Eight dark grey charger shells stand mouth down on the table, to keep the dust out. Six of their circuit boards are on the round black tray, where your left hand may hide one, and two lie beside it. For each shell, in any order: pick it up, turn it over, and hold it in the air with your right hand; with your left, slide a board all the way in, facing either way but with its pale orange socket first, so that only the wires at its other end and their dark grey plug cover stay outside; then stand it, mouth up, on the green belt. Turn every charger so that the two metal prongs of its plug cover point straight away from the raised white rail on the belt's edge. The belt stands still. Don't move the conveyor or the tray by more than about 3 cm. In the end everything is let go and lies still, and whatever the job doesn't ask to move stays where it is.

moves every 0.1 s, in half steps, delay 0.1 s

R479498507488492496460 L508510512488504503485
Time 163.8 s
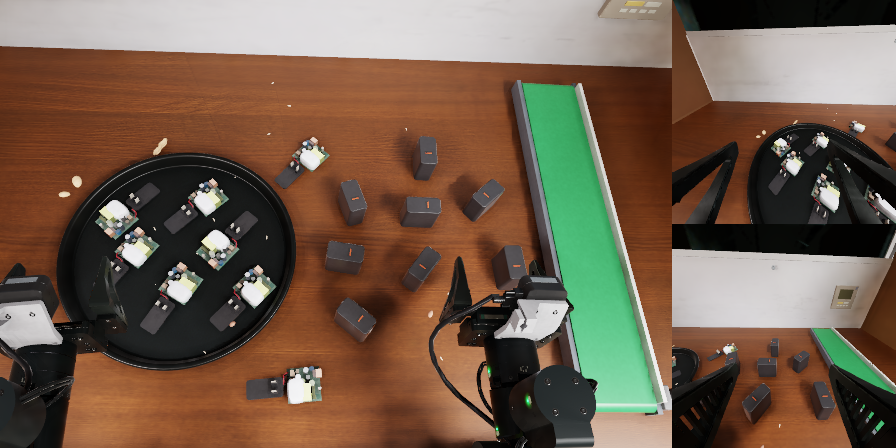C564 R561640306502508600600497498093 L431639299490510599599499511093

R462496513475484490460 L517520524476508504485
R440494524456476475480 L527522550462516513492
R430478533452474461500 L536502570461524520500
R431482542449472449500 L547492599459534526500
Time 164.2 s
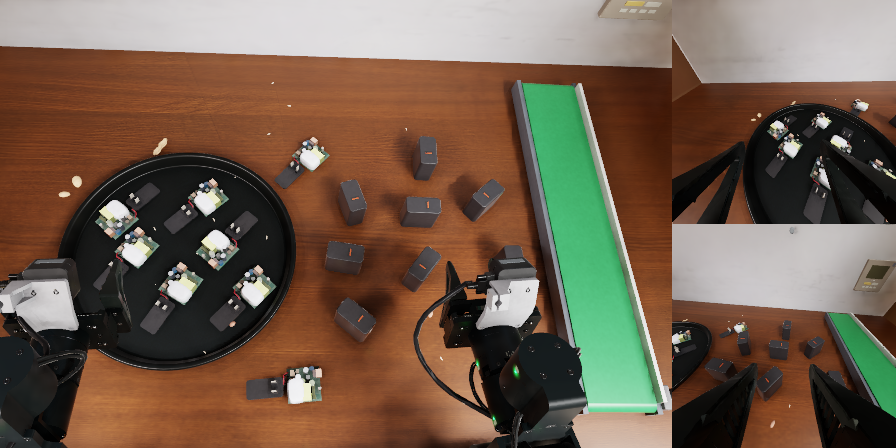C564 R553646308491531595599492512053 L433649304493532594600503507078

R438490545450472444500 L557494615456542529500
R441492548454468443500 L567498631455552528500
R437490550455462444500 L573502640453560527500
R433494552457454445500 L576512642451566523500
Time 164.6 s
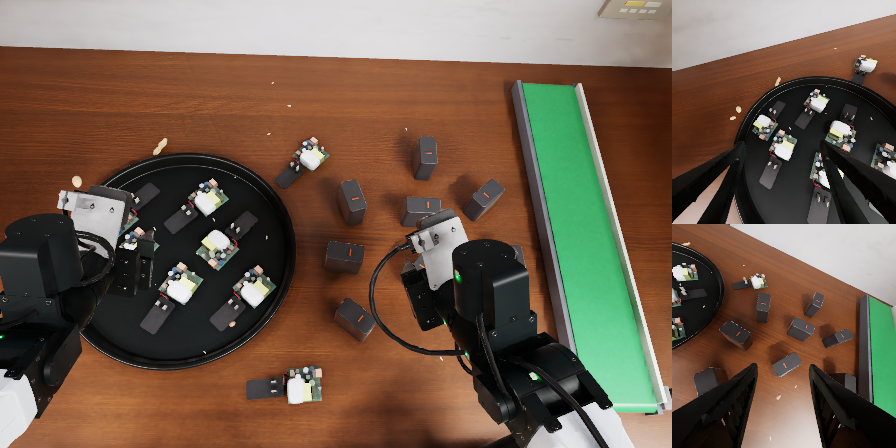C564 R541652312489570571589475539053 L440656321503565576598514485078

R428496552457450448500 L580522641451570517500
R425500553459444449500 L576530622454570509500
R422506553457440451500 L572536606455568505500
R422510550458436453500 L555532559466556498500
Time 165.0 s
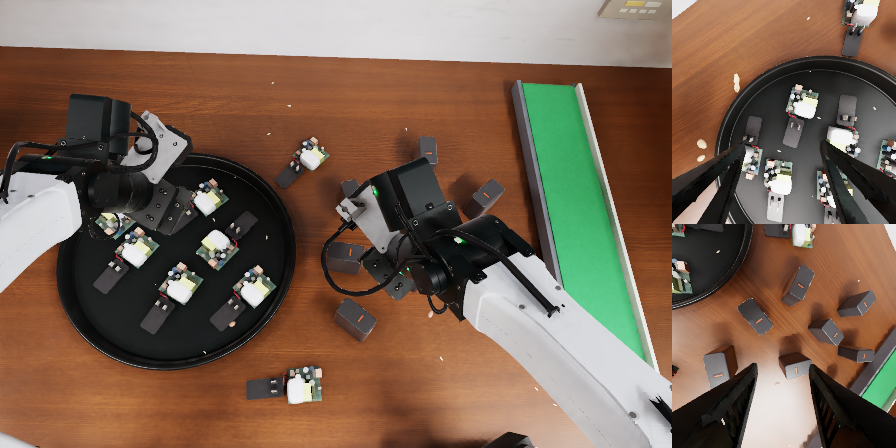C564 R531656316496590543569471567053 L447665338513588545589510455078

R422514550457434455500 L544526528478546495500
R429520541455434457500 L531508507492530494500
R437526534455434457500 L527494511503520493500
R465522521465446467500 L522486515506514492500
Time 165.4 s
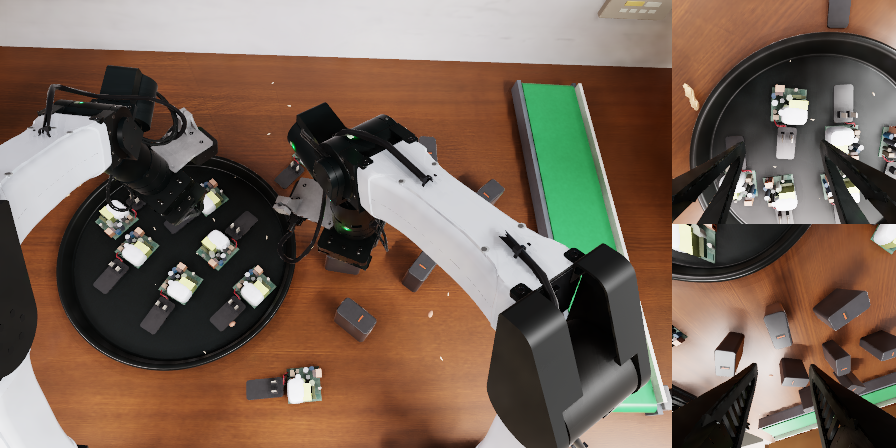C564 R519662320516598507532488594053 L452674342520596520576498435078

R487518513475458477500 L520486513506510492500
R503508510487472487500 L519486515507508495500
R502504514498482493500 L517486514505506494500
R500502513502490497500 L516486515505506494500
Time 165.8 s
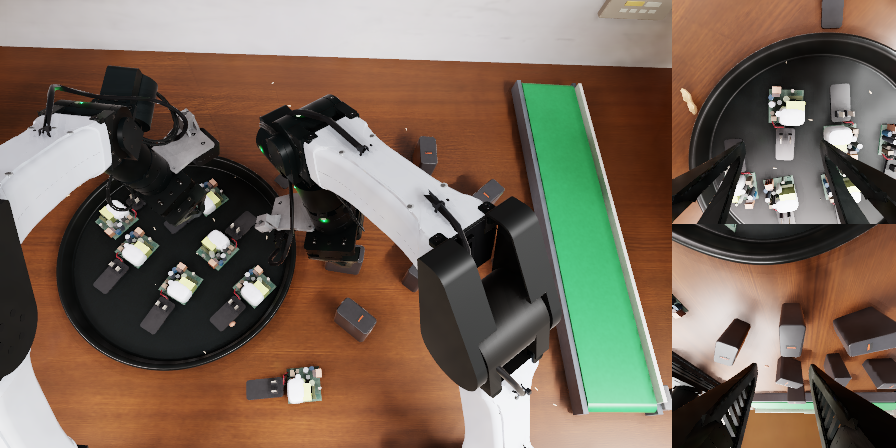C564 R517667319528596494513502599053 L453674342521596520574497433078

R497500513504492498500 L516486515507506495500
R498500512503494500500 L514488514505504497500
R497500510 L513492510
R497500510 L507494508
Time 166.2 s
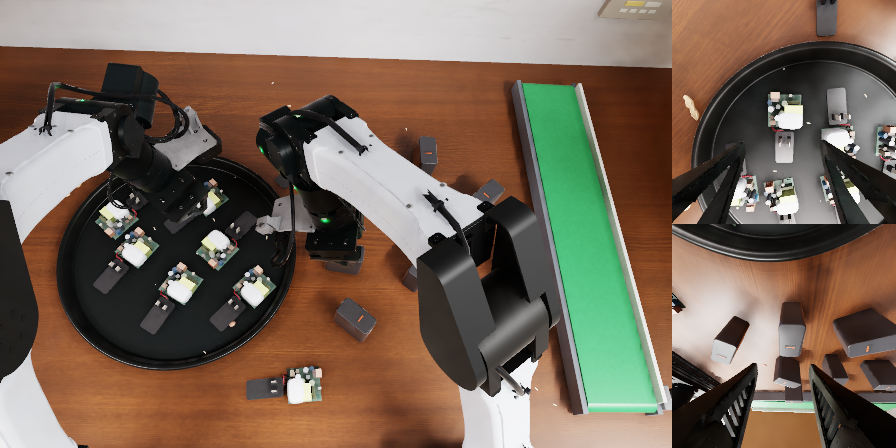C564 R517667319529596494511503599053 L454673342523595520573497432078

R497500510 L502498504
R498500509
R498500509
R497500507
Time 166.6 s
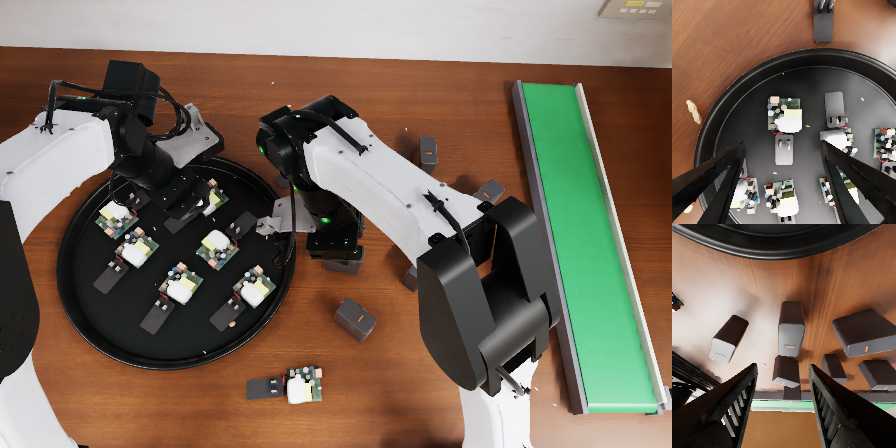C564 R517667319529596495509503600053 L455672343524595521572497431078

R497500507
R496498505
R498498503
hold
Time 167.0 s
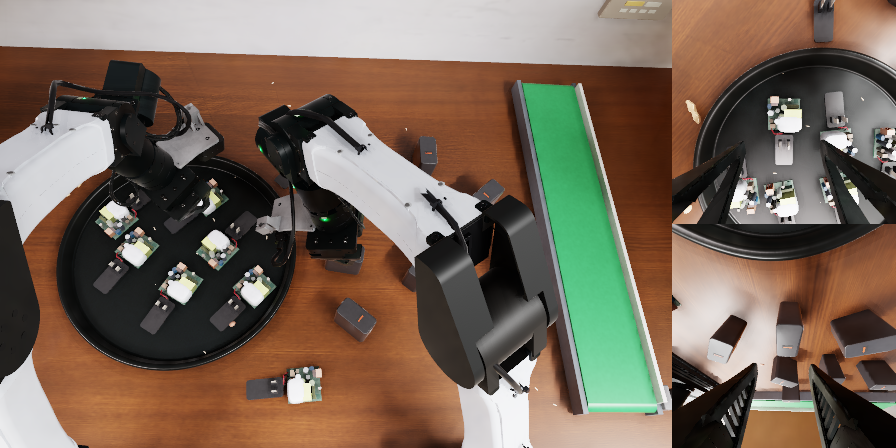C564 R517667320529595495508502600053 L455672343524595521572497431078

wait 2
R503512500498502499500 L499520494496500499495
R507524498495504496500 L498540486490500500495
R513536500494508495500 L500550484490502500500
R517542501494510495500 L501552486492502501500
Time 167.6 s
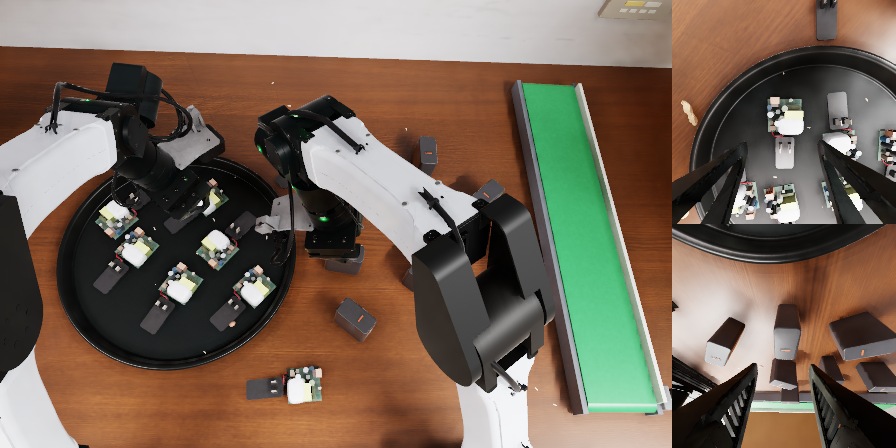C564 R517668321530595495508502600053 L455675344524595520572497431073

R516542500497510498500 L501548486493502499500
R518542497497512498500 L502552478492502501500
R523546487494512495500 L502550476492502501500
R522548482492510494500 L501548473492502501500
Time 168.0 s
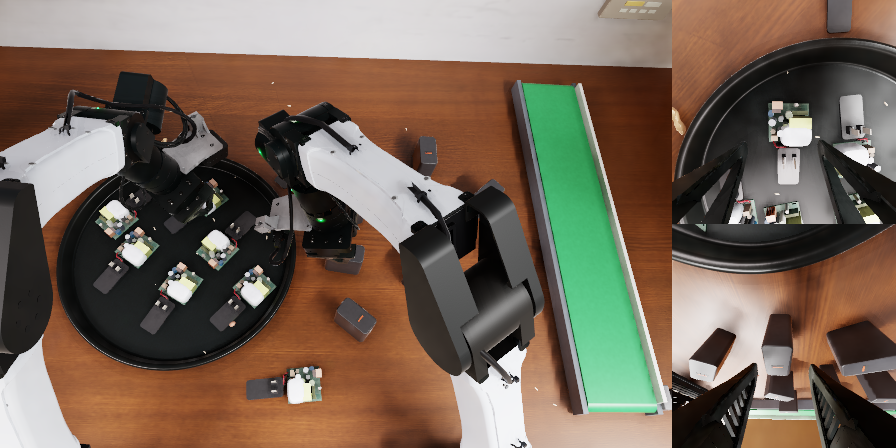C564 R516674323529596496510501599053 L455680345524595521572497431073

R521550481492508494500 L500542474493502499500
R519546482494508495500 L500542474493502499500
R518542484494508495500 L500540474492502501500
R518540484495506496500 L500538474492502501500
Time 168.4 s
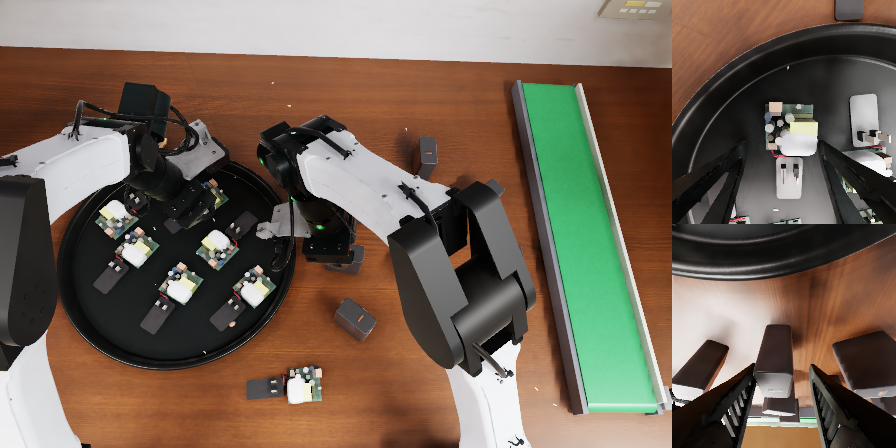C564 R516679323529596496511501599053 L455684345524595521572497431073

R511526483497504498500 L500536474492502501500
R505514481497502498500 L500540472492502501500
R505508481 L499528479494502501500
R508508483 L500518484496502499500
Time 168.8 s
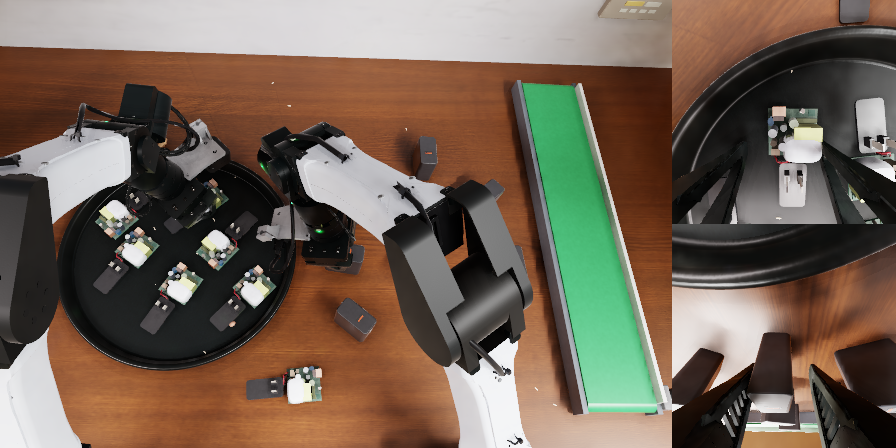C564 R516682323528596497511500599053 L455685347524594524572499431073

R511508483 L501518480494502501500
R511508483 L501518480494502501500
R511508483 L499518479493502499500
R511508483 L499518479493502499500
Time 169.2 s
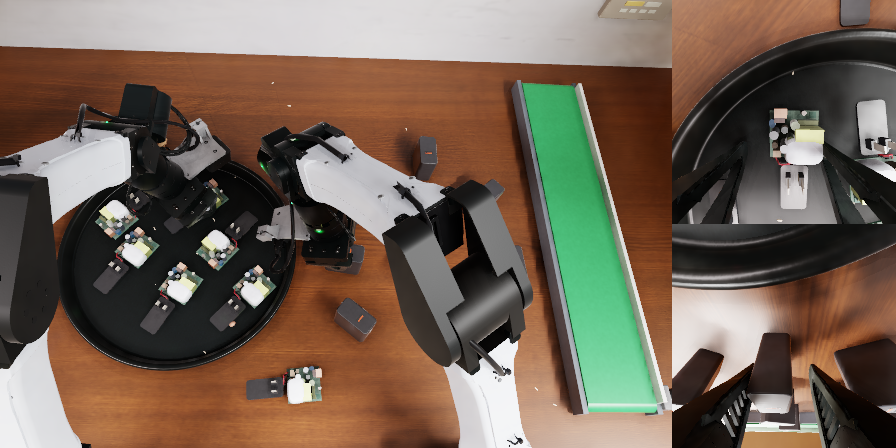C564 R516682323528596496511500599053 L455685347524594524572499431073

R508506486 L499518479493502499500
R505502491 L499518479494502501500
R501498496 L499518479494502501500
L498516480493500502500
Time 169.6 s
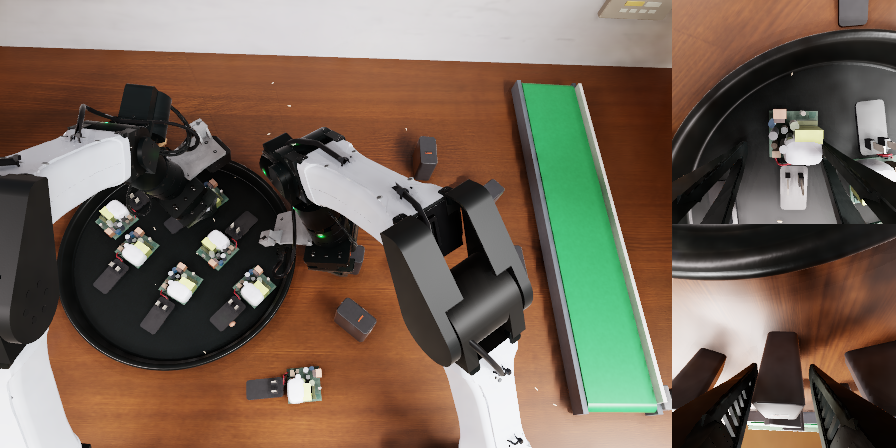C564 R517683321530595494513502599053 L456685347525594524572499431073

L498518480492500501500
L498518480492500501500
L498516480492500501500
L498516480492500501500
L498516480492500501500
L498516480492500501500
L499500489496500502500
L498484499502500501500
L497474500
L493466502
L487480487499498502500
L480492477494498501500
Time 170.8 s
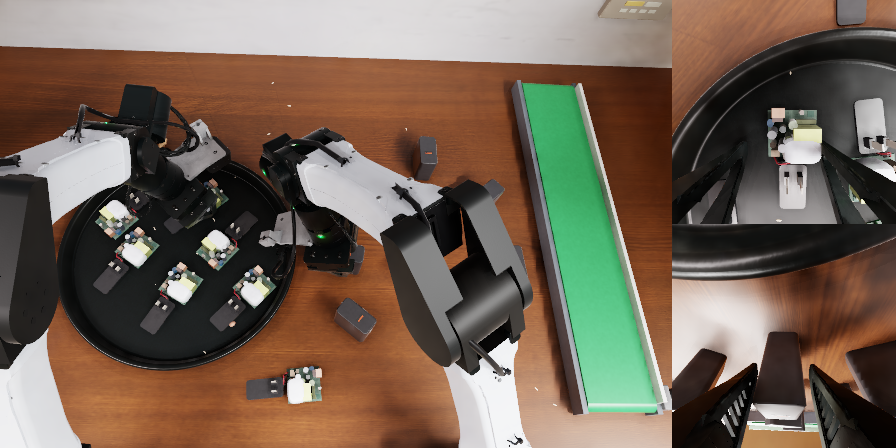C564 R517683321530595494513502599053 L456685347525594524572499430073

L482500475494498501500
L487508474494498501500
L487512477494496501500
L486518479493496499500
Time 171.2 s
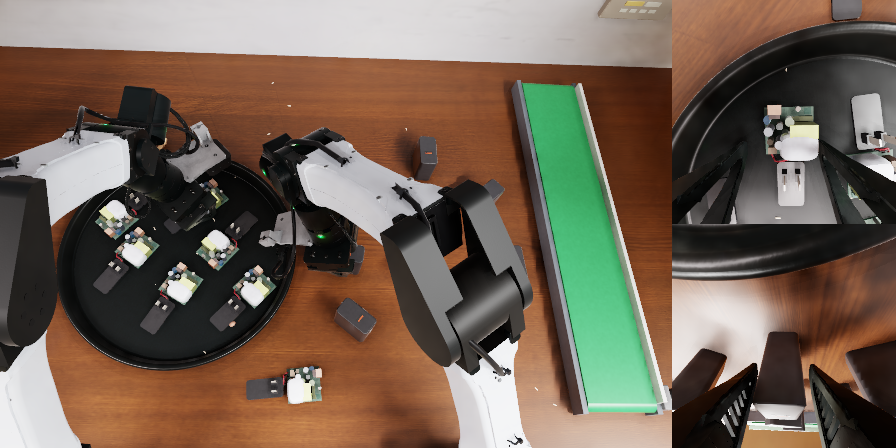C564 R517683321530595494513502599053 L456685346525594523570499429073

L491518480492496501500
L493516479493498502500
L493516479493498502500
L493516479493496502500
L491516480493496502500
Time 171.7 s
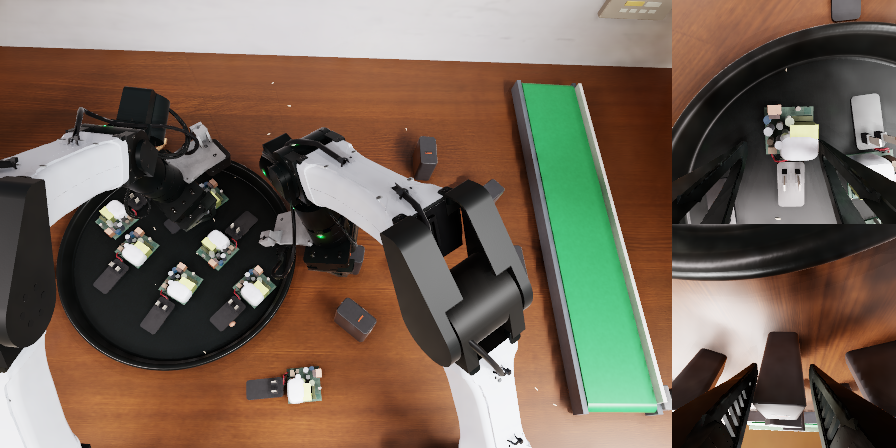C564 R517683321530595494513502599053 L456685346525594524570499429073

L488516480492496501500
L488516480493496502500
L491516480493496502500
L491516480492496501500
L489518481490496503500
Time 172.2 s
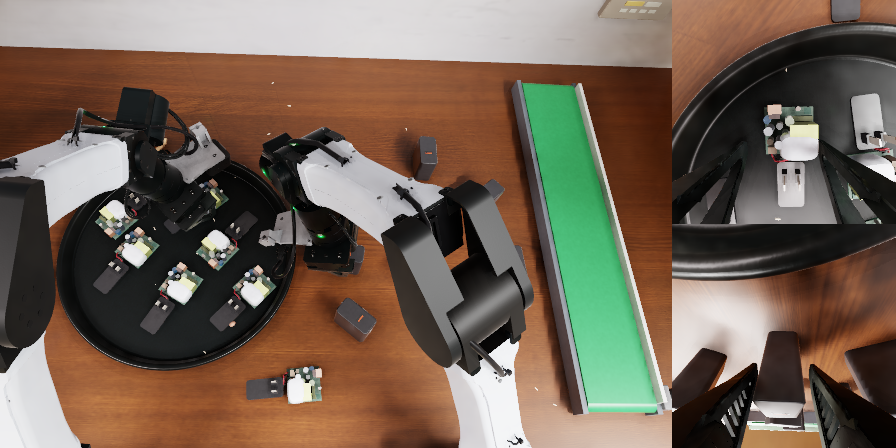C564 R517683321530595495513501599053 L456685346526594524570499429073

L489516481492496504500
L489516481493496502500
L489516481490496503500
L488516480490496503500
L489516481493496502500
R500500500500500500460 L489516481493496502460
R500500500500500500460 L491518480490496503460
R500500500500500500467 L488516480490496503460
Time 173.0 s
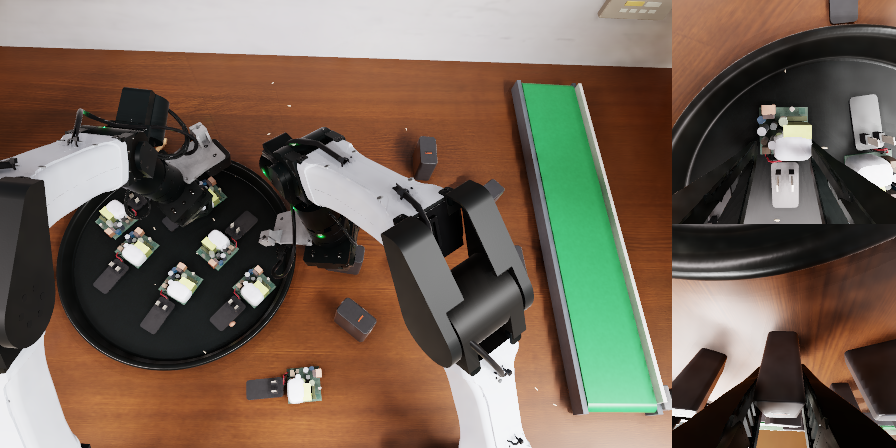C564 R517683321530595495513501599030 L456685346526593525570499429051

R500500500500500500473 L486514479492496504460
R500500500500500500473 L488514480492496504460
R500500500500500500473 L488514480492496504460
R492482514505500504490 L488482498499496504490
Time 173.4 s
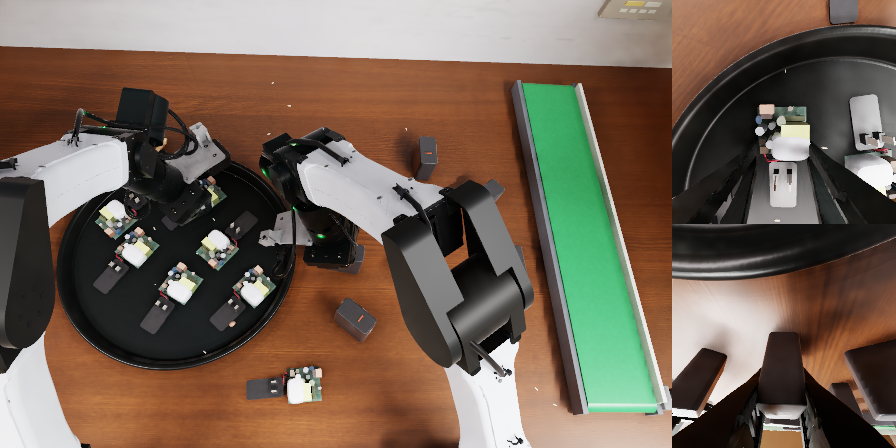C564 R517683321530595495513501599028 L456685346526593525570499429049

R483464525511500509490 L489452517506496502490
R482434529513500510490 L489420517509496502490
R482410529514500508490 L491390518513496503490
R498394522511504509490 L499372514524506499490
R512390517510510510490 L506356515537514496490
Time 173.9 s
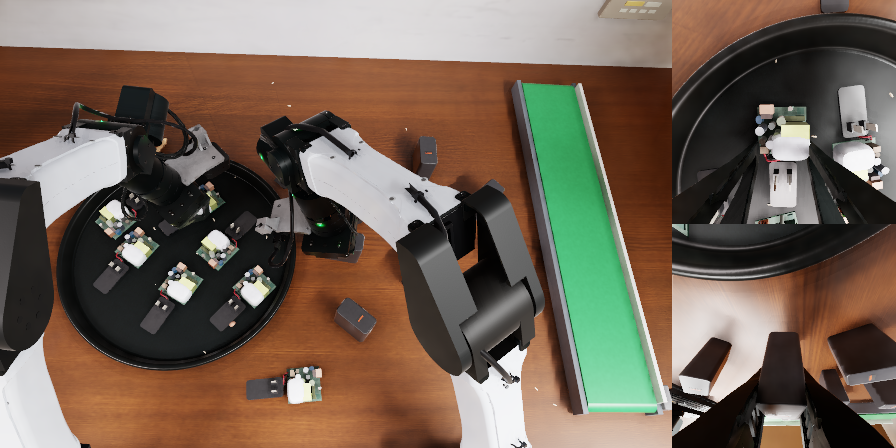C564 R516674323527596498513498599028 L456682343526595519570495429049

R524418509511524522490 L521354522556534494490
R528444507514536534490 L533368519569548491490
R525466507517550549490 L544378525579560494490
R514482508518554561490 L550382524582566497490
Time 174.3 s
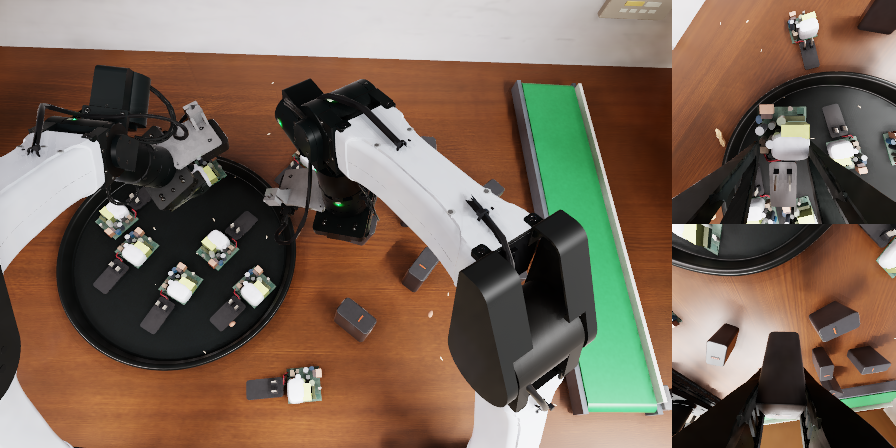C564 R518660325515599505524491597028 L459666347534585540558515420049

R497488513519554572490 L554376528588568502490
R489488514517552578490 L557370528590568506490
R482488516515546584490 L562372524594566511490
R478488515514540588490 L567374522594566514490
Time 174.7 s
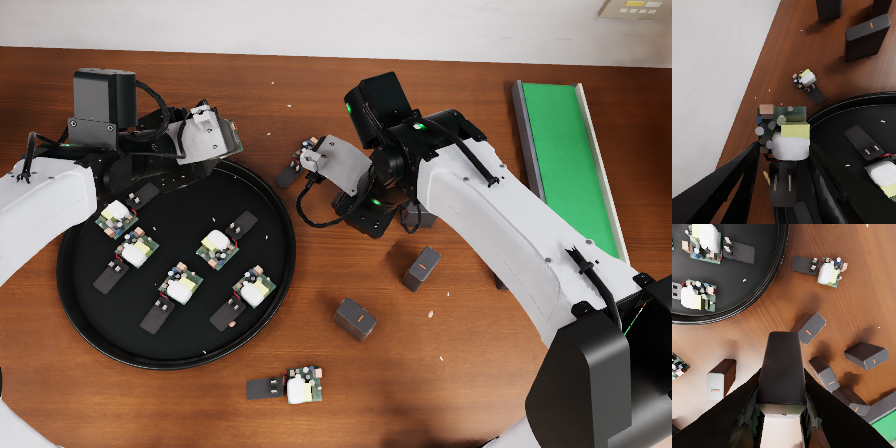C564 R519655331481594527553487584028 L466653355550562561532552421049

R475488518512530591490 L571380521594562516490
R471486520509522592490 L571388523595558519490
R468498523506512589490 L570400512585550519490
R468510523501504585490 L569412504575540519490
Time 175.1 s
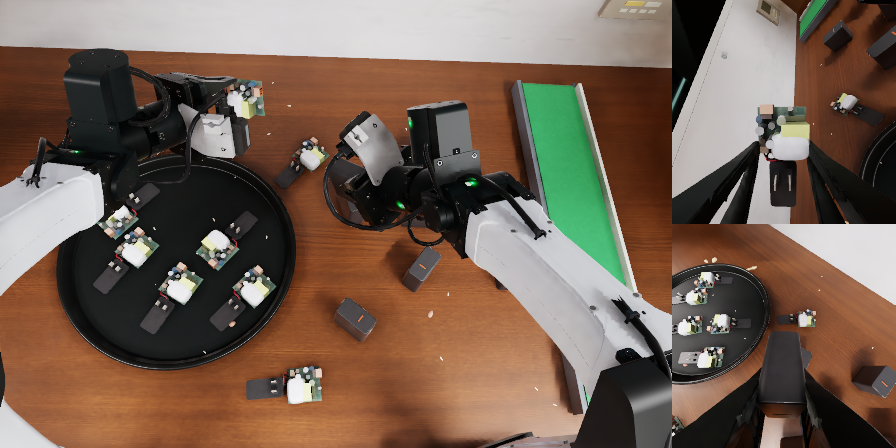C564 R515650340447568550569500573028 L476636361566532568506588453049

R471506523499494578490 L559440493551526513490
R472508526498488573490 L548464485531514507490
R471498520500478564490 L522482492515504504490
R470486515503472557490 L500492500506496502490
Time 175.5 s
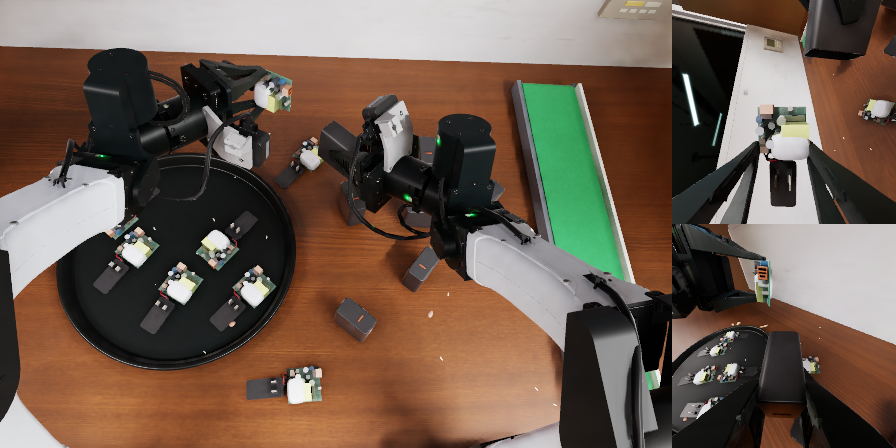C564 R511643348427534559566512575028 L485630360574520564495597476049

R473480502502472542490 L491490505504494501490
R478482493499476530490 L489488507503494500490
R488498496492484517490 L489488507503494500490
R496516502488490508490 L489488507503494500490
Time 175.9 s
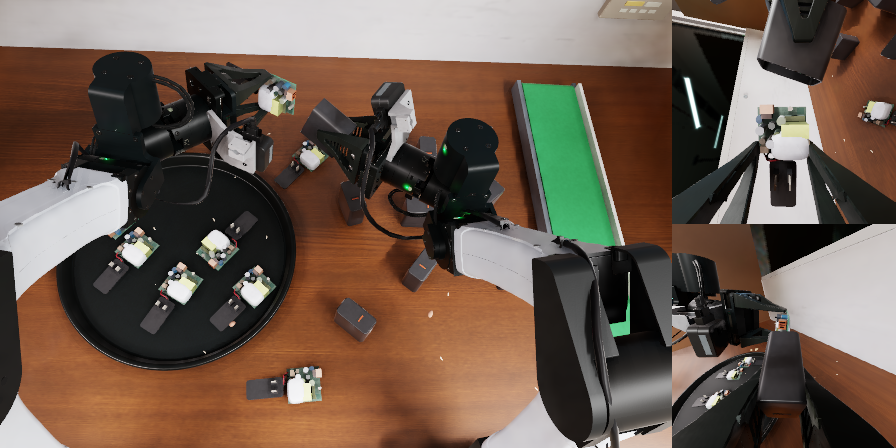C564 R505633349414504551550516585028 L486631359575520564494597477049

R499526507488496503490 L491488505503494500490
R503526512492498501490 L489488507503494500490
R504524514492500501490 L491488505503494500490
R504524514493500499490 L492488504
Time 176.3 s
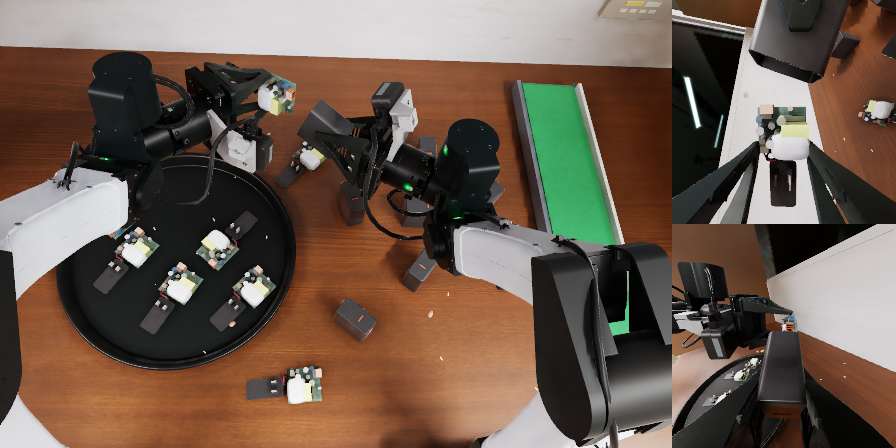C564 R504633348412503548547519586028 L486631360574520564494597477049

R504516514 L496488502
R506504512 L498490499
R504500508 L498490499
R502500504 L500490497
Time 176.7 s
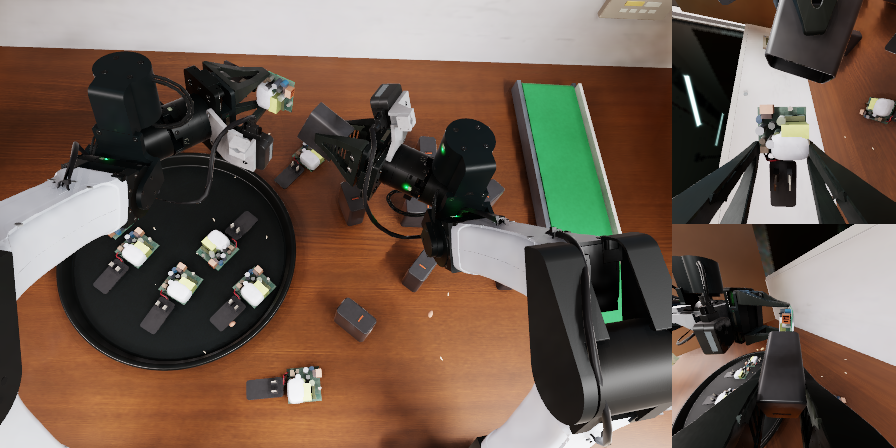C564 R504635349412504547547521586028 L485631360573520565494597478049

L500490497
L500490497
L500490497
L500490497
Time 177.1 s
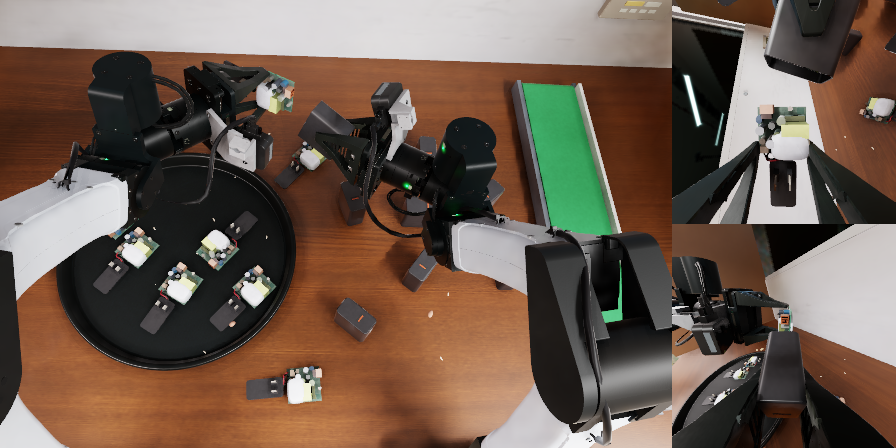C564 R505635349412504548547521586028 L485631360573520565494597478049

L501490498
L501492498
L501492498
L500496500
hold
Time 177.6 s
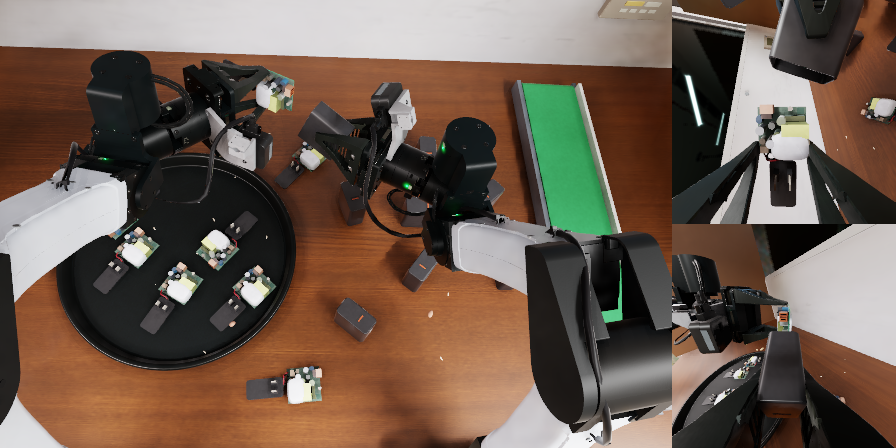C564 R505635349412504548547521586028 L485630360573519566494597478049

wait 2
L505502497
L512504494497504500490
L516508492
L522510489494506501490
L527514486493506502490
L529516482493508502490
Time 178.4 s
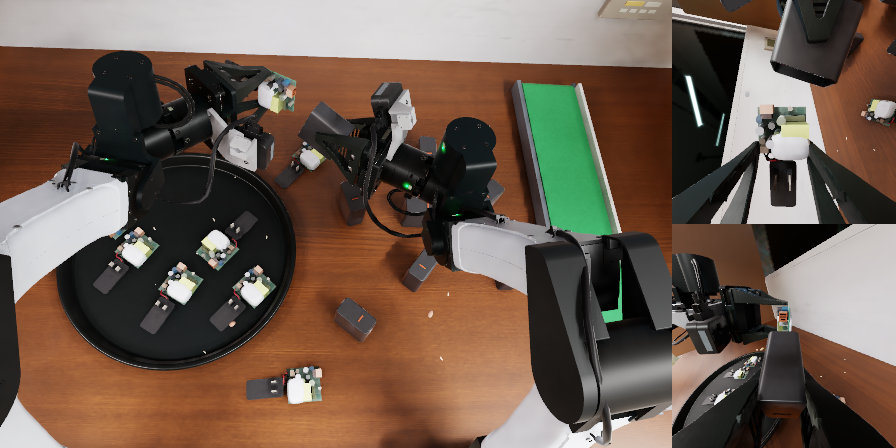C564 R505635349412505548547521586028 L486630359574520565494597478049

L528514484493508502490
L525514484492506501490
L524514486492506501490
L522514485493506502490
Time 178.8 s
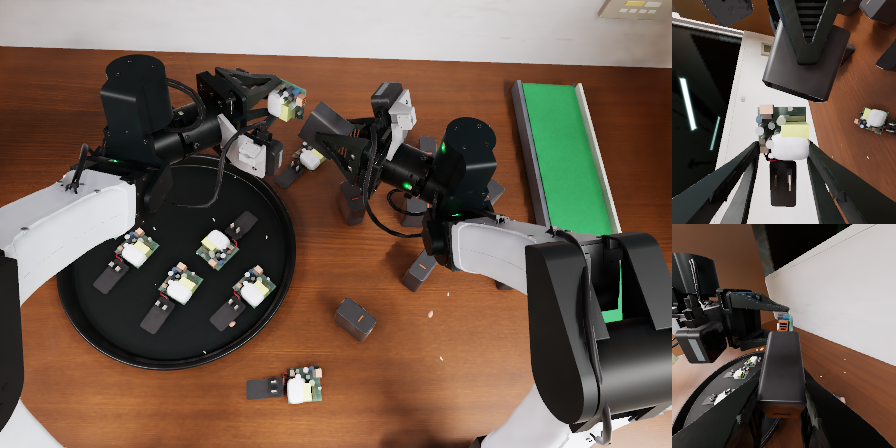C564 R505635349412505548547521586028 L490631358575522562493597475049

L518516487493506502490
L517518488493506505490
L518516487501506508490
L523510487508508512490
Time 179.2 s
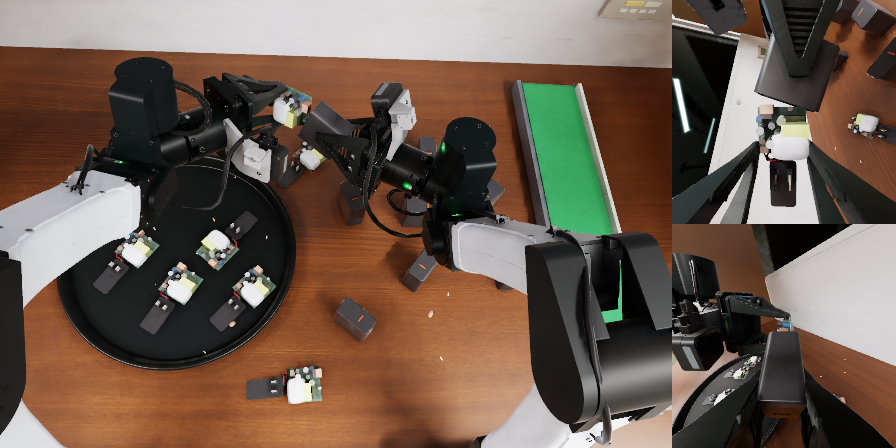C564 R505635349412505548547521586028 L491633356576524560492596472049

L523506487516510515490
L520504491520510516490
L517502491523510519490
L517502491523510519490
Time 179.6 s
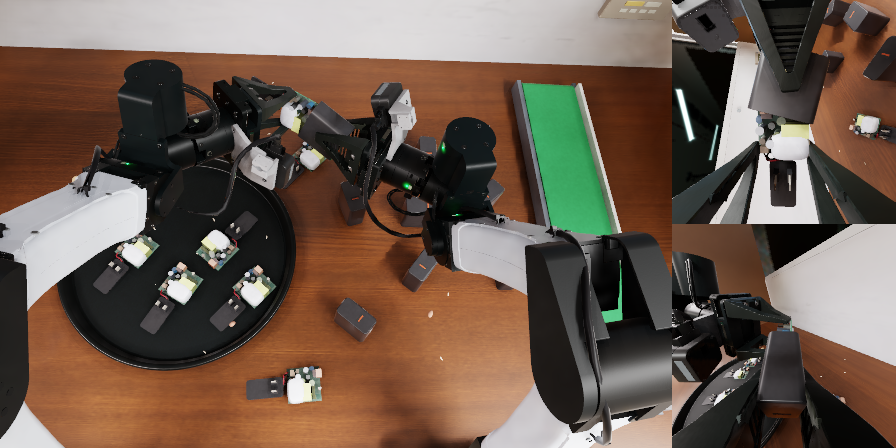C564 R505635349412505548547521585028 L494634355577525558486596478049

L517502491526512518490
L519502489526512518490
L522502489525512517490
L523504487520512516490
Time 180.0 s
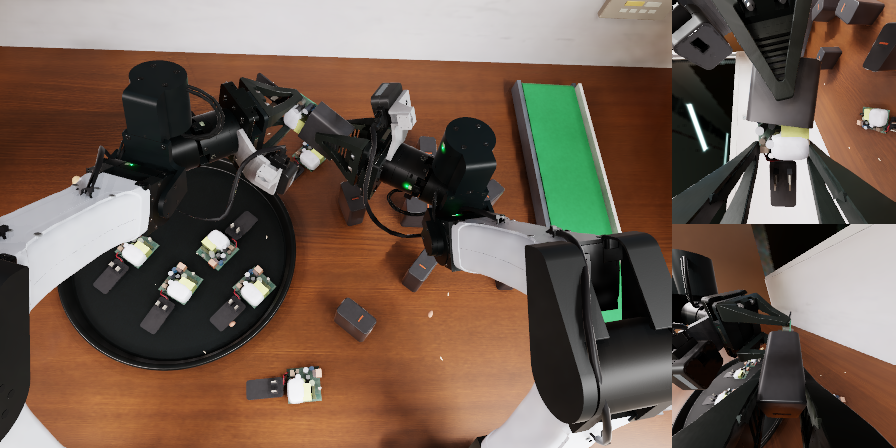C564 R505635349412505548547521585028 L495633354578524558479597488049

L520504488517510514490
L516502490514510511490
L512502492511508509490
L511502493508506506490
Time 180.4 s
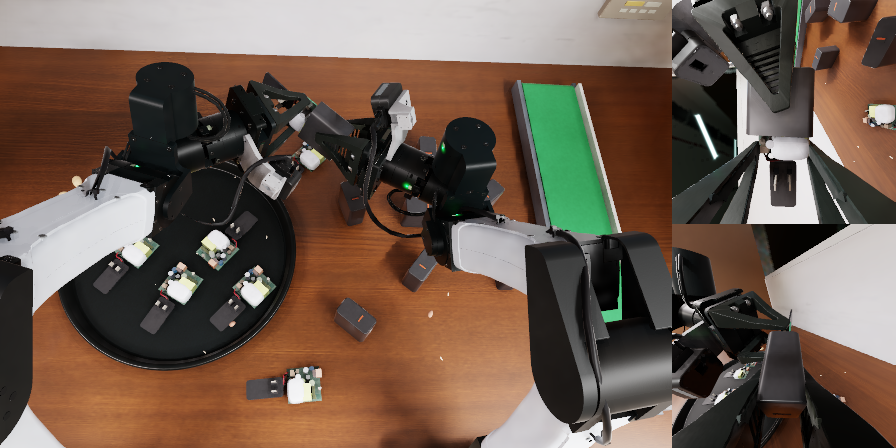C564 R505635349412505548547521585028 L497633353579524557472596497049

L511502493505506504490
L511504493503504502490
L509504495503504502490
L509504495
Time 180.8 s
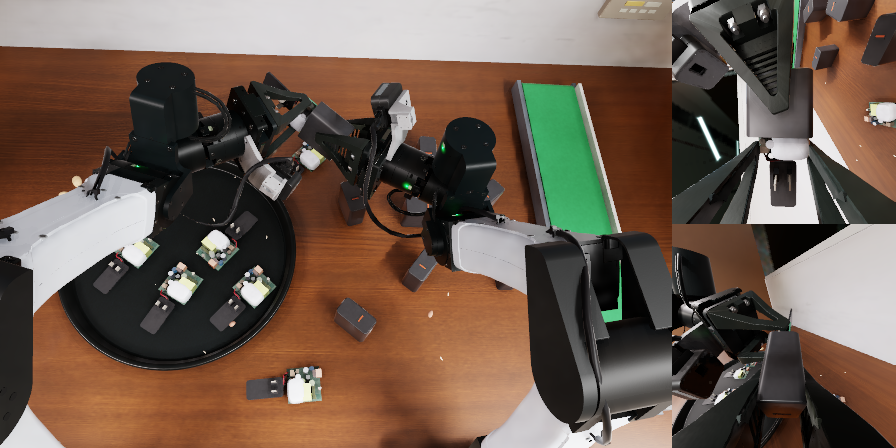C564 R505635349412505548547521585028 L498633353579524556471596499049

L504504498
L501504498
hold
hold
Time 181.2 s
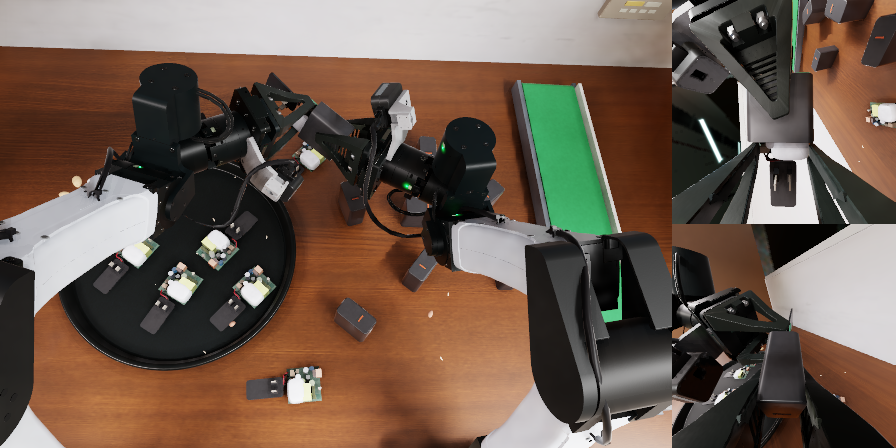C564 R505635349412505548547521585028 L499633353579524556470595501049

hold
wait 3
L498492496500500500534
L498484493503500500534
L477462484503492500527
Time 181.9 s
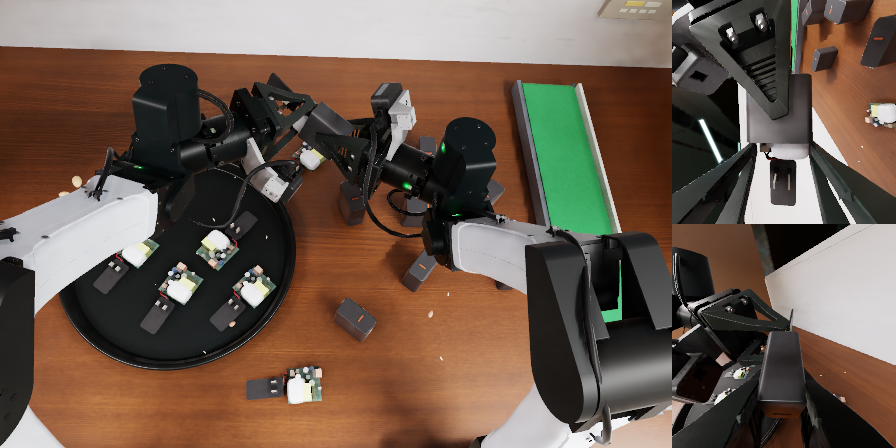C564 R505635349412505548547521585028 L499633352579524556470595501067

L458442476503486502500
L442444477492476501500
L434456483483468499500
L441474507459466480500
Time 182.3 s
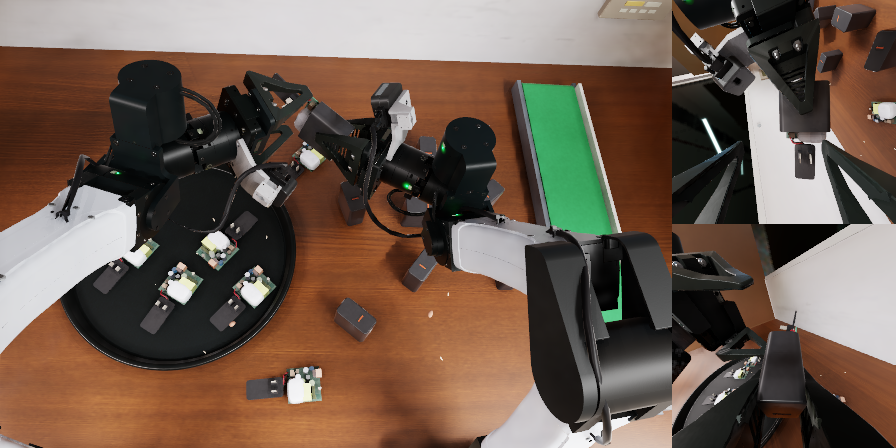C564 R505635349412505548547521585028 L496625346578525557470595500081

L453482527442466464500
L467508538422466448500
L475514541412466440500
L478520537406466435500
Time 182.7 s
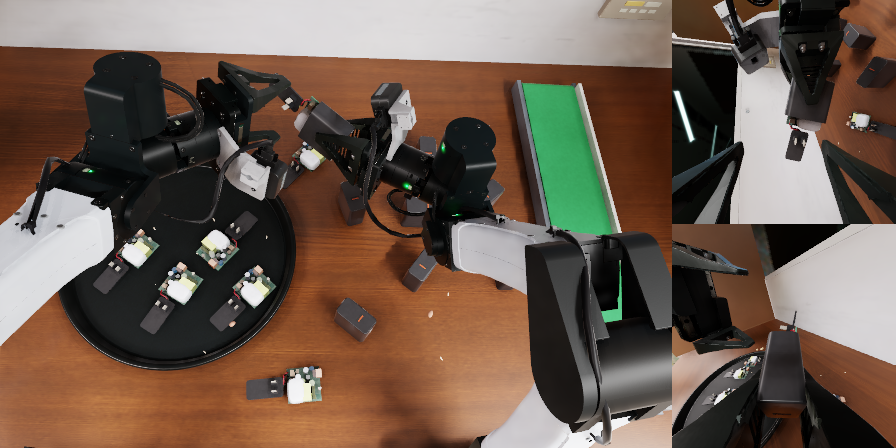C564 R505635349412505548547521585028 L491622346575529560487595471081

L481524531402468434500
L484512526403470433500
L486502524404470431500
L484502523404470431500
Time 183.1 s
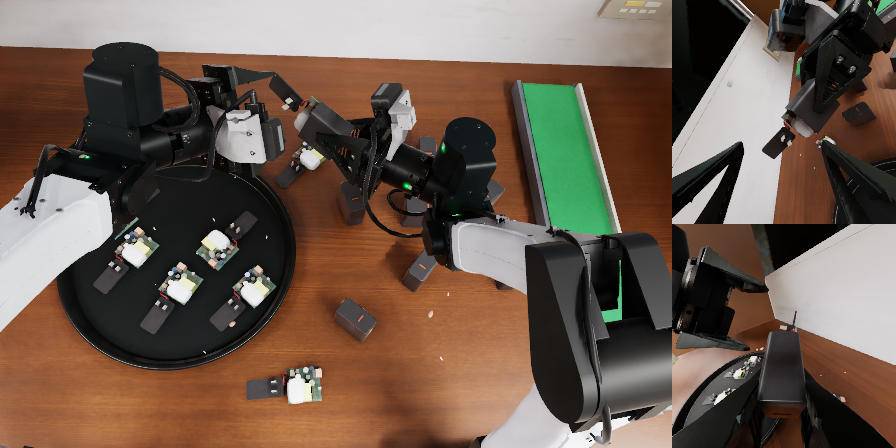C564 R505635349412505548547521585028 L490624348576532557520572433081

L485506522401470431500
L485506522400468433500
L485506522400468436500
L484504523400468436500
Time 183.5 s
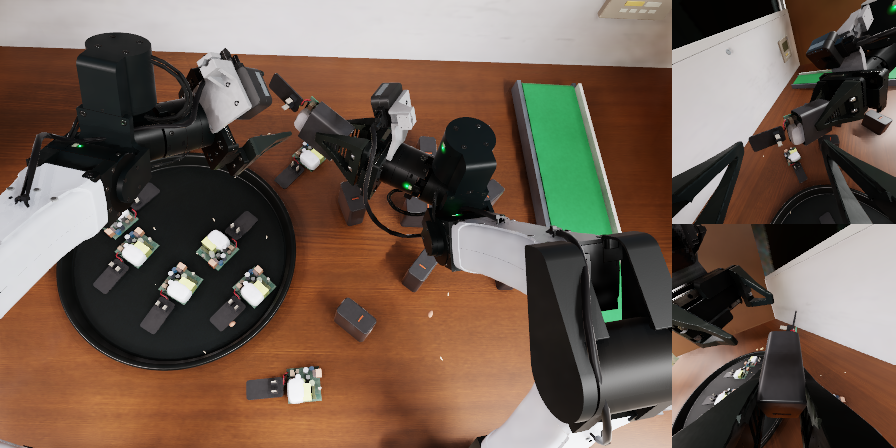C564 R505635349412505548547521585028 L489624348578532553547525415081

L484506523399468437500
L484506523398468439500
L484506523399468440500
L484504523399468440500
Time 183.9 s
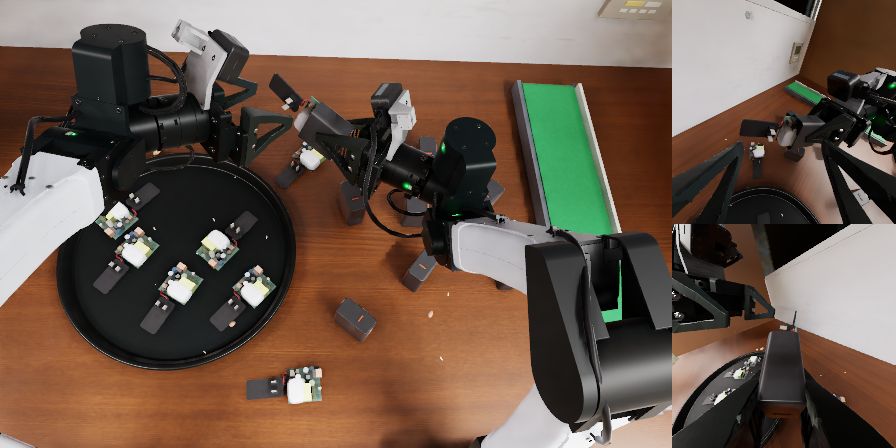C564 R505635349412505548547521585028 L488623349581533549558470424081

L484506523398468442500
L484508523397468443500
L484508523397468443500
L492510529402474447500
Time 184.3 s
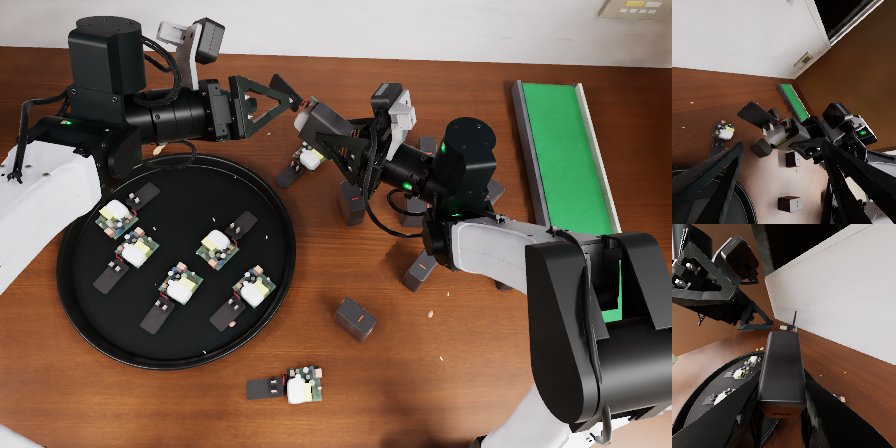C564 R505635349412505548547521585028 L488623350583532545552426458081

L500514536405478452500
L519522541428496463500
L536524539450510473500
L533534526467514481500
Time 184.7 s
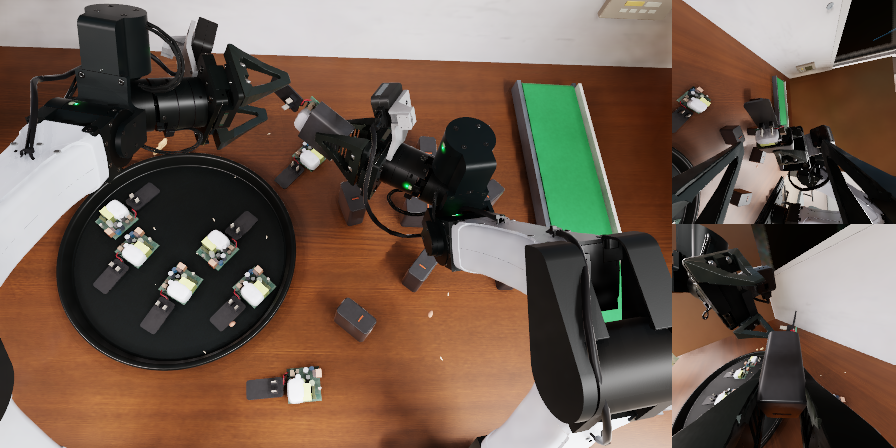C564 R505635349412505548547521585028 L490625353587531538535406496081

L524540514474514487500
L517528508483510492500
L511514509491506495500
L507504511494504498500
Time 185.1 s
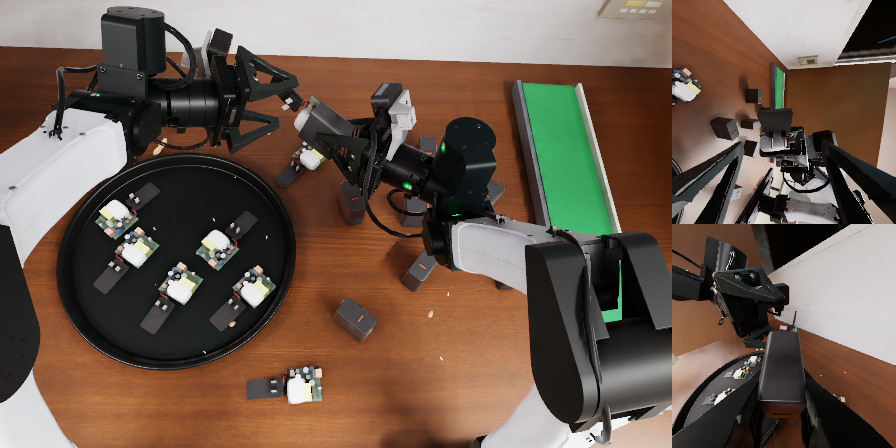C564 R505635349412505548547521585028 L492630355591529530529404505081

L504504514
L504506514
L503512512
L503514510
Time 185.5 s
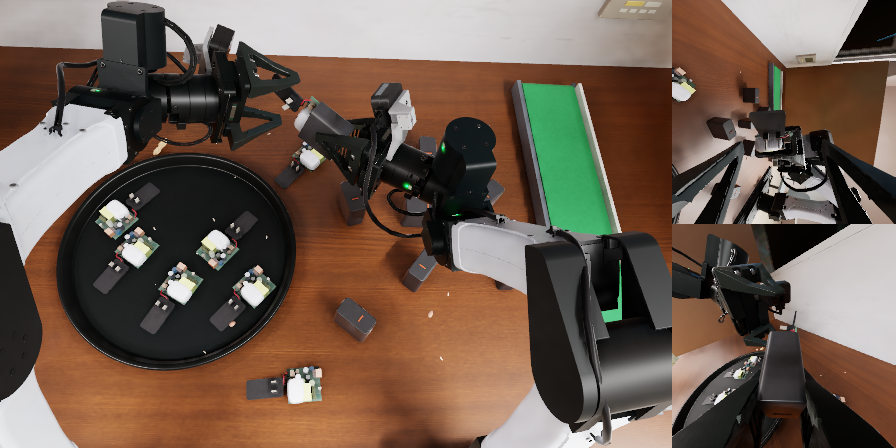C564 R505635349412505548547521585028 L493629355592528529528404505081

L501510506
L500502503
hold
hold
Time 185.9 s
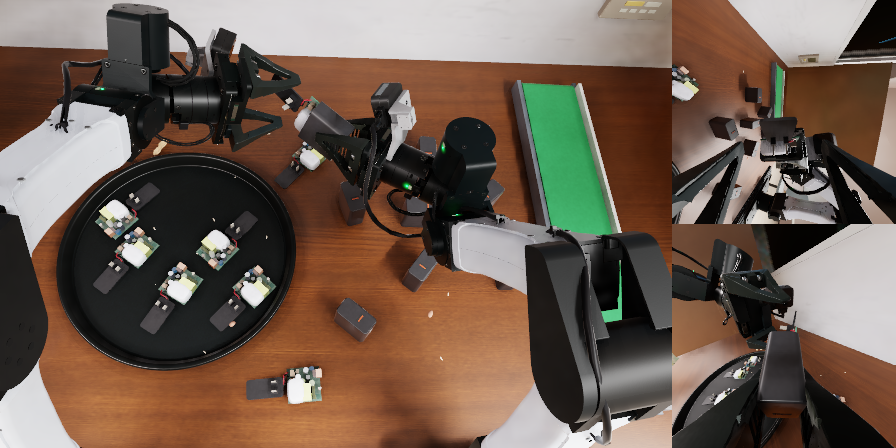C564 R505635349412505548547521585028 L493630356591529528528404507081

hold
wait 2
L504494501495498496500
L509488502492496491500
L515476504486494486500
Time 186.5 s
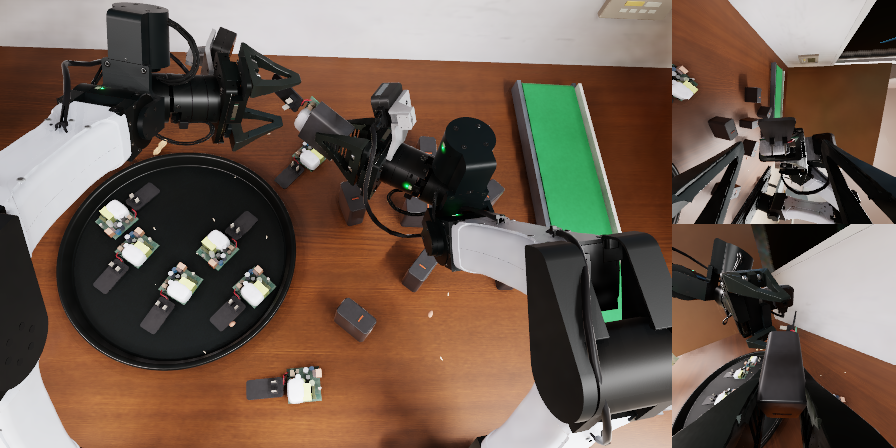C564 R505635349412505548547521585028 L493630356592528528527404508081

L517472504478494483500
L521480496477496484500
L523486493482498488500
L523496490487500494500
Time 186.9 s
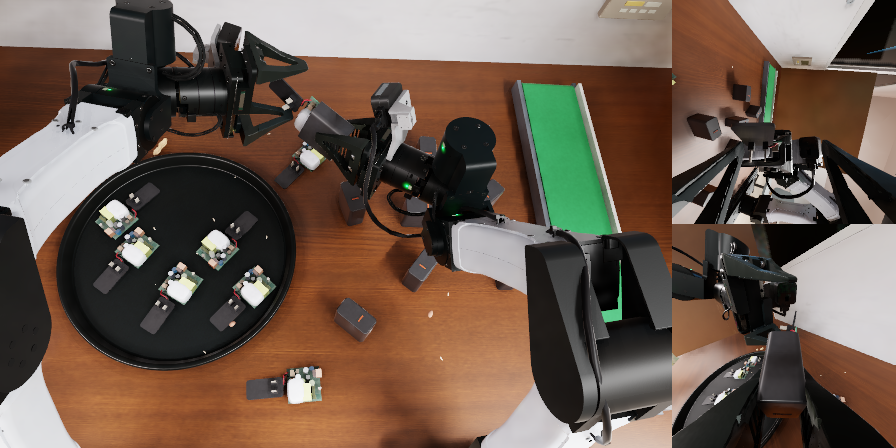C564 R505635349412505548547521585028 L496626357593523528520403515081

L523504487491502498500
L520504488494502501500
L519506489
L517506491496502502500
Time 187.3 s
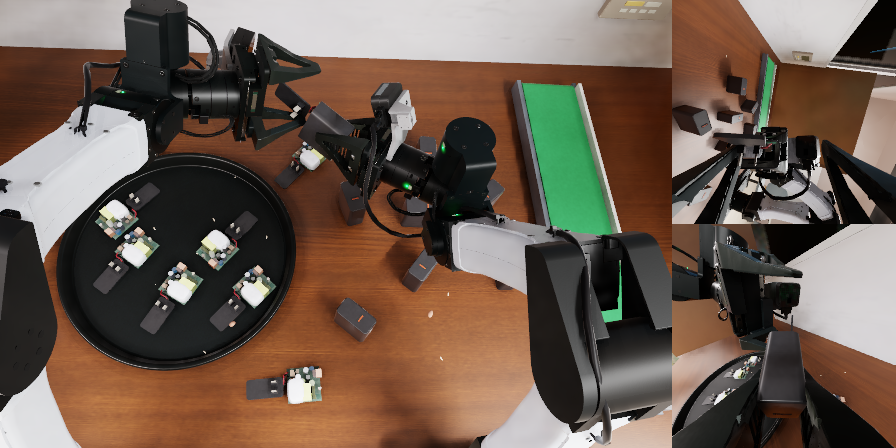C564 R505635349412505548547521585028 L500626355594523526518404519081

L517508491
L517506491
L519506489
L511506493
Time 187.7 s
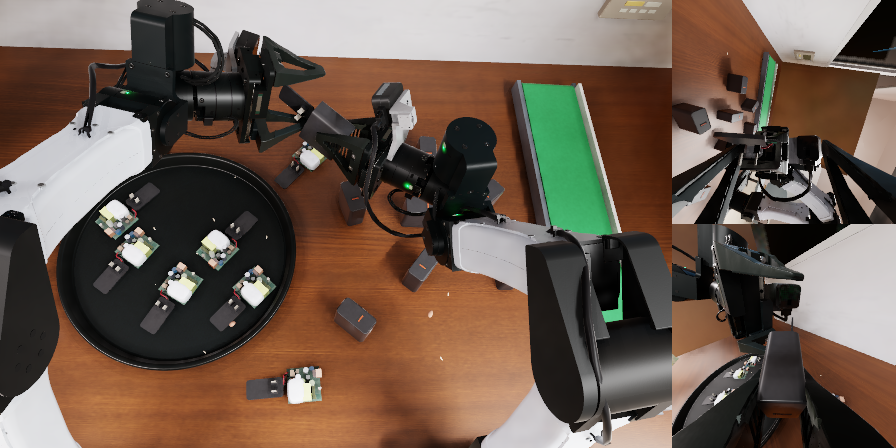C564 R505635350412505548548521585028 L502626355594524525519404520081

L501504496
L479500504498498499500
L458496515500496497500
L448494514501496496500
L441490517502496494500
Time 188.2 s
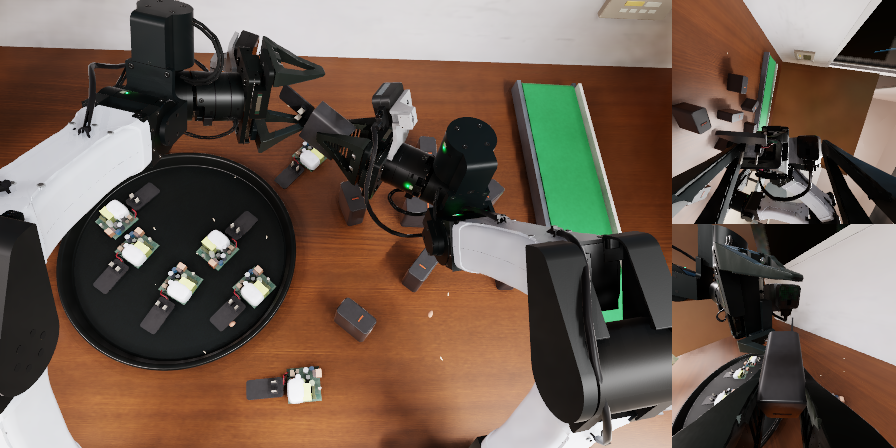C564 R505635350412505548548521585028 L500626355594524525519404521081

L455508508509498505500
L473524499516502512500
L508534483521508519500
L533534478525512523500
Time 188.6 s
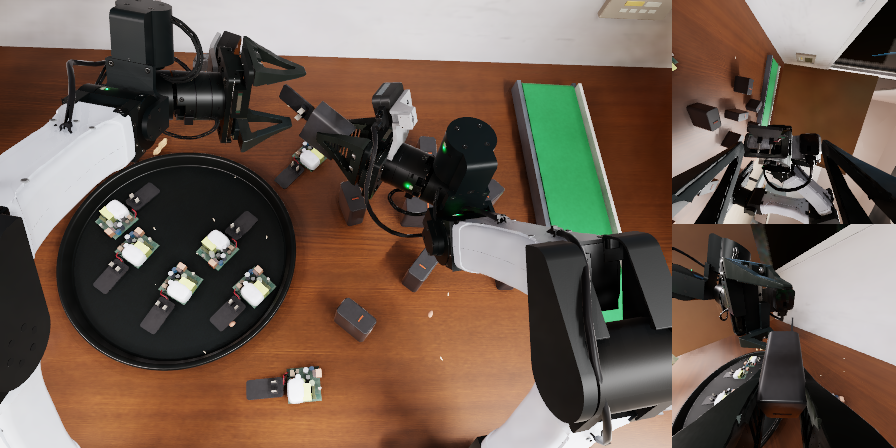C564 R505635350412505548548521585028 L495627355594525525519404522081

L543532481522508520500
L547526486521506519500
L531522497515500517500
L516520505512494514500
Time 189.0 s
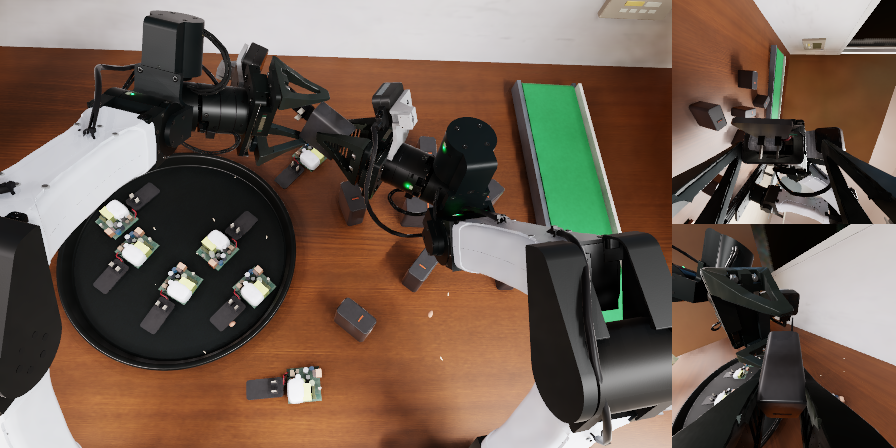C564 R505635350412505548548521585028 L503632350593531520529405512081

L504514511510492510500
L498510512507494508500
L494508511508494506500
L494506511506496505500
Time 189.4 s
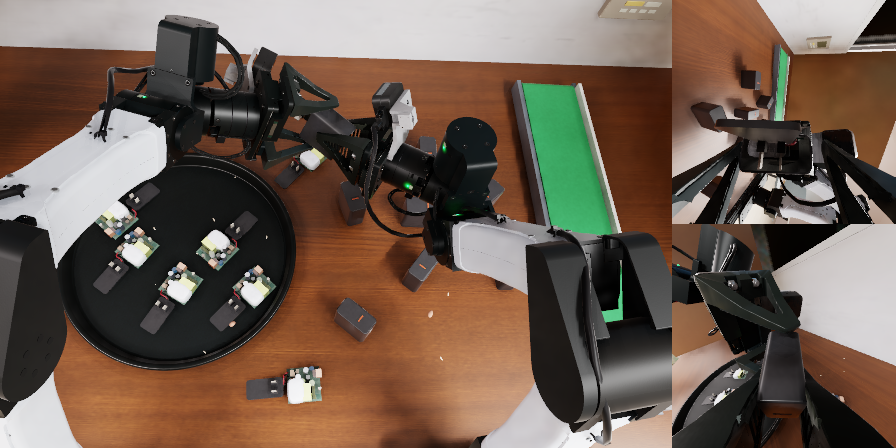C564 R505635350412505548548521585028 L505633350592534521532406511081

L495506509506496505500
L495506509506496505500
L495504506505496504500
L496504505
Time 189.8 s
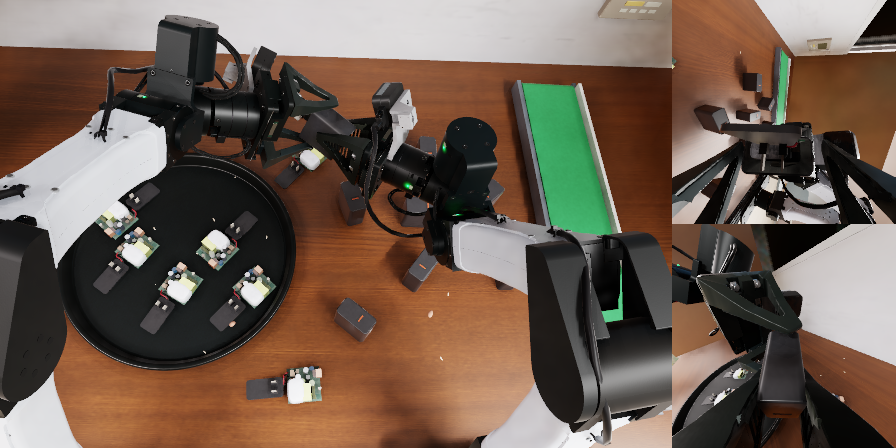C564 R505635350412505548548521585028 L505634351591535522533406510081

L498502503
hold
hold
hold
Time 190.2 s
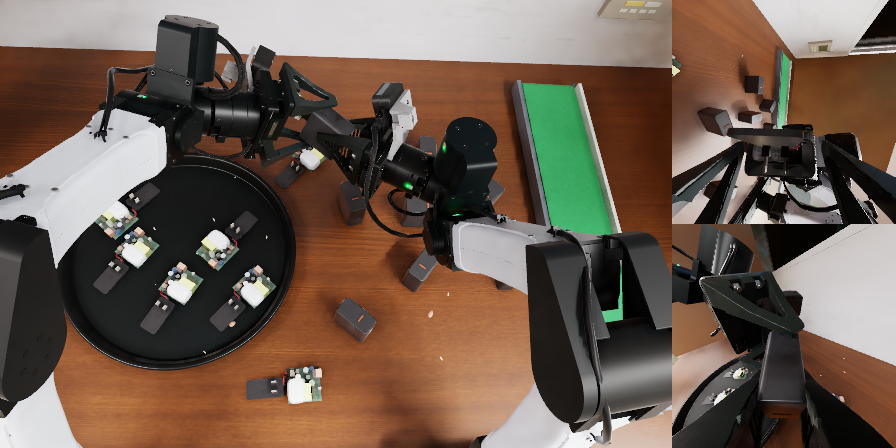C564 R505635350412505548548521585028 L504634351590536524534407510081

L498500499500500500460
L498502499500500500460
L498502499500500500460
L500500497500500500460
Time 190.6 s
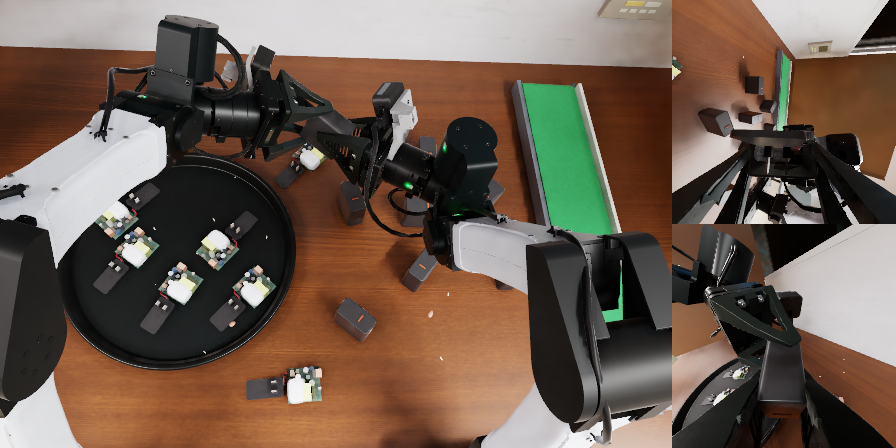C564 R505635350412504548548521585028 L504634351590536524535407509056

L500500497500500500460
L500500497500500500460
hold
hold
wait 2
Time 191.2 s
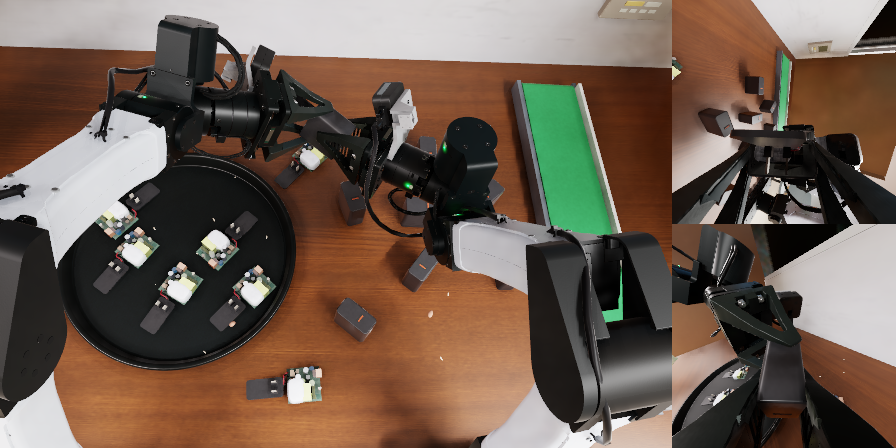C564 R505635350412504548548521585028 L504634351590536524535407509056

R504502498497500500527
R507502498497502500527
R521500483499502502522 L494490508501500498490
R538496469 L487478520505498497490
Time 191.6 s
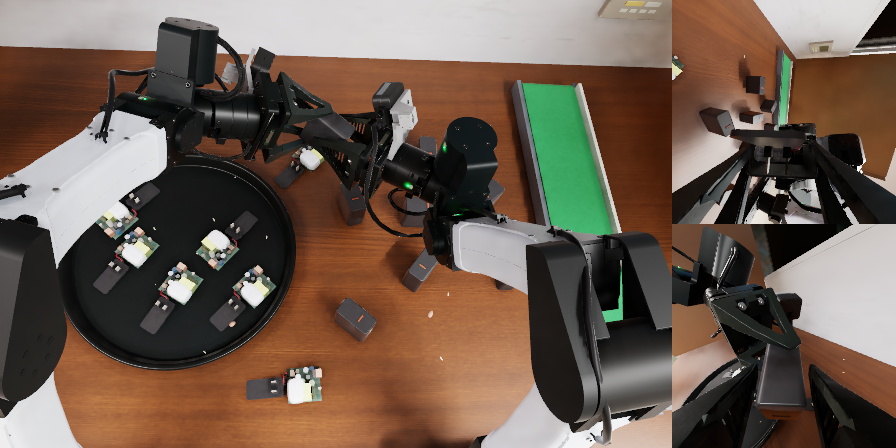C564 R505635350412504548548521585053 L504635351590536524535407510056

R561496456499504502500 L470466535507496498490
R574486452 L455456546510496497490
R574486462502502497500 L458462559516498502490
R568492472503502493500 L474480558520502511490
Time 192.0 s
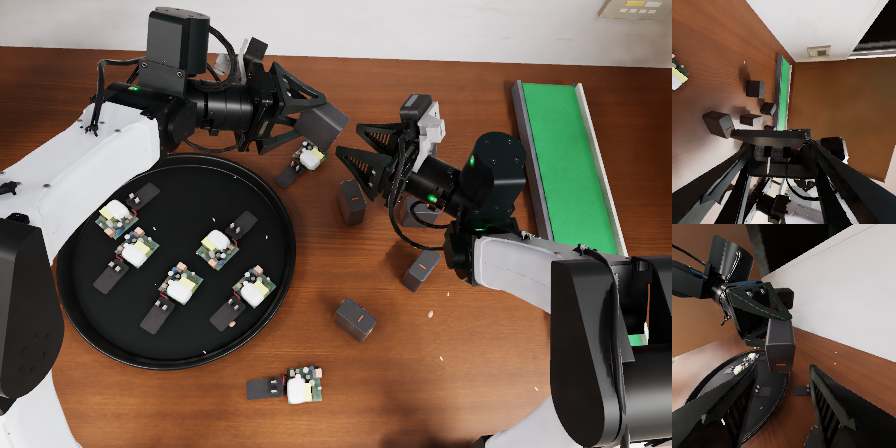C564 R513635346414505551551522583053 L502633353590536526535407509056

R562500509505506478500 L530520555535508530490
R560506540507510465500 L575550557550510550490
R563524571510510452500 L592568571564506567490
R570542589513508442500 L597578577573506579490
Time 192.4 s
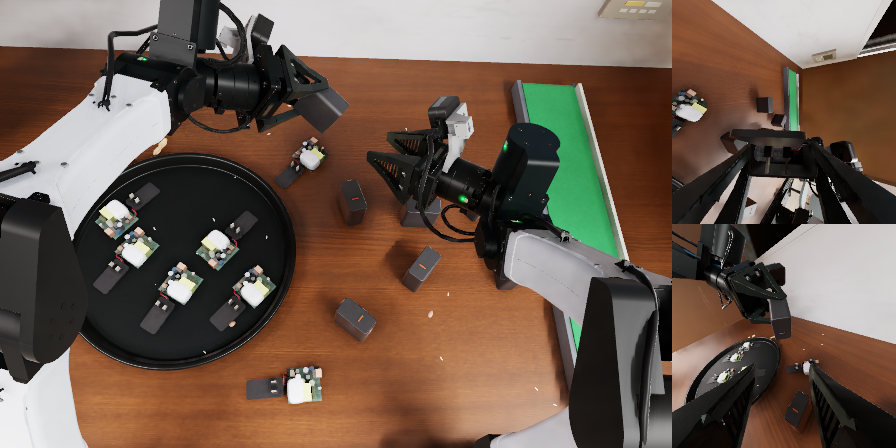C564 R525639348418519554557525579053 L505635362584546530549413494056

R574570593507504434500 L574580593577502587490
R577586592502500430500 L553580606577500592490
R580578589503488428500 L533582603572500593490
R581572588503478428500 L522584594568502595490
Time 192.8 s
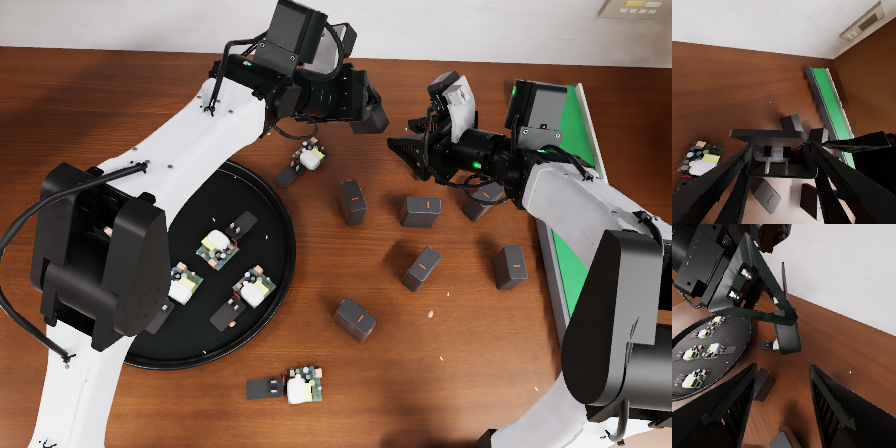C564 R535650360427547550563515577053 L522649372564564543577447464056

R575574563499470438500 L499590571550500581490
R565578537494464444500 L482592555538498568490
R549562516495470458500 L465598531520496549490
R535544510501474470500 L462600518508494532490
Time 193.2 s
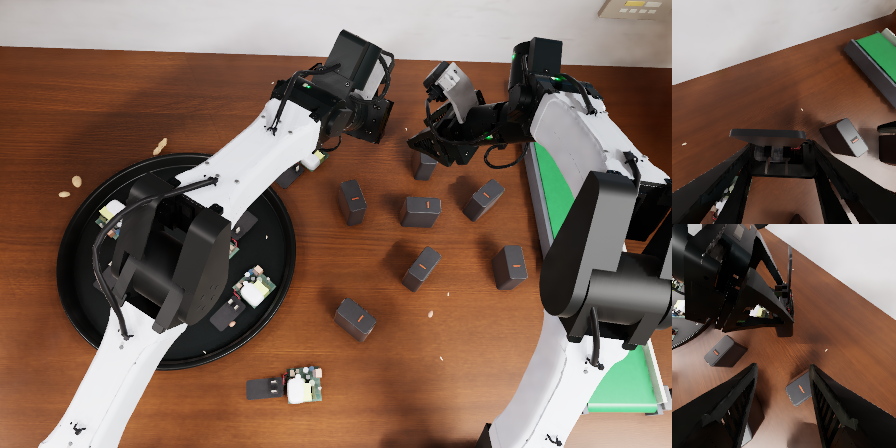C564 R545661368438571534554507584053 L525666380539573556588489453056

R525524504504484483500 L473578512505496517490
R516514505505492491500 L482570506501496511490
R513514503 L487556507499496507490
R510512500 L489542507501496506490
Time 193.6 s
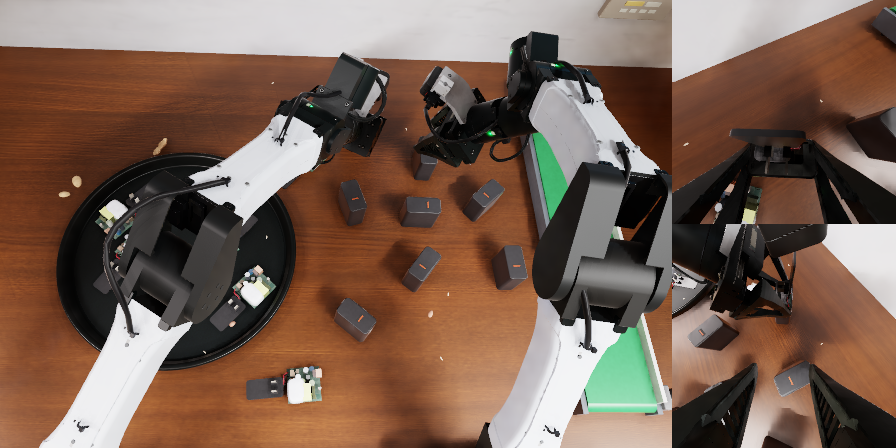C564 R547663368443576530547501588053 L523675381534573559588498453056

R509512502 L491528508
R509512502 L489522507500496503490
R507512501 L489522507
R503510500 L489522507
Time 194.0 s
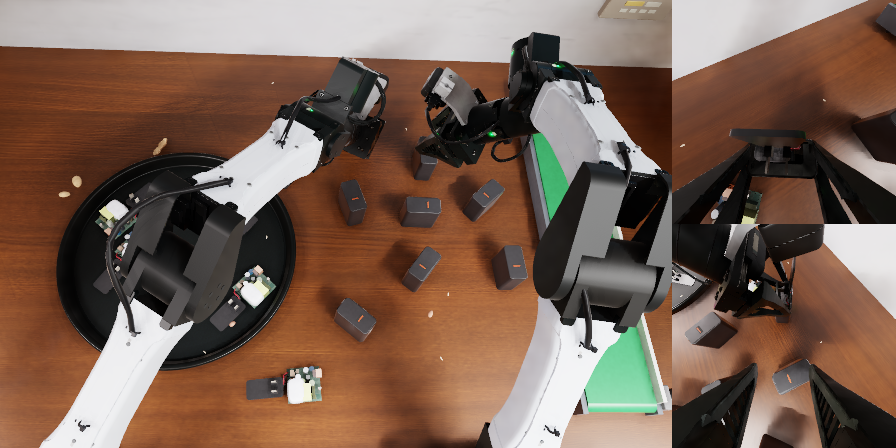C564 R548664368443577530547500588053 L523676382533572560588498453056

L491522505
L491522505
L491522505
L491522505
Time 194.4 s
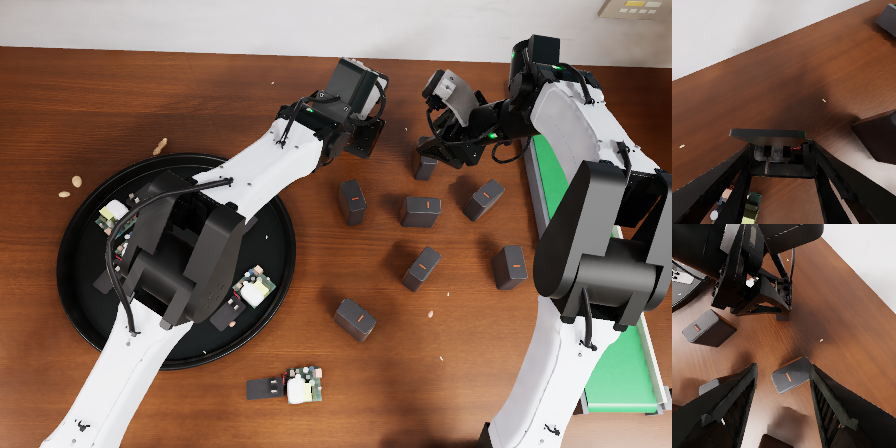C564 R548665368443577529547501588053 L523676382533572560588498453056

L492520504
L495516503
L496516502
L496516502
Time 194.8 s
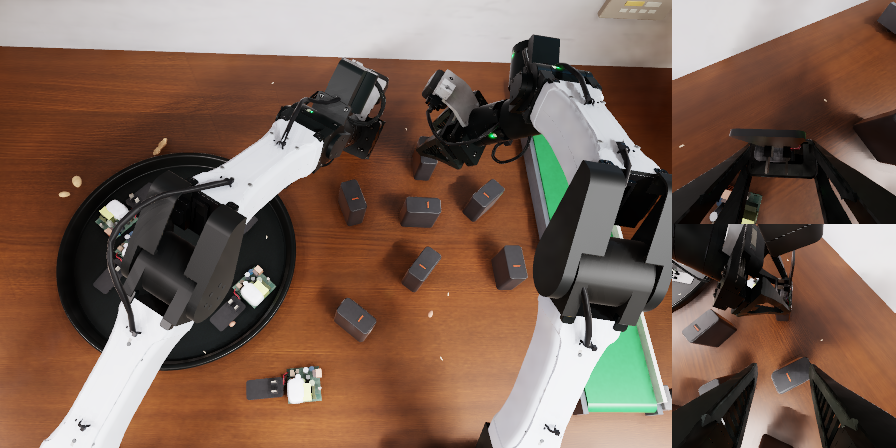C564 R548665368443577529547501588053 L523677382533572561588499453056

L496516502
L497516500
L497516498
L497514498
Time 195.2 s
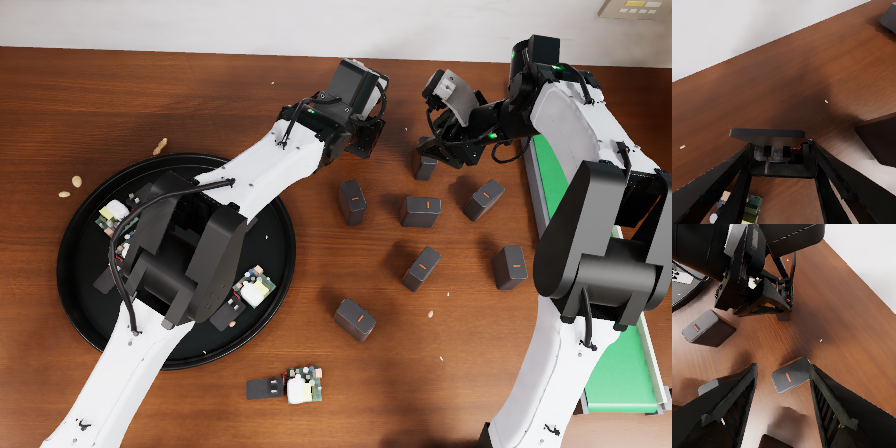C564 R548665368443577529547501588053 L523677383532572561589499454056

L497514498
L497514498
L497514498
L495514496
L497514495
L497514495
L497512495
L497512495
L497512495
L497512495497500500522
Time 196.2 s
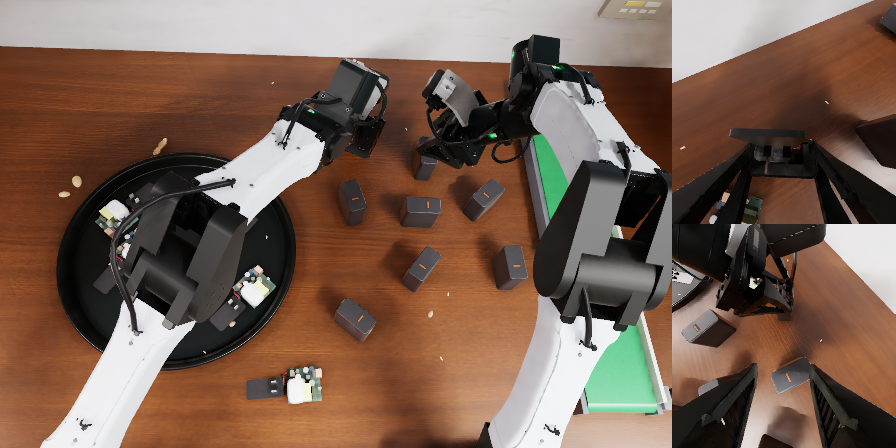C564 R548665368443577530547501588053 L523677383532572562589500454056

L497512495499500502522
L498510496499500502519
L504468508505500497500
R500500500 L500500500500500500500
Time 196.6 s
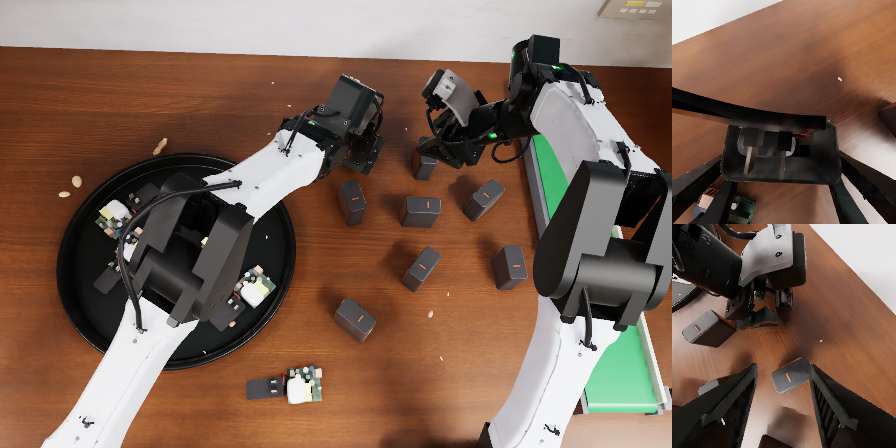C564 R548665368443577529547501588053 L521686380530576558589500454077

L500500500
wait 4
L505468507505500497500
L507436513509500495500
L508418512509500495500
L508396512511500493500
L505374509511500493500
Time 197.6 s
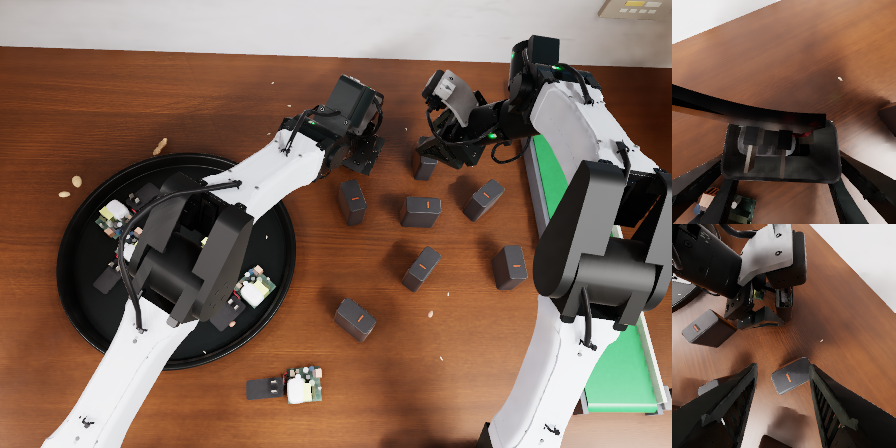C564 R548665368443577529547501588053 L521686380530576557589500454077

L505354507512500492500
L496344492512500492500
L492336478511502493500
R497498500 L486318460515502491500
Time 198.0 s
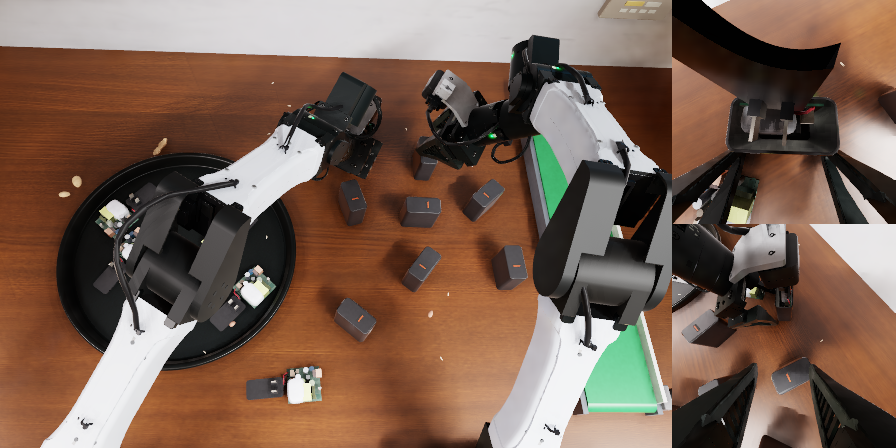C564 R548665368443577529547501588053 L519686377526581552589501454077

R496500502 L484306449517502488500
R476508504500498500500 L454312445517498488500
R460518509497496500500 L428324450520496488500
R434522524498500499500 L395352449516496490500
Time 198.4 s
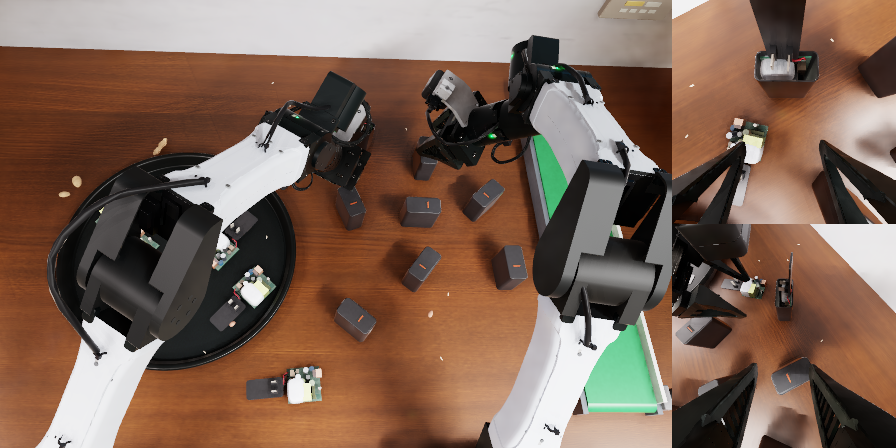C564 R548666369443577529547501588053 L511677363523585547589501454077

R413518538501502498500 L370378448512498492500
R407512546501508498500 L364396445509502492500
R413512548500514497500 L373406442509508492500
R434520544497518498500 L383408442510512490500
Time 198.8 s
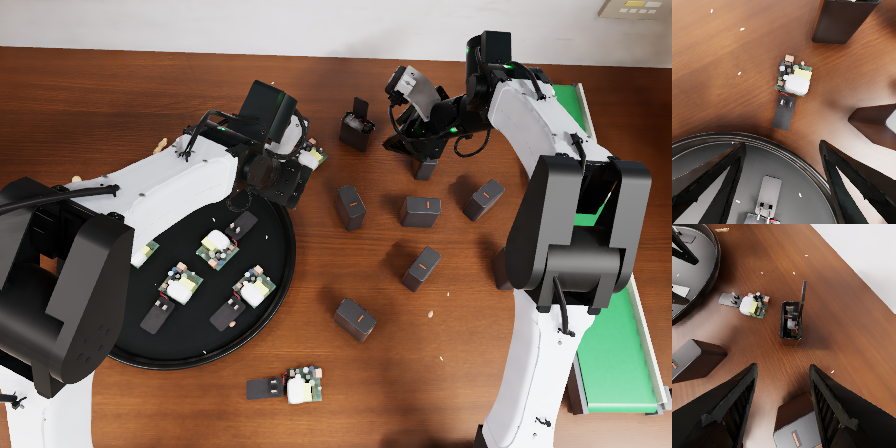C564 R533669374441576529545501589053 L485674350517590541592501460077

R449528538495520496500 L387410443512514492500
R469534532495516496500 L387416443512516492500
R480536528497514495500 L385424439509516495500
R486536524499510494500 L386432437508518496500
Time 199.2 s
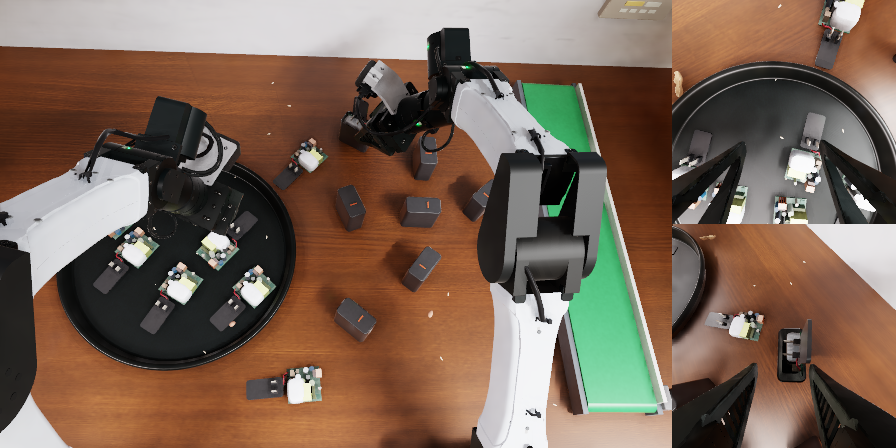C564 R524674379443576530550503587053 L461673337516593534592499460077

R487536523501508496500 L385436439508518496500
R488522521504506495500 L391446441508520496500
R492510519504506495500 L397456443508524499500
R496498517505506497500 L433466462513528500500
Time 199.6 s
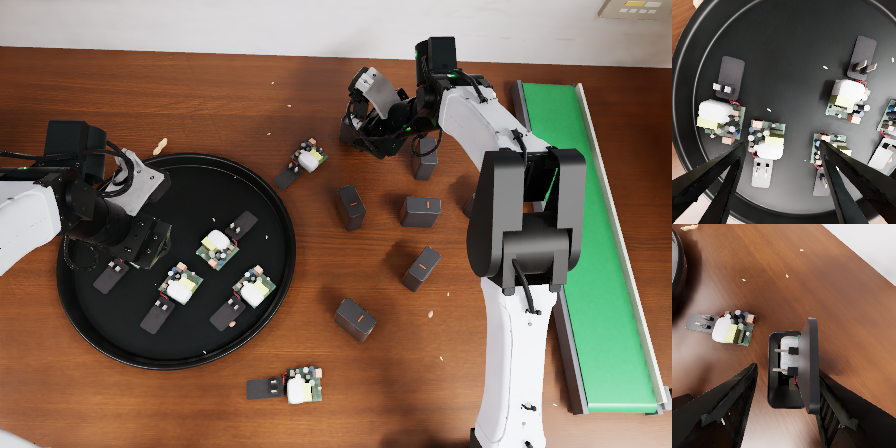C564 R522680381444577530552504585053 L438675322516596522592494460077

R498492519507506495500 L464470484516532500500
R497494513504504495500 L494460511524530499500
R498494512504504495500 L506456528527522498500
R498496509504502495500 L511454532525514497500
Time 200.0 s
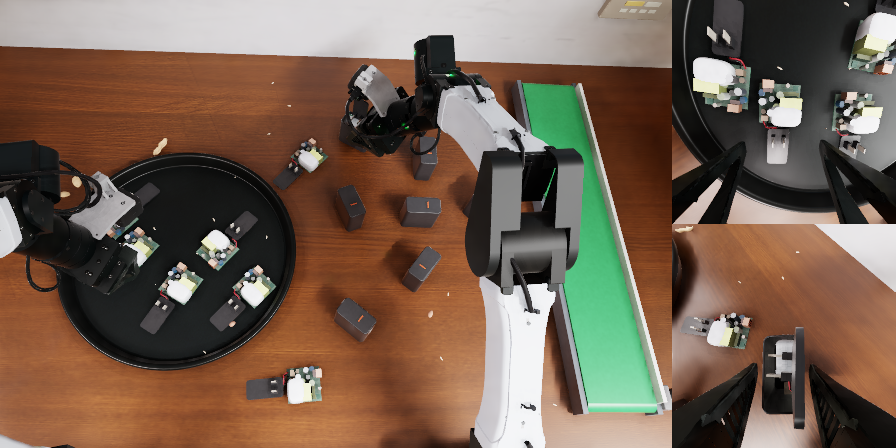C564 R522680382445577532553503585053 L430678315517597517588493452077

R498500506 L509450533524510496500
R498500506 L509450530522508497500
R499498504 L508450532522506497500
R502498504 L506450531521504496500
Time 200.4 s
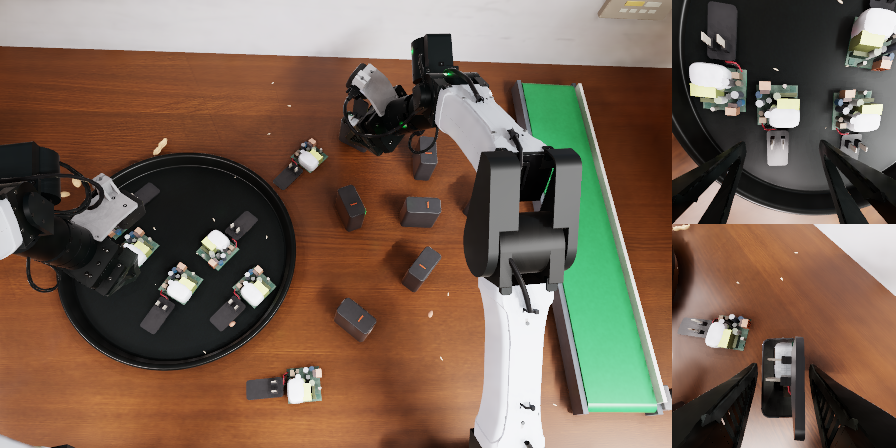C564 R522680383446578533554502584053 L430678315518597517585493448077

R500500503 L506450531521504496500
L506452531522504497500
L503454528518502499500
L501466521513502500500
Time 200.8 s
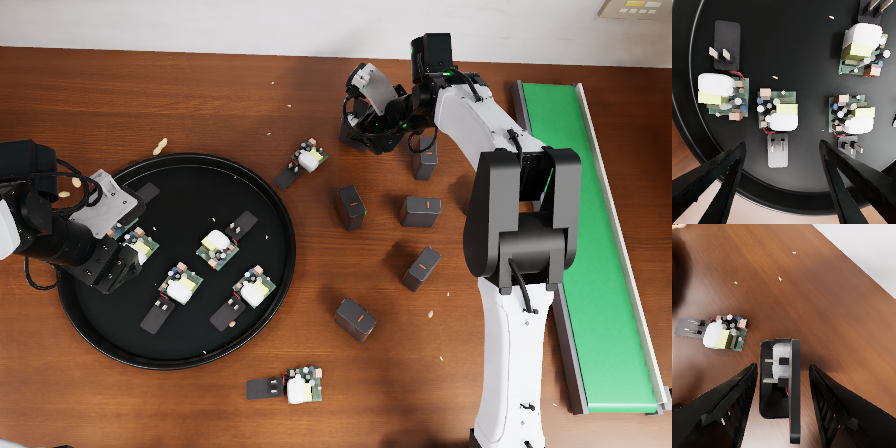C564 R522680383447578533554501584053 L431676317520596521584494447077

L500480513507500501500
L499490507
L499494504
L499496502
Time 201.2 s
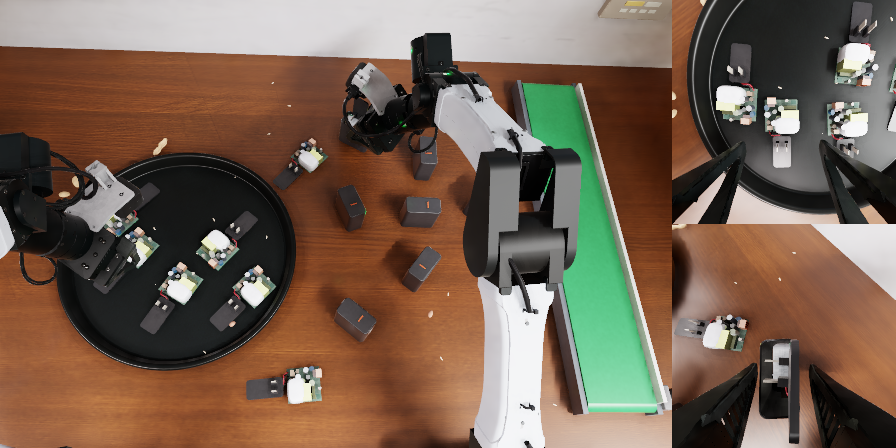C564 R522680383447578533554501584053 L431673318520595525584497446077

hold
hold
hold
hold
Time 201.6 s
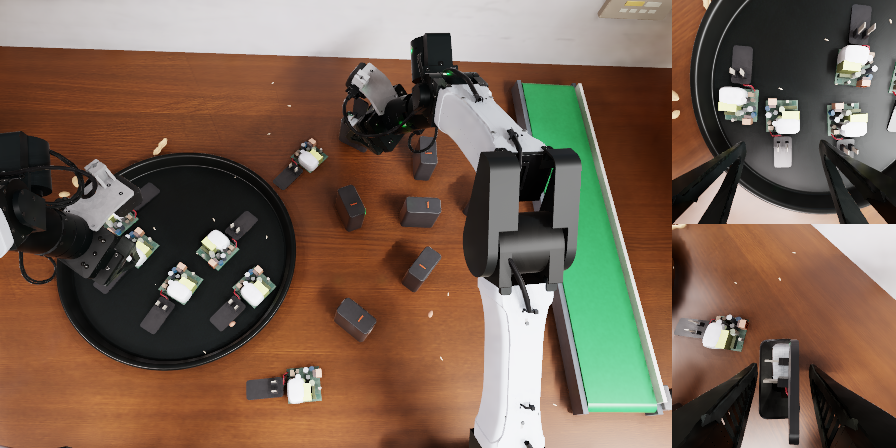C564 R522680383447578533554501584053 L431672319520594526584497446077

hold
R500500500500500500460
R500500500500500500460
R500500500500500500467
R500498500500500500472
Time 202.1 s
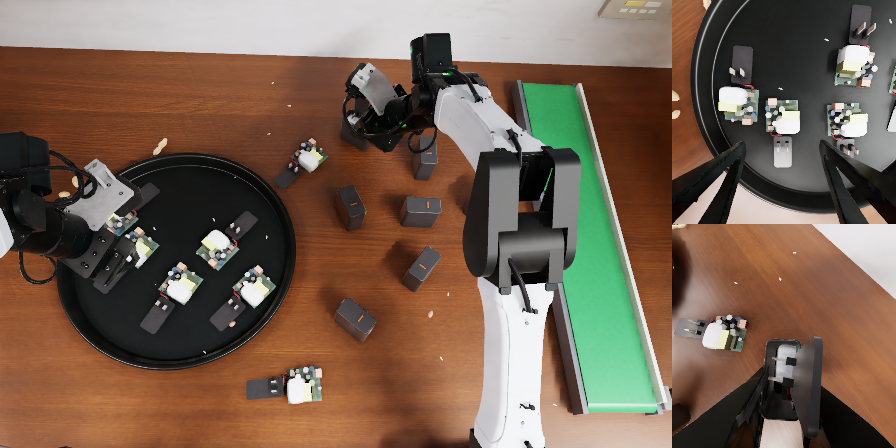C564 R522680383447578533554501584028 L431672319520594526584497446077

R501498498500500500472
R502498501500500500472
R500462510509500502490
R498426522516500502490
R500390523519500502490
R500358523519500502490
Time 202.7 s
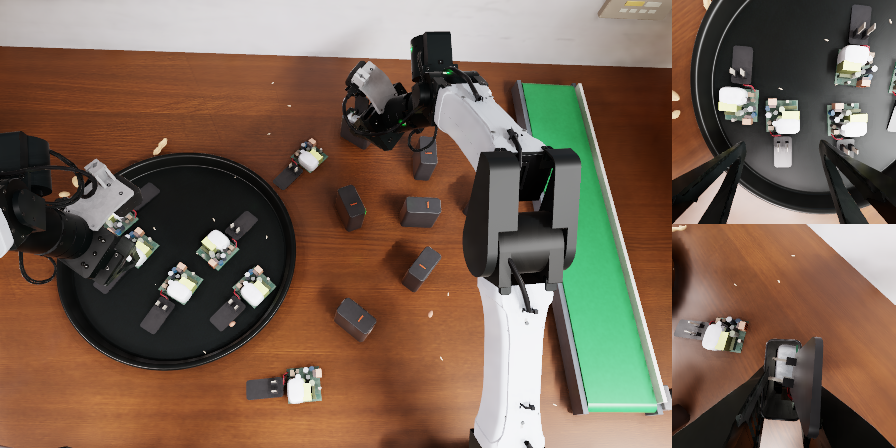C564 R522678384446577535554500584028 L431672319520594526584497446077

R520346511514504501490
R541334507514510501490
R585362493509522502490
R625392487504532501490
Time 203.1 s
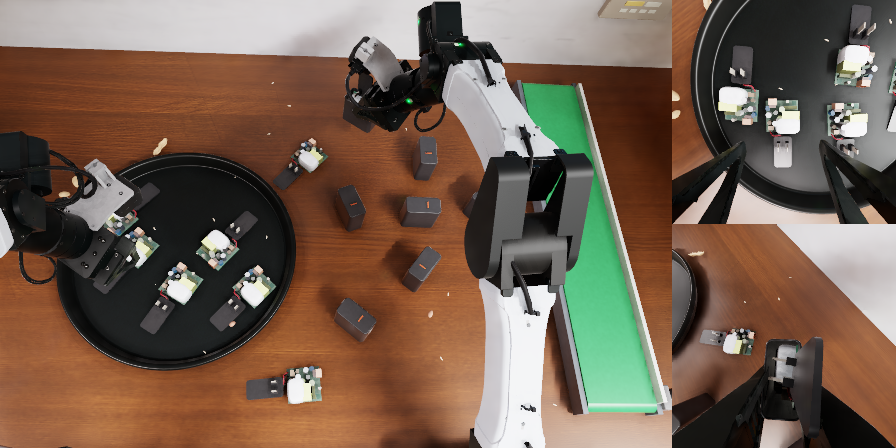C564 R523665385447577535555500584028 L431672319520594526584497446077

R669420484500544500490
R688448479497552498490
R686458479497554498490
R675456483500554497490
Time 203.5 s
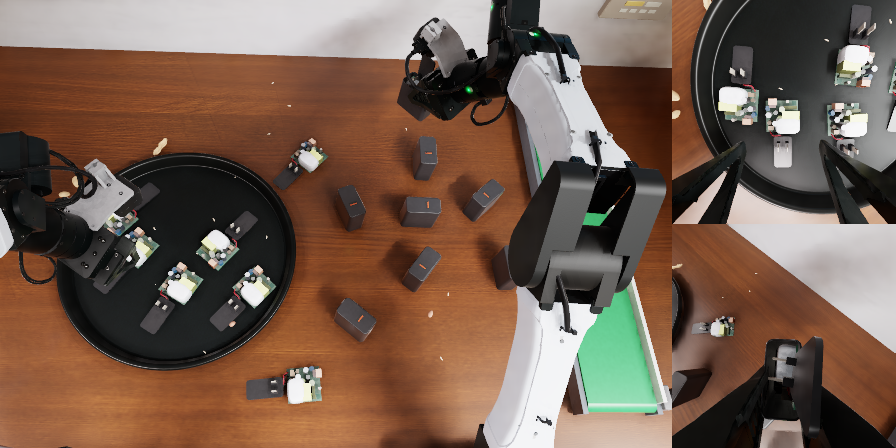C564 R548657385456578545572501569028 L431672319520594526584497446077

R671448485504552498490
R672446486506552499490
R677458490506554499490
R681470498504554498490
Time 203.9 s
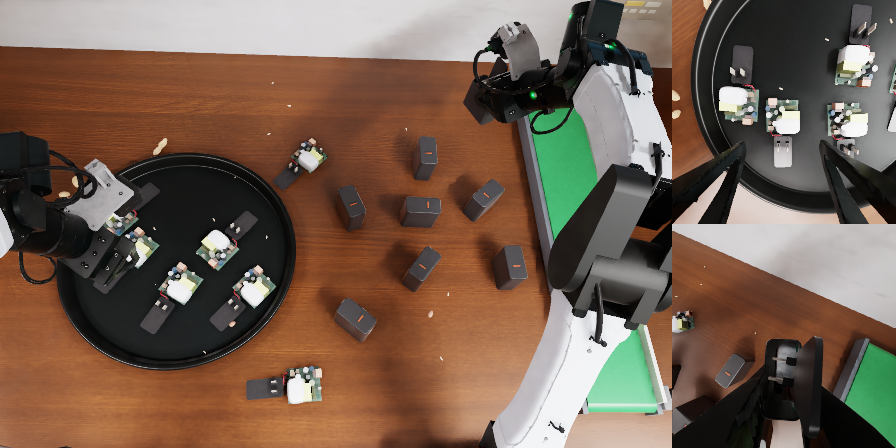C564 R576656384470578554588501547028 L431672319520595526584497446077

R679472500507554498490
R678478501507554498490
R667506496500552500490
R660524495499550502490
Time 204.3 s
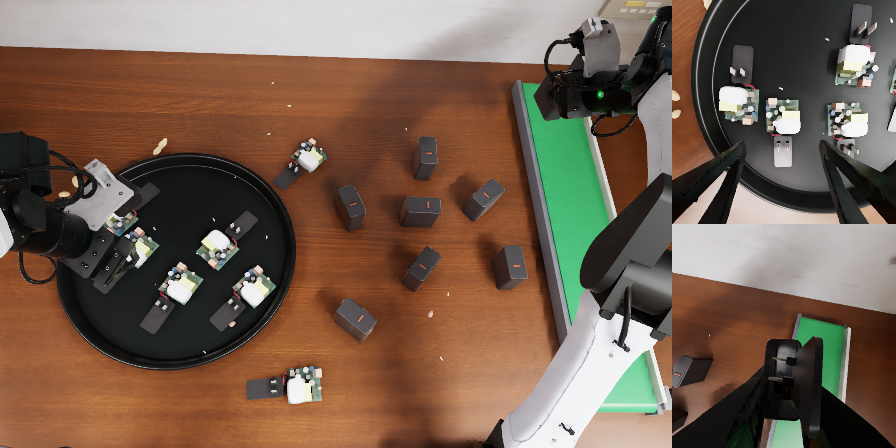C564 R601651385485576563597499524028 L431672319520595526584497446077

R617540501496540502490
R581550508496530502490
R532554521497516500490
R500554526500506500490
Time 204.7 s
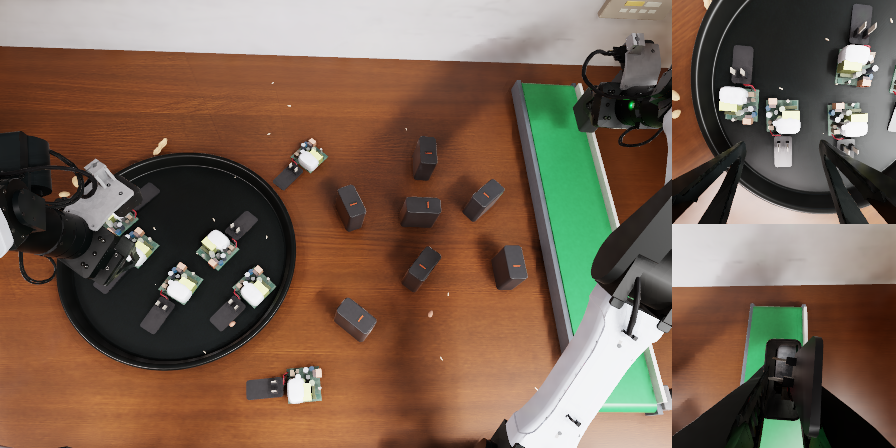C564 R622659385498578563600500503028 L431672319520595526584497446077

R489556514496502502490
R481558498493502502490
R489550491493502502490
R498542486493502502490
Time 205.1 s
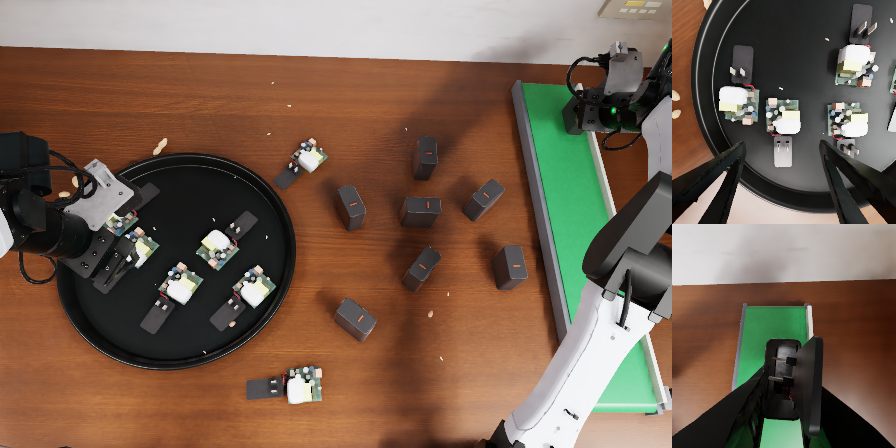C564 R621668389499577563600501501028 L431672319520595526584497446077

R503522490
R506512492498502499490
R505512491
R503514490
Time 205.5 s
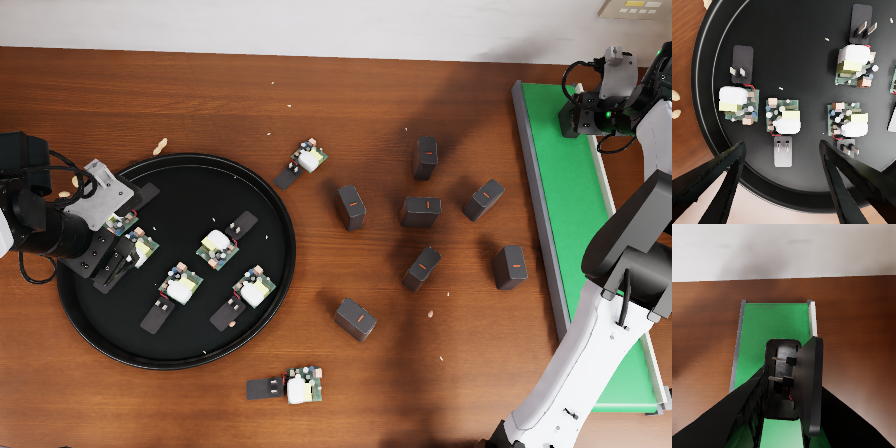C564 R621669390499577564600500501028 L431672319520595526584497446077

R501518486494502501490
R503516487494502501490
R503516487494502501490
R503514487494502501490
R503514487
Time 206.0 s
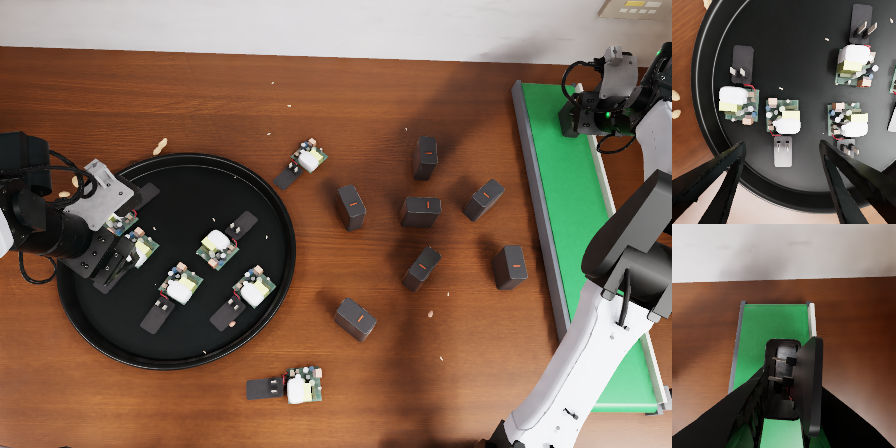C564 R621670390499577564600500501028 L431672319520595526584497446077

R502508491
R501506493
R501506493
R501504493
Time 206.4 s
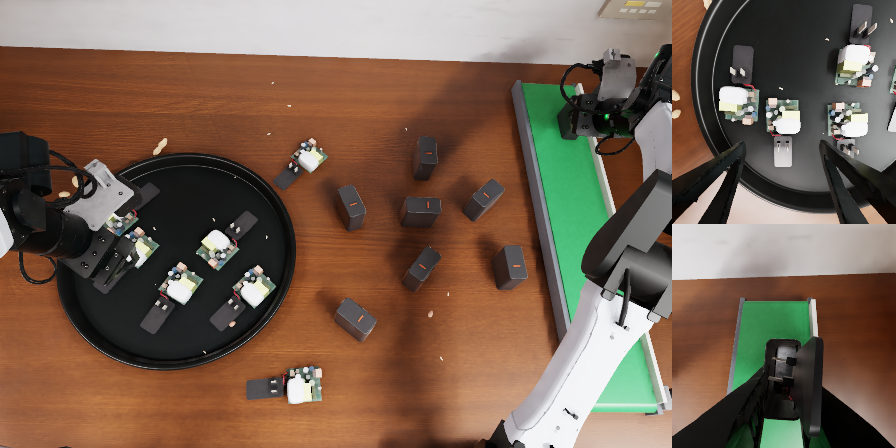C564 R621670389499577563600500501028 L431672319520595526584497446077

R499504494
R498504496
R497504495
R498504496
R498504496
R498504496
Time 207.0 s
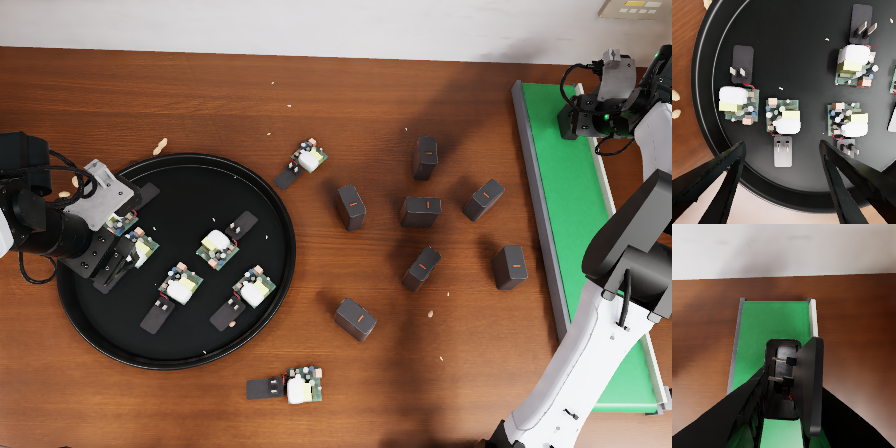C564 R621670389499577564600500501028 L431672319520595526584497446077

R498502496
hold
R510502497
R520500498500498500490
R520500498501492498490
R522502497501486498490
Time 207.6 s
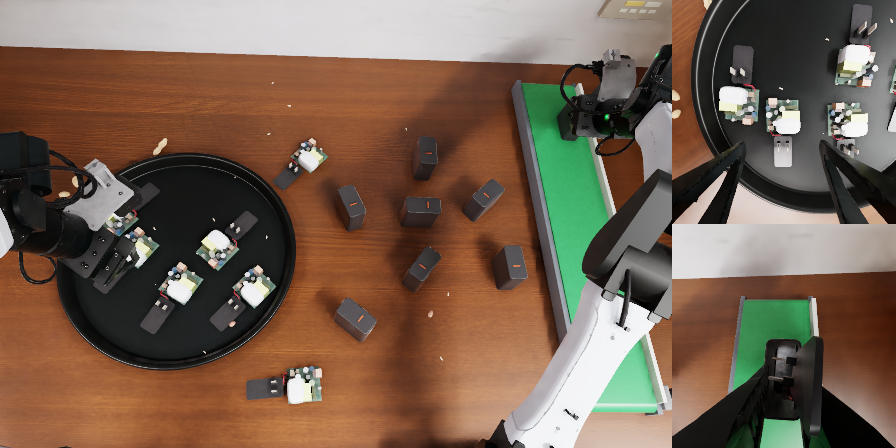C564 R621670388499578563600501501028 L431672319520595526584497446077

R509502505502482497490
R496502515504480498490
R495504516506484499490
R498502519506488499490
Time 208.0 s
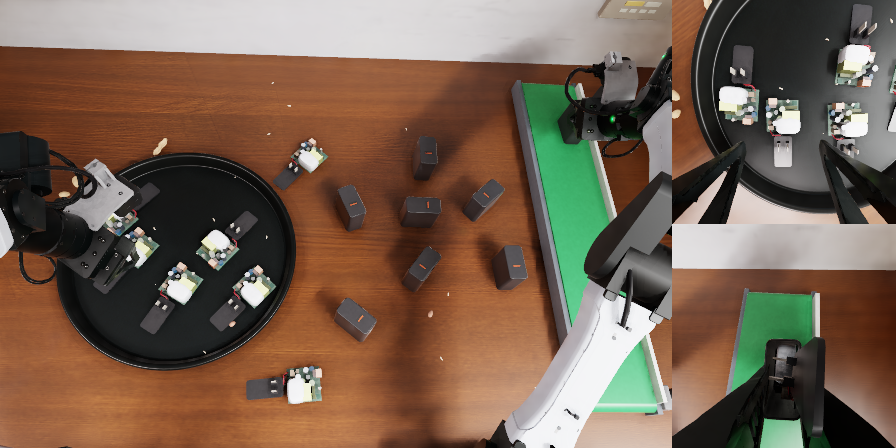C564 R621670387496579561600500507028 L431672319520595526584497446077

R496504517507490501490
R496504517507492501490
R496506515506492502490
R496506515506494502490
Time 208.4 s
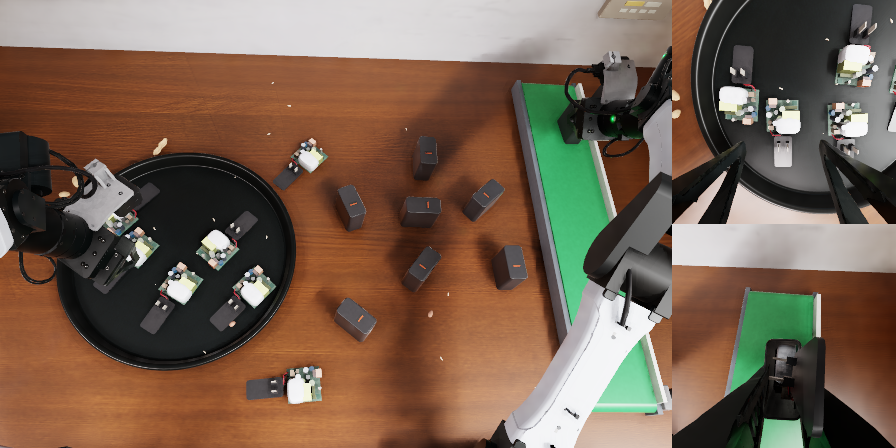C564 R621670387495580560600500509028 L431672319520595526584497446077

R496504515506494502490
R498504512504496501490
R503504510
R502504507
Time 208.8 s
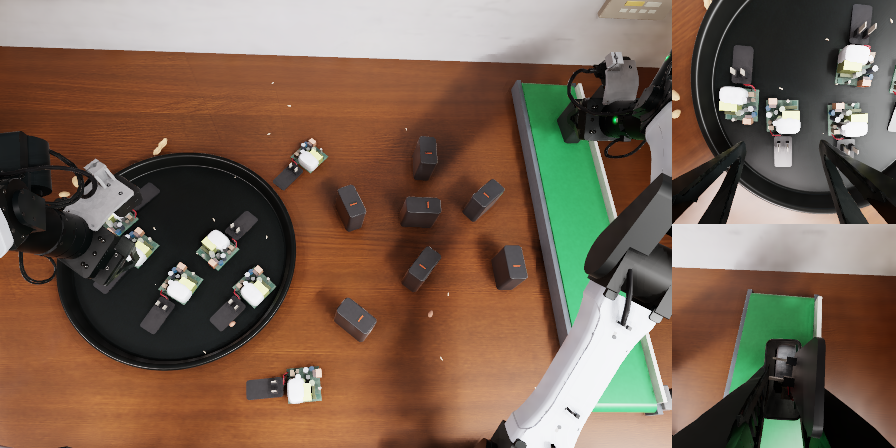C564 R621670387492578562599501511028 L431672319520595526584497446077

R502504504
R500504503
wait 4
R502480501502502497527
R503458502507502495527
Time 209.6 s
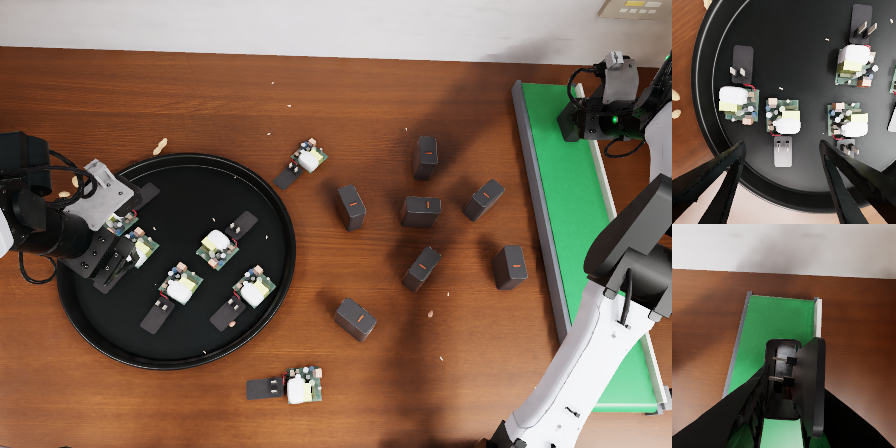C564 R621670388492578563599501511030 L431672319520595526584497446077

R503458502505502497522
R503454500505500497500
R504420495509502495500
R506384492512504492500
R512376466506506492500
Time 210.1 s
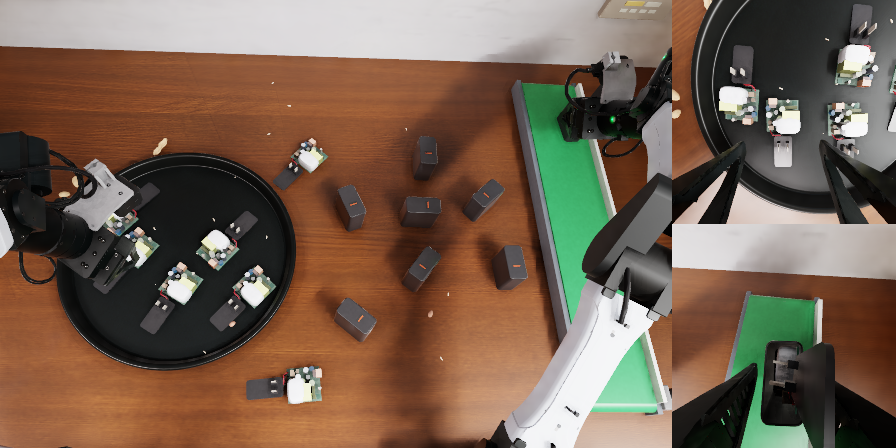C564 R621671388493578562599500511054 L431672319520595526584497446077

R519362444505510491500
R524338425509508492500
R522332408512506494500
R497356398507496498500
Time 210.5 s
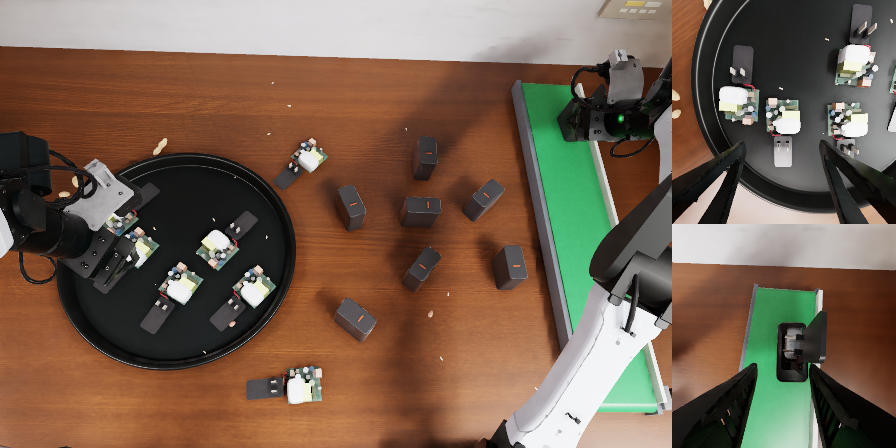C564 R620664381494581558600501509054 L431672319520595526584497446077

R462384393503488502500
R397420398492474504500
R349440400483464505500
R333450398479458501500
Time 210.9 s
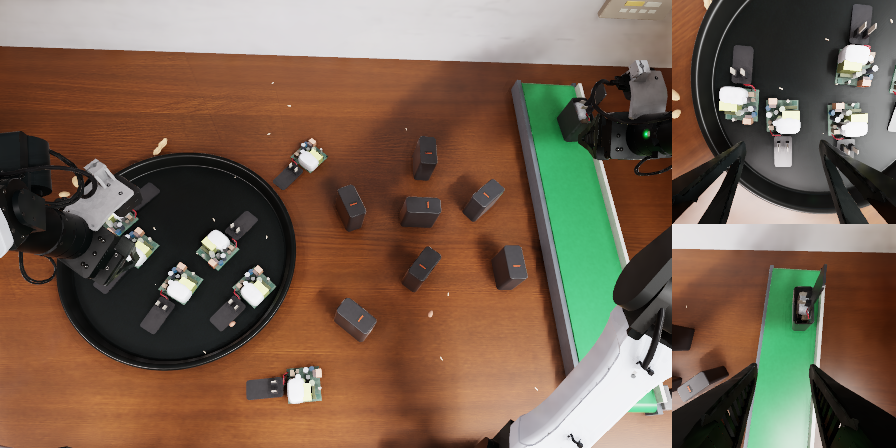C564 R614657364489586550599505513054 L431672319520595526584497446077

R336452397480458497500
R355458390479462491500
R370464384477464487500
R373470380477464481500
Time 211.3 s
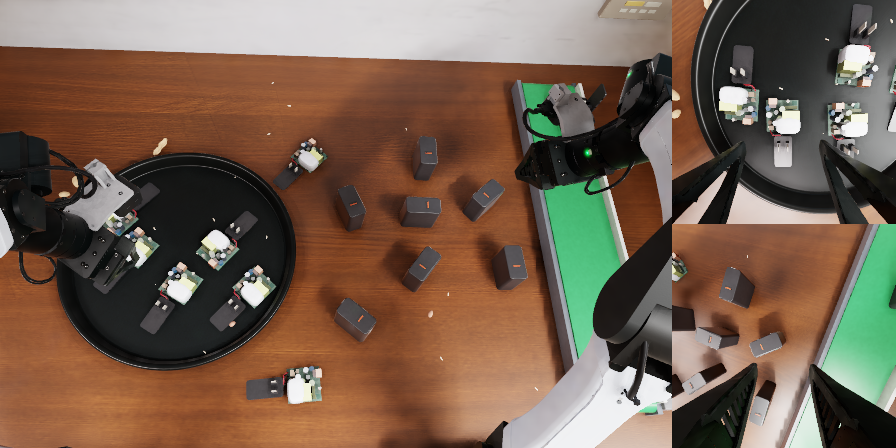C564 R585658348476593528593513534054 L431672319520595526584497446077

R374476382478464480500
R378478380479464475500
R384480379480464474500
R387482382481466469500
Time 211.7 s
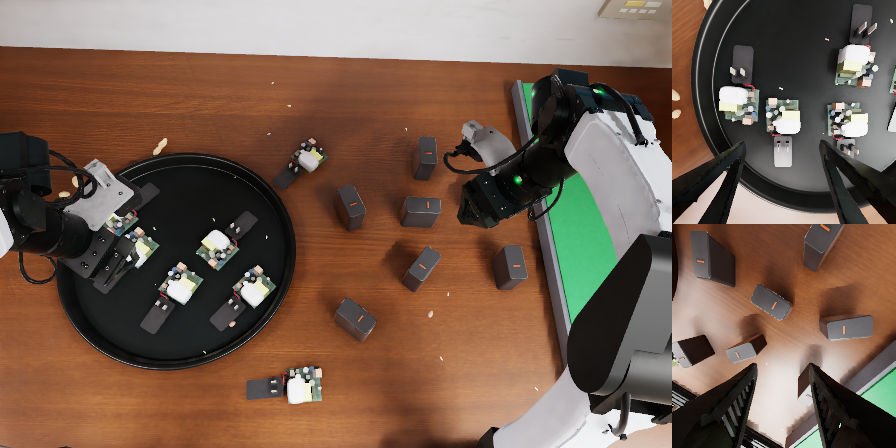C564 R561661330481598504583514554054 L431672319520595526584497446077

R390484384482468468500
R395486385486470466500
R398488388490470464500
R403492400494474462500
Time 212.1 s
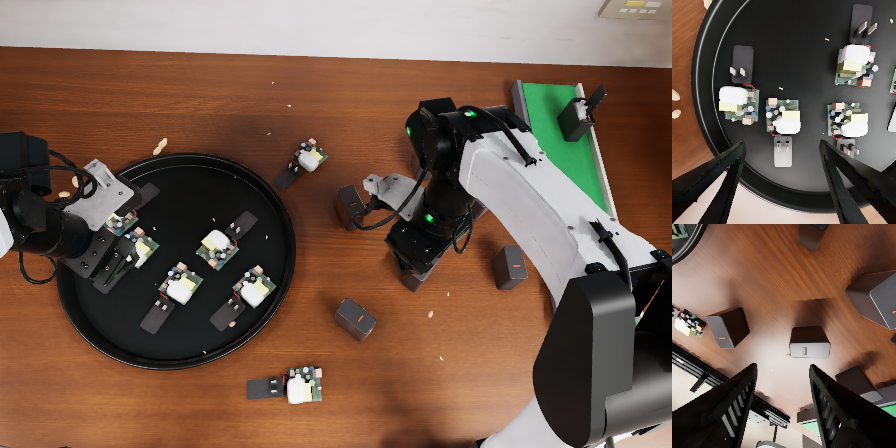C564 R538663311498599485567512573054 L431672319520595526584497446077

R406496412496478461500
R443508434496494466500
R470516458501504473500
R494500488508512486500
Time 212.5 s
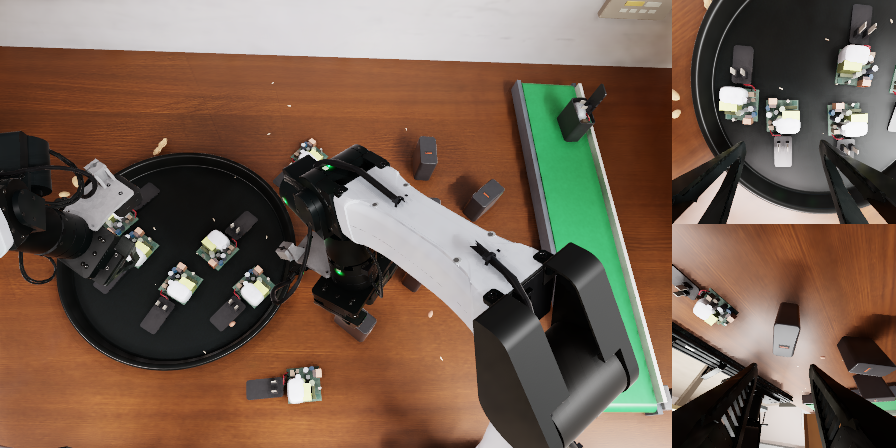C564 R521667295521595479553507584054 L431672319520595526584497446077

R503492505512512494500
R507486508510510500500
R506484505509508502500
R509482502507506501500
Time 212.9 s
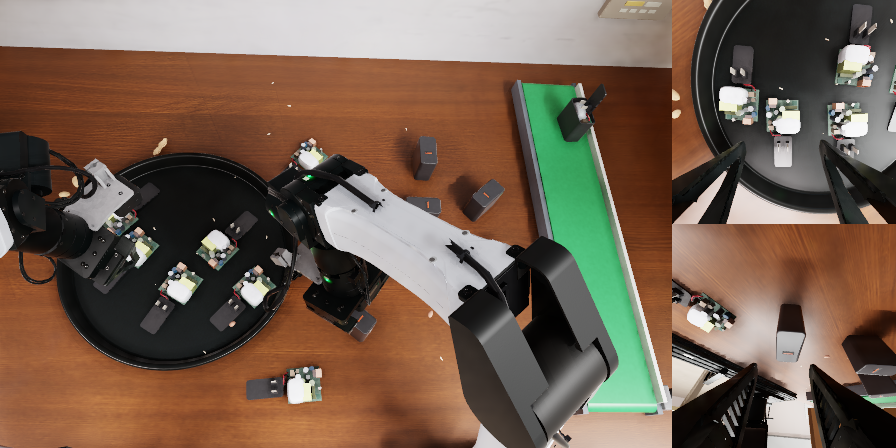C564 R521669295525595480556503582054 L431672319520595526584497446077

R509482502507506501500
R509482502506504502500
R509482502506504502500
R507482501506504502500
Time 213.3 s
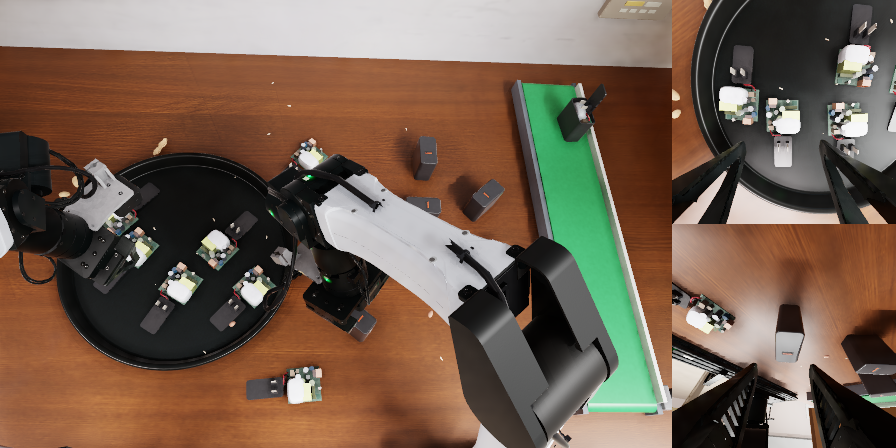C564 R521669295525595480557502582054 L431672319520595526584497446077

R504482501506502502500
R503484500
R503490500
R502496497
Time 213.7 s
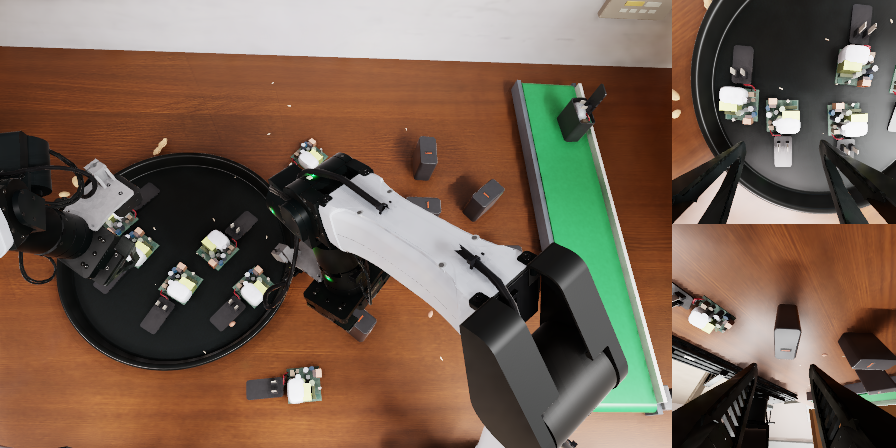C564 R521667296524595482558500582054 L431672319520595526584497446077

hold
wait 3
R504506498498502499500 L504508498498502499500
R507512498497504498500 L508516496496502499500
R512524502497508498500 L514528496
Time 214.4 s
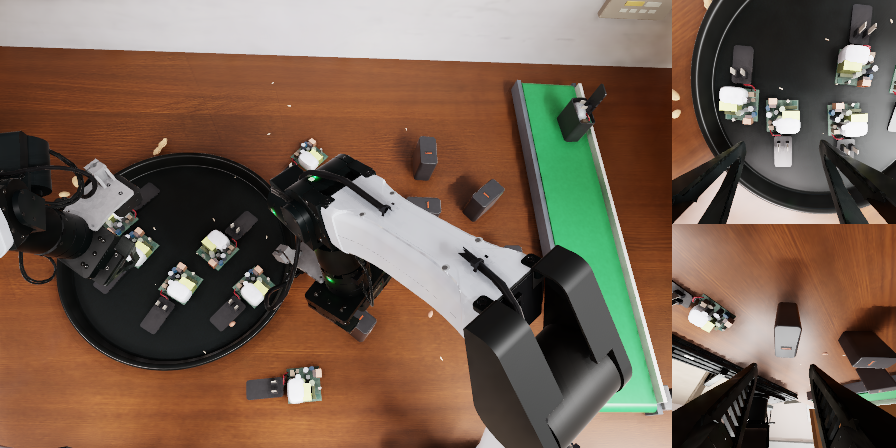C564 R521667295525595482558500581054 L431672319520595526584497446077

R513534506497512498500 L517542495496502499500
R512542504497512498500 L516554492493502499500
R507546501496510499500 L515562484488502498500
R504548498494506498500 L509562482488500498500
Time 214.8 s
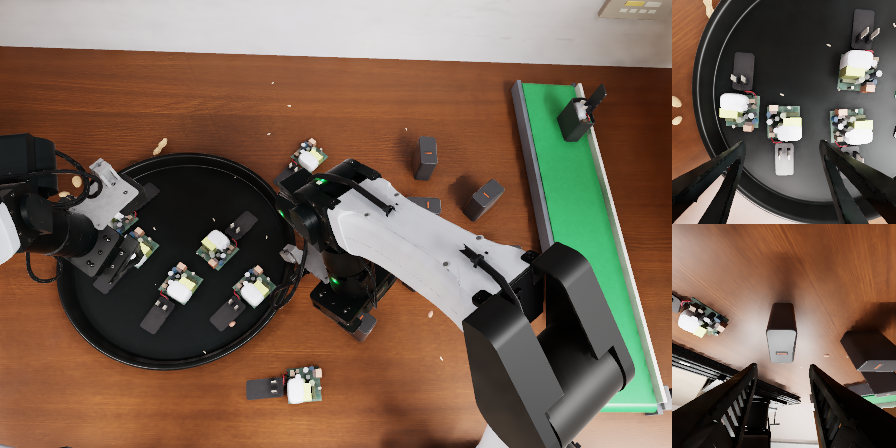C564 R523671296524596482561499579054 L432674320520594529584499446077

R504550495493506497500 L508558483490500500500
R504552495491504495500 L505554484490500500500
R505552494491504495500 L507554482490500500500
R502548497493502497500 L507554482490500500500
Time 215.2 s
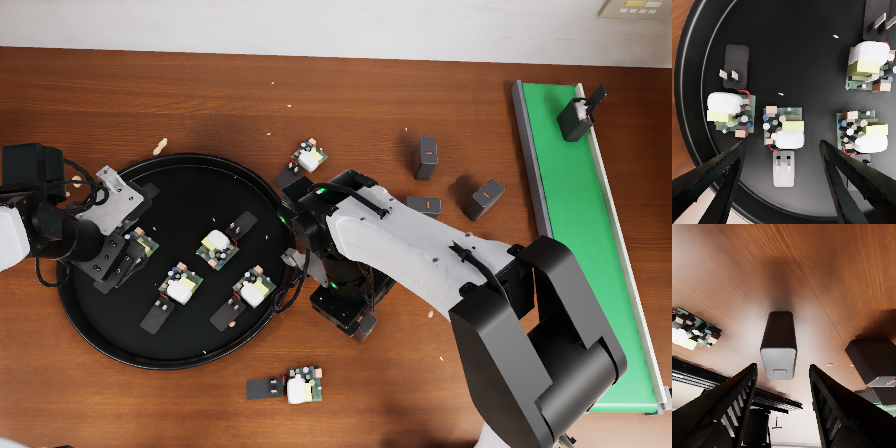C564 R523676296523596483563499578054 L432679321520594529584499446077

R501546498494502498500 L507552482490500500500
R498538496494500498500 L505548484490502500500
R495530491494498498500 L505544484490502500500
R496524489493498497500 L500538484492500501500
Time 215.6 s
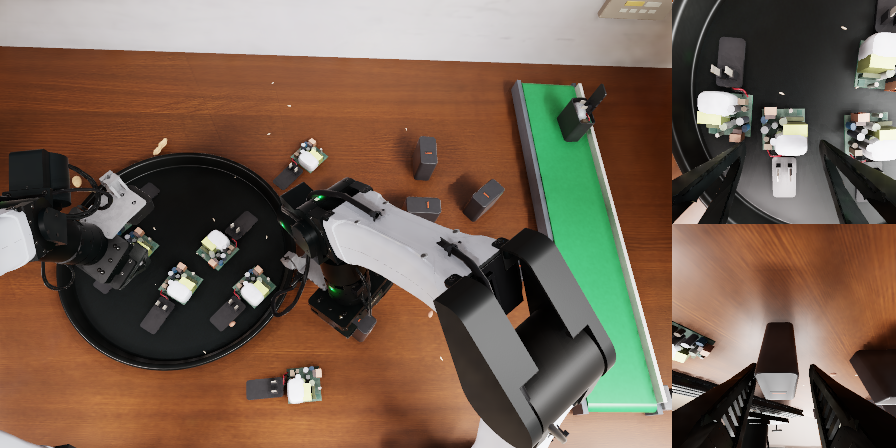C564 R522680296523596483563499578054 L432682321519594529584499446077

R498522493493500497500 L492534484493498499500
R499522492493500497500 L494532482492498501500
R498520493494500498500 L499532482490498500500
R498520493494500498500 L499532482490498500500
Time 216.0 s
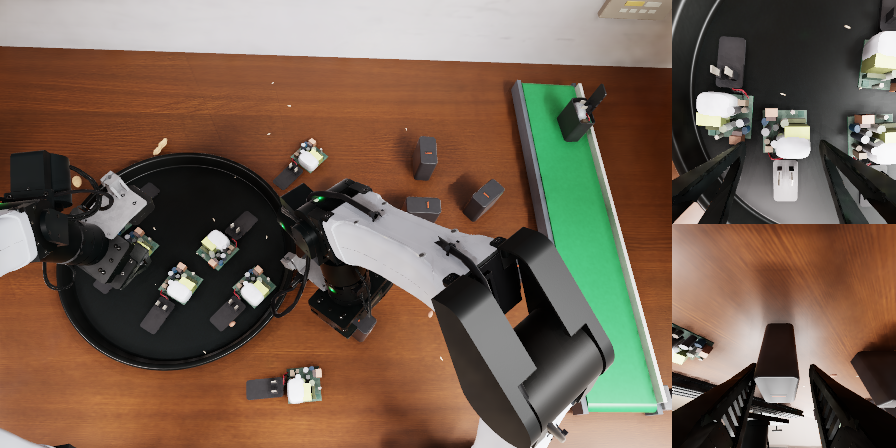C564 R522680296523596483563499578054 L432682321519594530584500446077

R499520492493500497500 L499532482490500500500
R499516492494500498500 L499532482490500500500
R497510495 L499532482490500500500
R497502498 L500526484493500499500
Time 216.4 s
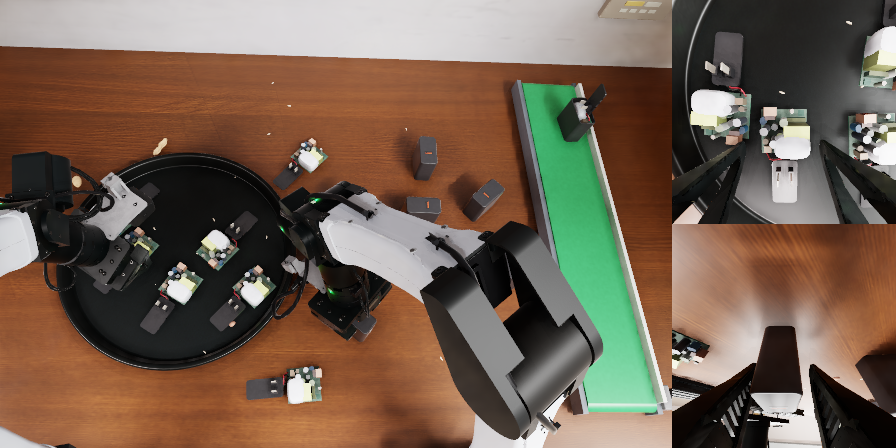C564 R523682296524595481563499578054 L432684320519594528584499446077

L499514492
L499512492
L499512492
L499512492
L499512492
L499512492
L499512492
L499512492
L499512492
L499512492
R500500500500500500460 L499512492496500499460
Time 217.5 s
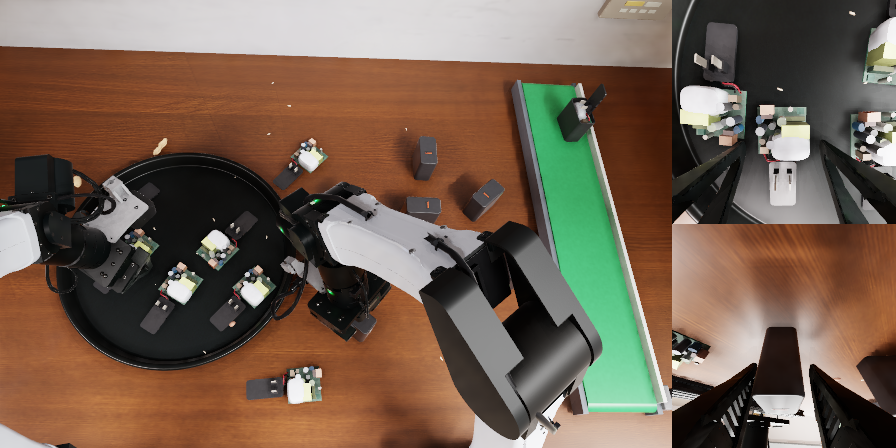C564 R522683296524595481563500578054 L432685320519594527584498446077

R500500500500500500460 L499512492496500499460
R500500500500498500466 L502512488496500499460
R502500501500498500473 L503512487494500498460
R500500503500500500473 L503512487494500498460
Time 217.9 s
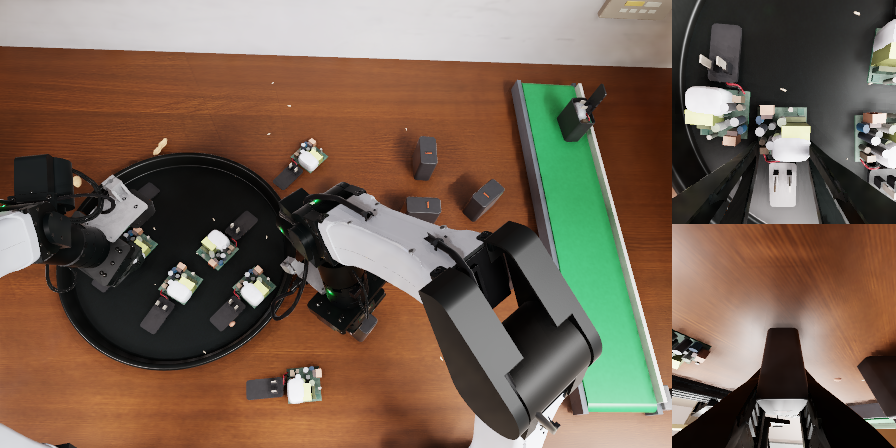C564 R522683295524595481563500578028 L432685321518594528585500447049

R500500503500500500473 L503512487494500498460
R488474518508500506490 L498478509506500499490
R475450534516500512490 L496446530514500501490
R472418539519500515490 L498416532516502502490
R476388537519500515490 L499386533519502502490
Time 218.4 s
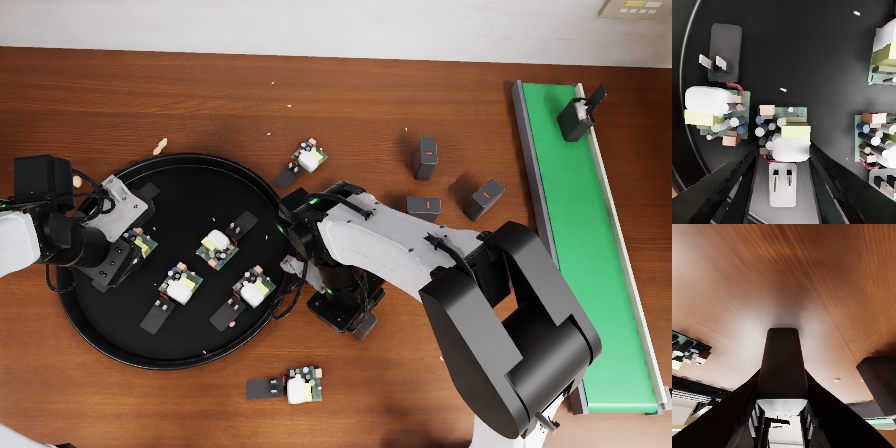C564 R522682296524595481563500578028 L432685321518594528585500447049

R493368535521508519490 L519362543532512502490
R506364538521514522490 L540354550539524503490
R514390540524526537490 L568376549547542502490
R517418547529536554490 L592398548556558501490
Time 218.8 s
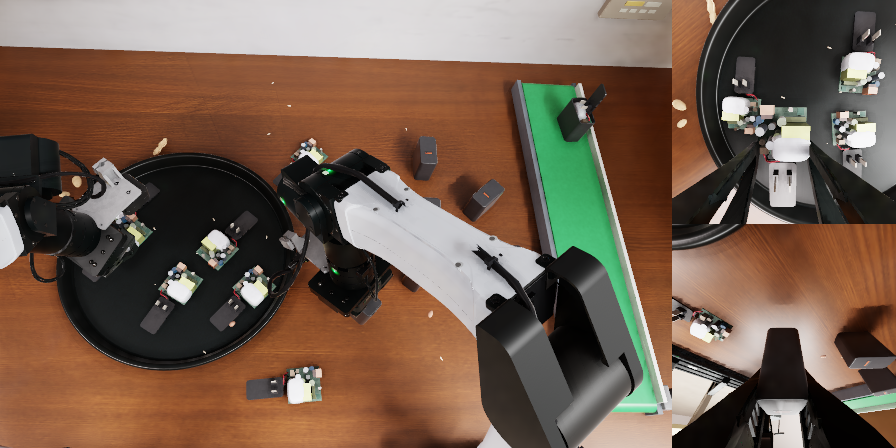C564 R522665299517597486566499575028 L434672322519593532582503443049

R506438556535538569490 L602398561568570501490
R495450555536536577490 L606396559572574503490
R478454559538528584490 L607404565572578506490
R470452560540522588490 L607414565571578508490
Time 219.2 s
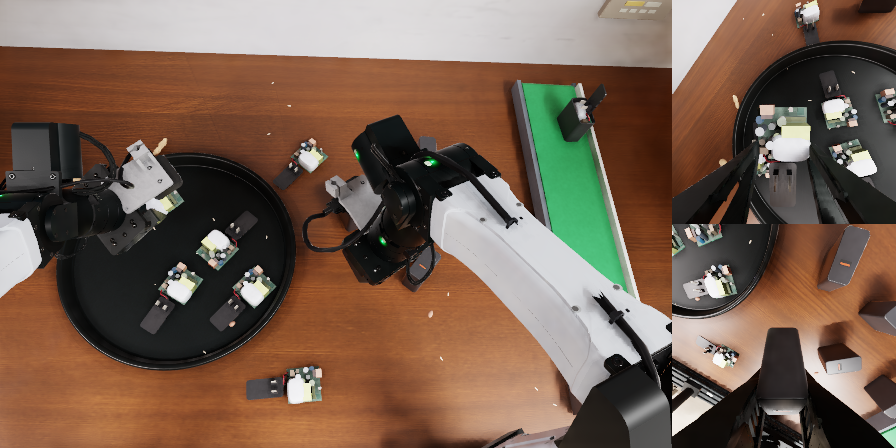C564 R523658312481598509579509560028 L447660333529579554561527426049

R463448562541512589490 L607400571577576513490
R459446562541506589490 L608390576580576515490
R456456562538498581490 L608386576583574518490
R457468558533492575490 L608376579590572518490
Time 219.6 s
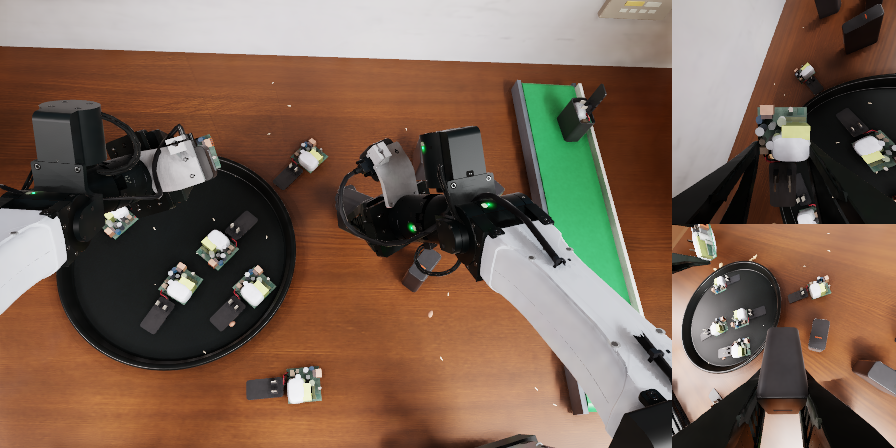C564 R518653328444572541576526559028 L460649346546557568532561427049

R460466560534486566490 L610376567592570520490
R467474558531482558490 L612384559591568521490
R468444556540478550490 L607400536577558518490
R468418556549474544490 L602416517567550515490
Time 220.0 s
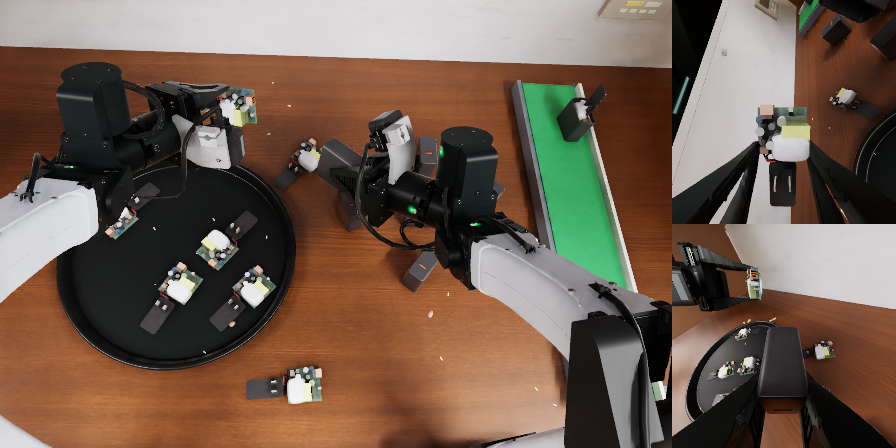C564 R510646343422533554562528573028 L474636359564531571505589456049

R473436530535476530490 L582448491545534511490
R480462512519480521490 L565474480526522506490
R492472504508488512490 L535480485515510504490
R498474506504494508490 L516488492509504502490
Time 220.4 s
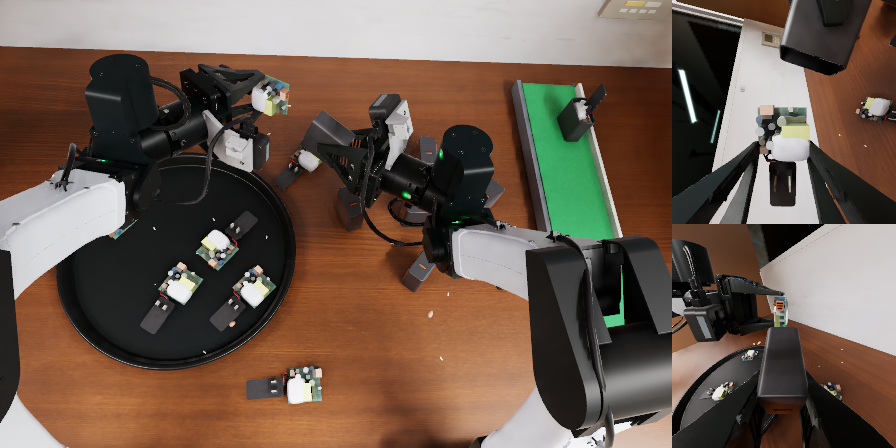C564 R505640348413509549550522584028 L484632360572521566495597475049

R501474508503498505490 L507484498507502501490
R503474510 L507482498506500499490
R504476511 L507484498
R504478511 L507484498
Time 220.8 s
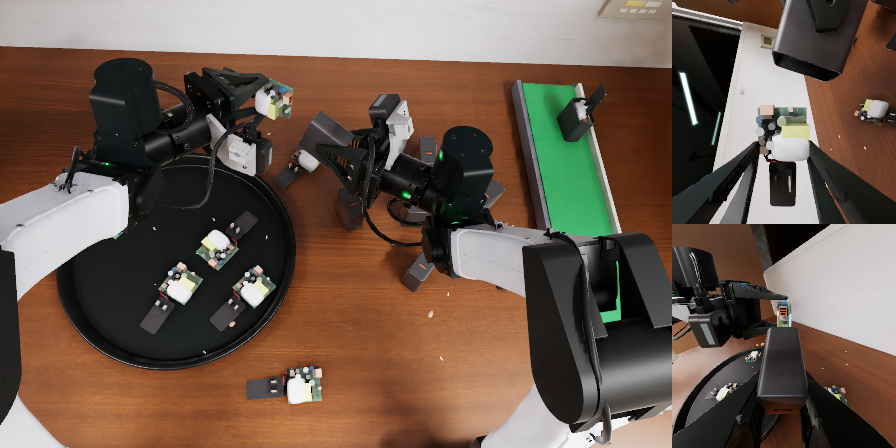C564 R505639348412508548548523585028 L485633359573521565494597475049

R504478511 L508480499506502499490
R504484508 L508480499506502499490
R505492507 L508482499
R505496504 L508482499
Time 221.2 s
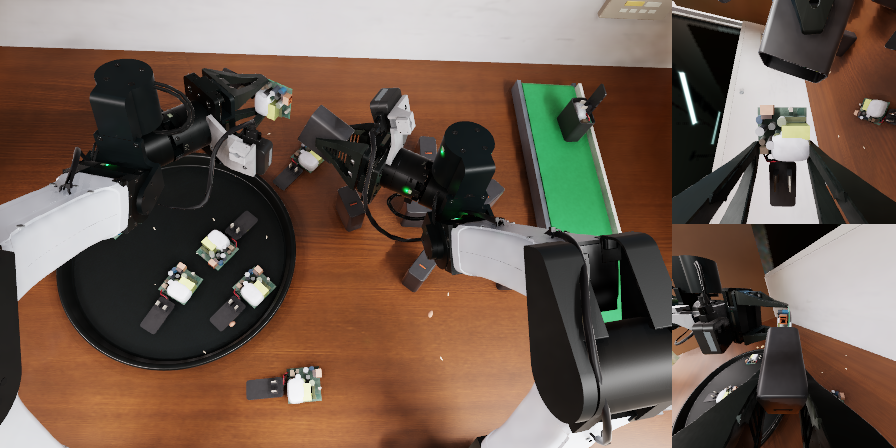C564 R505637348412506547547522585028 L485633359572521566494597475049

R503496502 L506482499
L503484500
L502484501
L502484501
L502484501
L500484500
L499484502
L499484502
L499486502
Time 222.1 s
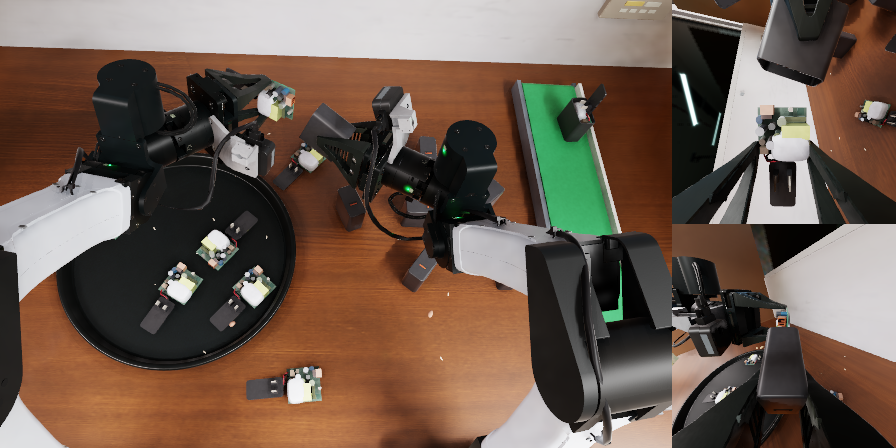C564 R505637349412506548548522585028 L486633359573521565494597476049

L500488500
L500490500
L500492500
L500494500
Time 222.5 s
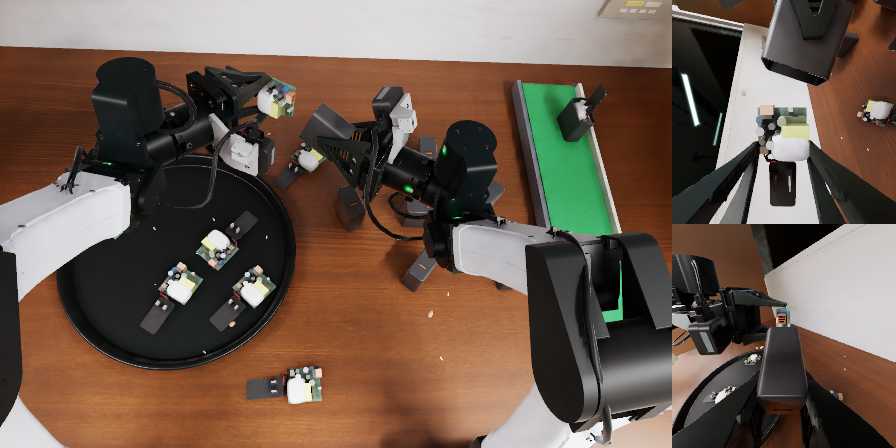C564 R505637349412506548548522585028 L486632359573520565494597477049

hold
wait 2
L505500497
L513502493499502502490
L520504491499504502490
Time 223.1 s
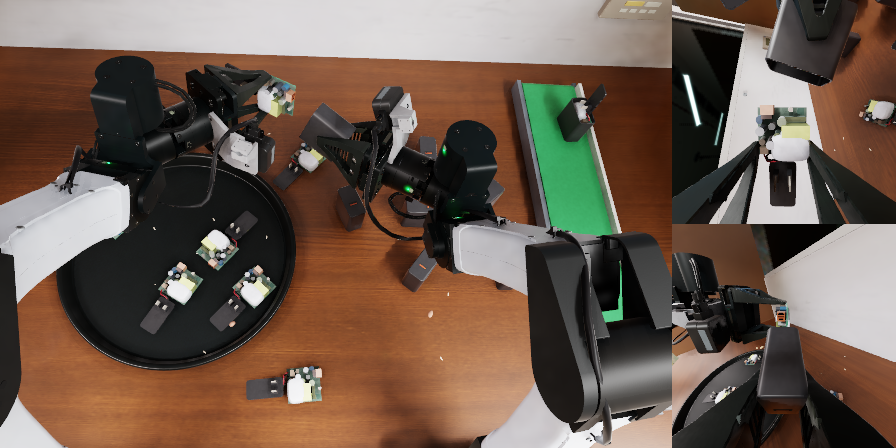C564 R505637349412506548548522585028 L486631359573520565494597477049

L526508490496504502490
L524512489494504501490
L523514490493502502490
L520516491492502501490
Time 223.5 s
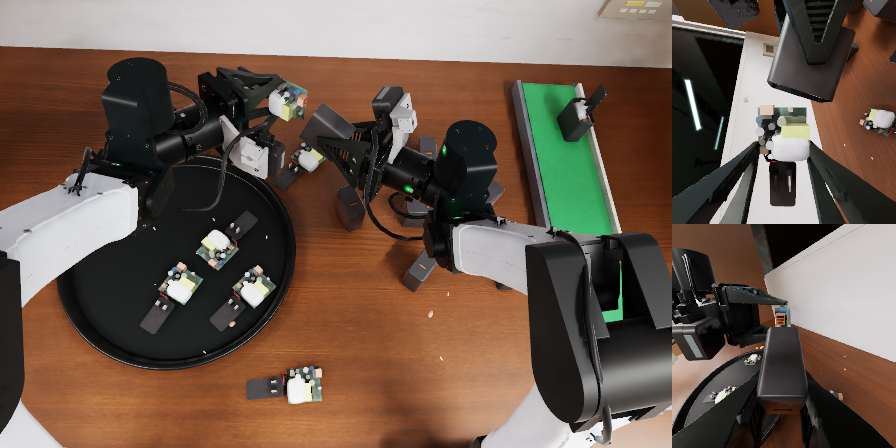C564 R505637349412506548548522585028 L490631357575520563493597478049

L517516491492502501490
L512518492490500503490
L509524492489500504490
L511520493495502506490
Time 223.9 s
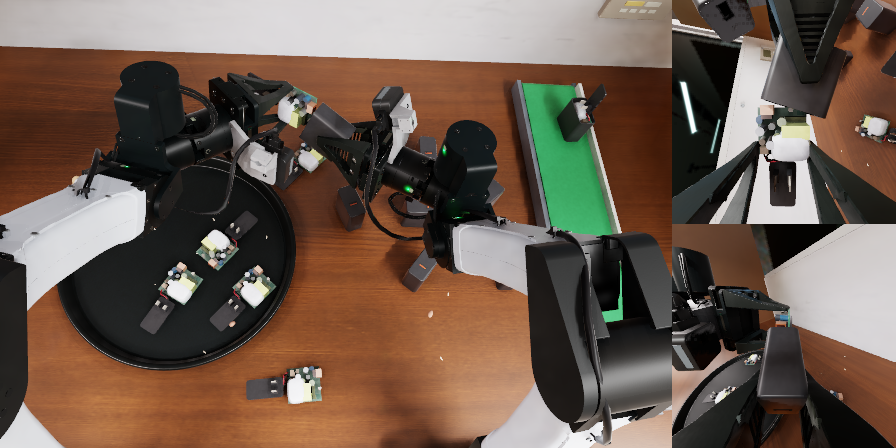C564 R505637349412506548548522585028 L493632356576522561492596475049

L512516492499502507490
L513514493507504511490
L515512491512506514490
L517510488518510517490
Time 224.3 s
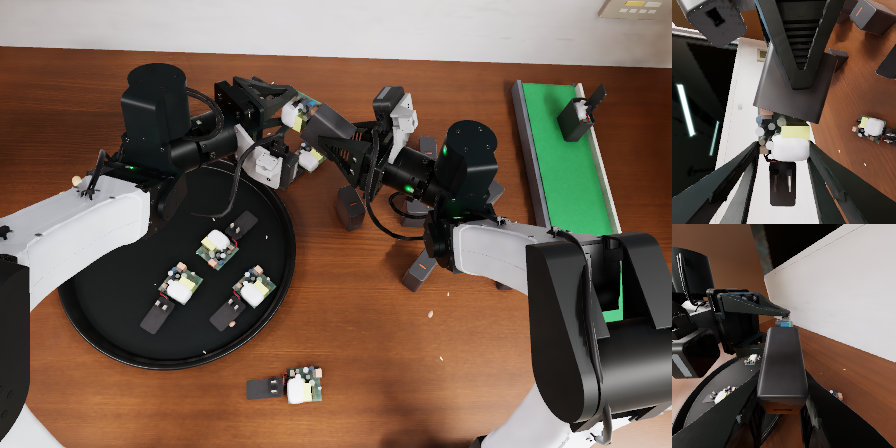C564 R506637349412506548548522585028 L494633355576524561488597477049

L520510488519512518490
L522508485521514519490
L518508487522512517490
L517506488520512516490
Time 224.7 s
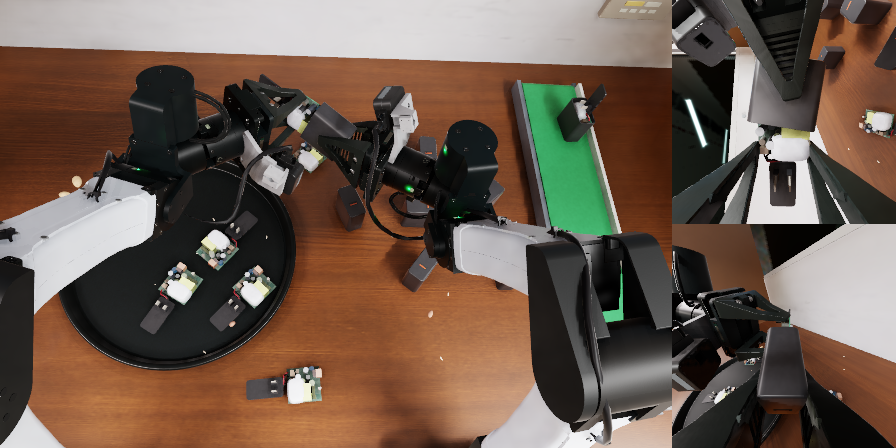C564 R506637349412505548548522585028 L497633354576524560480597486049

L518508487519512515490
L516508487513510513490
L513508490510510510490
L509506492507506508490
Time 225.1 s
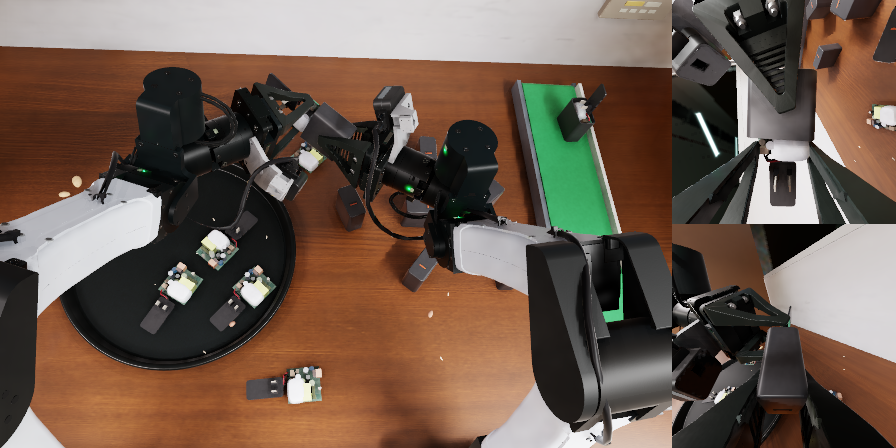C564 R506637349412505548548522585028 L499633353578524559472596498049

L506506492502506504490
L505508494
L505506494
L505508494
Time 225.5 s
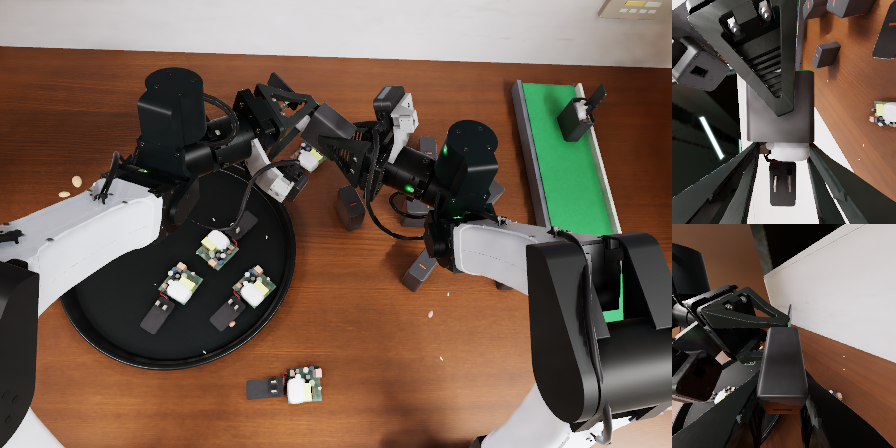C564 R506637349412505548548522585028 L499633353578524558470595501049

L504506495
L504506495
L502504497
L501504498
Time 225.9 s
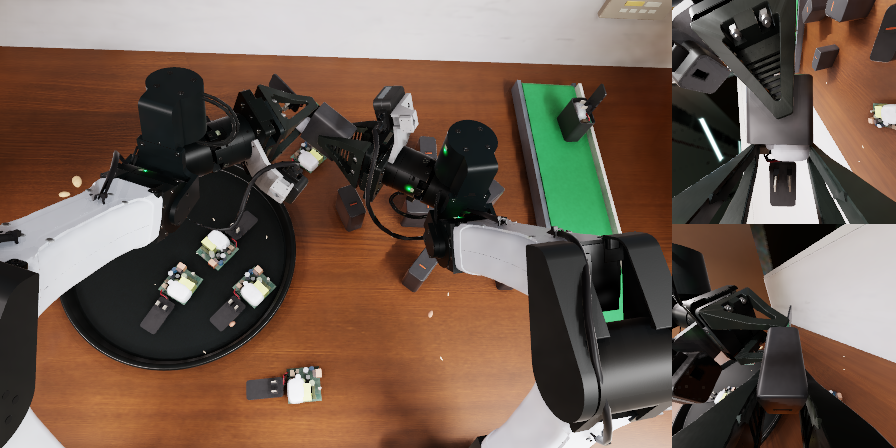C564 R506637349412505548548522585028 L500634353578524557470595501049

L501504498
hold
hold
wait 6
L497494498503498500534
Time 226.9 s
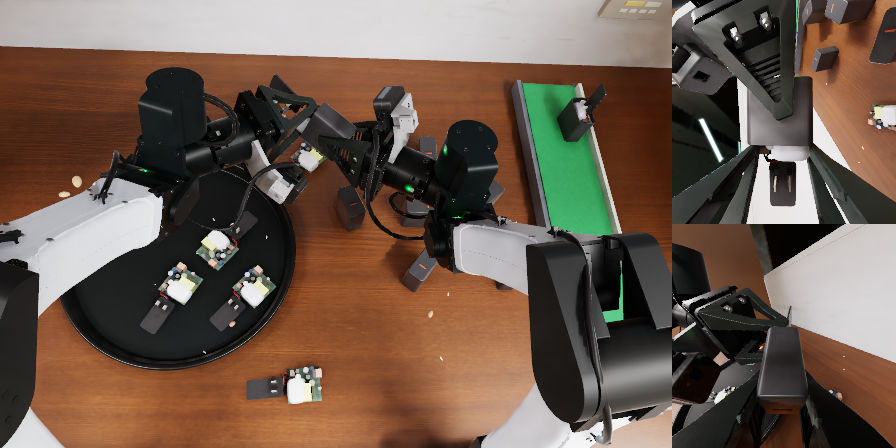C564 R506637349412505548548522585028 L500634352579524557470595501049

L497484495504498498534
L478464483504492501527
L460446473503486502500
L441452471493476502500
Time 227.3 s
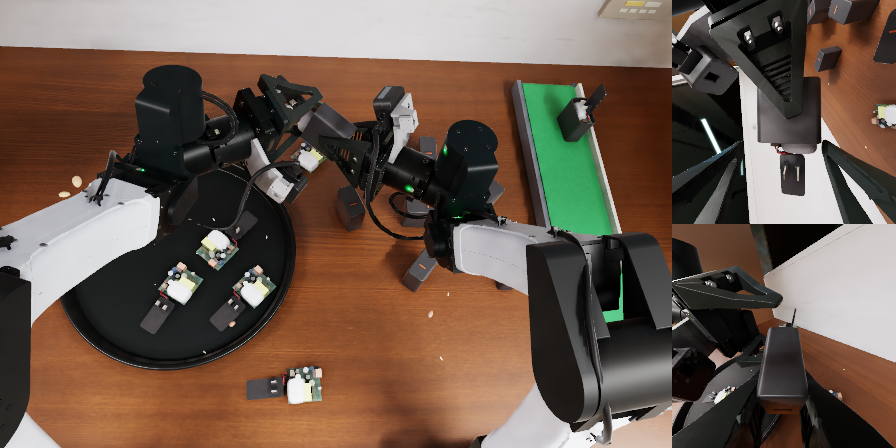C564 R506637349412506548548522585028 L499630351579523557470595502082

L429476479482468501500
L442494499459466480500
L451504520442466461500
L462532531419466448500
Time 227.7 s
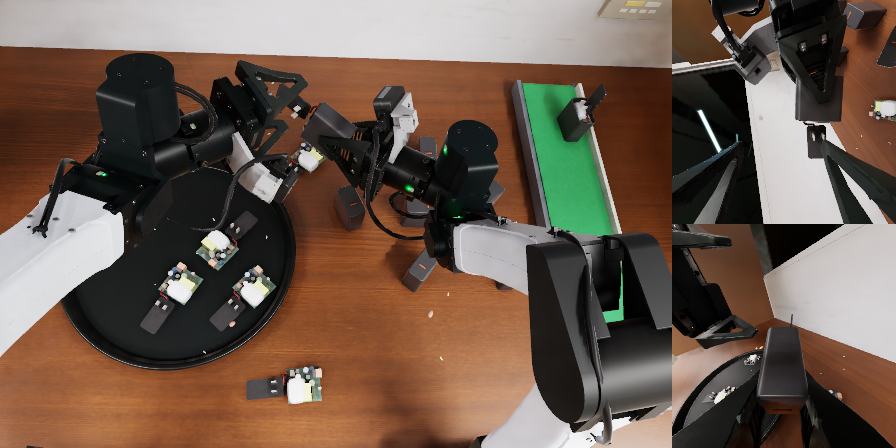C564 R506637349412505548548522585028 L495620346575525561474596492082

L469544532408468439500
L475538531406468435500
L477542525401470431500
L481534521401470431500
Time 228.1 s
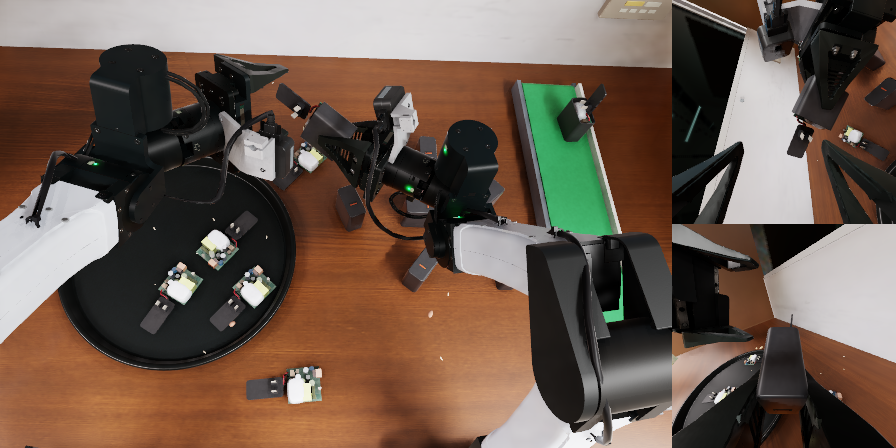C564 R506637349412505548548522585028 L492622348574529561504588453082

L482524519402470430500
L483524518401470431500
L482528516401470431500
L481528518400470433500
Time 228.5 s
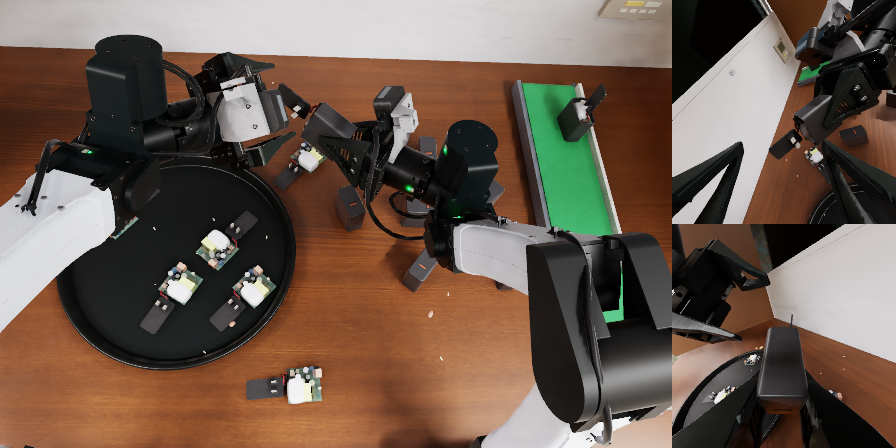C564 R506637349412505548548522585028 L492622348576531557536553423082

L481528518397470433500
L481526518399470434500
L482526516399470434500
L482526516398470436500
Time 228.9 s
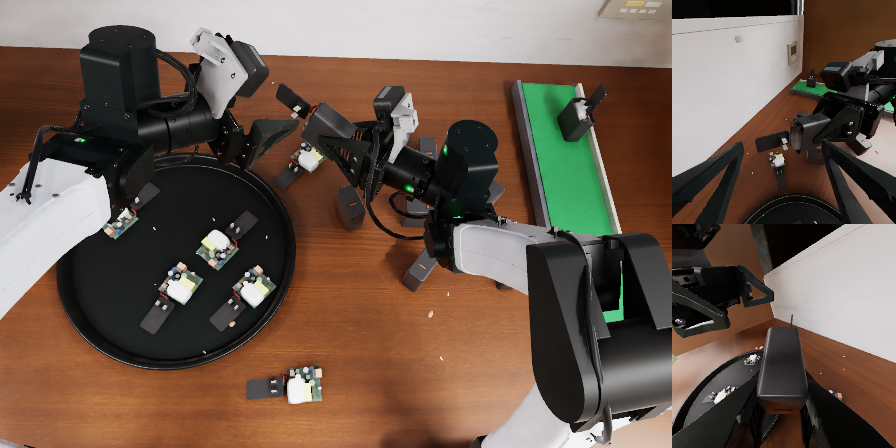C564 R506637349412505548548522585028 L491621349578531554554508416082

L482528516396470438500
L481526518397470440500
L481526518397470440500
L483526518395470442500
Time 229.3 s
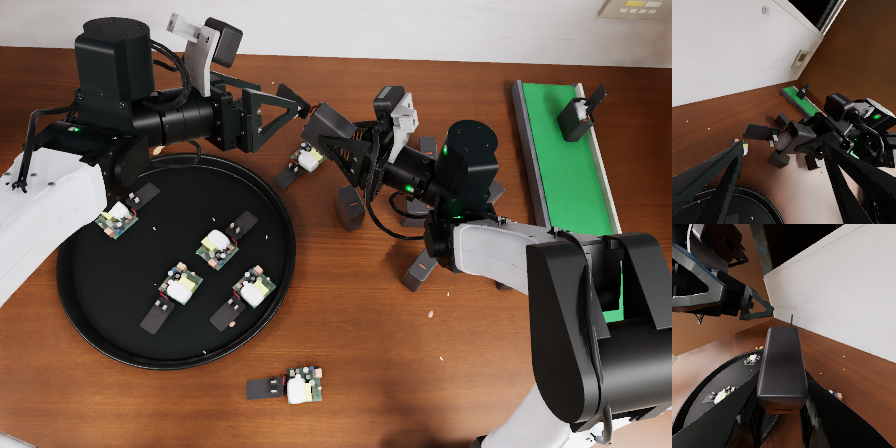C564 R506637349412505548548522585028 L490621349581532549559454434082

L488528516394470444500
L494532523399474447500
L498534532405478452500
L506542541426494461500
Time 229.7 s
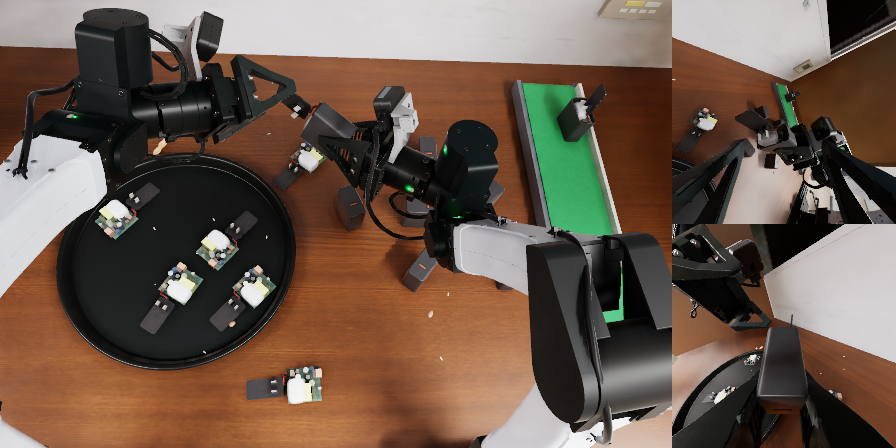C564 R506637349412505548548522585028 L490621350584531545546416472082

L512548546447506470500
L513556531462514480500
L512560514472514488500
L502546504481510492500
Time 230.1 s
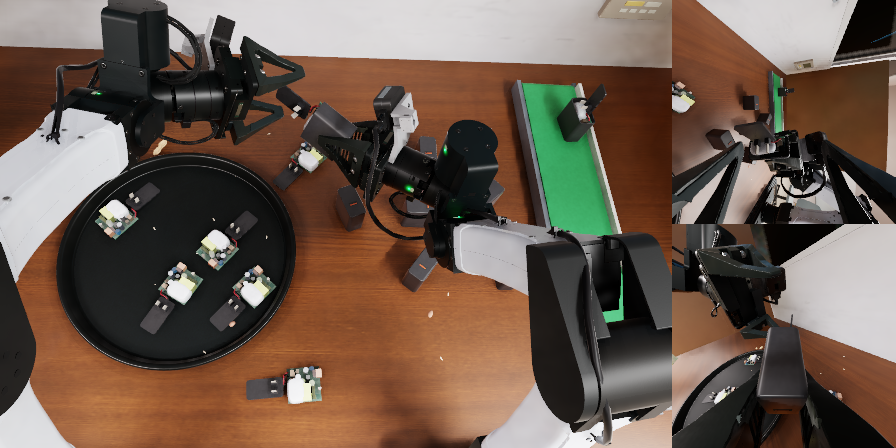C564 R506637349412505548548522585028 L494625355589529535532405499082

L496534505488504496500
L494528508491502498500
L491528511493500499500
L491528511493498499500
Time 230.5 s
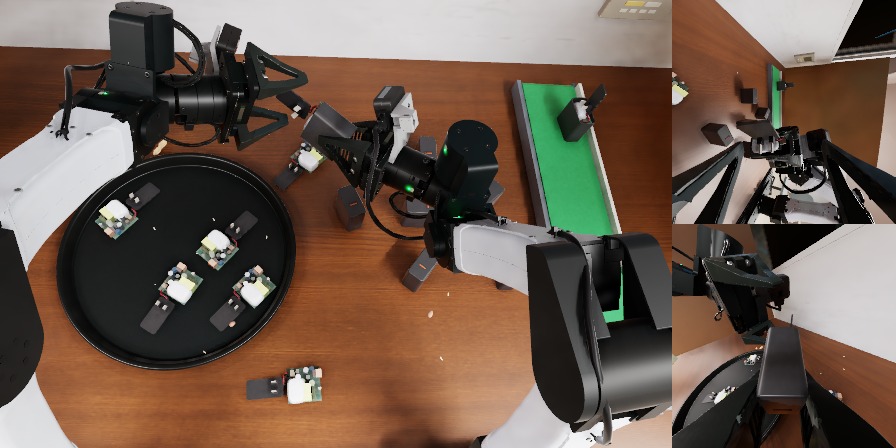C564 R506637349412505548548522585028 L495627355591528529529404502082

L490530513492498501500
L490528513492498501500
L490518510
L492506507
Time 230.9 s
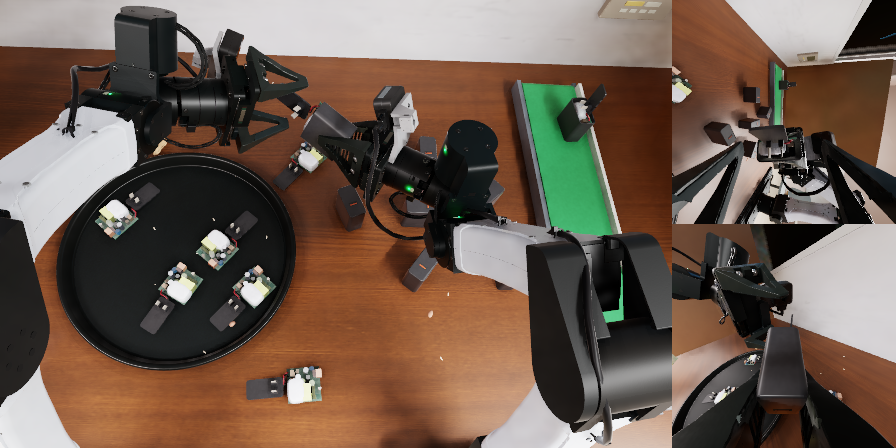C564 R506637349412505548548522585028 L495631355591529528529404505082

L496498502
hold
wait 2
L503492500497500495500
L507486501492498491500
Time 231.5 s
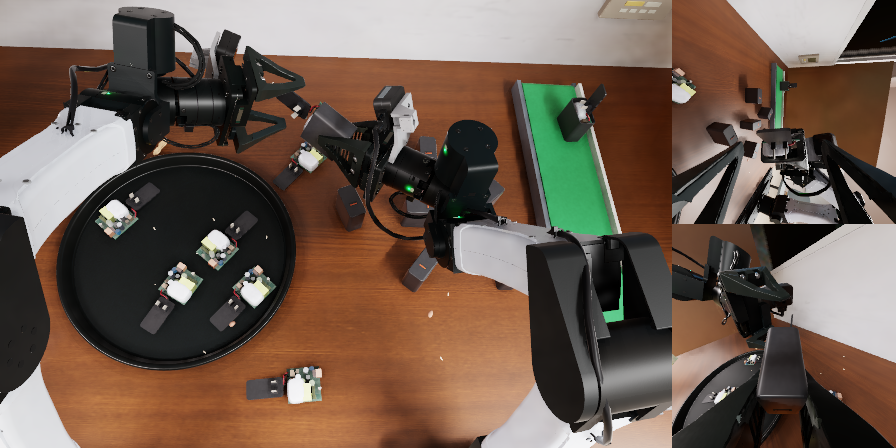C564 R506637349412505548548522585028 L494631356591529529529404506082

L518474499486498486500
L527468496479498481500
L536474490480502484500
L539482483482504488500
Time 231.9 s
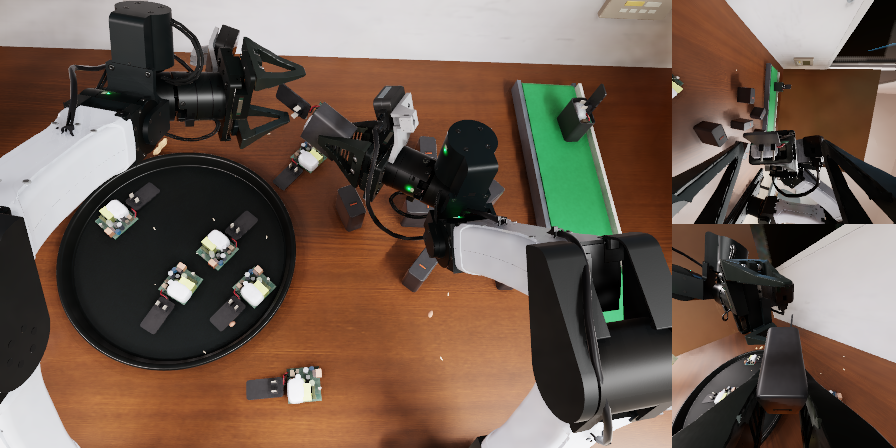C564 R506637349412505548548522585028 L495628357592524529522403512082

L546492478488508493500
L546498478493508497500
L540500478496508499500
L536502480497506500500
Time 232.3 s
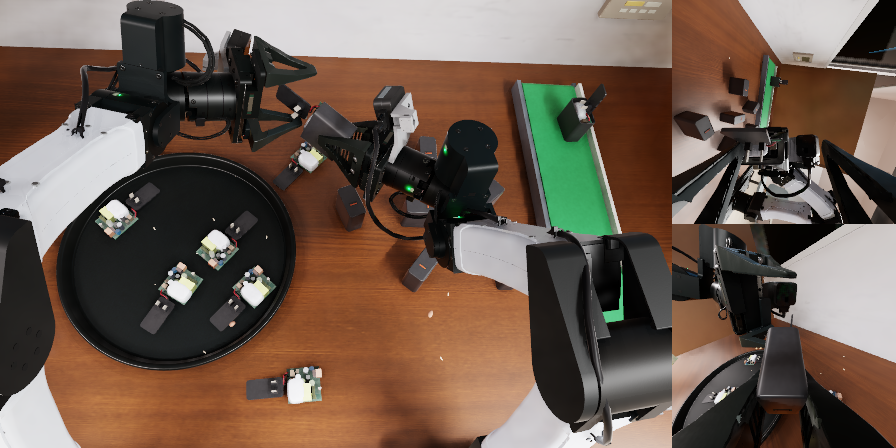C564 R506637349412505548548522585028 L499627355594523526519403518082

L535502482
L536504480499506502500
L531506484
L532506482
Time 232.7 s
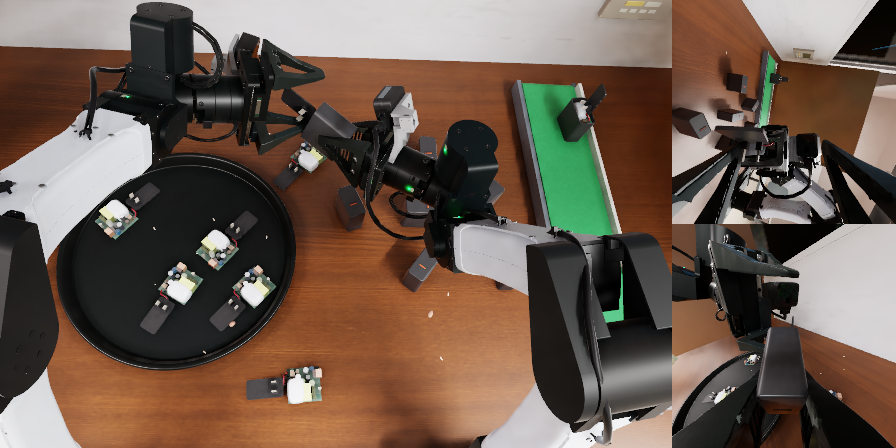C564 R506637349412505548548522585028 L501627354594523525519404519082

L527504486
L519504489499502502500
L496500499498500499500
L474496507500498497500
L464492510501498496500
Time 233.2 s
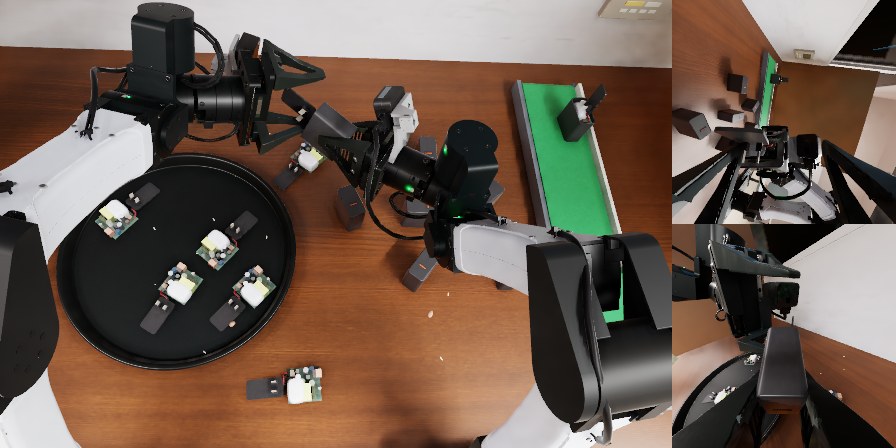C564 R506637349412505548548522585028 L501627354594523525519404519082

L458490510502498494500
L473508502507502503500
L490524490516506512500
L526536474521512519500
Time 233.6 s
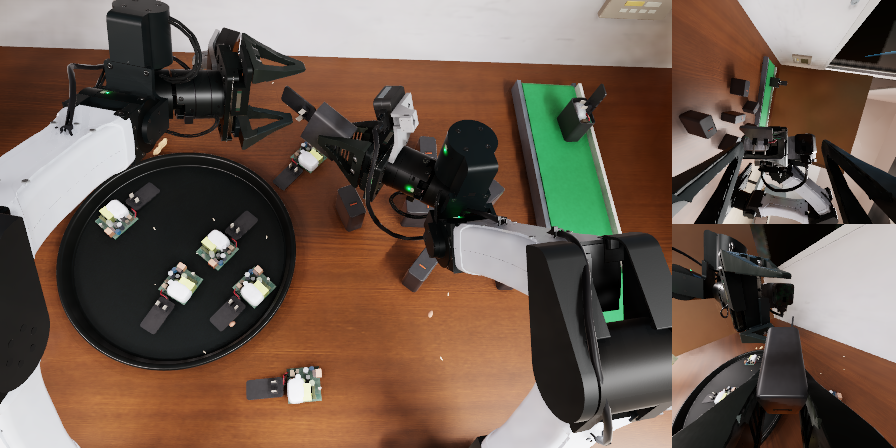C564 R506637349412505548548522585028 L495627356594523526518404520082

L552536467524516522500
L559534471521512522500
L564528474518508519500
L540522491515500517500
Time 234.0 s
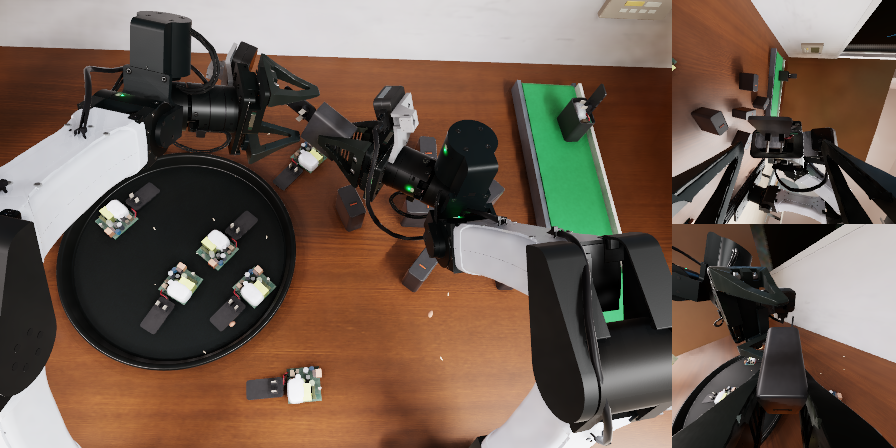C564 R506637349412505548548522585028 L501632351593529521527405513082

L516520505512494514500
L505516507507494511500
L505512504507496508500
L507510501505498507500
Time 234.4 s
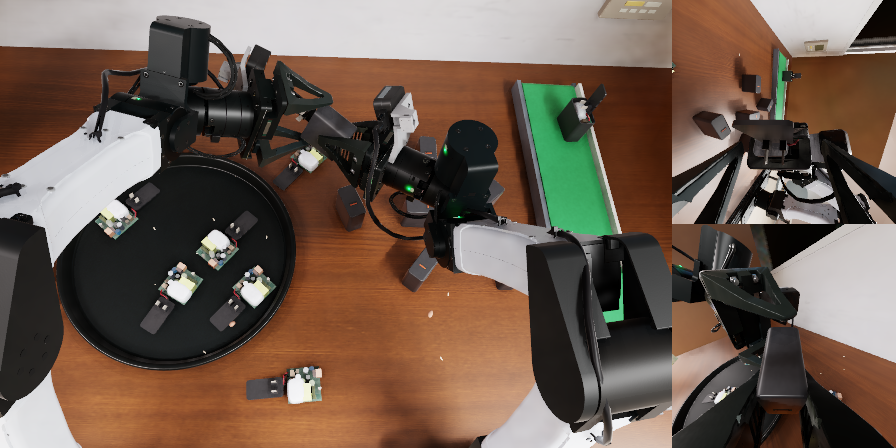C564 R506637349412505548548522585028 L503633351592533523531406510082

L508510499505498507500
L508508499503498505500
L508508499503500505500
L508506496
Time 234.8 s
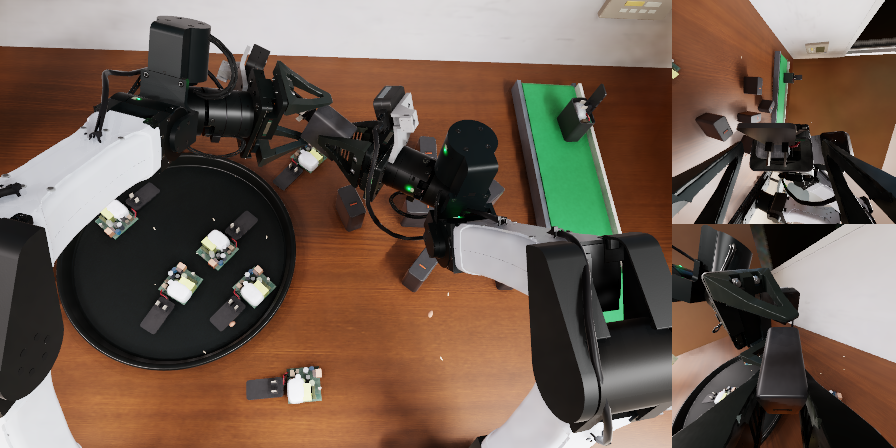C564 R506637349412505548548522585028 L503634352591534524532406509082

L508504496
L504502498
hold
hold
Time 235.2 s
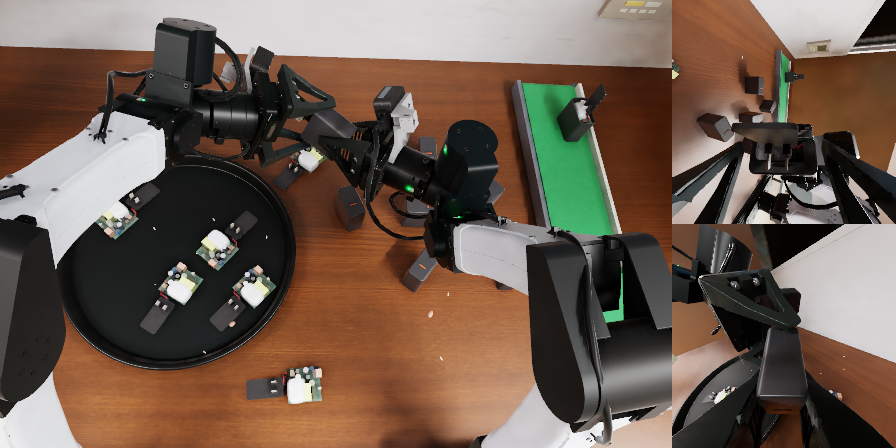C564 R506637349412505548548522585028 L504634351591535524534406508082

hold
L500500500500500500460
L500500500500500500460
L500500500500500500460
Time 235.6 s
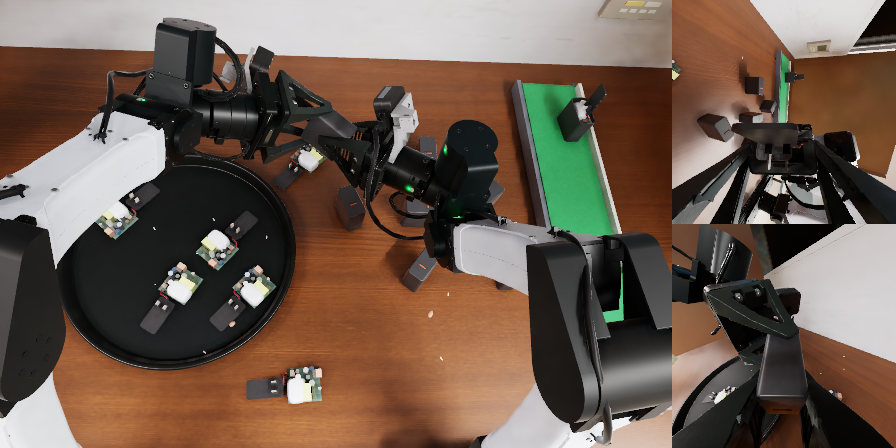C564 R506637349412506548548522585028 L504634351591535524534406507058

L500500500498500499460
L500500500498500499460
L500502500498500499460
hold
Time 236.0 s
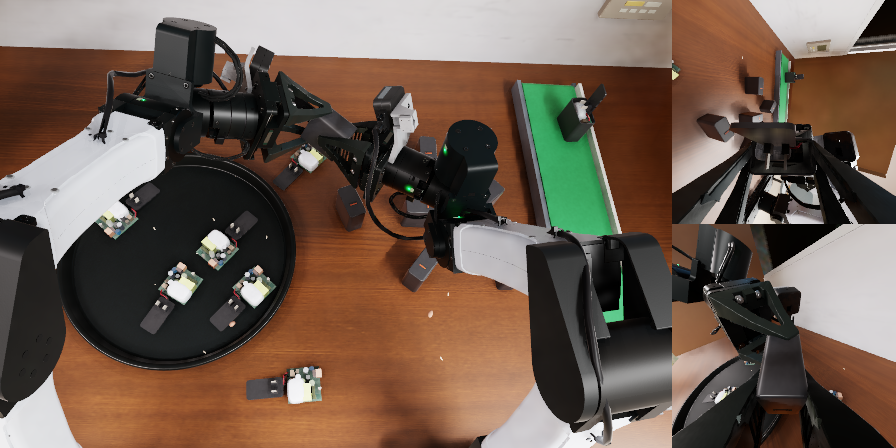C564 R506637349412506548548522585028 L504634351591535524534406507055

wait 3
R503500500500500500527
R505500497500500500527 L500502500
R522498482498502499522 L493492509501498498490
R539496470 L485482519506496499490
R562496457498504499500 L468470531508496499490
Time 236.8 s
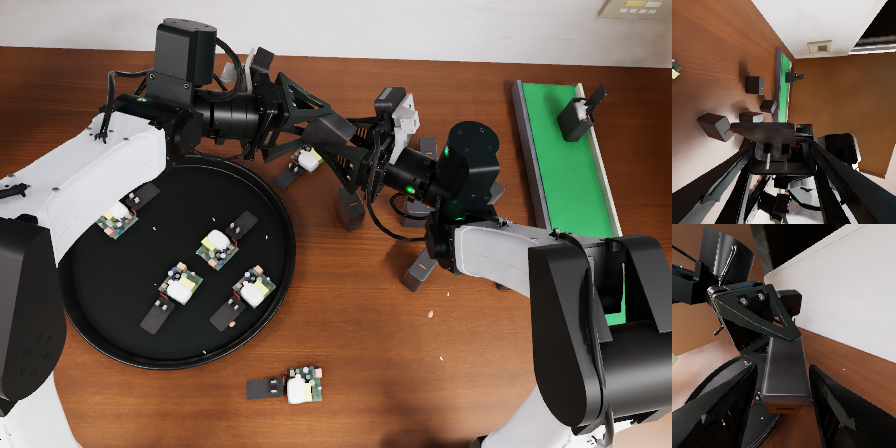C564 R507636348413505549548522585053 L504635351591535524534406508055

R574500452 L453458539510494497490
R573512441499502492500 L455448521519498505490
R566516430501502486500 L468444492524502512490
R557534422501506470500 L518492435535512536490
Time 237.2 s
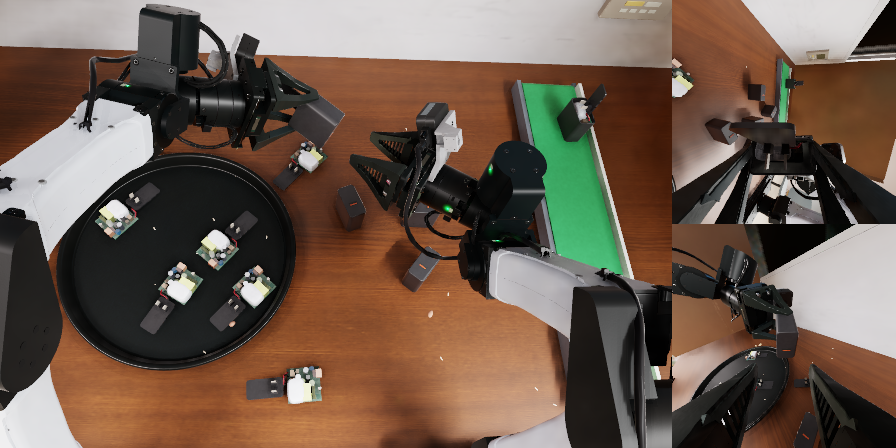C564 R519634341415507553553522582053 L499633355589537526535407510055

R553548424502512456500 L556522394549516557490
R553562430505510443500 L573540377565520575490
R561568443507508434500 L568552386575520586490
R570572454505500427500 L539562416581514591490
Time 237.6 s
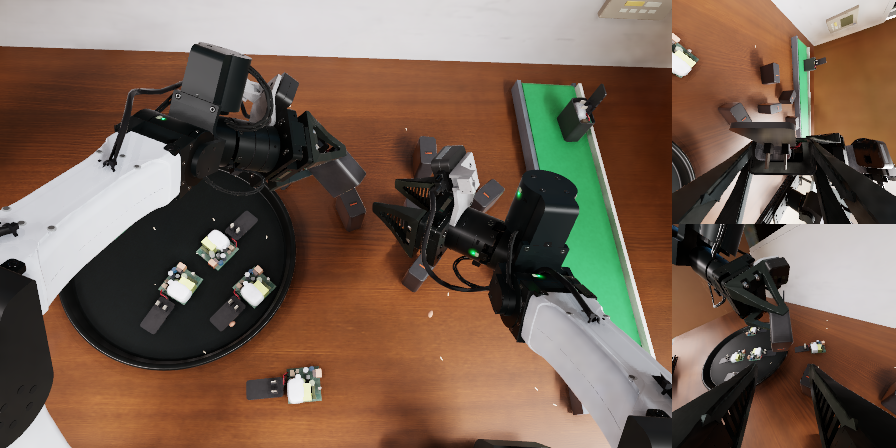C564 R526640328420525554559521578053 L508640340582552524555417494055

R576566463504492421500 L519566438584508593490
R573572456498472422500 L504578457582508593490
R571582447490458426500 L491586467578508595490
R555572454493458441500 L469582493564500577490
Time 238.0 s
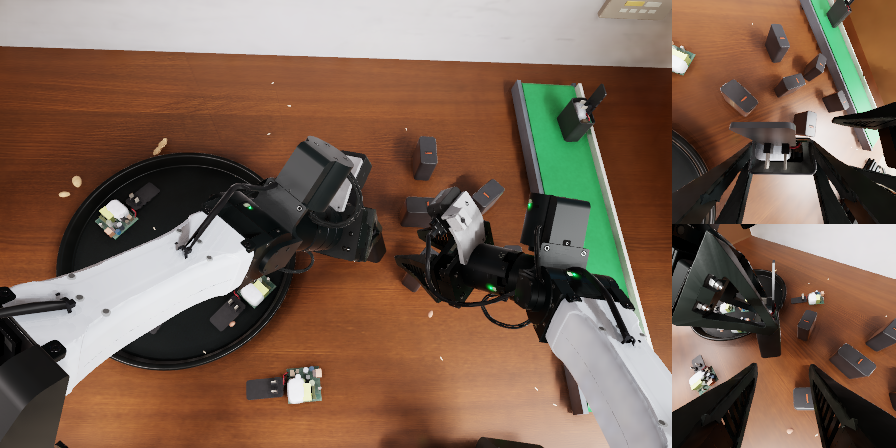C564 R537656314434562543561511578053 L521656321555575537582461458055

R542556467499462456500 L455582515553494562490
R527526488506474474500 L447586524532490543490
R517512501506484487500 L448580527519488531490
R509506505502490494500 L464556520512492517490
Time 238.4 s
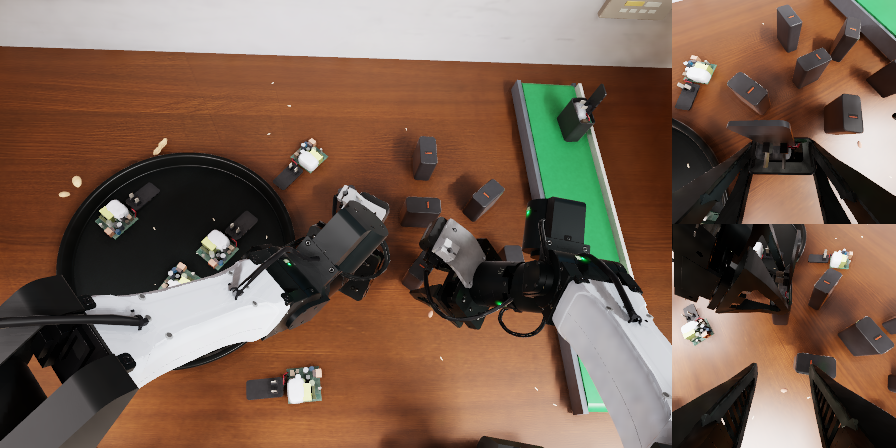C564 R542664308442576531549502587053 L520669320536576554587494451055

R507504503498494499500 L475540516510494510490
R505502504 L481524511509496507490
R505502504 L483516509508496506490
L482510506507498508490
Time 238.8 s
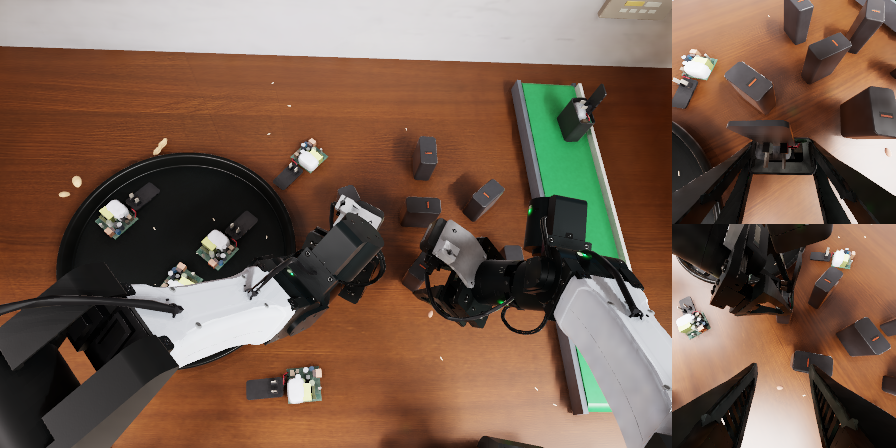C564 R543664308443577530546500589053 L519675322534574558588497452055

L484506508505498507490
L482504506505498507490
L483506505505496507490
L483506505505496507490
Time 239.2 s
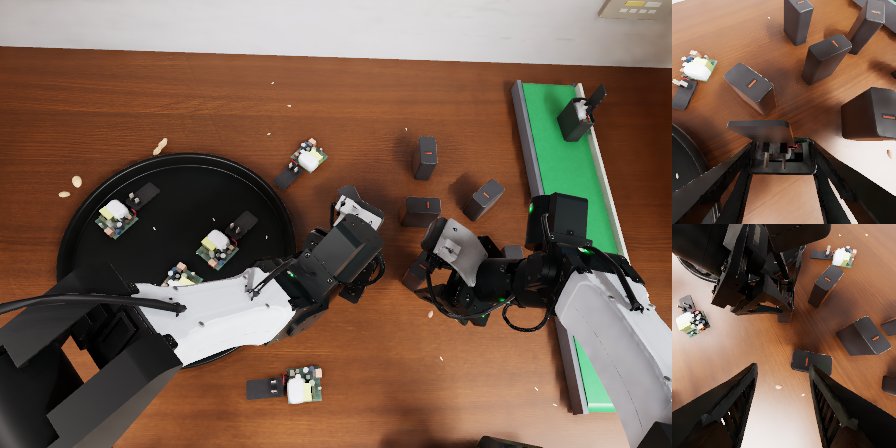C564 R544664308443577529546501589053 L519675322534573558588497452055

L481506505504496508490
L479506504502496507490
L485504503502498507490
L489502501
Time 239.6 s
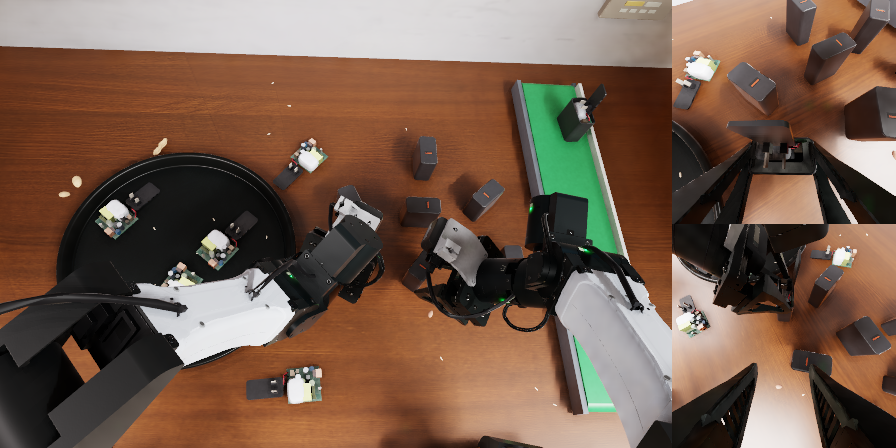C564 R544664308443577529546501589053 L518676322533573559588499453055

L493500502
L496500499
hold
hold
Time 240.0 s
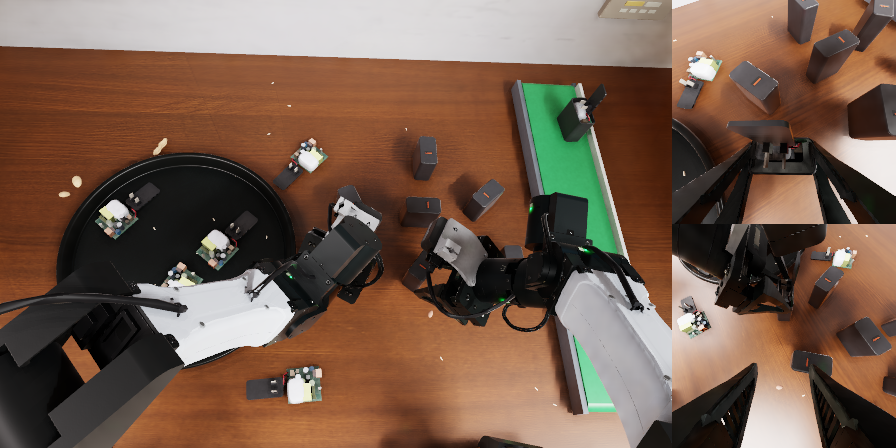C564 R544664308442576529546501589053 L518676322532573560588500453055

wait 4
L502488504501500498523
L507478508504500495523
L505476507504500495520
L506472505503500493500
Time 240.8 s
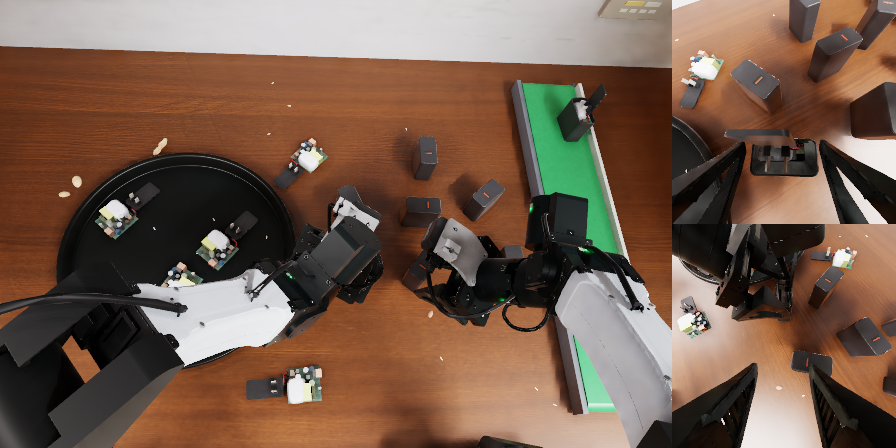C564 R544664308442576529546501589053 L517676322531574560588501453077

L510442503506502489500
L512414502508502486500
L507396485508506483500
L503396467505508484500
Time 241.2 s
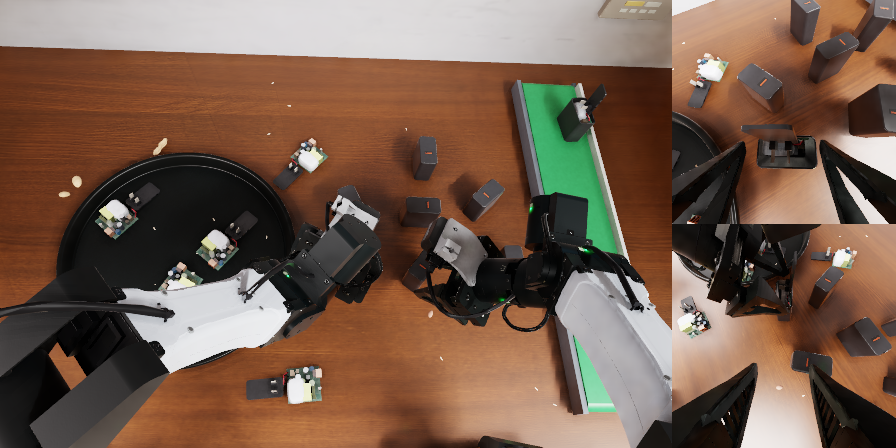C564 R544664308442576529546501589053 L516672322531573561588501453077

R497500498 L495408445503508487500
R494502498 L492416433500508490500
R474516487493496499500 L472428449500500497500
R455532477487492500500 L449436477500492503500
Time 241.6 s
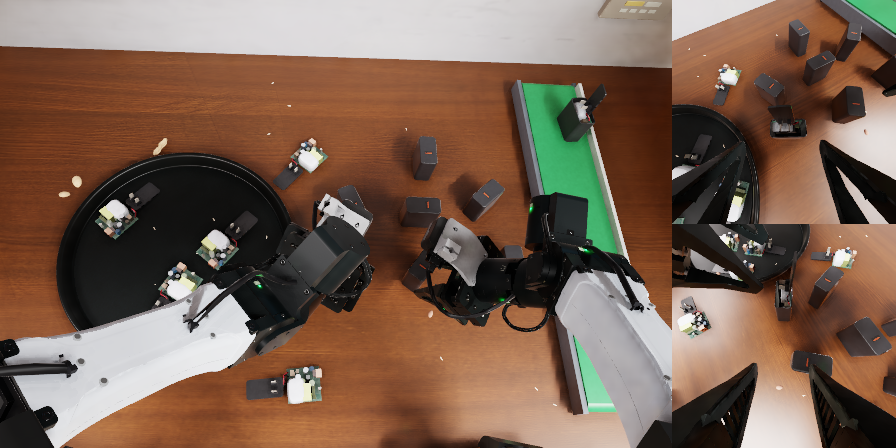C564 R543664308442576529546501589053 L511660314532573560587502451077

R432542489488494498500 L410460533494484521500
R420550500487498497500 L383482573485482534500
R419548512485508496500 L366490598480486541500
R425546520484516495500 L372494600476494540500
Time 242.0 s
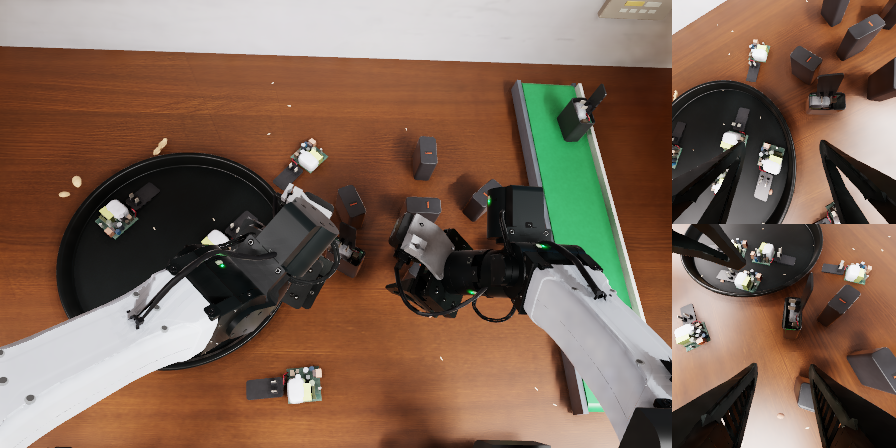C564 R534666311440575526540500592053 L496659314516582555590512457077

R440544524485520493500 L369508584467504538500
R453542529488522493500 L371512581461508533500
R472542526493520492500 L374512581457512522500
R480542522495516493500 L377512583455514515500
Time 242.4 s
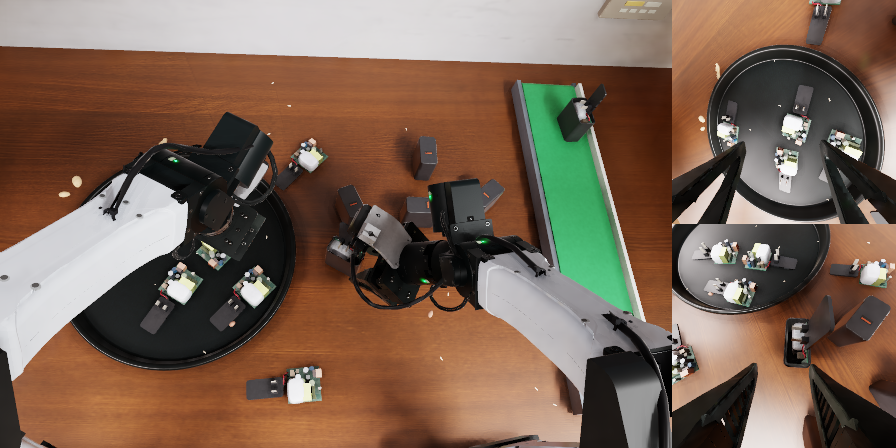C564 R521673316442577525544504590053 L465661328485593533587528459077

R485542516495512493500 L375516582452516505500
R484542510498508493500 L377520583452516500500
R488526516504508495500 L385524570453516491500
R491512518505508497500 L395530557454516487500
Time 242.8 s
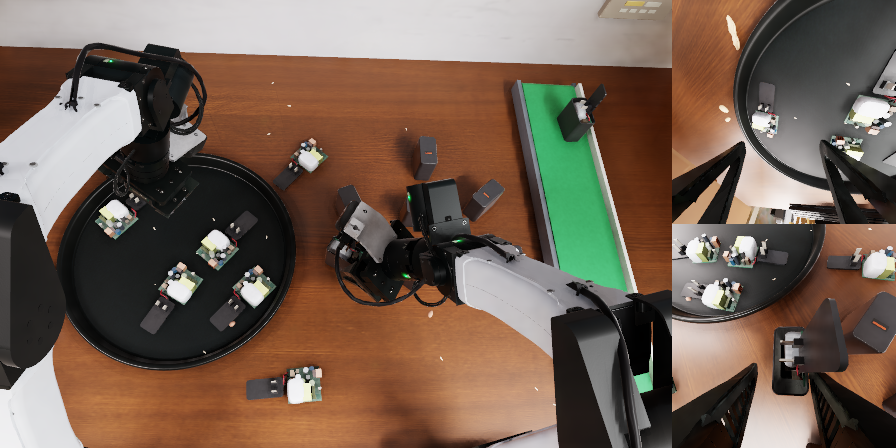C564 R518678319444578527548504587053 L439665338475597502584522450077

R498506516505508497500 L437532531463516483500
R500502516505506497500 L470536515471516482500
R500502510504504495500 L504530501482512483500
R499504507504504495500 L517526501494508485500
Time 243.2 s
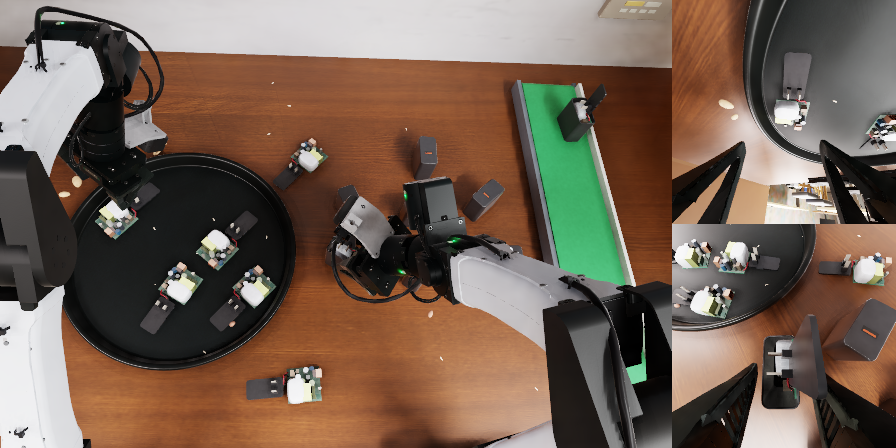C564 R517679322444577530551503586053 L424670340477595479582507443077

R501502506504504495500 L521518506500502487500
R499504504 L520514503500500487500
R500504503 L521510506502498488500
R499504502 L519510508502498488500
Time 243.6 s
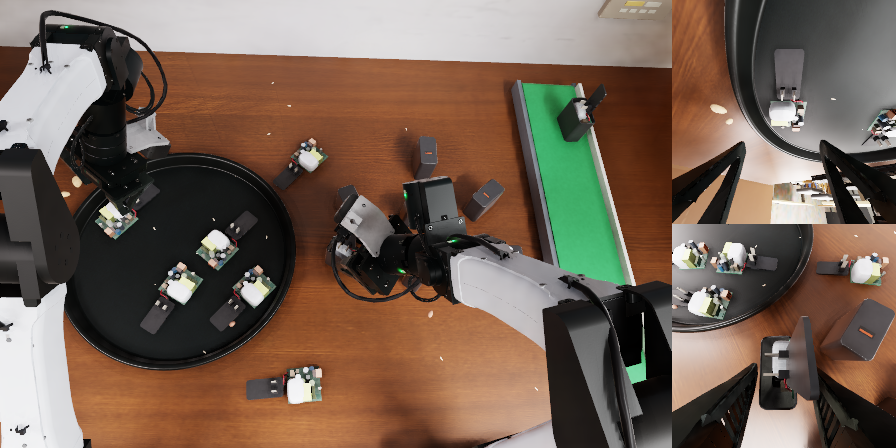C564 R517679322445577532552502586053 L425672339478594476579503439077

L519510508502498488500
R500504497 L519510508502498488500
R501504498 L515510507502498491500
R502504497 L512508507502498494500
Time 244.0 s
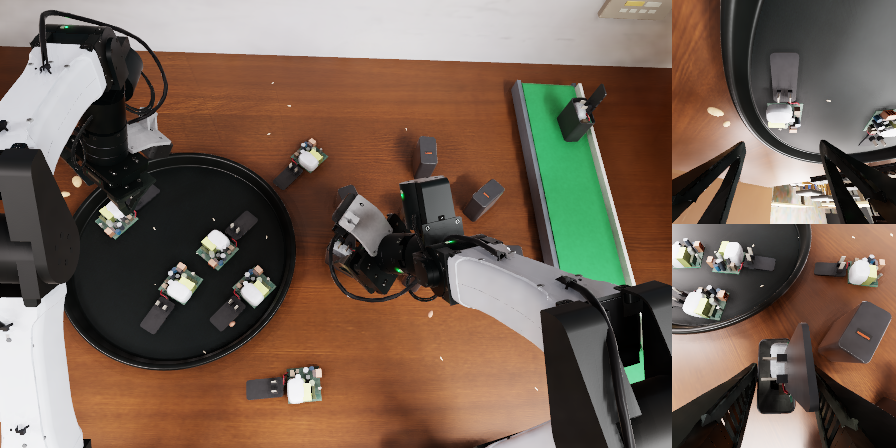C564 R517679323446577533552500585053 L426672339480595476579501439077

R501502496 L506506505
R501502496 L503504502
R501502496 L500502503
R501502496
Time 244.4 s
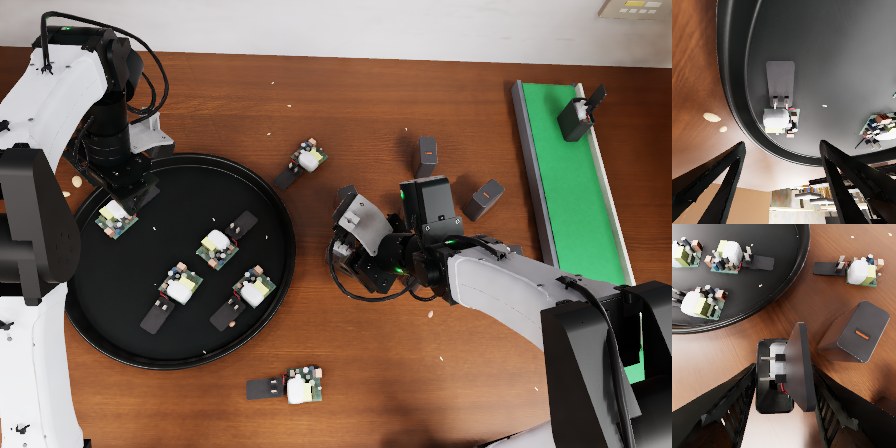C564 R517679323446578533552500585053 L427673339483596476580499440077

R501502496
R501502496
R500502497
R500502497499498502460
R500502497499498502460
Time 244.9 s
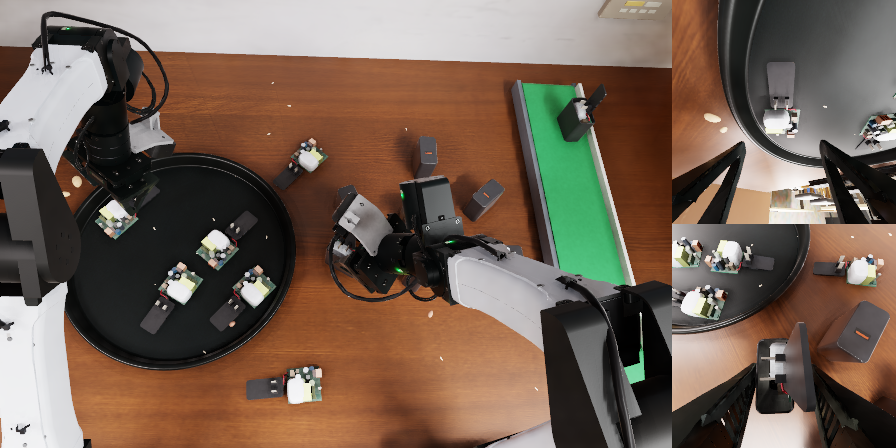C564 R517679323446577533552500585044 L427673339483596476580499440077

R500502497500498500466
R500502497500500500472
R501502498500500500472
R501502498500500500472
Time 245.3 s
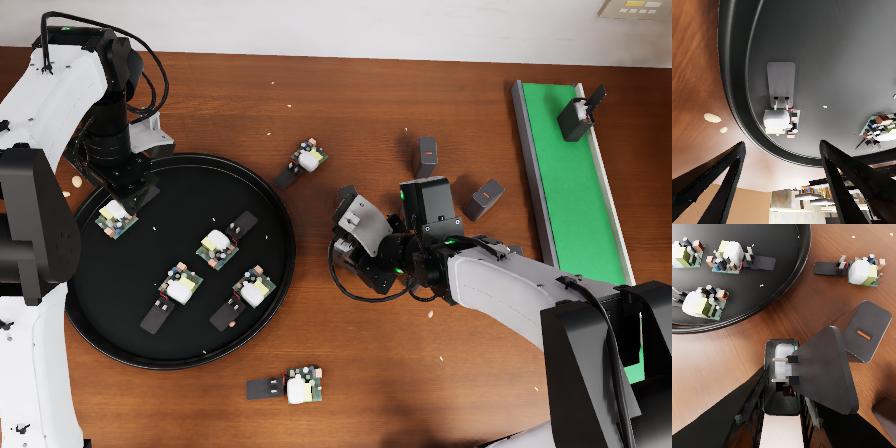C564 R517679323446577533552500585029 L427673339483596476580499440077

R498476506506500502490
R496450515512500504490
R496414517515500504490
R494382523519500505490
R508356542521504506490
R522342553523510506490
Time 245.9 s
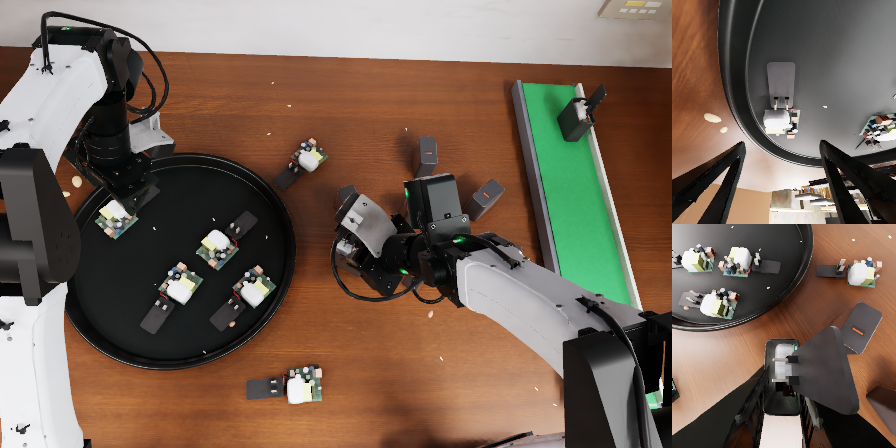C564 R518672321446578532552501585029 L427673339483596476580499440077

R558356562519520505490
R592372568516530502490
R620402578509536502490
R633422580506540499490
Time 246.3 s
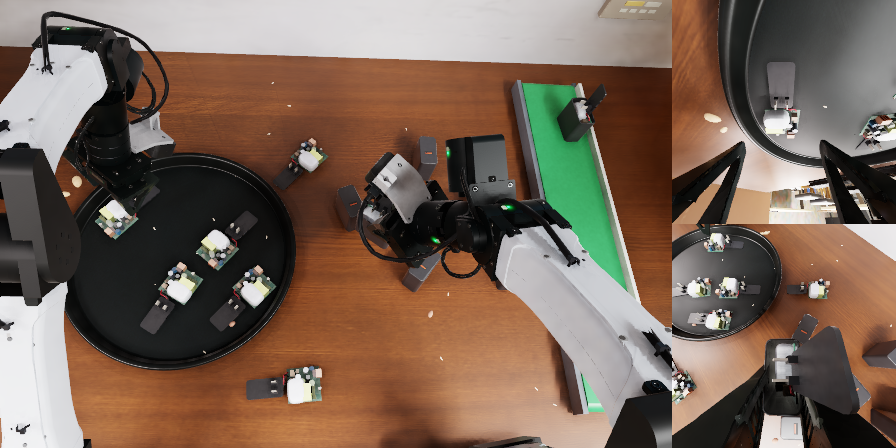C564 R526658326450578538561501580029 L427673339483596476580499440077

R640430584507540501490
R643438581506540499490
R642448578506540499490
R644450579507540501490
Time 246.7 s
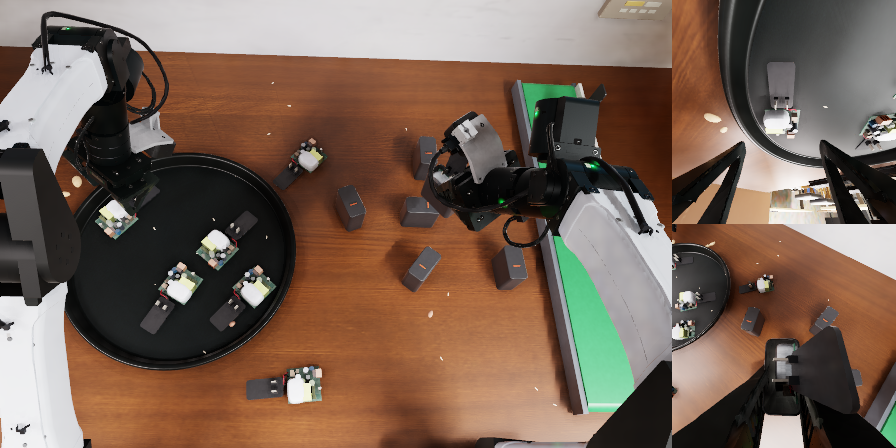C564 R553649339462579548580502560029 L427673339483596476580499440077

R647466579506542499490
R651478577504544501490
R652494575503546500490
R654500577504548498490
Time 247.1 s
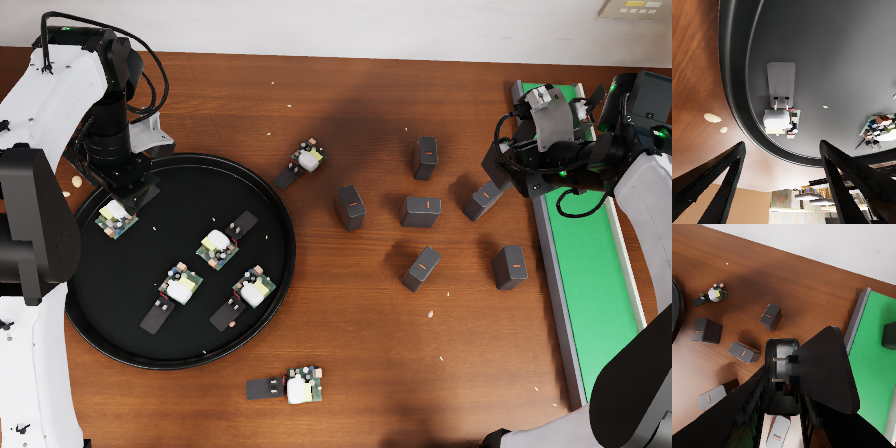C564 R576648350474579555591502540029 L427673339483596476580499440077

R652508578505548497490
R652512578505550497490
R637518571504546498490
R625522564504542498490
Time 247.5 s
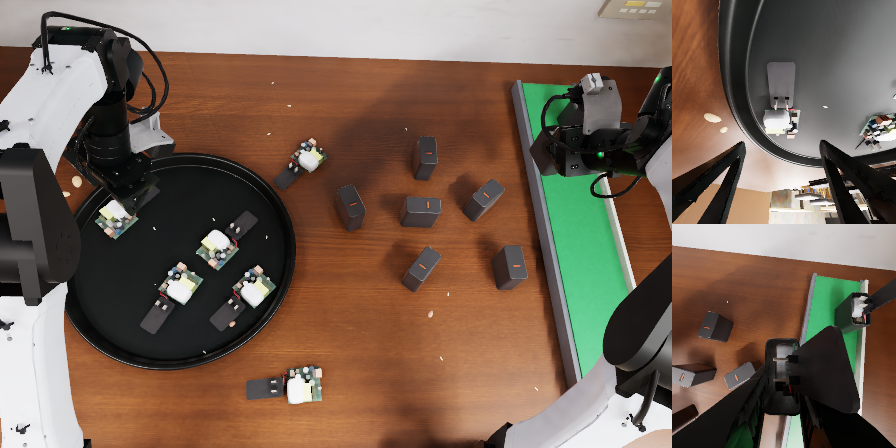C564 R599655361487580559598502518029 L427673339483596476580499440077

R586530556504532498490
R554534551505522497490
R517546537501512498490
R496556527497506500490
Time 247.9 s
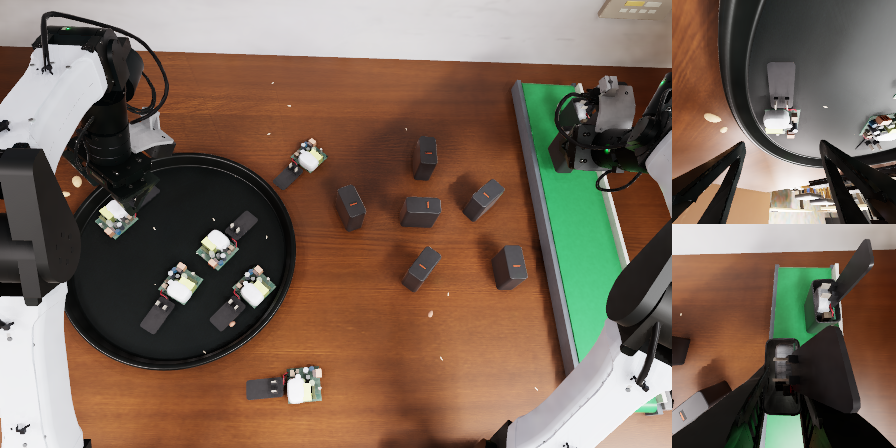C564 R610665368496580559600502504029 L427673339483596476580499440077

R495542519500504500490
R493534512
R496528505
R498530499497504500490
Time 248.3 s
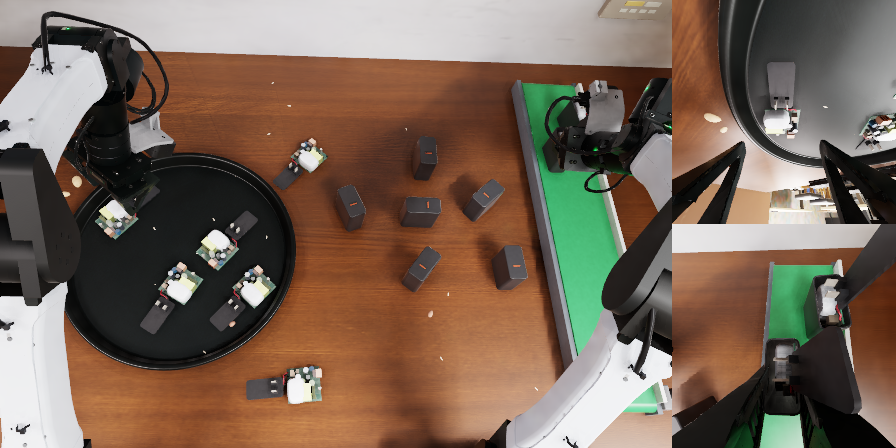C564 R611669371497579561600501503029 L427673339483596476580499440077

R504518508501504498490
R507506513502504497490
R506506512
R505506509
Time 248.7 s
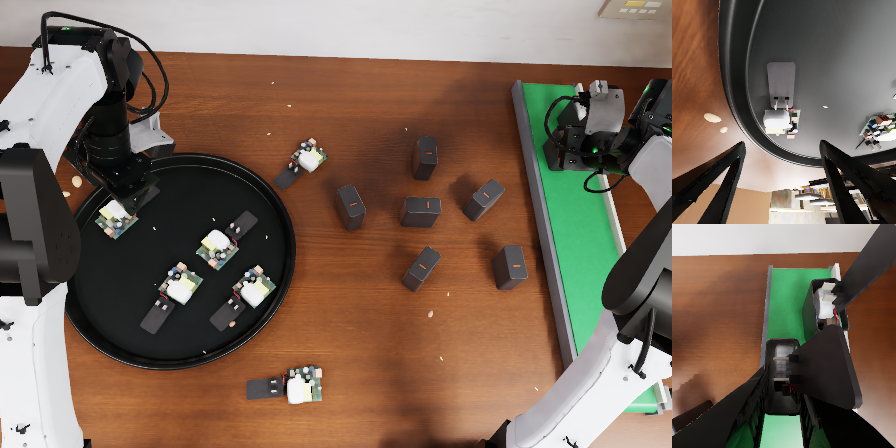C564 R611669372498578563600501503028 L427673339483596476580499440077

R505506509
R505506509
R505506509
R505506509
R504506508
R503506510
R502506507
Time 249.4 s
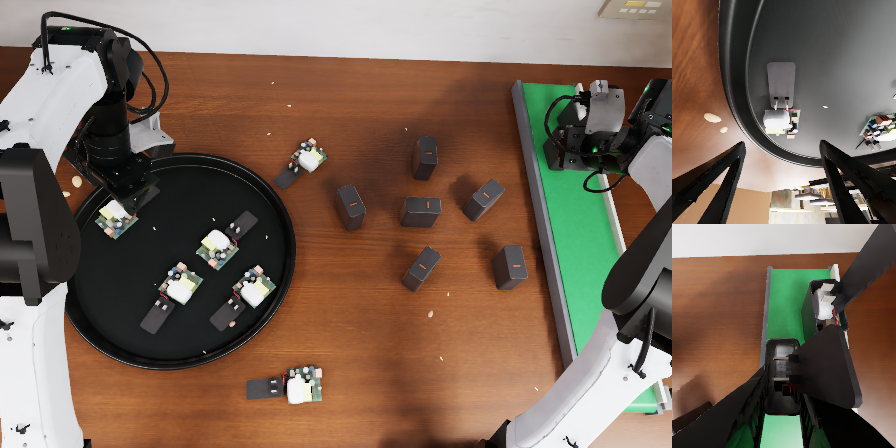C564 R611669372498578563600501502028 L427673339483596476580499440077

R501506506
R499506502
R498506499
R498504499
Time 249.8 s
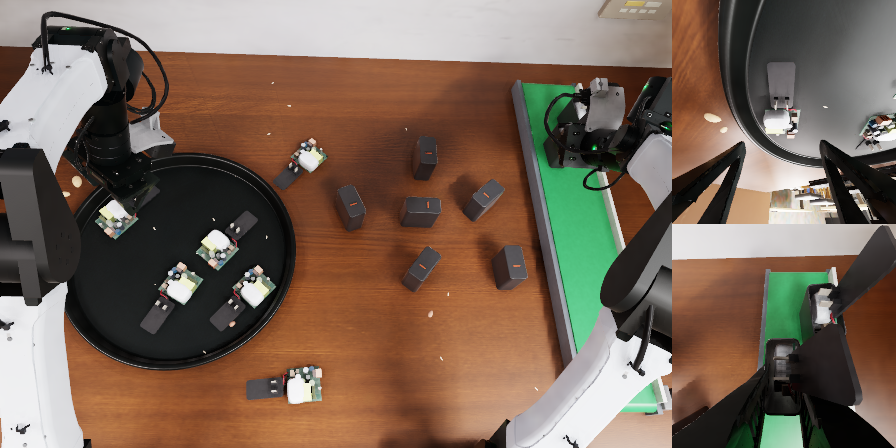C564 R612669373499577563600500501028 L427673339483596476580499440077

R498506499
R500504497
R500504497
R498504496
R498504496
R498504496
R500492497500500500527
R500480500503500500527
R502474501504500498522
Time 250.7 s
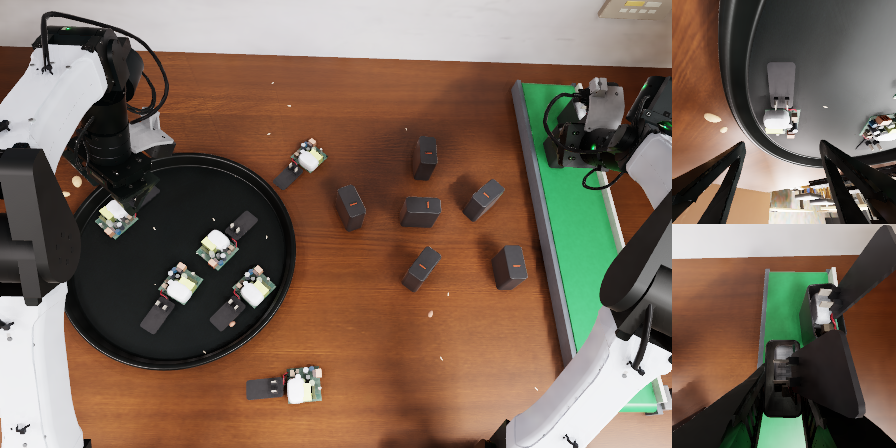C564 R612670373500578563600499501042 L427673339483596476580499440077

R503460502508500499500
R506428499511500496500
R505398497514500496500
R507384475511504493500
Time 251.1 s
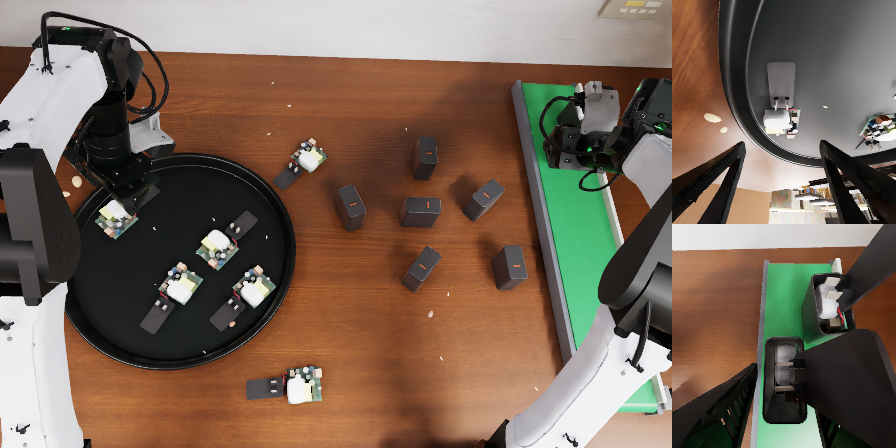C564 R611672372500580560600500501053 L427673339483596476580499440077

R513366462512506492500
R517348444517506491500
R516354426517504495500
R479382427510494500500
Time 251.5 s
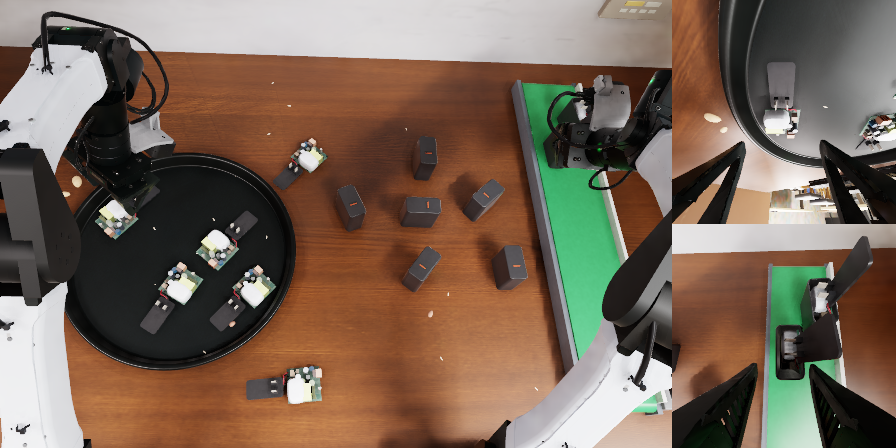C564 R610663367501581559600499499053 L427673339483596476580499440077

R442404441505486507500
R384424466497478510500
R342434486491472511500
R320460495483474512500
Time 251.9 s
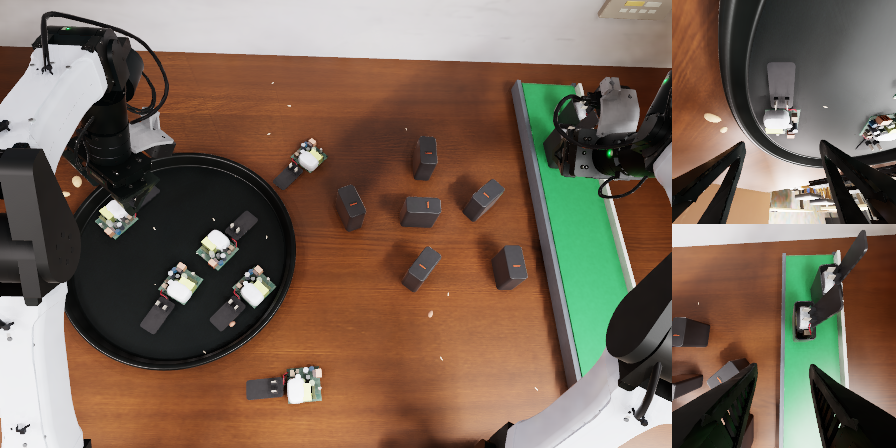C564 R600657357495586551600503504053 L427673339483596476580499440077

R332474496477482510500
R350472495479490504500
R357482496477492500500
R354492491474494494500
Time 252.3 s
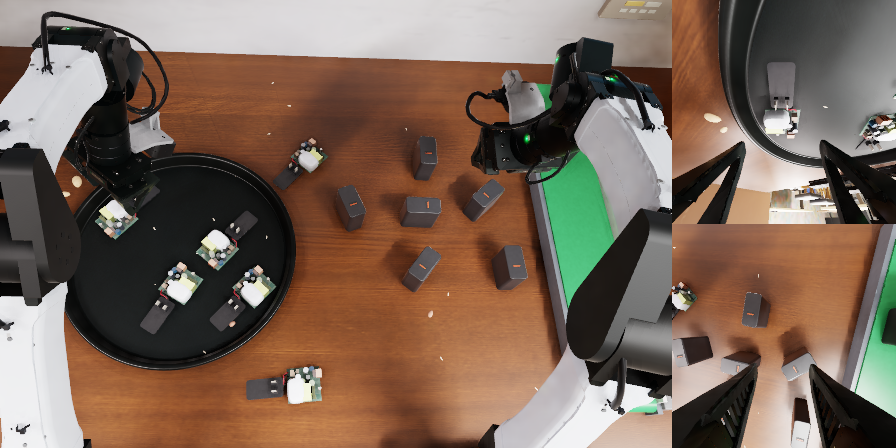C564 R568659354484594531598511518053 L427673339483596476580499440077

R354492494473494492500
R353490495477496487500
R355490499481498485500
R365494492482498481500
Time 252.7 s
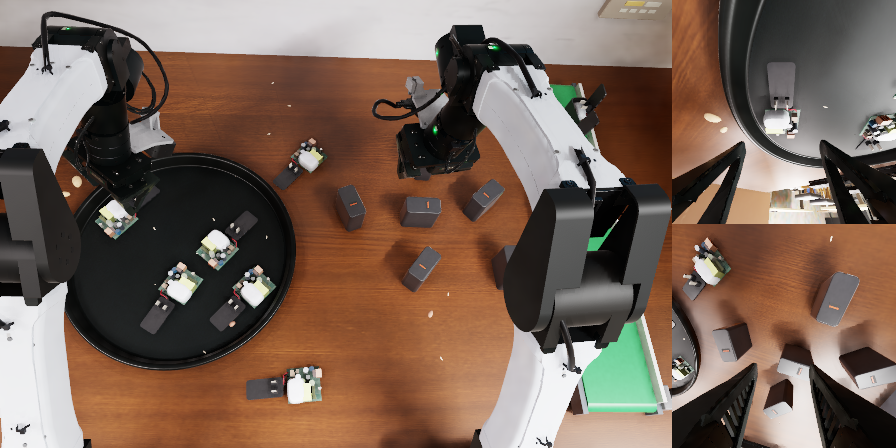C564 R544663350486599509596511526053 L427673339483596476580499440077

R373498489483500479500
R419502489488506483500
R457502493494510485500
R494492501499512492500
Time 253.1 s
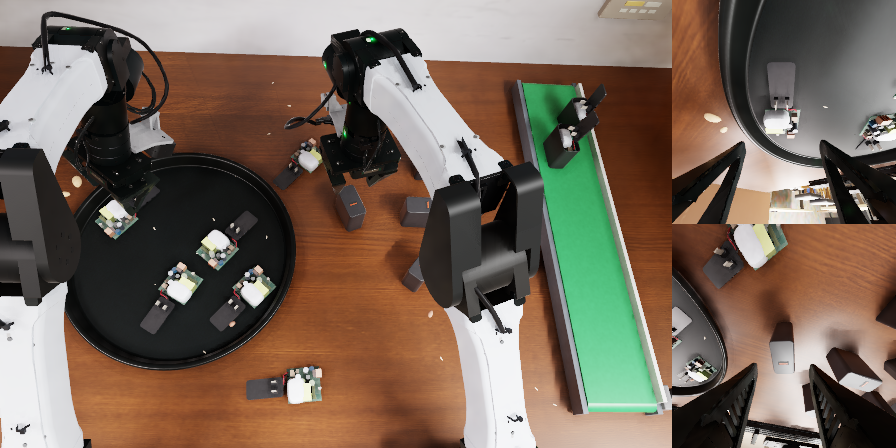C564 R518670345501600491595502532053 L427673339483596476580499440077

R514484511507512498500
R513476513509510502500
R513472510507508503500
R512472507506506502500
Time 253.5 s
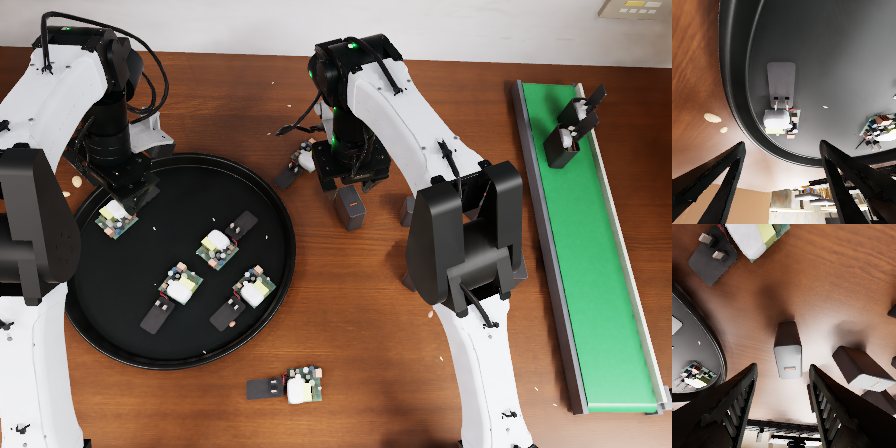C564 R518672344505599489596499529053 L427673339483596476580499440078

R512472507505506504500
R512472507505506504500
R511472509506504505500
R508472509506504505500
R506474505505504504500
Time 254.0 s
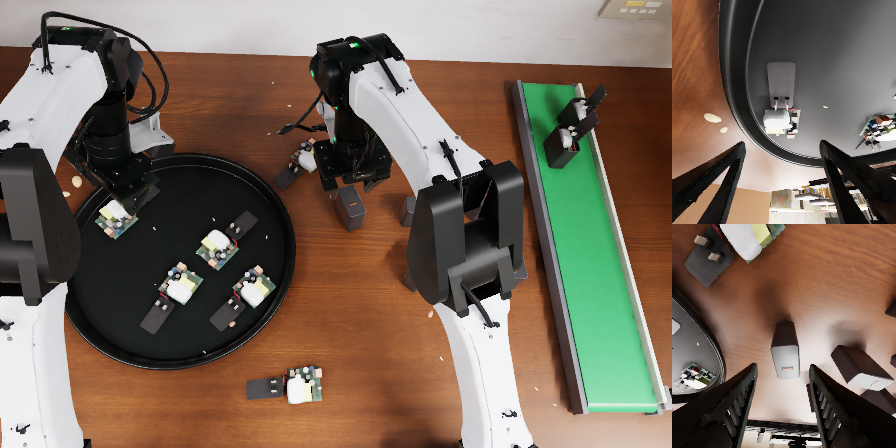C564 R519672344505599489596498528054 L427673339483596476580499440078

R500474503505502504500
R496474505506500505500
R495476503506500505500
R496480502
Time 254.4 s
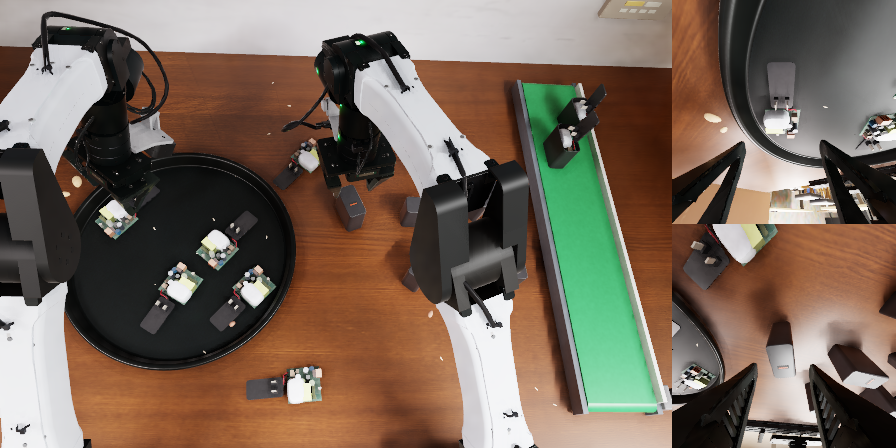C564 R520670345504599490596498527054 L427673339483596476580499440078

R498492499
R500504497
R500508497
R501508496
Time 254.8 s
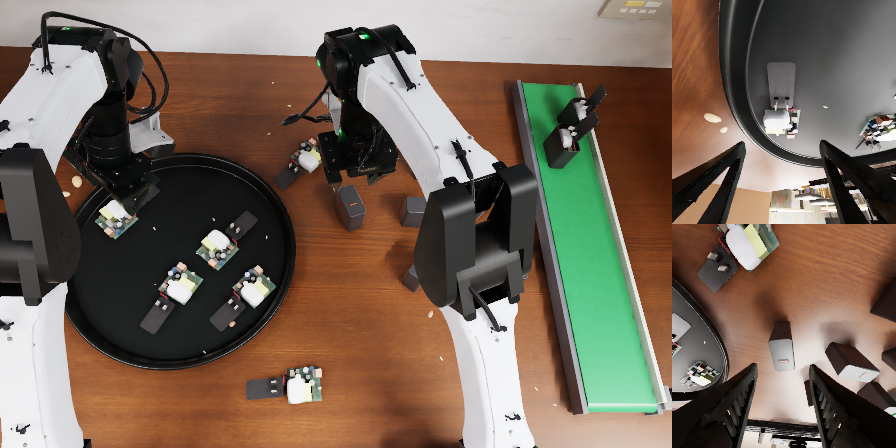C564 R519668345503600492596499527054 L427673339483596476580499440078

R500508497
R501508496
R500506497
R501506498
R500504500
R500504500
hold
R502508491498492499500 L499512492494500501479
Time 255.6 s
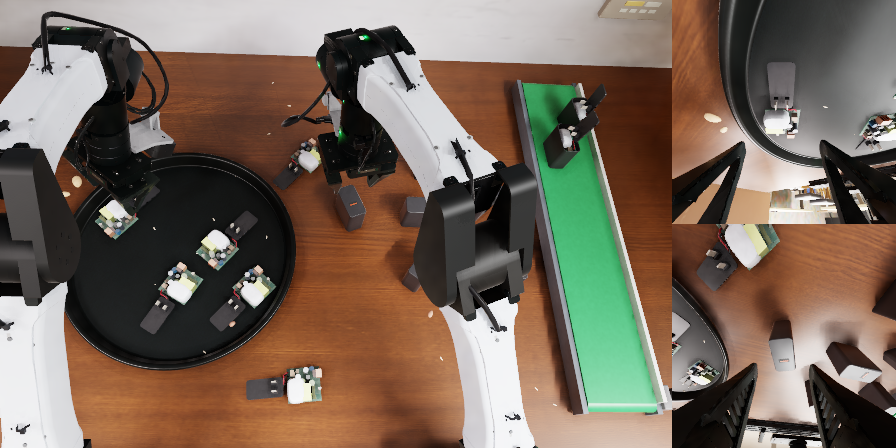C564 R519668345503600492596499527054 L427673339483596476580499440078

R503514480497486498500 L498524483492500501479
R505520478497478498500 L498536483492500501490
R501514483500474500500 L498546483492502501500
R497514495504478501500 L499546489493502499500
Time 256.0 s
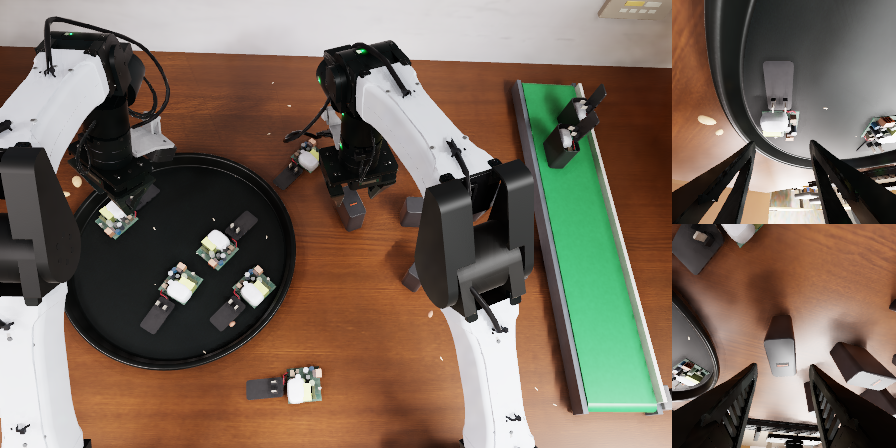C564 R521673342505599488595499531054 L427675339483595475580499440057

R496520499504484501500 L496546489493502499500
R496528499501490498500 L497546490493502499500
R498534496500492497500 L497548488492502501500
R498540496497494498500 L497548485490502500500
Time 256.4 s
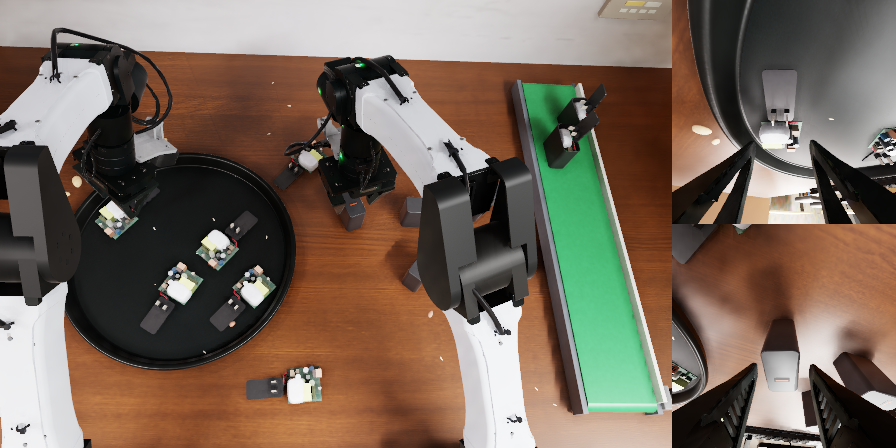C564 R521678342504599489593500536054 L427679339483596477580500440057

R499548492495494496500 L497546485492502501500
R497546495497494498500 L497542488492502501500
R498548493497494498500 L497538488492502501500
R497528498500494497500 L497528498494502501500
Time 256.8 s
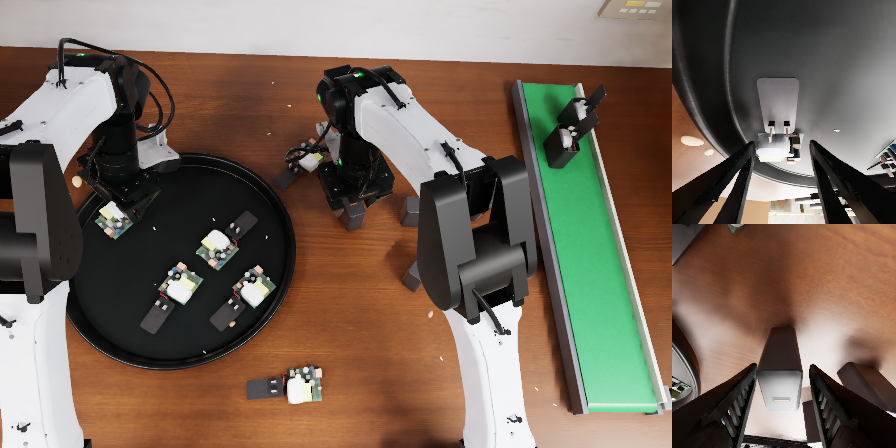C564 R520682342504599491593500536054 L427683339483596477580499440057

R496508502501494498500 L498518503499502502500
R496504502 L498516503
R496504502 L499514502
R496504502 L498512499
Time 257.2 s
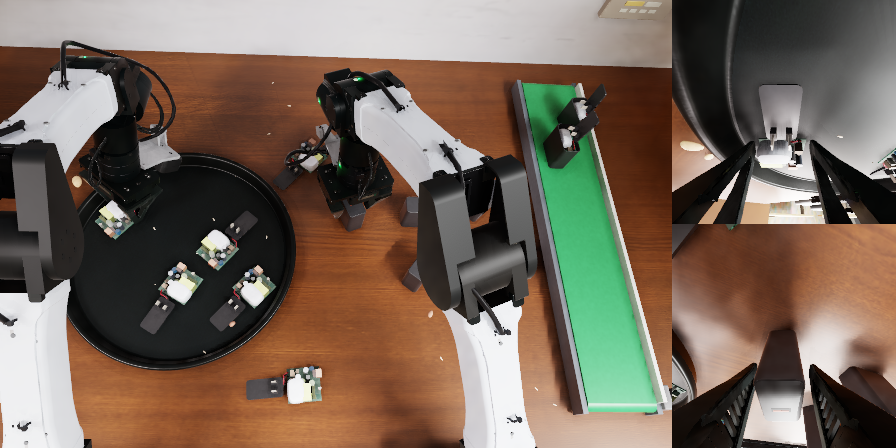C564 R520683342503600491593500537054 L427684340483596477580500440057

R496504502 L497512498
R496504502 L497512498
R496504502 L497512498
R496504502 L497512498
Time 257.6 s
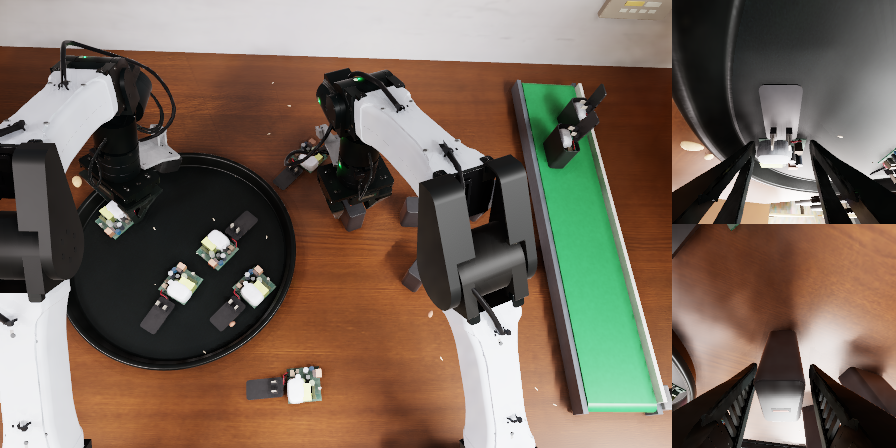C564 R520683342503600491593500538054 L427684340483596477580500440057

R499504502 L497510498
L498506499
R500504503 L498506499
L498504499
L498504499
L498504499
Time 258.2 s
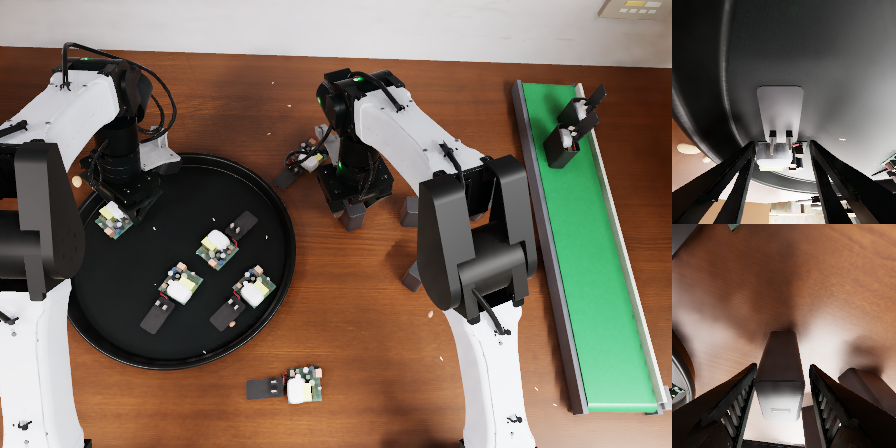C564 R520683343503600491592500538054 L427685340483596477580500440057

L498504499
L498504499
L498504499
L500504500
L500504500
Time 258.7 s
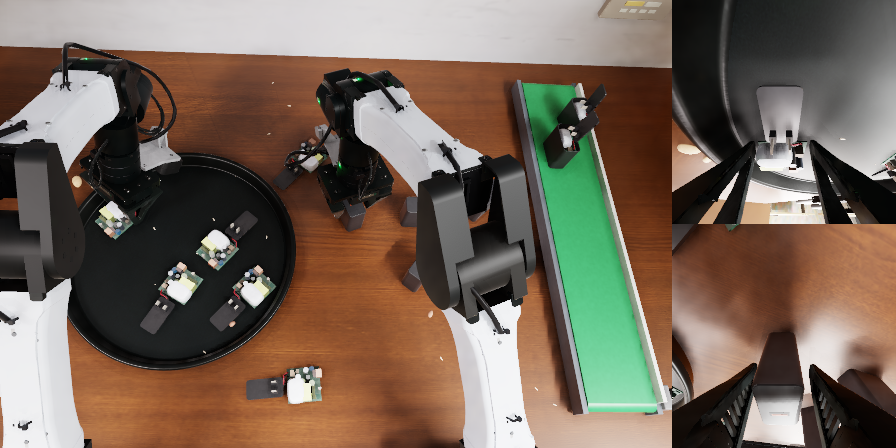C564 R520683343504600491592500538054 L427685340483596477579500439057

L497504500
L497504500
L498504499
R498500499500500500460 L500504500500500500460
R500500497500500500460 L500504500500500500460
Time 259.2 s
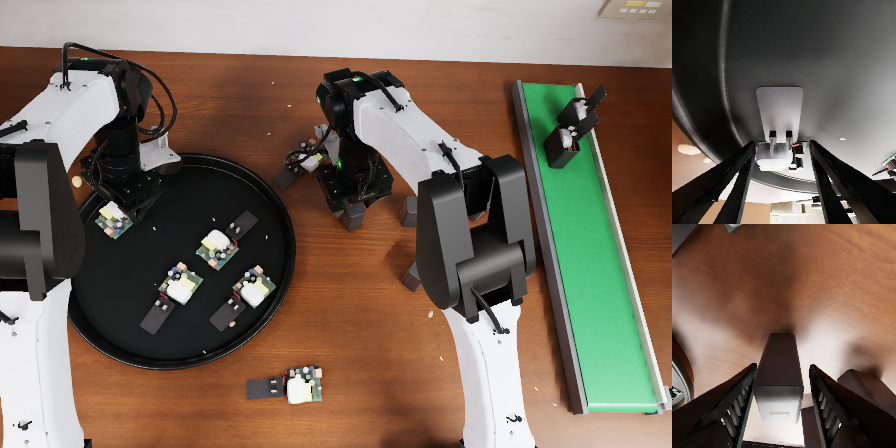C564 R520683343504600491592500538044 L427685340483596477579499439053

R500500497500500500466 L500504500500498500460
R501500498500500500472 L500504500500500500460
R501500498500500500472 L500504500500500500460
R501500498500500500472
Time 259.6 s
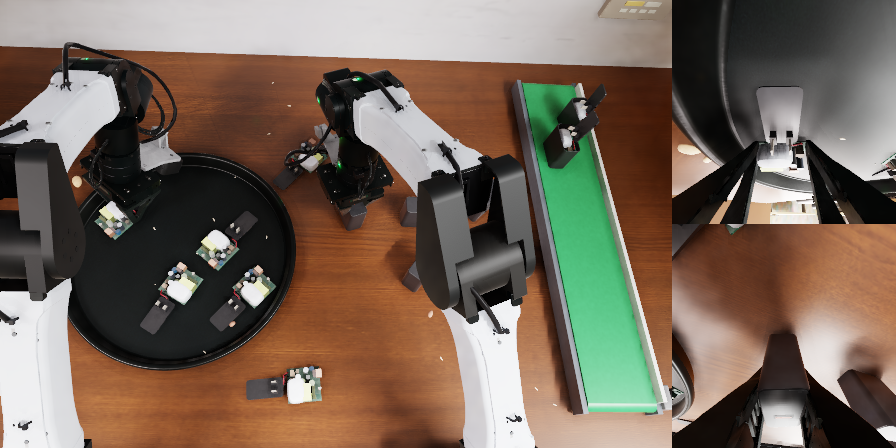C564 R520683343504600492592500538028 L427685340483596477579499439049

R494482511506500502490 L499480514507500501490
R490464522510500503490 L499454527513500500490
R490434525512500504490 L500422528516498500490
R490408522512502504490 L503390525518498499490
R503394502507504503490 L517372511521492496490
R512382492508504506490 L529360502528486494490
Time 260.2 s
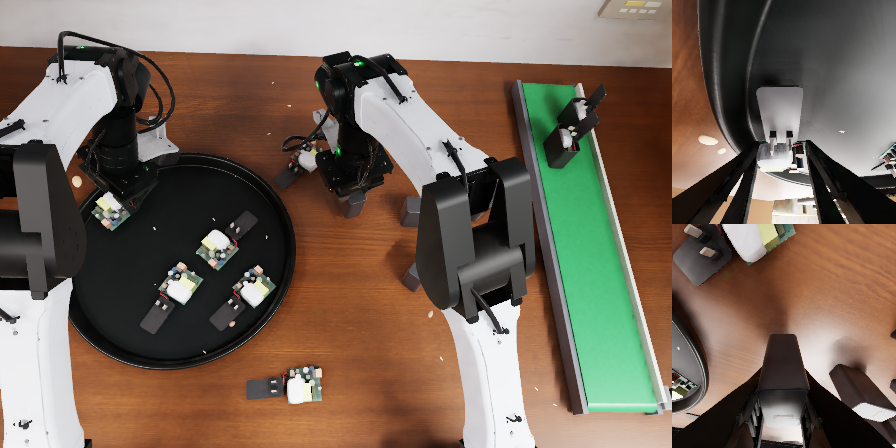C564 R519676346503600494592499538028 L427681342481596478579501439049

R521396473515512517490 L548362497541466487490
R527404466526518531490 L569366494553450478490
R519418464538524548490 L587376497562434467490
R508436471547526560490 L593386502562426457490
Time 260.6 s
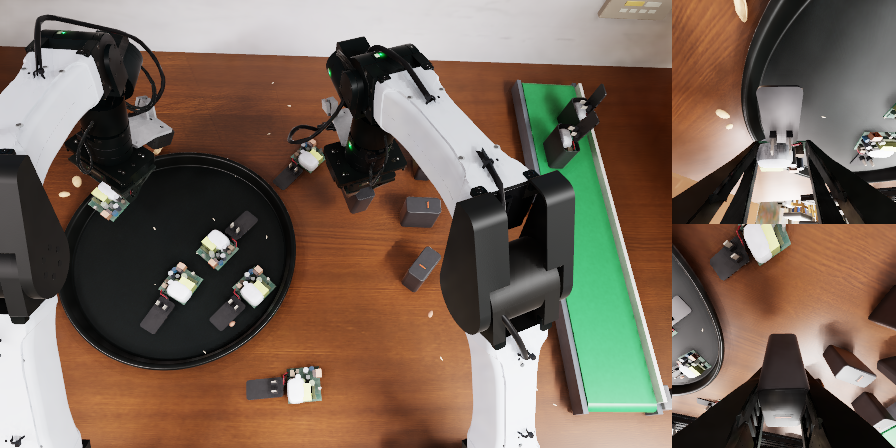C564 R521667343499600500593501537028 L429671342483598488585508448049

R488446480550520568490 L593390508561422446490
R476450478549512573490 L593388508557422438490
R471448485547504573490 L598384509552424429490
R473448486543498571490 L601382509550428422490
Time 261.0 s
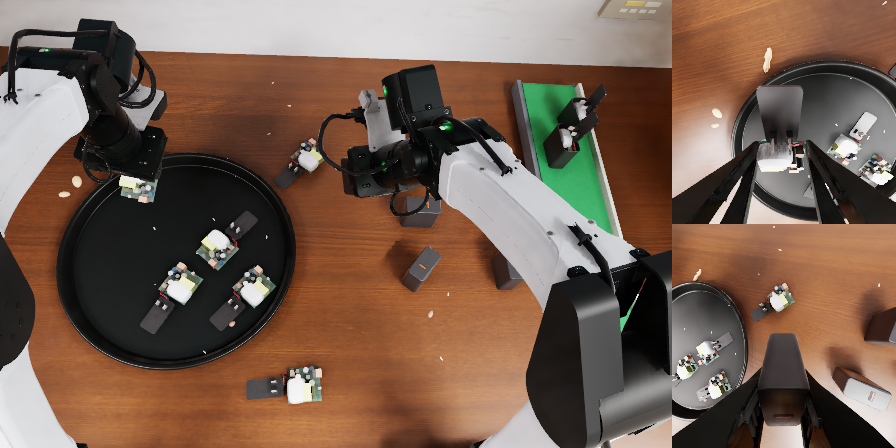C564 R519658346465584542592522532028 L440660346501598522599501489049

R472450488542492567490 L603380508544434413490
R472450488543486562490 L603380503539440406490
R473466489538480556490 L606378502533450398490
R475482490533478549490 L607378501528458394490
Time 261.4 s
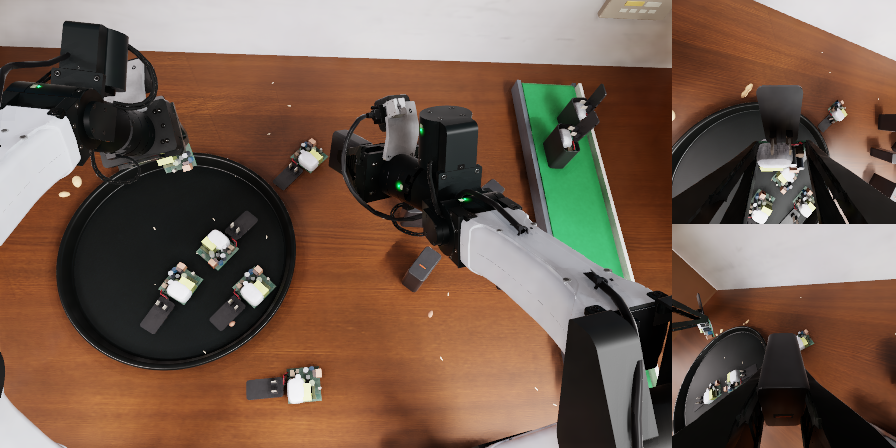C564 R515650350444553563583536543028 L450651352519585549594471516049

R473484492532472543490 L611376502520470388490
R475494490531470538490 L611374499514480386490
R475464490541466532490 L612384500506492384490
R473434489552462528490 L615396500497500382490
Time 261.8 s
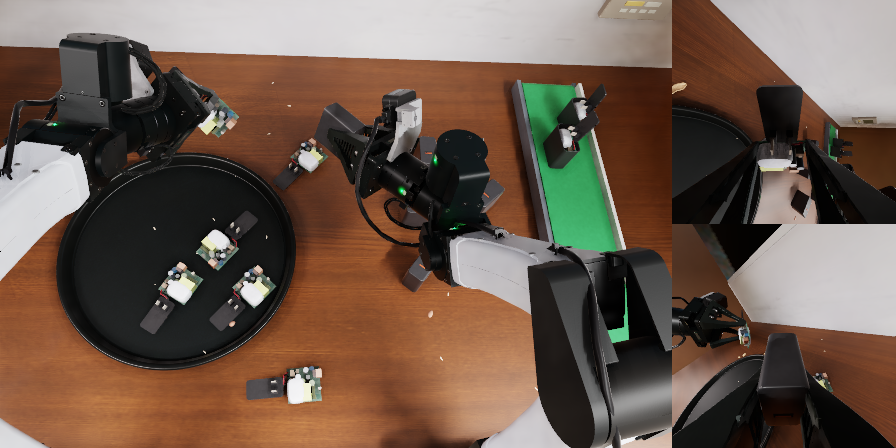C564 R510641354428514568567536565028 L463640360541559570564427524049

R476438476538466520490 L612408487491512398490
R479448468526472513490 L607434475485520413490
R490466474512482507490 L587458465485518442490
R496482486505488504490 L568462462489514463490
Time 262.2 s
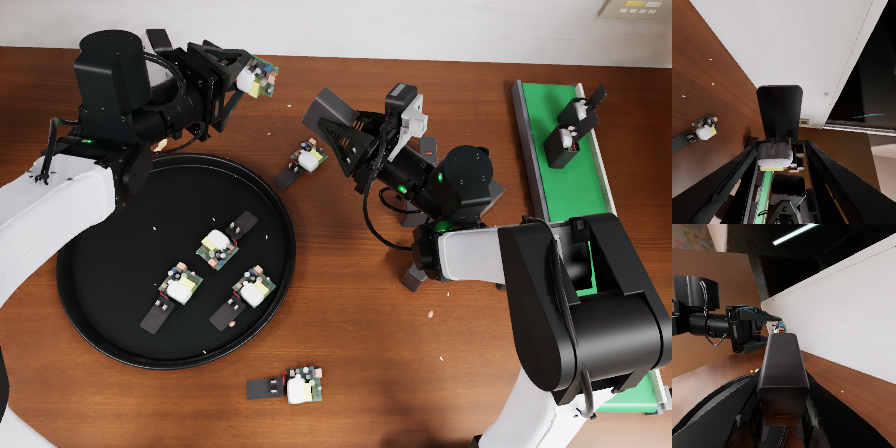C564 R505629351418485555551521583028 L479627365562525575517403518049

R499494494499492502490 L538464469493508479490
R500496497499494502490 L516464480500504487490
R501494498 L507466482502504491490
R503494500 L505468481503504493490
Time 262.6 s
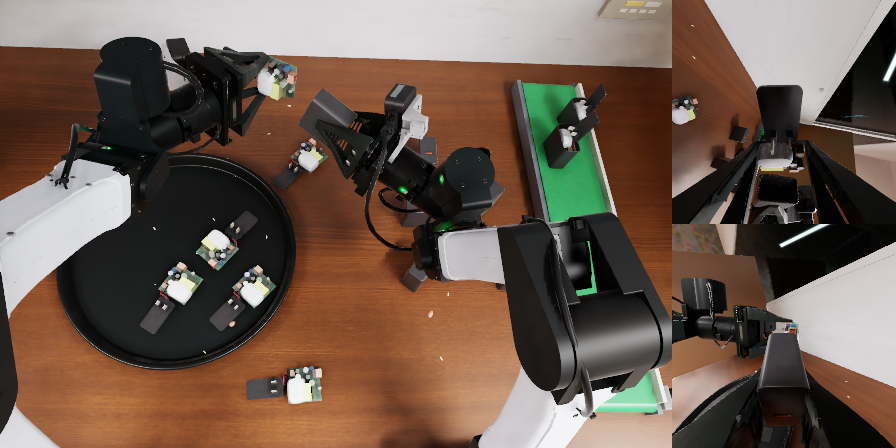C564 R505628350416484552548521585028 L485626364565522573507403522049

R503494500 L505470481502504494490
R504494501 L505470481504504495490
R503498502 L507468482504506495490
R503498502 L507468482504506495490
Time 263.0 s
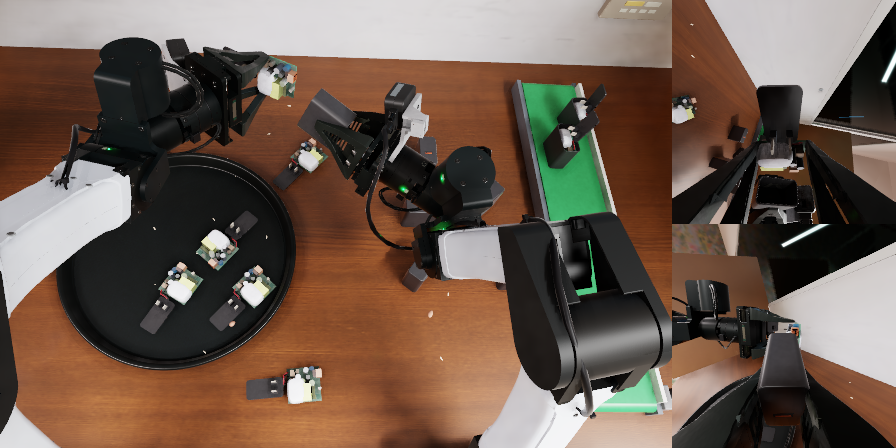C564 R505628349415484550547522586028 L485626364565521573506403523049

L507468482505504497490
L505468484505504497490
L504466485505504497490
L504464488507504498490
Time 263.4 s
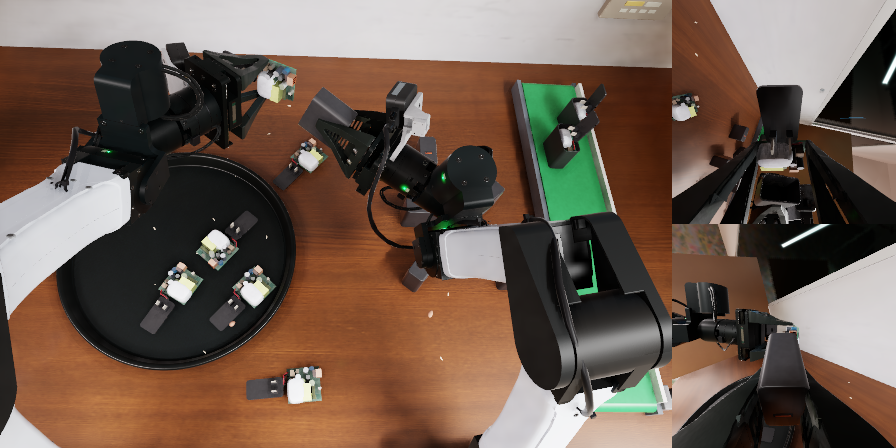C564 R505628349415483550547522586028 L484627363565522573506403524049

L505476491506504499490
L504492495
L503502500
L503504500
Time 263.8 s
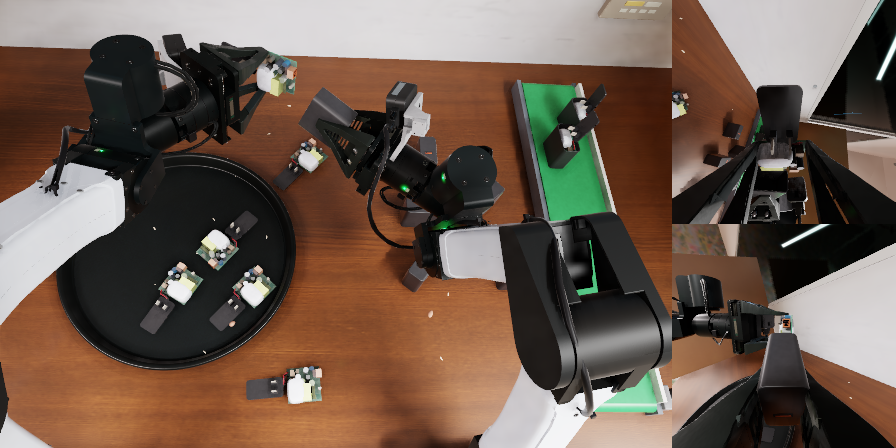C564 R505628349415483550547522586028 L485622362566518572504402521049

L502504501
L502504501
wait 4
L506504499499502502490
L509506495499504502490
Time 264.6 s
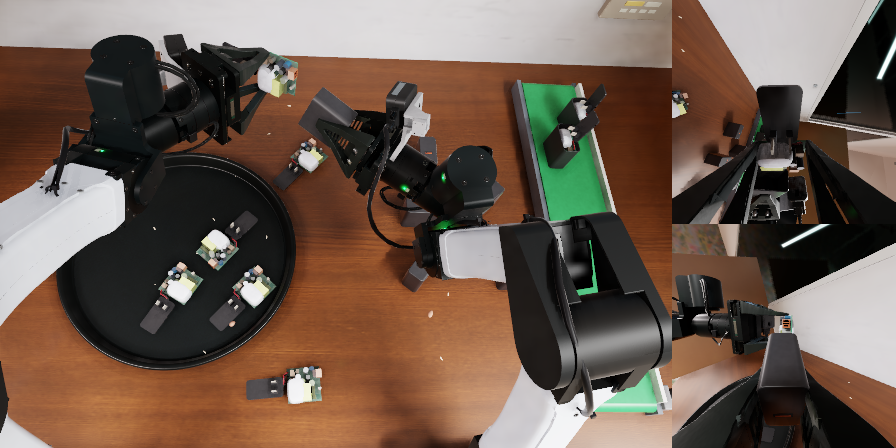C564 R505628349415483550547522586028 L485622361567519572505402521049

L516508490500508503490
L520510488499512504490
L521512486499512504490
L521510486499512504490
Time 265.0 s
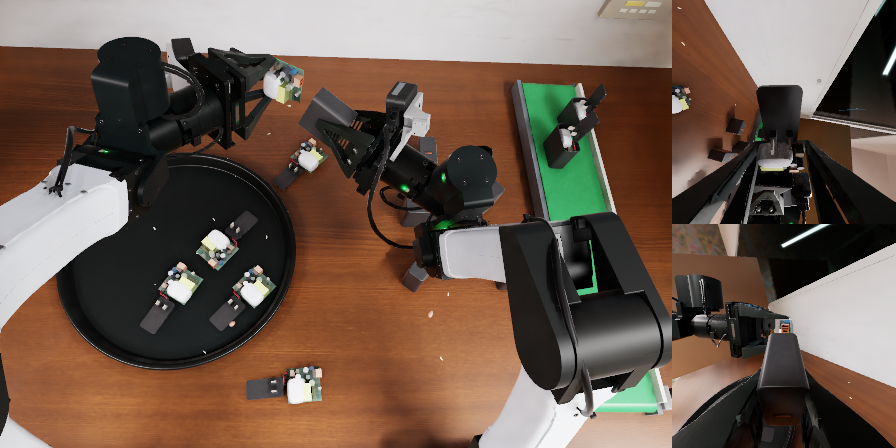C564 R505628349415483550547522586028 L487623360569521569507403522049

L522508489498508503490
L522510489496506502490
L516508492496504502490
L512512494
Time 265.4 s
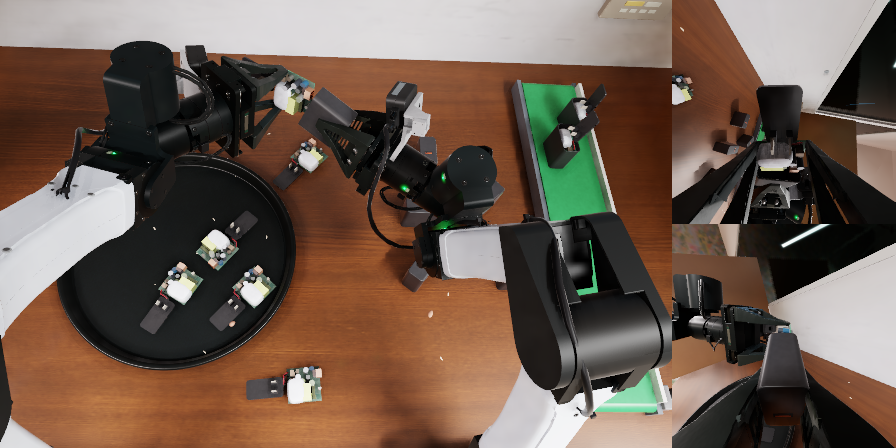C564 R505628349415483550547522586028 L491625357572524565510403524049

L508510496501502506490
L511510496504504508490
L511508496510506510490
L514504496514506514490
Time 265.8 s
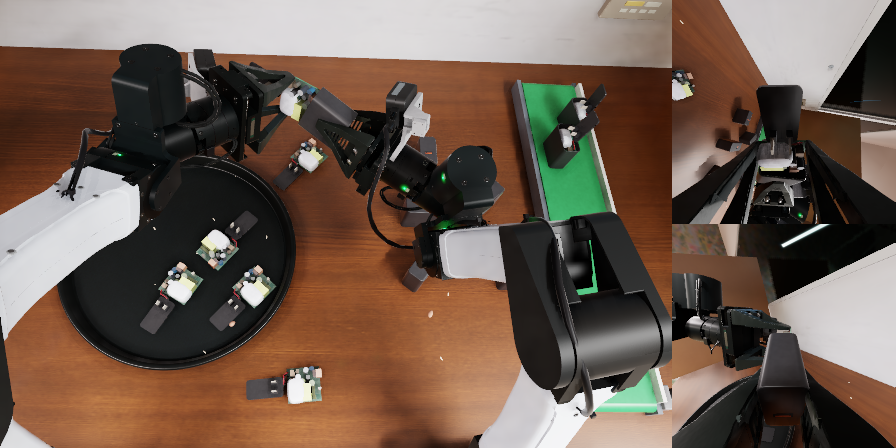C564 R505628349415484550547522586028 L493626356573525564513404523049

L517504495518508517490
L517502495522508517490
L512500497522508517490
L512500497523508519490
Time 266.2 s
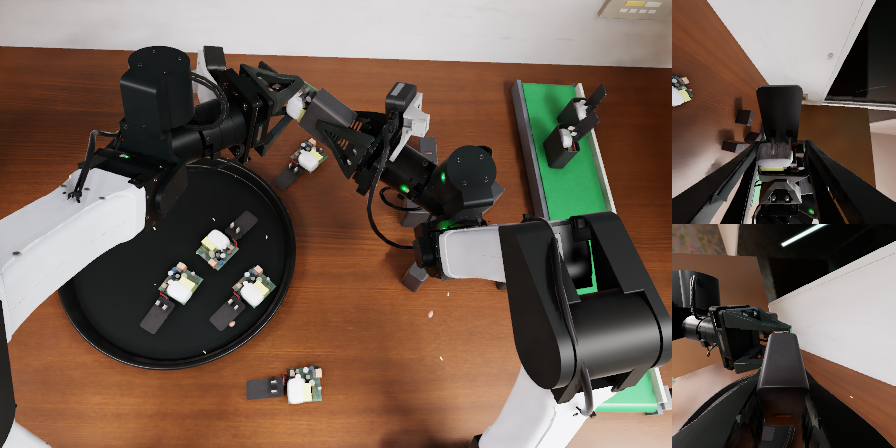C564 R505628349415484550547522586028 L496626355575525562521403514049

L512500497520508516490
L517502495517508514490
L517502495514506511490
L514504496511504509490
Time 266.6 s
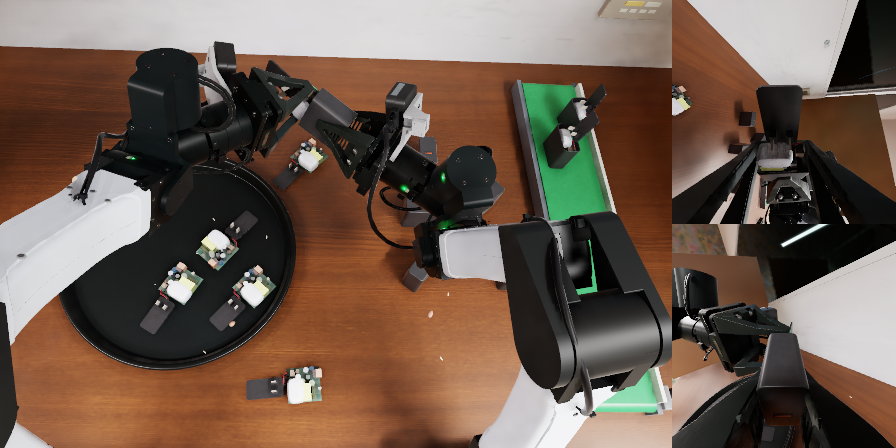C564 R505628349415484550547522586028 L498626353576524560528404503049

L508504499509502507490
L508504499507502508490
L508504499503502505490
L507504501
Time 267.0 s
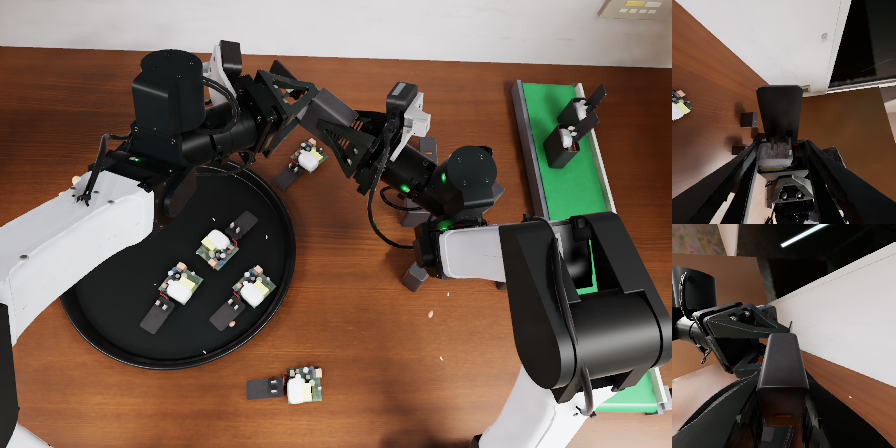C564 R505628350415484551547522585028 L499626353576524560532405499049

L506504499
L506504499
L507504501
L506504499
L506504499
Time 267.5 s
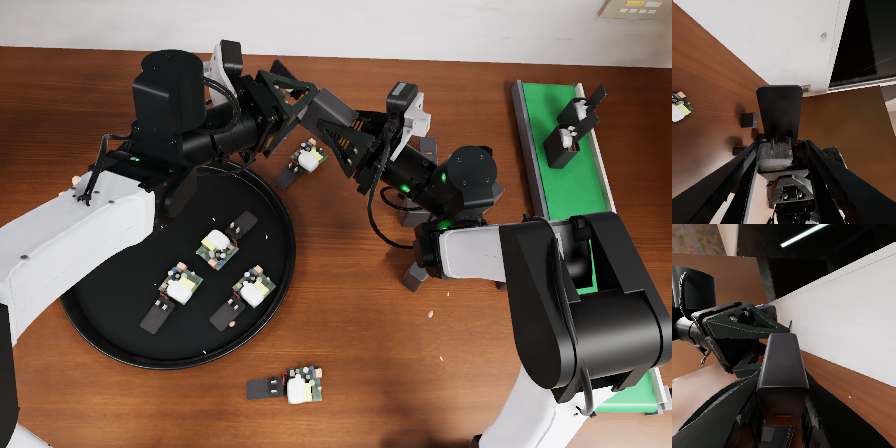C564 R505628350415484551547522585028 L499626353576525560532405498049

L506504499
L504504498
L504504498
L504504498
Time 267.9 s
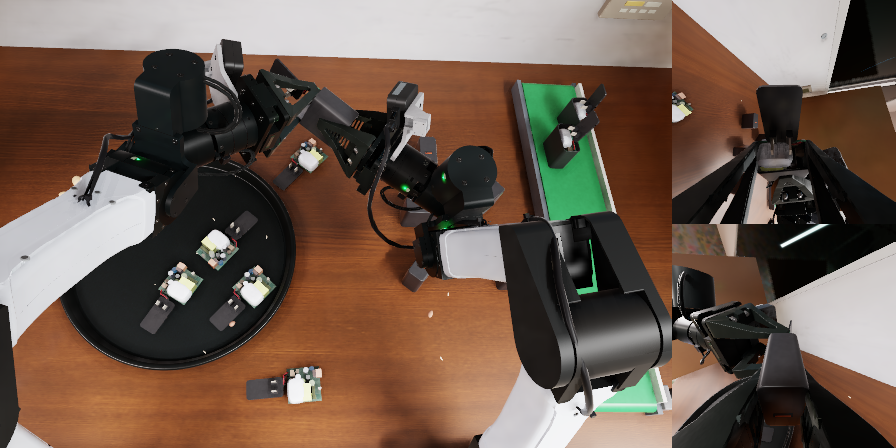C564 R505628350416484551547522585028 L499626353576525561533406498049

L504504498
L504504498
L504502498
L504502498
L504504498
L497494507501500498534
L492486517504498498534
L473468534502506497527
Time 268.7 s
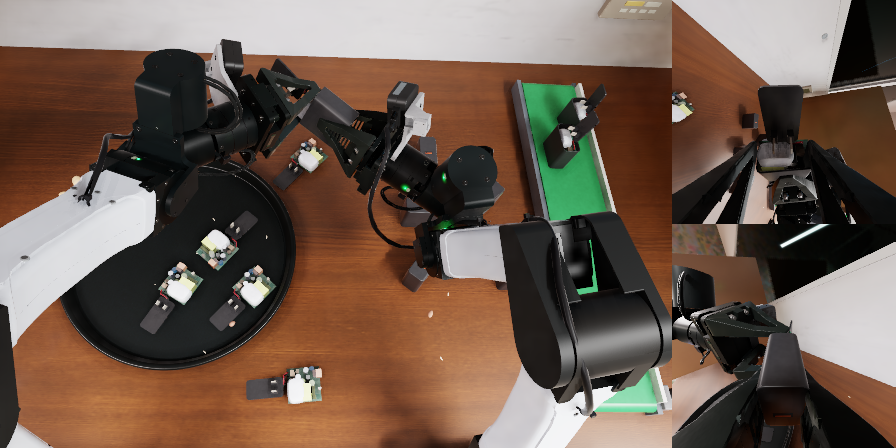C564 R505628350416484551547522585028 L500626353576525560533406498067

L448450556502510494500
L437458550494526495500
L433476533485538496500
L460502502484542498500
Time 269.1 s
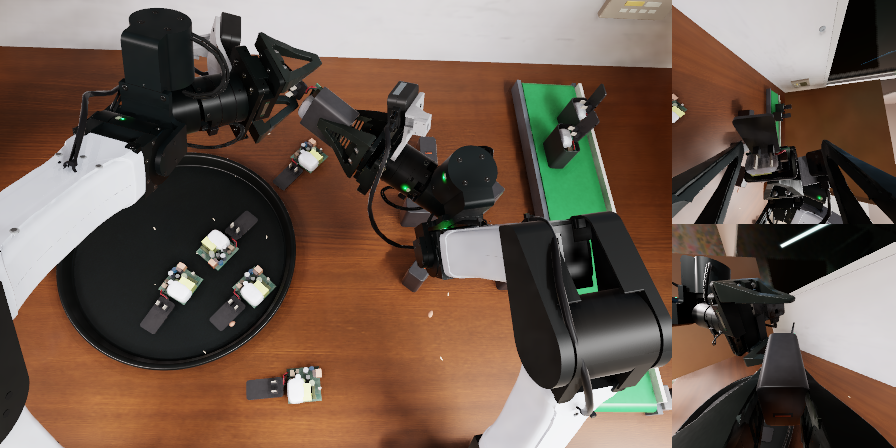C564 R505628350416484551547522585028 L498621357581527552532405499081

L487516482487540494500
L491510485497524495500
L483498502504510495500
L476492514505500497500
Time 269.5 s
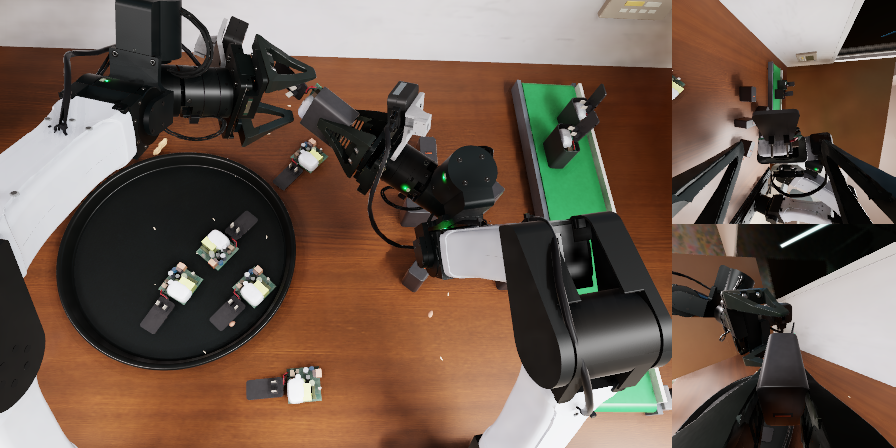C564 R505628350416484551547522585028 L498624354591531528531405504081

L472492519
L473494522503494500500
L471496523503492500500
L473500522500492500500
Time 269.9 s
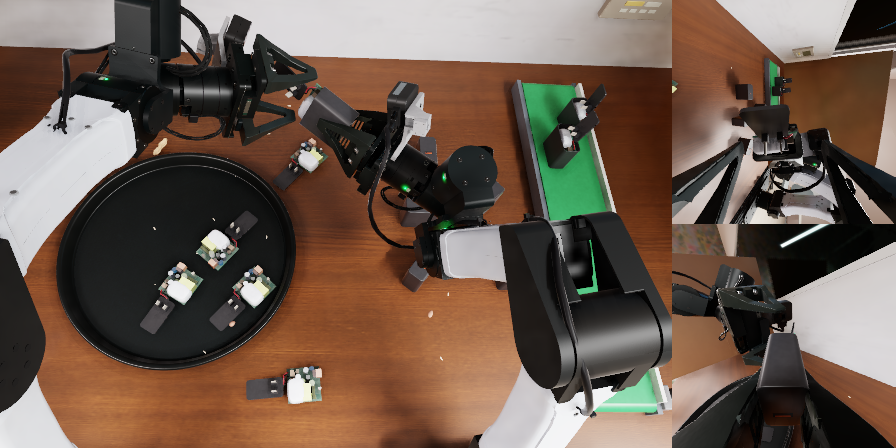C564 R505628350416484551547522585028 L498623353592529526530405501081

L479504517500494500500
L490502510
L496500505
hold
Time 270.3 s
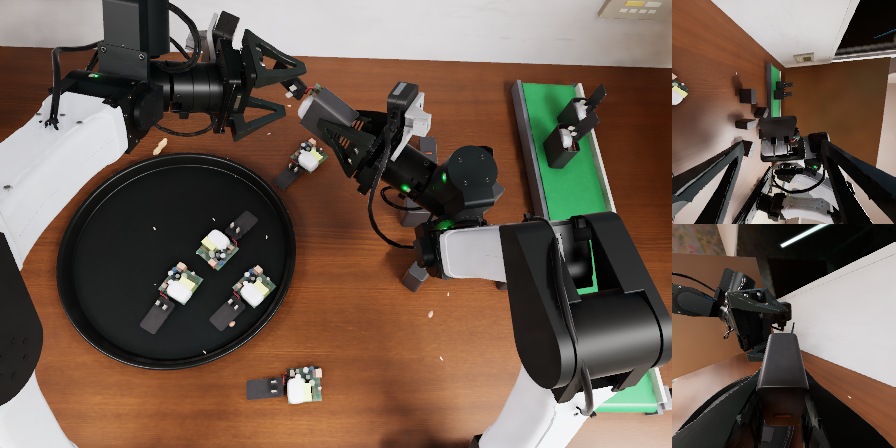C564 R505628350416484551547522585028 L495624355591529529530405502081

hold
hold
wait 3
L506492499495498496500
L511486499491498493500
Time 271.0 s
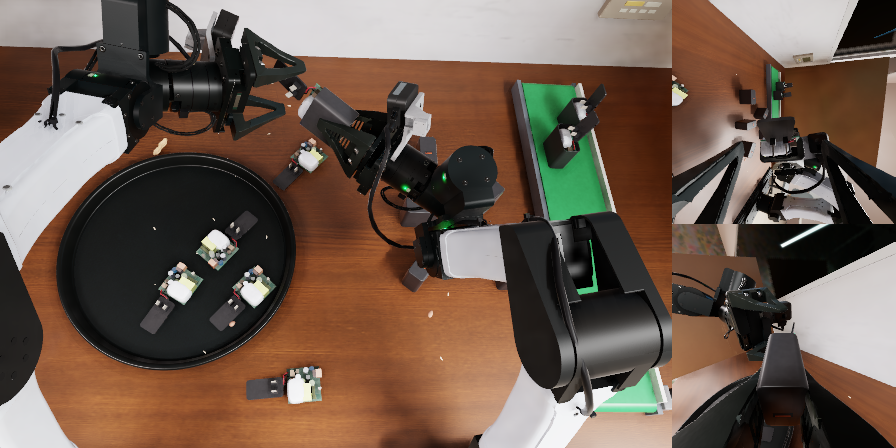C564 R505628350416484551547522585028 L494623356591529529530405502081

L524476496481498485500
L536468490475500480500
L541476484474502482500
L543488478474504487500
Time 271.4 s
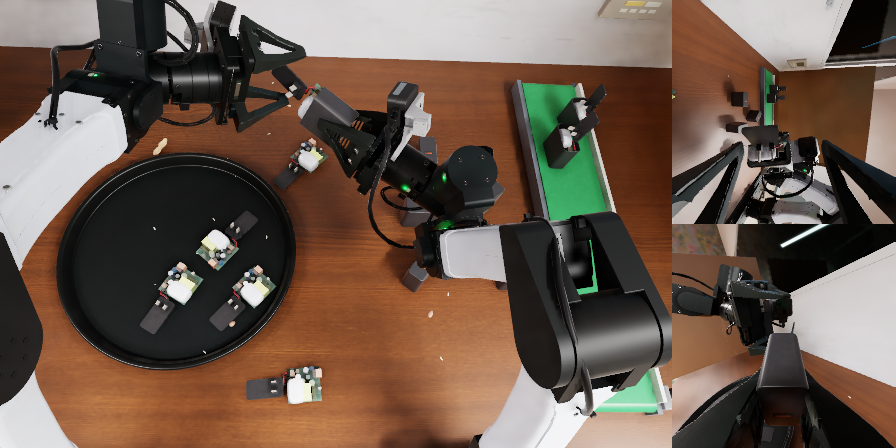C564 R505628350416484551547522585028 L495619358592524531523403506081

L544498474481506492500
L544502474487508497500
L541506474490508500500
L538508474492508501500
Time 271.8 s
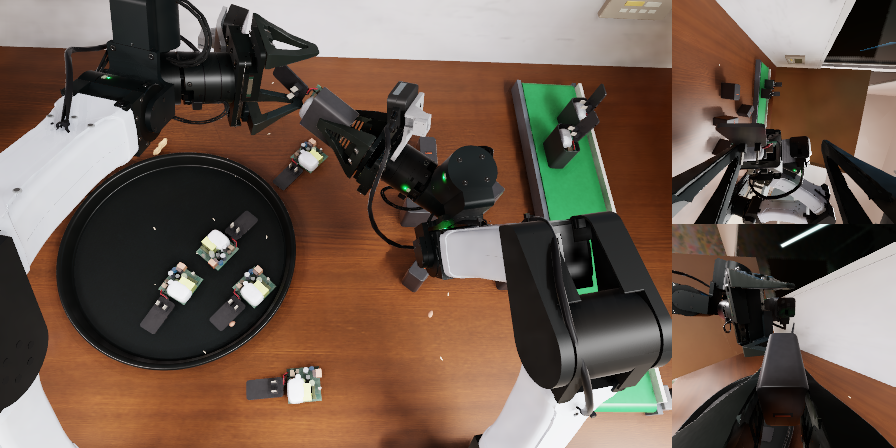C564 R505628350416484551547522585028 L500618356593522529520403513081

L537510476492506501500
L536510477492506501500
L532512479490504503500
L533512478492504504500
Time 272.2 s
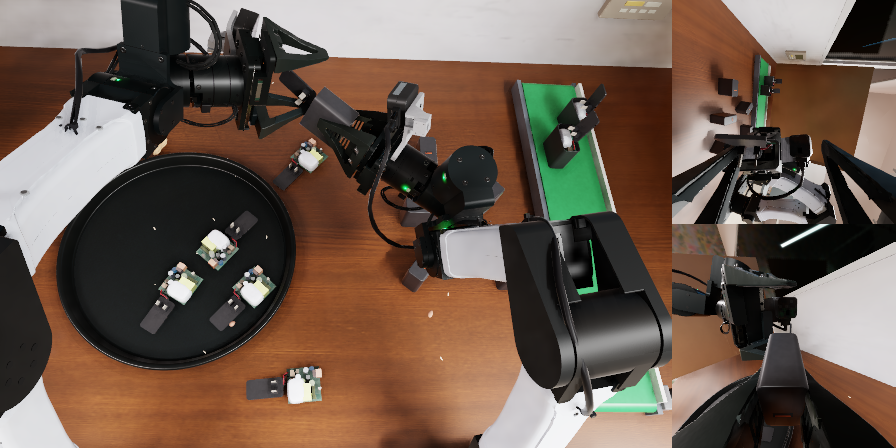C564 R505628350416484551547522585028 L502618355594523527520403513081

L526510480493504502500
L520506485494504501500
L495502493494502498500
L472500503495500496500
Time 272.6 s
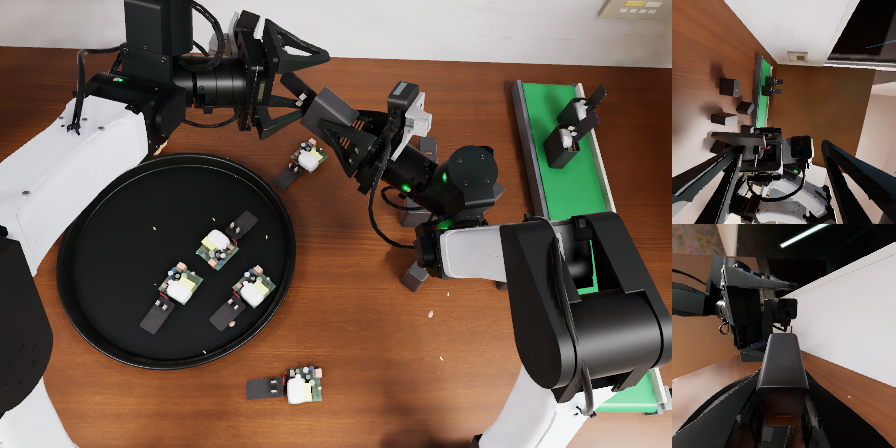C564 R505628350416484551547522585028 L502619355593524528520403514081

L465496503497500495500
L458492505498500493500
L474508494503504502500
L492528484507508511500
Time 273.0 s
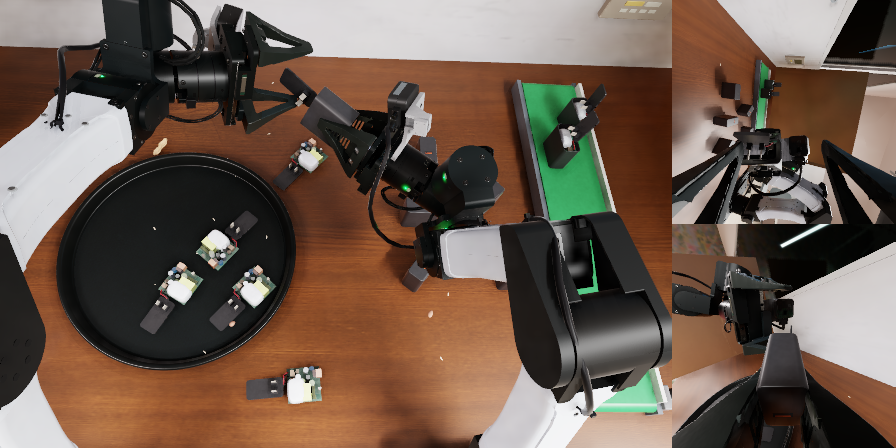C564 R505628350416484551547522585028 L497618357593522529518403514081

L528540468512514520500
L551542462518516522500
L560536466517512521500
L565532470512510520500
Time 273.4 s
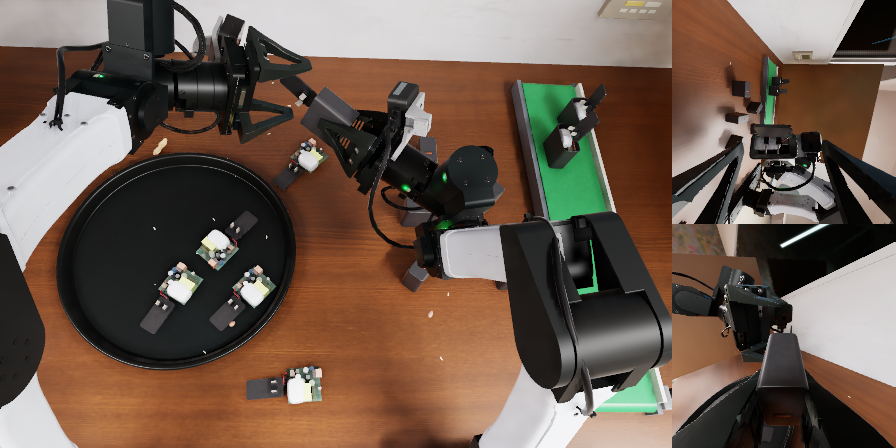C564 R505628350416484551547522585028 L498622354593528525526404510081

L541530484506500518500
L517524498506494515500
L505518504504494511500
L506516499501496508500
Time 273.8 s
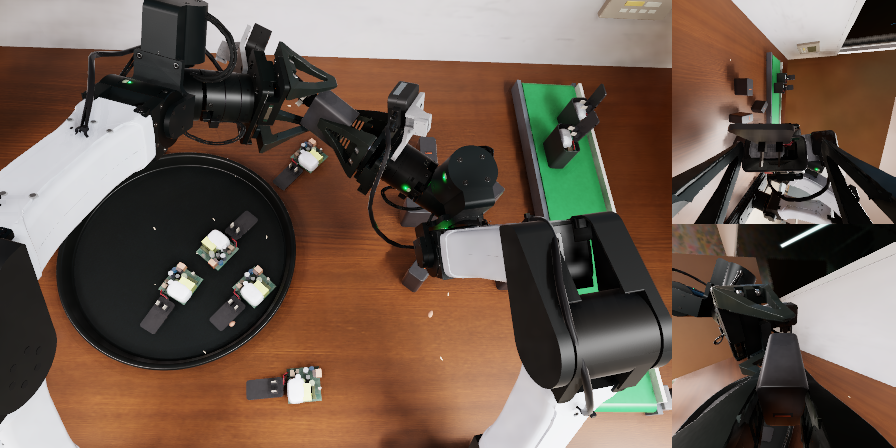C564 R505628350416484551547522585028 L504625352591533525533406505081

L507514495499498507500
L508512493
L509512492
L509510492
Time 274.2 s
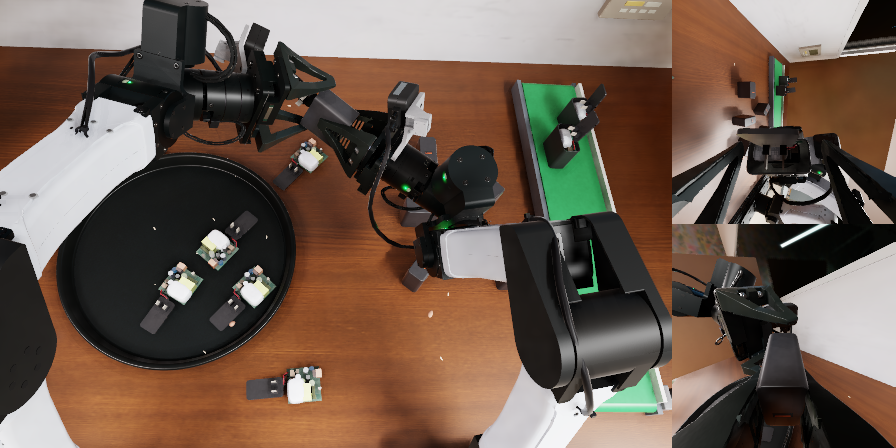C564 R505628350416484551547522585028 L503626352590534527534406505081

L509506492
L509504492
L505502494
hold
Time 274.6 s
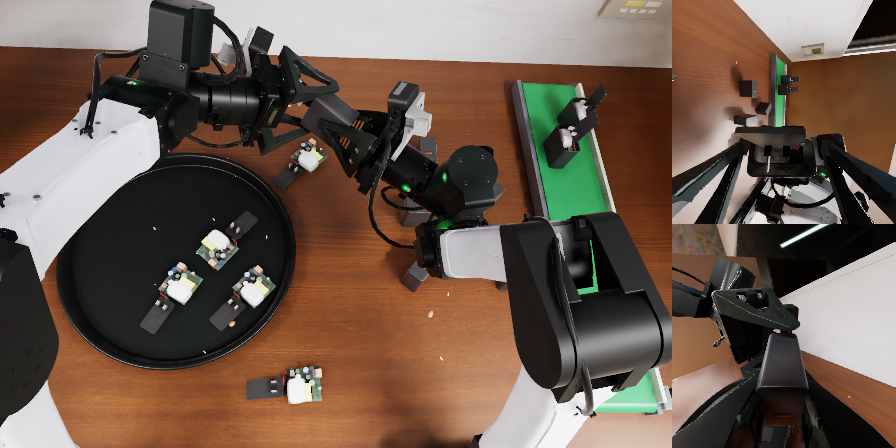C564 R505628350416484551547522585028 L504627352590536526536407505081

hold
hold
L500500497498500499460
L500500497498500499460
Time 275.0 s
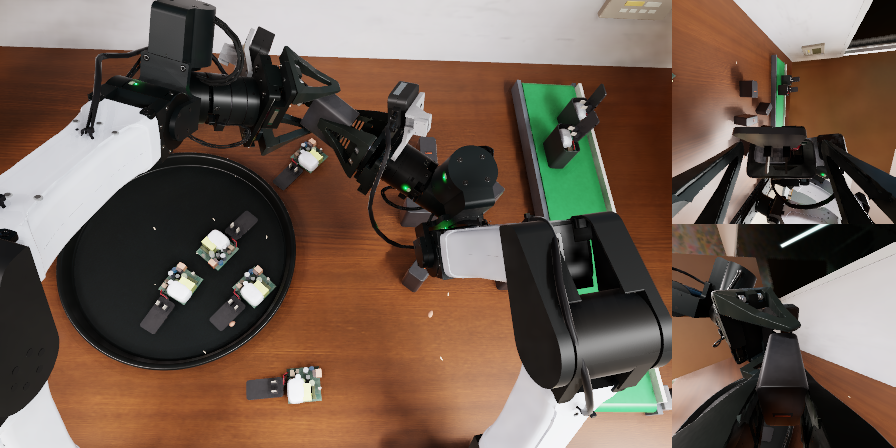C564 R505628350416484551547522585028 L504627352589536527536407505071

L500500497498500499460
L500500497498502499460
L500500497498502499460
L500500497500502500460
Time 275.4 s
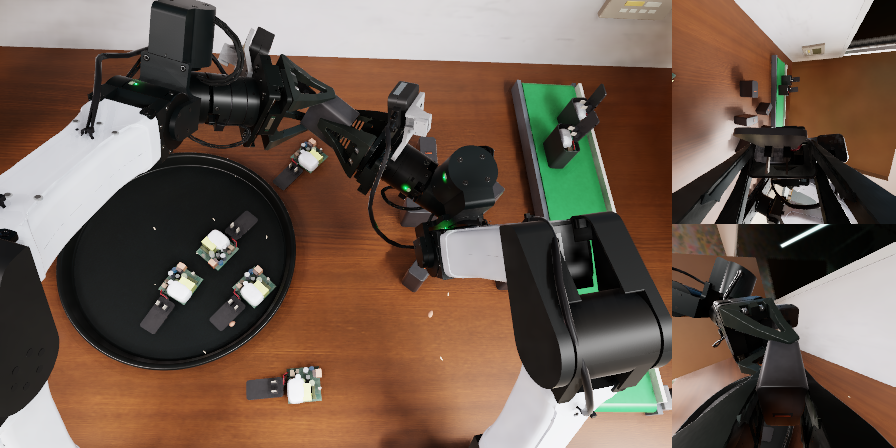C564 R505628350416484551547522585028 L504627352589536527536407505055

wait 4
R504502498498500499527
R508504496498502499527
R525504482498502499522 L493486509504498498490
R541512468494504498500 L485472522508496496490
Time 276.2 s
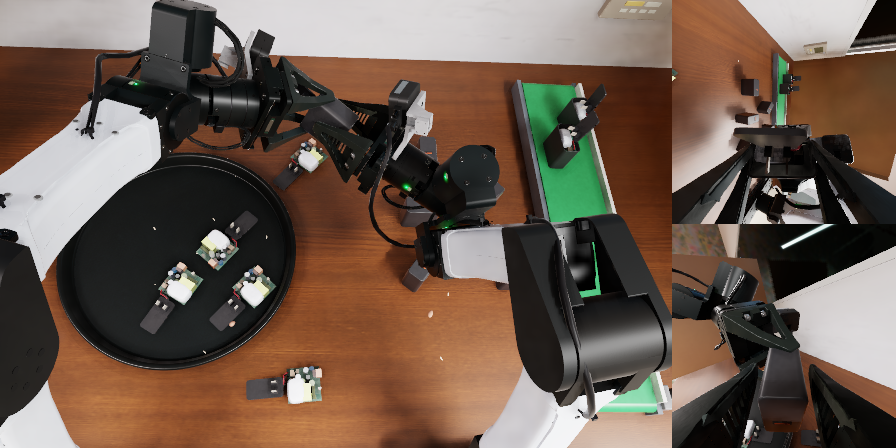C564 R505627350416483551547521586053 L504628351589537526537407506055

R563524456493504497500 L468462533508496496490
R573526451495504496500 L452452544511494496490
R567532451493504489500 L455464543517496504490
R557538454491506483500 L467490532518498512490
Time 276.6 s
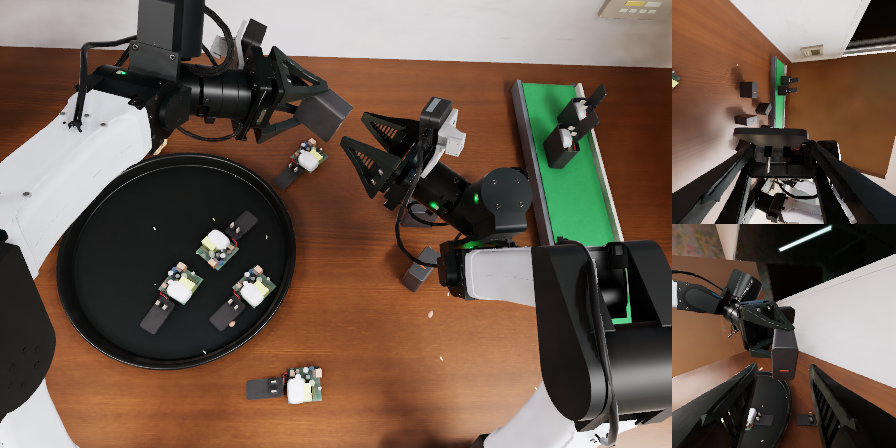C564 R516626343418483554551520584053 L501624353589536527536407505055

R544546464489512468500 L514536496533504536490
R539556477494518457500 L548566472548506556490
R537550496501518444500 L560592473563506576490
R542542515509518438500 L556598475569506586490
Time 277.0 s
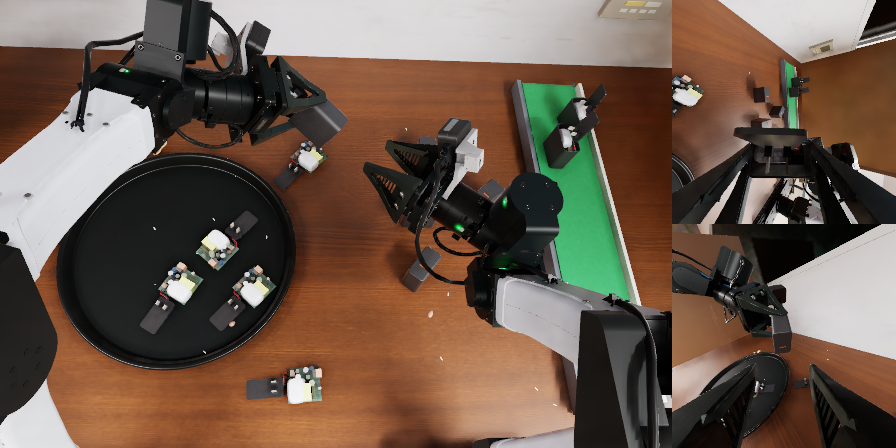C564 R522631338419499559557524579053 L501629352585544529548412495055

R548546526508512432500 L531600499576504594490
R552544534507506427500 L513610518578504598490
R555572531497492423500 L498604529573502597490
R556594527488480422500 L486610530566502596490
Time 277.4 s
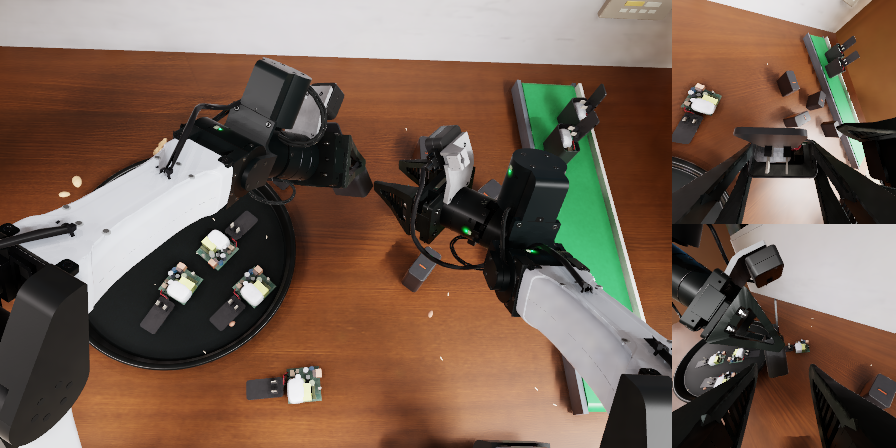C564 R529644337428536559567514573053 L515649344561569539579452461055

R554606512483466425500 L468620533549494580490
R552616493478456428500 L454616535535490562490
R543590488487456443500 L453596534523488539490
R533564493497462459500 L461580530515488522490
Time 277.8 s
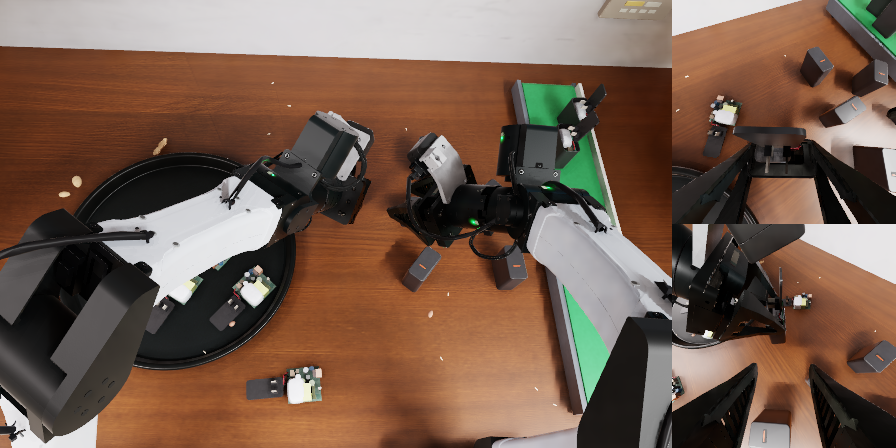C564 R535658335438569538558508581053 L515666345539575553586491450055

R523540500502474476500 L476558524511490512490
R516530502500486487500 L479546519508490506490
R511526506499492494500 L483534518506490505490
R507524503494496498500 L485524516505490504490
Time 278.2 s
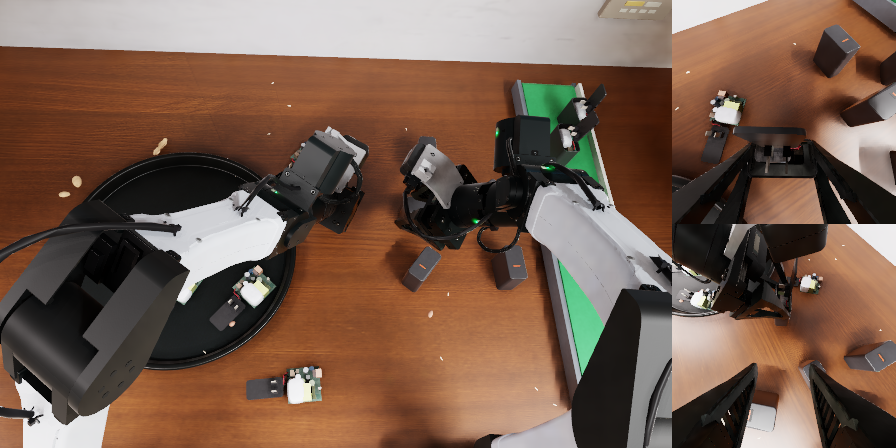C564 R538662334443576531548499588053 L514674347536574557587497450055

R507524503493498499500 L486520514505490504490
R506524502493498499500 L486516514505490504490
R504520501 L484518513505490504490
R501510498 L484518513503490505490
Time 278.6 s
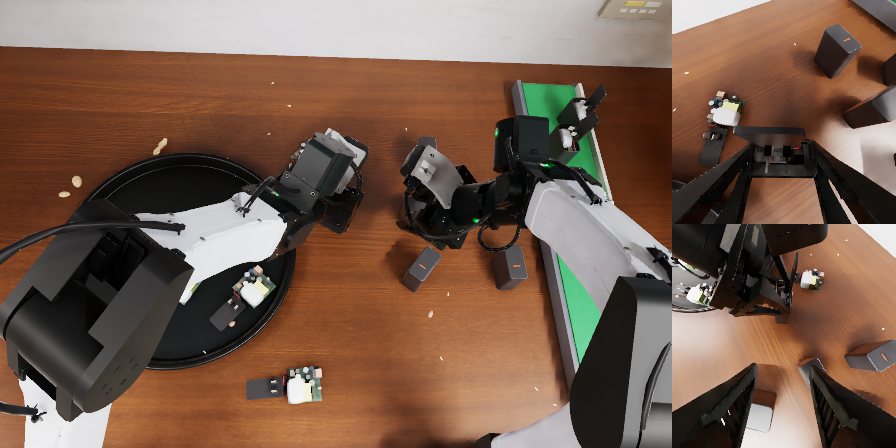C564 R539664334443577529547500589053 L514674348536573558587497450055

L483518512503490505490
L485514509502492504490
L491506505502494501490
L495502503
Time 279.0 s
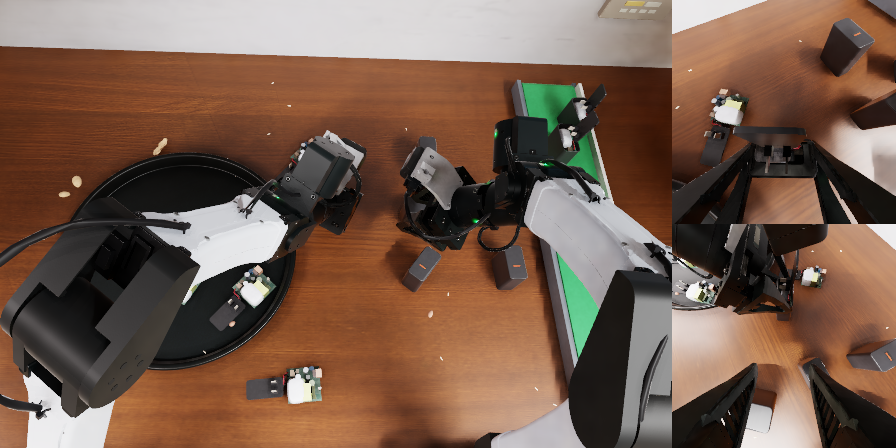C564 R539665334443577529546501589053 L513676348533573560588499452055

hold
hold
hold
hold
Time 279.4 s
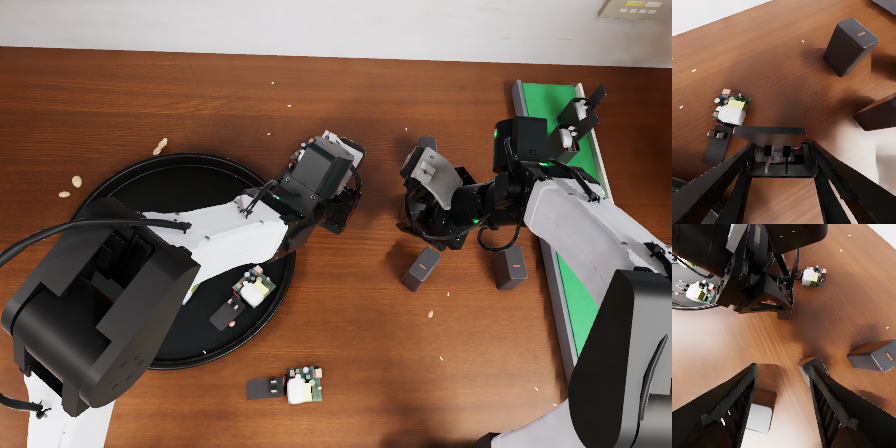C564 R539665334443577529546501589053 L513676349532573561588500453055

L503490505502498497523
L505478509505500497523
L503480505502500497520
L501484498
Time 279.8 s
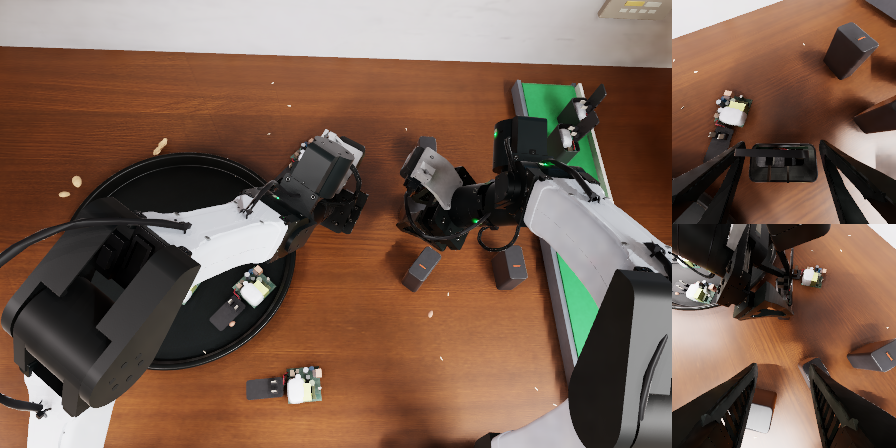C564 R539665334443577529546501589053 L513676349532572561589500454077

L500458497504500495500
L499432494507500495500
L494410482507502495500
L490388471508504493500
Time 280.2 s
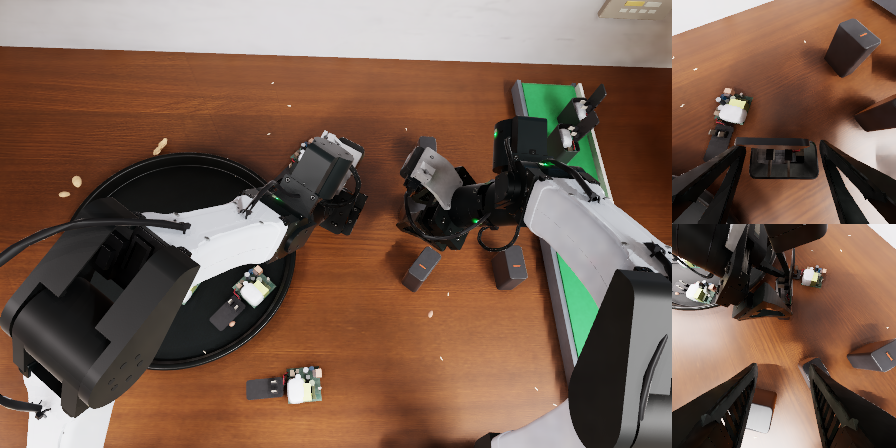C564 R539665334443577529546501589053 L512676349532573561589500454077

R497500500 L484376456509504492500
R496502499 L479382443509504492500
R474506500499496502500 L474392430508502493500
R455510502499492502500 L470396425508502493500
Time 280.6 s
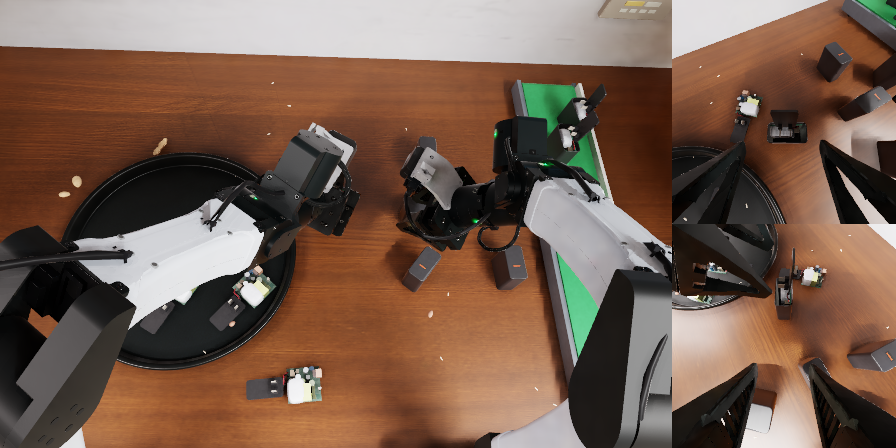C564 R539665334443577528546501589053 L507663342532572562589500454077

R429516512 L471390421508502493500
R409516524 L473382422509502492500
R405518532498504499500 L472380423509502492500
R412522537497510498500 L470382422508502493500
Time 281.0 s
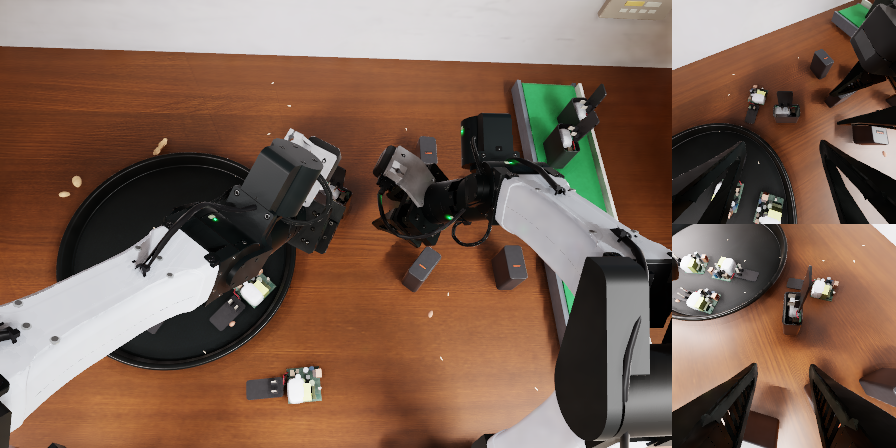C564 R528667336441576526541501591053 L501649330533571563589500454077

R431526535495514496500 L471398428505500494500
R444530532495516496500 L472410432504500495500
R463534527495516496500 L479450450497500500500
R471536523495512496500 L486480463495500503500
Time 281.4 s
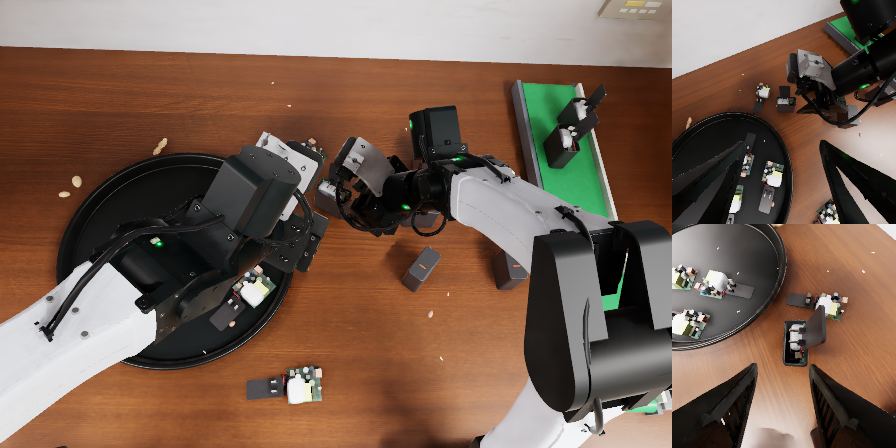C564 R516672342442577527544502590053 L496637319532571562589500454077

R477536520498510496500 L495486481
R477532520501506496500 L503480487
R481524518502506497500 L505476491
R487516520504506498500 L503476490
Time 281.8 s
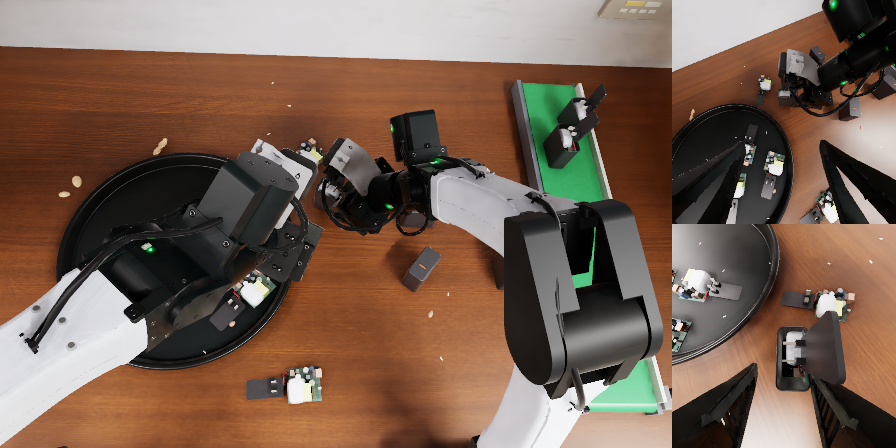C564 R513678344443578528547503588053 L494638317530574561589500455077

R493508518504506498500 L503476490
R496504515504506498500 L505476491
R497502510502504497500 L505474494504502495500
R498502509 L502474497504502495500
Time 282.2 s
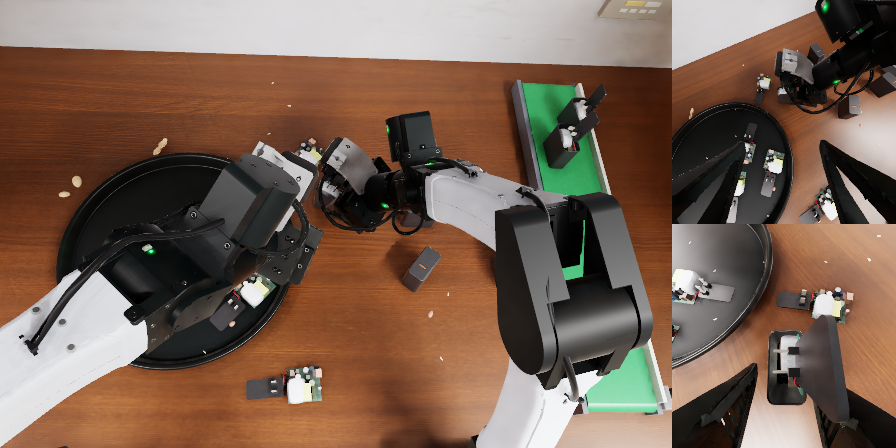C564 R512679346444577530549502587053 L494638316530574560589501455077

R498502506 L503478500504502495500
R496502505 L504484501
R498502503 L506490502
R498502503 L504494501
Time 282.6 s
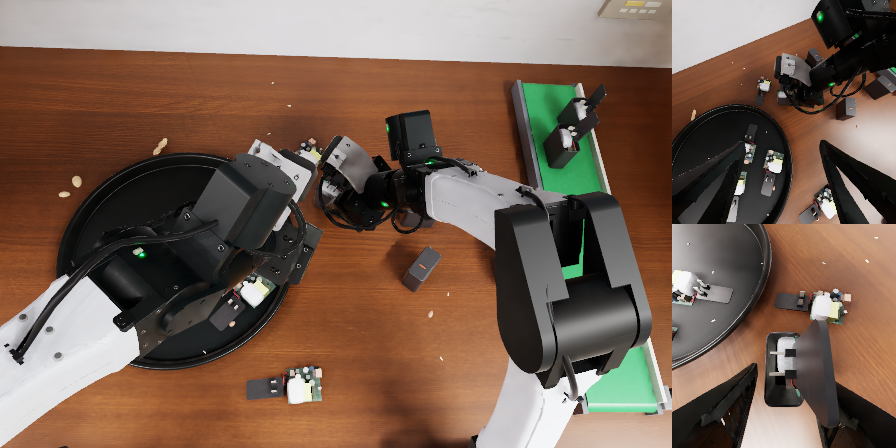C564 R512679347444577530549502587053 L494635315531573561589500455077

R496502502 L504496501
R496502502
R496500502
hold
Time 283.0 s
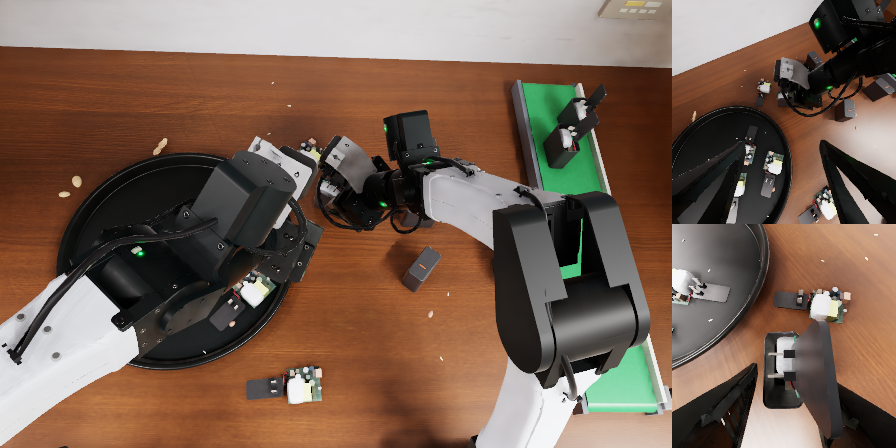C564 R512680347445578531550501587053 L494635316531572561589500455077

hold
hold
hold
R498500499502500501460
R498500499502500501460
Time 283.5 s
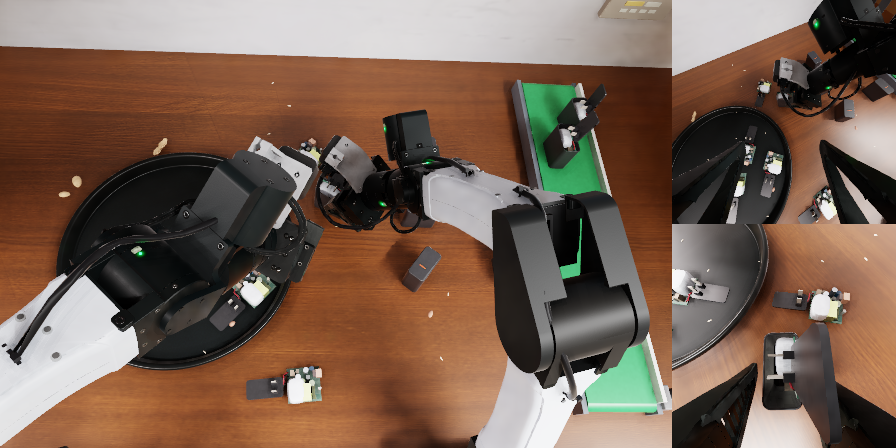C564 R512680348446578531550501586044 L495634316532572561589500455077

R500502497499500502466
R499502494497500500472
R499502494499500502472
R501502496499500502472
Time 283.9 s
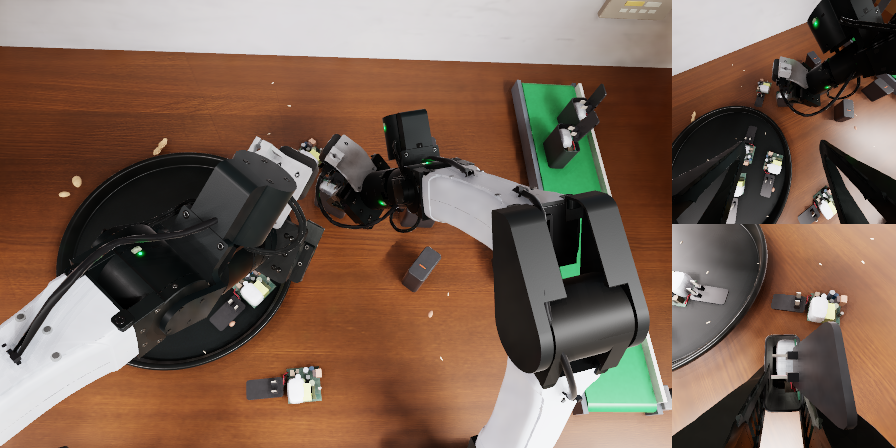C564 R512679348445578532550500586028 L495634316532572561589500454077

R499474502504500501490
R497446507510500503490
R496414512512500504490
R496382515515500504490
R510350526519504505490
R525334530521508506490
R568350524517518504490
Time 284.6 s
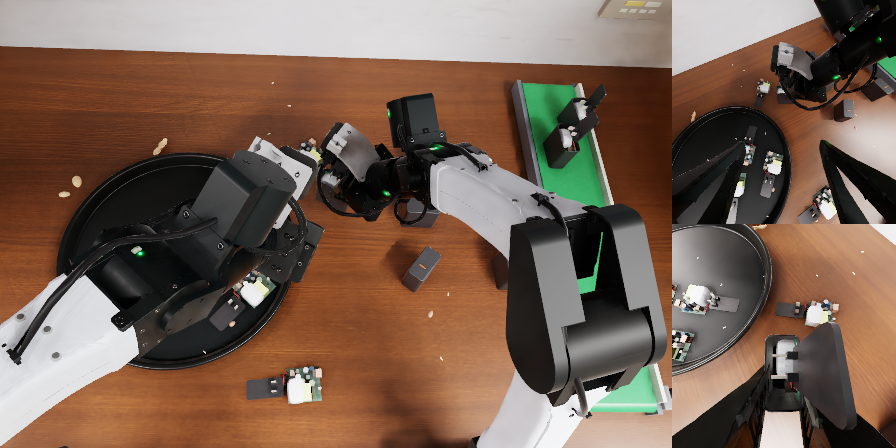C564 R512672347446578530551502586028 L495634316532572561589500454077

R606372521513528503490
R644394518512538502490
R660404518510542500490
R664412513510544500490
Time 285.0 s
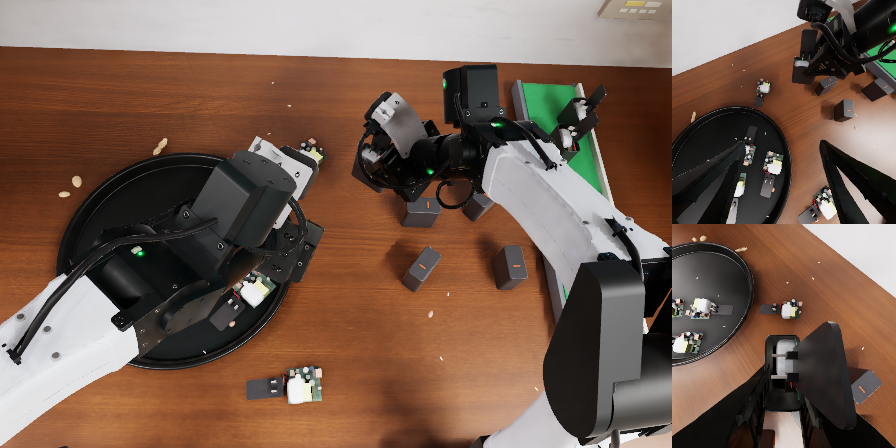C564 R529655349451578539563501577028 L495634316532572561589500454077

R665416511511542499490
R663424510512542497490
R665430509512542497490
R665456509507542498490
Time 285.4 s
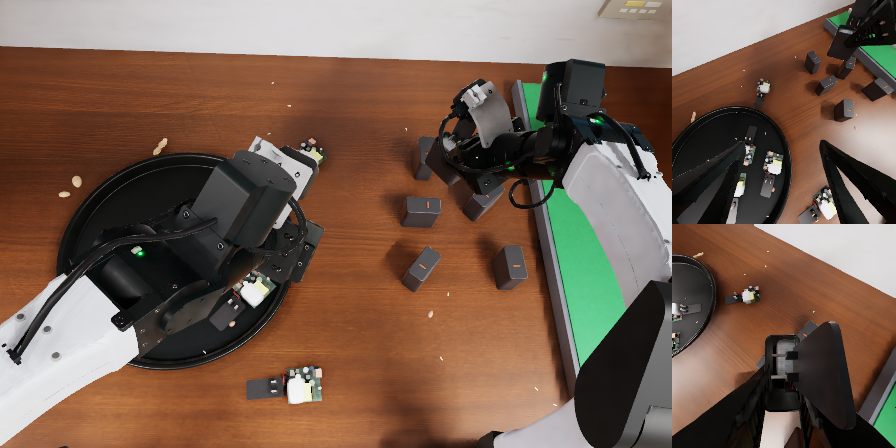C564 R557649350462578549581502559028 L495634316532572561589500454077

R666480507501542498490
R664496506501542498490
R663514505498542499490
R658522504498540499490
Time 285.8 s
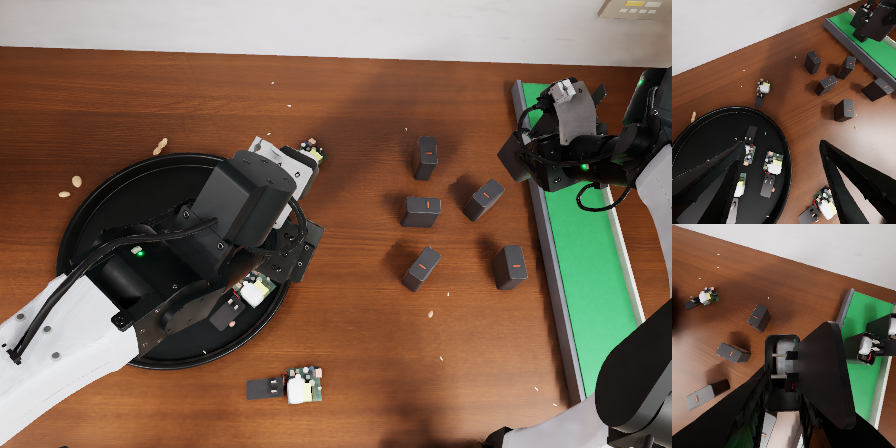C564 R580646351474578557591501541028 L495634316532572561589500454077

R657518508502540497490
R646516509502536497490
R635518508502534497490
R615524510502530497490
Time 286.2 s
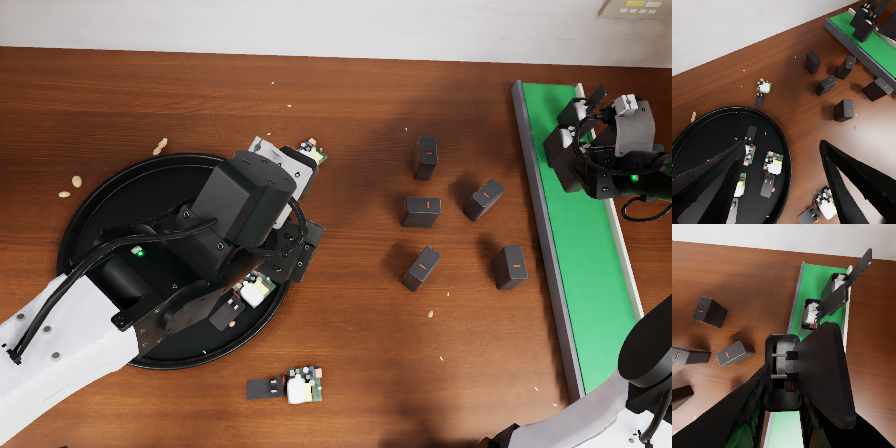C564 R607654351487579559598503518028 L495634316532572561589500454077

R602528510501528498490
R570540518501520498490
R544548528501514498490
R511560522497506500490
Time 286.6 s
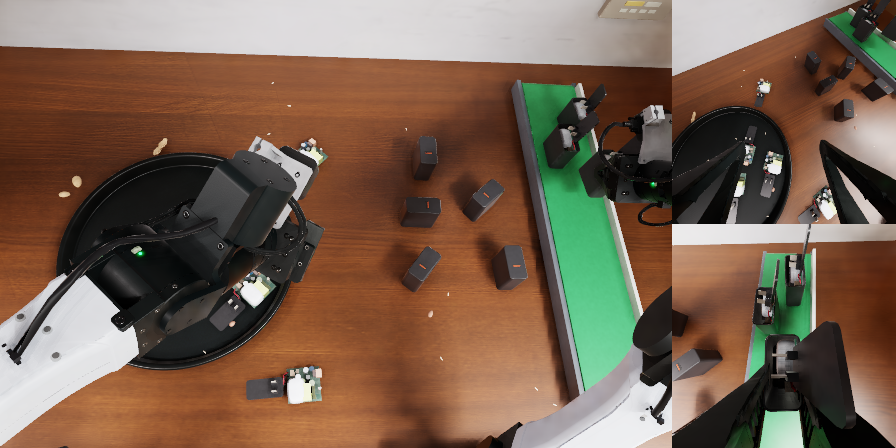C564 R620660353494579560600503506028 L495634316532572561589500454077

R490570513493502502490
R489556504
R488548496496500502490
R496536492
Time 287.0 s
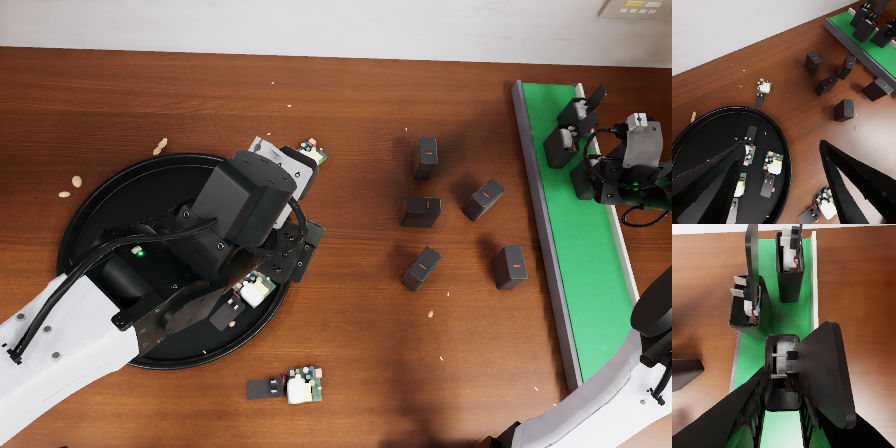C564 R621669357495579561600503504028 L495635316532572561589500454077

R497534490
R502522497498502499490
R509510505502502497490
R506510499
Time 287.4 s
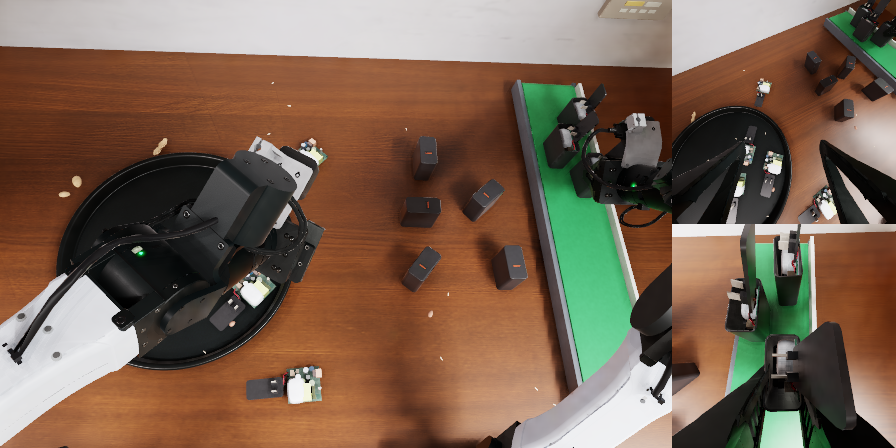C564 R622670358497578562600501504028 L495635316532572561589500454077

R504510495
R502510494
R502510494
R502510494
R502510494
R501510493
R501508493
R501510493
R499508494
R499508494
R499508494
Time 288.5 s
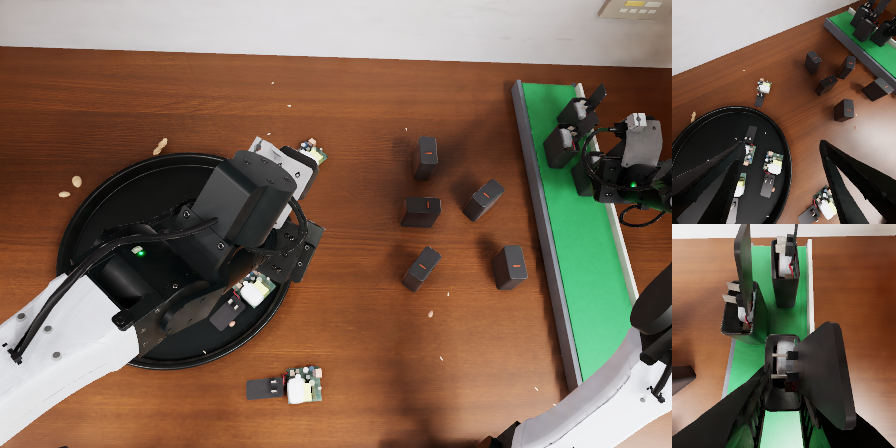C564 R622670359497577563600500504028 L495635316532572561589500454077

R499508494
R501494498500500497527
R506480502502500497527
R506476502504500495522 L486522524491496511500
R506470505504500495500 L471544549481492521500
R506442502506500492500 L448578566462494538500
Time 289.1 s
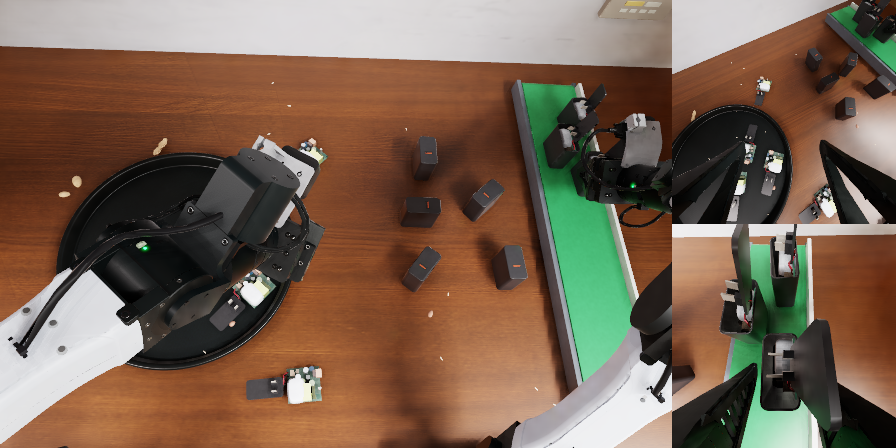C564 R622670359498578563600500504054 L495635316531574560589500454077

R507412498509502489500 L427596569447498550500
R514388483508506486500 L418608568436508551500
R524362470511508483500 L416614563429514548500
R520370447510506487500 L416614548423520538500
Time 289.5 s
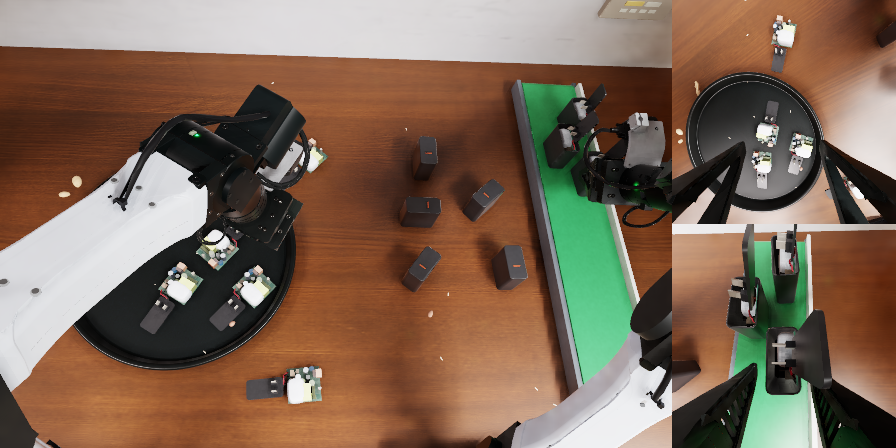C564 R622666356499579561600499502054 L481654327500596527588512455077

R514392424507504495500 L420614536419522530500
R482420419499502507500 L442584512435522517500
R447438429495498519500 L464560497451520507500
R382460452484498533500 L492522488474518500500
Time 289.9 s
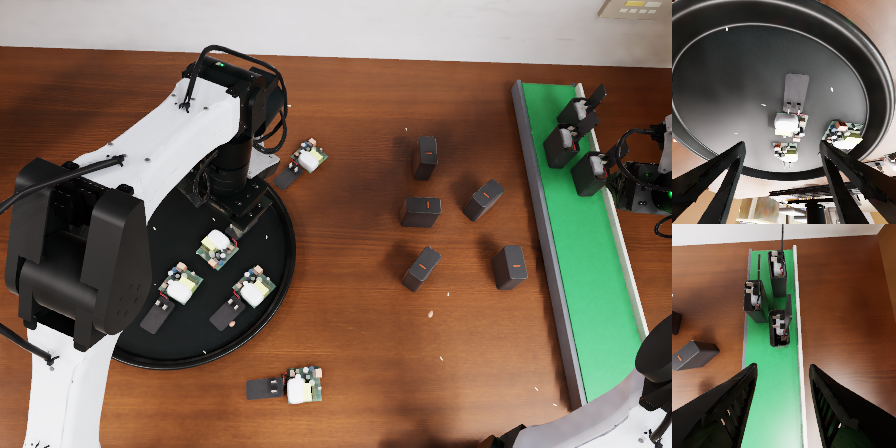C564 R622655344500581558600501497054 L468672331481597482583506444077

R338474465475504544500 L509502495494512495500
R318488465463516547500 L508496496499506494500
R320494459454526545500 L505498497
R339498448445538533500 L502498497
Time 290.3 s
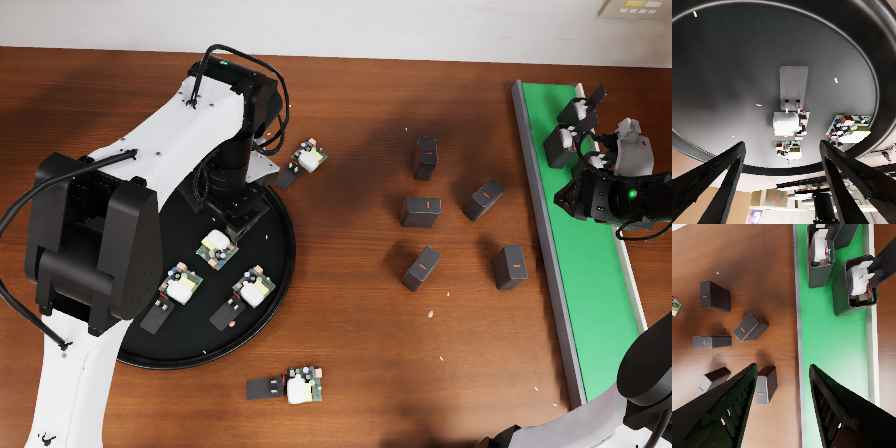C564 R596657335480590538597524493054 L467673330481595477579502439077

R349500446441544522500 L502498497
R353508447437546508500 L502498497
R358514450433548500500 L502498497
R368516451435552489500 L502496497
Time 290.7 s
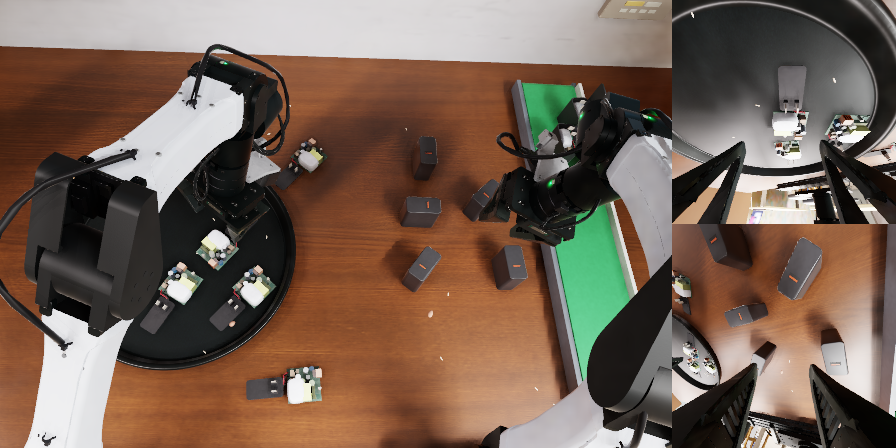C564 R568661325472596507591529470054 L467673330481595477579501439077

R378520454438554478500 L501496496
R417518469452552474500 L501496496
R451518478464550474500 L500496497
R486510499484538482500 L498496496
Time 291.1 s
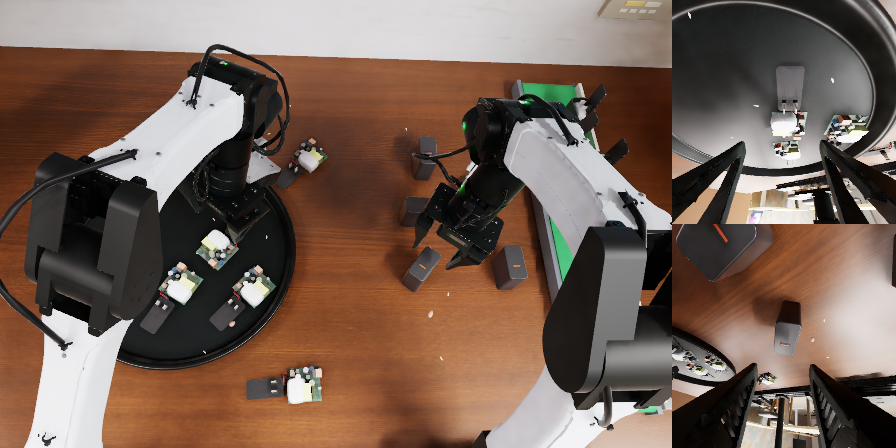C564 R547666315478595477584507447054 L468674330482595476579500439077

R503502510496526486500 L498496499
R506494512502514491500 L498494499
R504492511504508495500 L500492500
R503492510 L502492501
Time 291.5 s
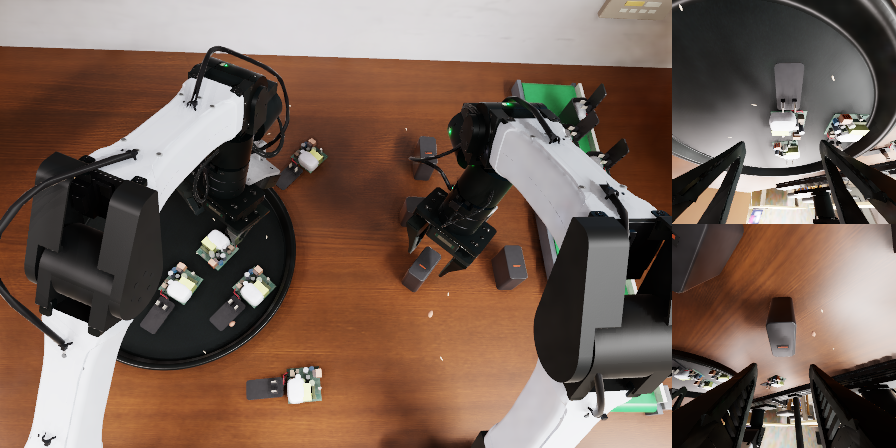C564 R547668314480595474576498435054 L467674329481595475579500439077

R503492510 L500494503
R502490507 L500496503
R502490507
R502490507
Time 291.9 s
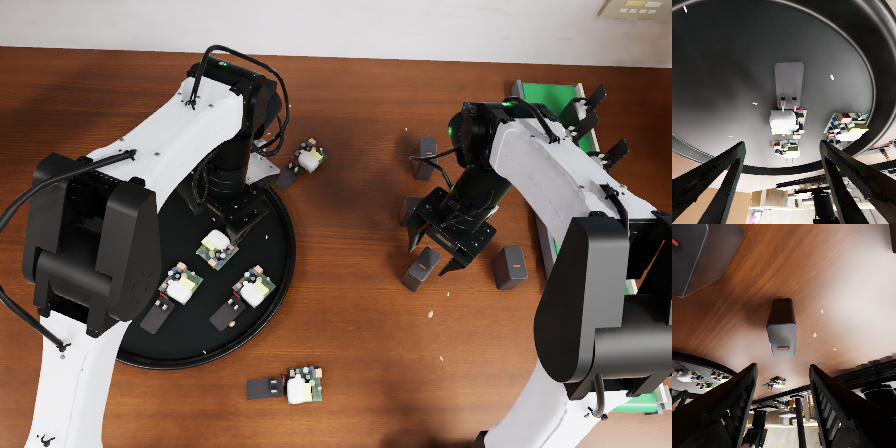C564 R547668314481595474575498434054 L467673329482595476579500439077

R501492508
R501492508
R501492508
R499492507
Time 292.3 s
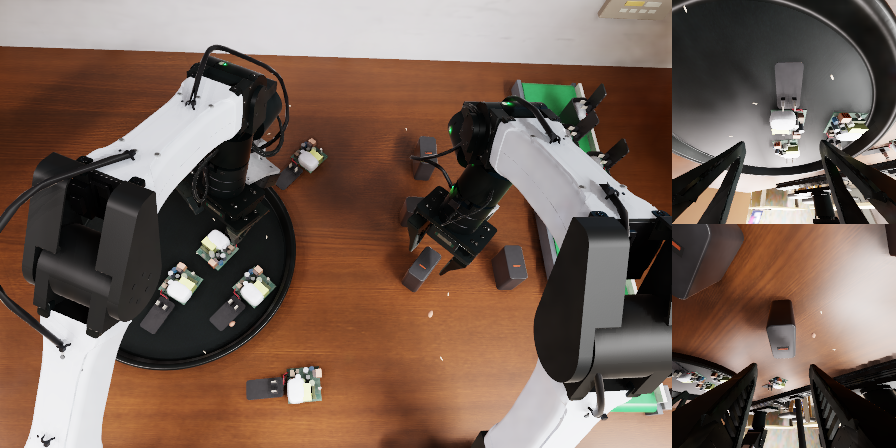C564 R547668314481595475575497434054 L467673329482595476579500439077

R499494504
R499496502
hold
hold
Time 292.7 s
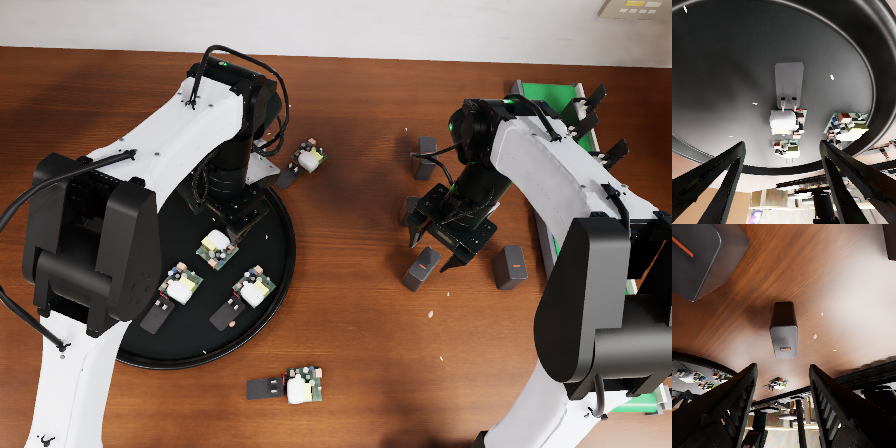C564 R547668315481595476575498434054 L467673329482595476579500439077

R502494501507496498500 L502506497499502502500
R503492502513492493500 L505512491
R507506503516488490500 L511526486
R510522497514486488500 L517538478496504502500
R512548484500490490500 L516544477495504503500
R510562475489492491500 L511544480495502503500
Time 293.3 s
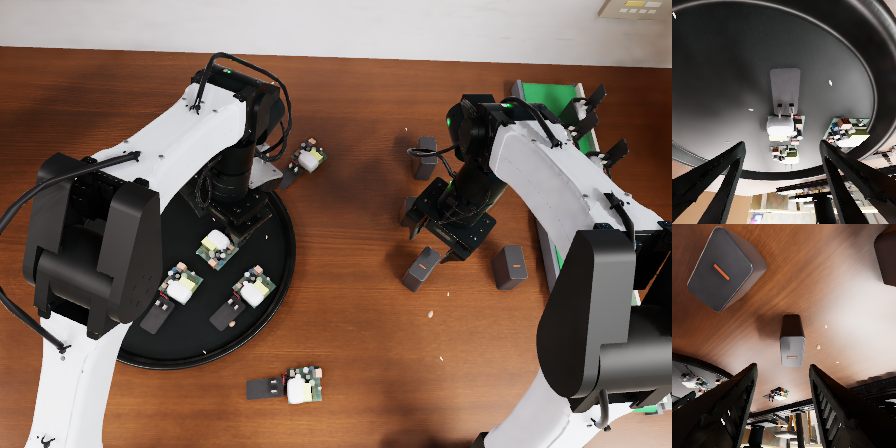C564 R548669319486598486577502437054 L469676329482596477578500438077

R507560475488494496500 L504542485495498503500
R504562475487494497500 L500542487495498503500
R504560473487496497500 L498546486493498505500
R503558474487496497500 L498548483492498504500
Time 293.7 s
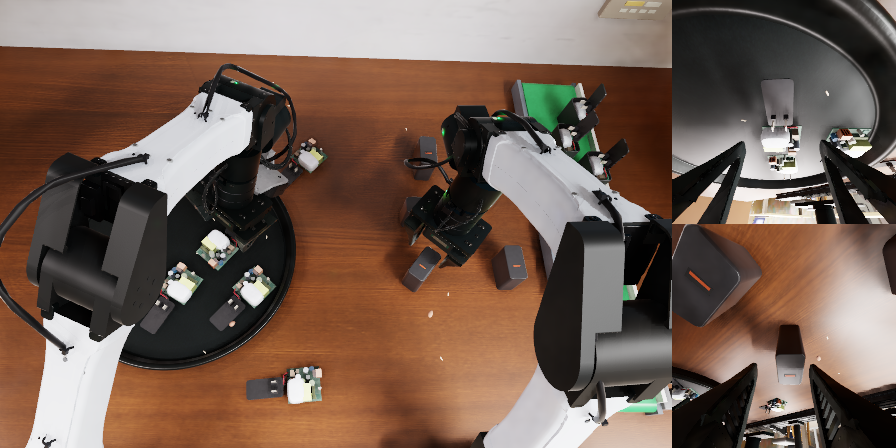C564 R548674319488598486578501437054 L470679329482596479578501437078

R503554474488496498500 L498548483491498505500
R502552476488496498500 L498546483491498505500
R502544476490496500500 L490544487491496505500
R502538476490496500500 L483542489491494505500
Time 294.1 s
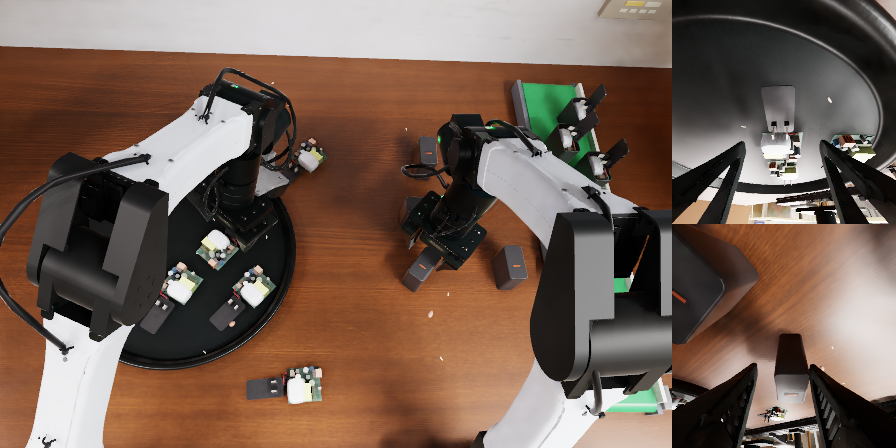C564 R549679320489598487578501437054 L471681330483597481578501437078

R501532473488496498500 L483542486491494505500
R501530473488496498500 L487542484489494507500
R501530473488496498500 L487540482489494507500
R501530473487496500500 L488538483489494507500
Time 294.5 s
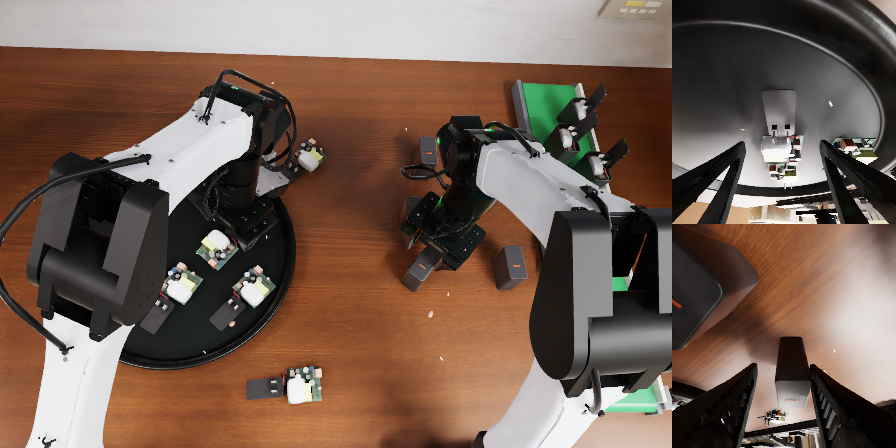C564 R549679320489599488578501437054 L471681330483597482578501437078

R501528473487496500500 L487538482489496507500
R500522477490496500500 L488538483489496507500
R500512487 L488534486491496505500
R499504494 L490528490492498504500
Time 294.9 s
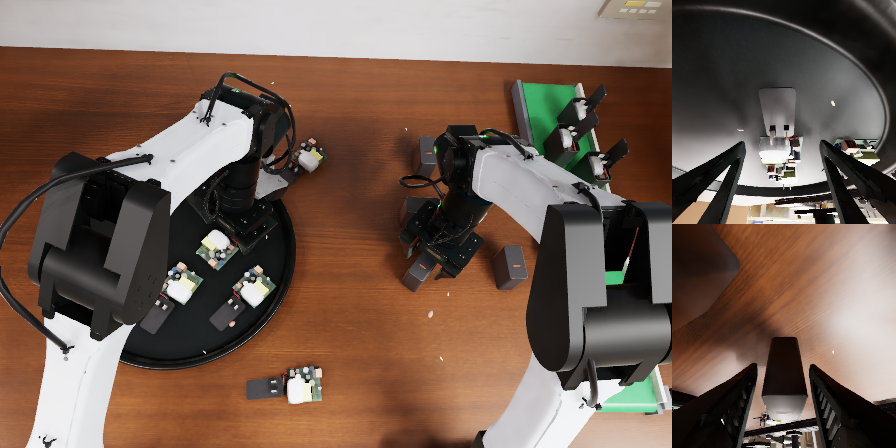C564 R549683317489598483579498438054 L470683329482596480578501438078

L492518494495498503500
L496508499
L494506501
L496506499
L496506499
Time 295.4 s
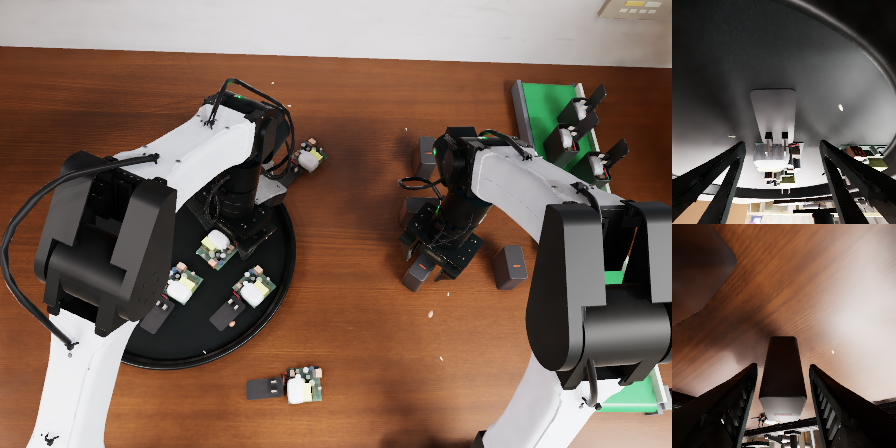C564 R549683317489598482579498439054 L470685328482596477579500438078

L497506500
L497506500
L497504500
L497504500
L497504500
L497504500
L497504500
L497504500
R500500500500500500460 L497504500499500502460
R500500500500500500460 L497504500499500502460
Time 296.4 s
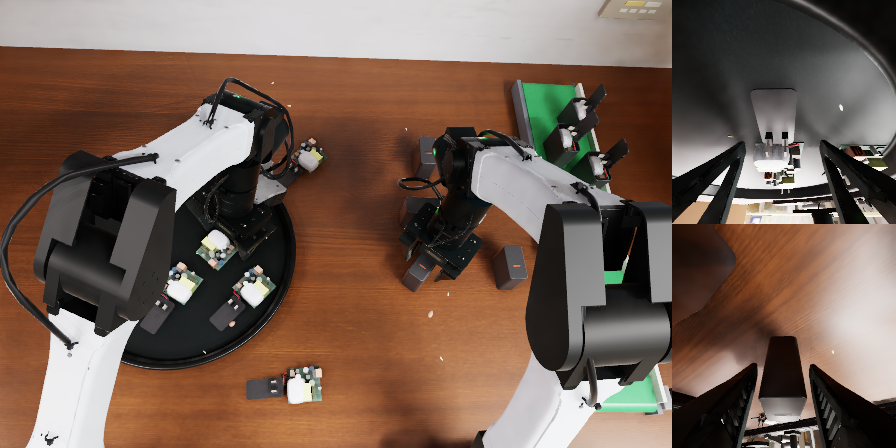C564 R549683317489598482579498439044 L470685328482596477579500439068

R500500500500500500466 L499504502500500500460
R500500500500500500473 L500502500500502500460
R500500500500500500473 L500502500500502500460
R500500500500500500473 L500502500500502500460
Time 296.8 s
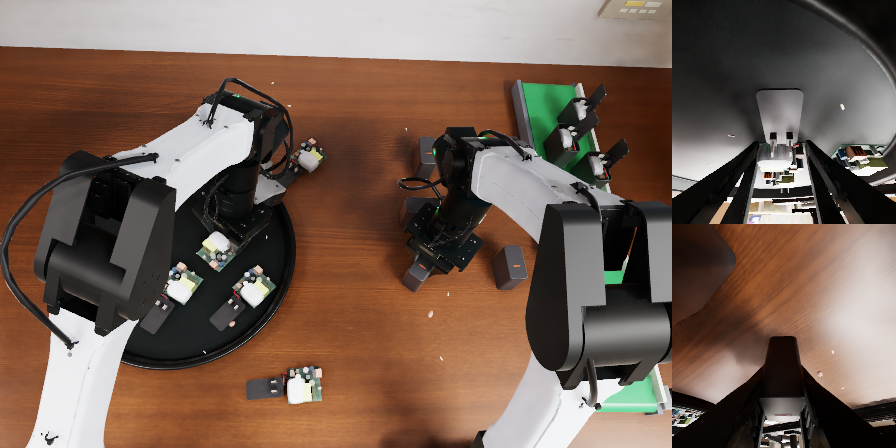C564 R549683317489598482579498439028 L470685328482596476579500439049

R499472520510500500490 L506476518508502496490
R496446540519500502490 L512448533518502494490
R498416542522500502490 L512416533519500492490
R496388543524500502490 L511386532519500492490
R495366529525500504490 L507366523524490489490
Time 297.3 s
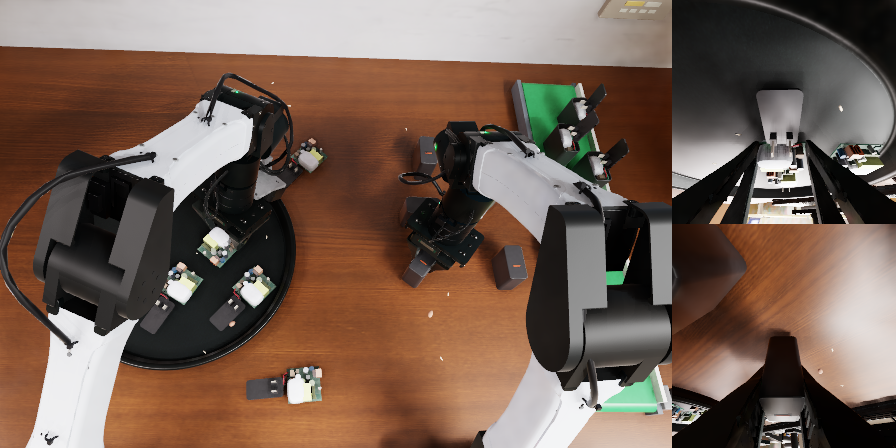C564 R549679318489598483579498439028 L470683329483596478580500440049

R494360521526498506490 L504356521531480484490
R480386509536492513490 L505362517541458474490
R466412501545486523490 L506372512546440465490
R449434506561478533490 L514384514550428453490
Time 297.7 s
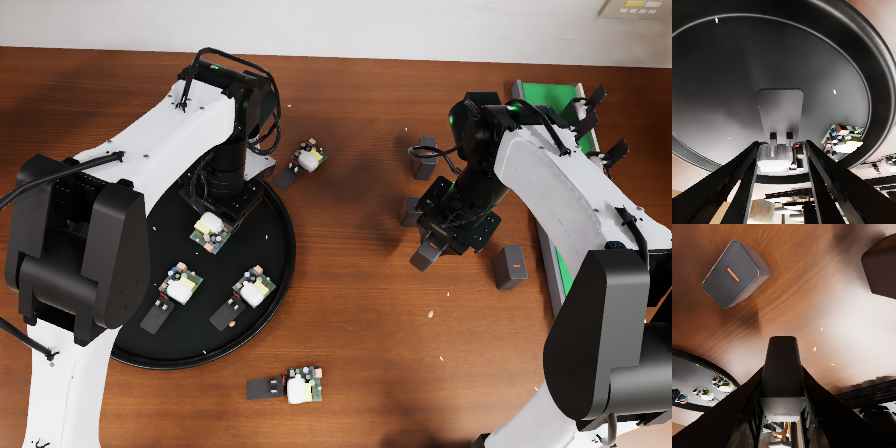C564 R548664319487599494580507441028 L468672331488598486587503451049

R436446513567470541490 L523394519548422446490
R427448524573464540490 L530394524544422438490
R423446526574458541490 L534390525542424431490
R422444527575454537490 L536386526540426424490
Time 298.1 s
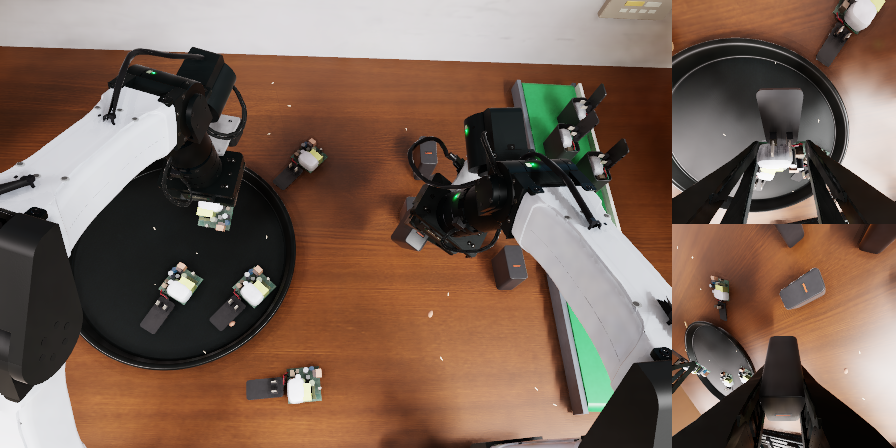C564 R541659324472593526583537457028 L468665337508599509599493484049

R422444527575452534490 L536382526536430419490
R419456528572450529490 L538382526531436413490
R420470526568448527490 L540382527530442408490
R422468527571448521490 L542380528525452402490
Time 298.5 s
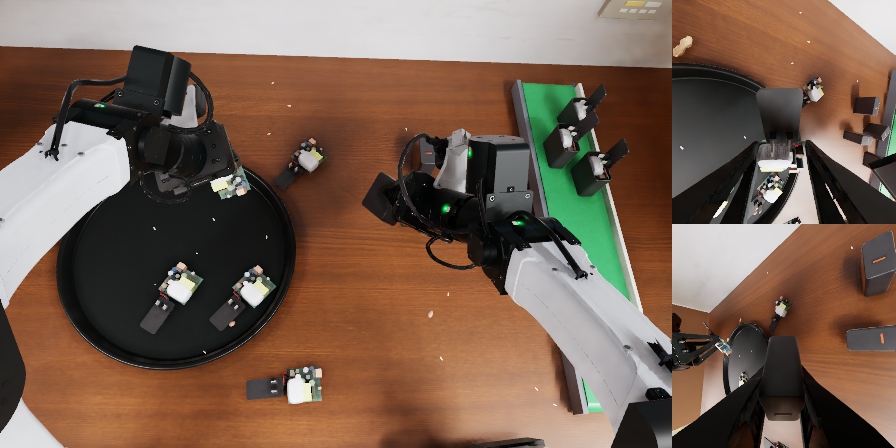C564 R528653336447562558578562504028 L470655347535583544586453521049

R425472527569448517490 L542378528521460399490
R426466525572450512490 L545386531517470396490
R428458527577450510490 L549396532511480393490
R432438525583452505490 L566398514508496404490
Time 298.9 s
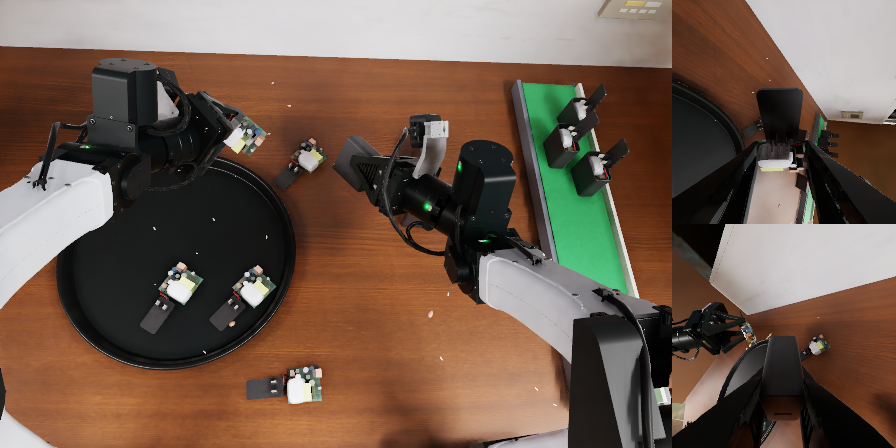C564 R519647345431531565568558545028 L473646357551556566553420527049

R437416524587456503490 L584416498502510417490
R452424513570464499490 L582446478495514445490
R467448499548472497490 L576456469496512466490
R482476491525482497490 L555460470501510483490
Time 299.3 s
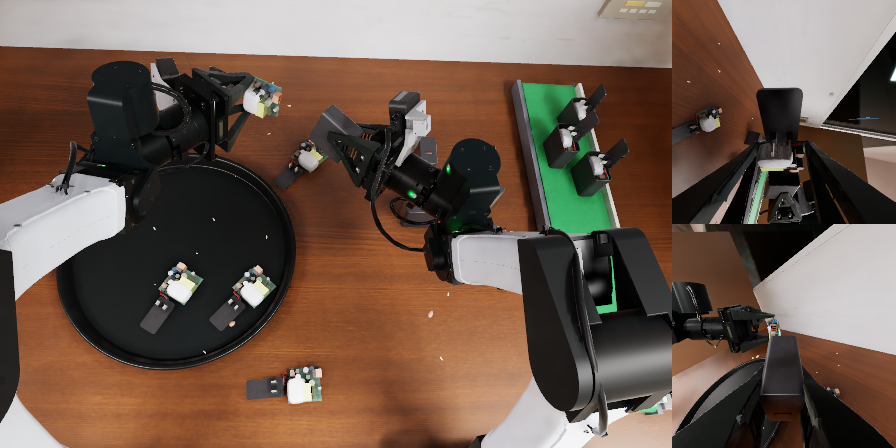C564 R509637351418500557554531578028 L479635363563524574512403522049

R488480496514488498490 L529458480507506491490
R490476500511492499490 L514462486508504496490
R493474502510494500490 L513462487510504497490
R495474503510496500490 L516462487511504499490
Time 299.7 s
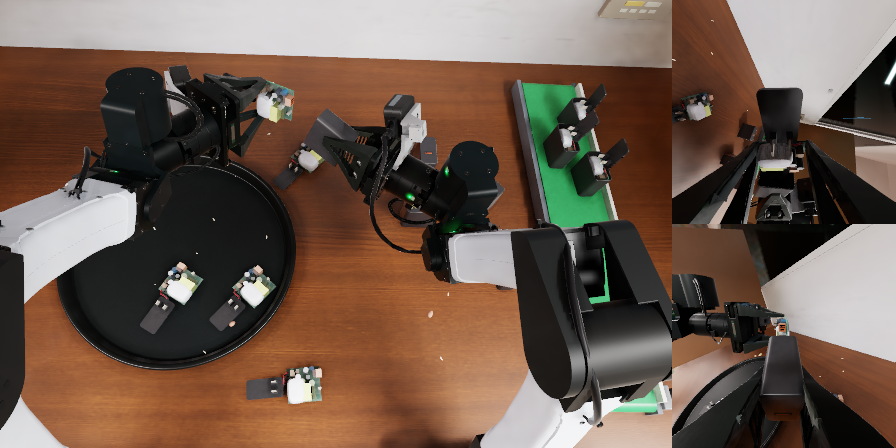C564 R507637349415498552550525583028 L483635361566522572505403526049

R495474503510496500490 L516462487511504499490
R496476505509496502490 L516462487510504500490
R498482503507498501490 L516462487510504500490
R499490502 L513462487510504500490
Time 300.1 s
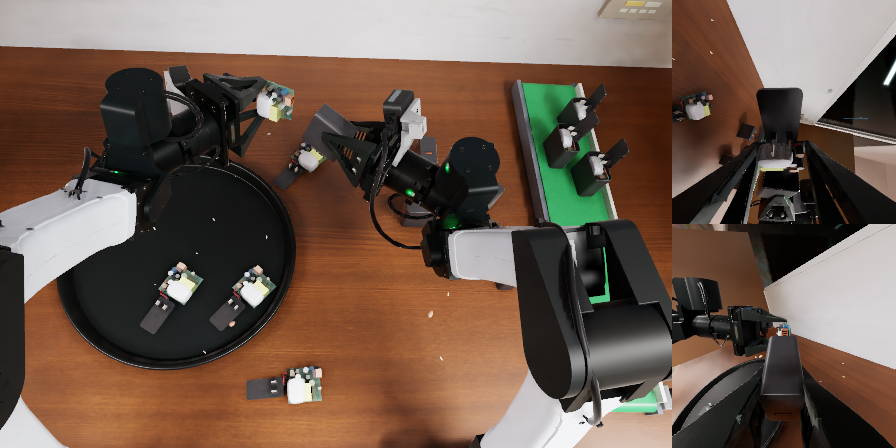C564 R507635350414495551548523585028 L484635361566522572504403526049

L512464489510504500490
L507464491510504500490
L503468493510502500490
L501476496507502501490
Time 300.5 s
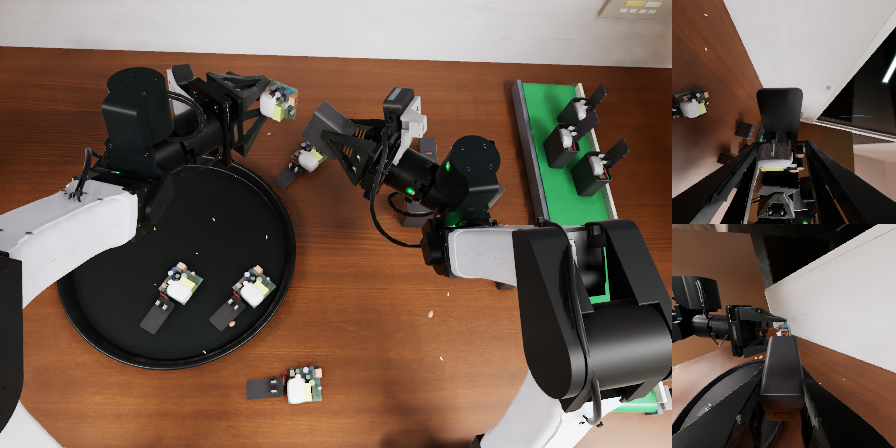C564 R507634350414495550548522585028 L485633361567520572504403524049

L502490497
hold
hold
hold
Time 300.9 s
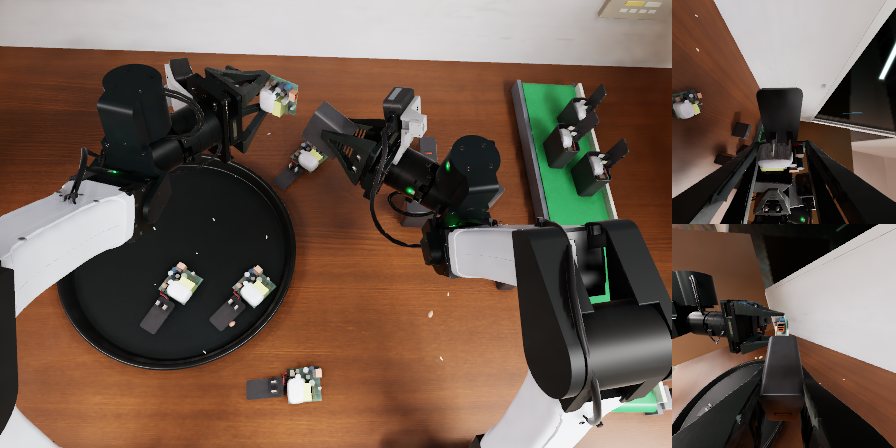C564 R507634350414495550548522585028 L485631360567519572505402521049

hold
L507502498
L514504496
L522506492499502502490
L523508493
L521510493496500502490
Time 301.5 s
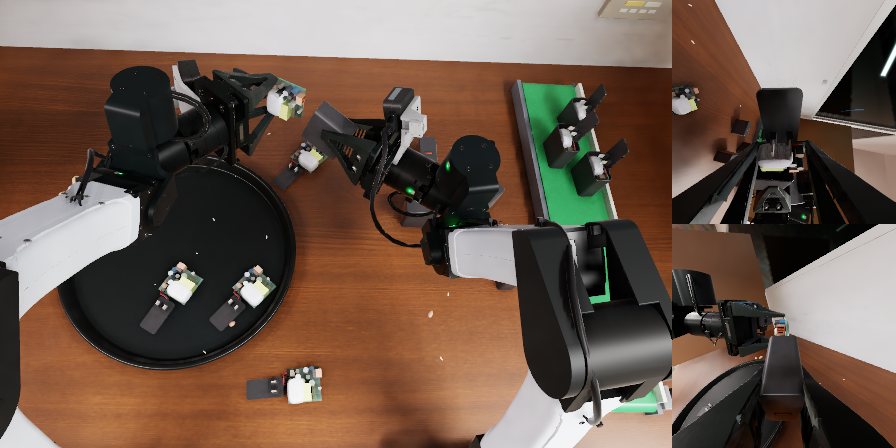C564 R507634350414495550548522585028 L488631359569519570505402521049

L517510495
L514512496493500502490
L512514494492500501490
L508516496493500502490
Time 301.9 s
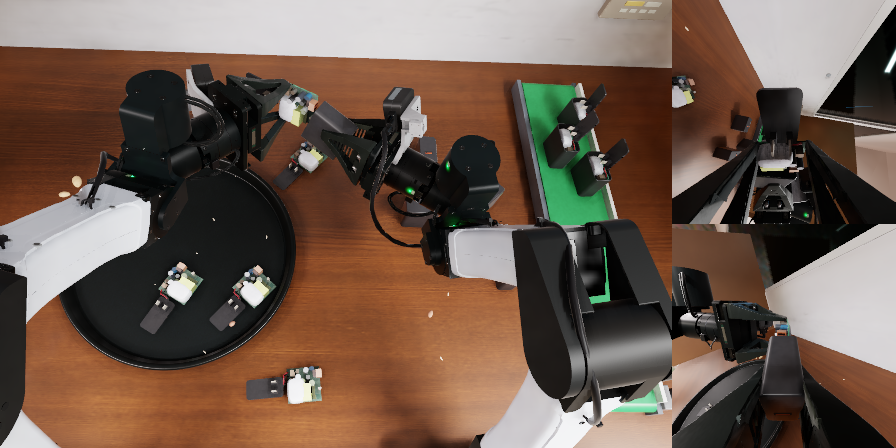C564 R507634350414495550548522585028 L492631357570520569506403522049

L507516495492498504490
L507518495495500506490
L509514495501502508490
L512508494508504512490
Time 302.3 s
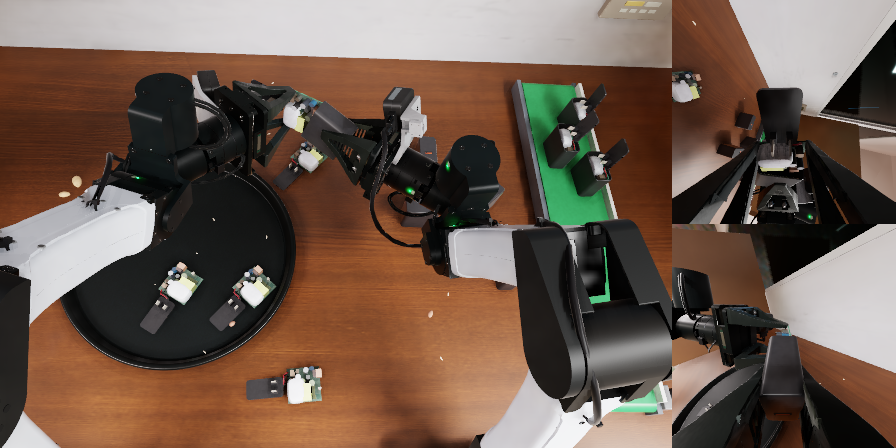C564 R507634350414495550548522585028 L493633356570523568508403524049

L515506494512506514490
L512504494515506517490
L510504497519506518490
L511502496521508519490
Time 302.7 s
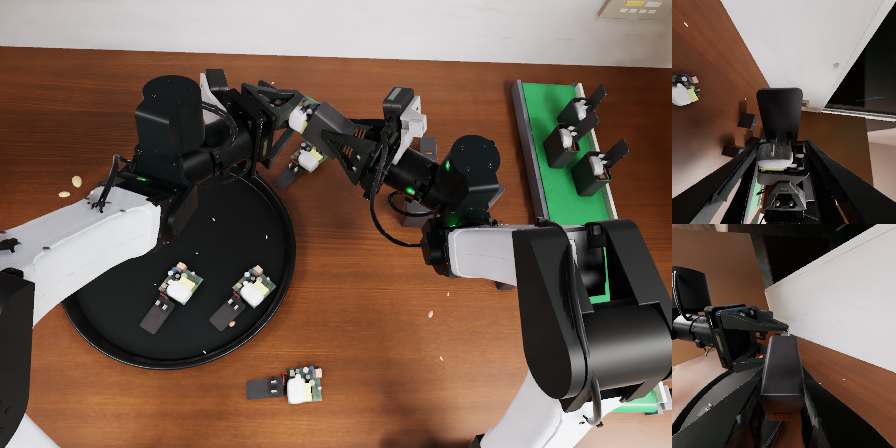C564 R507634350414495550548522585028 L496633355571523567515403517049

L512502494521508519490
L515502494518508517490
L516502492514508514490
L516504492511506512490
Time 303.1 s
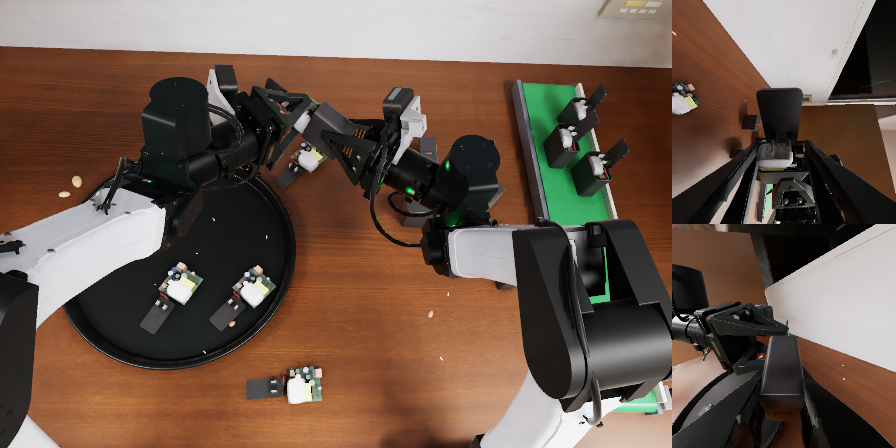C564 R507634350414495550548522585028 L498633354572523565524403507049

L512504494510504510490
L511504496508504509490
L512504494507504508490
L512504494503504505490
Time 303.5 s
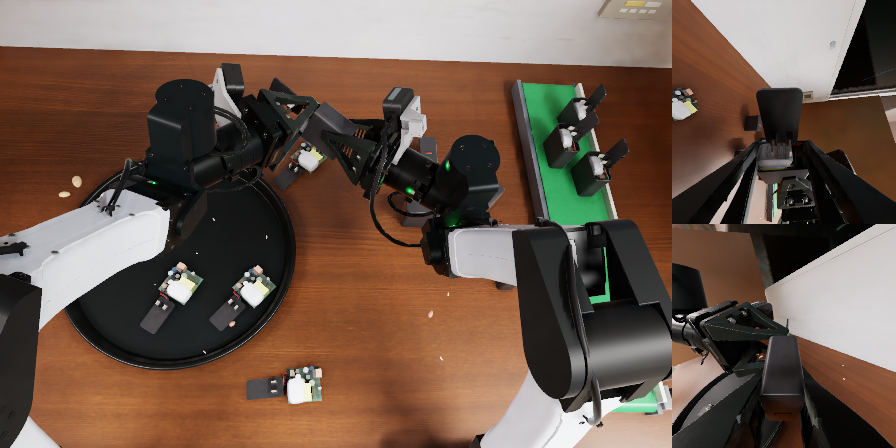C564 R507634350414495550548522585028 L499633353572523565529404501049

L509504495
L509504495
L509502495
L509504495
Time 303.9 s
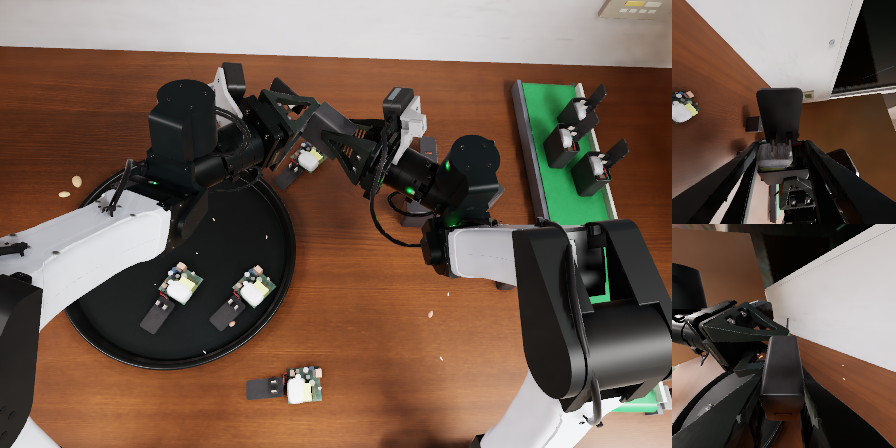C564 R507634350414495550548522585028 L500633353572523565531405500049

L509502495
L509502495
L509502495
L509502495
L509502495
L509502495
L508502496
L507502495
L507502495
L507502495
L507500495
L507502495
L507500495
L507502495
L507502495
L505502497
L505500497
L505502497
L505500497
L505502497
L505502497
L505502497
L505502497
L505502497
L504502498
L504502498
L502498501501502498534
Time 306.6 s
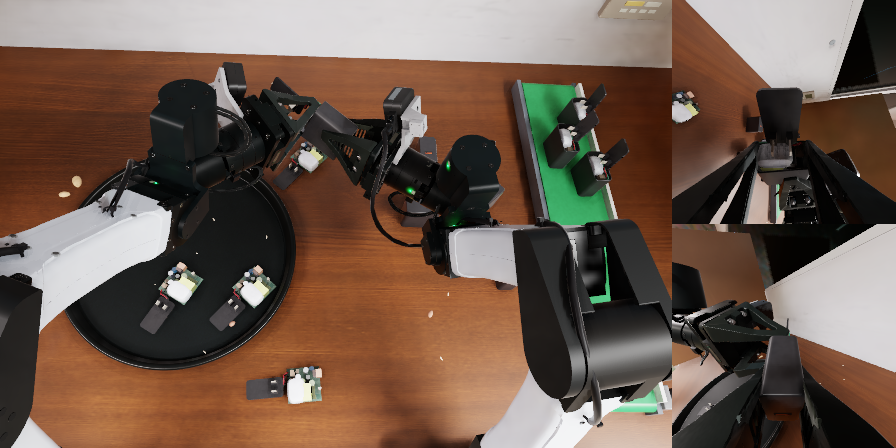C564 R507634350414495550548522585028 L500633354572523566531405500049

L499496504501500498534
L483478522502504497528
R500508500 L448460556504498495500
R505510504 L410454587502496497500
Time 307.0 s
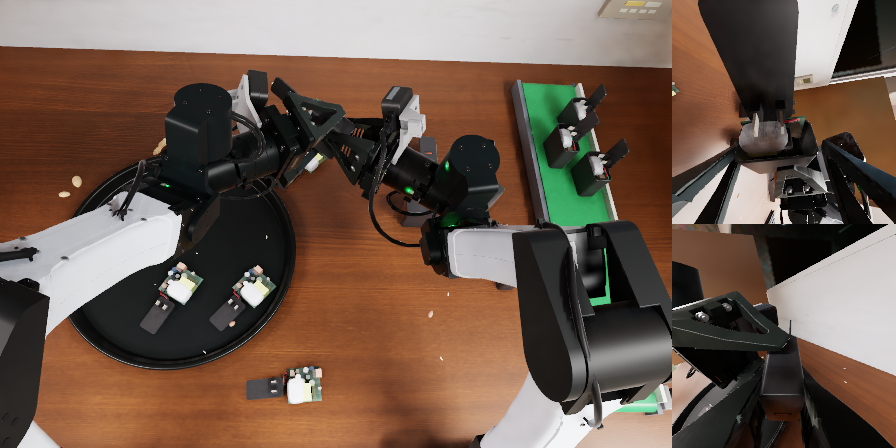C564 R506633349413494549547521586028 L507632348581523554529404497082

R505510504 L395468593496502499500
R505514504 L402480575492512501500
R505514504 L418492552490520500500
R503514502 L441510529492518501500
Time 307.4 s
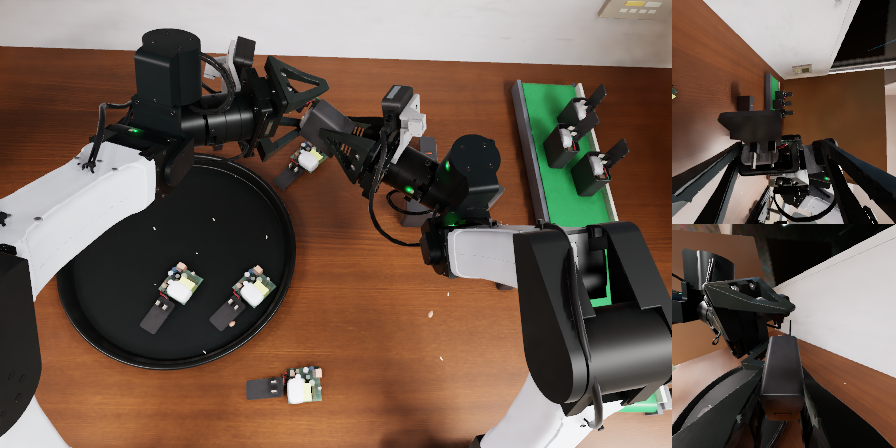C564 R506632349413494549547520586028 L501628353588526539528404502082

R502512501 L455524518492514501500
R502510501 L456522526
R502510501 L451520543502488504500
R500510500 L446516554504478508500
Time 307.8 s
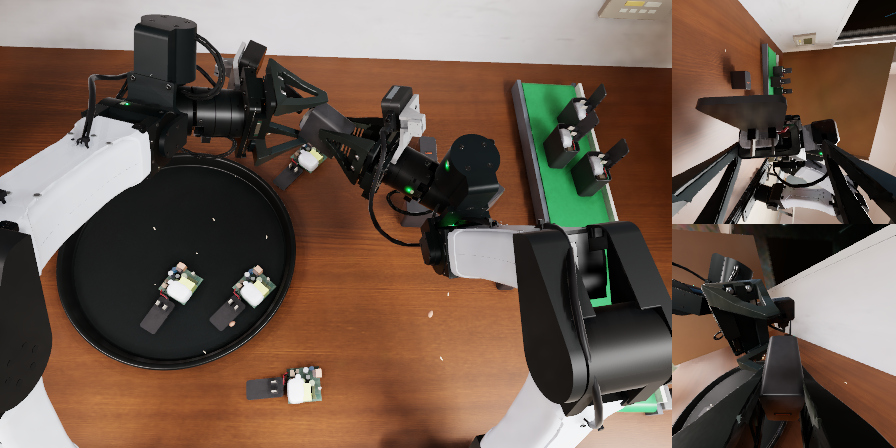C564 R506633349413494549547521586028 L502629348595526519525403503082

R500508500 L443518559503474510500
R500508500 L443518562501472508500
R500508500 L443518562501472508500
R500508500 L447518557501474508500
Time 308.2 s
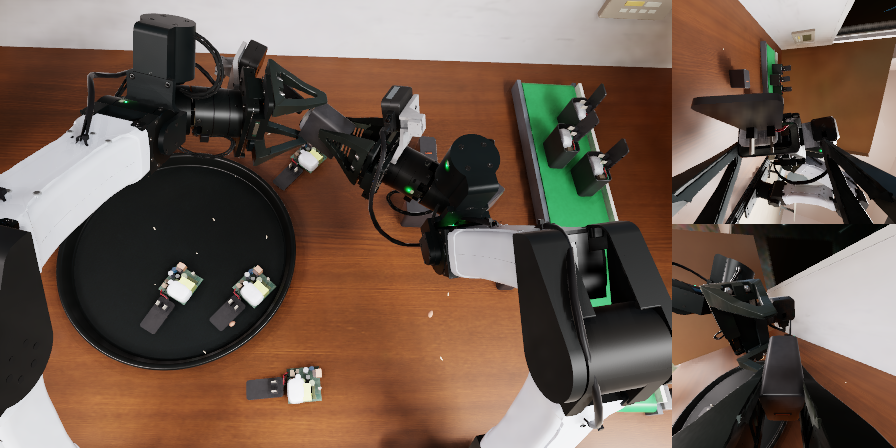C564 R506633349413494549547521586028 L501629349595525519525403502082

R500506500 L461514546501478508500
R500504500 L479512529502484507500
L492508517501488506500
L494506511500492503500
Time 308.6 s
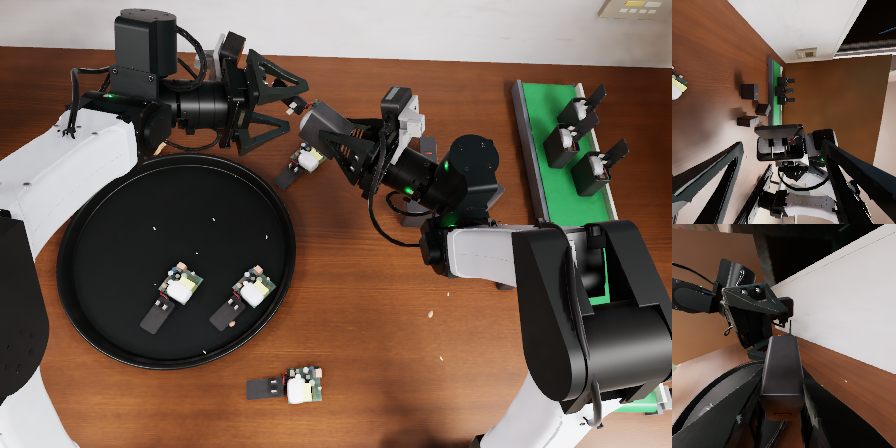C564 R506633349413495549547521586028 L496630354592528527528404503082

L496506505
L500504500
L500504497
L501504496
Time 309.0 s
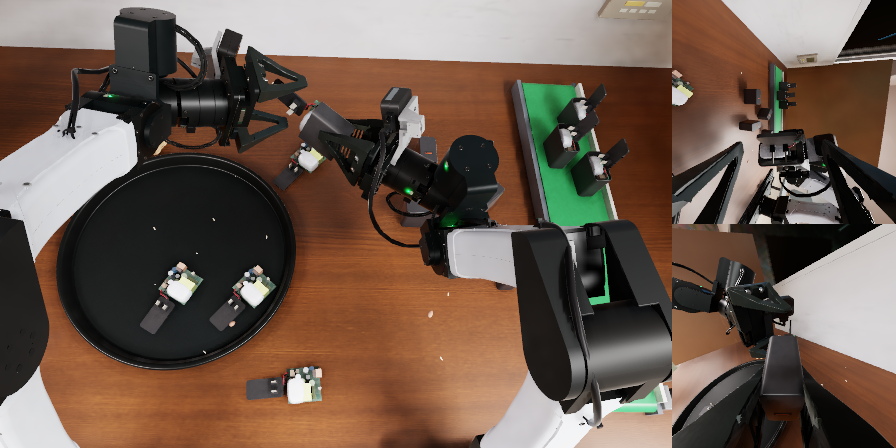C564 R506634349413495549547521586028 L495630356591529530529404504082

L501504496
L501504496
L501504496
L501504496
L501504496
L501504496
L501504496
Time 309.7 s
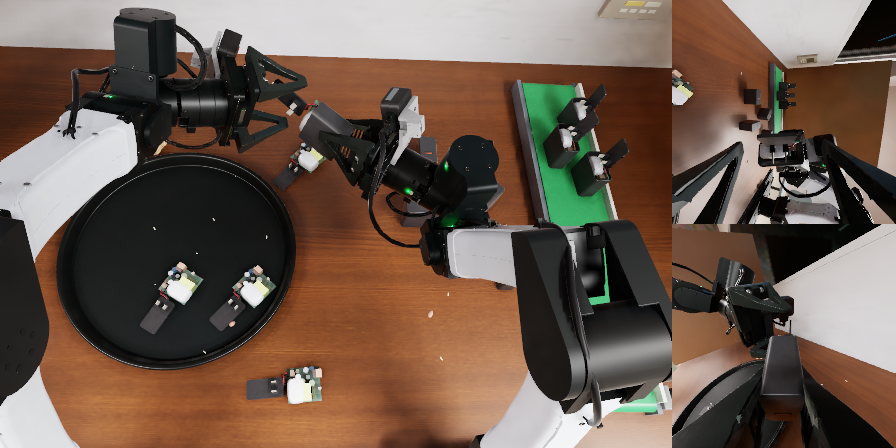C564 R506634349413495549547521586028 L495631356591528530529404504082

hold
hold
hold
hold
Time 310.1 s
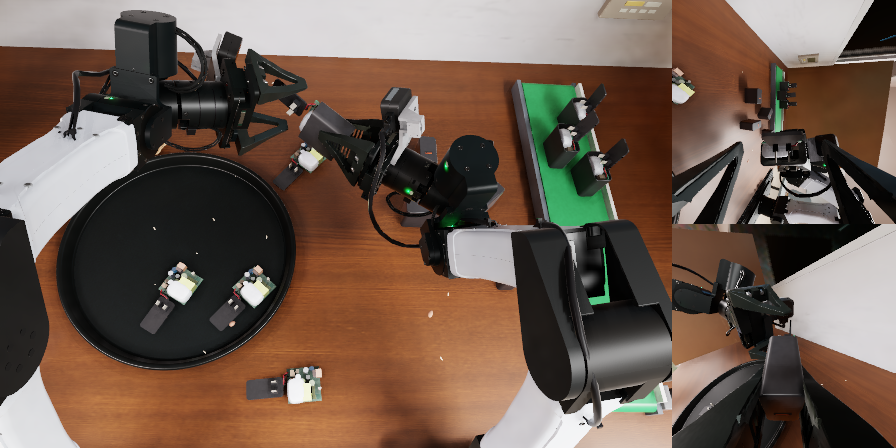C564 R506634349413495549547521586028 L495631355591529529529404505082

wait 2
L503490500497500495500
L504484498492500491500
L510472497482500483500
L514464496476502478500
L527470486477504481500
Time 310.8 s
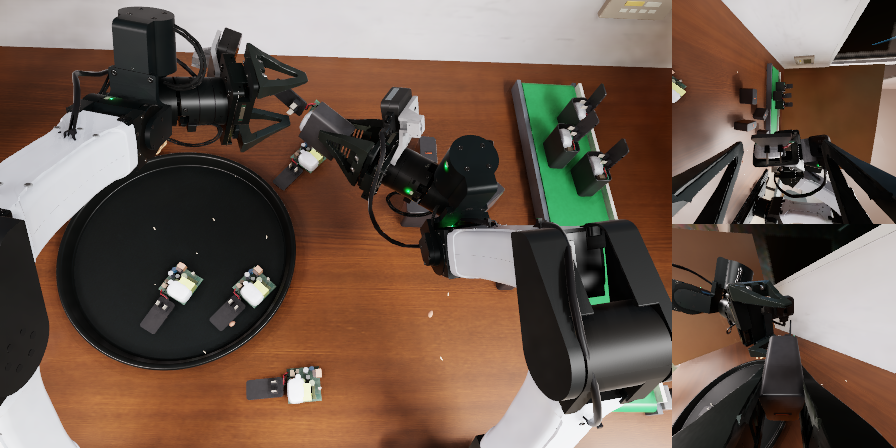C564 R506634349413495549547521586028 L495629356592526530525403506082

L542480477478508485500
L542490477483508492500
L544498474487510497500
L537502476491510498500
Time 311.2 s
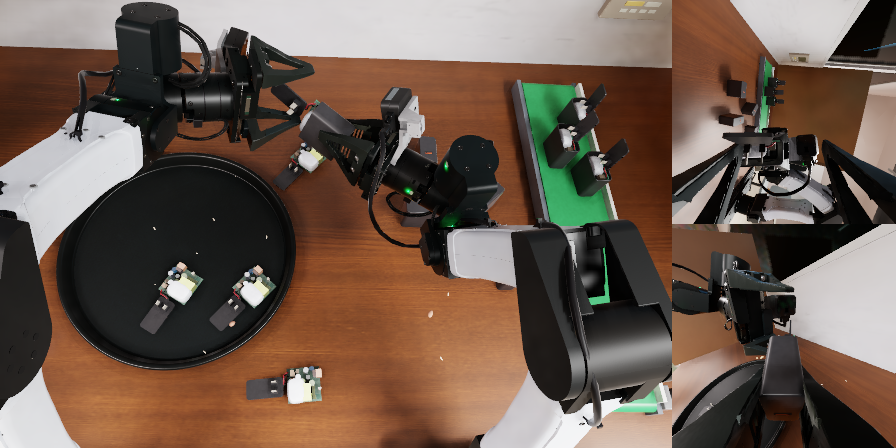C564 R506634349413495549547521585028 L499626355594521527517403515082

L532502479494508501500
L531504481494508501500
L535504479494508501500
L537504476494508501500
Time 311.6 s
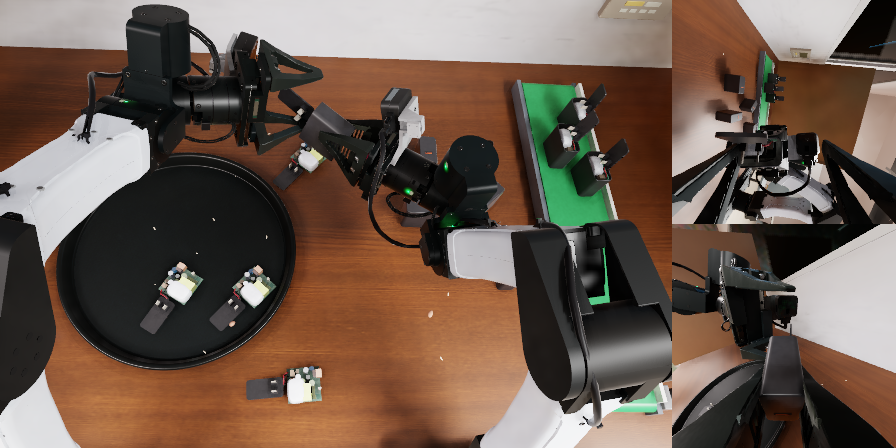C564 R506634349413495549547522585028 L501626354594521525517403516082

L538504474493508502500
L532504479494508501500
L525502482494508501500
R500496500 L502496491497506498500
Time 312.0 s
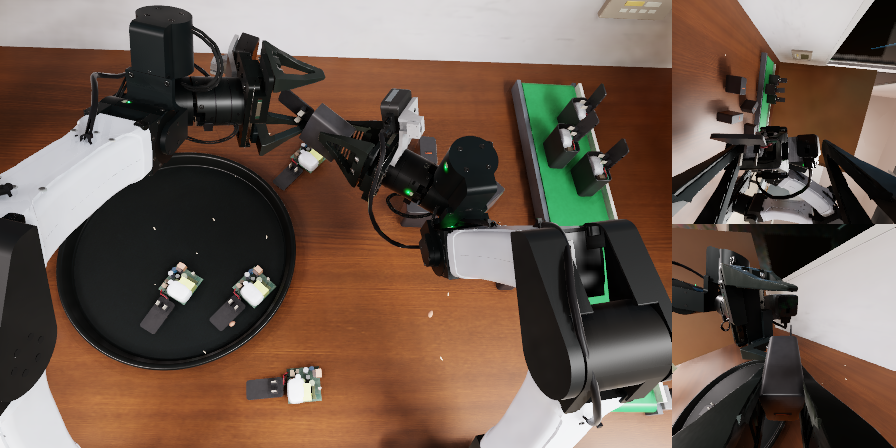C564 R506634349413495549547522585028 L501627354594522526518403517082

R500496500 L480494499497502495500
R500496500 L468490502497502495500
R500496500 L462486503498504493500
R500496500 L470502499506504502500
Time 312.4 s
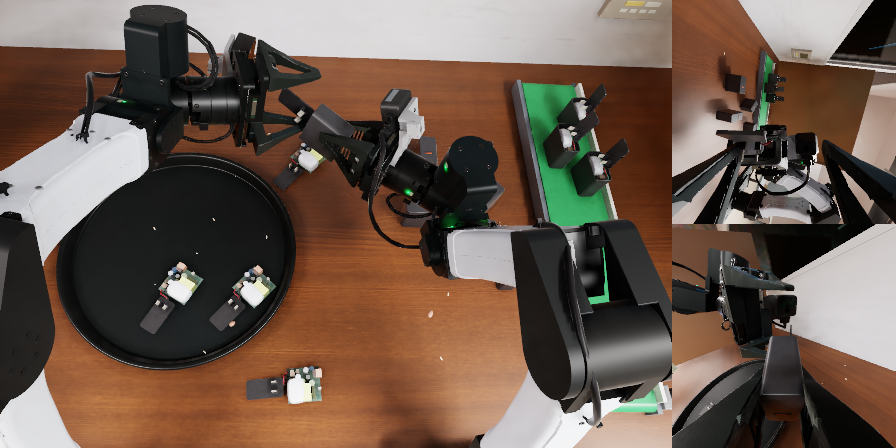C564 R506634349413495549547522585028 L499626354594521525517403518082

R500496500 L483520492513508510500
R500496500 L519530477518512517500
R500496500 L545532469522516520500
L552528473521512519500
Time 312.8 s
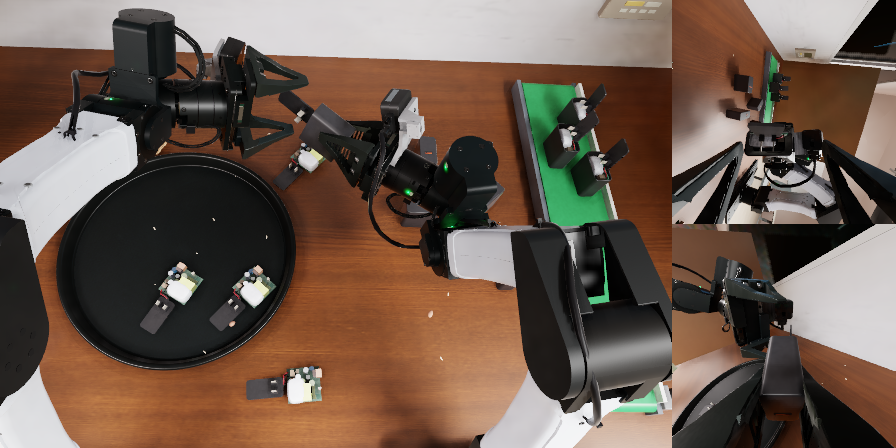C564 R506634349413495549547522585028 L496629353594524524520403517082

R500496500 L560524476518510519500
R499496502 L537518492513502516500
L515516507510494513500
L503508512508494509500
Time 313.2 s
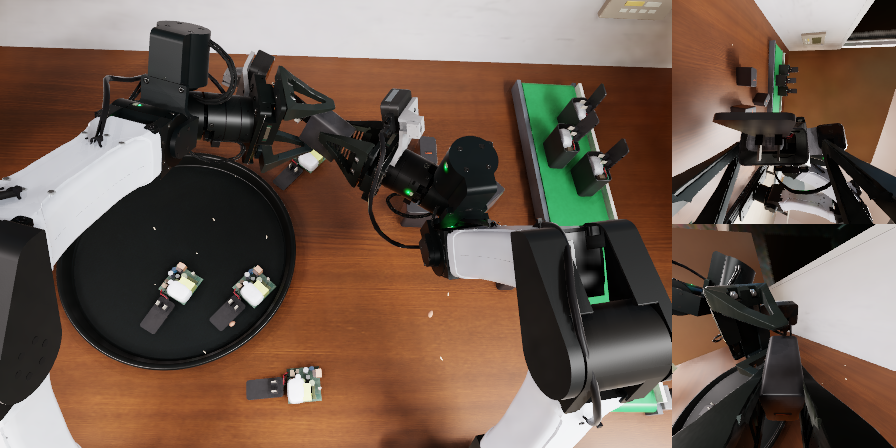C564 R506634349413495549547522585028 L504633349593530519529405509082

L504506508505496507500
L505504504505498507500
L505502504503498505500
R502496501 L506502502
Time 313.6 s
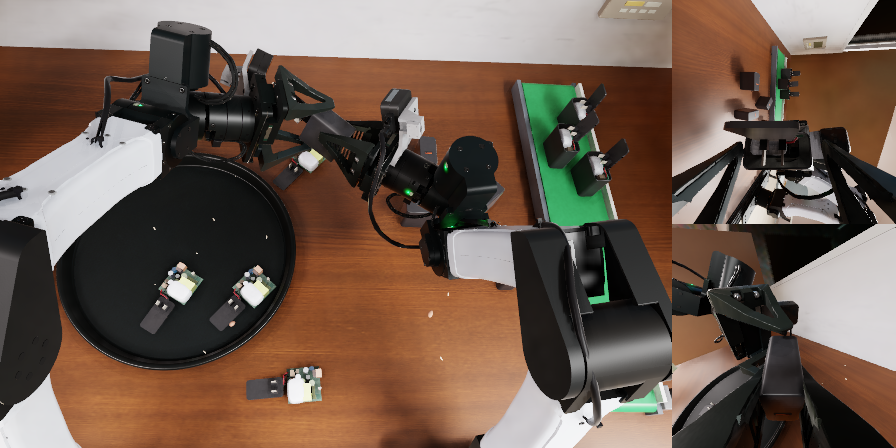C564 R506634349413495549547522585028 L504633350592531522530405508082

L506502502
L506500499
L506498499
L504496501
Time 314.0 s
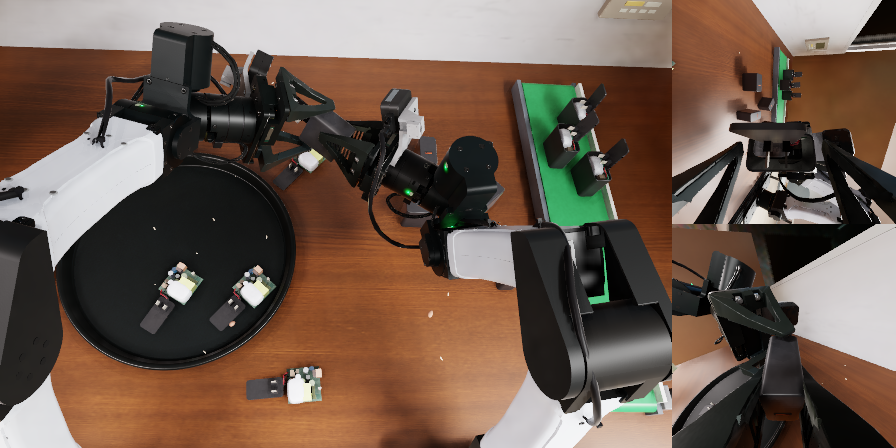C564 R506634349413495549547522585028 L504634350592533523532406508082

L502494501
L502494501
L502494501
L500492503
L500494503
L500494503
L502494501
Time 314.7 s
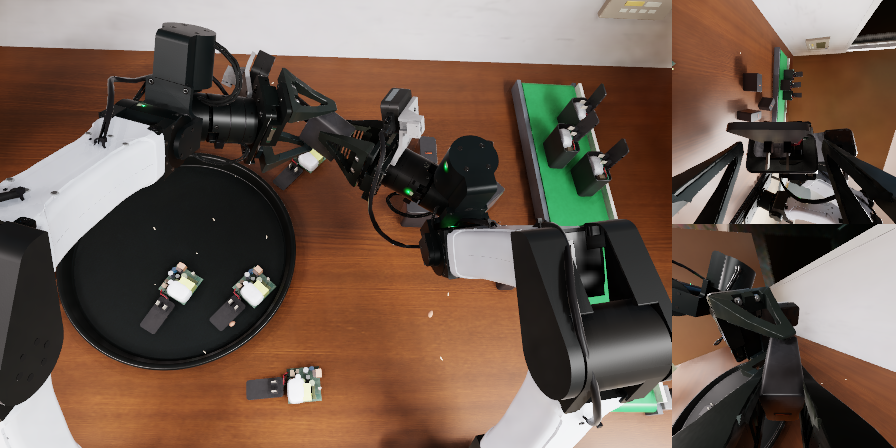C564 R506634349413495549547522585028 L504634350592533523532406508082

L502496501
hold
hold
hold
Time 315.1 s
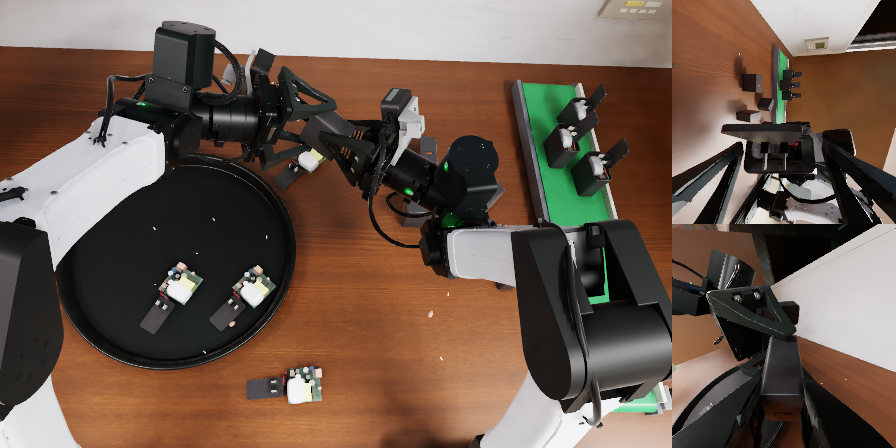C564 R506634349413495549547522585028 L504634350592533523532406507082

hold
L500500500500500500460
L500500500500500500460
L500500500500500500460
L500498500501502498460
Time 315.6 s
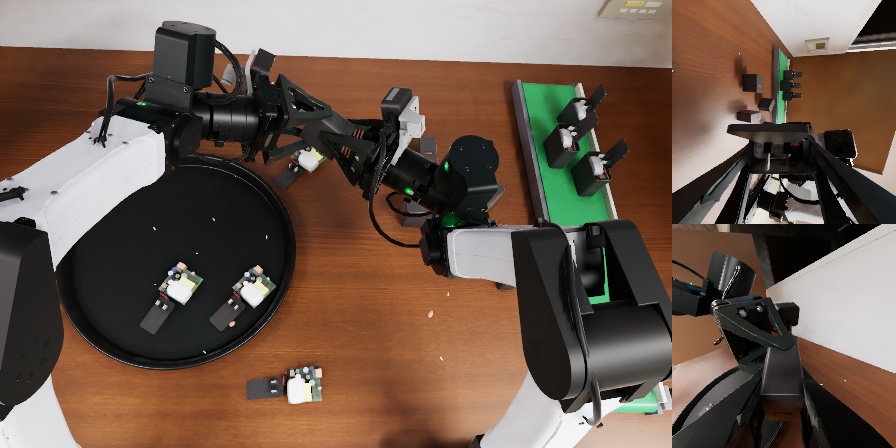C564 R506634349413495549547521585028 L504634350591533523533406507055

L500498500501502498460
L500498500501502498460
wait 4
R498502499498500499527
R498502499498500499527
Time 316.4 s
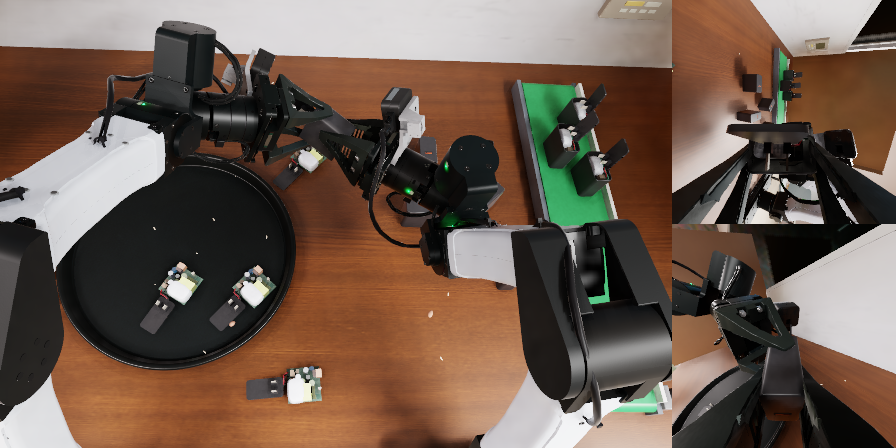C564 R506634349413495549547521585030 L504634350591533523533406507055

R498500499500500500522 L491496505501498498490
L482496513
R504500498 L463492527500494500490
R510502497500502500500 L447486537502494501490
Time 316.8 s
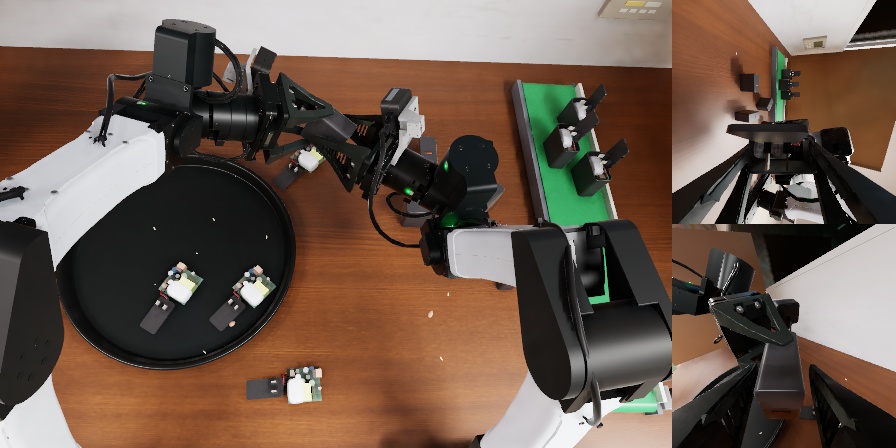C564 R506634349413495549547522585053 L505633350592532522532405506055

R534502486498504499500 L446498536508498506490
R558502475497508500500 L459508526516504512490
R576504456497508500500 L507536498537520527490
R576508440 L545556479558532539490
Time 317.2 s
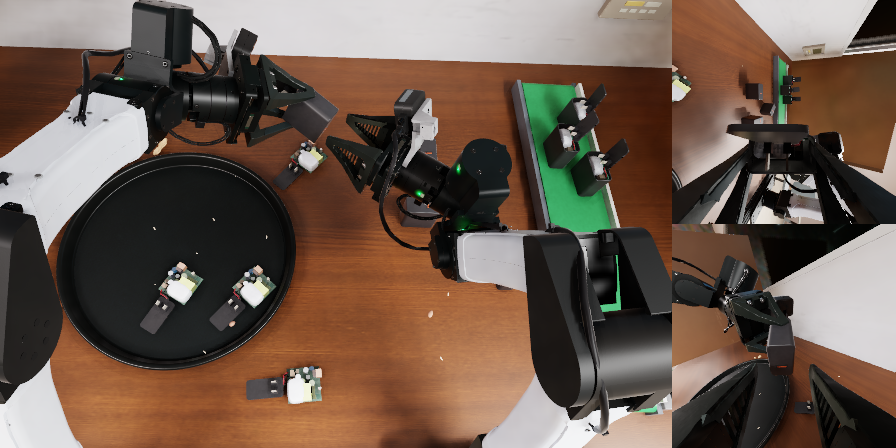C564 R512633348415495553551521584053 L498632355591534523535406502055

R556518427488504498500 L555572480578540550490
R539524419480506499500 L559580481587546557490
R509538418465518493500 L546582491592548561490
R493554425454528487500 L534580502594550562490
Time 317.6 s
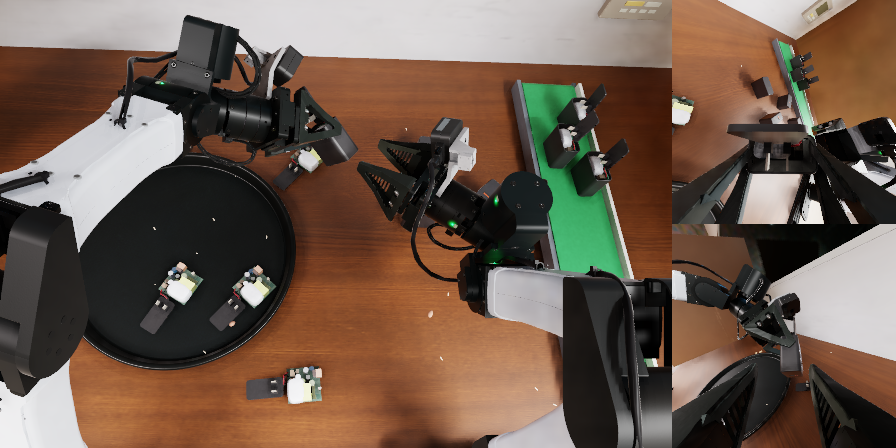C564 R520634340417497556554524581053 L507640350588544516547417469055

R492560445457540471500 L529580502594556562490
R500566464461546459500 L528582500591560562490
R514568483465550441500 L520590498579560561490
R521568493469550429500 L511596496571558559490
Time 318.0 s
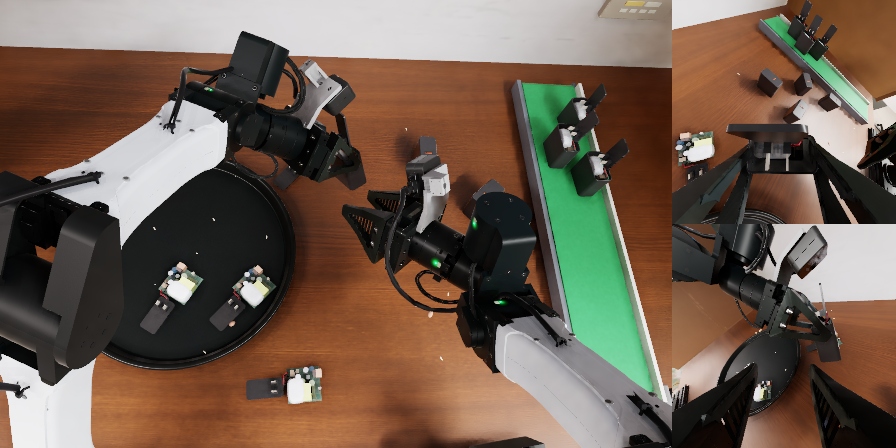C564 R517645325427531561568541560053 L516652348577562514547460421055

R538578500473546415500 L490614490547542547490
R558590501475544406500 L474630484528528538490
R566578501481538421500 L468620485513514526490
R562558506490532438500 L470614483502506520490
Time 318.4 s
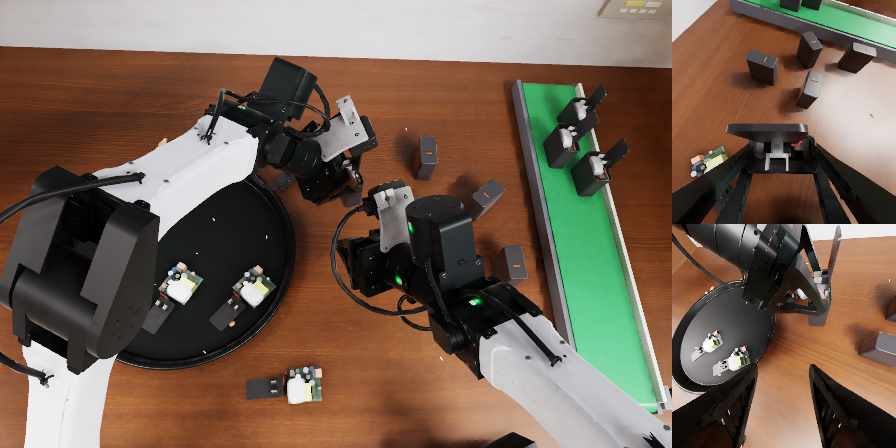C564 R519660318459570558589519540053 L517666347568572515531490406055

R547524512502522463500 L477588487499500514490
R528510512505514478500 L480566489498498512490
R517508508503508487500 L482550491498496509490
R509508505500504490500 L483544489497496507490
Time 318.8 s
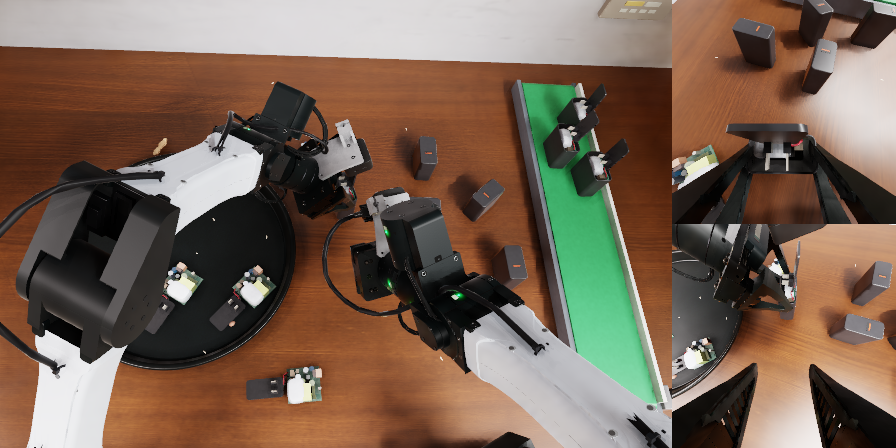C564 R525664319478577560595502531053 L517675347566573515529494404055

R506508502498504493500 L487532494497496507490
R503508502498502493500 L489520501499496507490
R502508501 L489518501499496507490
R502506501 L489516501499496507490
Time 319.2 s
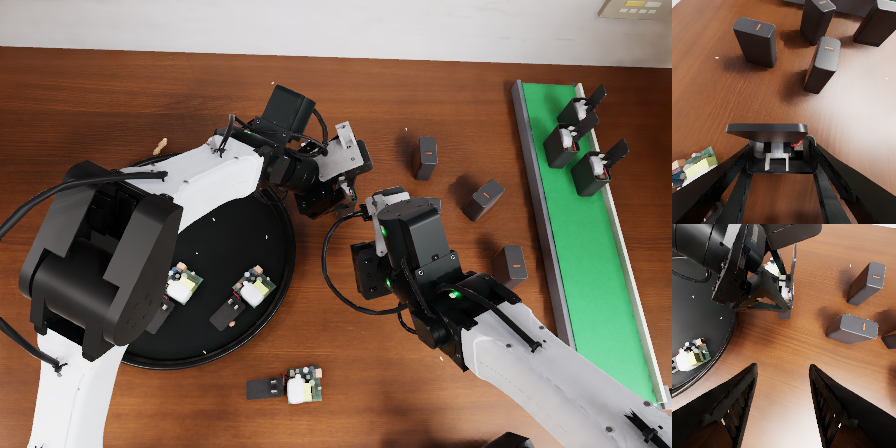C564 R526664319481577560595500530053 L517676348566573516529495404055

L489516501499496507490
L489514501501496506490
L489514501499494507490
L489516501498494506490
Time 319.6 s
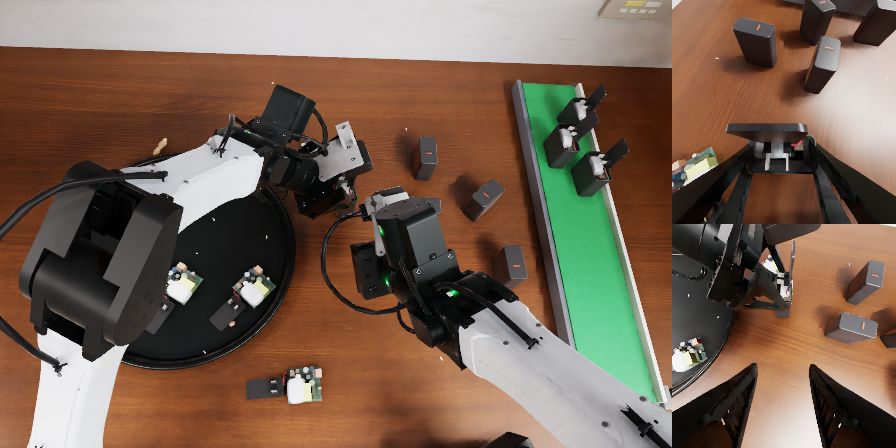C564 R526665319482578560595499530053 L517676348566573517528496404055

L490516500498496506490
L493514497
L494512495
L497508495
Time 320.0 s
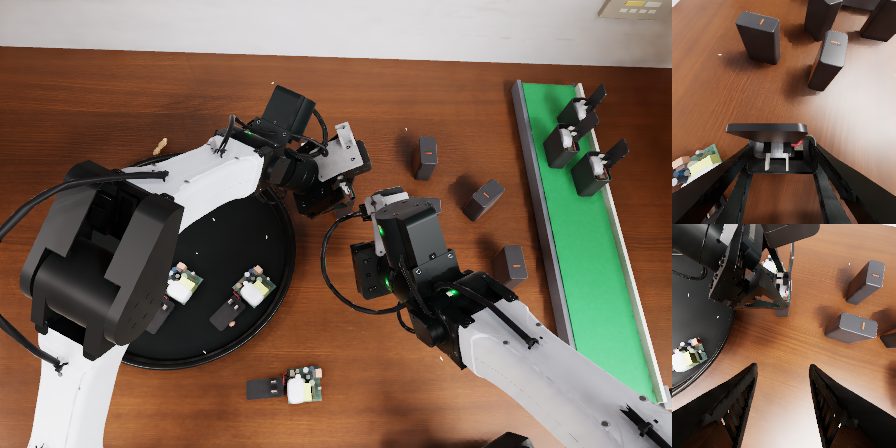C564 R526665319482578560595498530053 L516677349565574518530497405055

L497506495
L498506493
L498506493
L498506493
L498506493
L498506493
L498506493
L498506493
L498506493
L498506493
L498504496
L505480509502500497523
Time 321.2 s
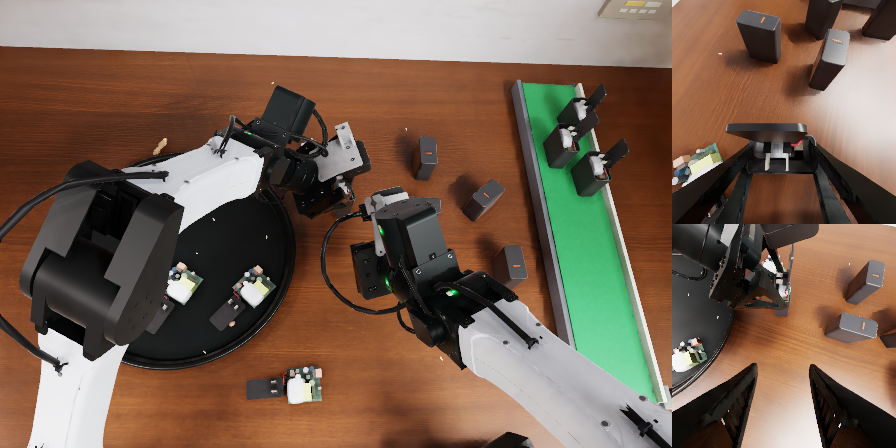C564 R526665319482578560595498530053 L516677349564574518530498405055

L513454523511500493523
L513454523511500493520
L511452524512500494500
L508420525516498492500
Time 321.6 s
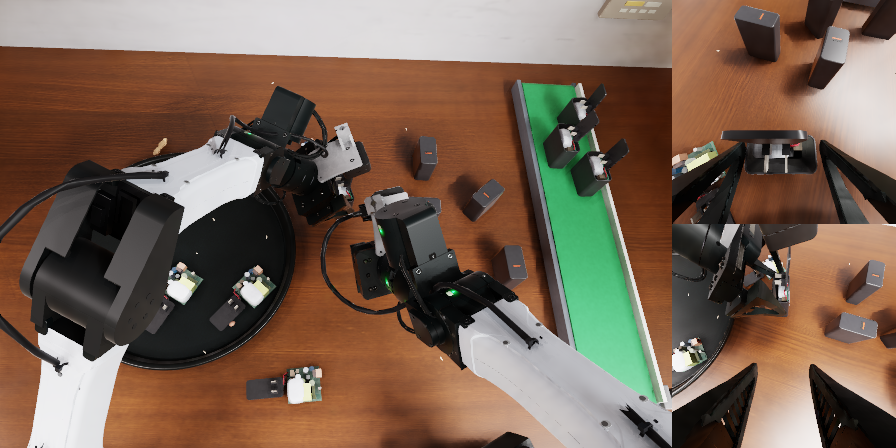C564 R526665319482578560595498530053 L516678348564575518530496405077

L506388528522498492500
L483372525522494497500
L462358526524488502500
L440356521524490499500
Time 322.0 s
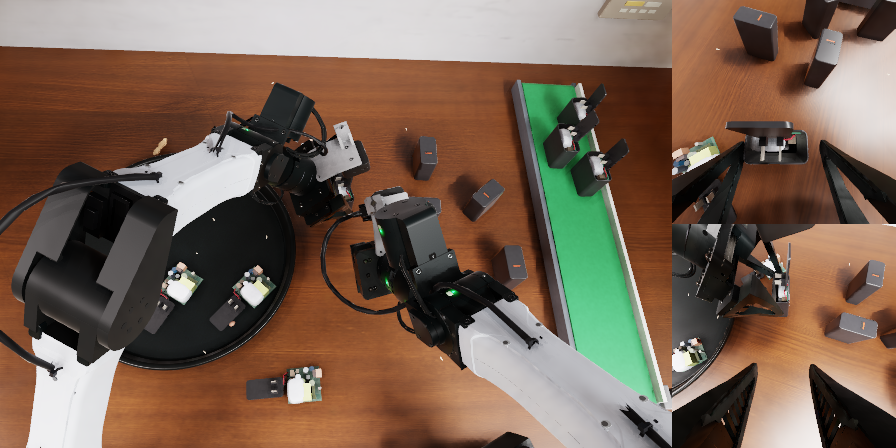C564 R526665319482578560595498530053 L515676347563576516531495405077

L415368517521490496500
R497504510 L398394496514490496500
R492506519497502500500 L399410473509492495500
R487512546497504500500 L403434443503482500500
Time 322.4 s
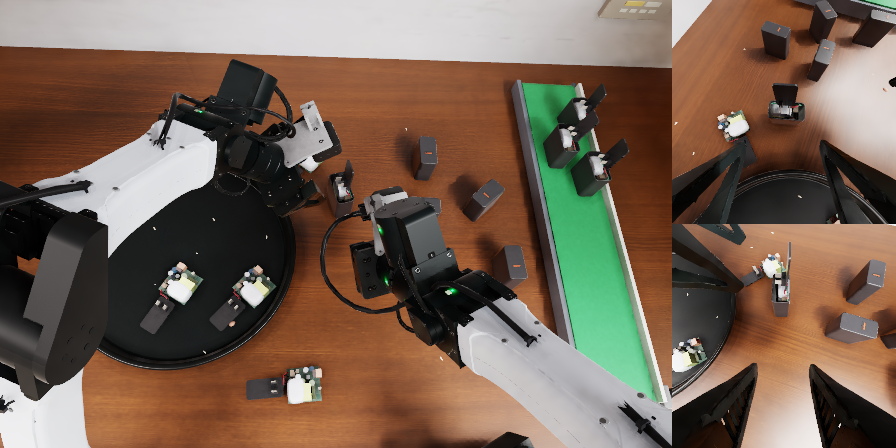C564 R526665320483579559595498530053 L500663344559578521539496408077

R481512569502506501500 L399448427501470506500
R478514585503508502500 L389466421497456513500
R477514589502510501500 L377476430496442517500
R481514587502510501500 L366486437495434522500
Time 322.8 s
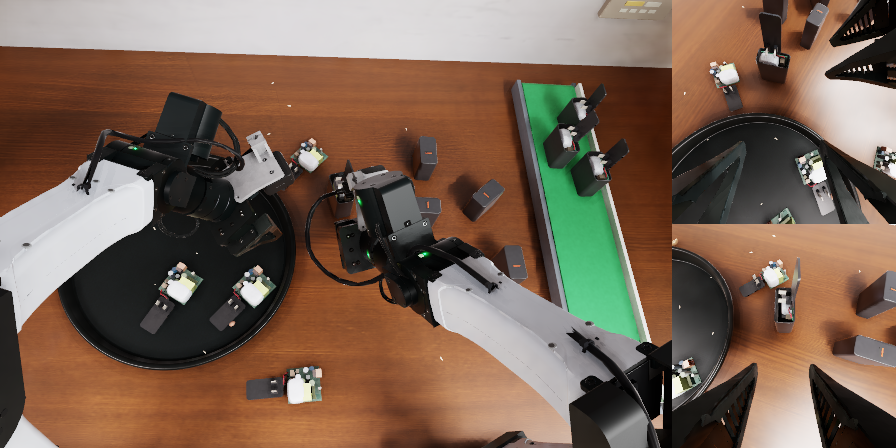C564 R522668329483579559595498530053 L486662329554582521549490413077

R485514586503512502500 L361492437496430525500
R493520569503512502500 L364498440494430526500
R499526556502510501500 L365502441496432527500
R506530541500510500500 L396510463498446524500
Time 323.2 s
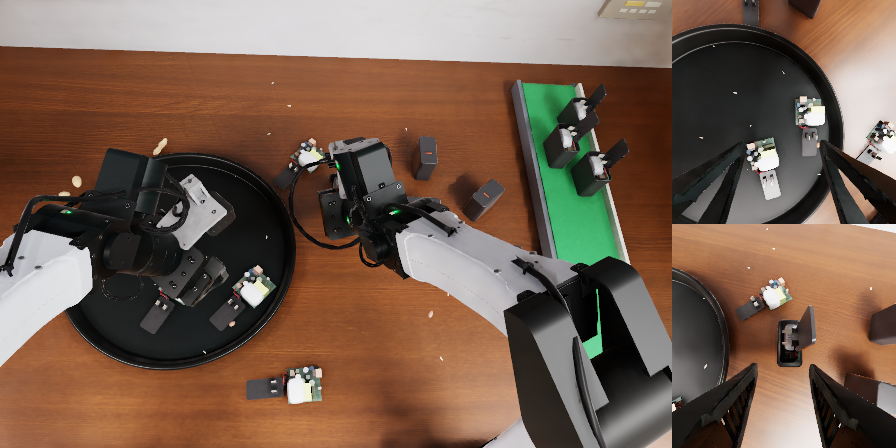C564 R516671342484579559596498529053 L466666312535590525575490434077

R508532535502508501500 L424516483501458521500
R508530532502508501500 L457512506504476514500
R508530529502508501500 L475504521508486509500
R506522528502506501500 L485490532513492506500
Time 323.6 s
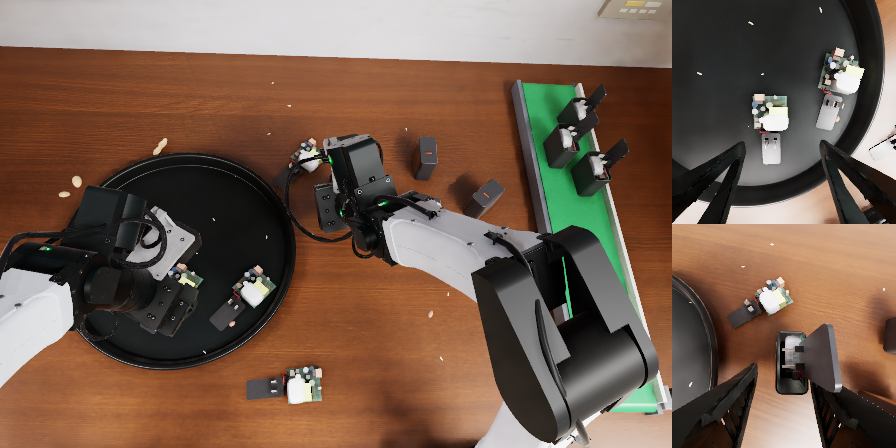C564 R514677347484579559596498528053 L453673302519596523588494453077

R507516523503506502500 L487490526511494506500
R506508518503506502500 L490488522509496505500
R506506512 L492484527510496503500
R507504511 L492482529512496504500
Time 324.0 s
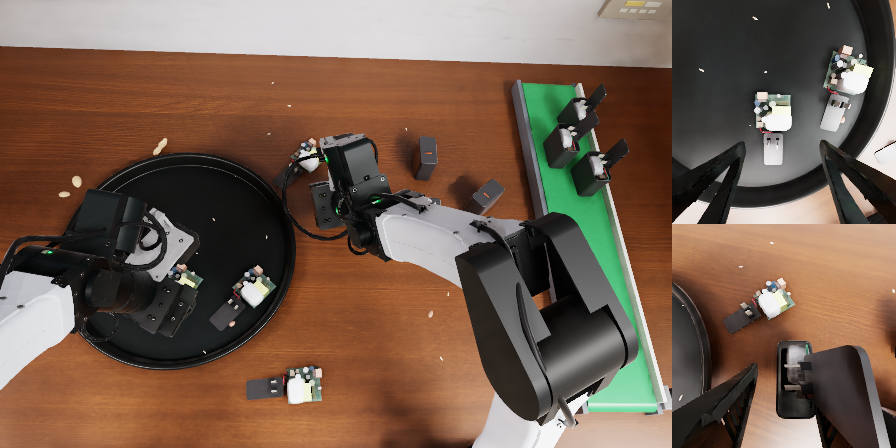C564 R513679349484579560596498528053 L453674302518596523589495454077

R508504509 L492482529512496504500
R508502509 L493482528512498504500
R509504507 L493482528510498503500
R509504507 L494484523509498502500
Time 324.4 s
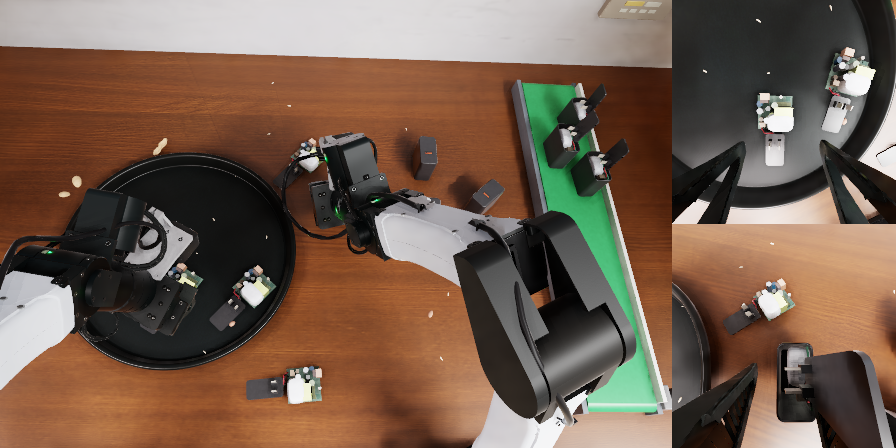C564 R513679350484579560596498528053 L452674302517596524589496455078

R509504507 L495484522509498502500
R509504505 L497484520507500501500
R510502503 L499486517506500499500
R509500505 L500488513
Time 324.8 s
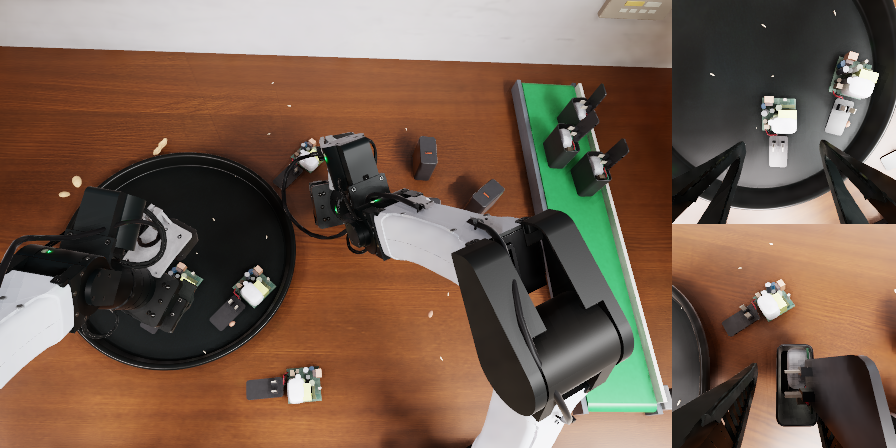C564 R513680350484578560596499527053 L452673304515595526590498456077

R507500503 L501494506
R504500501 L500496503
L500496503
hold
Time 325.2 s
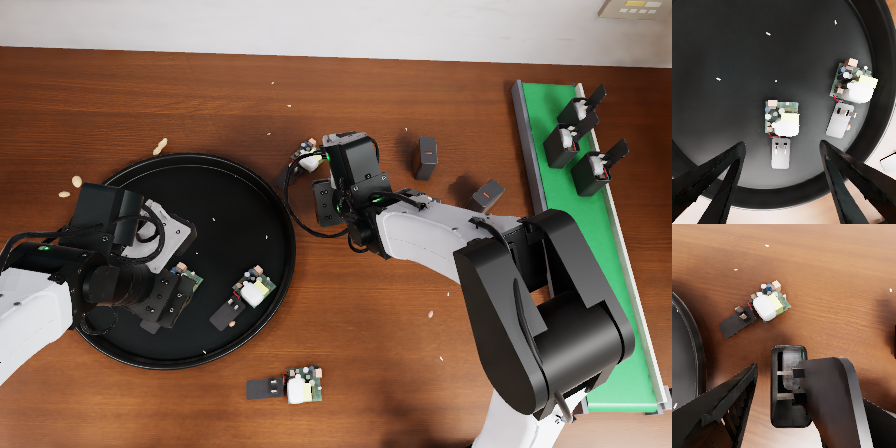C564 R514680351485578560597499526053 L452672305515595527590498456078

hold
hold
hold
R501502498500498500460
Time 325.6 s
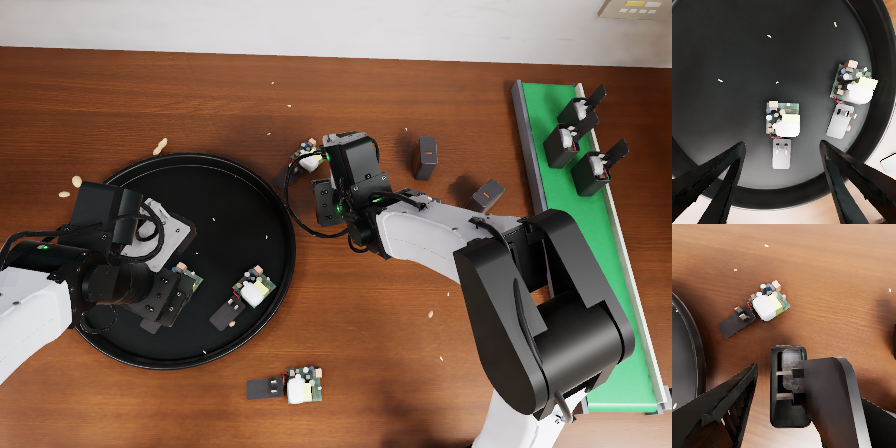C564 R514680351485578560597499526053 L451672305515595528590498456077

R500500500500498500460
R500502497500498500466
R497502495498496499473
R497502495498498499473
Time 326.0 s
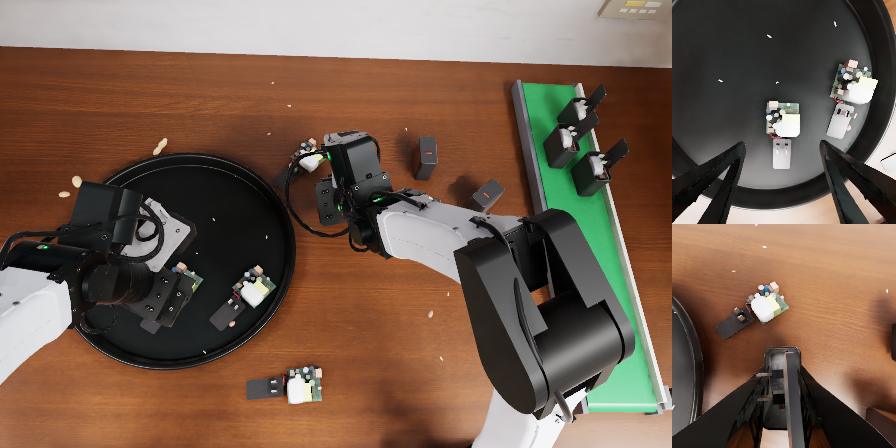C564 R514679351485578561597499525028 L451672305515595528590498456078

R495502496500498500473
R495470503506498502490
R490440510511498506490
R490406513512498507490
R489372514515498507490
R499342520518500509490
R515334520518502509490
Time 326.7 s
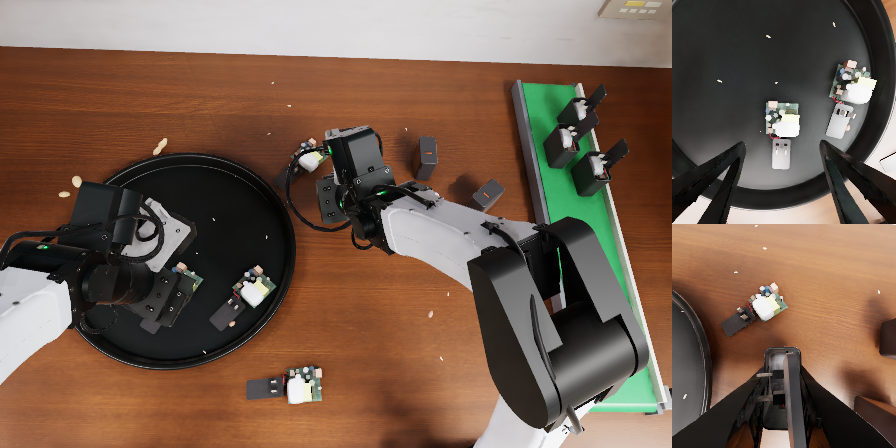C564 R515674350486579559597498525028 L452672305516595528589498455078

R568380501509508505490
R613424483504512501490
R647452476501514498490
R659470468498512499490
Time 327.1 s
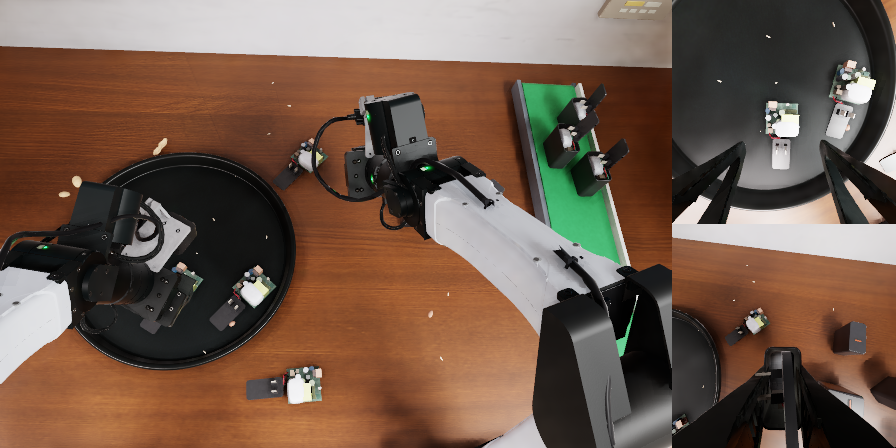C564 R528658351489577562598499518028 L452672305516595528589498455078

R656476468500510500490
R649474471502506501490
R645476470503502500490
R641476471503500500490
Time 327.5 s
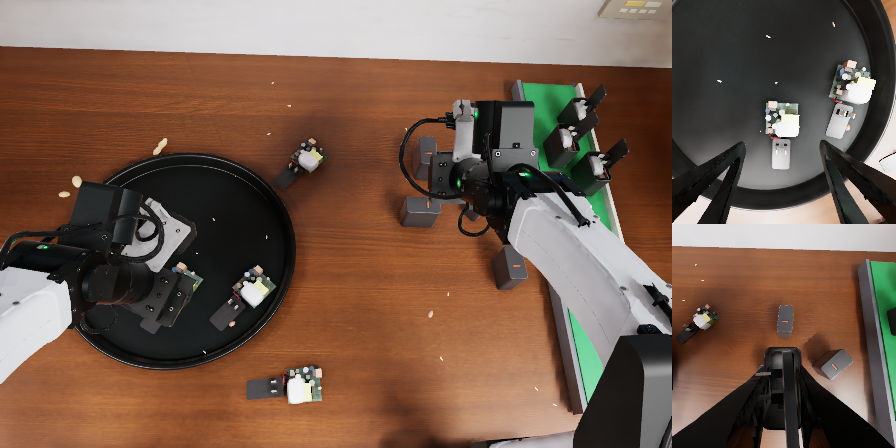C564 R557655348498579562600499505028 L452672305516595528589498455078

R643484478502500501490
R642486488503498502490
R639486496504498501490
R638488500507496501490
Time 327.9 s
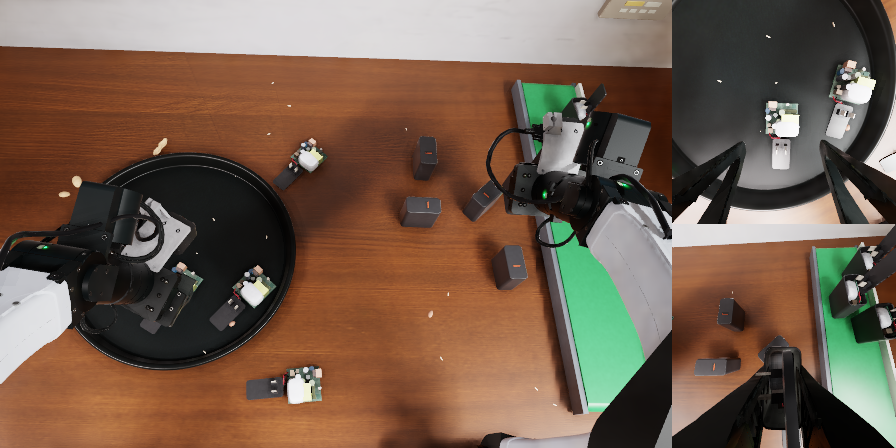C564 R586655343503580560600499496028 L452672305516595528589498455078

R622496498504492501490
R611502499504490501490
R570516512504486501490
R534532522503484502490
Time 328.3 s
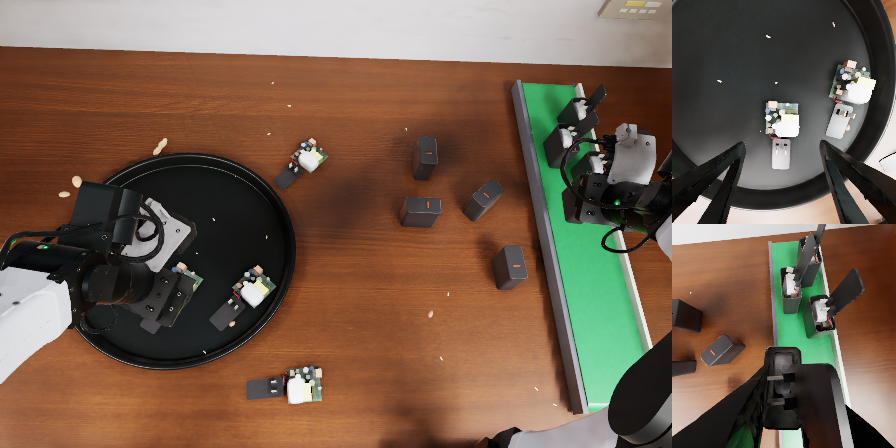C564 R607657342505580560600500492028 L452672305516595528589498455078

R487554526501482506490
R463568527501484506490
R465556521502488504490
R465552505499490507490
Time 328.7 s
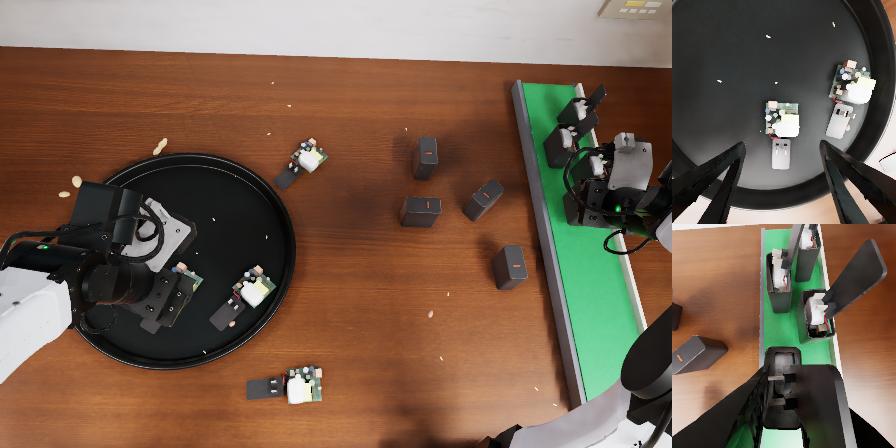C564 R612667345502580560600500497028 L452672305516595528589498455078

R474538500499494507490
R480524499502494504490
R493510502503496502490
R505500504504500501490
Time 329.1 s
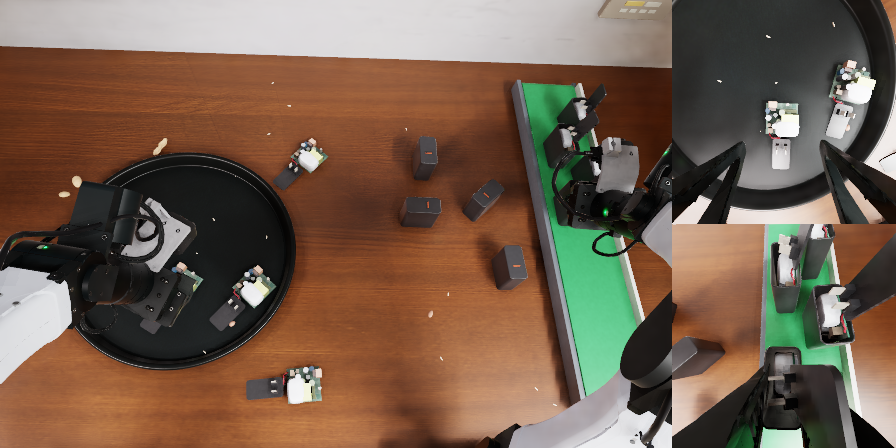C564 R611670347502579562600499498028 L452672305516595528589498455078

R502500504
R496500505
R494502501
R494502501
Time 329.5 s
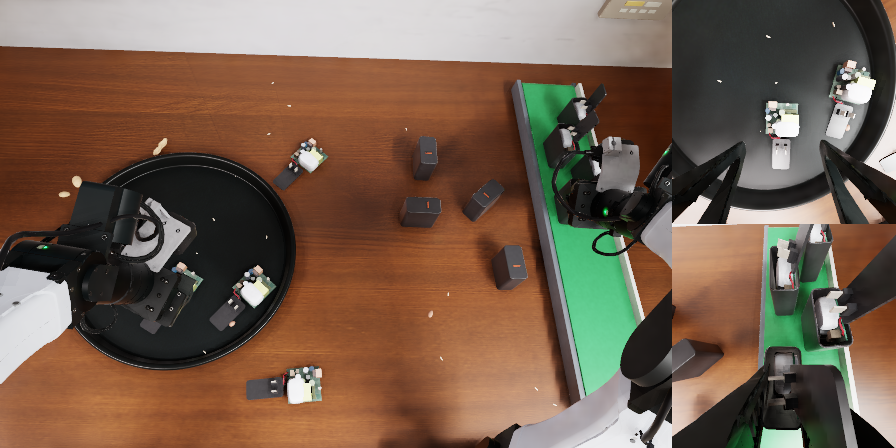C564 R611670347502578562600499498028 L452672305516595528589498455078

R494502501
R494502501
R494502501
R494502501
R494502501
R496502499
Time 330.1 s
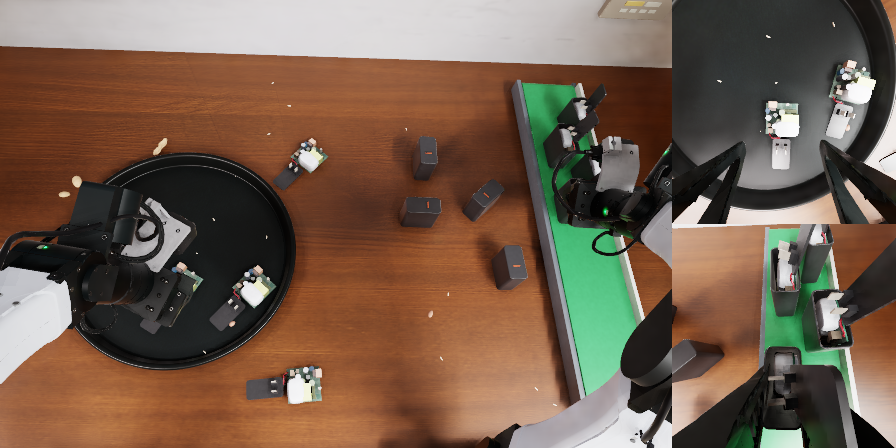C564 R611670348502578563600499498028 L452672305516595528589498455078

hold
hold
hold
R500494500500500500527
R500486500501500498527
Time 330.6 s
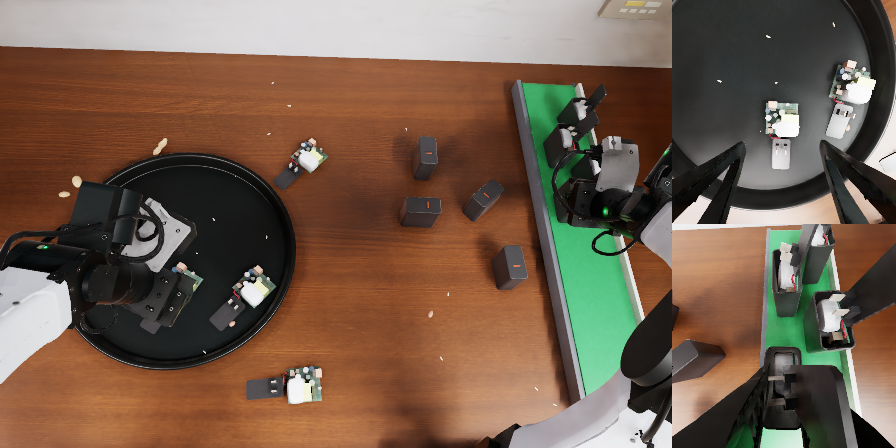C564 R611670348501578563600500499030 L452672305516595528589498455078

R502480501504500498522
R503476502
R504450501507500495500
R507422498509502492500
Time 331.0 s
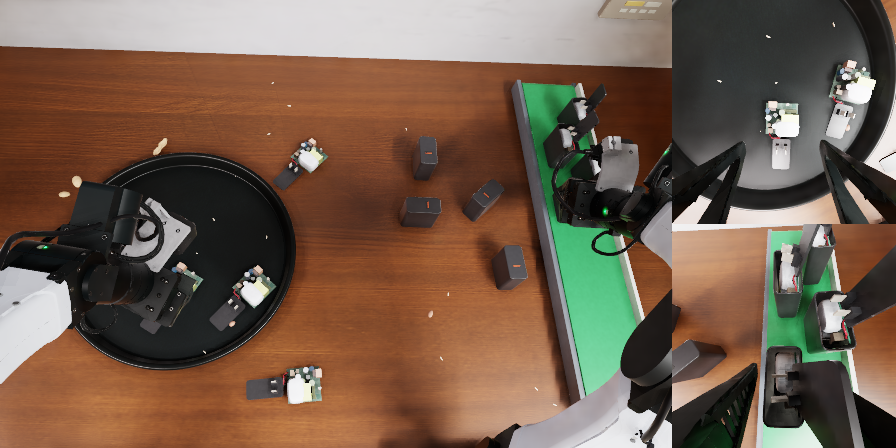C564 R611670348500577563600500499054 L452672305516595528589498455078

R510398485510504487500
R517376475511508483500
R515384453508506486500
R511402435503504490500
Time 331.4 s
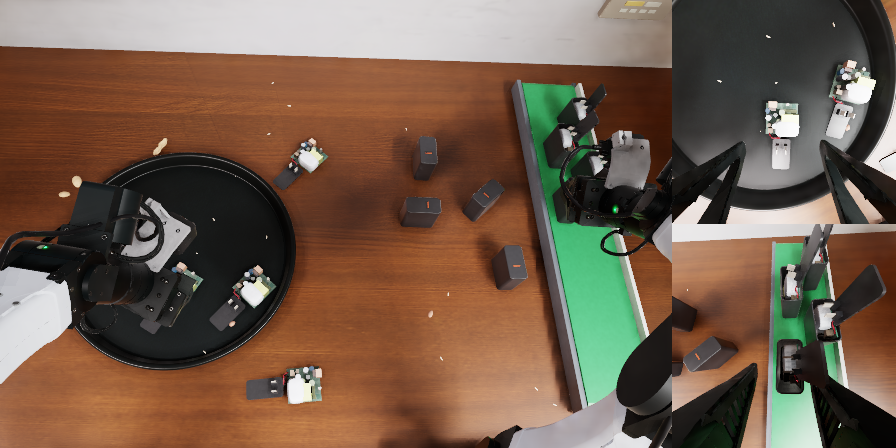C564 R609663345501577563600500499054 L452672305516595528589498455078

R499386453504492485500
R481362479505478481500
R436360523496452473500
R398362551486434463500
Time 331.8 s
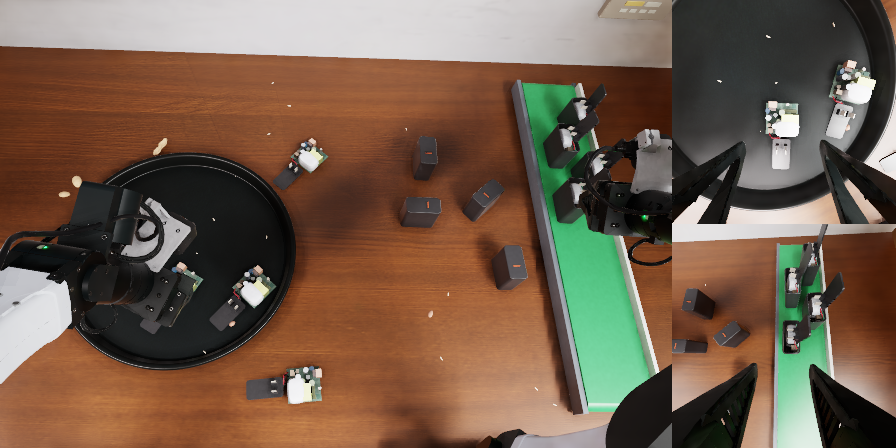C564 R607648335499581559600500502054 L452672305516595528589498455078

R370390550474420456500
R378428538466418450500
R397478517460418445500
R406504509459416442500
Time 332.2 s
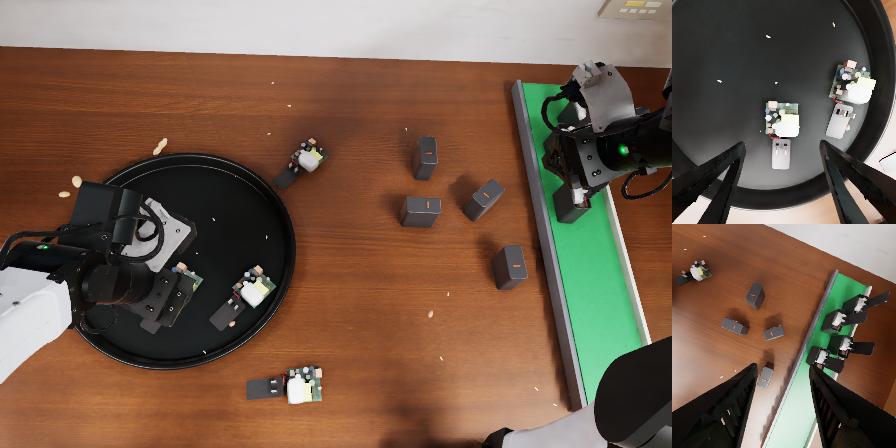C564 R585632341489589545592492539054 L452672305516595528589498455078

R412536501459414442500
R418558501461412443500
R425592491458410443500
R429614487458410443500
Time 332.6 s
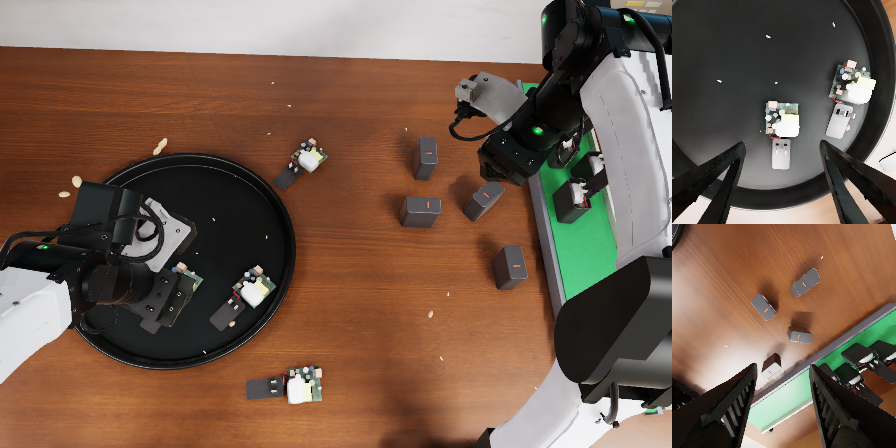C564 R563641341497599513555491583054 L452672305516595528589498455078

R440622488461412446500
R452626490464416448500
R482598503477434456500
R505570509487450464500
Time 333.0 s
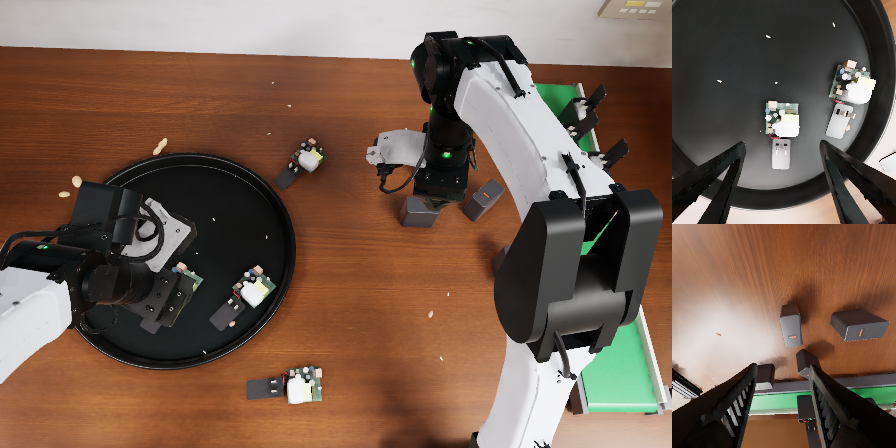C564 R548662340516599496512502599054 L452672305516595528589498455078

R522530517499470476500
R528506520504484483500
R524498512503490487500
R519498505502494488500
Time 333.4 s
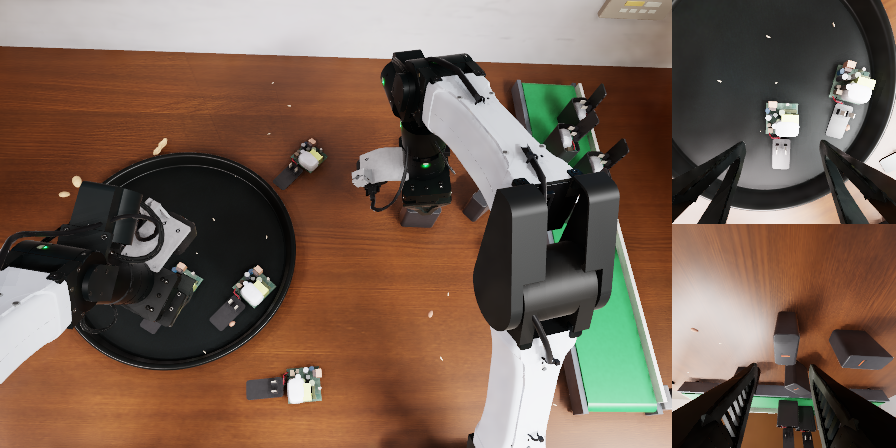C564 R547668343524597499497502600054 L452672305516595528589498455078

R519498502499496489500
R518498499497496490500
R517498498497496490500
R517498498497498490500
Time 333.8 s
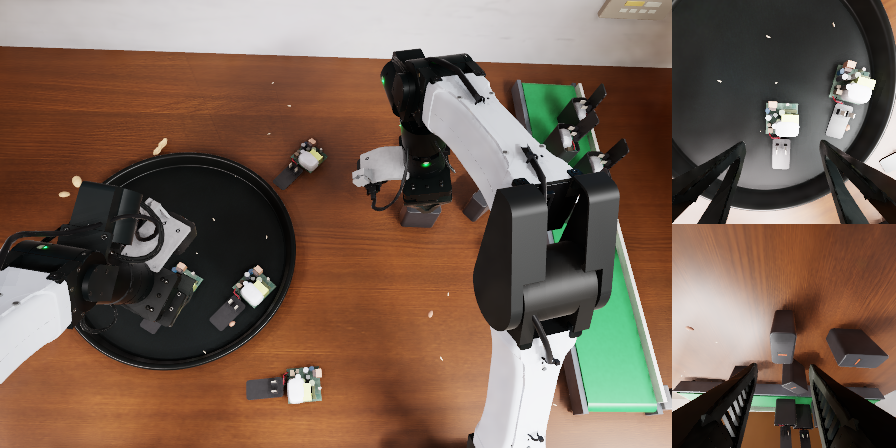C564 R547668343525597500497501600054 L452672305516595528589498455078

R514500501499498492500
R510500500
R506500499
hold
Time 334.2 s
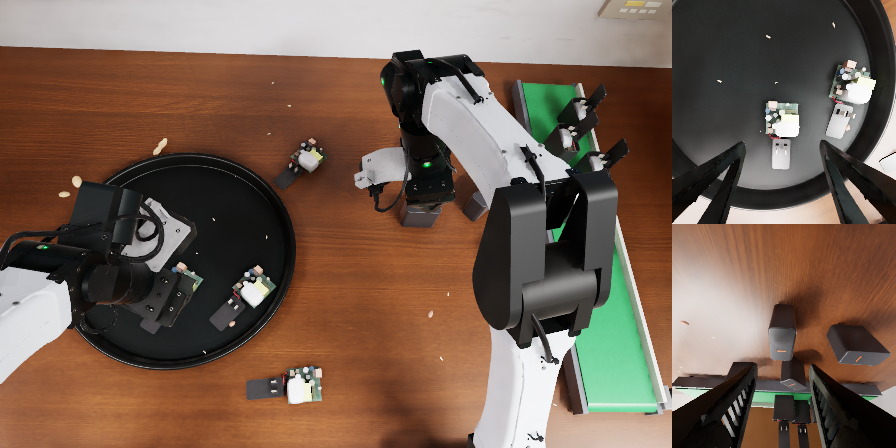C564 R549668344528596500495501600054 L452672305516595528589498455078

hold
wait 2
R501506496497502500500 L498510496
R499514492 L498518493496500502500
R499526492496506502500 L495532491
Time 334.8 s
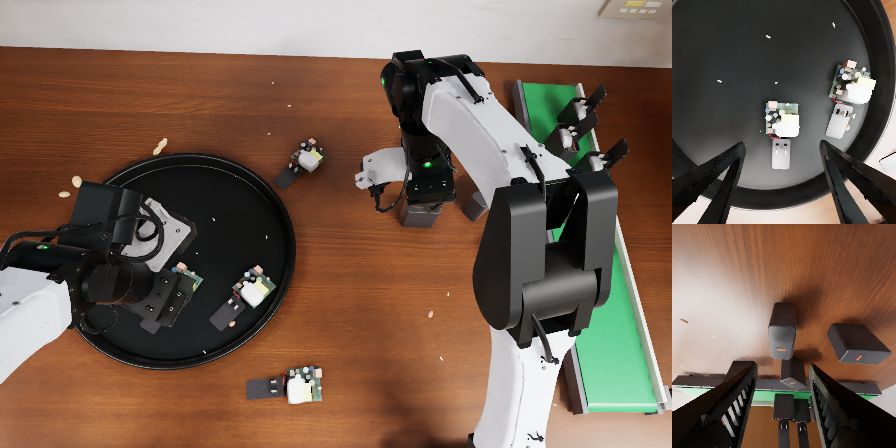C564 R549668344529596500495501600054 L452672305516595528589498455078

R497536488496508502500 L493544489494504501500
R496542489497510500500 L492556484493504502500
R496544492499510502500 L494568475488508503500
R497542495500508503500 L497564475489506501500
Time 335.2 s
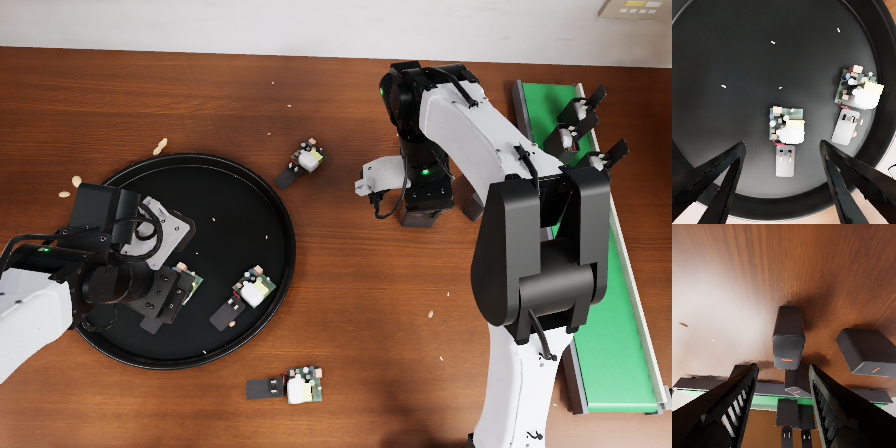C564 R550673342530595497497504600054 L451674307516594531589499455078

R497538495500506503500 L499558476489506501500
R497538495 L500556474489504501500
R497538495 L499556476489504501500
R495536496 L498554473489502501500
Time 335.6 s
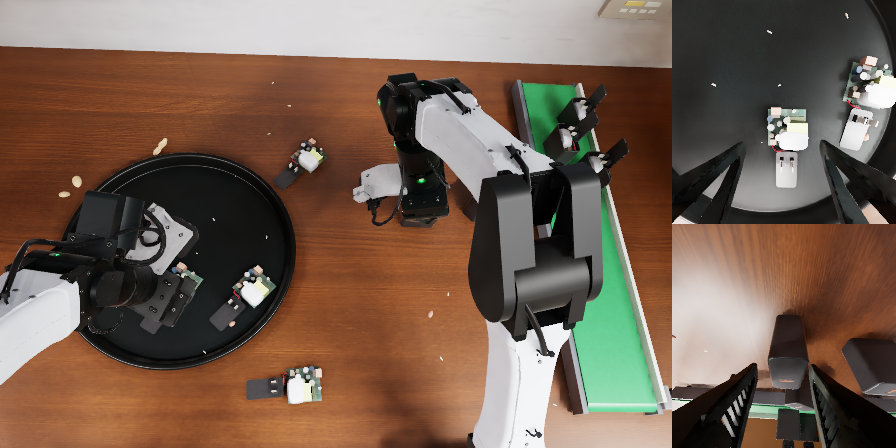C564 R550678342530596498498503600054 L451679307516594531589500454078

R494532498 L498552473490502500500
R494522501503506502500 L499546476490502500500
R494516501503506502500 L499544476490502500500
R496510499503504502500 L500538477492502501500
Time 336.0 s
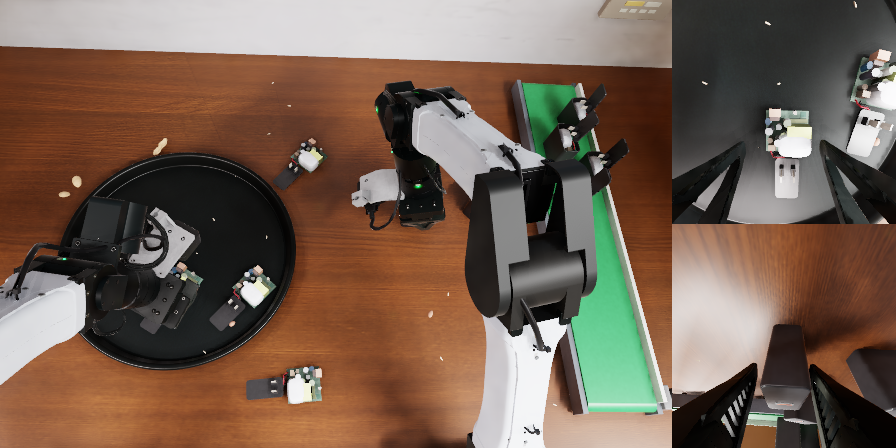C564 R550682342530596497498503600054 L451682307516594531589500454078

R496508499 L500536477492504501500
R495506496 L499534476490504500500
R497504498 L500534474489502501500
R496504499 L500532474490502500500
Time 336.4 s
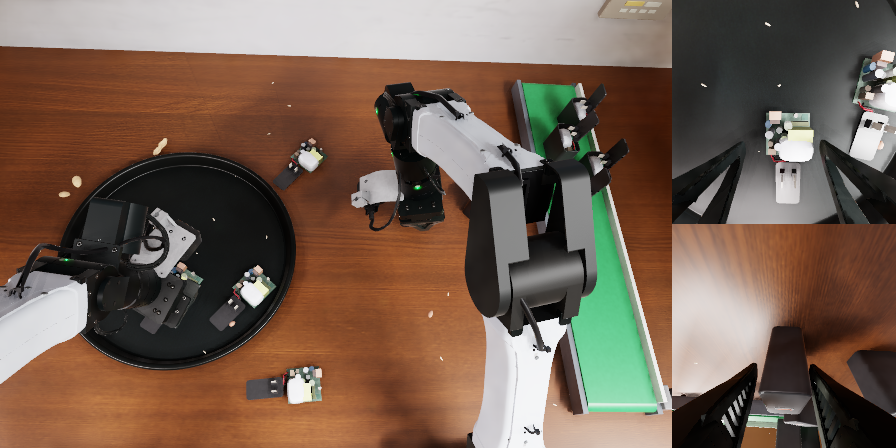C564 R550683342529596498498503600054 L451682308517593532588500453078

R496502499 L500530474490502500500
R496500499 L500532474490502500500
R496500499 L499526479492502501500
R496500499 L500514487
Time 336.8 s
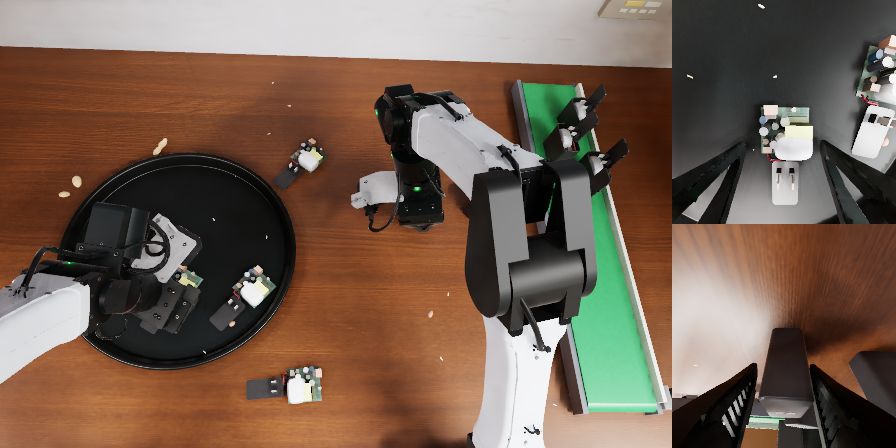C564 R550683342529596498499502600054 L451685306517594529588499453078

R497498500 L500510490
R497498500 L500510490
R499496502 L500510490
R499496502 L500510490
R499496502 L500510490
R499496502 L500510490
R499496502 L500510490
R499496502 L500510490
R499496502 L500510490
R499496502 L500510490
R499496502500500500460 L500510490494500501460
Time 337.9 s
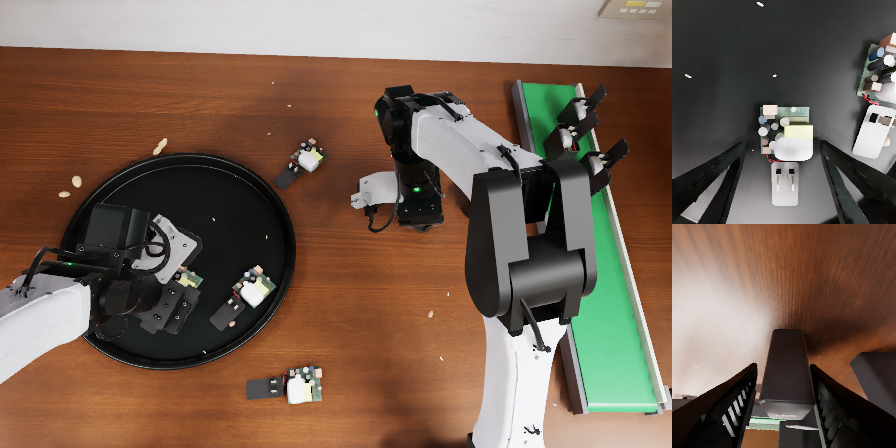C564 R550683342529596498500502600054 L451685306517594529588499453078

R499496502500500500460 L500510490494500501460
R498498503502500501466 L502510488496502499460
R498498503502500501473 L503510487496500499460
R499496502500500500473 L503510487496500499460
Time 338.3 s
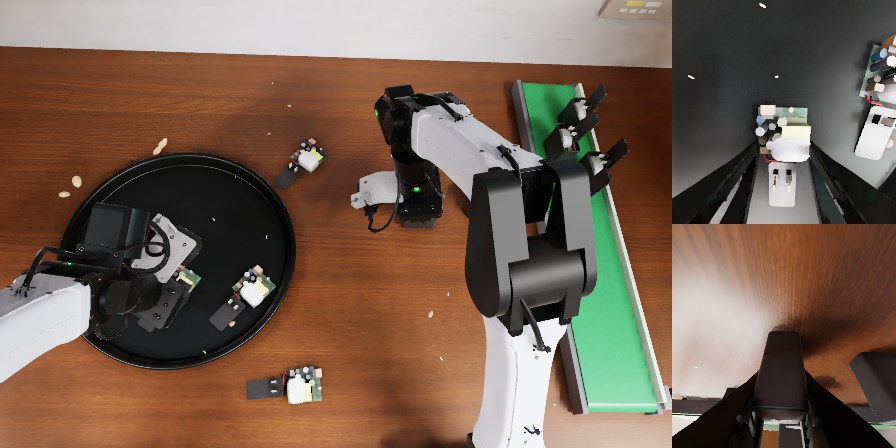C564 R550684342529596498500502600028 L451685307516594530588500453049

R499496502500500500473 L503510487496502499460
R495466522510500503490 L505478509504502498490
R492436539519500505490 L508444535515502497490
R492406539522500505490 L508412537518502497490
R493384531520500503490 L509382540524502496490
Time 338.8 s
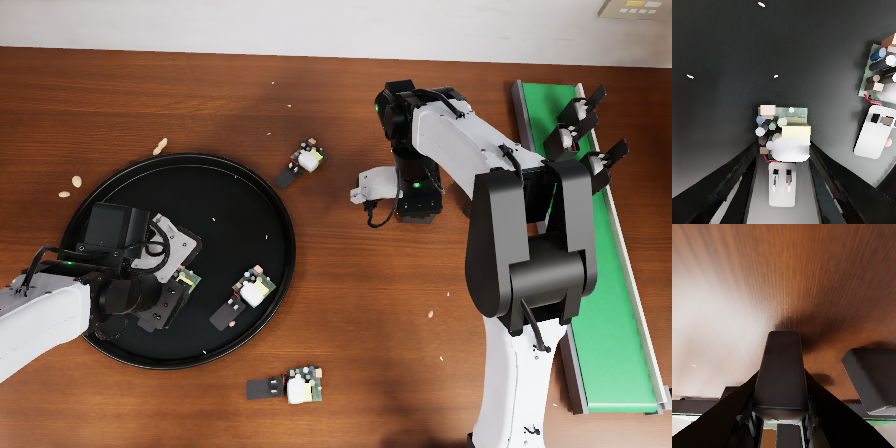C564 R549681344528596500500500600028 L451684306516595528588499453049

R497374513516502505490 L515358561535510495490
R499376502515506507490 L521352570542520495490
R497408482521520519490 L533362587555542495490
R494440472526534531490 L544372599564558497490
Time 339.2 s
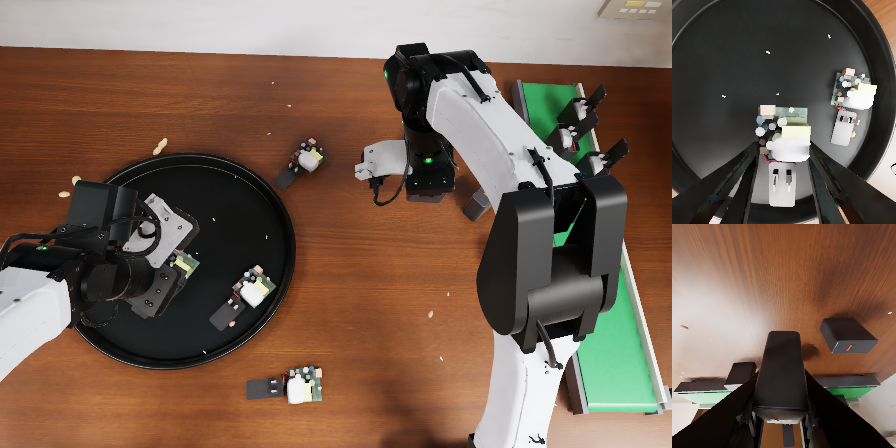C564 R549664345526596505501494600028 L453671310520592534585501448049

R481464469534544547490 L552386611571570501490
R464480474537552560490 L557394615574576503490
R448484482538552571490 L558396613578576508490
R437482486536550580490 L559394609581576514490
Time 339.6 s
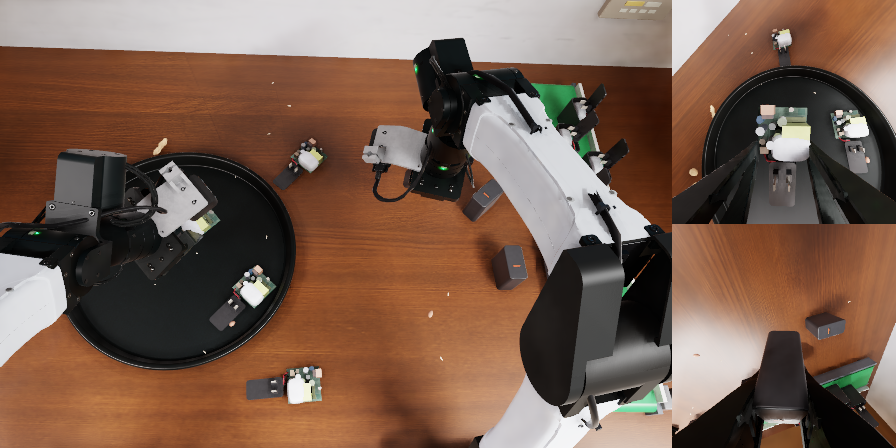C564 R545656343506597525525474593028 L460660325536577553564521426049

R433480488533544587490 L558382610587572516490
R430480488526540592490 L558376610592570520490
R425482488519530597490 L559376606595566522490
R421482490516522602490 L561376600598562525490
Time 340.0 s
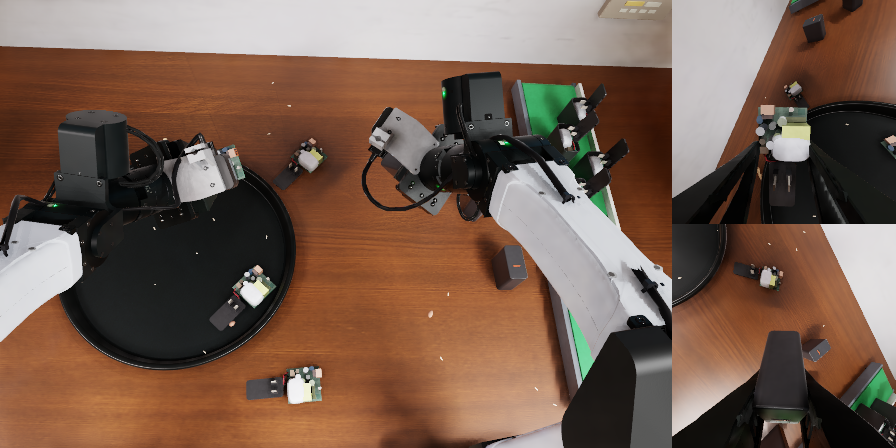C564 R536652346475582552556468577028 L469649342553555564534556424049

R417486492510510603490 L566376591598560527490
R415490491502500604490 L573376581598556527490
R412492491495486599490 L576392556588548524490
R411502493488476595490 L578410534575542521490
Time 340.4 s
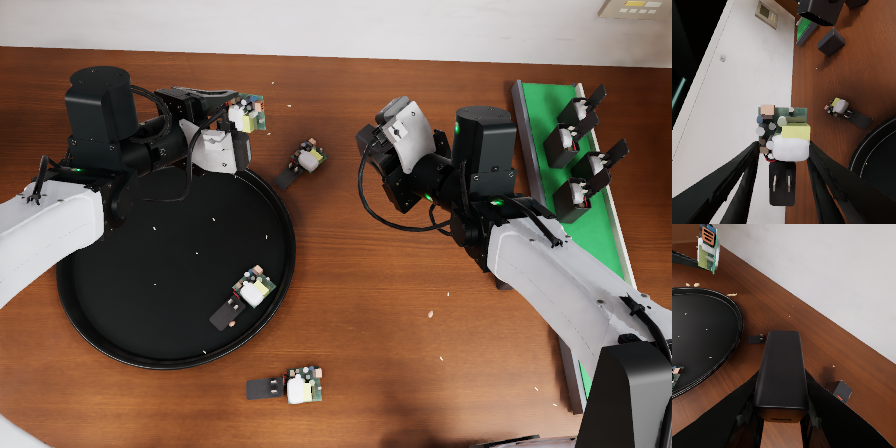C564 R523644350443547568571486569028 L476637358566531568507588453049

R412496489485462583490 L573444502549528516490
R410476484488454575490 L560468489531516509490
R430476475486458556490 L533470493520506503490
R448496469479464539490 L510478500512498502490
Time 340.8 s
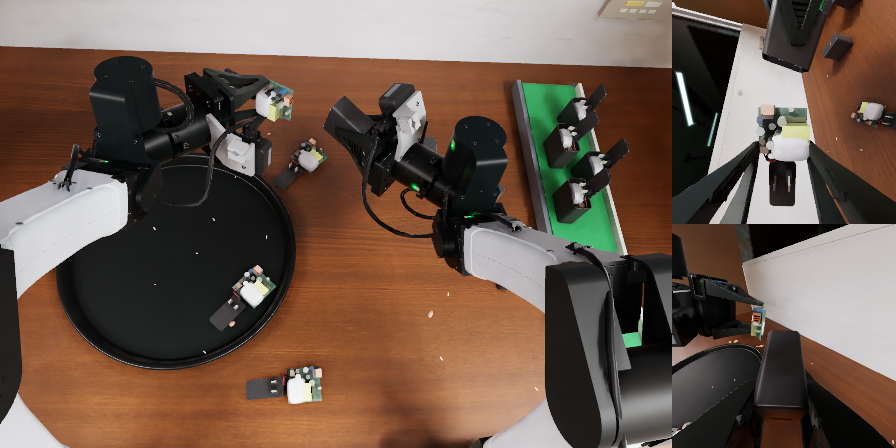C564 R512637354423513562563504578028 L485633359574522564494596473049

R468506479480476522490 L501478506507496501490
R480508489484486513490 L499476507507496501490
R488510496489492507490 L499474507508496499490
R490508500495496503490 L499474507508496499490
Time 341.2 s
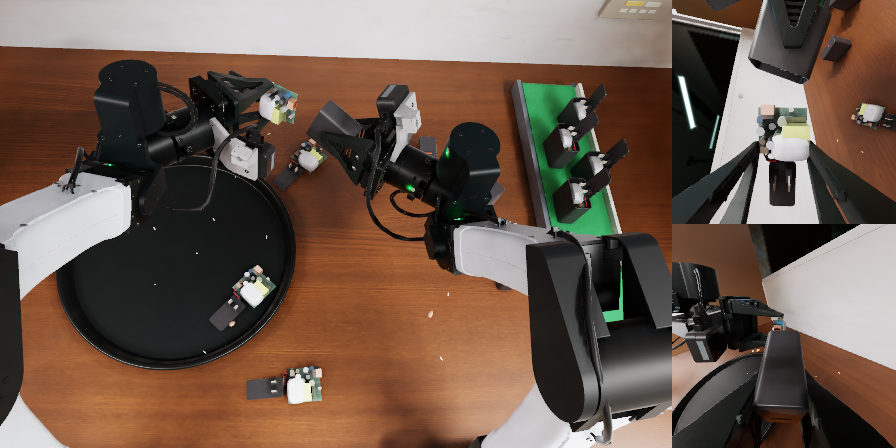C564 R506635350414503550550519585028 L486634358574522563493597475049

R492510501 L501476506506496499490
R493510502 L501476506506496499490
R493508502 L501476506506496499490
R496502502 L501478506506496499490
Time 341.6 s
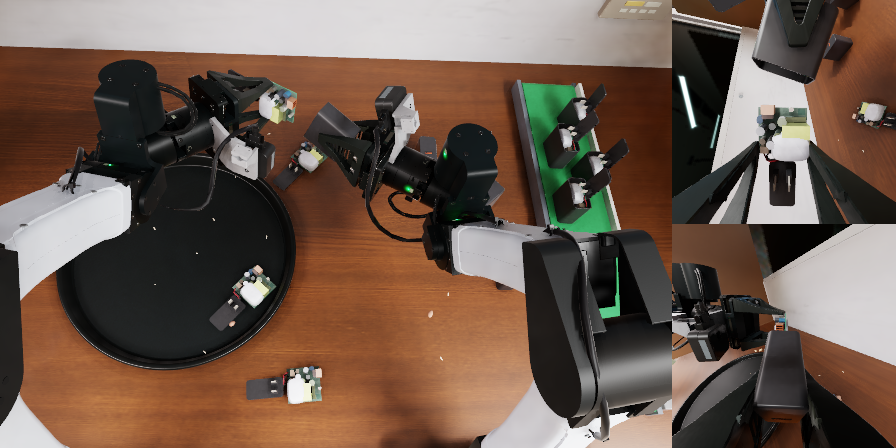C564 R506636350413503549549522585028 L486634359574522564493597475049

R498498503 L503476502506498499490
R500496503 L504478501
L504478501
L504478501
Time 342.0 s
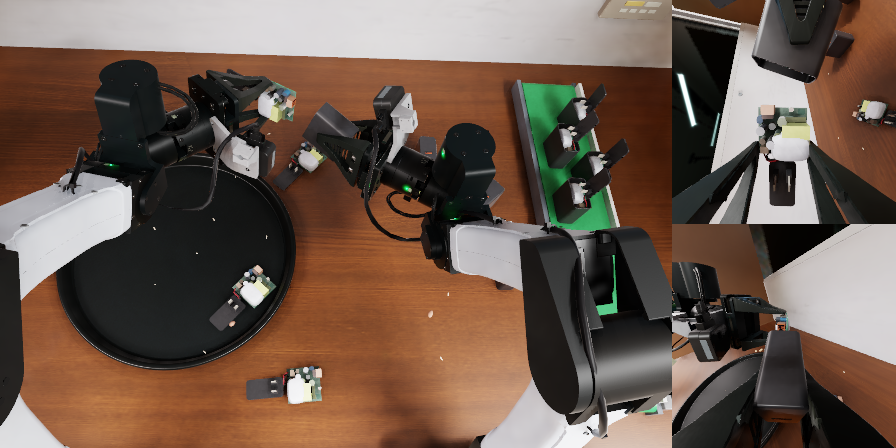C564 R505636350413503549548522585028 L486634359573522565493597475049

L502478501
L502478501
L502480501
L500482500
L501486498
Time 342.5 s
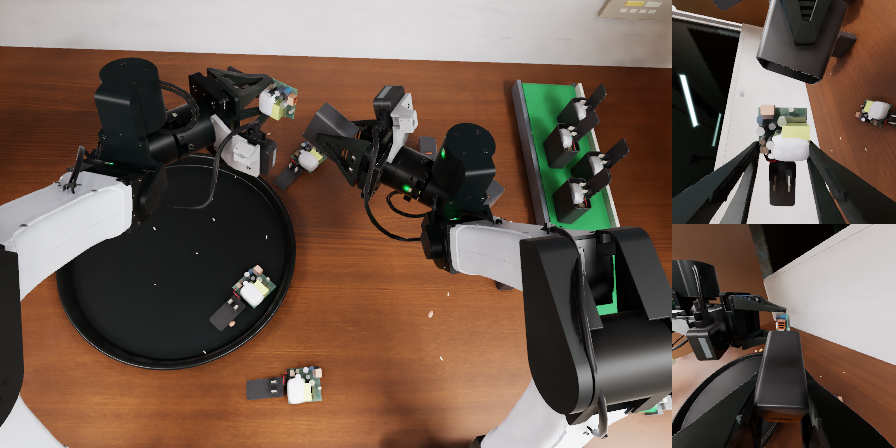C564 R505636350413503549548522585028 L486632359573521565493597476049

L501492498
hold
hold
hold
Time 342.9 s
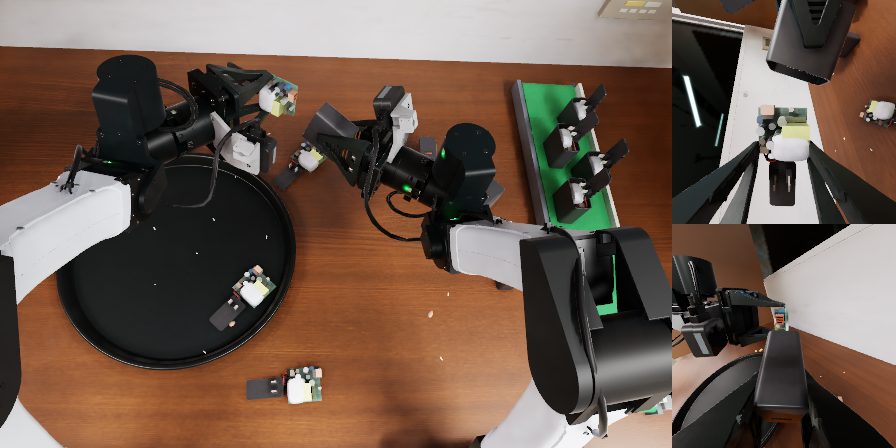C564 R505636350413503549548522585028 L486631359573520565493597478049

L505486504503502500490
L511468509508502499490
L515476504505504504490
L518498497499506507490
L512520492495506509490
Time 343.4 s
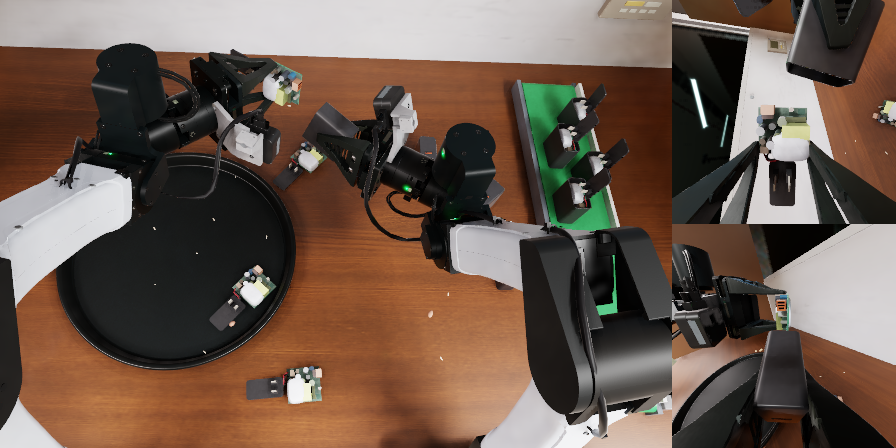C564 R505636350413503549548522585028 L488626360574518565493598481049

L507528491494504508490
L503524493495502506490
L502518494496502505490
L499516494
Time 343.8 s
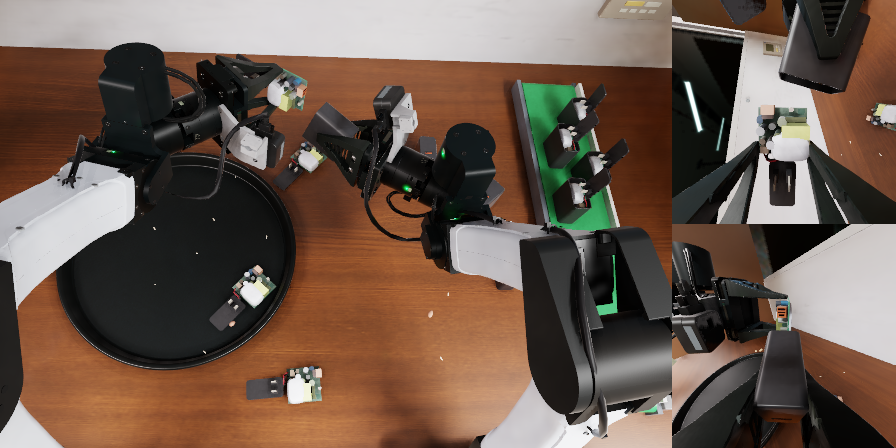C564 R505636350413503549548522585028 L489628359574521563491597479049

L498516496
L498516496
L498516496
L500514497
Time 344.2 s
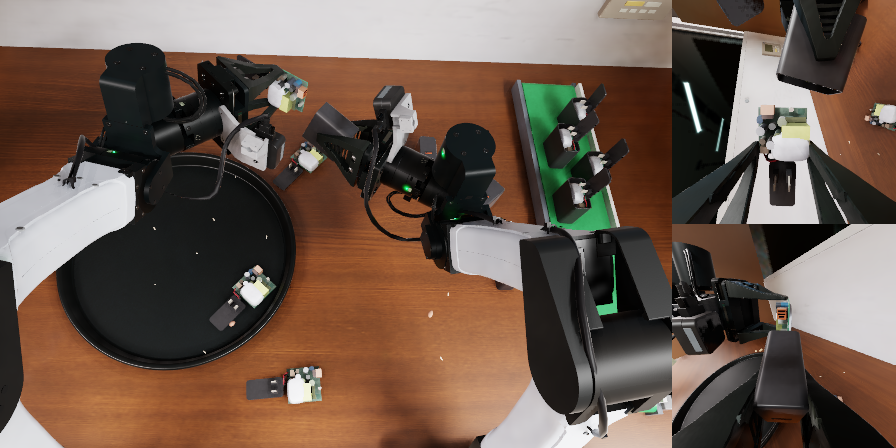C564 R505636350413503549548522585028 L490628359575521563490597479049

L500512497
L500510497
L500510497
L500508497
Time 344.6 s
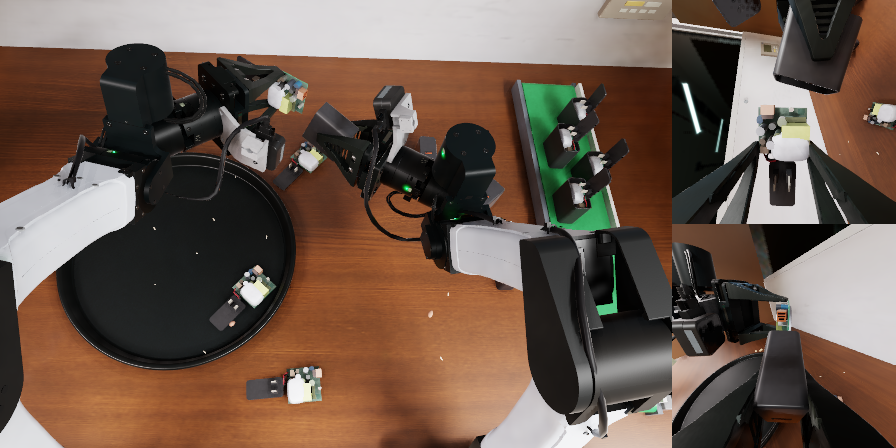C564 R505636350413503549548522585028 L490629359574522563489597479049

L500508497
L500508497
L498508499
L498508499
L500508497
L498508499
L498504499
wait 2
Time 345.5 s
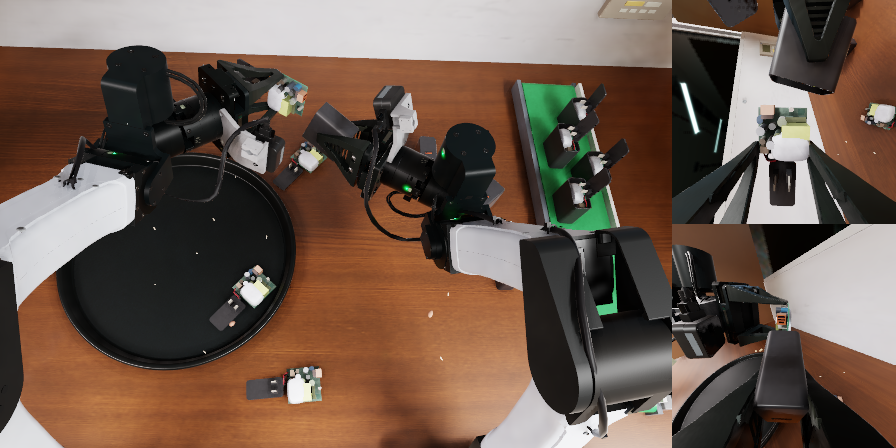C564 R505636350413503549548522585028 L490630359574523563489597478049

L504504498
L511508496497500500490
L516512492493500502490
L521514493492500501490
L521512493492498501490
L518508497494498501490
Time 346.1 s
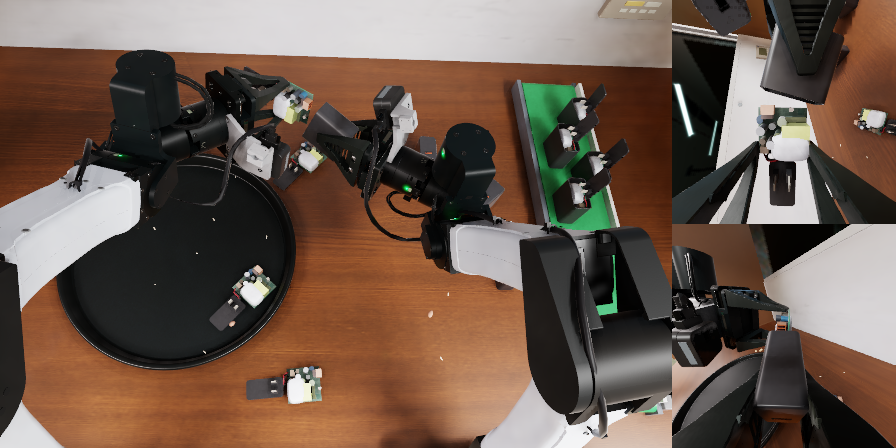C564 R505636350413503549548522585028 L492632357575525561488596475049

L515510497493498499490
L514510496493498499490
L511514496492498501490
L511516496492498504490
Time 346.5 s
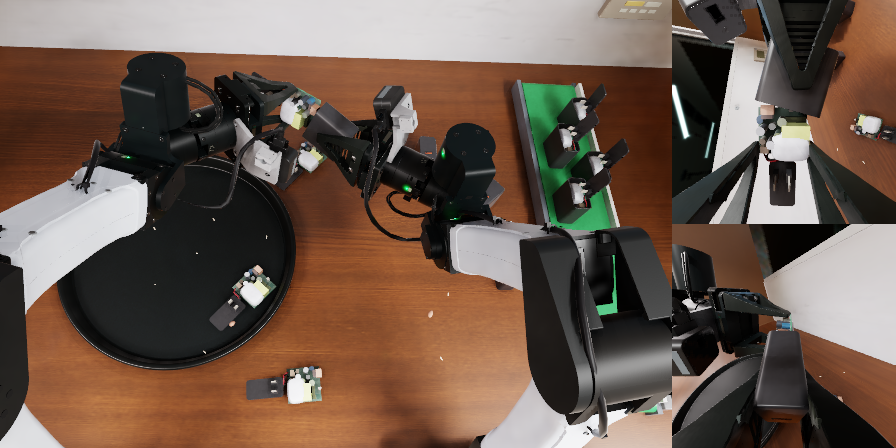C564 R505636350413503549548522585028 L494633356576527559487595473049

L511512496499500507490
L512506497505502509490
L517506495513506513490
L518504494516508515490
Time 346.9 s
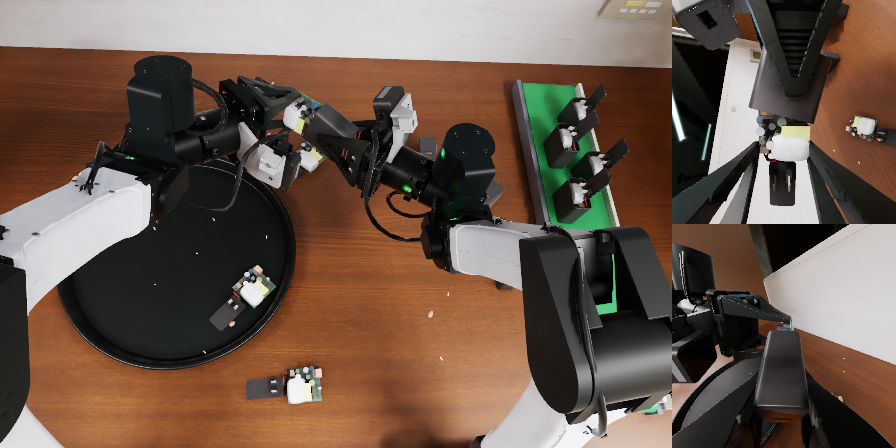C564 R505637350413503549548522585028 L495634355575529559484595473049

L521504493520510516490
L519502495522510517490
L518502494522510517490
L517502495522510517490
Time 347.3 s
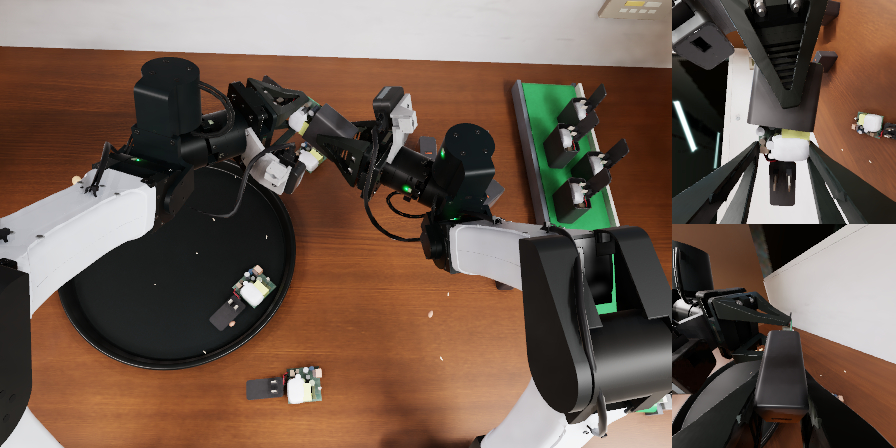C564 R505637350413503549548522585028 L497634354576529558476596483049

L518504494520510516490
L519504492519510515490
L518504494516508512490
L514504496513506510490
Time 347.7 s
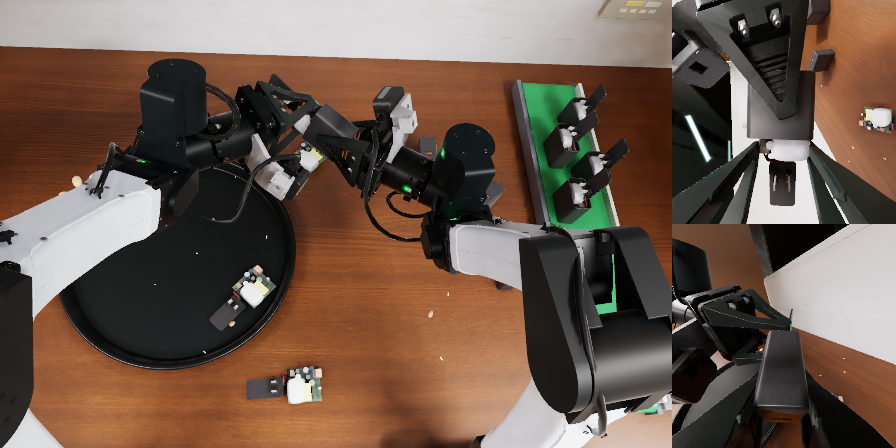C564 R505637350413503549548522585028 L499634353577529557470595493049

L508504499509504507490
L504504501506502505490
L504504501
L504504501
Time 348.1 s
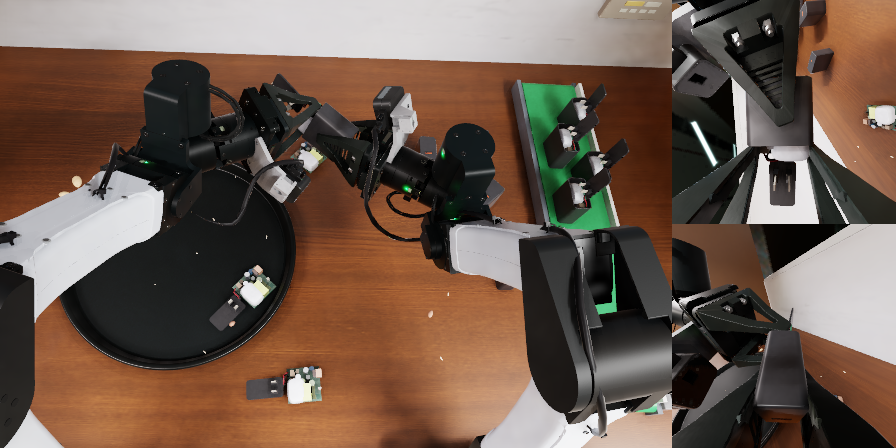C564 R505637350413503549548522585028 L500634352578529556466594498049

L504504501
L504504501
L503504502
L503504502
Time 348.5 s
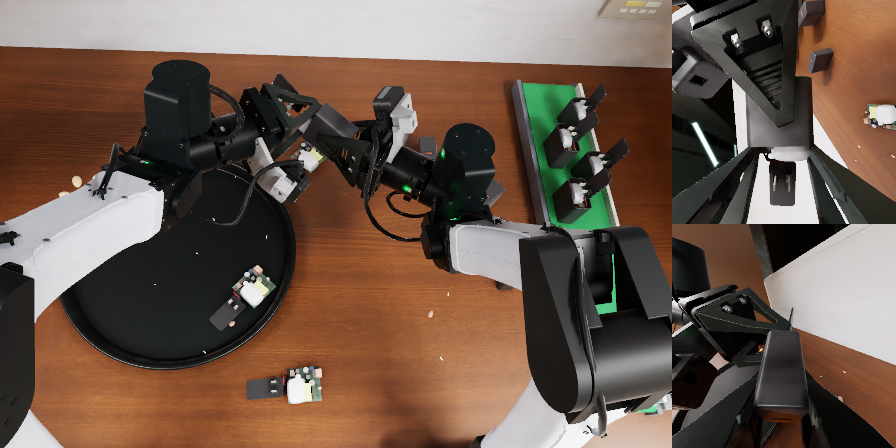C564 R505637350413503549548522585028 L501634352578529556466594499049

L503504502
L503504502
L502504501
L503504500
L503504500
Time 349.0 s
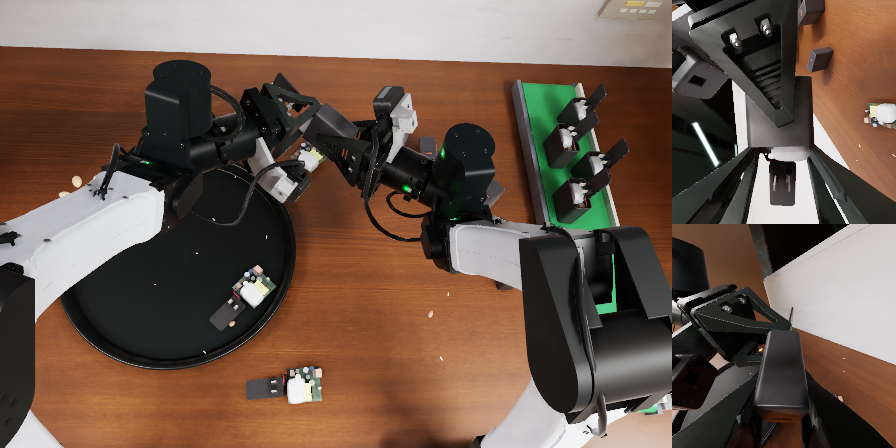C564 R505637350413503549548522585028 L501634352577529556465594499049

L500502497497500500534
L497502495497500500534
L473500483495494503527
L446498475491486505500
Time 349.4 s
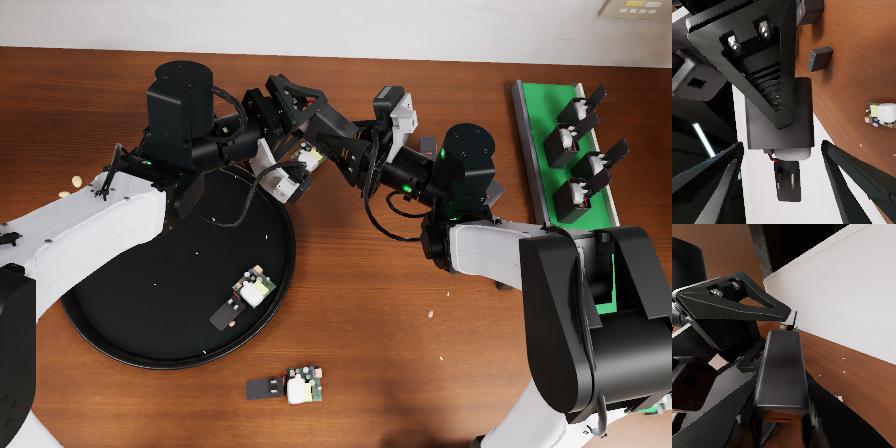C564 R505637350413503549548522585028 L501634352577530556464593500081

L433484472483478499500
L433462478479474491500
L445464502457468471500
L458470520438464453500
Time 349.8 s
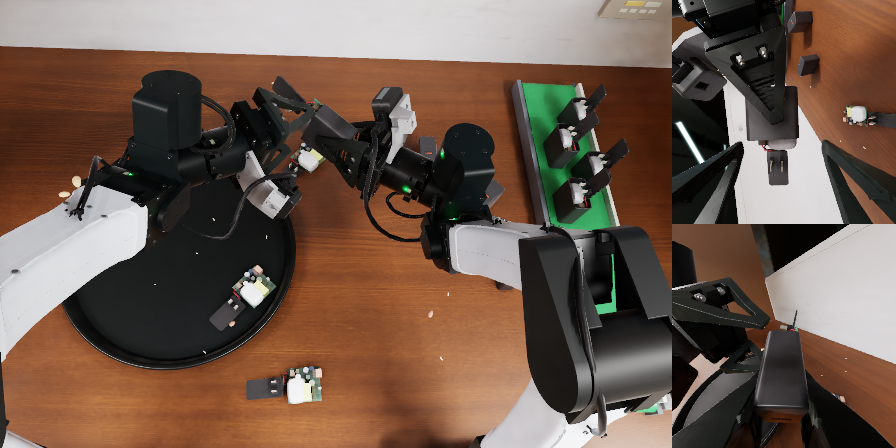C564 R505637349412503548547522585028 L496634346574537557463592488082

L469484526421460439500
L476484530412458430500
L478490524405458427500
L481498518399460424500
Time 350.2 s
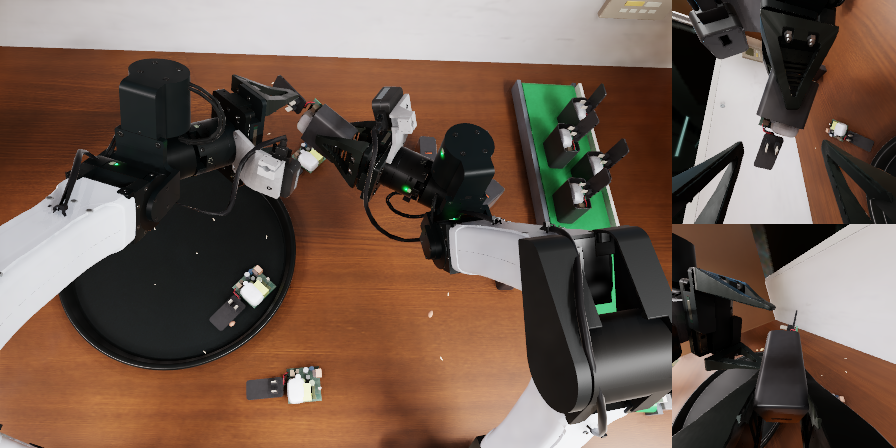C564 R505637349412503548547522585028 L494633348572539557491587452082

L480492515401460426500
L482484516401460426500
L482484516401460426500
L482484516399460427500
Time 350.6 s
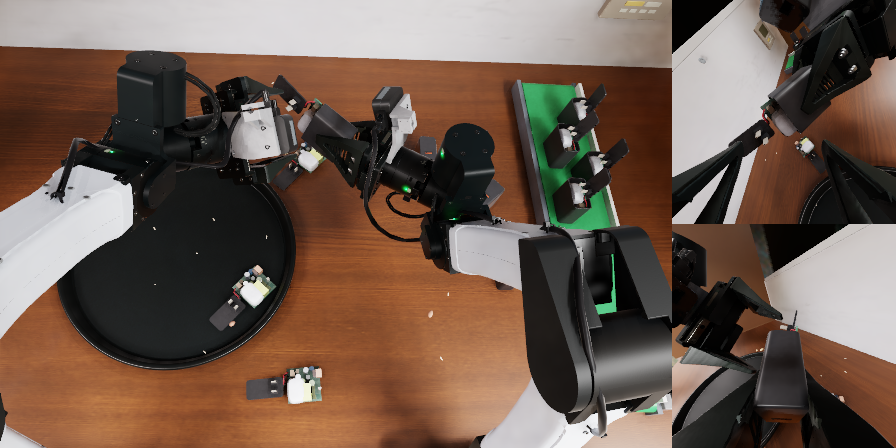C564 R505637349412503548548522585028 L493634349574541553527553420082

L482486513398460429500
L482486513398460429500
L482484513397458430500
L482486513396458432500
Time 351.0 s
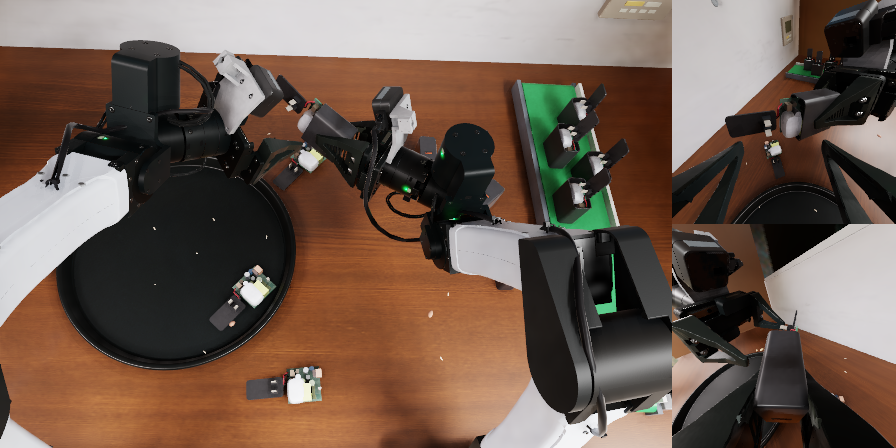C564 R505637349412503548548522585028 L492633349577542548553500415082

L482486513396458432500
L482484513396458435500
L482486513395458436500
L483484515393458438500
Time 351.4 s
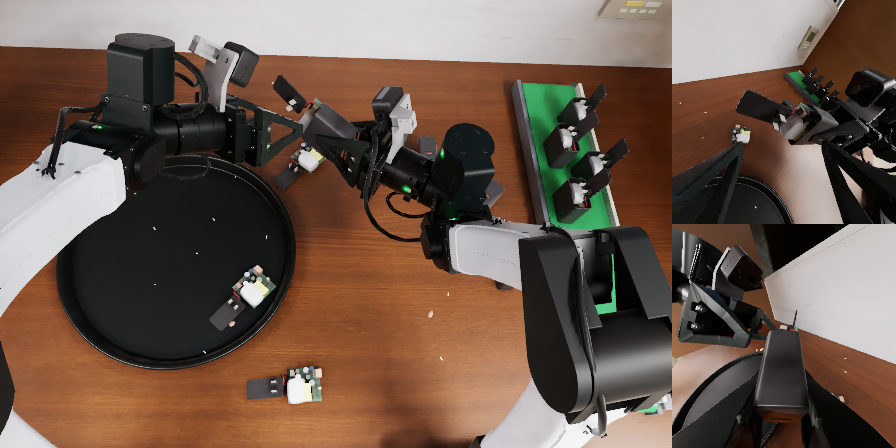C564 R505637349412503548548522585028 L491633350580542544560446441082

L488488518397462440500
L493492522398464442500
L505502529416482451500
L512508533434498458500
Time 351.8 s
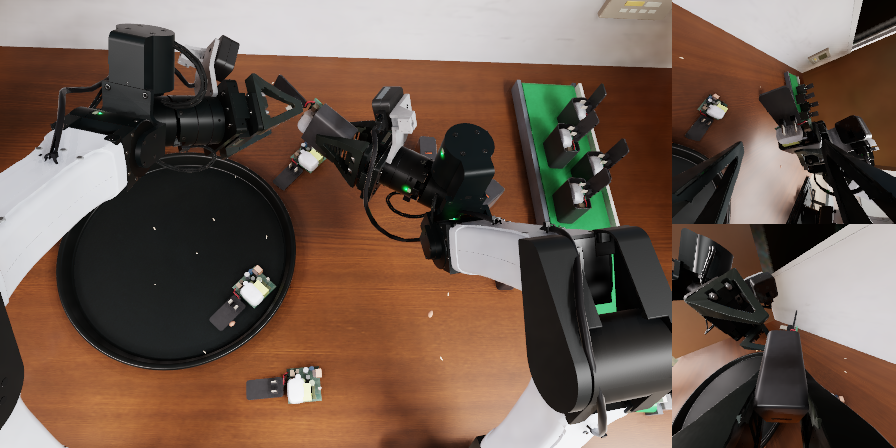C564 R505637349412503548548522585028 L492633352583540539549414486082

L514490524461510466500
L513468510480514474500
L502458504492512481500
L495462506497506488500
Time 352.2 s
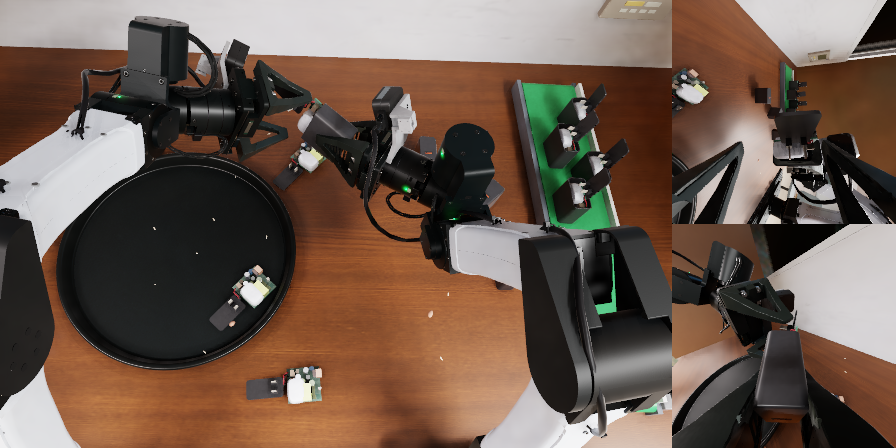C564 R505637349412503548548522585028 L496636355589536529537407503082

L491480505495504491500
L488490506492500494500
L488490508494500495500
L487490510494500495500
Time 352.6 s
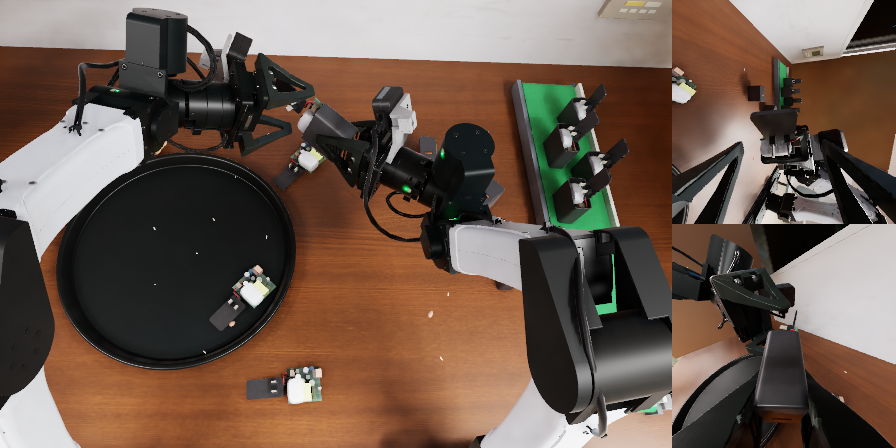C564 R505637349412503548548522585028 L497632354591533527534406501082

L487492510
L487496507
L493500502
hold
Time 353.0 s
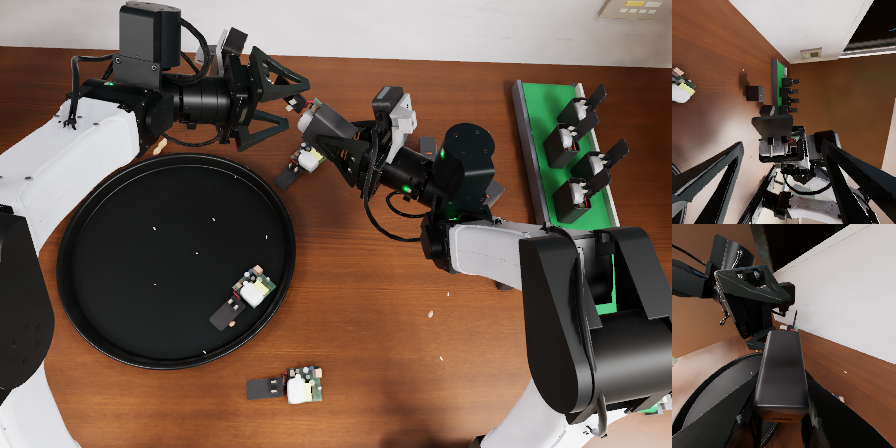C564 R505637349412503548548522585028 L496631355591532526532405504082

hold
hold
L504494501498498496500
L509486502493498492500
L521476499486498486500
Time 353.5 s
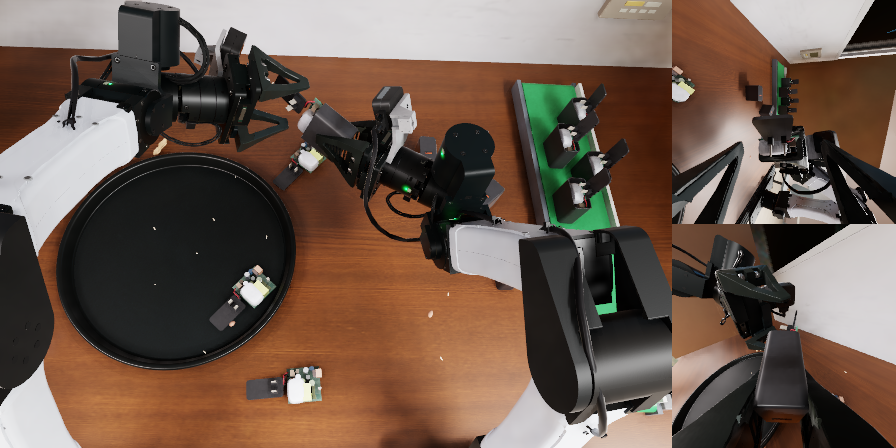C564 R505637349412503548548522585028 L496631355591531526531405504082

L532470495479498481500
L537476489480500484500
L541490481480504489500
L543500475485506496500
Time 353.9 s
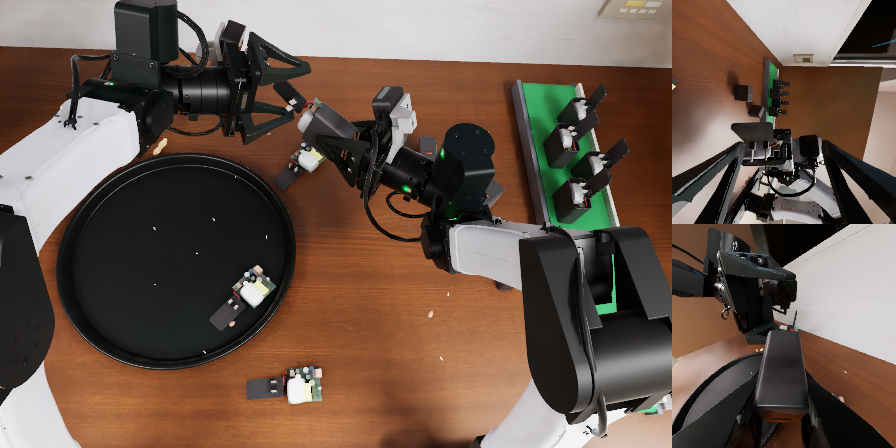C564 R505637349412503548548522585028 L497626357593525526523403512082

L542504477493508499500
L537506479497506500500
L536506480499506502500
L535508479498506503500
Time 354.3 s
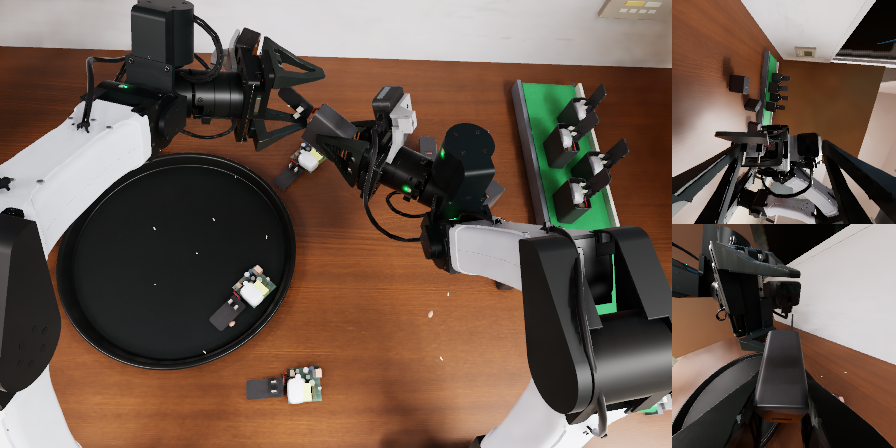C564 R505636349412503548548522585028 L502626354594525523522404516082

L533510481498506503500
L531510481
L533510481498504503500
L525510484
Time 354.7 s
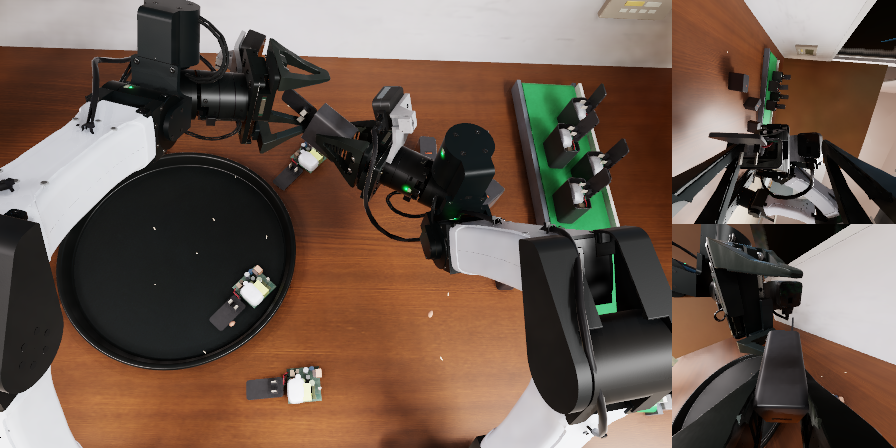C564 R505636349412503548548522585028 L503627354594526523523404517082

L517508488499502502500
L495504496498500499500
L474500507500498497500
L464496507501498496500
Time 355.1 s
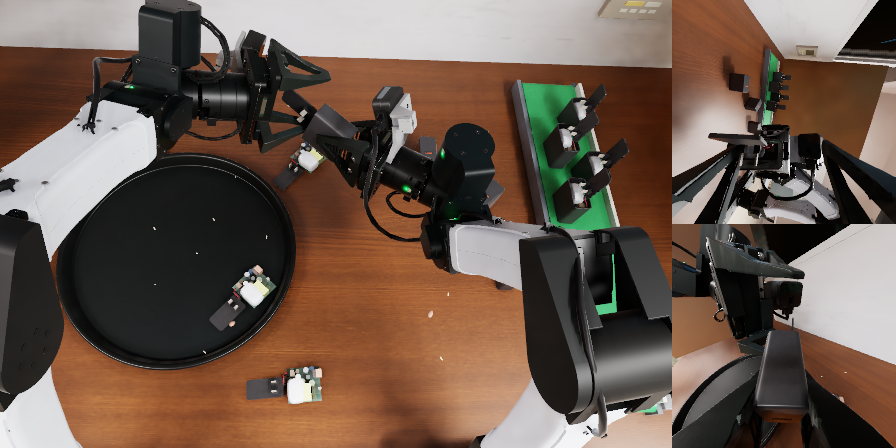C564 R505636349412503548548522585028 L503627354594526523523404517082

L457492509502500494500
L472510500507502503500
L489526491516506512500
L524536476521512519500
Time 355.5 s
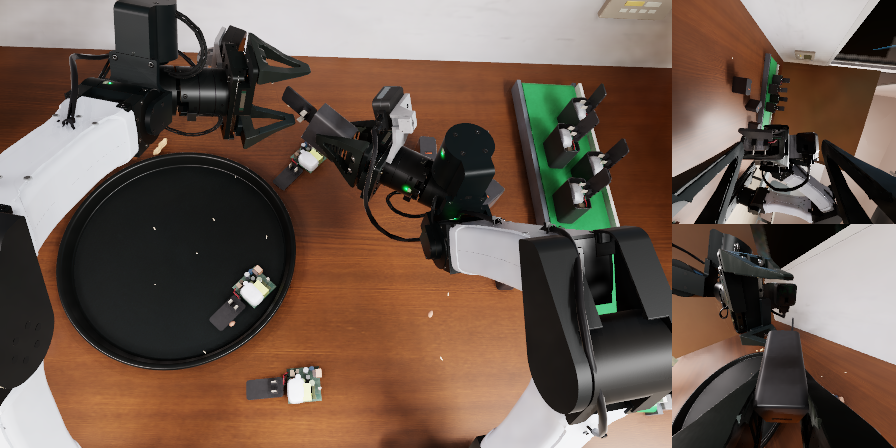C564 R505636349412503548548522585028 L497627355594526524522404518082

L549540467525516523500
L558538472523512523500
L563534476518508522500
L537528492513500518500
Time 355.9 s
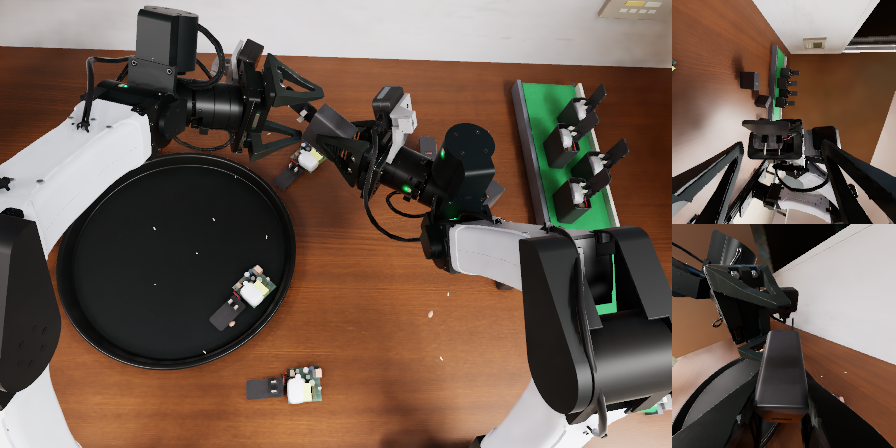C564 R505636349412503548548522585028 L500631351593531519529405511082

L513526506510494516500
L503520510508494512500
L503516505507496511500
L504514501507498508500
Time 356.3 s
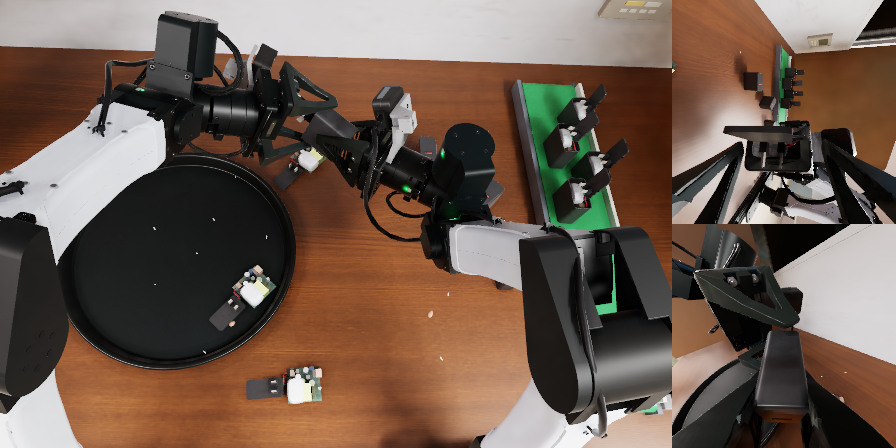C564 R505636349412503548548522585028 L504634351591536520535407508082

L506510502507498508500
L507508501506498505500
L506508499506498505500
L507506498
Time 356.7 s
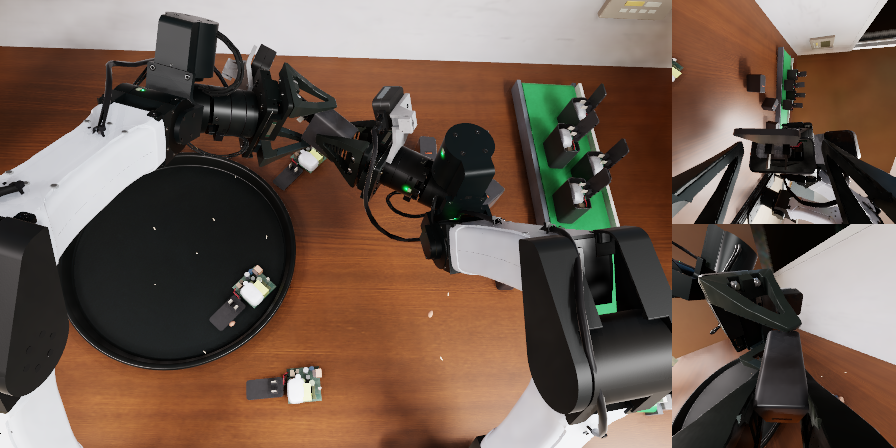C564 R505636349412503548548522585028 L504634351590538522537407507082

L507506495
L504504495
L501504496
L499504494
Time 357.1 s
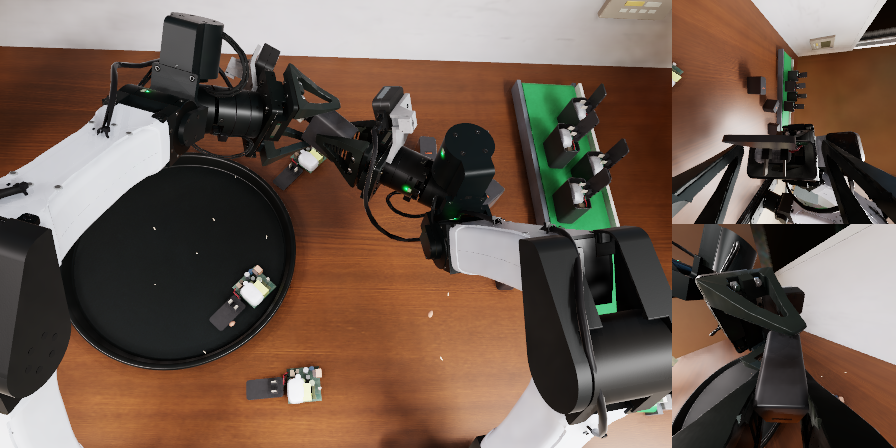C564 R505636349412503548548522585028 L505635351590538523538408505082

L499502494
hold
L500496497
L501494498
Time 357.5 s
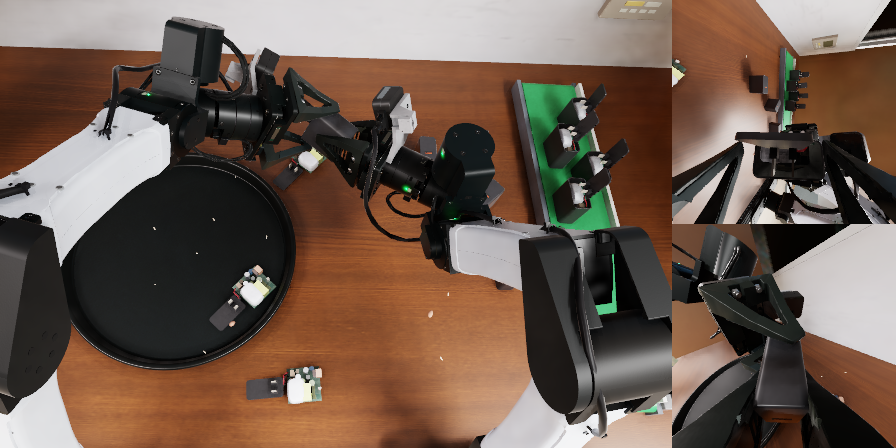C564 R505636349412503548548522585028 L505636351589539522539408506082

L501494498
L501494498
L500494500
L498494499500500500460
L498494499500500500460
L498496499500500500460
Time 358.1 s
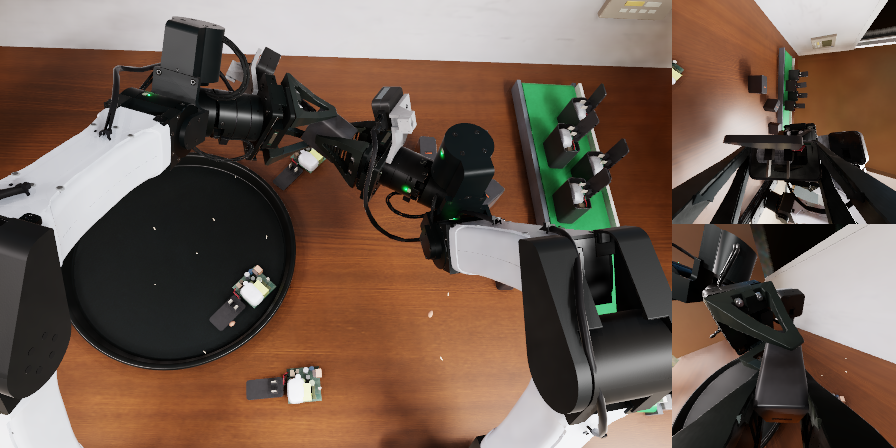C564 R505637349412503548547522585028 L505636351590538522538408505062

L497500500497500500460
L497500500497500500460
L497500500497500500460
hold
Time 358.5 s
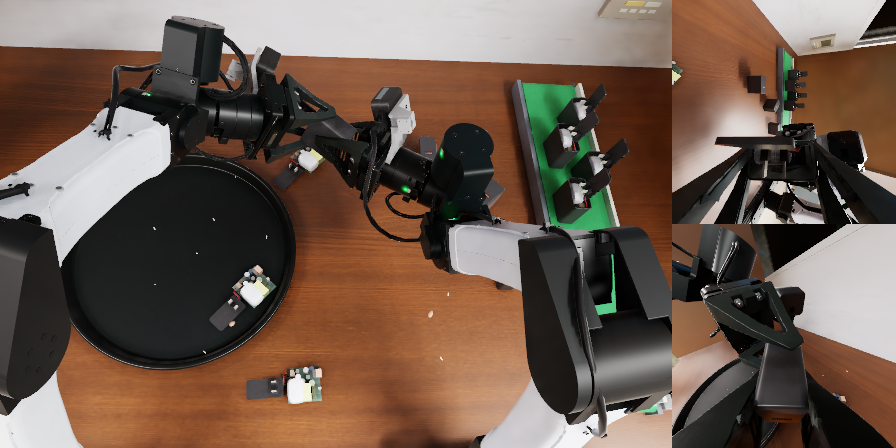C564 R505637349412503548547523585028 L505635351590538522538408505056

hold
hold
hold
hold
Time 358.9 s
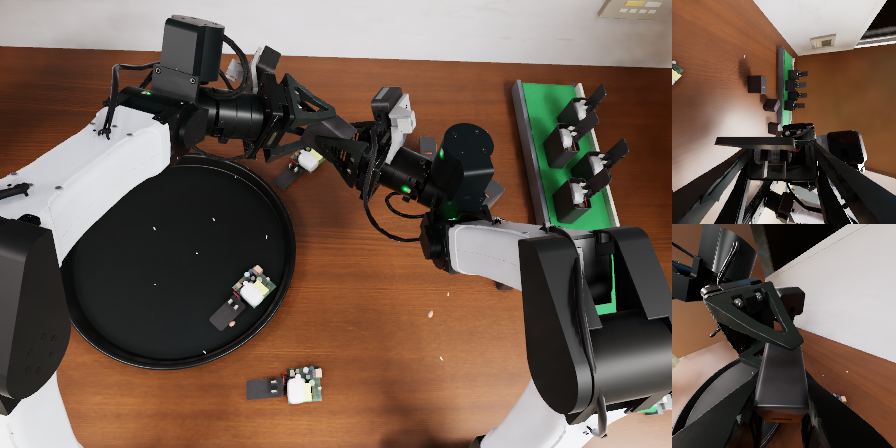C564 R504637349412503548547523585028 L505635351590538522538408505056

hold
hold
R499500502501500498527
R500502500501500498527
R500500500501500498522 L494490511504498498490
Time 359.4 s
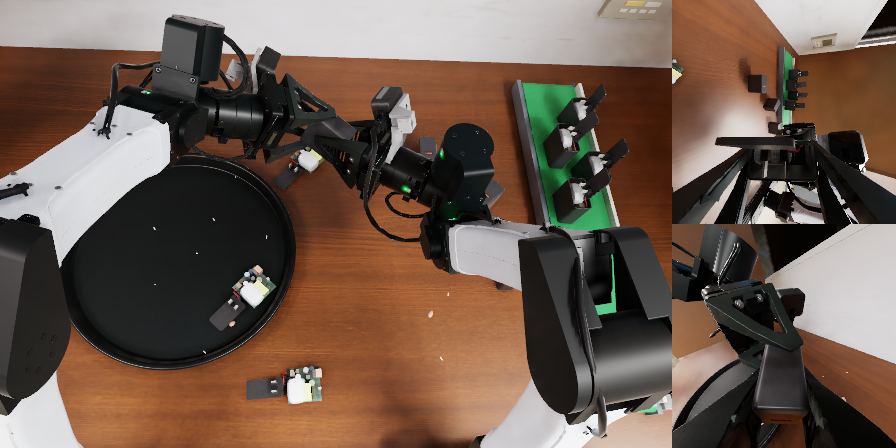C564 R504636349412503548547523585031 L505635351590539522539408505056

R500504500 L488474524510496497490
R502504497 L471468536510496497490
R505504497494500501500 L452460551511494496490
R528502487494502501500 L451472548519500502490
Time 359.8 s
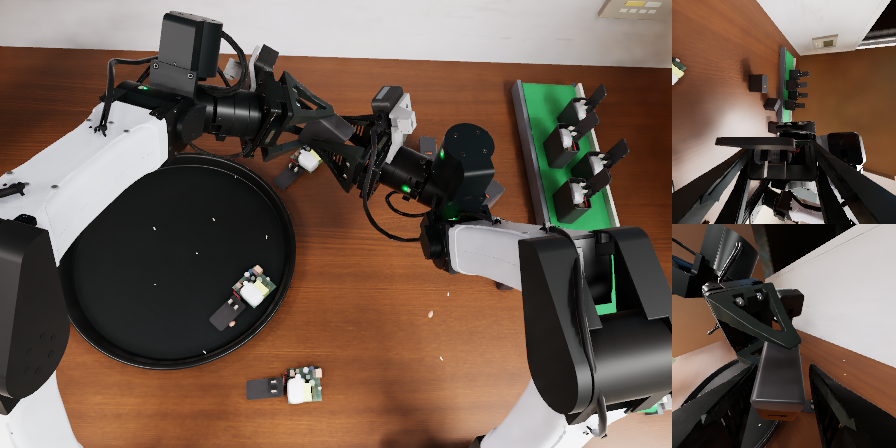C564 R505636349412502548548520585053 L503633352589539523539408507056

R552502477494506501500 L463496537522508507490
R571510459493506499500 L509534507542526521490
R574520446490502500500 L544558487561540533490
R556526432486498499500 L550580479576550543490
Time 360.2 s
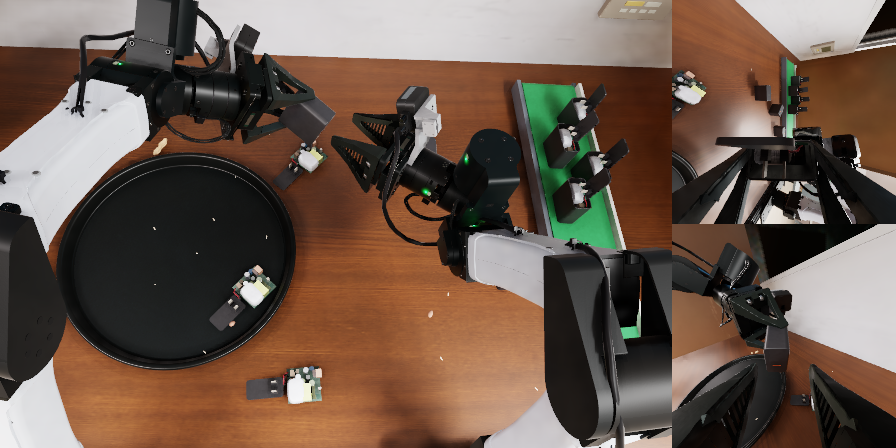C564 R513633348416501554553519583053 L498633355588542523544410497056

R538528423483498499500 L557596474585556550490
R506546415468506492500 L547600483591558552490
R483564412454516487500 L534602489592558555490
R482578427450532473500 L532594498592562555490
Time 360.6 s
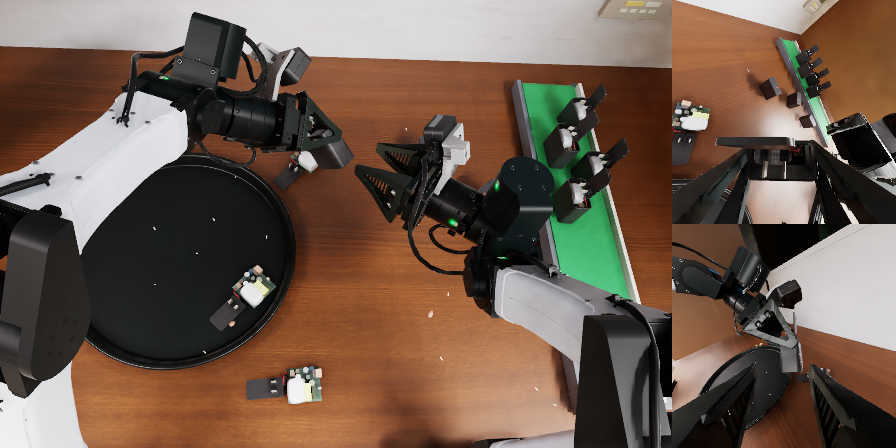C564 R519635336418510556556528578053 L507643350583553518554432451056

R485586445450542460500 L534584502593564556490
R499588466457550445500 L529590502586564553490
R511586480463554434500 L522592502577562551490
R533596488467554423500 L506606499556548539490
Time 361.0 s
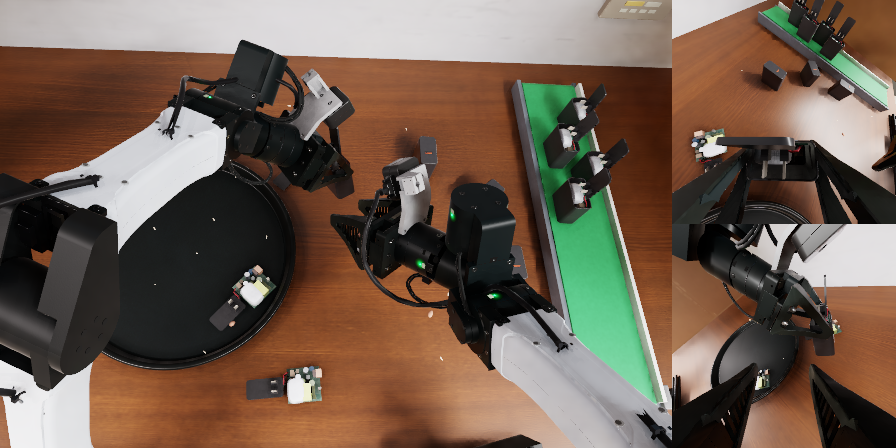C564 R514648323432545558573535559053 L513655347573566517545472415056

R553600494472556416500 L493622497535532530490
R561582500482548429500 L490618497519518521490
R557564505488540447500 L491610495510510513490
R544534509497528469500 L497580500507506508490
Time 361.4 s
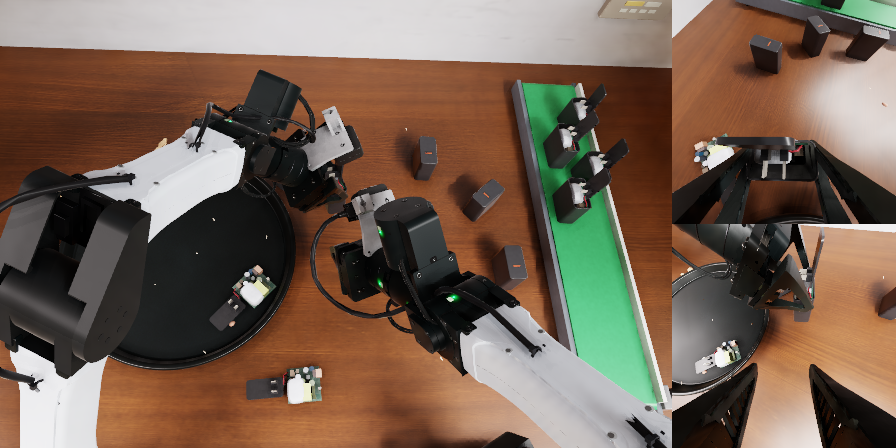C564 R518662318468574559592508539053 L513669347567572518533493406056

R524520509497518485500 L500560500505504504490
R513518503496512492500 L502544501505504504490
R504520498494508495500 L501538498
R501520496493504497500 L502532501503502502490
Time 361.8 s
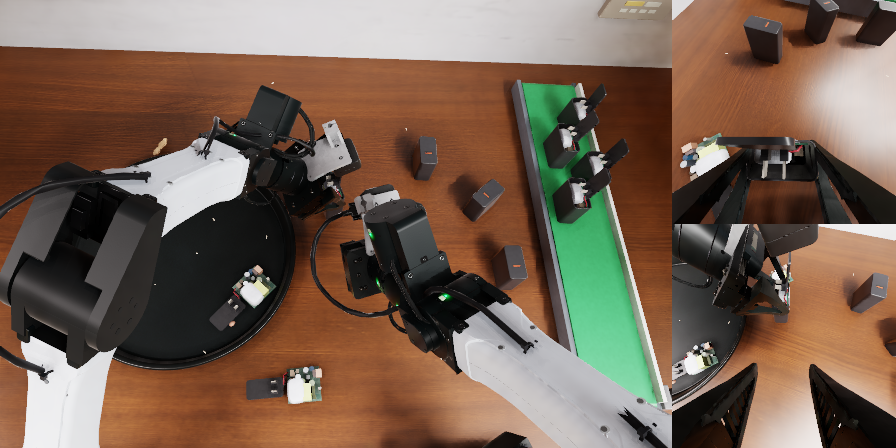C564 R523663320480575563595499532053 L513675348566572519532496405056

R501522496491504498500 L503526502
R501516496493502499500 L503526500
R498508499 L501526498
R498502499 L501526498
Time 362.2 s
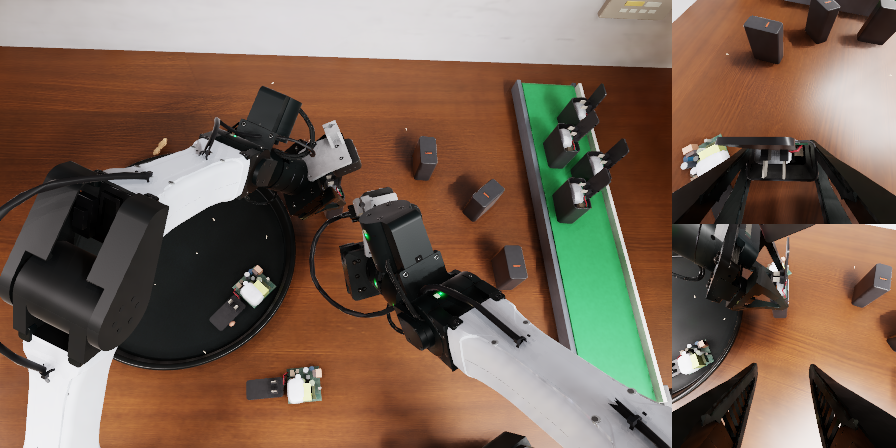C564 R523665319482577561595498530053 L513675348566572520531497405056

L501526498
L501526498
L502524497
L501518496
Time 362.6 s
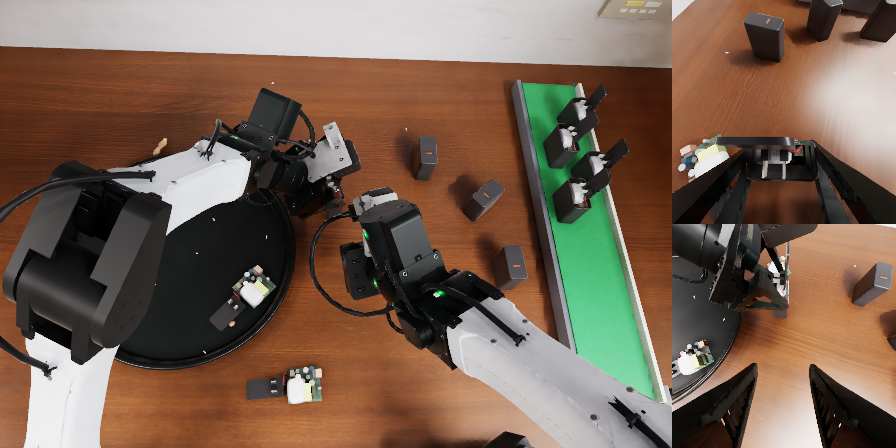C564 R523665319482578561595499530053 L513677348566572520531497405056

L499516494
L499516494
L498516493
L499516494
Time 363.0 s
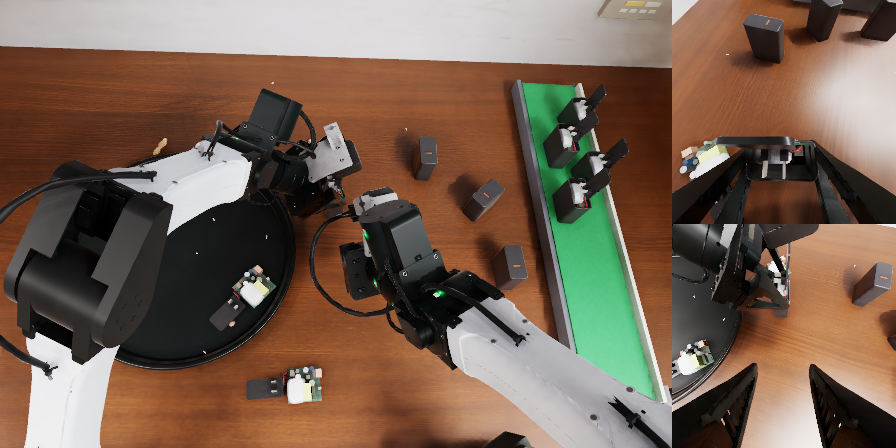C564 R523665319482578560595499530053 L513677349567572521531499405056

L498516493
L498514493
L498514493
L498514493
L498514493
L498514493
L498514493
L498514493
L498514493
L504478511507500498522
L512444527515500494522
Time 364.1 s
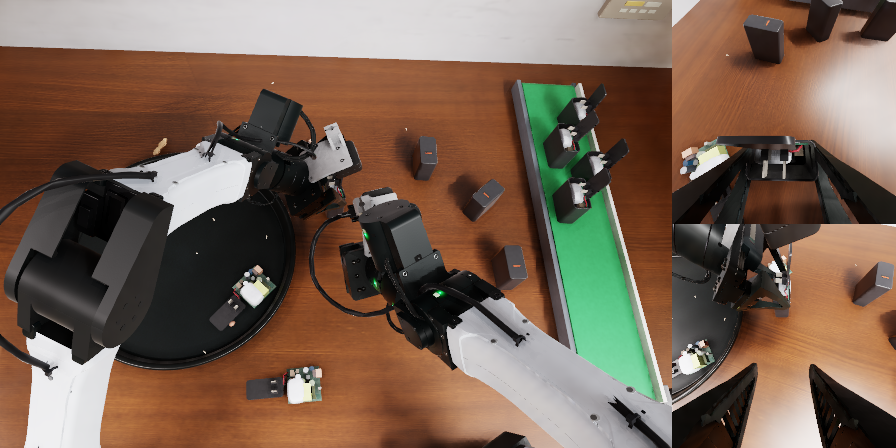C564 R523665319482578560595499530053 L513677349567572521531499405057

L511446524512500494519
L510438523513500493500
L506408525517498491500
L503380525522498492500
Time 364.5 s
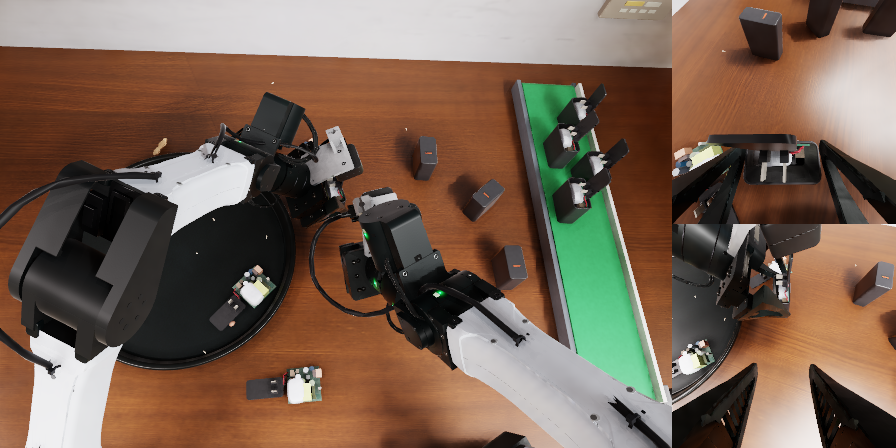C564 R523665319482578560595499530053 L514678348566573520531499405077

L484362520522494495500
L467342519525490497500
L443328521527488496500
L421334516525490494500
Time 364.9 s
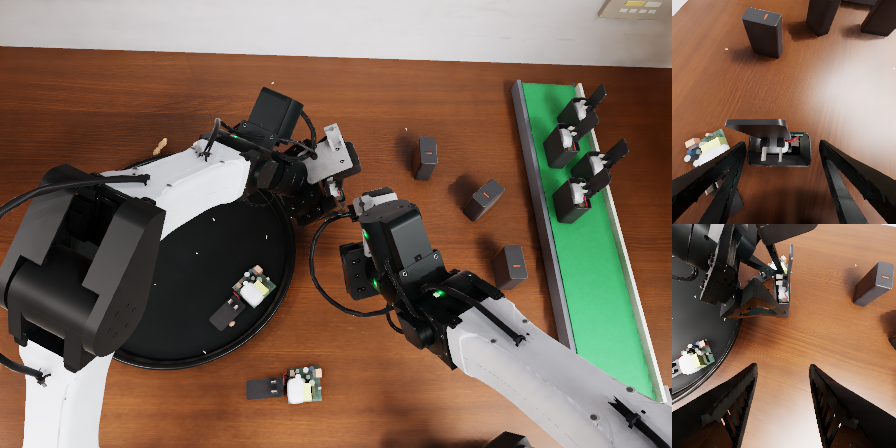C564 R523665319482578560595499530053 L511673347563575521532500405077

L408360496517492491500
L406378476512496489500
R500502500 L431404432504490495500
R499502502 L455420400502484501500
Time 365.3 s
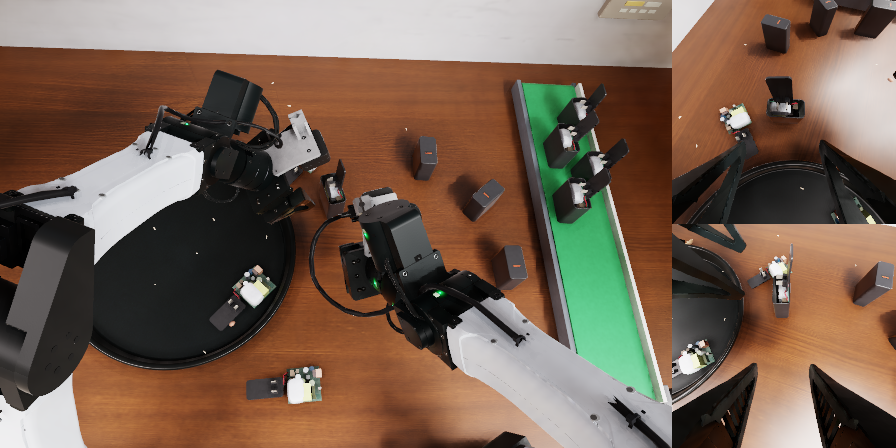C564 R523665319482578560595499530053 L497664342560577523537499407077

R502504514498502499500 L452438387496466512500
R504508524497504498500 L445452392494452521500
R496512550 L432470405490440525500
R488512572500500500500 L421484414490432528500
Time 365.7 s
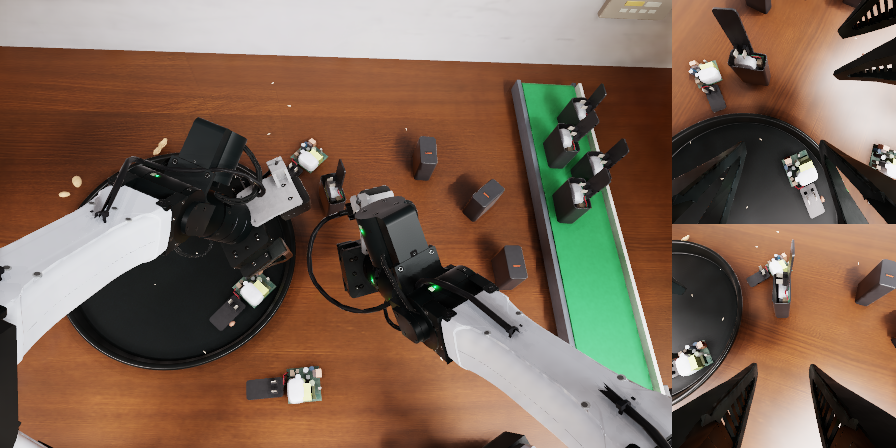C564 R522666321483579559595499530053 L489665319547586521549495413077

R482512590502498501500 L429498448494438523500
R476512594503494500500 L445504476498446519500
R473512588503492500500 L465498505503460510500
R472514583503490500500 L482492516506474502500
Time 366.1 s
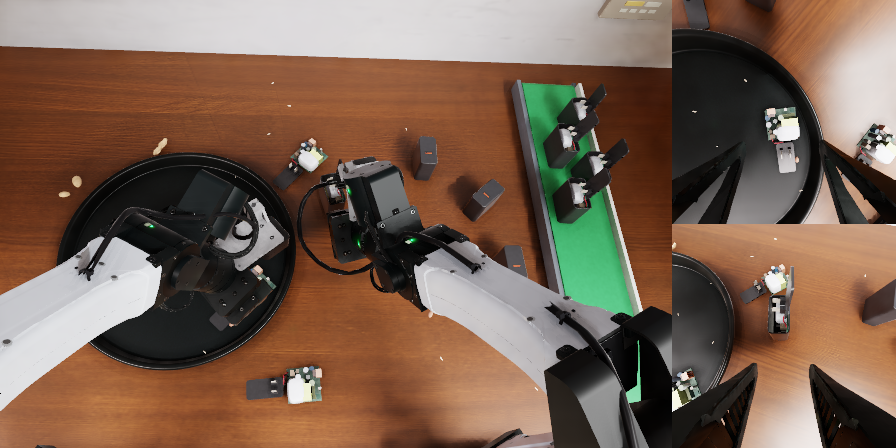C564 R518669334483579558595498530053 L479672307526594520569497428077

R478520567502492501500 L492482519508484499500
R482524552502492501500 L498480516508490496500
R488530537 L499476517509492495500
R492532532 L502476517509494495500
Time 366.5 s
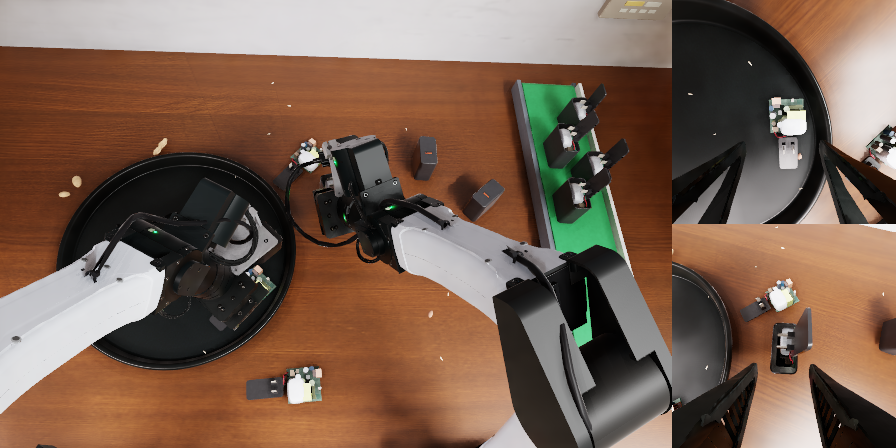C564 R513673344480579558594499534053 L477675306521596520574498433077

R495532532 L502474517509494495500
R498530532 L502476517509494495500
R499522530 L503476515509494495500
R502516527504500501500 L503476515508494493500
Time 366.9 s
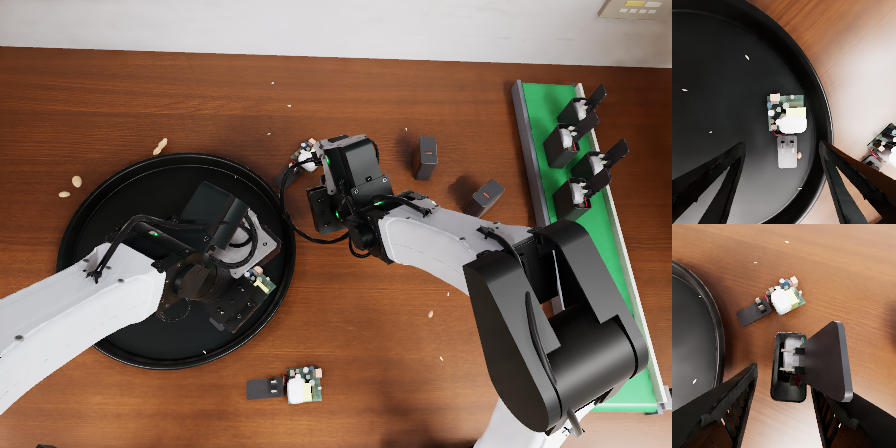C564 R511678347479579557593499536053 L476676305520596519574497433077

R501508521 L505472517509494495500
R500506516 L505470519511494493500
R501504511 L505470519511494493500
R501502511 L505470519511496493500
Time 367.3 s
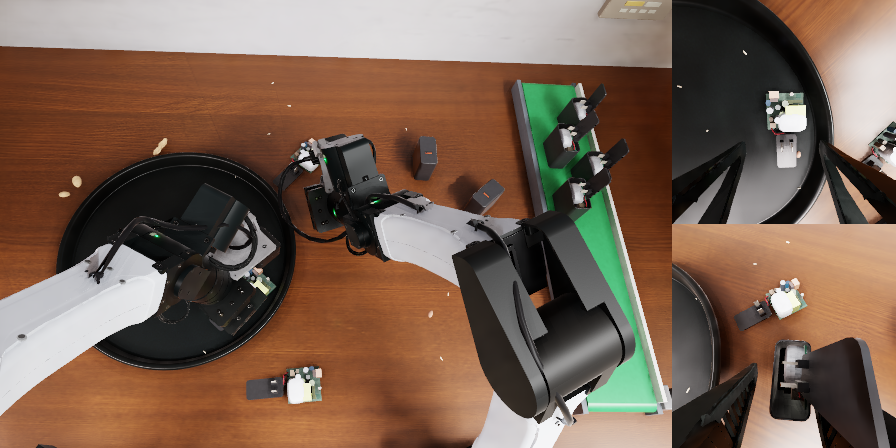C564 R510680349479579558593499536053 L476677304520596518574497433077

R503502510 L505468522511496493500
R503502510 L507468521511496493500
R503504510 L505468519511496493500
R503502510 L505470519509498495500
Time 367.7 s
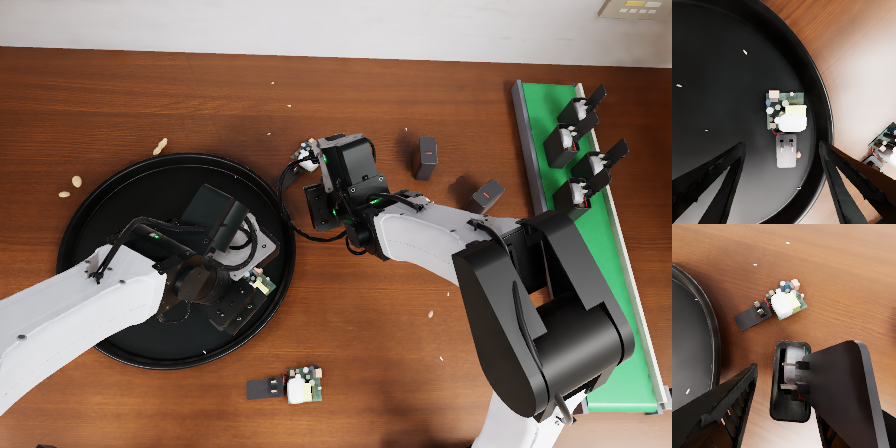C564 R510680349479579558593499536053 L476676304520596519575497434077

R504502508 L505476517508498496500
R505502507 L504484514
R505500504 L503490510
R505500504 L502492507
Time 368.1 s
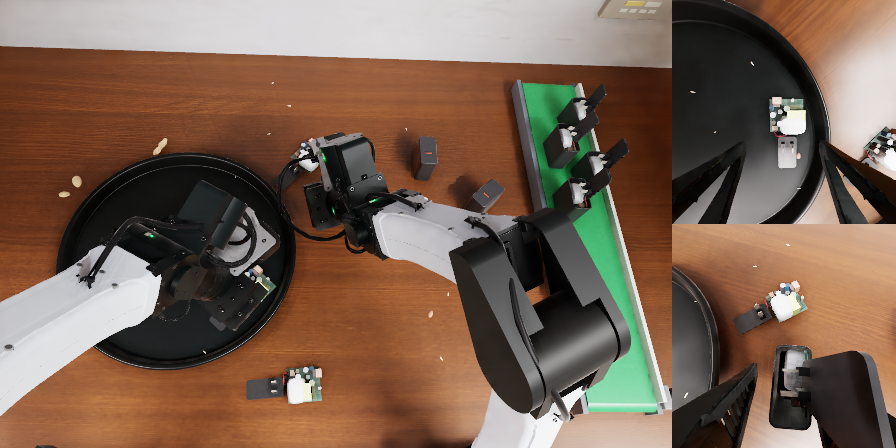C564 R510680350479578558593499536053 L477674306522595522575498434077

L500496503
hold
hold
hold
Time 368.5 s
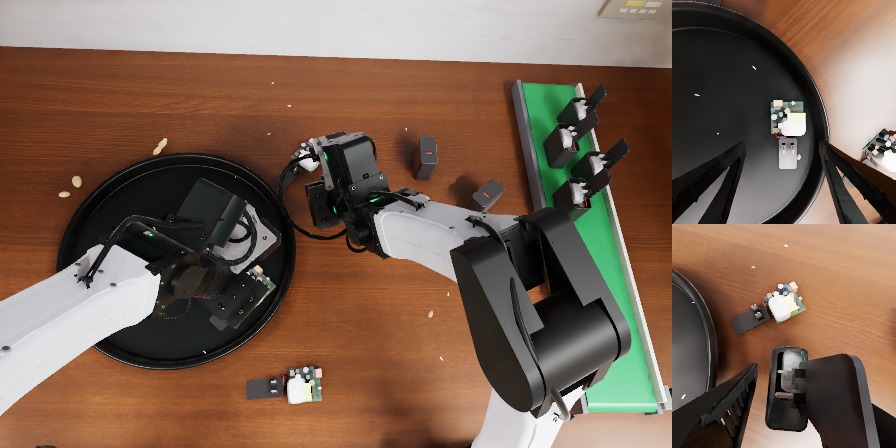C564 R510680350479578559593499536053 L477673306522595523575498434077

hold
R500500500500498500460
R500500500500498500460
R498500499500498500466
R495502496500498500473
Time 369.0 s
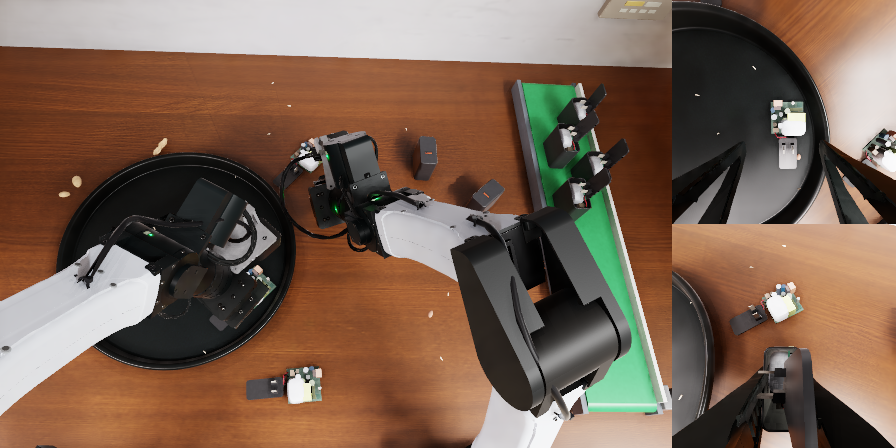C564 R511680351479578559593498536028 L477673306522595523575498434077

R497500498500498500473
R498500496499498502473
R495470503505498504490
R490438510511500506490
R490402513512500507490
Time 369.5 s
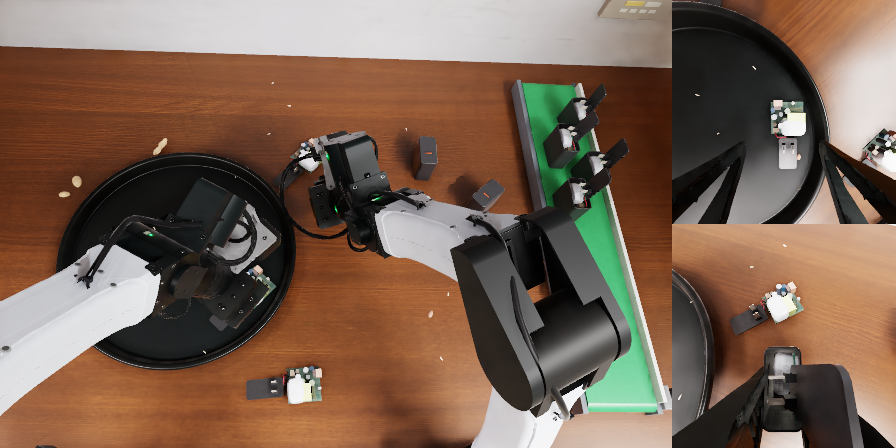C564 R511680351479578559593498536028 L477673306522595523575498434077

R490368515515500510490
R506340515518502509490
R524336512517506508490
R580380487507512503490
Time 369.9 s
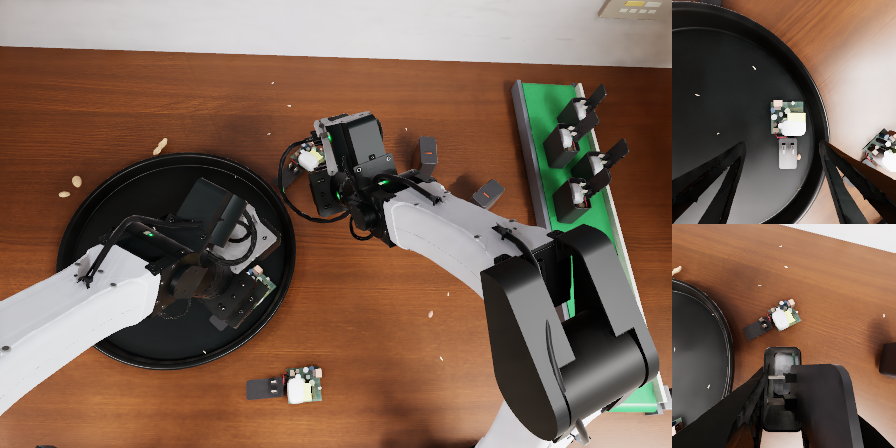C564 R511667350478578559593499536028 L477673306522595523575498434077

R626424470503518500490
R661450459501520498490
R674468449500520497490
R669472448500516497490
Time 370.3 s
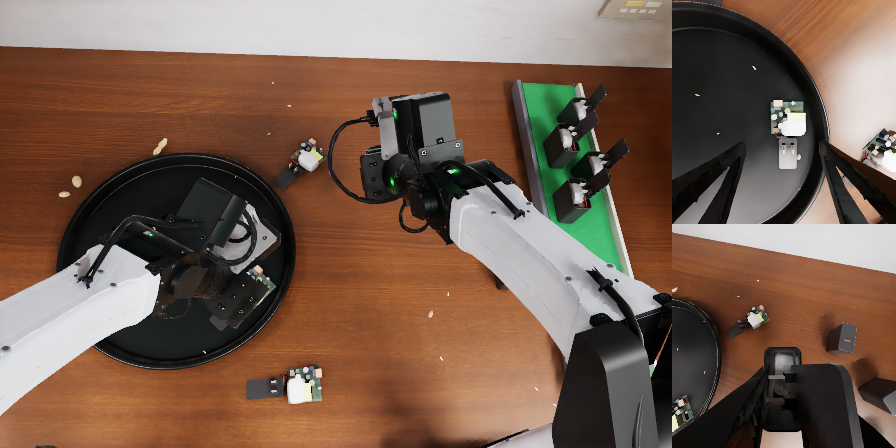C564 R532655348484577562597499526028 L477673306522595523575498434077

R662470451501514498490
R655476450501510498490
R651484449500508500490
R649482455501506498490
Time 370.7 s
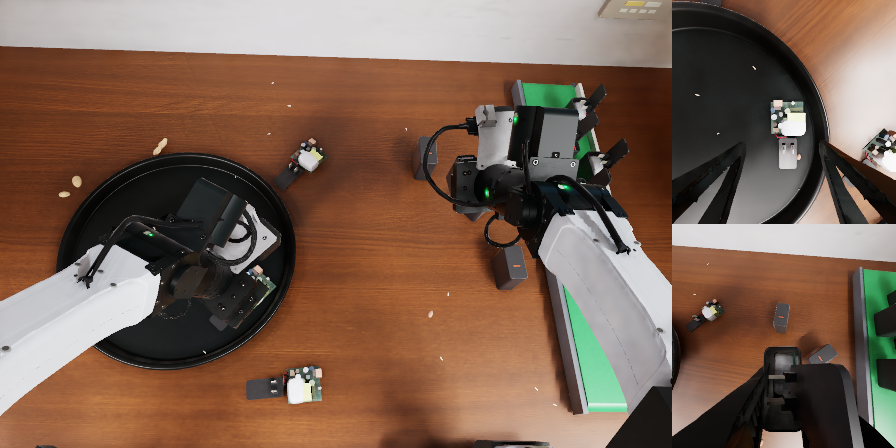C564 R558651343492577563599499513028 L477673306522595523575498434077

R648476462504504498490
R638490465504502498490
R632502472503500500490
R614512479502496501490
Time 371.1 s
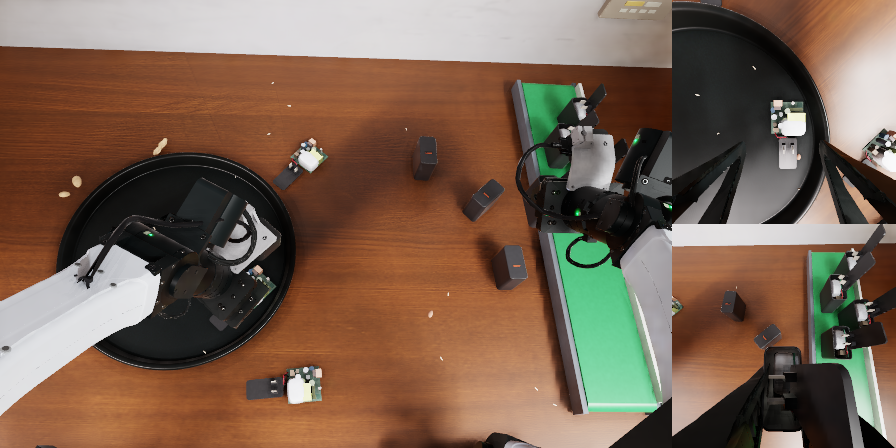C564 R587650336499578562600500503028 L477673306522595523575498434077

R601516479500496503490
R588506483504494501490
R584498488506496499490
R576504489504496501490
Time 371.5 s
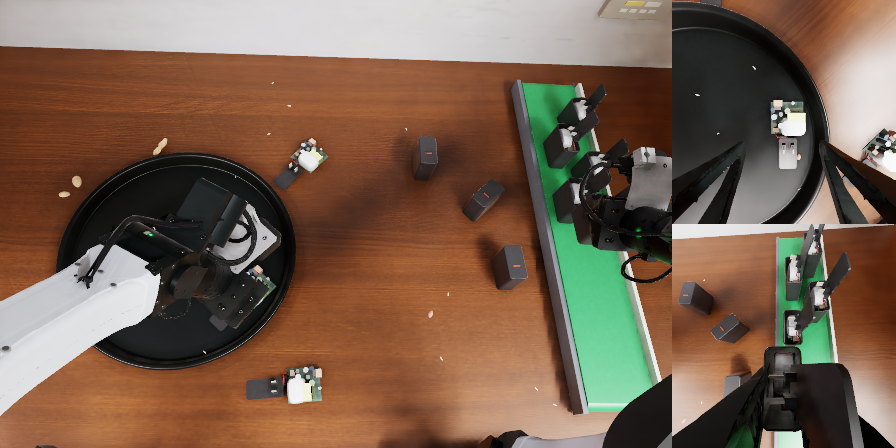C564 R609654331500579561600501498028 L477673306522595523575498434077

R570514489
R547532499
R525544510500494503490
R489562520499492504490
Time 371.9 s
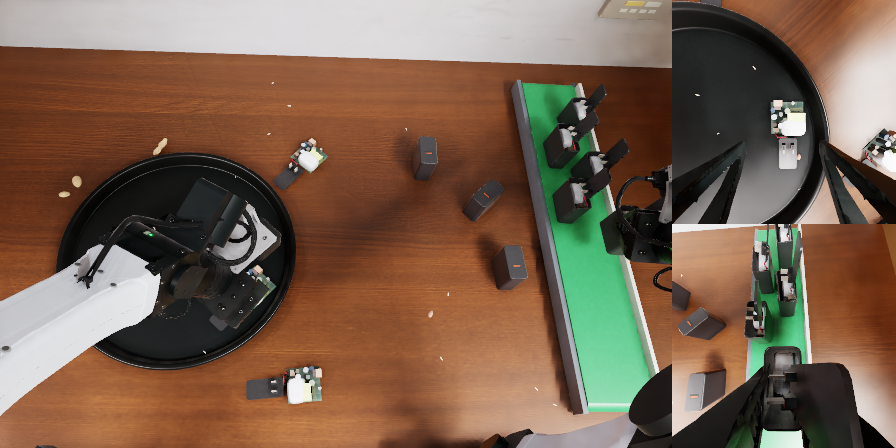C564 R621658329500579561600502497028 L477673306522595523575498434077

R468576521497490507490
R466568511497494507490
R463564498495496509490
R475542493498498506490
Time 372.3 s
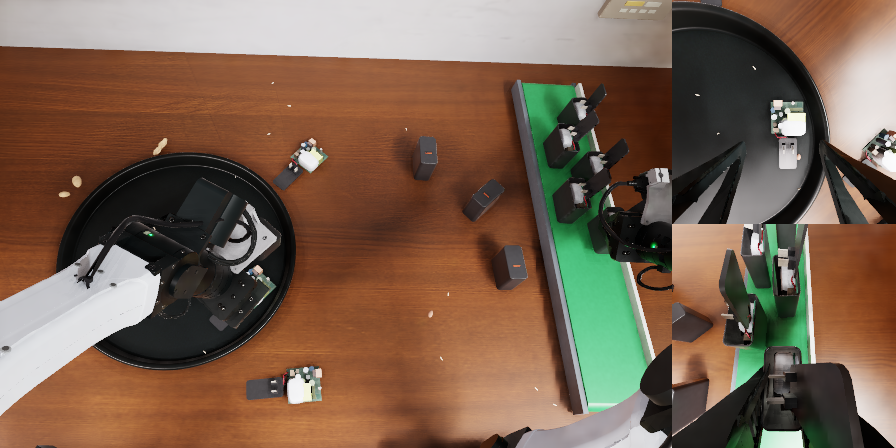C564 R621669333499579562600501501028 L477673306522595523575498434077

R482528493
R495512496500502503490
R507500498502504501490
R505500497
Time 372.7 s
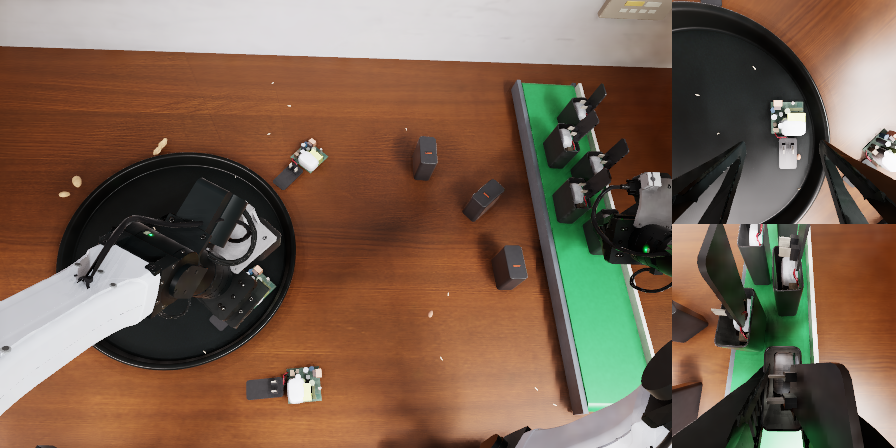C564 R622670334500578563600500501028 L477673306522595523575498434077

hold
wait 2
R503490502504502501527
R509478507507502498527
R508472509507502498522
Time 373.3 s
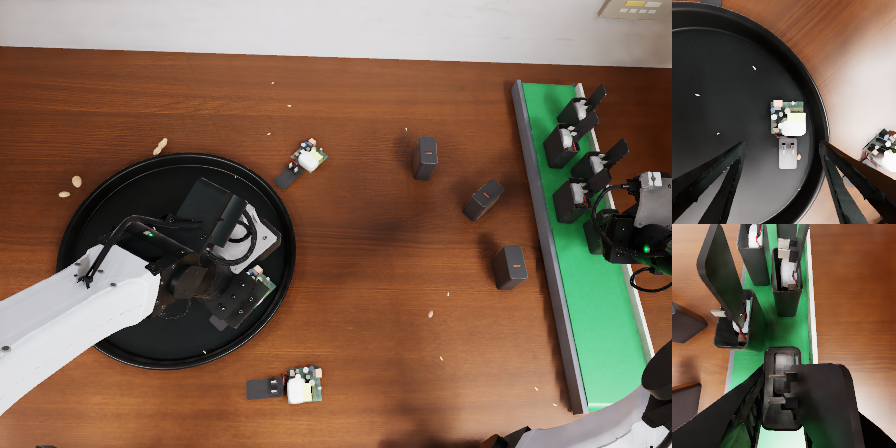C564 R622670334500578563600499501032 L477673306522595523575498434077

R508468506505502497500
R509444502508502493500
R508420496507504491500
R511398480507508488500
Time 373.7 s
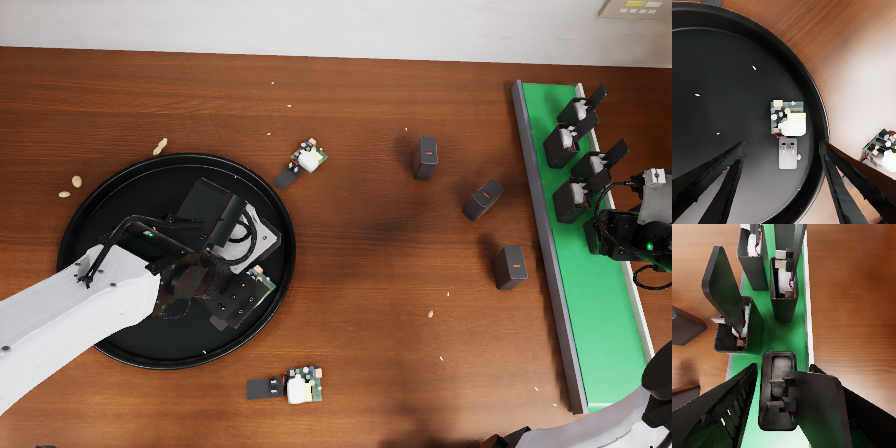C564 R622668335500577564600499501053 L477673306522595523575498434077

R518382468505510484500
R518382448507508485500
R514390437507504488500
R486390460505494491500
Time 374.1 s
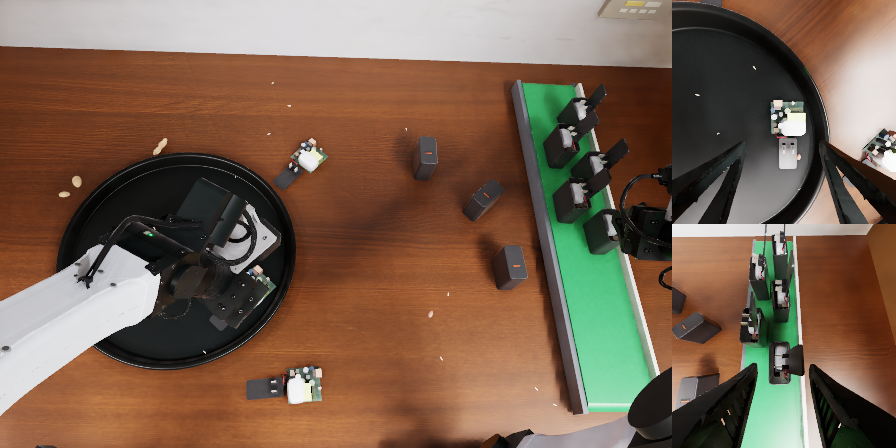C564 R623655329504577564600497497053 L477673306522595523575498434077

R455382492508484493500
R419368540506480492500
R393362570502480491500
R378380589491488495500
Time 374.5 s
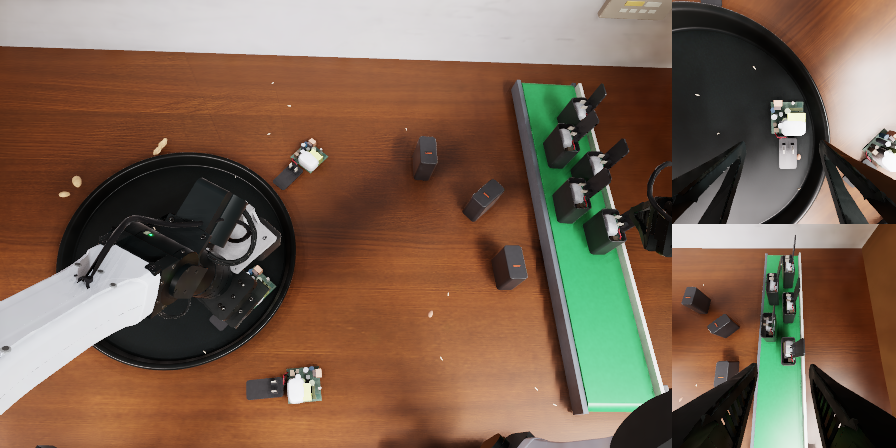C564 R616639328500578563600497504053 L477673306522595523575498434077

R386406588482500501500
R390448583470510502500
R388484582463516501500
R386526575460520499500
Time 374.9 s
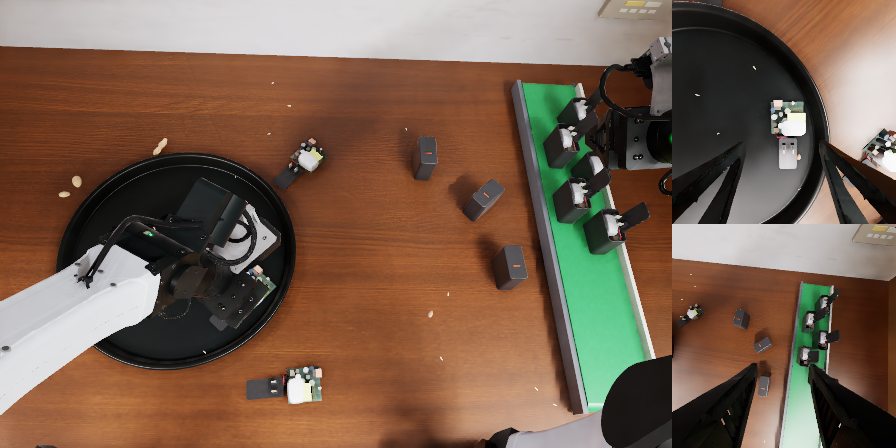C564 R593623344493584554599499515053 L477673306522595523575498434077

R390548573463522496500
R403586561461524494500
R413608558462522493500
R423624551468522492500
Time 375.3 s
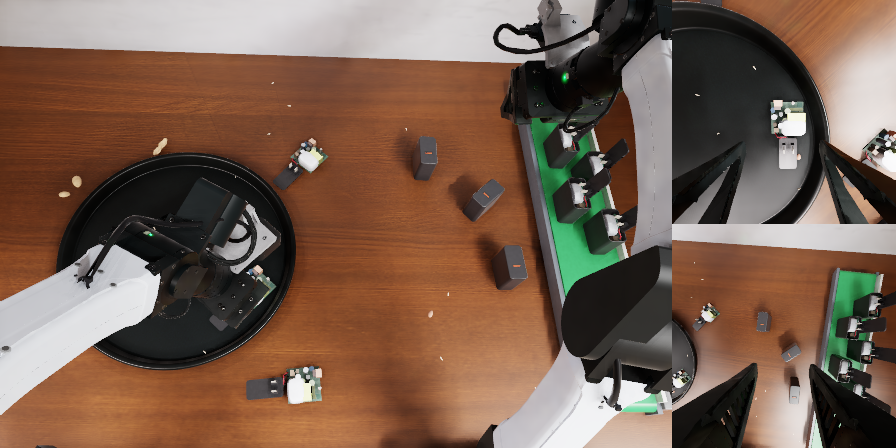C564 R571632357493593535599503513053 L477673306522595523575498434077

R428628552473520492500
R433626549479516491500
R437624550482514491500
R461602536486514492500
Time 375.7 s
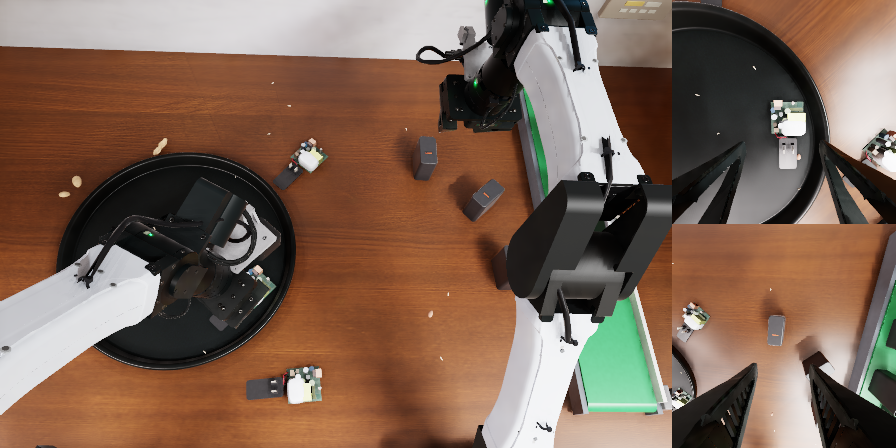C564 R559652364495598521600503507053 L477673306522595523575498434077

R484580526492516491500
R506542515499514492500
R514516511503512493500
R513504503502508494500
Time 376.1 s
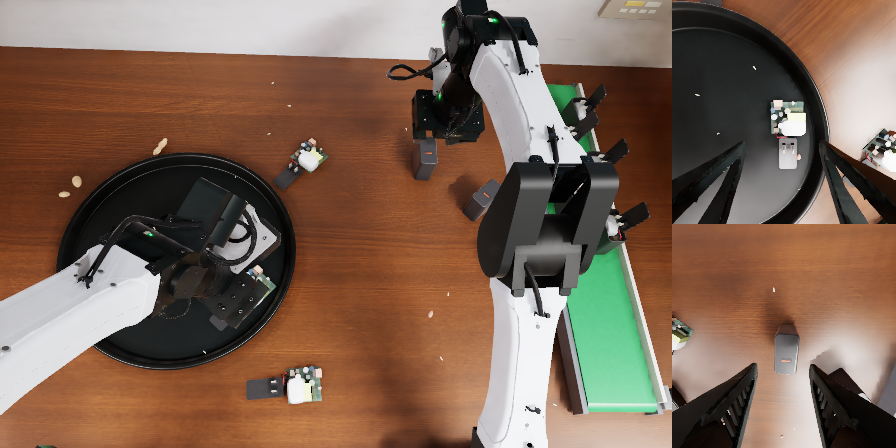C564 R553668369498599515600502502053 L477673306522595523575498434077

R509506495499504494500
R509506492498504493500
R509508489497504495500
R509506489495504493500
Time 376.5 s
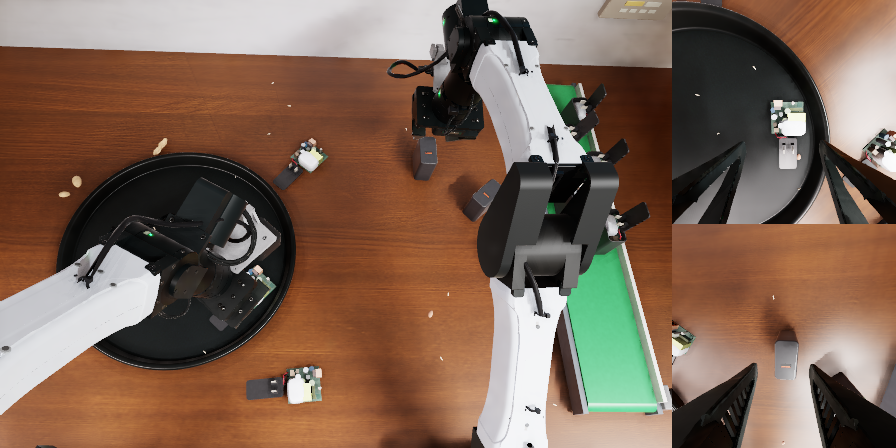C564 R553668371498599517600502501053 L477673306522595523575498434077

R509506489495502493500
R507504491497502495500
R505504491
R502504491
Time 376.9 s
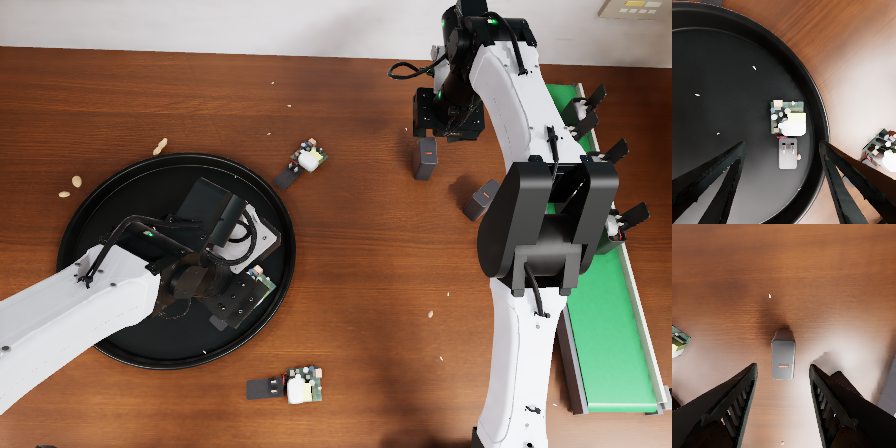C564 R554669371500599516600500500053 L477673306522595523575498434077

R501498496
R500496497
R498494499
R497494500
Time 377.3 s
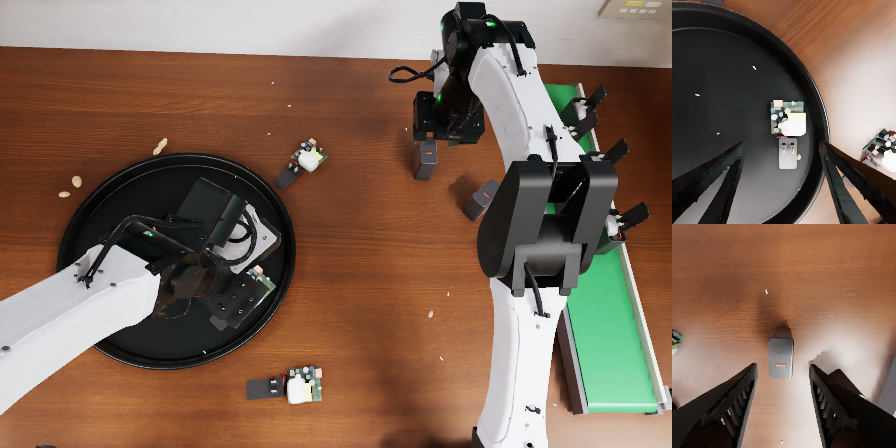C564 R554670369501599514600499499053 L477673306522595523575498434077

R499494502
R499494502
R500492503
R500494503
R499494502
R497504500 L501508496499500502485
R494514498497500500500 L502516491496502502485
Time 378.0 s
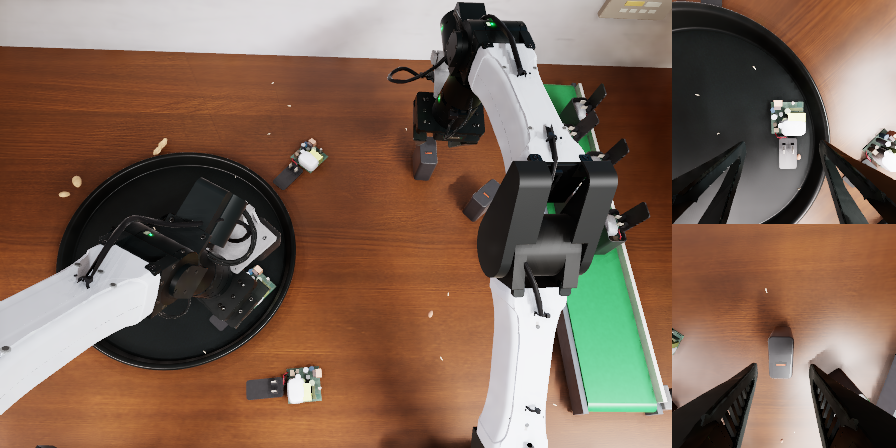C564 R554670369501599514600499499053 L477673306522595523576498434073

R494532495 L503528487496500502492
R494548498496502499500 L505540484
R497560495493502499500 L505552478493500502500
R497560498 L502558476491500505500
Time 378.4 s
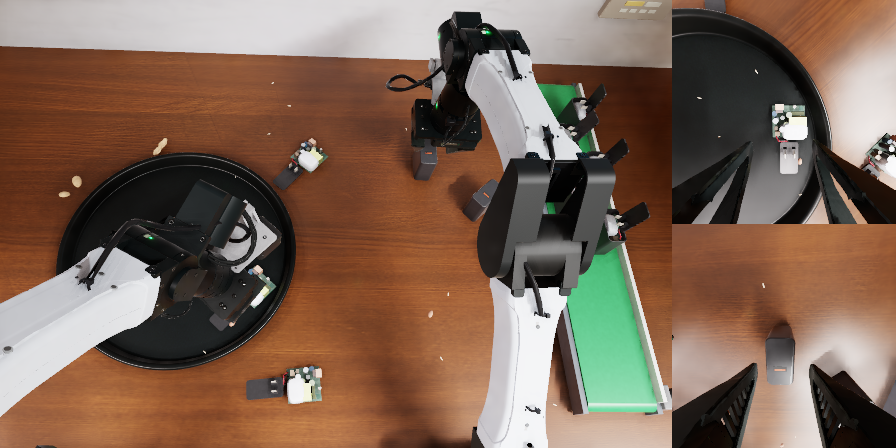C564 R554674368501599513600499499053 L477674307523594525576499435062

R498568496493502499500 L502558478491500505500
R497572490493502499500 L502556478491500505500
R498568496 L502554478491502505500
R498568493493500499500 L502552476489502504500
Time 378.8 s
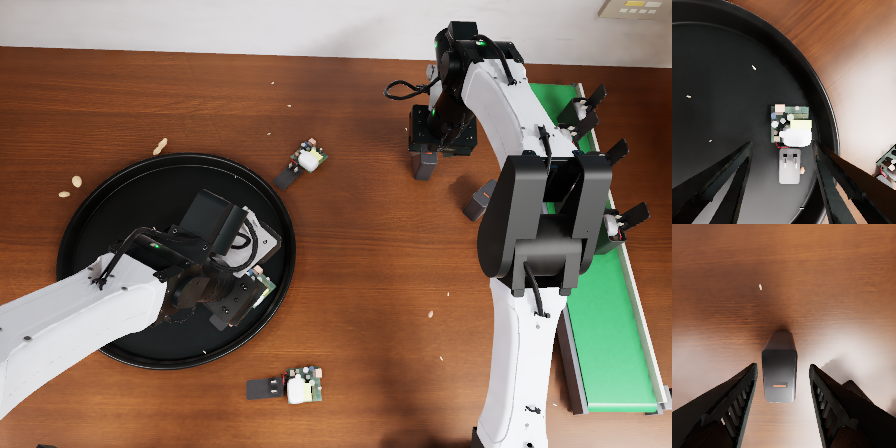C564 R554678369501599514600499498053 L478678308523594526577499436062

R499540502498500499500 L502552476489502504500
R498522503500500500500 L502550476489502504500
R499518502 L502546478491502505500
R499518502 L500544477491504505500
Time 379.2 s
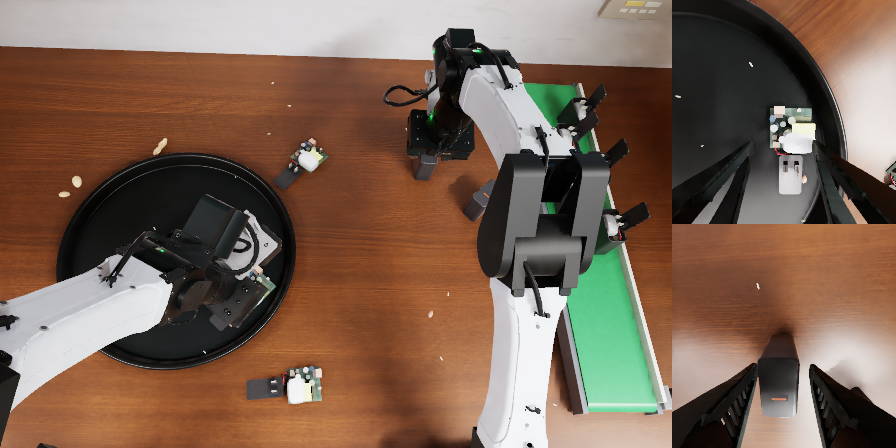C564 R554681369501599515600500498053 L478681308524593527577499436062

R499518502 L499544476491504505500
R499518502 L498544473491504505500
R499518502 L497544472488504506500
R499518502 L495544471487502507500
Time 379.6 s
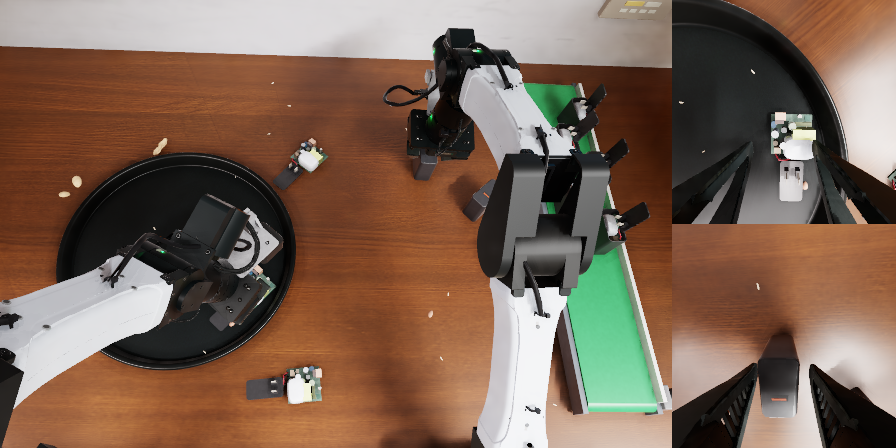C564 R554681370501599515600500498053 L479681309525592529577499436062

R498518499 L497544469487504507500
R500518497 L497544469487504507500
R498518496 L497544469487504507500
R498516496 L494542469487502507500
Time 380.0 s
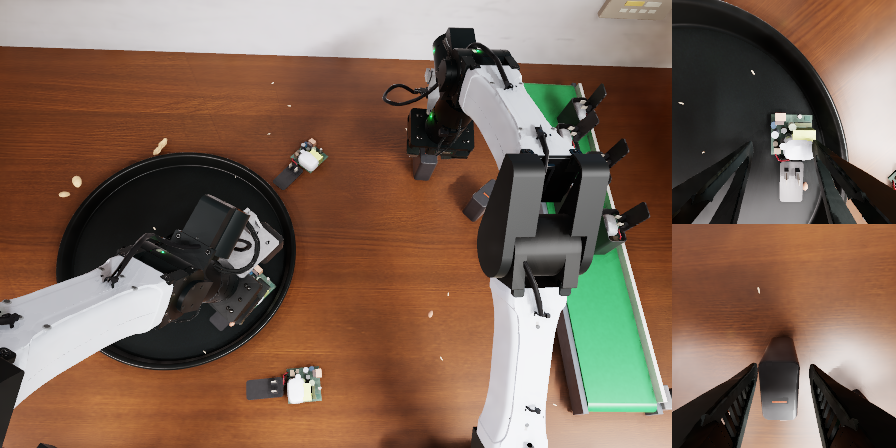C564 R554681370501599516600500498053 L479681309525592529577499436062

R498514496 L495542471487502507500
R500508497 L495542471487502507500
L495542471487502507500
L495542471487502507500
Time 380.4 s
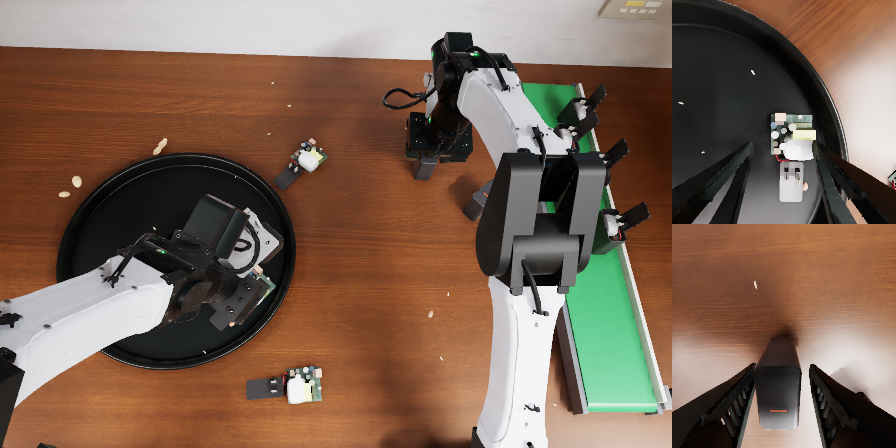C564 R554683370501599515600500498053 L479681309525592529577499436062

L495542471487502507500
L495542471487502507500
L495542471487502507500
L500500500500500500500
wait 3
L510474510505500497500
L515444522512500494500
L512424520509500495500
L513406518509502495500
L509432502501502498500
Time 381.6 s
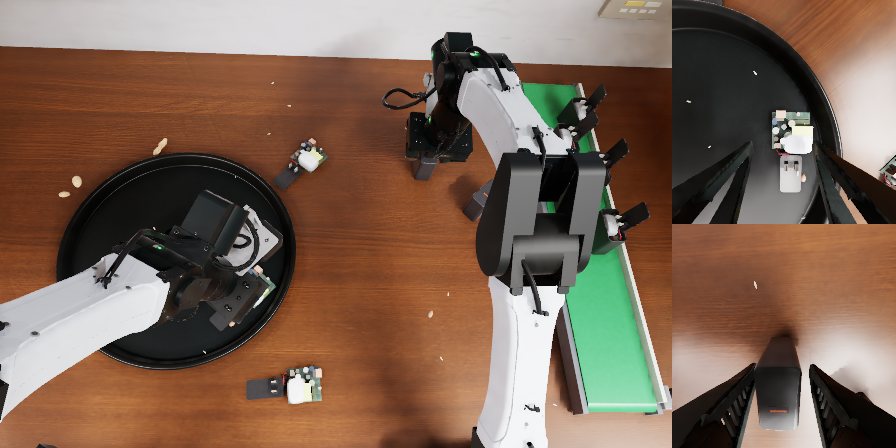C564 R554683370501599515600500498054 L478677309524593528577499436062

L501468486495502503500
L499496479492502504500
L502504484495504503500
L505502491
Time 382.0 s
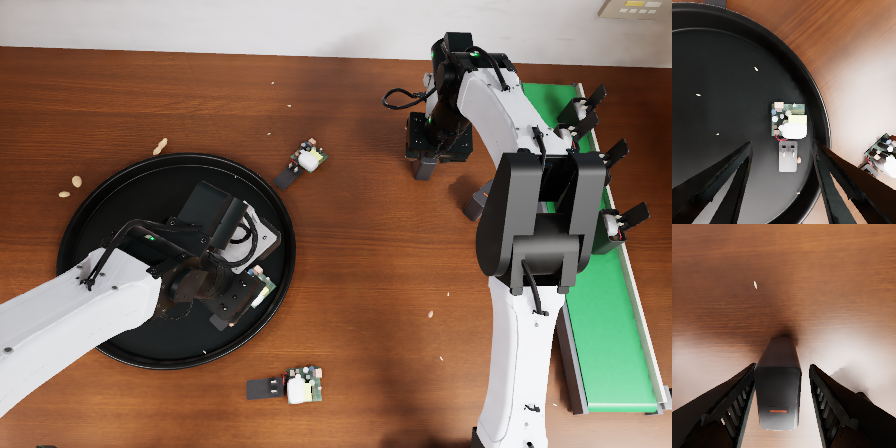C564 R554683370501599515600500498054 L477673307522594525577498436062

L503502493
L503502493
L503502493
L503502493
L503502493
L502500494
L502500497
hold
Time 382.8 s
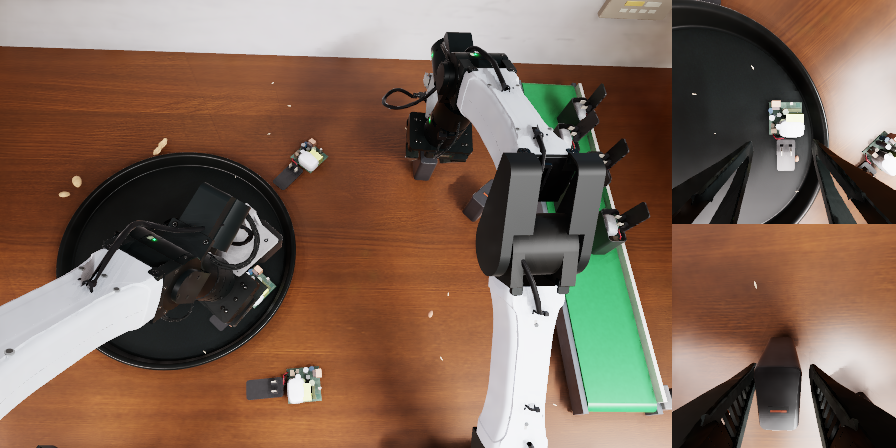C564 R554683370501599515600500498054 L478674306522595524576498435062

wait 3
L494520488493500502506
L487542474488500506506
L486554473488500506500
L485560478489500504500
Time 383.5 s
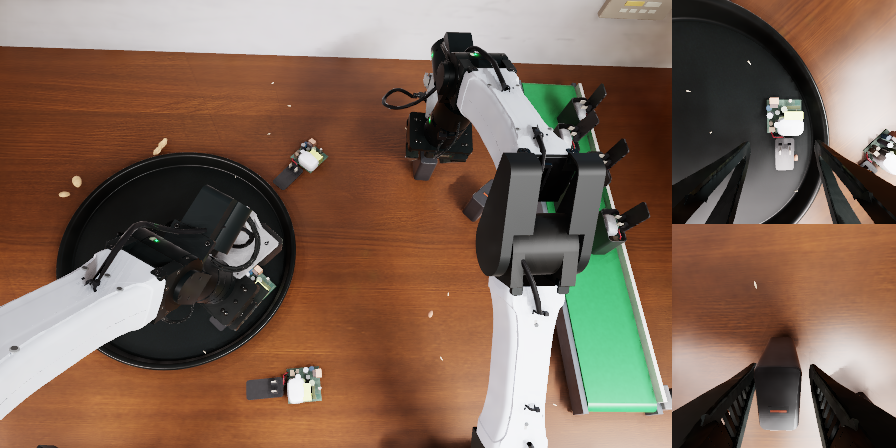C564 R554683370501599515600500498054 L477676304521596521576498435067

L490548490
L492542494
L494538495
L495538493
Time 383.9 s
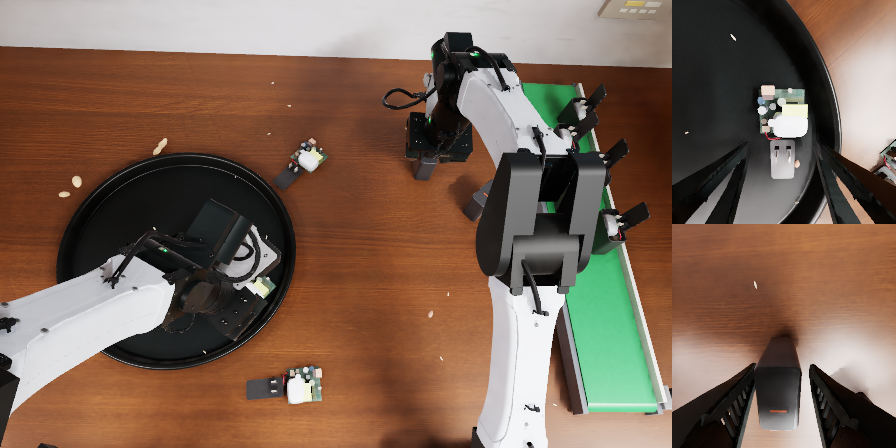C564 R554683370501599515600500498054 L476683303520596519576497435067

L492534494
L492534494
L494532495499500502500
L492534491497500500500
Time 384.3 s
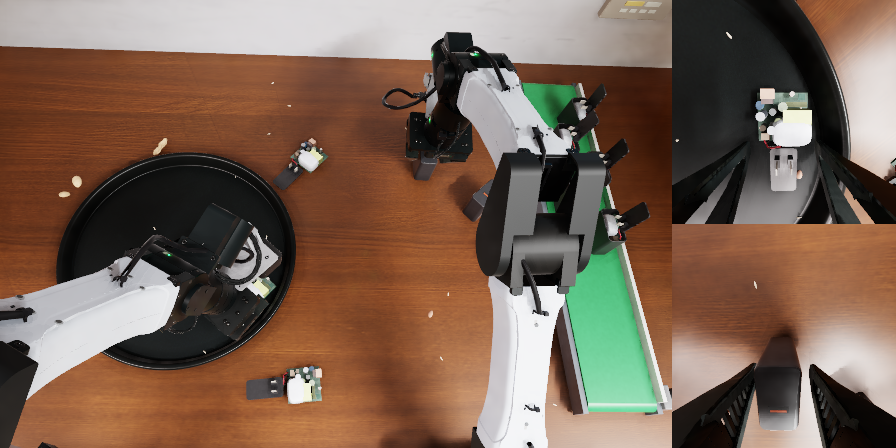C564 R554683370501599515600500498054 L477685304521596521576497435067

L497524498500500500500
L503512505501500498500
L502512501
L500512500
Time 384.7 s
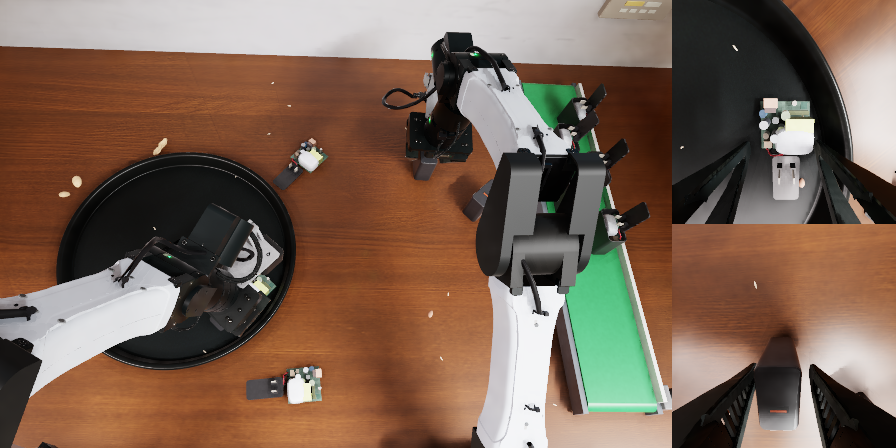C564 R554683370501599515600500498054 L478685306522595524576498435067

L500512500
L500512500
L500512500
L500512500
L498512496
L497512495
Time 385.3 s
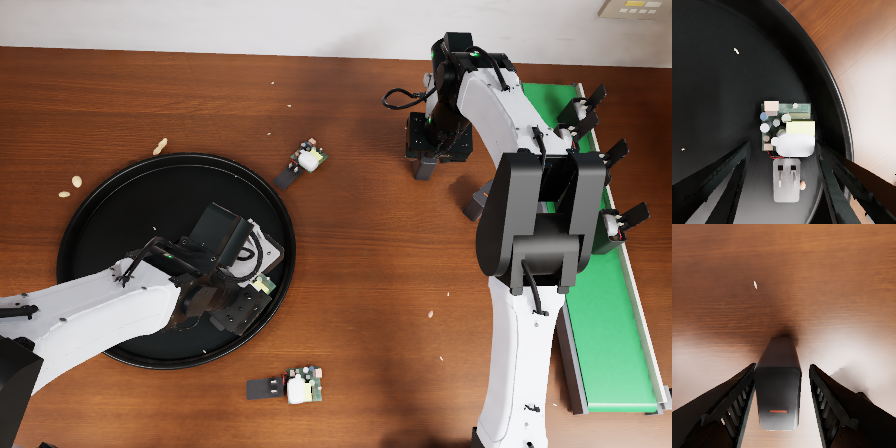C564 R554683370501599515600500498054 L478685306522594524576499435067

L498512496
L497512495
L497512495
L497512495
L497512495
R500500500500500500460 L497512495497500500460
R500500500500500500460 L497512495497500500460
R500500500500500500466 L497512490494500501460
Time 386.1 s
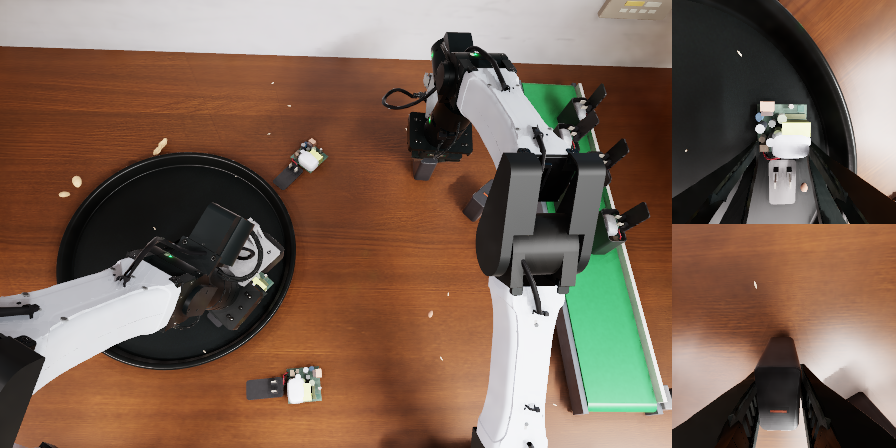C564 R554683370501599515600500498031 L478685307522594526576500436049

R500500500500500500472 L499512489493502499460
R500500500500500500472 L499512489494502501460
R500500500500500500472 L499510489
R501474511506500499490 L508478509504502495490
R500450523512500502490 L520444529513500490490
R498416524514500501490 L517410534514500488490
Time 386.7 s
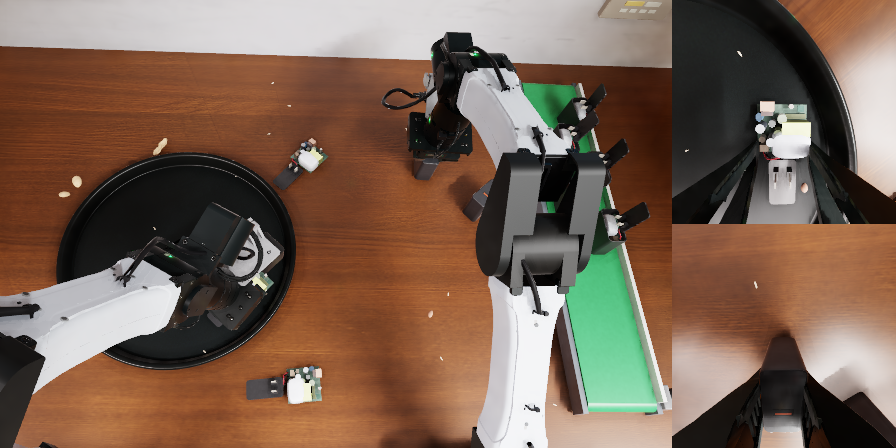C564 R554683370501599515600500498028 L478685307522594525576500436049

R499382527517500501490 L513376538517498488490
R496364512516500502490 L503342561531504481490
R491354495515500504490 L493324579542510477490
R477376464520500511490 L485322598556526475490
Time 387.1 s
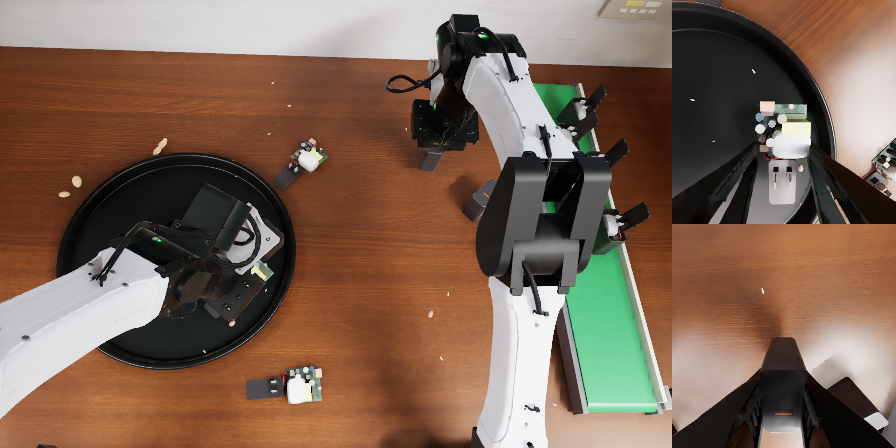C564 R554674369501599513600499498028 L478673310524593527576500435049

R463392447531498519490 L488324605567544477490
R444398435546498532490 L498322611581560482490
R433404436558496543490 L507314613591568488490
R417400447567492554490 L515322612598570496490
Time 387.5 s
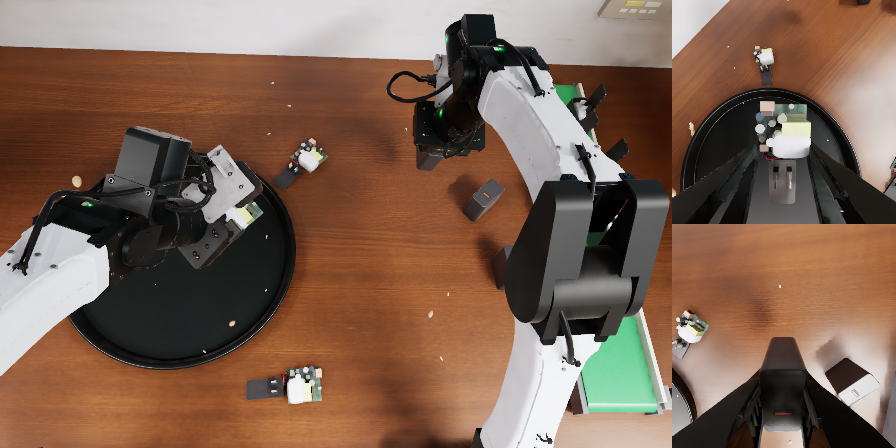C564 R549663362493595531600507499028 L474654326539579547565512425049

R408396452569486561490 L517334611597568503490
R400392459571476565490 L514344604598564512490
R397394459570468563490 L513350600600560519490
R396394458567460561490 L514342591604554524490
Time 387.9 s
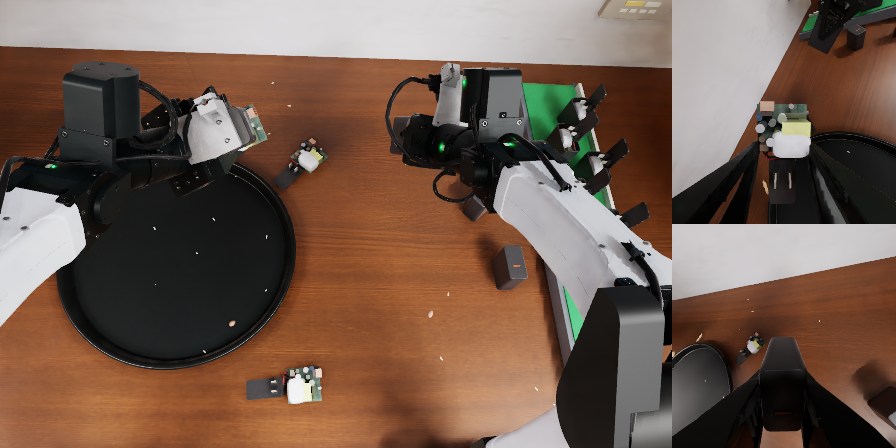C564 R537648359467565569594531515028 L475633346556551565541551424049

R395394455563454556490 L514336585608548528490
R396404458558448549490 L528358558597542526490
R396416460555444544490 L538384533582536525490
R406398461561442536490 L548430500553526520490
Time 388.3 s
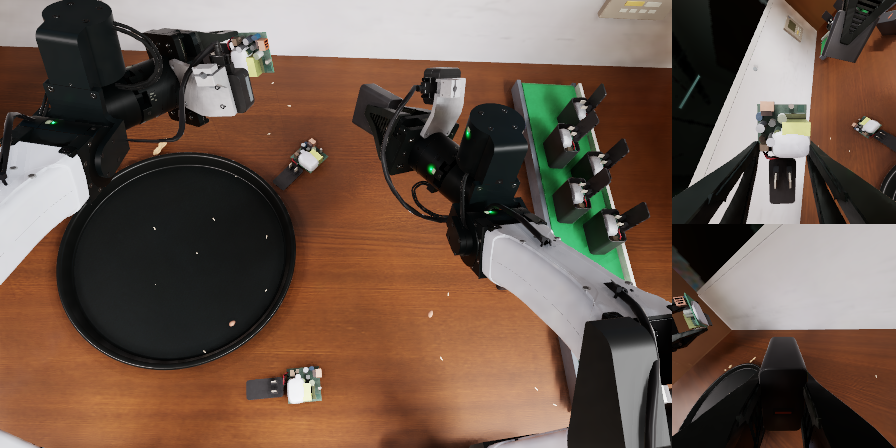C564 R523633357443523579579540546028 L478616361567526570520584450049

R414394460562442529490 L555458482533518513490
R440412457546454519490 L547464479521510506490
R459428462532464511490 L534466483514504501490
R477448477516478505490 L509470492510500500490
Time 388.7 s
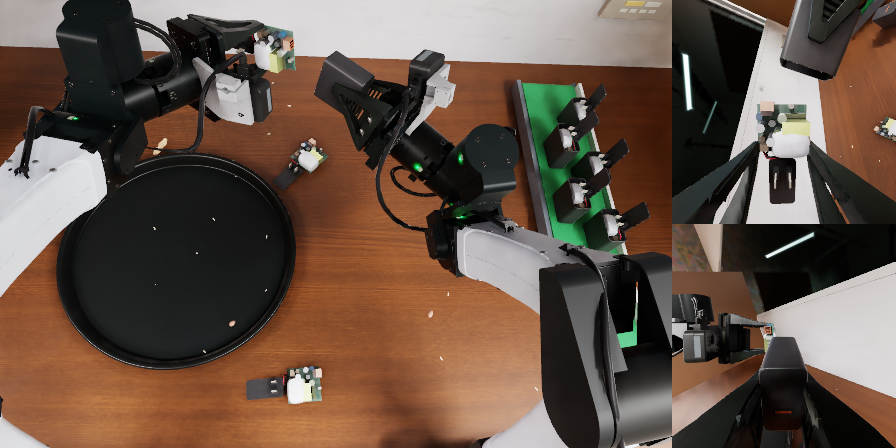C564 R509614352422481560555526580028 L486612361573519566507594466049

R487462490510486503490 L499474494508498499490
R493472497506492502490 L498474496507496498490
R493472499507494501490 L498474496506496499490
R494472501507496501490 L497476495506498499490
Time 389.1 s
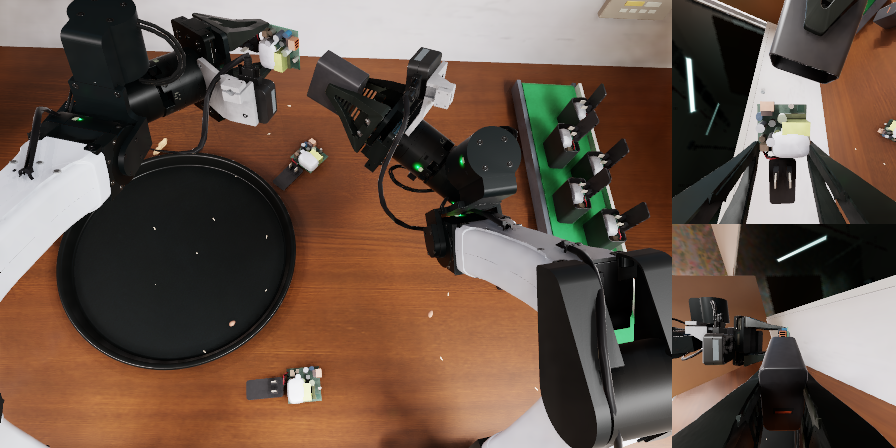C564 R507612350419478554549524584028 L487612361573518566507594467049

R496472502507496501490 L498476493
R497478500504496501490 L499476494
R498488499 L499476494
R500494500 L499478494
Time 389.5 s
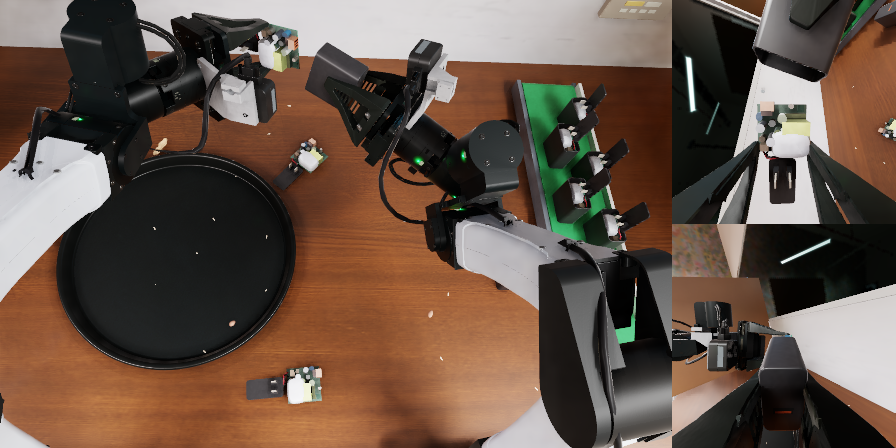C564 R507609350418476552548522585028 L487612361573518566507594467049

L501478493
L501478493
L501482493
L500490497
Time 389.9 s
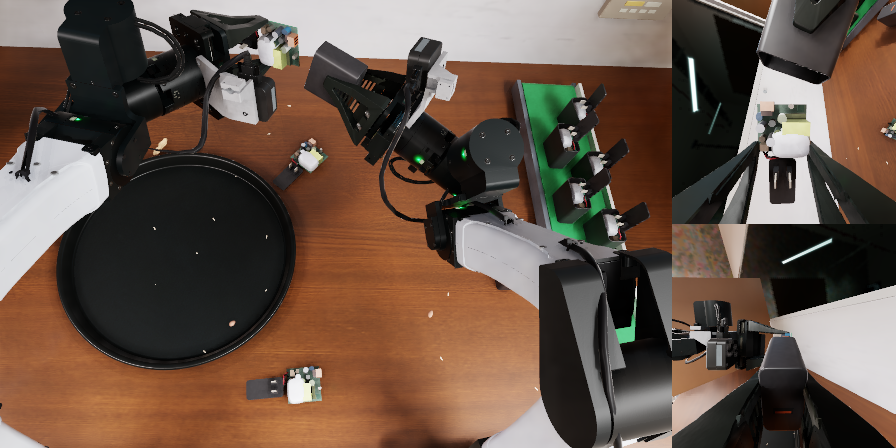C564 R506609350418476551547522585028 L487610360573517567507595468049

hold
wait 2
L502498497
L503496493
L505496491500498503490
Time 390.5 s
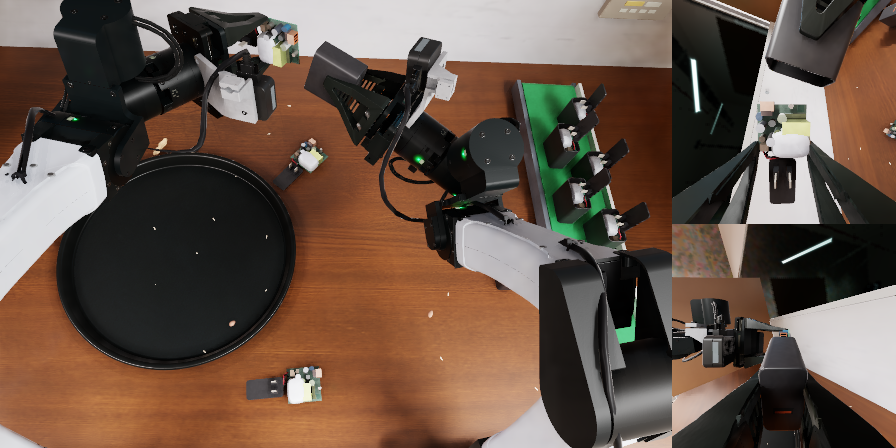C564 R506609350418476552547522585028 L487609360573516567507595469049

L504498488
L502504491
L498512496496496505490
L498514499495498503490
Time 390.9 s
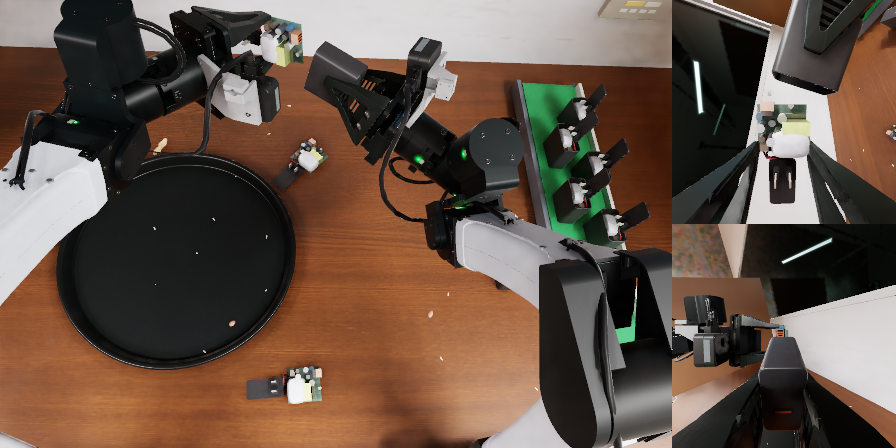C564 R506609350418476552547522585028 L488607359573515567507595471049

L498510499
L498508499
L498506499
L498504499
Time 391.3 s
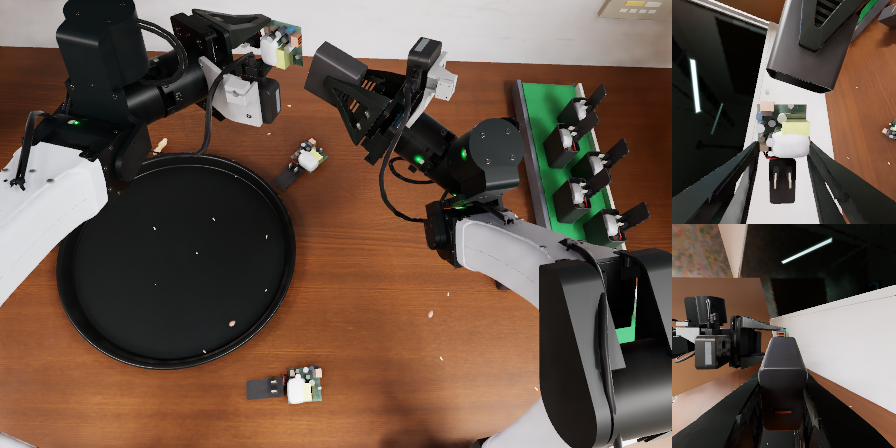C564 R506609350418476552547522585028 L488608359572517567506595470049

hold
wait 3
L505502497
L511504496
L519506492496502499490
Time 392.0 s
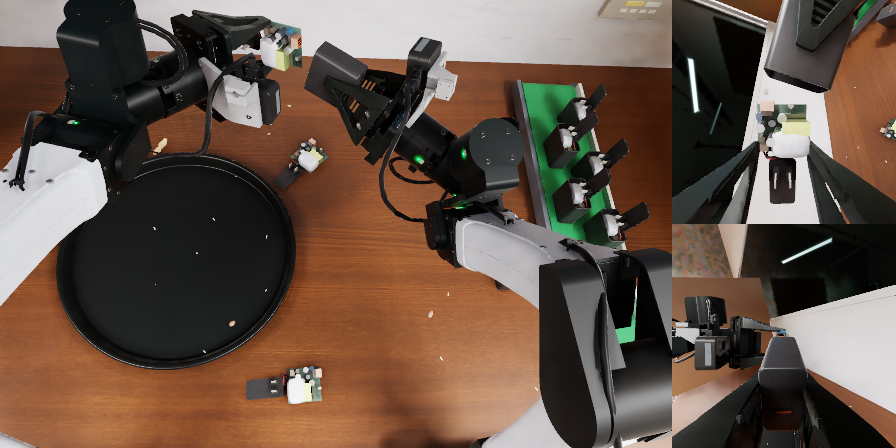C564 R506609350418476552547522585028 L488608358572518567506595469049

L522508492
L522508492494502498490
L519508492494502498490
L516512492493502499490
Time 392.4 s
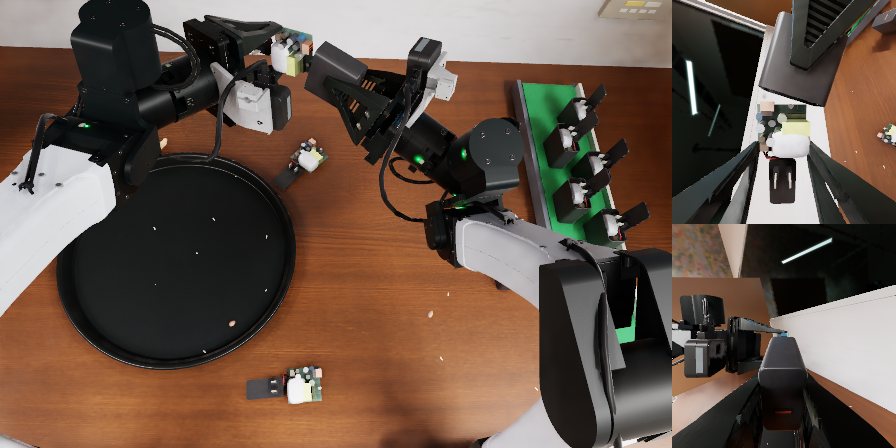C564 R506609350418476552547522585028 L491609357573518566505595468049

L513514493491502498490
L513512493494502501490
L513512493498504503490
L513508493504504508490
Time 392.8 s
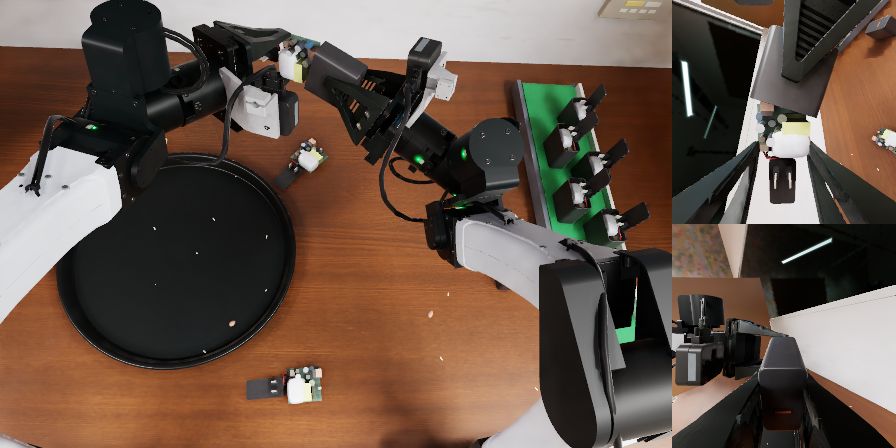C564 R506609350418476552547522585028 L493610356573521565504594466049

L515502494511506512490
L518500494517508514490
L519500495519508515490
L519500495522510515490
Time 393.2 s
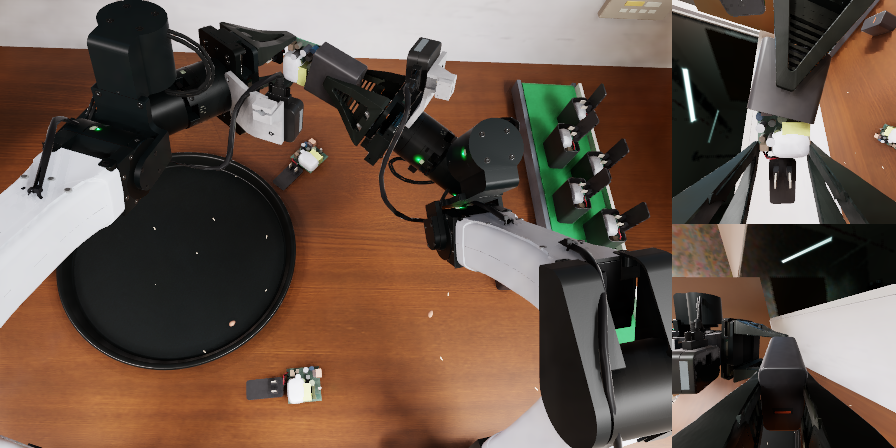C564 R506609350418476552547522585028 L495610355573521565498596471049

L521500493523510516490
L521502493523510516490
L521502493522510515490
L521504493517508514490
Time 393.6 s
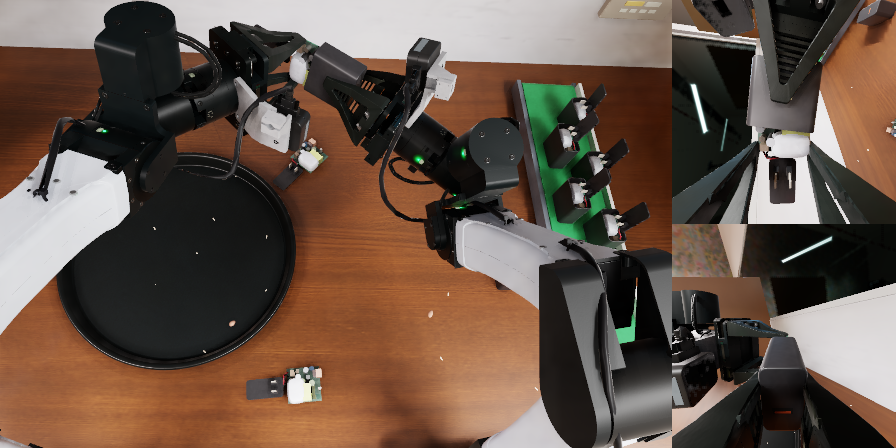C564 R506609350418476551547522585028 L497609354575520564490598482049

L521504493514508511490
L517504495511506509490
L515504497509506507490
L511506499506504505490
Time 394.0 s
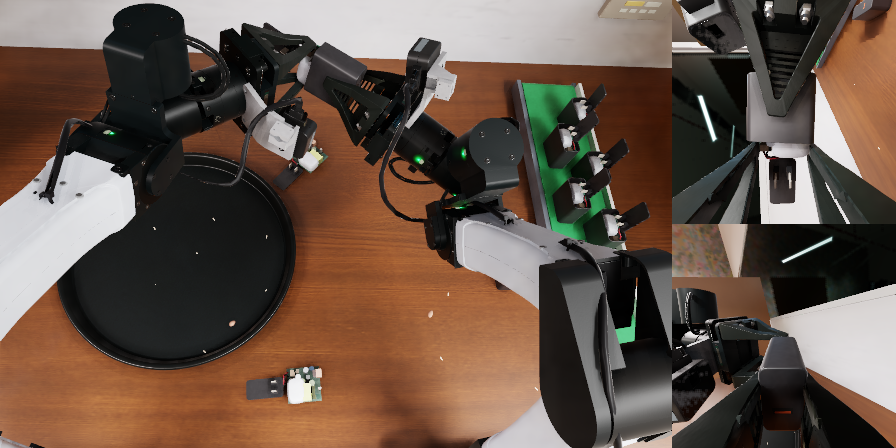C564 R506609350418476551547522585028 L499609353576519563484598489049

L508506499
L507506501
L506506502
L506506502
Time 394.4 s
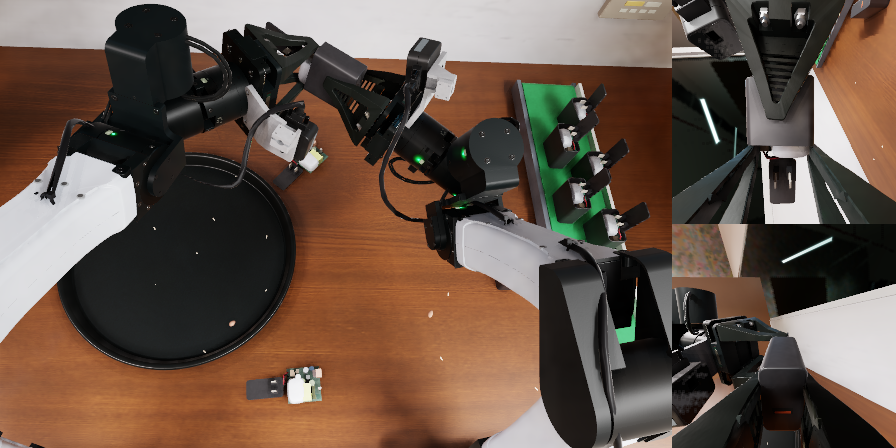C564 R506609350418476551547522585028 L500609352576519562482598491049

L504506501
L504506501
L504506501
L503506502
L503506502
L503506502
L504508501
L504506501
L500502500498500499533
L497498498500500500533
L473488492499494502527
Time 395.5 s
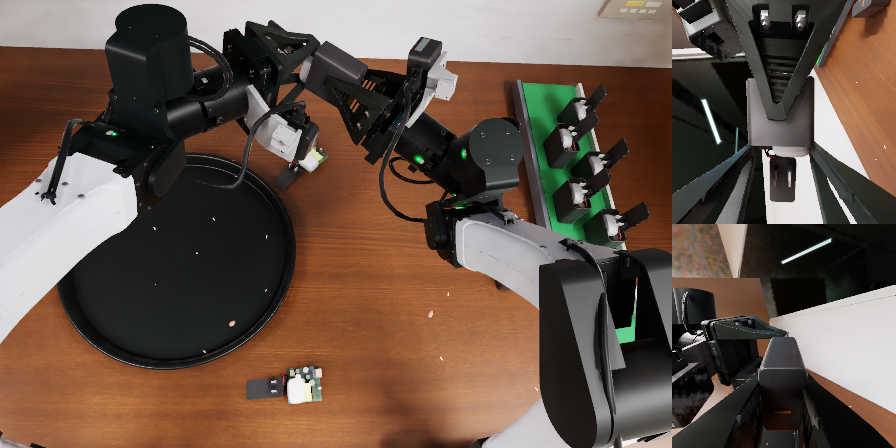C564 R506609350418476552547522585028 L500608352576519562482598492068

L448478484496488505500
L436476477483482499500
L430464475476478491500
L441470497455474469500
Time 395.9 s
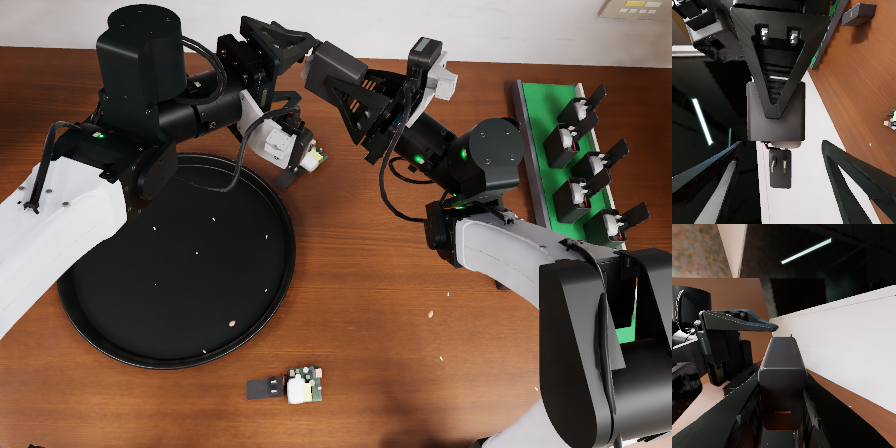C564 R506609350418476552547522585028 L497608349575524562481597485081

L458484518436474449500
L470492525422472435500
L477488523412474427500
L479494517406476422500
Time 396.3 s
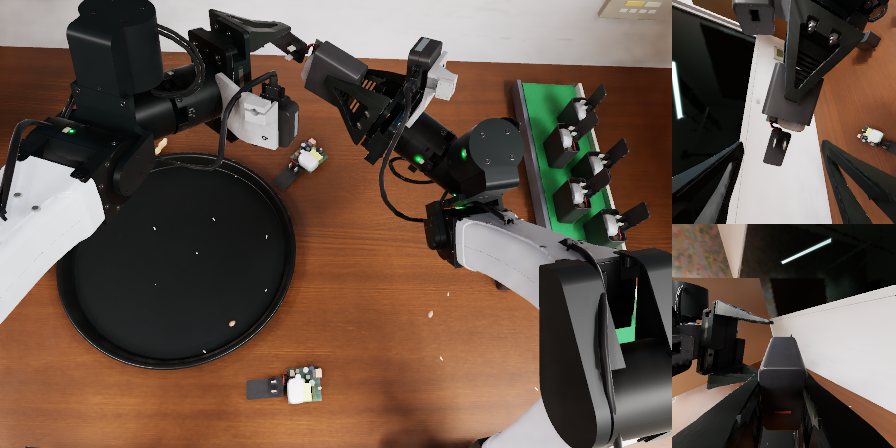C564 R506609350418476552547522585028 L493607349573527563504590457081

L479494514404476421500
L480492512402476421500
L481490511402476421500
L481488511400476423500
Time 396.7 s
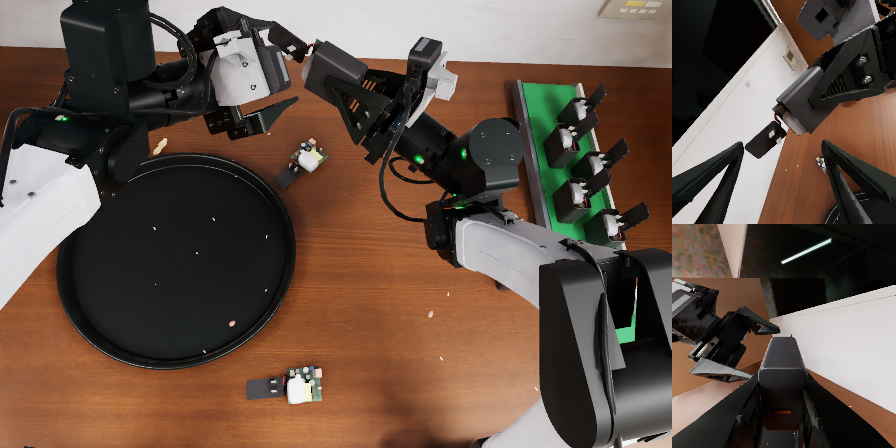C564 R506609350418476552547522585028 L492607350576528559538555426081

L481490511399476424500
L480490512399474424500
L480490512398474426500
L480490512397476428500
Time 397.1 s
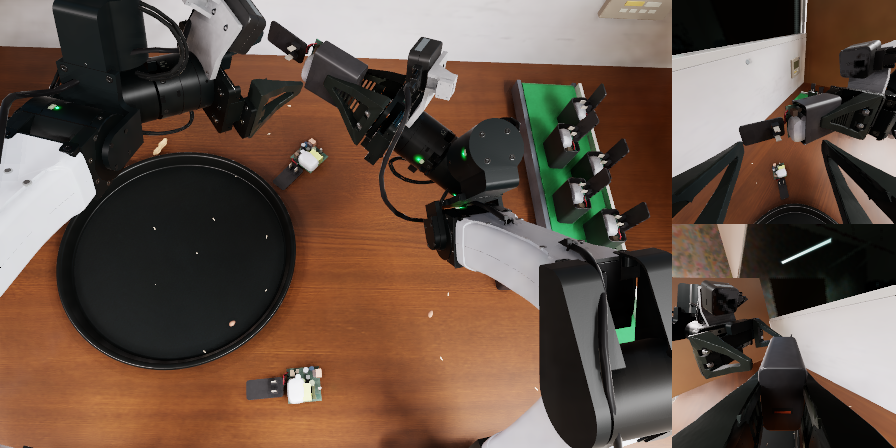C564 R506609350418476552547522585028 L491607350579528555558499418081

L480490512398476429500
L480490512397476430500
L480490509396476432500
L478490511394476434500
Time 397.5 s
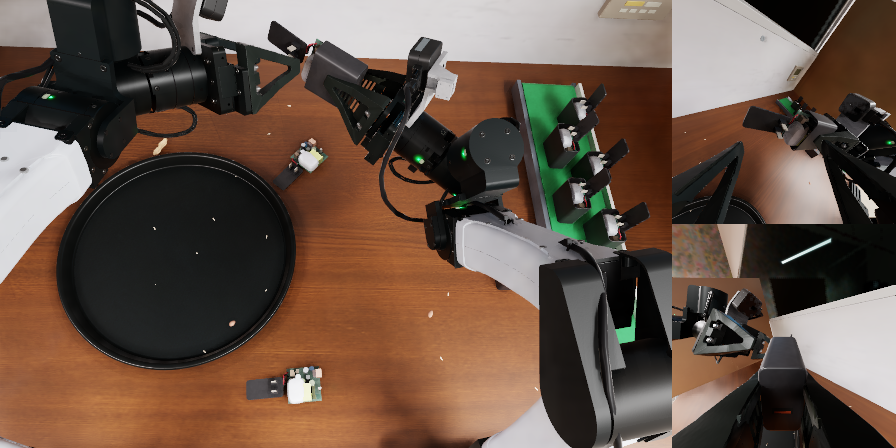C564 R506609350418476552547522585028 L490607351582527551556443440081

L480490512394476434500
L486492517396478438500
L494496521398482442500
L513500526421498455500
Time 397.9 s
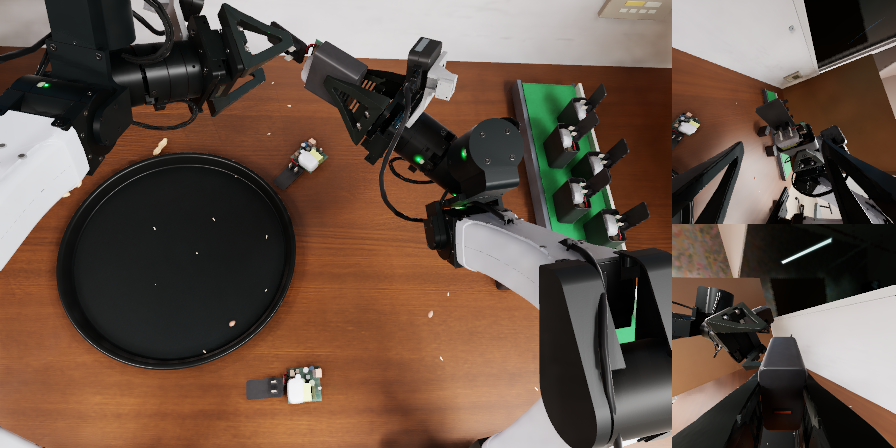C564 R506609350418476552547522585028 L490607352584526547537409484081

L528504530442512464500
L526500516466516475500
L520494498480518484500
L509480492493512489500
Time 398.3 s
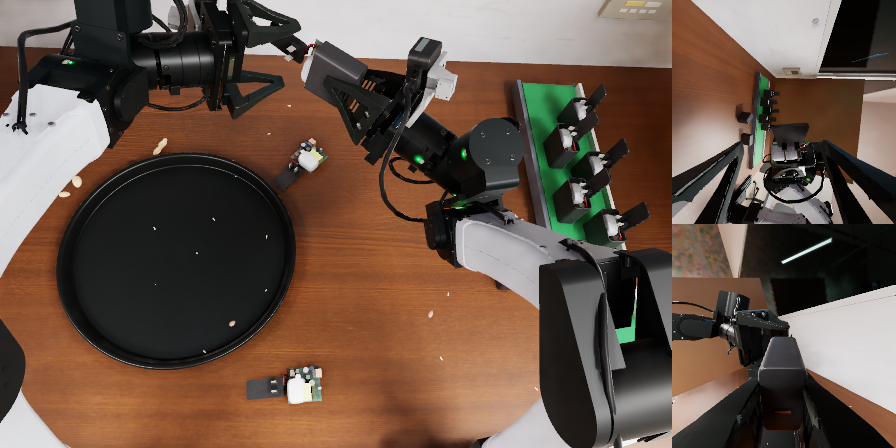C564 R506609350418476552547522585028 L493610356589525538522403511081

L504474495498508493500
L500482500498504496500
L499484502
L498488503
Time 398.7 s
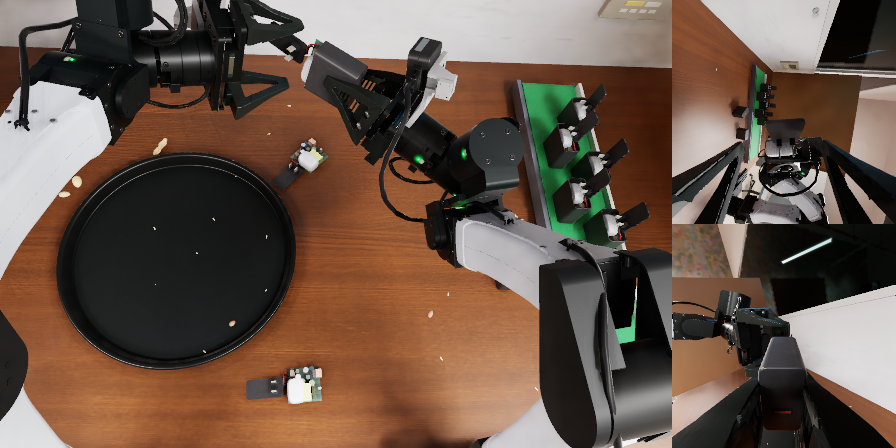C564 R506609350418476552547522585028 L495608355592522533519403513081

L498490503
L498494503
L498500503
L498502503
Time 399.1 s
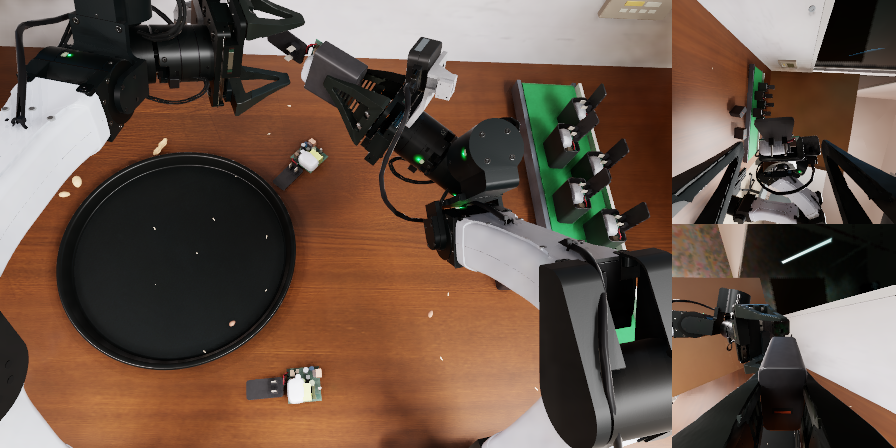C564 R506609350418476552547522585028 L495607355592521533518402512081

L496502505
L496500502
hold
hold
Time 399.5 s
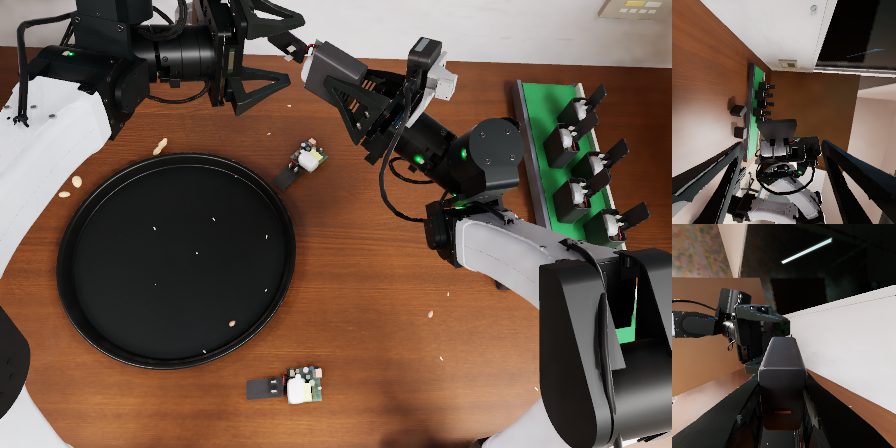C564 R506609350418476552547522585028 L495607355592522532518403513081

L502492501498498496500
L503486502493498492500
L506474505488496486500
L509466507482494481500
L516474502482496483500
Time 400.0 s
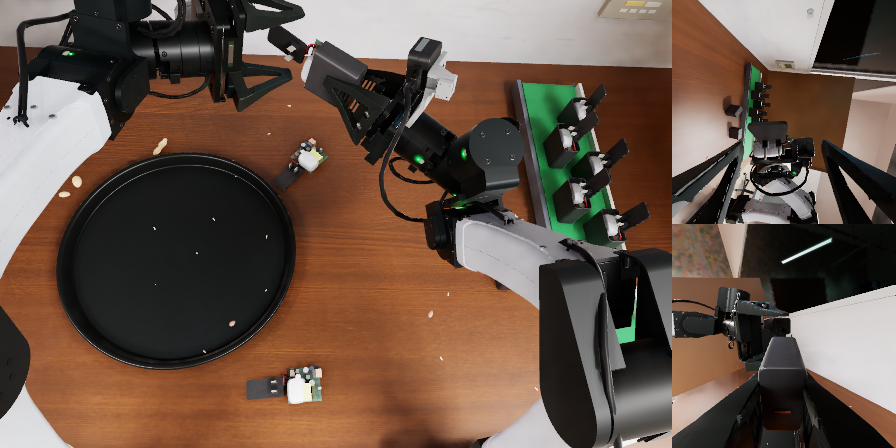C564 R506609350418476552547522585028 L495604356592518533514402516081

L522484495482500488500
L529492490488502493500
L531496487494504495500
L530496488
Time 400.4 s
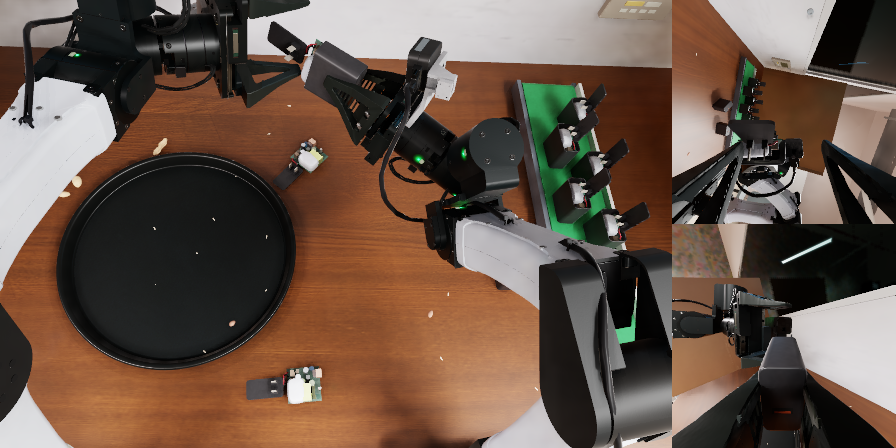C564 R506609350418476552547522585028 L498602356593515533508403524081

L527500488498504499500
L527502488
L526502490499502502500
L523504490
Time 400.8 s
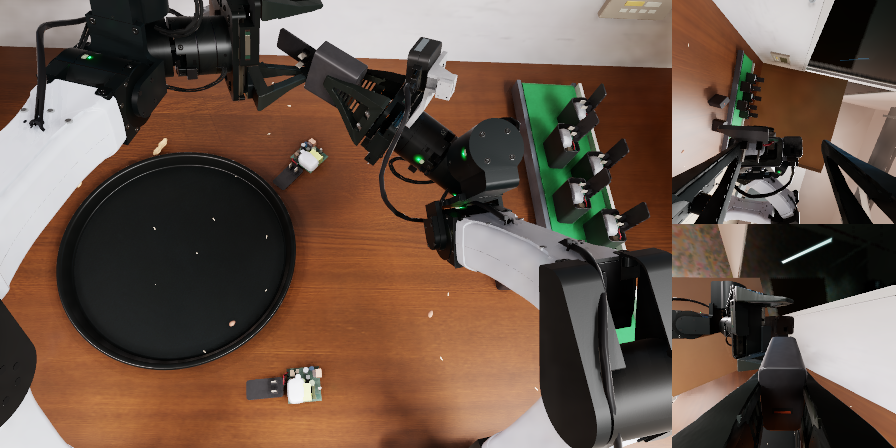C564 R506609350418476552547522585028 L501602355594515531507403524081

L524502489
L517502491
L509502495
L488500503500500500500
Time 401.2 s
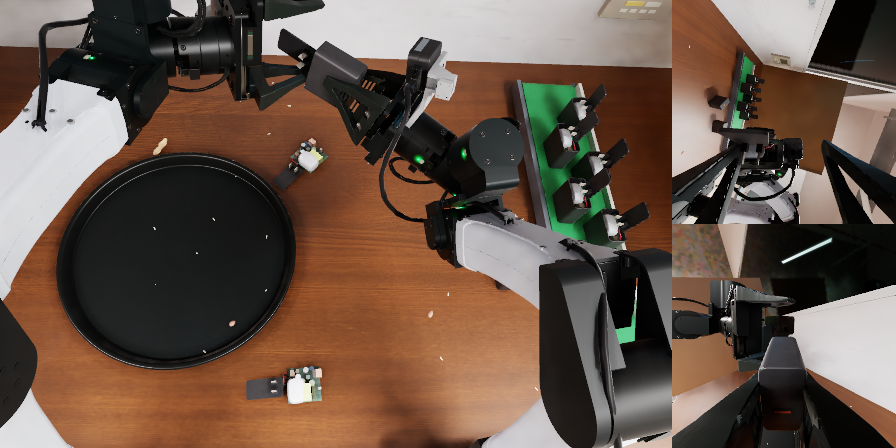C564 R506609350418476552547522585028 L501602355594515532507403525081

L463498511501498498500
L454496512
L449496513502498497500
L466512504509500505500
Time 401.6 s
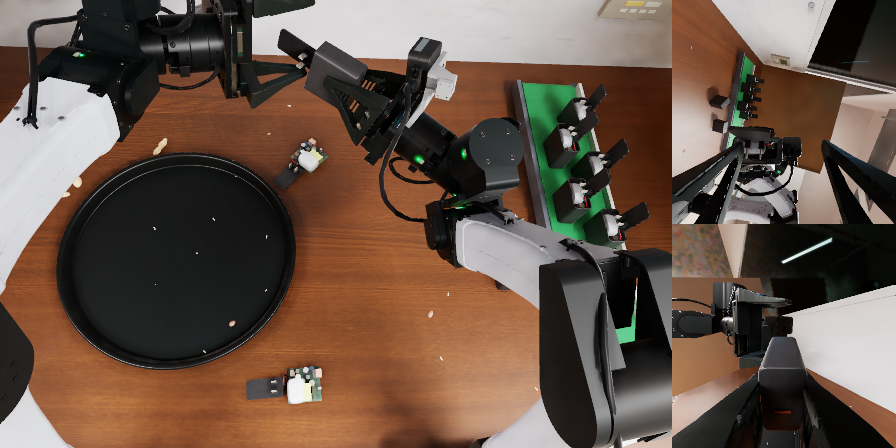C564 R506609350418476552547522585028 L497601356594515532506403525081

L485530493514506514500
L520540478518510519500
L544536471524514522500
L553526476522510517500
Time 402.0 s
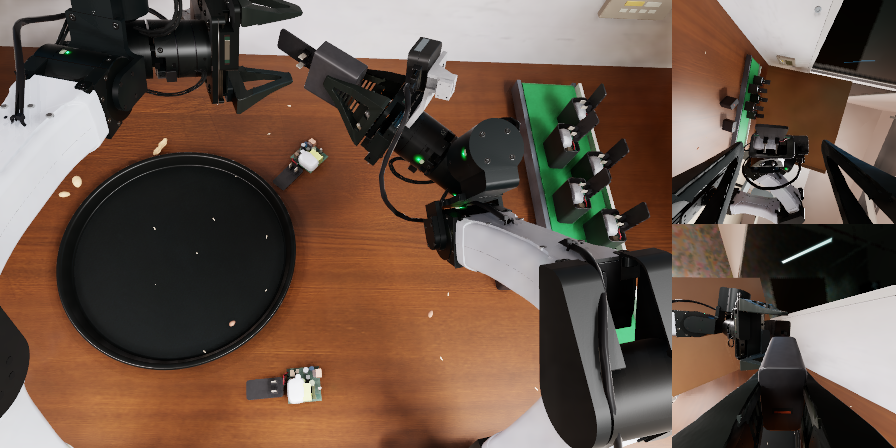C564 R506609350418476552547522585028 L496605355594519530512404524081

L559520481519506515500
L542514492514500511500
L526514500511496509500
L512512504508494509500
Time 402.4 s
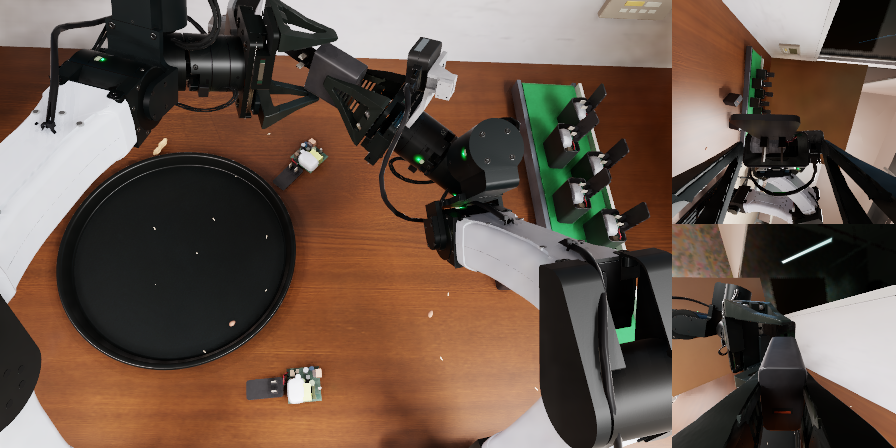C564 R506609350418476552547522585028 L504607350594522525519403516081

L505510507507494508500
L503510505506496505500
L503506505506496505500
L503506502505498504500
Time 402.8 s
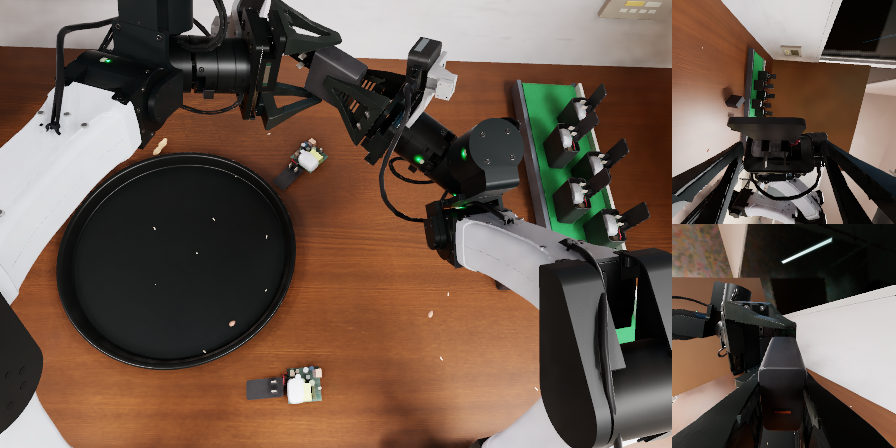C564 R506609350418476552547522585028 L505608351594524526520403516081

L503506502505498504500
L503504502
L502504501
hold
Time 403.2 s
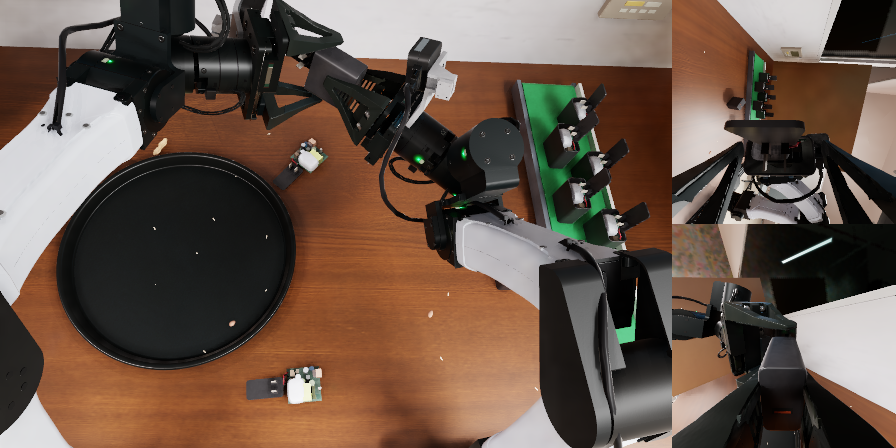C564 R506609350418476552547522585028 L505608351593524527521403514081

hold
hold
hold
L500502500500500500460
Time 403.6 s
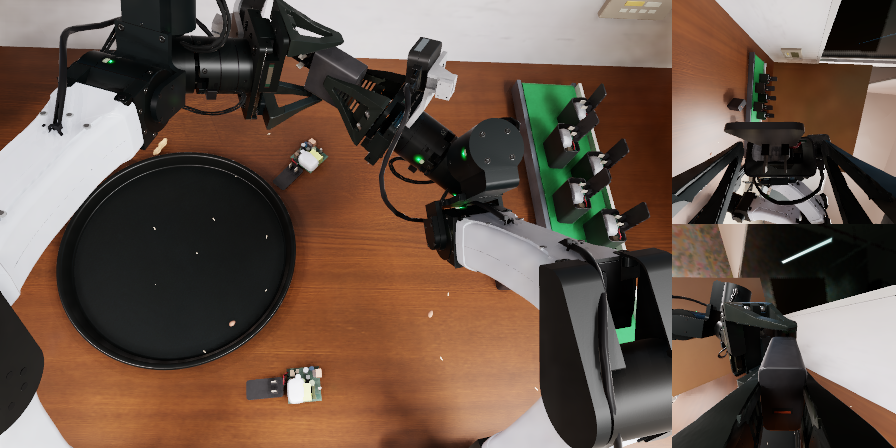C564 R506609350418476552547522585028 L505609351593525528522403513081

L500502500500500500460
L500502500500500500460
L501500498500500500460
L501500498500500500460
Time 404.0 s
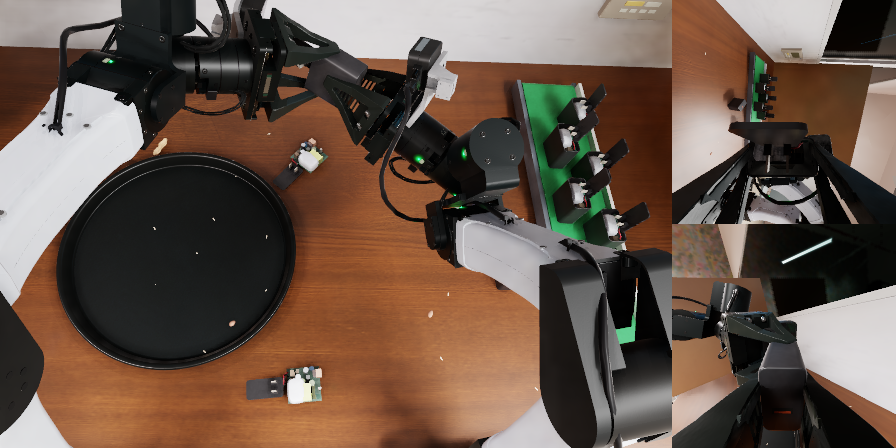C564 R506609350418476552547522585028 L505609351593525528522403514055

L501500498500500500460
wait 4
R503504500500502500527
R507506498500502500527 L500500500
R530510488497506500522 L492494507501498498490
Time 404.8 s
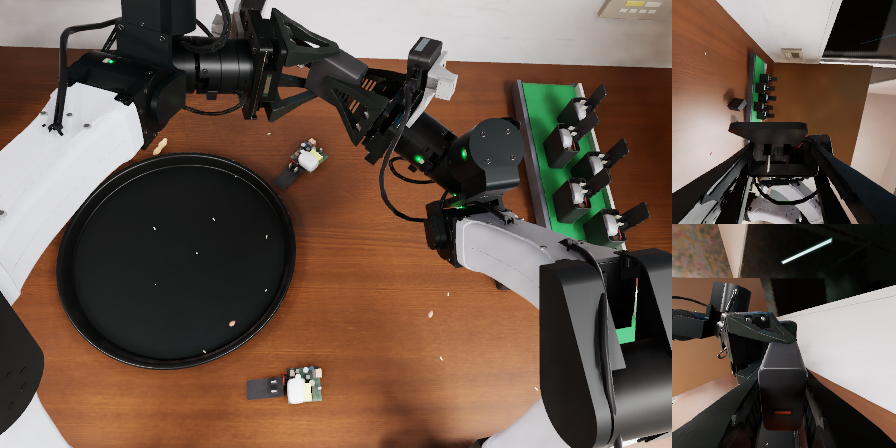C564 R506608350418476552547522585042 L505609351593525528522403514055

R550514476497508500500 L482486513504496498490
R570526461496508499500 L462478526505494497490
R575538455493504499500 L446470536507494498490
R565552444489502494500 L445484533512496504490
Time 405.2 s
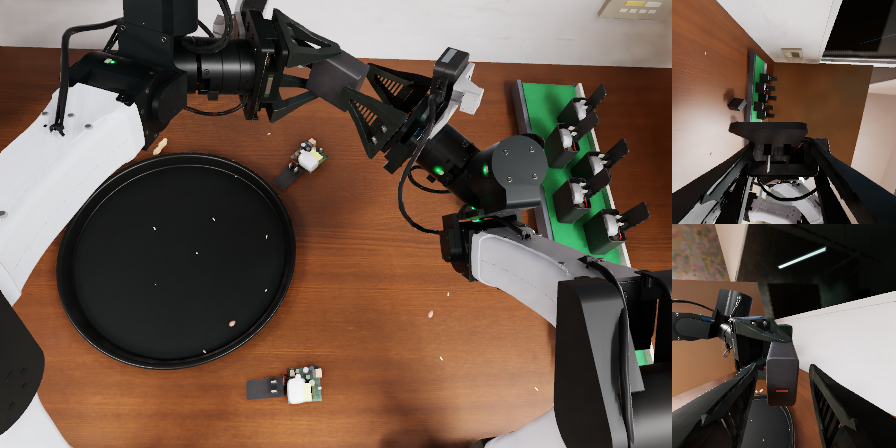C564 R515607346421474555552520583053 L505609352593525528522403514055

R556560437487504490500 L456500523515502510490
R547576438483514476500 L506544487534510527490
R542594447480524464500 L545576459552516544490
R540604460482528449500 L561610456567516561490
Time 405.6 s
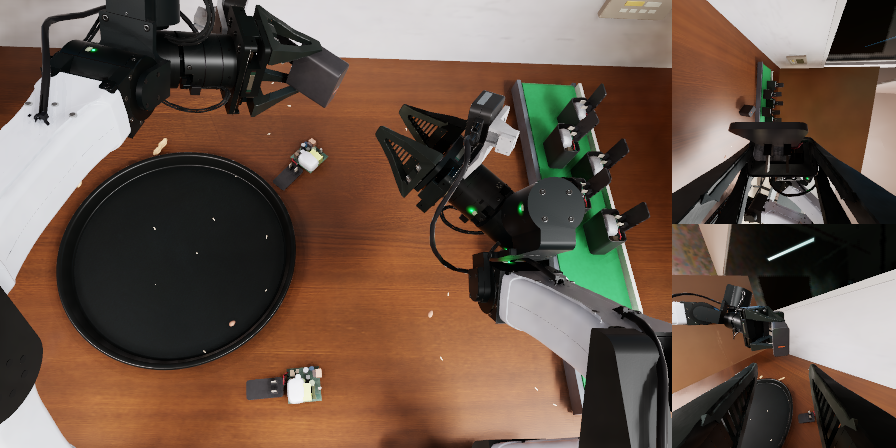C564 R524616338424485563558526577053 L501614353590531530530405507055

R544602474486528440500 L564612459578518572490
R550594492488524434500 L545610482586522579490
R554586502491518428500 L532618502585522583490
R556606504482506424500 L525620510582526586490
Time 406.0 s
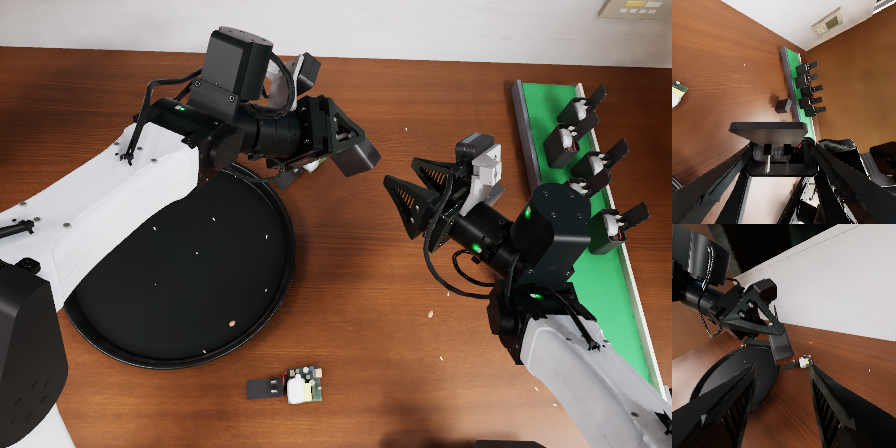C564 R531634332432520570573524564053 L515636344579553530560425474055

R557616505475494419500 L524632509575530588490
R554624490470478419500 L511638509565530588490
R550632476466468424500 L500628510561530584490
R536600477479466440500 L482612519546520565490
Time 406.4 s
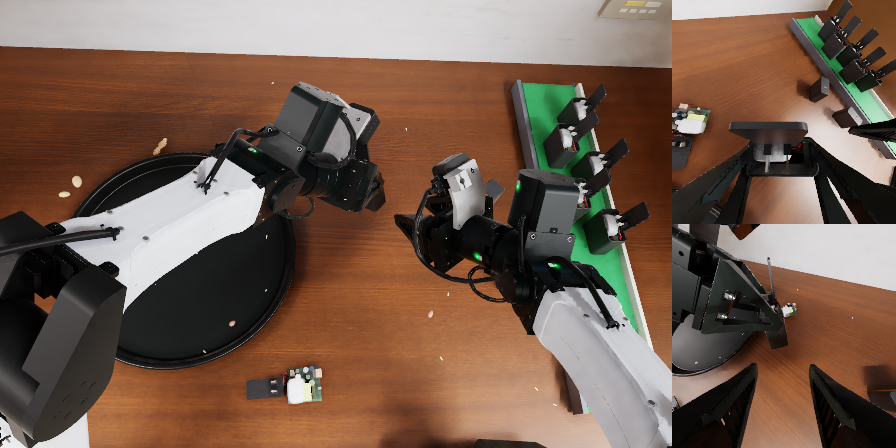C564 R538654328445560557578512562053 L522656341560570539575469441055

R525568484489468456500 L473602522532510546490
R514536496497476475500 L468586523520502526490
R504522501498484486500 L473576517510498516490
R499516502499490494500 L480556512507498508490
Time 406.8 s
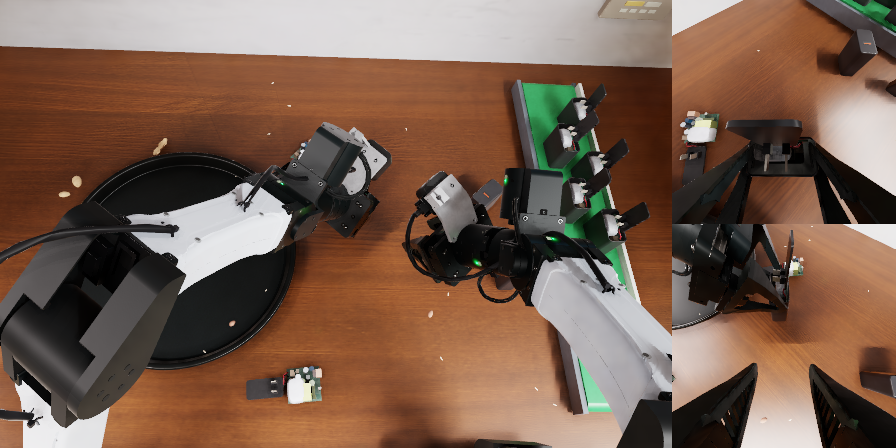C564 R542663324453576546571501571053 L521671343548575547573496432055

R497516500497494498500 L487542510
R497516498494494501500 L488528511
R496514499496496502500 L491520511503496500490
R496510499 L491514511
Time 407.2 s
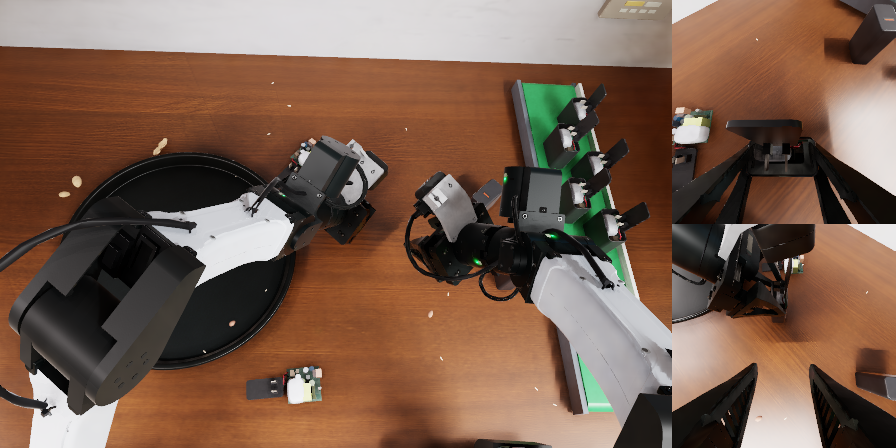C564 R543664325454577545569499572053 L521677344547574548573498431055

R494504498 L488514508
R496502499 L487514507
R496500499 L488512506
R496500499 L488512506
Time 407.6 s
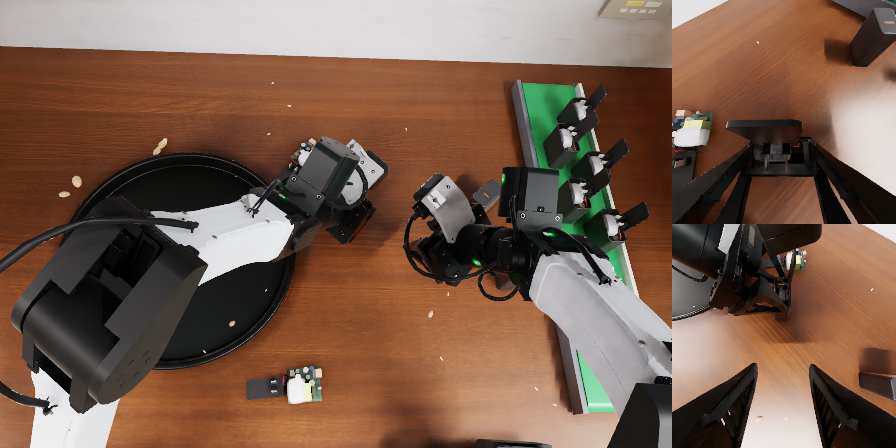C564 R543665324454577544569500573053 L521677344547573549573499431055

L488512506
L488512506
L492510504
L493510502
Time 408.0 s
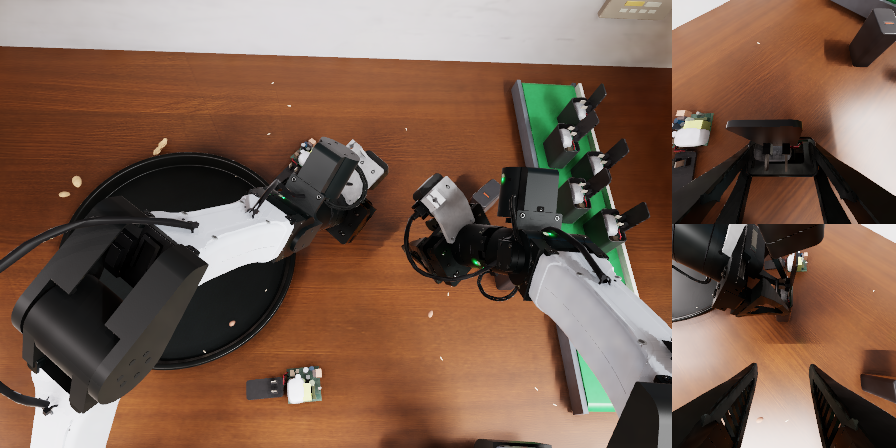C564 R542665324453577543568500573053 L521677344548573549573499431055

L493510502
L493510502
L493510502
L494510501
L494510501
L494510501
L494510501
L494508501
L493508499
L494508501
L494508501
L494508501
L494508501
L494508501
L501484511504500498523
L511460522509500495523
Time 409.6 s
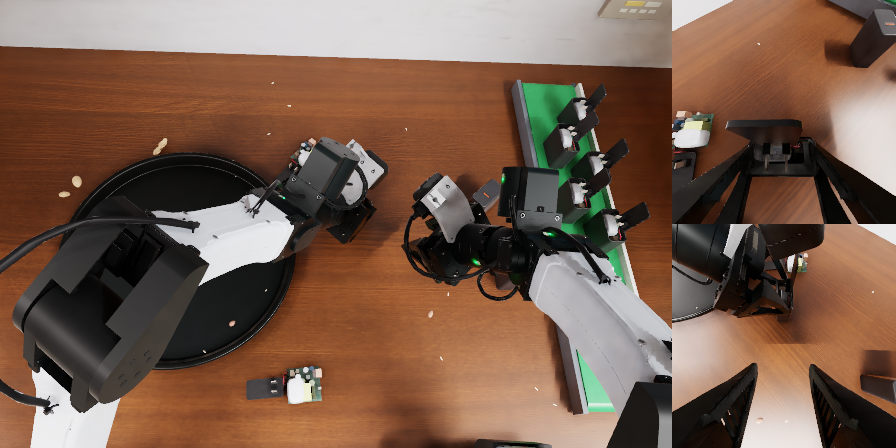C564 R542665325453577544568500573053 L521677344548573550573499432056

L508460519507500495520
L516440512509502492500
L519406508514504488500
L517378504517504485500
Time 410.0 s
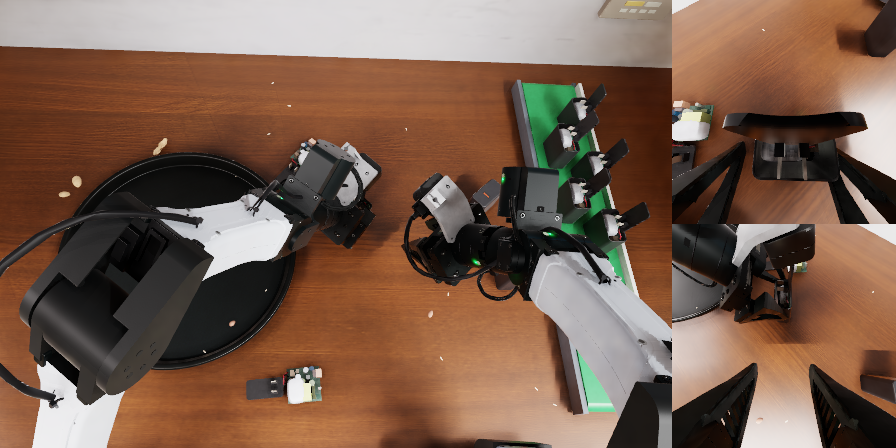C564 R542665325453577544568500573053 L519681345545575549574500433077

L505354494517502485500
L492330484520502485500
R498502499 L473322473520500485500
R496504499498498499500 L455330464520500485500
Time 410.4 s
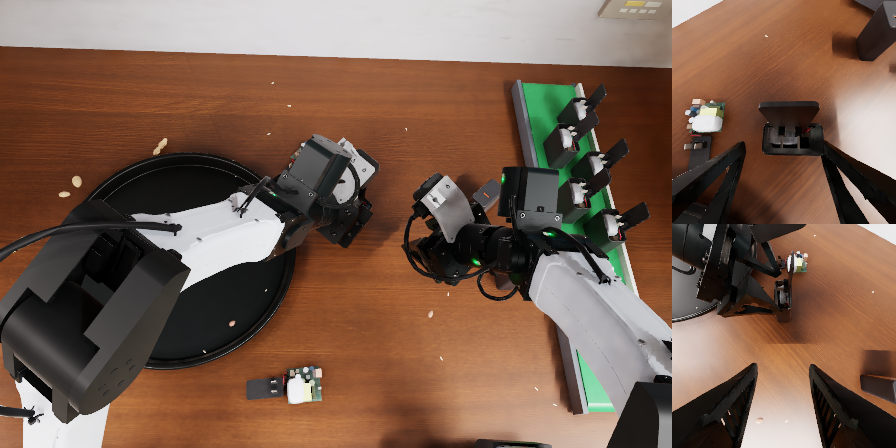C564 R542665325453577544568500573053 L516673342544575550575500434077

R479508504497494500500 L447338450517500485500
R464512510496492499500 L449342442517504485500
R441516532496494499500 L457336435517506485500
R432514556 L460334432518508487500
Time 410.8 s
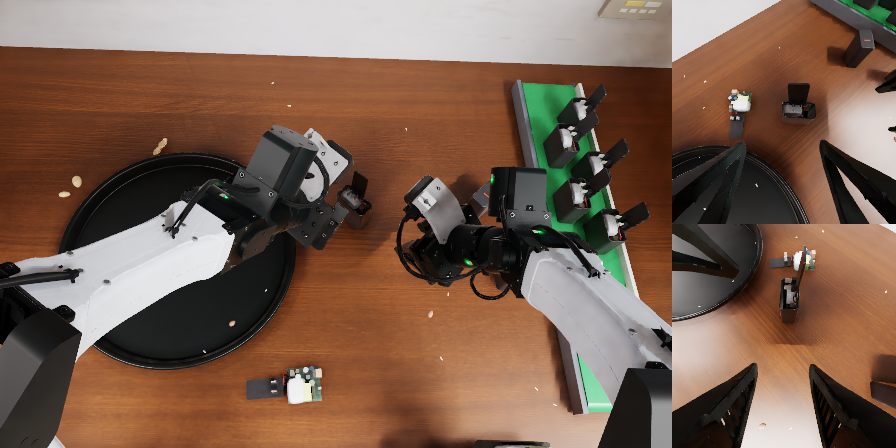C564 R538668324451578540565502576053 L505658335543574552577500436077

R433508574 L468350431516510487500
R438506581502508497500 L472372429512512489500
R449508574502512497500 L487416439505512494500
R459512567502514497500 L502450450499514494500
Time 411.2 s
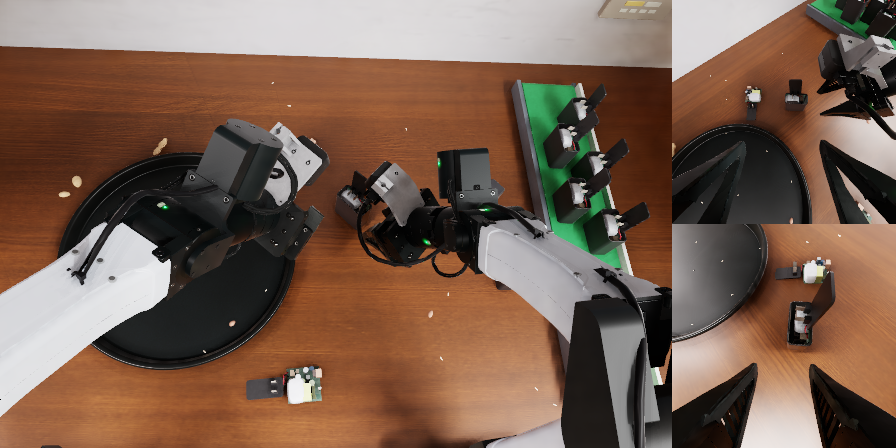C564 R527672332450578538563503578053 L497645326542574553578501437077

R472518554502512497500 L512462466503514493500
R481520546502510497500 L516458474506512489500
R483528537500508497500 L516456477506512489500
R484522539502506497500 L517452478509512489500
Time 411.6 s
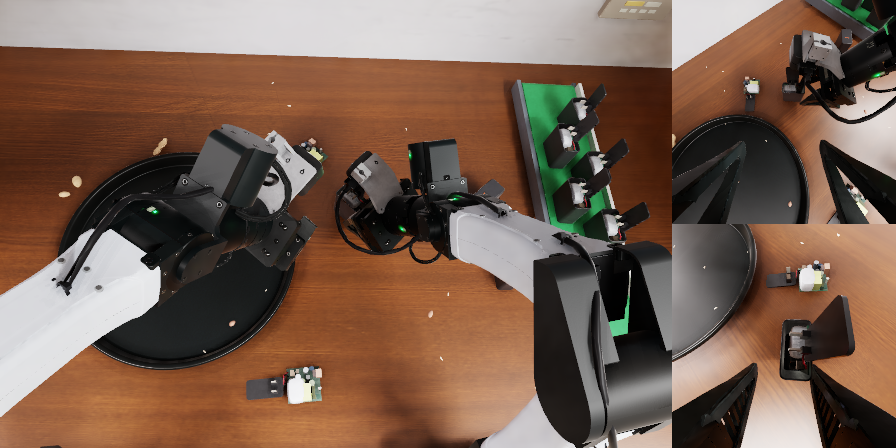C564 R521678339452579539566503575053 L495645322540577550577501436077

R486508543507506498500 L517454478507512488500
R490500541508506499500 L517456478507512488500
R498492537508506499500 L518452481509512489500
R504490534507506498500 L518450481509510489500
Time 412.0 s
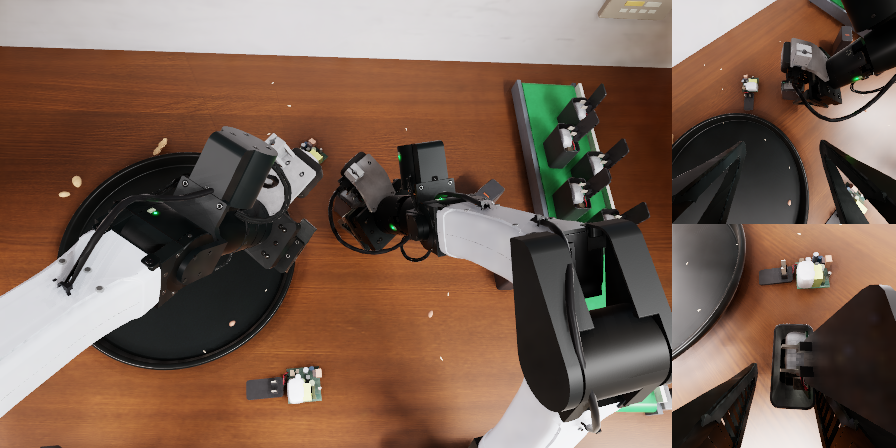C564 R520682342453579540568503574053 L495646322540578549577501436077

R503488531507506498500 L518448481509510489500
R502486530507506498500 L517450482509510489500
R502486527506504499500 L518448484510510487500
R503486525506504499500 L517450485509510489500
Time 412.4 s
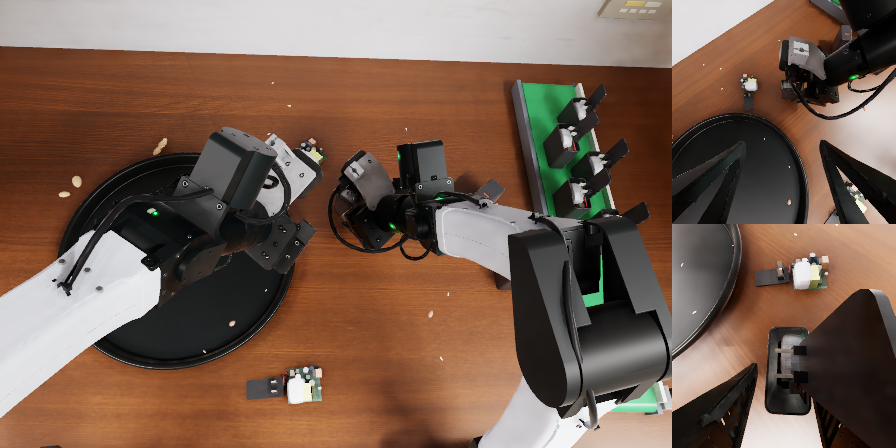C564 R520682342454578541568502573053 L495646321541577549576500435077

R500486526506504499500 L512458489507508491500
R498486524506502499500 L509476492505506494500
R501490518 L508488496
R501496511 L506494499
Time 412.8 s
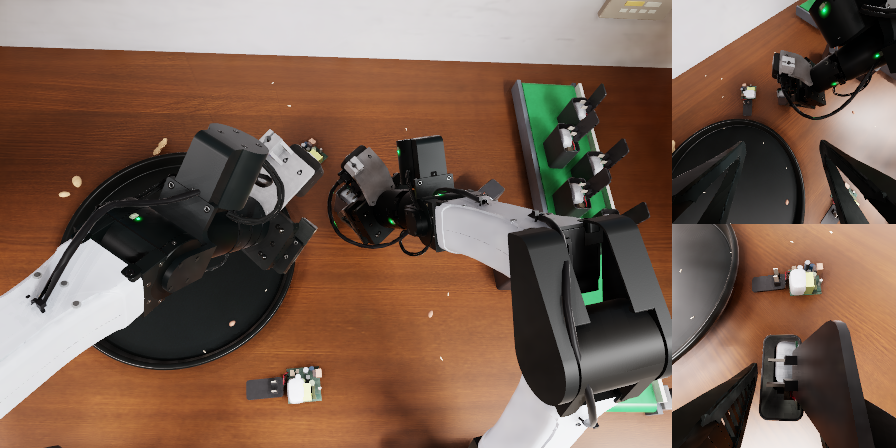C564 R520681345454578543569501572053 L496640320546574550574499433077

R502500504 L504496501
L503496500
hold
hold
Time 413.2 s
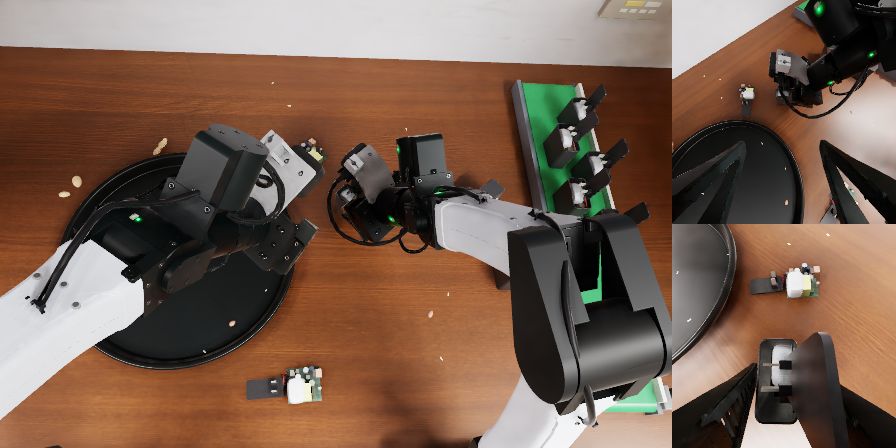C564 R520681345454578543569501572053 L496640320546574549574499432077

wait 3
R500500500500500500460
R500500500500500500460
R500500500500500500466
R500500500500500500472
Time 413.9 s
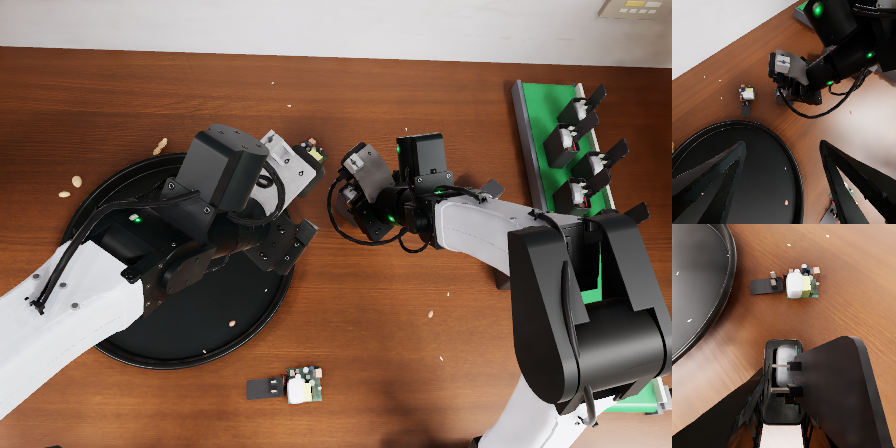C564 R520681346454578543569501572028 L496640320546574549574499432077

R500500500500500500472
R500500500500500500472
R498470509507500501490
R498440516513500503490
R496406517516500502490
R496376517516500502490
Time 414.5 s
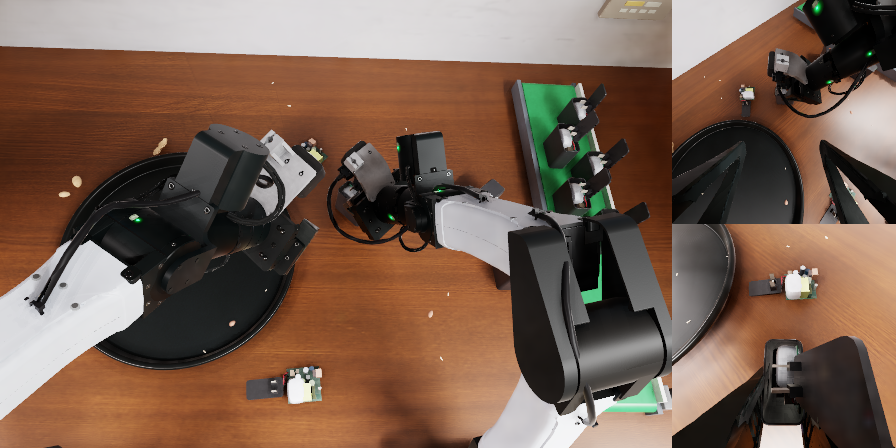C564 R520680346455578543569500572028 L496640320546574549574499432077

R516354515517506504490
R537350512515510504490
R581396475506520502490
R618438451500530500490
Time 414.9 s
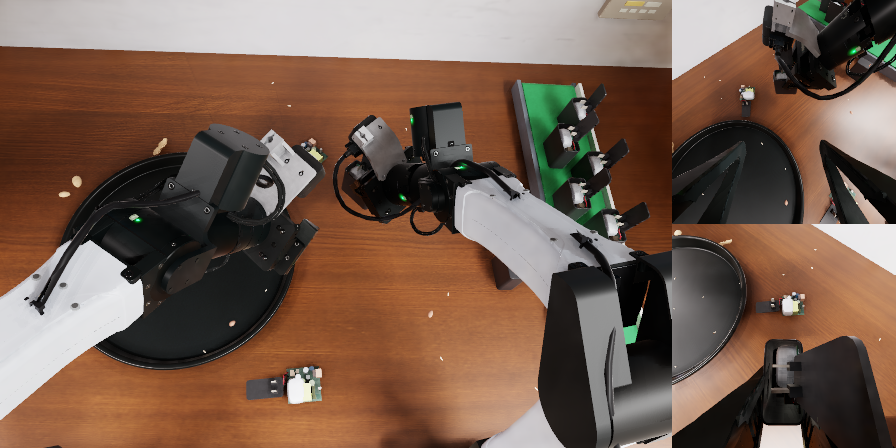C564 R523663346456577546571499570028 L496640320546573549574499432077

R645466431497536500490
R655486419494540501490
R656488423497540500490
R651486426500538500490
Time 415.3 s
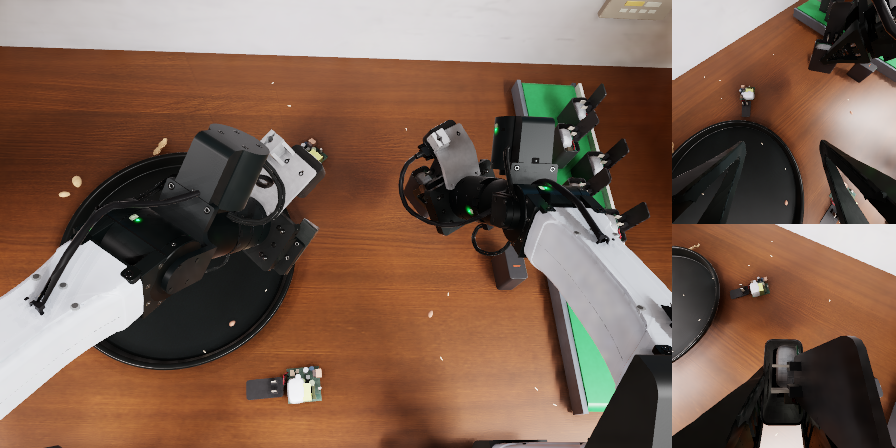C564 R544657340466578553584499555028 L496640320547573549574499432077

R646488427502534501490
R640494425502532501490
R634502422500530503490
R628504423502528504490
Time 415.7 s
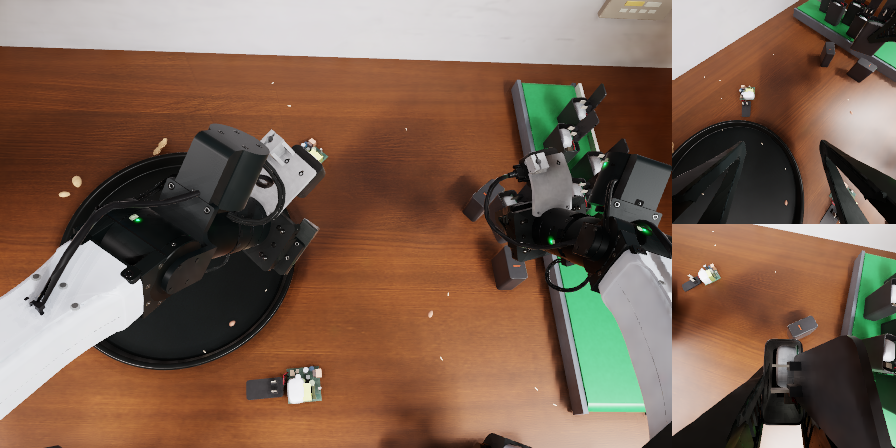C564 R574654330483579559595499530028 L496640320547573549574499432077

R628508433502526504490
R629508442503524505490
R607518452503516505490
R590520464503512505490
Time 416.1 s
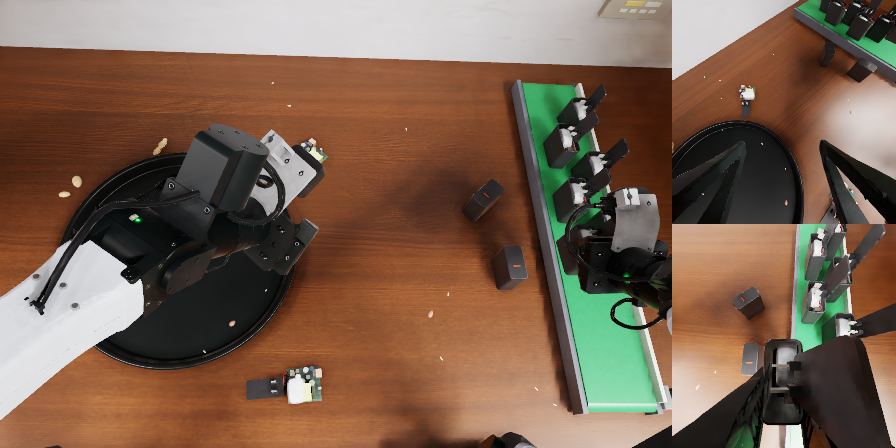C564 R603657317497580561600500504028 L496640320547573549574499432078

R540540486502502507490
R503560502502496507490
R476568517502490507490
R459574516500488510490
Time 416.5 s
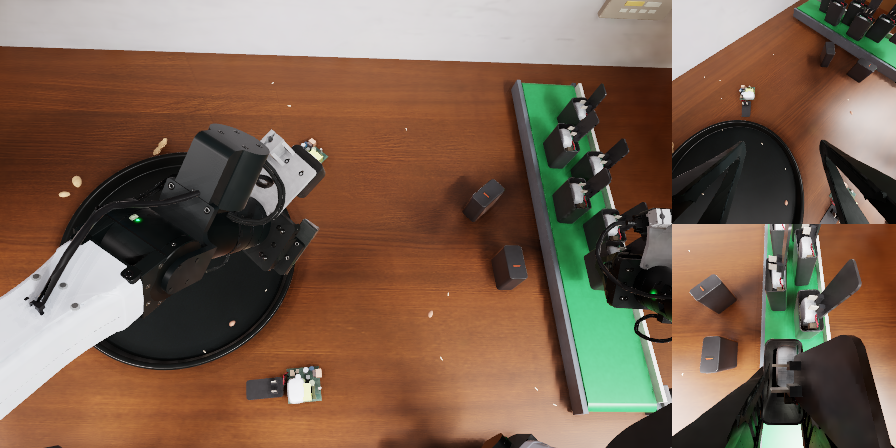C564 R613663315501579561600500498028 L496640320547573549574499432078

R460562509500490510490
R468546502501494508490
R475532496502496507490
R475524496502496507490
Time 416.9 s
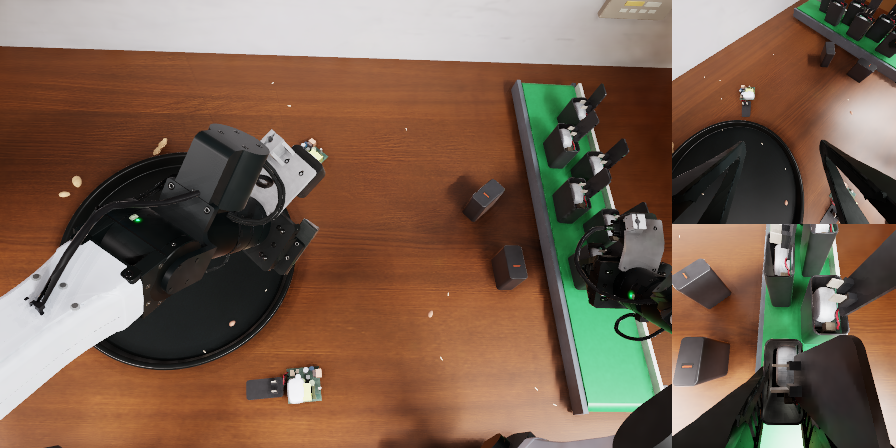C564 R612671318500579562600500501028 L496640320547573549574499432078

R480514499502496507490
R488504506503496505490
R486504504503496505490
R486504504503496505490
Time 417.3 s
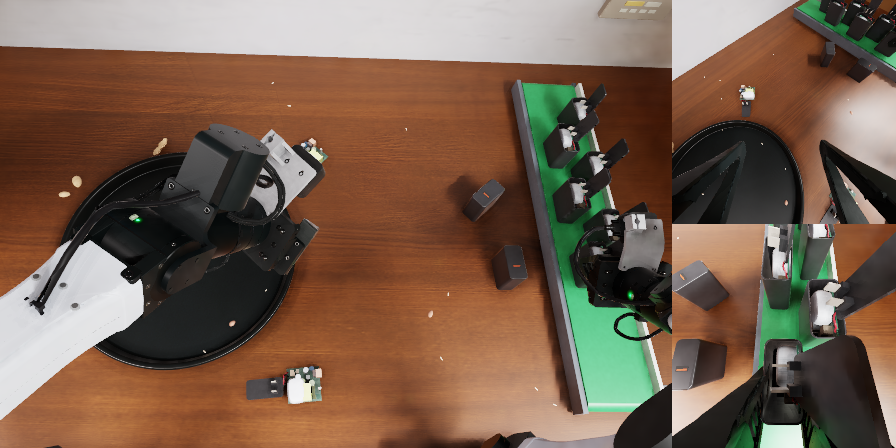C564 R613671318500578563600499501028 L496640320547573549574499432078

R485504503502496504490
R486504502502496504490
R485504503502496504490
R486504502502496504490
R487504500
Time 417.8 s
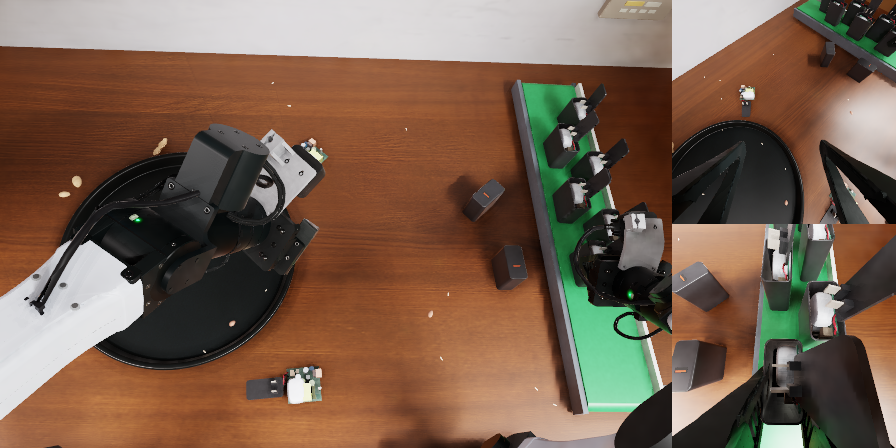C564 R613671319500578563600498502028 L496640320547573549574499432078

R488504498
R491504498
R494504495
R495504496
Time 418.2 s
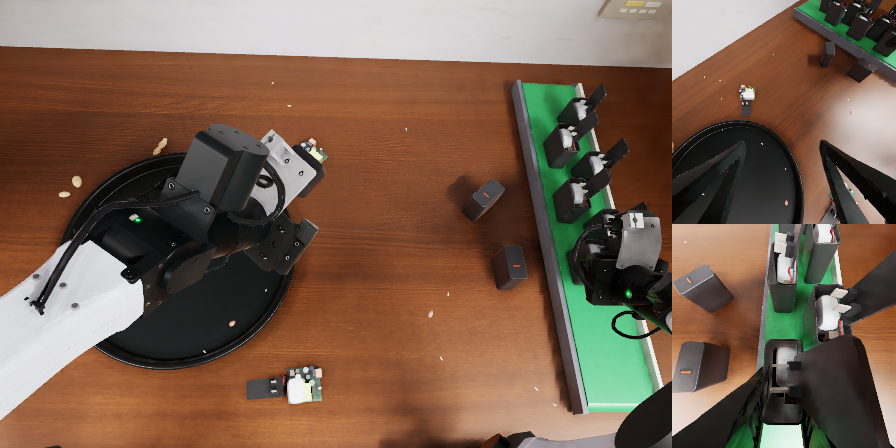C564 R612671319498577564600500503028 L496640320547573549574499432078

R495504496
R495504496
R495504496
R497504495
R497504495
R498504496
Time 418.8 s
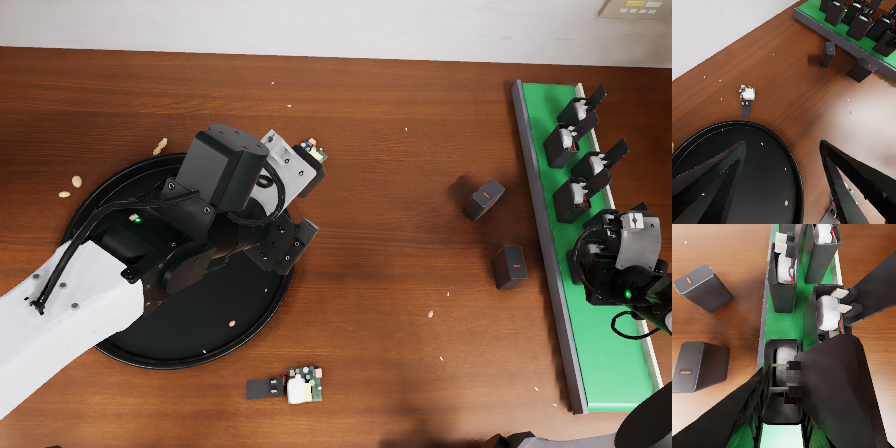C564 R612671320499577564600500503028 L496640320547573549574499432078

R498504496
R498504496
R498504496
R498504496
R498502496
R498502496
R498502496
hold
R500498500500502500527
R502492501501502498527
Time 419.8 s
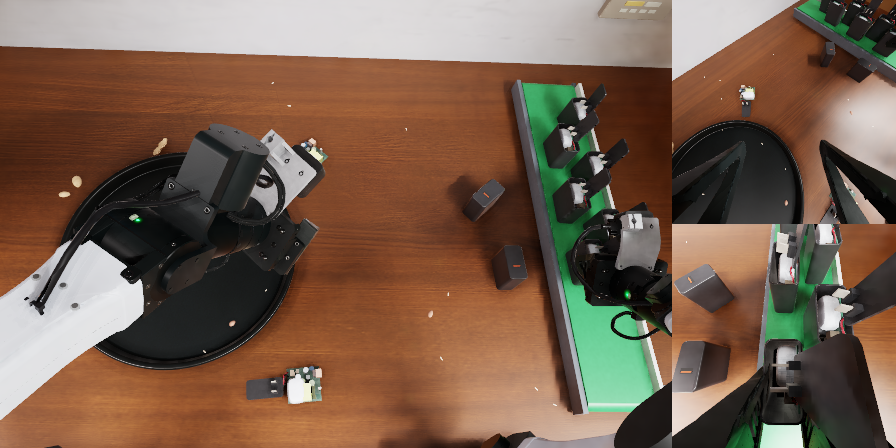C564 R611671319498577564600499503028 L496640320547573549574499432078

R506484502502502497522 L505514535496498505500
R520462516507502491500 L511528570492496507500
R525436517511502486500 L510566616483494515500
R529410515513504480500 L500608638473492522500
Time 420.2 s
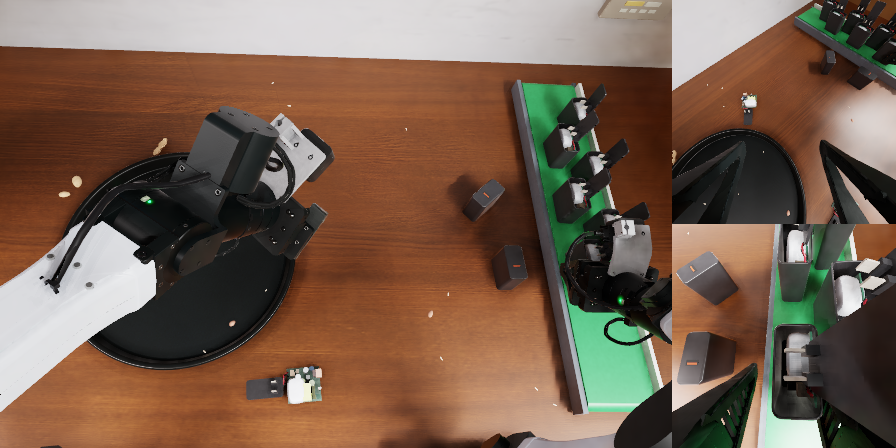C564 R609674317495579561600504503054 L500639326546573550574499433078

R543386501512510476500 L491626649470494525500
R557376484508516473500 L494624649471496523500
R561370472510512475500 L496612640474498520500
R564368462514508476500 L495608632477498520500
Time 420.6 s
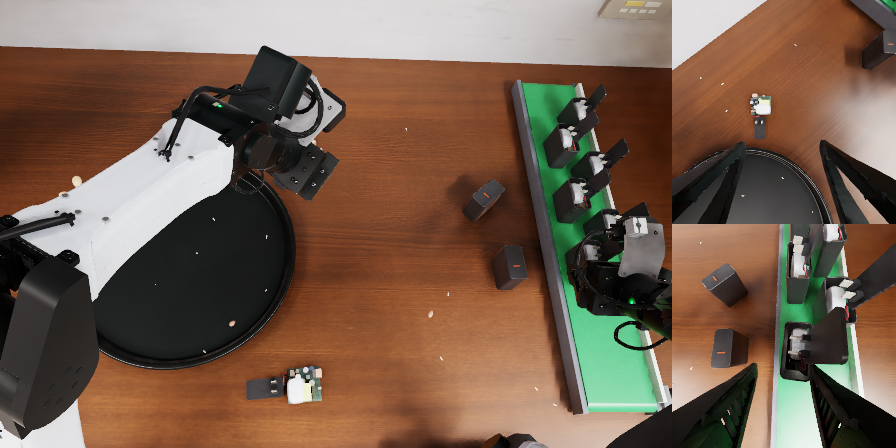C564 R608664312497580560600503500054 L501655351535585541577499436078

R545360485514500483500 L487604602477498520500
R526348513515494491500 L480602579478500518500
R498342567505496507500 L473588543479500517500
R477346602493500518500 L471574518483498512500
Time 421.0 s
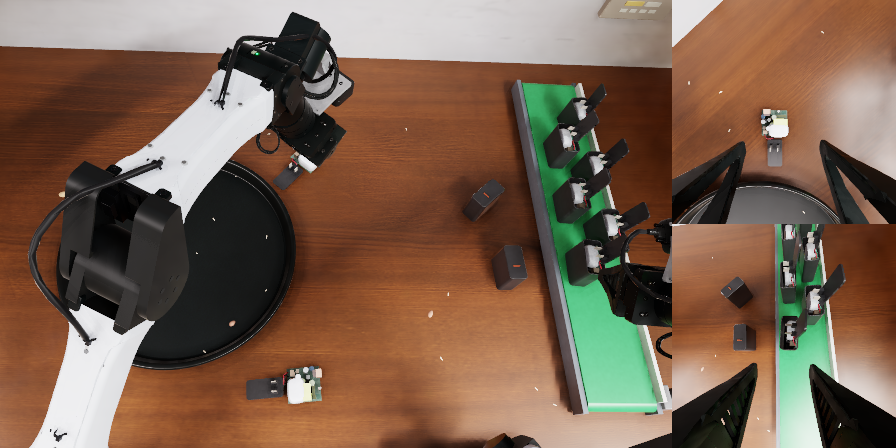C564 R609649307495581558600508498054 L502666367527591530577499436078

R463366624479516529500 L470562499485498509500
R459388621465534534500 L472556493487498507500
R456434613449552528500 L473554492487498507500
R451472612438562523500 L473554492487498507500
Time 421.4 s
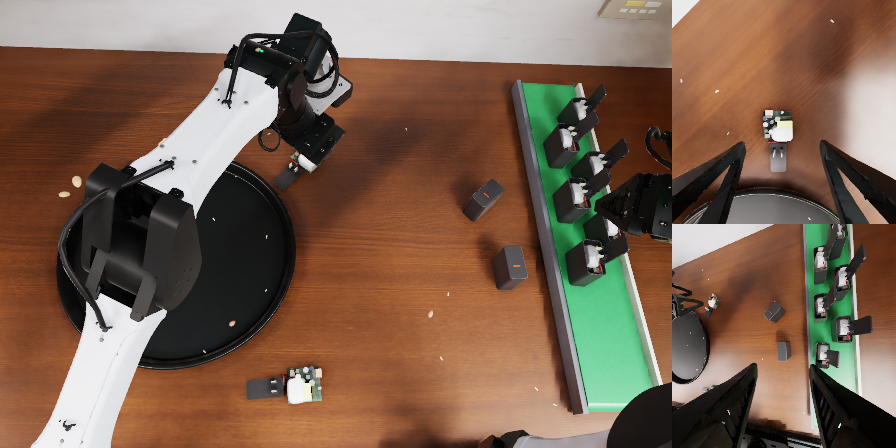C564 R597631323477588542596529493054 L502669368525593528577499436078

R451538599430568513500 L472552493487498507500
R458584592429572502500 L472554493487498507500
R469616577436568490500 L474552494489498507500
R478626572445562479500 L474552494489498507500
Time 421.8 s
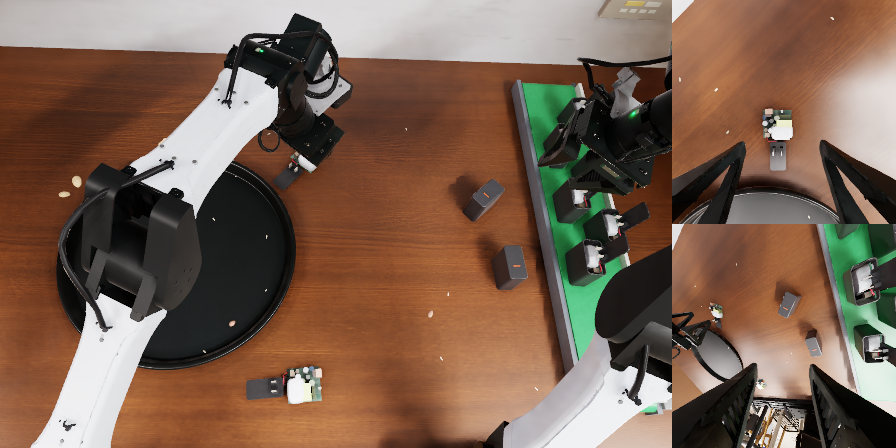C564 R583640336471595508585530457054 L502670368524593527577499436078

R489620565458554472500 L477548494489498507500
R494612562467548468500 L483542492491498505500
R507584552481538469500 L492528491492500504500
R519562546491530473500 L498512493
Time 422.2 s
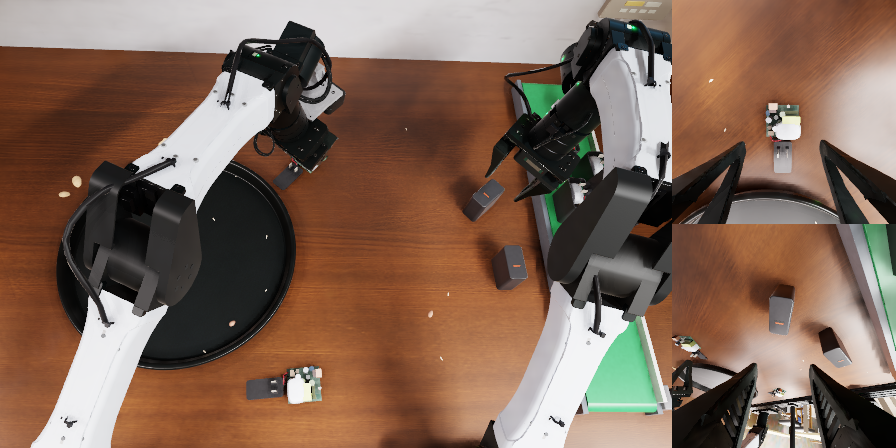C564 R575662343476596484574507433054 L499675368522595524578498437078

R527530537503522477500
R530514537511514480500 L503494500
R526502528510506485500 L503494500
R521500519507502488500 L502494501
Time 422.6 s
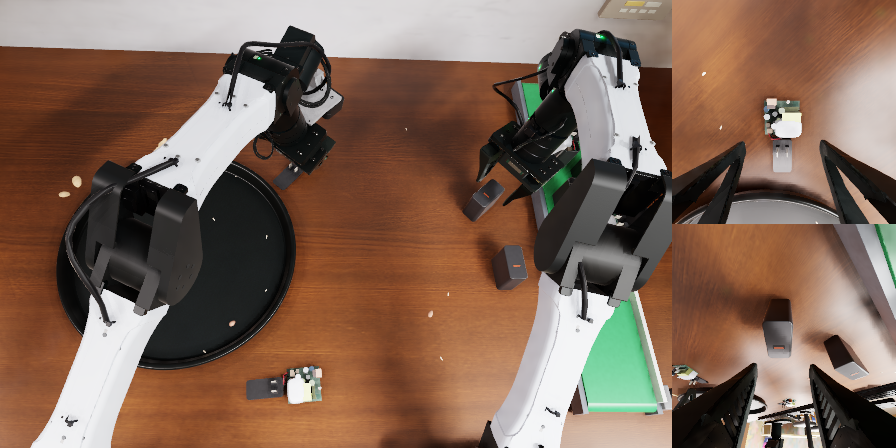C564 R576669345480596482567500426054 L498676367521595523578498437078

R521498519507500488500 L502494501
R519500518507500488500 L502494501
R519498518507500488500 L502494501
R519498518507500488500 L502494501
R516498515505500491500 L502494501
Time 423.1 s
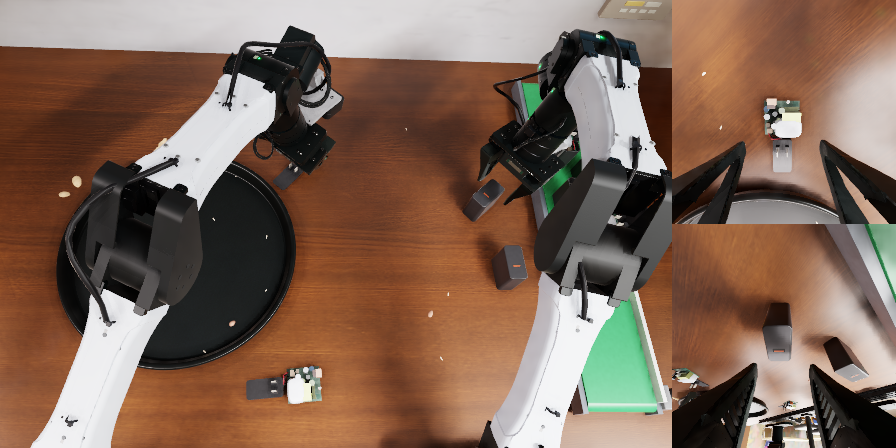C564 R577669346482597482566499425054 L498676367521595523578498437078

R512496514505500494500 L502494501
R507496513505500497500 L503494502
R504500508 L502494501
R501500506 L503494502
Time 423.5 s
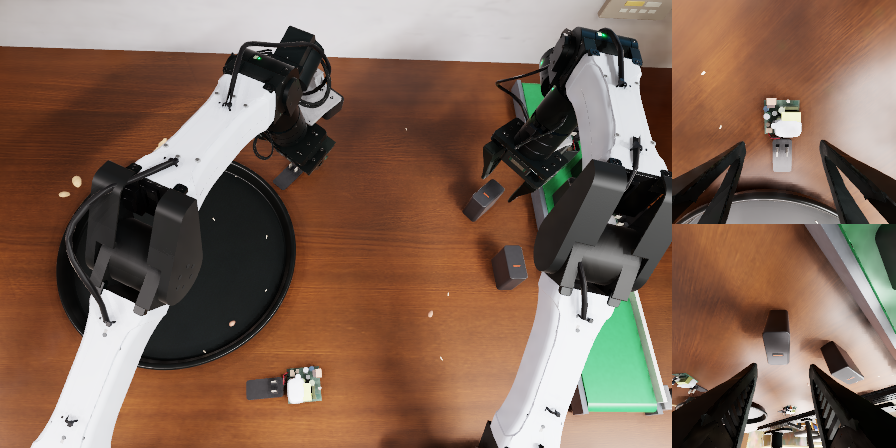C564 R578669347485598484566498425054 L498677367521595522578498437078

L503494502
L503494502
L503496502
L502496501
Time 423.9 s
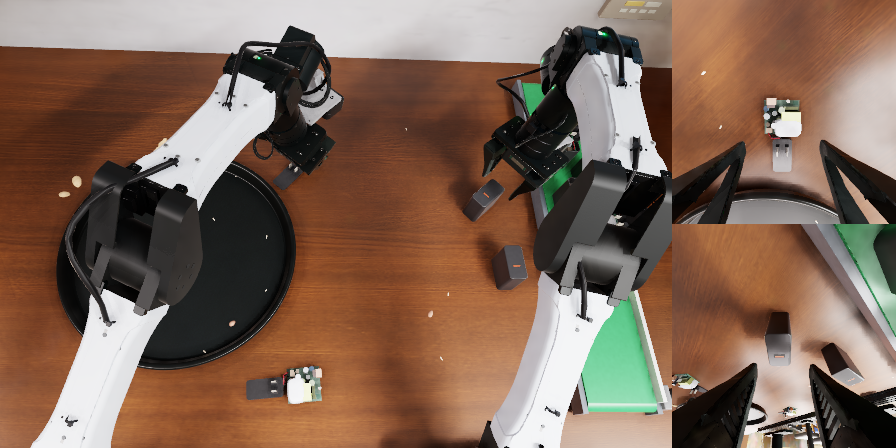C564 R579669348486598485566498425054 L498676367521595522578498437078

L502496501
L502496501
L502496501
R496506499 L500508500
R493512497497498500500 L500520497497500500500
R488524496 L498542493
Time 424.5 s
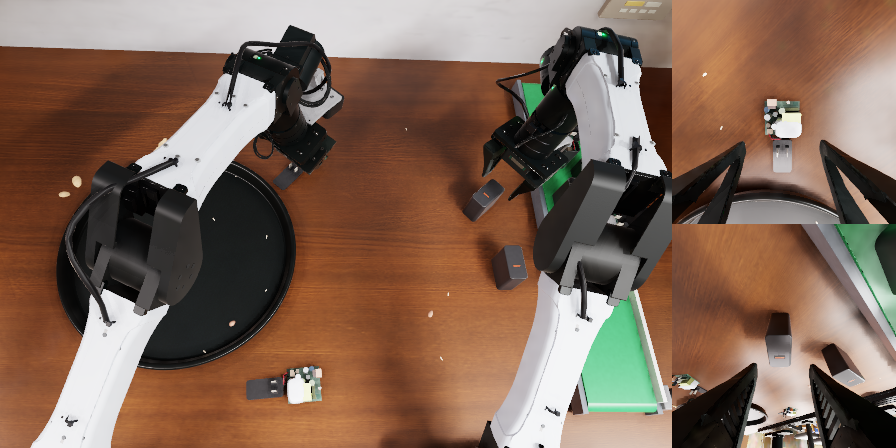C564 R579669348486598485566498425054 L498676367521595523578498437078

R485534493493496502500 L493562489492500504500
R483544489492496501500 L491570485489500504500
R486548486490498503500 L493566487489500504500
R490548484490498503500 L491568485490500503500
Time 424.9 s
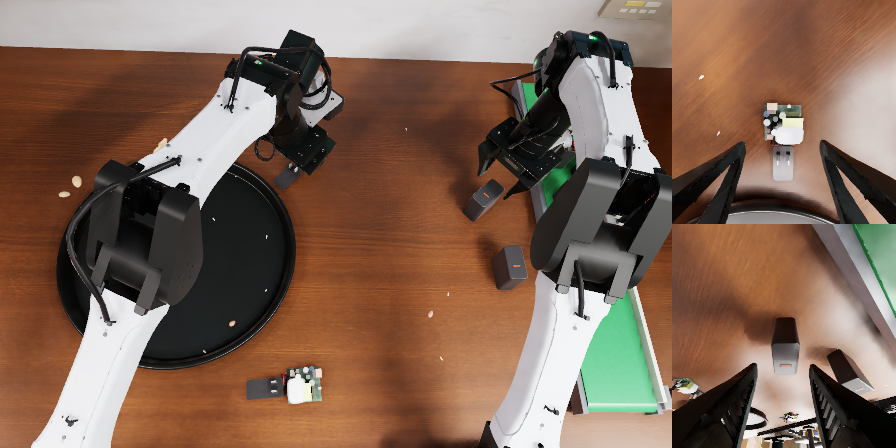C564 R578671349486598487567499426054 L499678368522595524578498437078

R492544484493500502500 L492568484492500504500
R494544482493500502500 L491566483491500505500
R492542481493500502500 L490558484492500504500
R494536485493498502500 L492554488492500504500
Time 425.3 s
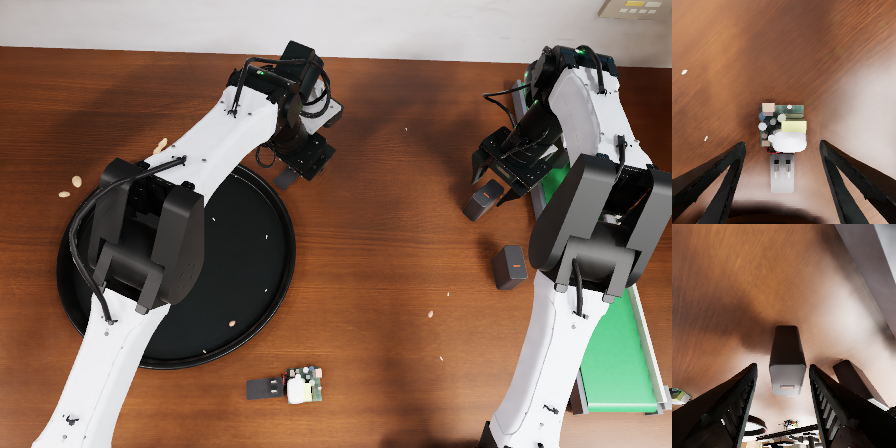C564 R577678350486598486567499426054 L499683368522594524578498437078

R494532485494498501500 L490554484492500504500
R494528488 L493534489495500503500
R496522486 L493516492497500500500
R494516485 L493514492
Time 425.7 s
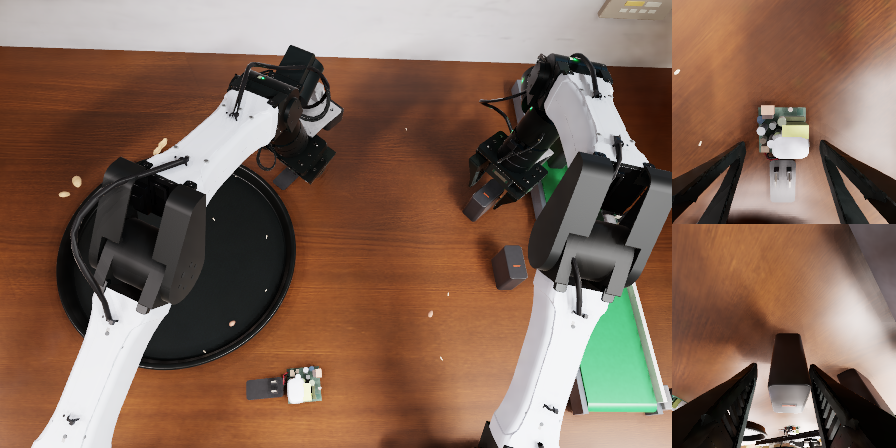C564 R577681350486598487567499426054 L499685368522594525577498437078

R496514486 L493514492
R496512486 L492516491
R496512486 L492516491
R496512486 L492514491
R494510488 L493514492
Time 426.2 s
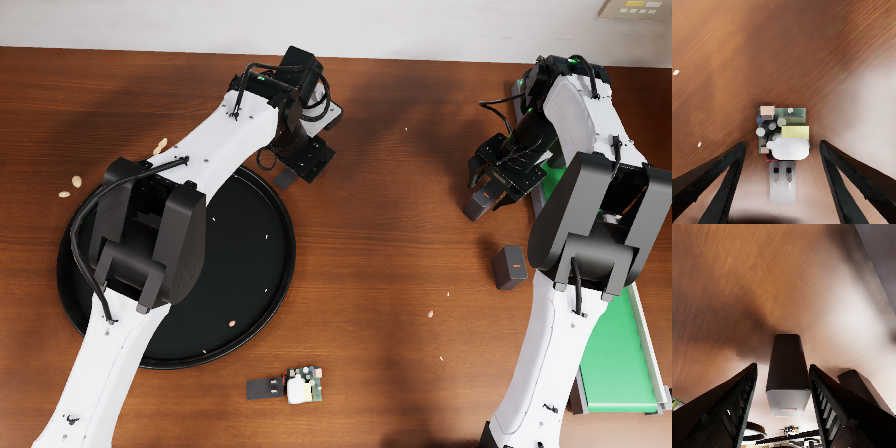C564 R577682349486598485567499426054 L499686368522594524577498437078

R496506492 L495508493
R498504496 L495508493
L495508493
L495508493
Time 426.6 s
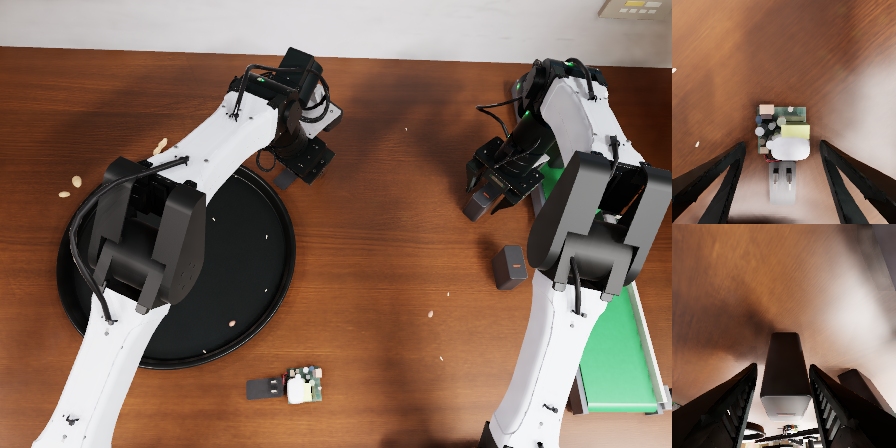C564 R577683348486598484567498426054 L499686368523594525577498436078

L495508493
L495508493
L494508495
L497508495
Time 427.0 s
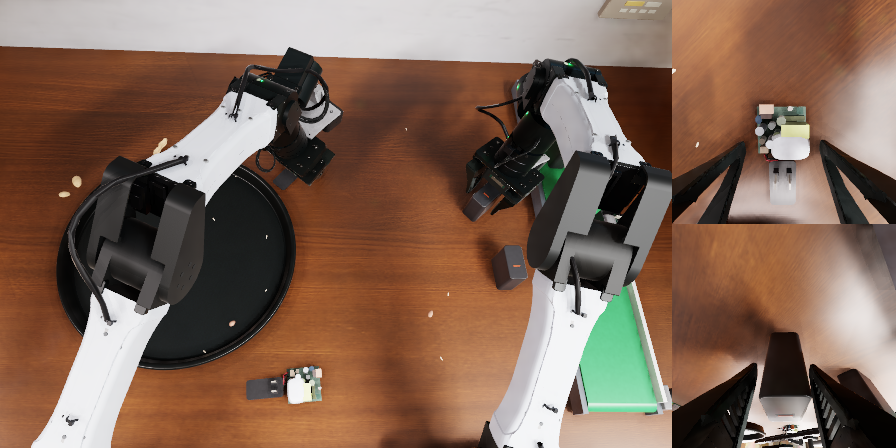C564 R577683348486598484567497426054 L499686368523594525577498436078

L497508495
L495508496
L495508496
L497506498
L497506498
L498506499
L497506498
L498506499
L498506499
L498506499
L498506499
L498506499
L498506499
L498506499
R500500500502502501460 L498506499499500502460
R500500500502502501460 L498504499499500502460
R498498499502502501466 L505504497499502502460
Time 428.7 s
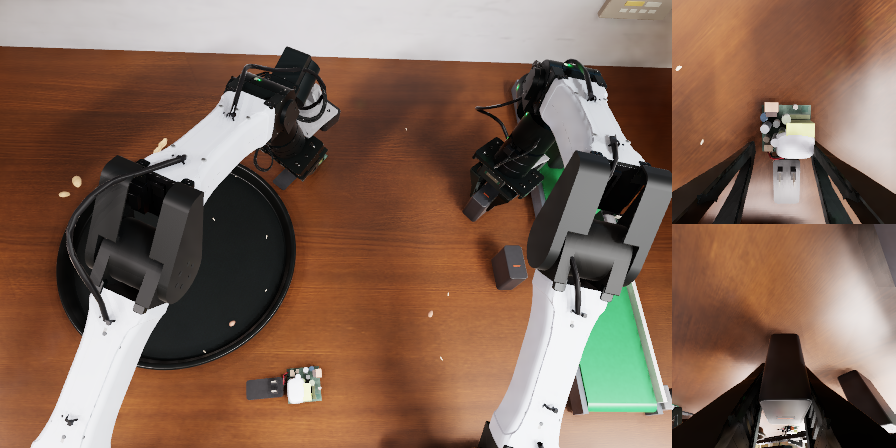C564 R577684348486598484568497426031 L498686369522594525578498437054

R500494500502502501473 L508504496499502502460
R500494500502502501473 L508504496500502500460
R500494500502502501473 L508504496500502500460
R502472514508500499490 L515470510507502498490
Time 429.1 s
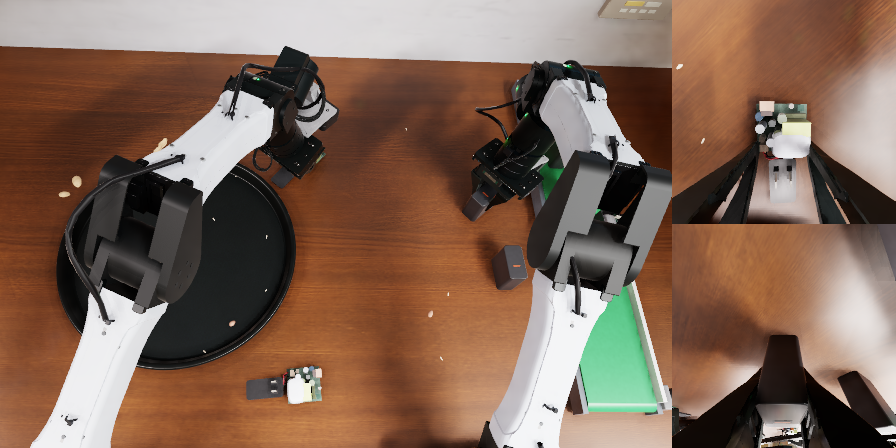C564 R577684348486598484568497426028 L497686369522594525578498437050

R505448529515500497490 L520436523514502496490
R505418529518500497490 L515402522515502494490
R507386533521502496490 L518372529522502492490
R498364516520500498490 L508368516523508490490
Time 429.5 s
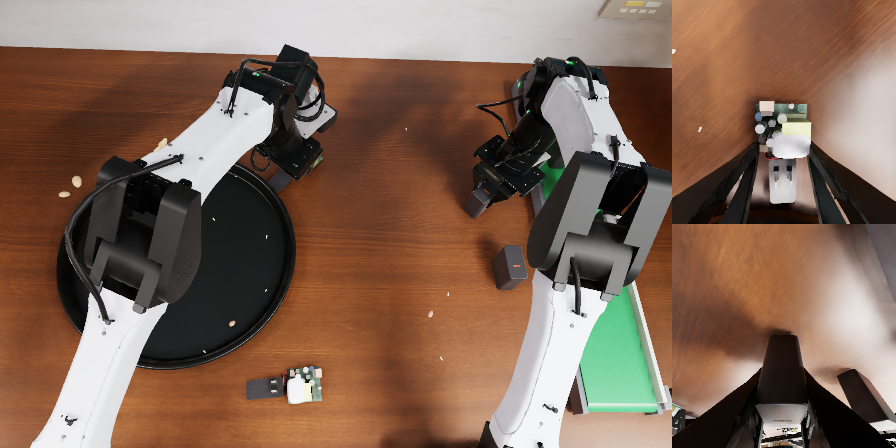C564 R577681349486598484568498426028 L496684366520596520578497438050

R491352505521498499490 L496372499522512492490
R467378481527492504490 L483362489535528485490
R443408465534488509490 L477348494553542478490
R413434459549476516490 L471332505573558476490
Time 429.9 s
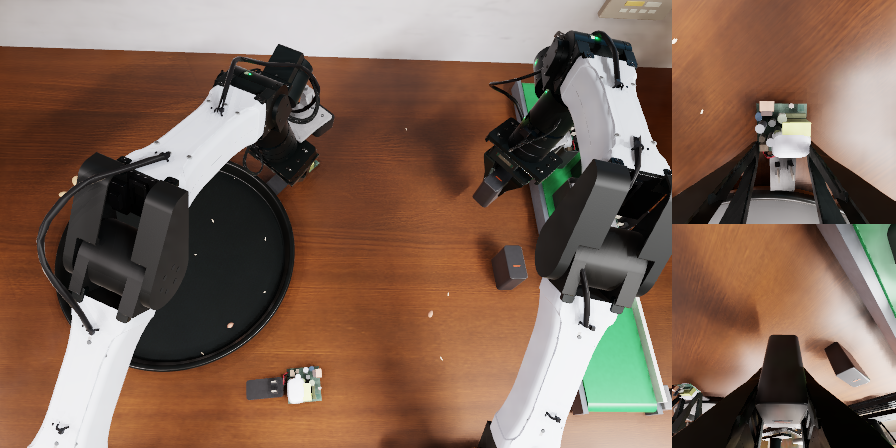C564 R575667346487599490568502427028 L494680361523595521575496434050

R394446469562468522490 L470328509584568478490
R383446483577458526490 L480332512597576485490
R378440492583454528490 L490332510602580491490
R376438495586448527490 L493334505607578501490
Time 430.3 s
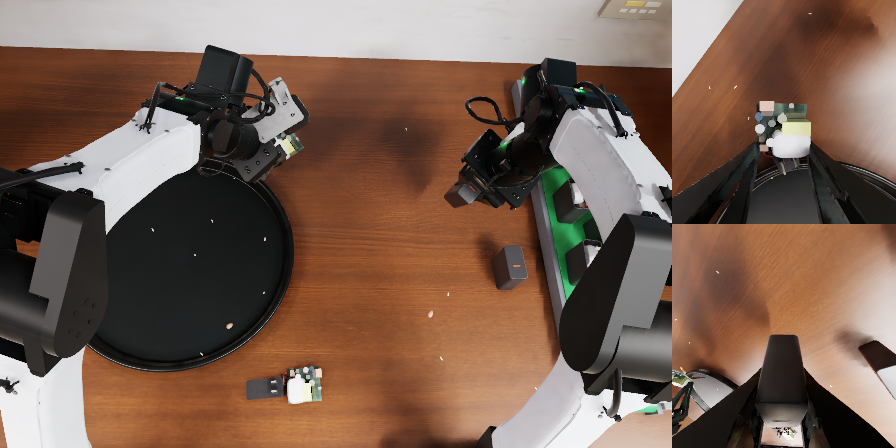C564 R561663344478594525577532445028 L486666361541580544556516418050

R374440497584444526490 L493332502610576506490
R373444496582440525490 L491330498614570514490
R374446494581438521490 L491330495617566520490
R373458493575436519490 L495338493618560525490
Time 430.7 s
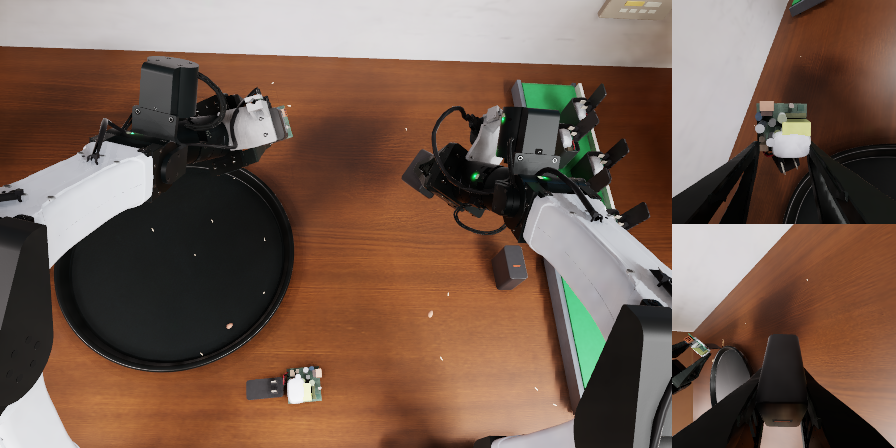C564 R542657348457568560581559491028 L482653362557556560528555422050

R374470494572436516490 L499348489617556530490
R376464495577436513490 L514366483604550527490
R378474492575436509490 L526378477592542525490
R388454493577440506490 L547392473573532517490
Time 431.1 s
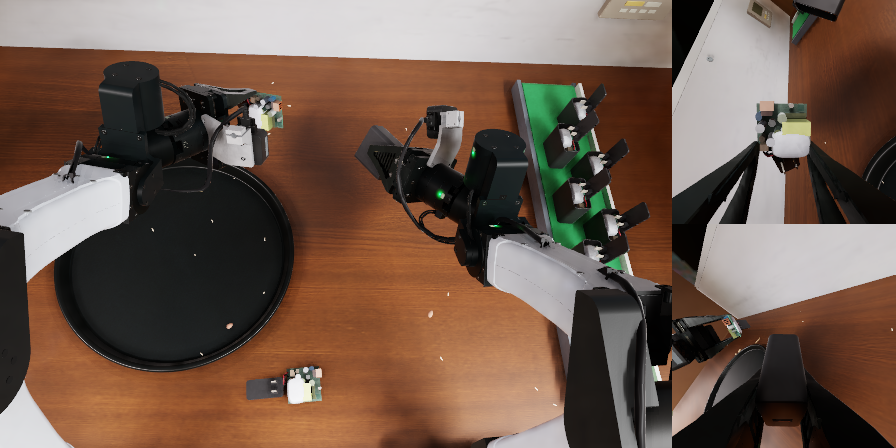C564 R523648351433530568571555545028 L481643362567534566504587451050

R397426497586446505490 L562404473555524511490
R425432488567458502490 L548412482542514505490
R448444484548468500490 L530412491534508502490
R472462490528480500490 L510416497530504501490
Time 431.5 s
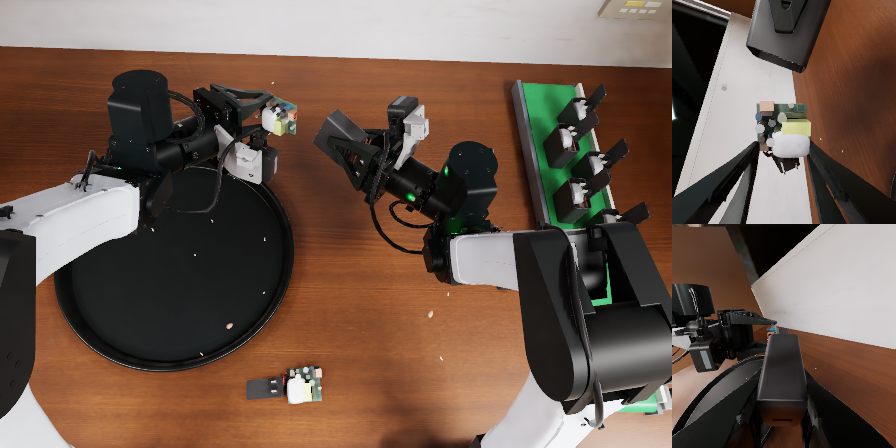C564 R509640350417501556554530579028 L486642359572528564495593465050

R483472499517488498490 L506416499530502501490
R486480504510492497490 L506414499528502500490
R488480508510494500490 L506414499528502500490
R490478510510496500490 L506414499528502500490
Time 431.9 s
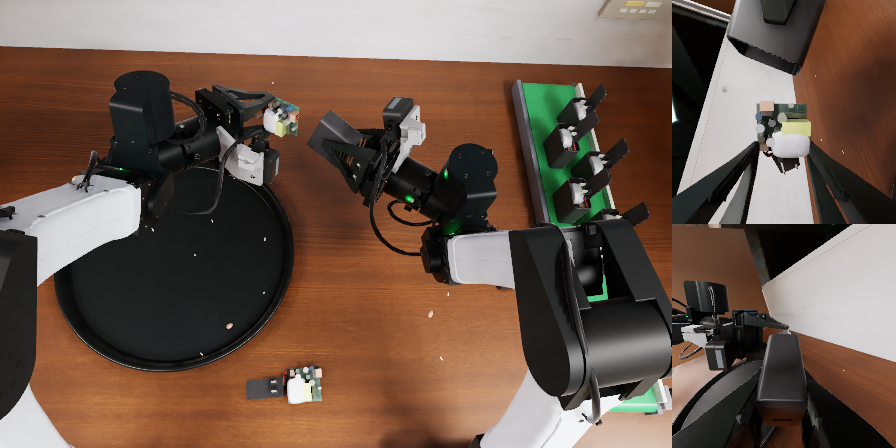C564 R507638349414497552550525583028 L487642359572528563494594465050

R490478510508496499490 L506414499528502500490
R492482507506498499490 L504420501527502498490
R495490503 L504438501520500498490
R499494502 L506466502511500499490
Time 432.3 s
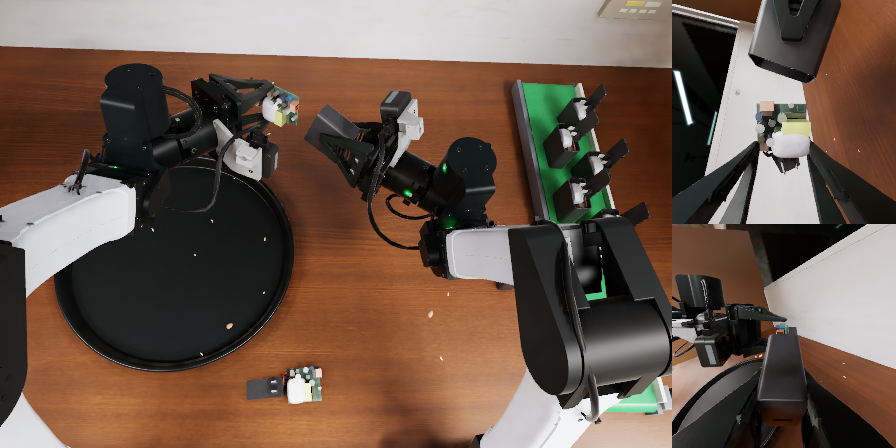C564 R506636350414496550548522585028 L487634359572522565494596474050

R500496503 L505486504
L505492504
L502492504
L502494504
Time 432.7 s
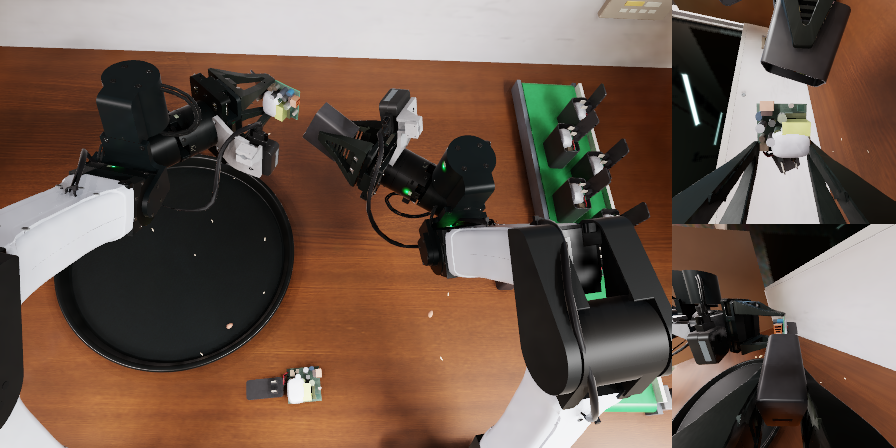C564 R506635350414496550548522585028 L487632359573520566494597477050

L502494504
L502494504
hold
hold
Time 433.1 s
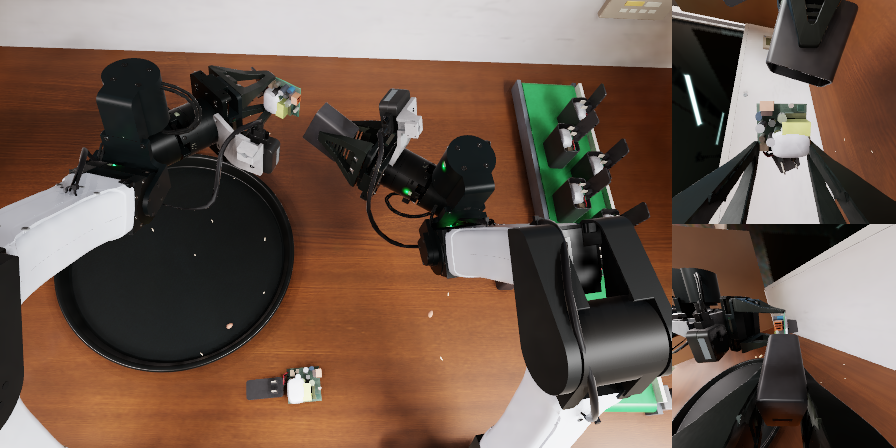C564 R506635350414496550548522585028 L487631359572519566494597478050

L500504500
L500504500
hold
hold
L500504500
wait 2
L500504500
L507506498
L514506496498502503490
L521510493
L522512495498500506490
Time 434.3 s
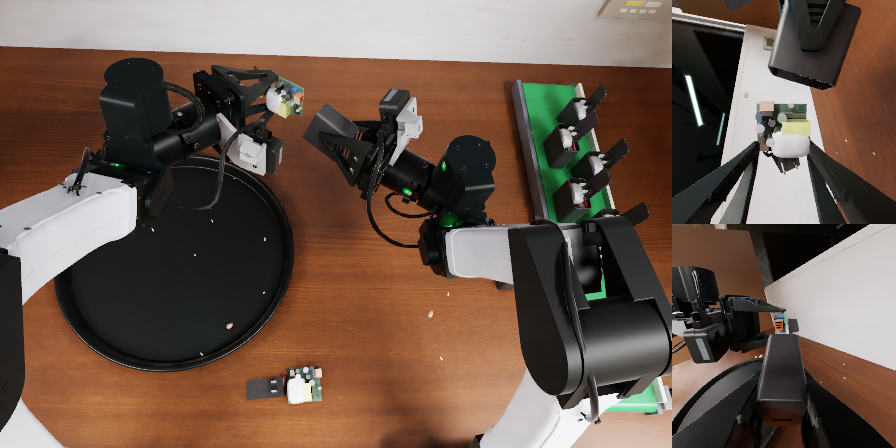C564 R506635350414496550548522585028 L488631359573519566494597479050

L521514496499498507490
L518516497498498509490
L514516496497498507490
L511516493496500505490
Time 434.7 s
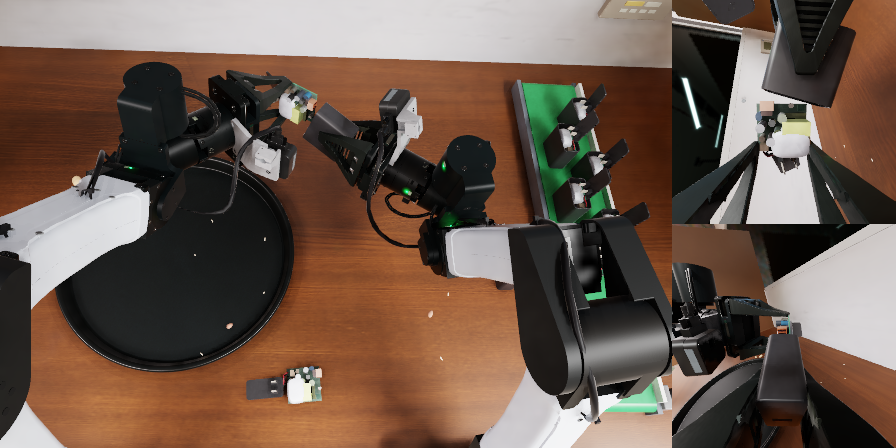C564 R506635350414496550548522585028 L493632358573521565492597478050

L508514493496500505490
L508518493493502505490
L506520492497504507490
L509516492500504510490
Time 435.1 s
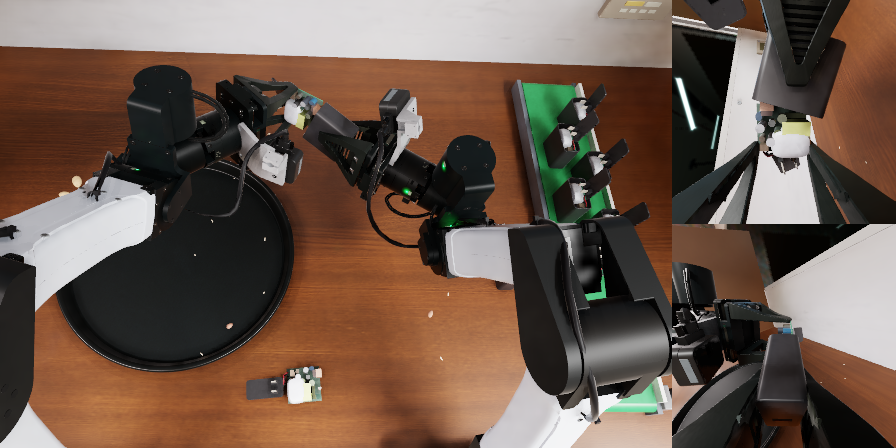C564 R506635350414496550548522585028 L494634357573524565490596476050

L512512492507506513490
L515508491512508514490
L513504493518508517490
L511504493519510518490
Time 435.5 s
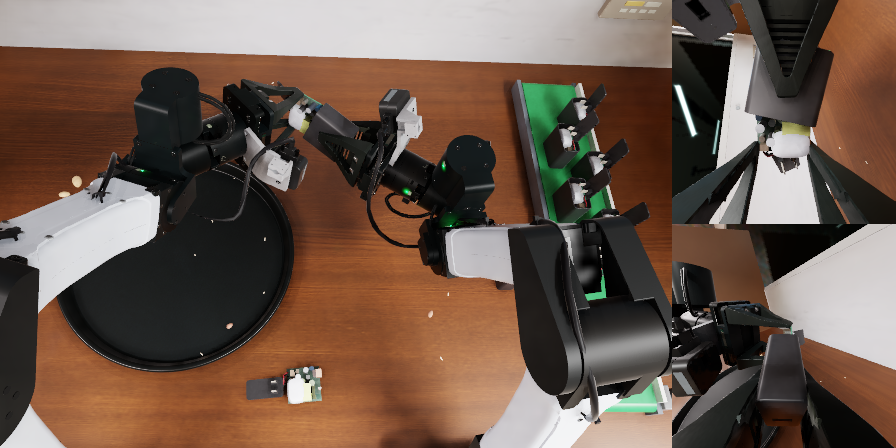C564 R506636350414496550548522585028 L496635356573525563485597479050

L512504492521510519490
L512504492522510520490
L516504490521512519490
L516504490519512518490
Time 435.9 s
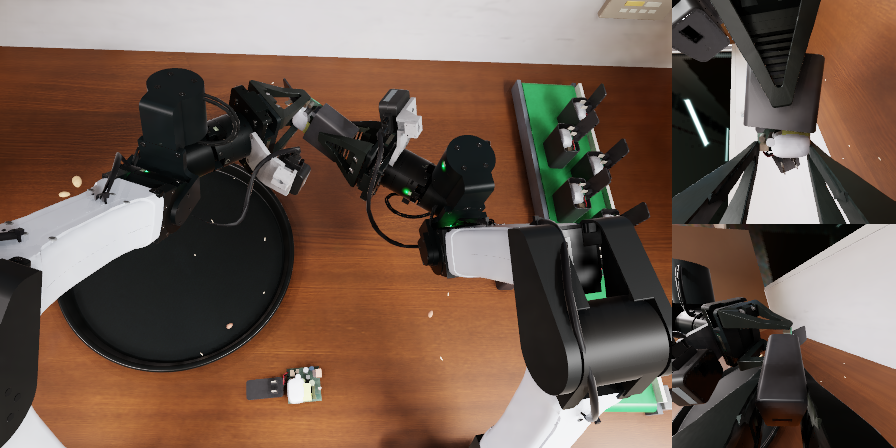C564 R506636350414496550548523585028 L498634355574525563478597488050

L518506487516512515490
L520508485513510513490
L520510485510510510490
L514510488508508509490
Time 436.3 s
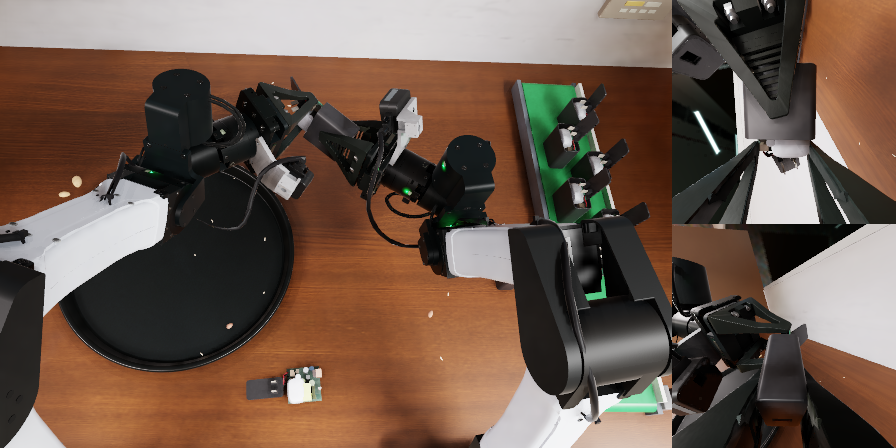C564 R506636350414496551549523584028 L500634354575525561470595498050

L506510492505506507490
L502510494503504505490
L502510494
L502510494
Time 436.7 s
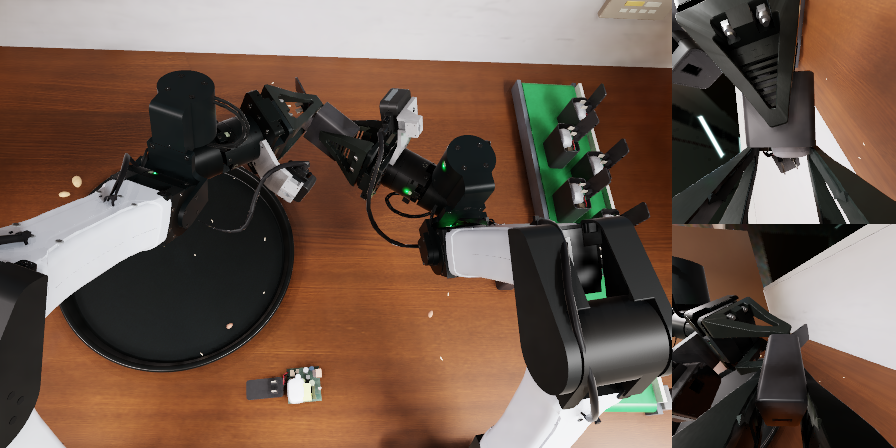C564 R506636350414496551549522584028 L501634354575525561468595501050

L502510494
L502510494
L502510494
L502510494
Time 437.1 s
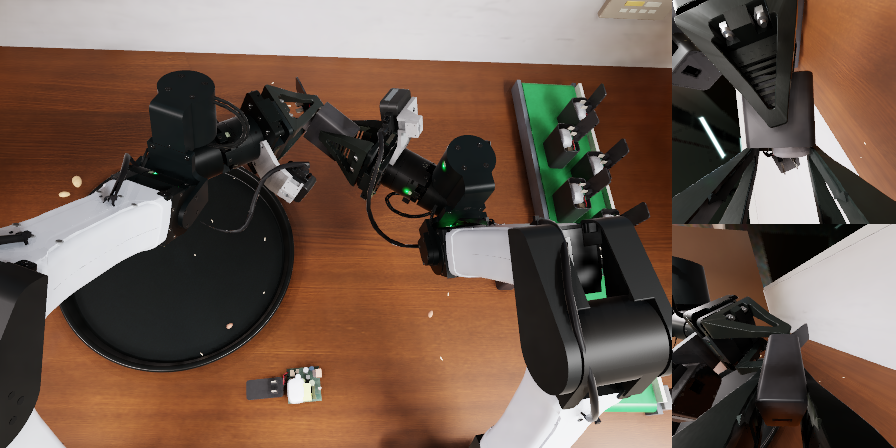C564 R506636350414496551549522584028 L501634354575525561467594503050

L502510494
L501510496
L501510496
L501510496
L501508496
L501508496
L498500493497500500533
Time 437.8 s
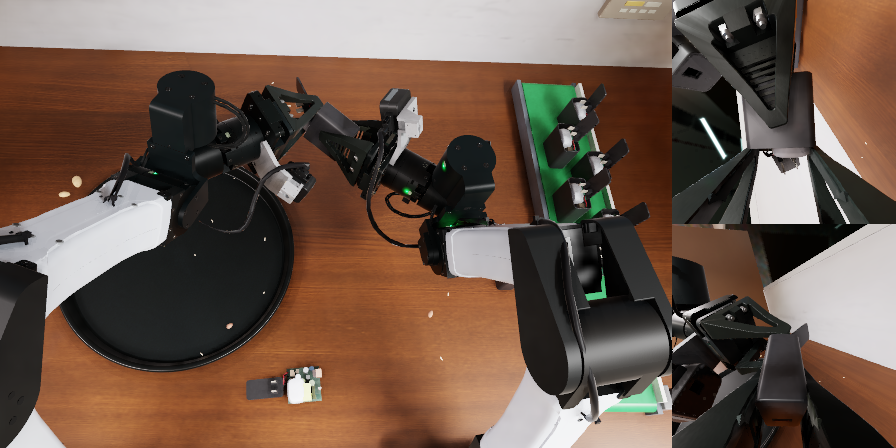C564 R506636350414496551549522584028 L501634354576524561467594503050

L495490491500500500533
L473476486499494502527
L448454484498488503500
R503500505 L437442483491482498500
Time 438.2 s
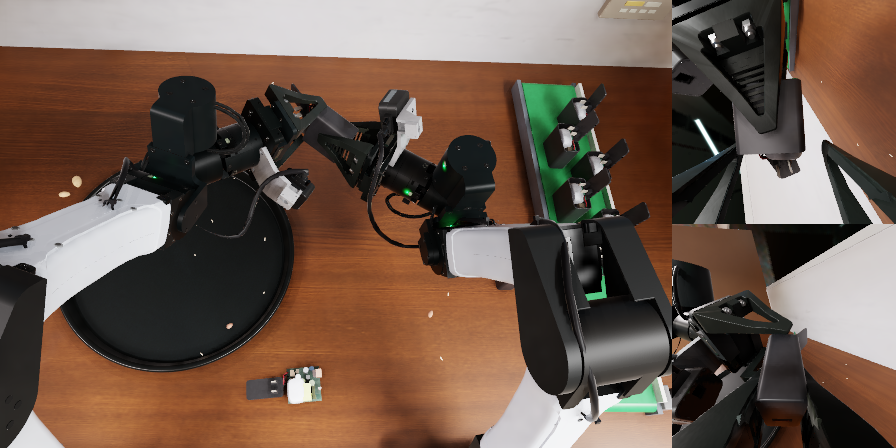C564 R505636349413496549547522586028 L501636351575528559465594499081

R503500505 L433440488483478492500
R502500504 L445454508460472473500
L460466524441468453500
L473480534425464440500
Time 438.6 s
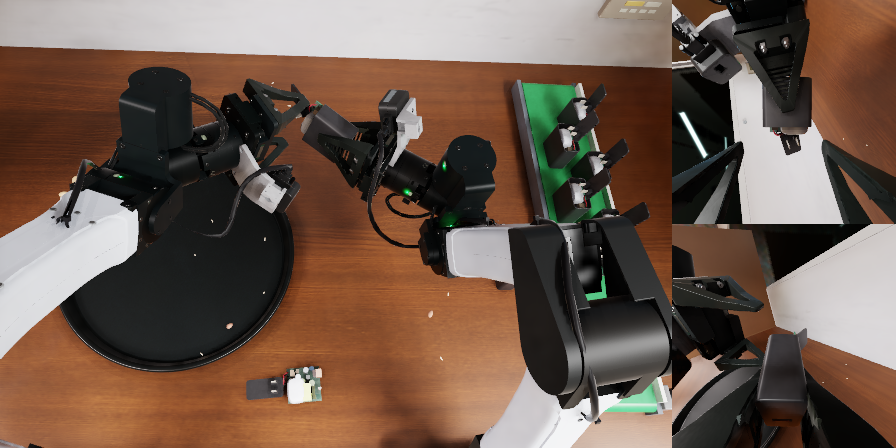C564 R505636349413496549547522586028 L495631347573533560470594484082

L477484538416462433500
L478492534408464429500
L480498528403464425500
L480490525403464425500
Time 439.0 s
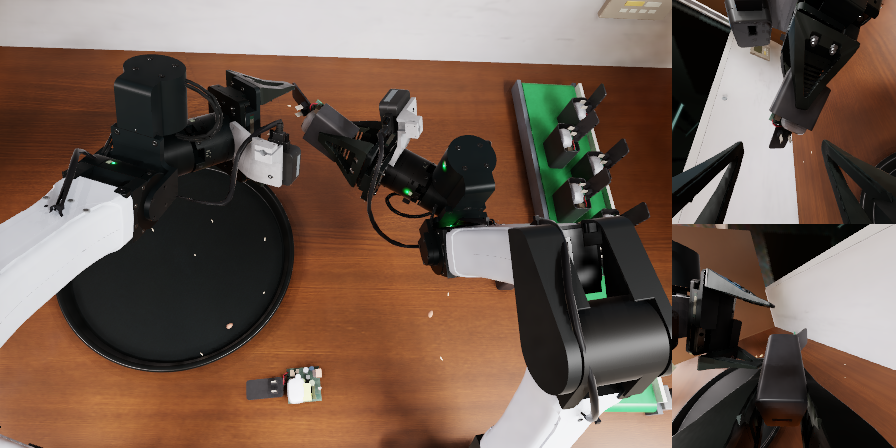C564 R506635350413496549548522585028 L494630348573535558497587450082

L480484525403462425500
L480482525404462428500
L480484525402462430500
L482486526402462430500
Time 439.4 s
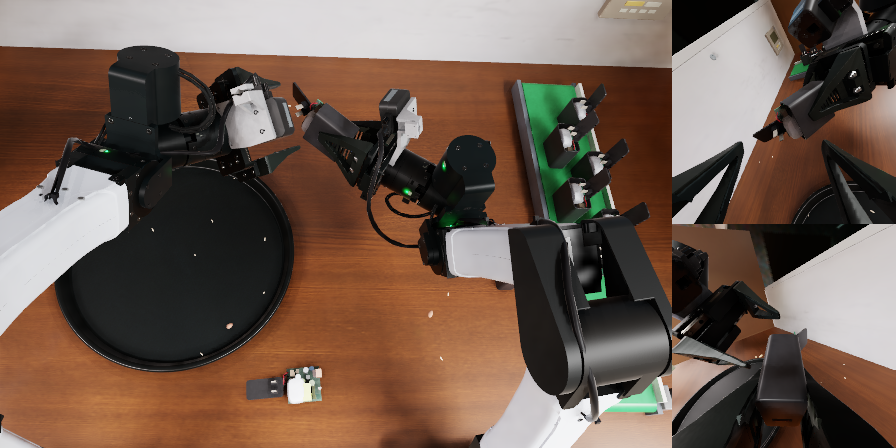C564 R506635350413496550548522585028 L493630349576537553536543418082

L482486526401462431500
L480486525400462433500
L480486525399460434500
L480484525399460434500
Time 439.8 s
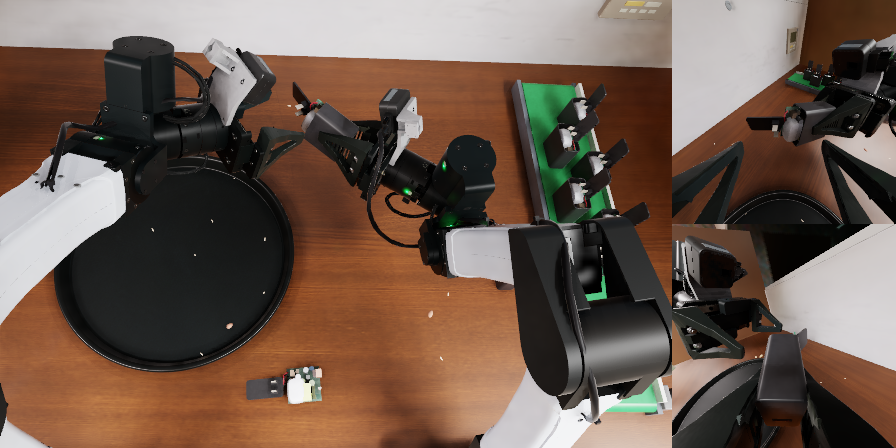C564 R506635350413496550548522585028 L492630350579537548556487418082

L480484525399460437500
L478486524399460437500
L479486527398460439500
L482490529398462442500
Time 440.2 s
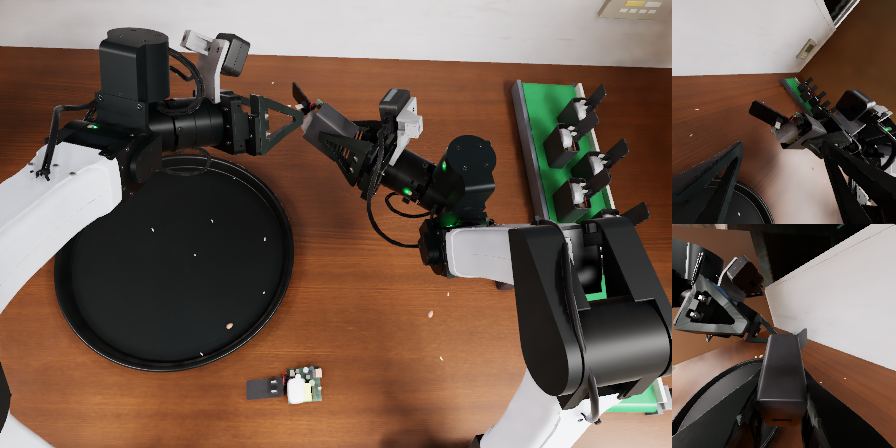C564 R506635350413496550548522585028 L491629350582537544557436449082

L485496534398464444500
L499504540418482452500
L508512545437498460500
L512510530460510470500
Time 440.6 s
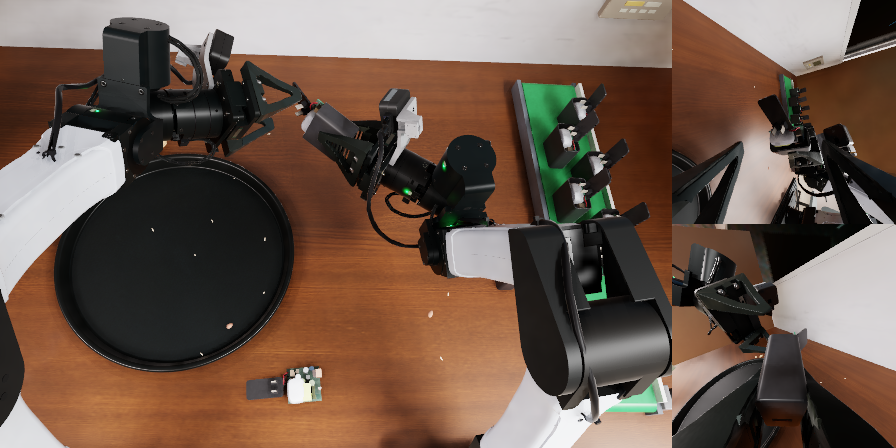C564 R506635350413496550548522585028 L492630352584536540544411488082

L510504513475514480500
L501488506487510487500
L493480512496504492500
L489484517
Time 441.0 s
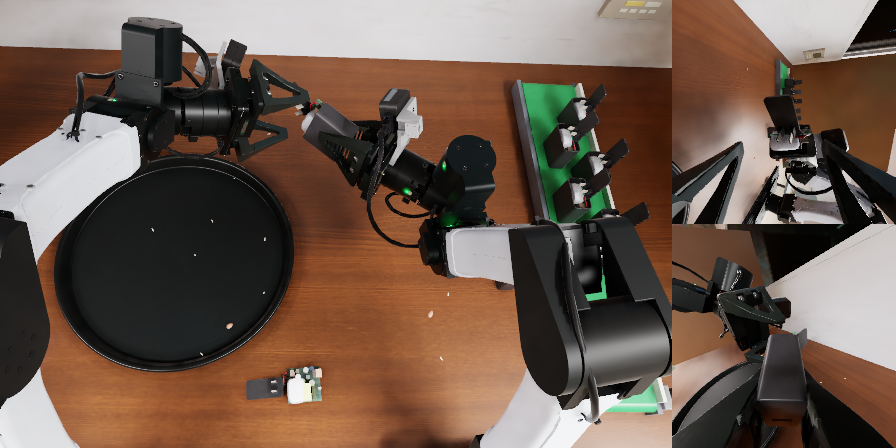C564 R506635350413496550548522585028 L496634353591532527533405503082

L487488520
L487490520
L487490523
L487494520
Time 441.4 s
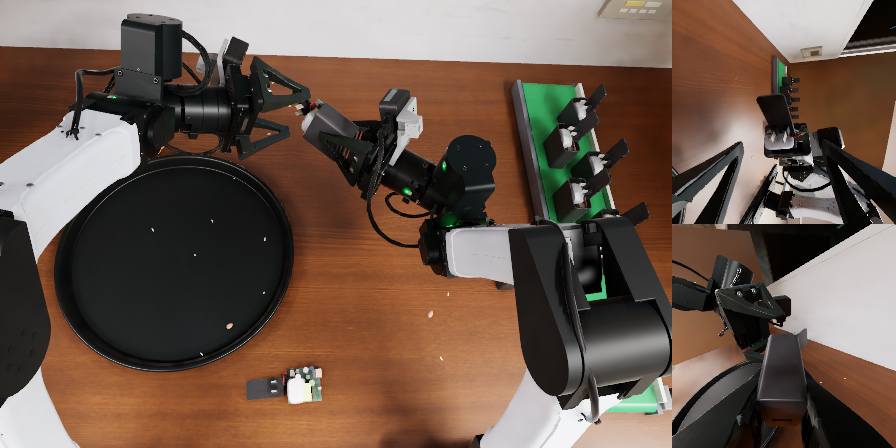C564 R506635350413496550548522585028 L496633353591531526531405503082

L487500513
L493504505
hold
hold
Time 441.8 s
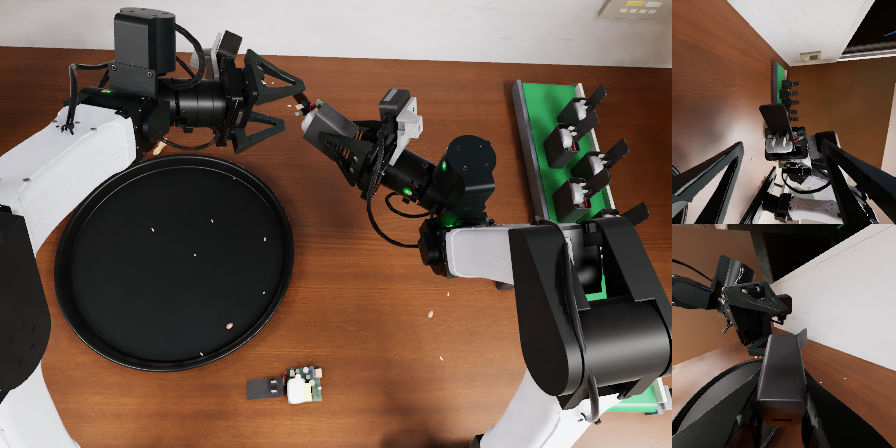C564 R506635350413496550548522585028 L494632356591531528531405503082

hold
L506494499498500496500
L511488499496500492500
L522476497490502487500
L532470492484502482500
L536468490482502481500
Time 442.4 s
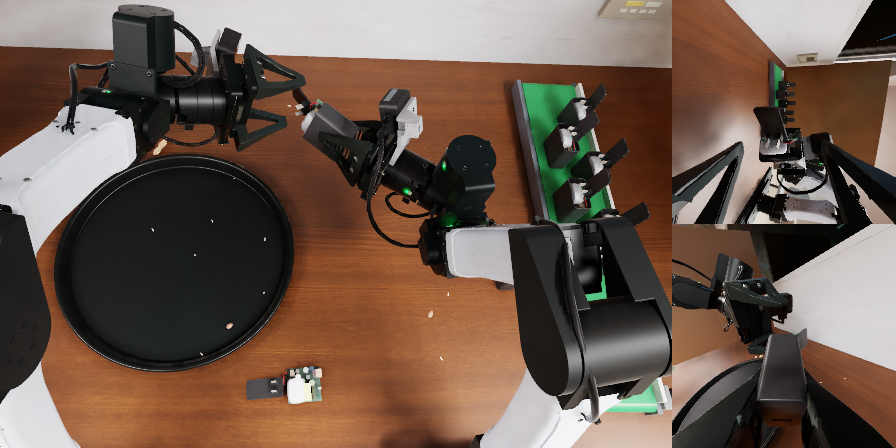C564 R506635350413496550548522585028 L495630356592527528527404506082

L538470487481504482500
L542486480483506489500
L542494477488506496500
L539500480494506498500
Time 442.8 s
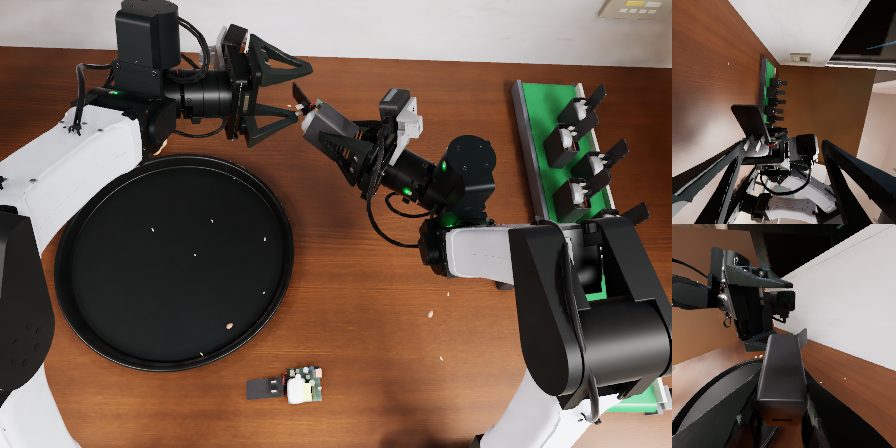C564 R506635350413496550548522585028 L498626356594522526519403514082

L536502480497506500500
L536504480499506502500
L535504482499506502500
L536506480499506502500
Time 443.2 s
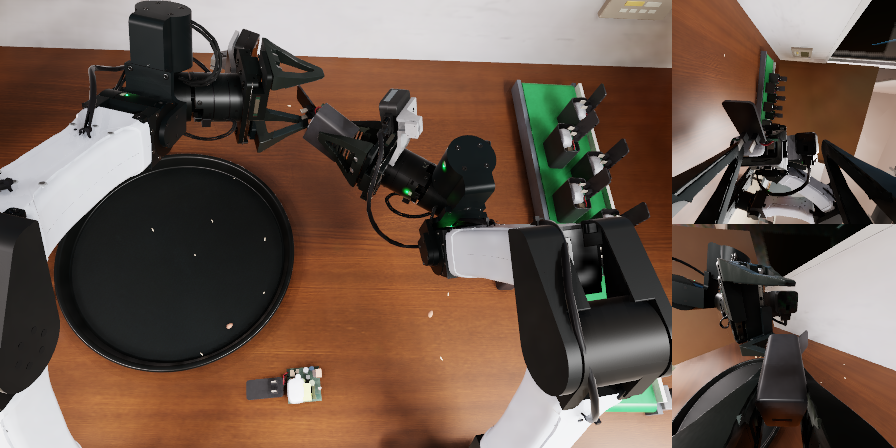C564 R506635350413496550548522585028 L501626355594522524519403515082

L540506478498506503500
L536508480498506503500
L529506482
L516504490502502501500
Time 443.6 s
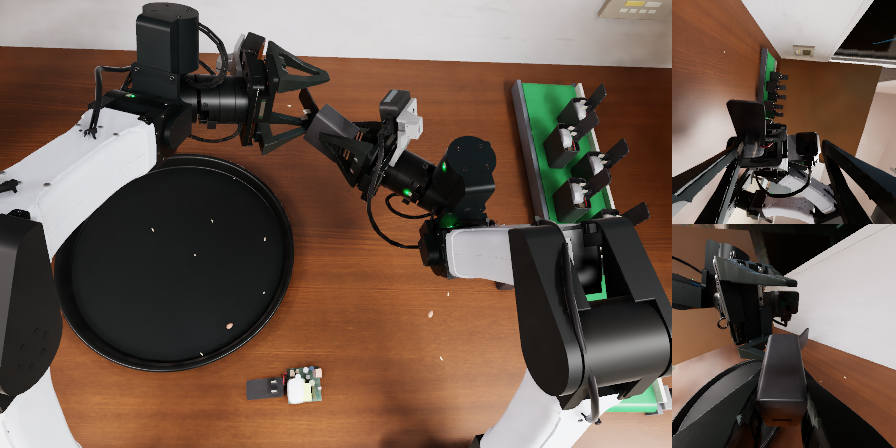C564 R506636350414496550548522585028 L503627354594523523520403516082

L505502497
L488498503501498498500
L468494511
L463492508504498495500
L457488512505498494500
L477508500512504504500
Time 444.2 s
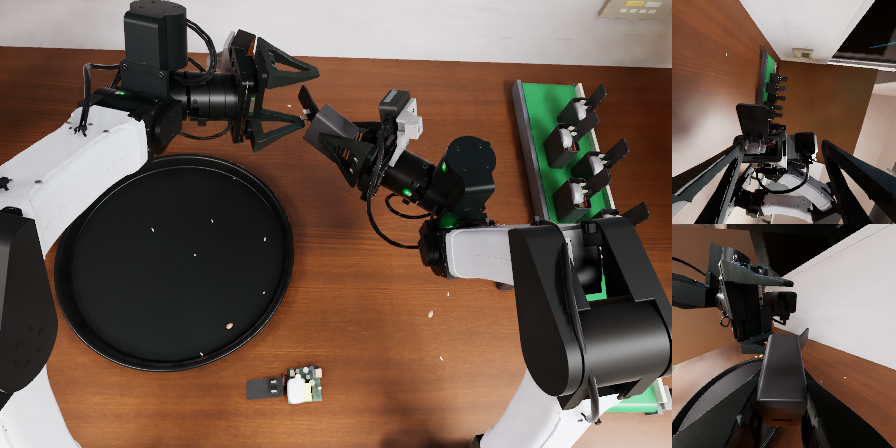C564 R506636350413496550548522585028 L500627355594523524519403517082

L494530485516508515500
L527538473521512519500
L552532470527516521500
L560532473522512520500
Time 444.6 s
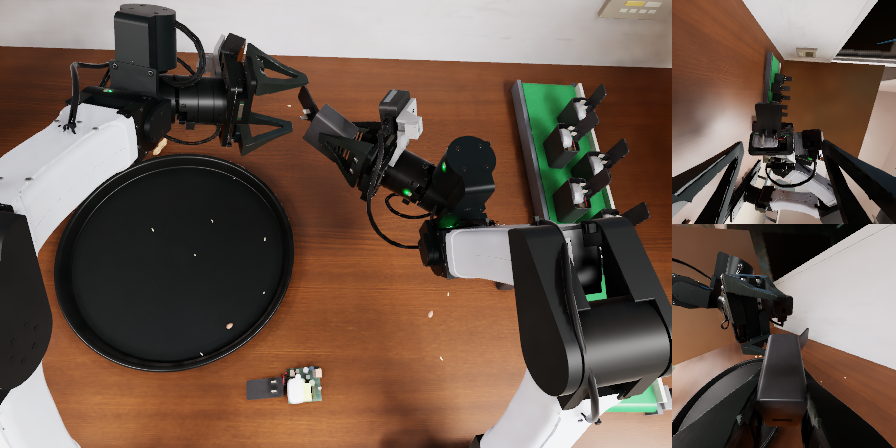C564 R506636350413496550548522585028 L497630354594526522523404514082

L563528476518508519500
L536520493516500515500
L513520506512494514500
L504514508508492512500
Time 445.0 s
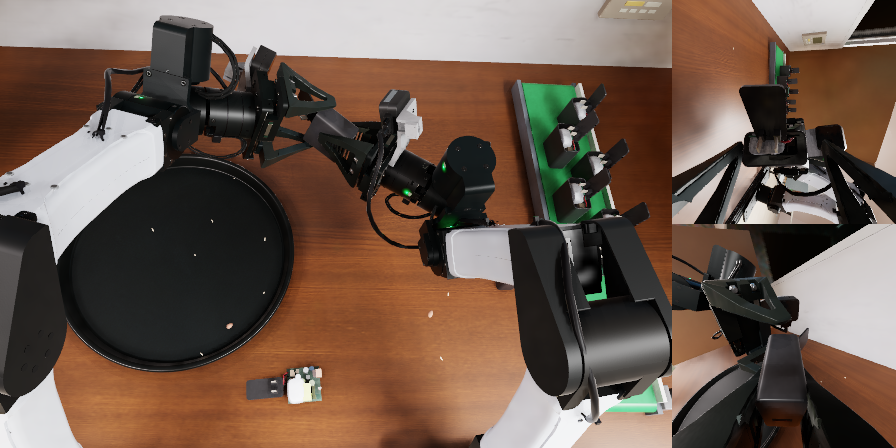C564 R506636350413496550548522585028 L504633350593531519530405507082

L505512504508496509500
L506508502507498508500
L507506498506498505500
L508504499506498505500
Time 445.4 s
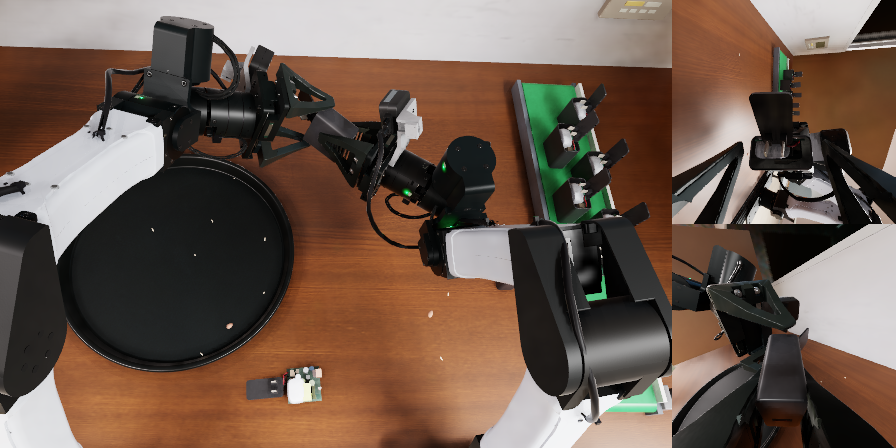C564 R506636350413496550548522585028 L504634351592534522533406507082

L508504499506500505500
L508502496505500504500
L508500496
L504500498
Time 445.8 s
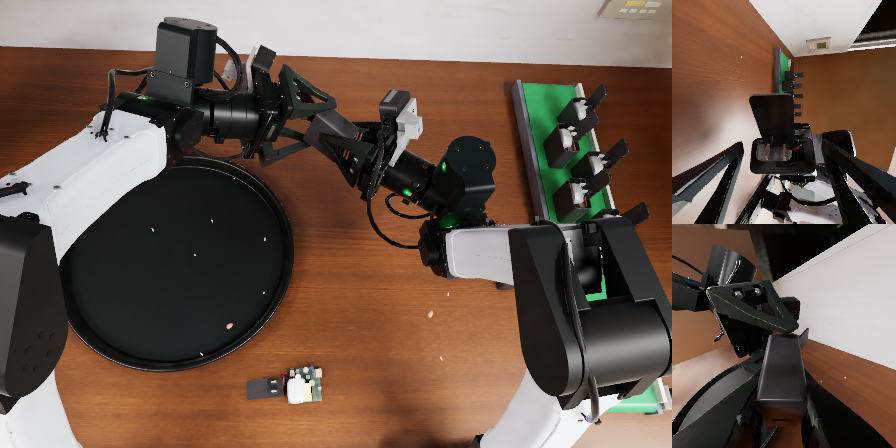C564 R506636350413496550548522585028 L504635351591535523535406505082

hold
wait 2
L489486514504498498500
L478472531507496498500
L471472543506498499500
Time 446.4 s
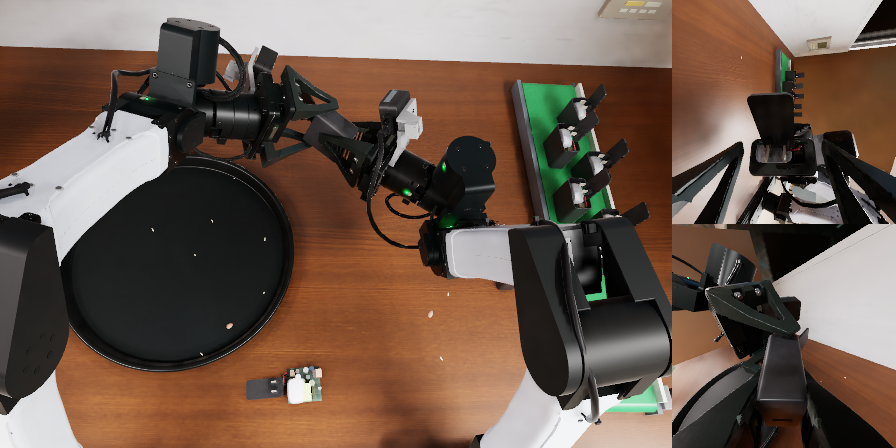C564 R506636350413496550548522585028 L505634351591535523535406504082

L464478551503498502500
L461500548497502498500
L466514539493504492500
L480518522488510486500
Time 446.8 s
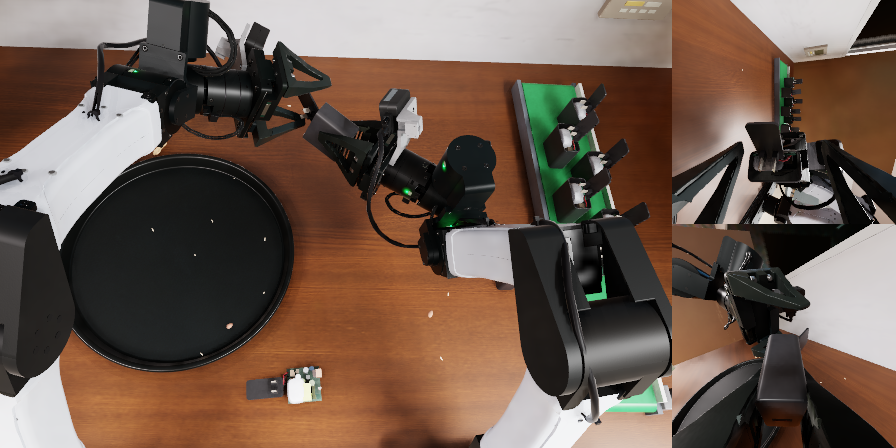C564 R506635350413496550548522585028 L501631358590536525536407503082

L491518508485514480500
L501508498488514480500
L505498497489512481500
L501494496490508487500
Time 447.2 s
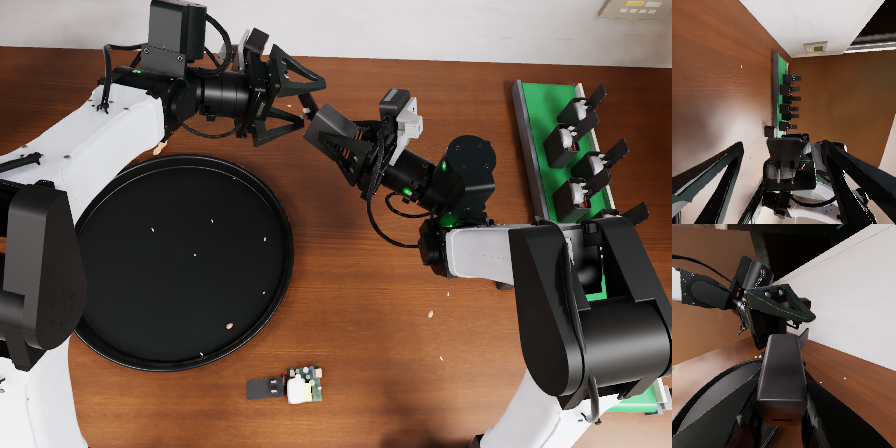C564 R506635350413496550548522585028 L501635360593531519530405505082

L497500498489506491500
L494502501491504493500
L495504503492502494500
L495502503493502497500
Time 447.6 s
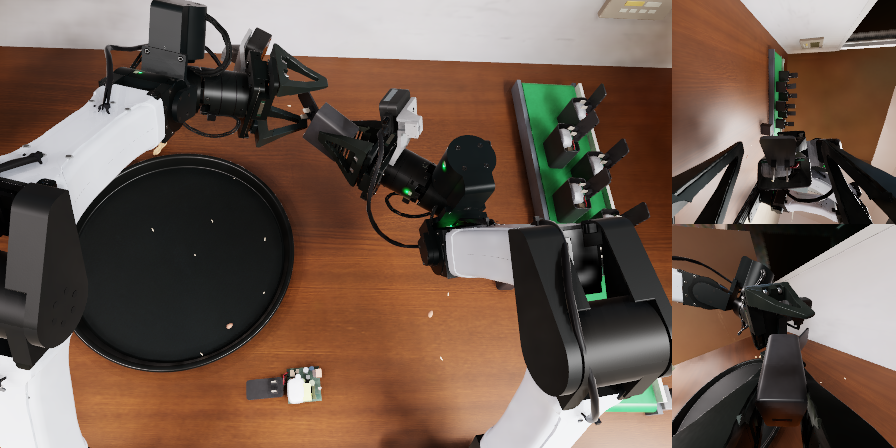C564 R506635350413496550548522585028 L502634359594528517528404505082

L495504503493502497500
L493502505494502498500
L492500504
L493496502
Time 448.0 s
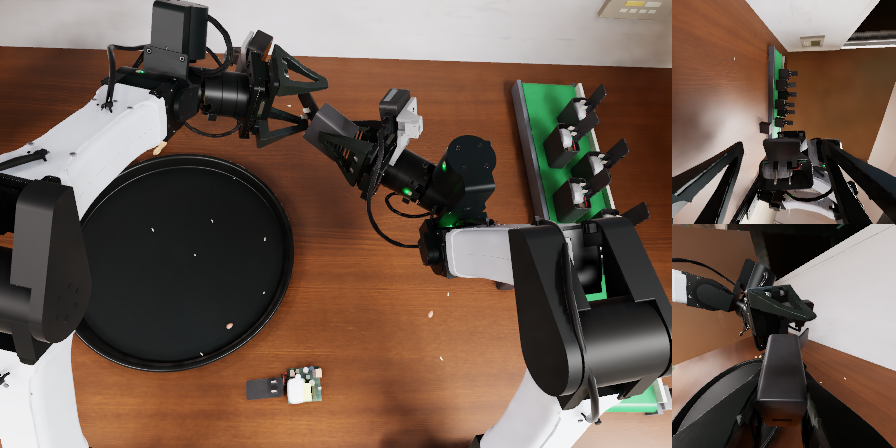C564 R506635350413496550548522585028 L502635359595528515527404508082

L496496502
hold
hold
hold
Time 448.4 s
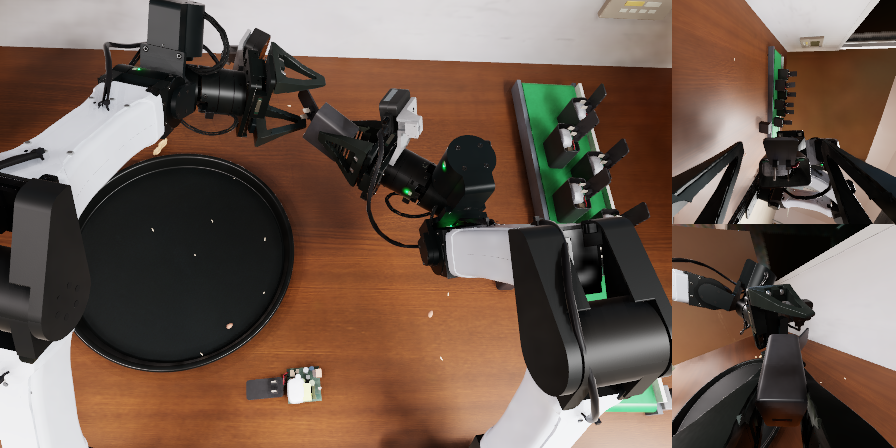C564 R506635350413496550548522585028 L501634359595527515526404508082

hold
hold
L500500500500500500460
L500500500500500500460
L500500500500500500460
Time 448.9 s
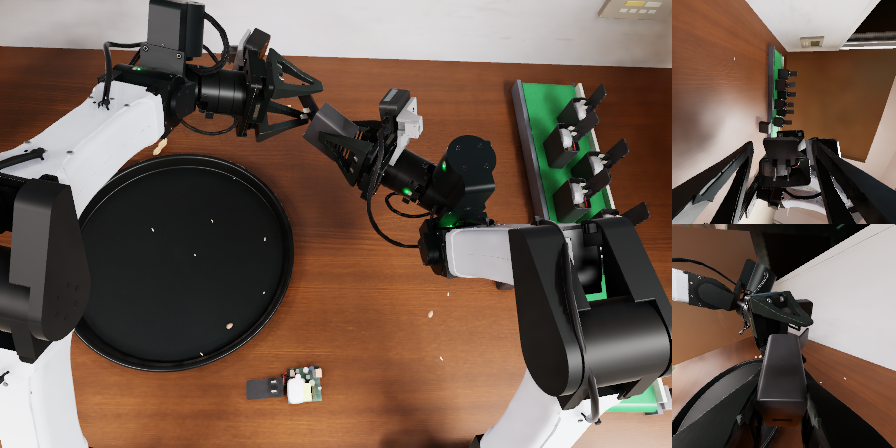C564 R506635350413496550548522585028 L501634359595527515526404508052

L500500500500500500477
L500500500500500500488
hold
hold
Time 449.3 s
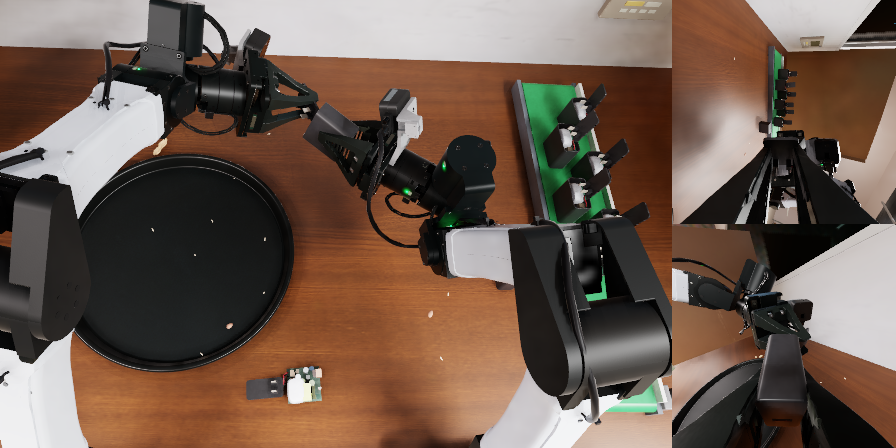C564 R506635350413496550548522585028 L501634359595527515526404508021

hold
L502488488503498500500
L503476477506496499500
L508478471509488502500
L512476463509482505500
L505474471511474509500
L507476475511470509500
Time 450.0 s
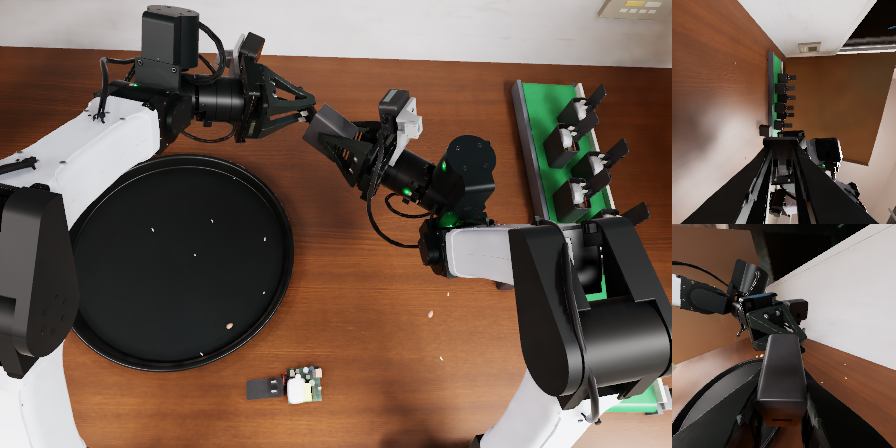C564 R505635349413496549547522585028 L500634358594527522526404506021

L510476478513468510500
L509476479511468509500
L509474479514468508500
L508474481514466508500
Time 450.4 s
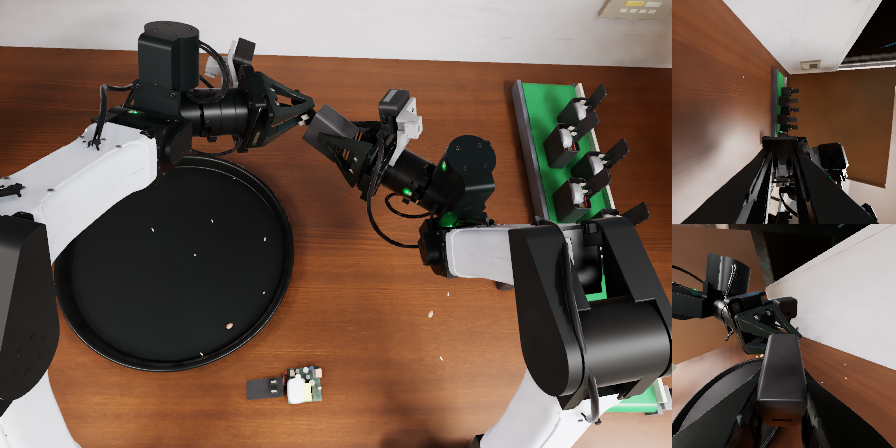C564 R505635349413496549547522585028 L500634357588530537530405505021

L505474481514466508500
L504472483515466507500
L499472489515466507500
L495474493515464507500
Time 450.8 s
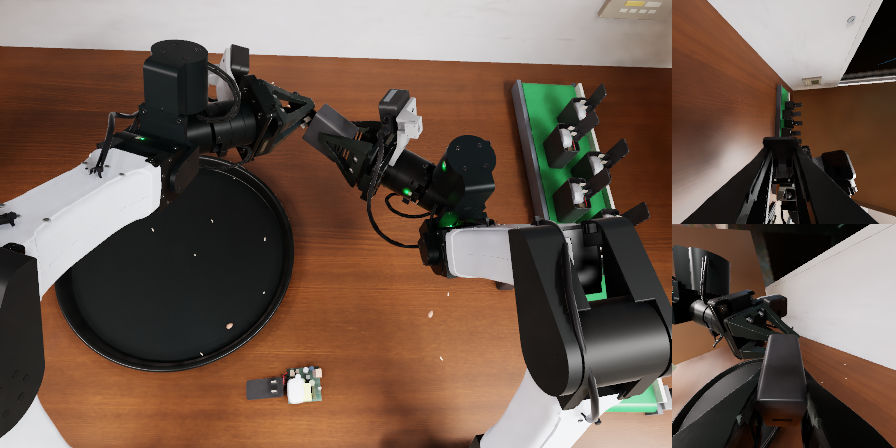C564 R506635350413496549548522585028 L500634356579532552534406505021

L488484503511468506500
L478496508508472506500
L479494507507480503500
L483494499506484502500
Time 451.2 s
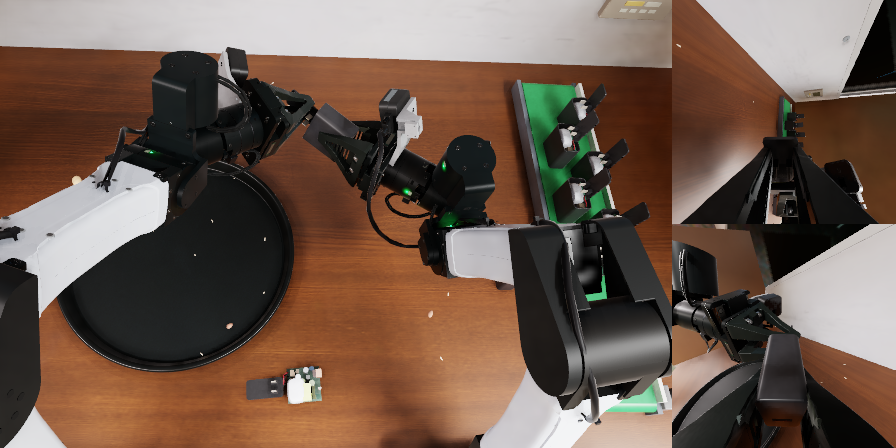C564 R506635350413496550548522585028 L499633357572532562536407506021

L488494496503488502500
L489494494503490502500
L489494494503490502500
L489494494503490502500
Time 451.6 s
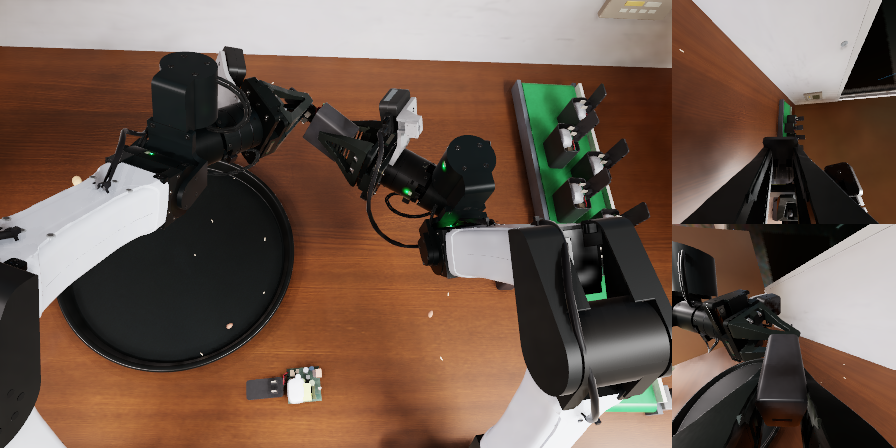C564 R506635350414496550548522585028 L498633358571531564536407506021

L491494493503492502500
L496496492
L502496494
L504498495
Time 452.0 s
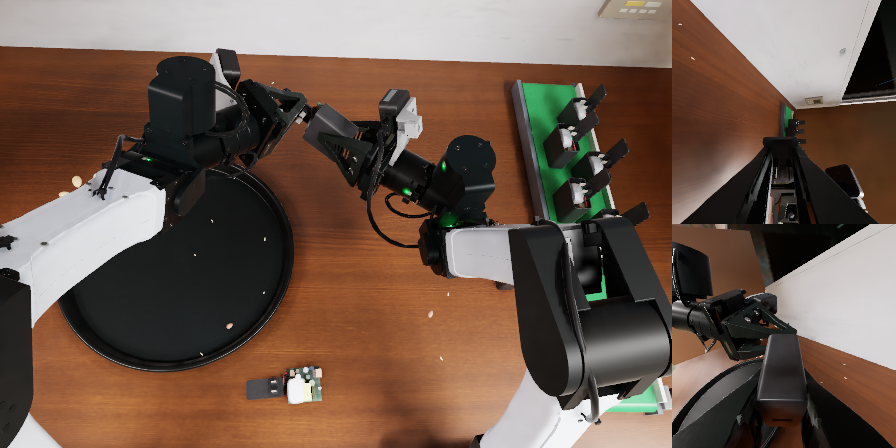C564 R506635350413496550548522585028 L497633358567532567537407506021

L504498495
L502498497
L504498498
L504498498
L504498498
L504498498
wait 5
L500498500500500500540
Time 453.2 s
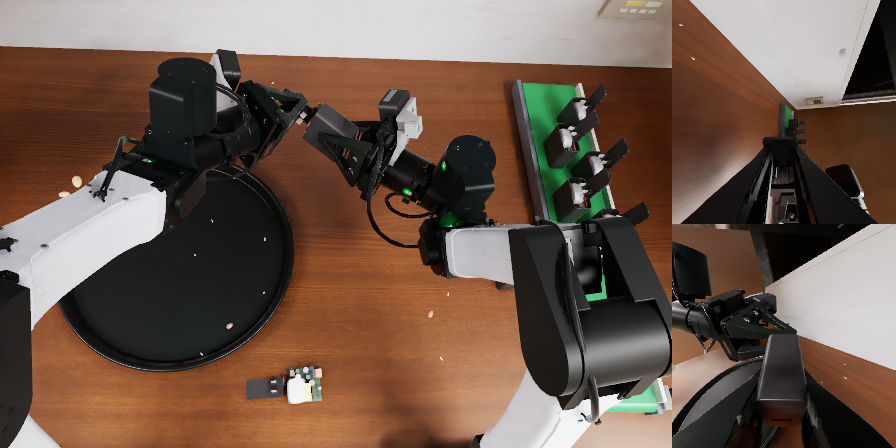C564 R506635350413496550548522585028 L497633357567531567537407506021

L500498500500500500540
L500498500500500500540
L500498500500500500522
L500498500500500500511
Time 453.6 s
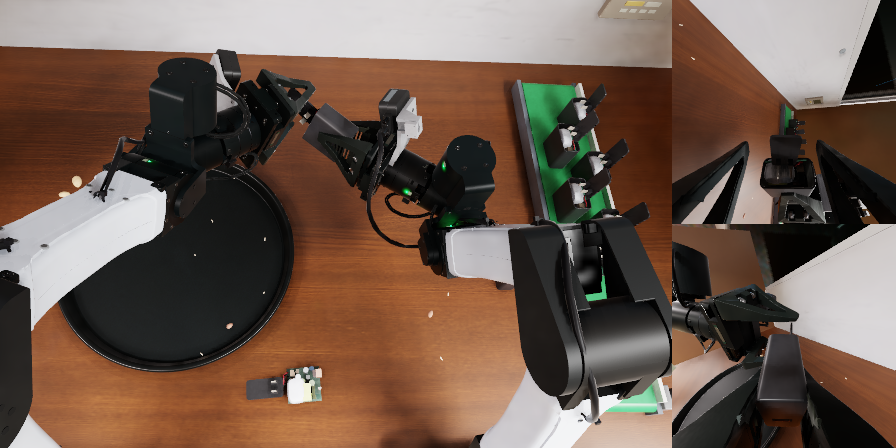C564 R506635350413496550548522585028 L497633357567531567537407506076

hold
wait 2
L490492515500502500500
L481486531501504498500
L483484530497518498500
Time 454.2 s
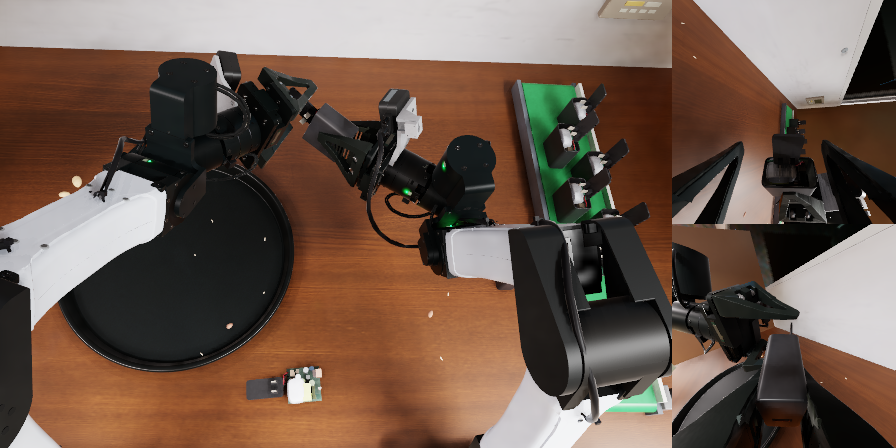C564 R506635350413496550548522585028 L497633357567532567538408507081

L488490528493530497500
L500514513486542499500
L516530500483550499500
L527532486484552498500
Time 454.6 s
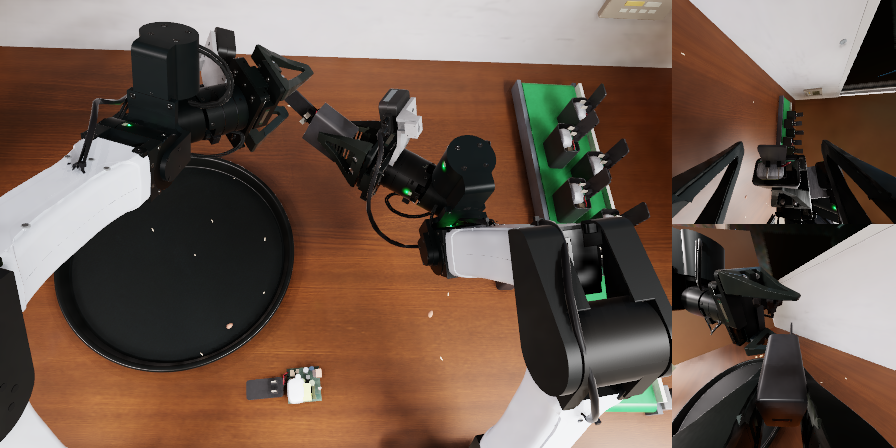C564 R506635350413496550548522585028 L496629359574534558538408507081

L529528482487550494500
L537526473491542495500
L543528468494534495500
L537526473495524496500
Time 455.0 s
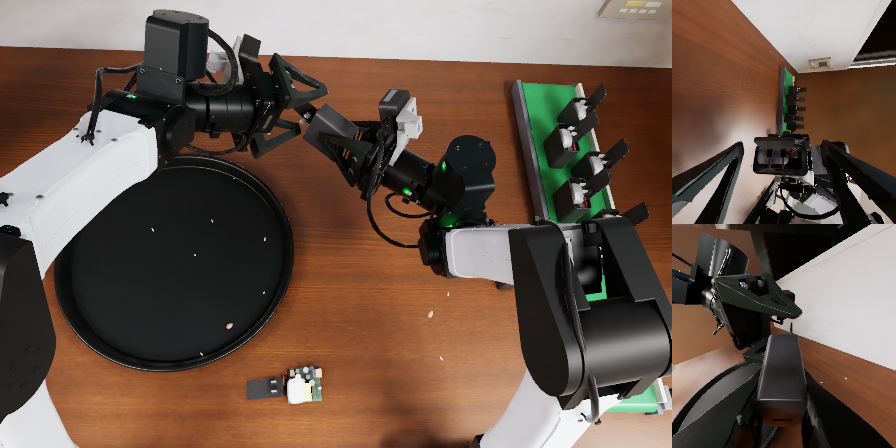C564 R506635350413496550548522585028 L501632354586539533539408507081

L533526481495518496500
L523524487494512498500
L513522493494508498500
L507524498493506499500
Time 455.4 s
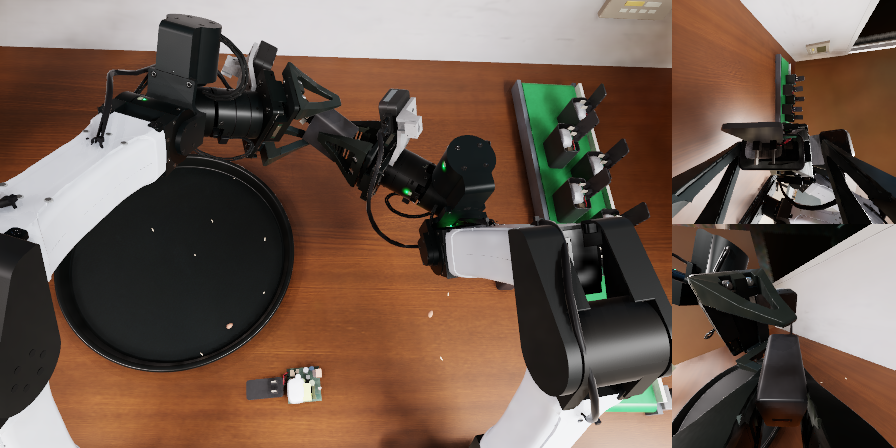C564 R506635350413496550548522585028 L505632351589537527538407503081

L506524499493504499500
L504524501494504501500
L504524501496504499500
L504522501496504499500
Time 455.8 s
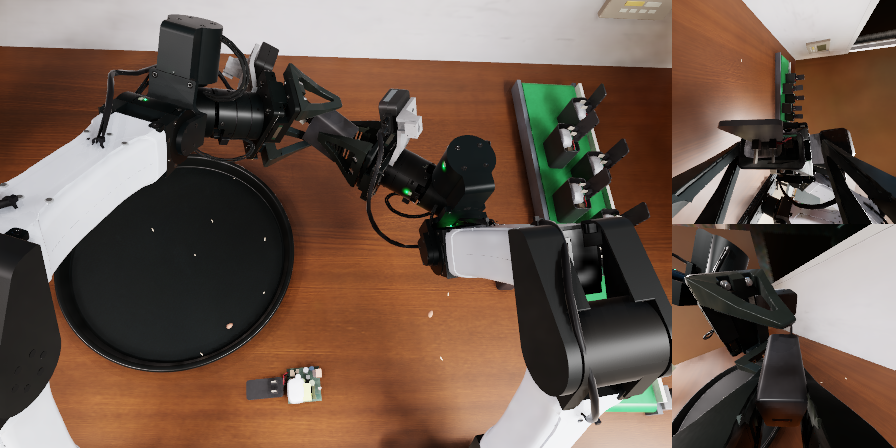C564 R506635350413496550548522585028 L505632350589537526538407504081

L504524501494504501500
L503524502494502501500
L503520502
L502512504
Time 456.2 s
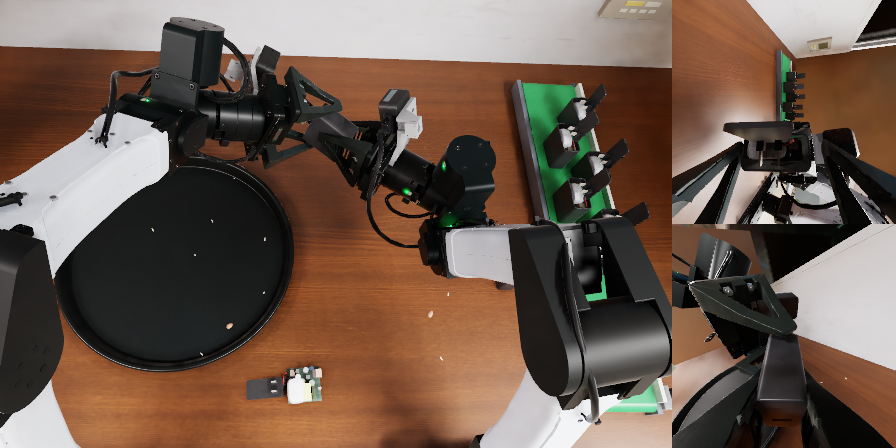C564 R506635350413496550548522585028 L506634350589538525538408504081

hold
hold
L500496503
L502496501
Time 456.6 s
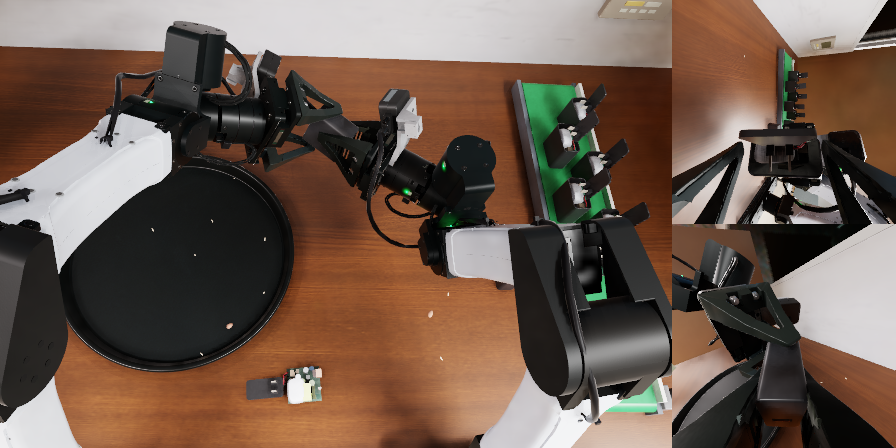C564 R506635350413496550548522585028 L506635350589538524538408506081

L500496503
L500496503
L500496503
hold
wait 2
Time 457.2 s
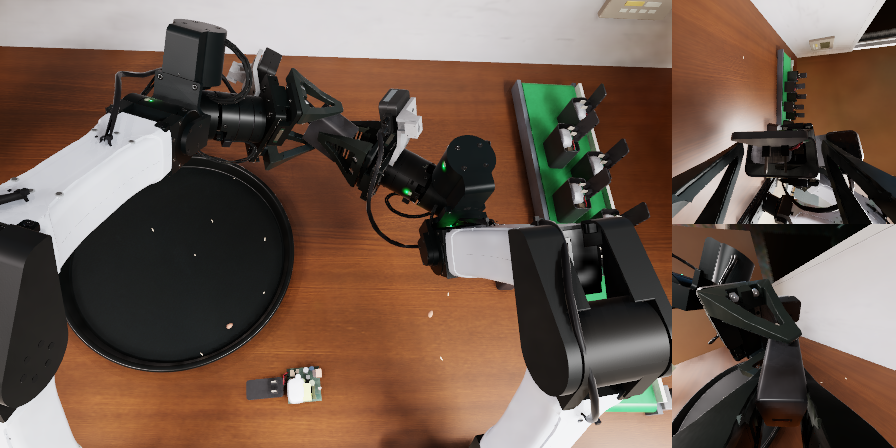C564 R506635350413496550548522585028 L506635350589538524538408505081

L500500500500500500460
L500500500500500500460
L500500500500500500460
L500502500500500500460
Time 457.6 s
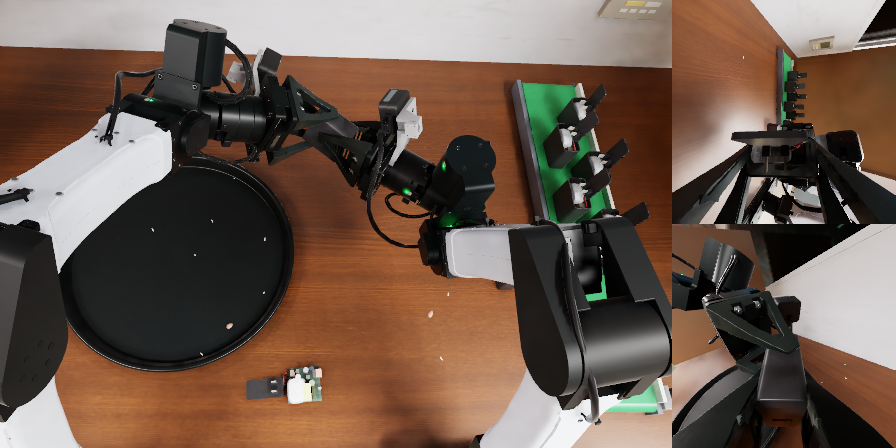C564 R506635350413496550548522585028 L506635350589538524538408505056

L500502500500500500460
L500502500500500500460
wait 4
R506502499500500500527
R510504497500502500527 L499500502
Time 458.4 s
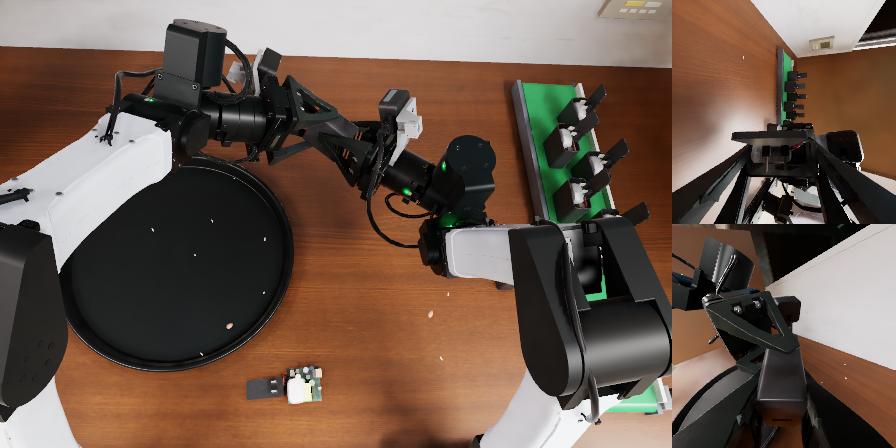C564 R506635350413496550548522585030 L506635350589538524538408505056

R532502485500504500522 L491496508501498498490
R554502474497506500500 L483488515
R574496462500506500500 L464480525504496498490
R579490453 L451472535504496498490
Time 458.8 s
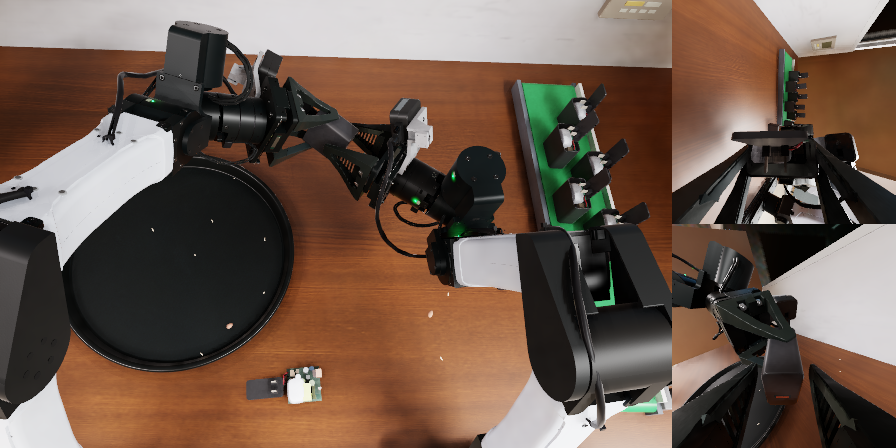C564 R509637348415497552550523583053 L506636350589538524538408506056

R569498442499502494500 L452478531512498504490
R560508438497506488500 L465486521520504511490
R551524443493514474500 L513514480539516531490
R547536453494520459500 L550536453557522548490
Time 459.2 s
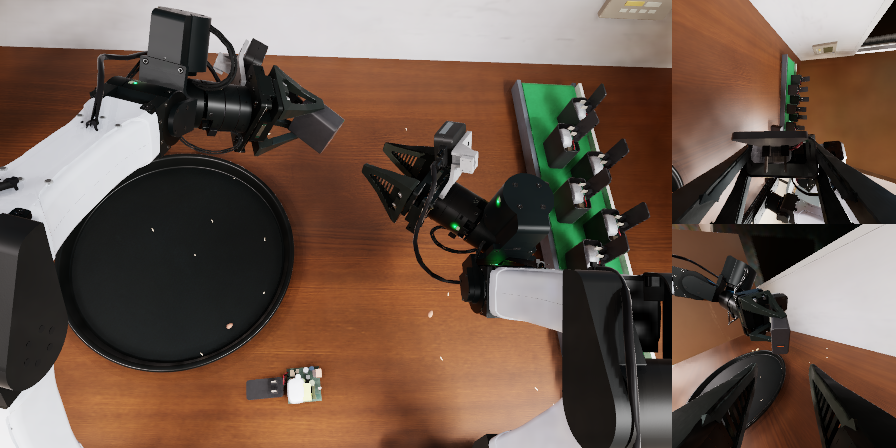C564 R523637339419501558557525578053 L501635353588541524541409505056

R550532476500522446500 L564558452574526564490
R555522498506522438500 L563568453582528573490
R559532503501514429500 L541574474587528580490
R561536507497506423500 L525586492588528583490
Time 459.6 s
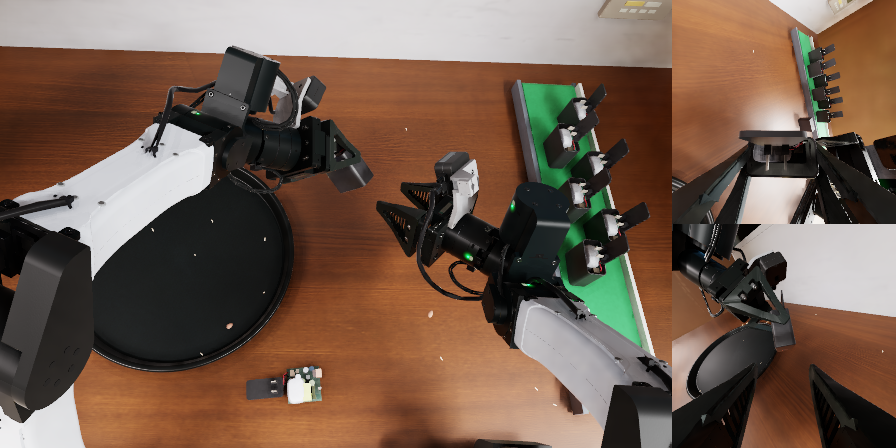C564 R530648331428531562569524568053 L515649344577559523563428472056

R562558496488492419500 L512584502585528583490
R564582484477482417500 L503590505581528585490
R553568488482478432500 L484604510559518573490
R541550497490478448500 L466612514544510561490
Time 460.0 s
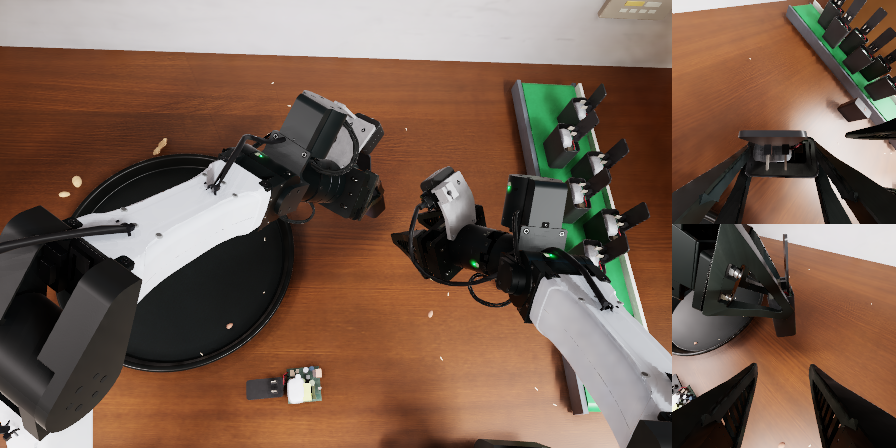C564 R538660324444567549573512567053 L523660340559572537573472437056

R523520506501482470500 L455602518527500540490
R513504513505488484500 L456588516517496527490
R504498514503492493500 L467564512510494516490
R501496511502494497500 L475548508507494511490
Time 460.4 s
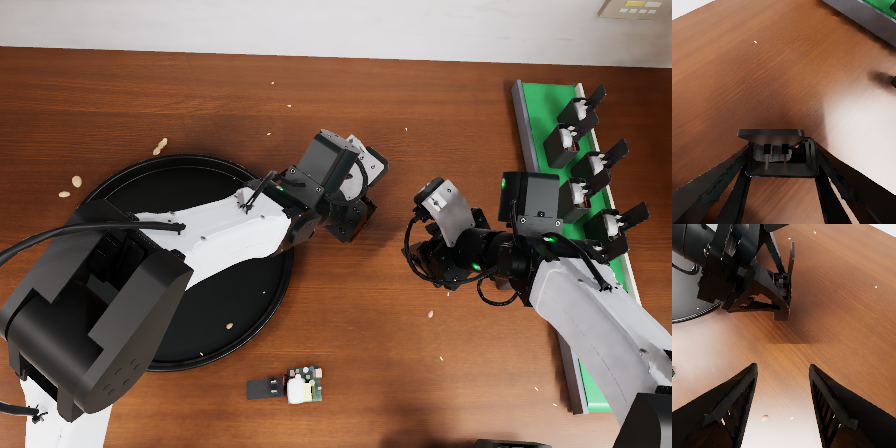C564 R542665323453577543569502572053 L521675342548575545573494432056

R498496512 L478532508506494505490
R497496510 L479526504503496505490
R497496507 L484514508505496504490
R498496503 L488502516506496502490
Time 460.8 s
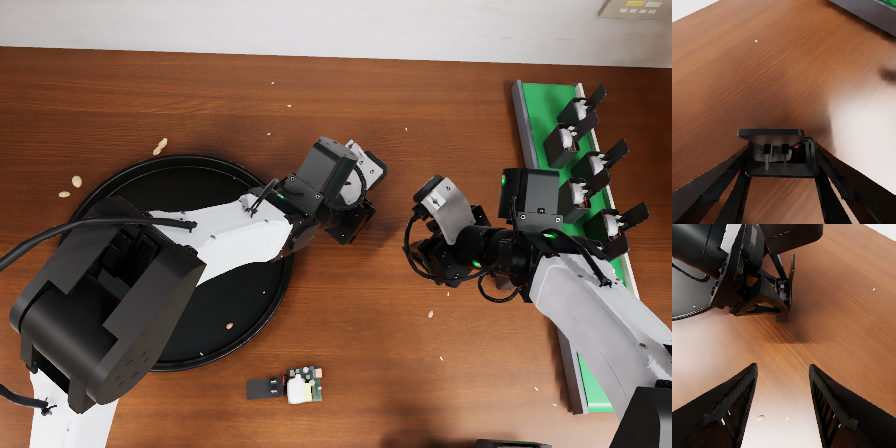C564 R542665324454577543568500573053 L521677343549573548573496431056

L486504514505494504490
L486504512505494504490
L486504512505494504490
L486504512505494504490
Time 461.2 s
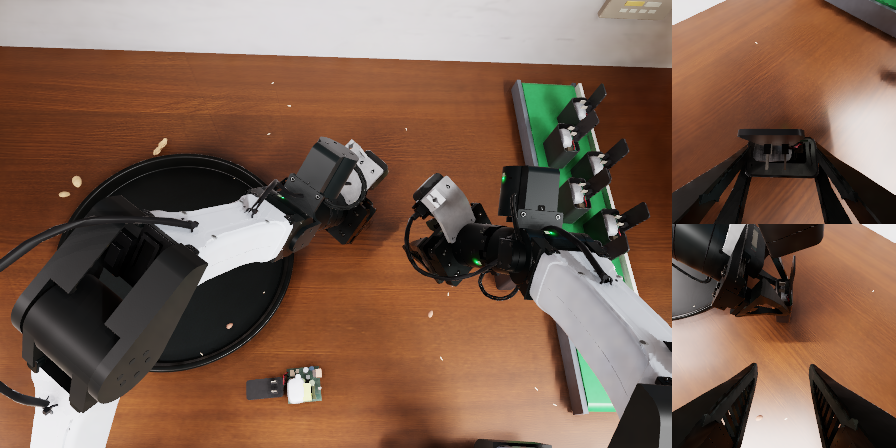C564 R542665324454577543568500573053 L522677344549573548572497431056

L484504510503494505490
L484504510503494505490
L485502509502496504490
L491502505
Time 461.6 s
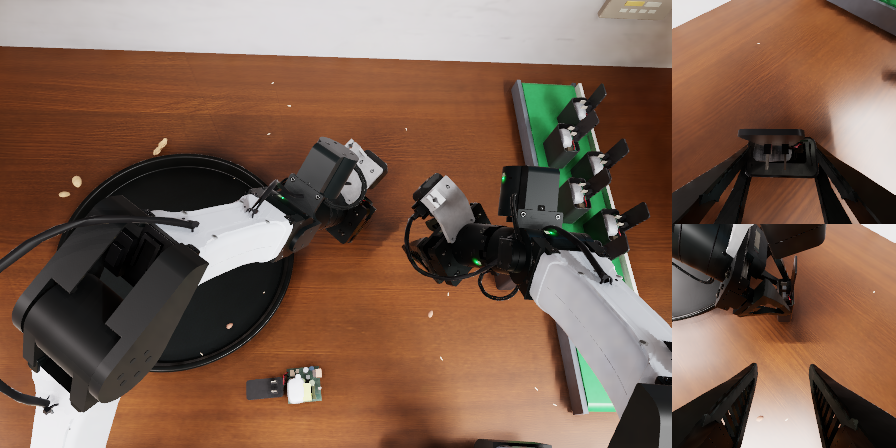C564 R542665324453577543568500574053 L521677344548572549573498432056

L494502501
L496502502
hold
hold
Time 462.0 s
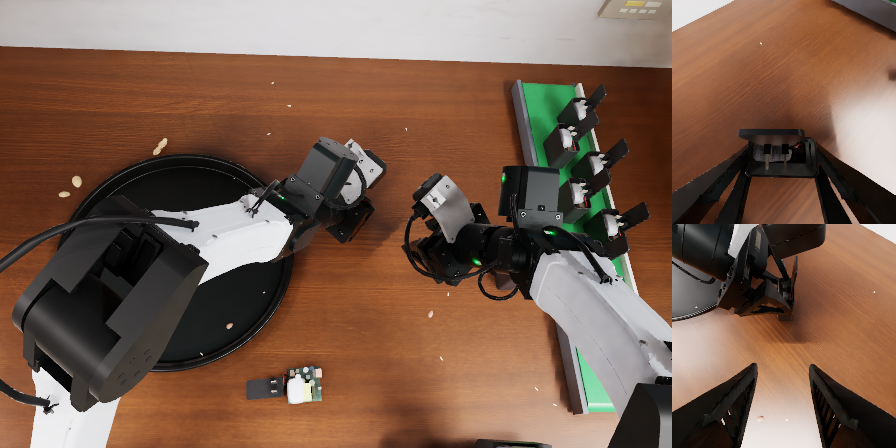C564 R542665324453577543567500574053 L521677345547573550573499432056

L505482509502500497522
L511462519508500493522
L510462516508500493519
L507462513507500495500
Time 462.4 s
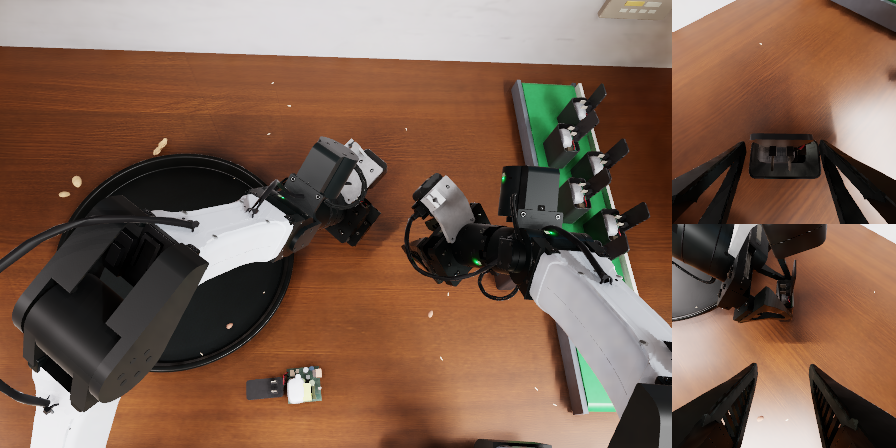C564 R542665324453577543567500574053 L521677345547572550573499432077

L502442507508500493500
L499420502511498493500
L487398490511498493500
L478376480511498493500
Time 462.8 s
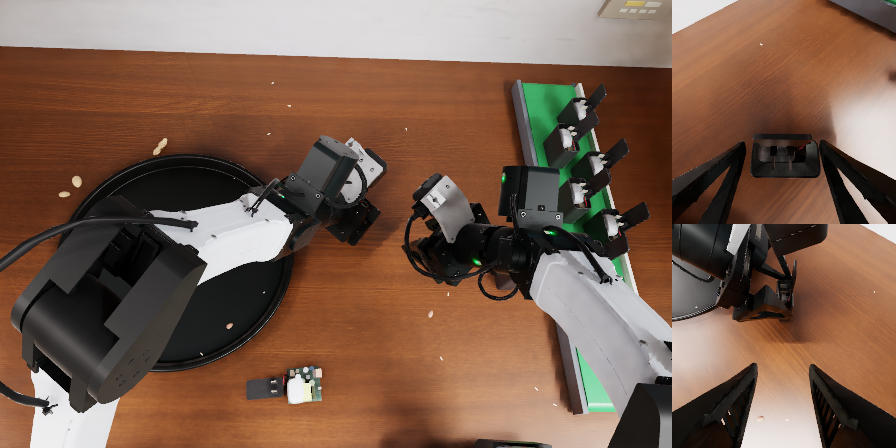C564 R542665324453577543567500574053 L521675345547572551574500432077

R499502502 L463376460509500492500
R496502502 L452390448508500493500
R478504508497496500500 L445420425501506498500
R462508513497492500500 L446440411499510502500
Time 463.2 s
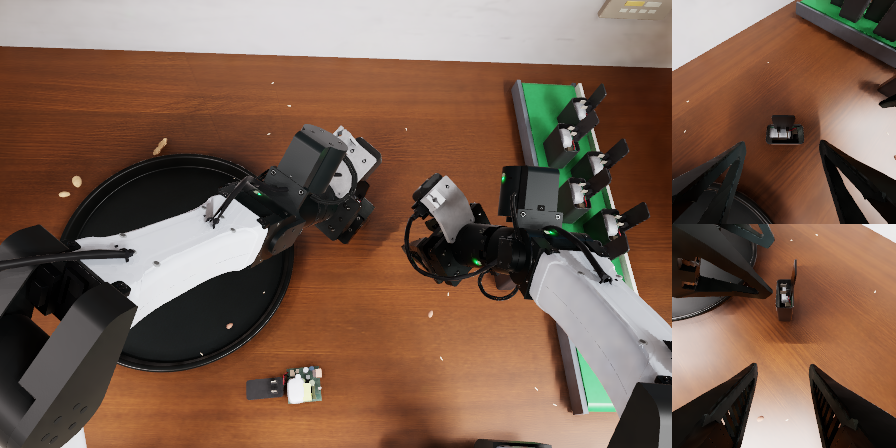C564 R542665324453577543567501574053 L515661338548571552574501432077

R443512533498492499500 L462468378496528512500
R429516548498494499500 L479488350492544517500
R429520561 L486504332489554520500
R433522562 L491510322488562521500
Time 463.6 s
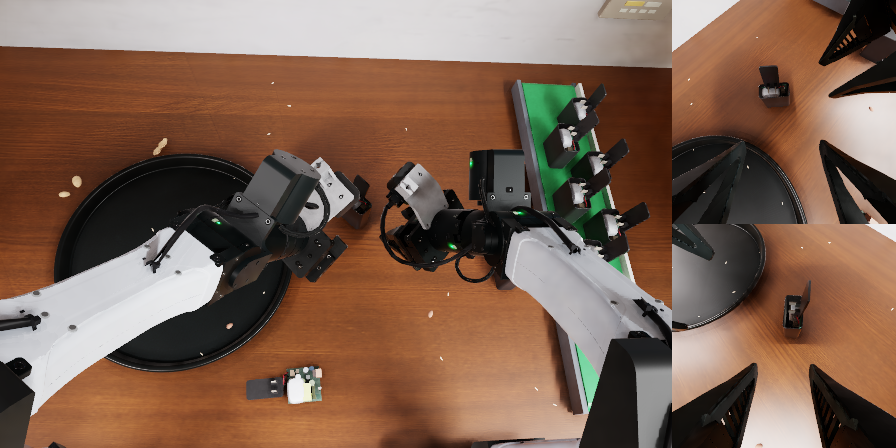C564 R534666329449577539563502578053 L506659323544577545569503427077

R446526554498506496500 L485512324488564521500
R455528546498508496500 L482514327489564520500
R470534535498508496500 L477522333487562520500
R479538527498508496500 L472530337483560522500
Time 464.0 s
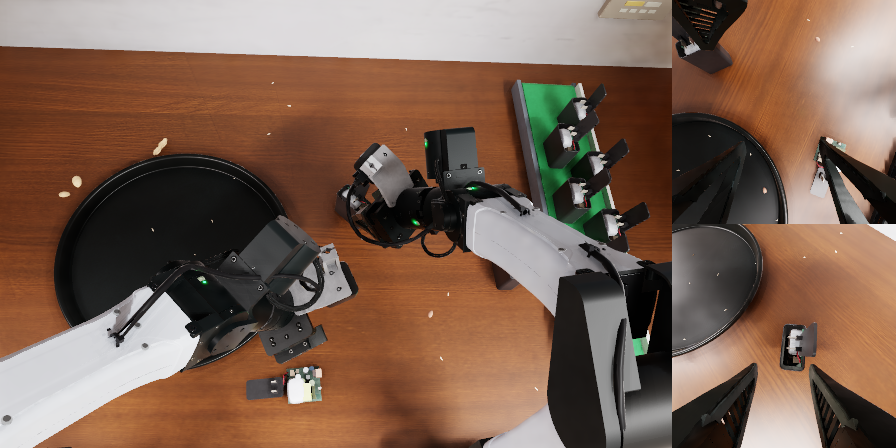C564 R523671339449577538562502578053 L502665292540589521539504408077

R484540520499506494500 L475532378485544516500
R484536520501506496500 L481532415488532508500
R488528521502506497500 L488524457493516502500
R494520521502506497500 L494520475493508499500
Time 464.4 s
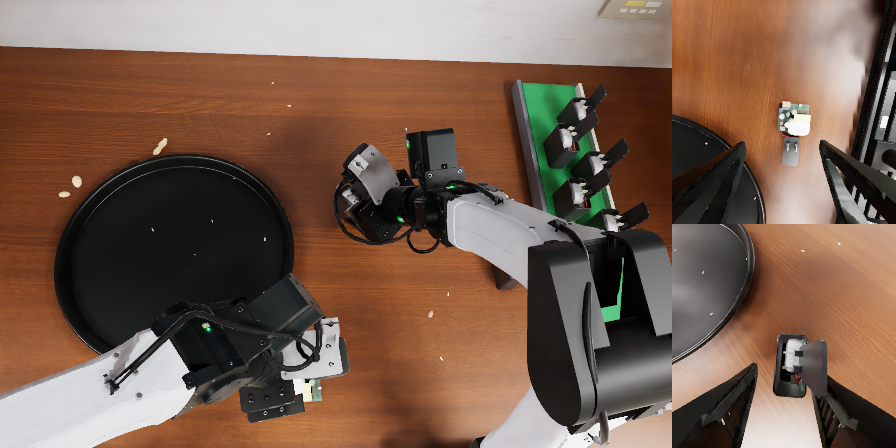C564 R520677342450578538563502577053 L497672275531595506519500402077

R499512517502506497500 L501510483495504496500
R502508514502506497500 L502506484495504496500
R501506511502506497500 L501506483494504498500
R501506508502504497500 L502504484494504498500
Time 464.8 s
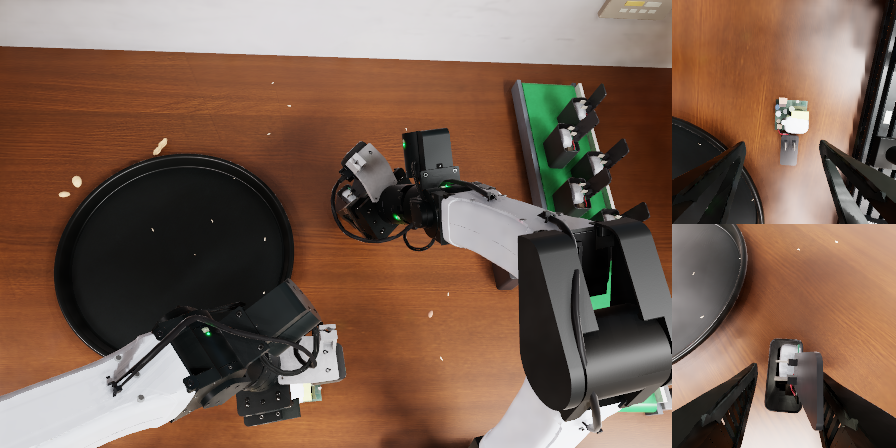C564 R520678344451577540565502576053 L496673274531595506517500402077

R501504506 L502504484494504495500
R501504506 L502502484494504495500
R501504506 L501500486495502496500
R501504506 L502496491
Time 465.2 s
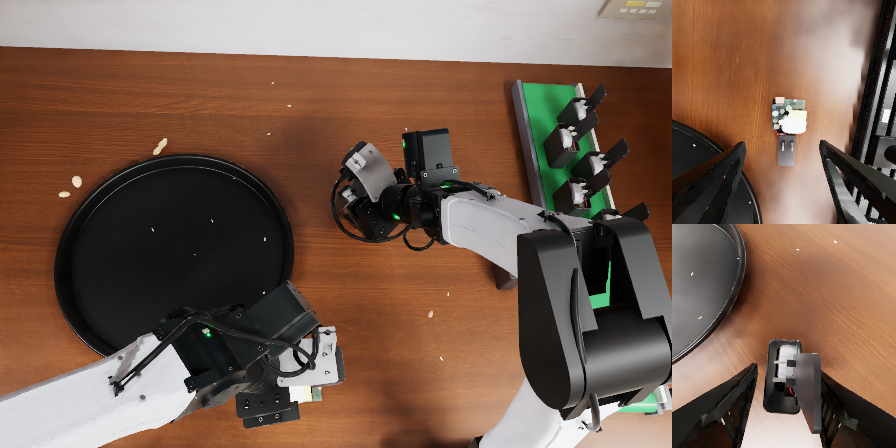C564 R520678344451577540565502576053 L496674273531595504516499401077

R500504503 L502496494
L502496497
L501496498
L503494500
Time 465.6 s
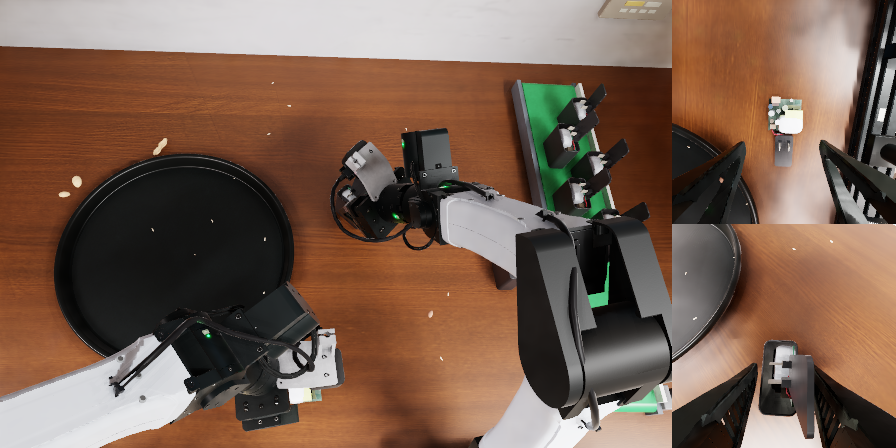C564 R520679345452578541566501575053 L496674273531595502516497401077

L503494500
L502494501
hold
hold
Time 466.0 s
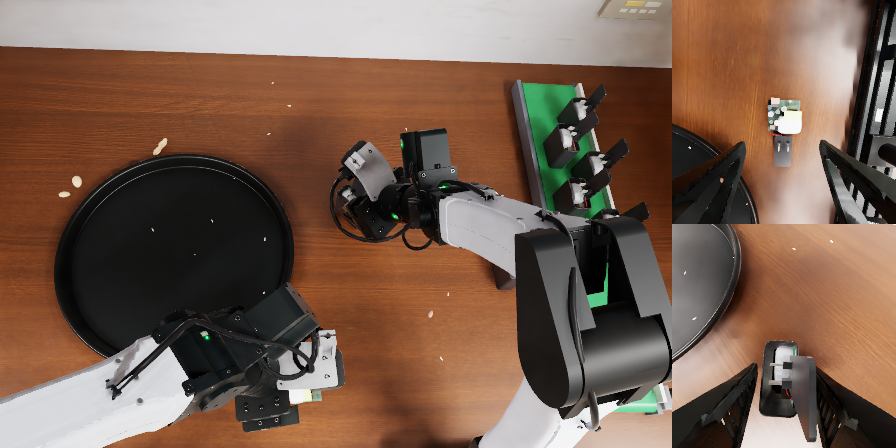C564 R520679345453578541566500575053 L497674272532595503515498401077

hold
hold
R500500500500500500460
R500500500500500500460
R501502498500500500467
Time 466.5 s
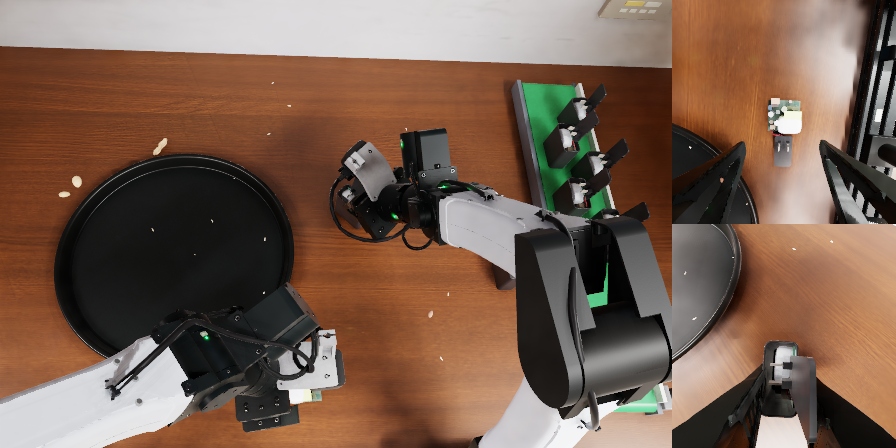C564 R520679345453578541566500575031 L497674272532595503516498401077

R501502498500500500472
R501502498500500500472
R501502498500500500472
R498472506506500502490
R497444513512500502490
R498410516515500504490
R496376517517500504490
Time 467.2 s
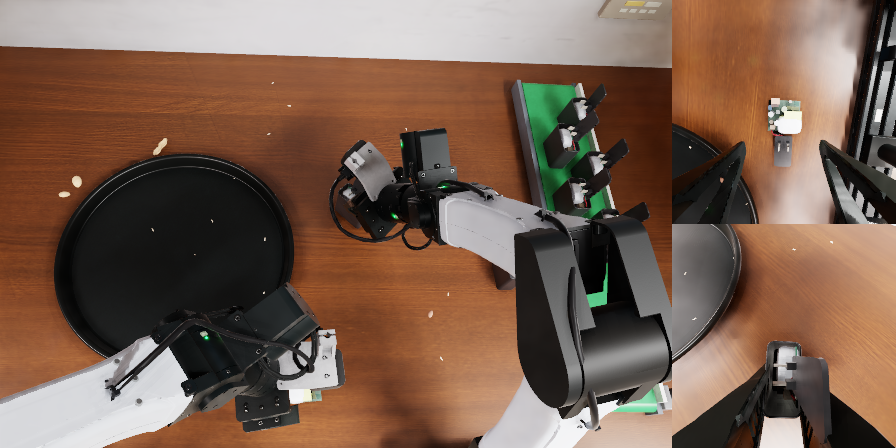C564 R520678345453578541566501575028 L497674272532595503516497401077

R511346519519504505490
R526334516519508505490
R566368481512516502490
R600404452504524498490
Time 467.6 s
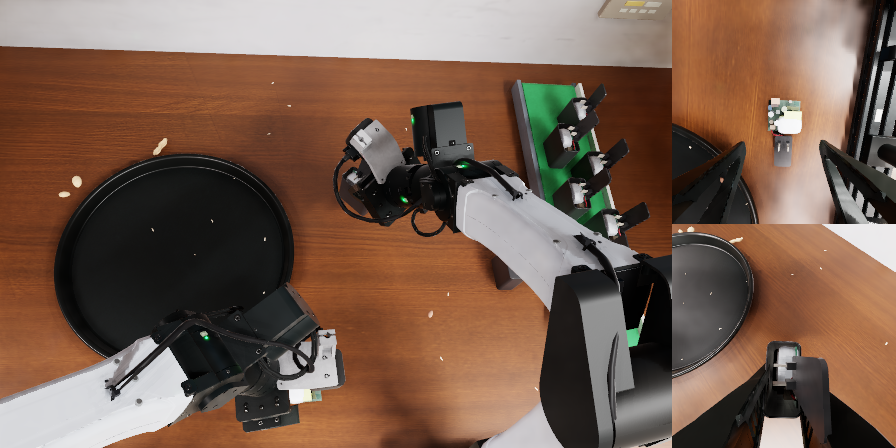C564 R521662344453577543567500574028 L497674272532595503516497401077

R633428432501532496490
R646446417498536496490
R648454414501536496490
R645456414502534494490
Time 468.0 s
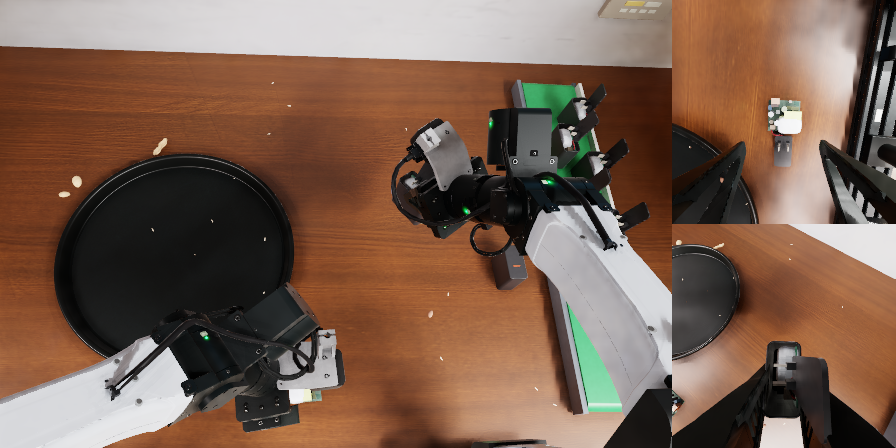C564 R543651334463579549580501560028 L497674272532595503516497401077

R641464410501532496490
R636474409502530497490
R630486407503526500490
R625496405502524501490
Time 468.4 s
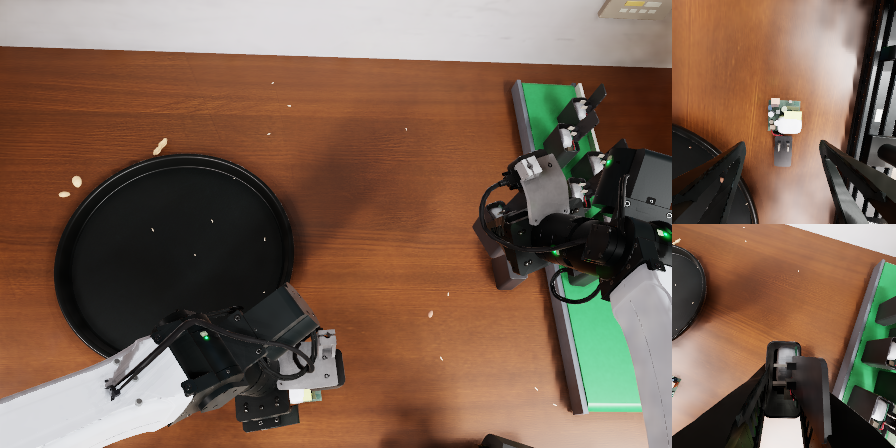C564 R569646320478581554593500538028 L497674272532595503516497401077

R618514407501520506490
R612528408501518508490
R606532413505516509490
R600536416508514509490
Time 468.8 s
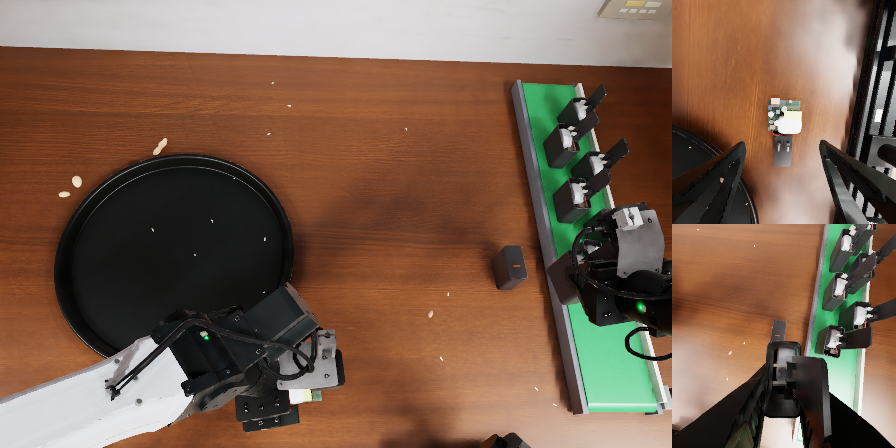C564 R591647306487582555598502519028 L497674272532595503516497401077

R600528426513510503490
R604520434515508497490
R590518462518504494490
R581512488519500489490
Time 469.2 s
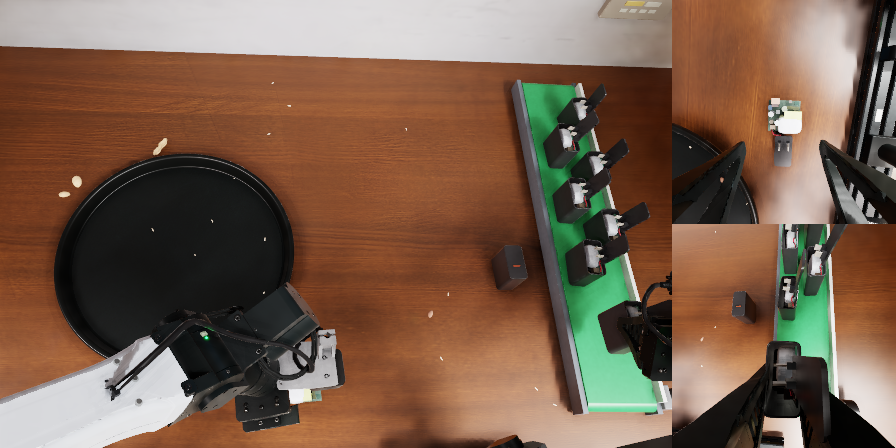C564 R611655291492582557600508503028 L497674272532595503516498401077

R536514542516492492490
R498520580511488499490
R477528589508492506490
R470542576503500512490
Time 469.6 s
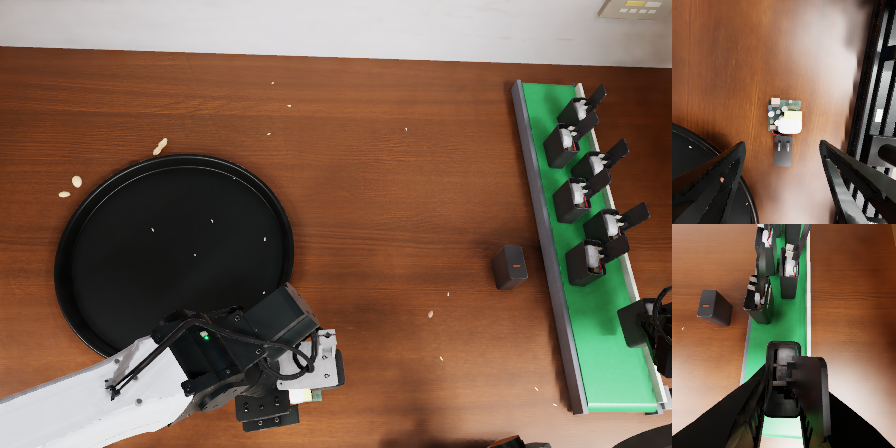C564 R622660294497579561600500505028 L497674272532595503516498401077

R479552539500508516490
R483554515498510516490
R488546498497510510490
R489536494499506507490
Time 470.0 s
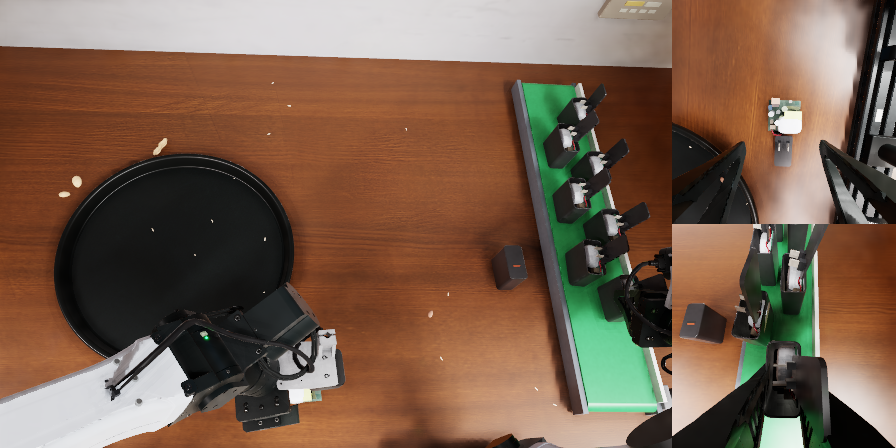C564 R621668305495578562600502505028 L497674272532595503516498401077

R488526496501504506490
R488524496
R497514498500502503490
R504506501501500498490
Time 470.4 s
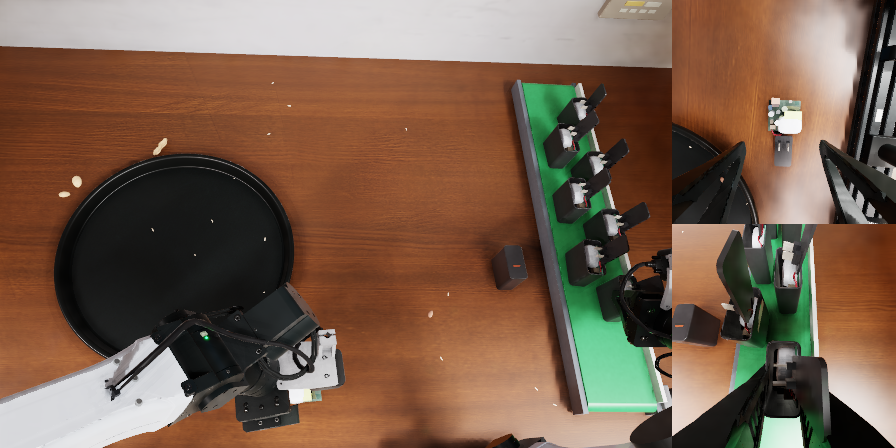C564 R621669305497577564600502503028 L497674272532595503516498401077

R504506501
R501506498
R500506497
R500506497
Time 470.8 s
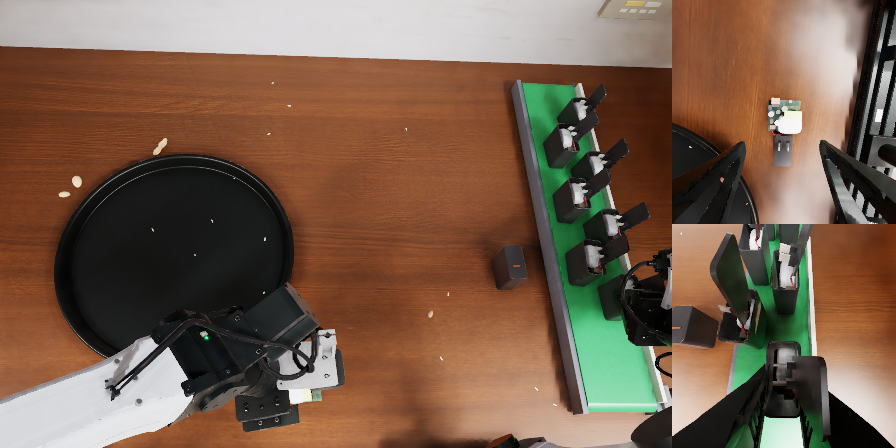C564 R622669306498577564600501502028 L497674272532595503516498401077

R500506497
R500506497
R500506497
R498506499
R498506499
R498506499
R498506499
R497506498
R497506498
R500498497500500500527
R501492498500500497527
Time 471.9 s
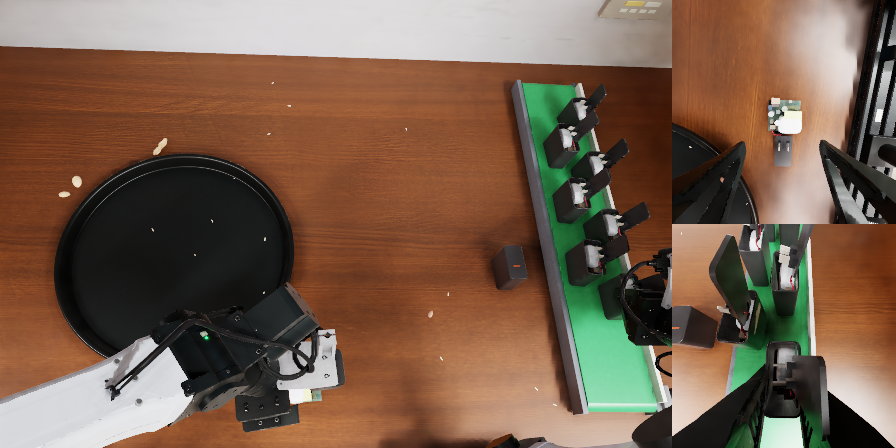C564 R622669306498576564600500503028 L497674272532595503516498401077

R503484500501500496522
R503472502504500495500
R507446501505502491500
R510422497504504485500
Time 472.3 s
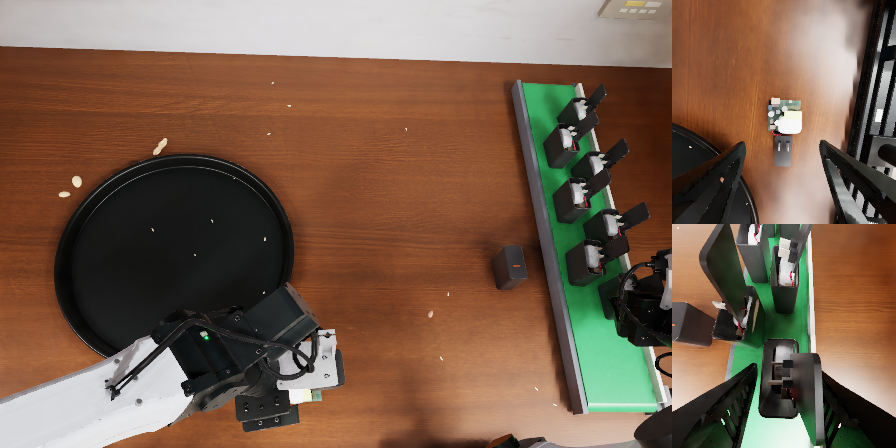C564 R622670305498577563600500503054 L497674272532595503516498401077

R522396479502510481500
R537376463500514477500
R540372447503512480500
R534374438508506483500
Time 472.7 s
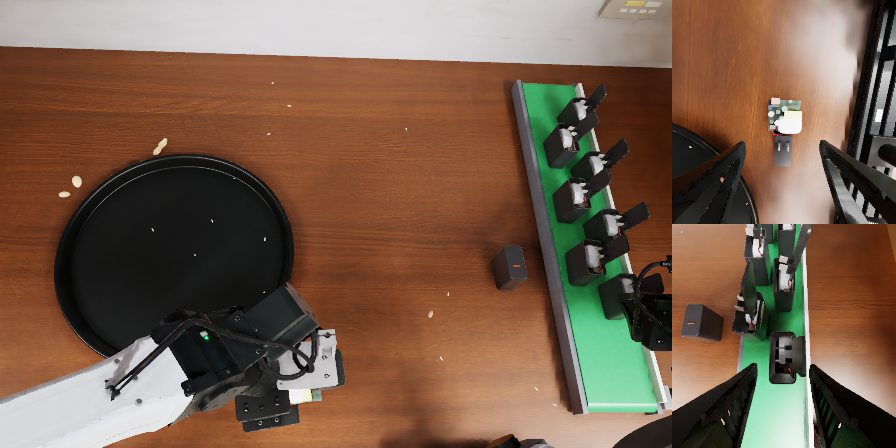C564 R623661301502580561600498500054 L497674272532595503516498401077

R511370468505494494500
R490362503504482501500
R455346553493476509500
R423348587479474517500
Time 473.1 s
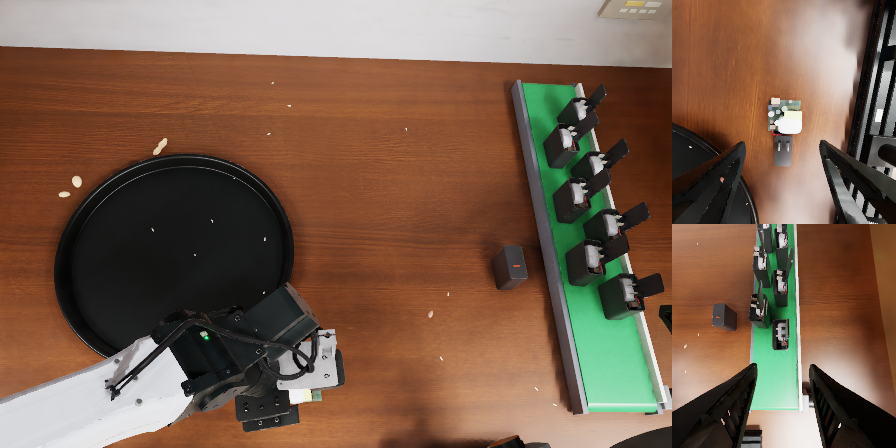C564 R623644294497582556600503501054 L497674272532595503516498401077

R393386596458482518500
R383422583442498515500
R384502558424512506500
R398558544415518491500
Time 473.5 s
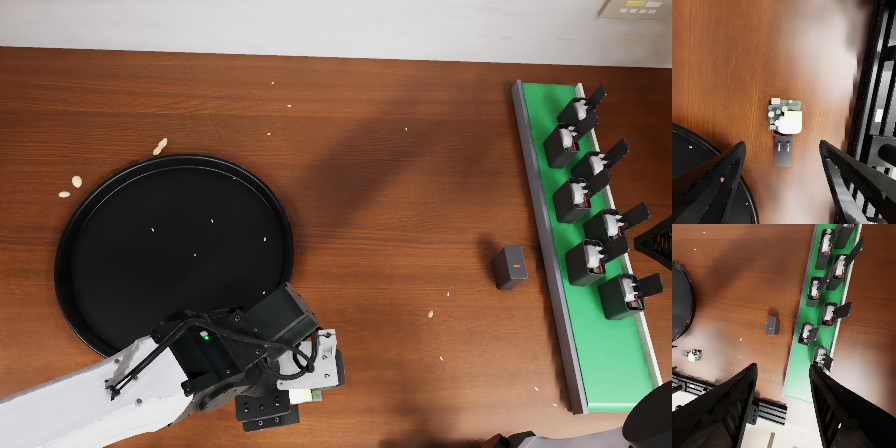C564 R603628310477592532597518519054 L497674272532595503516498401077

R419614518410520482500
R440638501410518474500
R462636493427518467500
R473632492442514461500
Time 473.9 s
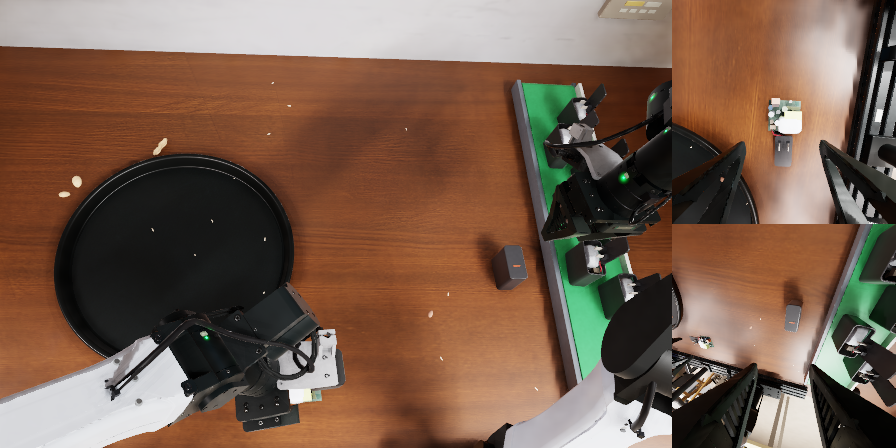C564 R586649316481597485597521512054 L497673272532595503516498401077

R492598501467514461500
R505570504485514465500
R515530510497514475500
R518504509504512483500
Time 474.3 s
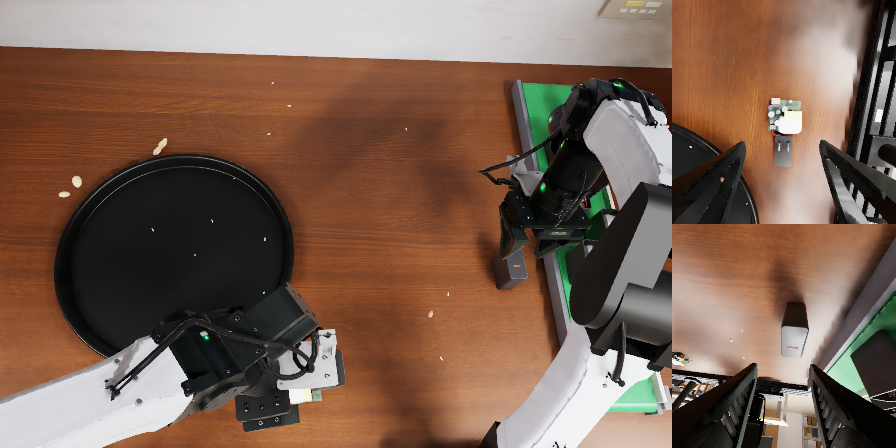C564 R582667318494595468599509508054 L497673272532595503516498401077

R511492506504508488500
R506488502502506491500
R502488497499506494500
R502488497501506496500
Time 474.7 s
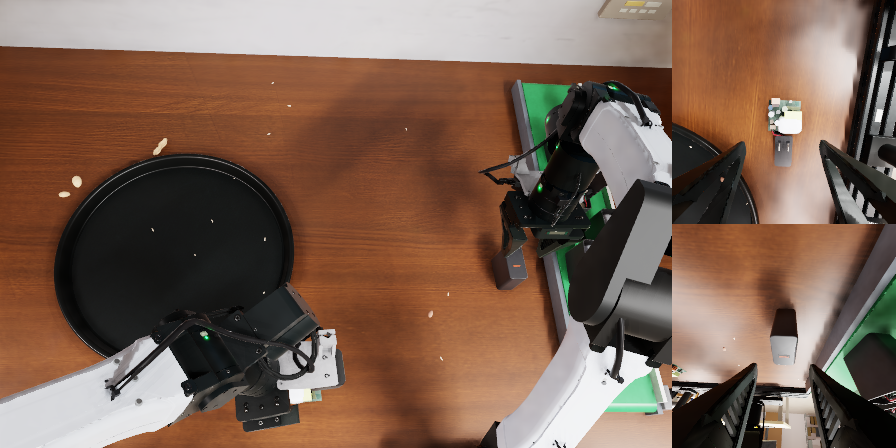C564 R584669319499595469600503505054 L497673272532595503516498401077

R501488498501504496500
R501488498501504496500
R500488500
R500490500
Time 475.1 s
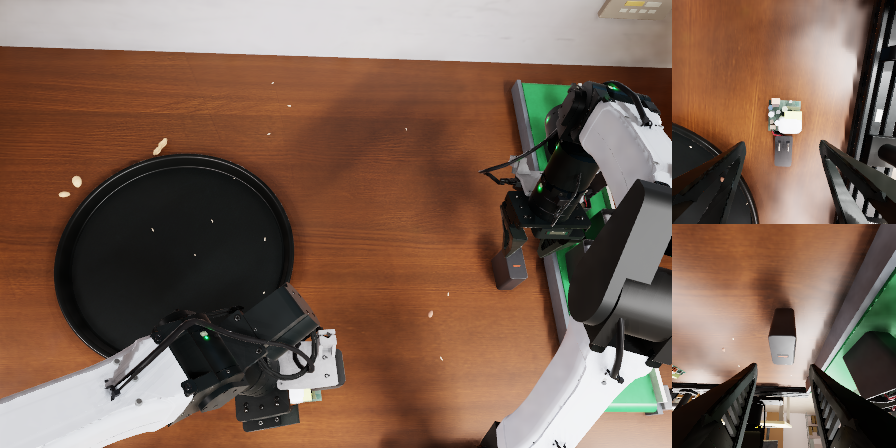C564 R585669319500595469600501504054 L497673272532595503516498401077

R500490500
R500490500
R500490500
R499490502
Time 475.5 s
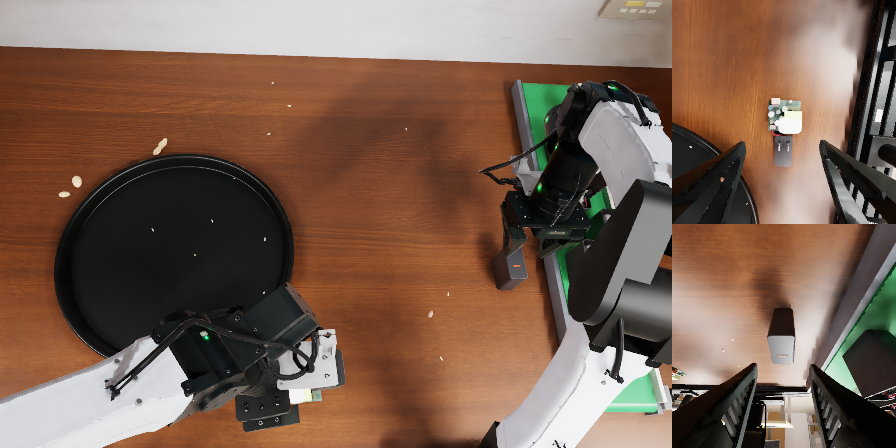C564 R585669319500595469600501503054 L497673272532595503516498401077

R499490502
R499490502
R500492503
R502494501
R502496501
hold
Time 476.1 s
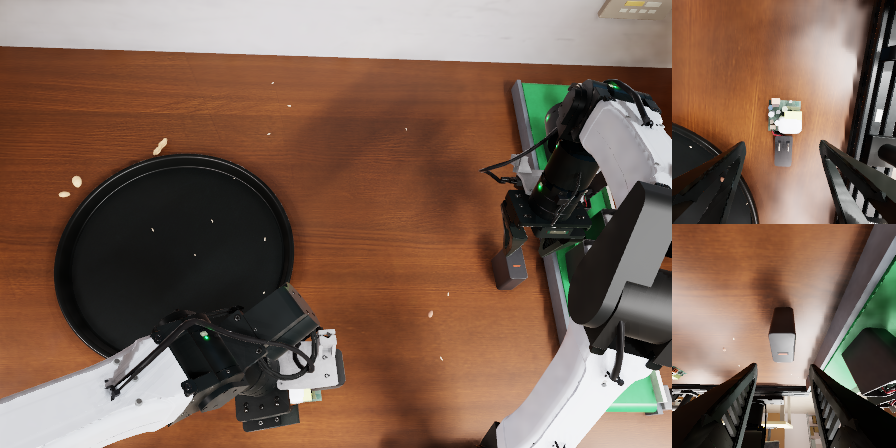C564 R585668319501595470600500503054 L497673272532595503516498401077

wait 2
R498502496 L498510496499502502500
R496506492 L495520493498502503500
R497512488500498500500 L495534493496504505500
R495520483500496500500 L496548492496506505500
R497536485 L493560487495506506500
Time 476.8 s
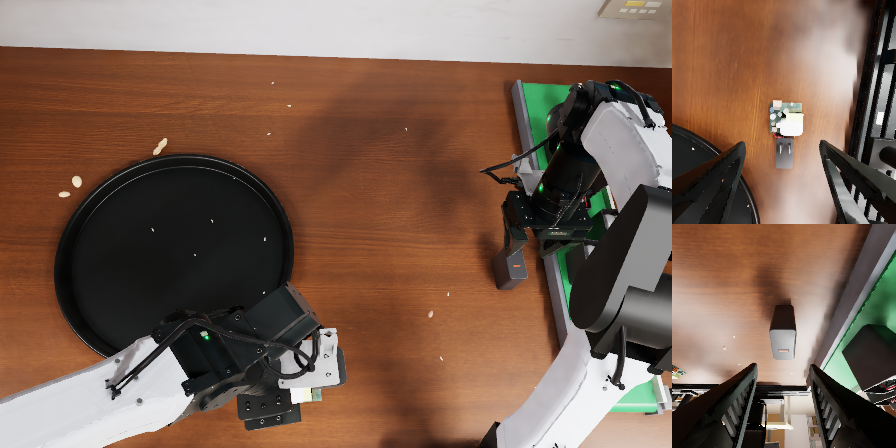C564 R584668318501596470600500503054 L498674273534594504516499401077

R497548485496494502500 L485566480493508509500
R496554486493494502500 L482564478493506509500
R496558486490494503500 L481560479493506509500
R497558488490496503500 L481558479493504509500
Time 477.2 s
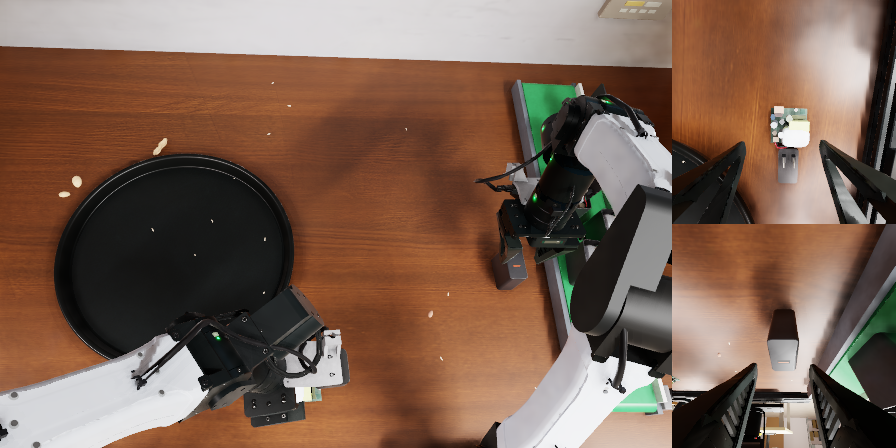C564 R584672318501596472600500503054 L499679274534594504514499401077

R497562485489496504500 L481556479494504508500
R495564483488496503500 L482552481494504508500
R495564483488496503500 L482546481494504508500
R496554486489496504500 L484540482495504506500
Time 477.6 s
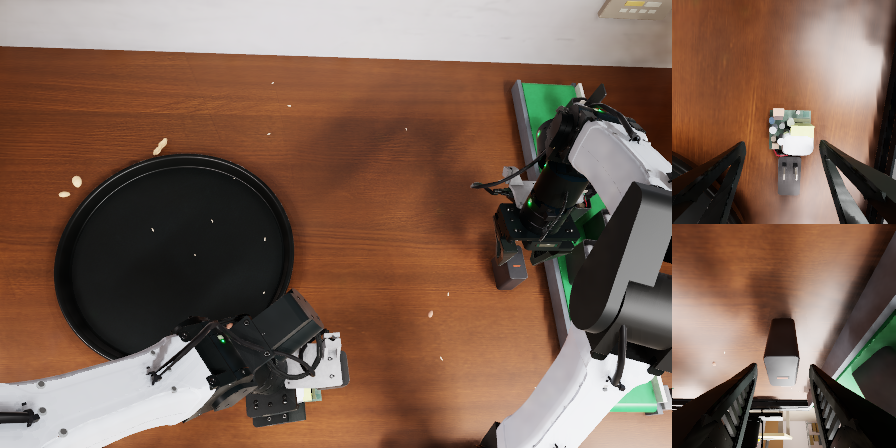C564 R585676319502596474600499504054 L499682274534594505514500401077

R497546488489496504500 L484536482495504506500
R496540486489496504500 L481534479494504508500
R497540485489498504500 L479534478494504508500
R495538483489498504500 L481532479494504508500
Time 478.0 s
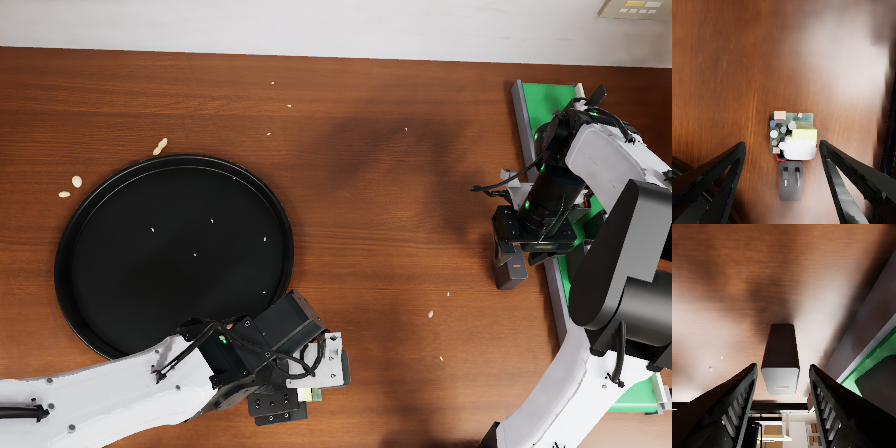C564 R585678319502597474600499504054 L500683275535593505514500401077

R495538483489498504500 L481532479494504508500
R495538483488498503500 L484524482492504507500
R495538483488498503500 L492514488
R495532483489498504500 L498506493
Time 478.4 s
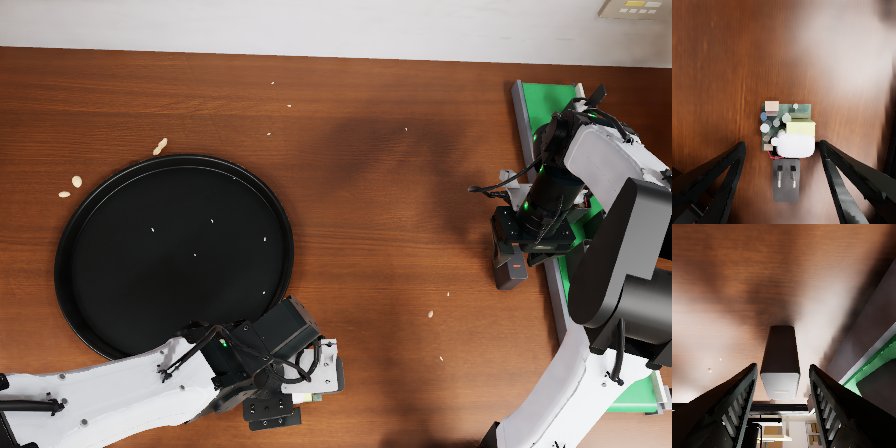C564 R585680319502596473600499504054 L498686273532595503513499401077

R497516490495498503500 L498506493
R498504499 L498506493
L498506493
L498506493
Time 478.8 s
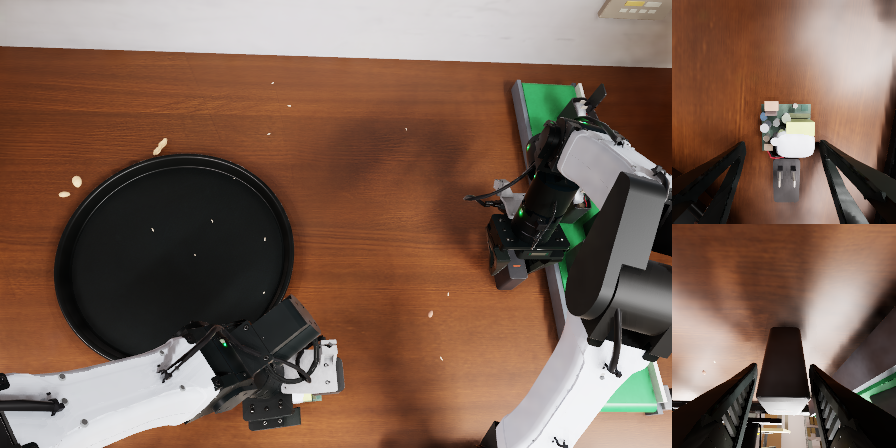C564 R584683317501595469600501505054 L498686273532595503512499401077

L498506493
L498506493
L498506493
L498506493
L498506493
R500500500500500500460 L498506493497500500460
R502500501501500498460 L498506493497500500460
R502500501501500498466 L495506491496500502460
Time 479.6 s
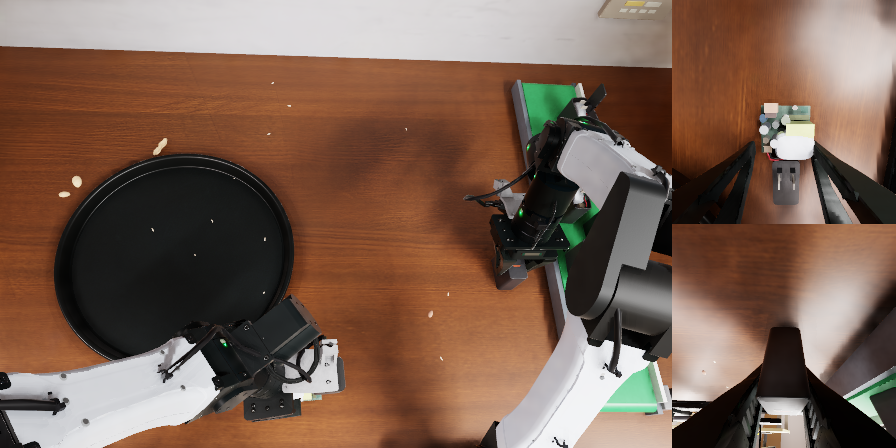C564 R584683317501595469600501505034 L498686273533594503512499401057

R500500500500500500473 L495506491496500502460
R500500497500500500473 L495506491496500502460
R500500497500500500473 L495506491496500502460
R505472517508500496490 L513472506502500494490
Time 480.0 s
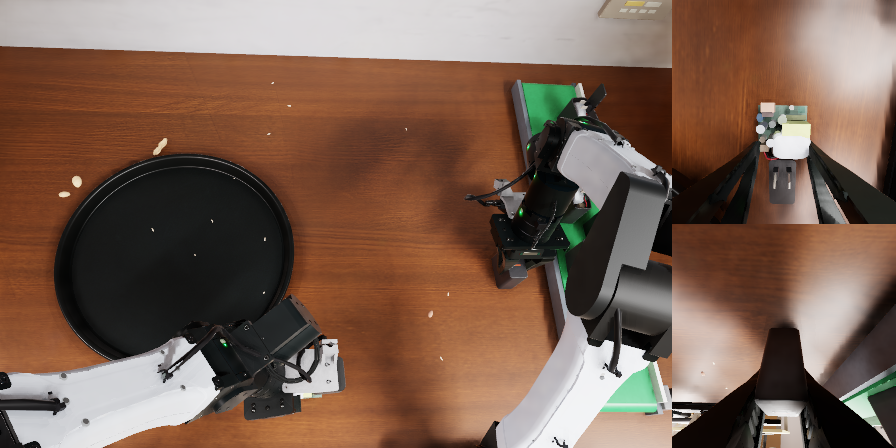C564 R584683317502595470600500506028 L498686273533594504512499401049

R510446536519500495490 L532438521510500485490
R509414540522500495490 L532402531512496482490
R506384538522500495490 L532368543516494477490
R493362525525500497490 L525336584528492468490
R480356515530498498490 L511322611534490463490
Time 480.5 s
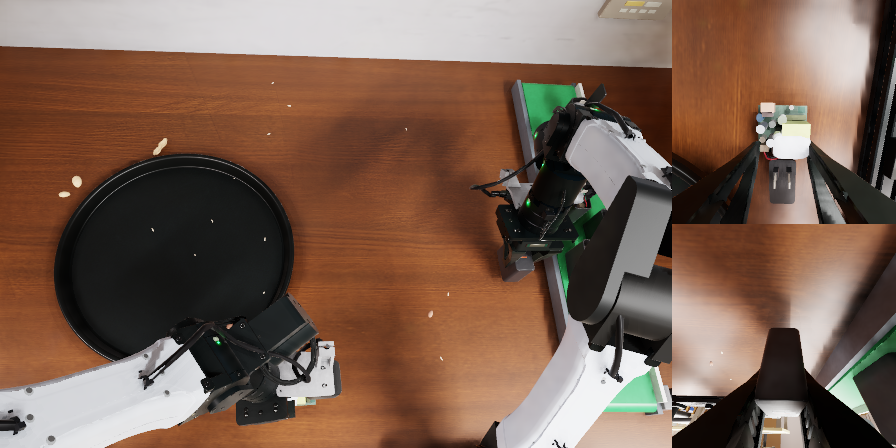C564 R585675319502596471600500506028 L496680272532595500512496401049

R438384504545500508490 L489324639543496462490
R399414501559500519490 L477328651551506462490
R366438508573500533490 L474332654560516461490
R351452519580498544490 L474332648568524462490
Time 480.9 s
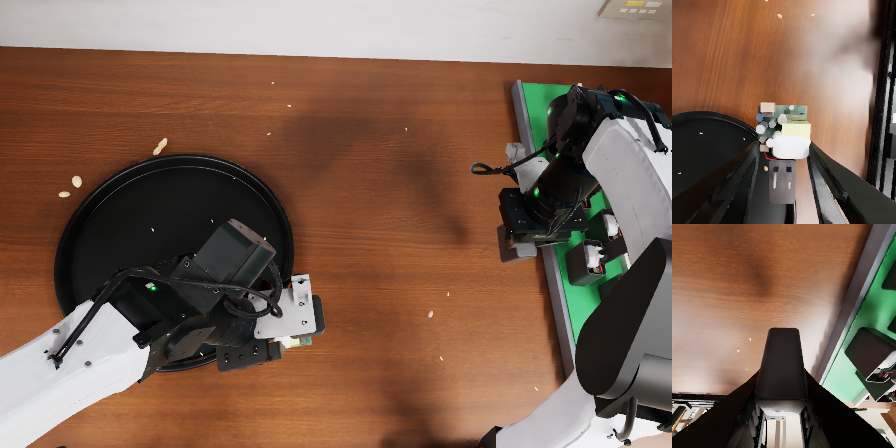C564 R576660320500600496600501509028 L492661290546588513518505402049

R349454533580494554490 L477350648572530468490
R347454534575488560490 L480362653575532470490
R349454538570480563490 L479374657582530478490
R347454534566472565490 L475388657585528483490
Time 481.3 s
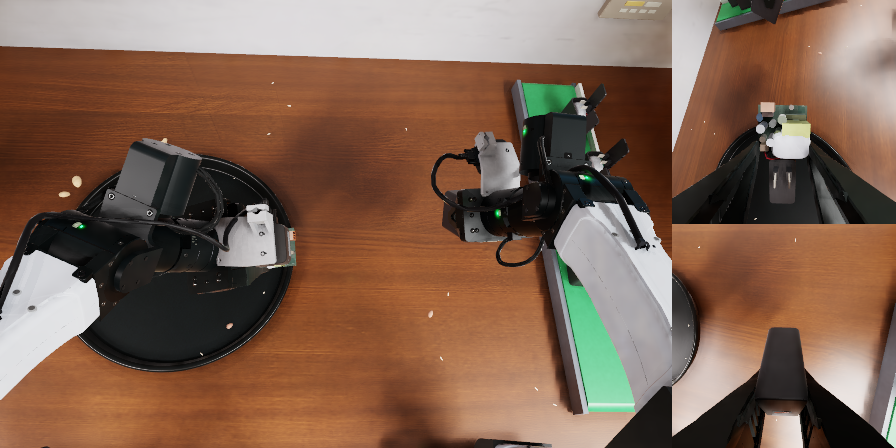C564 R554655330477587544597515520028 L487647312561573531512530405049

R350466534554464564490 L471394661594526488490
R354476532545458562490 L468400669599524495490
R360474534542452557490 L468410669604520504490
R364480529538446551490 L469416667609514511490
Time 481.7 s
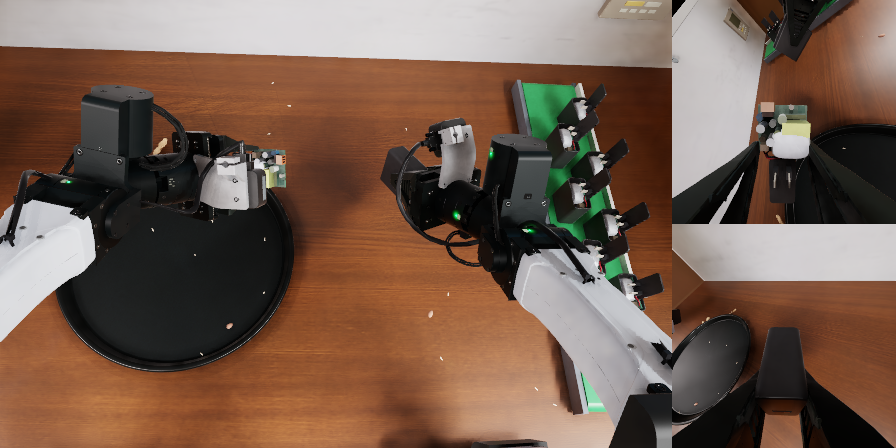C564 R531649342446551567584527547028 L483640338571550550506567426049

R372446526545442546490 L481420639600510516490
R379414526553440542490 L492426609589506517490
R408428509539450531490 L516436557561504513490
R437450496524460522490 L536446519541502510490
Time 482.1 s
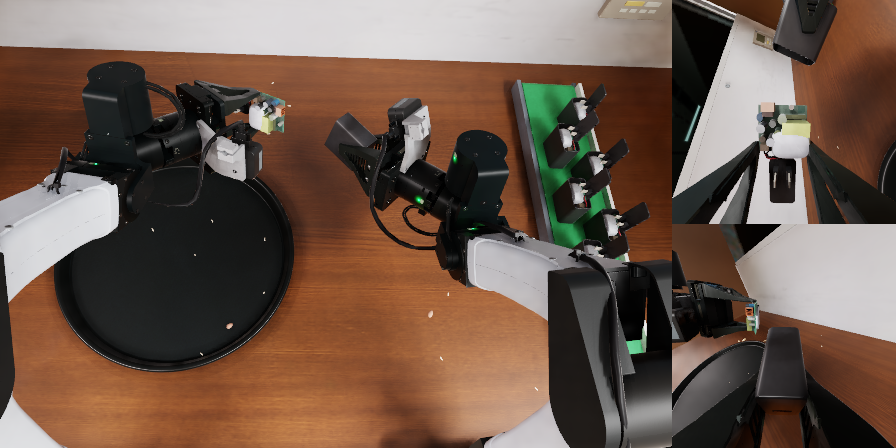C564 R512641350421515559561523576028 L482638358573528562497593463049

R464474487507474513490 L529444508527498504490
R479478494502484507490 L521450509522494502490
R486474499501492506490 L498456516517490501490
R489470504505494504490 L488456521514488501490
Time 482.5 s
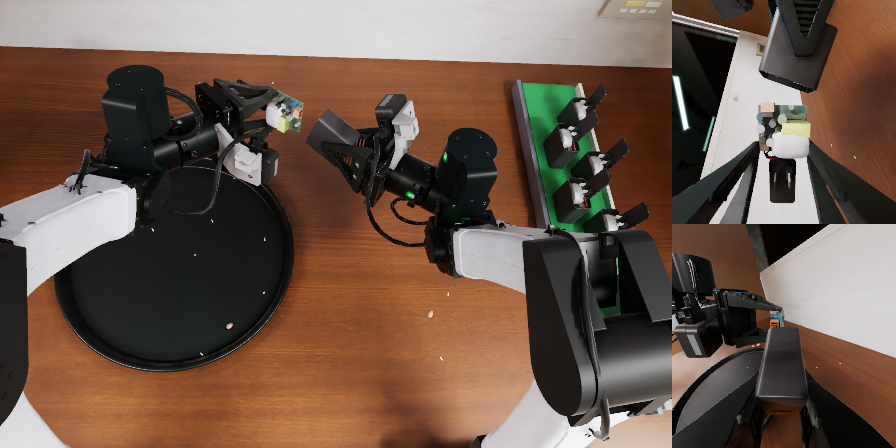C564 R507640349414507550550522584028 L488637357576523561493596471049

R491472505505496504490 L487456520514488501490
R491472505505496504490 L489456520514488501490
R492480504 L489456520513488500490
R496486502 L489456520513490500490
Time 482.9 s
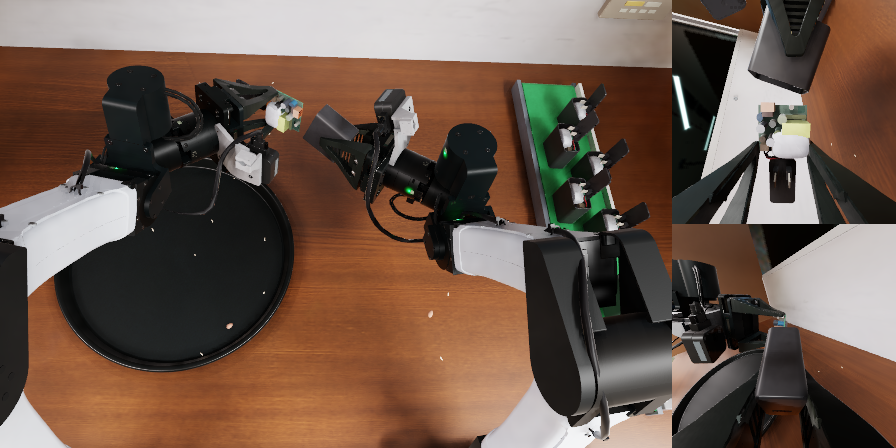C564 R506638349413506549549522585028 L488637357575524561493596472049

R497492500 L490456515513492500490
R500494500 L493456512513494500490
R500496500 L497456510511496499490
R500496500 L499458507511498499490
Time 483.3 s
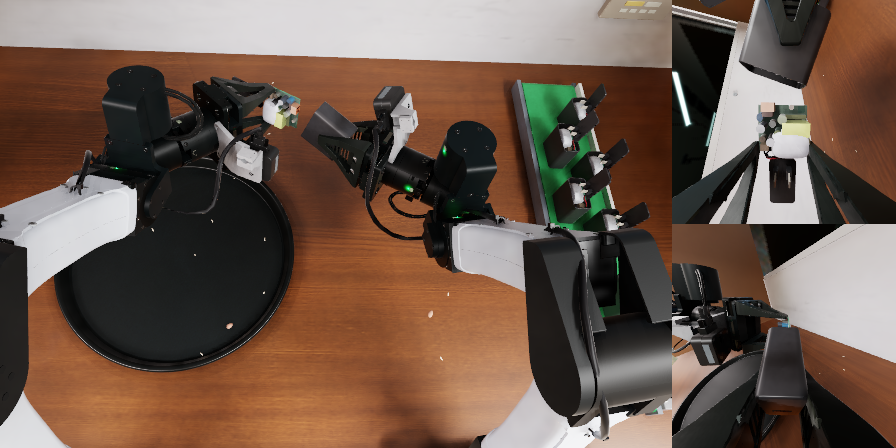C564 R506637350413505548548522585028 L487636359572524565493596473049

R500496500 L500462503510500497490
R500496500 L500472500507500498490
R500496500 L501486498
R500496500
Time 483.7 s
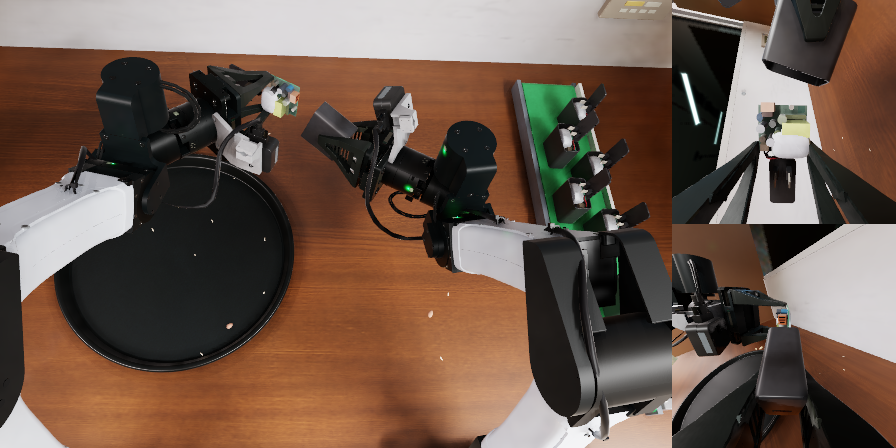C564 R506637350412505548548522585028 L486632360572520566494597477049

R500496500
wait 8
L508504496497502500490
L516506492496504499490
L522508489496504499490
L524512489493504499490
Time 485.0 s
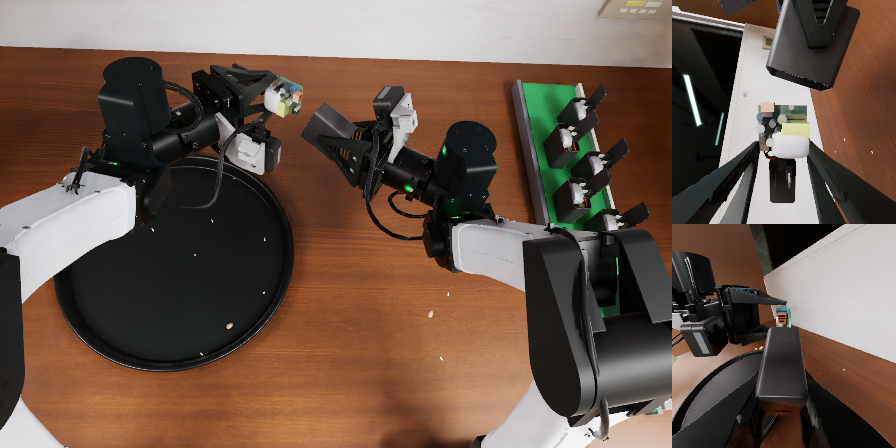C564 R505637350412505548548522585028 L488631359573520566494597478049

L522514489492504501490
L519516489492502501490
L515516491492502501490
L512518492490502500490
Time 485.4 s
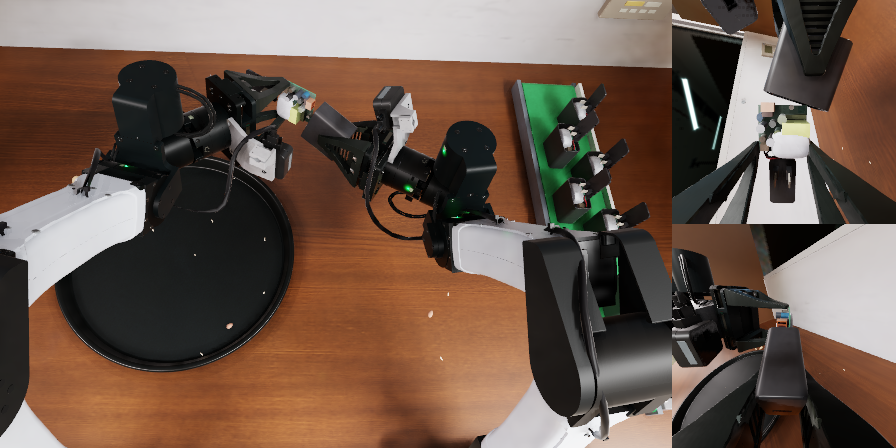C564 R505637350412505548548522585028 L492632357575521563493597476049

L509522492489502504490
L507526491489502504490
L509520492498502509490
L511514493506504512490
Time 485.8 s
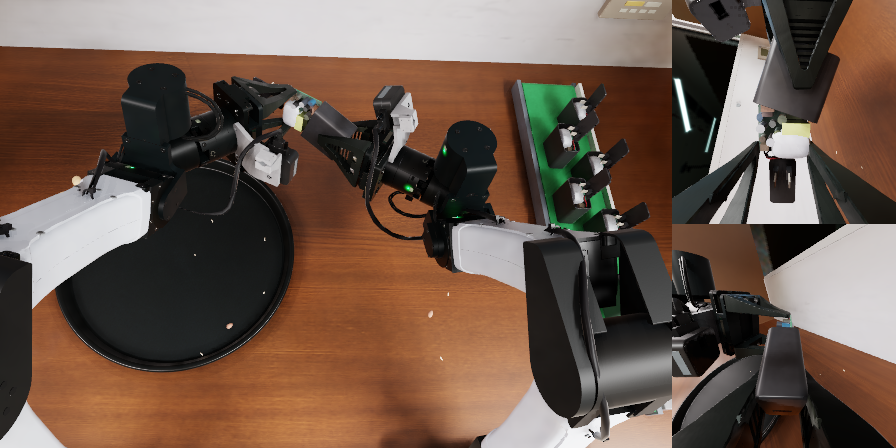C564 R505637350412505548548522585028 L494634356576523561492596473049

L512512492512506514490
L515508491518510517490
L512508492521510519490
L512508492524510522490
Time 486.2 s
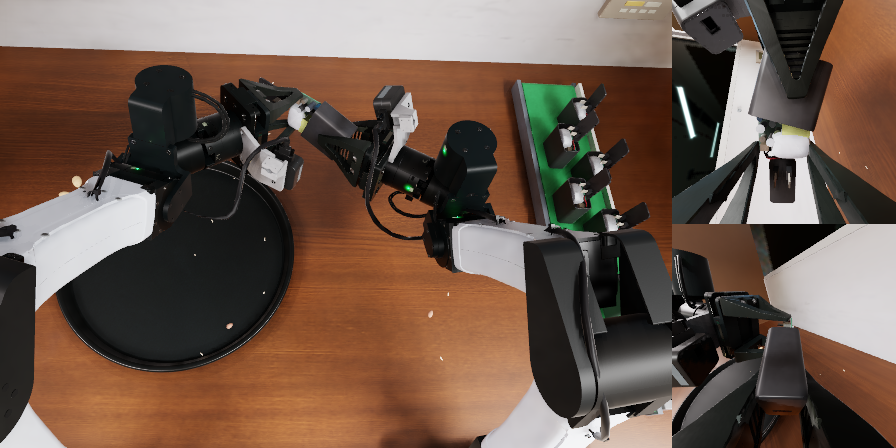C564 R505637350412505548548522585028 L496634355576524560487597478049

L515508491524512522490
L516508490525512520490
L516508490521510519490
L516510490518510517490
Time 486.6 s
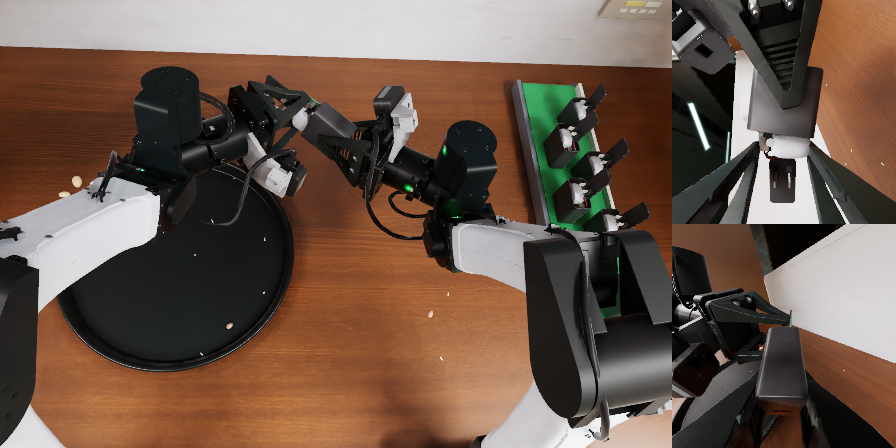C564 R505637350412505548548522585028 L498634354577524559478597490049

L512508492514508514490
L507508495511506512490
L505508497507504508490
L504508495503504505490
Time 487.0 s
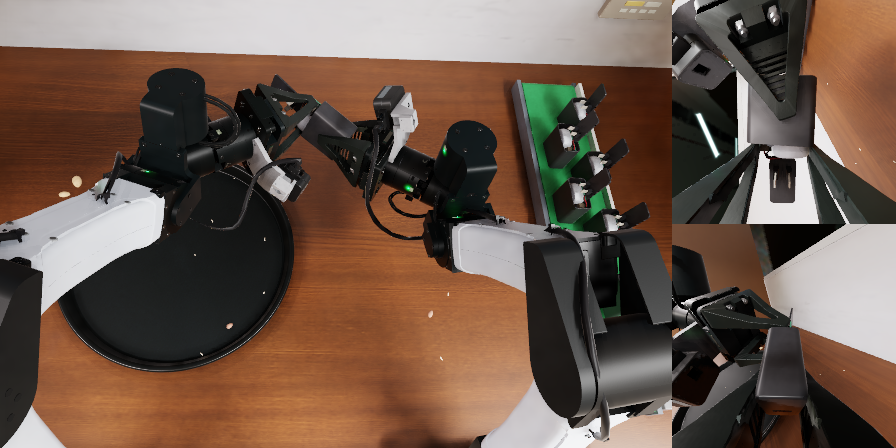C564 R505637350412505548548522585028 L500634353578524558473596498049

L502508497
L502508497
L502508497
L502508497
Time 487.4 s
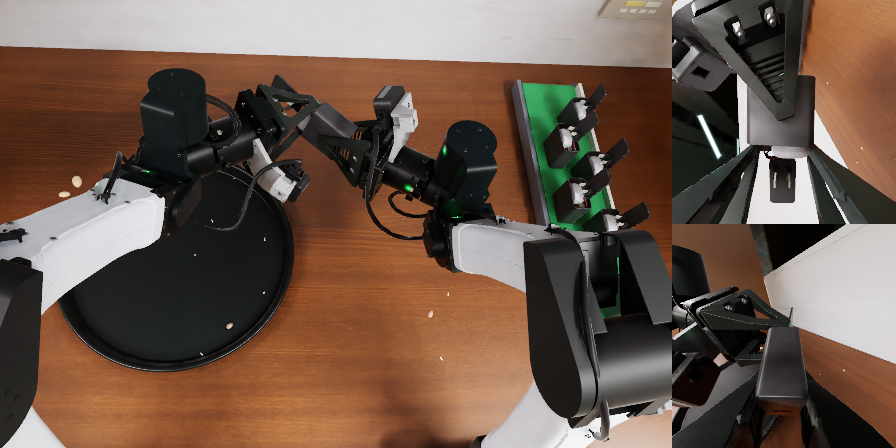C564 R505637350412505548548522585028 L500634353578524558472596499049

L502508497
L502508497
L502506497
L502506497
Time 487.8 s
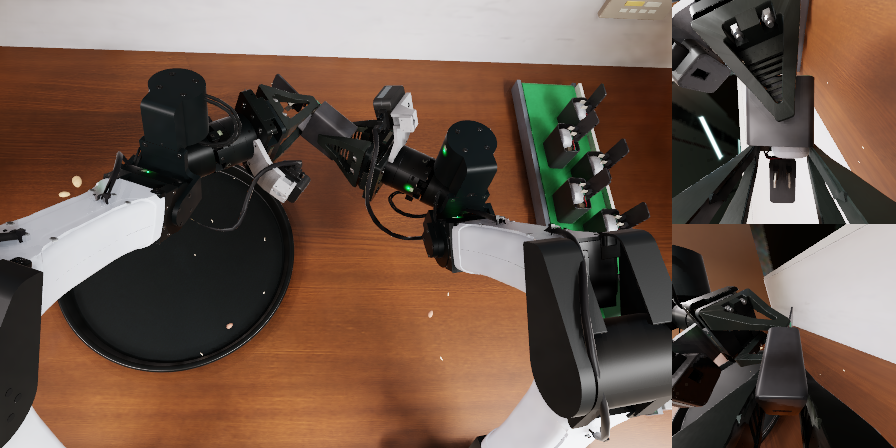C564 R505637350412505548548522585028 L500634353578524558471596500049

L502506497
L502506497
L502506497
L501506498
L502506497
L501506498
L499500494500500500534
L498496493500500500534
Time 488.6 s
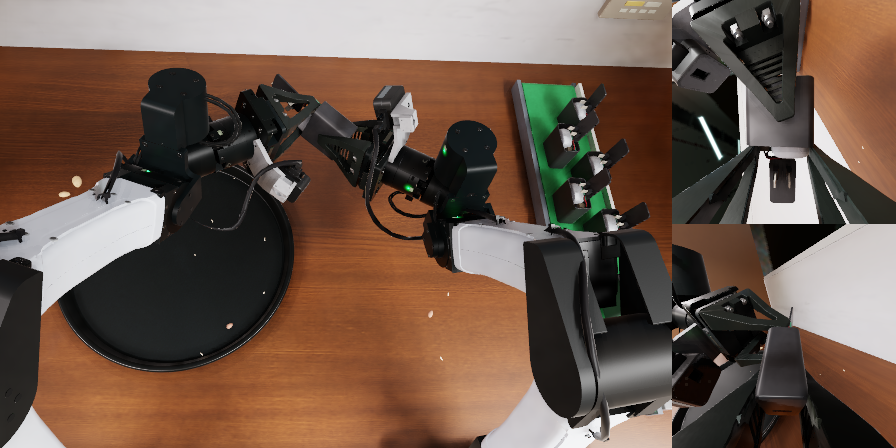C564 R505637350412505548548522585028 L500634353578524558471596500052

L474482487498494503527
L446464488498484506500
L433454488490476503500
L428458491481468498500
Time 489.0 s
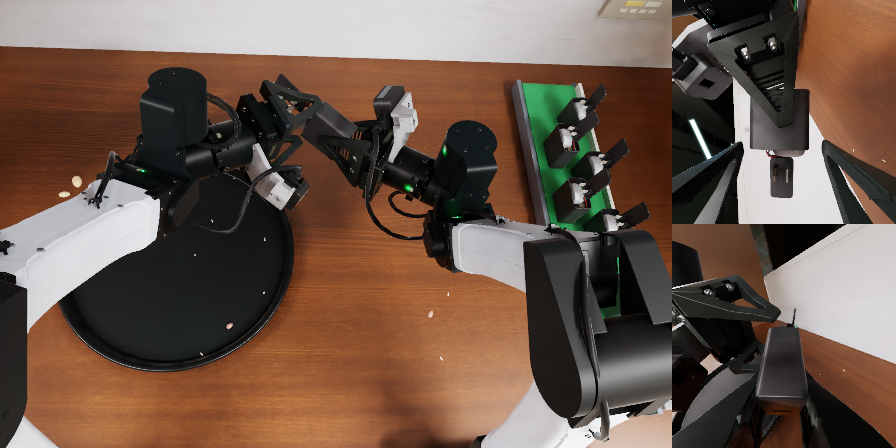C564 R505637350412505548548522585028 L500632349578529555469595495082

L438482514456462478500
L451494533438460459500
L462506538421458445500
L466508539412456437500
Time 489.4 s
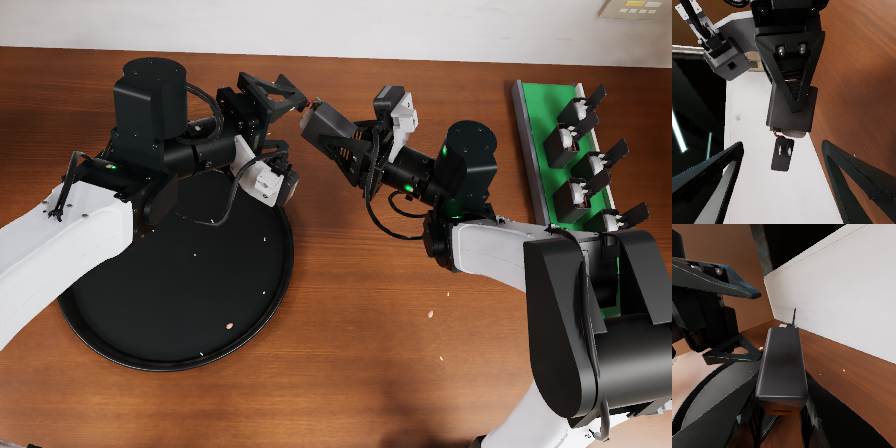C564 R505637350412505548548522585028 L495629347575534557480593471082

L470516535406458432500
L472520529402460430500
L474512526402460430500
L476504524401460431500
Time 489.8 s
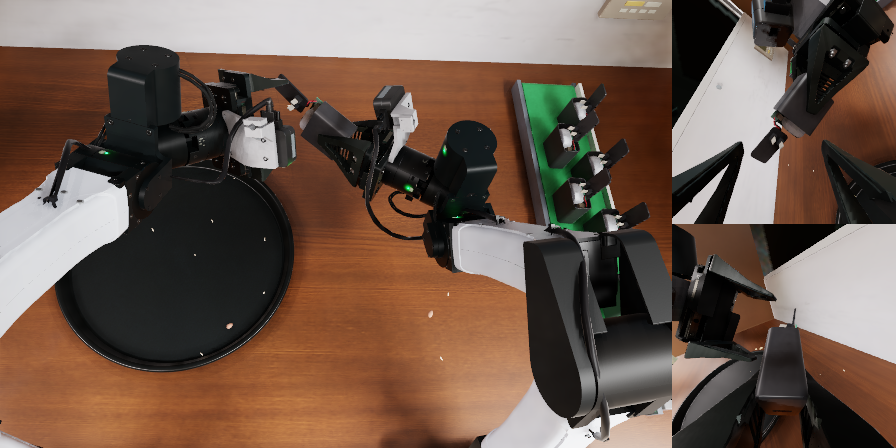C564 R505637350412505548548522585028 L493629349576536555515572432082

L477504525401460431500
L476504527403458433500
L474508526400458436500
L474510526398458436500
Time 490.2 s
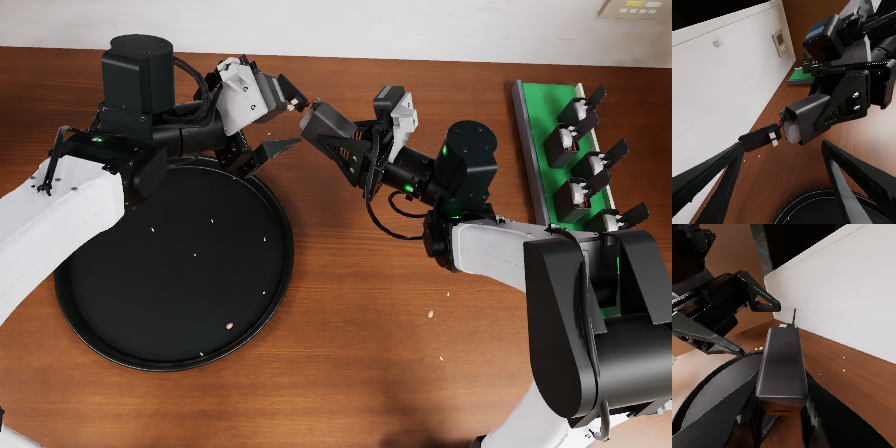C564 R505637350412505548548522585028 L492628349578537550544524413082

L474506526400458436500
L474506526399458437500
L474508523398460439500
L474508526398458442500
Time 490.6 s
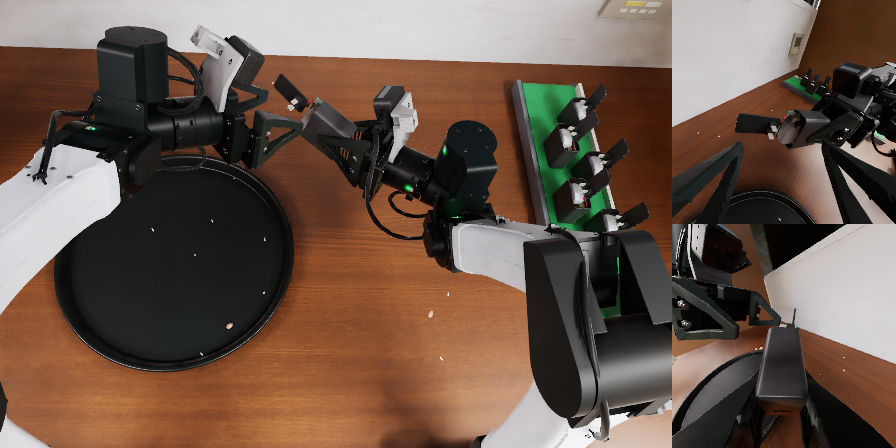C564 R505637350412505548548522585028 L492628350581537546557467425082

L474508526398458442500
L476508527397458443500
L480512528397462446500
L485514532399464447500
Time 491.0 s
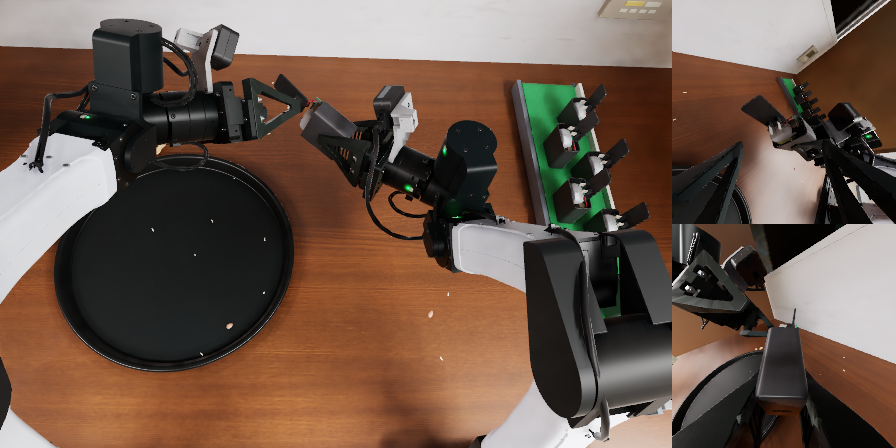C564 R505637350412505548548522585028 L491628351583536542552423464082

L505520535417482457500
L520524536436498464500
L520520523460506473500
L518512507477510481500
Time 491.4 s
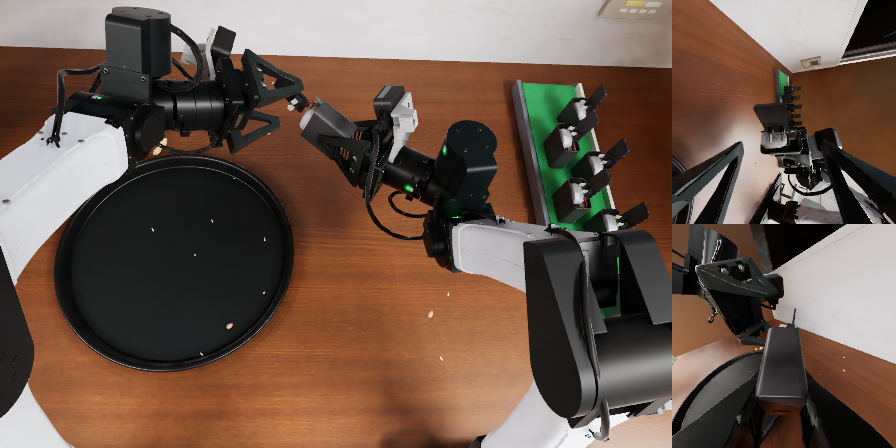C564 R505637350412505548548522585028 L493629354587534535536407499082

L506502505489506488500
L500496510497502495500
L496504515
L495510516
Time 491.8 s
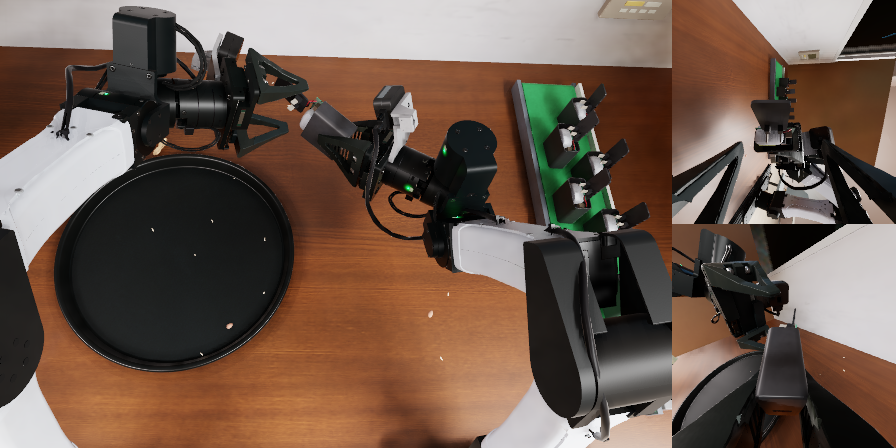C564 R505637350412505548548522585028 L495629353592530527529405507082

L493512518
L493512518
L493512515
L493510512
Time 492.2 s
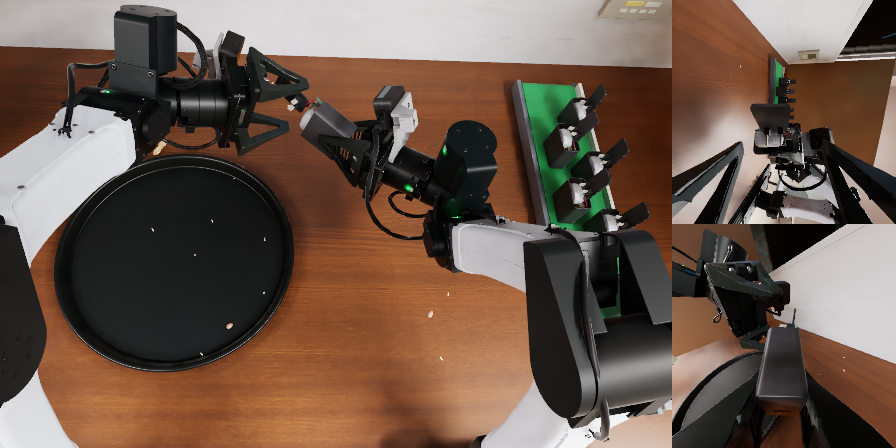C564 R505637350412505548548522585028 L496630354592530527529405508082

L493504509
L497500507
L498498506
L499498504
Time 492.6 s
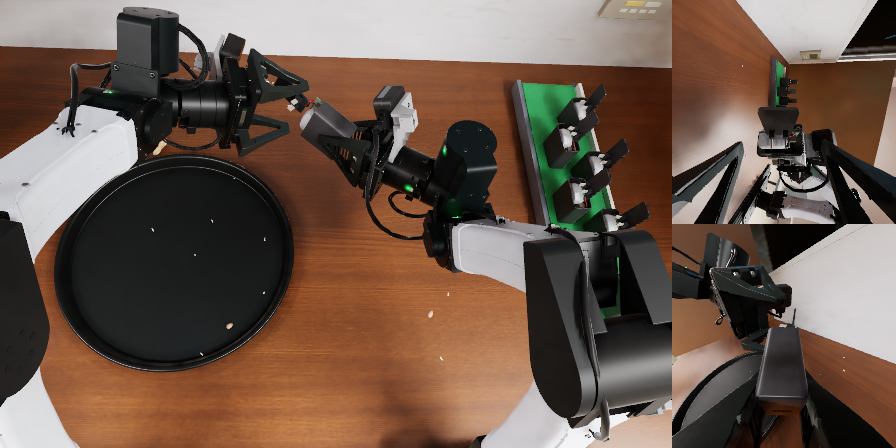C564 R505637350412505548548522585028 L496630354592530526529405508082

L498502503
L498502503
hold
hold
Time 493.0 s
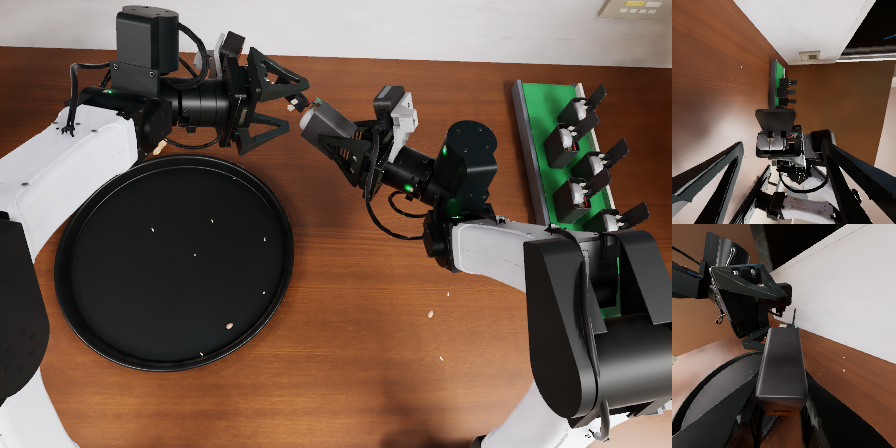C564 R505637350412505548548522585028 L496630354592530527529405508082

hold
hold
L503496502497498498500
L509490505492496494500
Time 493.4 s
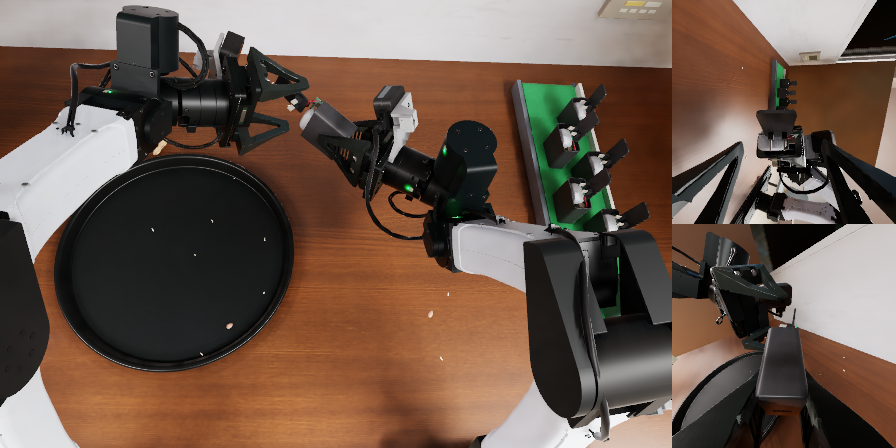C564 R505637350412505548548522585028 L496630355591530528529405508082

L517482508486492489500
L521478509478490485500
L524488502479492488500
L532498492481498492500
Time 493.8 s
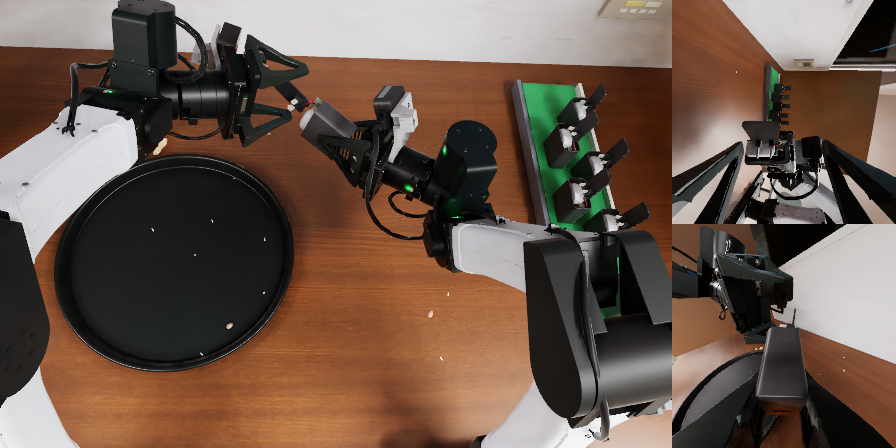C564 R505637350412505548548522585028 L496627357591526531523403512082

L534506486484502498500
L534508483490504500500
L531508484493504502500
L529508482493504502500
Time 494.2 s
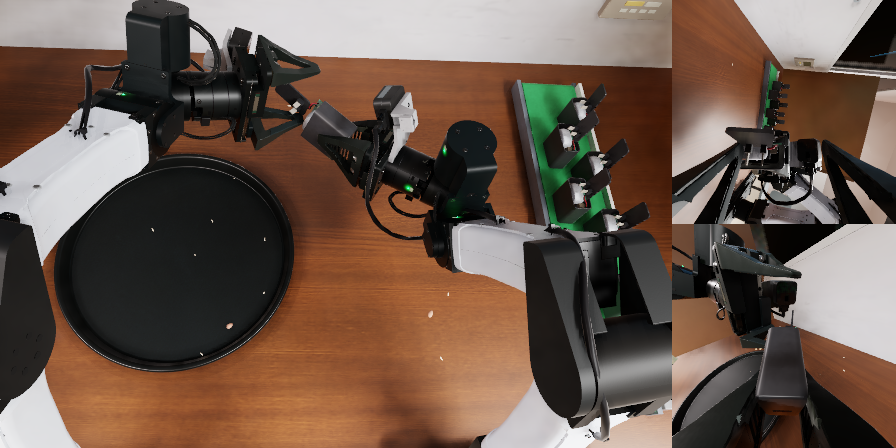C564 R505637350412505548548522585028 L500627356592526530521404518082

L528508481493504502500
L528508481494504501500
L524508483494504501500
L522508482494504501500
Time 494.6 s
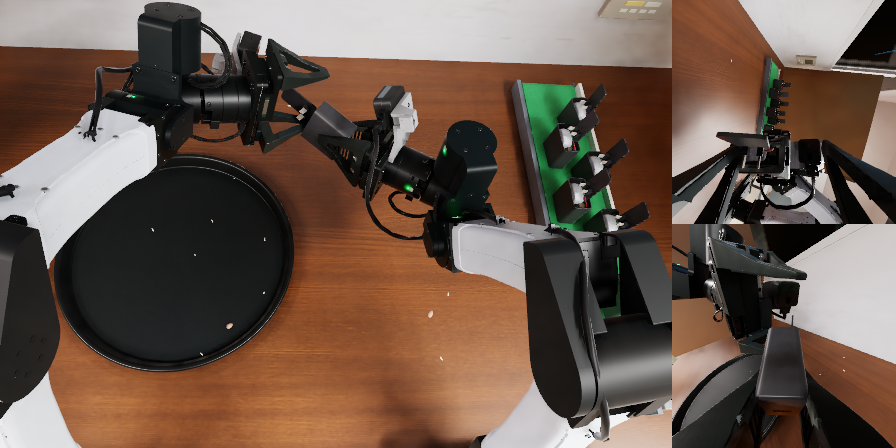C564 R505637350412505548548522585028 L502627355592527529522404518082

L514506486494504501500
L505506491
L483502499496502499500
L462496506498498496500
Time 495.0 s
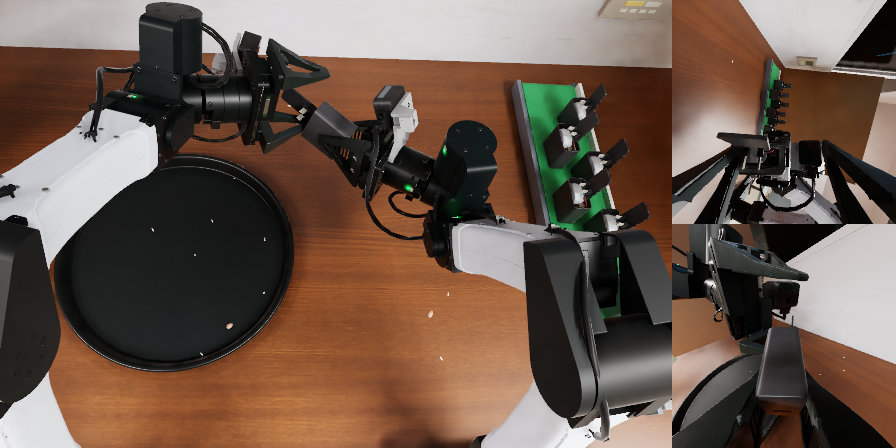C564 R505637350413505548548522585028 L503628356591527530522404519082

L457494506
L451492507501502493500
L471508492506508502500
L491526480511512512500
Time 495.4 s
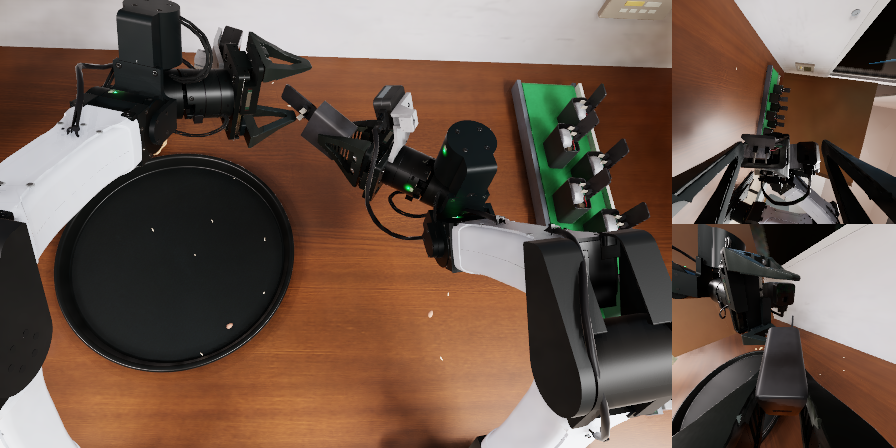C564 R505637350413505548548522585028 L496627358591526533521404520082

L525536466515518520500
L549538457518520522500
L557532464517516521500
L561528469513512518500
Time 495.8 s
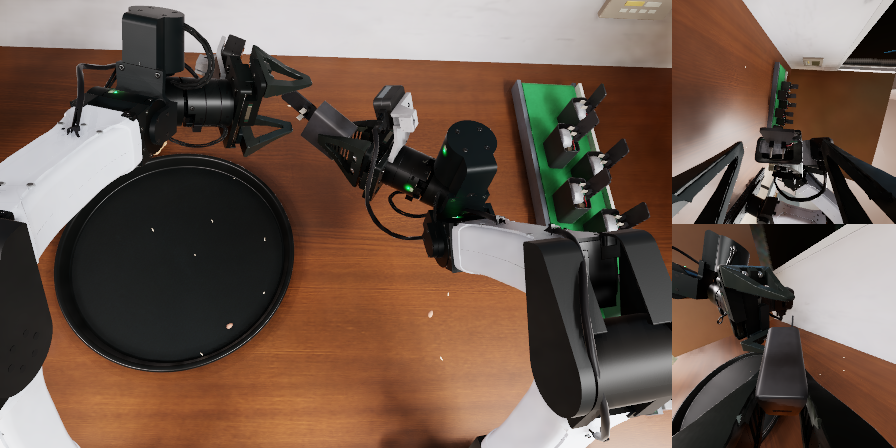C564 R505637350413505548548522585028 L498631355590532528529405515082

L543524478509506515500
L528522487504502514500
L516518490503500510500
L509512492502500507500
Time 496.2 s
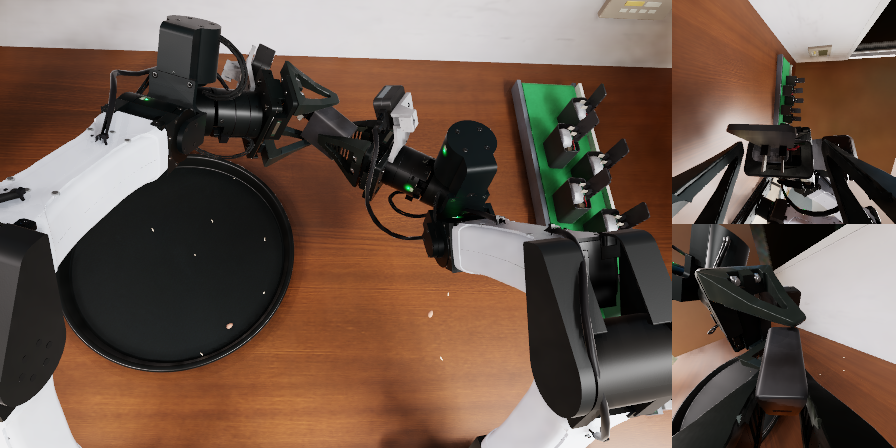C564 R505637350413505548548522585028 L505634352589537527536407510082

L506508492
L507508491
L507506491
L507506488
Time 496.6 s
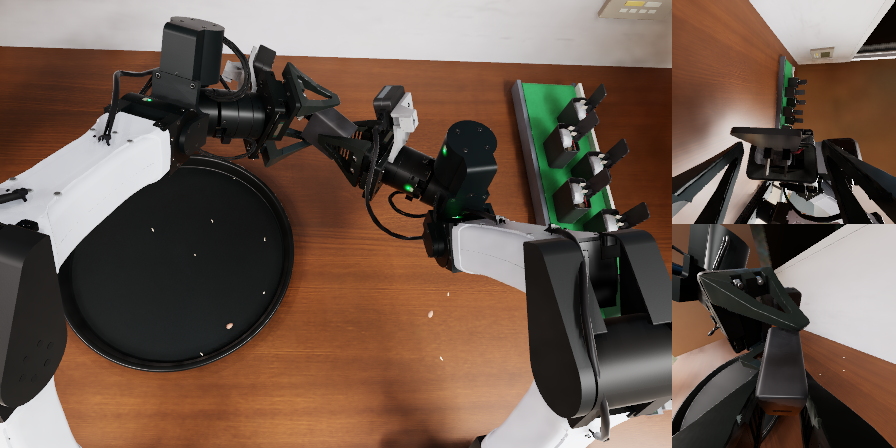C564 R505637350413505548548522585028 L505635352588538528537408510082

L506506489
L505506491
L501506493
L499506494
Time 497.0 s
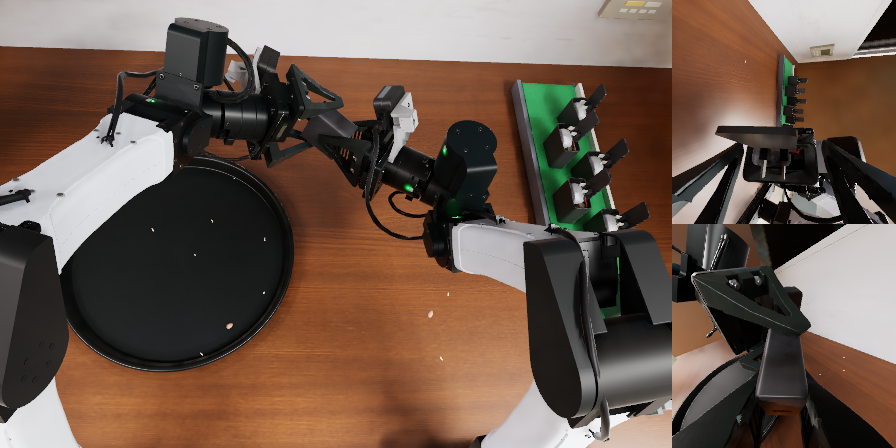C564 R505637350413505548548522585028 L506635352588538528538408508082

L499506494
L498504496
hold
hold
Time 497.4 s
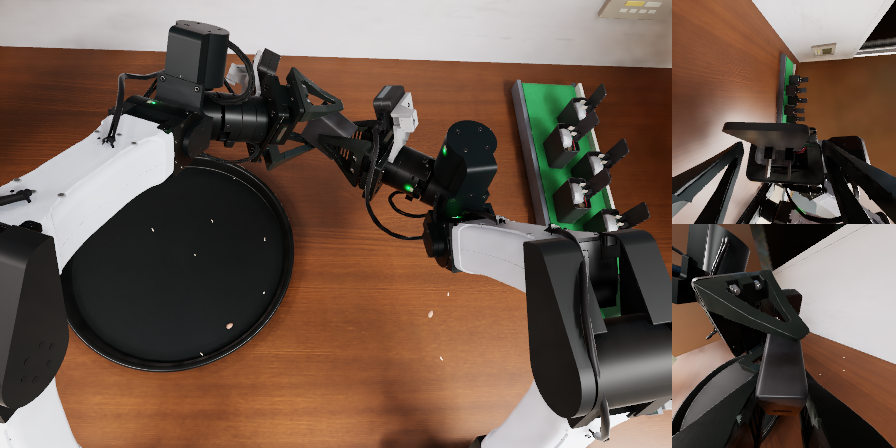C564 R505637350413505548548522585028 L506636351588539527538408509082

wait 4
L500496500
L500496500
L500496500
L500496500500500500460
L500496500500500500460
L500496500500500500460
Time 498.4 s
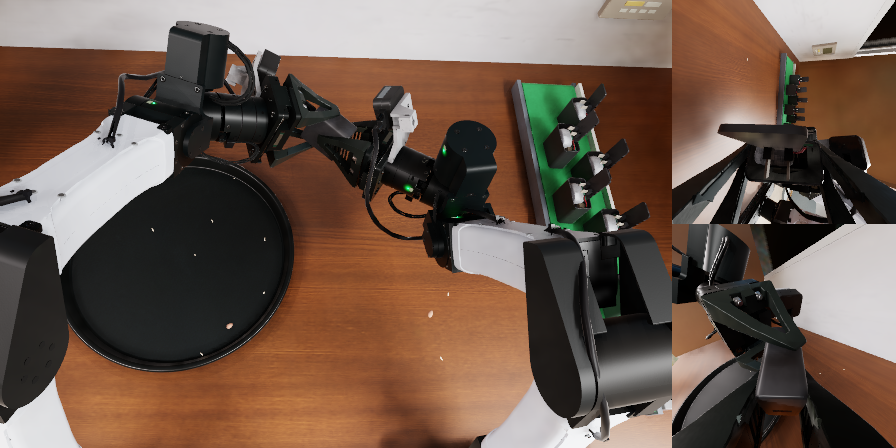C564 R505637349412505548547522585028 L506636351588539527538408509059

R502496501 L499500502500500500460
L499498502500500500460
R502496501 L499500502500500500460
hold
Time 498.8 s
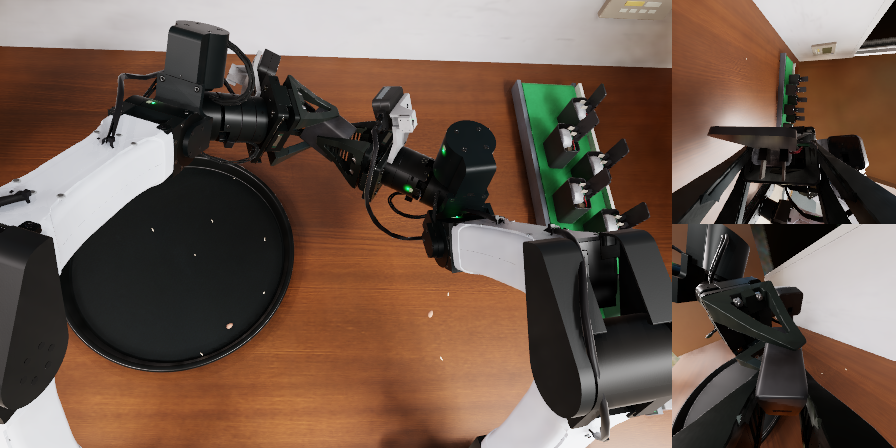C564 R505637349412505547547523585028 L506635351588539527538408509056

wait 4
R502498501500500500527
R502498501500500500527
R500500500500500500522 L491496508500498500490
R500506500 L486490517504496498490
R504506498 L469484529506496499490
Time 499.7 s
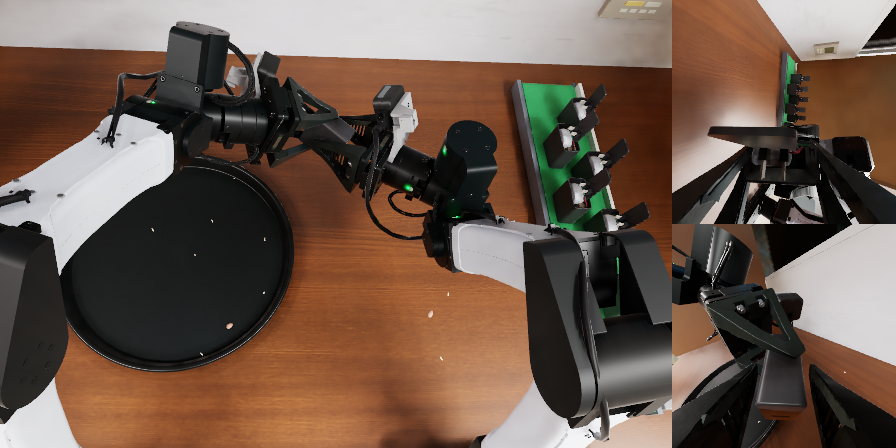C564 R505636349412504548547521586053 L506636350588540526539408510056

R507504498 L452478541506496499490
R528504487496504499500 L451480543514500501490
R550502476496508499500 L461488536522508505490
R571504462496508499500 L505534494536528519490
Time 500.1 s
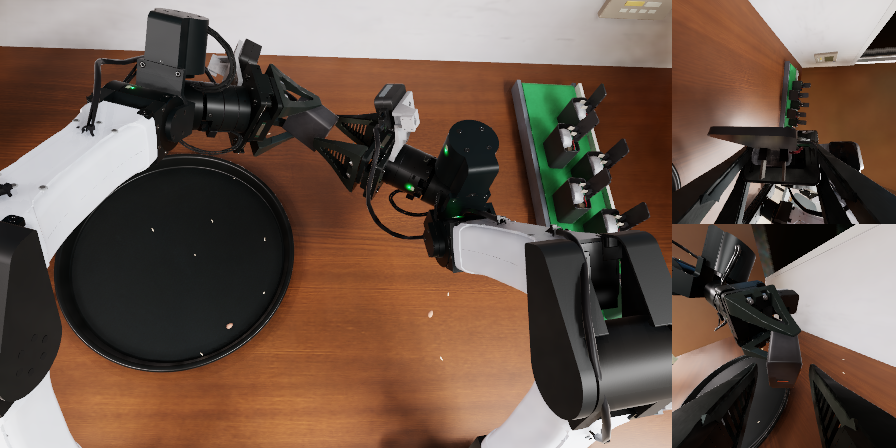C564 R506635349412503548547521586053 L500635354586542529540409511056

R576516450493504499500 L540568466550544530490
R560524435488500498500 L550582460567554541490
R541526423484500498500 L553592456577558548490
R507542411469508491500 L545596467584560552490
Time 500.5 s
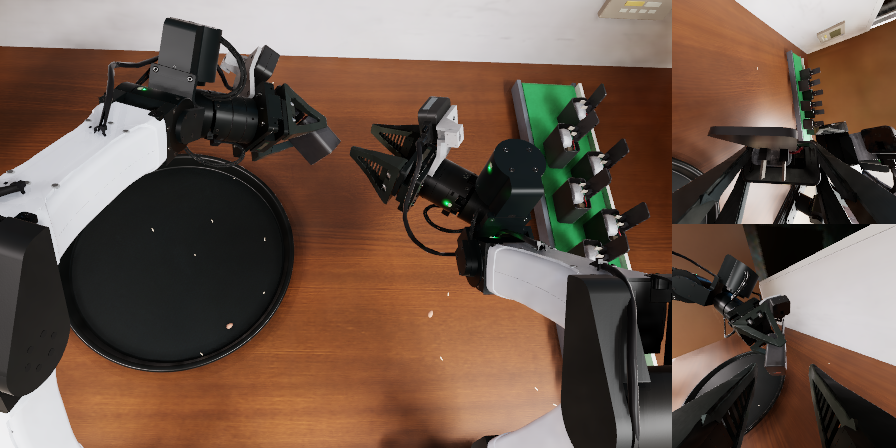C564 R519633343416504554553521582053 L503641351584548524553418480056

R485560406458518485500 L533594475587562551490
R482580419451532471500 L529592480587564551490
R487592436451544458500 L529594477584568555490
R501594457457552442500 L526598474578568552490
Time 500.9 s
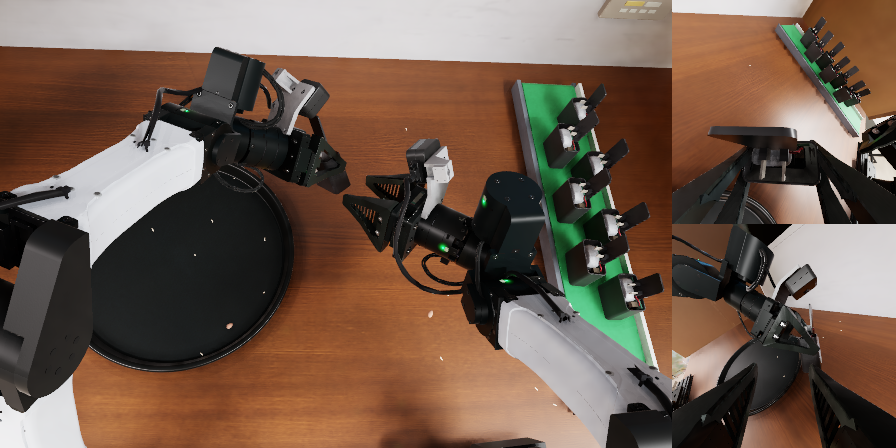C564 R515640327420525555560536571053 L510652346577560521556450434056

R512592469464556433500 L520602475572566550490
R537606479470558419500 L507610482553552540490
R560608489475560413500 L497614490538538530490
R568582501485554429500 L495604496522522517490
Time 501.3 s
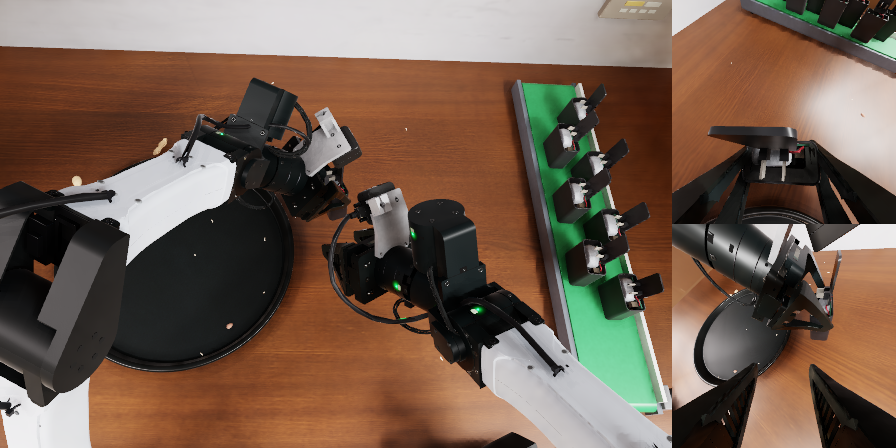C564 R513656316448564556583524550053 L513665342569570520539488409056

R566560507492546445500 L495594496513512510490
R550530512499532466500 L501572496506506502490
R531516509501520480500 L504556495
R519514505499512489500 L504540495500502500490
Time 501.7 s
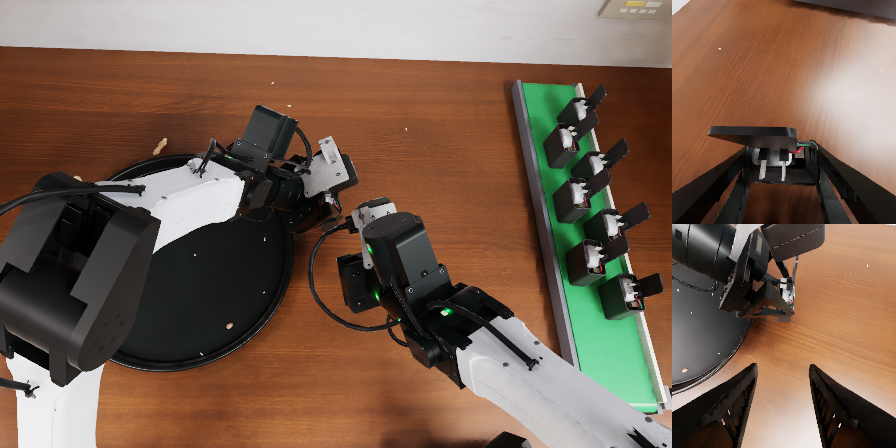C564 R521663315476576560594502534053 L512677342566572521533498406056

R511516499496508492500 L505532497
R507518498495506493500 L509518505504502498490
R505518497494504495500 L513508513505502497490
R505514497495504496500 L511508512
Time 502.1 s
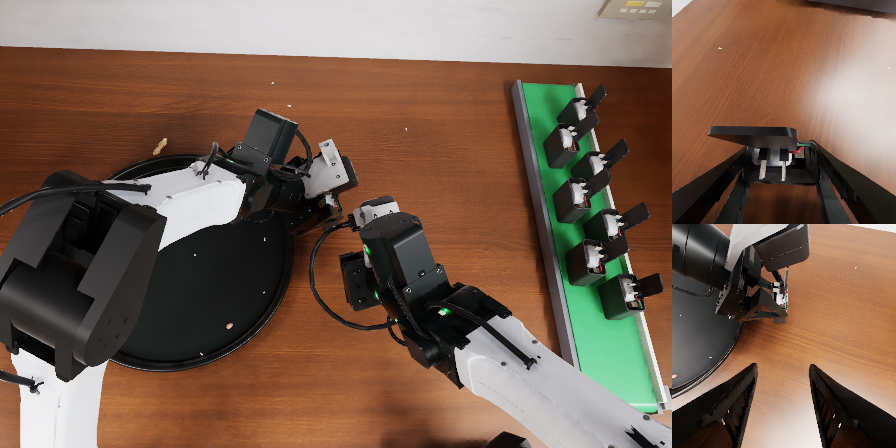C564 R522663316480576562595499531053 L512678343567571523533499406056

R501508498 L511508509
L511506509
L511508509
L511506509
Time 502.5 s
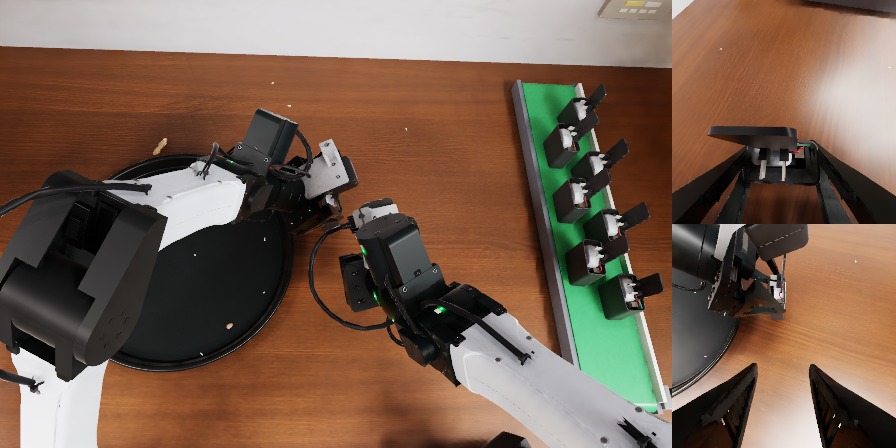C564 R523665316483578561596498530053 L512678343567571523533500405056

L511506509
L508508506
L506506502
L506506499
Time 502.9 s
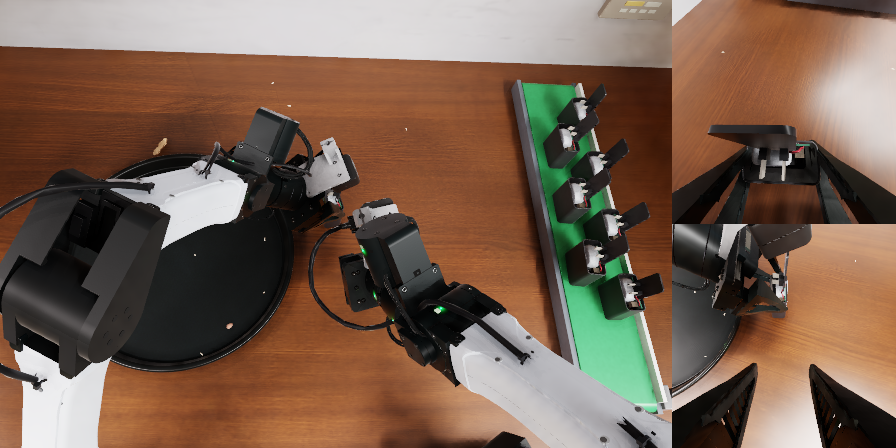C564 R523665316483578561596498529053 L513678344567570524533501405056

L506506499
L504506498
L502506497
L502506497
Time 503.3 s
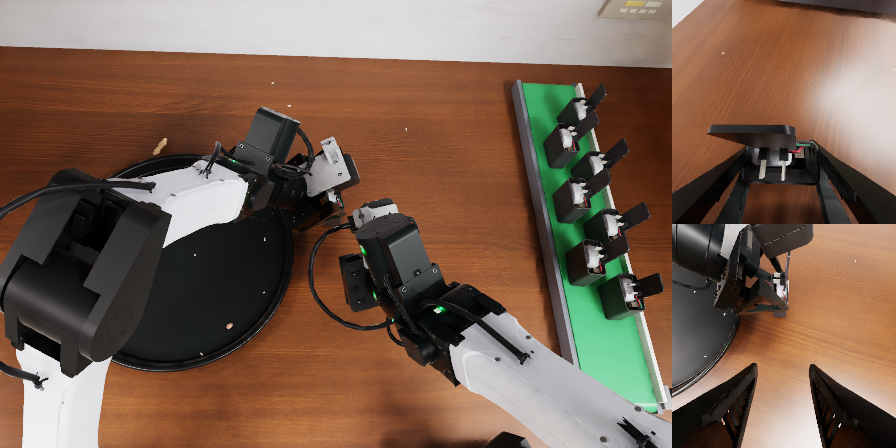C564 R523665316483578561596498530053 L513678345568570524532501405056

L502506497
L501506496
L501506496
L501506496
L501506496
L507482511505500497522
L514458524512500494522
L511458522509500495519
L503456515508498496500
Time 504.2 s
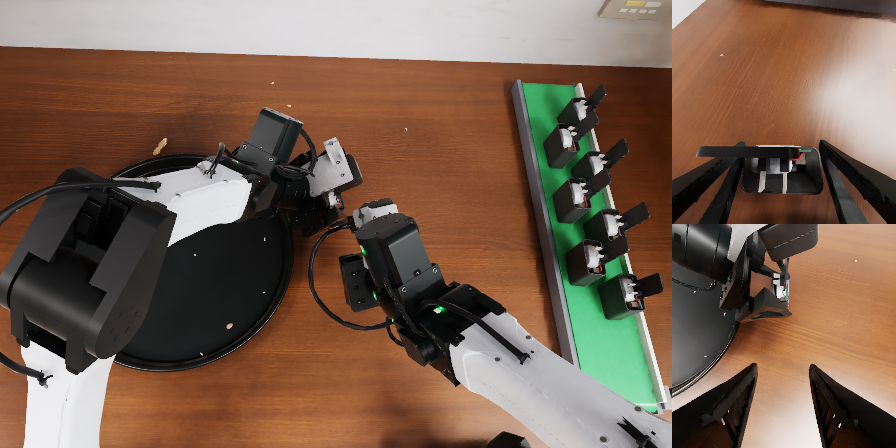C564 R523665316483578561596498530053 L515678345568569524532502405077

L493438509510496497500
L486418504511496499500
L468398502513490500500
L451376507517486504500
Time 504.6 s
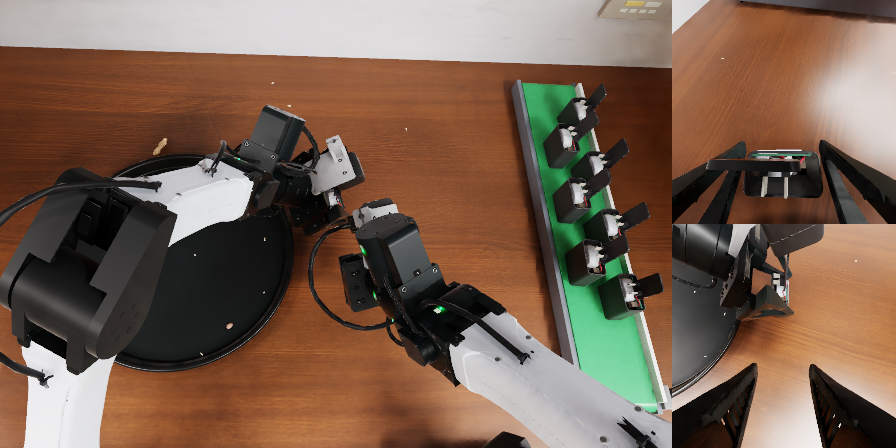C564 R523665316483578561596498530053 L515677345568569524532502405077

L422366504517484501500
L400378500514486501500
R498504512497500500500 L383394493510490497500
R497506520497502500500 L382398485508496493500
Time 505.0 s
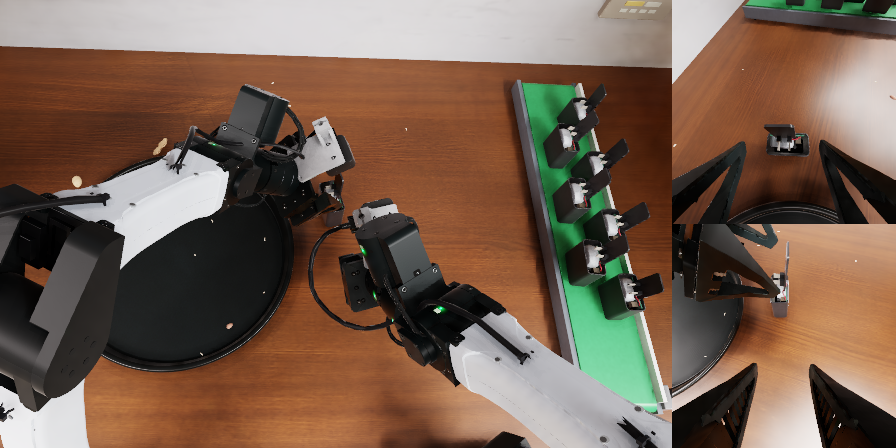C564 R523665316483578561596498530053 L507664345566570529536505407077

R490512548497506500500 L394388469509502492500
R483514569497508500500 L405376462513506490500
R478514585500508500500 L411358464517506491500
R476514588502508501500 L411352467522506492500
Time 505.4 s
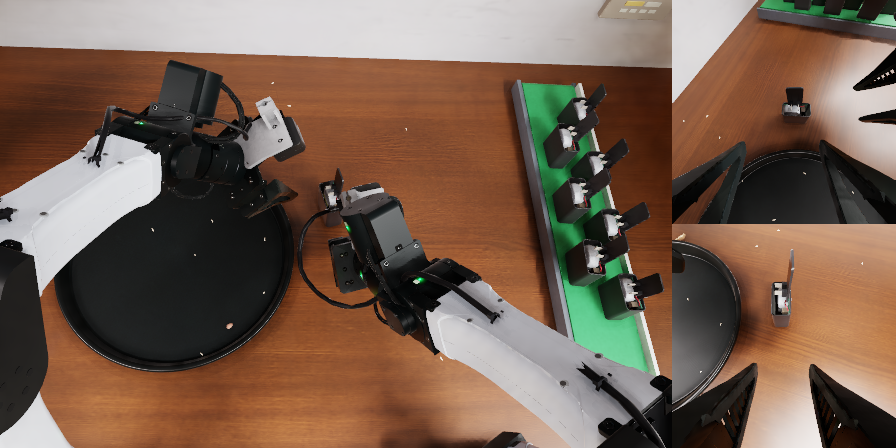C564 R519668323484579559596498528053 L491653342566570529537503407077

R478514585502508501500 L421376465517506495500
R481516582502510501500 L429396464512508497500
R490522567502510501500 L454430461508510496500
R498526554502508501500 L475454464505510497500
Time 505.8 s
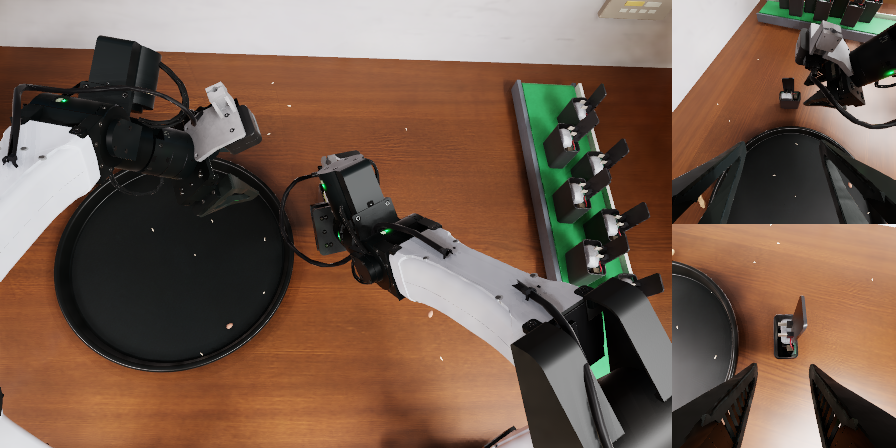C564 R514670336485579559596498527053 L480643336566571526536500407077

R507532539500508500500 L487460474507508495500
R508534532500506500500 L489458481509504495500
R506534528 L489458488509502495500
R504532527 L487462487508500496500
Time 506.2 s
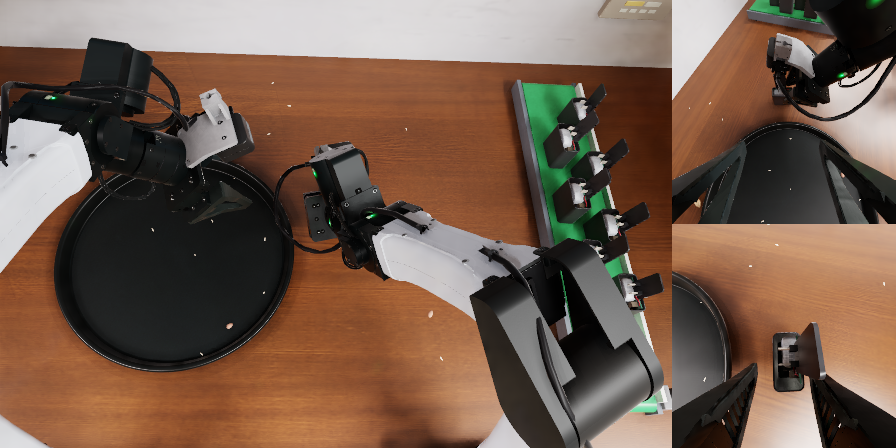C564 R511675342486579560597498525053 L478643333567571521531498405077

R504524524 L486464486507498495500
R505518522502502501500 L486466486507498495500
R505510517 L486466486505498497500
R504508511 L486466486505498497500
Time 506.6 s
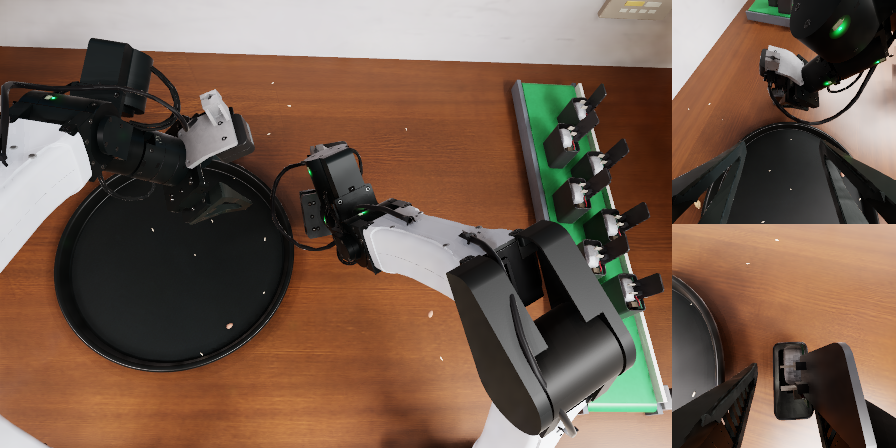C564 R510679346486578560597498525053 L478643332567571520530498405077

R505506507 L486466486505498497500
R505506507 L486466489507498495500
R506504505 L486466489507498495500
R506506505 L487466490507498495500
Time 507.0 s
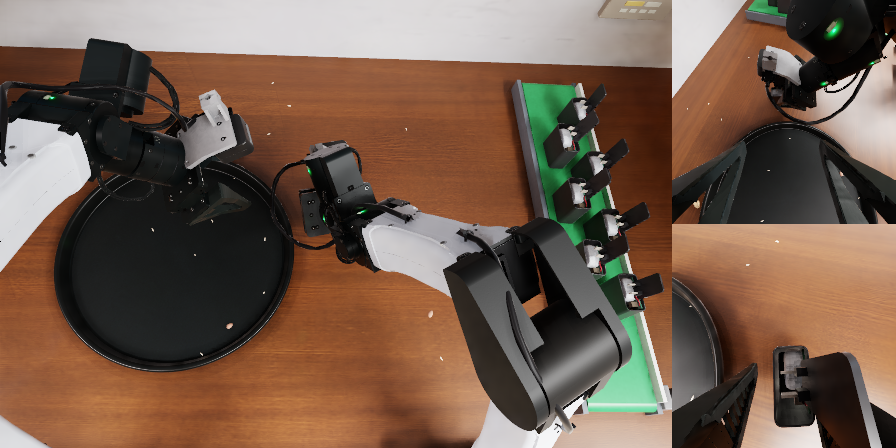C564 R509679346486578561597498525053 L478643332568571520531498405077

R506506505 L492474488505498497500
R506506505 L496490492
R507504503 L499504494
R506502502 L498508499
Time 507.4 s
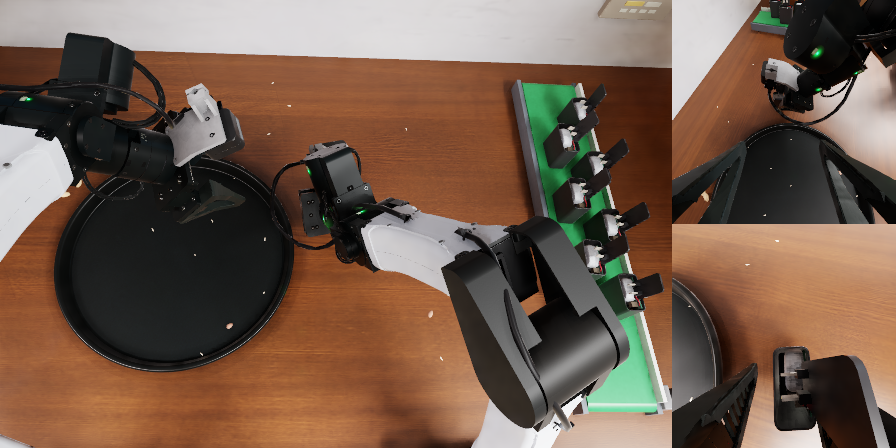C564 R509680346486578561597498525053 L477638331569569523531501405077

R506500502 L499504502
hold
hold
hold
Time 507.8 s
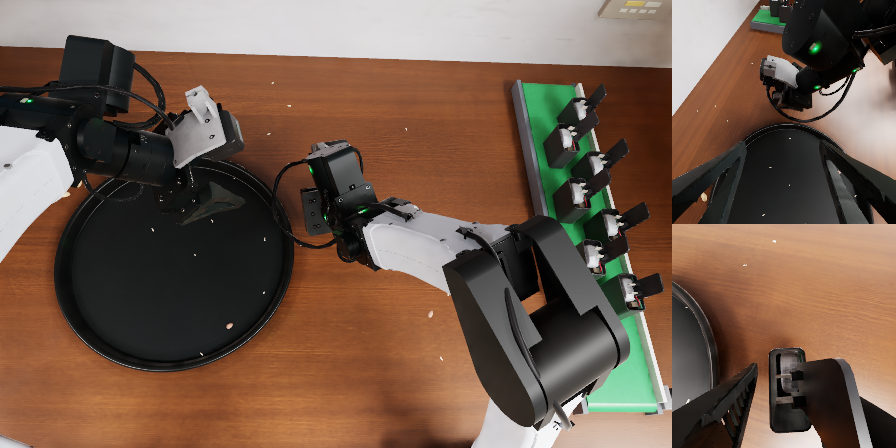C564 R510680347486578561597498524053 L477639330569569523531500405077

hold
hold
R500502497500498500460
R500502497500498500460
R500502497500498500466
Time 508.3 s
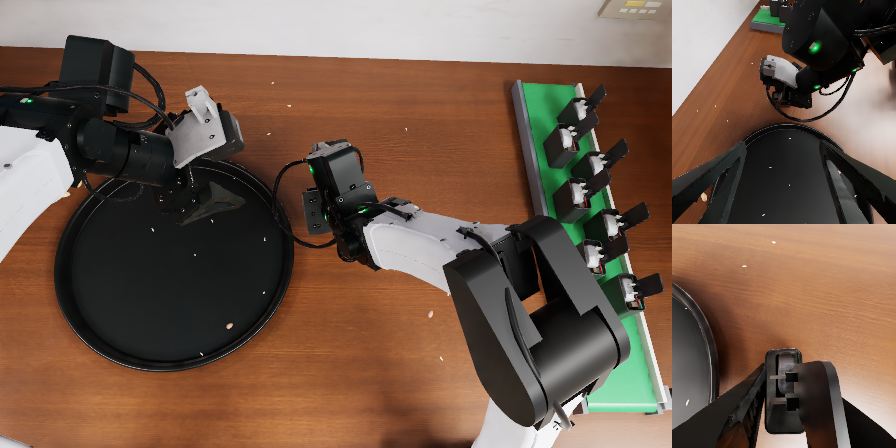C564 R510680347486578561597498524031 L477639330569569523531500405077

R500504497498498499472
R501504496498498499472
R500502497498498499472
R498472503506498502490
R494442511511498506490
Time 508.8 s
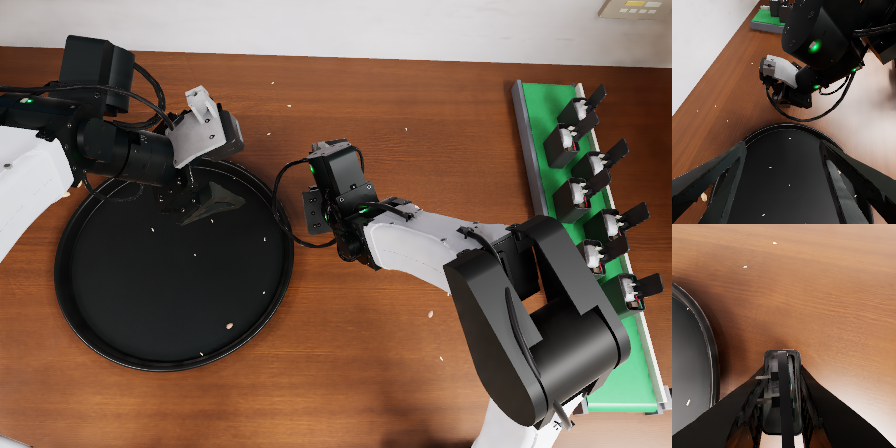C564 R510680347486578561597499524029 L477639330569569523531500405077

R493408512512500507490
R492376514514500508490
R499346517517502508490
R509336515517504508490
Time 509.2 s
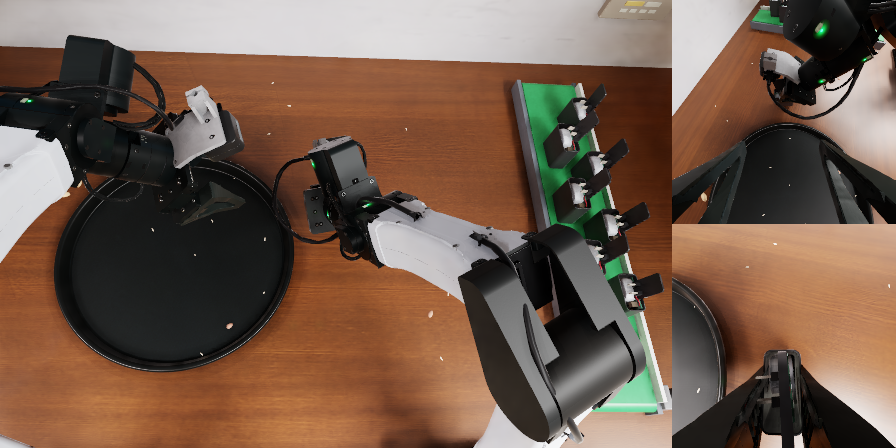C564 R511674346486579559597498525029 L477639330569569523531500405077

R555384480506506502490
R595432448497508495490
R629468422489510491490
R645492406483510489490
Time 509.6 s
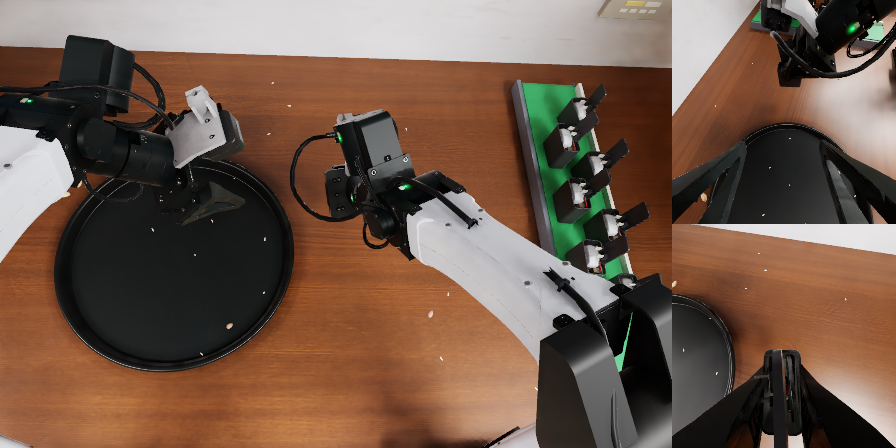C564 R521659342490580559598497521029 L477639330569569523531500405077

R642494406488508493490
R636488409493506497490
R632488408493504499490
R629490409493504502490
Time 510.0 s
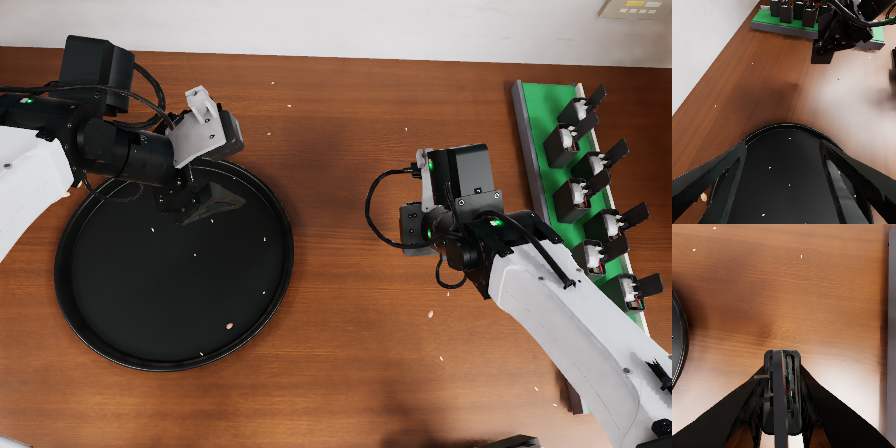C564 R547659326499586551599495511028 L477639330569569523531500405077

R625494411496502505490
R621496410501500506490
R615498407502498507490
R609500405505496507490
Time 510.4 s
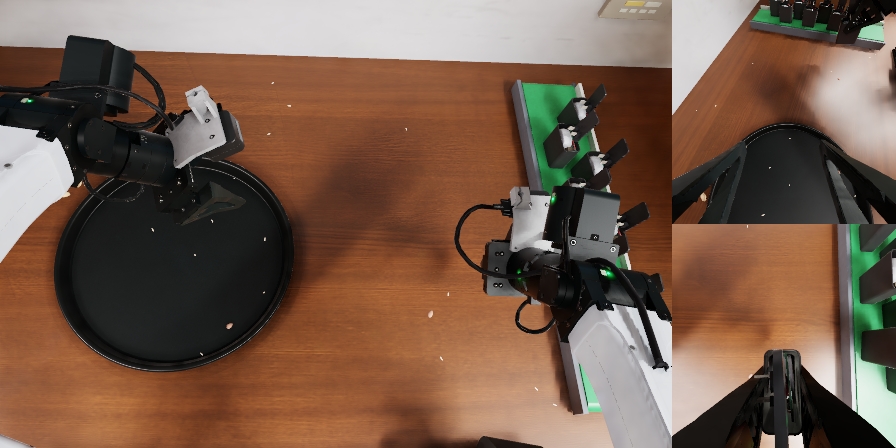C564 R570658313503588548600497500028 L477639331569569523531500405077

R604502412510492510490
R601504419513490510490
R595496430521484506490
R593486438527480501490
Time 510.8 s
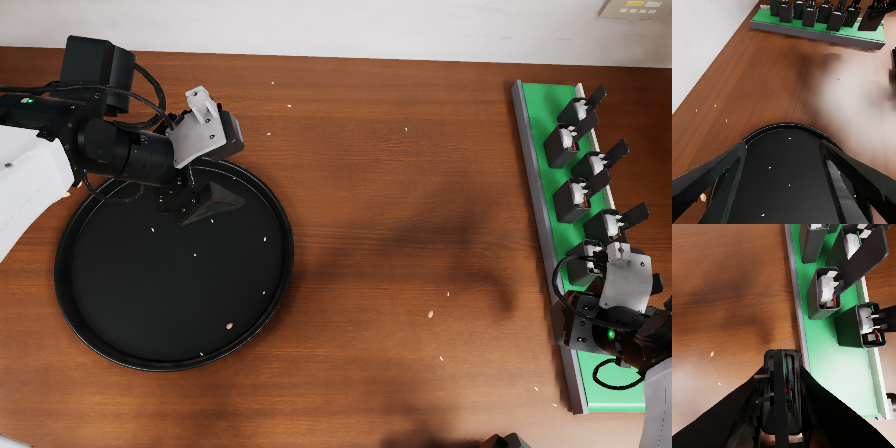C564 R596660294503588548599504487028 L477639331569569523531500405077

R577478472533474493490
R562480499536470487490
R509512533526468493490
R478538554518470499490
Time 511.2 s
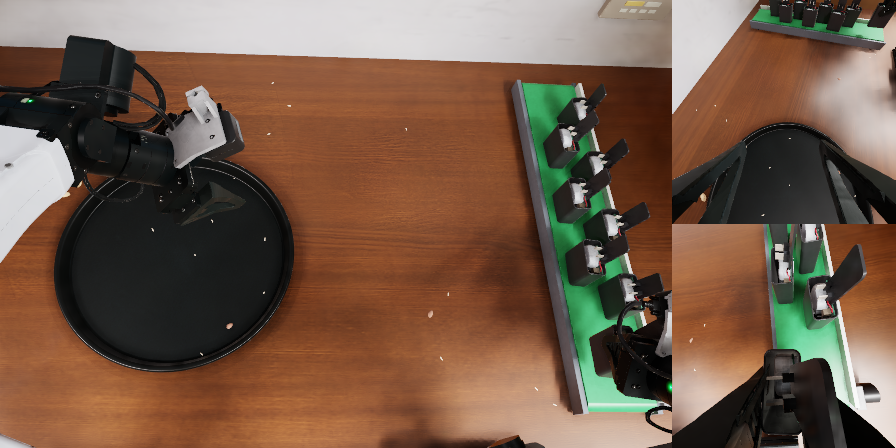C564 R609662285500583555599507490028 L477639331569569523531500405077

R465546547513480503490
R460556527507490511490
R474540513505498509490
R481530508504500508490
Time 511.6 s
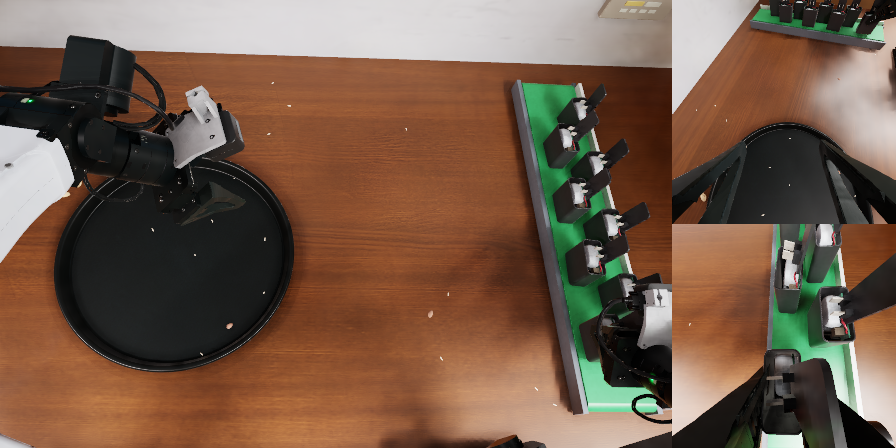C564 R610669292498579561600502501028 L477639331569569523531500405077

R481520508505498507490
R482520506505498507490
R495512506505500504490
R506504505504502501490
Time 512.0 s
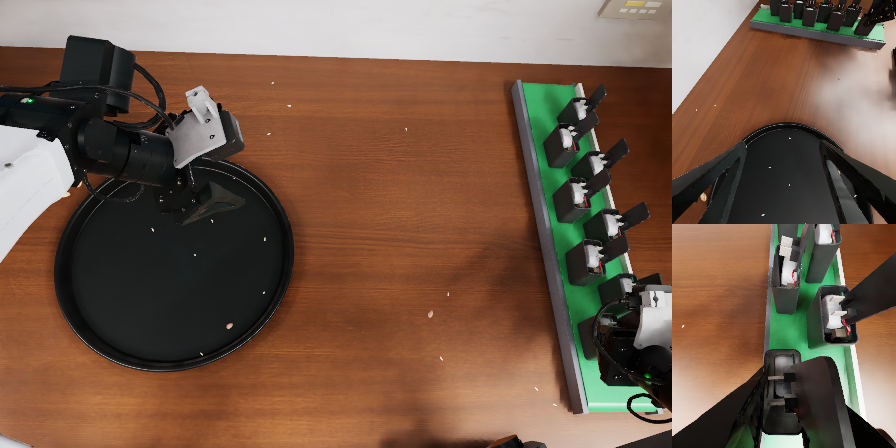C564 R610670293499578563600501501028 L477639331569569523532500405077

R505504504
R499504504
R498504503
R498504503
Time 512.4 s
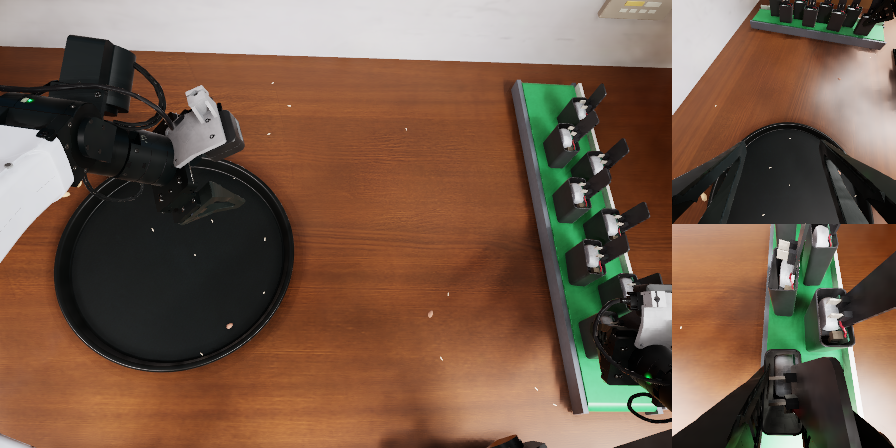C564 R611670293499577564600500501028 L477639331569569523532500405077

R498504503
R498504503
R496504502
R496504502
R496504502
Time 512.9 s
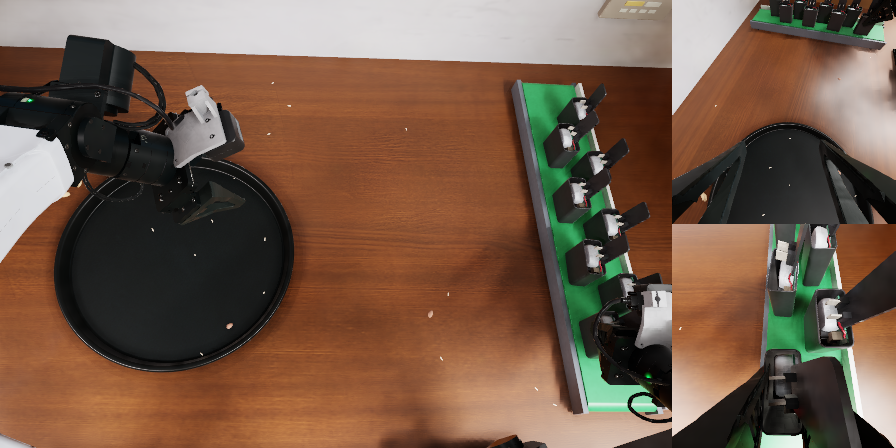C564 R611670293500577564600500501028 L477639331569569523532500405077

R496504502
R497504500
R497504500
R497502500
R499498502500500500527
R503492502500500497527
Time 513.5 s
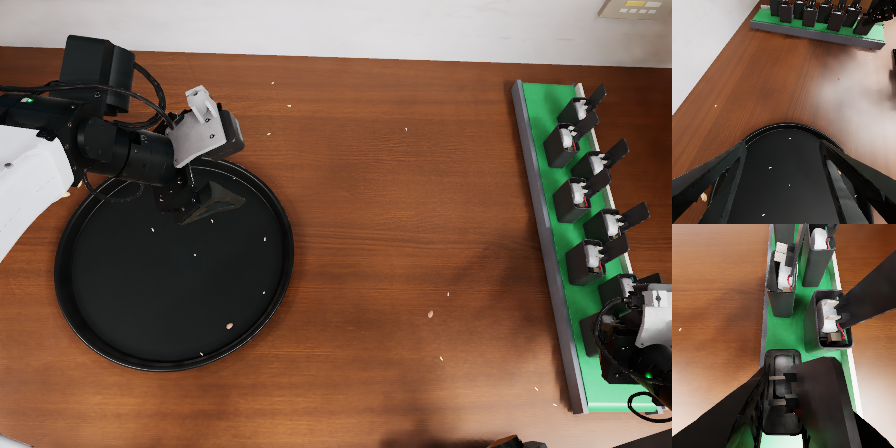C564 R611670293500576564600500500028 L477639331569569523532500405077

R506488502501502496522
R507482501
R510462500502502491500
R513440500501502486500
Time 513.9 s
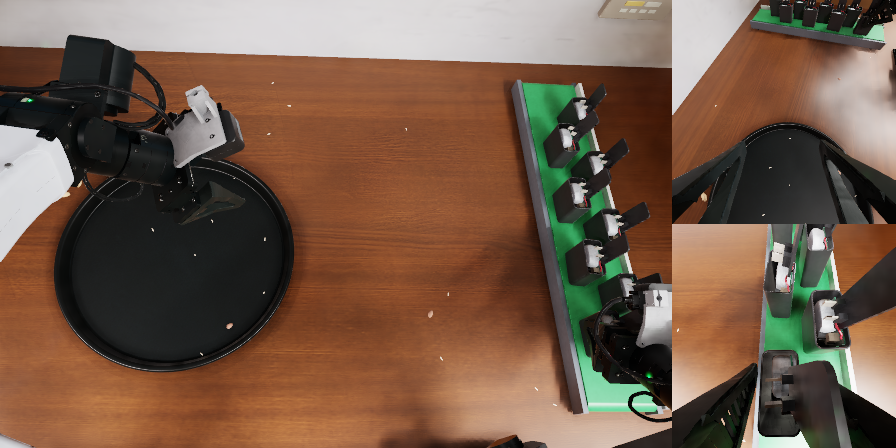C564 R612670294500576564600500500053 L477639331569569523532500405077

R520418488498506480500
R527404478495508478500
R525412456494510485500
R526422439495510491500
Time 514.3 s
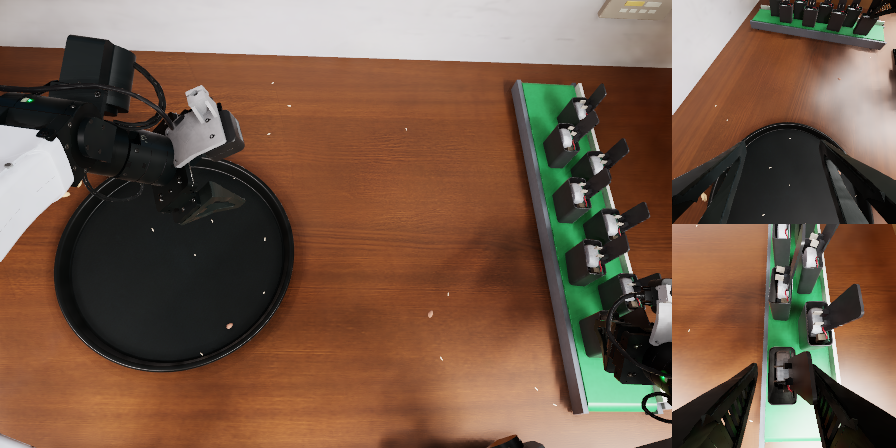C564 R612662291503578562600498498053 L477639331569569523532500405077

R520424434501502493500
R515420440509492492500
R501414467513484490500
R491414493516478490500
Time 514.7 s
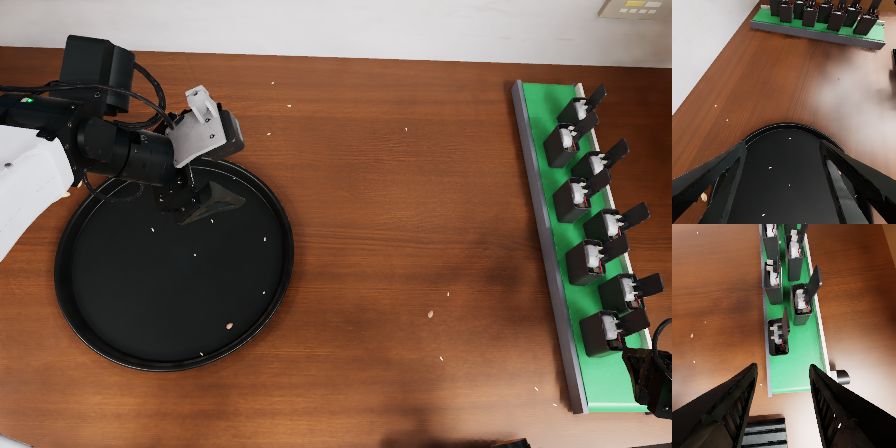C564 R613653279503580560600503491053 L477639331569569523532500405077

R488432508512480492500
R493448509511488493500
R496466505508492493500
R496474505507494495500
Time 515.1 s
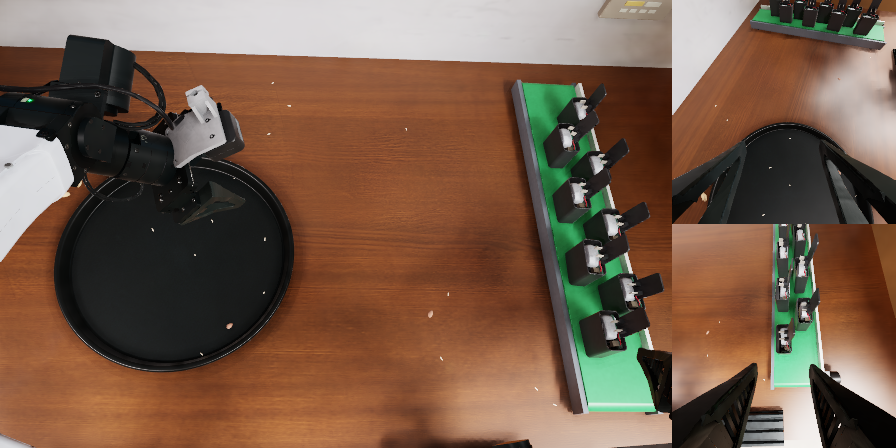C564 R612645279499578563600503498053 L477639331569569523532500405077

R499476504505496494500
R500476503505498497500
R500476503505498497500
R500478503505498497500
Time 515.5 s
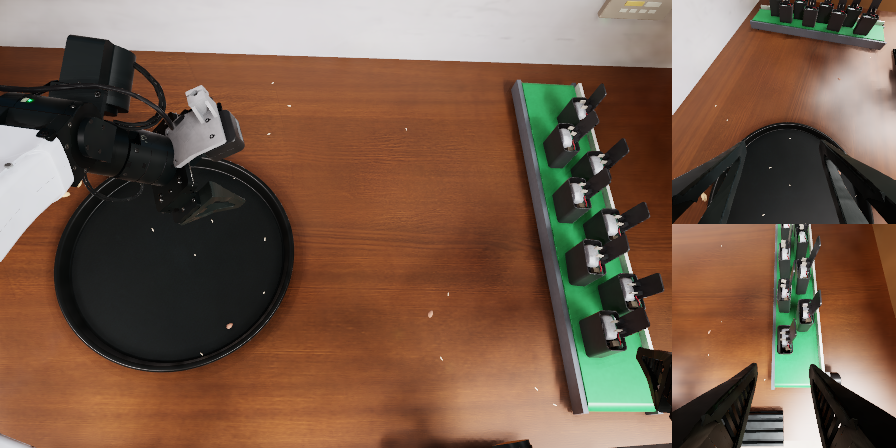C564 R611645279499578563600502499053 L477639331569569523532500405077

R502482504504498495500
R500488503
R500492500
R498496499
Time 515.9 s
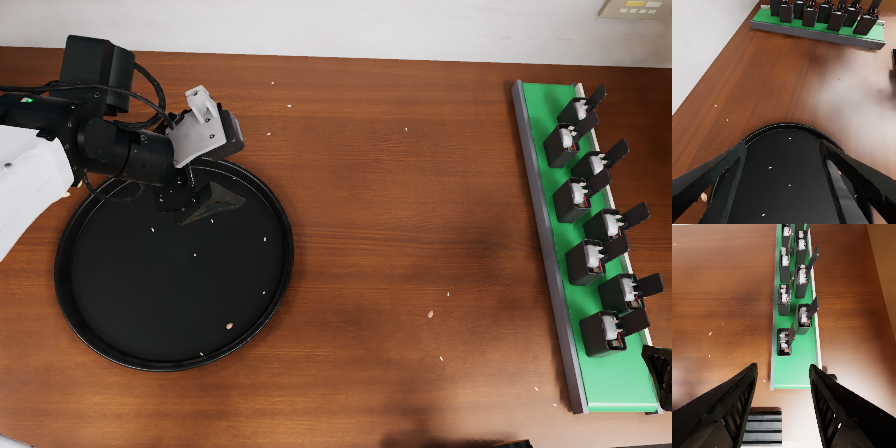C564 R612643280499577564600501500053 L477639331569569523532500405077

hold
hold
hold
hold
hold
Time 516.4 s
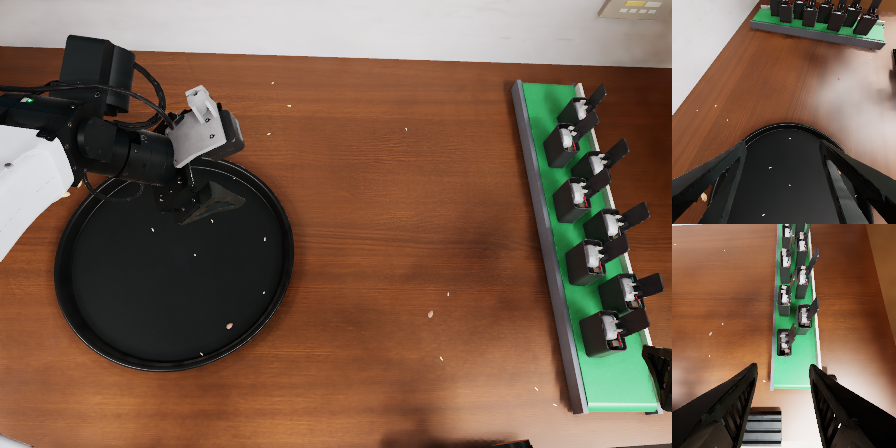C564 R612643279499577564600501501053 L477639331569569523532500405077

hold
hold
hold
hold
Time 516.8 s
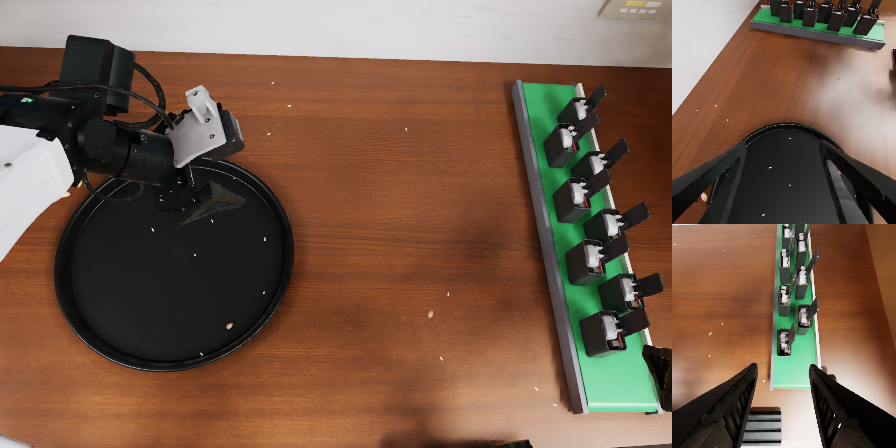C564 R612642279499577564600501500053 L477639331569569523532500405077

hold
hold
hold
hold
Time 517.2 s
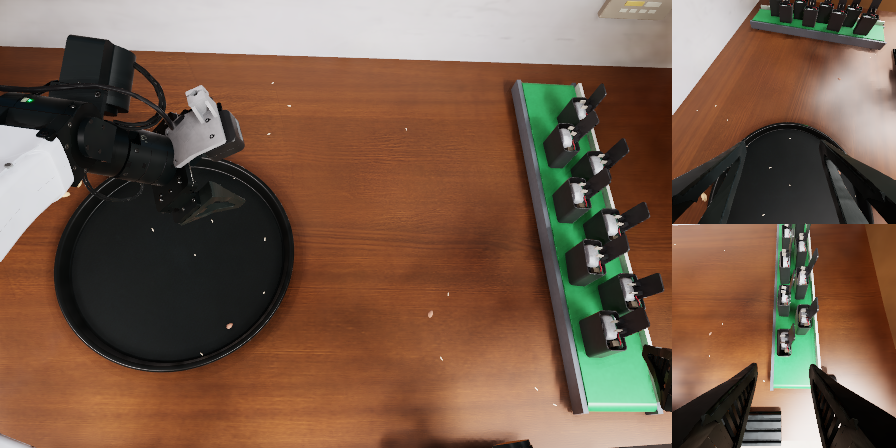C564 R612642279499577564600501500053 L477639331569569523532500405077

done
